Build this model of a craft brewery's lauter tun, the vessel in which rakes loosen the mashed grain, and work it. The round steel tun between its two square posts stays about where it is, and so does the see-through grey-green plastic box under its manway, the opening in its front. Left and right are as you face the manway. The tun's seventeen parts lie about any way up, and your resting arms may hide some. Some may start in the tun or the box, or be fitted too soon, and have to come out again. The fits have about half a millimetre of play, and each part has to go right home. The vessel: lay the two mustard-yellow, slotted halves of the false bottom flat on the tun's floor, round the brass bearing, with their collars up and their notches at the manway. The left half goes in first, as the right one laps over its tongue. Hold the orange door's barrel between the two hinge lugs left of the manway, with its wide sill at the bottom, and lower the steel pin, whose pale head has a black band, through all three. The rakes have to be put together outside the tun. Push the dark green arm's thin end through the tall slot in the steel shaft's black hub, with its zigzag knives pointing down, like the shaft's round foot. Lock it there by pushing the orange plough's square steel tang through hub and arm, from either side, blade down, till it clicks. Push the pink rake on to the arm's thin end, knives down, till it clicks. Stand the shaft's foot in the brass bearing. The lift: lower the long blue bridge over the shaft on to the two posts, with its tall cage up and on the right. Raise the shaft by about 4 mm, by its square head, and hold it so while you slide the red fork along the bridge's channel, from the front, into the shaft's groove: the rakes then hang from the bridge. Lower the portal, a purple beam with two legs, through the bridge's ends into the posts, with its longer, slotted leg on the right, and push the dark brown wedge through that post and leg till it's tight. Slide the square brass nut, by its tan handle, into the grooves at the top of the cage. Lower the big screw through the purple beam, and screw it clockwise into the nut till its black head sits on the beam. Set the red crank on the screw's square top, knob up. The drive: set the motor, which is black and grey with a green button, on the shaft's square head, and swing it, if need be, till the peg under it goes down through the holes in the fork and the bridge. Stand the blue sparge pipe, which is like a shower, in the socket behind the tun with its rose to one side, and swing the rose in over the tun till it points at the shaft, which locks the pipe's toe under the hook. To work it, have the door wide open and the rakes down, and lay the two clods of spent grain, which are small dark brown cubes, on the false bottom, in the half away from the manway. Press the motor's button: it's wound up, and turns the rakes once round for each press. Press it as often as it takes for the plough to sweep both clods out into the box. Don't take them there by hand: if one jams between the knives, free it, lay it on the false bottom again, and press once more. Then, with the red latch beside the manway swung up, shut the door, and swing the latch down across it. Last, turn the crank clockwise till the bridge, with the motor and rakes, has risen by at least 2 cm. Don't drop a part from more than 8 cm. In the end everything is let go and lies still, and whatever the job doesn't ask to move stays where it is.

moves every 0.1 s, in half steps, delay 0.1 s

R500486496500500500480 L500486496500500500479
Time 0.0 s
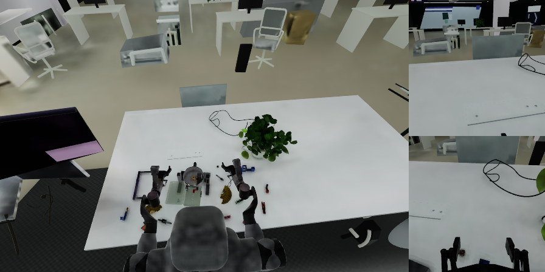C549 R536758417475527593597503525071e561754277 L424757409503526596600499497071e422753266

R501472492500500500480 L501472492500500500479
R507448488498498496486 L497448486498502504486
R511434485497494492500 L493436481493506508500
R521424488493488483500e560486533 L485426485491512513500
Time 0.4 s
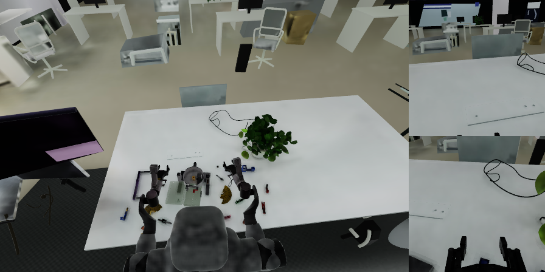C549 R536753415474530592596502527052e563753278 L424751406503529596600501496051e420752267

R527428492490486477500e578478550 L477428486487516519500
R532426496490484473500 L473430488482516523500
R528426496490482473500 L473430488482516525500
R531428494488482471500 L473432488484518525500
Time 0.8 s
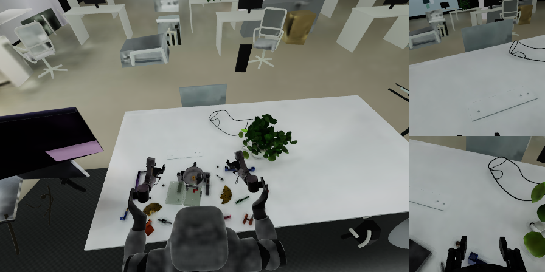C549 R541740412470542585592491537051e577748287 L420740403509542590598512484051e407746272

R533430494488482471500 L471436488482518525500
R549446492490482471500 L457452479482518525500
R565464489488484471500 L444464474482518525500
R575484484486486473500 L434486467480514523500
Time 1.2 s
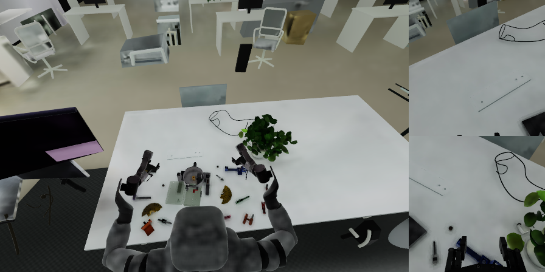C549 R548730410468556576583478551051e595735298 L414729399514556582592524468051e389732278

R576492482488486475500 L432494467482512521500
R561498487491490481500 L448500474487510517500e442416470
R561500487491490481500e555422482 L448502472487510517500e450412468
R566502481488486479500e556410480 L438502467485512519500
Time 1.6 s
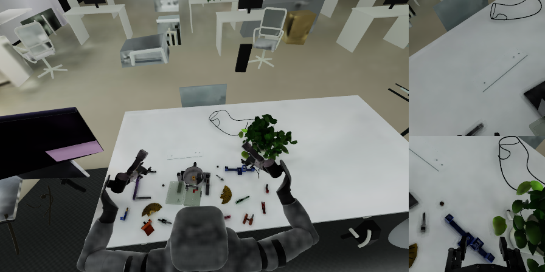C549 R561728406470567568574471561051e610718297 L403728392513566574584531456051e375715274

R563500487492492479500 L446502472487510515500
R561500487490490479500 L446504472485510517500
R566506481486484477500 L442508468480514521500
R553500490491492481500 L453500480489508515500
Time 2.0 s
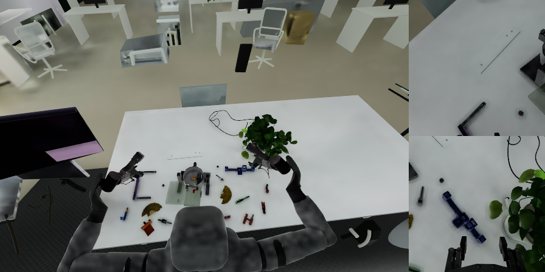C549 R572729403474576560563466570051e617704294 L393729386512576564576535445051e369701269

R537508493491492481500 L467508485489510515500
R531520490488486477500 L473520482483516519500
R537522493486484473500 L471524484478516522500
R531518494488484477500 L475520488480516521500
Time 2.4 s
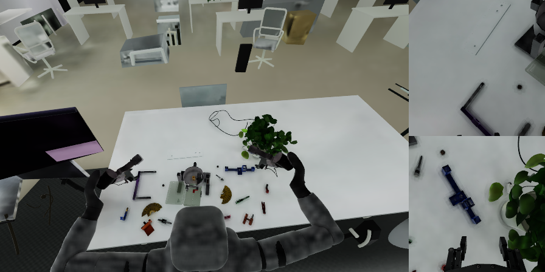C549 R581733400482584551551463578051e619697295 L385732382506584554565538434051e368696270

R514510497493490487500 L490512495489510511500
R510510499493492487500 L490510497491508509500
R512512497491490487500e499482514 L488514493489510511500e499486510
R508510499493492489500e501478510 L490514495491508509500e499482510
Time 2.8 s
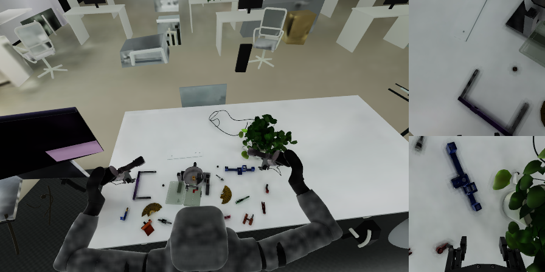C549 R585736399489589544540464584051e619695298 L382736380502589545555537425051e369695274

R516504499495494488500 L488508495493506508500
R510502499497496492500 L490506497494504506500
R506506498496496494500 L492508497494504506500
R506510496497494492500 L494510496493506508500
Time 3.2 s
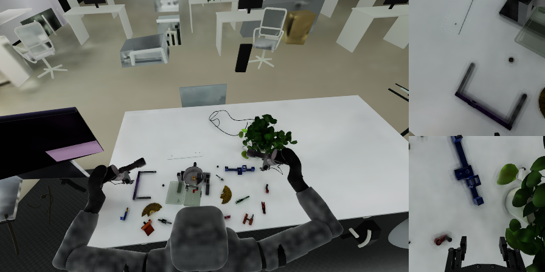C549 R587737399494591540534464587051e619693299 L380737379499591541550536421051e368693275

R506510496495492492500e500486506 L492510495493506508500e500484506
R504506498496496496500e500486506 L496506498496504504500e498484504
R506498502 L494498500
R502498502
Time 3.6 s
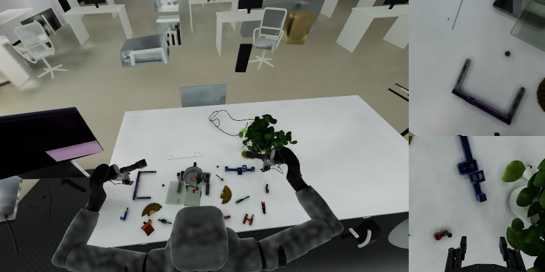C549 R588739398496593537529465589051e618692300 L379739378496593538546535418051e368691276

hold
hold
L518506503498504496515
L540510507497508492515
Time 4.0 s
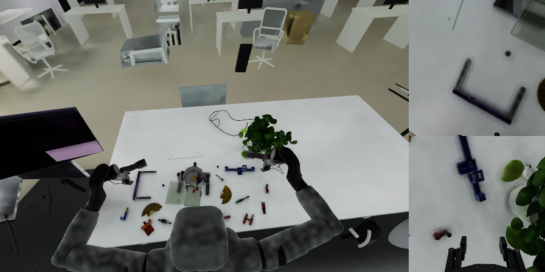C549 R588739398496593537529465589051e618691300 L380739378497593537546535418053e369691277

L561514511495514488511
L571516513495516486500
L569516515497514486500e506498527
L569516515495514484500e506494527
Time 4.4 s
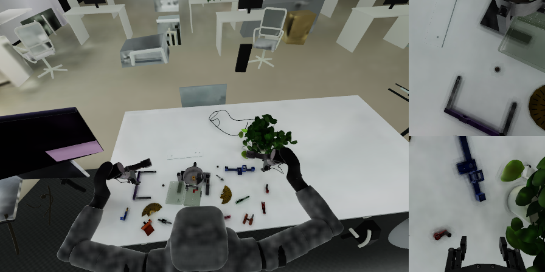C549 R588739398496593537530465589051e618691300 L392742380509593534541528413065e370693281

L567512515495516486500
L569512515497516486500
L573516514495516484500
L573518514495514484500
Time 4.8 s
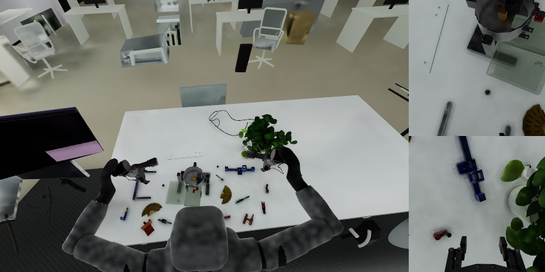C549 R588739398496593537530465589051e618691300 L405744383522593530534521408065e372694287

L573516516495514486500e513498535
L571516515495516486500e515494537
L567514515495516486500
L569514515495514484500
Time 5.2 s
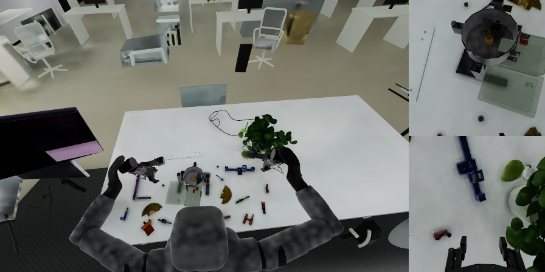C549 R588739398496593537530465589051e618691300 L420747386535591523526515405065e375695294

L573516514495514484500
L573518514495516486500
L573518514495516486500e525498540
L573518514495516484500e527494542
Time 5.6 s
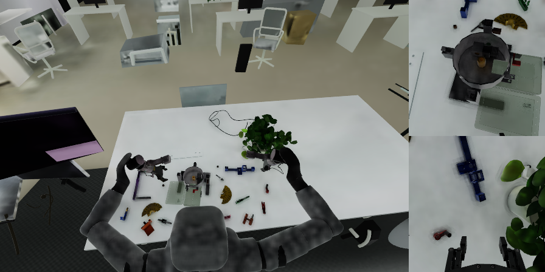C549 R588739398496593537530465589051e618691300 L435750389548586516517509402065e380698302

L567516515495514486500
L569514515495514486500
L571516511495516486500
L573518512495516484500
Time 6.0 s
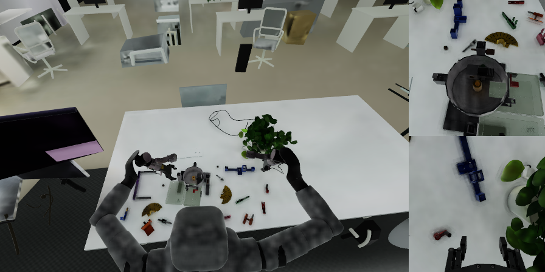C549 R588739398496593537530465589051e618691300 L448753391558581508507505400065e386698310

L573518512495514484500e545500543
L567520511495512486500e545496541
L553518512497512492500
L546514507497510492500
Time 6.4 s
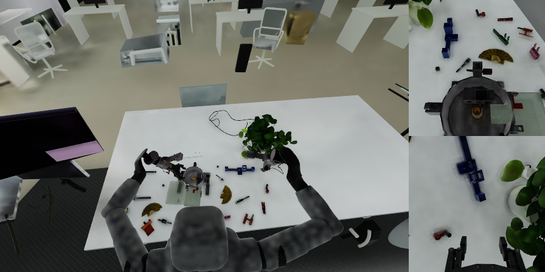C549 R588739398496593537530465589051e618691300 L462756394567574499497502400065e395699318

L540512507496506494500
L530512504496504494500
L526510502498504496500e519490515
L518512499e511486511
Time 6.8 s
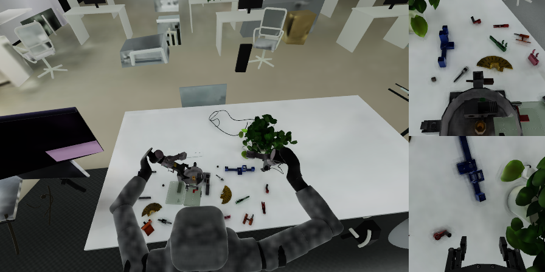C549 R588739398496593537530465589051e618691300 L469758395570571495492500400065e401701322

L512512501
L512510501500502500500
L516508499
L514510499498502498500
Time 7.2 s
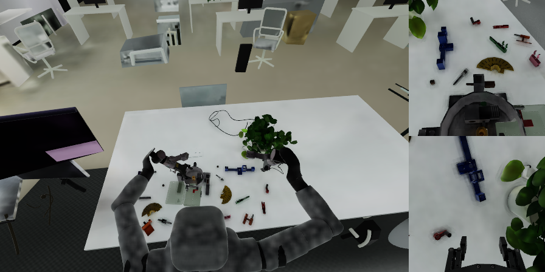C549 R588739398496593537530465589051e618691300 L472760395570571494491500400065e403699324

L514510499
L508506499e504488504
L504502498e500486504
L496502500
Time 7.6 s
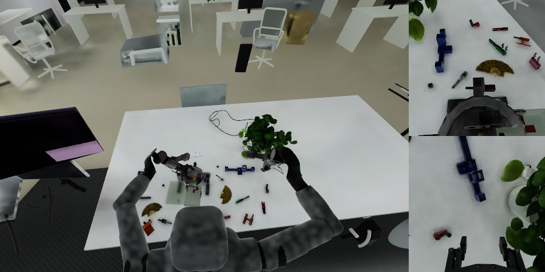C549 R588739398496593537530465589051e618691300 L474761395571570493491499400065e404699325

hold
hold
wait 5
L508508499
L516516499502498500500
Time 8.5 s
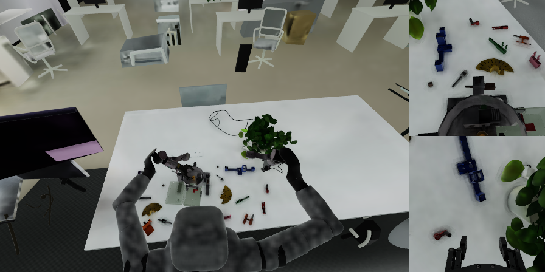C549 R588739398496593537530465589051e618691300 L474761395571570493491500400065e404699325

L522524496
L521524494500498502500
L519522493
L512514495
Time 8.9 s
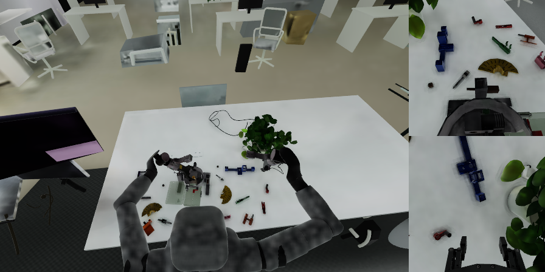C549 R588739398496593537530465589051e618691300 L478765395571570495493501400065e405700325

L510514497e506492504
L510514499e506490506
L506514498
L508510501
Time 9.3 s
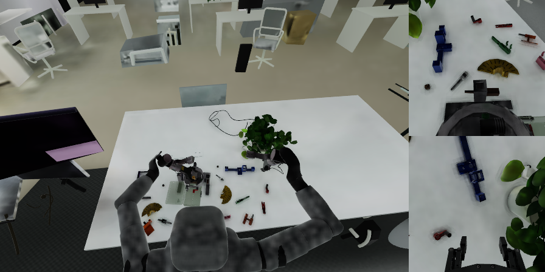C549 R588739398496593537530465589051e618691300 L480768394571571495492501400065e406700326

L508508501
L508510499
L504508500500500500460
L502506500500500500460
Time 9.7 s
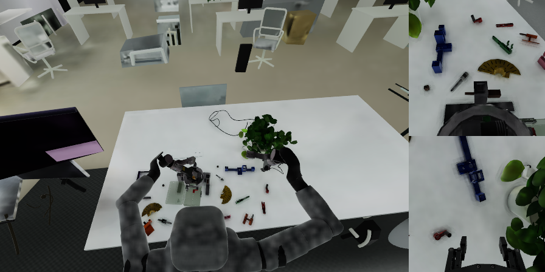C549 R588739398496593537530465589051e618691300 L482769394571571495492501400060e407700326

L498504500500498500460
L498504500500498500460
L498504498500500502460
L498504498498500502460
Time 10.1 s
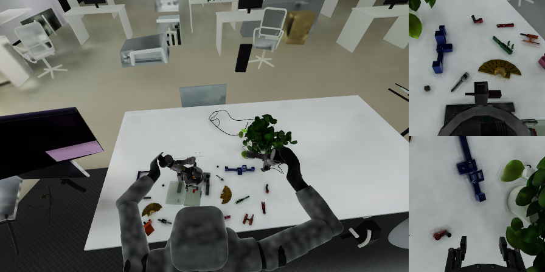C549 R588739398496593537530465589051e618691300 L482769394571570496493501400051e407700326

L498504498
hold
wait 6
L500490500
L500478500
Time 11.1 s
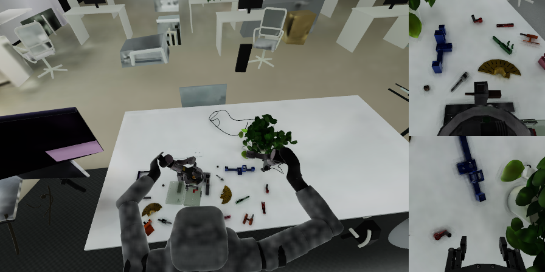C549 R588739398496593537530465589051e618691300 L482769394571571495493500400051e407700326

L502462500
L506450502
L508444505
L508444505
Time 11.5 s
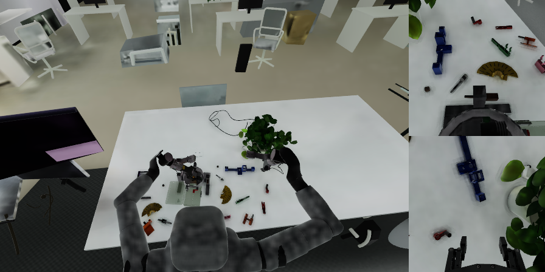C549 R588739398496593537530465589051e618691300 L482763394570572494493499400051e405697326

L506450504
L506454502
L506470502
L506482502
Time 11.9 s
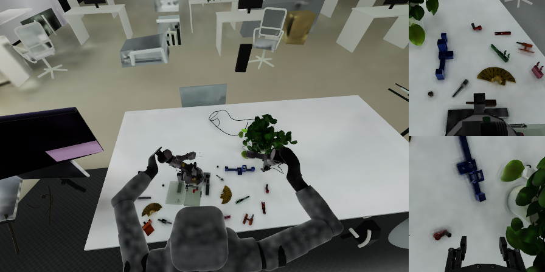C549 R588739398496593537530465589051e618691300 L482756394570572495493499400051e404694326

L504490502
L504490502
L504490502
L504490502
L504490502
L504492502
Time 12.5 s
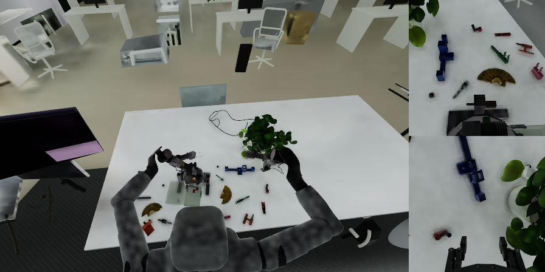C549 R588739398496593537530465589051e618691300 L482755394570571495493500400051e404694326

L502496502
hold
hold
L493496481
L483492465500498498490
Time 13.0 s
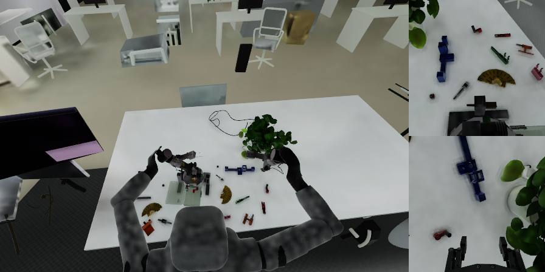C549 R588739398496593537530465589051e618691300 L482755393570571495493500400051e402693325

L472490446
L469490437500498498490
L469492433500498500490
L467494433
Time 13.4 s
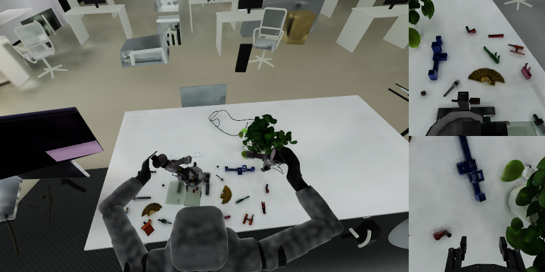C549 R588739398496593537530465589051e618691300 L478753385571570496494501400051e393692319

L467498431500498500490
L465500431
L467502429
L467502429498498500490
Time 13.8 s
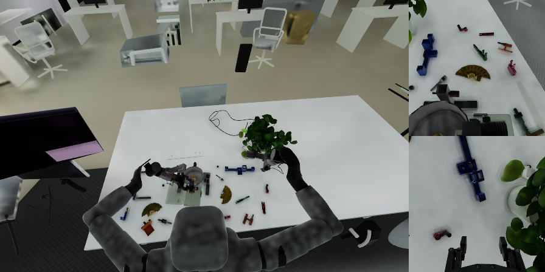C549 R588739398496593537530465589051e618691300 L470752370571570498496501400051e381691306

L465504429
L465506431
L467510431500498500490
L469510433
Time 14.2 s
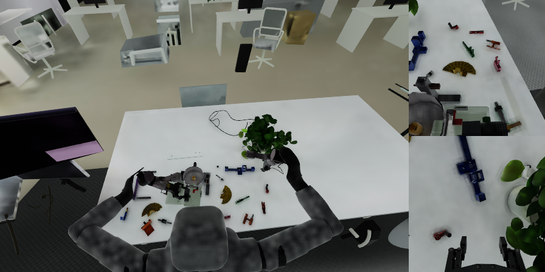C549 R588739398496593537530465589051e618691300 L464752357571570498497501400051e374690293

L470528440
L474546448500498500490
L478550450
L481554454496498500490
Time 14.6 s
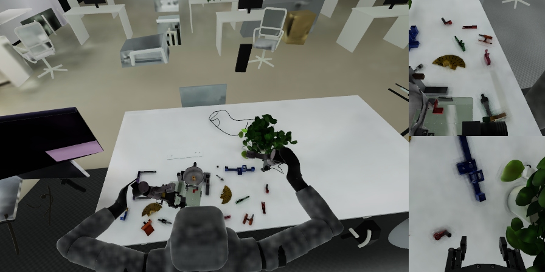C549 R588739398496593537530465589051e618691300 L458758346571570500498502400051e370689282

L481560458
L481564456498498500490
L488540471
L492536475
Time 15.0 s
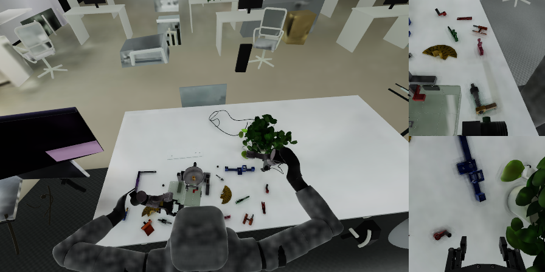C549 R588739398496593537530465589051e618691300 L455768339572570500499501400051e368690277

L492538479
L488542477
L489534483498498502490
L493526485
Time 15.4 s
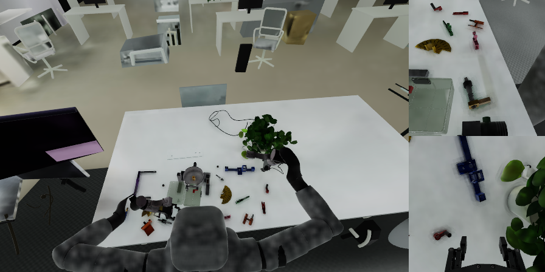C549 R588739398496593537530465589051e618691300 L453775335572570500499501400051e368691276

L495518490
L496518494
L496518496
L498520496
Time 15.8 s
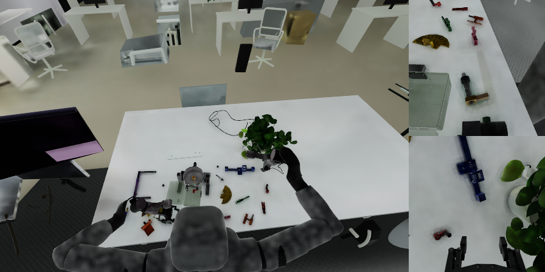C549 R588739398496593537530465589051e618691300 L452778334571570500500501400051e368691276

L498518496
L498518496
L498514496
L498508496e500510494
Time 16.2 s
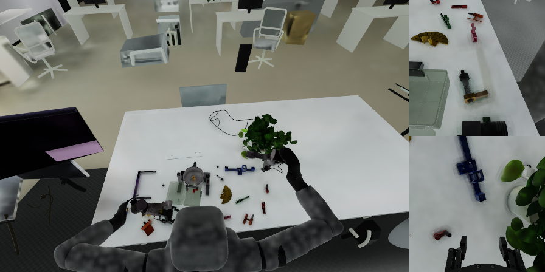C549 R588739398496593537530465589051e618691300 L452781334571570500500500400051e369692276

L500504498e500508494
hold
hold
hold
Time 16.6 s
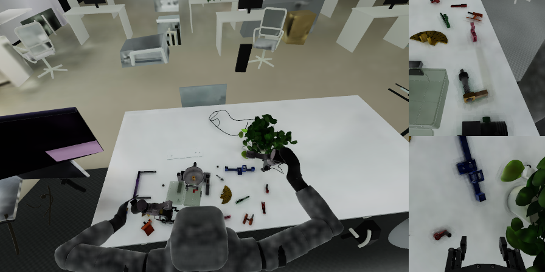C549 R588739398496593537530465589051e618691300 L452781333571570500500500400051e369693276

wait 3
L498506500
L500510500500498498490
L500512500
L500514498
L502512498
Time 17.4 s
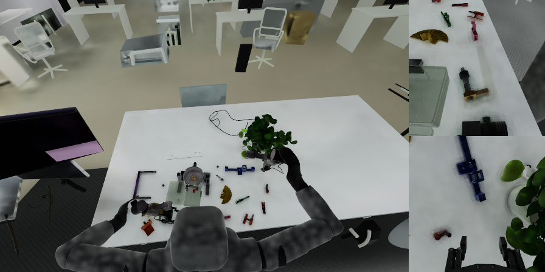C549 R588739398496593537530465589051e618691300 L452783334572570501501501400051e369694276

L502508496
L500504496
hold
hold
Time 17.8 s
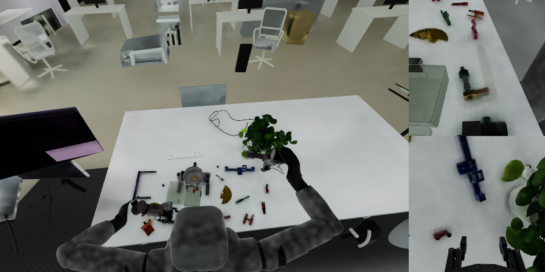C549 R588739398496593537530465589051e618691300 L452784333572570501501500400051e369694277

hold
L500502498500500500514
L498502500500500500511
L492494499500500500509
L484486499
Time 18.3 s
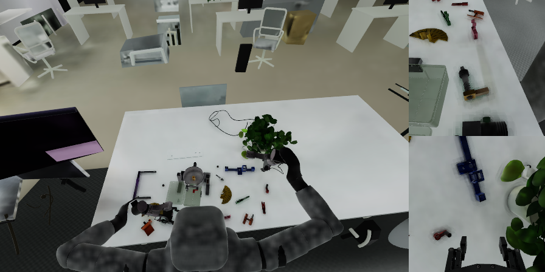C549 R588739398496593537530465589051e618691300 L452784333572570501501500400060e369694276

L472472502500502500500
L464464503502504502500
L457470509507510509496
L459480511511518515500
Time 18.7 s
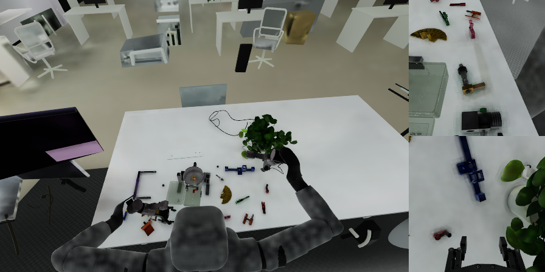C549 R588739398496593537530465589051e618691300 L446780333571571499498501400060e368692274

L461484513511524519500
L459486515512528521500
L459488517514528523500
L461488517514526523500
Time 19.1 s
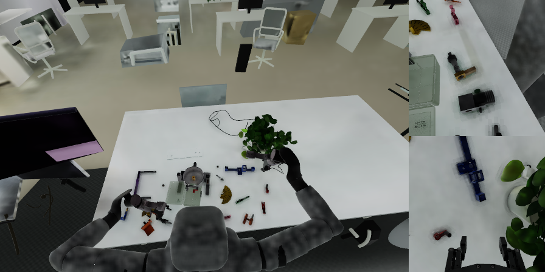C549 R588739398496593537530465589051e618691300 L437778334559581493479506402057e368690274

L463486515512528521500
L463486513512528521500
L461488515512528521500
L463488513512528521500
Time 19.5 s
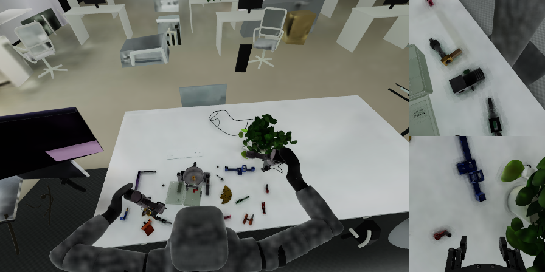C549 R588739398496593537530465589051e618691300 L428776336543590490459509409057e368689276

L463488513514528521500
L463486513514528521500
L461486511512528521500
L461488513512528523500
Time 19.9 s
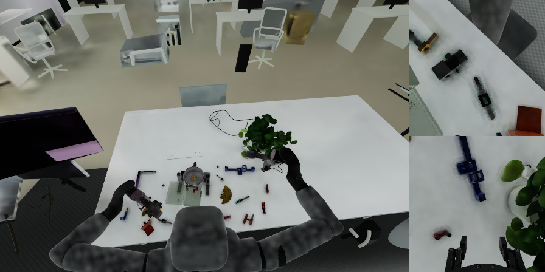C549 R588739398496593537530465589051e618691300 L419775339526596491440509421057e368688277

L463488513512528523500
L467488512510528521500
L481492507507516511500
L484496505507514509500
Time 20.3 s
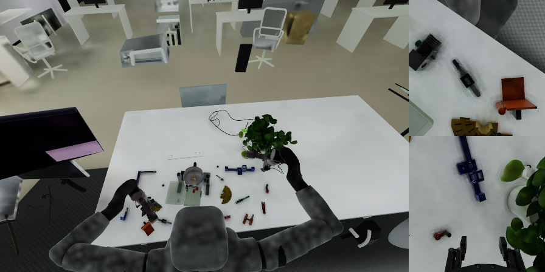C549 R588739398496593537530465589051e618691300 L412773341510599495425504434057e368687277

L477500506507516513500
L480500504505514512500
L490500501504508506500e500486502
L498506500e500486504
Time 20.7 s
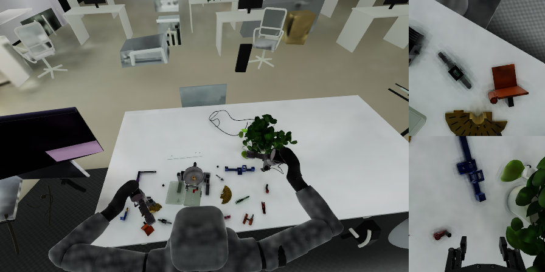C549 R588739398496593537530465589051e618691300 L408773342502600499419501441057e368687276

L496508502502502502500
L496512502
L498514502502502502500
L498516500
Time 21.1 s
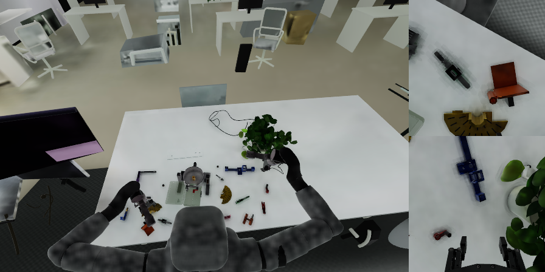C549 R588739398496593537530465589051e618691300 L407775342501600500418501442057e368685277

L500510498
L500504498
hold
hold
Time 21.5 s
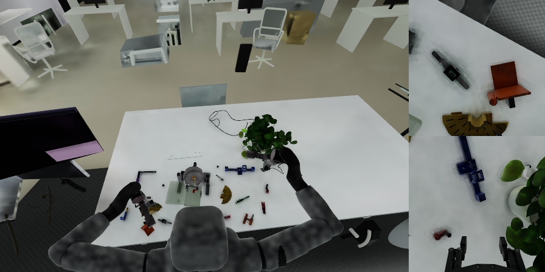C549 R588739398496593537530465589051e618691300 L407777342501600501418501443057e368686277

L500512500500502500500
L500524500
L500532500
L498532500500500502500
L498528498
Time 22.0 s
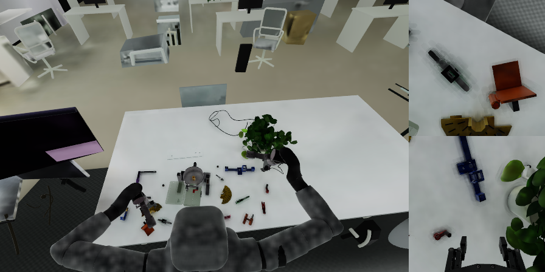C549 R588739398496593537530465589051e618691300 L407781343500600501417501444057e368687278

L500518496
L500514498
L500514500
L500516500
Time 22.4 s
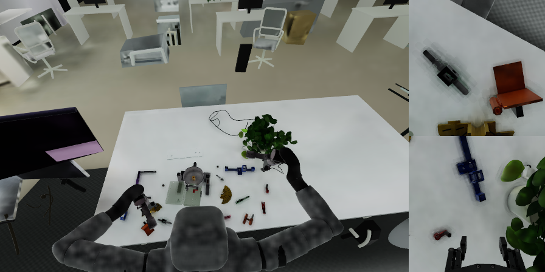C549 R588739398496593537530465589051e618691300 L407785343500600501417500444057e369687280

L500514500
L500514500
L500512498
L498508498500500500460
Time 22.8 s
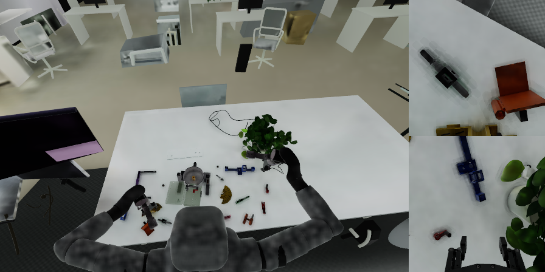C549 R588739398496593537530465589051e618691300 L407787343500600501417500444057e369688281

L498504500500500500460
L498502500500500500460e500490502
L500500500500500500467e500490502
L500500500500500500467
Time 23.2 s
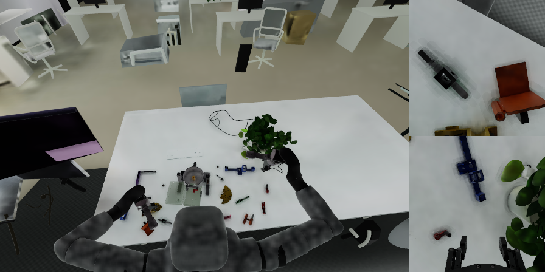C549 R588739398496593537530465589051e618691300 L407788343500600501417501444034e369688281

L500500500500500500467
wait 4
R484496497500494504500 L498490498
R466494495499490508500 L498480498
R444490492499486514500 L504464502500498500490
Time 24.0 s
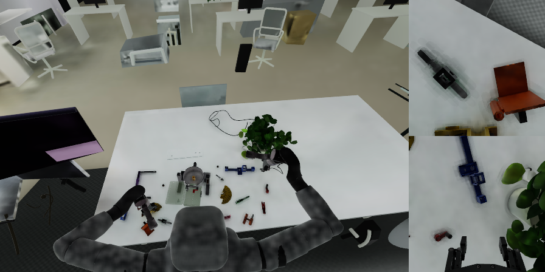C549 R586739398494593537528466590051e618692300 L406787342500600501417500444034e369687281

R429490491499482520500 L509452509502496500490
R440492492499484516500 L509456511
R444492494499484516500e500488502 L519450517502492498490
R434490491499482518500e500488504 L530440524500486498490
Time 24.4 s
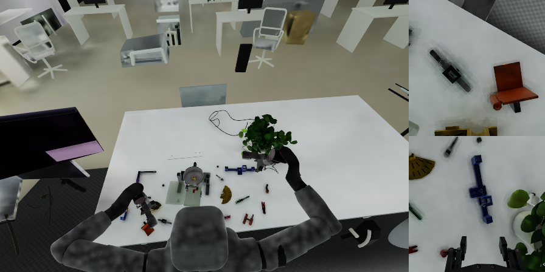C549 R573737396478591534521470593051e618692301 L408779343500600500419500441034e369685280

R446488494501486514500 L534438531502486500490
R444488494501486516500 L534440531504486500490
R436490491501484518500 L536438531502486500490
R436490491499484518500 L538436531502486500490e511468535
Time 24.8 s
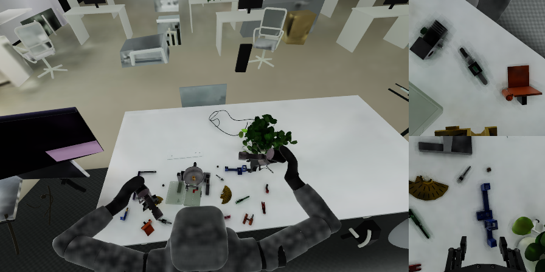C549 R561735395463588531514472595051e617692303 L414768347500600500426500432034e370683284

R434492491499482518500 L539438535502484500490e515460541
R432490491499482518500 L537440537502484502490
R438490491499484516500e493496516 L535446535502484500490
R436490491499484518500e493496518 L543464539502486500490
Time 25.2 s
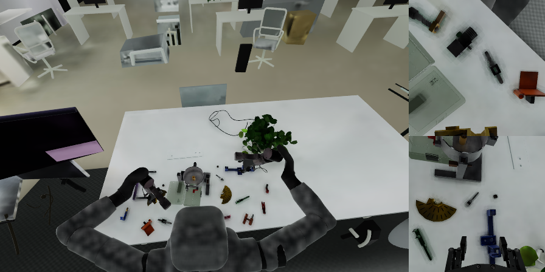C549 R547733393449582525506475597051e616694306 L422757353500600500435500424034e373677293

R438490493501482516500 L551478544502486502490
R440490494501484516500 L553486542502488502490e542462559
R450494492499488514500 L555492542502488500490e546460558
R460496495499490512500 L551494546502486502490
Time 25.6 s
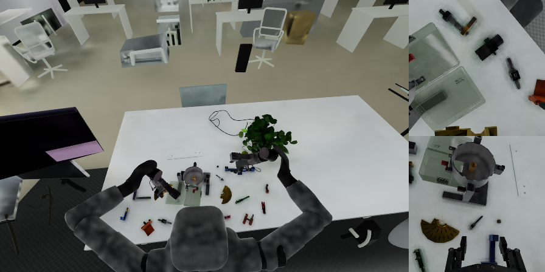C549 R535730391437576518498475597051e614694310 L432753361500600501443501418034e380671303

R464496495499490510500 L555498546500486500490
R480496499500494506500e497490508 L559498547500486500490
R494498500e502484502 L561500547500486500490e564472555
R506500502 L563498545500488500490e568468551
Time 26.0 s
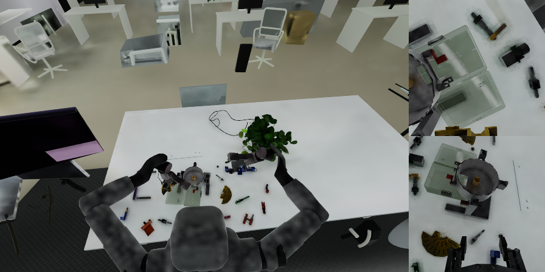C549 R529730390432572514493475597051e612695312 L444753370500600501453501412034e390668314

R504500502 L553496548502486504490
L557500546500484500490
L557502542500484498490
L559504543500480500490e572490535
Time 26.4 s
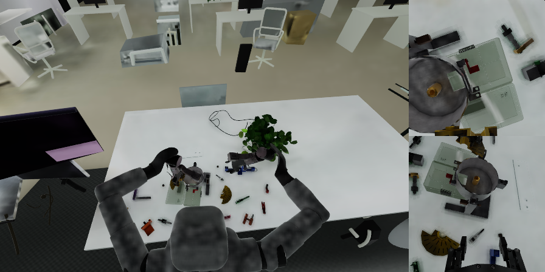C549 R529730390432572514493475597051e612694312 L455752379499600501463501407034e403664323

Re504484498 L559506541500476500490e578488534
Re504482498 L545504539502478502490
R506500500 L538506533500482500490
L534508525500486500490
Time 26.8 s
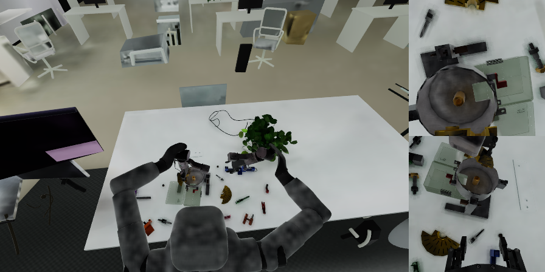C549 R529730390432572514494475597051e613692312 L465754387499600501478501403034e415664329

L531506518500488500490e543498513
L527506514498490500490e539494509
L515502515500492502490
L513502511500494500490
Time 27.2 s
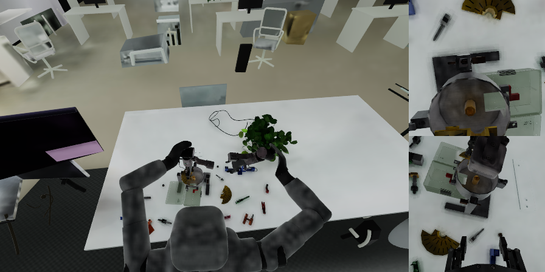C549 R530730390432572514494475597051e613692311 L470755391499600500486500401034e423665332

L512508507500496498490
Re502486500 L510512505500496498490
Re502484500 L510512503500496500490e518500503
L510512503e520498503
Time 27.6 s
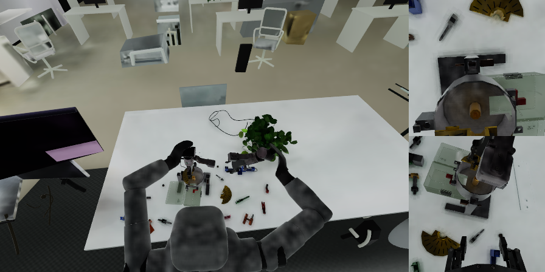C549 R530730390432572514494475597051e613691311 L472757392499600501489501401034e425666333

L504504504
hold
hold
hold
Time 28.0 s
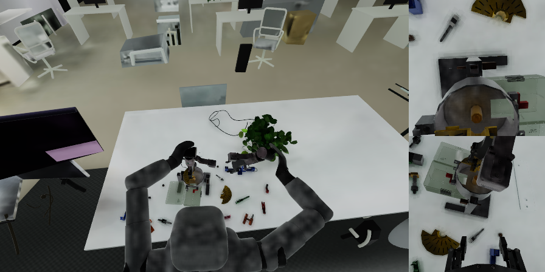C549 R530730390432572514494475597051e613690311 L473758393498600501490501401034e428666333

hold
L502504500498498498490
L502506498
L500510498
L502508498
L502510498
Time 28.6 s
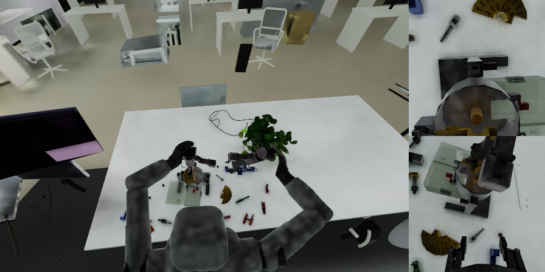C549 R530730390432572514494475597051e613690311 L473759393499600500490500400034e428667333

L500512500
L500514500
L498514500
L496516500
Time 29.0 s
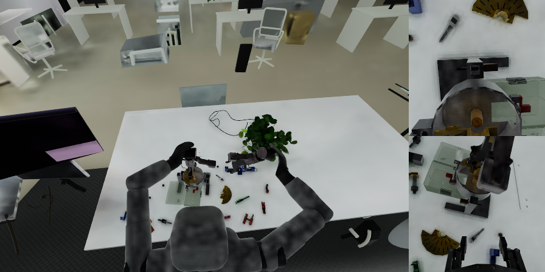C549 R530730390432572514494475597051e613690311 L473761393500600500490500400034e428668334

L494516502
L496512502
L496510502
L498510500
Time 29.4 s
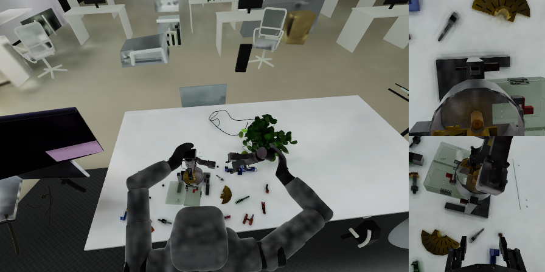C549 R530730390432572514494475597051e613690311 L473763393500600500490500400034e428669334

L498508500
L498504500
hold
hold
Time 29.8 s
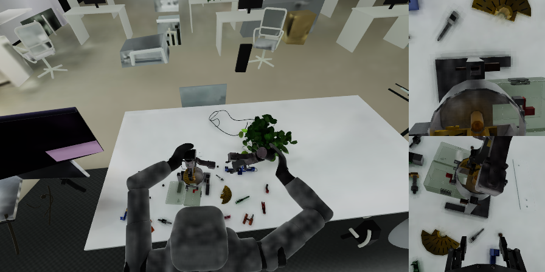C549 R530730390432572514494475597051e613690311 L472764393500600500490500400034e428670334

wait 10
L500500498
L498502498
L500506498
L500510500
L500512498
L500512500
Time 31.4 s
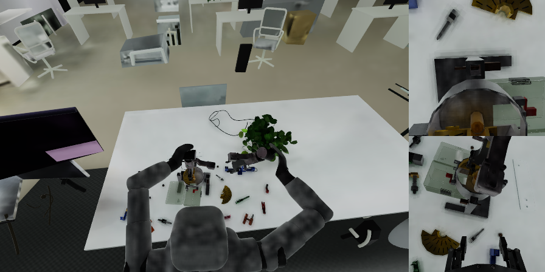C549 R530730390432572514494475597051e613690311 L472765393500600500490500400034e427671334

L502514500
L502518498
L502518498
L500516500
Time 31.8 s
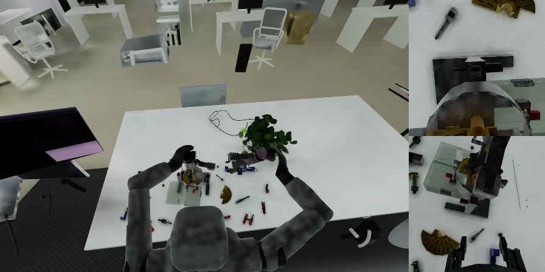C549 R530730390432572514494475597051e613690311 L472768393499600500490500400034e428672334

L500516500
L502514498
L502510498
L502510500
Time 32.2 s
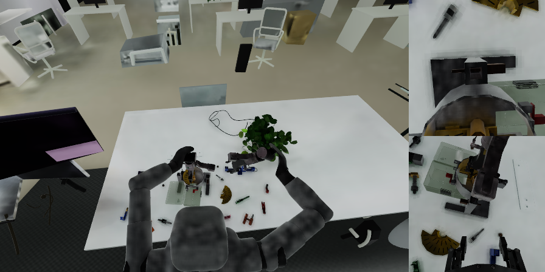C549 R530730390432572514494475597051e613690311 L472771393500600500490500400034e428674335

L500508500
L500506498
hold
hold
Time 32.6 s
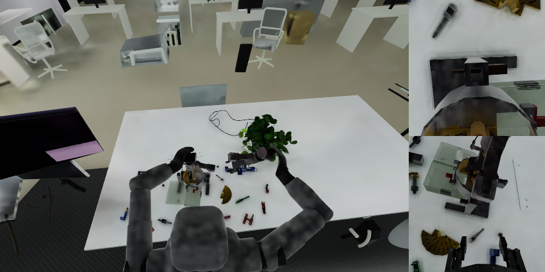C549 R530730390432572514494475597051e613690311 L472772393499600500490500400034e428675335

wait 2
R500498500 L500502498500500500514
L500502500500500500511
R498514494496506500505 L500492500500500500509
R499528486492512499505 L500482500
R498552474486518501500 L498466500
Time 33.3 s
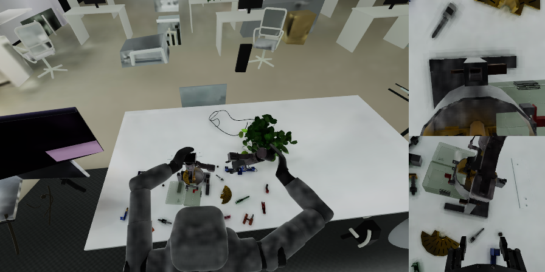C549 R530731390432572516497476597053e614690310 L472772393499600500490500400043e428674335

R498566468484522501500 L498454500
R500554472486516501500 L500462502
R500552472486516497500 L480464497501494490500
R500562472484520493500 L459460489501490484500
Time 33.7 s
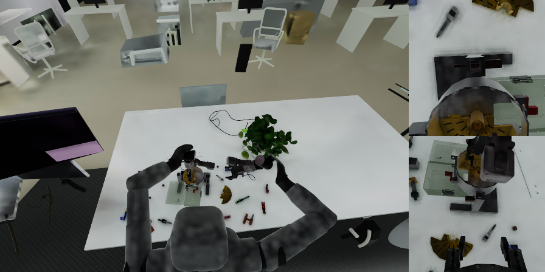C549 R529741386434573518511485598055e616691306 L471765393500600500491500400043e425670333

R498550472486514493500 L462466495503492488500
R500542476489512491500 L462468493501494486500
R500546478487516489500 L453468486501490480500
R498548474487514489500 L444466492503488482500
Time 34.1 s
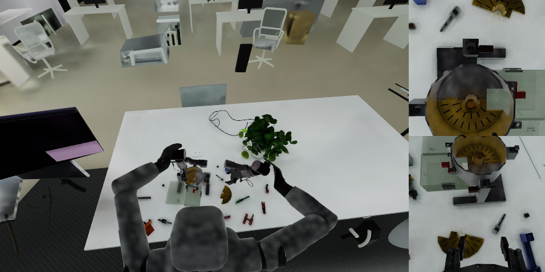C549 R530751382441579519522493597055e616692305 L462759391510599501497502400043e413667329

R494546473487512487500 L447466488501490482500
R494546473487512483500 L445464488502490478500
R492542475489510485500 L444466492503488480500
R492540477489508483500 L447466490503488480500
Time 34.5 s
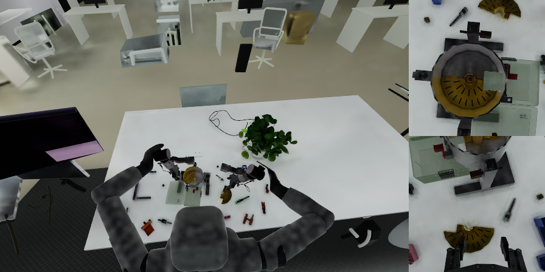C549 R531760377452586518532498595055e615694307 L450753389523597504505503400043e397666320

R496544476488508479500 L445462488503488480500
R492538477489506481500 L445466490501490482500
R491536483491504483500 L453468490501490482500
R491534483493504485500 L456470493501490484500
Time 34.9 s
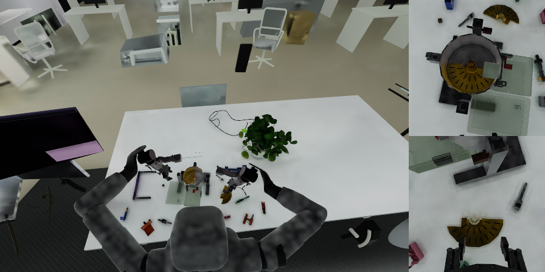C549 R531768373465593514538500592055e612697312 L439748386535593507513503401043e386666310

R493532487493504487500 L460472495503492486500
R493526487495502492500 L470476496503494488500
R495518492496502494500 L480484497501496492500
R494518494e493494514 L486486497500498494500
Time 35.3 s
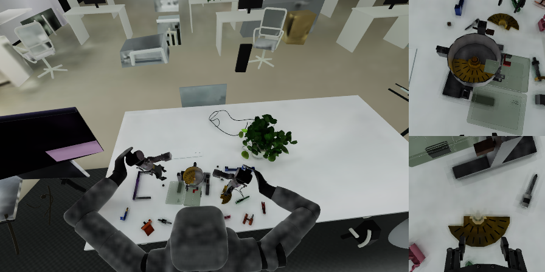C549 R530773371474596512541500591055e609699315 L432744385542590510518503402043e381667304

R492516497e493490514 L486486499502496494500
R498514502498500496500 L484486501502496494500
R496512500 L488486499500498494500
R494512498 L490486499500498494500
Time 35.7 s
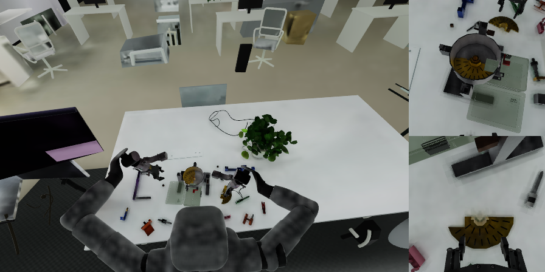C549 R530776371476596510541501591055e608699317 L429742384545588511520502402043e379668301

R494514498 L488488501502496494500
R494514498e495490512 L490488501e499488492
R496508498e495486510 L496492502e502486498
L498494502
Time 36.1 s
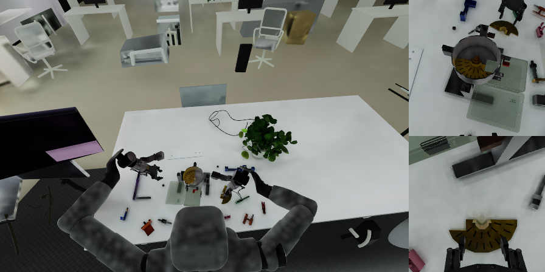C549 R529779370476596510541501591055e607699318 L427740384548587513522502402043e378668299

L500496502
L502496502
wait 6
R496510500
R494520500
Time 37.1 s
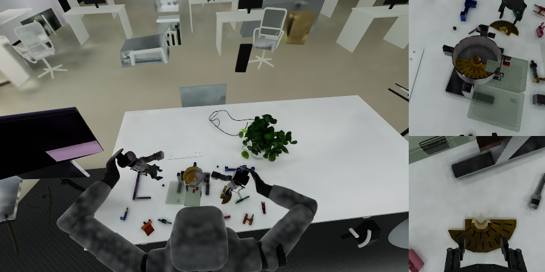C549 R529779371476596510541501591055e607698319 L427740384548587513522503402043e378667299

R492530497
R492532499
R492528499e489496513
R496518498500498498500e493488514
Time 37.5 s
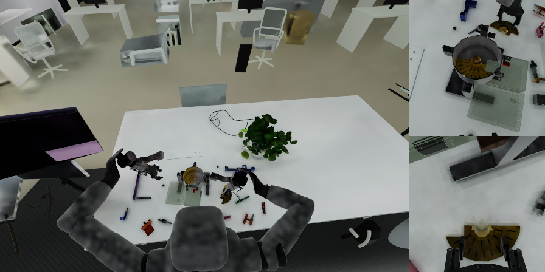C549 R527784371475596510541501591055e605700320 L427740384548587513522503402043e378667299

R500512502
R498512504
R498514502
R498516500
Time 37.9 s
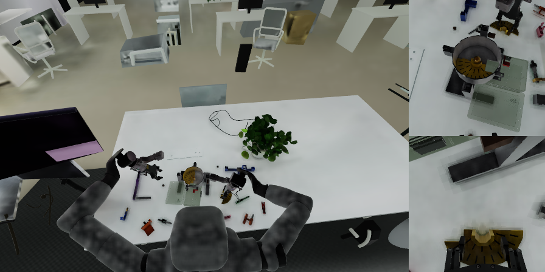C549 R526787371476597510541500591055e604699322 L427740384548587513522503402043e378667299

R498514500
R498514500e493490510
R500508500500500500460e495488508
R502500502500500498460
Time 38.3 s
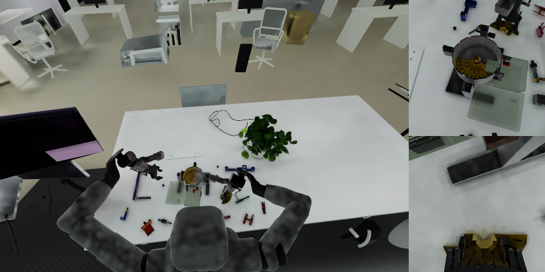C549 R526790371476597510541501591050e603699323 L427740384548587513522503402043e378667299

R500498502500500500460
R500500500500500500468
R500500500500500500468
R502500500500500500468
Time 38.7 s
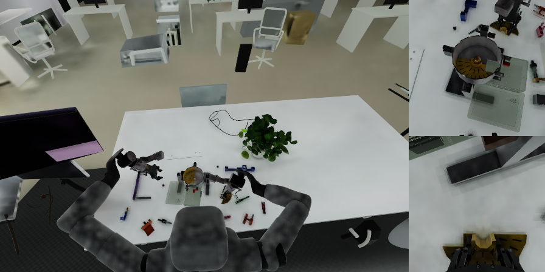C549 R526789372476597510541501591034e603698323 L427740384548587513522503402043e378667299

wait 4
R502492500
R502482500
R496460502
R492444503
R479426512502496500490
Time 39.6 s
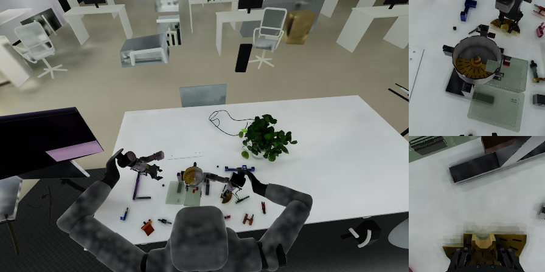C549 R526785371477597509541501591034e603696323 L427740384548587513522503402043e378667299

R471416516502492500490e488452523
R458406521502490502490e480442531
R458404523502488500490
R452410526504488500490
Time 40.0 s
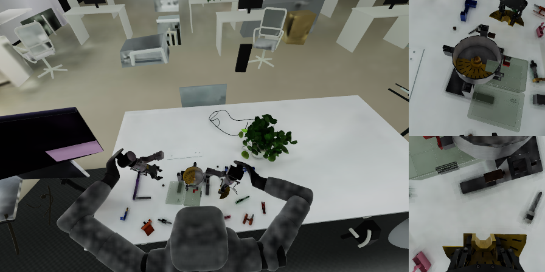C549 R520768374476597508536502593034e601688327 L427740384548587513522503402043e378667299

R450418526504488500490
R442446530502490500490
R435470533502492500490e439456542
R444488524500492500490e445458534
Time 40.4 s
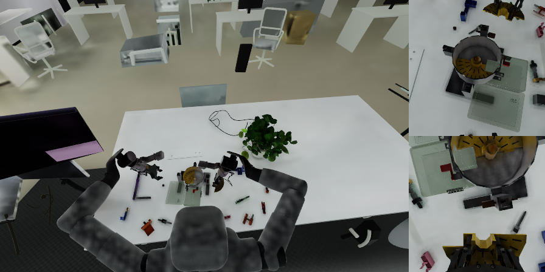C549 R509755379474596507529501596034e593680334 L427740384548587513522503402043e378667299

R448492528502492498490
R440498530502492498490
R436500527502492500490
R436502525500490500490e428474525
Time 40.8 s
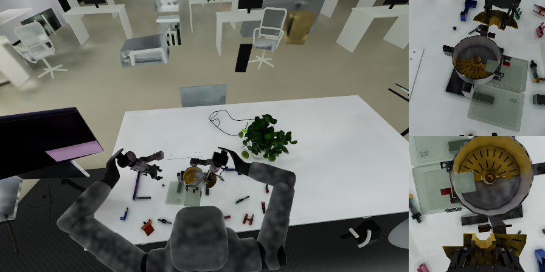C549 R498754384474596506524500597034e581675340 L427740384548587513522503402043e378667299

R436504527500488500490e424472522
R442504528502490498490
R469504518
R473508510500494500490
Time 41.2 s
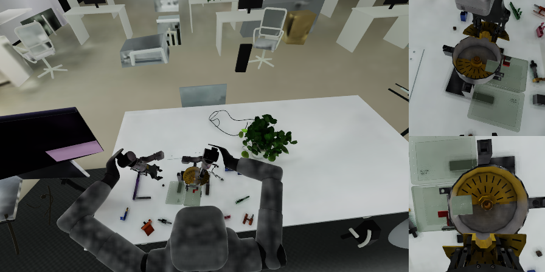C549 R486755389474596505517500598034e568672344 L427740384548587513522503402043e378667299

R471512512500492500490
R467512510500492500490e455492507
R475510508500494498490e462490503
R481506509
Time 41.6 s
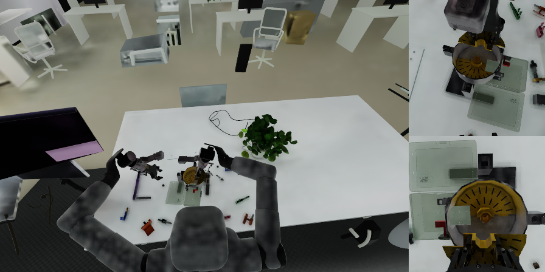C549 R481757391473596503513500599034e561672345 L427740384548587513522503402043e378667299

R483504509500496500490
R490504503
R494508502
R492512499
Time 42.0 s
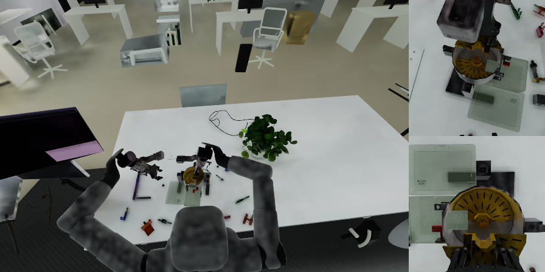C549 R478757393473596503511500599034e557671346 L427740384548587513522503402043e378667299

R490514501500496500490
R492514501
R494510500
R496506498
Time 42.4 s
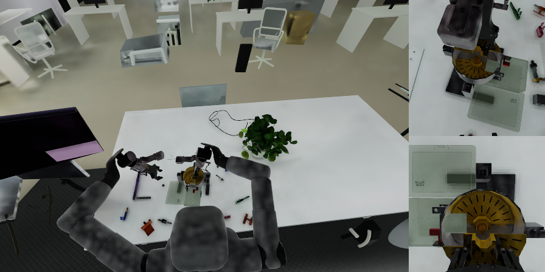C549 R477759394473596502509500600034e556673346 L427740384548587513522503402043e378667299

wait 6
R502502500
R502506500
R502508500
R502508500
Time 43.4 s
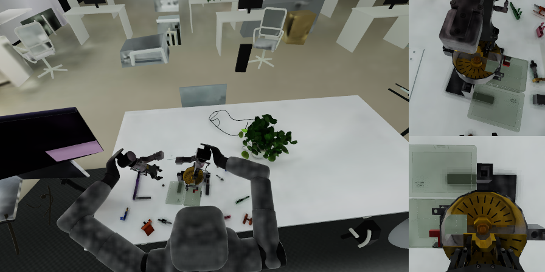C549 R477760393473596502509500600034e555673346 L427740384548587513522503402043e378667299

R502508500
R502510500
R502512500
R504514500
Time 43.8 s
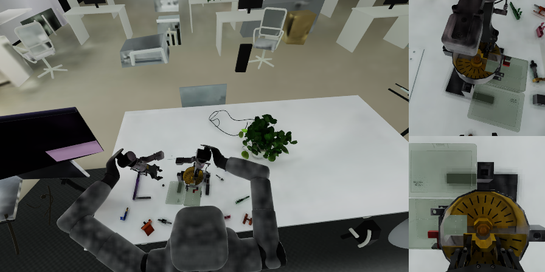C549 R477762393473596502509500600034e555674346 L427740384548587513522503402043e378667299

R504514500
R506516500
R506510502
R504508500
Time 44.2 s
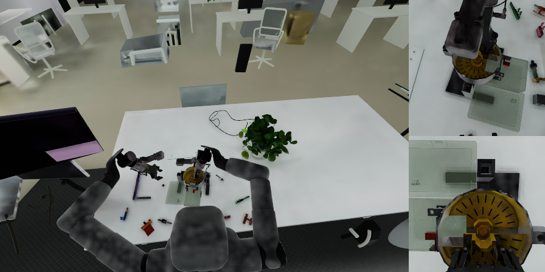C549 R477765393473596502509500600034e555676347 L427740384548587513522503402043e378667299

R504508500
R502506500
hold
hold
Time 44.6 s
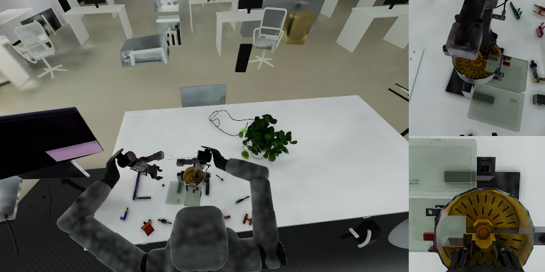C549 R477766393473596502509500600034e555676347 L427740384548587513522503402043e378667299

hold
hold
R504500500
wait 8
R500502500
R500502500498502498490
R500508500
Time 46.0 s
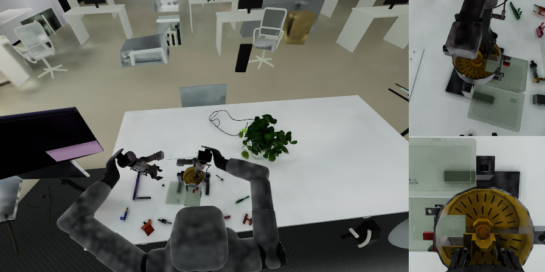C549 R478766393473596502509500600034e555676347 L427740384548587513522503402043e378667299

R500512500
R500516500
R500516500
R500518500
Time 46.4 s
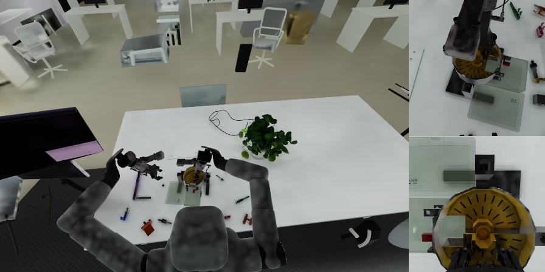C549 R478767393474596502510501599034e555677347 L427740384548587513522503402043e378667299

R500522500
R500522500
R500520500
R500520500
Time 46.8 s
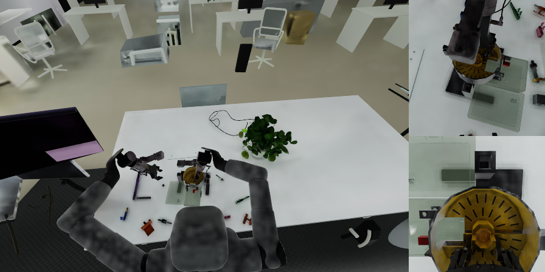C549 R478770393474596502510501599034e554679347 L427740384548587513522503402043e378667299

R500518500
R500514500
R500514500
R500512500
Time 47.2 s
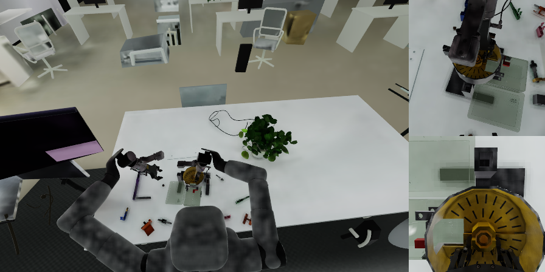C549 R478773393474596502510501599034e554680347 L427740384548587513522503402043e378667299

R500510500
R500508500
R500506500
R500504500
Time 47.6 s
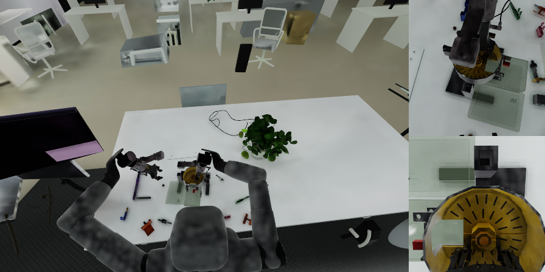C549 R478774393474596502510501599034e553681347 L427740384548587513522503402043e378667299

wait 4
R500504500500500500514
R498504500500500500511
R500492498500500500509 L500506500502506502492
R502478500 L498512502502510504492
R508458501 L494526502505520510494
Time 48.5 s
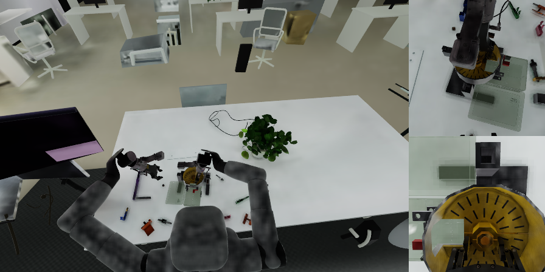C549 R478774393475597502510501600043e554681347 L427740384548587513519504402039e379667300

R512446503500498504500 L490536501507526515500
R522434504499494516500 L492540501507530517500
R533432509496490524500 L492542501509530517500
R551440512496490528500 L492540501507528515500
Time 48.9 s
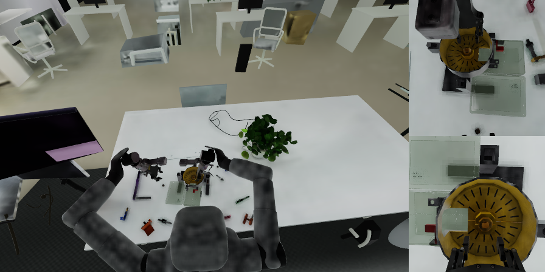C549 R482765393469595499506503600043e561676346 L425746385540591510499511401036e381667303

R557450512498490530500 L492538501505528514500
R545468509499496520500 L494526502503518510500
R547482510499498518500e559518482 L496524500503516508500
R556488506500496522500e566526477 L494526502503520510500
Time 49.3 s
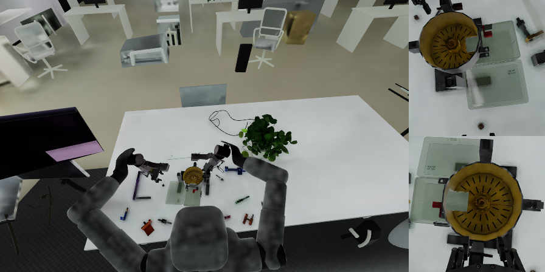C549 R492757394454589495500506600043e575675342 L424752385534594507482514403036e383667307

R563494511498500522500 L494528502501520510500
R564500509502502524500 L494530502503522512500
R565502511508502529500 L492536501505528514500
R548504508504502520500 L496526500501518510500
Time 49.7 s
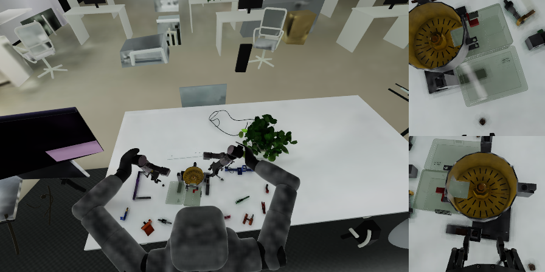C549 R504757396440580495497504600043e587679337 L423758386527596505465515408036e386668310

R530504506503502514500 L494526502501518510500
R524500506507502519500 L490532503503526514500
R522500506505504512500 L492540501503530516500
R508498503 L492542501501530518500
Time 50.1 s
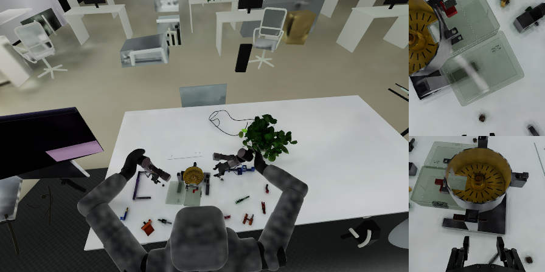C549 R512759397432573498498501600043e594683333 L421763387519598504448513415036e389669314

R494492502 L492542501499530518500
R496492504 L492540501499532518500e518524521
R496492504 L494538502499526516500e513528517
R496492504 L500534500499518510500
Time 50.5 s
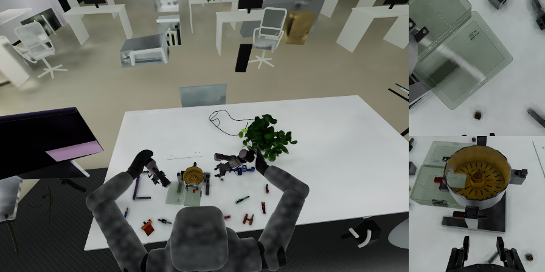C549 R512759397431572499499501600043e595683332 L419771388506600501430505429036e393671318

R496492502 L500528500499514508500
R496492502 L498520500500510504500
R496494502 L498518500
R496494502 L498518500500502502500
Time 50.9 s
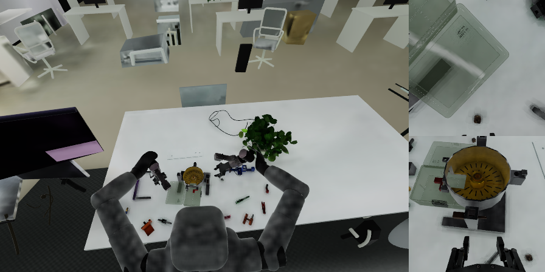C549 R512759397431572499499500600043e595683332 L419775388502600501424502435036e395674320

R498494502 L498518498
R498494502 L498518498
R496494502 L496518498500502502500
R496494502 L498514498e496518500
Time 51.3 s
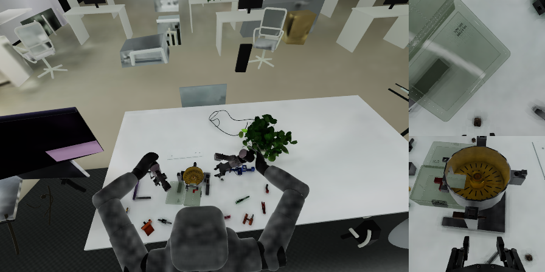C549 R512759397431572499499500600043e595683332 L419778388501600501423501436036e395675321

R498494502 L498508498e496514498
R498494502 L500504500
R496494502
R498494502
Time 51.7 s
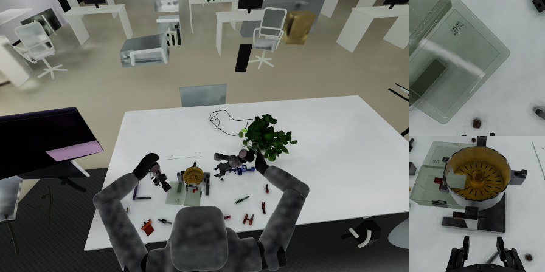C549 R512759397431572499499500600043e595683332 L419779388500600501423501437036e395677321

R498494502
R496494502
R496494502
R498494502
R498494502
R498494502
R498494502
R496494502
R498496502
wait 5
L500510500500510500500
L502520500500518500500
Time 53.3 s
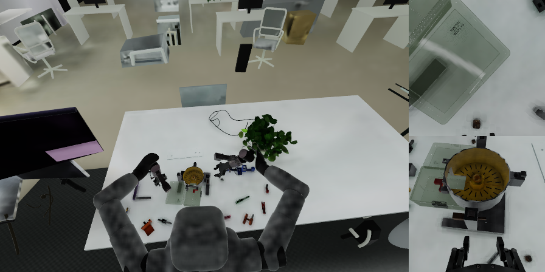C549 R512758397431572499499500600043e595683332 L419780388501600501422501438036e395678321

L498530498500516502500
L496532498500512502500
L496530498500510502500
L496518498
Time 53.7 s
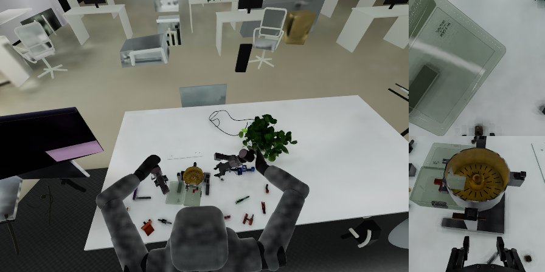C549 R512758397431572499499500600043e595683332 L419785388501600501416501447036e397680322

L498514498498502500489
L496514500500500500489
L496516500500500502493e498518500
L496516498e498518500
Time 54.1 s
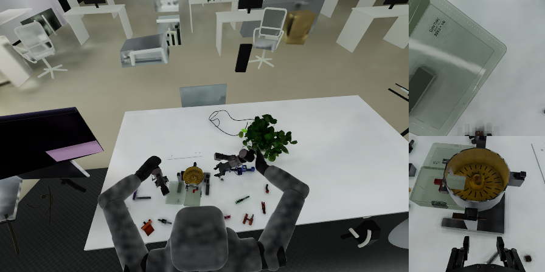C549 R512758397431572499499500600043e595683332 L419788388500600501415501448026e397682323

L500512498
L498510500500500500493
L498510502500500500493
L498508500500500500476
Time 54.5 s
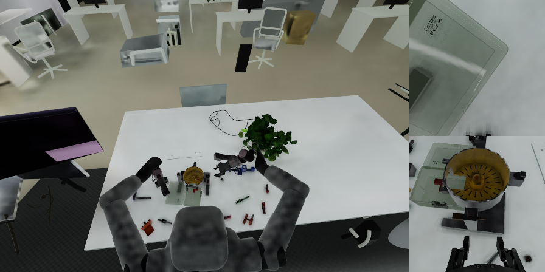C549 R512758397431572499499500600043e595683332 L419790388500600501415501448022e397684323

L498502500500500500479
L498500500500500500488
L498500500500500500488
L498500500500500502488
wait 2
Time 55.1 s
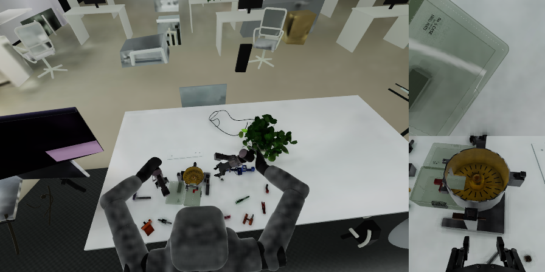C549 R512758397431572499499500600043e595683332 L419791388500600501415501448013e398684323

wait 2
L498490500
L498480500
L502456500
L506438502500496498490
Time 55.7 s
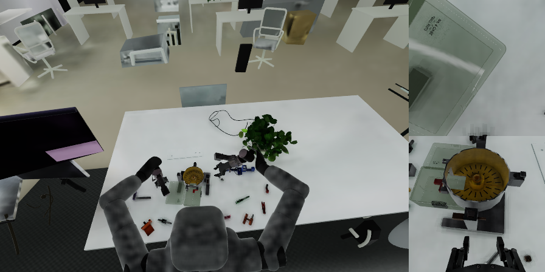C549 R512758397431572499499500600043e595683332 L419788388499600500415500448013e397683323

L518416507502490498490
L525404508502488500490
L533394509502488498490
L533392511502486498490
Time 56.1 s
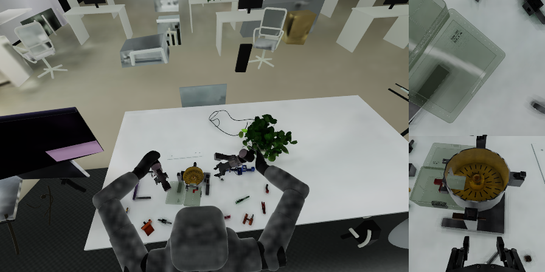C549 R512758397431572499499500600043e595683332 L422772388500600500419500442013e395675321

L537398511502484500490
L545406511502484500490
L559440512502486498490
L569470515502488498490e547462522
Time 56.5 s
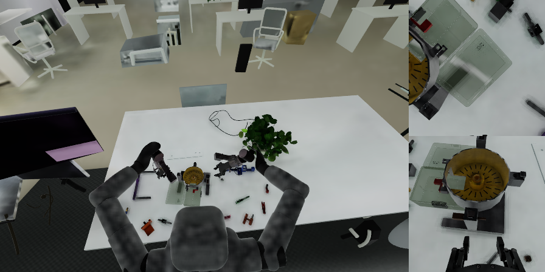C549 R512758397431572499499500600043e595683332 L430754390500600500426500432013e398667321

L565488511500490500490e553462522
L557492514502490504490
L563498513502488502490
L571500511500490500490
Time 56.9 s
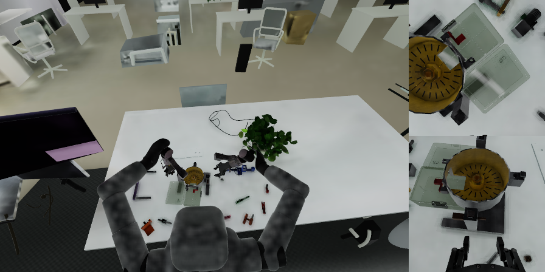C549 R512758397431572499499500600043e595683332 L444751392500600501433501426013e407662325

L573506512500488500490e560494525
L573514512500484500490e564496525
L557516512500484502490
L551530512500482500490
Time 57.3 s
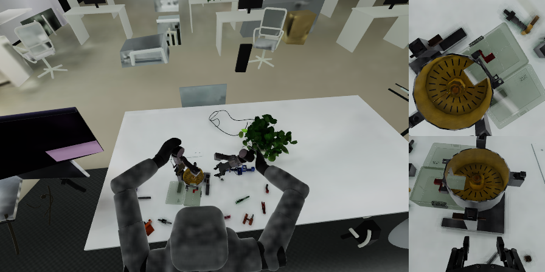C549 R512758397431572499499500600043e595683332 L458753394500600501441501420013e417662330

L548544508500478500490
L544544503500482500490
L528542502500490500490
L516538503500494500490
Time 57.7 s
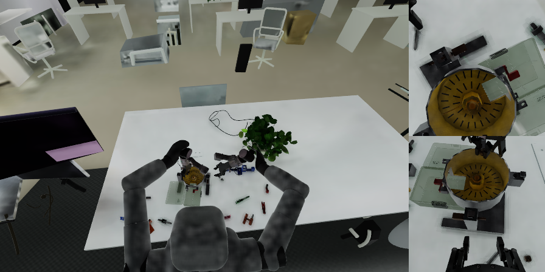C549 R512758397431572499499500600043e595683332 L467760396500600501451501413013e425667333

L508534501
L506528500500496500490
L502520500
L500518500
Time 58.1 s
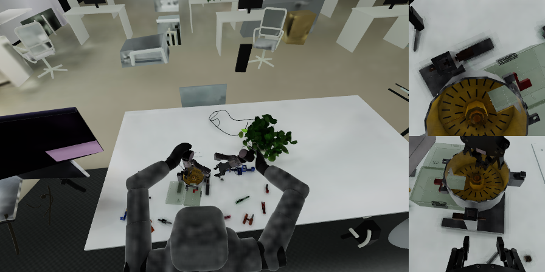C549 R512758397431572499499500600043e595683332 L469766396500600501454501411013e427671334

L500516502
L498516502
L498516502
L498518500
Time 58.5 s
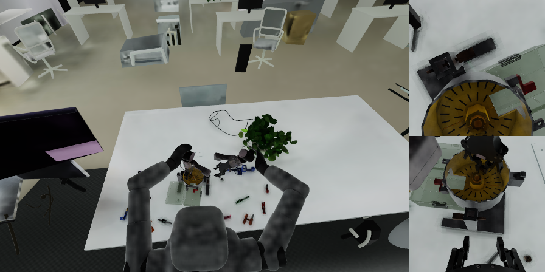C549 R512758397431572499499500600043e595683332 L469769396500600501454501411013e428672334

L500512500
L498506500
hold
hold
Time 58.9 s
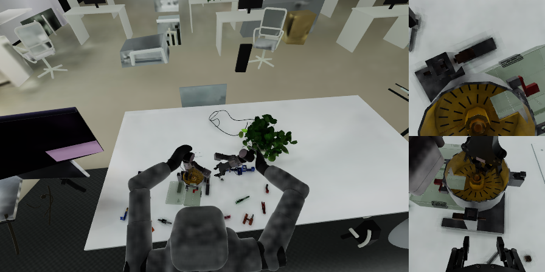C549 R512758397431572499499500600043e595683332 L469771396500600501454501411013e428673335

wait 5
L500502500
L500506500
L500508502
L500508502
L500508502
L500510500
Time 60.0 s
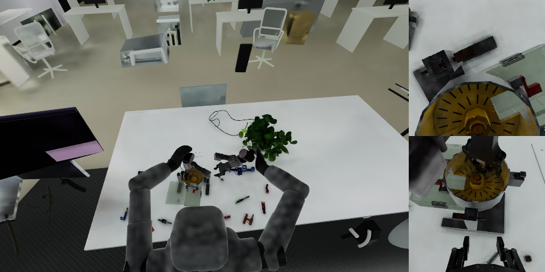C549 R512758397431572499499500600043e595683332 L469772396500600501454501411013e428674335

L500510500
L502510500
L502506502
hold
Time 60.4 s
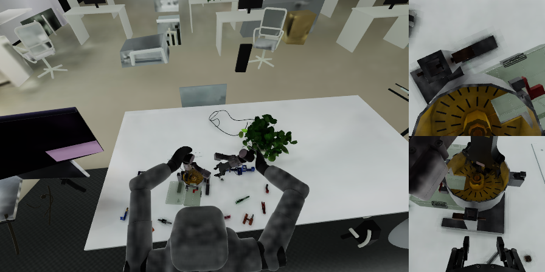C549 R512758397431572499499500600043e595683332 L469774396500600501454501411013e428675335

hold
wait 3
L500500500498500500514
L500500500498500500511
L500490500500500500508
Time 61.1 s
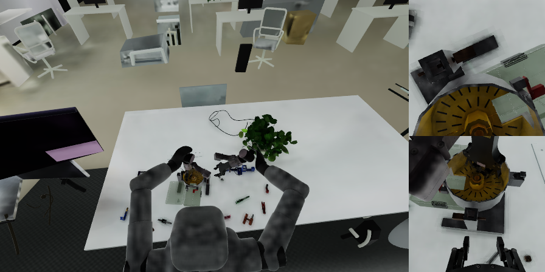C549 R512758397431572499499500600043e595683332 L469775396500600501454500411018e429676335

L500480500
L498460500
L498444500500498498500
L490432497498494494500
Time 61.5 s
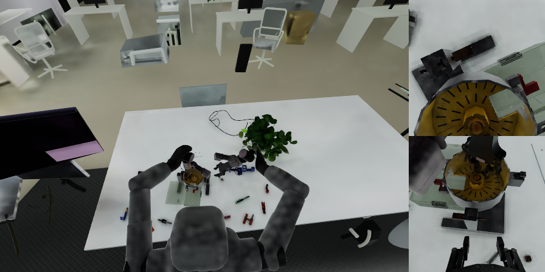C549 R512758397431572499499500600043e595683332 L468770396500600500454500411022e427673334

L480426495497490490500
L480440497497492492500
L480440497497492492500
L477436492497490490500
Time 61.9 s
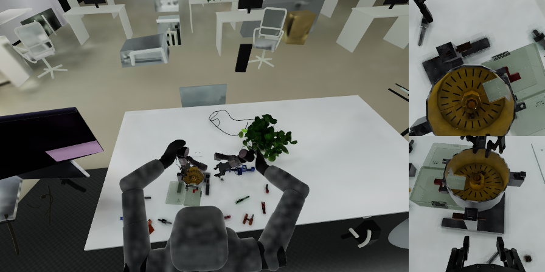C549 R512758397430572499499500600043e595683332 L464758395505600498459500409022e421667332

L472430496497490488500
R500502502502496498494 L472430494497490488500
R502504504504492494494 L473428492497490488500e474456476
R500506506506490494500 L473430492497488490500e478456474
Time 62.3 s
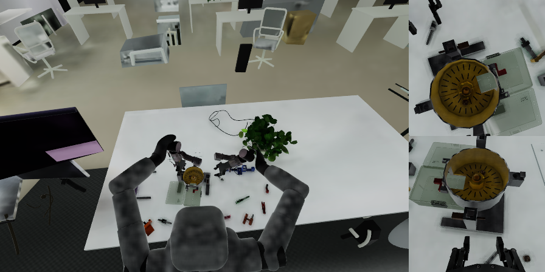C549 R512758397431572499497499600040e594683333 L459746393513599495466500406022e414661328

R501508510511486491500 L456436493497486492500
R503512512513480487500 L453442488497486488500
R501510512511482489500 L459452491499488488500
R503510512511482489500 L455470489499484488500
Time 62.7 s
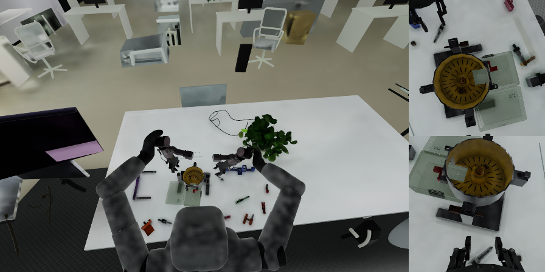C549 R512760400436577497486492599038e591682335 L451734391521598494474499403022e407656323

R505512514513480487500 L443484484499480488500e449488460
R501512514513482489500 L437492483501480490500e447490458
R501512512513482489500 L433494481503480490500
R505512512513480487500 L433496479501480488500
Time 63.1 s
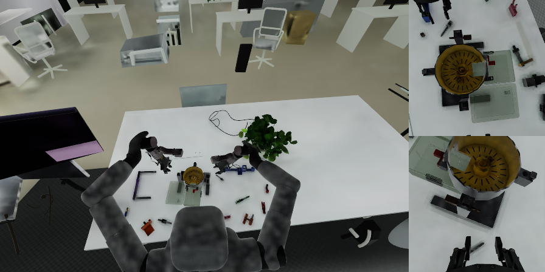C549 R513762403443582497472484595038e586682338 L440732388528596497487501401022e397654315

R503510512513480487500 L433496479501480488500
R503512514513480487500 L433496481501478488500
R503512516513478485500 L431496481503476488500
R503510514511482487500 L443496484503478490500
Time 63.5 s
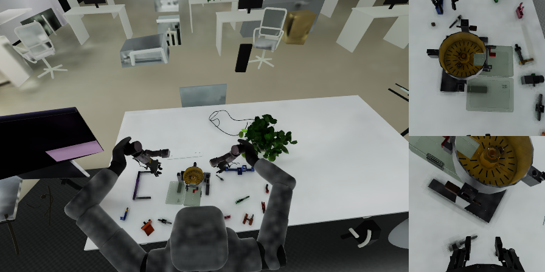C549 R514764406451587498457478588038e582681340 L426732384536593503502502400022e387656306

R503512514513480485500 L451498484503476488500
R507516519517476481500 L453500486505470486500e452534442
R502516520518472479500 L451502486505466486500e451540436
R504514522518472479500 L457502487507466484500
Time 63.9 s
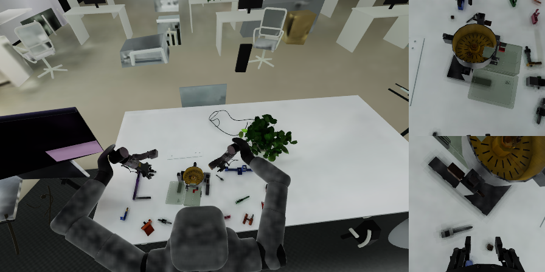C549 R515767409462592500441475577038e576680343 L415732382541590513522504403022e378661295

R504514522518472479500 L459502487507466484500
R504516522518474479500 L459500487507468484500
R504516522516474477500 L467500489505474488500
R504516520516474475500 L475500492503478492500
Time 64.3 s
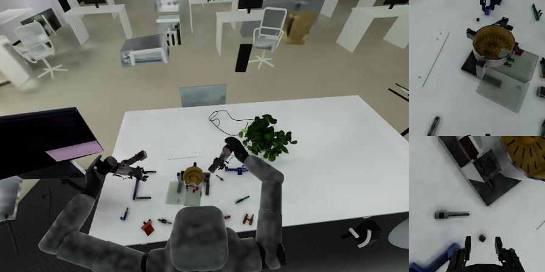C549 R516770414475597506424477561038e569679345 L406733379545585527544505411022e371667283

R504514522516476473500 L490498495502490494500
R504514520514476473500 Le495514490
R502516522514476473500 L502496500
R504516522516476473500 L502498500
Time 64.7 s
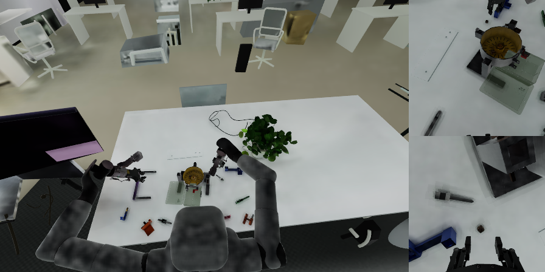C549 R518772419492599514411486544038e561678346 L403734379546584531550504414022e370670279

R504520520514478477500
R503520516511482481500 L502496500
R503518512507486484500 L502496502
R502518506503492492500e494524502 L502496502
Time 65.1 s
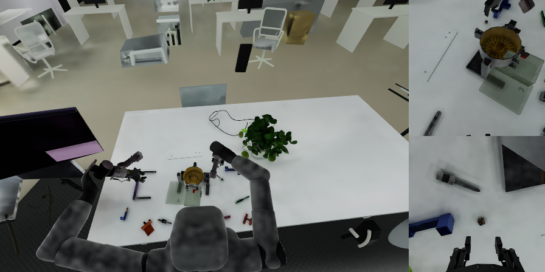C549 R518776423504597523405497530038e555679347 L403734378546583530550504414022e369671279

R502516504e500526500 L502496500
R500520500500500500500 L502496500
R504518504 L502496502
R502518504500498496500 L502494502
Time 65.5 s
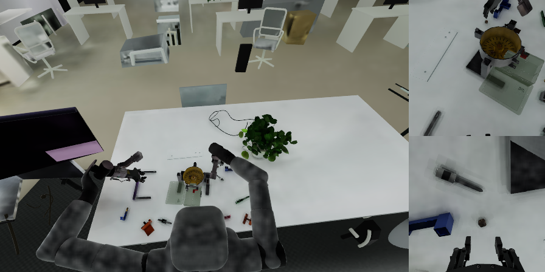C549 R519778424506597525404499528038e554682347 L403734378546583530550504414022e369671279

R502514502 L502494502
R500508500 L500496502
R500504498 L500496502
L502496500
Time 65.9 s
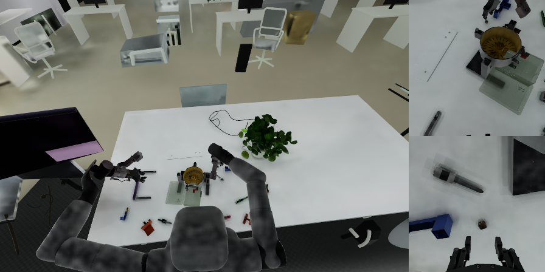C549 R519780425507597525404500527038e552684347 L403734378546583531550504414022e369671279

L502496500
L502496500
L502496502
L502496502
L502496500
L500496500
L500496502
L502496502
L502494502
L502496500
R500500502502494500500 L502496500
R502500502500486500500 L502496500
R506498502500476500500 L502496500
R508496507500470500500 L502496500
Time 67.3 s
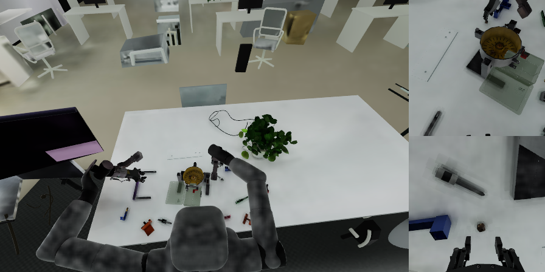C549 R518781424505597526402500519038e553684347 L403734378546583531550504414022e369671279

R508496505498466500500 L502496502
R508496507500466500500e520502500
R510494507500474500500e520504500
R502498500498480504500
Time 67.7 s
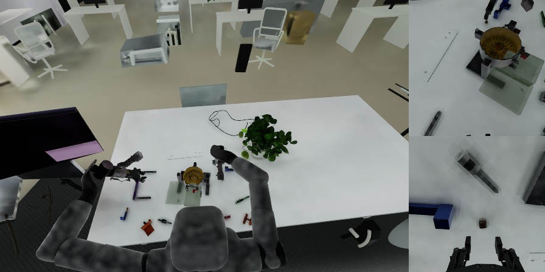C549 R519780426500597526400501495038e555683347 L403734378546583531550504414022e369671279

R500498502500490502500
R506498502
R504498502
R504498502
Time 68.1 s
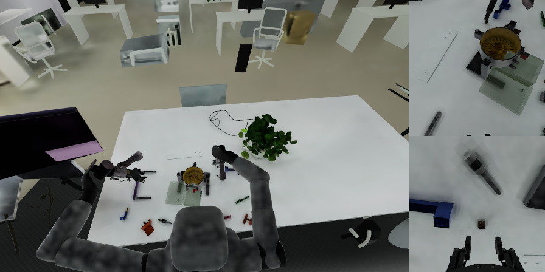C549 R519781425497597525401500488038e556683347 L403734379546583531550504414022e369671279

R504498502
R504498502
R504498502
R504498502
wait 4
R500510502500496500500
R500520504500494500500
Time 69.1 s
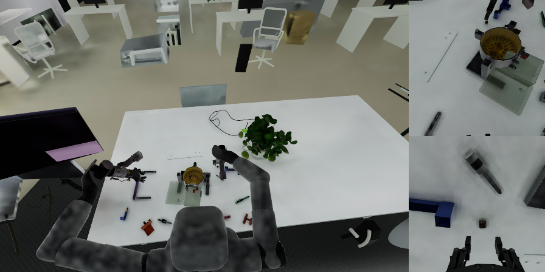C549 R520780426497597526401500488038e556684347 L403734379546583531550504414022e369671279

R498532504500494500500
R494532504
R496530504500496500500
R494520502
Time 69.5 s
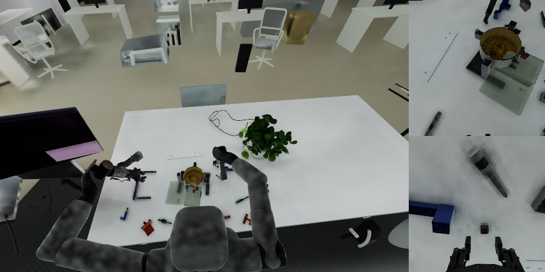C549 R520785427496596526401500485038e554687347 L403734379546583531550504414022e369671279

R496516500498498500488
R496516502498498500488
R496518502500498498492
R496518500
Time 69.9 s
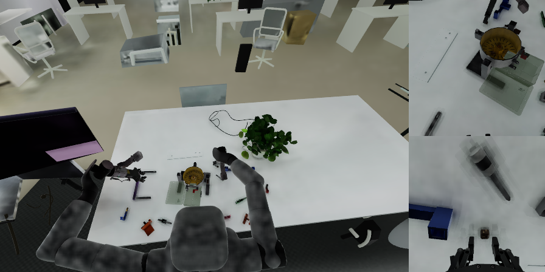C549 R520788428495597525401499484028e551690346 L403734379546583531550504414022e369671279

R494514500500500500493e494522498
R496514502500500500493e494522498
R492510497500500502476
R494506498500500500480
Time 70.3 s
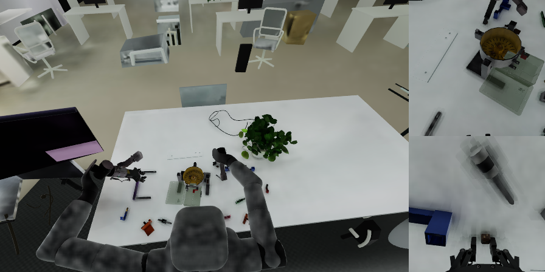C549 R520791429496597526401500484017e550694346 L403734379546583531550504414022e369671279

R494502498500500502489
R494502498500500502489
R494502498500498502489
R494502498
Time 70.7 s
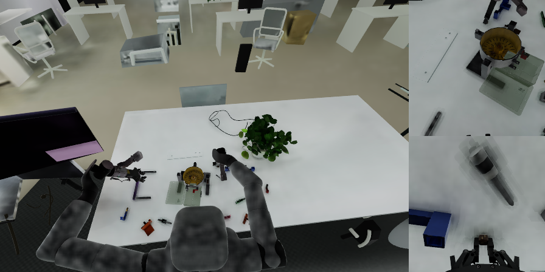C549 R520791429496596526401500484013e550694346 L403734379546583531550504414022e369671279

hold
hold
hold
R498490498 L512512495502500504500
R498480498 L525524492504500506500
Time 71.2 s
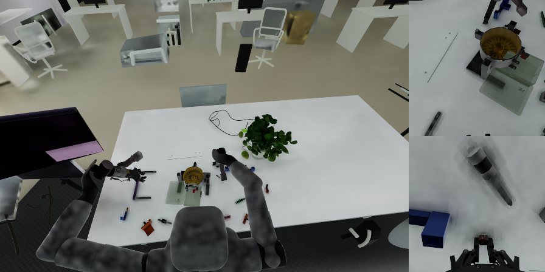C549 R519791428495596526401500483013e551693346 L404734379545583531551505414022e369671279

R498462500 L543540483506502506500
R494452500 L550552480505502508500
R492454501 L548550476503504508500
R482446497 L548548478503504508500
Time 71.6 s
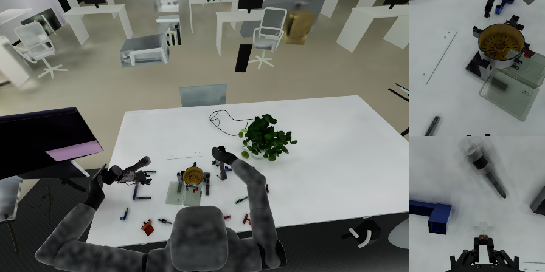C549 R519784427495597526401500483013e554688347 L411741377541584536550512414022e369673277

R475436488 L550552478505502508500
R471434490 L550552476505502508500
R471434490 L550550476503504508500
R469432488 L552550478503504508500
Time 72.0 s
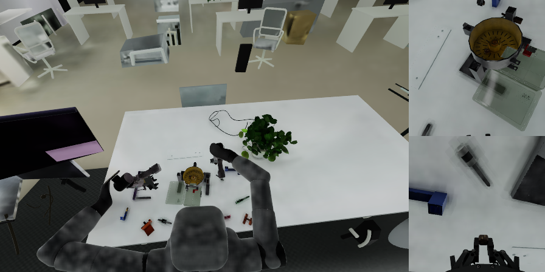C549 R514773425496597525401500483013e557681347 L420749375535585540549520415022e368675276

R469430488 L552550476503504508500e501516514
R457442483 L546546477504502506500e501516512
R448454476 L540538481504502504500
R448466476 L531530482502502504500
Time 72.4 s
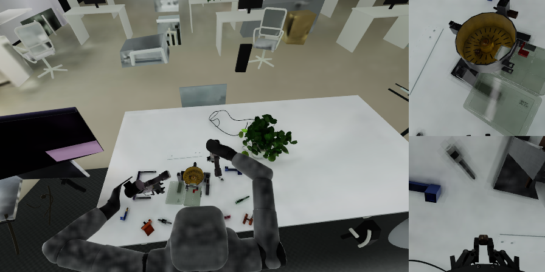C549 R508762421496597525401500484013e557674346 L428758372531584544547527416022e369676279

R444480474 L517518487
R438492469 L507508490
R429496463 L502504494
R431498463e476512502 L502504494
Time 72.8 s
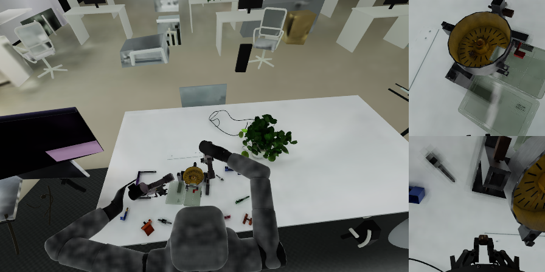C549 R497759416495597526401500484013e554672346 L431760371530585544546528416022e369677280

R429500463502496500490e474516502 L502504496
R429504461 L502504496
R431510461 L500504496
R436514465 L500504496
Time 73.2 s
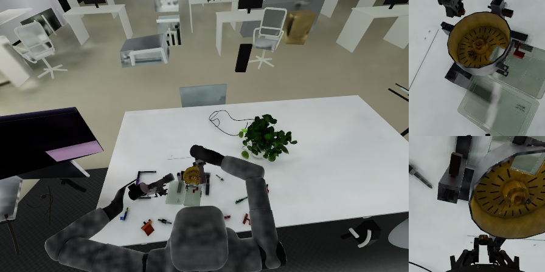C549 R484759409495596527402500483013e548674346 L431760371530585544546528416022e369677280

R444516468 L500504496
R463522481 L500504496
R479528488 L500504496
R488530493e494530502 L500504496
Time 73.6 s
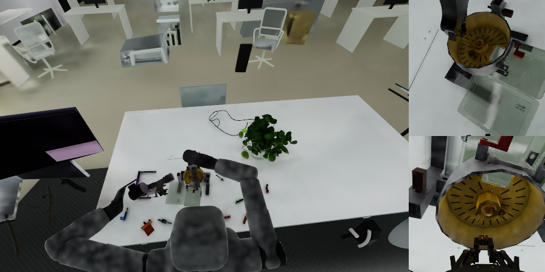C549 R475763404495596527402500482013e542676346 L431760371530585544546528416022e369677280

R490526495e496530502 L500502496
R490516493
R494512498
R496512500
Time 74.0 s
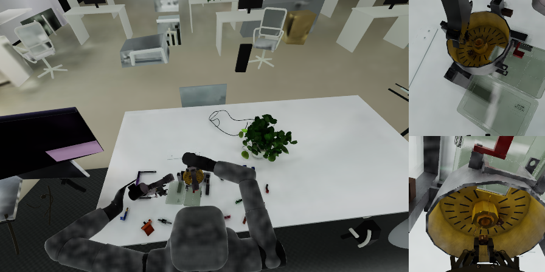C549 R474767403495596526402500482013e542680346 L431760370530585544546527415022e369677280

R498516500
R500516500
R498516500
R498510500
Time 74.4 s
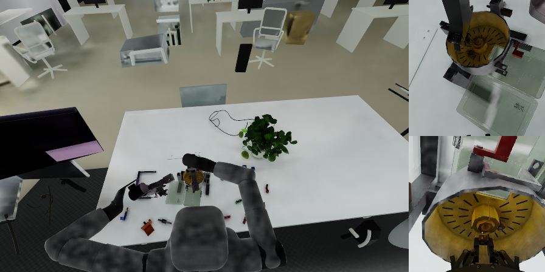C549 R473770403495596526402500482013e541682346 L431760370530585544546527415022e369677280

R498504498e502514500
Re504512500
hold
hold
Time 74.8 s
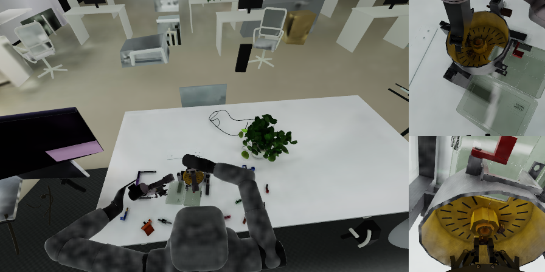C549 R473771403495596527402500482013e541684346 L431760370530585544546527415022e369677280

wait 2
R500502502
R500504502
R498506500
R498506498
R498508500
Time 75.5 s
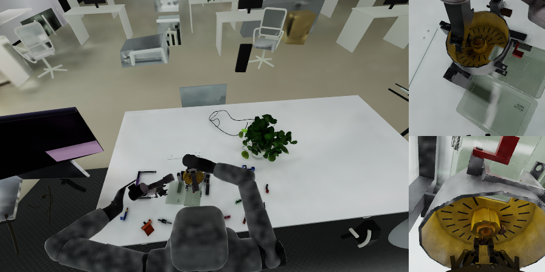C549 R473772403495596526402500482013e541684346 L431760370530585544546527415022e369677280

R498512500
R498512500
R496512498
R498508500e500516500
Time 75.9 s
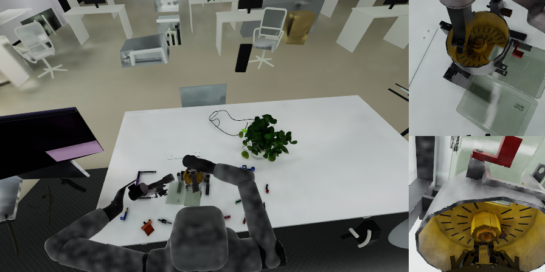C549 R473773403495596526402500482013e541685346 L431760370530585544546527415022e369677280

R498504500e502516500
R498502498
hold
hold
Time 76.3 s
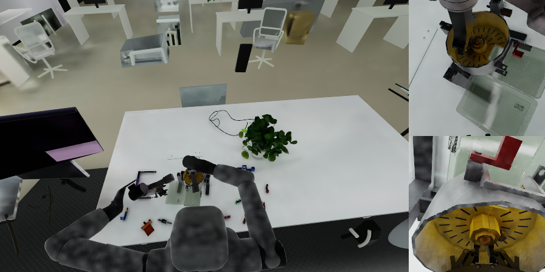C549 R473774403495596526402500482013e541687346 L431760370530585544546527415022e369677280

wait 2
R500500500500500500514
R500502498500500500511
R500492496500500500508 L510504501504500494478
R500480494 L520506500509500489478
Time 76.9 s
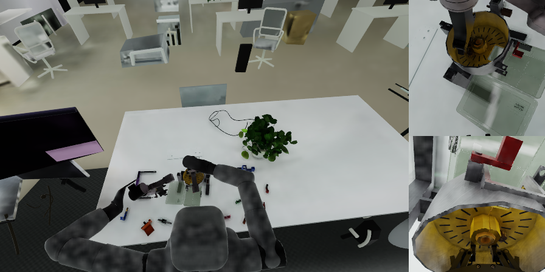C549 R473774402495596526402500482022e542687346 L432760371531584544546528416017e369677280

R503458492 L535516491516500479487
R505444490500504502500 L547520487522500474500
R519436493495512508500 L547526484520500473500
R530434496489518511500 L545524483518500473500
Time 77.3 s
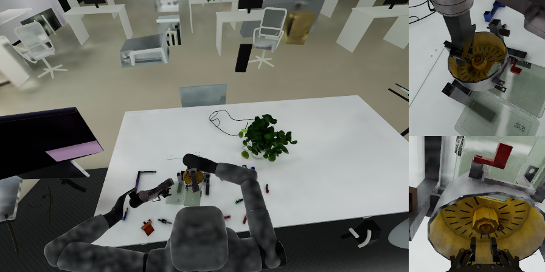C549 R475767400495597525401499484022e545683347 L439762370542572555550533420000e368680277

R530448502491516509500 L531520486511500481500
R528448502493518512500 L529522486507496482500
R532444496489522513500e544456495 L535518493510490479500
R534444503491520511500e538450495 L533520488507492481500
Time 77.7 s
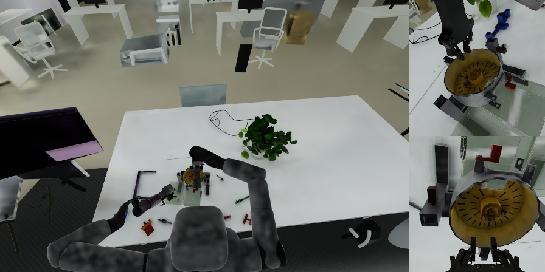C549 R480756399490598518401490498022e554678347 L447764369551558564557533425000e368683277

R538442507493518510500 L533522486503490480500e505528514
R540440501489522511500 L537520489504486478500e506532521
R536446503491520511500 L533520488503488480500
R534446501491520511500e535456485 L537520489503488480500
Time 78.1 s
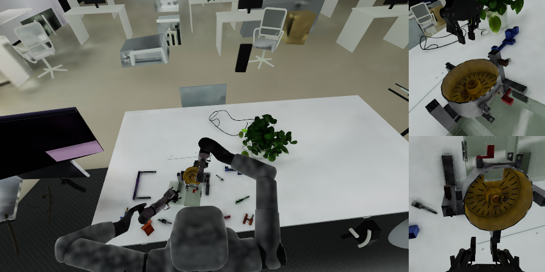C549 R488745399485598513402483513022e563671345 L453767368553546571567527431000e369688281

R538442499487524513500e537448483 L537520491504484478500
R542446507493522510500 L535522489500488480500
R552460504493524510500 L541524487498484480500
R560470497489528511500 L549524492498476478500
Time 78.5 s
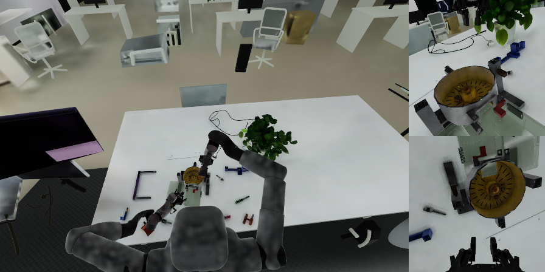C549 R495735399478597508408477530022e570664342 L460770366551537578578519440000e372694288

R546480501491520507500e534472480 L543520487497486484500
R546490499493520508500e532470478 L541522489495486486500
R564496499494526506500 L542520495495478484500
R558498500494522506500 L545518491495484486500e531556520
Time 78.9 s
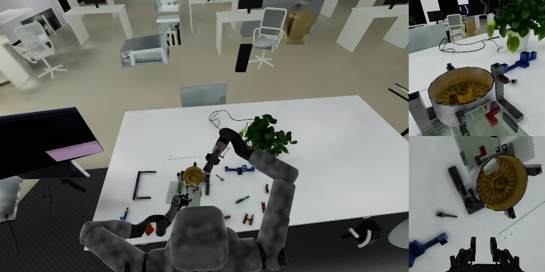C549 R506732398473596506415473546022e579661338 L468773365544532584587508451000e377703295

R554500496491522507500 L534518503497490490500e525544512
R563500495489528507500 L525518516499490492500
R556500498494522506500e534486474 L521514514498494494500
R554498498493522508500e532484472 L515510515
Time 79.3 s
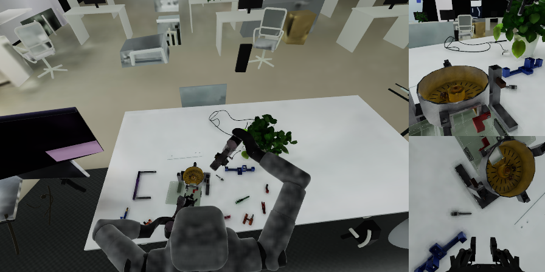C549 R517732398469595505426473562022e589661333 L475776366540531586591501458000e383711299

R566498497491528507500 L508508521
R556498500494524506500 L507506519
R552500496491522507500 L501496510
R563498495489526509500 L498486504
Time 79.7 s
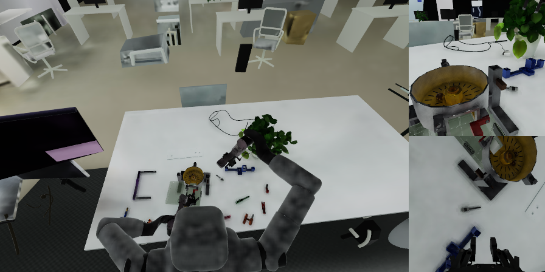C549 R528732397466594506439473574022e596660328 L477777369540531586591500458000e385713301

R556500498494522506500 L500486502
R552500498493524508500e526494472 L496484504
R558500496489532509500e528496468 L492482503
R562502499489538509500 L494476504
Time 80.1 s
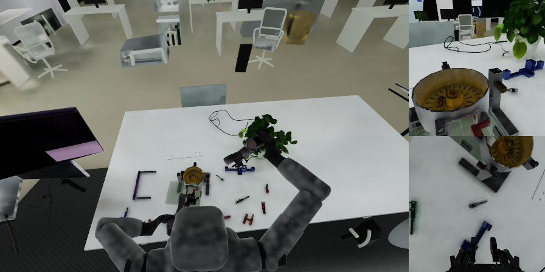C549 R539732396461592506455475586022e602661322 L476775369540531586591500458000e384712301

R546502499489536511500 L498476504
R540502499489534513500 L502476502
R540502499489536511500 L504476502
R540504499491538511500 L510478501
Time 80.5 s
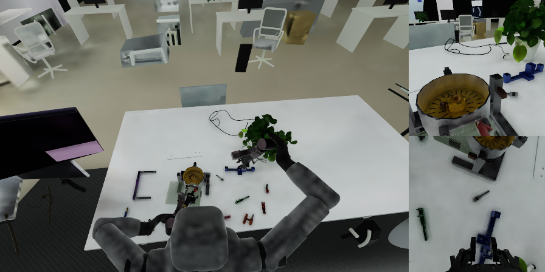C549 R549733396456590509480480596022e608664316 L476771369540531586591500458000e383709300

R538504499491536511500 L516478501
R538504497489534513500 L520482501
R536502499489532511500 L518486501e506512502
R524502500493522508500 L512492501e504510498
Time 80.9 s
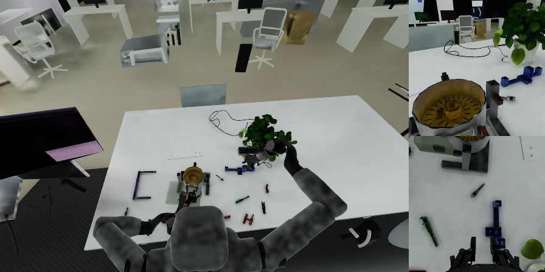C549 R557733395452587514506487599022e612666310 L479767369539531587591500458000e383709301

R518500499496518506500 L506496498
R518502499496518506500 L506498496
R518502499496518506500 L506498496
R516502499496514506500 L506498498
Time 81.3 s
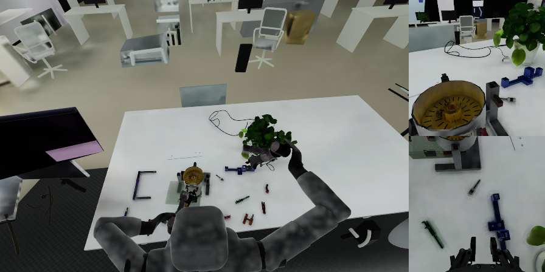C549 R561734395451585518521492597022e615668307 L479767369539531587591500459000e383710301

R510500501498508504500 L506498498
R512500501498510502500 L506498498
R514502501496514504500 L506498498
R514502499496514506500 L506498498
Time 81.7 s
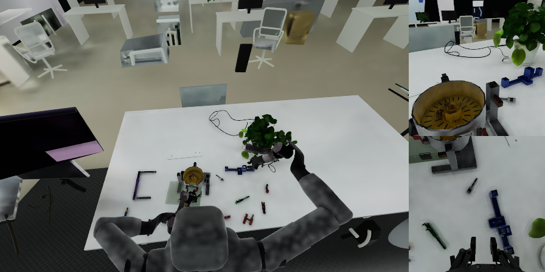C549 R564734395450584520528494596022e616669305 L479767369539531587591500459000e383710301

R510502501498508504500 L506498498
R504500500 L506498498
L506498498
L506498498
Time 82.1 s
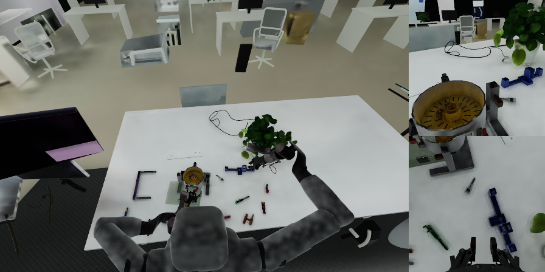C549 R565734395449584521533496594022e616670304 L479767369539531587591500459000e383710300

L506498496
L506498496
L506498498
L506498498
L506498496
L506498496
L506498498
L506498498
L506498496
L506498496
L499496492
L493494487
L484488475
L475484464500502502500
L468468468496510504526
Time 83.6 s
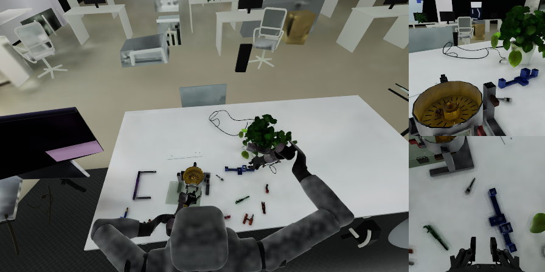C549 R565734395449584521533496594022e616670304 L478765365541530586590499457000e380708297

L466456473492520505526
L459436487492526505520
L457430491492528505505
L454424495494528506500
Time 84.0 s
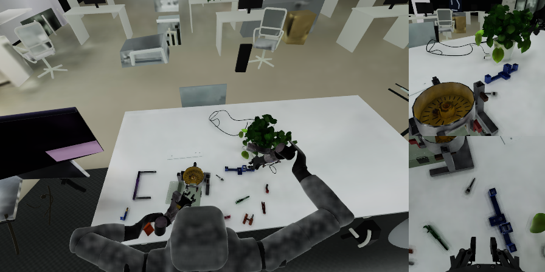C549 R565734395449584521533496594022e616670304 L474756358555537575581498441025e371695285

L454424497494528506500
L440442492496520506500
L429458487498512504500
L446480492
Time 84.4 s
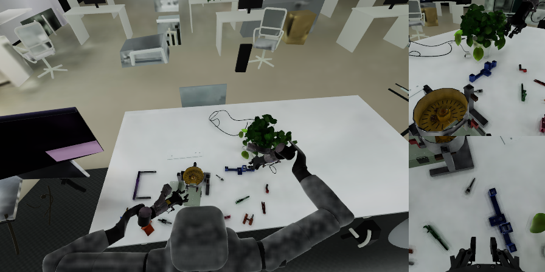C549 R565734395449584521533496594022e616670304 L466744354568543559567495426025e367685265

L444494492500498502500
L436506477498500502500
L424508476
L424508474496496502500
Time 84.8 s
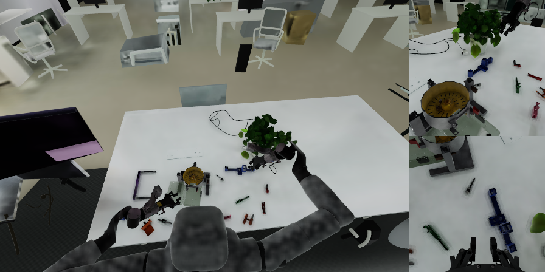C549 R565734395449584521533496594022e616670304 L456742349570544556565495424025e368683251

L424510472
L422510474498496502500e518474447
L422512472498498502500e517470455
L422516470496498502500
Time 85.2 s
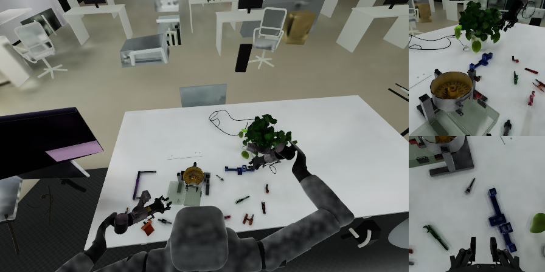C549 R565734395449584521533496594022e616670304 L443743343570545555564494423025e371680239

L422514472496496502500
L424510472496496502500
L424510470496498502500
L424510470
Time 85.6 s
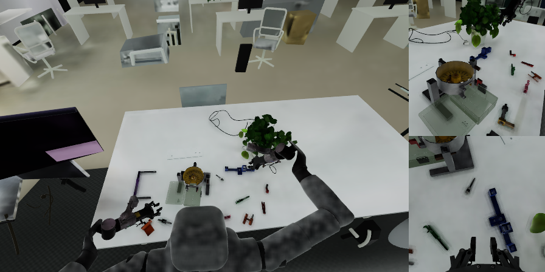C549 R565734395449584521533496594022e616670304 L430745336571546553563491423025e374676232

L422512470498498504500
L422514468e509474491
L426514470496496502500e506472496
L432530467496496504500
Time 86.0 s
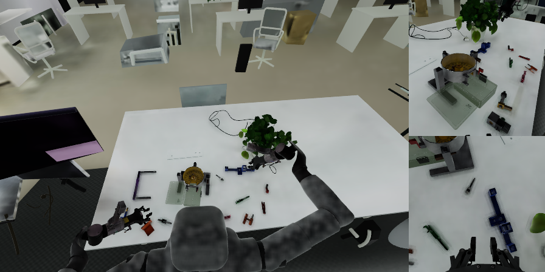C549 R565734395449584521533496594022e616670304 L417746329571547552562491422025e377673228

L438540467500494504500
L448542468500494504500
L454550470500494504500
L458558471502494504500e490492521
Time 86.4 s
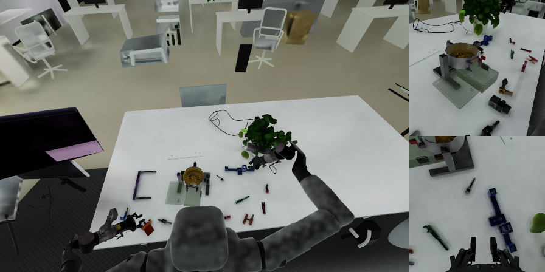C549 R565734395449584521533496594022e616670304 L407753323570548553564492423025e377671229

L460562469502494506500e488494527
L463564465500494506500
L463564465500494506500
L462562467502494504500
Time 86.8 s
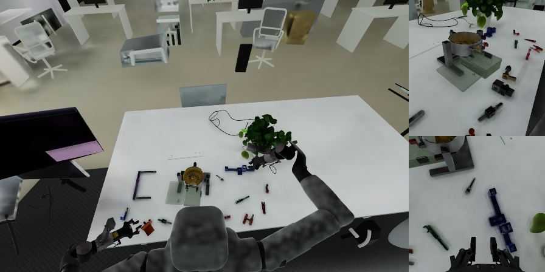C549 R565734395449584521533496594022e616670304 L400764317567549556566496425025e375671233

L475538480
L479536484500496504500
L479536488
L479538484500496504500e488506531
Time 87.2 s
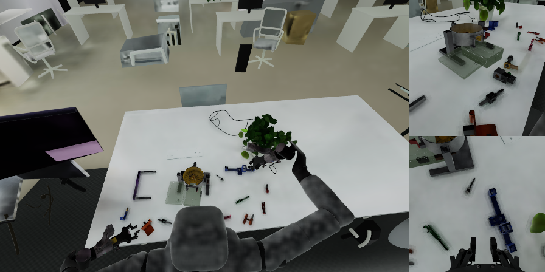C549 R565734395449584521533496594022e616670304 L396772314565550558567499426025e372673237

L481532489e490504529
L485528487
L486518493
L492514499500496502500
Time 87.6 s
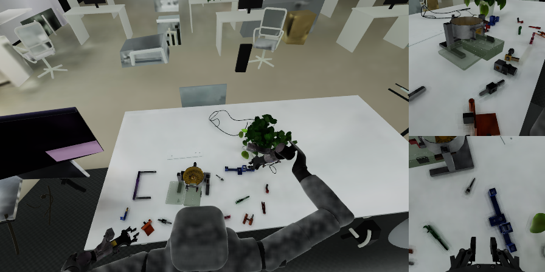C549 R565734395449584521533496594022e616670304 L394778312564550558568500426025e370675242

L496514504
L500516502
L500516502
L500516502
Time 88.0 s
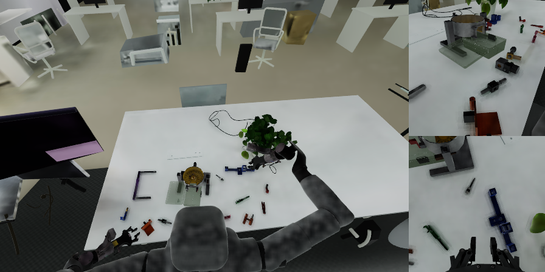C549 R565734395449584521533496594022e616670304 L395780312563550559568500427025e370676244

L496510502
L494506500
L492504497
L492502497
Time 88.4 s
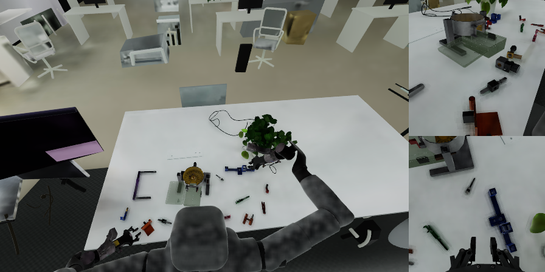C549 R565734395449584521533497594022e616670304 L395782313563550559568500427025e369677245

L492502499
L492502499
L492502499
L492502499
L492502499
L494502500
L496502498
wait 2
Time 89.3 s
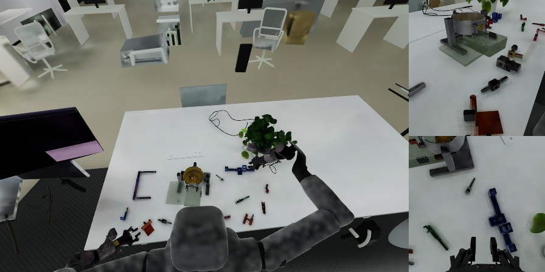C549 R565734395449584521533497594022e616670304 L395782313563550559569500427025e369677245

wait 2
L506504506502498502500
L513508513
L525512518
L525514520
L523512518
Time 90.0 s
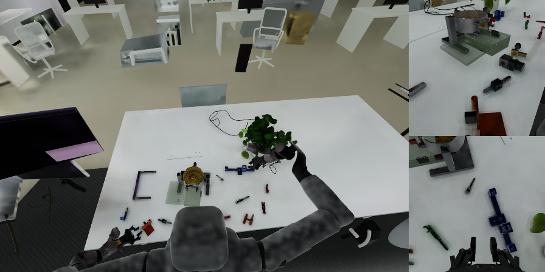C549 R565734395449584521533497594022e616670304 L397784315561551561570502428025e369678247

L515506511
L513504509500500500490
L511506511500500500490
L515506511500500500492
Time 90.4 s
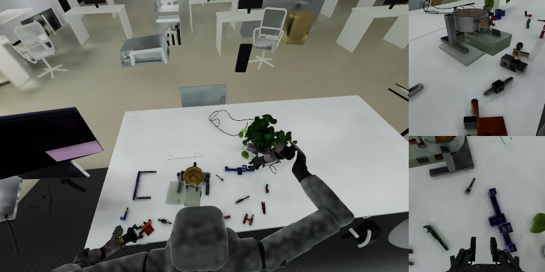C549 R565734395449584521533497594022e616670304 L399786317561551561570502429020e368679249

L513506511
L513504509500500498493
L511504509500502498494
L508502507500500500487
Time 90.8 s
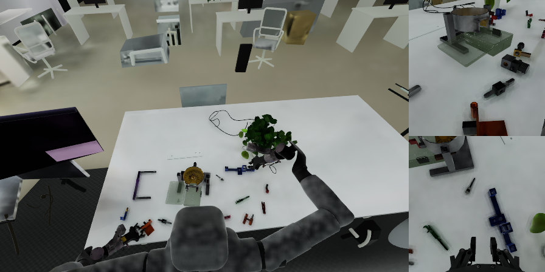C549 R565734395449584521533497594022e616670304 L401787319561551561570502429011e368680250

L502500504500500500490
L504498502
hold
hold
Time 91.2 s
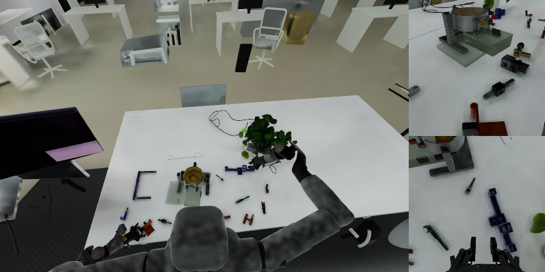C549 R565734395449584521533497594022e616670304 L401787319561551560570501428004e368680250

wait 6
R484500497498500502500 L500488500
R471498492494500506500 L500478500
R445496486491500509500 L508462507500498498497
R431494483489500511500 L515454513
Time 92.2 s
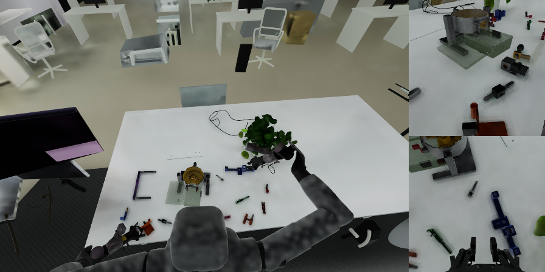C549 R561734394447583519534500594022e616670305 L402785319561552560570501429004e369679248

R443496486491498507500 L513462513502498498497
R447498488491498507500 L526466526502494496497
R439496485489500511500 L541466537498490494497
R439496483489500511500 L549462542501492492497
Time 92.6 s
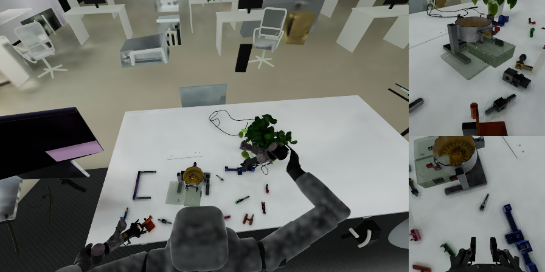C549 R550733392441580514535509593022e615669308 L405778323559551562573499431004e370676243

R441496486489500509500 L551470544501494492497
R439496485489500509500 L555480546500494494497
R439498483489498509500 L559480549500494494497
R451500486491498507500 L559486547498494494497
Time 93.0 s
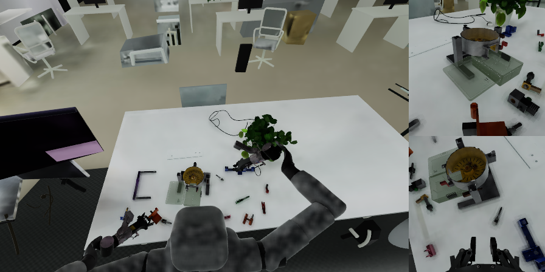C549 R538731389435576509535519592022e613669311 L415773333558549566577496436004e370677244

R461500489494498506500e495512512 L559492549500496494497
R465498491496500506500e497514510 L563494549500496494497
R478500494 L540496529
R490500495 L542496529500500496497
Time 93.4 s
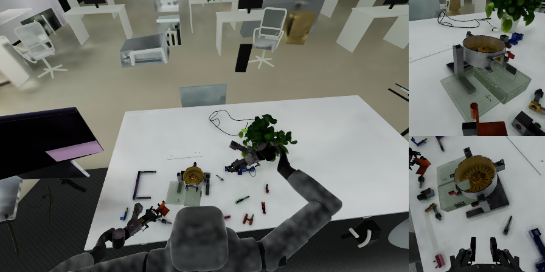C549 R531731387432573506534524591022e612670313 L425772342556547568579493439004e368681250

R496500498 L547500542500496496497
R496500498 L563496549500496494497
L540496527
L540498529500498496497
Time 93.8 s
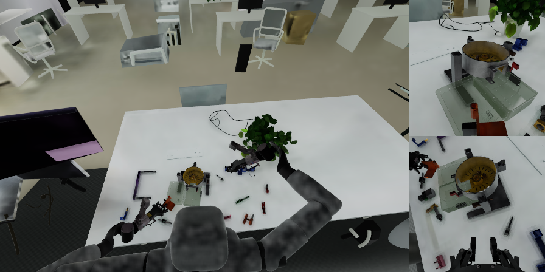C549 R531731387432573506534525591022e612670313 L433772349555546569581490442004e367685258

L547504542498494494497
L561502545499494492497
L536502527
L533504520500498498497
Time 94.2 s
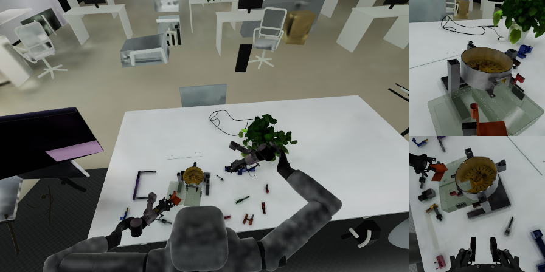C549 R531731387432573505534525591022e612670313 L442773357554544572583487446004e367689267

L530506522498494498497
L537504519498496496497e506528525
L531504514e505526516
L525506510498498496497
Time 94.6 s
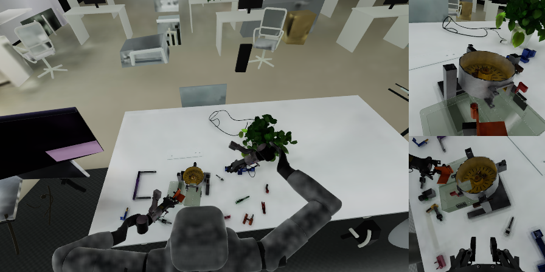C549 R530731387432573505533525591022e611670313 L448773362552544573584485448004e368693273

L516504507
L514502503
L514502501
L516502499
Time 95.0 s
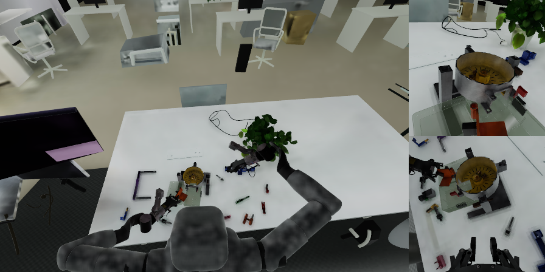C549 R530731387432573505533525591022e611670313 L451774363552543573585484449004e369695275

L518500499
L518498499
L514498499500500498497
L508500499
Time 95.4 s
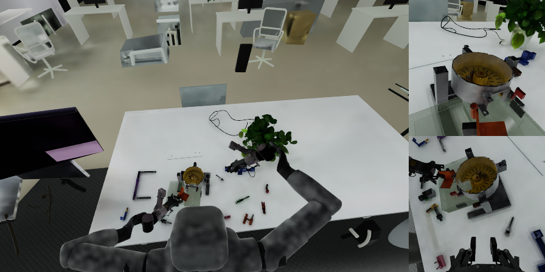C549 R530731387432573505533525591022e611670313 L454774363552544573585484450004e369696277

L504500496
hold
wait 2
L502498496
L508498497
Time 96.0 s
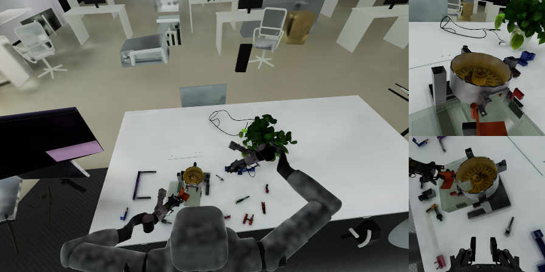C549 R530731387432573505533525591022e611670313 L454774363552543573585483450004e369697277

L512498497
L514500497
L514500497
L510504497
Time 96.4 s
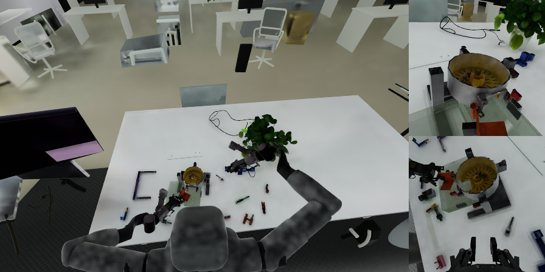C549 R530731387432573505533525591022e611670313 L456774363552543574585483450004e370697278

L508508499
L504506498501500510497
L502502498502500520497
L508496497502502522497
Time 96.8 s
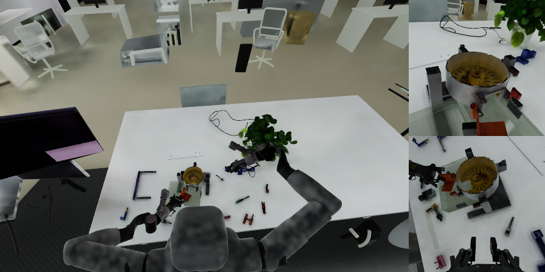C549 R530731387432573505533525591022e611670313 L457775363550545574586488450004e370698279

L508496497500502524497
L512496497501500514497
L514498497
L514500497
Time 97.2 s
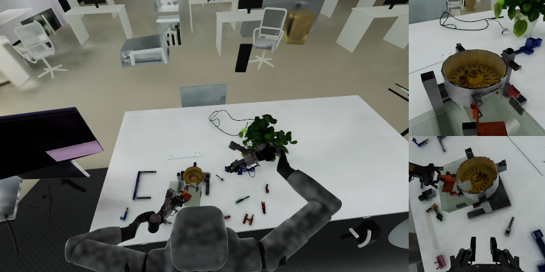C549 R530731387432573505533525591022e611670313 L458774363543550575587499450004e370698281

L514500499
L510500501
L504500500
hold
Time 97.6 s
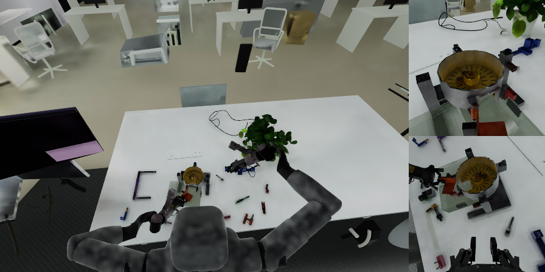C549 R530731387432573505533525591022e611670313 L460774363544550575587499450004e371699282

hold
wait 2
R502518504500504498513
R502536506502510494513
R502560506503514490509
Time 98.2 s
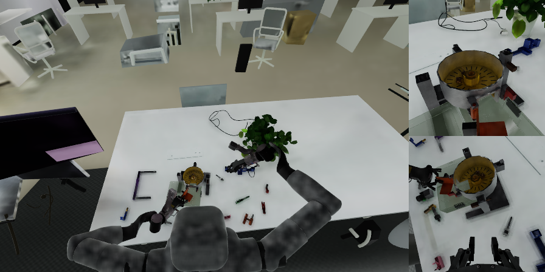C549 R530733388433574508536523590029e612671313 L460774363544550575587499450004e371699282

R504572506503518490500
R504570504501516490500
R504570502501516488500
R504574504501518486500
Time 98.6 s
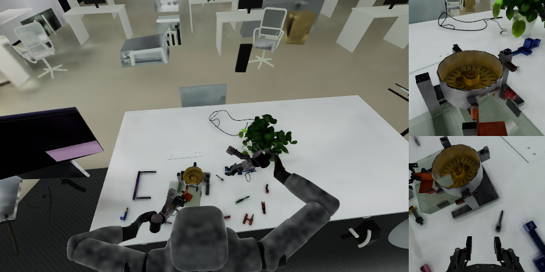C549 R531746390440578518548517586034e612674314 L460774363544550575587499450004e371699282

R500572500499516486500
R500574502497516484500
R500576504498516480500e484530525
R500570502497512482500e484532523
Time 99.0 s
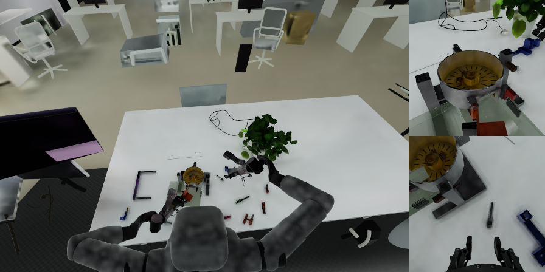C549 R531760393452584526561510579034e610676317 L460774363544550575587499450004e371699282

R496562502499510486500
R500556504499510486500
R498546502497508488500
R500538504499506490500
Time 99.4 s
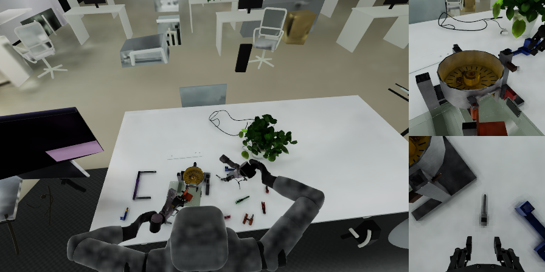C549 R531771394463589529567504574034e606681322 L460774363544550575587499450004e371699282

R500526504500504494500
R498522504
R498518504498502498500
R500518504
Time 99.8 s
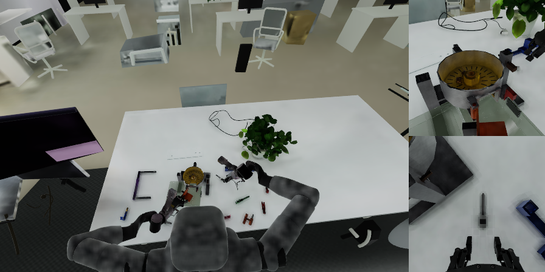C549 R530776394467590530569501572034e603683325 L460774363544550575587499450004e371699282

R500516504
R500516504500502498500
R500518502
R500516500
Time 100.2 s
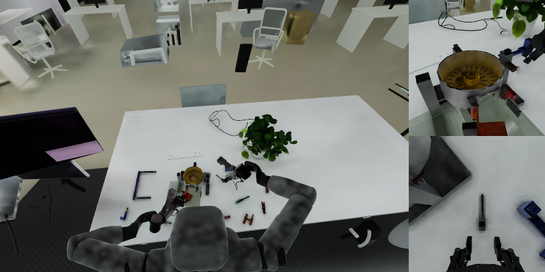C549 R530779395469590530570501572034e602684326 L460774363544550575587499450004e371699282

R504508500
R504504500
R504502502
R504502502
hold
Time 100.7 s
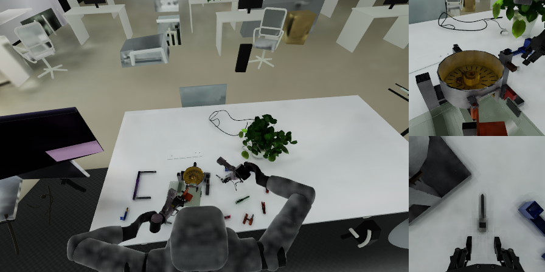C549 R530781395469590530570501571034e601685327 L460774363544550575587499450004e371699282

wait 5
R496510502500500498500
R494520506
R489528507
R491528507
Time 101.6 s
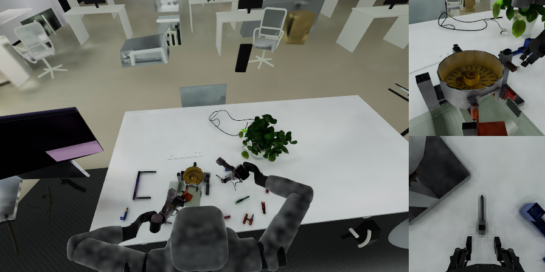C549 R529783396470590530570500571034e600686328 L460774363544550575587499450004e371699282

R492526505
R496516504
R496514502498500498490
R496512504498500498490
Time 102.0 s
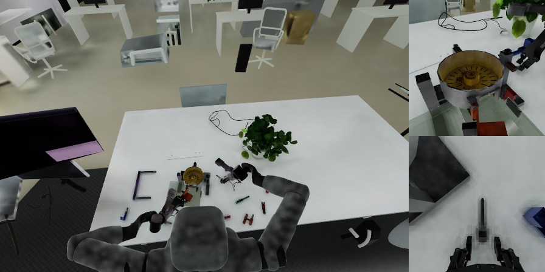C549 R528787398470591530570500571033e597688330 L460774363544550575587499450004e371699282

R494514504500500500493
R496514504
R498514502500500500493
R498512502498500500493
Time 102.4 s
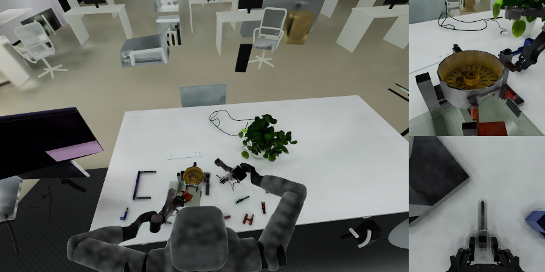C549 R527790399470591530570500571024e596689331 L460774363544550575587499450004e371699282

R498508500498500500477
R498502500500500500481
R500500500500500500489
R500500500500500500489
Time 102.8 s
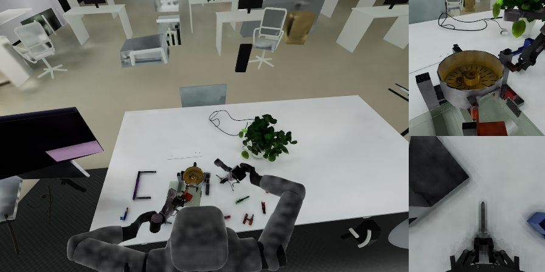C549 R526791399470591529570500571012e595689332 L460774363544550575587499450004e371699282

R500500500500500500489
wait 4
R500490500
R500480500
R500460500502498500490
R498444502504494500490
R492436501510484497490
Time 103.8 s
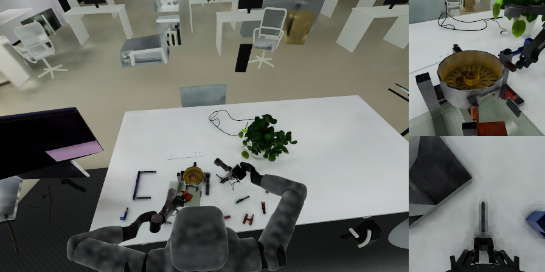C549 R526786398470591528569500573012e596687331 L460774363544550575587499450004e371699282

R488434501512474495490
R484436495513470493490
R486436497517468491490
R484436495517466493490e513476487
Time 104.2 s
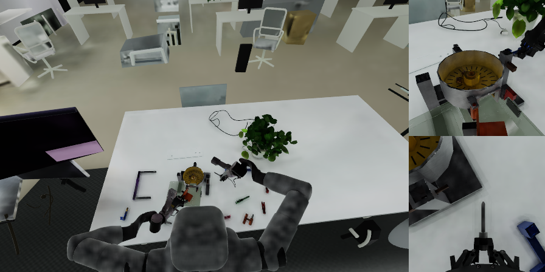C549 R523774397469590531553490584012e598681330 L460774363544550575587499450004e371699282

R486436495515468493490e513476487
R484434497515468493490
R482434497517468493490
R484436497517468493490
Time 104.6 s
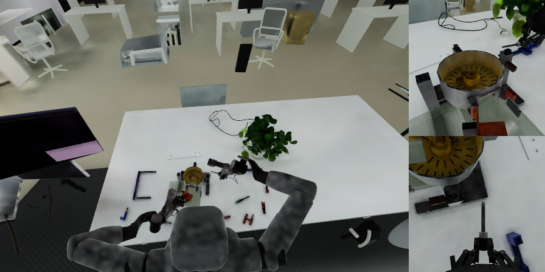C549 R520762396466589532531478593012e600675328 L460774363544550575587499450004e371699282

R486436495515466493490
R486434497515468493490
R486434497517468491490
R484436495517466491490
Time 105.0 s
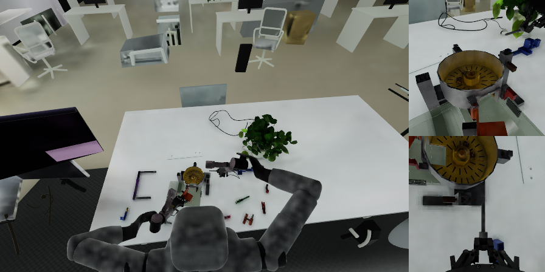C549 R517750395464587533506467594012e600668326 L460774363544550575587499450004e371699282

R482436495515468493490e505482488
R477450492515468491490e500488496
R469460490517468491490
R459478483517468489490
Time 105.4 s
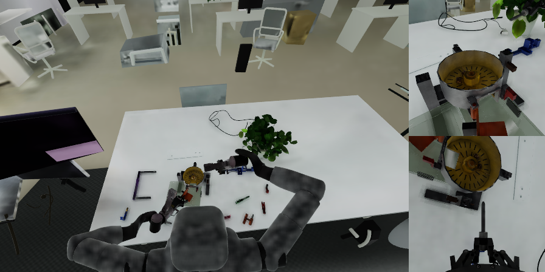C549 R513739393462586533481457589012e600664325 L460774363544550575587499450004e371699282

R453490480517468487490
R449500478515468487490
R449500478515468487490
R451500478517470485490
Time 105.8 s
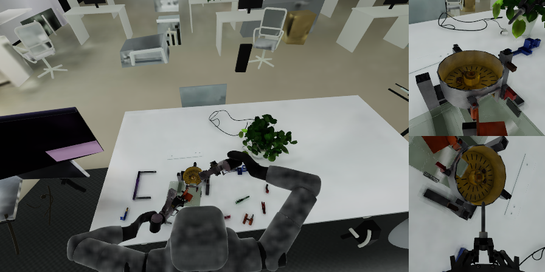C549 R504738390461585535459450576012e596660327 L460774363544550575587499450004e371699282

R451498478517470485490
R450498476517468487490
R451498478517468487490
R451500478517468485490
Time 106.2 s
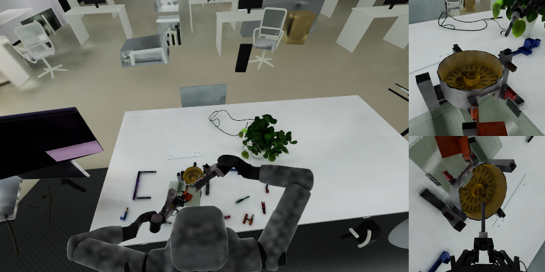C549 R494737386462585537438447558012e589657331 L460774363544550575587499450004e371699282

R451500478517468485490e465492517
R450500476515468485490e465494517
R448500476515468487490
R449498478517468487490
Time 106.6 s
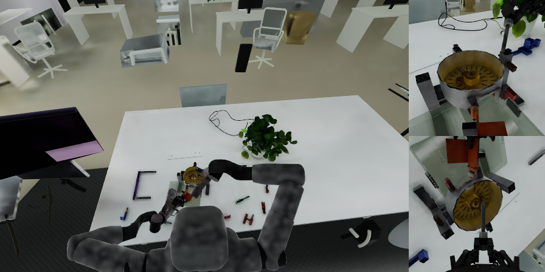C549 R485738382463584539422449536012e581654334 L460774363544550575587499450004e371699282

R453498480517470487490
R463504483521472488490
R471506488525474488490
R479512488525476490490
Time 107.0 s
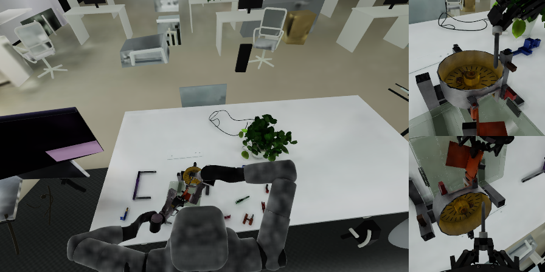C549 R476738379462582543413453511012e573651336 L460774363544550575587499450004e371699282

R483512491527478490490
R487514491527478490490
R485514489529478490490
R485514489529478490490
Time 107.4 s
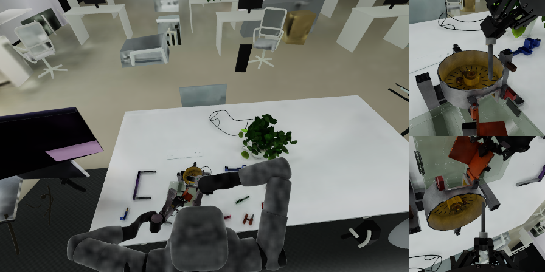C549 R473740378459574553410459488012e567649337 L460774363544550575587499450004e371699282

R485514487527476488490
R485514491527478488490e471504508
R485514491527478490490e473510510
R485518487525478490490
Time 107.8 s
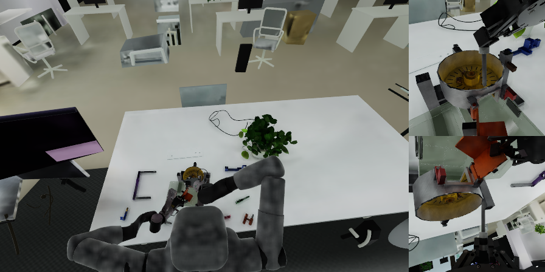C549 R469742377455565561411471465012e560648338 L460774363544550575587499450004e371699282

R487518489527478490490
R487516491529478490490
R489516491527478488490e475520510
R489516491525480490490e489530515
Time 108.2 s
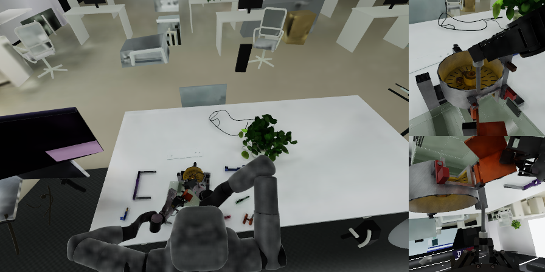C549 R466744375449555566417486446012e553648339 L460774363544550575587499450004e371699282

R492520493517486493490
R494518496512490495490
R496514498508494497490e505530512
R498516498e521540518
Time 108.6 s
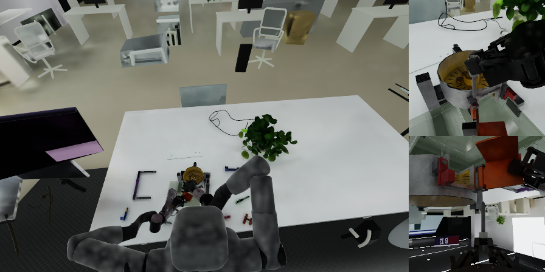C549 R464747374444549567422498437012e550652341 L460774363544550575587499450004e371699282

R500518500500500500490
R500512500
R502506500e516522507
Re518518505
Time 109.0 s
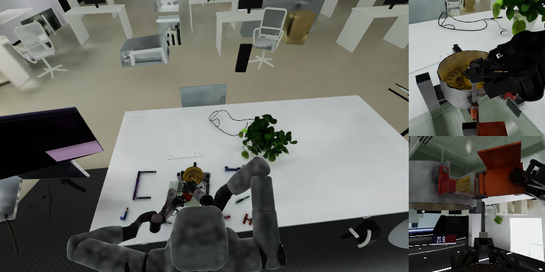C549 R464750374444549567423500436012e552657343 L460774363544550575587499450004e371699282

hold
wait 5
R500502502 L500500498
R498504500 L500500498502502498497
R498506500e518528507
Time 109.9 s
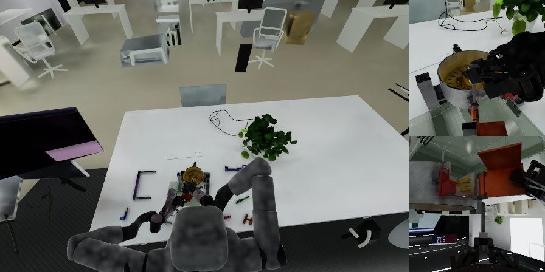C549 R464750374444549567423499436012e554660343 L460774363544550575586499450004e371699282

R498506498e523534508
R502510500
R500512498
R500512500
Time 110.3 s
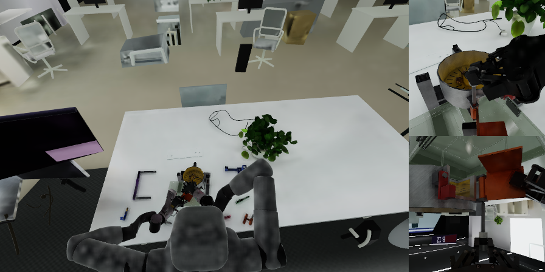C549 R464751374444549567423499436012e557664344 L460774363545549575586499449004e371699282

R500514500e516532505
R500514498e520538505
R502512500
R500506500
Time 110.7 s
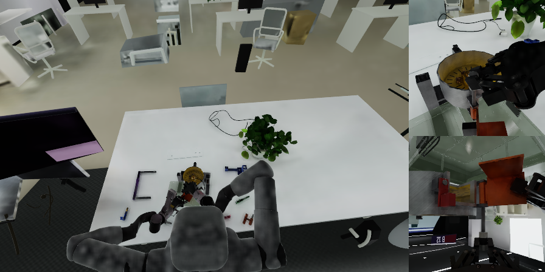C549 R464753374444549567423499436012e559669345 L460774363545549575586499449004e371699282

hold
hold
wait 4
R500508500
R500516500e510530503
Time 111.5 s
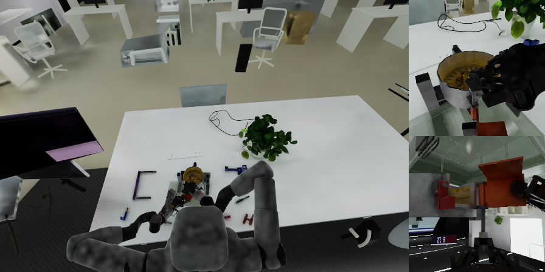C549 R464754374444549567423499436012e559670345 L460774363545549575586499449004e371699282

R500524498e512542505
R500526500
R500518500
R500512500
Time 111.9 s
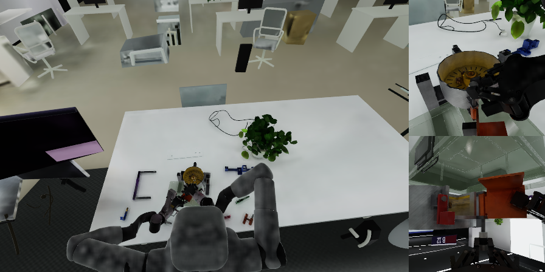C549 R464758374444549567423499436012e560676346 L460774363545549575586499449004e371699282

R500512500e510528501
R500514498e514532499
R500512498
R500512500
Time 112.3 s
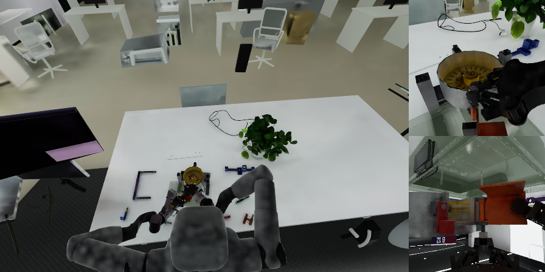C549 R464760374444549567423500436012e562679346 L460774363545549575586499449004e371699282

R500514500
R500514498e508524499
R500514498e510528499
R500508500
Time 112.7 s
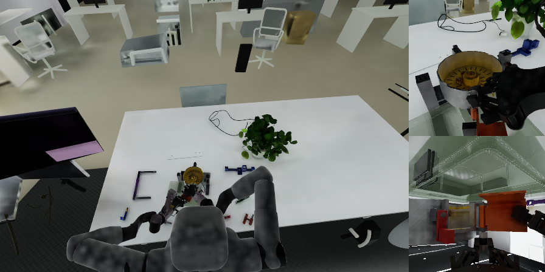C549 R464763374444549567423500436012e562682346 L460774363545549575586499449004e371699282

R500506500
R500504498
R500504498
R500504498
R500504498
R500504498
R500504498
R500504498
R500504498
R500504498
R500504498
R500504498
R500504498
R500504498
R502504498500500500514
R502506498500500500511 L500502502
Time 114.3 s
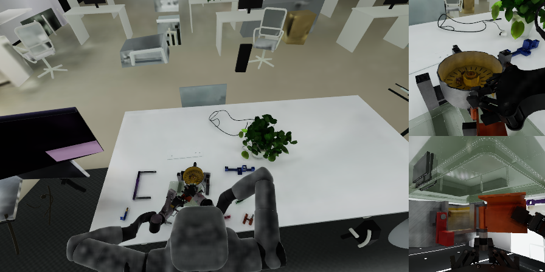C549 R464763374444549567423499436013e563684346 L460774363545549575586499449004e371699282

R509500491500500500508
R513490485
R524482476
R530476470498502502500e543500491
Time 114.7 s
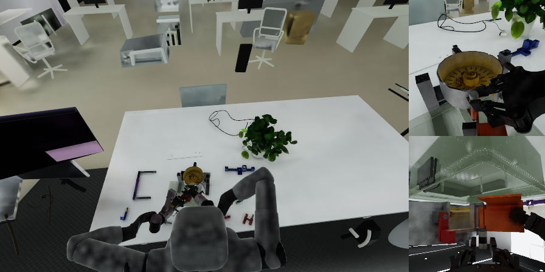C549 R465762372444549567423499437021e565684346 L460774363545549575586499449004e371699282

R539478483489510507521e557508486
R544480497481518513521
R548482508479524516514
R547482512479526518500
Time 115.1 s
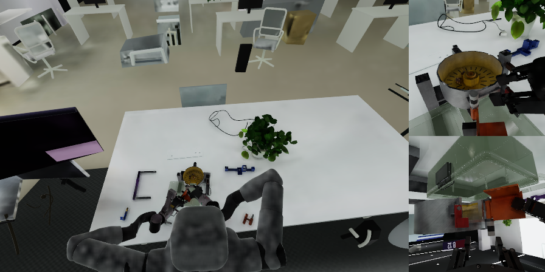C549 R474759370448552568418490444040e575684343 L460774363545549575586499449004e371699282

R549484512477526518500
R549484514477526518500
R549482514479526518500
R549484514479526518500
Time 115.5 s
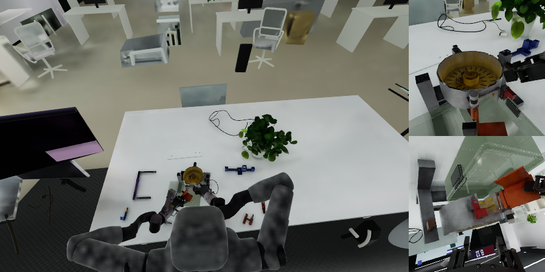C549 R484756372454557568411472464041e585684338 L460774363545549575586499449004e371699282

R549484514477526518500 L500502500500498500514
R549482516477526518500 L498502500500498500511
R547480516479526516500 L494496494500500500508
R549482516479526516500 L487490487
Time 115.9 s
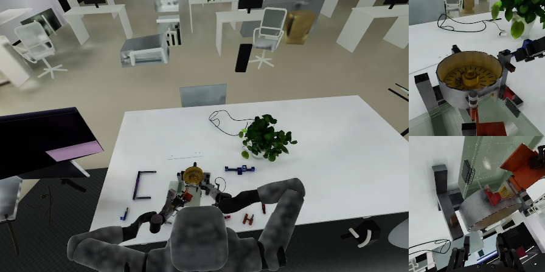C549 R494754375459564566411456487041e596684332 L460774362545549575586499449013e371699281

R547482516479526518500e547510457 L482478475
R549482516479526518500e545510457 L478468466498502502500
R545486513481524517500 L494450475496510502520
R543486513483522515500 L509434489496516502520
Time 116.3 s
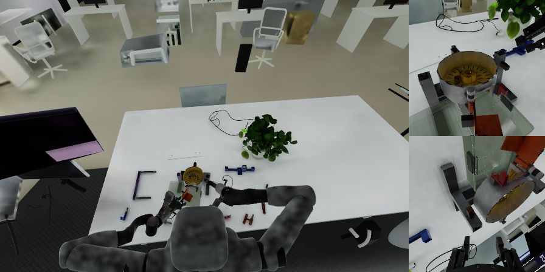C549 R503751378463569562417446511041e604685324 L458770357547551572585498447016e369694275

R531488510487516511500 L512436501500514502514
R529488512487516509500 L514436503500516504500
R531488510485516511500 L520432503496518504500
R535486513487518511500 L521420508498520502500
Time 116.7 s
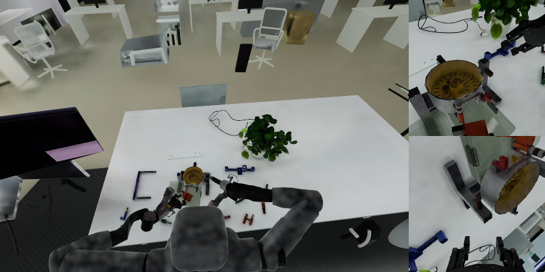C549 R510749379465574558424442528041e608685320 L462758355555555563577497436033e367689270

R521490510493512508500 L511446509502512502500
R521490510493512508500 L513450509502512502500
R529490508487516511500 L524442502496518502500
R535488513485518511500 L528428506498520502500
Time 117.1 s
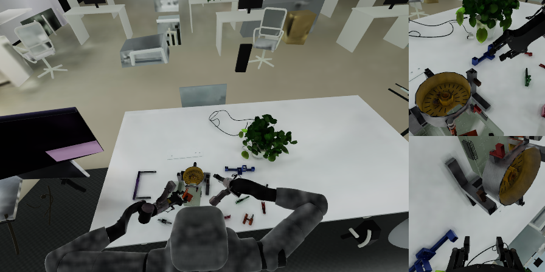C549 R515748381466576555431440540041e611684316 L466748354561557555569496427033e367687270

R535488515485518511500 L544446507502516504500
R537486515485520511500 L560464506502512504500
R535488513487518511500 L560476501500510502500
R533488513489516511500 L560484502502508502500e517522561
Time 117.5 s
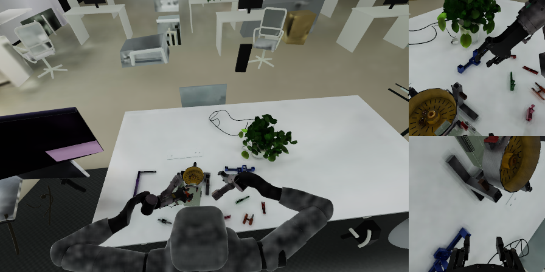C549 R521746383466580550442440556041e614684312 L476739354566560546560496420033e369687279

R533488513487516511500 L566494503502508504500e523528570
R535488513487518511500 L576500498500508502500
R523490510494512506500 L546498499
R523492508492512505500 L544498499500504502500
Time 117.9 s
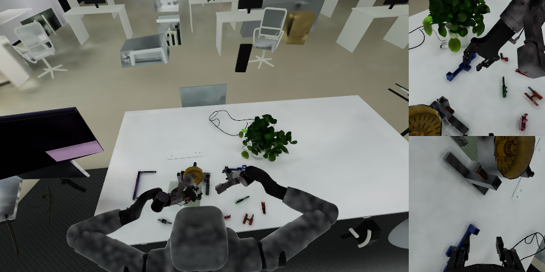C549 R527745384465581547453442567041e616683308 L489737354567561543556497417033e373691292

R527490508487514509500 L558500502500504502500
R535488513487518511500 L576498500500508502500
R521490510492510505500 L544498501
R523492508492510505500 L544496503502504502500
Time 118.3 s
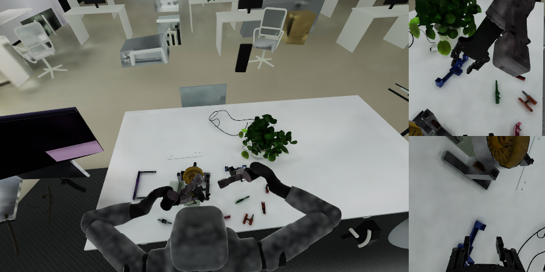C549 R533743386465583543463446576041e617683306 L500738353568562540552497415033e380693304

R525490508489514509500 L558498504502504502500
R535488513487518511500 L574498500500508502500
R523492510491512507500 L544498501e537520535
R523492510491512507500 L546498503500504502500e540522533
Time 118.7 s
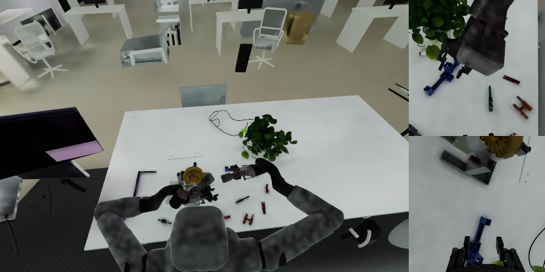C549 R537742387463585539473450583041e617683304 L511738353568563537549498413033e389695314

R528490506487516509500 L560502504500504502500
R537488513485518509500 L572502499500506502500
R537486513485518511500 L562524501500506502500
R541486515483522513500 L554544502500506504500
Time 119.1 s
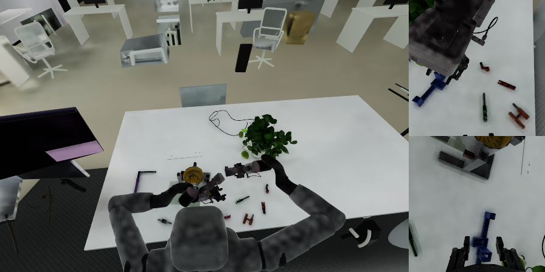C549 R543741388461586534486458590041e618682303 L523738353569564534545499411033e399699321

R535488513487518511500 L538548501
R531490512489516509500 L526554500498500504500
R531490508485516511500 L520566503500500504500
R535488511485518511500 L520574501498502506500
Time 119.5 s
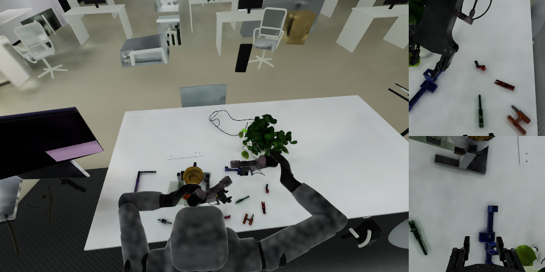C549 R549739390458586530500467595041e618682303 L531748353568566532543500410033e407703325

R537488513487520511500 L520576500498502506500e528542498
R535488511485518511500 L520574501e529546494
R535490511485518511500 L518578497496500504500
R519492509492510505500 L510548501
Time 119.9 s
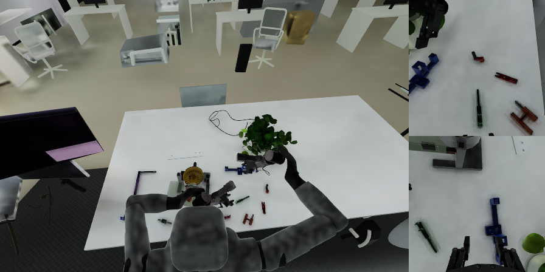C549 R556737392455586526515479597041e618682302 L536762352567568530541500409033e413710325

R518492507492510505500 L510542505
R519492507489512507500 L514546505500500502500
R523492508491512507500 L514554501
R516492507494510506500 L512542503500500504500
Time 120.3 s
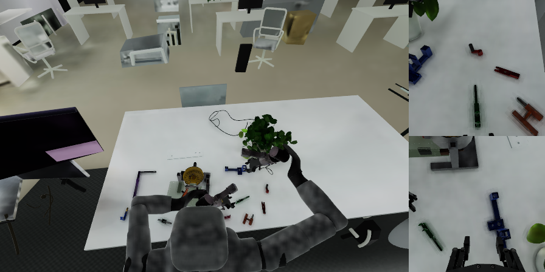C549 R560736394453585523524487596041e618682303 L539771352566569529540500409033e417713326

R512494505494508504500 L508532505
R510494505494506504500 L508524505
R508494503496504504500 L506520506e510516495
R508494503498504504500 L506518506
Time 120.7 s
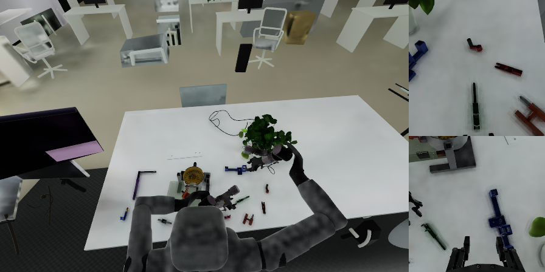C549 R563735394451585522529492595041e618682303 L541777353565570529540500408033e420715326

R506496502498504504500 L506516506
R508496503496504504500 L508514507
R508498503496504502500 L506514506
R506498502498504502500 L504514506
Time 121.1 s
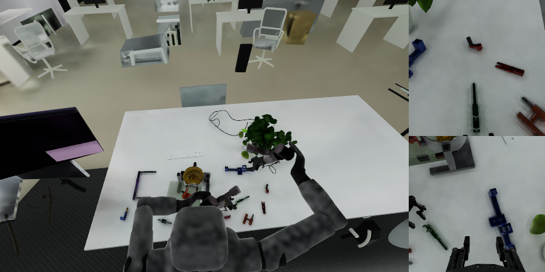C549 R565735395450584521532495595041e618682304 L543780353565570528540500408033e422717325

L502510506
L500506504
L498502502
L496502502
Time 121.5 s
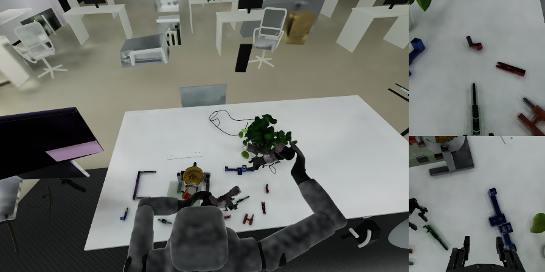C549 R565734395450584521533496594041e618682304 L543781354565570528540500408033e424718325

L496502504
L498502504
L498502504
L498502504
L496502504
L496502504
L498502504
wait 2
L504510504
L510518507500498502500
L516524507
L518522507
L516520507
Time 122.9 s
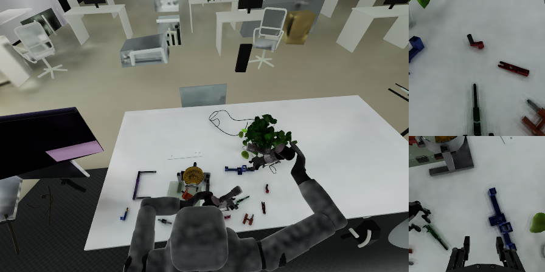C549 R565734395450584521533496594041e618682304 L546784355564571529541500409033e426719325

L508514505
L506512504500498502490
L508512505500498502490
L510512505500500500493
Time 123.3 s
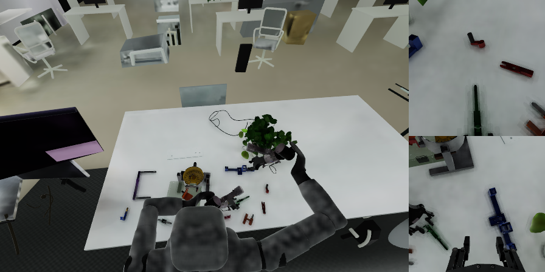C549 R565734395450584521533496594041e618682304 L548786356564571529541500409031e429719325

L508510505
L506510504500500502493e509514493
L506510502500500502493e509516491
L504504502498498500478
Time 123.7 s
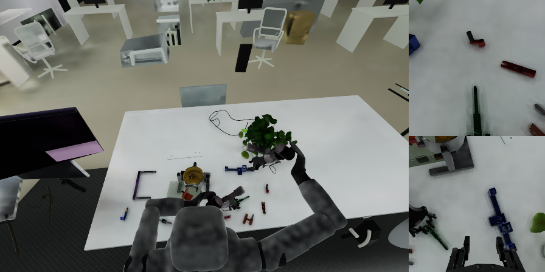C549 R565734395450584521533496594041e618682304 L550789357563572529541501409020e432721325

L500500502500498498481
L500500502500500498489
L498500502500500500489
L498500502500500500489
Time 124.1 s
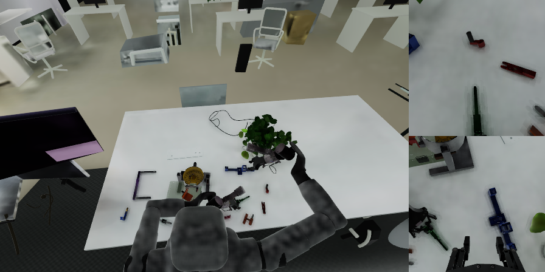C549 R565734395450584521533496594041e618682304 L550789357564571529541500409011e432722324

hold
hold
L498500504
L498500504
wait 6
R494498496502494500500 L500488500
R489496491506486498500 L502478500
R479494482512476499500 L494458498498500496490
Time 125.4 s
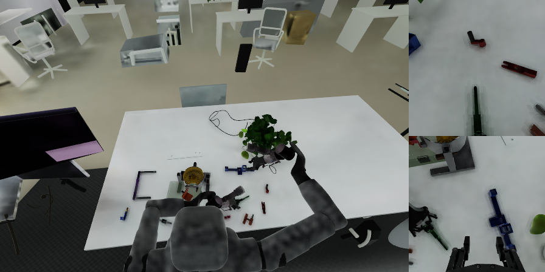C549 R564734395449583521530495595041e618682303 L550788357564571529541500409011e431721324

R472490478514470499500 L484448497497502492490
R474492476514470499500 L460452499493504483490
R474492476514470499500 L442462496490506477490
R483494483510478499500 L446476500493504481490e426500476
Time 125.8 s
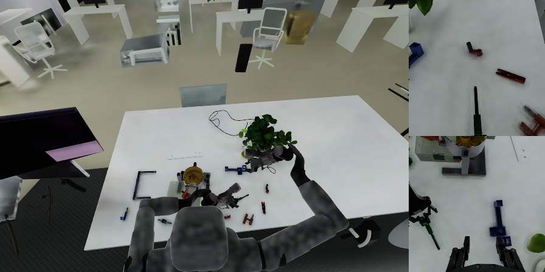C549 R559732390445582518510485598041e618682302 L545779356571567524538493408011e422719324

R481494483510478499500 L446476500493504481490e430502471
R479494480512476497500 L442472492488506475490
R481496483510478497500 L440480499490504479490
R481494483510478499500 L440480498492504479490
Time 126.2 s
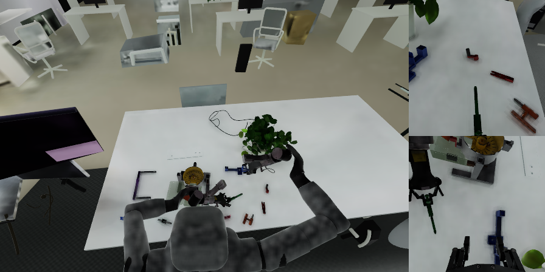C549 R555731387443581516494477597041e619682301 L533774356581556517533482407011e407718318

R479492482512476499500 L438474493492504475490
R481494483512478499500 L440478498492504479490
R481494485510478499500 L440478498497502482490
R481494485510478499500 L436474499502500478490
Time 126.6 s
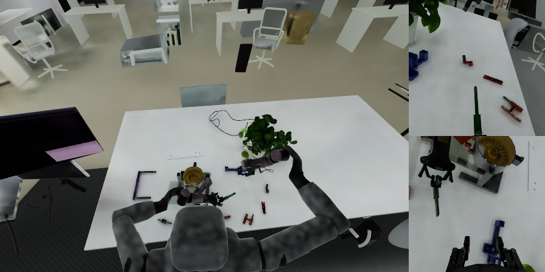C549 R551730383441580513479469593041e619682301 L522769354589544512525473407011e396716311

R479494482512476499500 L432476495502498478490e452502446
R477494482512476499500 L432476495501498480490e456502445
R479494482510476499500e500488502 L432474495502498478490
R479494482510476499500e498486504 L430474497504498478490
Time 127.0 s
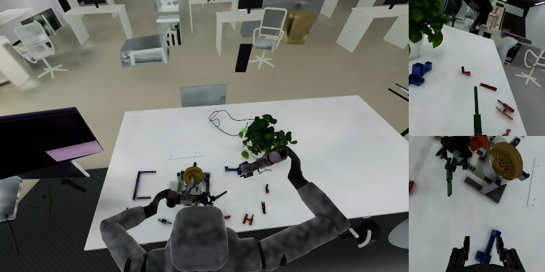C549 R547729380440579509464462585041e619682301 L508764354595529512521471407011e387715302

R487494491508486499500 L456488499501498488490
R487494491508486499500 L456488501503498490490
R483496485510480499500 L446476496507500484490
R479494482512476499500 L428478499507498484490
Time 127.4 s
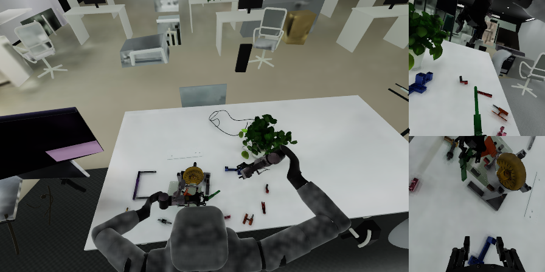C549 R544727377439579507454457578041e619680301 L498759353598518513517472406011e382713295

R485496491506486498500 L456488501503498492490
R485496491506486498500 L456486501508498497490
R481494487510480499500 L446476496515500493490
R479492482512476497500 L432474497516500495490
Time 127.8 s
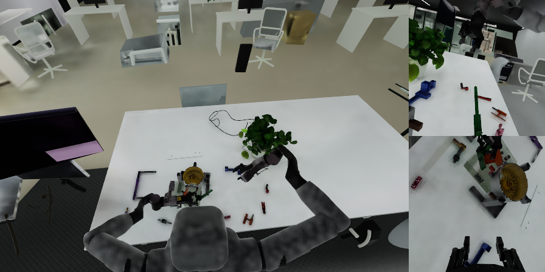C549 R541727374439579504444453569041e619680302 L487755352599510514516477404011e378711290

R487496489508486499500 L458488501508500499490
R485496489508484499500 L456486501510500499490e490494477
R483494487510480499500 L444476498516502495490e488492471
R477494482512476499500e495486510 L428476501518500495490
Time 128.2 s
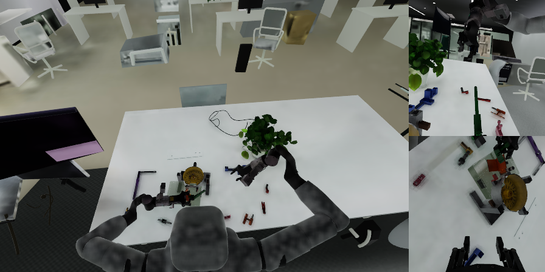C549 R537726372439579502436450558041e618680303 L477751351599506513514485402011e375708285

R473492480514472497500e495484512 L434478499516500497490
R470492476516466497500 L438478499514500497490
R456498469518464499500 L464486501508500499490
R445506464520466500500 L488496503
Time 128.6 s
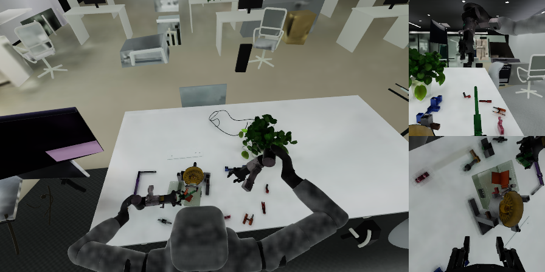C549 R532724367440580497426445538041e617678305 L465747351599503512513496401011e372705280

R439514459518470499500
R437518457516472501500
R449518464514478501500
R449518464514478501500
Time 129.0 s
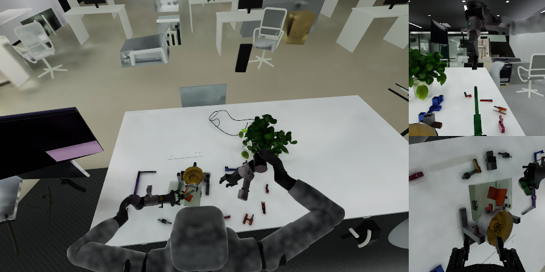C549 R520727360440580496421441515041e616678307 L464747351599503513513497401011e372704280

R443520462514476501500
R447518464512478501500
R447518464514478501500
R443520462516476501500
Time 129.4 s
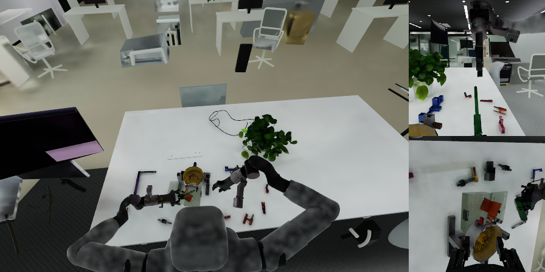C549 R510730353440580495420440497041e614679311 L464747351599503513513497401011e372704280

R447518462512476501500
R447518464512478501500
R443518462516476501500
R447518462514478501500
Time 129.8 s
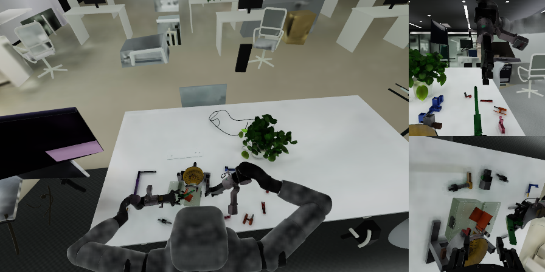C549 R499734347440580494423440479041e610680317 L464747351599503513513497401012e372704280

R447518462512478501500
R443520462514476501500
R447516462514476501500
R447516462514476501500
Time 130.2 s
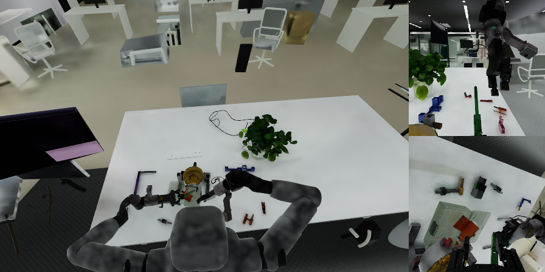C549 R490737341440580494427442463041e605681323 L464747351599503513513497401012e372704280

R441518461516476501500
R447518462512478501500
R447518460512478501500e453526537
R443522462514476501500e445530538
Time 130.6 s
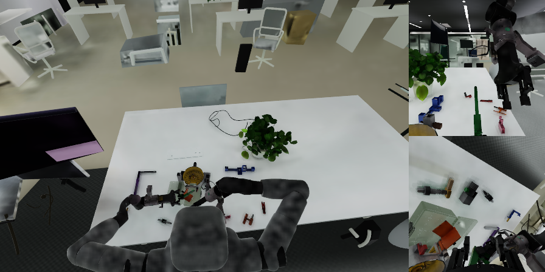C549 R478741333441580493436447445041e596684332 L464747351599503513513497401012e372704280

R447518462512478503500
R447518464514478501500
R443520462516476501500
R449520462512478501500
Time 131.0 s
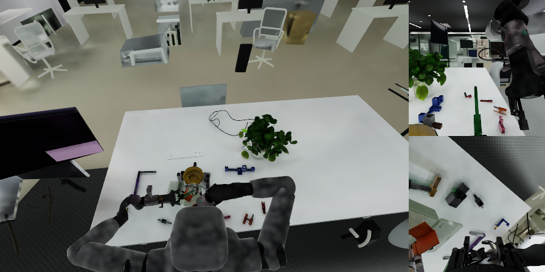C549 R467744327441580492446453430041e585688338 L464747351599503513513497401012e372704280

R450528470514480499500
R445538480520480498500
R455534481514484497500
R460542493514486495500
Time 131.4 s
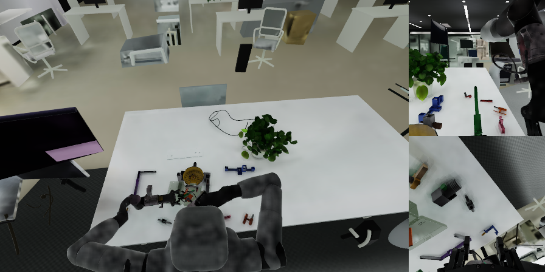C549 R457750322442581493457462418041e572691343 L464747351599503513513497401012e372704280

R459554507521486492500
R462556503521488492500
R462558505521488492500e438528503
R459560507523488492500e436530499
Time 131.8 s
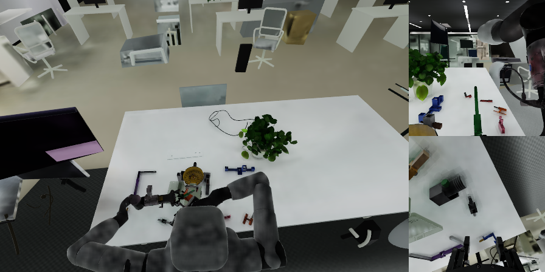C549 R449759323446584500463476410041e560694345 L464747351599503513513497401012e372704280

R462558505521490494500
R466554503517490493500
R469550506515490493500
R472542504514492495500
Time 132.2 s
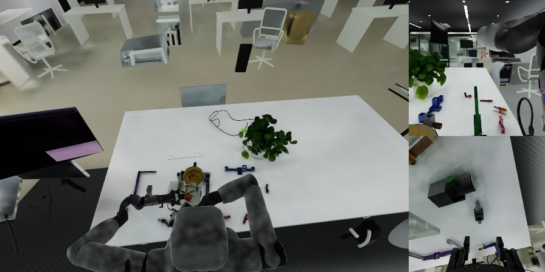C549 R441770325449586508468490406041e549698345 L464747351599503513513497401012e372704280

R478534504510494495500
R484526503508496497500
R488520503506498498500e487526491
R490520499e493530489
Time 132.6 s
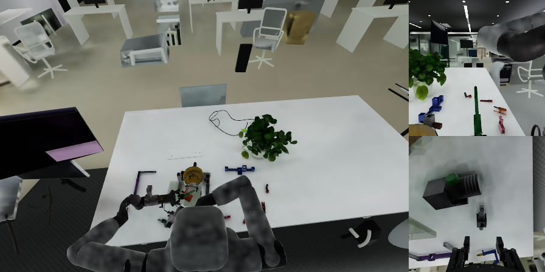C549 R437776326451586513472498404041e542700344 L464747351599503513513497401012e372704280

R490516499500498500500
R490514499
R492514501502498498500
R492514501
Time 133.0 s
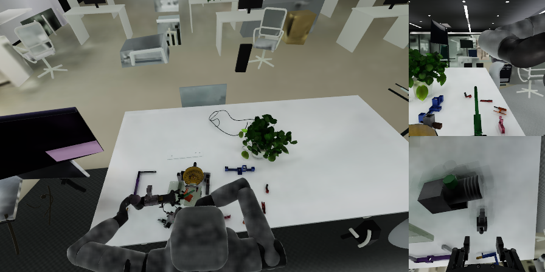C549 R435779327451586513472498404041e541704343 L464747351599503513513497401012e372704280

R492512501e495526490
R496510500e499524492
R498504498
hold
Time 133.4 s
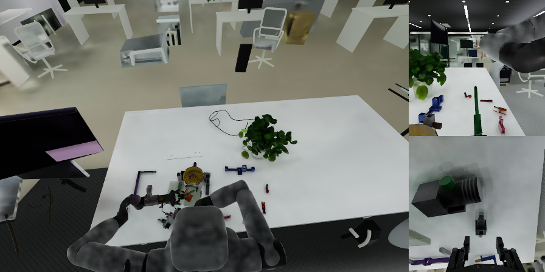C549 R434781326451586513473499404041e540707341 L464747351599503513513497401012e372704280

hold
R494510506502500500500
R487520509
R484528503
R484528501
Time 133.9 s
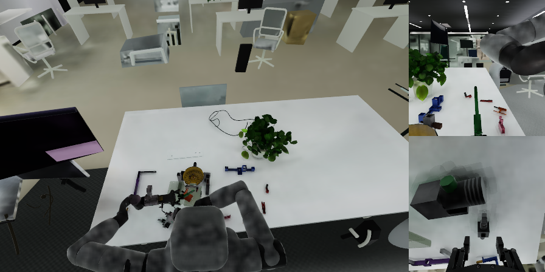C549 R433783328451586513473499404041e539708341 L464747351599503513513497401012e372704280

R486524501e489528485
R490516501e497530486
R492512495500500500491
R490512497500500500491
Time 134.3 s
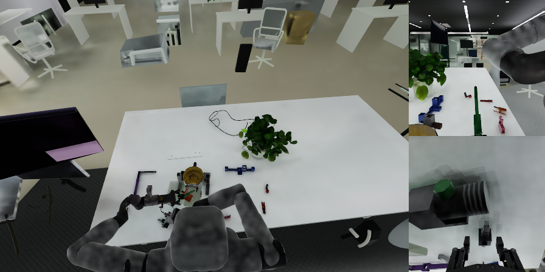C549 R431787329451586514473500404040e537712339 L464747351599503513513497401012e372704280

R490512499500498500493
R492514499
R494512500502500500492e497522488
R494512500502500500493e499526486
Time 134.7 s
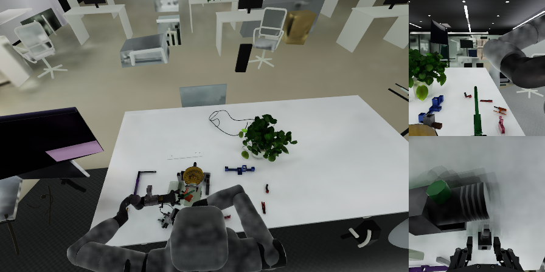C549 R429789329451586514473500404032e536713338 L464747351599503513513497401012e372704280

R494508496498500500470
R498504498498500500474
R498500498500500500482
R498500498500500500482
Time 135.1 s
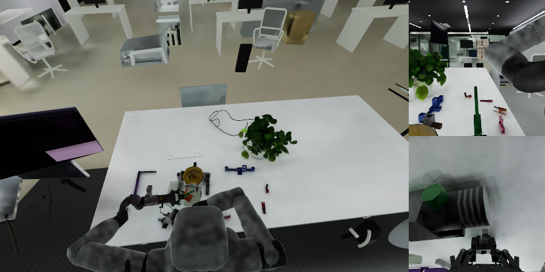C549 R428791329451586514473500404020e536716336 L464747351599503513513497401012e372704280

R498500498500500500482
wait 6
L504504502502502504490
L508508503505504508490
L518510505513510517490
L525514508516514521490
Re505514492 L529508510520516522490
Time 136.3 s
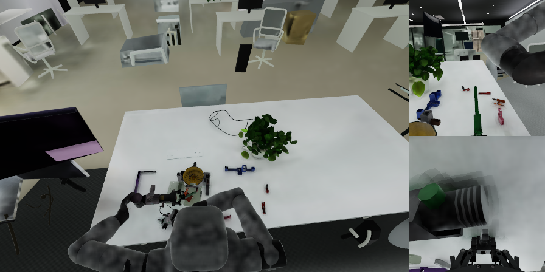C549 R428791329451586514473500404020e536716336 L466749351599511508508503400012e372704282

Re507518490 L529508510520516524490
L525490508525512520490
R502500504 L524474504529510514490
R504500506 L520476501522506506490
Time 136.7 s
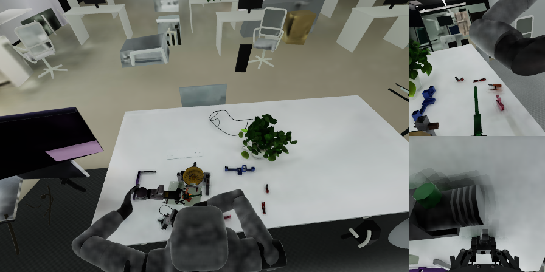C549 R428791328451586513473500404020e536718335 L471750352597526502497519402012e374704286

R504500506 L520484500514502499490
L524506500499496490490
Re505514492 L528522498483492483490
Re505516490 L526538498475490480490
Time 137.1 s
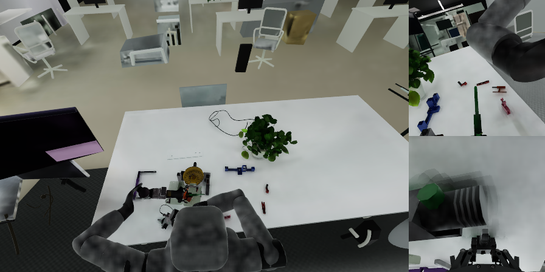C549 R428791328451586513473500404020e536718335 L475747353597524504497526403012e374704286

L524542498475490480490
L526542498475488480490
L526540498475488480490
L522534496479492484490
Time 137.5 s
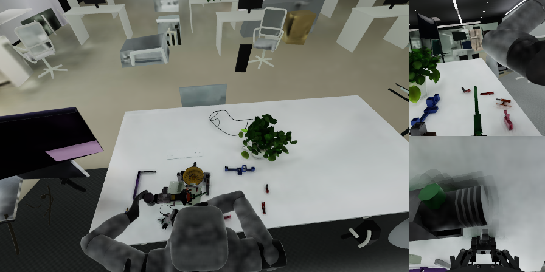C549 R428791329451586514473500404020e537720334 L481755353599508510509507401012e377711288

L516528497483494489490
R500488500 L508516499490496493490
R500478500e504506496 L502508498e504512494
R496462496498498502490e506500502
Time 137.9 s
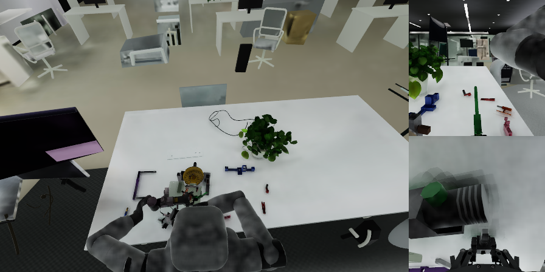C549 R429789329451586514473500404020e537720334 L484759353599502513513496401012e380716288

R495452490494496504490
R494448479487488509490
R490450473481484515490
R492454471479482516490
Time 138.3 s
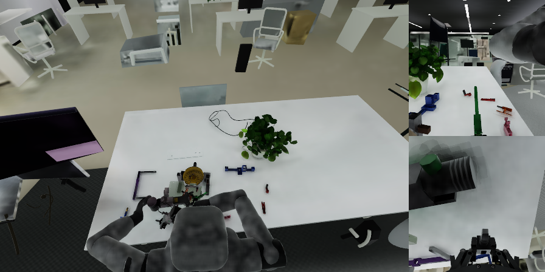C549 R427780325447585504479492403020e540719336 L484759353599502513513496401012e380717288

R490452469477480518490
R490452467475480518490
R490454469477482516490
R490454469477482516490
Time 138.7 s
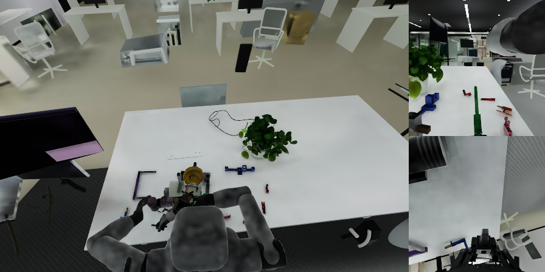C549 R425771317438576481496472404020e544715338 L484759353599502513513496401012e380717288

R488454469477480518490
R490456469477480518490
R490458469475482516490
R496458472477484516490
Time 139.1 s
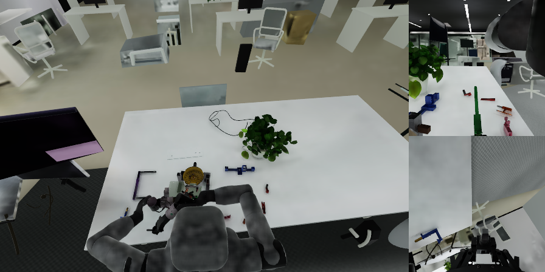C549 R423761309433562458514456411020e546713340 L484759353599502513513496401012e380717288

R500456474479484518490
R525456494485496519490
R545460515491510517490
R545468515493510514490
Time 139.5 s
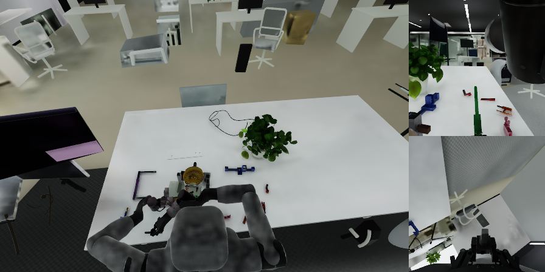C549 R426752306429547447526448419020e551713340 L484759353599502513513496401012e380717288

R545468513495510514490
R553462518497514516490
R560462525497516516490
R560462523495516516490
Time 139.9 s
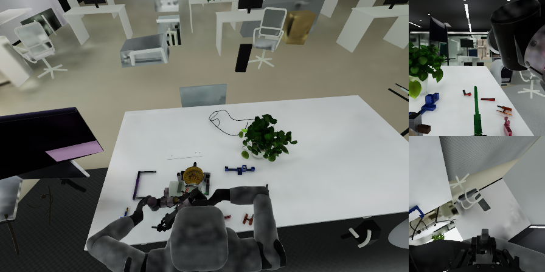C549 R436745309420537453525449418020e567714337 L484759353599502513513496401012e380717288

R560462523495516516490
R560462523497516516490
R560462523497516518490
R560462523497516518490
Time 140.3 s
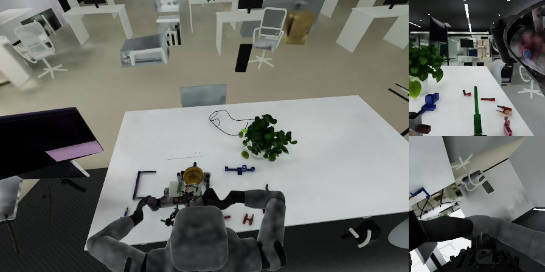C549 R448737314411526462521449416020e584714330 L484759353599502513513496401012e380717288

R560464525497516516490
R562472529499514512490
R564482533503512510490
R558486534505510508490
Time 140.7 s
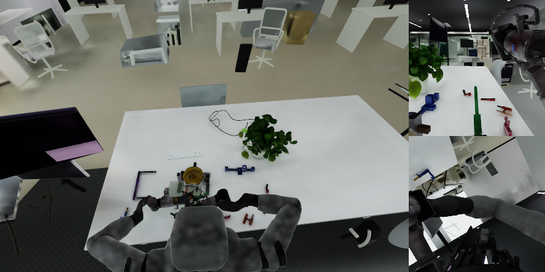C549 R460730320406516471518451415020e598710321 L484759353599502513513496401012e380717288

R553498538510506505490
R555508544516504501490
R556514550516504499490
R556512552516504499490
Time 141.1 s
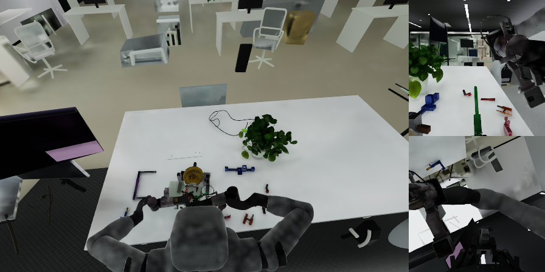C549 R471730327404515476516459410020e607706315 L484759353599502513513496401012e380717288

R554514552518502499490
R554514552518502499490
R556514552518504499490
R556514552518504499490
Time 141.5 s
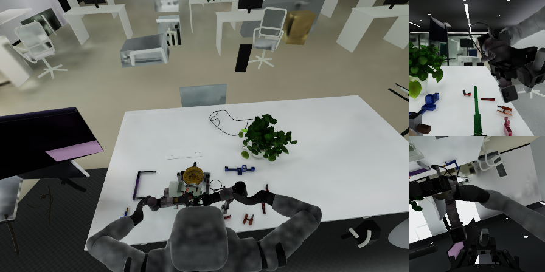C549 R482733337404518479515470406020e611702311 L484759353599502513513496401012e380717288

R556514552518502499490
R556514552518502499490
R554512552516504499490
R549512546514502499490
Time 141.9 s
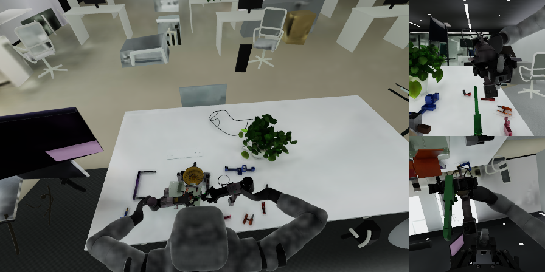C549 R493736346404521482514483403020e613699308 L484759353599502513513496401012e380717288

R534508533510502501490
R526508528510502501490
R522512524510500501490
R520512522508502499490
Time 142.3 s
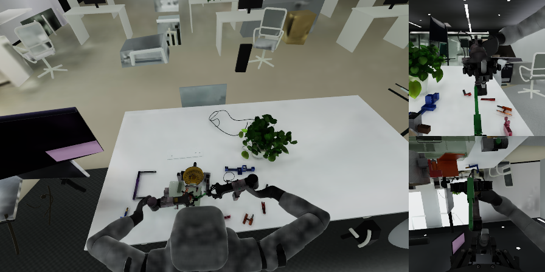C549 R500738353404522485513491401020e614698307 L484759353599502513513496401012e380717288

R515510517506502500490
R513506513
R509506511502500500490
R500508506
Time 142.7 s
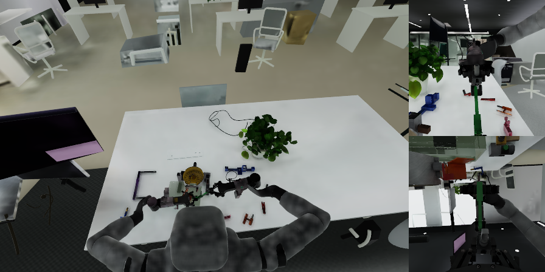C549 R503740356404523487512494401020e614698307 L484759353599502513513496401012e380717288

R492510501
R490512499502498500490
R490512499
R494508500
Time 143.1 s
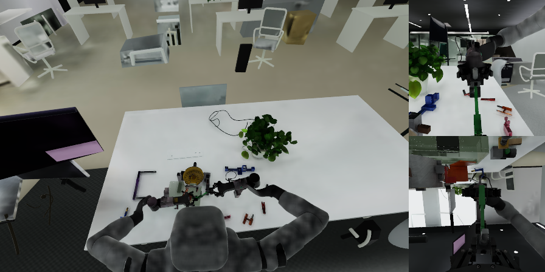C549 R502742357404524487513496401020e613699308 L484759353599502513513496401012e380717288

R496504498
hold
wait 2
R496498498498502498490
R494492500
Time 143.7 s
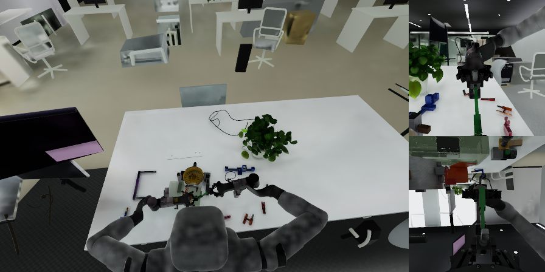C549 R502743357404524487512495401020e613700308 L484759353599502513513496401012e380717288

R498492500
R500496502
R502496502
R502496502
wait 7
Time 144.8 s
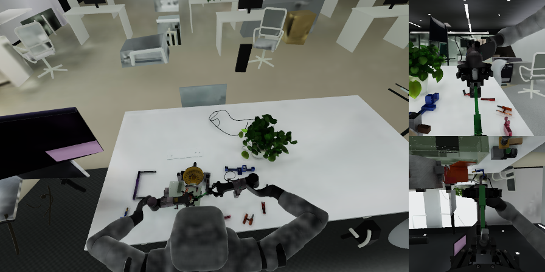C549 R501742357404524487512495401020e613699308 L484759353599502513513496401012e380717288

R498502500
R496504500500500498490
R494506500
R492506497
R490508497
R490510497
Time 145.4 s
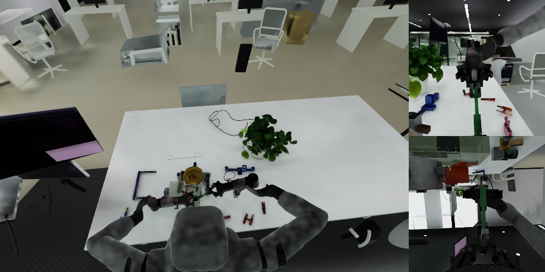C549 R500742357404525488511495401020e613699308 L484759353599502513513496401012e380717288

R490512495
R492512497
R492508497
R494504498
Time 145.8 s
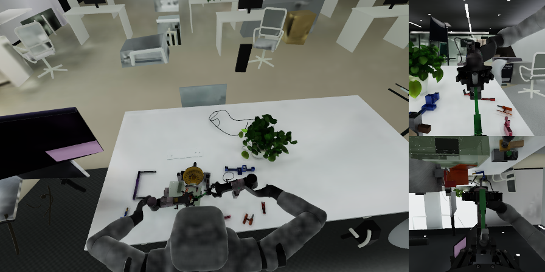C549 R499744357404525488512495401020e612700309 L483759353599502513513496401012e380717288

R496504498
R496504498
R496504498
R496502498
R496502498
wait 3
R498500500
R494506500
R488512499
R482518497
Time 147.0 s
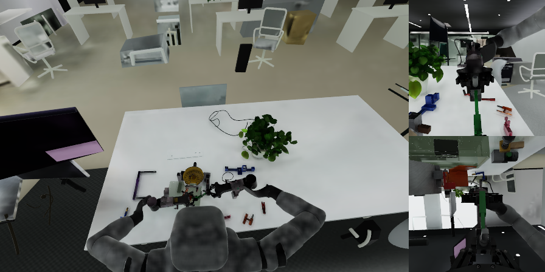C549 R498745356404525487512495401020e612701310 L484759353599502513513496401011e380717288

R480520497
R480522497
R482520499
R486516499
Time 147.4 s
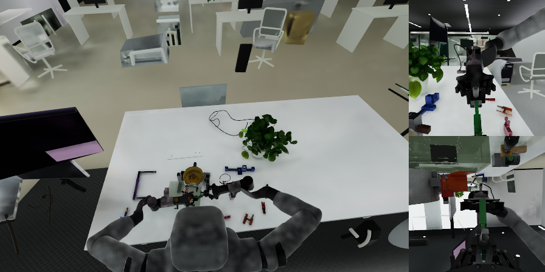C549 R494749355404525487512495401020e610703311 L484759353599502513513496401012e380717288

R490512499
R490512499
R490512499
R492508499
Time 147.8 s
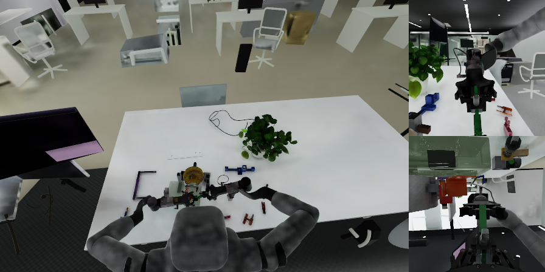C549 R492751355404525487512495401020e609705313 L484759353599502513513496401012e380717288

R494506500
R494508500
R496506500
hold
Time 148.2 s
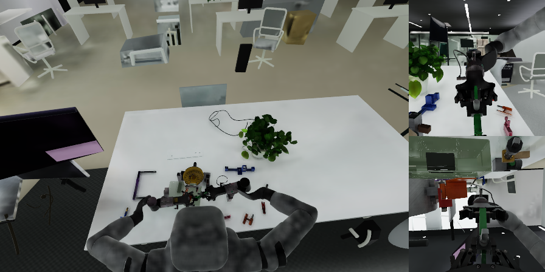C549 R491752355404525487512495401020e608705313 L483759353599502513513496401012e380717288

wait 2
R500502500500500498514
R500502500500500498511
R510498501500500500509
R522494504
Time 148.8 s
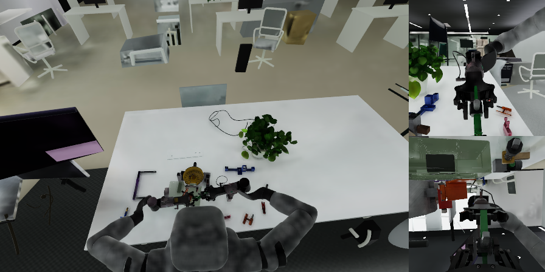C549 R490753355404525487512495401029e608705313 L484759353599502513513496401012e380717288

R542492507
R553488512
R551492516492510497500
R543500517486518499500
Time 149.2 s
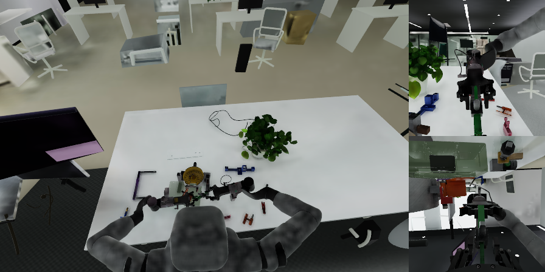C549 R497751355404525487511494401029e611703310 L484759353599502513513496401012e380717288

R533510513480524499540
R527516512474526498540
R523518508472526500529
R525518510472528500510
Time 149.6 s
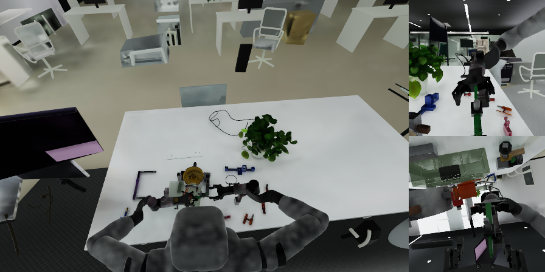C549 R503752359403524500495479402064e614701305 L484759353599502513513496401012e380717288

R525520508472528498500
R525520508472526498500
R528518506472524498500
R530516506472524494500
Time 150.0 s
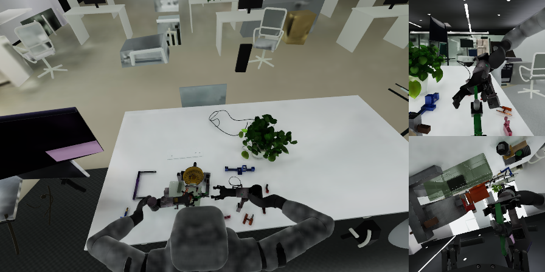C549 R507756361404526514476460412070e617699301 L484759353599502513513496401012e380717288

R540512501473518488500
R546508495471512482500
R552502498471512480500
R552496498471510480500
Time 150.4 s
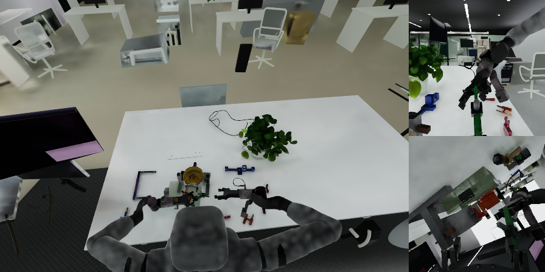C549 R514759360410539518461445426070e619694297 L484759353599502513513496401012e380717288

R554498498471510480500
R554496502471510480500
R552496500471510480500
R552496502474510478500
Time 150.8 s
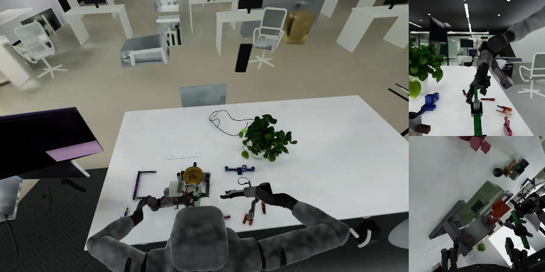C549 R525760358418556513448437443070e621689293 L484759353599502513513496401012e380717288

R554498500474510478500
R554496502471510480500
R554496502471510480500
R550496502473508480500
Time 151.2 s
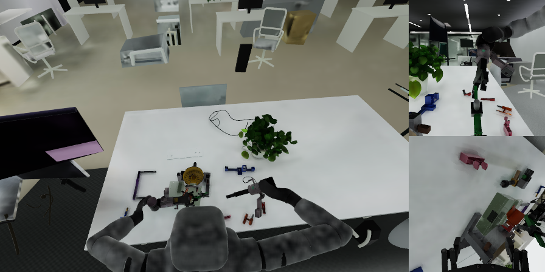C549 R535761357429570503435435461070e621688293 L484759353599502513513496401012e380717288

R546498497473510480500
R546500497475512480500
R539504489482518479500
R532510480488524477500
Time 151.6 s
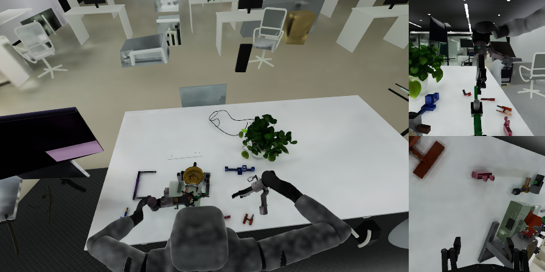C549 R544762355440580494423440479070e621687294 L484759353599502513513496401012e380717288

R530514468492526475500
R529514464494528475500
R527514462494528475500
R527516460494528475500
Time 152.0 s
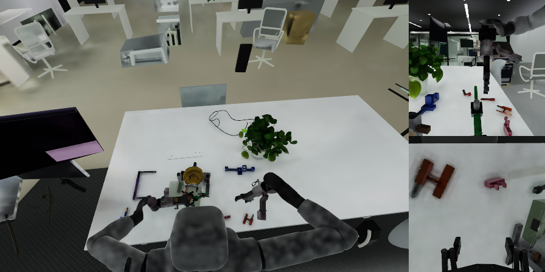C549 R550766350455589499411455499070e623684289 L484759353599502513513496401012e380717288

R525516462494528475500
R525516460492528475500
R523516460492528475500
R523516460494528475500
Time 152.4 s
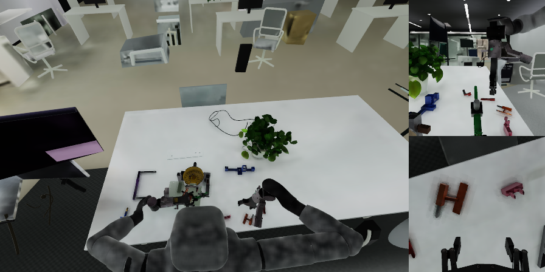C549 R556769343473596503406473520070e623682284 L484759353599502513513496401012e380717288

R523516460494526477500
R523516460492526477500
R514510475495516486500
R508512479497512490500
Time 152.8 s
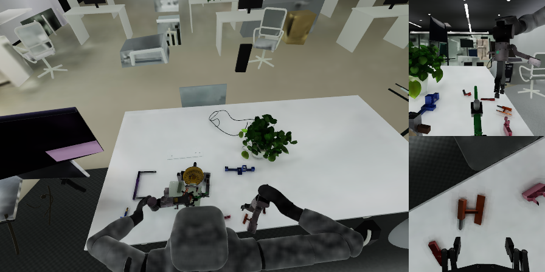C549 R561772336490599502408490538070e623682284 L484759353599502513513496401012e380717288

R511516481497516488500
R510516479495514488500
R505510486496508494500
R503510492
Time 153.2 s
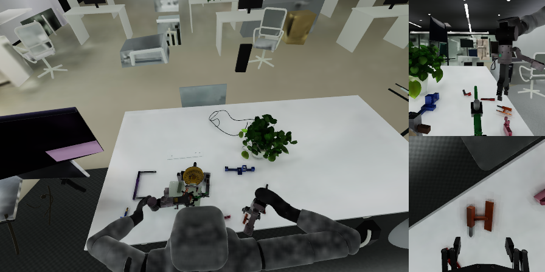C549 R563775332498600500412498547070e623683285 L484759353599502513513496401012e380717288

R502514496500502498500
R504516498
R502516498500502498500
R502514498
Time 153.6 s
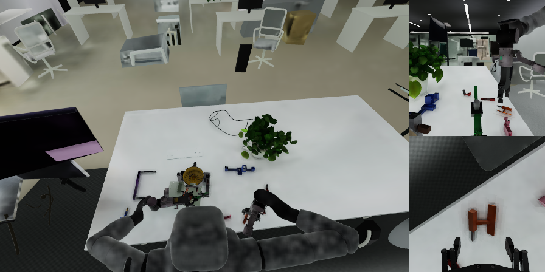C549 R563778331499600500412499548070e623684286 L484759353599502513513496401012e380717288

R500512496498502500500
R502506498
hold
hold
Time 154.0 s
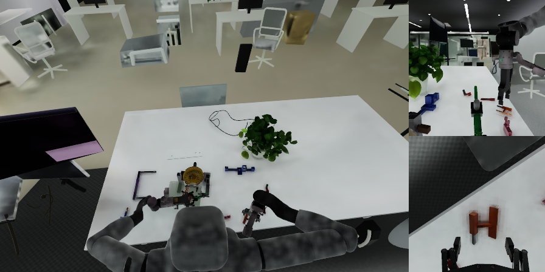C549 R563780331500600499413500549070e623684287 L484759353599502513513496401012e380717288

hold
R500510502
R498522502502500500500
R498530500
R498530496
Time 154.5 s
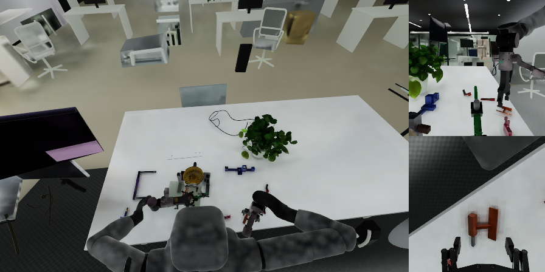C549 R563782331500600500413500549070e623685288 L484759353599502513513496401012e380717288

R500526498
R500516500
R500514500
R500514502
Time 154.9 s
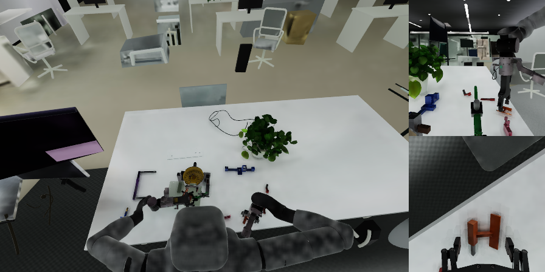C549 R563787331500600500413500549070e622686289 L484759353599502513513496401012e380717288

R500516500
R500514500
R500512500
R500512500
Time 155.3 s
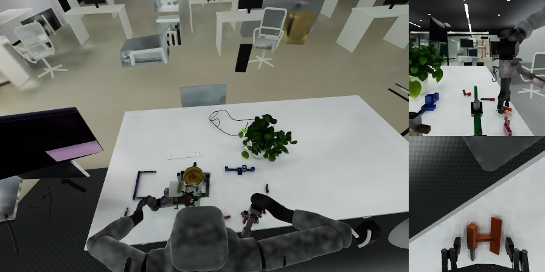C549 R563789331500600500413500549070e622687291 L484759353599502513513496401012e380717288

R500506502500498498460
R500502500500498498460
R498500502500500500460
R500500502502500500460
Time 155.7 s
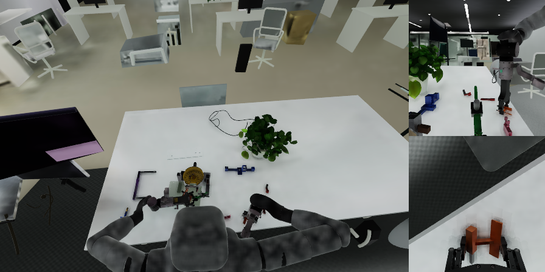C549 R563791330501600500412501548051e622688291 L484759353599502513513496401012e380717288

R500500502500500500460
R500500502500500500460
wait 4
R500490500 L518498505501502508490
R500480500 L535496509501504514490
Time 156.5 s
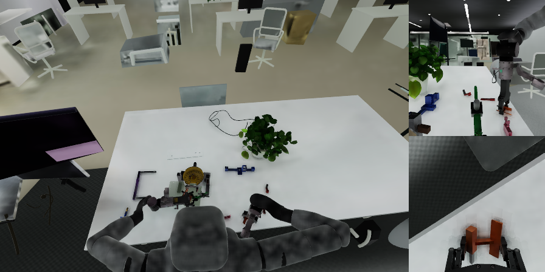C549 R563791331501600500412501548051e622688291 L484759353599504513513496401012e380717288

R502462502502498502490 L560488508502508520490
R502450502502498504490 L571488509502510524490
R502454504502498504490 L564482509502510520490
R502444504501494510490 L562484509502508520490
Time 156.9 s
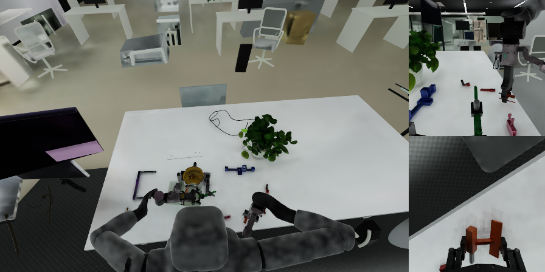C549 R563784330499600499412499547051e623685287 L494759356598519509510498400012e382715294

R504432504501490516490 L566488509502508522490
R507430509505490514490 L566486507502510520490
R505428508505490514490 L554488506503508516490
R504424504503488518490 L544490505503506514490
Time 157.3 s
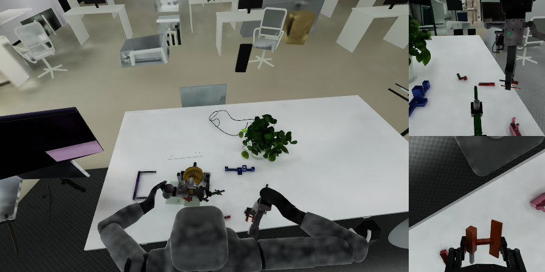C549 R563771330488599498409490540051e624679278 L506757358594533505505500400012e387714303

R507424509503488518490 L540492503501506514490
R507424509503490516490 L524494500501504508490e517506515
R507424509505490516490 L510496499e508510503
R507424509505488516490e494472467 L502500496
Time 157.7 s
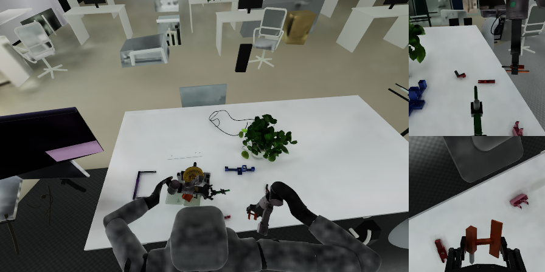C549 R562756330475597496408477531051e623675269 L512756359591540503503501400012e391713308

R509424509503488516490e494470475 L502500496
R508428505501488518490 L502500496
R508430505501488516490 L502500496
R491442513504486520490 L502500496
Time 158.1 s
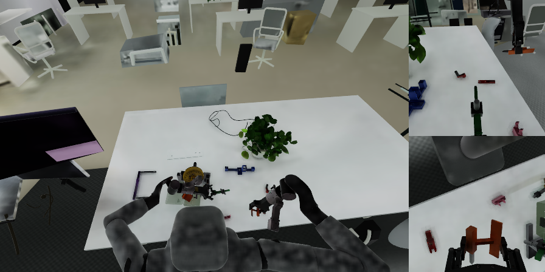C549 R563741330462592494409464522051e623671265 L512756359591540503503501400012e391714308

R472452524506484527490e501496518 L502500496
R452478530506484527490e505510538
R443506534504486522490
R446514526503488518490
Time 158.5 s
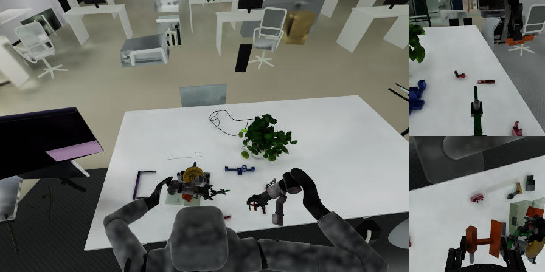C549 R556734335448585492415449511051e623672269 L512756359591540503502501400012e391714308

R444512528504488520490
R439514532506488523490
R444514526504488520490
R443518518503490512490
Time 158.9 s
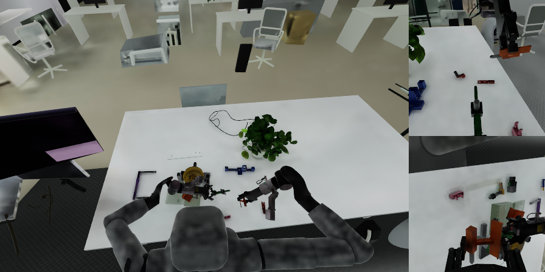C549 R545737341437577491423436502051e624679279 L512756359591540503502501400012e391714308

R437524515506494506490
R443520510506496506490
R446526496504500496490
R445534488505504486490
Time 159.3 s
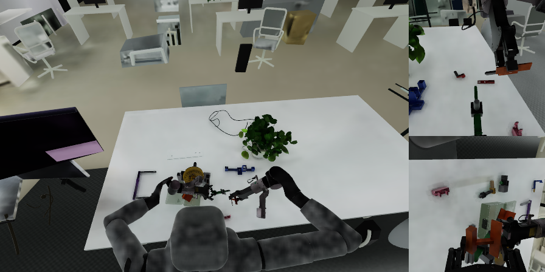C549 R534741345434574492425433497051e623683287 L512756359591540503502501400012e391714308

R443532480503504484490
R463520485503502490490
R469516490503500492490
R474518498503502492490
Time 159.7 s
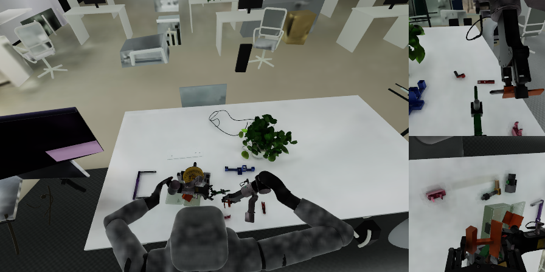C549 R525747343441580496420441498051e622686292 L512756359591540503502501400012e391714308

R472516496503502492490
R478514498502502494490
R480510497500500496490
R488508497500502496490
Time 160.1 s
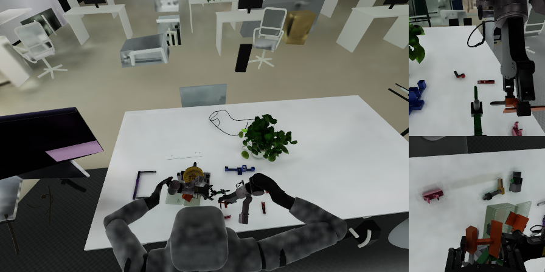C549 R520750343445583499417445499051e620689297 L512756359591540503502501400012e391714308

R492504501
R495502510
R497502514
R497502514
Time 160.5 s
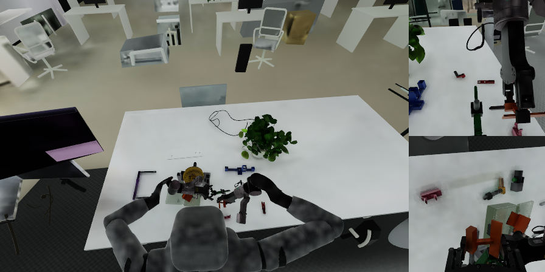C549 R519751344446584499416446500051e619690299 L512756359591540503502501400012e391714308

R497500510
R500500504
hold
hold
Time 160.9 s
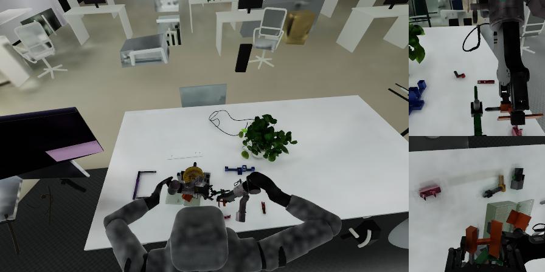C549 R518751346446584499416446499051e619691300 L512756359591540503502501400012e391714308

hold
R500498502
R502496506
R501498508
R499498508
R499498510
R499498510
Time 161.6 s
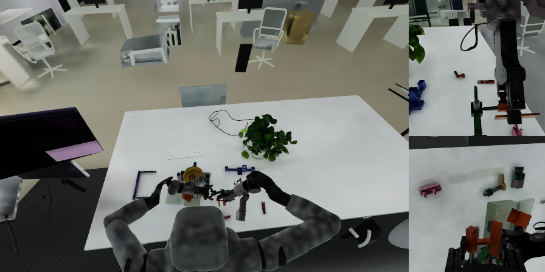C549 R519751347446584499416446500051e618691301 L512756359591540503502501400012e391714308

R499498512
R499500514
R501500514
R501500512
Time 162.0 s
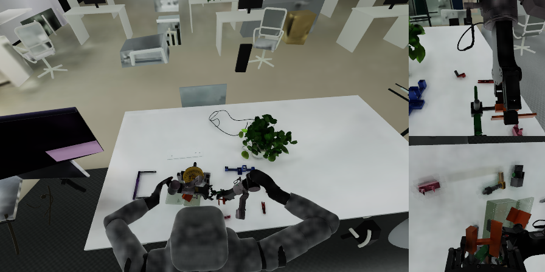C549 R518751349446584499416446499051e618692302 L512756359591541503503501400011e391714308

R501500508
hold
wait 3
R502502502502500502490
R502502506
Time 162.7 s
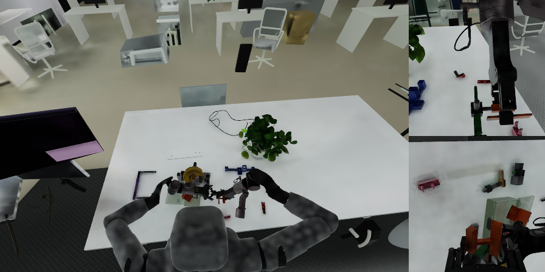C549 R518751350445584499416445499051e617692303 L512756359591540503502501400011e391714308

R501502510
R501502514
R501502514
R501500514
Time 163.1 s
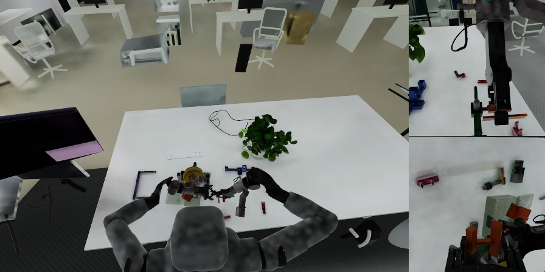C549 R518751352445583500417445499051e617693304 L512756359591540503502501400011e391714308

R499500512
R499500512
R499500508
R499500508
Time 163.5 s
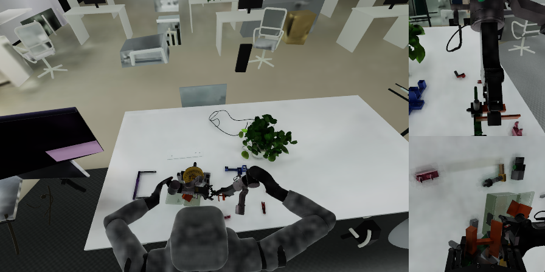C549 R518751354445583500417445499051e616693305 L512756359591540503503501400011e391714308

R500500506
R502500504
hold
hold
R502500504
R502500504
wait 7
R502500502500502500514
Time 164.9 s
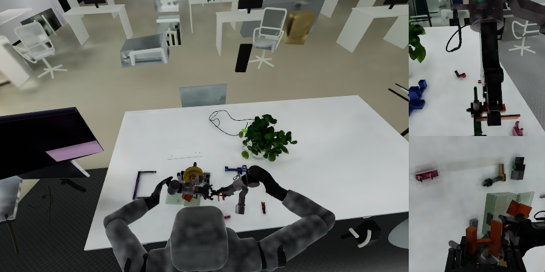C549 R518751355445583499417445498051e616693305 L512756359591540503503501400011e391714308

R502500502500502500511
R508492503500502500509
R512482501 L498504506
R520468501498502500500 L495504508
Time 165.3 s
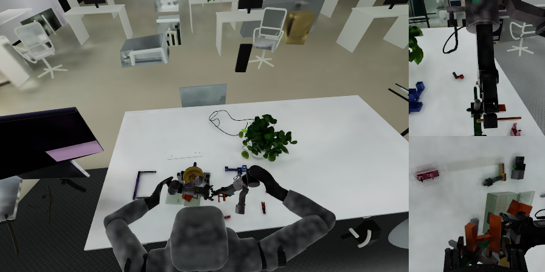C549 R519750355445583499417445499060e616693305 L512755358592540502501501400011e391714308

R526458500 L496504506
R524466496490508503475 L495504508
R519476491480516504475 L495504508
R517488491472522504483 L495506508
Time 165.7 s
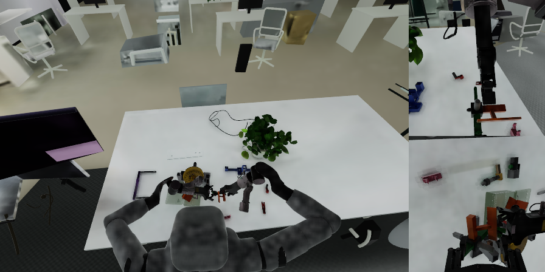C549 R523744354444583497417444504053e618690302 L512755358592540501501501400011e391714308

R515492489470522504500 L495506508
R515494487469522506500 L495504508
R515492487469524506500 L495504508
R517494485469524506500 L495506508
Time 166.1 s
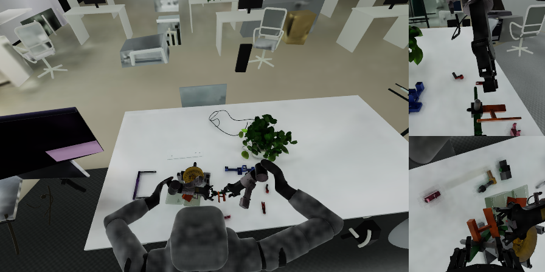C549 R526742352440579488422445532036e619689300 L512755358592540501501501400011e391714308

R519496483469524506500 L495504508
R524500480469524506500 L495504508
R528502476469524506500 L495504508
R530502472469524506500 L495504508
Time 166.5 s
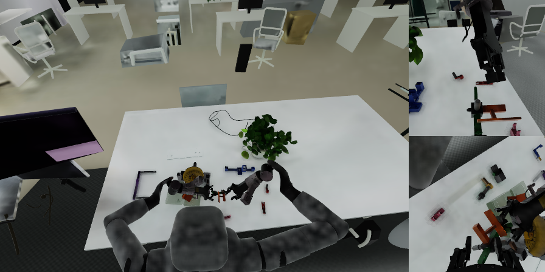C549 R530740348434573483432452556036e620687296 L512755358592540501501501400011e391714308

R530502472469524506500 L495506508
R530504472469524506500 L495504508
R530506472469524506500 L496504506
R528530474469524506500 L498504506
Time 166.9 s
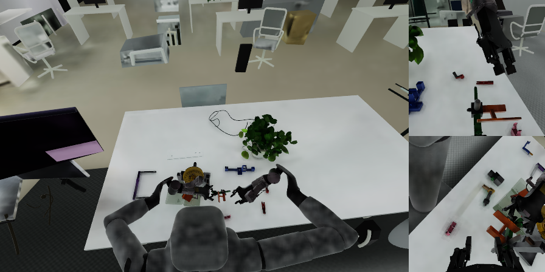C549 R536740343427566480446463575036e622684289 L512755358592540502502501400011e391714308

R524552478469524506500 L498504506
R517568481474520504500 L498504504
R513572485480518502500 L498502504
R509574487480516502500 L498502504
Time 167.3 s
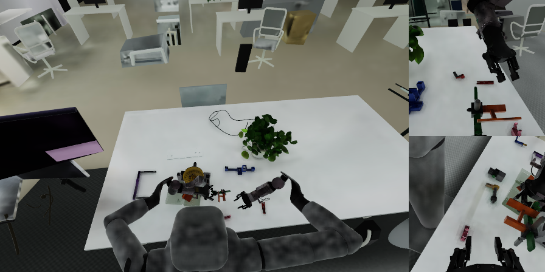C549 R541751340422559480460477588036e623683286 L512755359592540502502501400011e391714308

R503546488486508503500 L498502504
R501546490488508503500 L498502504
R503560492486514505500 L498502504
R507574486482516505500 L498502504
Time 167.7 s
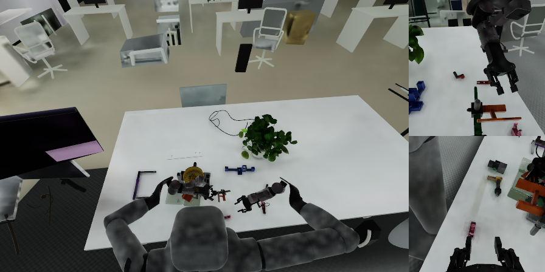C549 R542762339420556481468485593036e623686288 L512755359592540502502501400011e391714308

R503548488488510503500
R499542490488508503500
R497544492488508503500
R497548490488508503500
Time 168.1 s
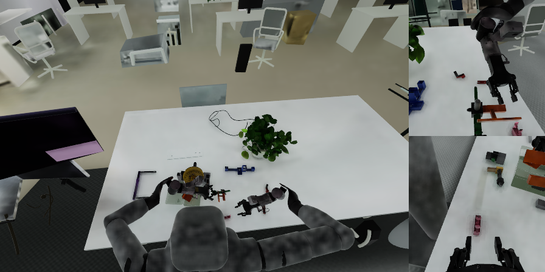C549 R543773338417553483475493597036e622689291 L512756359592540502502501400011e391714308

R497538492492508503500
R498532494492506501500
R496516494494504502500
R490510495
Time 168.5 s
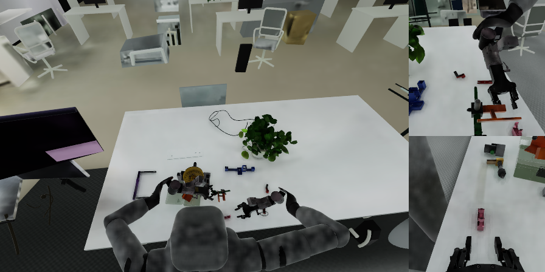C549 R544780336416552483480498598036e621693293 L512756359592540502502501400012e391714308

R488512495
R486514495
R488512495498502502500
R488510495
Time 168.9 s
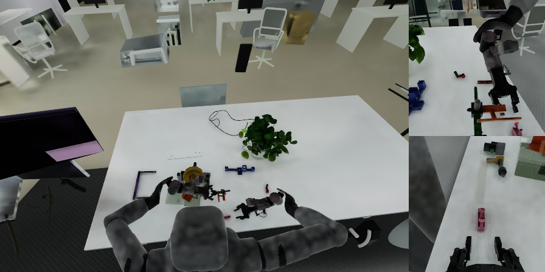C549 R542782336416551484481499598036e620694294 L512756359592540502502501400012e391714308

R488512495
R488508495498502502500
R492504495
R496500498
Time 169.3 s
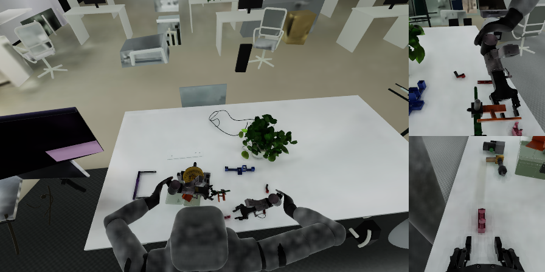C549 R541784336415551484482500598036e620695294 L512756359592540502502501400012e391714308

R496500498
R496500498
R496498498
R496498500
R496498500
R496498500
R496498500
R496498500
R496500498
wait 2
R488504497
R478510494500498498500
R473516492
R472514494
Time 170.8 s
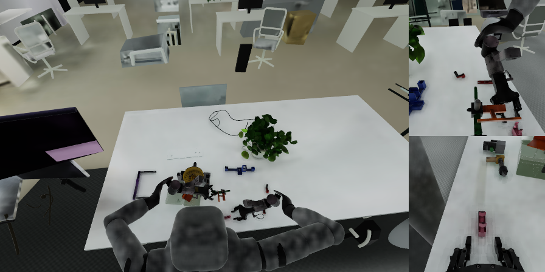C549 R538786335415551484482500598036e619696295 L512756359592540502502501400012e391714308

R476514494
R486508495
R488508495500500500489
R488508495500500500489
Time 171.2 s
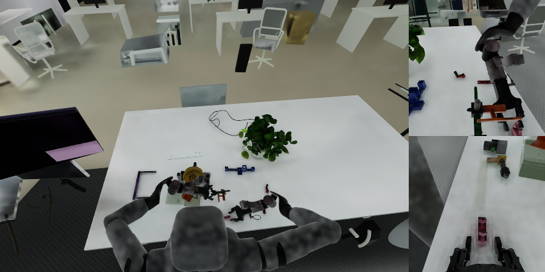C549 R534788334415551484482500598034e618698297 L512756359592540502502501400012e391714308

R486508495498500500493
R488508495
R488508497500500500493
R488508495500500500493
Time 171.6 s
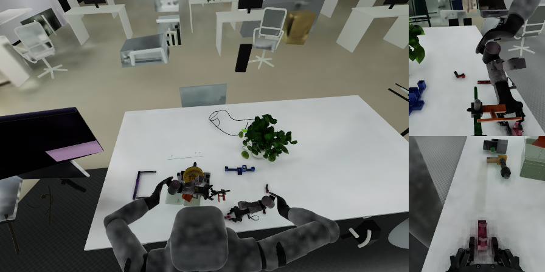C549 R531789334415551484482500598025e618699297 L512756359592540502502501400012e391714308

R494504498500500500477
R498502498500498500480
R500500498500498500489
R500500500500500500489
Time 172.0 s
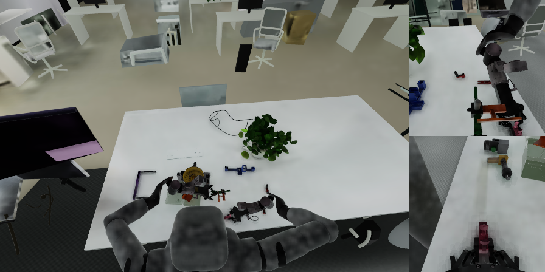C549 R530790333415551484481500598013e618700298 L512756359592540502502501400012e391714308

R502500500500500498489
hold
hold
hold
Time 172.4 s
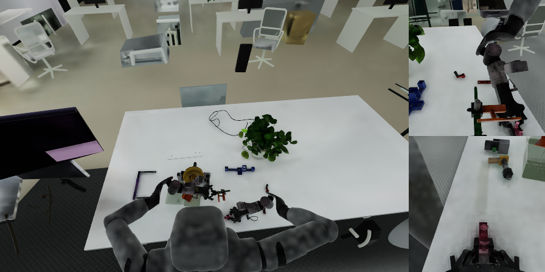C549 R530790333415551483481501598013e618700298 L512756359592540502502501400012e391714308

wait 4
R500490502 L492500497502502504490
R500480502 L484498495501502508490
R499458508 L473494488505502516490
R501442512502504500490 L463492483506504521490
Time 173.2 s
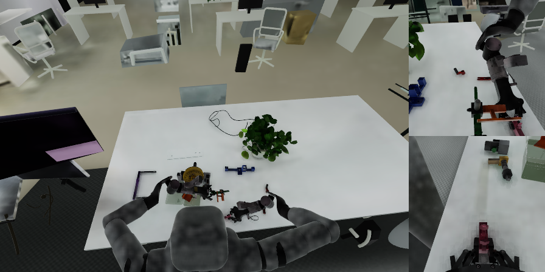C549 R531787333416552483481501598013e618698297 L509756359589545502502502400012e390712307

R506434527504508496490 L469490488505504516490
R511436537504508494490 L479492492503502510490
R509442537504506494490 L487494491503502508490
R509444537502508494490 L492498493
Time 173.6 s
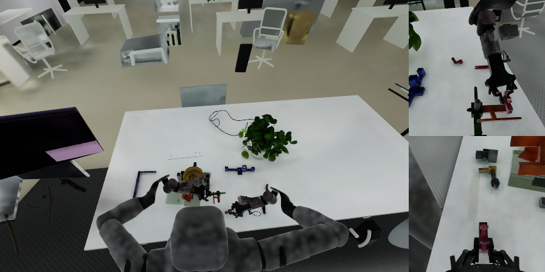C549 R532776339417555488486500599013e621692293 L504755357584554503500505400012e386708306

R511440541502510494490 L500498496
R511440541504510494490
R511440541505508492490
R511440541505508492490
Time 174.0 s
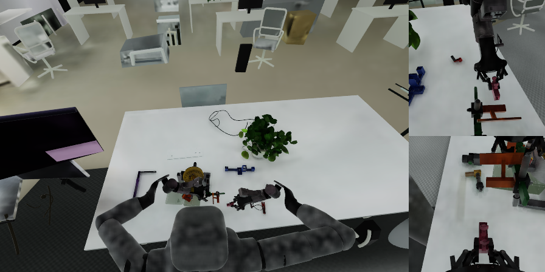C549 R535765346420559494493500600013e622687289 L503755357583555503500506400012e386707306

R509442539504508494490
R506462525504506496490
R500470520
R497472520502504498490
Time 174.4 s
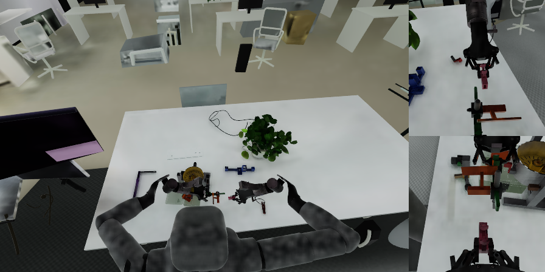C549 R537756352422563499497497600013e623684287 L503755356583555503500506400012e386707306

R495472520502504498490
R493476516502504498490
R497480512
R497486508
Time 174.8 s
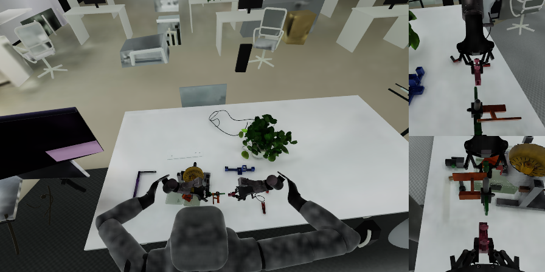C549 R537752356424565502500497600013e623684287 L503754356584555503499506400012e386707306

R492492505
R486496503
R480496502500500500490
R480496502
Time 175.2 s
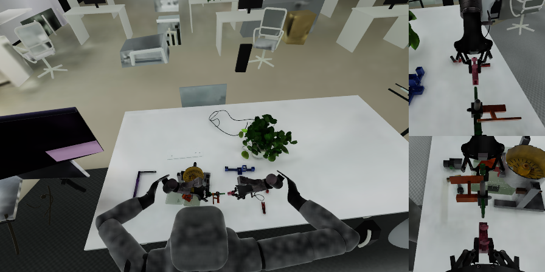C549 R536751357424565503501497600013e623684288 L503754356584555503499506400012e386707306

R486496501
R492498499
R496498500
hold
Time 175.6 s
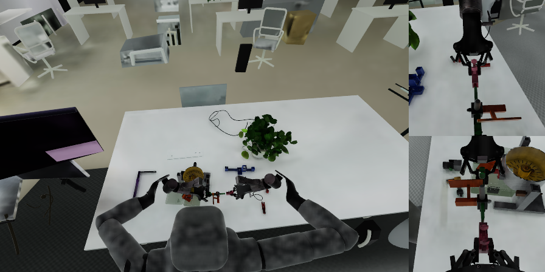C549 R534750357424565503501496600013e622685289 L503754356584555503499506400012e386707306

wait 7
R496500500
R492502499502500498490
R492502501
R494502500
R492502501
R490504501
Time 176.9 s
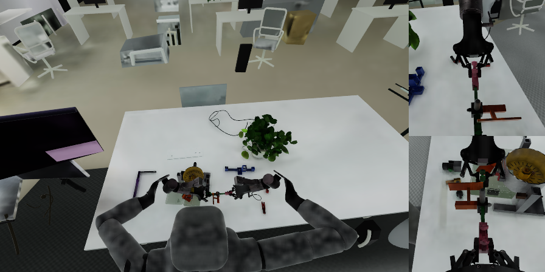C549 R532750357424565503501496600013e622685289 L503754356584555503499506400012e386707306

R488504501
R488502499
R486504499
R486504499
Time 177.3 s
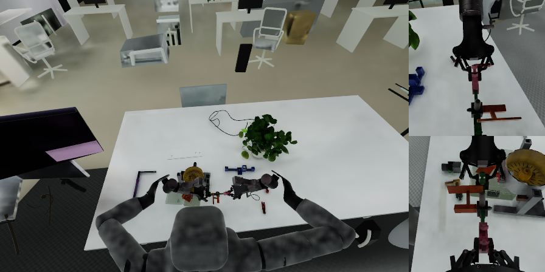C549 R530751357425566503501496600013e622686291 L503754356583555503499506400012e386707306

R486504499
R486504499
R486504501
R488502499
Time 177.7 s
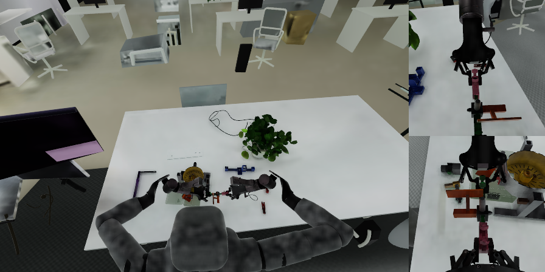C549 R527751357425566503501495600013e622687292 L503754356583555503499506400011e386707306

R492502499
R494500500
R494500498
R494500498
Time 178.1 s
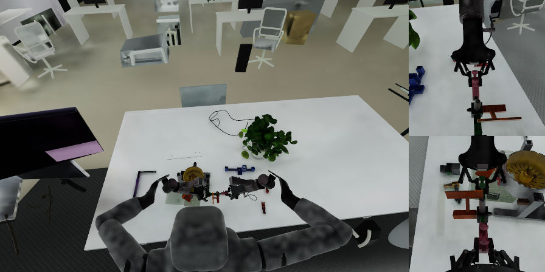C549 R526752357425566504501495600013e621687292 L503755357583555503500506400011e386707306

R494500498
R494500498
R494500498
R494500498
R494500498
R494500498
R494500498
R494500498
R494500498
R494500498
R494500498500500502514
R494500498500500502511
R496500498500500500509
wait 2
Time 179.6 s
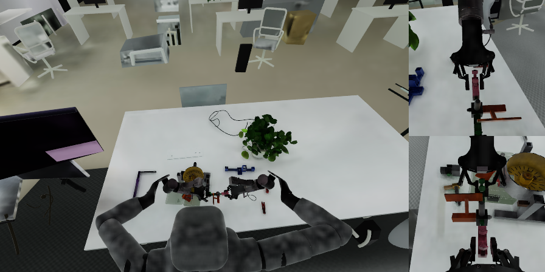C549 R525751357424565504501495600022e621687292 L503754356584555502499506400011e386707306

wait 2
R512492499
R524480498
R534470501
R538468501
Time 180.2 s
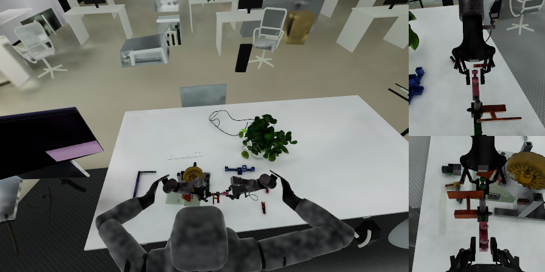C549 R528749356425566503501496600022e622686291 L503754356584555502499506400011e386707306

R524480502
R510494503
R502498502
hold
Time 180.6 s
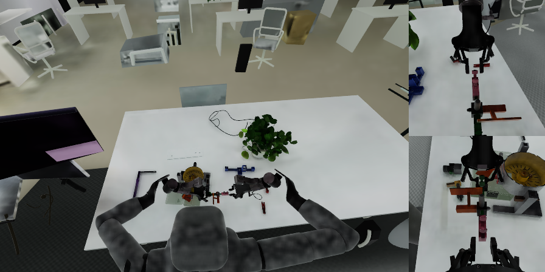C549 R532746357425566504501495600022e623684288 L503754356584555502499506400011e386707306

R502492500496500506506 L500494500496494496490
R504484496489502511506 L502488498494488494490
R506476496481504517500 L504478494491482487490
R506470494474504522500 L507470492487476483490
R506466494472504524500 L505470492485472483490
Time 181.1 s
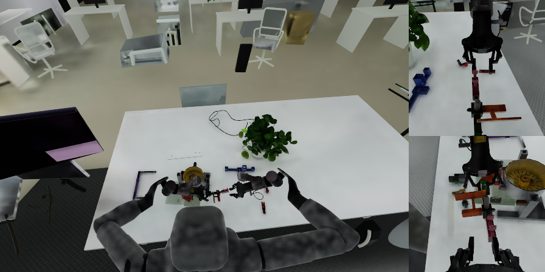C549 R532742355419558498502506600028e623684288 L504751356586550509511500401011e384708303

R504466494472504524500 L507470488485472483490
R504466494472504524500 L507470488485472481490
R507468492472504524500 L507470488485472481490
R506474494472504526500 L507468488485472481490
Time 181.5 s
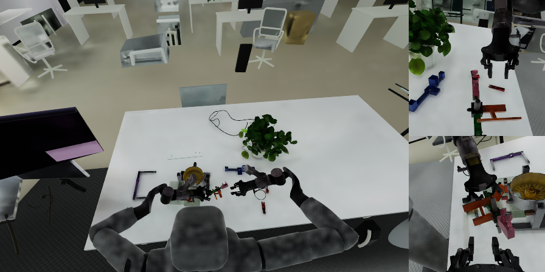C549 R533734354409541490502526597028e622685289 L504746356589540523531486406011e381711296

R506480494474506526500 L509468489485474481490
R508490497476510526500 L509468489485474481490
R510498497478514528500 L509468491485472483490
R510506497480516529500 L509466489485472481490
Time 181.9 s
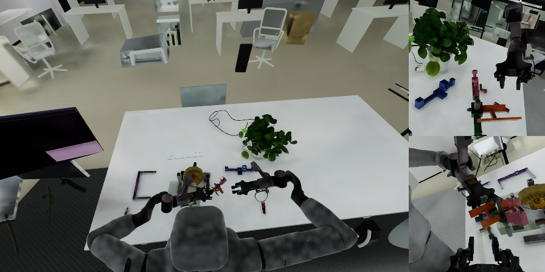C549 R534729353403520490500542591028e622686290 L505740355587532538547471417011e379714290

R512508495480516529500 L509466487485472481490e506530474
R512508495480516529500 L509472487486476479490e510532475
R512508495480516527500 L513474487486480475490
R506516494478514524500 L513488491484486471490
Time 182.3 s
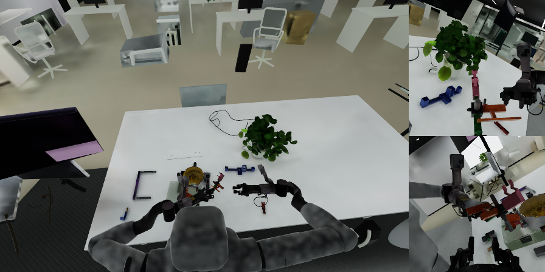C549 R536728353400498500499553585028e622687289 L506735354582525552558455431012e380719285

R502522494474516524500 L515496489484490467490
R494536496470516520500 L511504493485490465490
R488548493469516516500 L511508491485492465490
R484552495467518514500 L511508491484492467490
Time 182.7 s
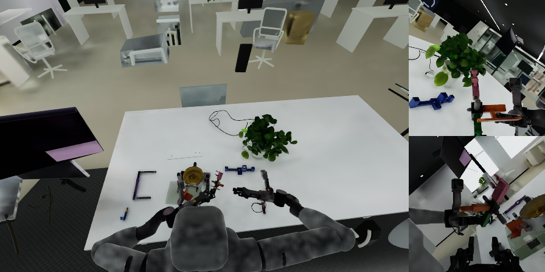C549 R536733353402484514499567574028e622690289 L508733353581511557550436442012e383724281

R484554493467518514500 L511508493484492467490
R484554493467516514500 L512512495485492465490
R484554493467516514500 L514520495484494467490
R484552495467516514500 L516538499484496467490
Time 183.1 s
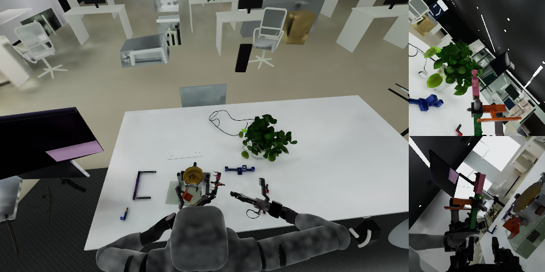C549 R533743353407479531500582557028e621694291 L510735352579498561535420452012e387731277

R484552493467516514500 L518552505485496465490
R484542495473514512500 L517560509486496469490e552550474
R482532497479510508500e494528494 L516554507490498473490e550544478
R484524499483508507500e495524492 L511542509492498479490
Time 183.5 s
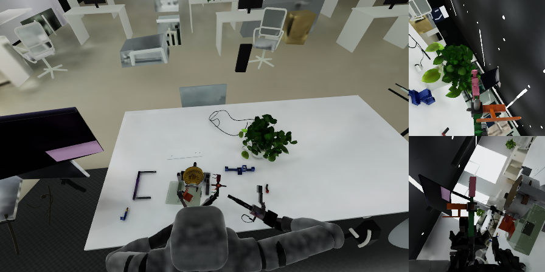C549 R530751353413479544498591541028e620699292 L513743353576487563518410460012e394739273

R484512505490506505500 L508532507493498485490
R479504508 L508520505495498488490
R481496513 L506516504497498490490
R483494511 L504512504499498492490
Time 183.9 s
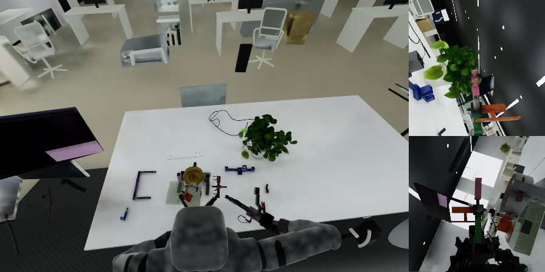C549 R526754354415480548497594534028e619703291 L515751354573481565506406465011e401744271

R489496507 L502506504498498494490
R491496507
R489496507 L502496500
R487496509 L500496500
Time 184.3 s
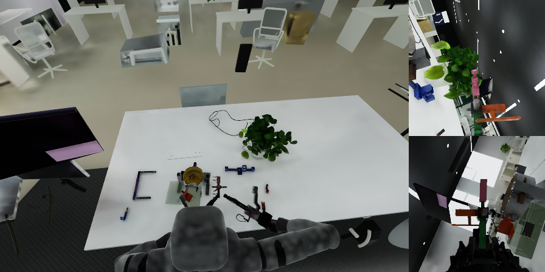C549 R524753355415480548497594534028e618704292 L515753354572479566503406467011e402745270

R489496509 L500496500
R494496506 L500496500
L500496500
L500496500
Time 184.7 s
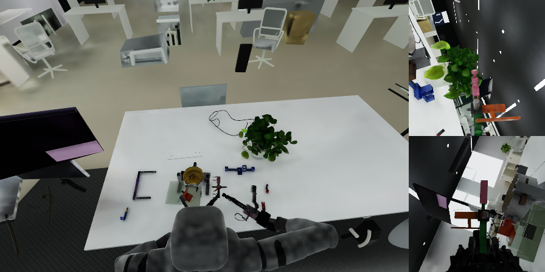C549 R522753356415480548497594534028e618704293 L515752354572479566503406467011e403745270

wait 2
R492498505
R483498511500498502500
R477494514
R477496514
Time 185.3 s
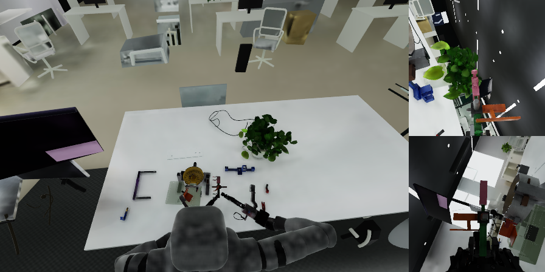C549 R520752358415479548496594534028e617705294 L515752354572479566503406466011e403745270

R479494510
R485496507
R489496507500500502495
R489496507500500502495
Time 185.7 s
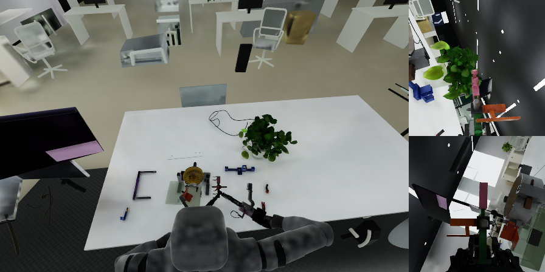C549 R516751360415479548496594534027e616707295 L515752354572479566503406466011e403745270

R487498507
R492498505
R494498506500500500494
R494498506500500500494
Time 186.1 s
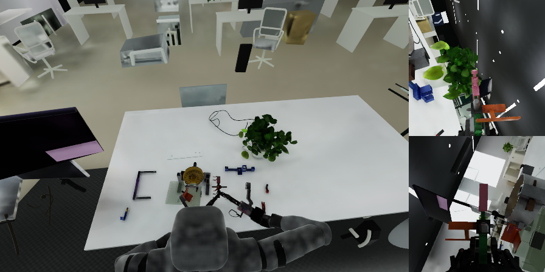C549 R514751361415479548495594534023e615708296 L515752354572479566503406466011e403745270

R494498504500500500479
R498500502500500500482
R500502500498500500490
R500502500498500500490
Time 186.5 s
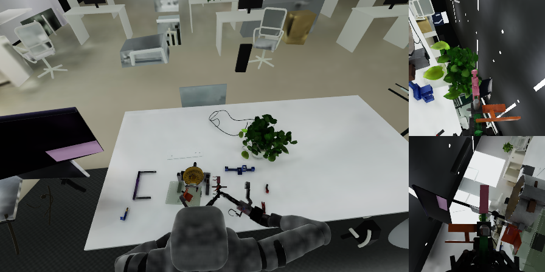C549 R513751361415478548495594534012e615709296 L515752354572479566503406466011e403745270

R500502500500500500490
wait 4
L502500500500502500514
L502500500500502500511
L494502494500500500509
L485508489
L472514478
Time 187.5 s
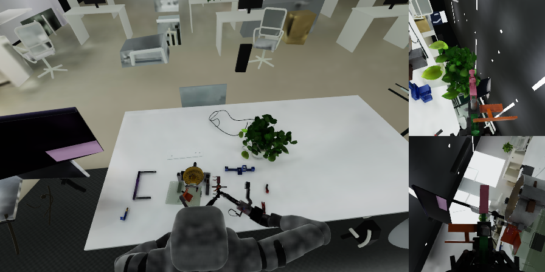C549 R513751361415479548495594533011e615709296 L515752354572478566502406466021e402744270

L464516471498500504500
L470514476495504516500
L477512484492506525500
L485504491492510531500
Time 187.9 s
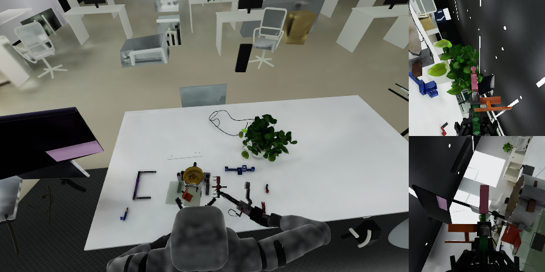C549 R513751361415478548495594533011e615709296 L509754349575484565508406468021e395740267

L488502493491510533500
R496500504502496494490 L488498495491510535500
R491500507507492488490 L488498495491512535500
R485496517514488479490 L478496500495510534500
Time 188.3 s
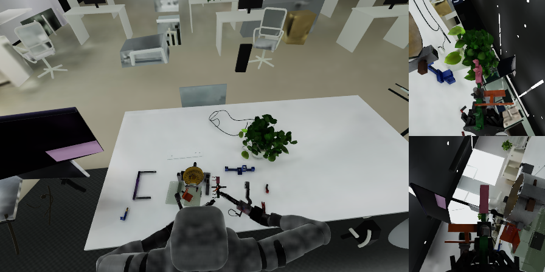C549 R512751361413480546497594534011e615708297 L508754347581508559528408473021e387732270

R480496525518486473490 L467498508497510534500e471464510
R482490527520486475490 L449506516506510527500
R484490525518486479490 L432508527514508521500
R484492521513488483490 L432518529515504519500
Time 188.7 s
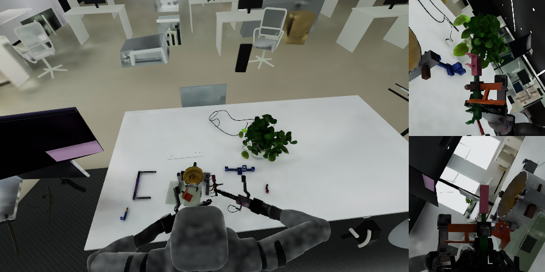C549 R509752365407492535509589544011e615706299 L501754347583523552543415468021e381724271

R484492521513490483490 L432516529515504519500
R483492519513488481490 L428518529515506519500
R482492521515488481490 L419520532517506519500
R480490521515488483490 L419514532513502517500
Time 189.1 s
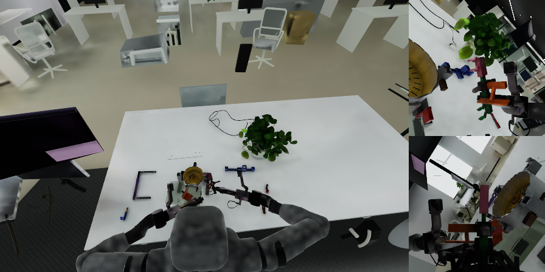C549 R506752368404503527517583553012e614705303 L488756352583526550550425456021e375715270

R480492521513488481490 L420508530509500517500
R482492521513488481490 L426502527507500515500
R482490521515488483490 L426490525499494510500
R480492521515488483490 L426476523491488507500
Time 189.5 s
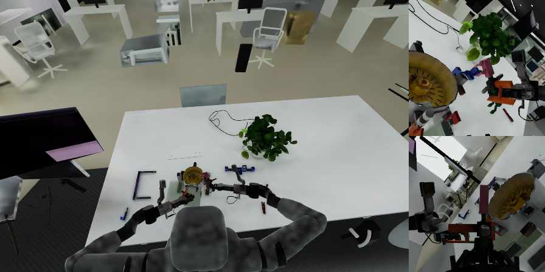C549 R502752371403514519523575562012e613704306 L475756356581531550556432452021e371707268

R482492521513488483490 L432470519489488507500
R478490524516486477490 L439472515490490505500
R476492526520484473490e480502531 L441472516490490505500
R472488528522482474490e475502534 L463484511494492504500
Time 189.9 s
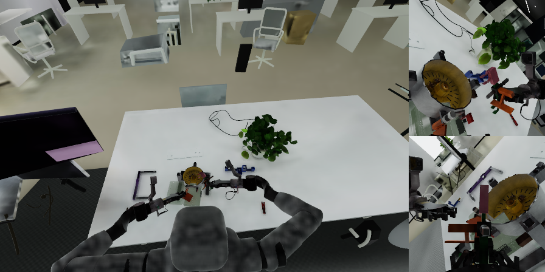C549 R499753374405528511528565571012e610703312 L462750359577537552560430461021e368697265

R472488530520482473490 L483494507
R472488530520482473490 L494502502
R472488530522482474490 L494502504
R474492528520482473490 L496502502
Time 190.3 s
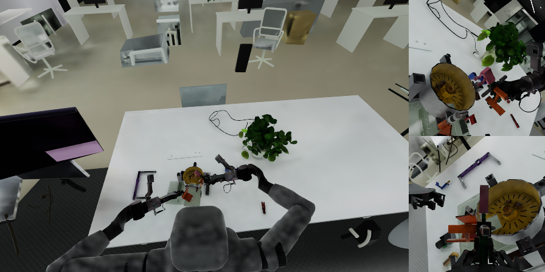C549 R494752379411546504529548583012e604702320 L460749360575538553562430463021e368694263

R472492528520482471490 L496504502
R472492526520482471490 L494504504
R470490526520482473490 L494504504
R472490526520482473490 L494504504
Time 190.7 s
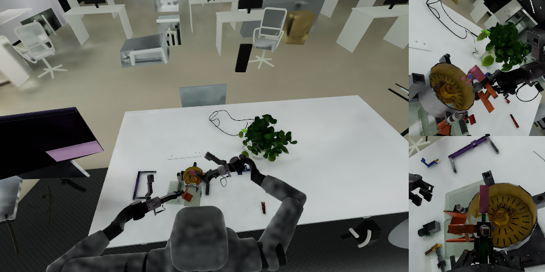C549 R489752384422563501526530592012e597698329 L460748359575538553561430463021e368694263

R472492526520480471490 L494504504
R472492526520480471490 L494504504
R474492526518482473490 L494504504
R483492517511490483490 L494504504
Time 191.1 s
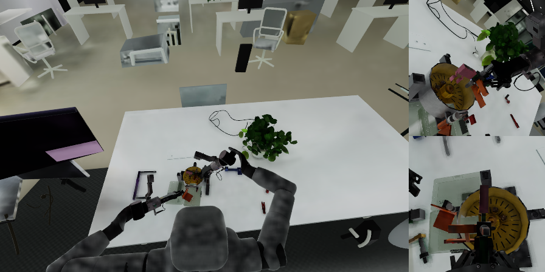C549 R484752389437577501517513598012e587692337 L460749360575538554562430463021e368694263

R485496515509492487490 L496502502
R489504515511492485490e467490516
R485502513511490485490
R487498507507494490490
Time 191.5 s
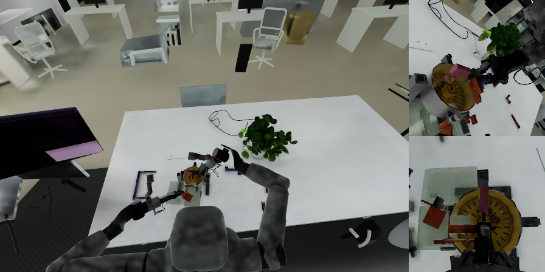C549 R482752392446584503512504599012e580688341 L459749360575539554562430464021e368694263

R494502506504496494490
R498510506
R498512504
R498514502502498496490
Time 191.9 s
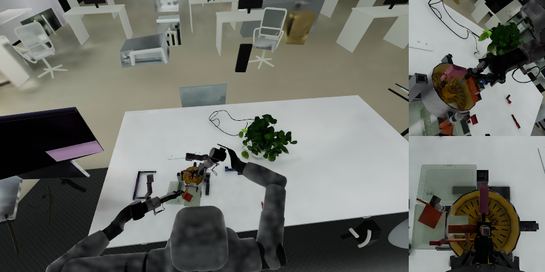C549 R481754393449586504509501600012e577687342 L459749360575539554562430464021e368694263

R498508502
hold
hold
hold
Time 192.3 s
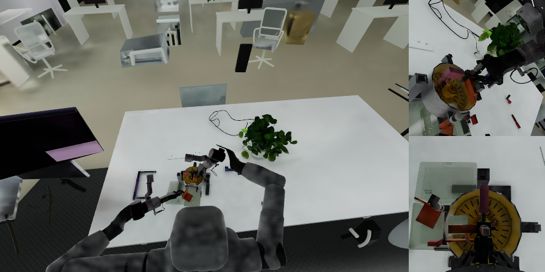C549 R480755393450586504509500600012e576687342 L459749360575539554562430464021e368694263

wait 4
R500502500
R500506500498502500490
R500508500
R500508498
R500508498
R498510498
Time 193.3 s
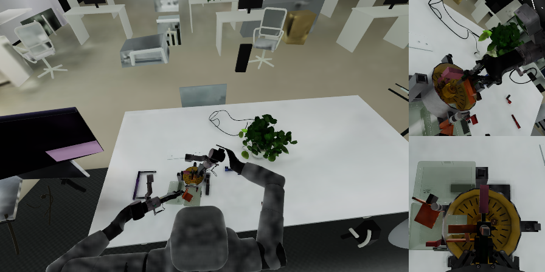C549 R480756394450587504509500600012e575688343 L459749360575539554562430464021e368694263

R500514498
R500516498
R500516500
R500514500
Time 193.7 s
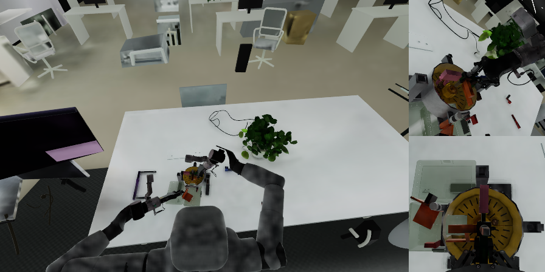C549 R480758393450587504510501600012e575689342 L459749360575539554562430464021e368694263

R500514498
R500514498
R500514498
R500514498
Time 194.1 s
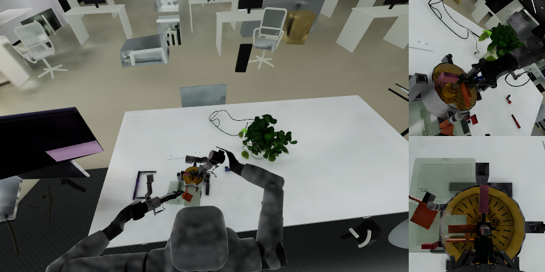C549 R480760393450587504510501600012e575690342 L459749360575539554562430464021e368694263

R500516500
R500518500
R500520498
R500520498
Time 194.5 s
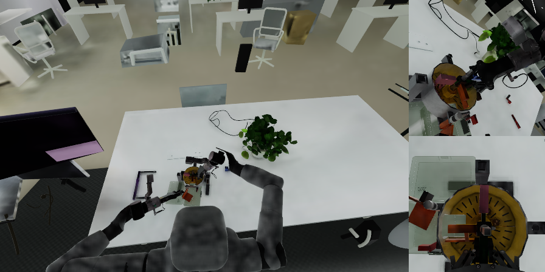C549 R480763394450587504509501600012e575691342 L459749360575539554562430464021e368694263

R500518498
R500512500
R500512500
R500514500
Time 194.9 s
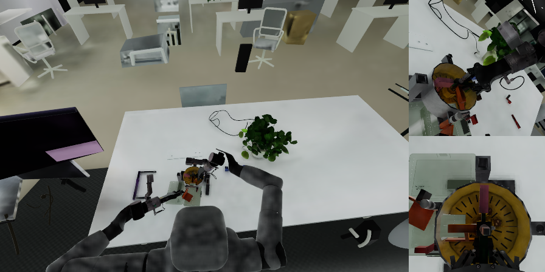C549 R480766394450587504509501600012e574692342 L459749360575539554562430464021e368694263

R500516498
R500512498
R500508500
hold
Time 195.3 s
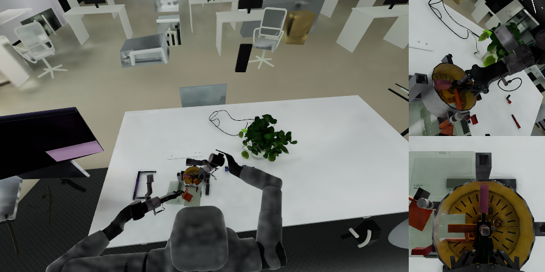C549 R480768393450587504509501600012e574693342 L459749360575539554562430464021e368694263

hold
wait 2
R500502500500500500514
R500502500500500500511
R504492498500500500509
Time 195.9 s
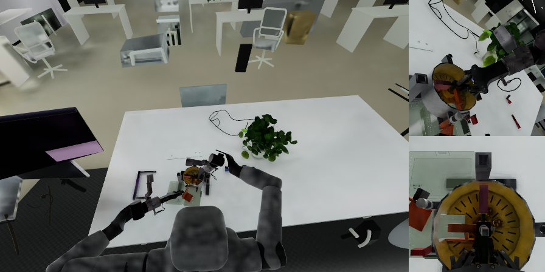C549 R480768394450587504509501600017e574693342 L459749360575539554562430464021e368694263

R510482497
R522466500502498500500
R528456500
R534458505506488494532
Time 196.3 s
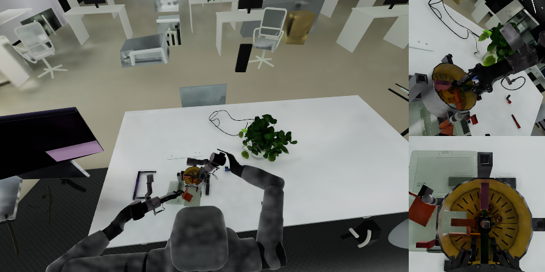C549 R483764393450587504508500600021e576691342 L459749360575539554562430464021e368694263

R537462509509478491532
R541468511511470487522
R545472515513470487506
R543474515513468487500
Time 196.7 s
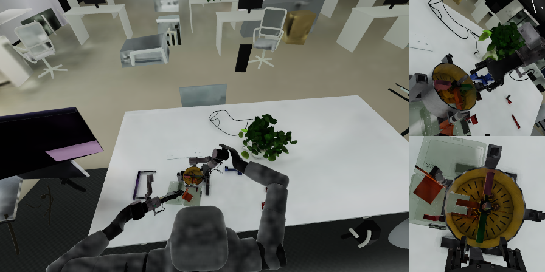C549 R490758394456590501490494599053e578684342 L459749360575539554562430464021e368694263

R543474515513468485500
R545474515513468485500
R543472513513468487500
R557480516511472487500
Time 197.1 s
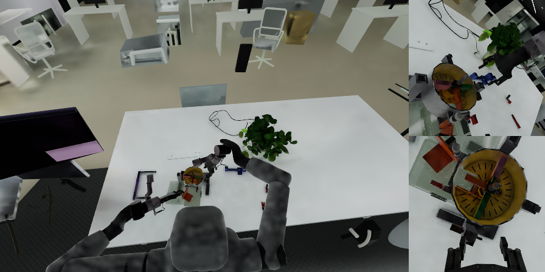C549 R498753396465594500466487593053e578677342 L459749360575539554562430464021e368694263

R569486521511474489500
R559492518509482491500
R559496516507486492500
R567498517507482492500
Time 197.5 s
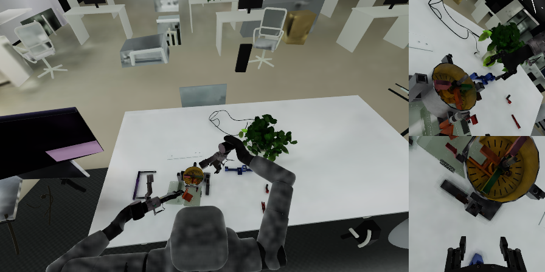C549 R509751399472596501449484584053e581673340 L459749360575539554562430464021e368694263

R577498522507482490500e519478487
R547498514504490494500e507476492
R547496514504490494500
R563498517506484494500
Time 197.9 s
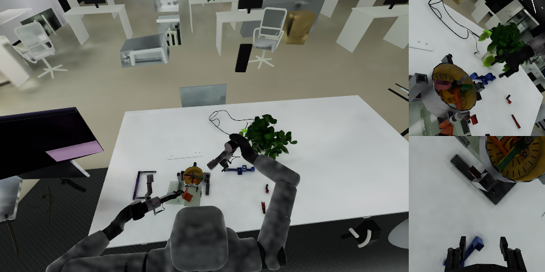C549 R521751402477597502438484577053e583671339 L459749360575539554562430464021e368694263

R579498522507484492500
R547498512504492494500
R545498511504490494500e507482492
R559498514507482492500e509480491
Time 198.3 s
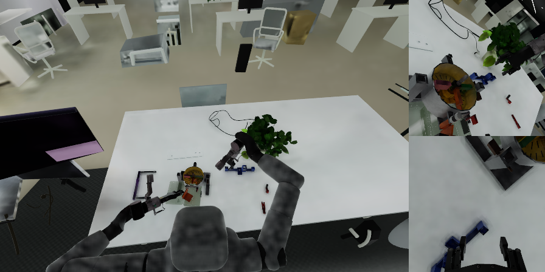C549 R532751405481598504430484569053e586670337 L459749360575539554562430464021e368694263

R577498522509482491500
R547498514504490496500
R547500512504490494500
R561504515507480492500
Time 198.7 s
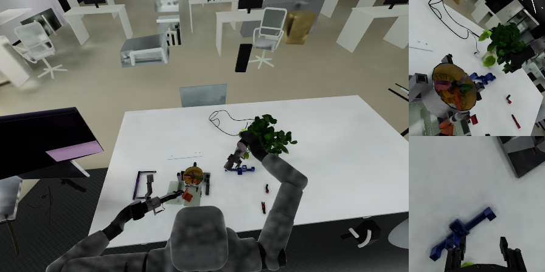C549 R543751408485599506421484560053e588668336 L459749360575539554562430464021e368694263

R563504517507482492500
R553516514509480491500e506490494
R547528512511472489500e506496494
R548534508511468485500
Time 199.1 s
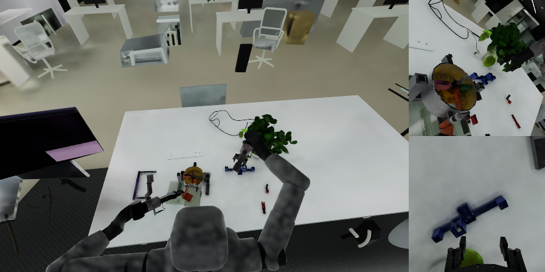C549 R554754412490599510412487545053e589668334 L459749360575539554562430464021e368694263

R540536507511468487500
R540540505511468487500
R540538505511470487500
R524526500504482494500
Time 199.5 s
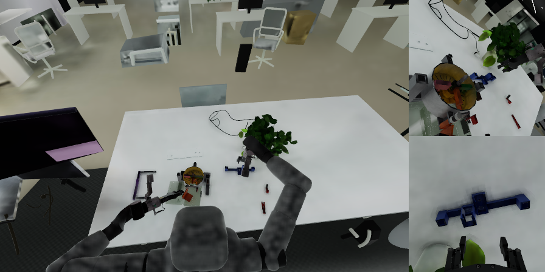C549 R563761415498598518402494521053e591669334 L459749360575539554562430464021e368694263

R516524499502486496500
R520524505506484494500
R520526501504486494500
R514520499502490496500
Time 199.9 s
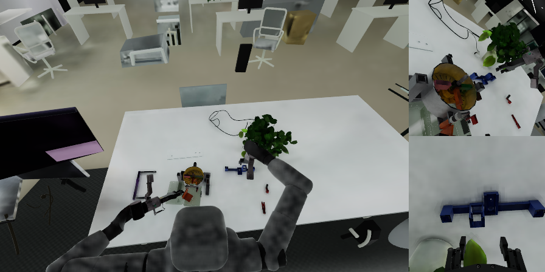C549 R567765416500597522400498508053e593671333 L459749360575539554562430464021e368694263

R508518501
R506516500
R506516502500498498500
R502514504
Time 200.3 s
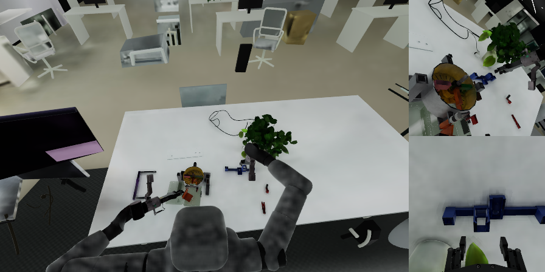C549 R568769416500597523400499504053e593673333 L459749360575539554562430464021e368694263

R502516502
R502514502502498500500
R502510502
R500504500
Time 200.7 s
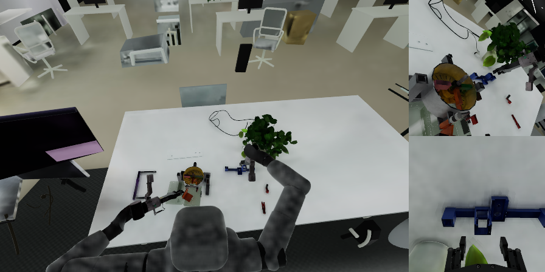C549 R568771417500597524400500503053e592674334 L459749360575539554562430464021e368694263

hold
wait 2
R502510502
R502520504
R500530506
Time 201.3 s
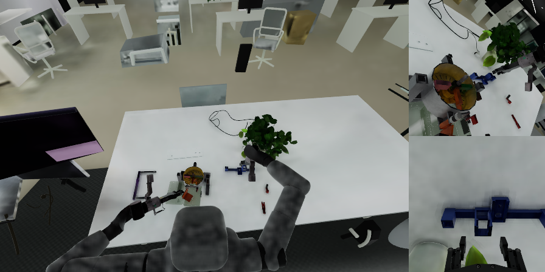C549 R569773417500597524400500503053e592675334 L459749360575539554562430464021e368694263

R498530506500502498500
R498528504
R498518502
R500514502
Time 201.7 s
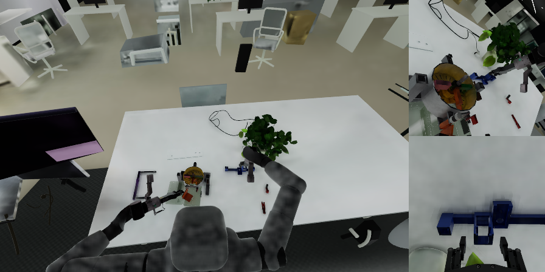C549 R569778418501597524400500504053e590678336 L459749360575539554562430464021e368694263

R500514504
R500516504
R500514502
R500512502
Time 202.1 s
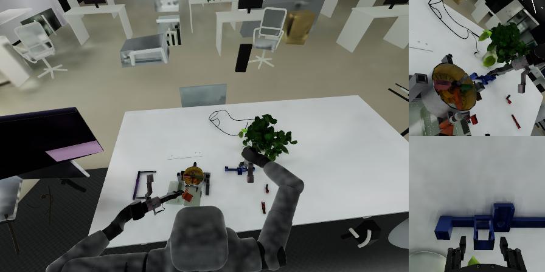C549 R569781419501597524400500504053e589679337 L459749360575539554562430464021e368694263

R498512502
R498508502500500500460
R500504500500498500460
R500500500500498500460
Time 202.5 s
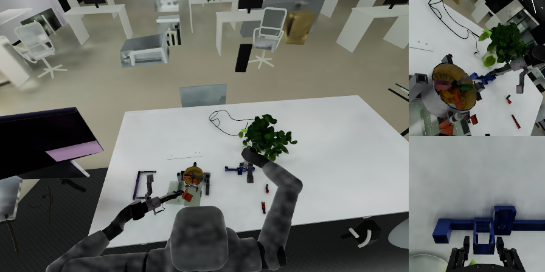C549 R569782419501597524400500504037e588680337 L459749360575539554562430464021e368694263

R500500498500500500471
R500500498500500500471
R500500498500500500471
hold
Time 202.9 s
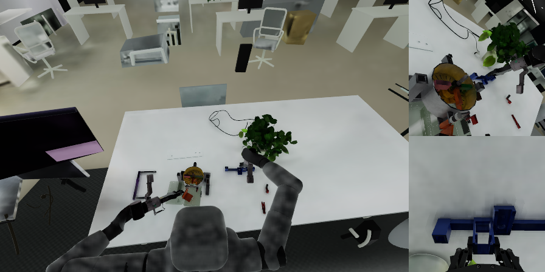C549 R568782419501597525400500503031e588680337 L459749360575539554562430464021e368694263

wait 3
R502490500
R502480498
R496458500
R490440499
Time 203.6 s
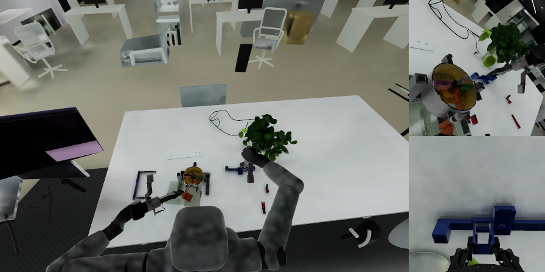C549 R569780418502597524400501503031e589679336 L459749360575539554562430464021e368694263

R470420498
R454408493502502502490
R444400492
R444396492
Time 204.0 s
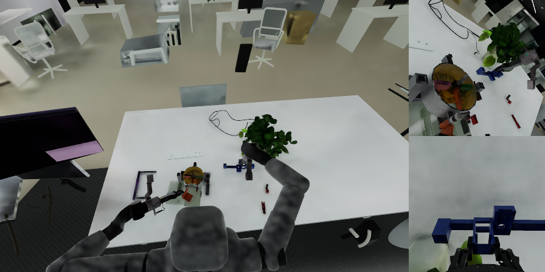C549 R563765416502597523400501505031e591671334 L459749360575539554562430464021e368694263

R442396492e503464490
R440396492504500500490e499466492
R435406487
R433414487
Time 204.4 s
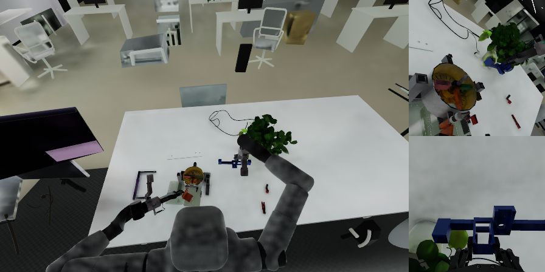C549 R553746413502597524400501506031e591664333 L459749360575539554562430464021e368694263

R427444486502500502490
R425472484
R429488483
R429492481
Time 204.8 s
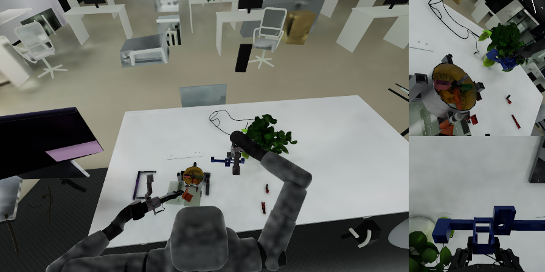C549 R540737410502597524400500507031e586658333 L459749360575539554562430464021e368694263

R425494480
R423496480
R423496480e451474510
R423498478502500500490e447472510
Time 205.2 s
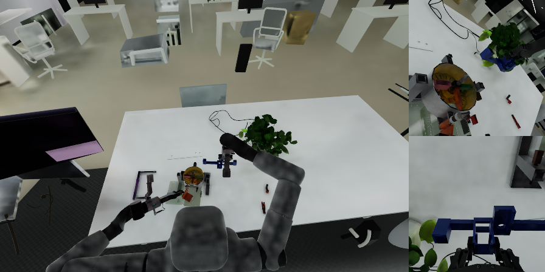C549 R526737406501597524400500507031e580656336 L459749360575539554562430464021e368694263

R429496481
R427498479
R423498480
R423500478500500500490
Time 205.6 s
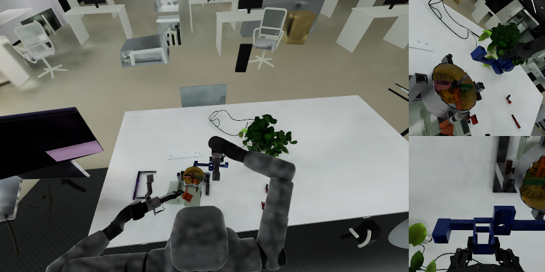C549 R512736402502597525400500508031e570652338 L459749360575539554562430464021e368694263

R425504478e437482505
R423506478e434482503
R433502485502500498490
R459500491
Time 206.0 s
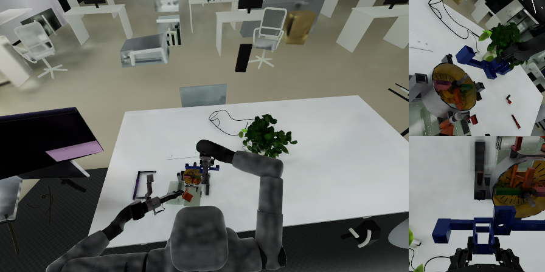C549 R497737398502597525400500508031e560650339 L459749360575539554562430464021e368694263

R465504491
R463506489
R457506487500500502490e462492497
R465506489e464490495
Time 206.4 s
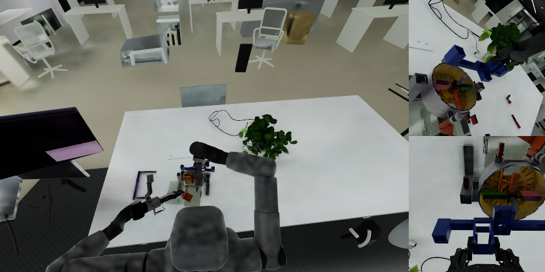C549 R490739395502597525400500509031e554650340 L459749360575539554562430464021e368694263

R476502496
R480502497
R484500497
R486504497
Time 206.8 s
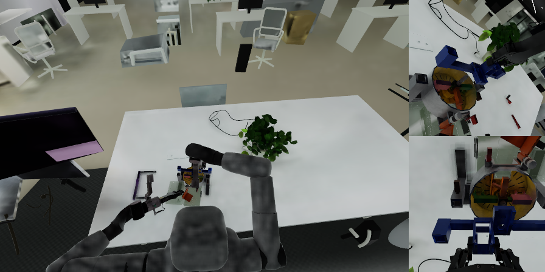C549 R486739394502597525400500509031e549649339 L459749360575539554562430464021e368694263

R486508497
R486512497
R486512497
R490508497
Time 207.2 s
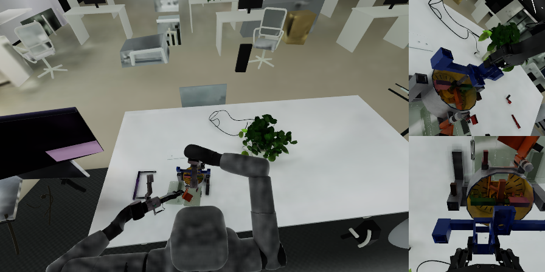C549 R484741394502597525400500509031e548650340 L459749360575539554562430464021e368694263

R494502500
R496500500
R496500500
R496500500
R496500500
R496500500
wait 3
R498502500500502500490
R496504500
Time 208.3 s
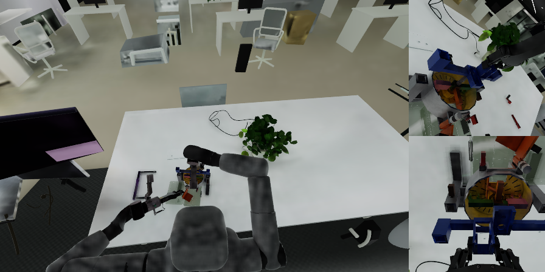C549 R483742394502597525400500509031e547651340 L459749360575539554562430464021e368694263

R498504500
R500504498
R502504498
R502506498
R502510500
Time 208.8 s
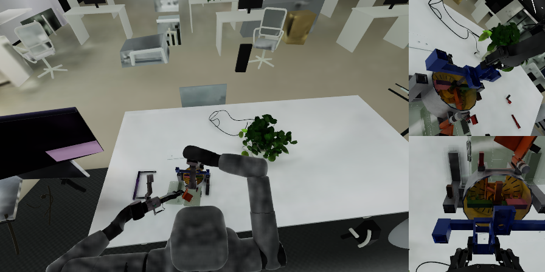C549 R483743394502597525400500510031e546651340 L459749360575539554562430464021e368694263

R502512500
R502514500
R502514500
R502518500
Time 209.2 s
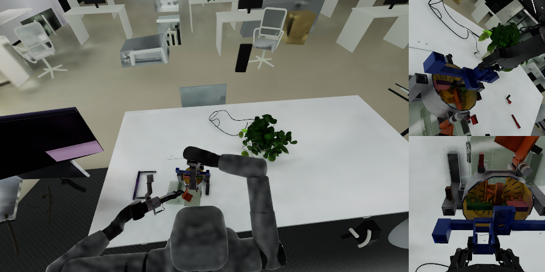C549 R483745394502597525400500510031e546652340 L459749360575539554562430464021e368694263

R502522498
R502514498
R502514498
R500514498
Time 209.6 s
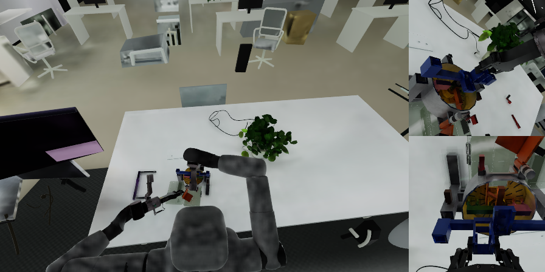C549 R483748394502597525400500510031e546654341 L459749360575539554562430464021e368694263

R502518498
R502514498
R502512498
R500512500e504516506
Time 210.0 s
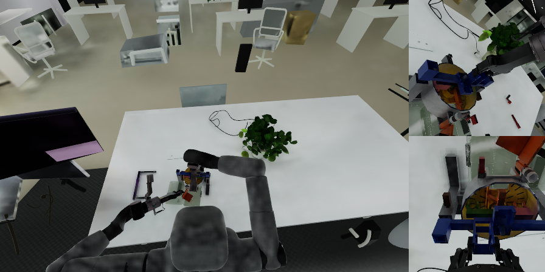C549 R483750394502597525400500510031e545655341 L459749360575539554562430464021e368694263

R502510500e504516506
R502508498
hold
hold
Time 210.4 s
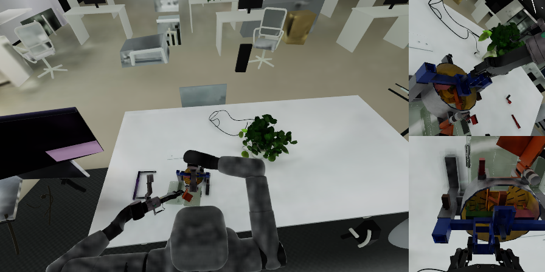C549 R483752394502597526400500510031e546657342 L459749360575539554562430464021e368694263

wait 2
R502502500498500500514
R500502500498500500511
R500490496498500500509
R500478494
R503462490
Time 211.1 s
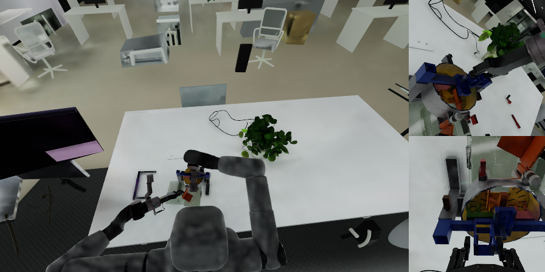C549 R483751393502597524400500510040e546656342 L459749360575539554562430464021e368694263

R507454484
R530472476
R552494470
R552502476
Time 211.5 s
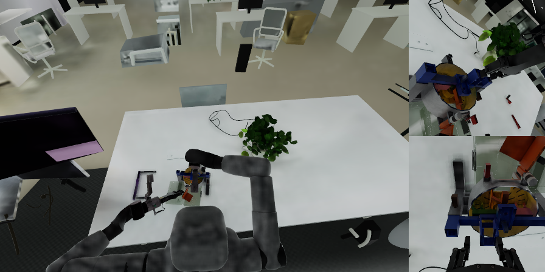C549 R487746389502597524400500510040e551652340 L459749360575539554562430464021e368694263

R552506476
R558512472
R567516469498502500500
R540508481
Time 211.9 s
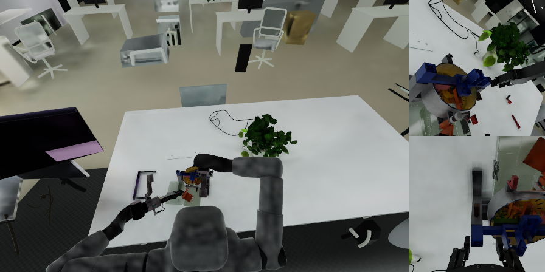C549 R498749383502597524400500510040e562650338 L459749360575539554562430464021e368694263

R540508481
R552512476
R569516469
R542508481
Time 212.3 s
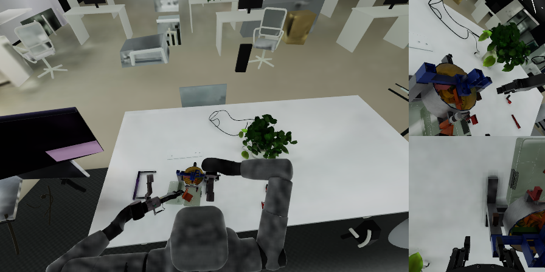C549 R508751379502597524401500510040e571649336 L459749360575539554562430464021e368694263

R540508481e547516491
R552512476500502500500e561524487
R563520465
R538512477
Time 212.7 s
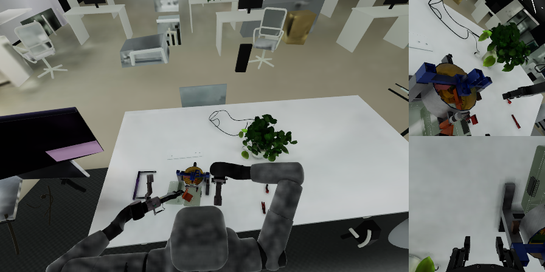C549 R518754374502597524401500511040e581651333 L459749360575539554562430464021e368694263

R540510479
R552512476e560526474
R567516467498502500500e575536466
R538512477
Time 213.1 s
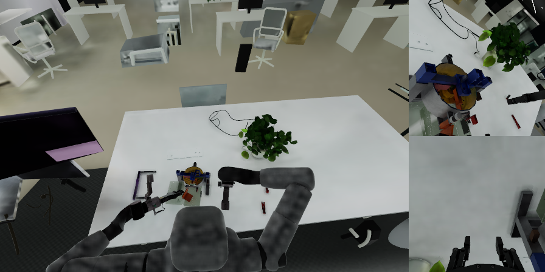C549 R527757369503597524401500511040e591654329 L459749360575539554562430464021e368694263

R538512479
R554514474
R567518465496502500500e568542449
R538508479e547540467
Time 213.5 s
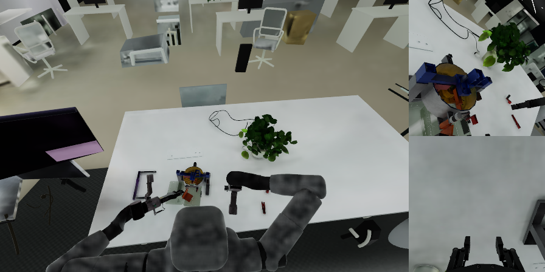C549 R537760364503597523401500511040e600659322 L459749360575539554562430464021e368694263

R536512479
R550514474
R565518465
R538510479e540540453
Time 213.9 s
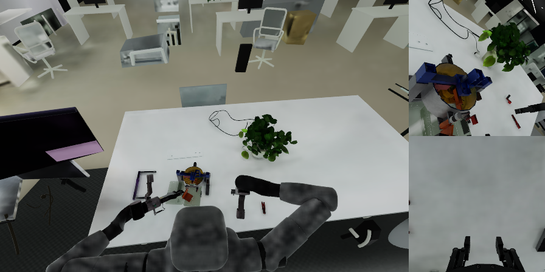C549 R547763359503598522401500511040e610666313 L459749360575539554562430464021e368694263

R540510479e538546449
R550514472
R563520465
R538512479
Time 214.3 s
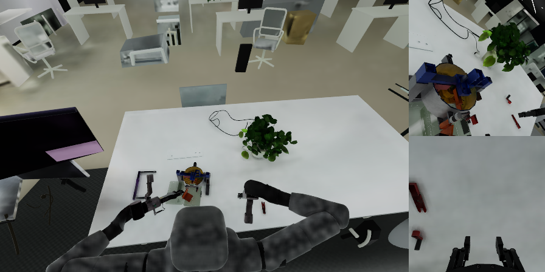C549 R557766354503598522401500511040e618674301 L459749360575539554562430464021e368694263

R538510481498504502500
R552512476
R565518467
R538510479
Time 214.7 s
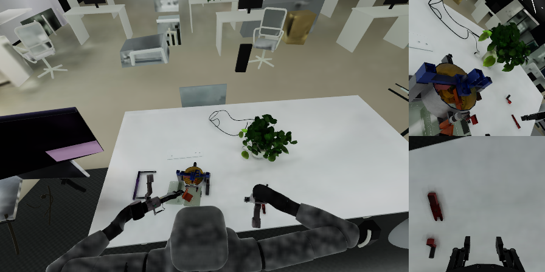C549 R566769349503598521401500512040e623681288 L459749360575539554562430464021e368694263

R538510479
R552514476498500500500
R563518469e500508424
R539510483e499492458
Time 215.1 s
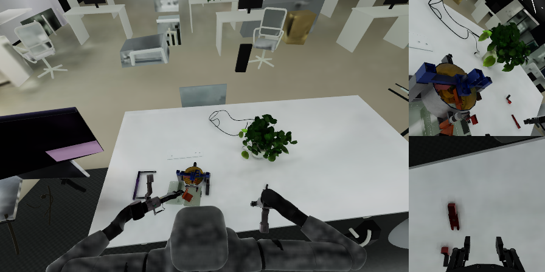C549 R576771345502598520401500512040e624687273 L459749360575539554562430464021e368694263

R540516477
R540518481
R542516481
R531514484
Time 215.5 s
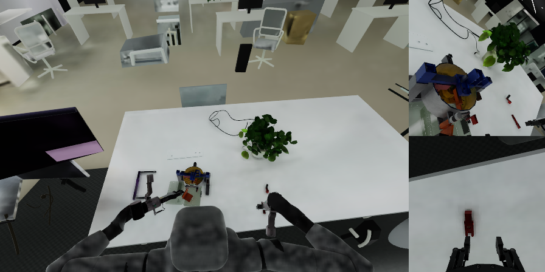C549 R584774341502598520401500512040e623687265 L459749360575539554562430464021e368694263

R525512488
R515506491
R510508495e502488502
R508512499e503486510
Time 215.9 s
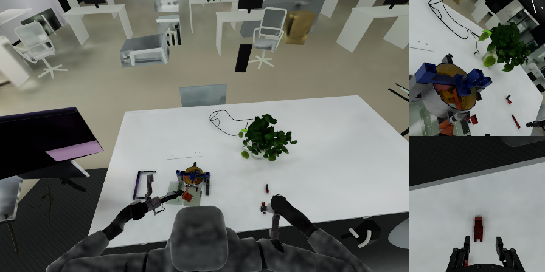C549 R588776339502598520401500513040e622688260 L459749360575539554562430464021e368694263

R510516499
R508514501
R506514500
R506514500
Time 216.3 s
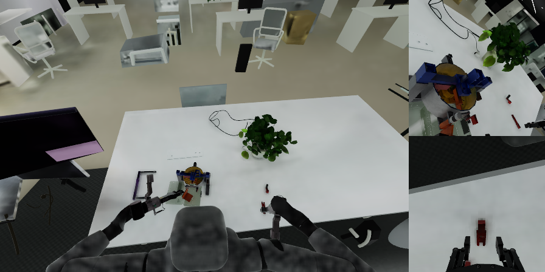C549 R589779339502598520401500513040e623686261 L459749360575539554562430464021e368694263

R504508500
hold
hold
hold
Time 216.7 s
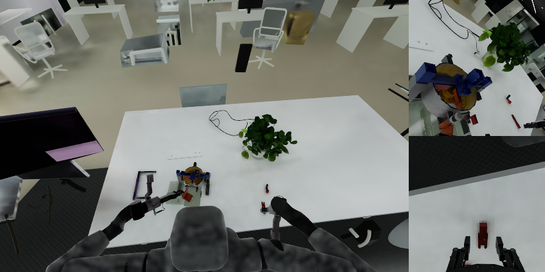C549 R590780338502598520401500513040e623686262 L459749360575539554562430464021e368694263

R500510504
R498520504
R500528504
R500530504498498500500
R500526504e504488532
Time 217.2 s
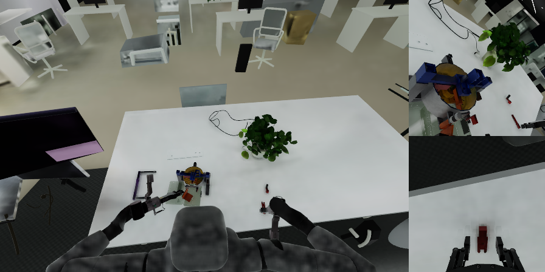C549 R590784340502598520401500513040e623685265 L459749360575539554562430464021e368694263

R500516502
R502512500498498498486
R502512504500500500486
R500516504500500500490
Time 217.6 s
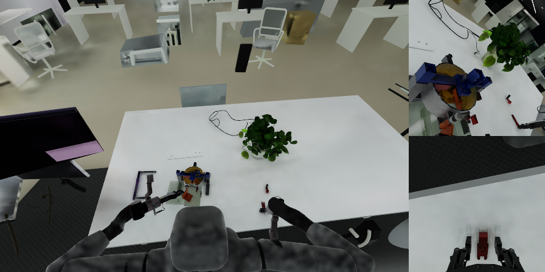C549 R590788340502598519401500512033e624684269 L459749360575539554562430464021e368694263

R502514502
R500512502500500500492
R502512502500500500493
R500508500498500500476
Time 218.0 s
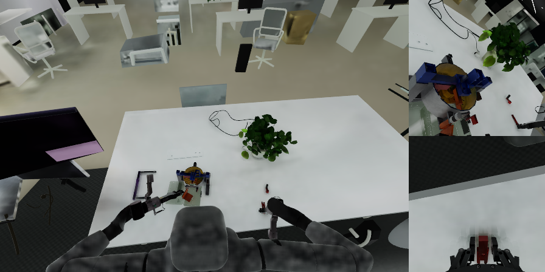C549 R590790341502598519401500512023e624683271 L459749360575539554562430464021e368694263

R500502500500500500480
R500500500500500500489
R500500498500500500488
R500500498500500500488
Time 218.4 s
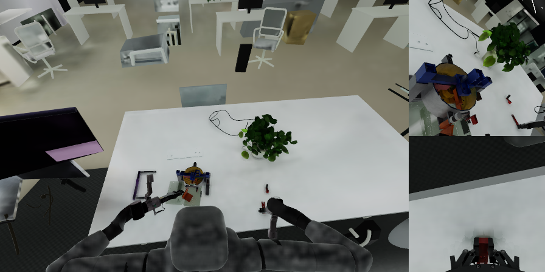C549 R590791341502598519401500512013e624683272 L459749360575539554562430464021e368694263

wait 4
L504494506504502506508
L507486511507504513508
L516468521512508521505
L520458530516508529500
L524448534520510532500
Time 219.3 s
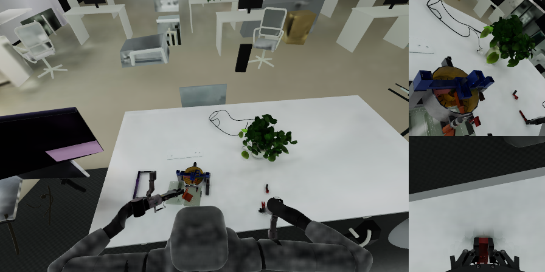C549 R590791341502598519401500512013e624683272 L460747363571546554569441459028e368695265

L524448532520510532500
L524448534520510532500
L524446534518510531500
L524446534518510531500
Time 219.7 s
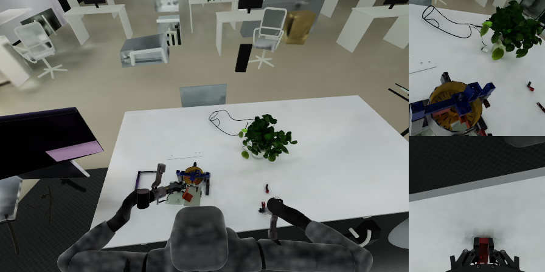C549 R590791341502598519401500512013e624683272 L463739369562556555578464449028e370700273

L526446534520510532500
L526446534520510532500
L526448534518510531500
L521450536518510531500
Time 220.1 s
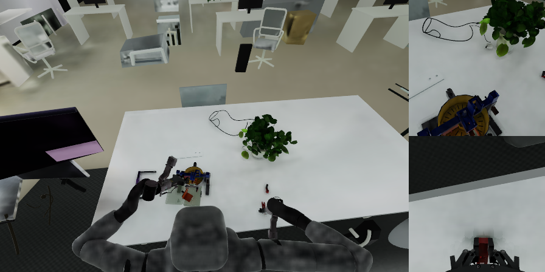C549 R590791341502598519401500512013e624683272 L467730375551563558580490441028e374705287

L524450534518510531500
L522452534518510531500
L524452532518510531500e529452570
Re500492506 L522452534518510533500e527436566
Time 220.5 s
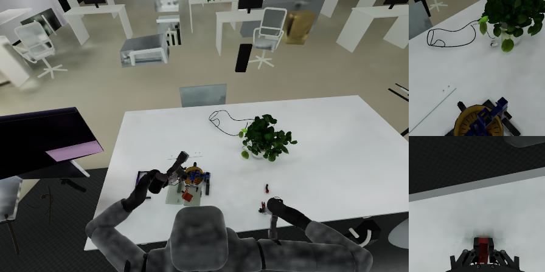C549 R590791341502598519401500512013e624683272 L471721382540567563575515436028e381703301

Re500492506 L520452534517510535500
L520456534520508534500
L518462527520508528500
L509476517513506519500e507436515
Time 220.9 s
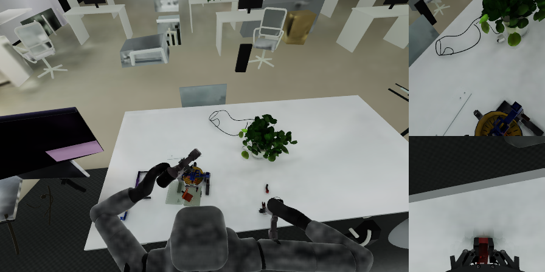C549 R590791340503598519401500512013e624682272 L474713388528566569565540435028e386691312

L505488510517508513500e496456500
L505490510527510514500
L508498503531512514500
L508502499531514514500
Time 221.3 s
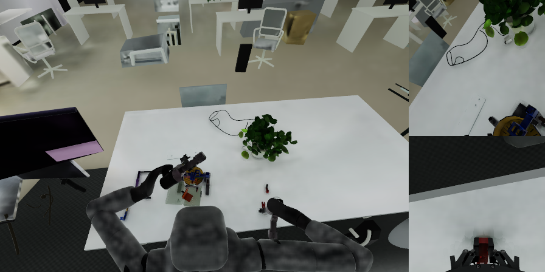C549 R590791341502598519401500512013e624682272 L476709391526557578556557440028e386684312

L506508498531514514500e485476483
L506506498531512514500e487472485
L504502500533512515500
L506504500531514512500
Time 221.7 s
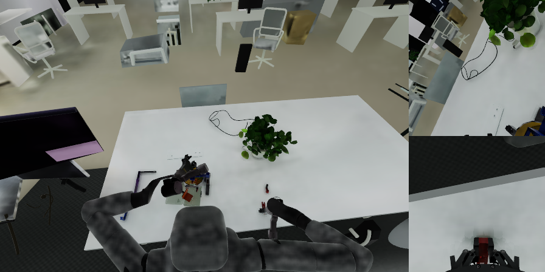C549 R590791341502598519401500512013e624682272 L477709392529539587545575452028e383681310

L506508500529512514500
L506506500531512514500
L508506499531514512500
L504508500531512512500
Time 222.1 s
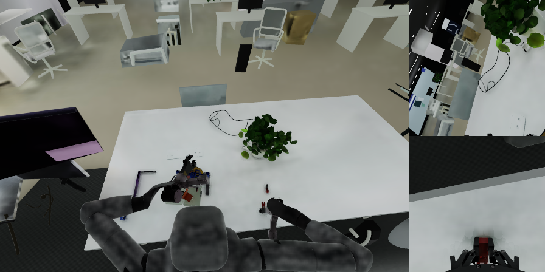C549 R590791341502598519401500512013e624682272 L479708392534520592533589468028e382681308

L504508502531510514500
L504510504531512514500
L506508502531512512500
L502508504531510512500
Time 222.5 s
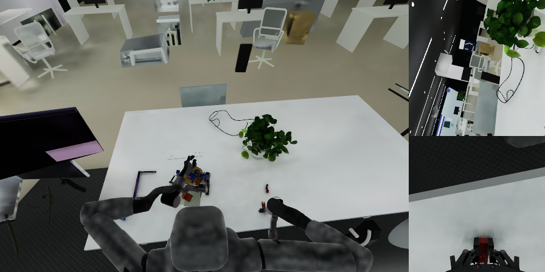C549 R590791341502598519401500512013e624682272 L481708393542501591523597489028e382682308

L506510504529512514500
L504510506529512514500
L502506504517506509500
L498506504
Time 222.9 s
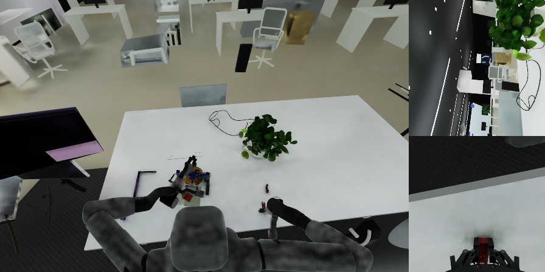C549 R590791341502598519401500512013e624682272 L482708393550486586514599508028e383683309

Le498510498
Le498510498
hold
R500490500 L502500502516506505500
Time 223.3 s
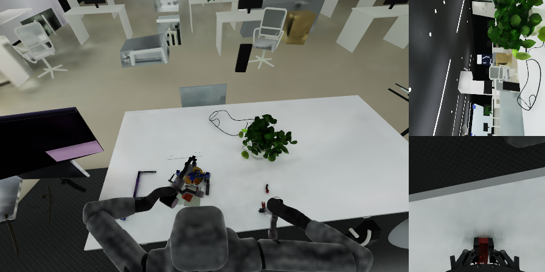C549 R590791341502598519401500512013e624682272 L482709393550486585513599509028e383684309

R500480500 L506500502529510510500
R494462502500498500490 L504510506531510512500
R486448503498496500490 L506508504531512512500
R465446509498488502490 L506506504527510512500
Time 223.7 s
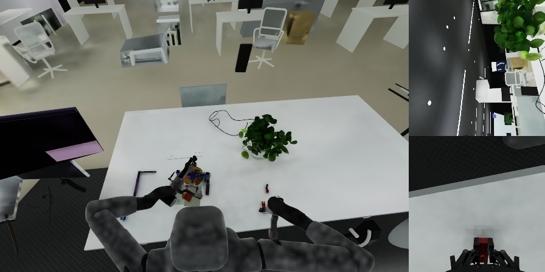C549 R588786340502598518401500511013e624683271 L483707393557472577508596528028e384685311

R449452514496484504490 L504506504525508512500
R447460514496484502490 L504504504521508510500
R447460516496482502490 L504506504519508509500
R441460514494480504490 L506504502521508510500
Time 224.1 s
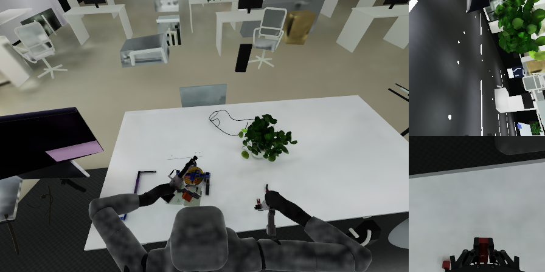C549 R579777342499599514400498501013e624683274 L484708394564464568504590544028e387685314

R441460516496478502490 L504506502521508510500
R441460516496480502490 L502510502517510511500
R437460513496480502490 L500514502515510515500
R439460515496480502490 L498512504515510515500e500506500
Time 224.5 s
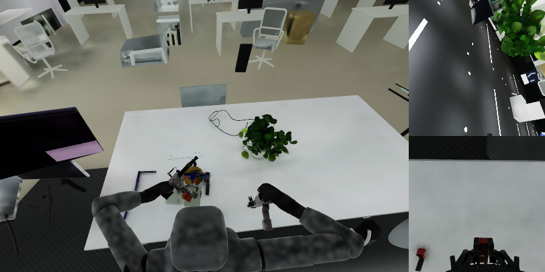C549 R567769343495600508401496488013e623682284 L484709394571460558501583556028e389686316

R437468515498484500490 L496514504515510517500e498506498
R435474517500490498490 L490520505513510519500
R433478513500492498490 L490520503510510521500
R431482513502492496490 L492518501512510521500
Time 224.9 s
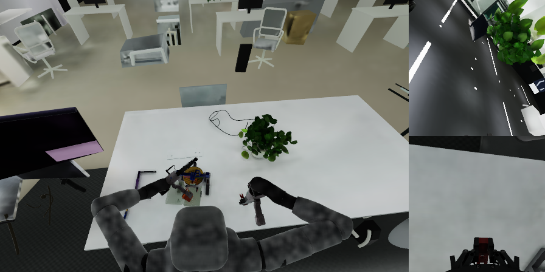C549 R553763346494600505402495479013e620680298 L484712394581465548495577564028e389686316

R431486515504494496490e466496574 L494516500512512521500
R429488513504496496490e460494575 L494518502510512521500e498504498
R427490511502498496490 L494518504513510519500e496508496
R429488511502496496490 L490518505513508517500
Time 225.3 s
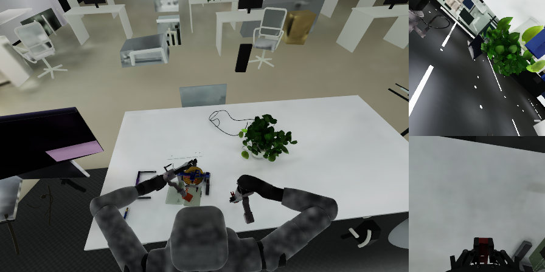C549 R539761348496600507403498477013e613678312 L483716393589474538490570571028e389684316

R429488513504496496490 L492520501511510519500
R429488515504496494490e433462569 L494518502510512521500
R427488513502496494490e425452567 L494518504512512521500
R431486517504496494490 L494518504512512521500e502502502
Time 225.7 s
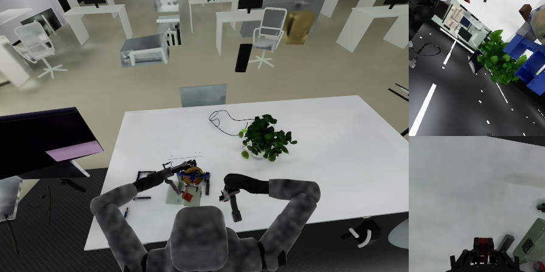C549 R524758350498600509403500475013e601674327 L481720393594484529487562577028e390683317

R431486515504496496490 L492518501510510521500e500506500
R429488513504496496490 L490514505511508519500
R429488515504498494490e413452538 L492516503513510519500
R429488513504498494490e407444531 L494518502513512519500
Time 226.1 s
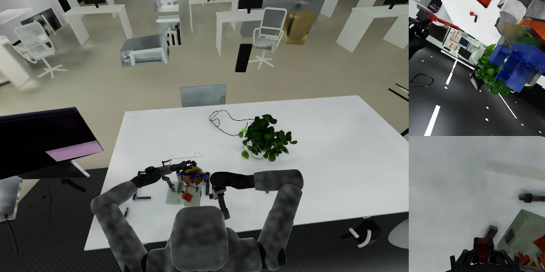C549 R510756352501599510404503474013e586669337 L480724393598496520485553583028e391683318

R432486519506496494490 L494520502510512521500
R431488517504496496490 L494518502510512521500e506500504
R429490517504500496490e413468512 L492518501512512521500e506502504
R427492515504504496490e407462505 L492516503515512519500
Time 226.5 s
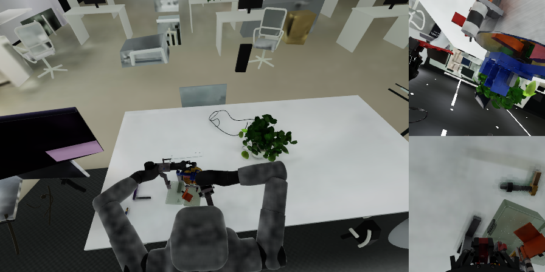C549 R495754355503599513404507472013e569662342 L479729393599510511485544589028e393681320

R443492518506504496490 L494516502513510519500
R450504518508514503490 L494518504512512523500
R450514518512524507490e442484498 L490526501516516527500
R451522516512530507490e438486495 L490526503518518529500
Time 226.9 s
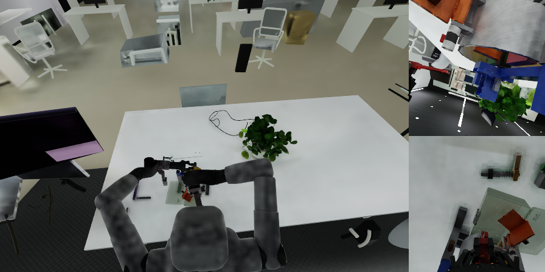C549 R483754357504599517402507481013e554658343 L477733393597524504488533593028e396680322

R458520523514532505490 L490528501518516531500e515490509
R462522523512530507490 L490526501518516531500e512492507
R466522520510526507490 L492518503516516525500
R481516513506516504490 L496510504511510515500
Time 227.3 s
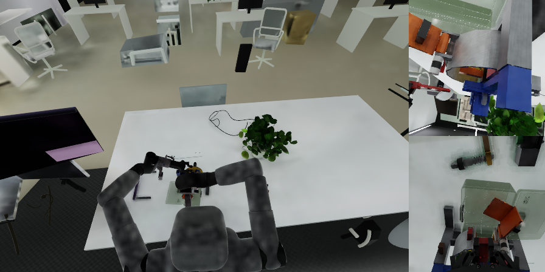C549 R475757361503597524400503501013e545658343 L475739393590543498493521598028e399677323

R491510513502508502490 L496514504511510519500
R497506520502506500490 L490524501514514525500
R499504516e492496497 L496512502511510517500
R501502508 L496510502509508515500
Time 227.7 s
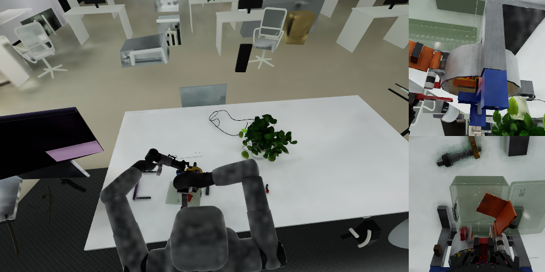C549 R472759364503596526400500510013e542660343 L473743393582557494500511599028e402674325

R504498506 L494514500509510517500e504500502
R502500504 L498514500509510515500e504500502
L500508500507506511500
L496512500507508513500
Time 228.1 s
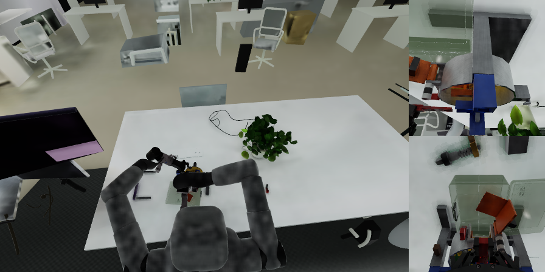C549 R471759365503596527400500510013e541660343 L472746393575566493505505600028e403673326

L496512500507510515500
L498510500505506510500
L500502502504502504500
hold
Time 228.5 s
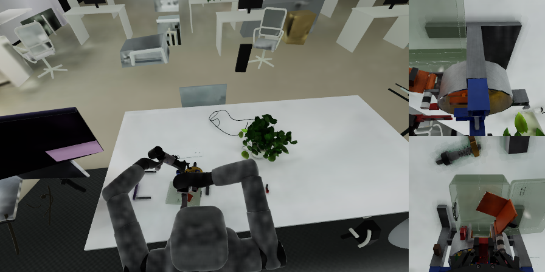C549 R472759365503596527401500510013e541660343 L471748393570572493509501600028e405672327

hold
hold
L508510499
L516518497
L514516495500502500500
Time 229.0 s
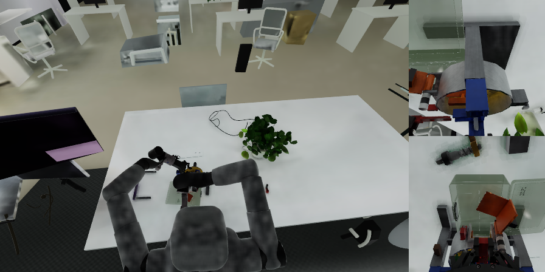C549 R472759365503596527401500510013e541660343 L472749394569572494509500600028e405672327

L512516495500502500492
L512516499500502500492
L512516497498502500494
L510512499
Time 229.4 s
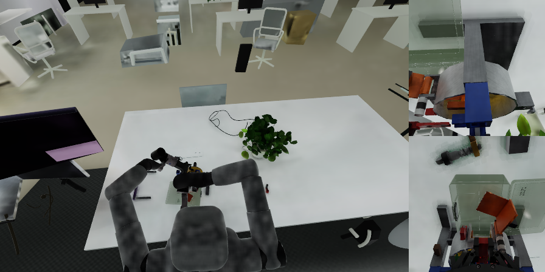C549 R472759365503596527401500510013e541660343 L475752393569572493510500599022e407673328

L508510499e498516500
L510510499500500500491e496516500
L512508501500498500491
L508506501500500500482
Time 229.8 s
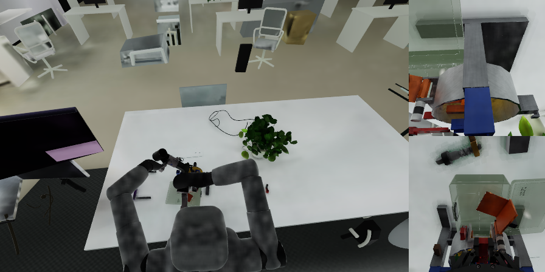C549 R472759365503596527401500510013e541660343 L476754393569572492510501599016e407675328

L504502498500500500486
L500502498500500500493
L500500498500500500493
L500500500500500500493
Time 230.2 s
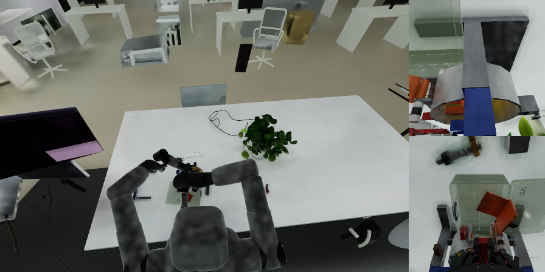C549 R472759365503596527401500510013e541660343 L477755393569572493510500599008e407676328

hold
L500502500
L500500500
L500500500
L500496500
L500492500
L500490498
L500488500
L502492500
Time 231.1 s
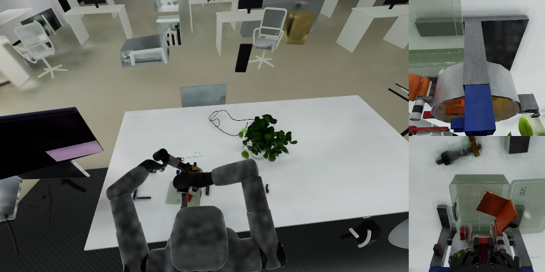C549 R472759365503596527401500510013e541660343 L477754393569572493510500599008e407675328

L502496500
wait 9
R502498502
R504496504498498500490
R504498506
R503498508
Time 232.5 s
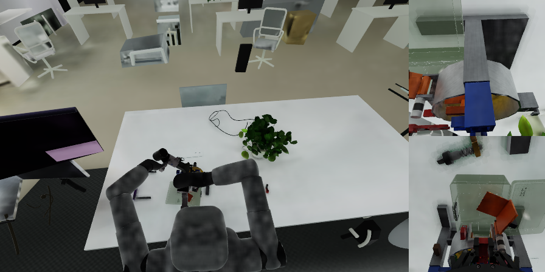C549 R472759366503597526400501509013e541660343 L477753393569572493510501599008e407675328

R503500510
R503500512
R503500514
R503500514
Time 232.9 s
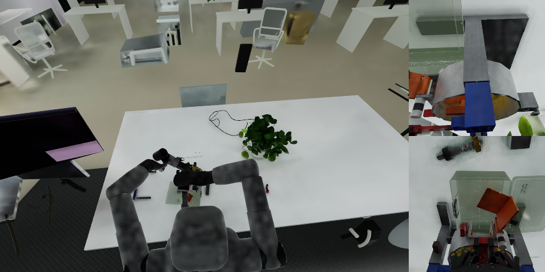C549 R472759367503597526400501509013e542660343 L477753393569572493510501599008e407675328

R505502518
R504504520
R504502522
R503502518
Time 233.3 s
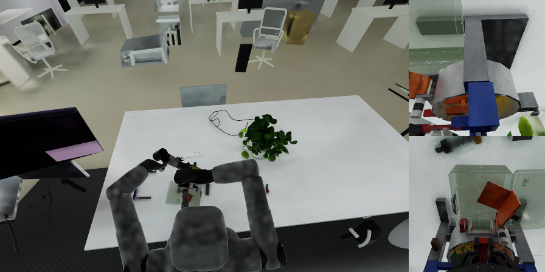C549 R472759371503597526400501509013e542660343 L477753393569572493510501599008e407675328

R503502516
R503502514
R503500512
R503500512
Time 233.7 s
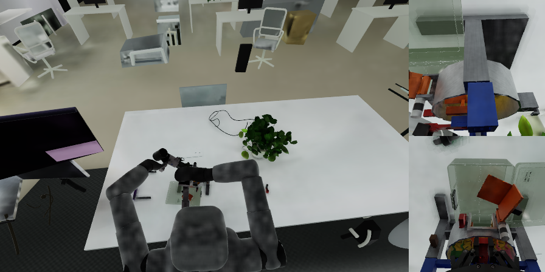C549 R473759374503597526400501509013e542661343 L477753393569572493510501599008e407675328

R503500510
R503500510
R502502504
hold
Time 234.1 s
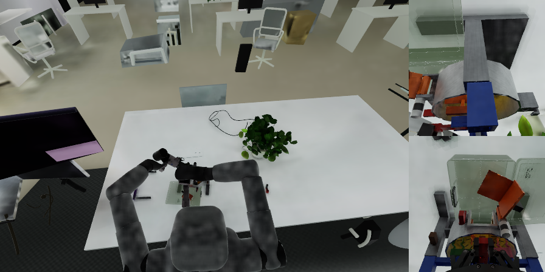C549 R473759375503597526400501509013e542661343 L477753393569572493510501599008e407675328

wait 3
R500500502500502500490
R500500502500504500490
R500500504
R500500506
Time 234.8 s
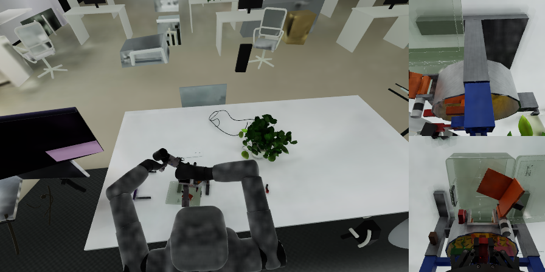C549 R473759376503596526401500510013e542662343 L477753393569572493510501599008e407675328

R501500508
R501500508
R501500508
R501500510
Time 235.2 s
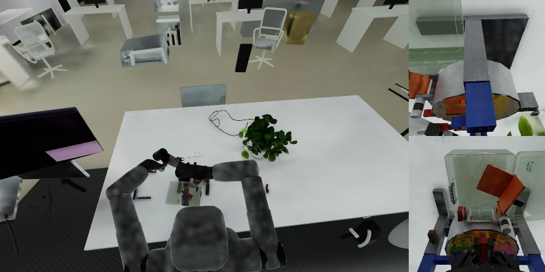C549 R473759378503597526401500511013e542662343 L477753393569572493510501599008e407675328

R502500506
R500500502
hold
hold
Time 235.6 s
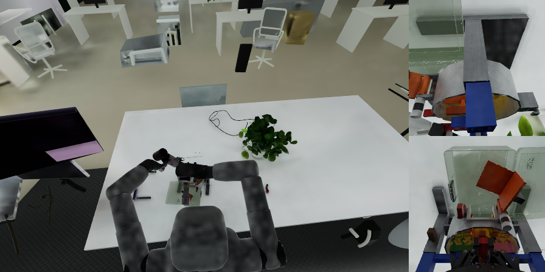C549 R473759379503597526401500511013e542662343 L477753393569572493510501599008e407675328

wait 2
L500500500500500500514
R500500500 L500500500500500500511
L492494501500500500509
L482490501
L470478504
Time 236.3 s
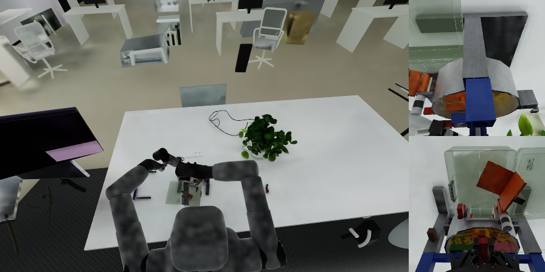C549 R473759379503597526401500511013e541662343 L477752393569572492510500599017e406674328

L462470505498496502500
L452476504496486504518
L444484502496476506518
R500500500500500502514 L440494496493470510512
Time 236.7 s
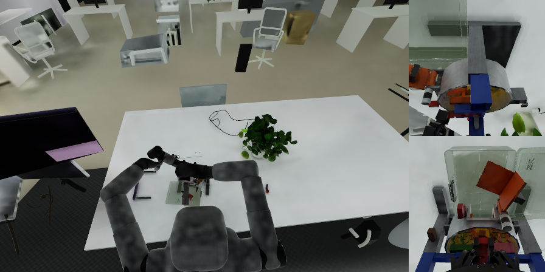C549 R473759379503597526401500511013e541662343 L470746393569573496504502600028e402671325

R500500500500500502511 L440496494491468509500
R500490498500500502508 L440498492491466509500
R498482496 L438498491491466509500
R499466492 L440498492491466509500e453498456
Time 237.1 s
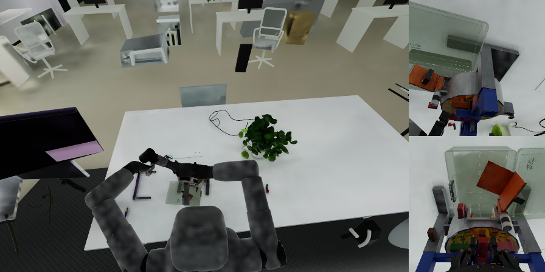C549 R473758379503597526401500510023e542661343 L458745393564577507480507598035e393666317

R501458490 L440498494491466509500e455504457
R509470493503502514511 L436496493491466507500
R516486495506502525511 L429498491493466508500
R518496497505502516507 L450500494496480506500
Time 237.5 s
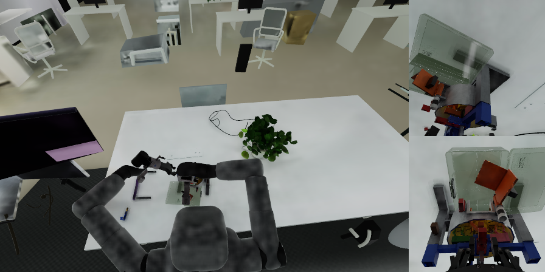C549 R474753377497596527401493511029e547658343 L446744392556581518456511589035e386665309

R518504497503502514500 L448504492496484504500
R518510497506502521500 L434504493494478506500
R526512498506502523500 L420506492494474506500
R525514494504502522500 L425504490494478506500e474514466
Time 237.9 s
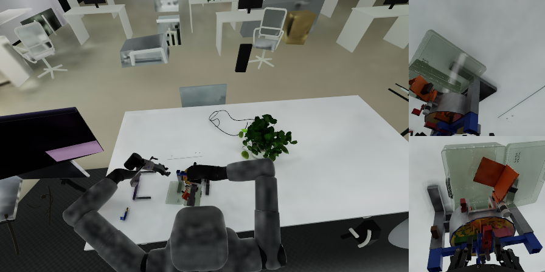C549 R477753377484593532403480511033e559658342 L434744391550584523443512581035e381665303

R524514496506502525500 L423504490494476506500e474516466
R526514496506502525500 L426504492494476506500
R527514494504502522500 L424504492494476506500
R526514496504502522500 L422504492496476506500
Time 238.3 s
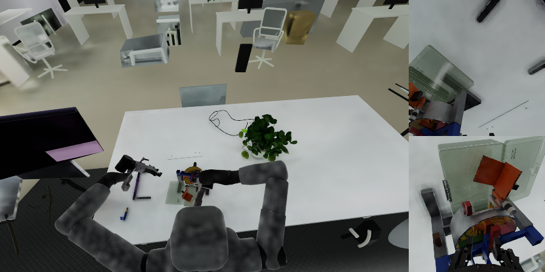C549 R481755377468587537408463510033e572662341 L420744390543586527430512570035e377667297

R524516496504502524500 L418504492496476506500
R526516496504504524500 L420506492493474508500
R528516496506504525500 L418510494493474508500
R526514496506502523500 L426510492494476506500e489516483
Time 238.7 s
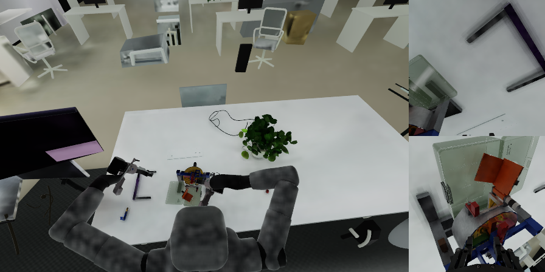C549 R485757377454578542416446508033e584667337 L405744389534589531419511557035e374668292

R529518494504502524500 L432528491494474506500e491520487
R528518496506504529500 L438546493493472508500
R526518496504504522500 L453546490492478505500
R527518494502504520500e547546467 L459552491492478505500
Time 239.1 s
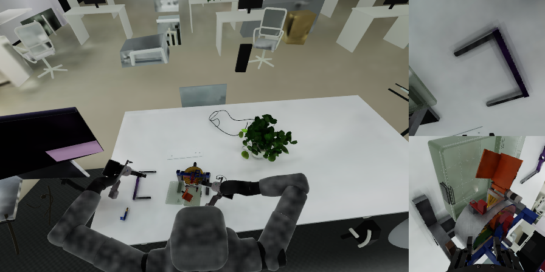C549 R489759377441566546427432505033e594674332 L393749388524591532410509541035e373670290

R526514496506502525500e549552462 L454560493494474506500
R526514496504504524500 L461558489494478506500
R526516498504504522500 L459558489492476505500
R528516498506504527500 L456560493491474507500
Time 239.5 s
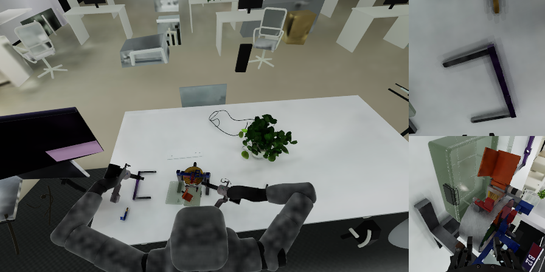C549 R493761377431553550440420502033e602682326 L385759387516593533404508526035e373674291

R528518498504504522500 L459556491491478507500
R528520498504504520500 L461558491494478506500
R528516500506502525500e520542471 L456562493493474508500
R528520498504502520500e516540473 L461556489492478505500
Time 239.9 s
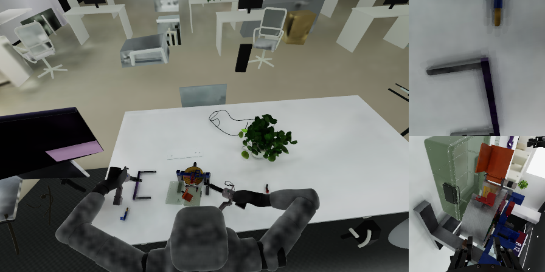C549 R497763376424537552455411498033e606688322 L377770387507595531400504508035e374677294

R532520500504504524500 L467548489494482506500
R530516498508504531500 L466544493496482506500
R526520500505504518500 L479532492496490504500
R524520498504502520500 L490516493
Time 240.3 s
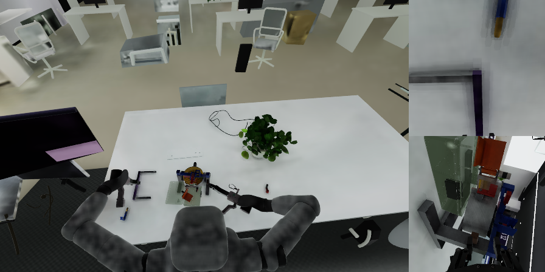C549 R503766376419521555471404494033e608695318 L371778386500596528400501495035e375680297

R524510500508502529500 L494506496
R522520500503504518500 L496504496e504492506
R514518501503502518500 L496504496e504492506
R512508505506502525500 L494502496
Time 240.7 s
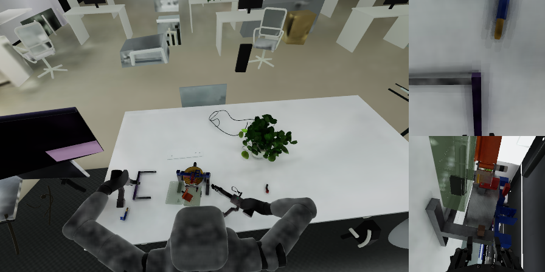C549 R507768376418505557487401490033e606702318 L371779386499596528400501494035e375680298

R512514505505502516500 L496504496
R500510504501500508500 L496504496
R491502509 L498502498
R487498511502502504500 L498502498
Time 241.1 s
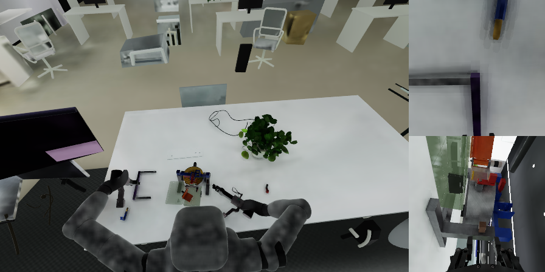C549 R508770377418496557496401487033e603707319 L371779386499596528400501494035e375679298

R489498511 L496502498
R491498507 L496502496
R498496506 L496502496
L496504496
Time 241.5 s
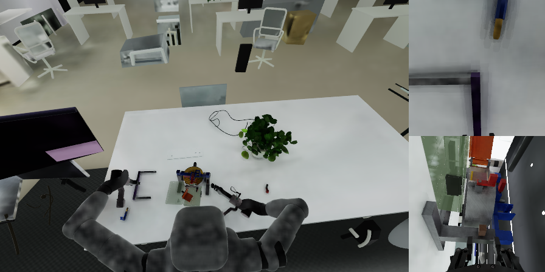C549 R506769379418494557498401487033e601709320 L371779386499596528400501494035e375679298

L498504496
L498504496
L498504496
L498504496
L498504496
L498502498
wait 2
R492500505494498502500
R483500513490498503500
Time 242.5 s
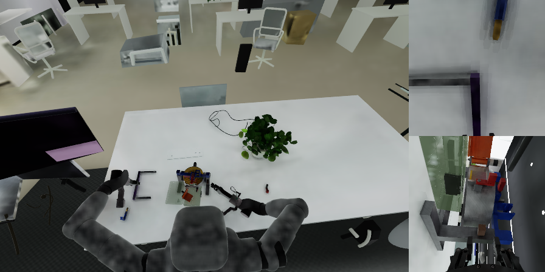C549 R506769379418494557498401488033e601708320 L371779386499596527400501494035e375679298

R475496518492498503500
R473496516494498502500
R477496514
R483498509
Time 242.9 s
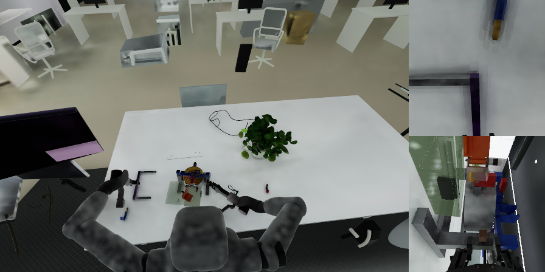C549 R502769382418497557499400493033e599708322 L370779386499596527400501494035e375679298

R485500507498500500492
R485500507498500500492
R485496509500500500495
R485498507
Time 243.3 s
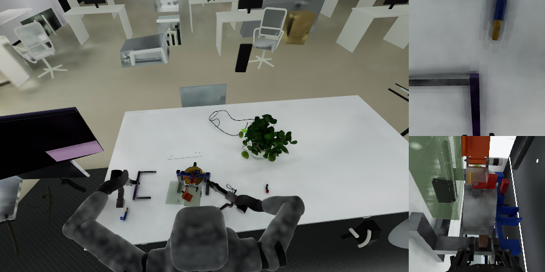C549 R499769384418497557499400494026e598709323 L370779386499596527400501494035e375679298

R487500507500498500493
R487500507500498500493
R494500506502500500477
R496500500502500500480
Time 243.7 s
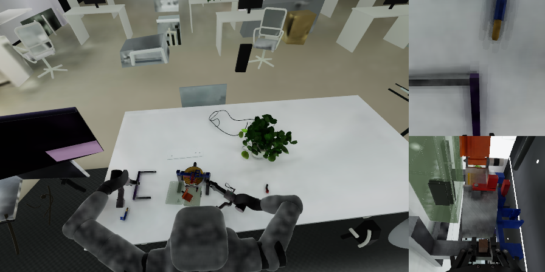C549 R497769385418497557499400494016e597709324 L370779386499596527400501494035e375679298

R498500498500500500489
R498500498500500500489
R498500498500500500489
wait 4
R499500492
R497500484
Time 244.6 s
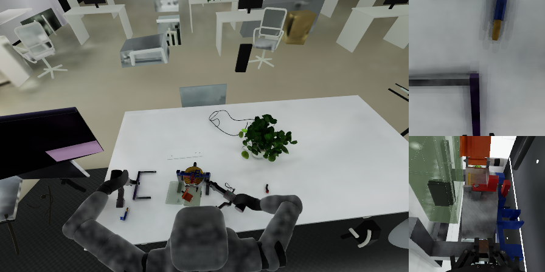C549 R497769385418497557499400494012e597709324 L370779386499596527400501494035e375679298

R496500474
R496502470
R496502468
R496500468
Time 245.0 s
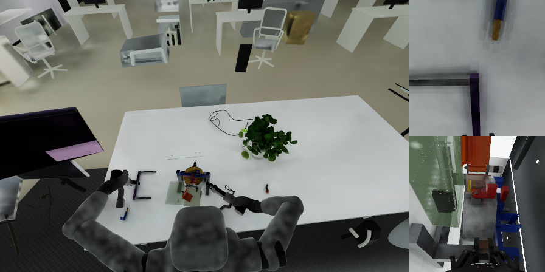C549 R497769381418497557499400494012e597709323 L370779386499596527400501494035e375679298

R498500478
R497502482
R497502482
R498502480
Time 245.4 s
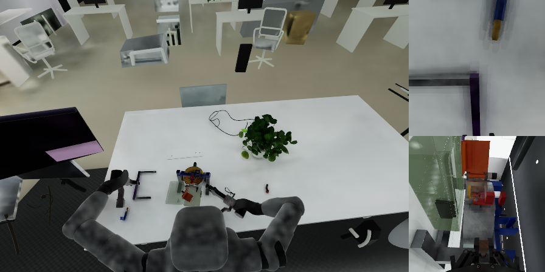C549 R496769377418497557499400494012e598710322 L370779386499596527400501494035e375679298

R497502484
R497502484
R499502482
R501504484
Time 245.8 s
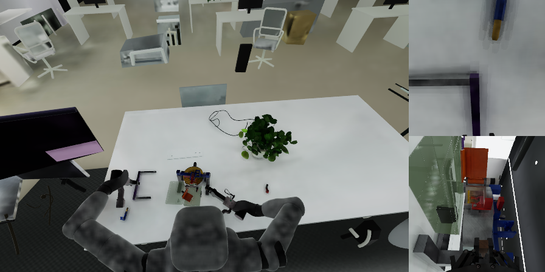C549 R496769374418497557499400494012e599710322 L370779386499596527400501494035e375679298

R501504490
R500502496
hold
hold
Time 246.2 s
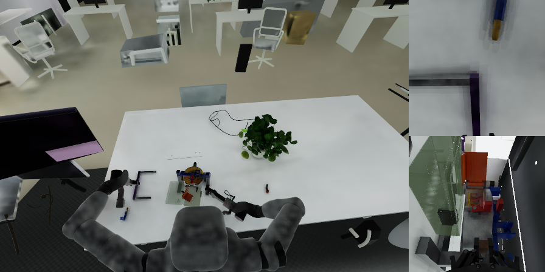C549 R496769373418497557499400494012e599710321 L370779386499596527400501494035e376680298

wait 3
L500512504
L501524508
L501532508
L499530508
L500526506
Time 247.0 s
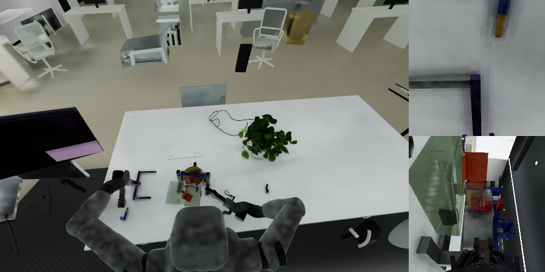C549 R496769373418497557499400494012e599710321 L371784387499596527400501494035e377681301

L500516504
L500514502498500500491
L500514504500500500491
L500516504500500500493
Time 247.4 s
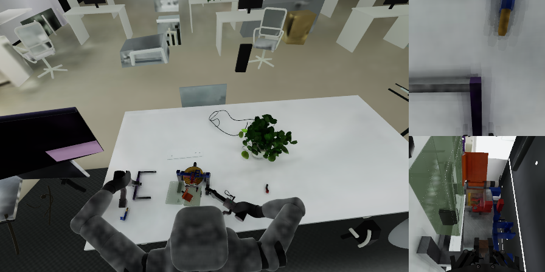C549 R496769373418497557499400494012e599710321 L370787388499596527400501494030e378683303

L500514504
L500512504500500500492
L500512502500500500493
L498508502500500500476
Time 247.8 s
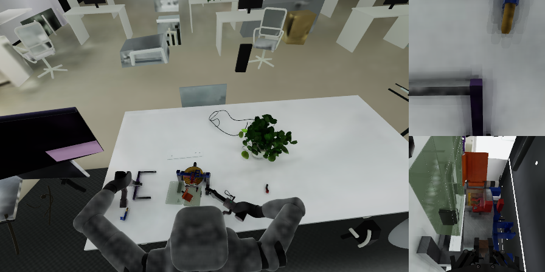C549 R496769373418497557499400494012e599710321 L371790389499596527400501494022e379685305

L498502502500500500480
L500500502500500500486
L500498500500500500487
L500498500500500500487
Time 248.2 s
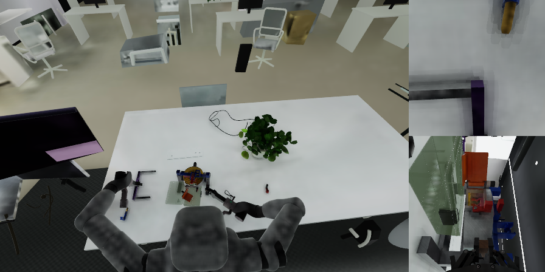C549 R496769373418497557499400494012e599710321 L370791389499596526400501494014e380685305

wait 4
L500488500
L500478500
L504456504504500502490
L508438505506502502490
L523416508512510507490
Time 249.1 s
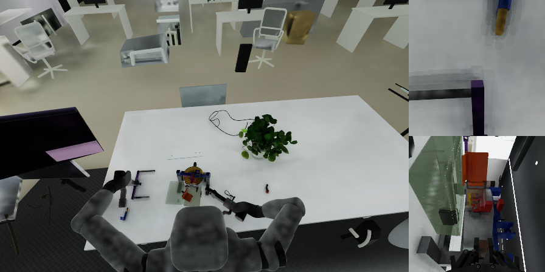C549 R496769373418497557499400494012e599710321 L370785388498596527400499495014e378682302

L531402508515516513490
L543392509519518513490
L545388509521520514490
L546388507519520513490
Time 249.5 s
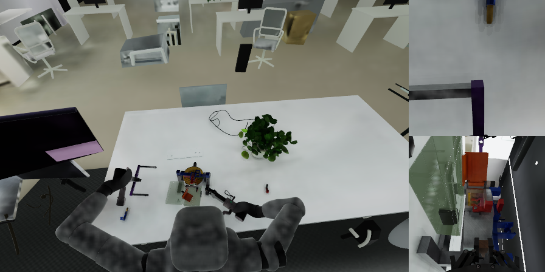C549 R496769373418497557499400494012e599710321 L376767389492593536401489505014e373675293

L546390507519520515490
L545388509521520516490
L545388509521520516490
L543388509521520516490
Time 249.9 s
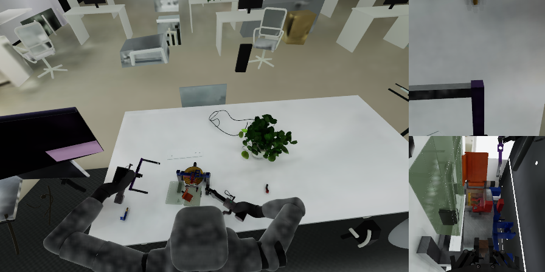C549 R496769373418497557499400494012e599710321 L384746389487586549404476516014e370672284

L544388507521520516490
L544390505521518516490
L544392505521518516490
L554418506521520516490
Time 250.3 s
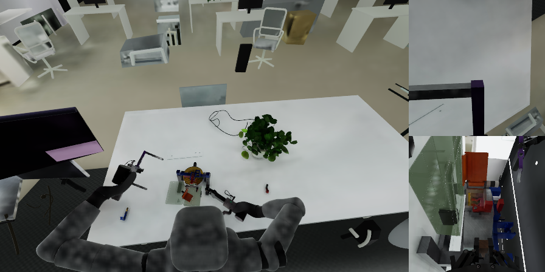C549 R496769373418497557499400494012e599710321 L392725390485577562411463525014e369670279

L564442507521520516490
L550470504513514511490
L554484504513514511490
L566490507517516515490
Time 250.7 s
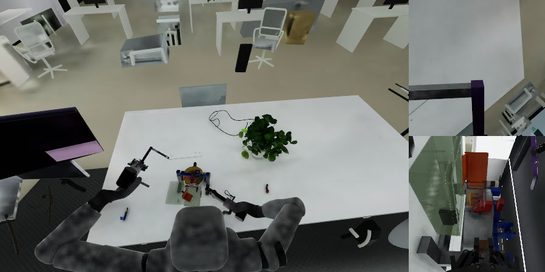C549 R496769373418497557499400494012e599710321 L402715391485568572418451529014e369669278

L570500503513518513490
L568502501511518513490
L570500503515516515490
L568502501513516513490
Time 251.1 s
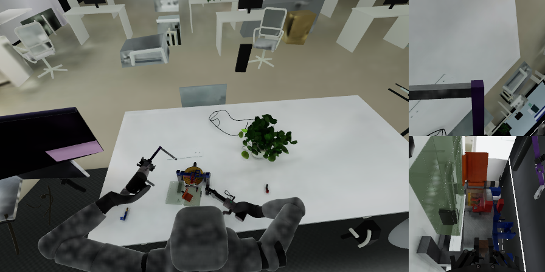C549 R496769373418497557499400494012e599710321 L415714392487558580427439532014e371668281

L568506501513516513490
L572502503515518515490
L568504501511516513490
L568502501513516513490
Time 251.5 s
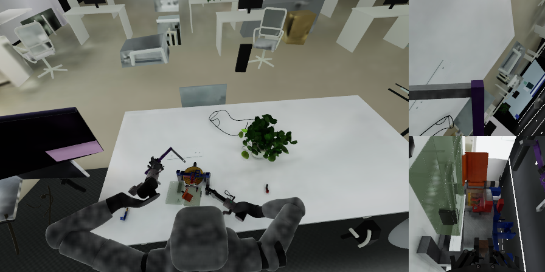C549 R496769373418497557499400494012e599710321 L428714393491548587437429533014e373666288

L572502501515518515490
L568506499513516513490
L568504501515518515490
L574504502517520519490
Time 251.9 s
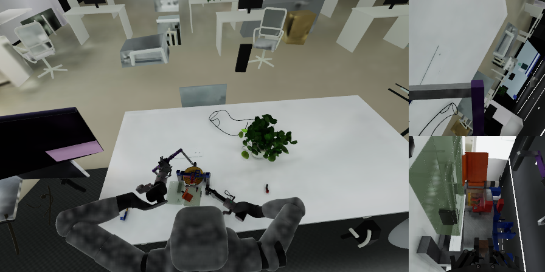C549 R496769373418497557499400494012e599710321 L441713394496538593449420531014e377665296

L552506500511514513490
L544508499511516513490
L546504501519520517490
L552508500521524520490
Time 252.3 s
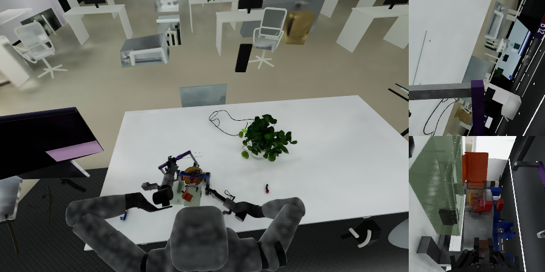C549 R496769373418497557499400494012e599710321 L451713394504527596462411526014e382665304

L552512500519524519490
L548510502518522521490
L546508501520522522490
L546508501521522520490e520510526
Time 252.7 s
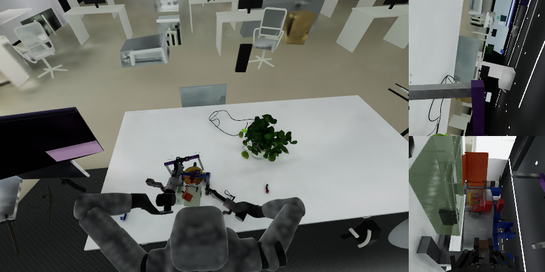C549 R496769373418497557499400494012e599710321 L462714395518514597480404517014e386664309

L542510503517518517490e520508524
L526510502511512513490
L522506502511510511490
L522504504509510509490
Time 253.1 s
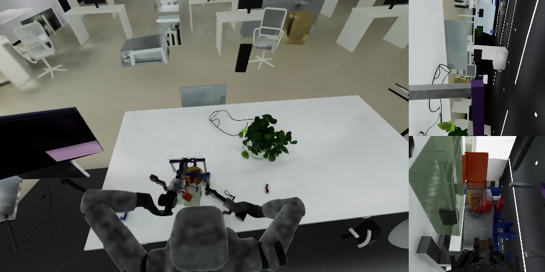C549 R496769373418497557499400494012e599710321 L470715395529505596492401508014e390665313

L522506504507510509490
L516506501508508507490
L510502501506504504490
L506506502504502502490e519488513
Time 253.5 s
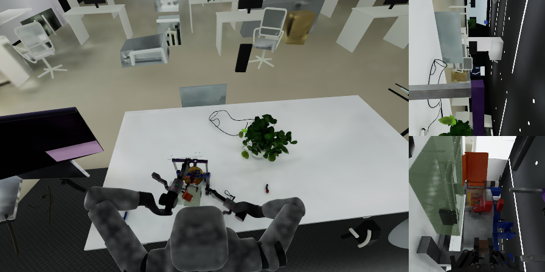C549 R496769373418497557499400494012e599710321 L473716395534502594498400502014e392664316

L506510502504502502490e521490514
L508512503504504504490
L504508502
L502504500
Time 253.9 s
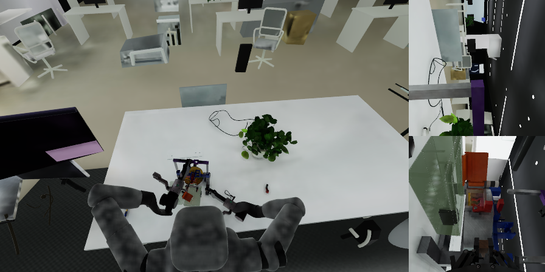C549 R496769373418497557499400494012e599710321 L474718395536501593500400501014e395663318

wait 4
L502500502
L504500502
L502504502
L500508502
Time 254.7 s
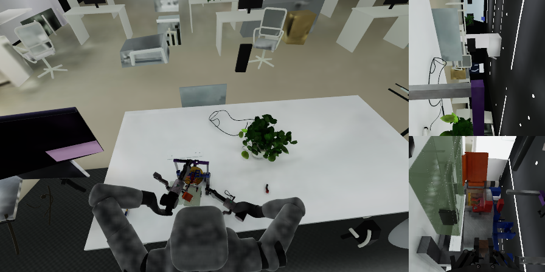C549 R496769373418497557499400494012e599710321 L475719395536500593500400500014e396664319

L500512502
L500512500
L500512500
L500514500
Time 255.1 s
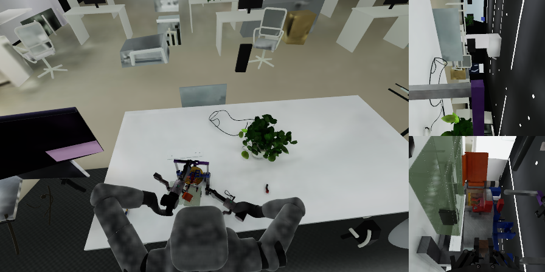C549 R496769373418497557499400494012e599710321 L475720395536500593500400500014e396665319

L500514500
L498514500
L498514500
L500514500
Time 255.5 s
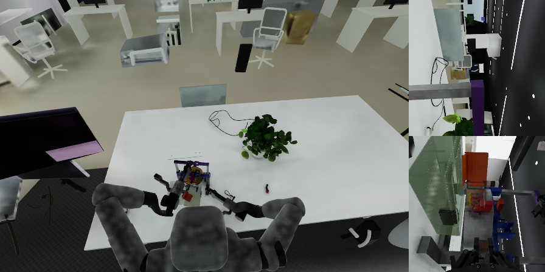C549 R496769373418497557499400494012e599710321 L475723395536500593500400500014e397667320

L500514500
L500512500
L500514500
L498516500
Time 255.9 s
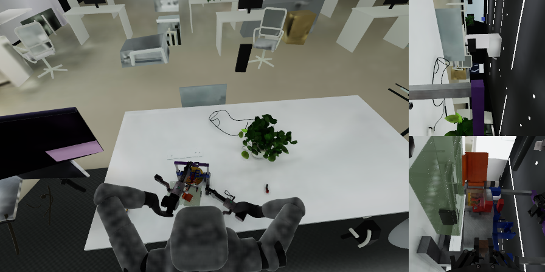C549 R496769373418497557499400494012e599710321 L475725395536500593500400500014e397669321

L498516500500498500490
L498514498
L500514500
L500514500
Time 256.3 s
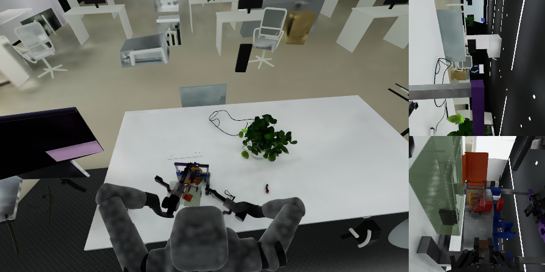C549 R496769373418497557499400494012e599710321 L475728395535500594500400500014e398671322

L500516500
L500518500
L500518500
L500516500
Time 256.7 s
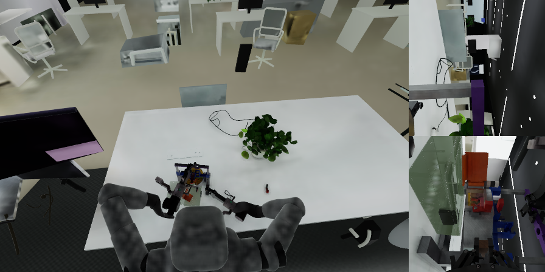C549 R496769373418497557499400494012e599710321 L475731395535500594500400500014e398673323

L498516500
L498516500e498520500
L500520500e498522502
L498522502
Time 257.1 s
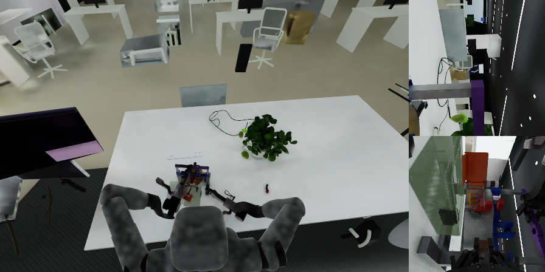C549 R496769373418497557499400494012e599710321 L475734395535500594500400500014e399676323

L498516502
L500512500
L500514500
L500512500
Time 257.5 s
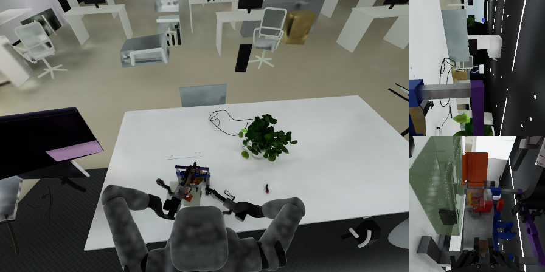C549 R496769373418497557499400494012e599710321 L475737395535500594500400500014e399679324

L500512500
L498512500
L498510500
L500504500
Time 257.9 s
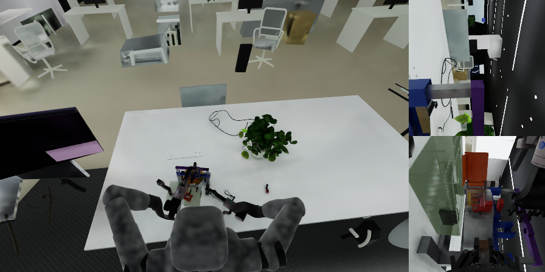C549 R496769373418497557499400494012e599710321 L475739395535500594500400500014e399680324

hold
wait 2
R502498502492500501490
R504494506486500501490
R502492504492500501490
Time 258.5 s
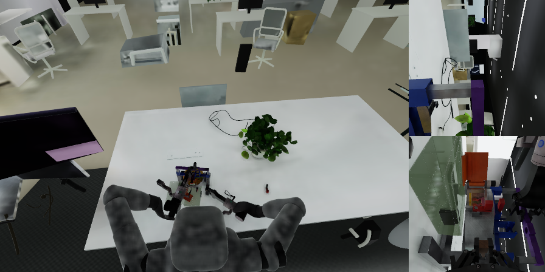C549 R496769373418499557499400498012e600709321 L475739395535500594500400500014e399680324

R500494502
hold
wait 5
R500498504
R500498506
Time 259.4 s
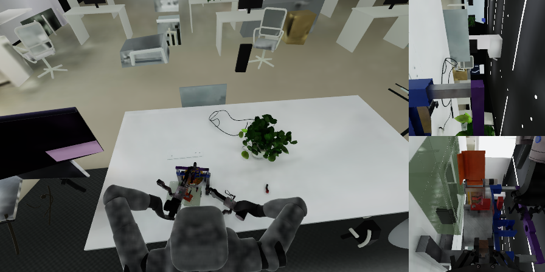C549 R496768373418500557500400500012e600708321 L475739395535500594500400500014e400680324

R499498508
R499498508
R499500510
R499500512
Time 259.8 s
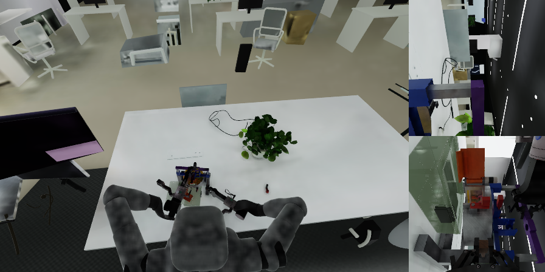C549 R496768375418500557500400500012e600708321 L475739395535500594500400500014e400680324

R499498512
R499498512
R501500512
R501500510
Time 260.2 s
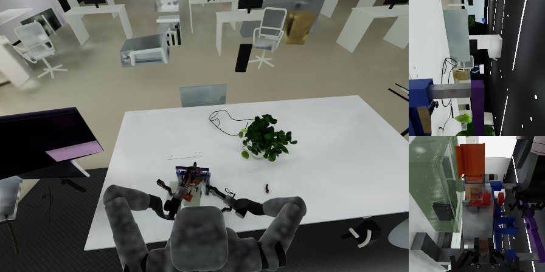C549 R497768377418500557500400500012e600708322 L475739395535500594500400500014e400680324

R500498506
R500498504
hold
hold
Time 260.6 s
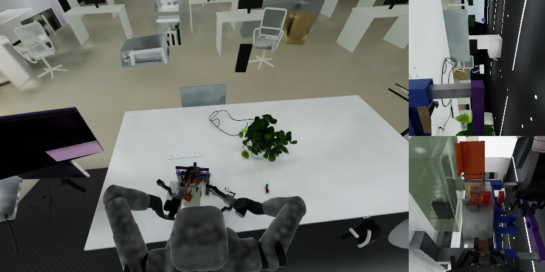C549 R497768378418500557500400500012e599708322 L475739395535500594500400500014e400680324

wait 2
R500500500500498500490
R501500510
R501500518
R500498520
R501498518
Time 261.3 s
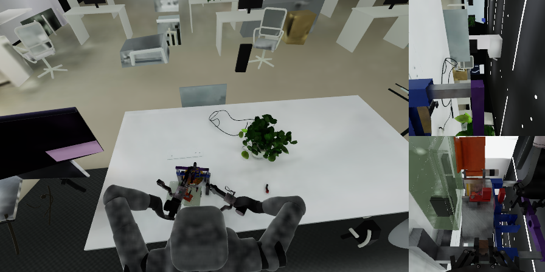C549 R497768380417500556500400500012e599708323 L475739395535500594500400500014e400680324

R501498516
R501498514
R501498512
R501498512
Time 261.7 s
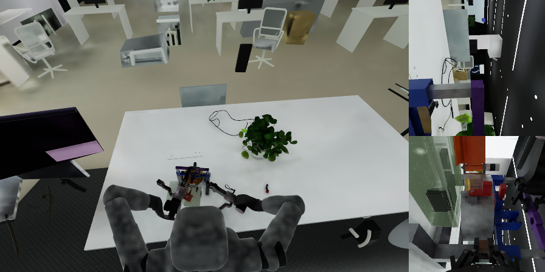C549 R497768383417500556500400500012e598708323 L475739395535500594500400500014e400680324

R499498510
R499498508
R500498506
R500498506
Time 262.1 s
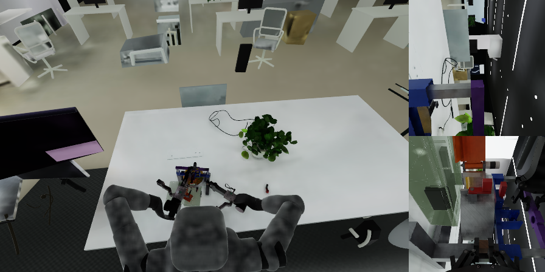C549 R497768384417500556500400500012e598708324 L475739395535500594500400500014e400680324

R500498506
R500498506
R500498506
R500498506
R500498506
R500498506
R500498506
R500498506
R500498506
R500498504
R500498504
R500498504500500500514 L500500500500500500514
R500498504500500500511 L500500500500500500511
R508498499500500500508 L497500490500500500509
R517500487 L491500481
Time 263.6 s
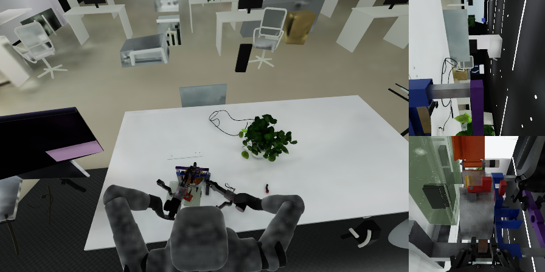C549 R497768385417500556500400500022e598707323 L475739395535500594500400500023e399680324

R532502476498502500500 L487500465498500498500
R540504469496502498500 L483498457496500496500
R530508468484502495509 L480486470489504489500
R518510471474504494509 L477474486483506483500
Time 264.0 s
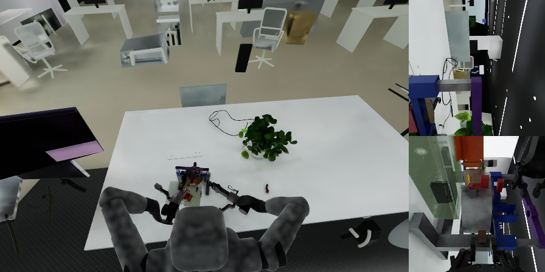C549 R503768380418503557499400503023e602705320 L472739389535501594497400502023e395679321

R506506472468506494506 L472458502480508476500
R502508472465508491500 L473456506476508474500
R500506472465508491500 L471450510478508474500
R500506472465508491500 L471450508476508472500e442474419
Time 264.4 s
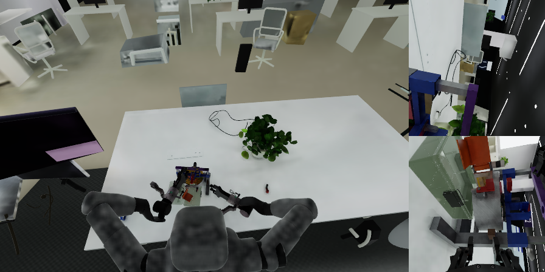C549 R504771375421521558494404527030e607700317 L467733388542510590481404520023e386670311

R500506474464508493500 L469450510476508472500e440492413
R500504474464506493500 L471446512478506472500
R500504476464504493500e516486479 L471448512478506472500
R500502476464502495500e513490481 L471448512478508472500e462522425
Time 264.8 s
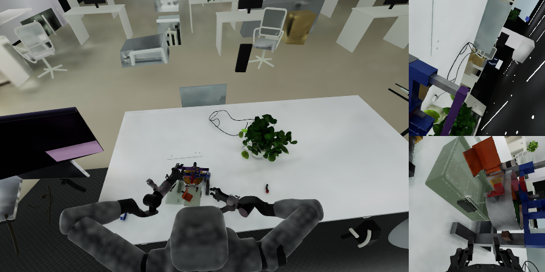C549 R504774370426541553490415553030e611696314 L462725389550518584465415539023e376667296

R500504474464500499500 L467448514478506472500e463534429
R498506474464498501500 L465448515478504472500
R500506476464498501500 L471454510480510474500
R500506476466498501500 L473456508482512475500
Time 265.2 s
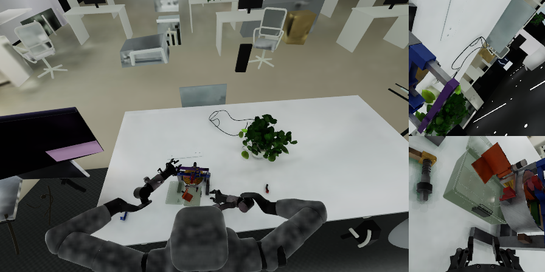C549 R504776363426555539489434574030e612694312 L457716391560522577453432556023e371671284

R502506478466498501500 L474472502488518477500e490530475
R502508476464498501500 L478484494495526482500e491534487
R500508476466496503500 L477502488497528482500
R498508474465492505500 L481506487499530482500
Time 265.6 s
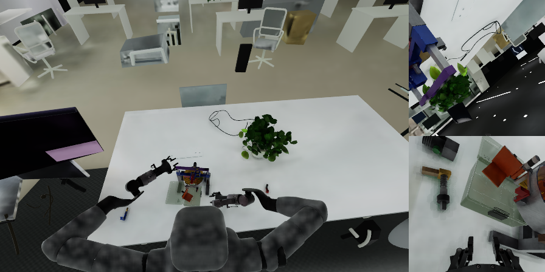C549 R504778358425562522489456589030e612692313 L453711389575517564454444569023e369674280

R500510474467490510500 L483510485499530484500
R500510476467490512500 L483512485497530484500
R500514472467490512500 L483512483497530484500
R498514470467488512500e485526513 L483516481499530486500
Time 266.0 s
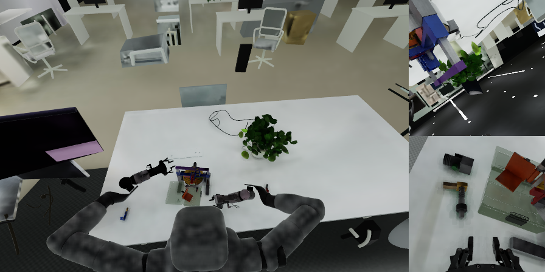C549 R503779351420559500484478596030e610694315 L450712385589506545464451579023e370676285

R496516472471488510500e483528513 L479528464499524492500
R494516477475492510500 L476540452498520498500e496528496
R493514481481494507500 L479534456498514498500e493526487
R489516487490496503500 L477532458498510498500
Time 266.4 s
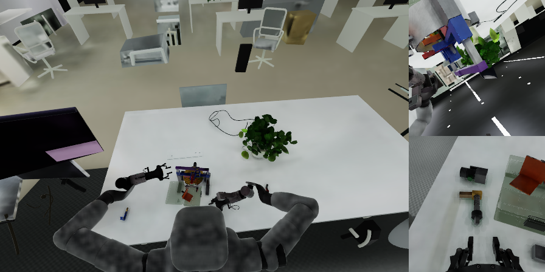C549 R502781346416551483478496598030e607698318 L447717377596502529475453585023e371680289

R481514489494498502500 L478536448498510500500
R479516486494498502500 L474540444498510500500
R487510491 L474540442498510500500
R496506496 L478538450498510500500
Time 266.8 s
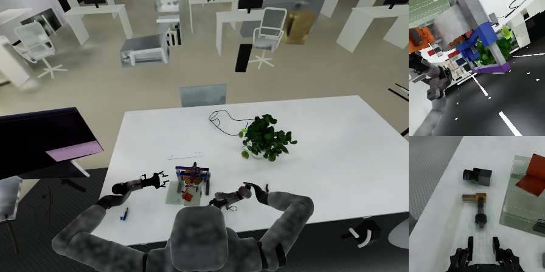C549 R499784344415549480477500597030e604701320 L442723367598501521482454587023e370683285

L481532458498508500500e495522482
L484526467498506500500e495522484
L488518477
L491514481500504500500
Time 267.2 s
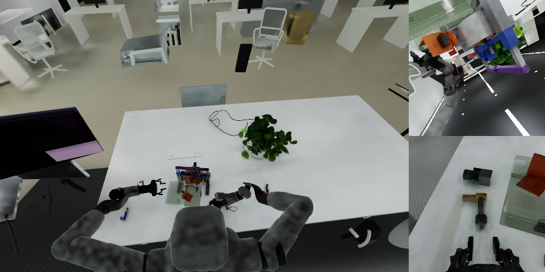C549 R499784344415549479477500597030e604701321 L439729359599501516486455588023e369686282

L493512481
L493510485500504500500
L495510486
L495510488
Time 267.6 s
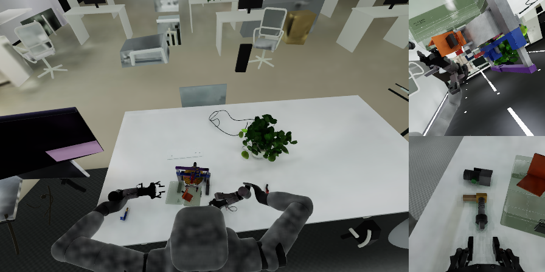C549 R499784344415549479477500597030e604701321 L437731356599501513489454588023e369686281

L495510486498502500500
L495510484498504500500e499514490
L497508490e499514492
L496506496
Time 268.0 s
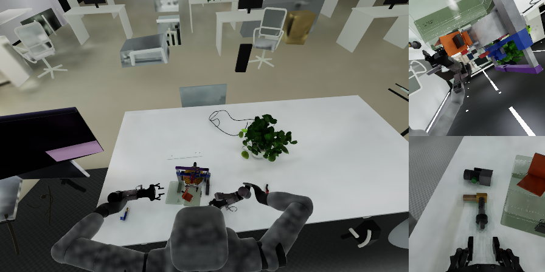C549 R499784344415549479477501597030e604701321 L437733353599501512490455589023e369688281

hold
hold
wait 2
R490504497
R480510495
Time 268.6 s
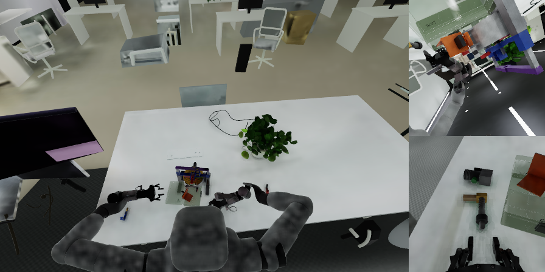C549 R498784344415549479477501597030e603701321 L436733353599501512490455589023e369688280

R475516492
R477516492
R479514492502500498500
R486510495
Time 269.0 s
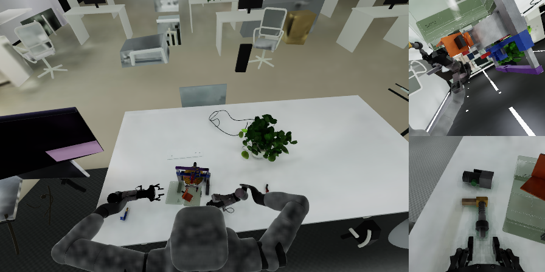C549 R494787343415549480477500597030e601703323 L436733353599501512490455589023e369688280

R488506493500500498490
R488508495500500500490
R486508495500498500493
R488508497
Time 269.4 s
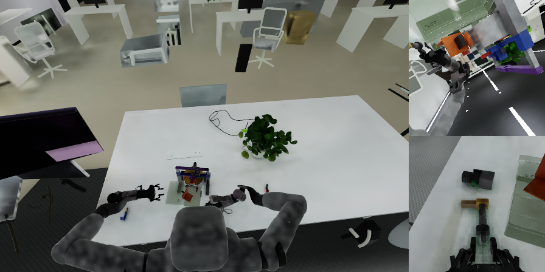C549 R491788342416550480477500597021e600705324 L436733353599501512490455589023e369688280

R490508497500500500493
R492508497500500500493
R496504500500500500482
R498500500500500500485
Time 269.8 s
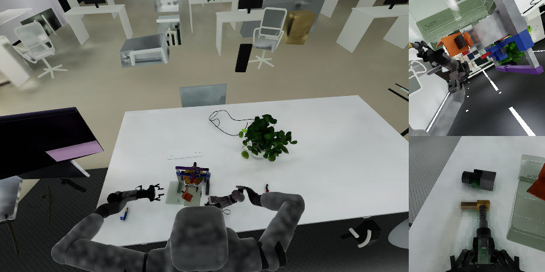C549 R489790341416549479477501597013e598706324 L436733353599501512490455589023e369688280

R500500502500500498491
R500500502500500498491
R500500502502500500491
hold
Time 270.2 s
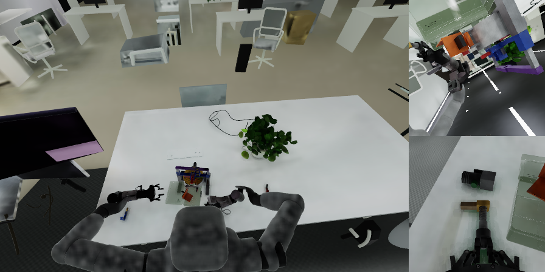C549 R489790341416550480477501597010e598706325 L436733353599501512490455589023e369688280

hold
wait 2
R502490500
R502480498
R500468500
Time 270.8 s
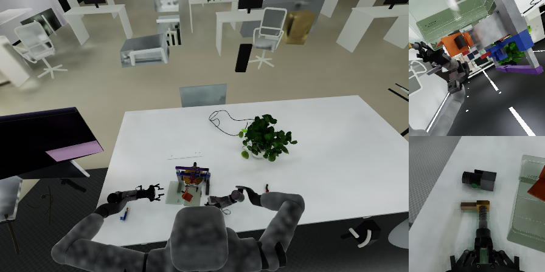C549 R489789341416550480477500597010e599705324 L436733353599501512490455589023e369688280

R500460500
R500456502
R500458500
R498462502
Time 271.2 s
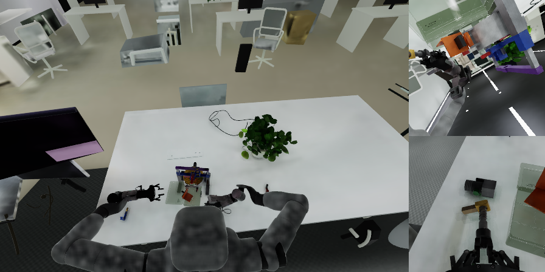C549 R489782340416550480477500597010e601702323 L436733353599501512490455589023e369688280

R498468500
R500480502
R500490502
R500496502
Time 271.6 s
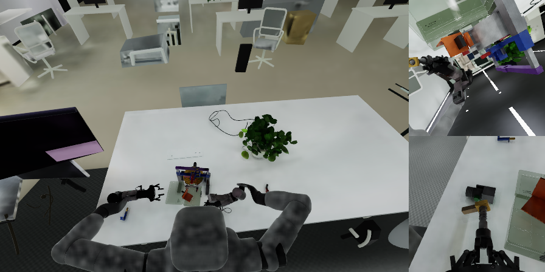C549 R489778340416550480477500597010e603700322 L436733353599501512490455589023e369688280

R500496502
R500496502
R500496502
R498496502
R500496502
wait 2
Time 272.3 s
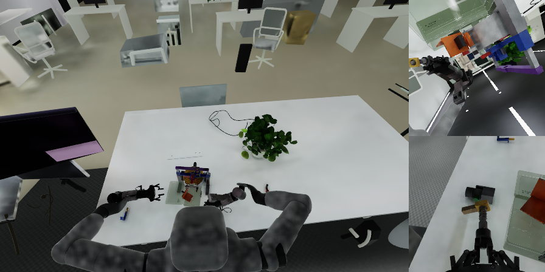C549 R489777340416550480477500597010e603699322 L436733353599501512490455589023e369688280

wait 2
R498494506506504498491 L511502513500502506500
R495490512512506497491 L522504524499504512500
R495482516522508498491 L537502541499506516500
R493476519528510496491 L544504551499508520500
R495480514520508498491 L539500545499506516500
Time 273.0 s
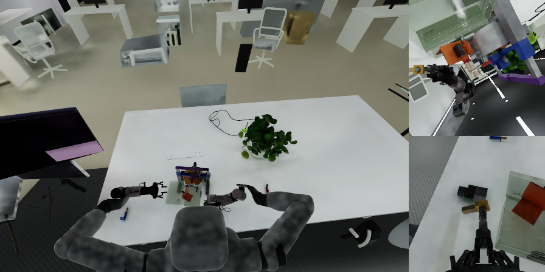C549 R489775343416554490482489598010e605698321 L441735358599511508497456590023e370688285

R493478514520508498491 L539502545499506518500
R495478520526512496491 L542508551498508522500
R493478514522510498491 L541502545499506516500
R495478516524510498491 L535500539499506514500
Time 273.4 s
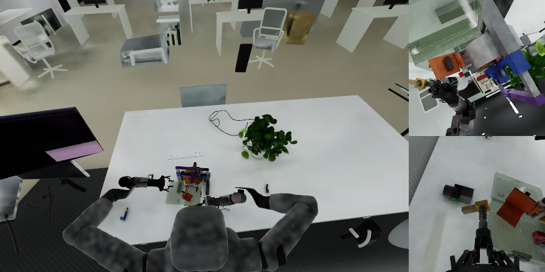C549 R487771347417556506488473596010e607696318 L449737367597525503507458591023e374686294

R494474524532512496491 L531506536499506516500
R490468521536512499491 L522500524499504510500
R491468519536510501491 L509496509
R493474518534508503491 L500498502
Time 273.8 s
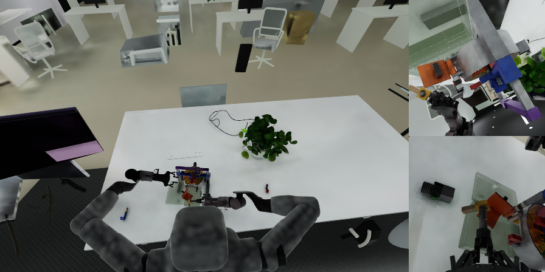C549 R486765352420553526496451587010e609695317 L454738373595532500513460591023e377685301

R493476518536508505491
R493476518536506507491e499522492
R489476513536504507491e496526496
R491476519536506507491
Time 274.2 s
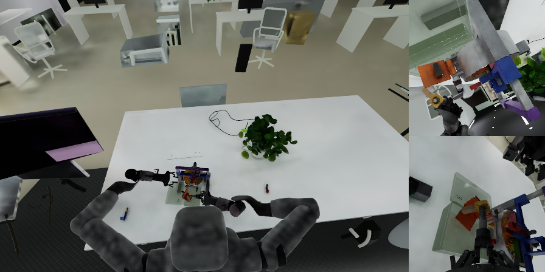C549 R485760357420543541501432573010e609697316 L454738373595533500513460591024e377685301

R489474517536504507491
R489478517536504507491
R491478517535504509491
R491480515533500511491
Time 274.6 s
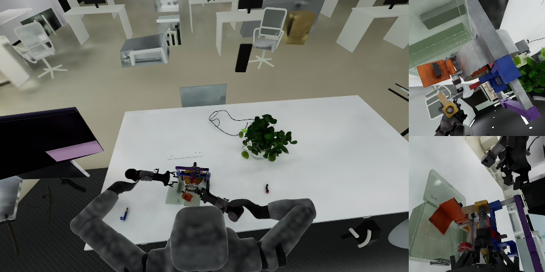C549 R483752362420523555509413549010e607702317 L454737373595532500513460591024e377685301

R491480517533498513491
R491480517533496515492
R491480517533494515491
R491482517533494515491
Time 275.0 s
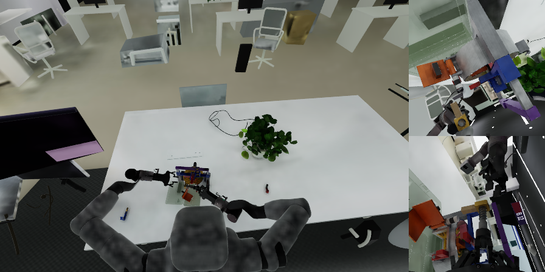C549 R482747366418500557518405526010e603706319 L454737373595532500513460591024e377685301

R491482517531496514491e479532506 Le504488504
R493490510519496509492e486524501 Le504488506
R495492510516498507491
R495488508518498507491
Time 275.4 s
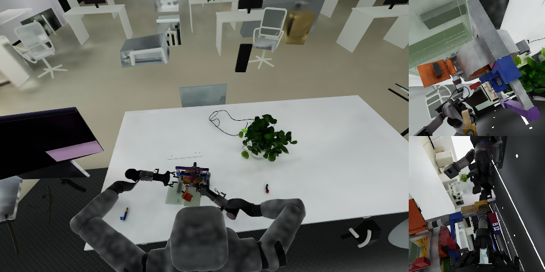C549 R481743369417483553525404509010e600710320 L454738373595532500513460591024e378683302

R493488508517498509492
R493490508516496507492
R493490508514496507492
R495488508516498507492
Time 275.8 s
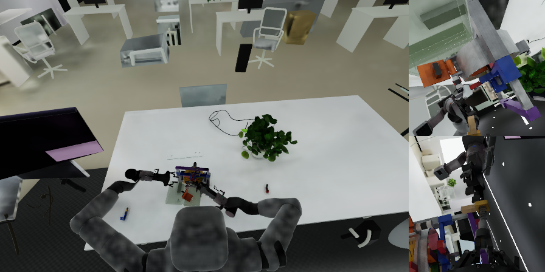C549 R480741371417473549531405499010e597712322 L454738373595532500513460591024e378683302

R496490506514498507492
R496496502508498503492
R496500500
R496500498
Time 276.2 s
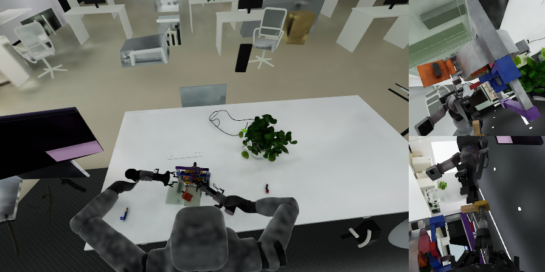C549 R480739372418467546534406492010e595714323 L454737373595532500513460591024e378683302

R496498498
R498498498
R498498498
R498498498
R498498498
R498498498
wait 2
L510504499496496500500
L518510499490494501500
L525514494490498501500
L526510496494498500500
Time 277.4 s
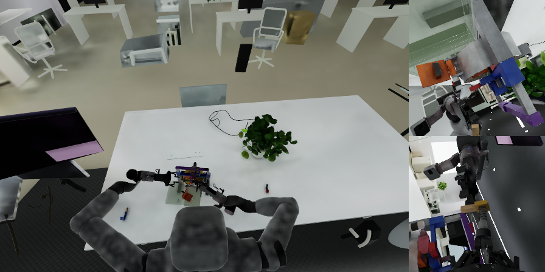C549 R479739372418467546533406492010e595714323 L456739373594533502511464593024e378683302

L525510494494498500500
L517510493
L514508495
L514508495
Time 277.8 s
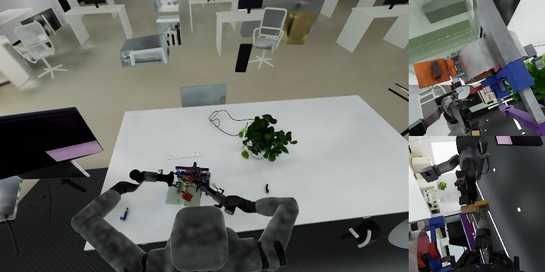C549 R479739372418467546534406492010e595714323 L460740373595532503509466594024e378683303

L516508495
L512508495
L510506495498502502493
L510506495498502502493
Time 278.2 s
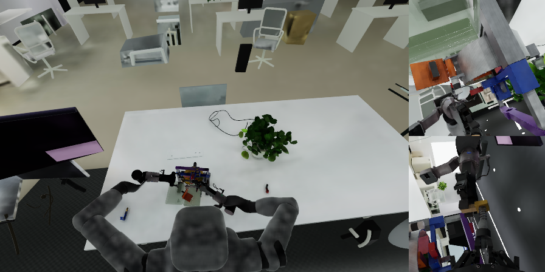C549 R479739372418467546534406492010e595714323 L462741373595533502509467594023e379683304

L508504497500502500478
L502502496500500500482
L500502498500500500489
L500502498500500500489
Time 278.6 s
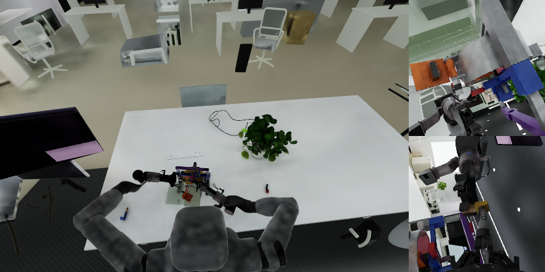C549 R479739372418467546534406492010e595714323 L463741373594533502510467594012e379683304

L500502498500500500489
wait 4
L498502494484496501490
L499502490470490500490
L499500488464486499490
L499500488462486499490
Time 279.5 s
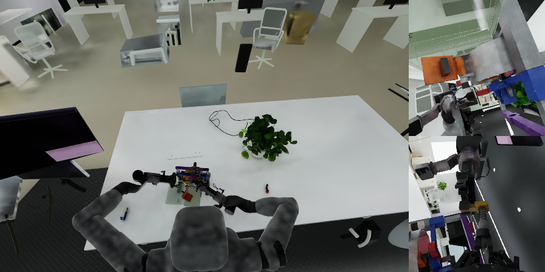C549 R479739372418467546533406492010e595714323 L463741372594533502505480598012e379683303

L499500488464488499490
L499498488464488499490
L499498488464488499490
L499496488464488499490
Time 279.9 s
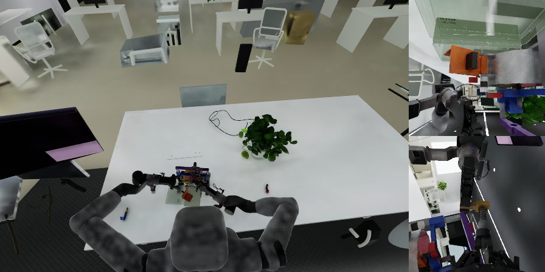C549 R479739372418467546533406492010e595714323 L463741369594533502495508600012e377682301

L501496488464488499490
L501496488464488499490
L501494488464488499490
L501494488464488499490
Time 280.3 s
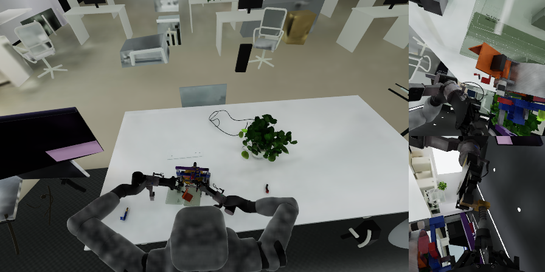C549 R479739372418467546533406492010e595714323 L463741367594533502486534593012e376681300

L501494488464488499490
L501492490462488501490
L501492490462486501490
L503492490464486499490e493502487
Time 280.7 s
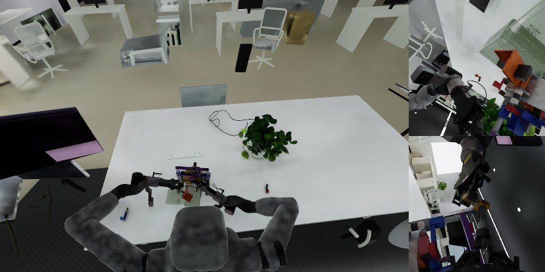C549 R479739372418467546534406492010e595714323 L463740365594533502478558578012e376680298

L503490492464488499490
L503490492464488499490
L502490494464488499490
L502488494464488499490
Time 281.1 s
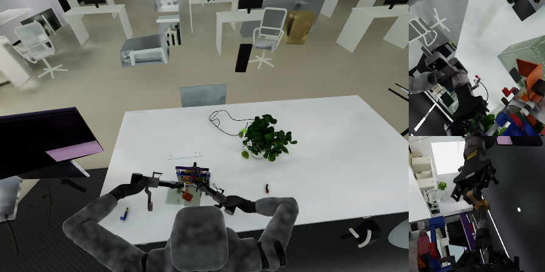C549 R479739372418467546534406492010e595714323 L464738363594533502472577557012e375679297

L502488494464488499490
L502488494464488499490
L502488496464488499490
L504488496466488499490
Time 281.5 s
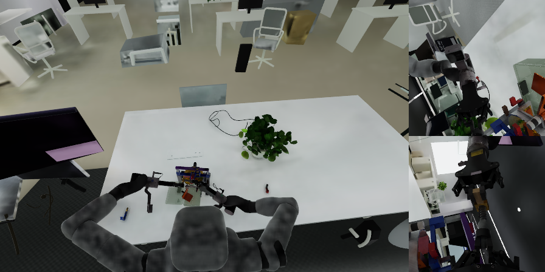C549 R479739372418467546534406492010e595714323 L464736362594533501468589532012e375678296

L504488498466488499490
L502488498464488501490
L502486498464488501490
L504486500464488499490
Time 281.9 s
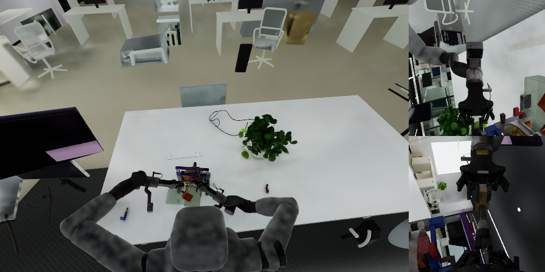C549 R479739372418467546534406492010e595714323 L465734362594533501467594503012e375676297

L504488500464488499490
L504488502464488501490
L502488502466488501490e504486504
L502490502466488501490e504490502
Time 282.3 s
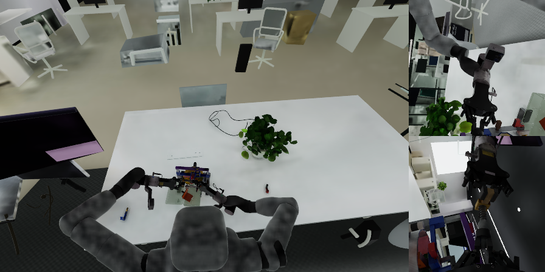C549 R479739372418467546534406492010e595714323 L466731362594533501468591475012e377671298

L504488504464488499490
L504488504464488499490
L502490506466488501490e511478511
L502490506466488501490e508488507
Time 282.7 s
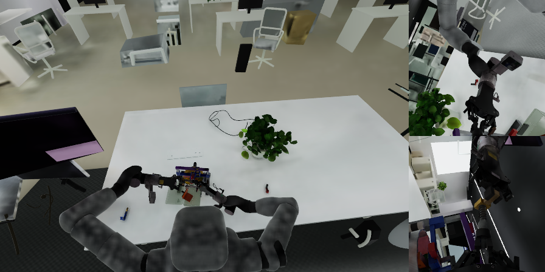C549 R479739372418467546534406492010e595714323 L466729363594533501472581448012e379666300

L504490506464488499490
L503490508464488499490
L501492508464490501490e506496506
L501492508466490501490e494512498
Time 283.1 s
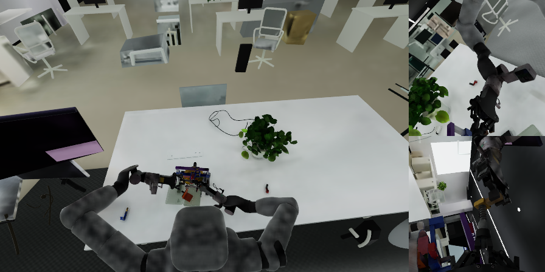C549 R479739372418466546534406492010e595714323 L467727364594533501478564426012e381663302

L501492510466488499490
L501492512464486499490
L501494512464488499490e492520497
L501494512464488499490e486530493
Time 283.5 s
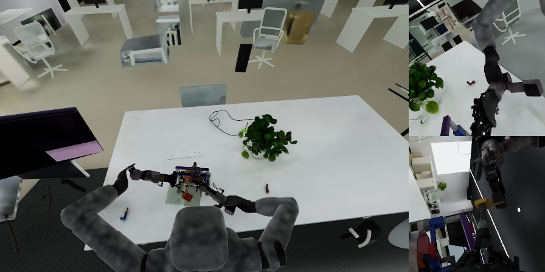C549 R479739372418467546534406492010e595714323 L467726366594534500486541410012e381664302

L501494514464486497490
L501494512464486499490
L499496512464488499490e494522498
L499496512464488499490e492528497
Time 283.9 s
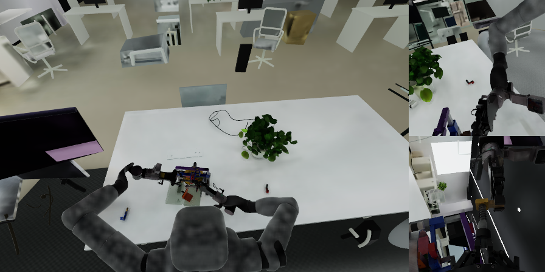C549 R479739372418467546534406492010e595714323 L467725368594534500495515401012e380667302

L499496514464486497490
L499498514464486499490
L499500514464488499490
L499500514464488499490e502514506
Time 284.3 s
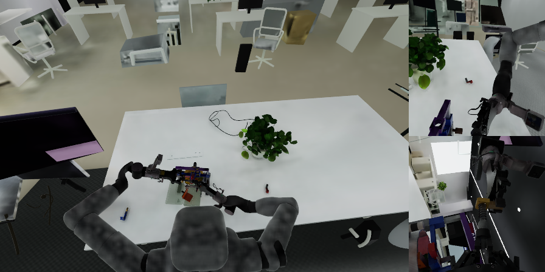C549 R479739372418466546534406492010e595714323 L467725371594533500505488401012e379671302

L499502514464486499490e500518504
L497502514464486499490
L497502512464488499490
L497504512464488499490
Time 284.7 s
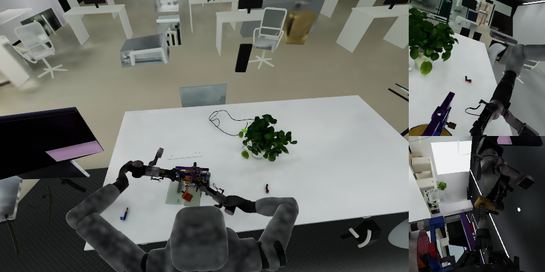C549 R479739372418467546534406492010e595714323 L466725373594533500514462408012e380672304

L497506512464486499490
L497506512464486499490
L495506512464486499490e502514506
L495508512464488501490e502516506
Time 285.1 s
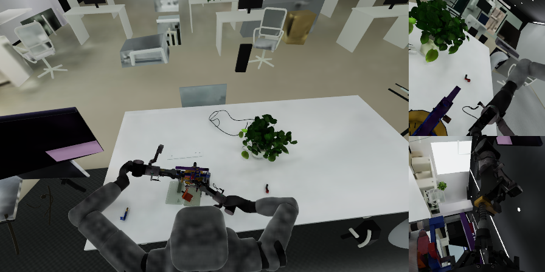C549 R479739372418467546534406492010e595714323 L466727375595532501521439423012e381672306

L497504508480492499490
L500500506
hold
hold
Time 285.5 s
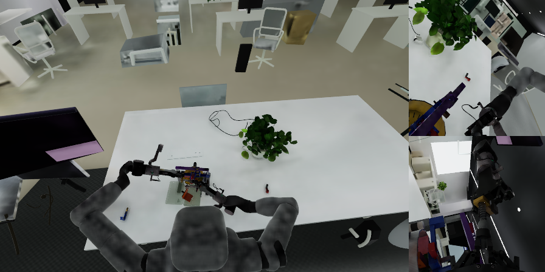C549 R479739372418467546534406492010e595714323 L465727376595532501524430433012e381674306

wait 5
R500502498 L498498500
R502502498 L496498500
R504502498 L490496501
R508504499 L486494501
R508504499 L490496501
R510506499 L490498499
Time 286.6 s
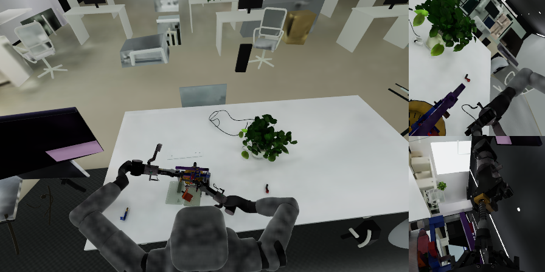C549 R480739372418466546534406492010e595713323 L463726377595532501524430432012e381674305

R512506499 L488498499
R512506499 L486498499
R506504498 L490500499
R502502498 L496500500
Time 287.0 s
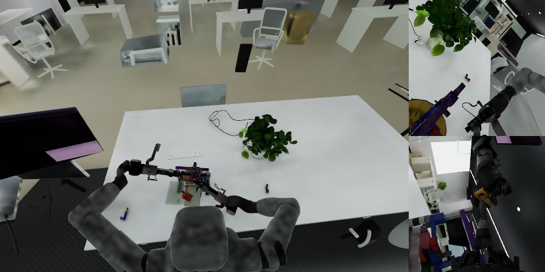C549 R482740372418466546534406492010e596713322 L461726376595532501524430432012e380674305

hold
hold
R504490500502498494492
R506476502507496490492
R510452507517494481492
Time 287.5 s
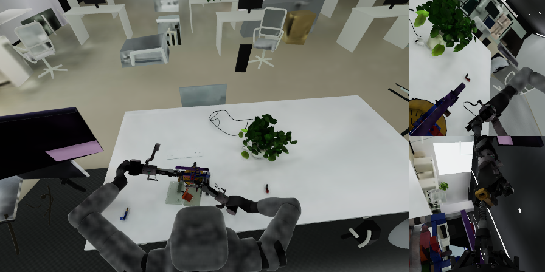C549 R482739372416468545531405491010e597711322 L461726376595532501524430432012e380674305

R510438507522490476492
R515428513524490474492 L502504500504506504490
R515426513526490472492 L504506498508510507490
R515424513526490472492 L508508499516518507490
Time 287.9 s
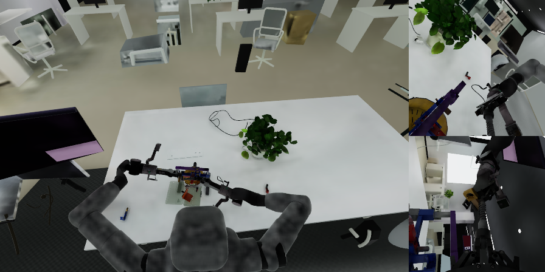C549 R484728373409479534515403479010e604700321 L461726376594534499524432431012e381674306

R513424511526490474492 L510510499521524510490
R513424513526492474492 L512514499523524514490
R513422513526492472492 L512514499523524514490
R519432515526490472492e520468477 L512510499523526512490e520502524
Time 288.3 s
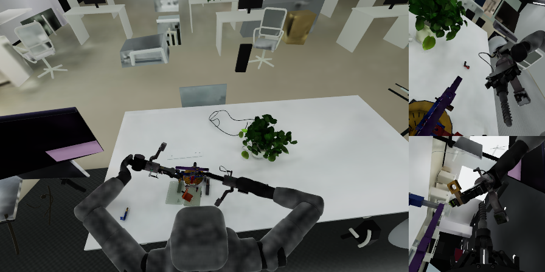C549 R486716374403493525497407464010e610688317 L463729376590542490517445418012e385672310

R523444520526490474492e513476483 L514512499523526512490e520502524
R532468528526492474492 L516510499523526512490
R536484533526490472492 L514512497523528512490
R537492535524492472492 L514510499523526512490
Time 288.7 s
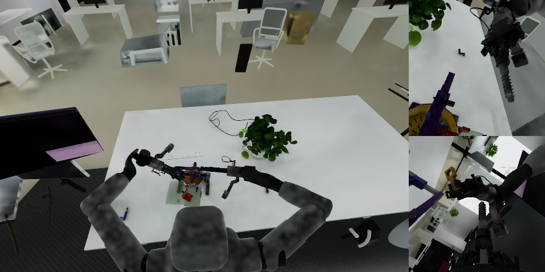C549 R491708377402510517483417447010e612683314 L465732375583553481504461408012e389671315

R535490535524492474492 L512512499523526514490
R534490531524490474492 L512510497523526512490
R536492533526490474492 L512510499523526512490
R534492533526490474492 L512512497521528510490
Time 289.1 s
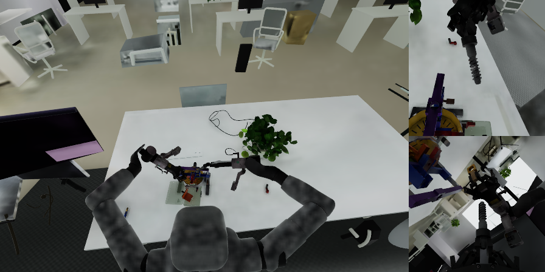C549 R499709383405528513471432433010e612679315 L467735375573564476489477403012e394669318

R534492531524490474492 L514510497521530510490
R528494526524490472492 L512512499521530508490
R524498524524490472492 L512510499519530507490
R517504517524490474492 L512512499519530507490e531480516
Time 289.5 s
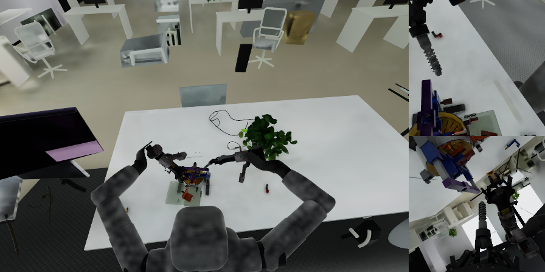C549 R506709388411545512465451420010e610675317 L469737374563573472470490405012e399667322

R513512513524490474492 L514510499521532508490e533476515
R509516509522488472492 L510512499521530510490
R509516509522488472492 L510512499519530507490
R509514511524490472492e491492509 L512512495519530507490
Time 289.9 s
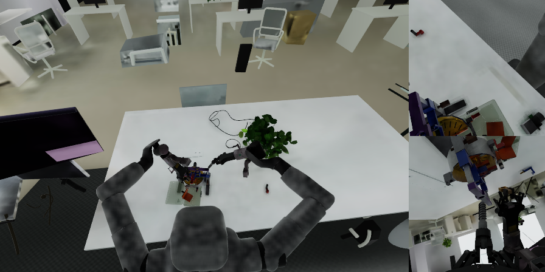C549 R509713391421560514463473411010e608671318 L471740374552580471450501414012e404664324

R509516509522490472492e491494509 L514512497519530507490
R506514506522488474492 L514510495519532507490
R506516506522488474492 L514512495519532507490
R504512506520490477492 L514512495519532507490e528474504
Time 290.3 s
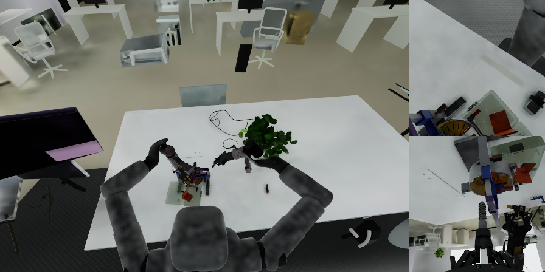C549 R512717393434572520467496406010e607670320 L473743374541587473432510427012e409661326

R502510504515492483492 L512512495519532507490e528474504
R500504502509496491492 L510512495517532511490
L512512495515532511490
L514514495517532509490
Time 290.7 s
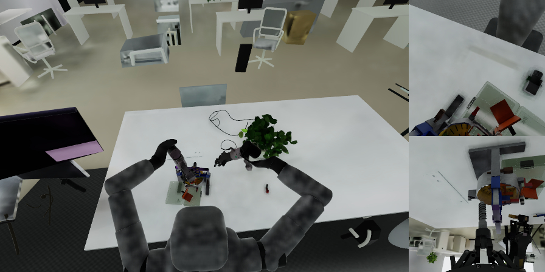C549 R513719394440577524471507405010e606668320 L475745373529593477417513446012e414657327

L514514495517532509490
L513512493515532511490
L515512493515534511490
L515512493515534509490
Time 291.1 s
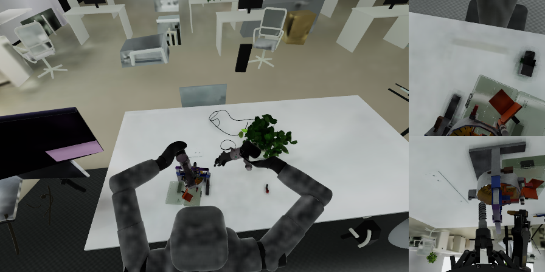C549 R513719394441577524471507405010e606668321 L477748373517597484406511468012e418655327

L515512493515532509490
L515510493515532509490
L517510493515534509490
L516510497513530509490
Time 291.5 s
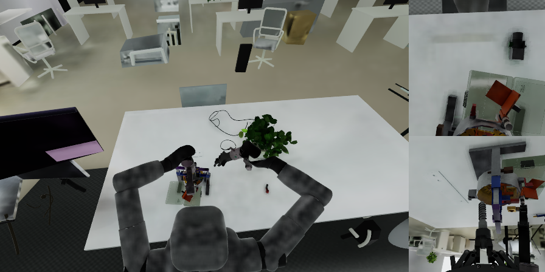C549 R513719394441577524471507405010e605668321 L479751373507600494401506492012e422653328

L516510499512528507490e508510507
L512506499508518505490e498514506
L510506499502508500490
L506504506
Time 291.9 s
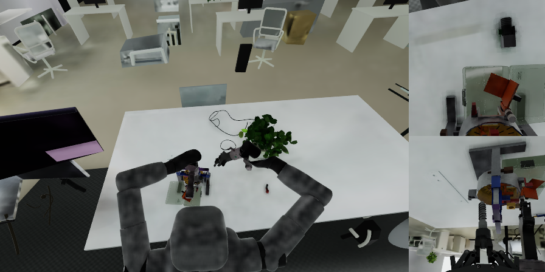C549 R513719394441577524471507405010e605668321 L481752374501600501400501508012e424654328

L505502510500504500490
L506502506
L504502502
hold
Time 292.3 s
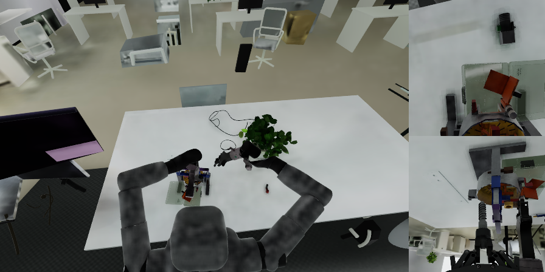C549 R513719394441577524471507405010e605668321 L481752375501600501400501510012e425655329

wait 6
L502498500
L502498500502500500490
hold
hold
hold
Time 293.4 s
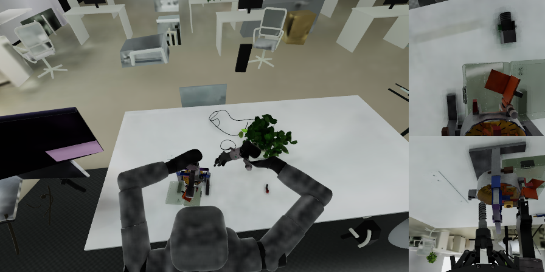C549 R513719394441577524471507405010e605668321 L482752376501600501401501510012e425655329

hold
L500498504
L500498506
L501498508
L502500506
L501500508
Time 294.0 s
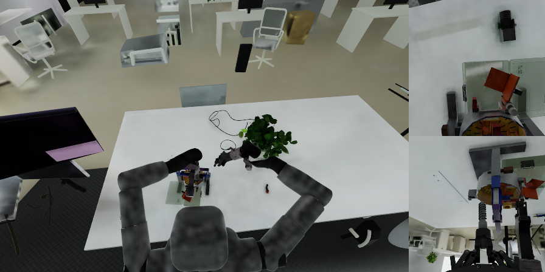C549 R513719394441577524471507405010e605668321 L482752377501600502401501510012e425655329

L501502510
L501502510
L501502508
L500500506
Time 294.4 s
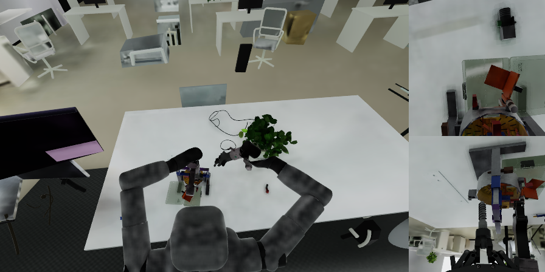C549 R513719394441577524471507405010e605668321 L482752378501600502401501511012e426656330

hold
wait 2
L500498502498498502490
hold
L501500508
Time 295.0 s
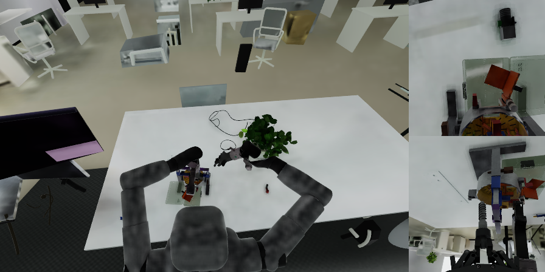C549 R513719394441577524471507405010e605668321 L482752379501600501400501510012e427656330

L501500514
L501500512
L501500510
L501500512
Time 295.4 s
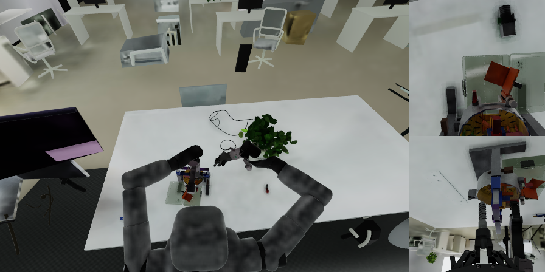C549 R513719394441577524471507405010e605668321 L482752381500600501400500510012e428657330

L501500516
L501502514
L501502510
L502502506
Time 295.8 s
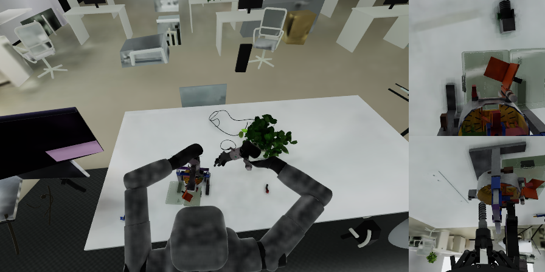C549 R513719394441577524471507405010e605668321 L482752383500600501400500510012e429658331

hold
hold
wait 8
L500500502500500500514
R502500500 L500502502500500500511
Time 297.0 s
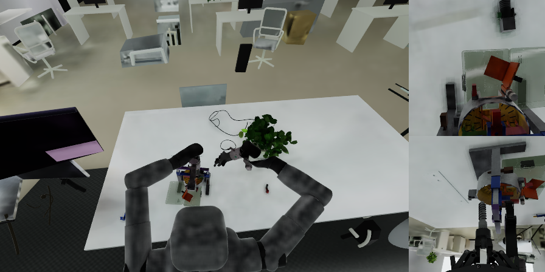C549 R513719394441577524471507405010e605668321 L483752384500600501400500510012e430658331

L498492500500500500509
L498484496
L496464496
L496450496498498500500
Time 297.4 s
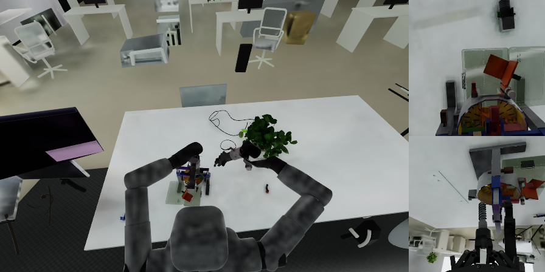C549 R513719394441577524471507405010e605667321 L482749384500600501400500509021e430657331

R490488499498496498492 L478442494498488498500
R478478500496492494492 L460440495498480496500
R478478502496494494492 L462456495500484496500
R464478501496492494492 L460460493498484496500
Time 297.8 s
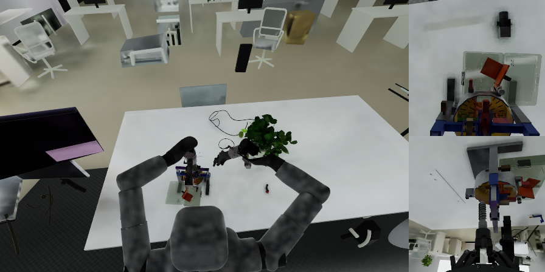C549 R511716394442579521474506404010e602665323 L478738384503600500400503500021e425651327

R448476500495488492492 L455456487496478496500e470460470
R442474498495486490492 L450454492498476496500e470458466
R438484499495488490492 L448454494500478496500
R432494501495488490492 L446454492498476496500
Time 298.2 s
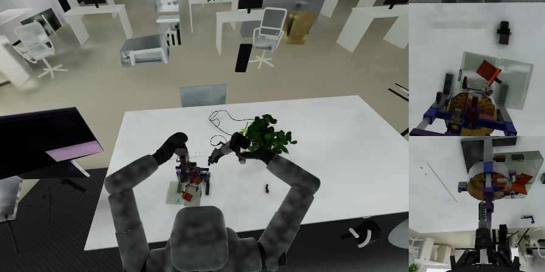C549 R501712393445583513482504402010e593660330 L470730383507600499401507484021e419645322

R432500499495488490492 L451456490498478494500
R434510499493486489492 L444466492499476492500
R434518499493484487492 L434474493499472490500
R452518500495488490492 L448484494499480492500
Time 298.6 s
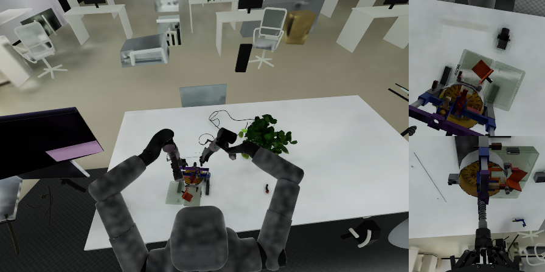C549 R488713393451587504492500400010e579656336 L459721382513599501406512467021e410641316

R472520500496494494492 L448492494501480492500
R486524501498496496492 L438496495501474488500
R490520499 L446498496501480490500
R496508500 L448498496501480490500
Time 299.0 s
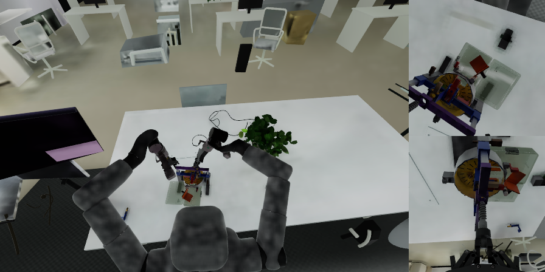C549 R483716393455589500497498400010e570656339 L448719382519598504414519452021e401642309

L440496496501476488500
L448498496501480490500e450526472
L456502497499480488500e450534474
L456508499499476482500
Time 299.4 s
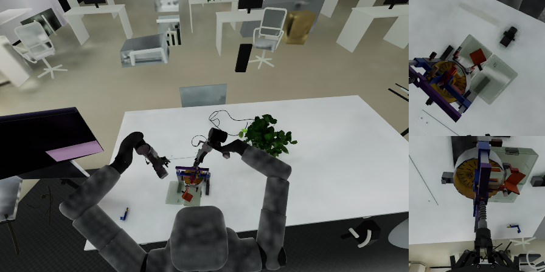C549 R482717393455589500497498400010e569656340 L437718383525596509424525440021e392645303

L458518503498474476500
L471526506496476472500
L477532508494476471500
Re496490498 L477534508494476471500e467554487
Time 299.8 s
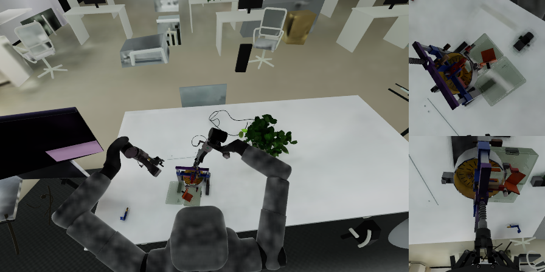C549 R482717393455589499497498400010e569656340 L430721384540591514441537428021e384652299

Re496488496 L477534508494478471500e467556487
L481532509496480474500
L490520505497486484500
L492516501497488486500
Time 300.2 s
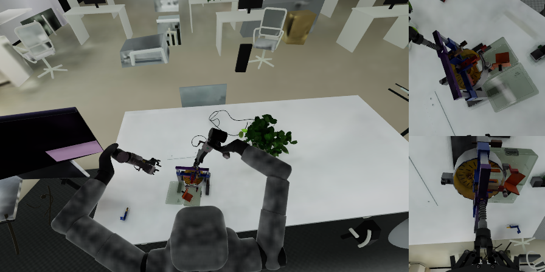C549 R482717393455589499497498400010e569655339 L426726387553583519460544419021e379660297

L494514504497490486500
L490518503497490486500
L494516504499490488500e488526493
L496512500499494492500e490522493
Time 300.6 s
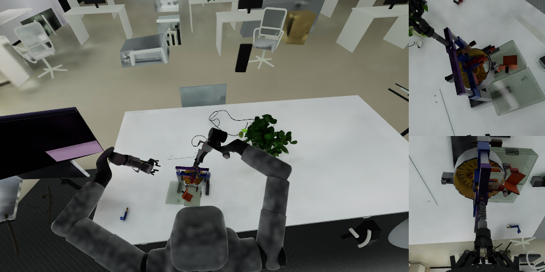C549 R482717393455589499497498400010e569655339 L424729388559578522471546416021e377664296

L498510498499496492500
L496510500497494490500
L494512502497492490500
L498508500498496494500
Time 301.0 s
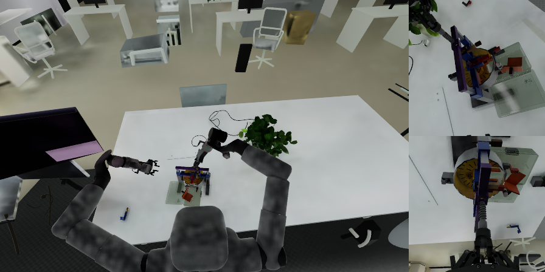C549 R482717393455589499497498400010e569655339 L423730389562574525479547414021e376667295

L500504498
hold
L504502496
L504502496
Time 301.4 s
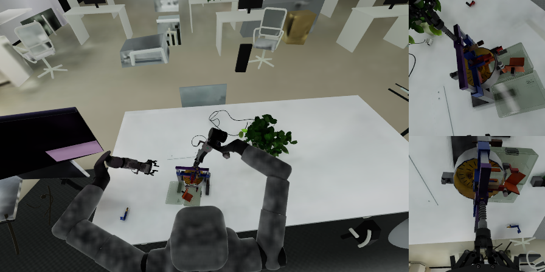C549 R482717393455589499497498400010e569655339 L422731389563573525481547414021e376667295

L504502496
L504502496
L504500496
L504500496
L504500496
L504500496
L504500496
L504500496
R498504500500500504492 L504500496
R498506500499500508492
R502508498
R502508498
R500510498
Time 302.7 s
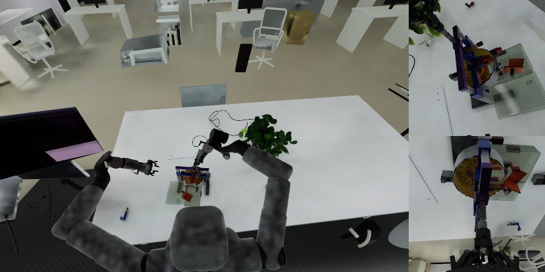C549 R482718393452588499497498400010e570656339 L423731389563573525480547414021e376668295

R500512498
R502512498
R502512498
R502518500
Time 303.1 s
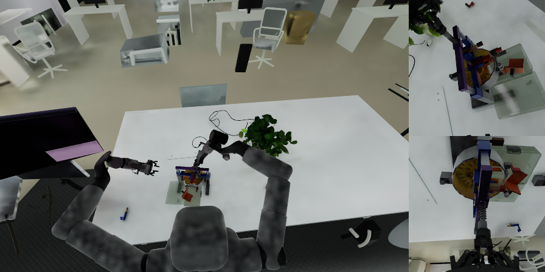C549 R482720393452588500497498400010e571657340 L423731389564573525480547414021e376668295

R500522498
R502530498
R502536498
R502526498
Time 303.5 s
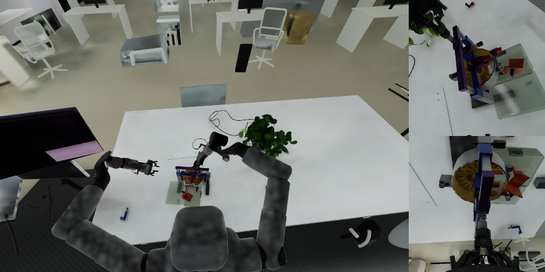C549 R482724393452588500497498400009e571659340 L423731389564573525480547414021e376668295

R502520498
R502518498
R502518498
R502516498
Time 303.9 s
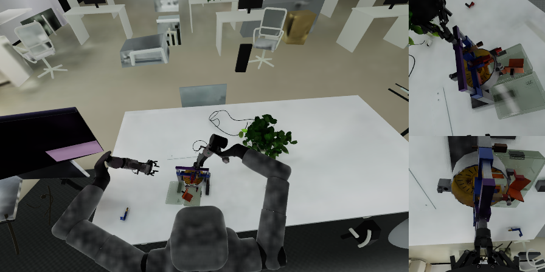C549 R482728393452588500497498400009e571661341 L423731389564573525480547414021e376668295

R502514500
R502514498
R502514498
R502518498
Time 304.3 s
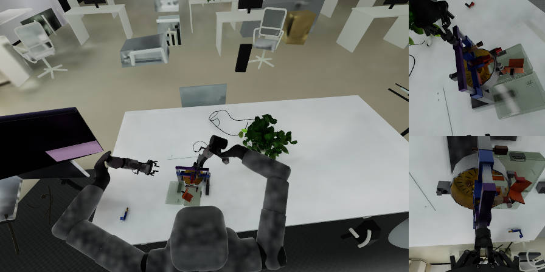C549 R482730393452588500497498400009e571662341 L423731389564573525480547414021e376668295

R502518498
R502514498
R502510498
R502508498
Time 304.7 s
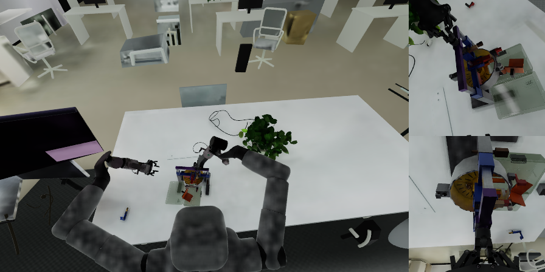C549 R482732393452588499497498400009e572663341 L423731389564573525480547414021e376668295

R502506498
R502506498
R502506498
R502506498
R502506498
R502506498
R502506498
R502506498
R502506498
R502506498
R502506498
R502506498
R502506498
R502506500500516500492
R502506500500532500492
R502506498500536498492
R500506498500536498492
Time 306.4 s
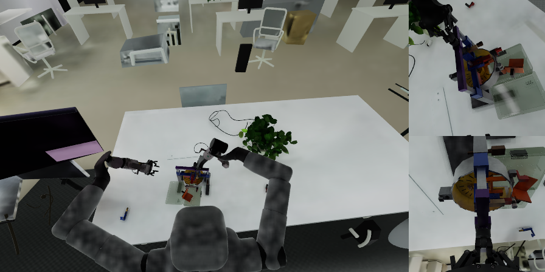C549 R482733393452587507482498402009e575665341 L423731389564573525480547414021e376668295

R500506498500536500493
R502506498500536500493
R502506498500536500493e508502499
R500506498498536500493e502486496
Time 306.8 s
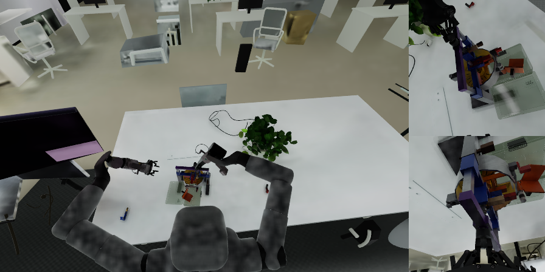C549 R482733394456588520456498410009e578669341 L423731389564573525480547414021e376668295

R502506498500534498493
R500506498500534498493
R500506498500536500493
R500506498500536498493
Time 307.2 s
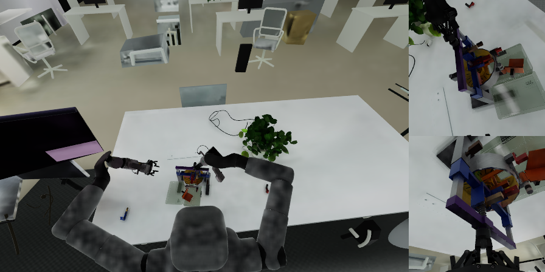C549 R482733394462587530433497426009e577667340 L423731389564573525480547414021e376668295

R500506498500534498493e482478501
R500506498500534498493
R500506498500536498493
R500506498500536498493
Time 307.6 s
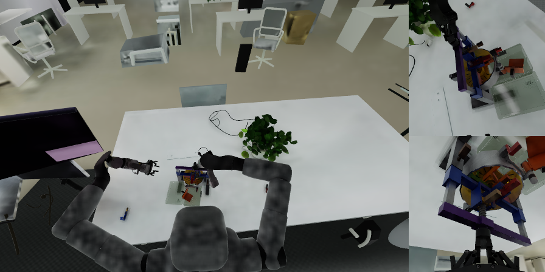C549 R482733394472588539416497446009e574664341 L423731389564573525480547414021e376668295

R500506498500536500493
R500506498500536500493
R500506498500536498493
R500506498500534498493
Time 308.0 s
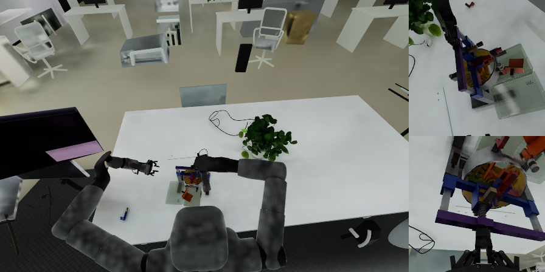C549 R483733394484587546404497471009e569662342 L423731389564573525480547414021e376668295

R500506498500534500493
R500504498498536500493e454466497
R500504500498536500493e446458494
R500504500500536498493
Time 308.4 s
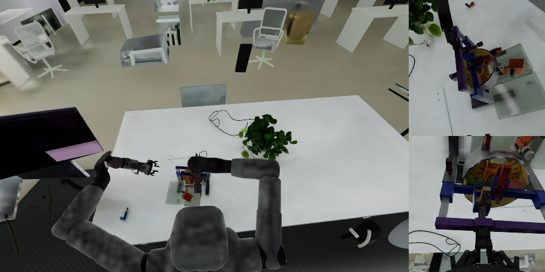C549 R483733394496588548400497498009e561659343 L423731389564573525480547414021e376668295

R500504498500536498493
R500506498500536498493
R500506500500536500493e445476490
R500504500500536500493e443470486
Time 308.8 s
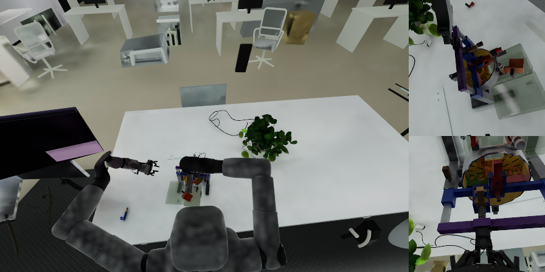C549 R483733394510588547403497525009e552656342 L423731389564573525480547414021e376668295

R500504500500520498493
R498504500
R500504500
R500504500
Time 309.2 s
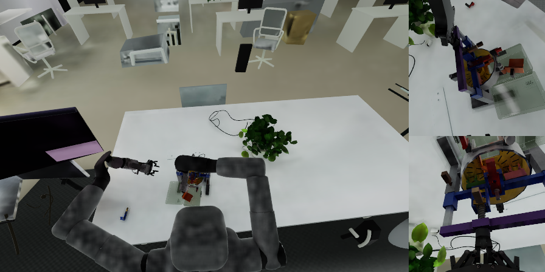C549 R483733394516588546407497537009e546653341 L423731389564573525480547414021e376668295

R500504500
R500504500
R500504500
R500504500
R500504500
R500504500
R500504500
R500504500
R500504500
R500504500500500500514
R500504500500500500511
R498494496500498500508e487472487
R495484492e486460479
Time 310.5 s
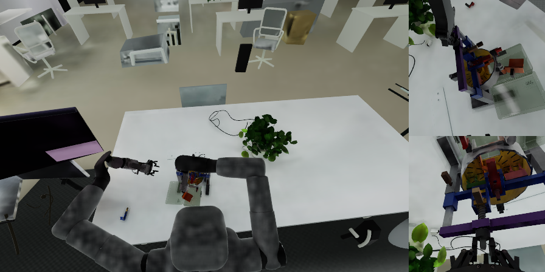C549 R483734394516588545407497537018e546652340 L423731389564573525480547414021e376668295

R497470488502496498500
R495462486502494498500
R497470490500482500513
R500480496500472502513e526464480
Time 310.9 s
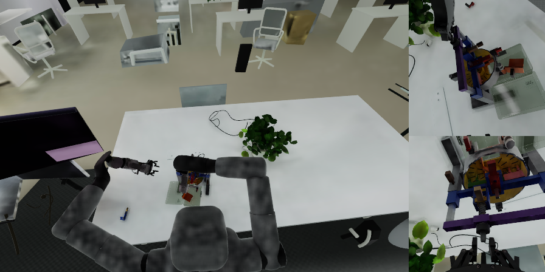C549 R482729391514588546406498533020e545646337 L423731389564573525480547414021e376668295

R506486500502468502509e532464480
R510486505504468500500
R510490505502466502500
R508492503500466502500
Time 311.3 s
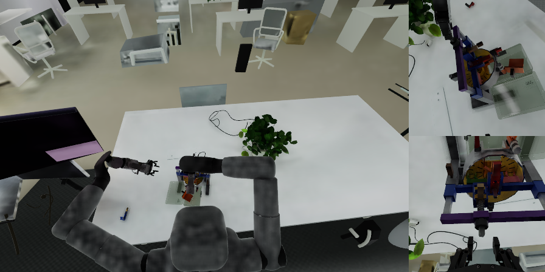C549 R482727391502588548401497510030e552641334 L423731389564573525480547414021e376668295

R508492501500466502500
R508492501500466502500
R510492503500466500500
R508492503502466502500
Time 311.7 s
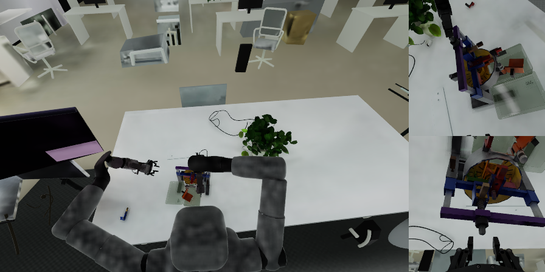C549 R483726391489588547401496484030e560641333 L423731389564573525480547414021e376668295

R508492501502466502500
R508494501500466502500
R508494503500468502500
R508494503500468502500
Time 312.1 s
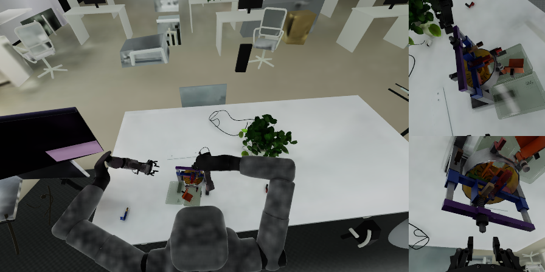C549 R484725391477587543409496459030e568642332 L423731389564573525480547414021e376668295

R508494501500466502500
R508494501500466502500
R508492501500468502500
R506492502500468502500
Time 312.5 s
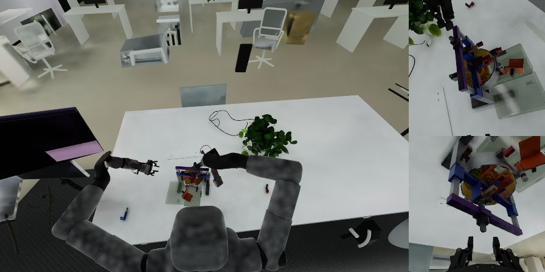C549 R485725390468587536420495440030e574644332 L423731389564573525480547414021e376668295

R504494502500474502500
R504494502500480502500e520524505
R502496500500490502500e514518505
R500496502
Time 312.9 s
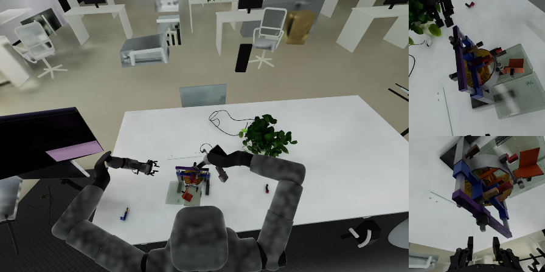C549 R487724390460587529434495425030e578648332 L423731389564573525480547414021e376668295

hold
R500496502
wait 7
R496510502
R492520503502500498500
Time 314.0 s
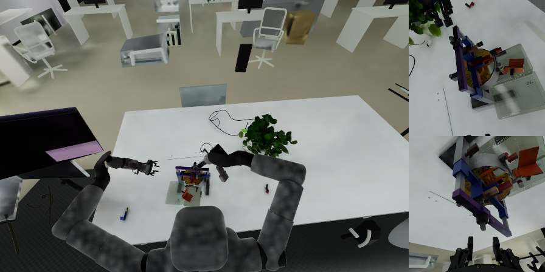C549 R487724391460587529434495425030e579649333 L423731389564573525480547414021e376668295

R486528505
R488530505
R490528505
R494518504
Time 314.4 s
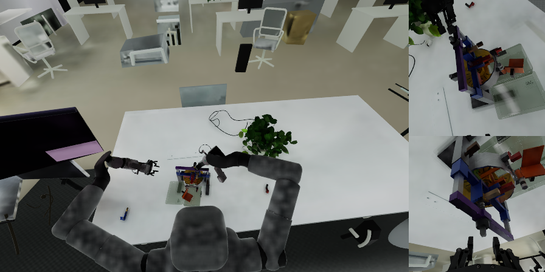C549 R484728392460587530434496425030e577651335 L423731389564573525480547414021e376668295

R494516502500498498490
R494516504500498498490
R492518503500500500492
R494516504
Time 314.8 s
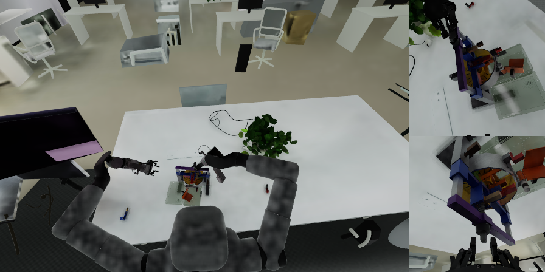C549 R483731393460587530435496424022e575652336 L423731389564573525480547414021e376668295

R496514502500500498493
R496512502500500498493
R496508502500500500482
R500506500500500500485
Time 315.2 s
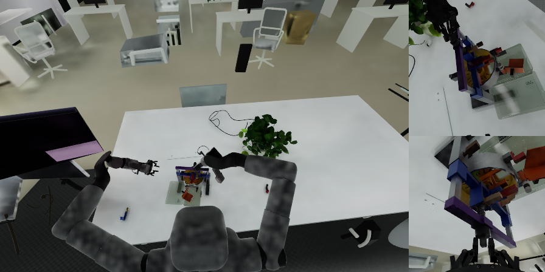C549 R482733393460587530435496424013e574653337 L423731389564573525480547414022e376668295

R500504500500500498490
R500504500500500498491
R500504500500500500491
hold
hold
hold
R500504498
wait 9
R500502498498514498491
R500502500498530498491
R500502498500534498491
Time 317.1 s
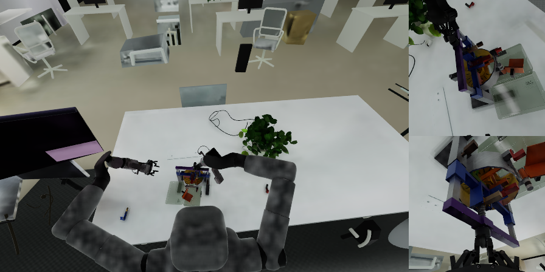C549 R482733394462587532429495430011e573652337 L423731389564573525480547414022e376668295

R500502498502536498491
R500502498500536498491
R500502498500534498491
R500502498500534498491
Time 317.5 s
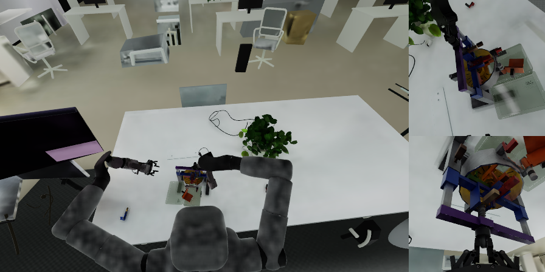C549 R482733394473587541412495452011e569650337 L423731389564573525480547414022e376668295

R500502498500536498491
R500502498500536498491e475508510
R500502498500534498491e473510510
R498502498500536500491
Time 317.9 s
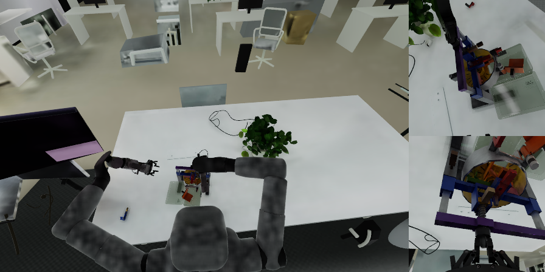C549 R483733394485587547403496477011e564650338 L423731389564573525480547414022e376668295

R498502498500536500491
R498502498500536500491
R498502498500536500491
R498502500500536500491e450488496
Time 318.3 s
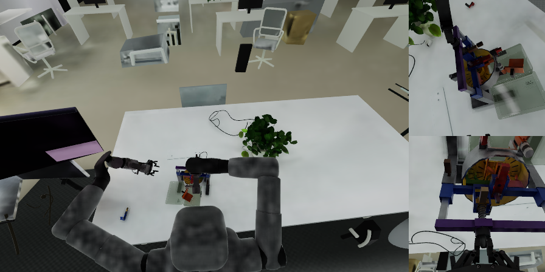C549 R483733394498587550400496504011e557650339 L423731389564573525480547414022e376668295

R498502500498536500491e446484494
R498502500500534498491
R498502498500536498491
R498502498500520498491
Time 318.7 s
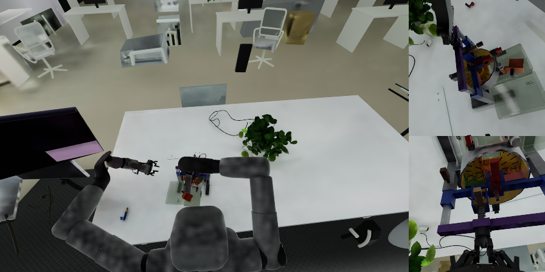C549 R483733394511587548405495530011e548649339 L423731389564573525480547414022e376668295

Re486494495
Re494492496
hold
hold
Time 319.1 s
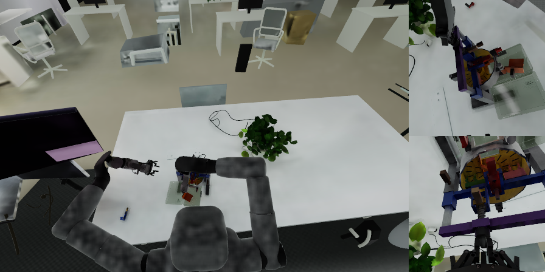C549 R483733394514587548407496536011e545649338 L423731389564573525480547414022e376668295

hold
R498502498498500500514
R498502500498500500511
R496492494500500500508
R497482490e491472483
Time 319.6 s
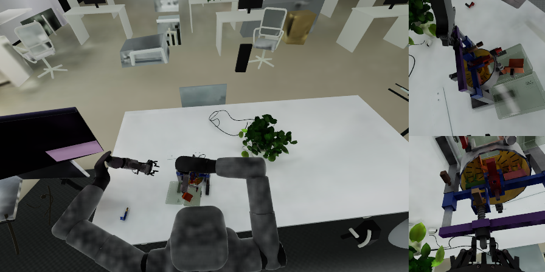C549 R483734394515587547407496536020e545648338 L423731389564573525480547414022e376668295

R503468482500498500500e502460476
R515458483500496500500
R543468485496494500514
R563480491494494502514
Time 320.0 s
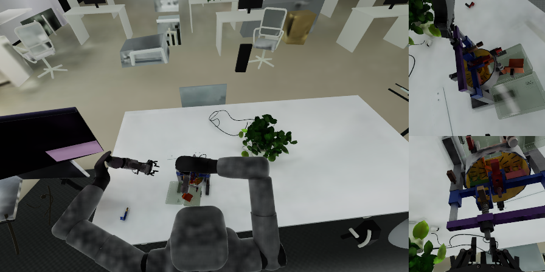C549 R486729391514588546406497534022e547643335 L423731389564573525480547414022e376668295

R565486495494494502510e556466476
R567488495494494502500e552464470
R573486495496494500500
R577488494494494500500
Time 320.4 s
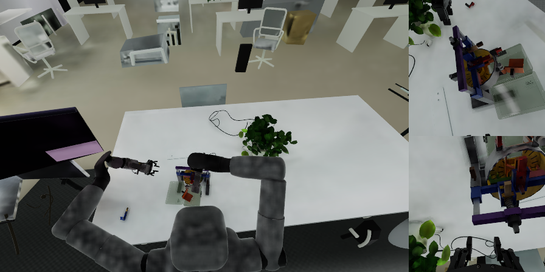C549 R498727389511590542404498529034e559638331 L423731389564573525480547414022e376668295

R546490497
R546492497498498502500
R559494494496496502500
R575494494496496502500e565496469
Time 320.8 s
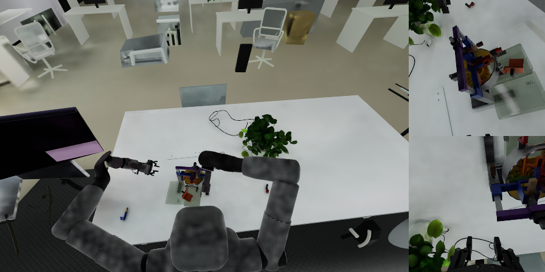C549 R510726388509591540404499526034e569636328 L423731389564573525480547414022e376668295

R544494497
R546494495498498500500
R561494495
R575496494496498502500
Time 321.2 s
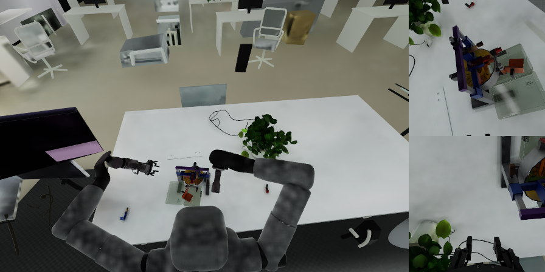C549 R521726386508592538403499524034e579636323 L423731389564573525480547414022e376668295

R544496495e549520484
R544496497e551526484
R557498494498496502500
R571498491496496502500
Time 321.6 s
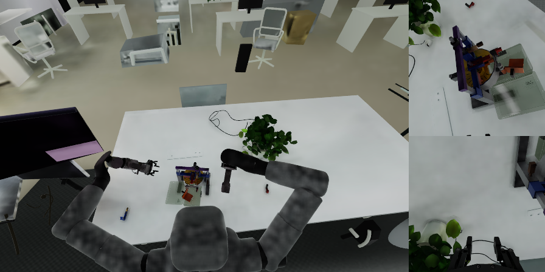C549 R533726386507593536403499522034e590640319 L423731389564573525480547414022e376668295

R544496495
R544496495498500500500e542528479
R561496495498496500500e554540472
R571498493496496502500
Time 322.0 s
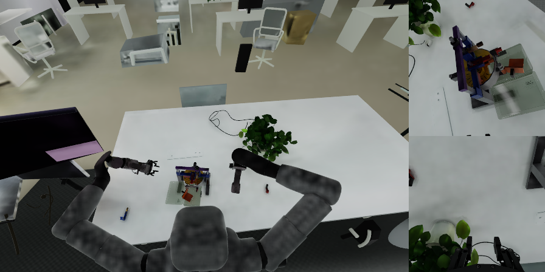C549 R542725384507594534402500521034e598644314 L423731389564573525480547414022e376668295

R542498495
R544496497
R560496497498498502500e543544467
R575496494e549556460
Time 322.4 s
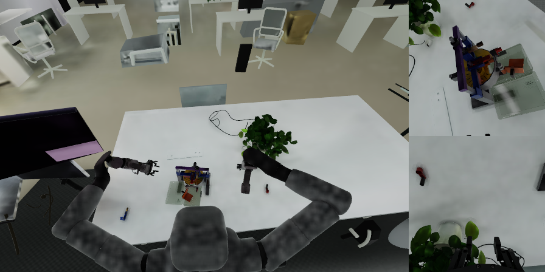C549 R555726383506594532402500518034e607650308 L423731389564573525480547414022e376668295

R544496497
R542502497498498502500
R558506496
R568510497498498500500
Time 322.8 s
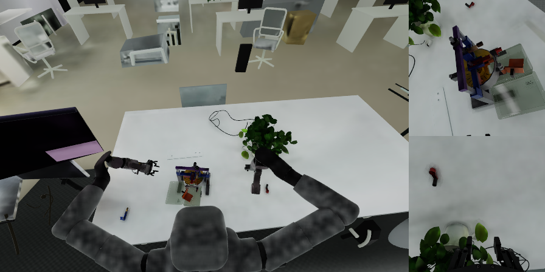C549 R566726382505595530401500516034e614659302 L423731389564573525480547414022e376668295

R556528496498498502500
R548546498496498502500e519550481
R543556493494496502500e517550485
R541560493
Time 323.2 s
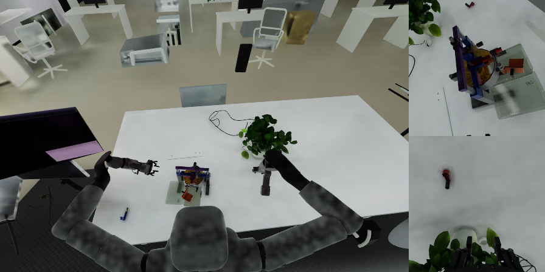C549 R577733381504596529401500514034e619667297 L423731389564573525480547414022e376668295

R538562495496498502500
R539564493494498502500
R525540494
R525540494496498502500
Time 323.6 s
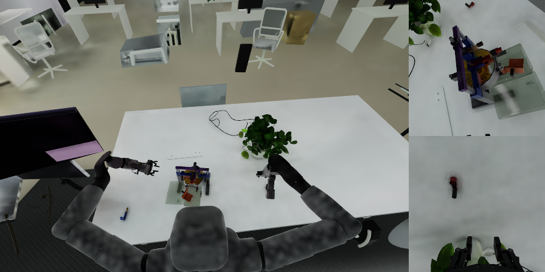C549 R584745380503596526401500512034e620673295 L423731389564573525480547414022e376668295

R532550498
R543564493496498500500
R527542494
R527542494496498500500e502518498
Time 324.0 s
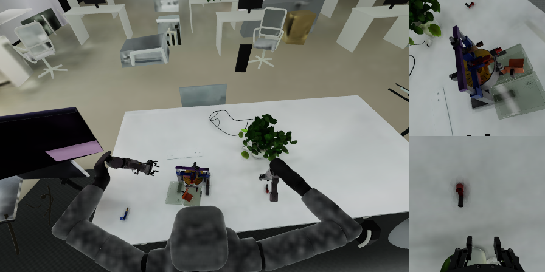C549 R590754380502597525400500509034e621675293 L423731389564573525480547414022e376668295

R532552496496498500500e502520498
R541566491494498502500
R525542492
R523538494
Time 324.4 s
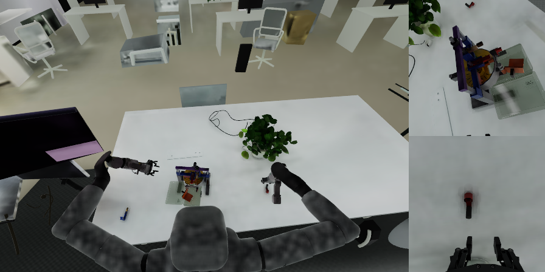C549 R596764379502597523400500507034e621678294 L423731389564573525480547414022e376668295

R524542498498498500500
R526544496
R520534500496498500500
R516526499
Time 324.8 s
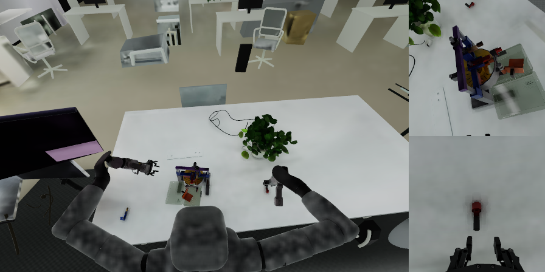C549 R601772379501598522400500506034e621679294 L423731389564573525480547414022e376668295

R512522501
R506520502
R504516502
R504514502
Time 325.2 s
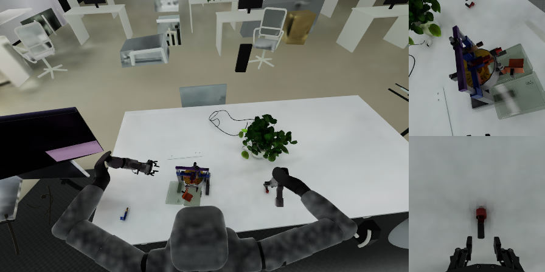C549 R602777379501598521400500506034e620679296 L423731389564573525480547414022e376668295

R504514502
R504514502
R504512502
R502506502
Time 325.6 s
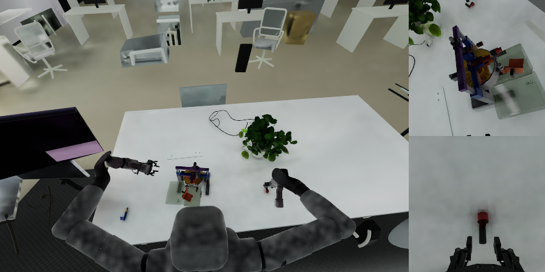C549 R603780379501598521400500506034e620679297 L423731389564573525480547414022e376668295

hold
hold
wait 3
R500510504498500500500
R497520508
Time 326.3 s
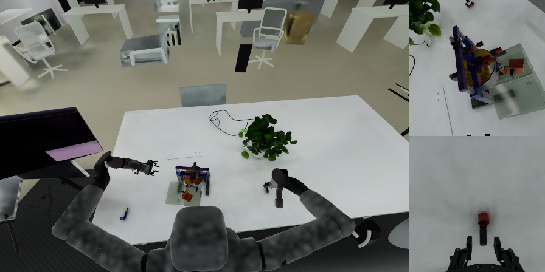C549 R603780379501598520400500506034e620679299 L423731389564573525480547414022e376668295

R498530506496500500500
R500532504
R500528502
R500518500e498514506
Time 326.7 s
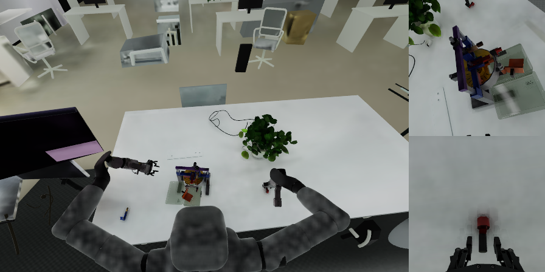C549 R603785381501598519400500506034e618679303 L423731389564573525480547414022e376668295

R500514500498502500490e500516502
R502514500500502502490
R502518500500500500493
R500514502
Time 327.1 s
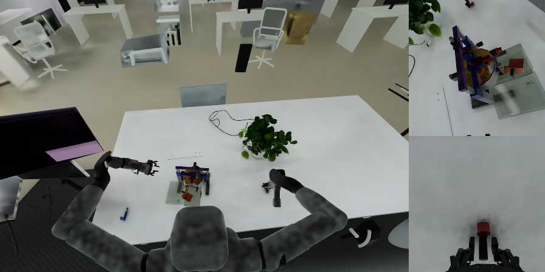C549 R603789381501598519400500506025e617681304 L423731389564573525480547414022e376668295

R498512502500500500493
R500512500498500500493
R502508500498500500478
R500504500500500500481
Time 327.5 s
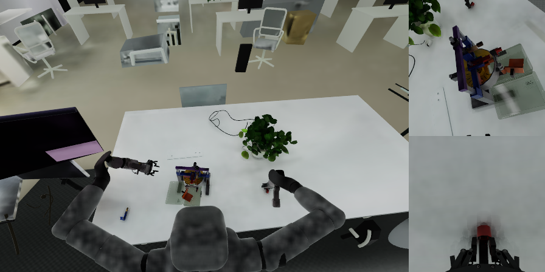C549 R603791382501598519400500506016e617681306 L423731389564573525480547414022e376668295

R500502498500500500489
R500502498500500500489
R500502496500500500489
R500502496
R500502496
R500502496
R500502496
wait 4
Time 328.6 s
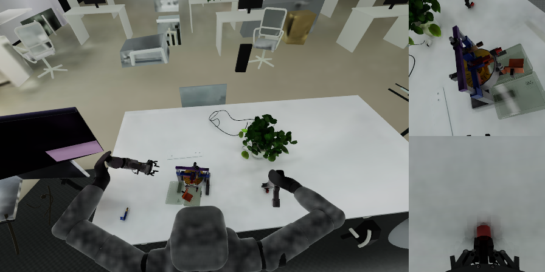C549 R603791382501598519400500506012e617681306 L423731389564573525480547414022e376668295

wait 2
R500492498
R502482496
R496458506502498502490
R487438515504496504490
R464422529507486509490
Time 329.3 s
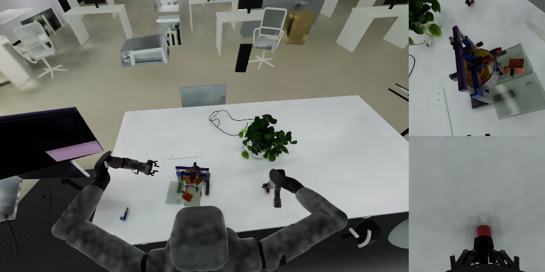C549 R603787380501598517400500504012e618681304 L423731389564573525480547414022e376668295

R445414538511478511490
R435408543513474513490
R432408545513474513490
R432406545513474513490
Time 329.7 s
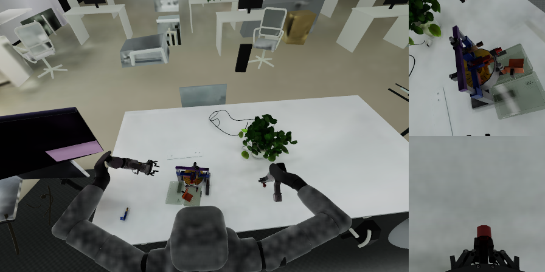C549 R592771386490597522401492488012e619678302 L423731389564573525480547414022e376668295

R430406545513472513490
R428406545513472513490
R430406545513472513490
R431406543513472513490
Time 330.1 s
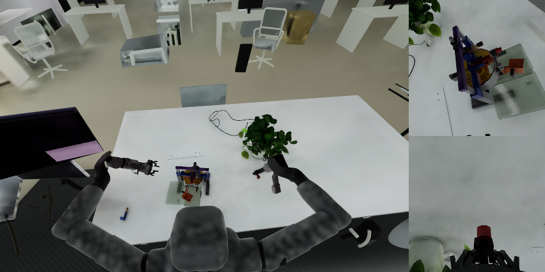C549 R578754393476594525406485468012e617675304 L423731389564573525480547414022e376668295

R431406543513472513490
R427412541513474513490
R423418540511478511490
R426442531508486507490
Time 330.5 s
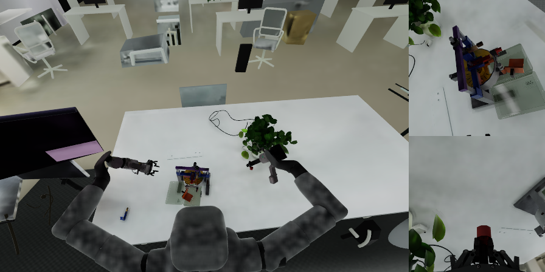C549 R564738399463589526416479450012e614671309 L423731389564573525480547414022e376668295

R426460525506492504490
R430472519506494504490e474470528
R429476517504494502490e472468528
R431476515504496500490
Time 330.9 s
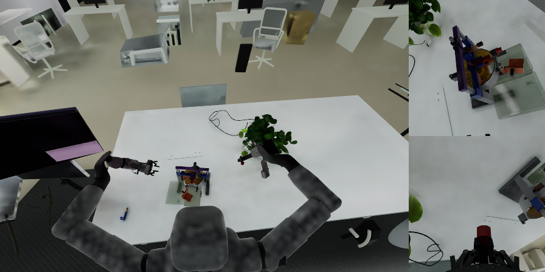C549 R549731403458587526420477445012e609667315 L423731389564573525480547414022e376668295

R427474517504496502490
R453484511
R453484511504496500490
R441480514e468470522
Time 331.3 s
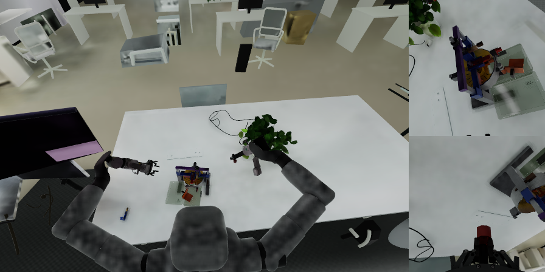C549 R538728405457586526421478443012e604664320 L423731389564573525480547414022e376668295

R423474516504496504490e458464529
R457482513
R457484511504498500490
R441480514504498500490
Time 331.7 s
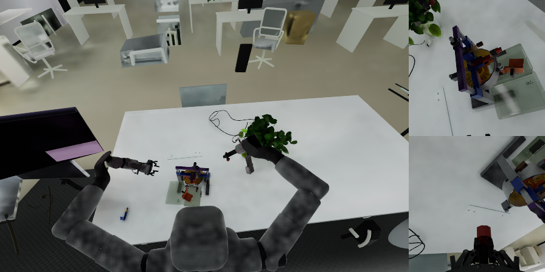C549 R527725407455585527422477441012e599659325 L423731389564573525480547414022e376668295

R423476514504494502490
R453484511
R453484511e467476514
R439480515504498502490e456472519
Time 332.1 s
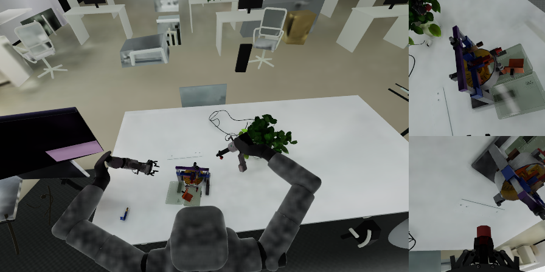C549 R516723409453584526424477439012e592657329 L423731389564573525480547414022e376668295

R425474516506496502490
R457484511
R453484511502498502490
R439480513502496502490
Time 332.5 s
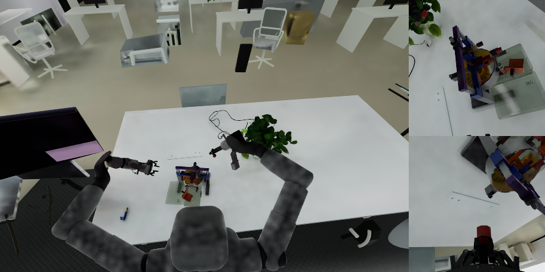C549 R506720411452583527425477438012e585654332 L423731389564573525480547414022e376668295

R421476512504494502490
R421480508506492502490
R421482504506488502490
R448486500504490502490e461486509
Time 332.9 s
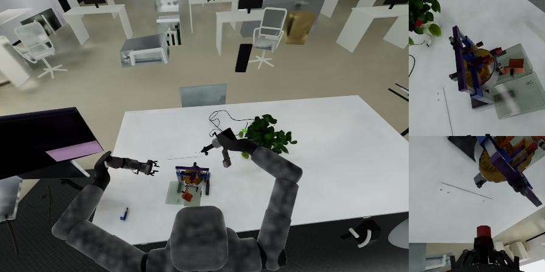C549 R492717413450582527428477434012e576653336 L423731389564573525480547414022e376668295

R467496487506482498490e478486500
R478502476510472495490
R473506464510464495490
R475508462510464495490
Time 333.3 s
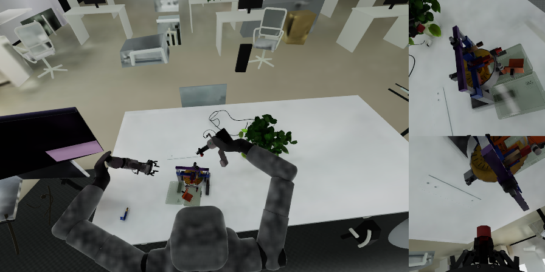C549 R486718409447582522439482423012e572652337 L423731389564573525480547414022e376668295

R475508464510464495490
R475508462508464495490
R477508462508464495490
R478508466510466495490
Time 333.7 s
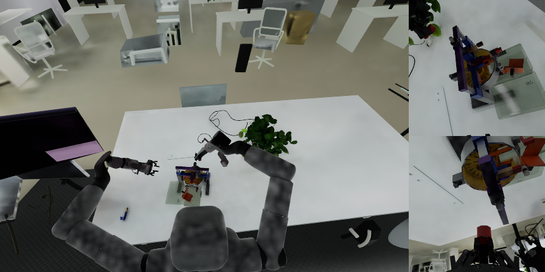C549 R481721402446583513461489409012e570651337 L423731389564573525480547414022e376668295

R484504479506478498490
R485504483504482498490
R487506483506482496490
R487508483506484498490
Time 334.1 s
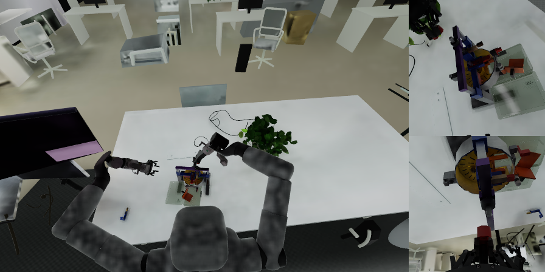C549 R479723397446584508477494403012e569650337 L423731389564573525480547414022e376668295

R489504487504488498490
R493506491502492498490
R492508495
R494512498502496500490
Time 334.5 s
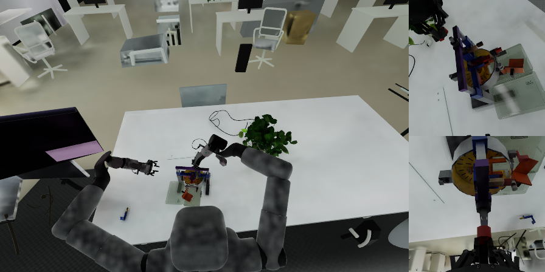C549 R477724394447584506484496401012e568650338 L423731389564573525480547414022e376668295

R494512496
R496508498
hold
hold
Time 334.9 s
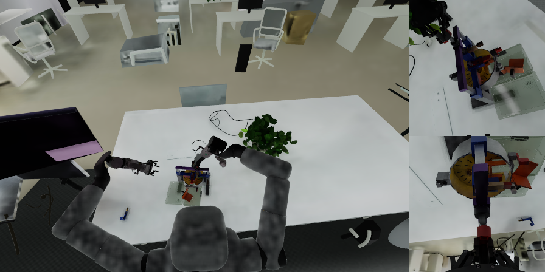C549 R477727394447584505485497401012e568651338 L423731389564573525480547414022e376668295

R498496502
R498496502
R498496502
R498496502
R498496502
R498496502
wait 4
R498504498498498496490
R496508500496498494490
R498510500
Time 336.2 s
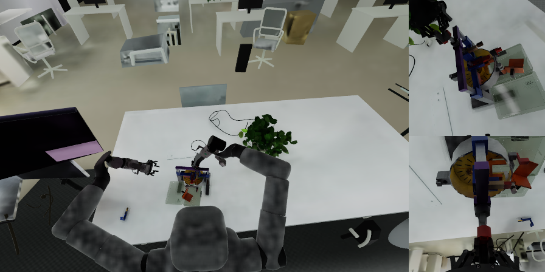C549 R476727394448585505486497401012e567651338 L423731389564573525480547414022e376668295

R502512500
R504512500
R502514498
R502514498
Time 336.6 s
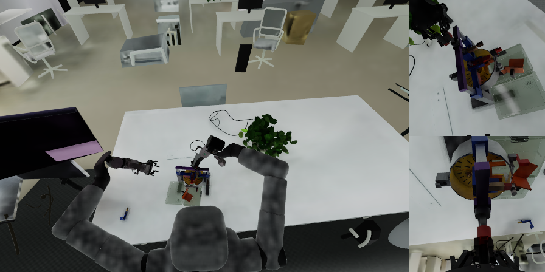C549 R476728394449586504486496401012e565651339 L423731389564573525480547414022e376668295

R502512498
R502508500
R502508500
R502508498
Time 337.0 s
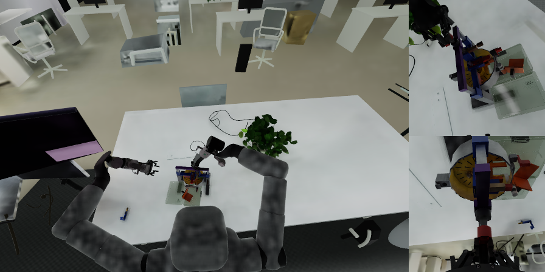C549 R476729394449586504486497401012e565652339 L423731389564573525480547414022e376668295

R502508498
R502508498
R502508498
R502508496
R502508496
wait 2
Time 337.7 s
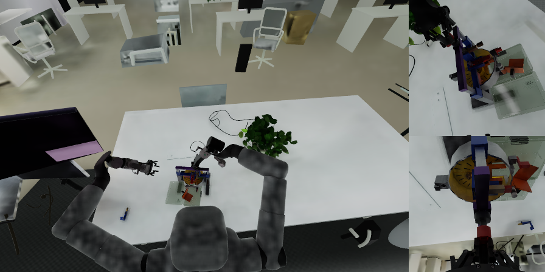C549 R476730394449586504486496401012e565652339 L423731389564573525480547414022e376668295

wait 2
R502502502
R502508502
R502512500
R502510500
R500508500
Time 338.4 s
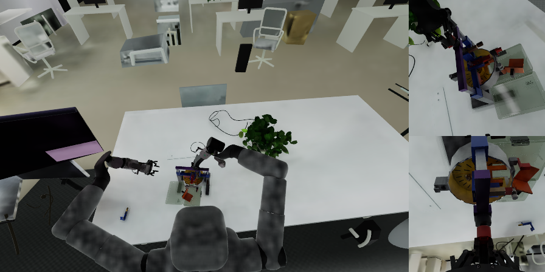C549 R476731394449586504486496401012e565652339 L423731389564573525480547414022e376668295

R500508500
R500506500
hold
hold
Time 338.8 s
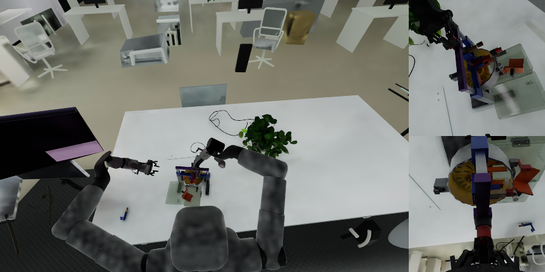C549 R476732394449586504486496401012e565653339 L423731389564573525480547414022e376668295

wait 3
R500502500500500498514
R500502500500500498511
R504494498500500498509 L505508492500506504530
R510482501 L511514485500512506530
R518466499 L524528468499522510520
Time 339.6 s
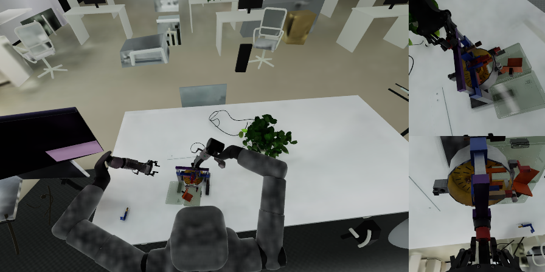C549 R476732393450586504486496401022e565652339 L423732388563574524478546414039e376667295

R526456500500502500500 L529538456499528514505
R527460490496512502500 L534542450497532516500
R524470480492522501500 L534542450497534518500
R519480467488528503500 L536544451499534518500
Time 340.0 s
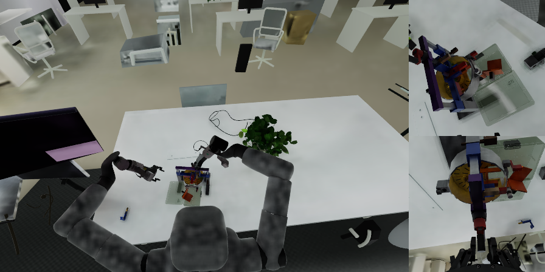C549 R481726392450586504480493402022e570649336 L428739380558580511456543421051e377667297

R515482463486530505500 L536544451499534516500e507506515
R517486461486530503500 L536542451497532516500
R515486461486530503500 L536540451497532516500
R515486461486532503500 L536540451499534516500
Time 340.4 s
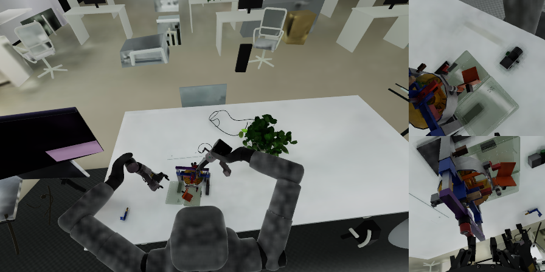C549 R484724384449586506459482411022e578648333 L434747370549587498435535433051e379667300

R517486461486532503500 L534542450499534516500
R519486461486530503500 L536542449497534516500
R519488463486530503500 L536542449497534516500
R519488465486532501500 L534542448497534516500
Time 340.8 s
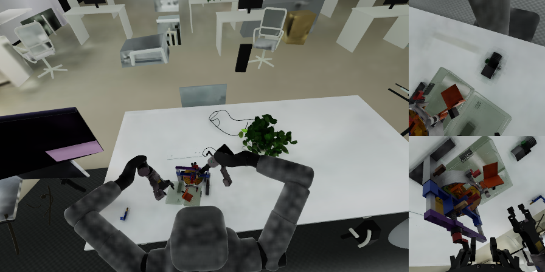C549 R487722376449585508440471425022e584646328 L441755361536592487417526450051e382666305

R519488463486532501500 L534542448497534516500
R519488463486532501500 L534542448497534516500
R519488463486532503500 L534542448497534516500
R519488465488530503500e530496470 L534542448497532516500
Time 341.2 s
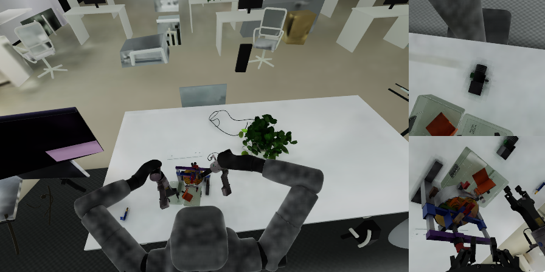C549 R491721368450586510425462446022e588642322 L447763352521596479405515471051e387666311

R519488463488530501500e534504474 L534542450499532516500
R508488477492518501500 L520526467499520510500
R505488480494514504500 L516526471497516508500
R510490479492520503500 L514530473499518510500
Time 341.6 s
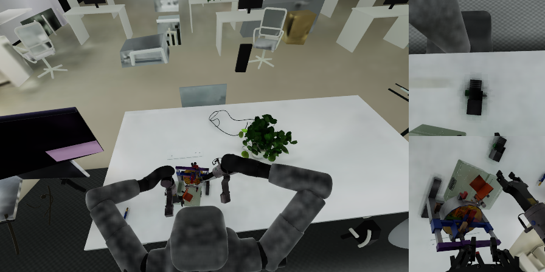C549 R493720362451586512417458464022e593641318 L452770344509597476401506489051e393667317

R512492477492520501500 L517532467497518508500
R507492488496510500500e516512495 L509518481498510504500
R507492488496510502500e518518495 L505518486498504502500
R503492482494514504500 L503520490500504502500
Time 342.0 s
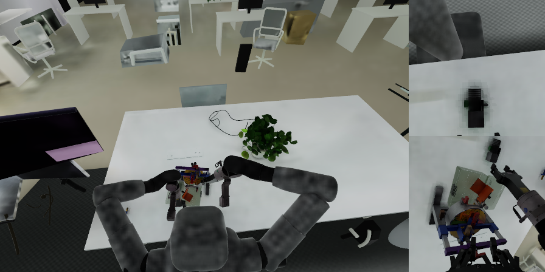C549 R496719359452587513414456476022e596642315 L455775340502597475400502497051e397669321

R505494480494514502500 L503522488
R505492486496512502500 L503518488
R505494490496508502500 L501514490498502502500
R505494490496508502500e512512497 L500508494
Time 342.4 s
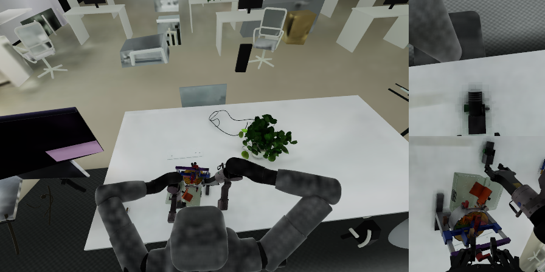C549 R496718355452587514412454486022e598643314 L455778339501597475400501499051e397670322

R505494488496510502500e514514495
R503492486496510502500
R503494490498506502500
R500494498
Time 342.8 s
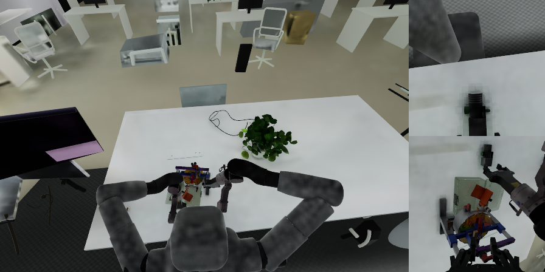C549 R498718353453587514412453494022e600644313 L455779338500597475400500500051e398671322

R498496500
R498496502
R498496502
R498496500
R498496500
R498496502
R498496502
R498496502
R498496502
R498496502
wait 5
L500510498504500500500
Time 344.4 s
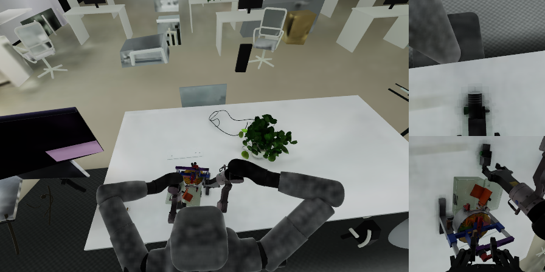C549 R497718353452587514412452494022e600644312 L455779338500597475400500500051e398671322

L500520494508500501500
L501528488506500500500
L501528486
L501524490502500500500e488530495
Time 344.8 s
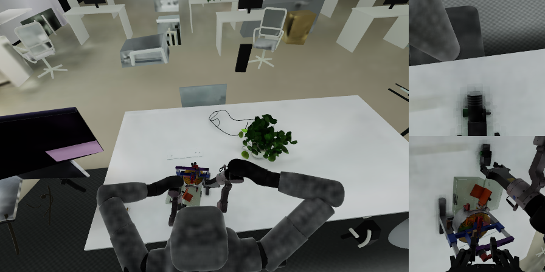C549 R497717353452587514412452494022e600644312 L455783338500598479400500499051e397673322

L503516492e486526495
L505512492
L502512496
L502514496
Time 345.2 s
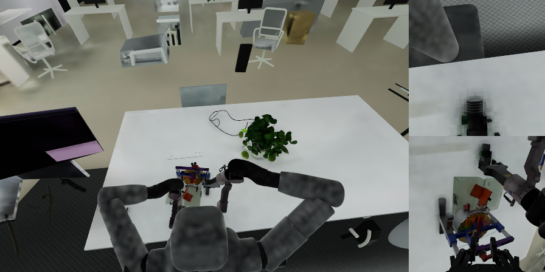C549 R497717353452587514412452494022e600644312 L455786336499598479400499499051e396677322

L500514498
L500512498
L500510500
L502506500502500500460e494512498
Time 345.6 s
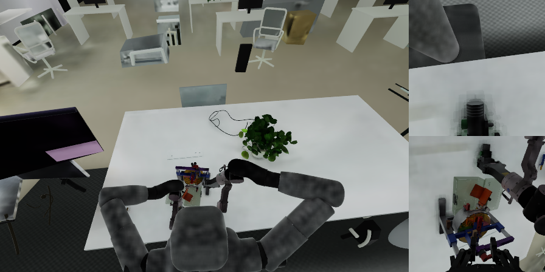C549 R497717353452587514412452494022e600644312 L455789336500598479400499499051e396678322

L502502500502500500460e494510496
L504500498500500498460
L502500500500500498470
L502500500500500498470
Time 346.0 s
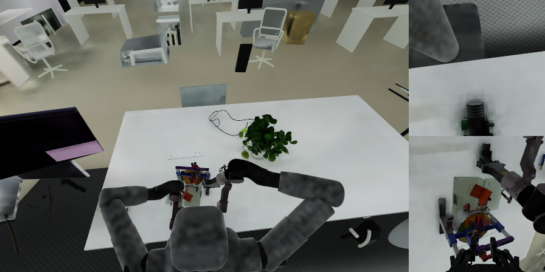C549 R497717353452587514412452494022e600644312 L455789335499598480400499499031e396680322

L502500500500500500470
L502500500
L502500502
L502500502
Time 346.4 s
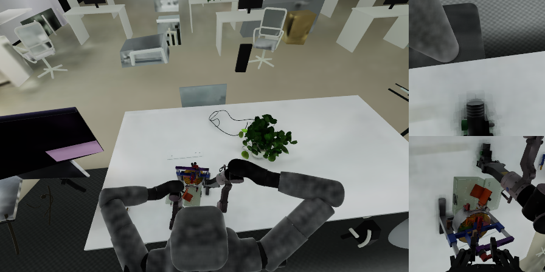C549 R497717353452587514412452494022e600644312 L455789335499598480400499499031e396680322

L502500500
R496508500500502500521 L502488500
R490518501498502498521 L502478500
R482538503496500498514 L506460506500498496490
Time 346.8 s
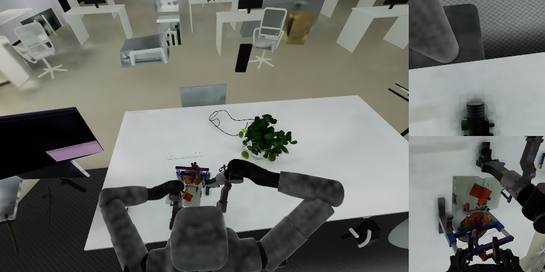C549 R497718353452587515412452495034e599644313 L455788335499598479400499499031e396679321

R475550508 L509448509499496492490
R479548506 L520444522497490482490
R484540503496502498500 L530448530494486475490
R492524501 L533450541492482471490
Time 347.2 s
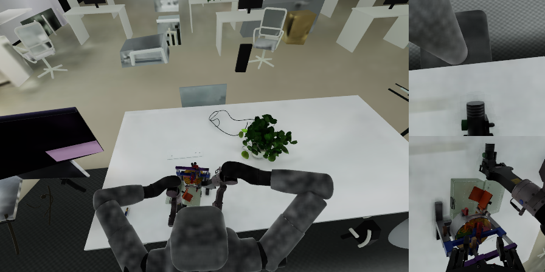C549 R492726355452587514412453495042e595644318 L458779337509597476400508494031e393676319

R498512500e499512510 L535450543490482469490
Re504512506 L535450543490482467490
L535450543492482467490
L535452541494484467490
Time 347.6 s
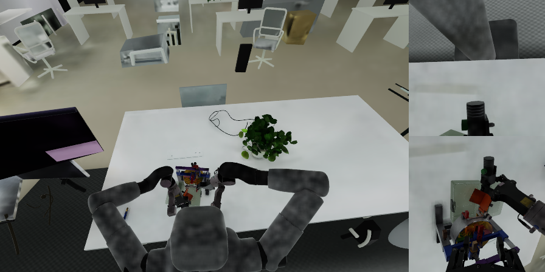C549 R491728355453587513412453496042e593645321 L465769344533590471406528481031e390676316

L535450541495486465490
L535450541495486464490
L535450543497486464490
L535450541497488464490
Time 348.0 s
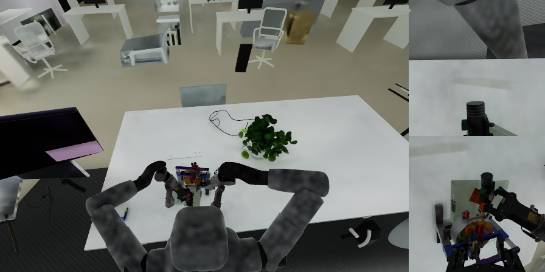C549 R491728355453587513412453496042e594645321 L473759351557577471418550471031e388678315

L535450539499488464490
L535452539501488464490
L532454534502492468490
L518470521501494480490e496530496
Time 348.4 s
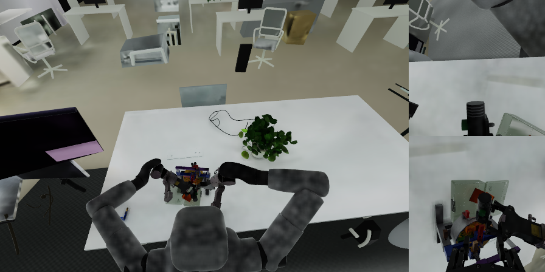C549 R491728355453587513412453496042e594645321 L480750359576560476436568465031e387682314

L517476519501496482490e496532496
L519474519501494480490
L519474519501494482490
L515478513501496486490
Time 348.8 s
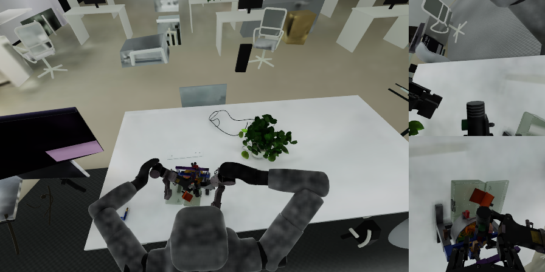C549 R491728355453587513412453496042e594645321 L483744362584549479446576464031e387687314

L509486511501498490490
L507488509501498490490
L507488511503498490490
L509486511503498492490
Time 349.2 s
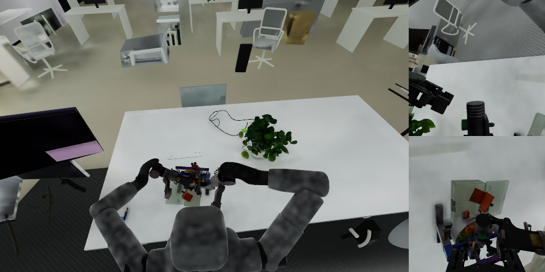C549 R491728355453587513412453496042e594645321 L485742364588543481453580463031e388689314

L509486509501498492490
L509484509501498490490e500522498
L506490506500498494490e500522496
L504494504
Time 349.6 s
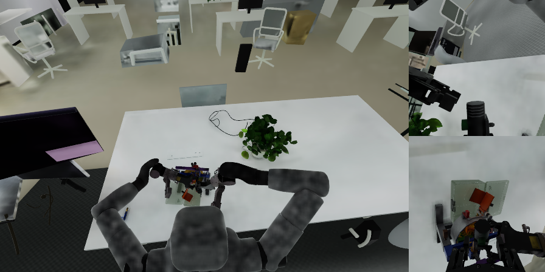C549 R491728355453587513412453496042e594645321 L487740366590539482457582463031e388692314

L500494502
L500494502
L500494502
L502494502
L502496502
L502496502
L502494502
L502494502
L502496502
L502496502
L502494502
L500494502
R496508500 L500496502
R490516501498502498500 L502496502
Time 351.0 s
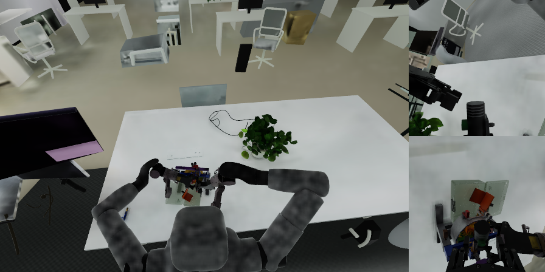C549 R491728355453587513412453497042e593645321 L487740366591538482458583463031e388693314

R486526499 L502496502
R486526499496502498500 L500494502
R488524499 L500494502
R492516499 L502496502
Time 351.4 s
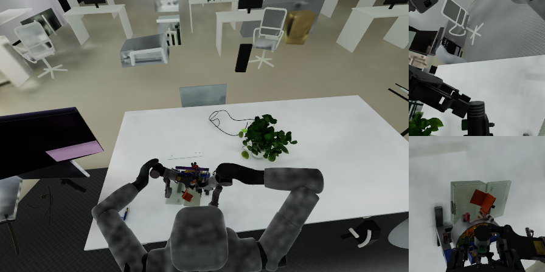C549 R489732356454588513411454499042e590646324 L487740366591538482458583463031e388693314

R494514500 L502496502
R492514499 L500496502
R492516499 L500494502
R494514500 L502494502
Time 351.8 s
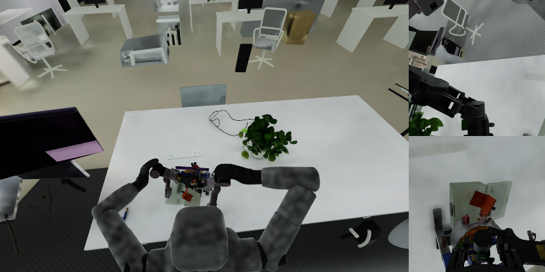C549 R488735356454588513411454499042e588646326 L487740366591538482458583463031e388693314

R494512500500500500490 L502496502
R494512500500500500490 L500496502
R496508498500500500461 L500494502
R500504498500500500466 L502494502
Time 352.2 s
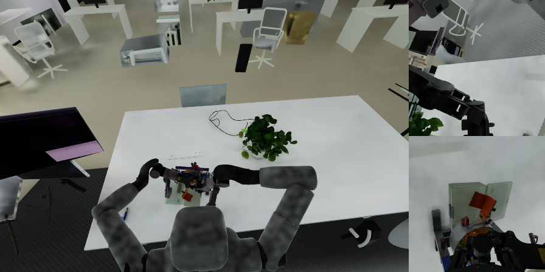C549 R487737356454588513411454499031e587647327 L487740366591538482458583463031e388693314

R498500498500498500475 L502496502
R498500498500498500475 L502496502
R500500498498498500475 L502496500
L502496500
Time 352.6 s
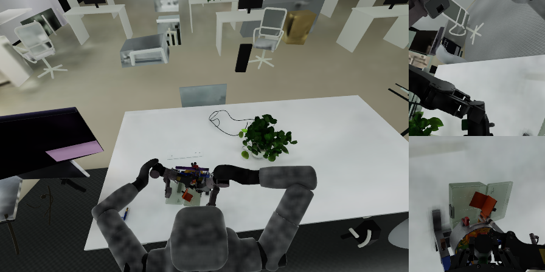C549 R487737356454588513411454499027e587647327 L487740366591538482458583462031e388693314

L500496500
R498502496 L500496500
R498502496 L500496500
R498502496 L500496500
L500496500
L500496500
L502496500
L502496500
hold
L502496500
L502496500
L502496502
R500500500 L502496502500500498514
L502496502500500498511
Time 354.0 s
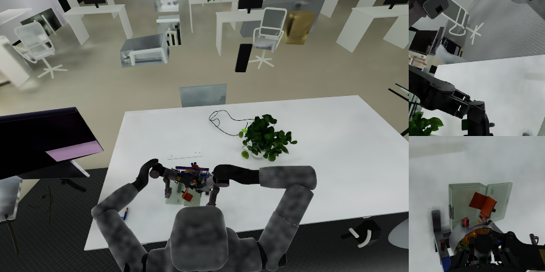C549 R486737356454588512411454499027e587647327 L487740366591538482458583463031e388693313

L494492504500500500509
L482494505
L465488511
L453482516498496500500
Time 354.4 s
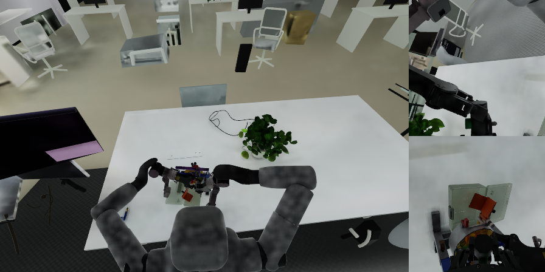C549 R486737356454588512411454499027e586647327 L485738366591538481458583463041e387692313

R495502508504502494490 L446476522494486502500e476492474
R489506511509502489490 L444470526490476503500e469492464
R476510520515500481490 L442472526486472503500
R468512526518498473490 L442472526484470503500
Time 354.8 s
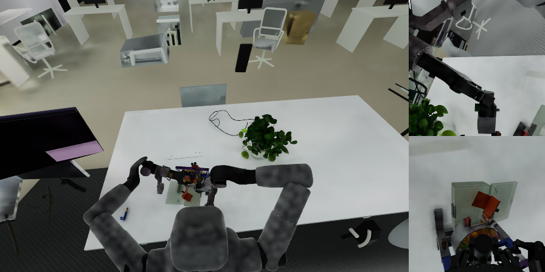C549 R485739357460590516408460498027e581645329 L475731370592537490462581454041e383689308

R464512525518500475490 L436486529484474505500
R466510524518502479490e420492520 L431496531484480503500
R472510520515502483490 L435504531486482503500
R471510518515504485490 L433508533486480503500e491510485
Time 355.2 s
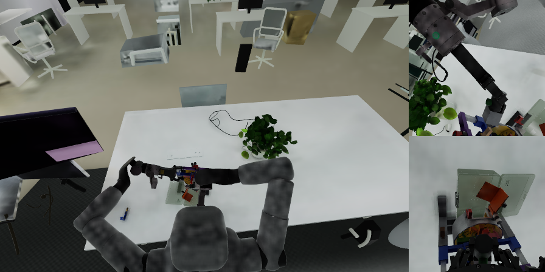C549 R480742362477594527403477496027e565642333 L463727376593537501471575440041e378686303

R470510522515506483490 L431510533486480503500e493512487
R471510518515506485490 L433510533486480501500
R466512524519510485490 L433516533482478501500
R464516527521516484490 L431520535478474498500
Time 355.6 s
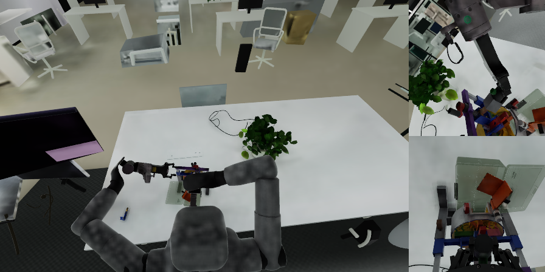C549 R475744366489592538401489499027e551642335 L451727383592538510479568430041e377687300

R473512516513510489490e445530514 L452520520484482501500
R480510521511510491490e465536515 L465520513488486501500
R481512533513516493490 L467518514486486499500
R487508539510508495490 L473516508490490499500
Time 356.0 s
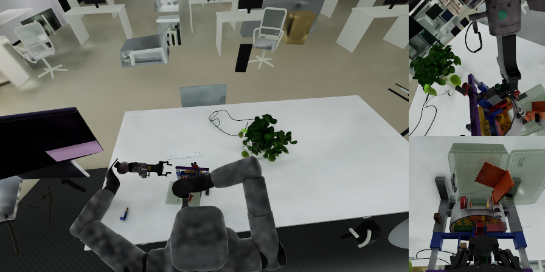C549 R471747371502588547400498508027e539646336 L443729388591538517489561421041e376687299

R503502538 L488514501496496502500
R509498535e519518513 L494512498
R508498531e521520516 L496512498
R503500518 L496510498
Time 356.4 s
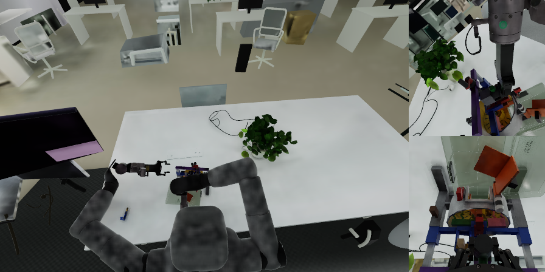C549 R472748377505586550400500509027e536649337 L440729389590538519492559420041e376688299

R503496516 L496510498
R503496516 L496510498
R504496520 L496510498
R504496520 L496510498
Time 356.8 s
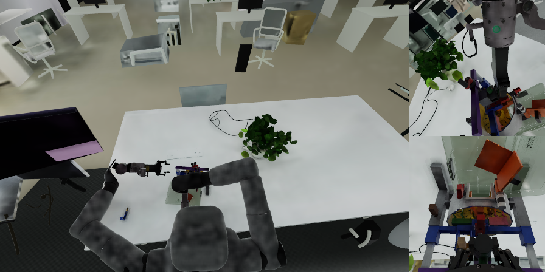C549 R472749379505587550400500509027e538651338 L440729389590538519492559420041e376687299

R506496521 L498508498e502490504
R503496514e511512509 L500506498e502488504
R501496510e510512507
R498498504
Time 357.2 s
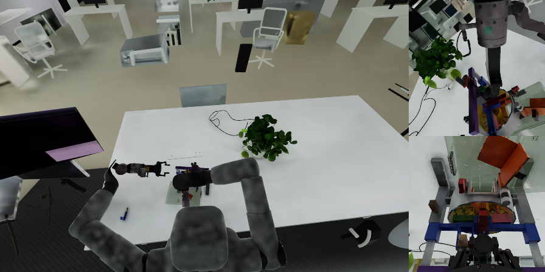C549 R474749382505586550400500509027e539652339 L440731388590539519492558419041e376686299

R498496504
R498496504
R498494506
R500496504
R500496504
R500496504
R500496504
R498496504
R498498502
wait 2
R498500502500502500490
R498504502498502500490
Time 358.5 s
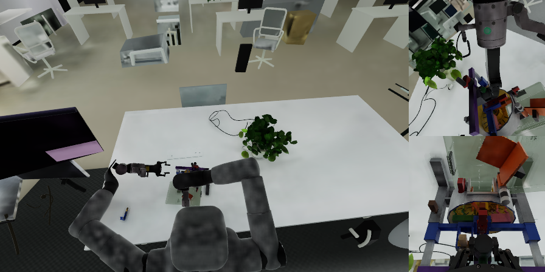C549 R473748382505586550401500510027e540653340 L440731388590539519492558419041e376686299

R498506502
R498508500
R500510498
R500512500
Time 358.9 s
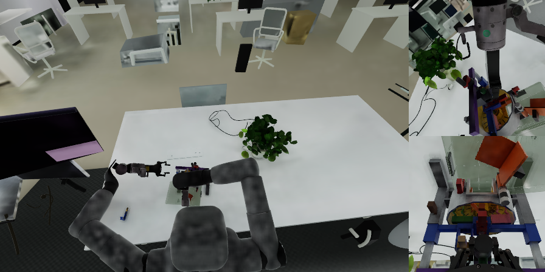C549 R473749383505587549401500511027e539653340 L440731388590539519492558419041e376686299

R500512500
R500512500
R500512500500498498490
R500512500
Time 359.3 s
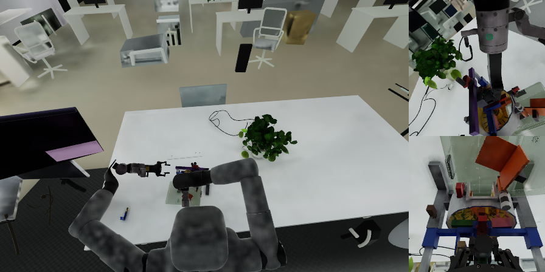C549 R473751383505587549401500511027e539655340 L440731388590539519492558419041e376686299

R500512500e505516508
R500514500e507518509
R500514500
R500510502
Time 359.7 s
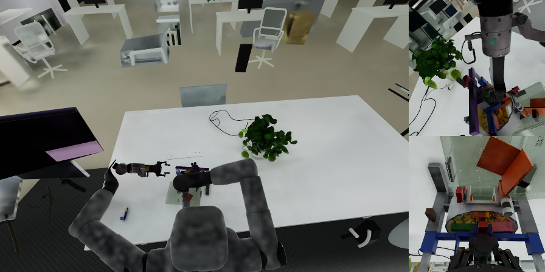C549 R473754382505587549400501510027e539657341 L440731388590539519492558419041e376686299

R500508502
R500506502
hold
hold
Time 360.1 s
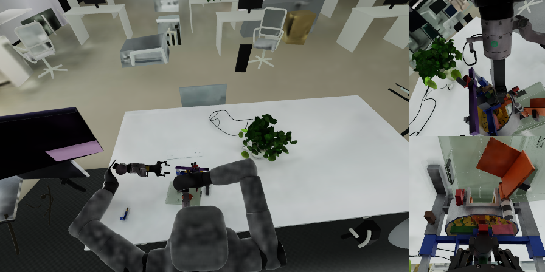C549 R473755383505587549400500510027e539658342 L440731388590539519492558419041e376686299

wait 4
R500500500500500502514 L498498500
R500502500500500502511
R500492496500500500509 L488504493502502506493
R501484490 L479512486505502512493
R497468482498500502500 L462522477510504523495
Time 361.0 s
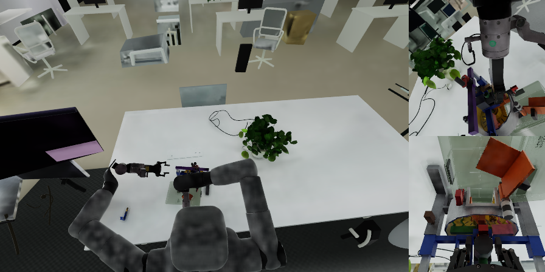C549 R473755382505587549400500510036e539657342 L439731387589541519489559420038e376685298

R498460476 L452526468516504529500
R502466474495506514500 L446526466518504531500
R502480474490510521500 L447526464518504531500
R506490476486514527500 L447526464518504531500
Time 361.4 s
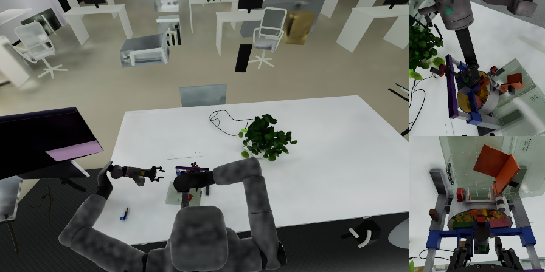C549 R473749378501588547401494512036e544655341 L429737381579557521474563427035e372683290

R506496474486516531500 L449526464516504529500
R508500475485516533500 L449528464516506531500
R506502472483514533500 L447528464518506531500
R508500473483514533500 L449524464518508529500
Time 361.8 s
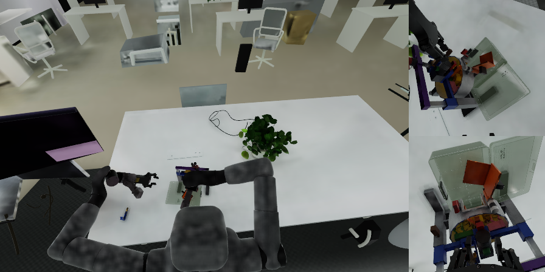C549 R474748373485591539406475524036e557657342 L419744374565572526456563436035e369682280

R508500473484516531500 L447524464516512529500
R508500473484516531500 L447526464514516527500
R506500472483516533500 L447526464512518527500
R508502475483516533500 L447530462512520527500
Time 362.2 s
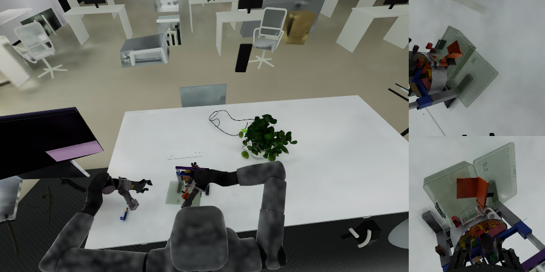C549 R474748368468589532417457537036e571664342 L408750367551581528437558449035e367683271

R508502475484516531500 L447530462512520527500
R508502473484516531500 L447530462512518527500
R506500472483516533500 L447528462512518527500
R508500473483516533500 L447530460510520527500
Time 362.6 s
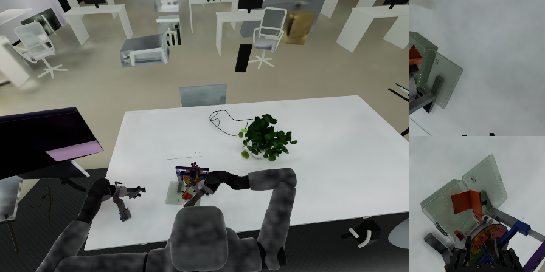C549 R475747363451583527434445550036e584673338 L397756359538588530419547465035e367683263

R510502475484514531500 L445532460508522527500
R508502473484514531500 L447532460502522524500
R508500475484516531500e553552460 L447534458498522524500
R507502481489510519500 L466522473499514514500
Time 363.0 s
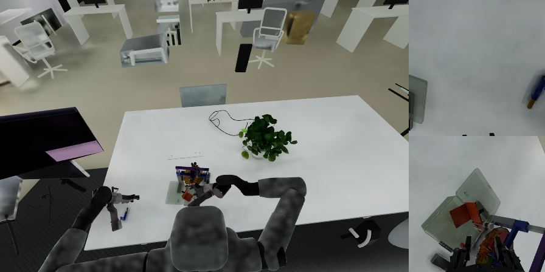C549 R476747359436573525453437562036e595682332 L385762352526592529407531482035e367683257

R505504482489508519500 L466522471497514514500
R504498478488512525500 L451528464495520520500
R507502484489510517500 L464522471495514514500
R505502480489508519500 L462522473497512514500
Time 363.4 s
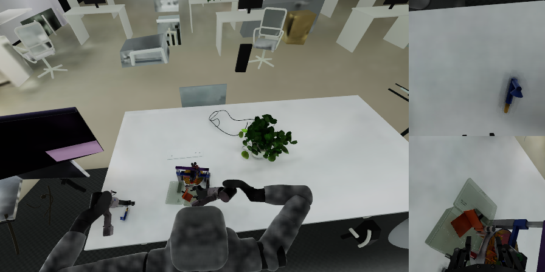C549 R477747356428564525468436570036e602689326 L378767346518595524402520493035e367683255

R503496480488512527500 L448528466496520522500
R507502482489510517500 L464522471495514516500
R507504482489510519500 L472526474495512512500
R505498482488512525500 L462532473497516516500
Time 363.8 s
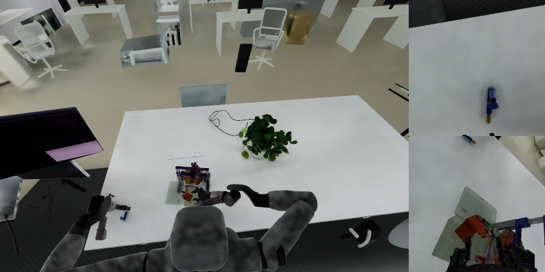C549 R478747353420555526482437576036e606692320 L370771341509598520400508504035e368683253

R509504483489510517500 L470528476497512512500
R507504481489510519500 L483530487498506506500
R505500480488512525500 L488534495498504504500
R507508482489508517500 L490528495
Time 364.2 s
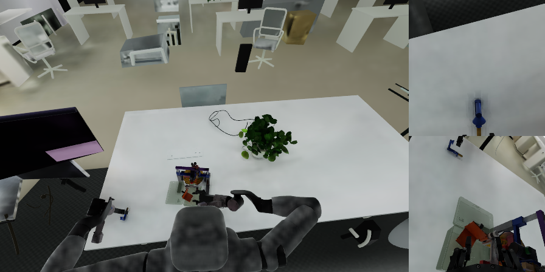C549 R478746350415543530498441581036e610695315 L365777338504598519401502512035e368683253

R505506480487510519500 L494512498
R505500480486512525500 L494504498
R507506481489508517500 L496502498
R507506484491508513500 L496502498
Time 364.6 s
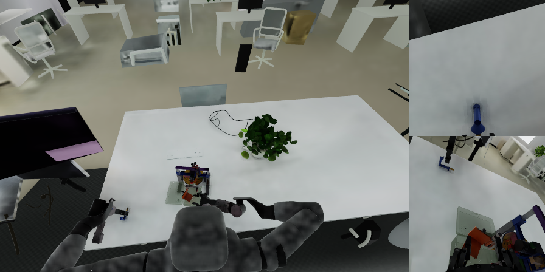C549 R479746347411532533512448585036e612698311 L365779337503598518401501513035e367683254

R505502486491508517500 L496500498
R505502482489508519500 L496500498
R505506490493506512500 L496502498
R505506490493506512500e503518486
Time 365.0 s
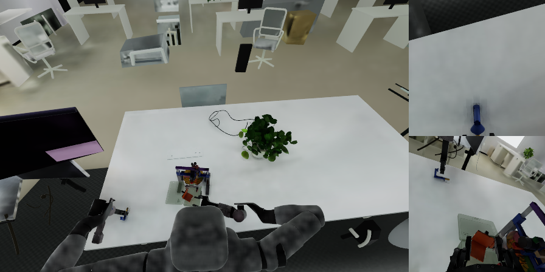C549 R480746344410523536523455586036e612700309 L365779337503598518401501512035e367683254

R505502488493508516500e501520484
R503502490493506510500
R502504496
hold
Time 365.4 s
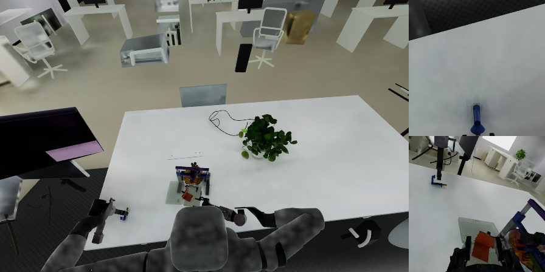C549 R480746342410518539529460587036e613703307 L365779337503598518401501513035e367683254

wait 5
L500510504
L502520506502498502500
L506528506
L508530505
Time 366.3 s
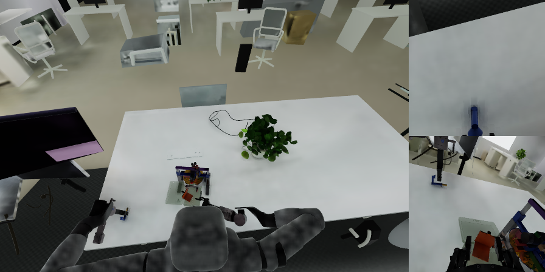C549 R481746342410518539529461587036e613703307 L364782338502598519401500511035e367683255

L506526504
L504516502
L504512502500500498488
L504514504500500498488
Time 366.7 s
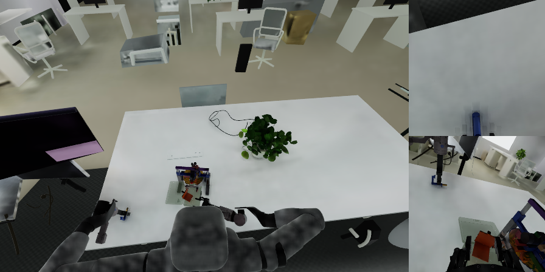C549 R481746342410518539529461587036e613703307 L364786339502598519401500511033e367684258

L504516502498500500492
L504514502
L504512504500500498493
L502512504500500498493
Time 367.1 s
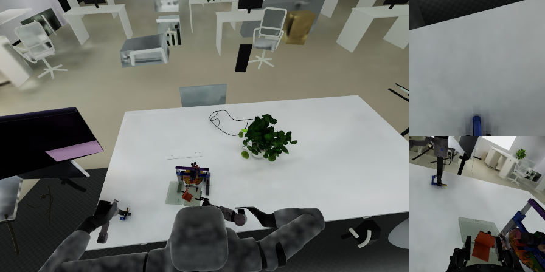C549 R481746342410518539529461587036e613703307 L365789339502598518401500511023e367684260

L502506500500500500478
L504502500500500500482
L506500500500500498489
L506500500500500498489
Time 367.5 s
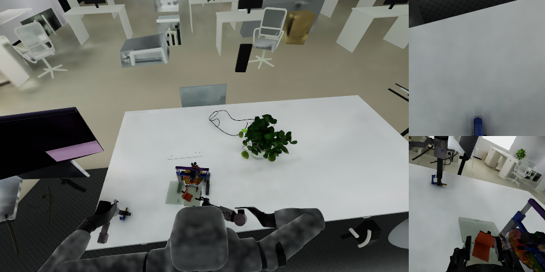C549 R481746342410518539529461587036e613703307 L364790340502598518401500511011e367684260

L504500500500500498489
hold
hold
hold
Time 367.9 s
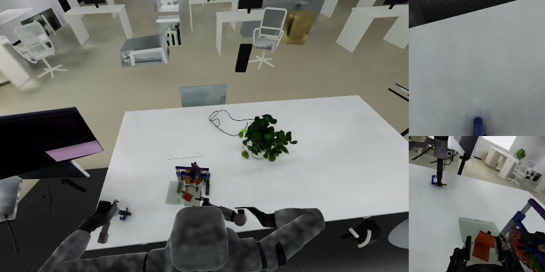C549 R481746342410518539529461587036e612703307 L365790340502598518401500511011e367684260

hold
R490502503500500500492 L502490500
R479504508500500500492 L500478500
R461506517502500500494 L510460507500498498490
R448508522 L519450509498496496490
R452506518 L545456513495488490490
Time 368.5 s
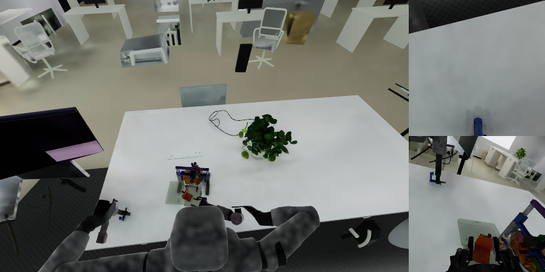C549 R476748345410519539529460587029e609706311 L366786339503599517400502510011e367684259

R463504515 L563466515493480485490
R477502510 L551478514495488490490
R490500505 L549480514493488489490
R496500502 L563478513489482485490
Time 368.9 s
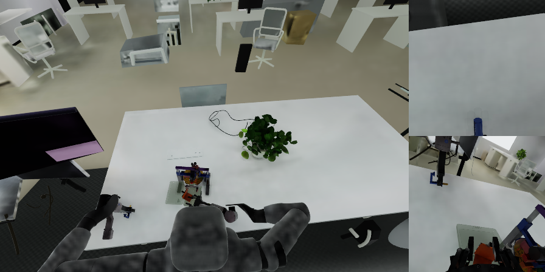C549 R469748347410518539529460587029e604710315 L376780340510599512401511497011e367684260

R498498502 L555480514493486487490
L555482514493486487490
L565480513491482483490
L555480514493486487490
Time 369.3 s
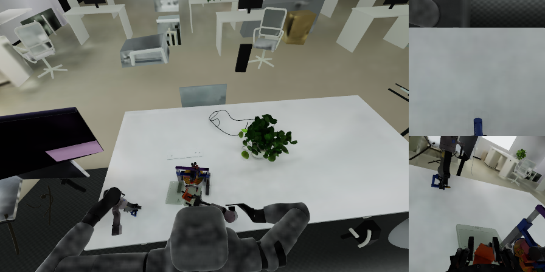C549 R469748347410518539529460587029e604710316 L388777342520598507404521483011e367684265

L553480512493486487490
L565478513491482485490
L555484510493486487490
L557484510491486487490
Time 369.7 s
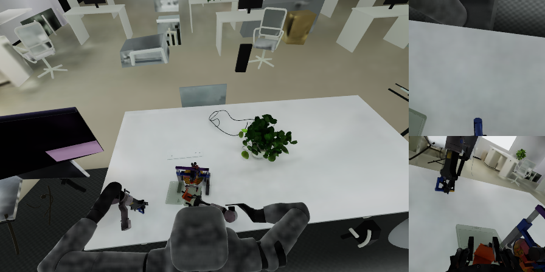C549 R469748347410518539529460587029e604710316 L399773344529596504409529469011e367684269

L566480509489482485490
L555482510493486487490
L556482508491486487490
L566480509489482483490
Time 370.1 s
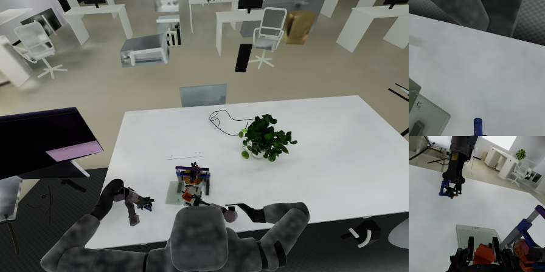C549 R469748347410518539529460587029e604710316 L411770346538592502417535456011e367684272

L558482508493486487490
L556484506491484487490
L568480509489482483490
L558484506491486487490
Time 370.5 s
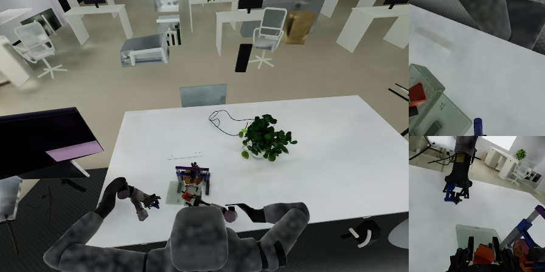C549 R469748347410518539529460587029e604710316 L423766348548588501429540442011e368684275

L558484506491486487490e503512510
L568480507489482483490e503514512
L560482504491486485490
L558484504491486487490
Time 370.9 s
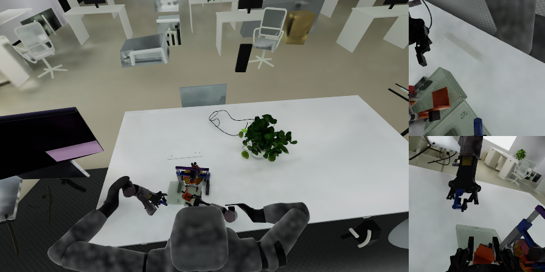C549 R469748347410518539529460587029e604710316 L434763349557582502441542431011e368685278

L568480509491480483490
L560482506493486485490
L552484504493488487490
L550484506493488487490
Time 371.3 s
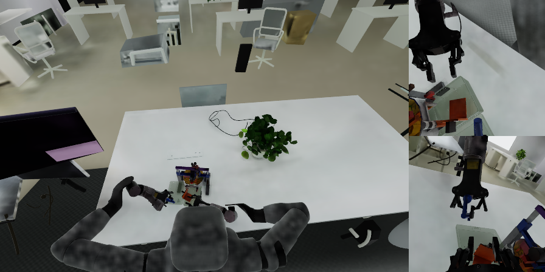C549 R469748347410518539529460587029e604710316 L445760351564577504455542422011e369686280

L546484501493490489490
L538488503495492492490
L528490502496494494490
L522492500498496496490
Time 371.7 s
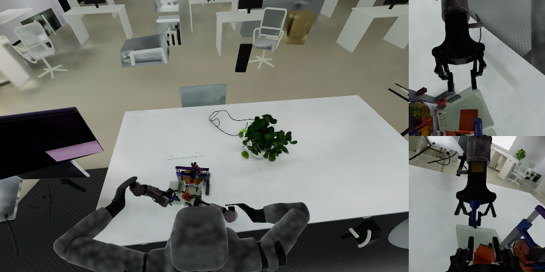C549 R469748347410518539529460587029e604710316 L453757352569572506464541416011e369686282

L522492500498496496490
L522492500498496494490
L520492501498496496490
L518492501496498496490
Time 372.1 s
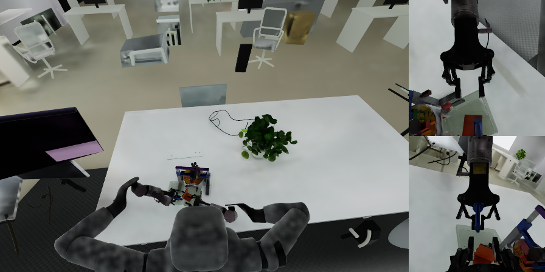C549 R469748347410518539529460587029e604710316 L456756353570571508469541414011e369687283

L520490501498498496490
L514494501
L508496499
L506496498
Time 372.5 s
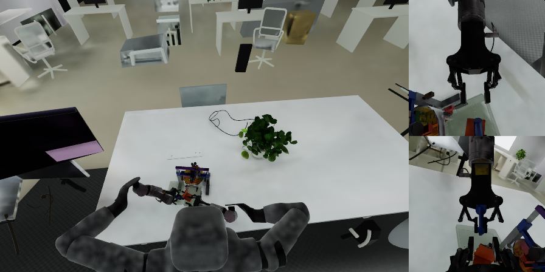C549 R469748347410518539529460587029e604710316 L459756353571570508471540413011e370687284

L504496498
L504496498
L504496498
L504496500
L504496500
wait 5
R492504503
R481506509
R475506512
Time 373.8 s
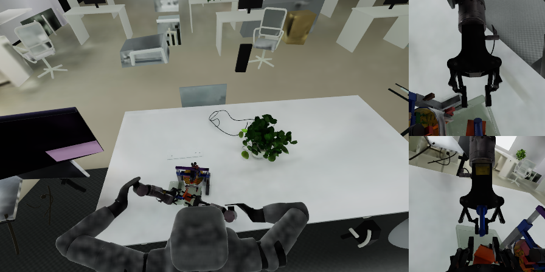C549 R468749348410518539529460587029e603711316 L459755353572569508471540413011e370687284

R475506510
R479504508
R487504507
R490502505500500500495
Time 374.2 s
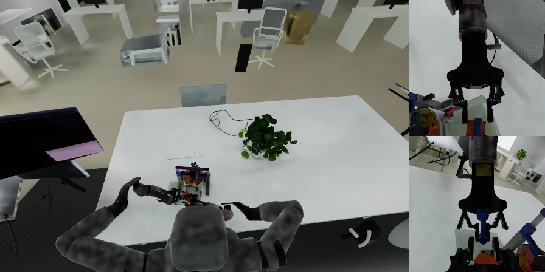C549 R464750349410518539529460587029e599713319 L459755353572569508471540413011e370687284

R487504507500500500495
R485502507
R490502505
R492502505500500500493
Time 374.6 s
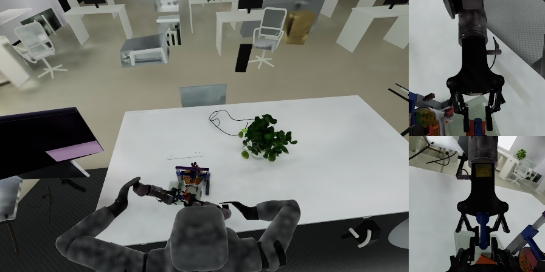C549 R461750350410518539529460587025e597714321 L459755353572569508471540413011e370687284

R492504505500502500493
R494502504500500500478
R498502500500500500482
R500502500500500500490
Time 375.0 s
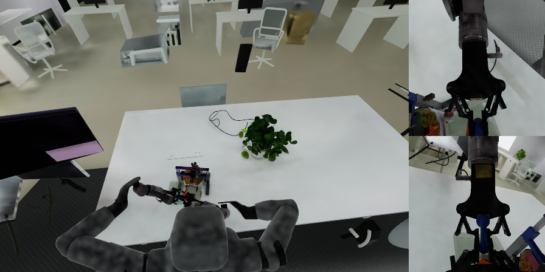C549 R460750351410518539530460587012e595715321 L459755353572569508471540413011e370687284

R500502500500500500490
R500502500500500500490
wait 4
L500500500498500498514
R500500500 L500500500498500498511
L492496499500498500508
L484492499
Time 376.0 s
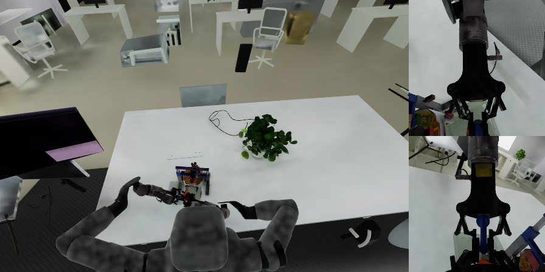C549 R460751351410518539530460587012e595715321 L459755353572569507471540413021e370687284

L472480500
L466472503
R502478502502498496490 L456480521504488498500
R502458504502496494490 L451490536508480497500
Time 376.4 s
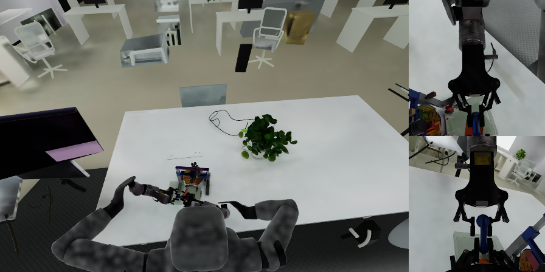C549 R460750351410519539529460587012e596715322 L455751352572569509472541413021e369686280

R503434510505496492490 L453502541510478495500
R503426512505496490490 L457512541510478497500
R503418512507496492490 L459516539508478497500
R503418512507496492490 L459516537506478496500
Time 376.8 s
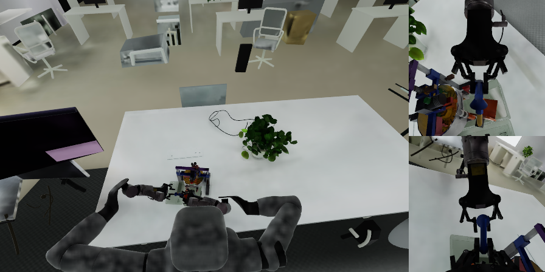C549 R460739352410524536524457587012e598708324 L447750361572565524486548414021e368685275

R503420512507496490490 L459516539506478496500
R503418512507494490490 L459518539508478497500
R501446510506496494490e504486502 L472514522504486498500
R503446512506498494490e502488502 L472514520504486498500
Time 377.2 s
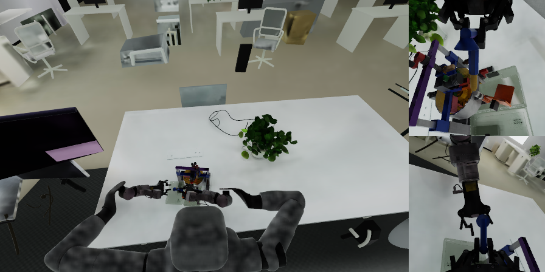C549 R460725354410529534517453586012e599701326 L440752368570560538499553415021e367686273

R503440508503498492490 L466512532506482496500
R501418510507496492490 L459518535506478496500
R500446506506496496490 L472514520504486498500
R499446508506496496490 L479512512502490500500
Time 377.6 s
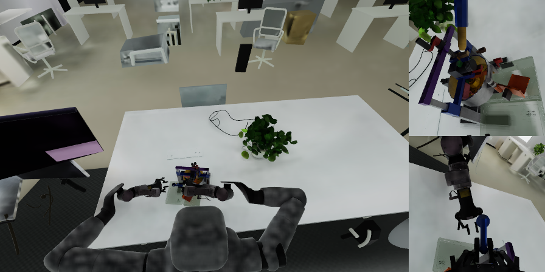C549 R461714356412533533513450586012e599696328 L435753374567556548511557419021e367686272

R501438508503496490490 L479510518502488500500
R501418514507496490490 L474512520504488498500
R505430535505496490490 L483510511502492500500
R512446555503496486490 L490510501
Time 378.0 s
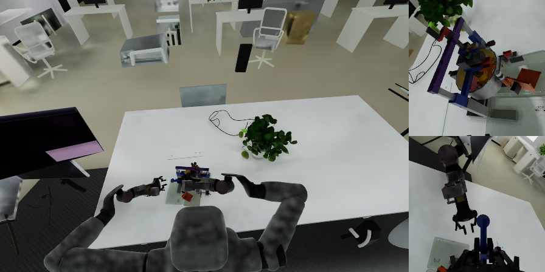C549 R461703357413539530506448585012e597690330 L432754378564554554517559421021e367687272

R510462549501500490490 L496506500
R510476555501502492490e489484509 L496504500
R513494563497500490490 L496504500
R516496577495502488490 L496504500
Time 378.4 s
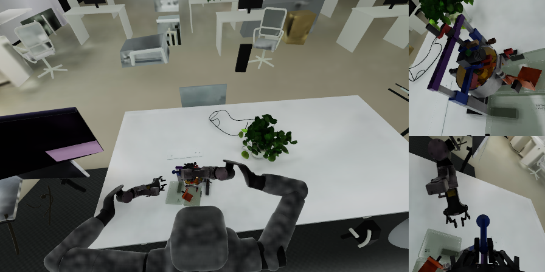C549 R464697367416546528501449586012e595683332 L431755378564554555517559421021e367687272

R516496575495502488490 L496504500
R516496575495502488490 L498504500
R516498575495502488490
R511496547499502492490
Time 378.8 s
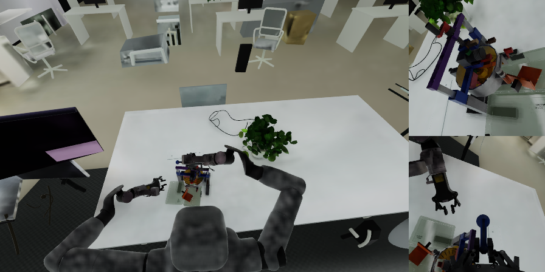C549 R467697382421555527497453588012e591679335 L431755378563555555517559421021e367687272

R511496547499502492490
R514500559495500490490
R516498577495502488490e462484519
R510498549499502492490e475494514
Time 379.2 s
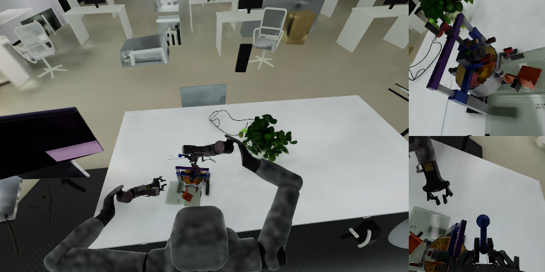C549 R470698393425561525494456589012e587675337 L431755378563555555517559421021e367687272

R507500545496500494490
R512506557493500489490
R515506567493504487490
R510530549491506489490
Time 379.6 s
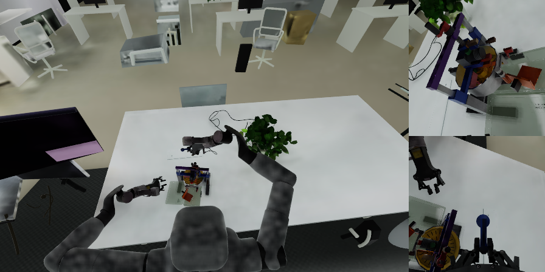C549 R472699404430567523491460591012e580673340 L431755378563555555517559421021e367687272

R507554537485510489490
R506560525485508491490
R505562516485508491490
R505572512483510491490
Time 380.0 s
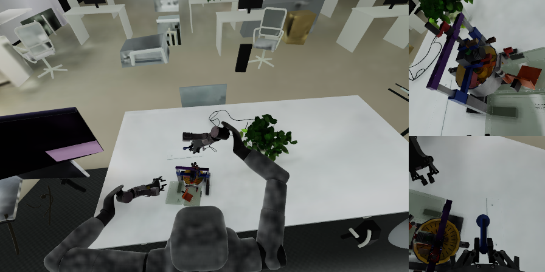C549 R474708410436574520494469595012e573672343 L431755378563555555517559421021e367687272

R503578510481512491490
R502550504486508495490
R502550504486506495490
R503562508482508493490
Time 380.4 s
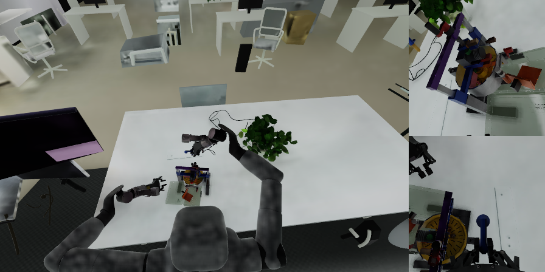C549 R474720412441579516499480598012e568676345 L431755378563555555517559421021e367687272

R503578510481512491490
R502550506488508495490e475524506
R502546502488506495490
R500546504488506495490
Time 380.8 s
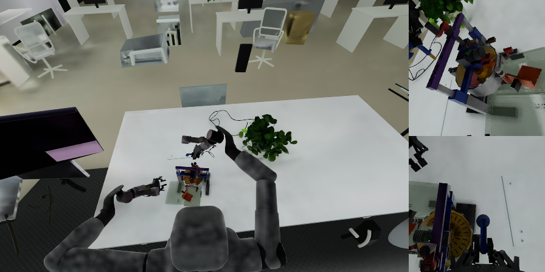C549 R475731414445583511504490599012e562679346 L431755378563555555517559421021e367687272

R500550506488506495490
R502542504490506495490
R504534504492506495490
R502522502
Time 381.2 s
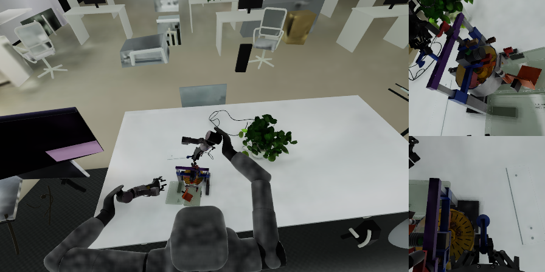C549 R475740415448585507508497600012e557682347 L431755378563555555517559421021e367687272

R502518502
R502518500
R502518502498500498490
R502518502
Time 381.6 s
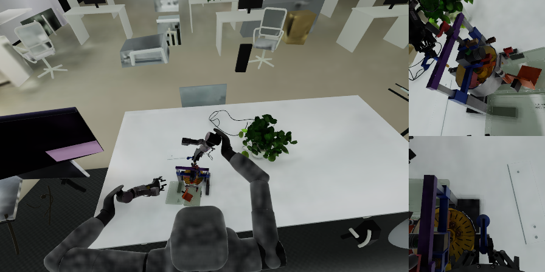C549 R475743415449586506509498600012e556683347 L431755378563555555517559421021e367687272

R500516502498502500490
R502518500
R502512500
R500504500
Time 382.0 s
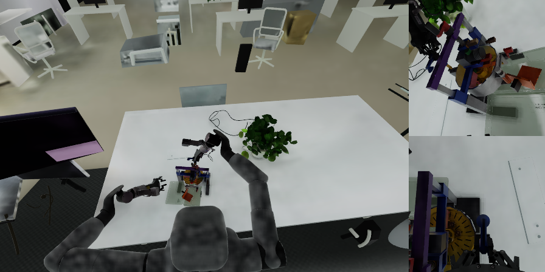C549 R475746415450586505510499600012e555685347 L431755378563555555517559421021e367687272

Re494492500
hold
R504500502
hold
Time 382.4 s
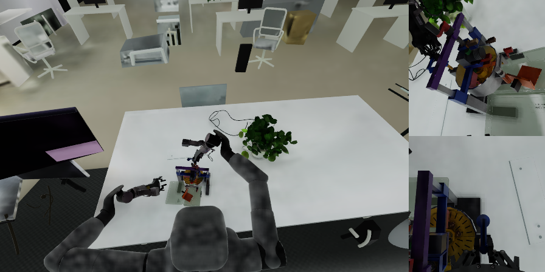C549 R475747415449586505510500600012e555684347 L431755378563555555517559421021e367687272

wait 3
R502502502498500498490
R502506502
R498506500
R498508500
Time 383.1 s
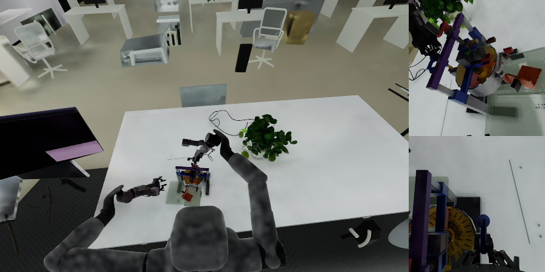C549 R475747415450586505510500600012e554684347 L431755378563555555517559421021e367687272

R500512500
R500514498
R500514498
R500516498
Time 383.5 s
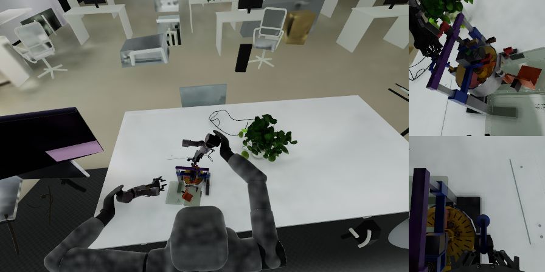C549 R475749415450586505510500600012e554685347 L431755378563555555517559421021e367687272

R500516500
R500514500
R500514498
R500514498
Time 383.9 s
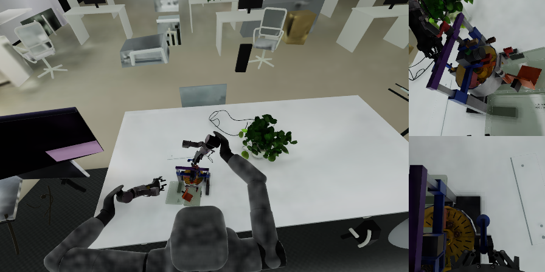C549 R475751415450586505510500600012e553686347 L431755378563555555517559421021e367687272

R500516498
R500516500
R500514500
R500512498
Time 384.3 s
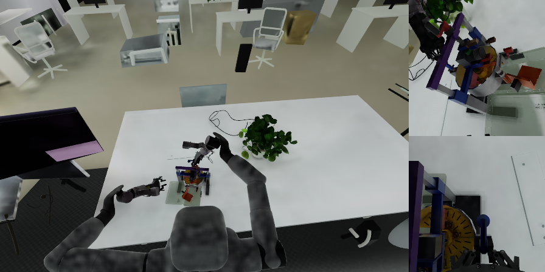C549 R475753415450586505510500600012e553687347 L431755378563555555517559421021e367687272

R500508498
R500504498
hold
hold
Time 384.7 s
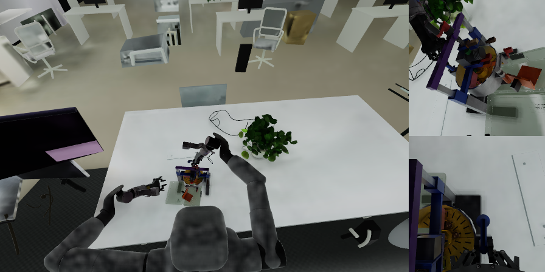C549 R475754415450586505510500600012e553688347 L431755378563555555517559421021e367687272

R500504500500500500514
R500504500500500500511
R504494500500500500509 L502486502502506504479
R510484499 L506472504501512510479
R522468500 L509442515505518516488
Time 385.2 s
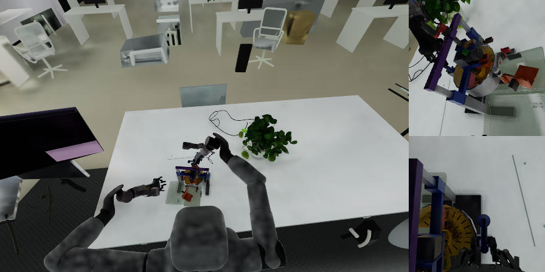C549 R476754415450586505510500600021e554687347 L431755377563557553513559420006e367686273

R530458498 L512424521506524523500
R549462494502504502500 L514416523508524523500
R563470489 L512420523508524523500
R555482492 L507442517507516517500
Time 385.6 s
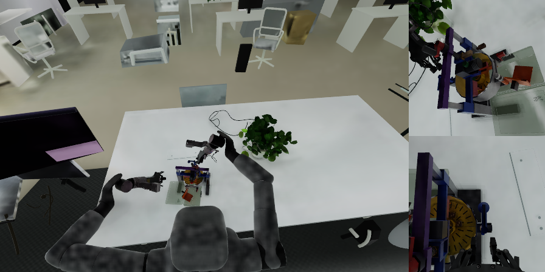C549 R481748414450586505510500599021e561684346 L433744379562564545494561421000e368685276

R551486490500504500500 L509446517507514515500
R559488484500506502500 L509448513505516516500
R569486487502506502500 L511440517505518516500
R569486487502506502500 L516452525505518516500
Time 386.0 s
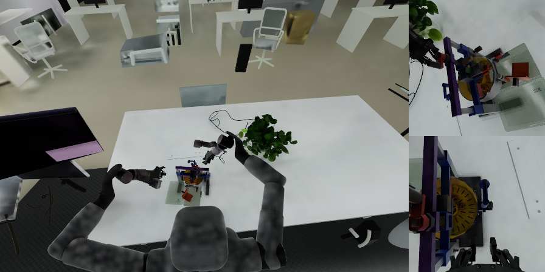C549 R495745411450586507514500599021e576683343 L435732381559571538474561425000e369682282

R569486485502506502500 L526462534507518517500
R567488487502506500500 L530468534505518516500
R567488487502506500500 L535478541505518516500
R569486485502506502500 L542488551505520518500e538492577
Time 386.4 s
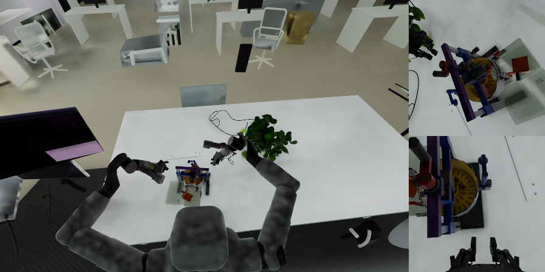C549 R508743408450586510517499598021e588682337 L440726387554577533458559431000e373679293

R569486487502506502500 L544494549505518516500e544492576
R567486487502506502500 L548496552505518516500
R569486485502506500500 L546498552503518518500
R569488487502506500500 L546496550503518516500
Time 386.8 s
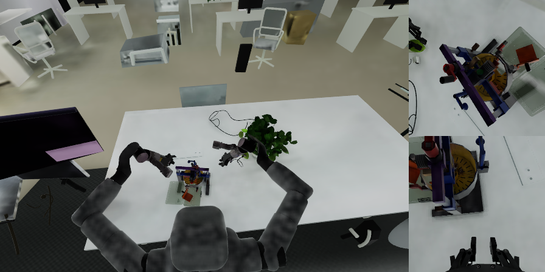C549 R522741405449585513522498598021e598681329 L449726397548583528442554439000e382677307

R569488487502506502500 L544496549503518516500
R571490485 L544498551503518518500
R569490485500506500500 L544498549505518518500e578468556
R569490485502508500500 L535506541505518518500e571468543
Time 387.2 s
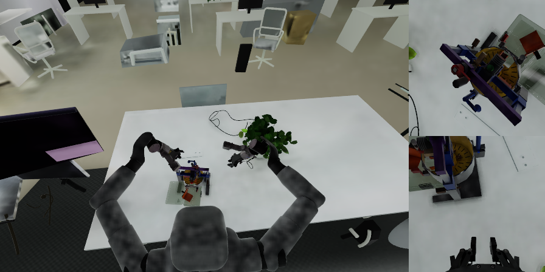C549 R536738402449585515525498597021e607681321 L458726407541588524428547449000e395674320

R571488485502506500500 L524512534505518518500
R571490485500506500500 L520516530503516518500
R569490487502506500500 L516524521503516518500
R571490485502506500500 L513534515503518518500
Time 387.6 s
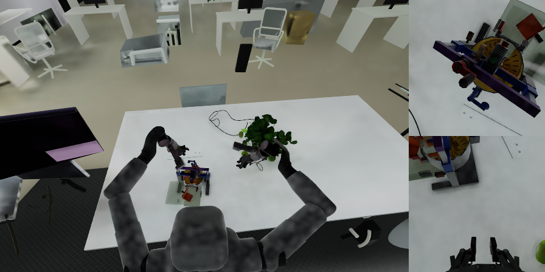C549 R549736399449584518529497596021e613680313 L463729413532592521416538460000e408670328

R567490485502506502500 L509534511503518516500e543490515
R561490487 L511540513502520520500e551490518
R559490488500506500500 L507544517504524526500
R536494495 L513548517504526526500
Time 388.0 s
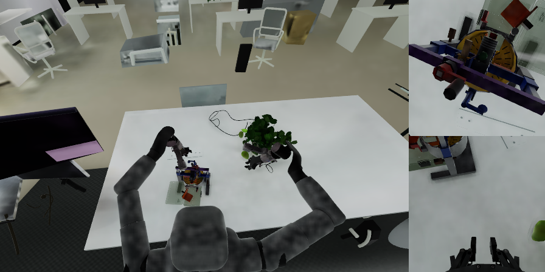C549 R562734396449584520532497595021e617680306 L465736416522596520407526474000e418670332

R514498499 L513552515504526524500
L513550513503518518500
L509550511501510512500
L505542508500504504500
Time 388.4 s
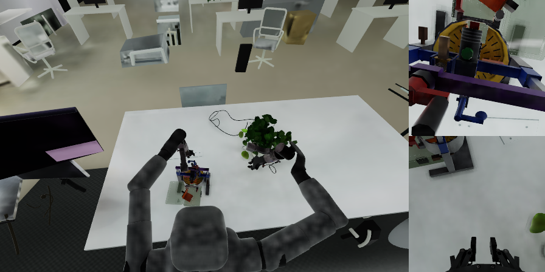C549 R565734395450584521534496594021e618680304 L468746419510597520401512490000e429674335

L504534504
L498518494
L495506482
L492498477
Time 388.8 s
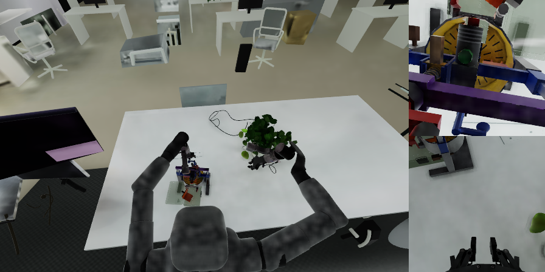C549 R565734395450584521534496594021e618680304 L469752419509598520401511491000e430677335

L492496475
L494496475
L496496476
L502498474
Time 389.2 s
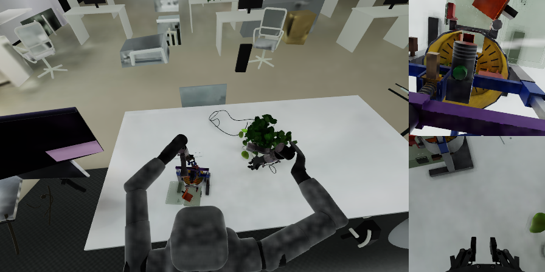C549 R565734395450584521534496594021e618680304 L467752414509598520401511491000e423674334

L504498474
L508498475
Re500488500 L510498477
Re500486500 L507498484
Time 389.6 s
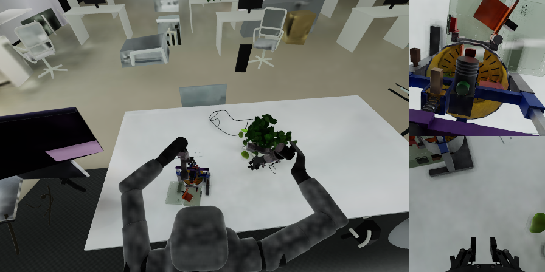C549 R565734395450584521534497594021e618680304 L469752409509598520401511491000e419673332

L507496488
R498496502 L509496491
R496498502 L513498489
R496498502 L509498493
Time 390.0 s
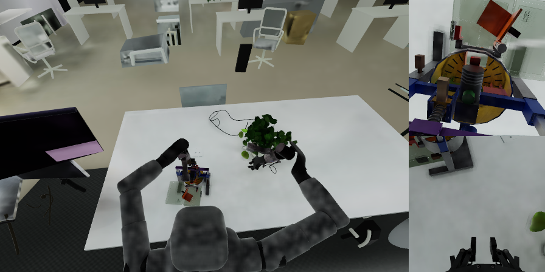C549 R566734395450584521534497594021e618678304 L470752407509598519401511491000e418672332

L509496493
L510496495
L515496493
L510496495
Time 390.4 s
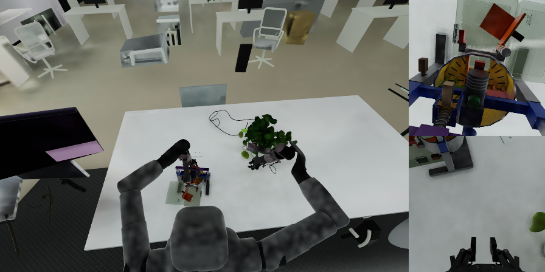C549 R565734395450584521534497594021e618678304 L472752406509598519401511490000e418671332

L506496496
hold
hold
hold
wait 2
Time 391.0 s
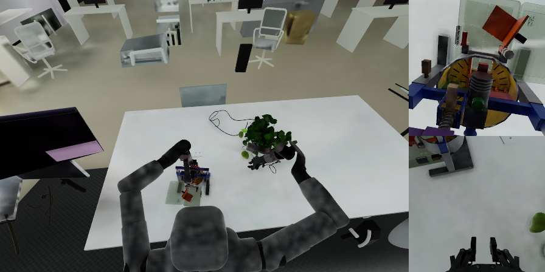C549 R565734395450584521534496594021e618678304 L473752405509598519401511491000e418671332

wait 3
L496496500
L492490499
L490470495
L492454493
L496430494504502500500
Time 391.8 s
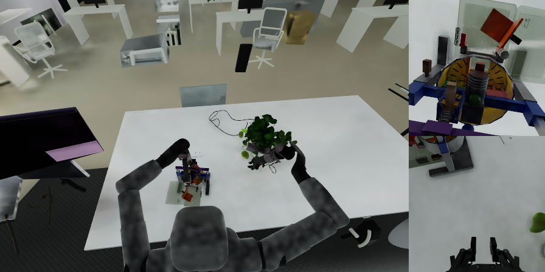C549 R565734395450584521534496594021e618678304 L472748404509598519401511490000e417669331

L498416494
L500402494506500498500
L500396494506500496500e494432473
L500394494506500496500e500426472
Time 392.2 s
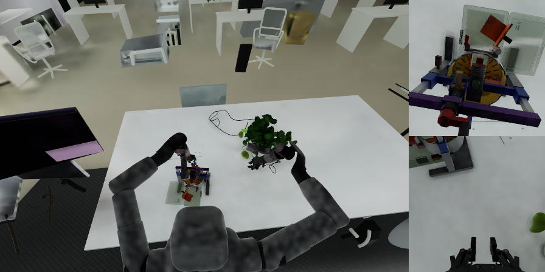C549 R565734395450584521534496594021e618678304 L472731402510597521401513491000e414661328

L494392498508500501500
L497408482508500501500
L502420470510500497500
L506458448510502497500e468448451
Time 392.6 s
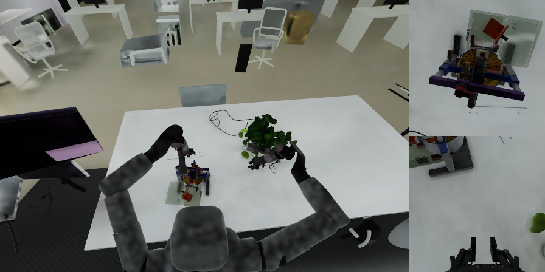C549 R565734395450584521534496594021e618678304 L472712399512596526401514491000e413649322

L507490434510502497500e460452445
L498506448506500500500
L496532468506500498500
L500558478506500498500
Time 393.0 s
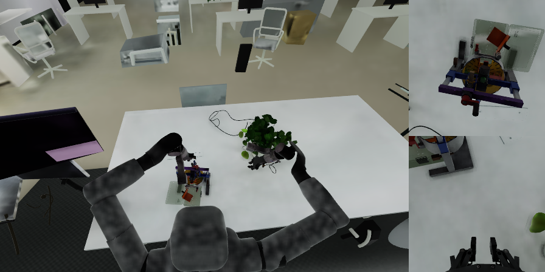C549 R565734395450584521534496594021e618678304 L473709389514594532402518493000e406642314

L500558478
L499560484502502498500
L499568492
L497576488500500498500
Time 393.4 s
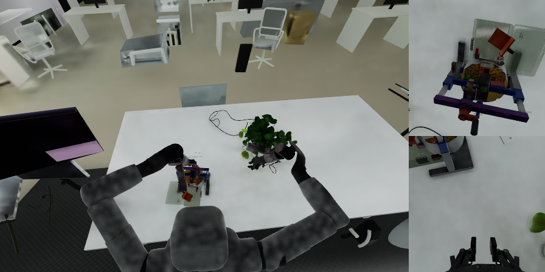C549 R565734395450584521534496594021e618678304 L474720386516592535402519494000e403645314

L499574490502500500500
L499576492502500500500
L501570490
L500560496500500498500
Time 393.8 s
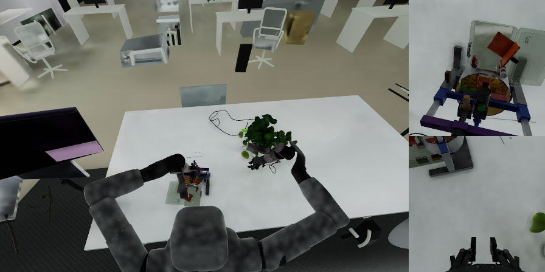C549 R565734395450584521534496594021e618678304 L474734385517591538402520494000e401650316

L502550502
L502544502
L502526502
L500520506
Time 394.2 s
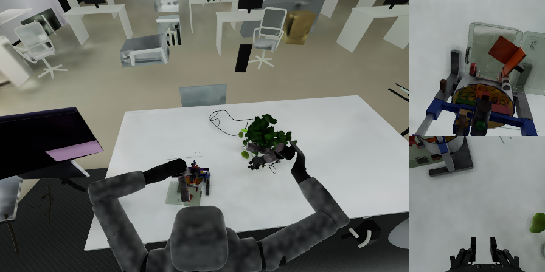C549 R565734395450584521534496594021e618678304 L474742385518591538402521494000e401654318

L501518508
L500518506
L500516504
L498516504
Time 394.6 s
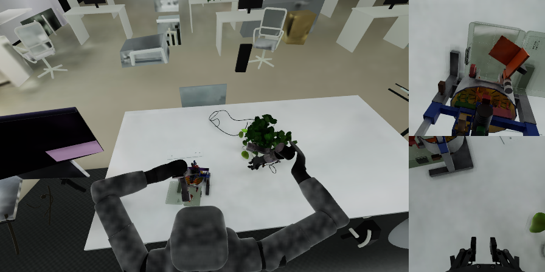C549 R565734395450584521534496594021e618678304 L475745386518591538402521494000e402655320

L498516502
L498514502
L498514500
L498514502e498514506
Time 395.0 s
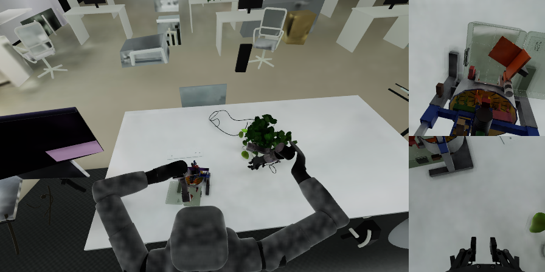C549 R565734395450584521534496594021e618678304 L475747386518591538402521494000e402656320

L498510500e498514504
L500506500
hold
hold
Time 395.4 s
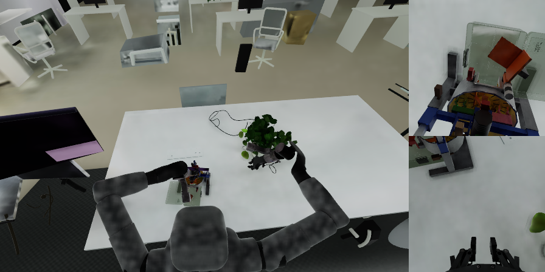C549 R565734395450584521534496594021e618678304 L475749386517591538402521494000e402658321

hold
hold
hold
L500492500
L498482500
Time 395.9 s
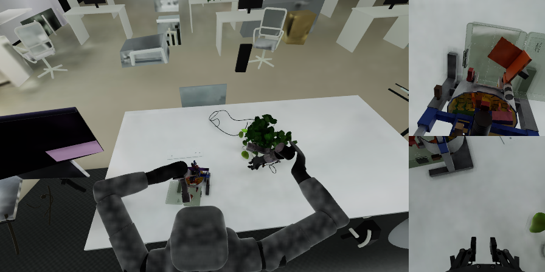C549 R565734395450584521534496594021e618678304 L475749386517591538402521494000e402658321

L496464496
L495454490
L495444484
L494440479
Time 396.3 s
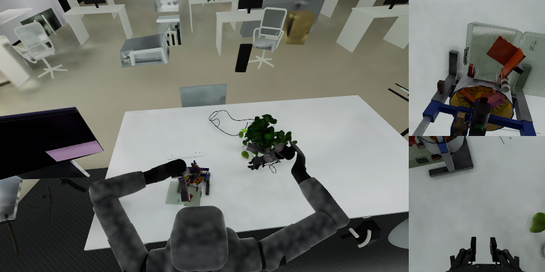C549 R565734395450584521534496594021e618678304 L474742385517591537402521494000e400655318

L495442484
L495450488
L497470492
L500488496
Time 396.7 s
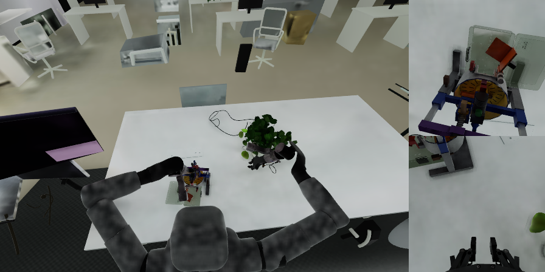C549 R565734395450584521534496594021e618678304 L472732382517591538402521494000e398651314

hold
hold
hold
hold
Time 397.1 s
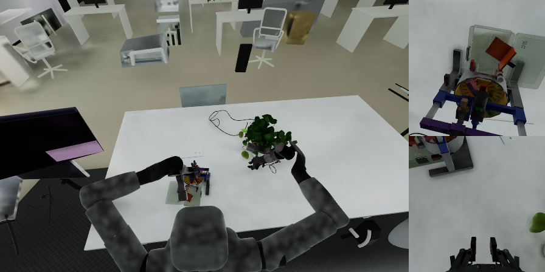C549 R565734395450584521534496594021e618678304 L472731382517591538402521494000e398651314

hold
hold
hold
hold
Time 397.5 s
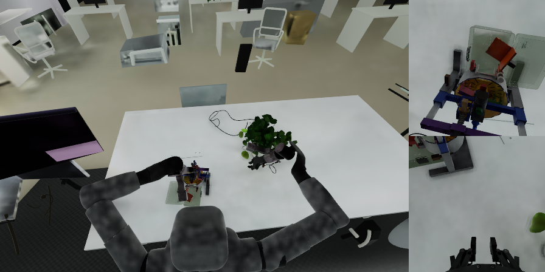C549 R565734395450584521534496594021e618678304 L472731382517591538402521494000e398651314

hold
hold
hold
hold
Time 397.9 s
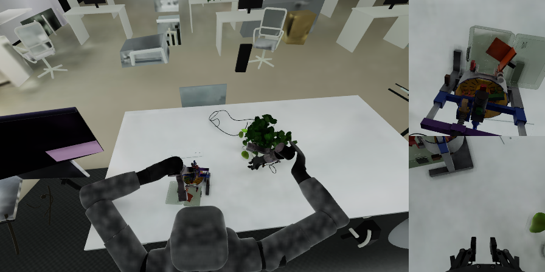C549 R565734395450584521534496594021e618678304 L472731382517591538402521494000e398651314

hold
hold
hold
hold
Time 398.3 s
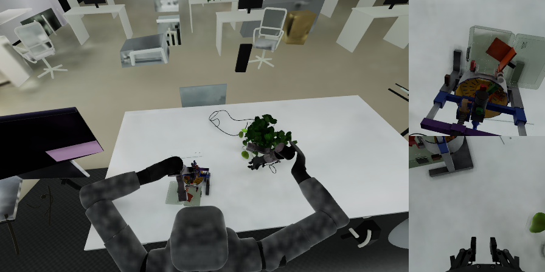C549 R565734395450584521534496594021e618678304 L472731382517591538402521494000e398651314

hold
hold
hold
hold
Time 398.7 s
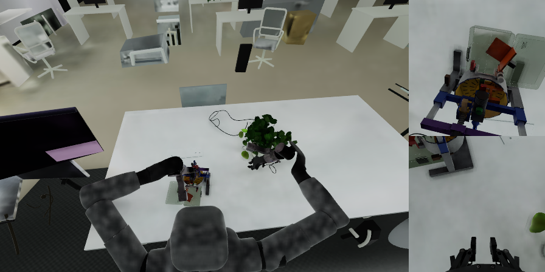C549 R565734395450584521534496594021e618678304 L472731382517591538402521494000e398651314

hold
hold
hold
hold
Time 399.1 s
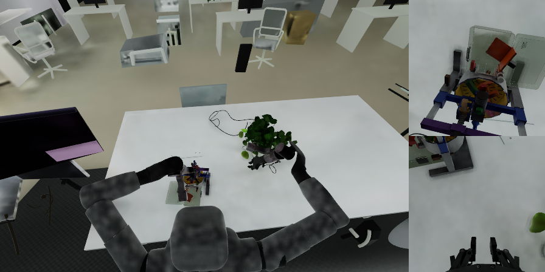C549 R565734395450584521534496594021e618678304 L472731382517591538402521494000e398651314

hold
hold
hold
hold
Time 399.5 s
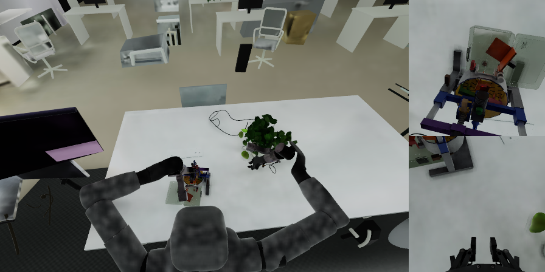C549 R565734395450584521534496594021e618678304 L472731382517591538402521494000e398651314

hold
hold
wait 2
L504508494498502494500
L509516489495506488500
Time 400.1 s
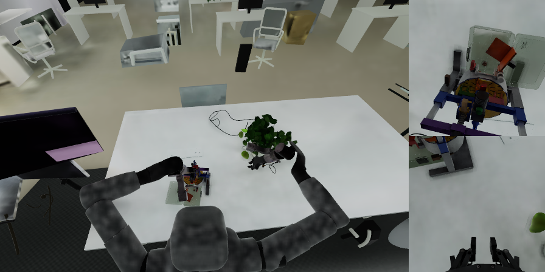C549 R565734395450584521534496594021e618678304 L473731382518591538403522494000e397651313

L515532481492508477500
L522542476490510469500
L520550467486512467500
L519550467486512467500
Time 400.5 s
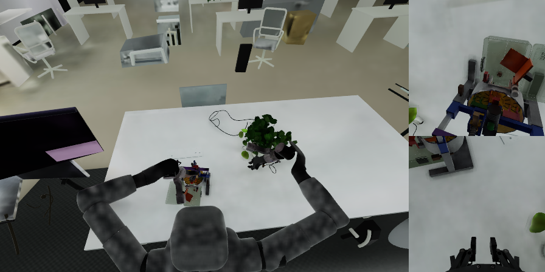C549 R565734395450584521534496594021e618678304 L477736379534588532407536499000e393656312

L494544467494504469500
L470540468500498470500
L448532466508490473500
L436526467512486477500
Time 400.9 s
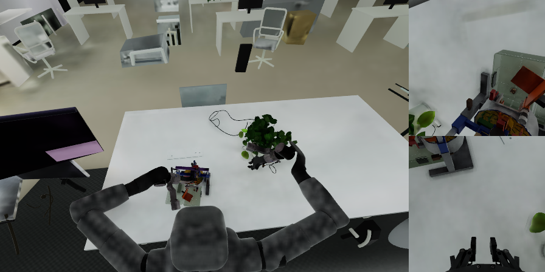C549 R565734395450584521534496594021e618678304 L476744372556578529419558503000e382667304

L448518472509488483500
L446518474509486483500e456546412
L438518473513484481500e460550397
L444518474509486483500
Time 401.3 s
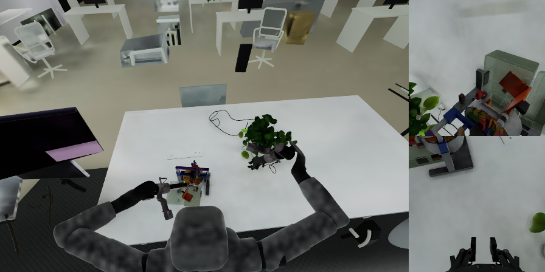C549 R565734395450584521534496594021e618678304 L465747367563566541427568503000e371676287

L452524474513488487500
L450528476519486491500
L464542477520484505500
L483546483523486518500
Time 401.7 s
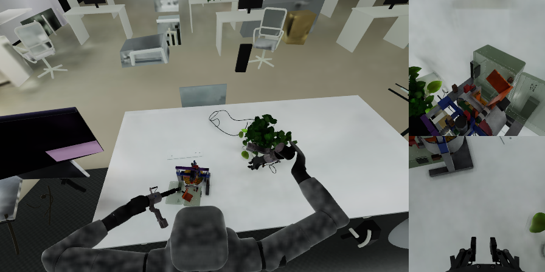C549 R565734395450584521534496594021e618678304 L455751363562555555431572506000e367682272

L501546482522490522500
L501546484520492522500
L505532486511496515500
L505528486507496513500
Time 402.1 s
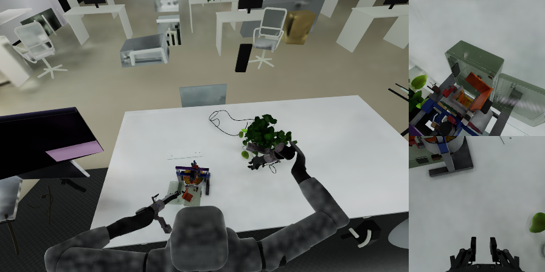C549 R565734395450584521534496594021e618678304 L453758362549553569420559511000e367684272

L503524492511494513500e503518516
L503526488509496511500e503522514
L503524490507496509500
L502516494506498506500
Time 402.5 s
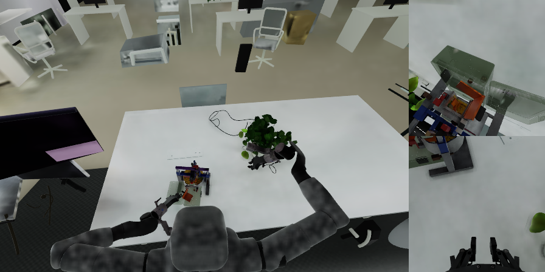C549 R565734395450584521534496594021e618678304 L453762361542552575415551512000e368686276

L503516492506498506500
L498516494507496509500
L501522492507498509500
L503516492504498506500
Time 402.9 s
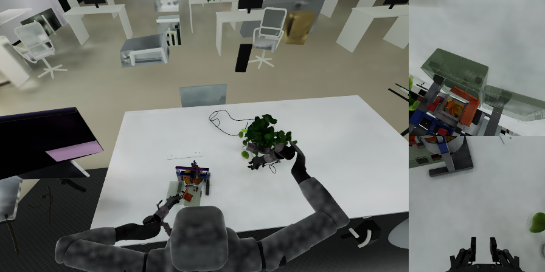C549 R565734395450584521534496594021e618678304 L453764361537549579412546513000e369688279

L498512494e500512498
L500504498e499510492
hold
hold
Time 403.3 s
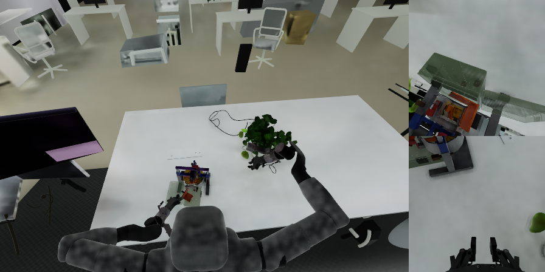C549 R565734395450584521534496594021e618678304 L453766360536549579411544513000e369690280

hold
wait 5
L505508510
L510514523
L518516523
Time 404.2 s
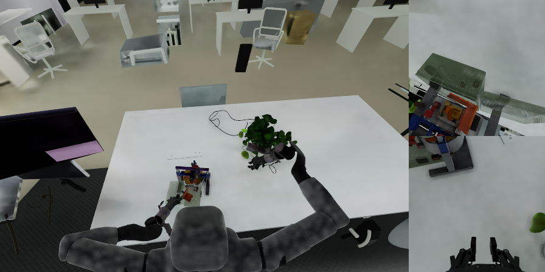C549 R565734395450584521534496594021e618678304 L454767361536550579411544513000e370691282

L521514518
L526508500
L529502488
L535500483
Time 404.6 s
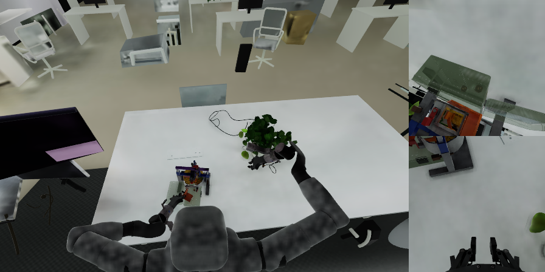C549 R565734395450584521534496594021e618678304 L457769364535549580411543512000e372693288

L537500485
L539500489
L541500493
L540498499
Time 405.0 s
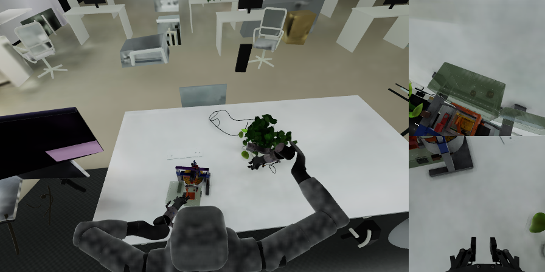C549 R565734395450584521534496594021e618678304 L463770362535550579411543512000e374696293

L540498503
L537498511
L535500515e520520526
L531500518e518518521
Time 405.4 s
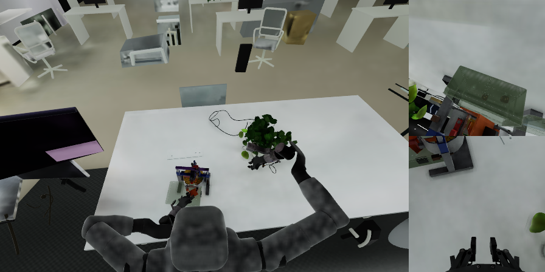C549 R565734395450584521534496594021e618678304 L471769363535550579411543513000e378699299

L527500520
L517500513
L513500513
L511502515
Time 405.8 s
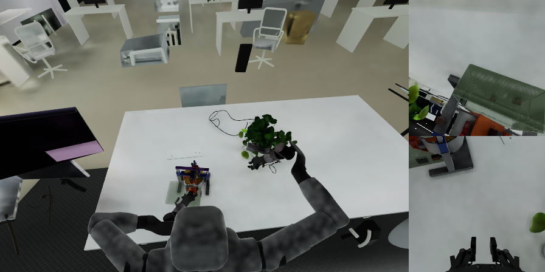C549 R565734395450584521534496594021e618678304 L475769367536549579411544513000e381701303

L511500517
L507498511
L507498511
L507498513
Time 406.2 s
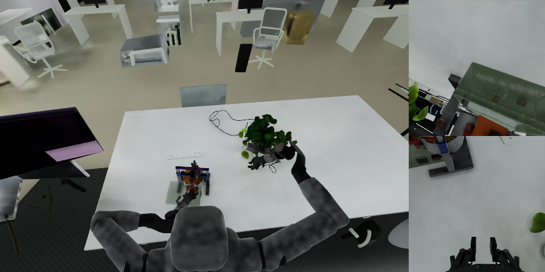C549 R565734395450584521534496594021e618678304 L477770369536550579411544513000e383702305

L507498515
L505498516
L503498510
L502498506
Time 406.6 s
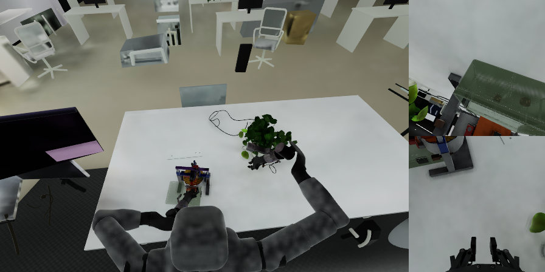C549 R565734395450584521534496594021e618678304 L477770371536550579411544513000e384702306

L502498502
hold
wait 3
L501496490
L497492482
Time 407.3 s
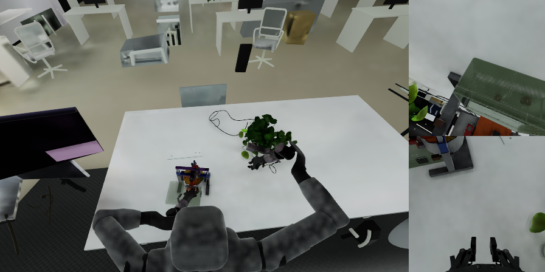C549 R565734395450584521534496594021e618678304 L477769372536550579411544513000e384701306

L492482467
L487474461498500504500
L506466468493496514500
L528460480488492521500
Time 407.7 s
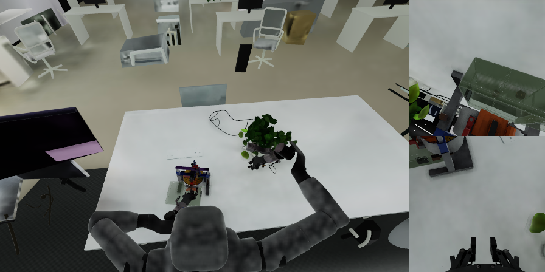C549 R565734395450584521534496594021e618678304 L475766366533552579409541511000e383700306

L555470490488492525500
L562490497488492527500
L551510510490494521500
L535520521495496514500
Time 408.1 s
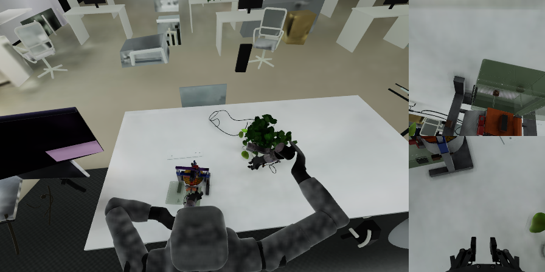C549 R565734395450584521534496594021e618678304 L483763364516564575403524501000e395699319

L514526523498498506500
L506524521e519488515
L491514511e505478508
L483502507
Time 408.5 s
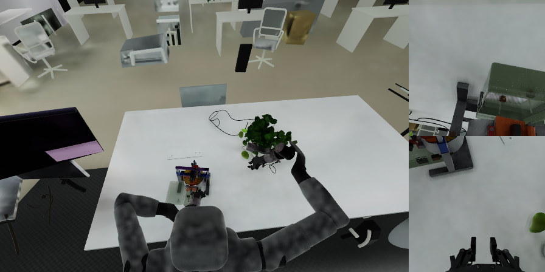C549 R565734395450584521534496594022e618678304 L487767368513566574402521499000e402699323

L478498500
L478496498
L476498500e488474497
L478500500e490470499
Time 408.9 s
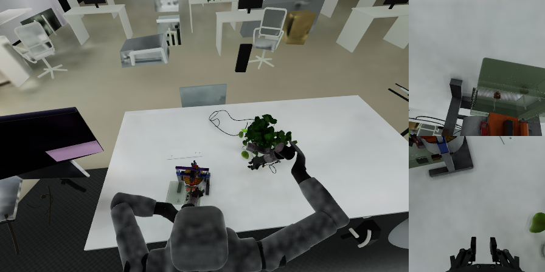C549 R565734395450584521534496594022e618678304 L483767369513566574402520499000e400696323

L476502502
L478506500
L480510499
L484510499
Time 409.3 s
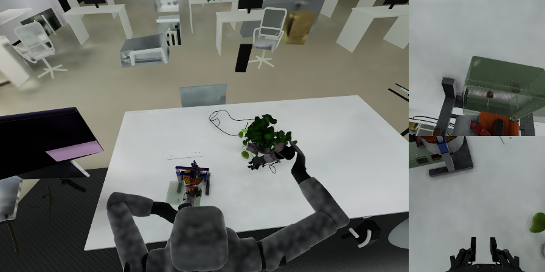C549 R565734395450584521534496594022e618678304 L479767370513566574402520499000e397693322

L488510497e500484502
L490512497e504484506
L490512499
L490514499
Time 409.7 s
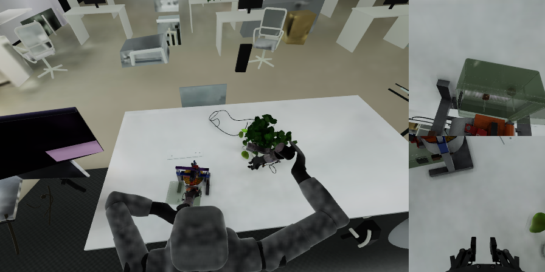C549 R565734395450584521534496594022e618678304 L477769370513566574402520499000e397691322

L492510499
L496506498
L498504498
L498504498
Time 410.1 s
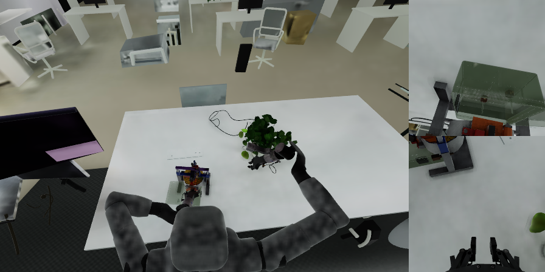C549 R565734395450584521534496594022e618678304 L476770370513566574402520499000e396691321

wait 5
L496492496
L497484490
L497466482
L498454476
L500432498500506504530e492442497
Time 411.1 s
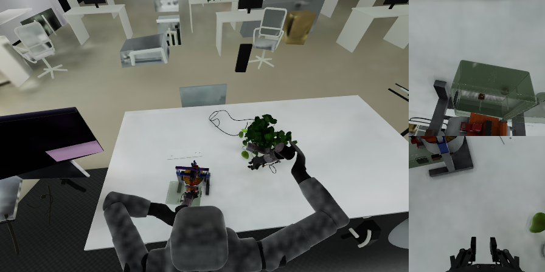C549 R565734395450584521534496594022e618678304 L475766367512566574402519499000e395688321

L502416520499510508530e494424498
L504392548505512510524
L506390555503512510506
L506388559503510510500
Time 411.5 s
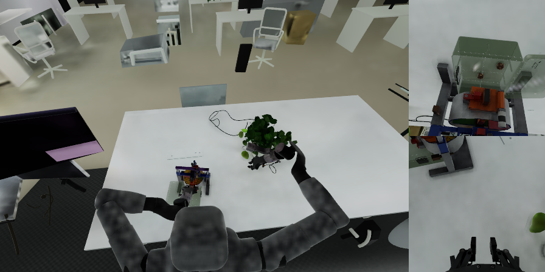C549 R565734395450584521534496594022e618678304 L475752370512569571401512505029e393676319

L503386560505510508500
L504388558503510508500
L502388558503510510500e507432482
L504404550503508508500e511440487
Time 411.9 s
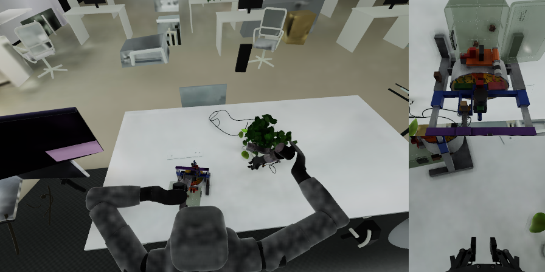C549 R565734395450584521534496594022e618678304 L475732381512571569401505512029e392665316

L503420540506508506500
L502458520504504502500
L501482508
L502496500
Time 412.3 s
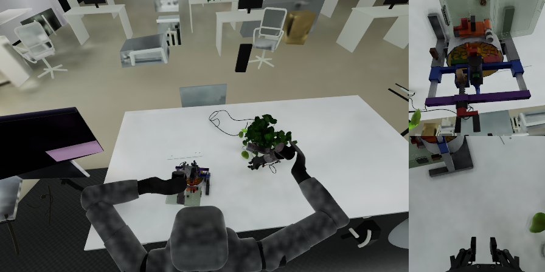C549 R565734395450584521534496594022e618678304 L475720387512570570401500516029e394658314

L504496500
L504496500
L502496500
L502496500
L502496498
L502496498
L502496500
L502496498
L502496498
L502496498
L504504506
L505510512
L505518518
L505520518
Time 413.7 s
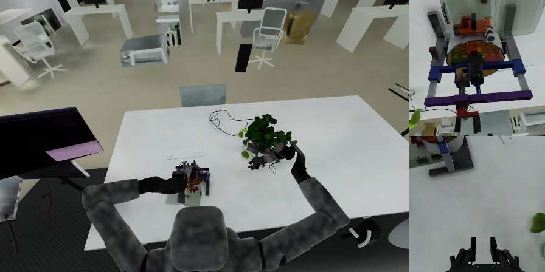C549 R565734395450584521534496594022e618678304 L475721389512570571401501516029e394658315

L505520516
L503514510
L501510508e510494505
L503510510e510492505
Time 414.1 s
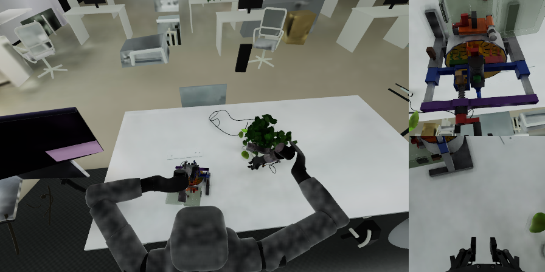C549 R565734395450584521534496594022e618678304 L476725391512570570401501516029e396660317

L501508512
L501506510
L501506508
L504508506
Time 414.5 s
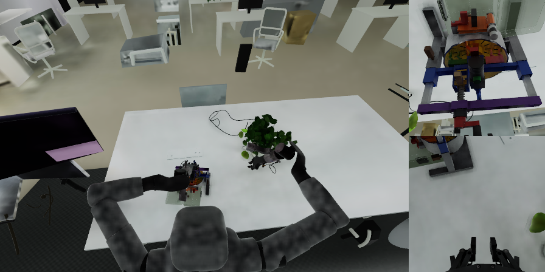C549 R565734395450584521534496594022e618678304 L476726393512570571401501516029e397659318

L502504504500502500471
L502502502500502500471
L500500500500500500482
L500500500500500500489
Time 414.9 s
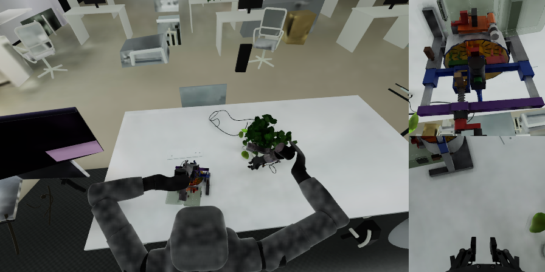C549 R565734395450584521534496594022e618678304 L477727394513570570401501517012e397659318

L500500500500500500489
L500500500500500500489
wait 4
L505500512
L510500527
L520500530
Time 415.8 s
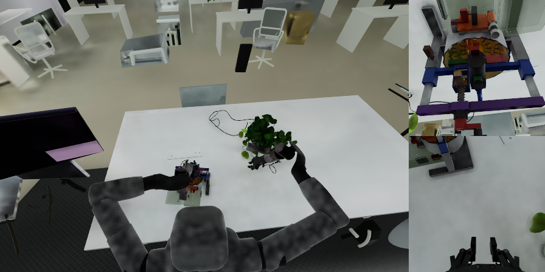C549 R565734395450584521534496594022e618678304 L477727395512570570401501517012e398659319

L526498526
L531500516
L535500509
L536500499
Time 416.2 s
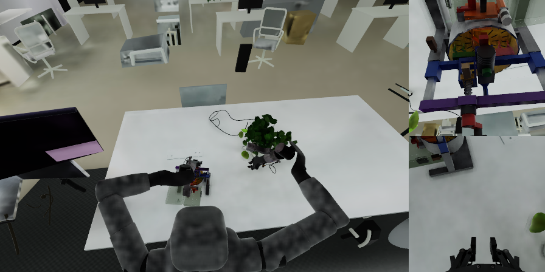C549 R565734395450584521534496594022e618678304 L482727400512570571401500516012e404660322

L537500491
L534500480
L530500474
L524500468
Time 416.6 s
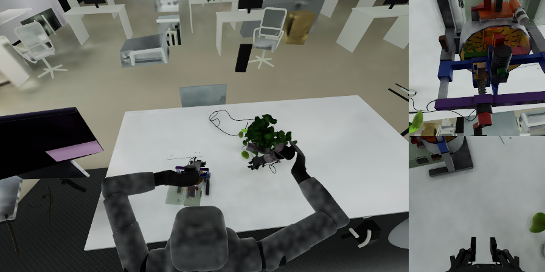C549 R565734395450584521534496594022e618678304 L487727398511570571401500516012e408659325

L517500463
L505500460
L495500462
L484500469e487480485
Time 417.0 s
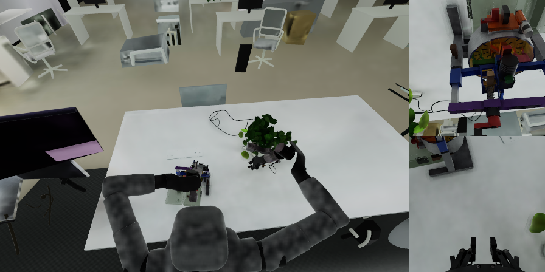C549 R565734395450584521534496594022e618678304 L490727391513570571401501517012e408658324

L476502472e483478481
L467500481
L463502489
L462500499
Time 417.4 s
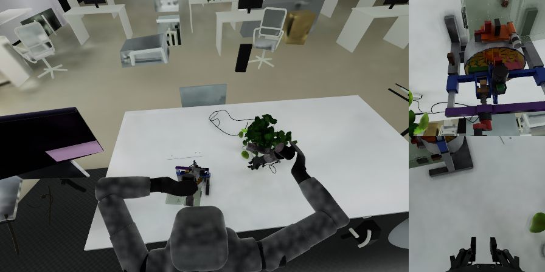C549 R565734395450584521534496594022e618678304 L485727387513570570401501517012e404656321

L464500505
L467500516
L472500522
L478500530
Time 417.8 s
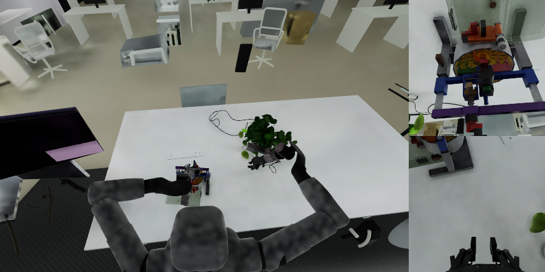C549 R565734395450584521534496594022e618678304 L479727388513570570401501517012e399656318

L483500535
L495500538
L503500536
L516500531
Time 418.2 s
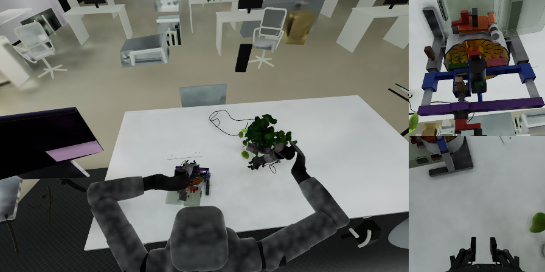C549 R565734395450584521534496594022e618678304 L477727395513570570401501517012e399657318

L522500528
L529500520
L533500515
L536500503
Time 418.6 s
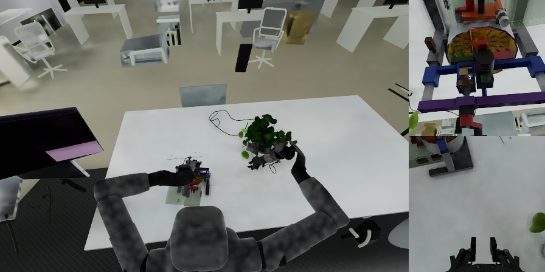C549 R565734395450584521534496594022e618678304 L481727400512570570401500516012e404657321

L538500495
L537500485
L534500478
L526500470
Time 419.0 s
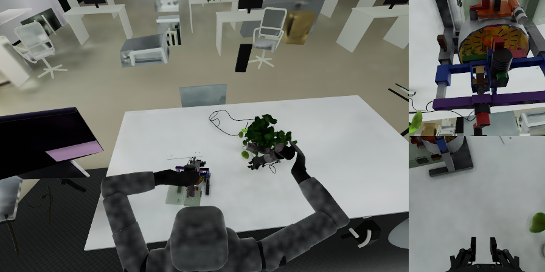C549 R565734395450584521534496594022e618678304 L487727399511570571401500516012e408657324

L521500463
L511500461
L501502462
L489502465
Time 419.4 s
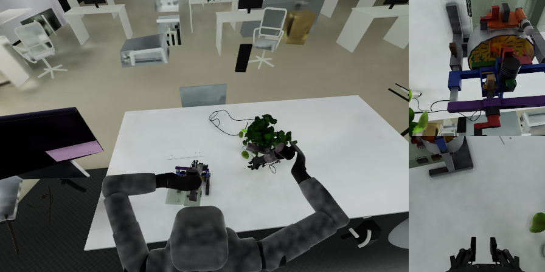C549 R565734395450584521534496594022e618678304 L490727392512570571401501516012e409656324

L480502468
L472500478e479484480
L465502483e478484478
L460500495
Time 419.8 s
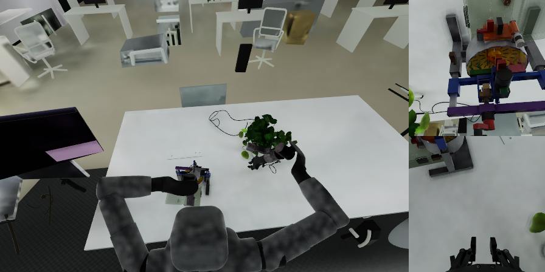C549 R565734395450584521534496594022e618678304 L486727387513570570401501517012e405655321

L462500501
L465500511
L469500518
L476500526
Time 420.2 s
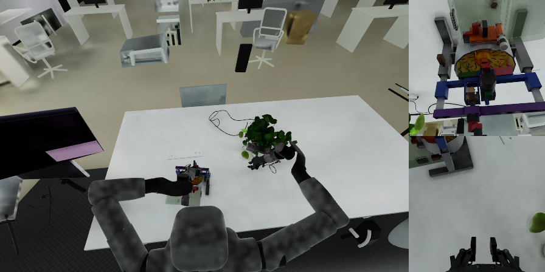C549 R565734395450584521534496594022e618678304 L480727388513570570401501517012e400654318

L480500533
L491500537
L499500538
L512500533
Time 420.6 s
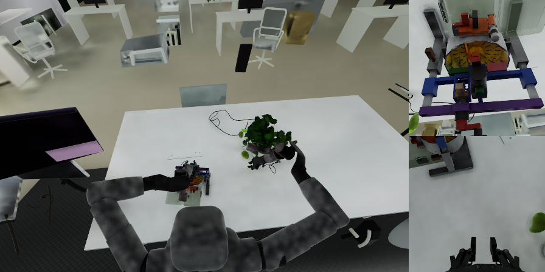C549 R565734395450584521534496594022e618678304 L477727394512570570401501517012e400655318

L518500529
L526500524
L531500518
L536500507
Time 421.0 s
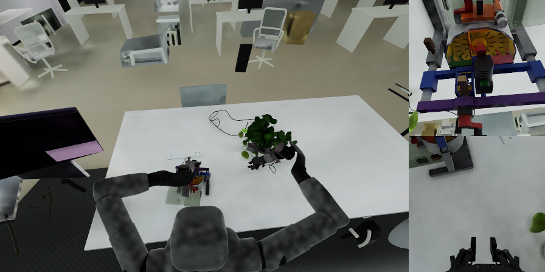C549 R565734395450584521534496594022e618678304 L480727399512570571401501516012e404655321

L538500499
L526500498
L521500492
L521500488
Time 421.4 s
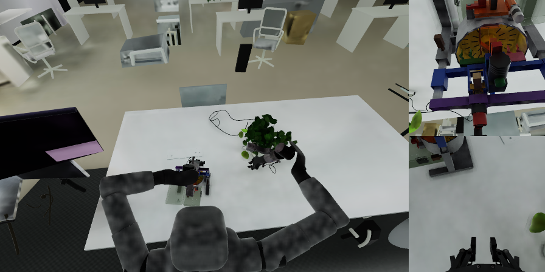C549 R565734395450584521534496594022e618678304 L485727400512570571401500516012e408655323

L525500486
L517500489
L513500489
L513500485
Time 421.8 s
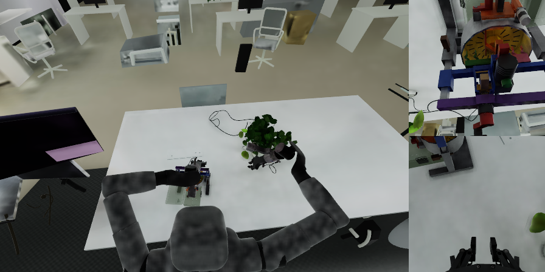C549 R565734395450584521534496594022e618678304 L488727398512570571401500516012e410655324

L513500481
L513500481
L511500483
L509500489
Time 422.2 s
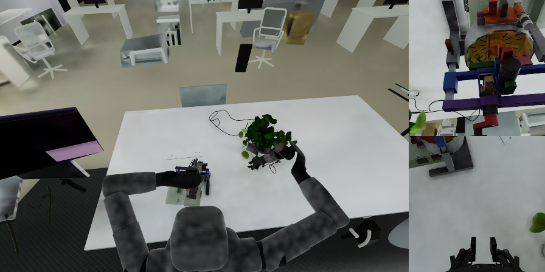C549 R565734395450584521534496594022e618678304 L489727396512570571401501516012e410655324

L506500494
L506500496
L504500496
L504500496
L504500496
L504500496
L504500496
L504500496
L504500496
L504500498
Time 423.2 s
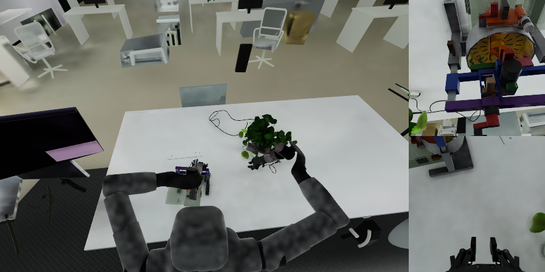C549 R565734395450584521534496594022e618678304 L490727395512570571401501516012e411655324

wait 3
L502498500500500500517
L500498500500500500517
L498490494500500500514
L495484488
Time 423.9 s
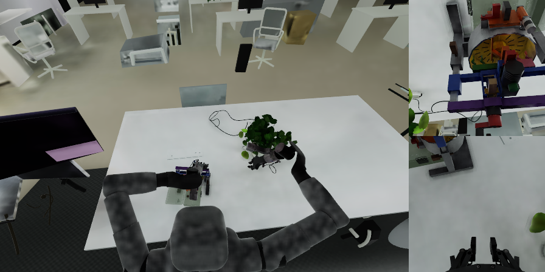C549 R565734395450584521534496594022e618678304 L491727394513570570401501517026e411655324

L492478477
L492476469498498502500
L500510468490494501472
L510542471484490499472
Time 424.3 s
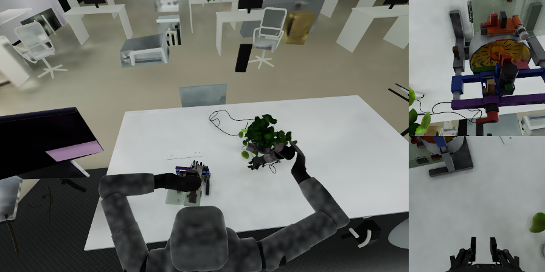C549 R565734395450584521534496594022e618678304 L490724388512572568401501516022e410653323

L508542479488492499483
L507544484488492501500e527500512
L509558483484490501500e537502517
L509566483484490503500
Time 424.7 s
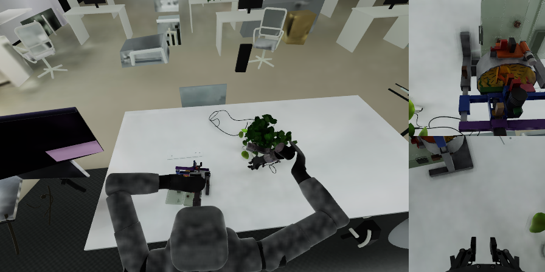C549 R565734395450584521534496594022e618678304 L493734383509579561401504510000e414655325

L509568483486488503500
L509570481484486503500
L510570479484488503500
L509570481486486503500e541524517
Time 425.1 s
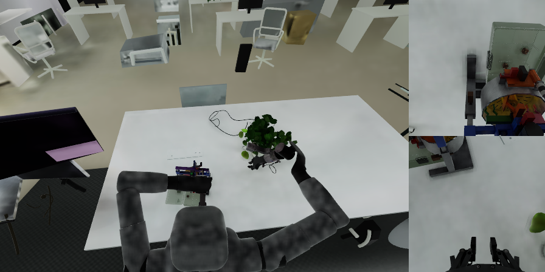C549 R565734395450584521534496594022e618678304 L496747378504586552400503502000e422659330

L509572481486486503500e545526517
L509564485490488503500
L503538492494492504500
L498532498496494504500
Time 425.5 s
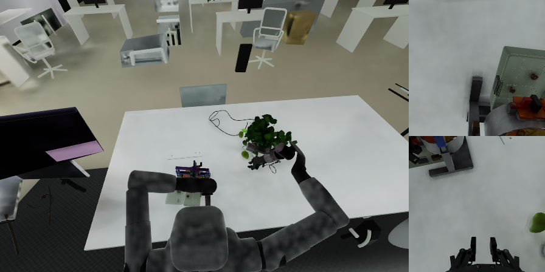C549 R565734395450584521534496594022e618678304 L499759374500590544400502494000e429665333

L498536506496494502500
L498540504496494502500
L496526504
L496520506
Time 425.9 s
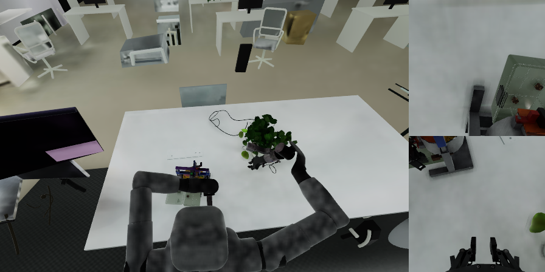C549 R565734395450584521534496594022e618678304 L500766374498591541400501491000e432668334

L493518512
L493518512
L493510510
L493504508
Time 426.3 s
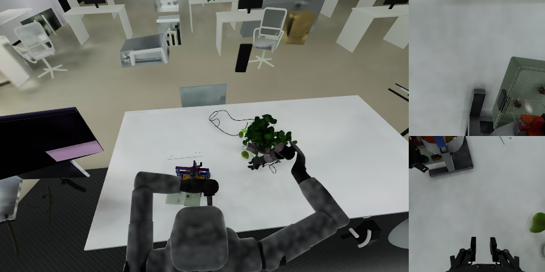C549 R565734395450584521534496594022e618678304 L500769375498591541400501491000e432670335

L495500512
L495502514
L495502514
L495502512
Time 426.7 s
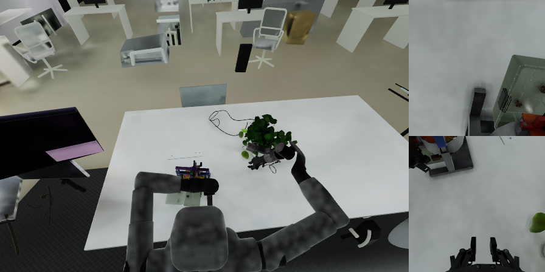C549 R565734395450584521534496594022e618678304 L500769376498591541400501491000e433671335

L495500512
L495500512
L495500512
L495500510
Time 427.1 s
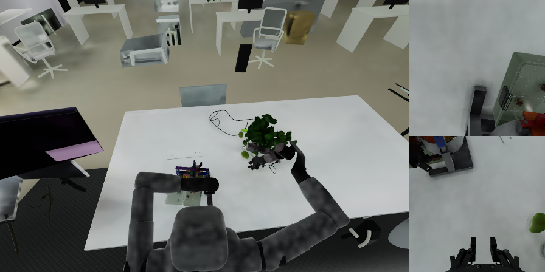C549 R565734395450584521534496594022e618678304 L500769377498591541400501491000e433671335

L493500508
L494500506
L494500506
L494500506
L494500506
L494500506
L494500506
L496500506
L496500504
L498500504
L498500504
L498500504
L498500504
L498498504
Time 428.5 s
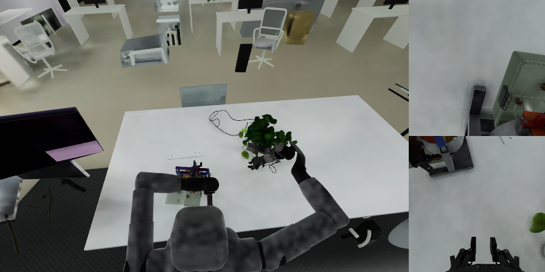C549 R565734395450584521534496594022e618678304 L499769378497591541400501491000e433671335

L498498504
L498498504
L498498504
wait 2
L498494498
L499488490
L497472482
L498460474
L476462470498502500540
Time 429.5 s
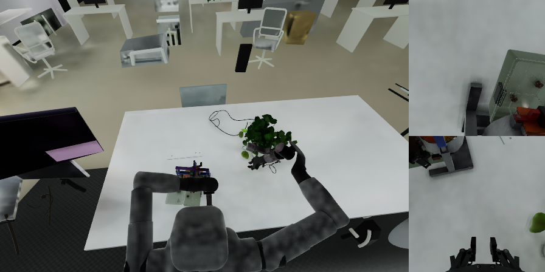C549 R565734395450584521534496594022e618678304 L498766377496591542401500490000e431669334

L454468472498502500540
L461480481498502500532
L457486481498502500512
L445486480
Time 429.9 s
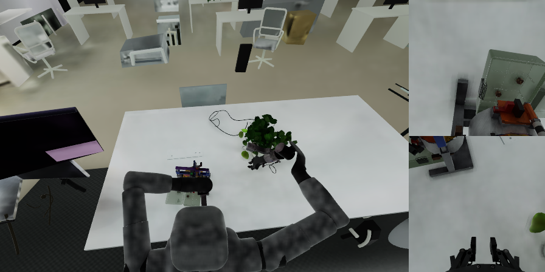C549 R565734395450584521534496594022e618678304 L490760374496591542401500490038e423663331

L439484481e450464472
L439484479e450462468
L433482479
L437484481
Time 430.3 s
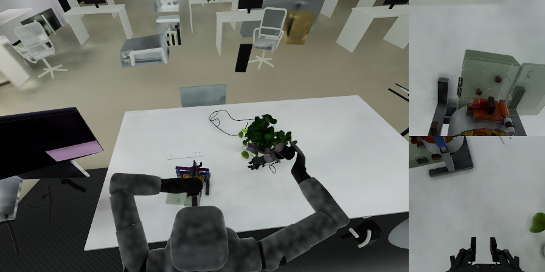C549 R565734395450584521534496594022e618678304 L477757372496591542401500490039e412658326

L439484481
L435484479
L437484479
L439484479
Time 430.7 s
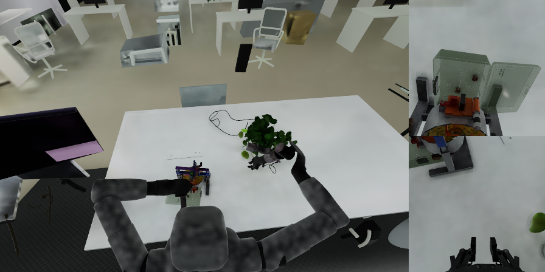C549 R565734395450584521534496594022e618678304 L463753369496591542401500490039e400655318

L437484481
L439484481
L445486482
L451486482e448522448
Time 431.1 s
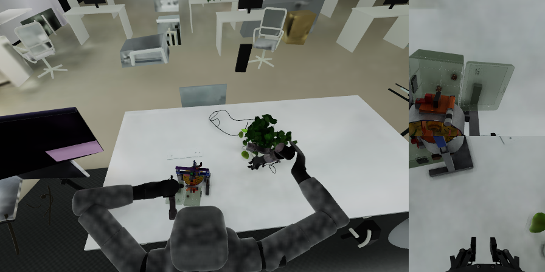C549 R565734395450584521534496594022e618678304 L450750367496591542401500490039e389654308

L459488485e451528454
L471492486
L483496487
L487496489
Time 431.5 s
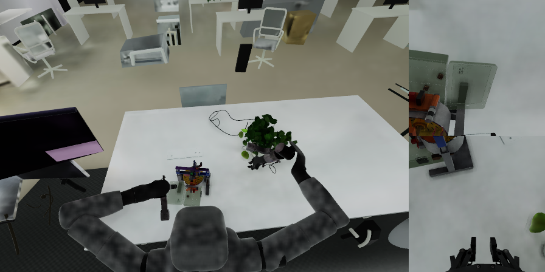C549 R565734395450584521534496594022e618678304 L441747366496591542401500490039e381658299

L489496489
L489498489e483518481
L493498489e483520483
L495498490
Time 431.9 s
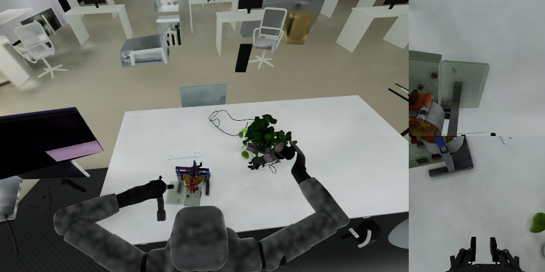C549 R565734395450584521534496594022e618678304 L437746365495591542401500489039e378659295

L495498492
L495498492
L501500492
L505500492
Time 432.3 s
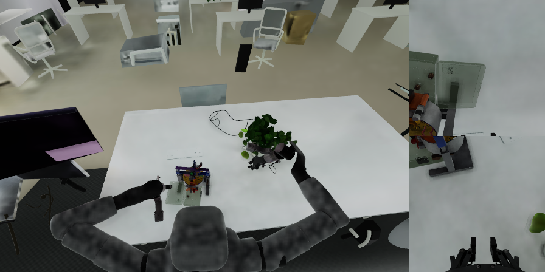C549 R565734395450584521534496594022e618678304 L435746365496591542401500489039e376661293

L507500492
L507500492
L509502493
L509502493
L509502493
L509502493
L509502493
L506502496
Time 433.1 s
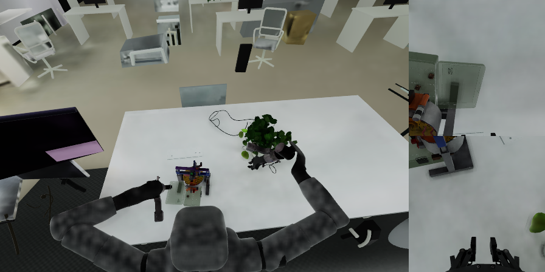C549 R565734395450584521534496594022e618678304 L435746364496591542401500490039e376661292

L504500498
L502500498
hold
hold
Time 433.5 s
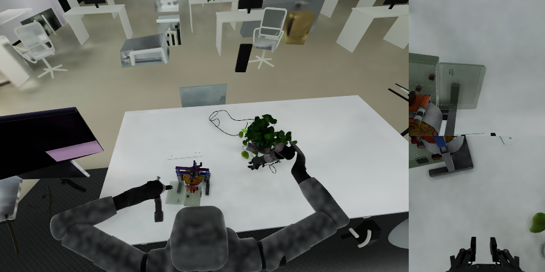C549 R565734395450584521534496594022e618678304 L435746364496591541400500490039e376661292

hold
hold
hold
hold
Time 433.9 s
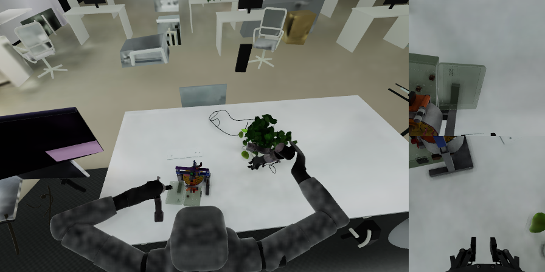C549 R565734395450584521534496594022e618678304 L435746364496591541400500490039e376661292

hold
hold
hold
hold
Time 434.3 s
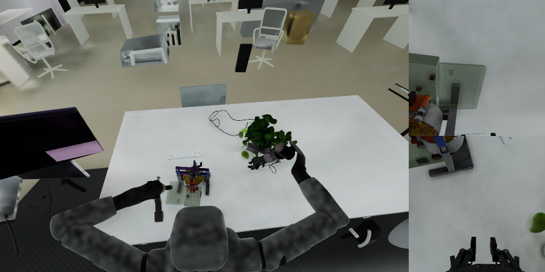C549 R565734395450584521534496594022e618678304 L435746364496591541400500490039e376661292

done
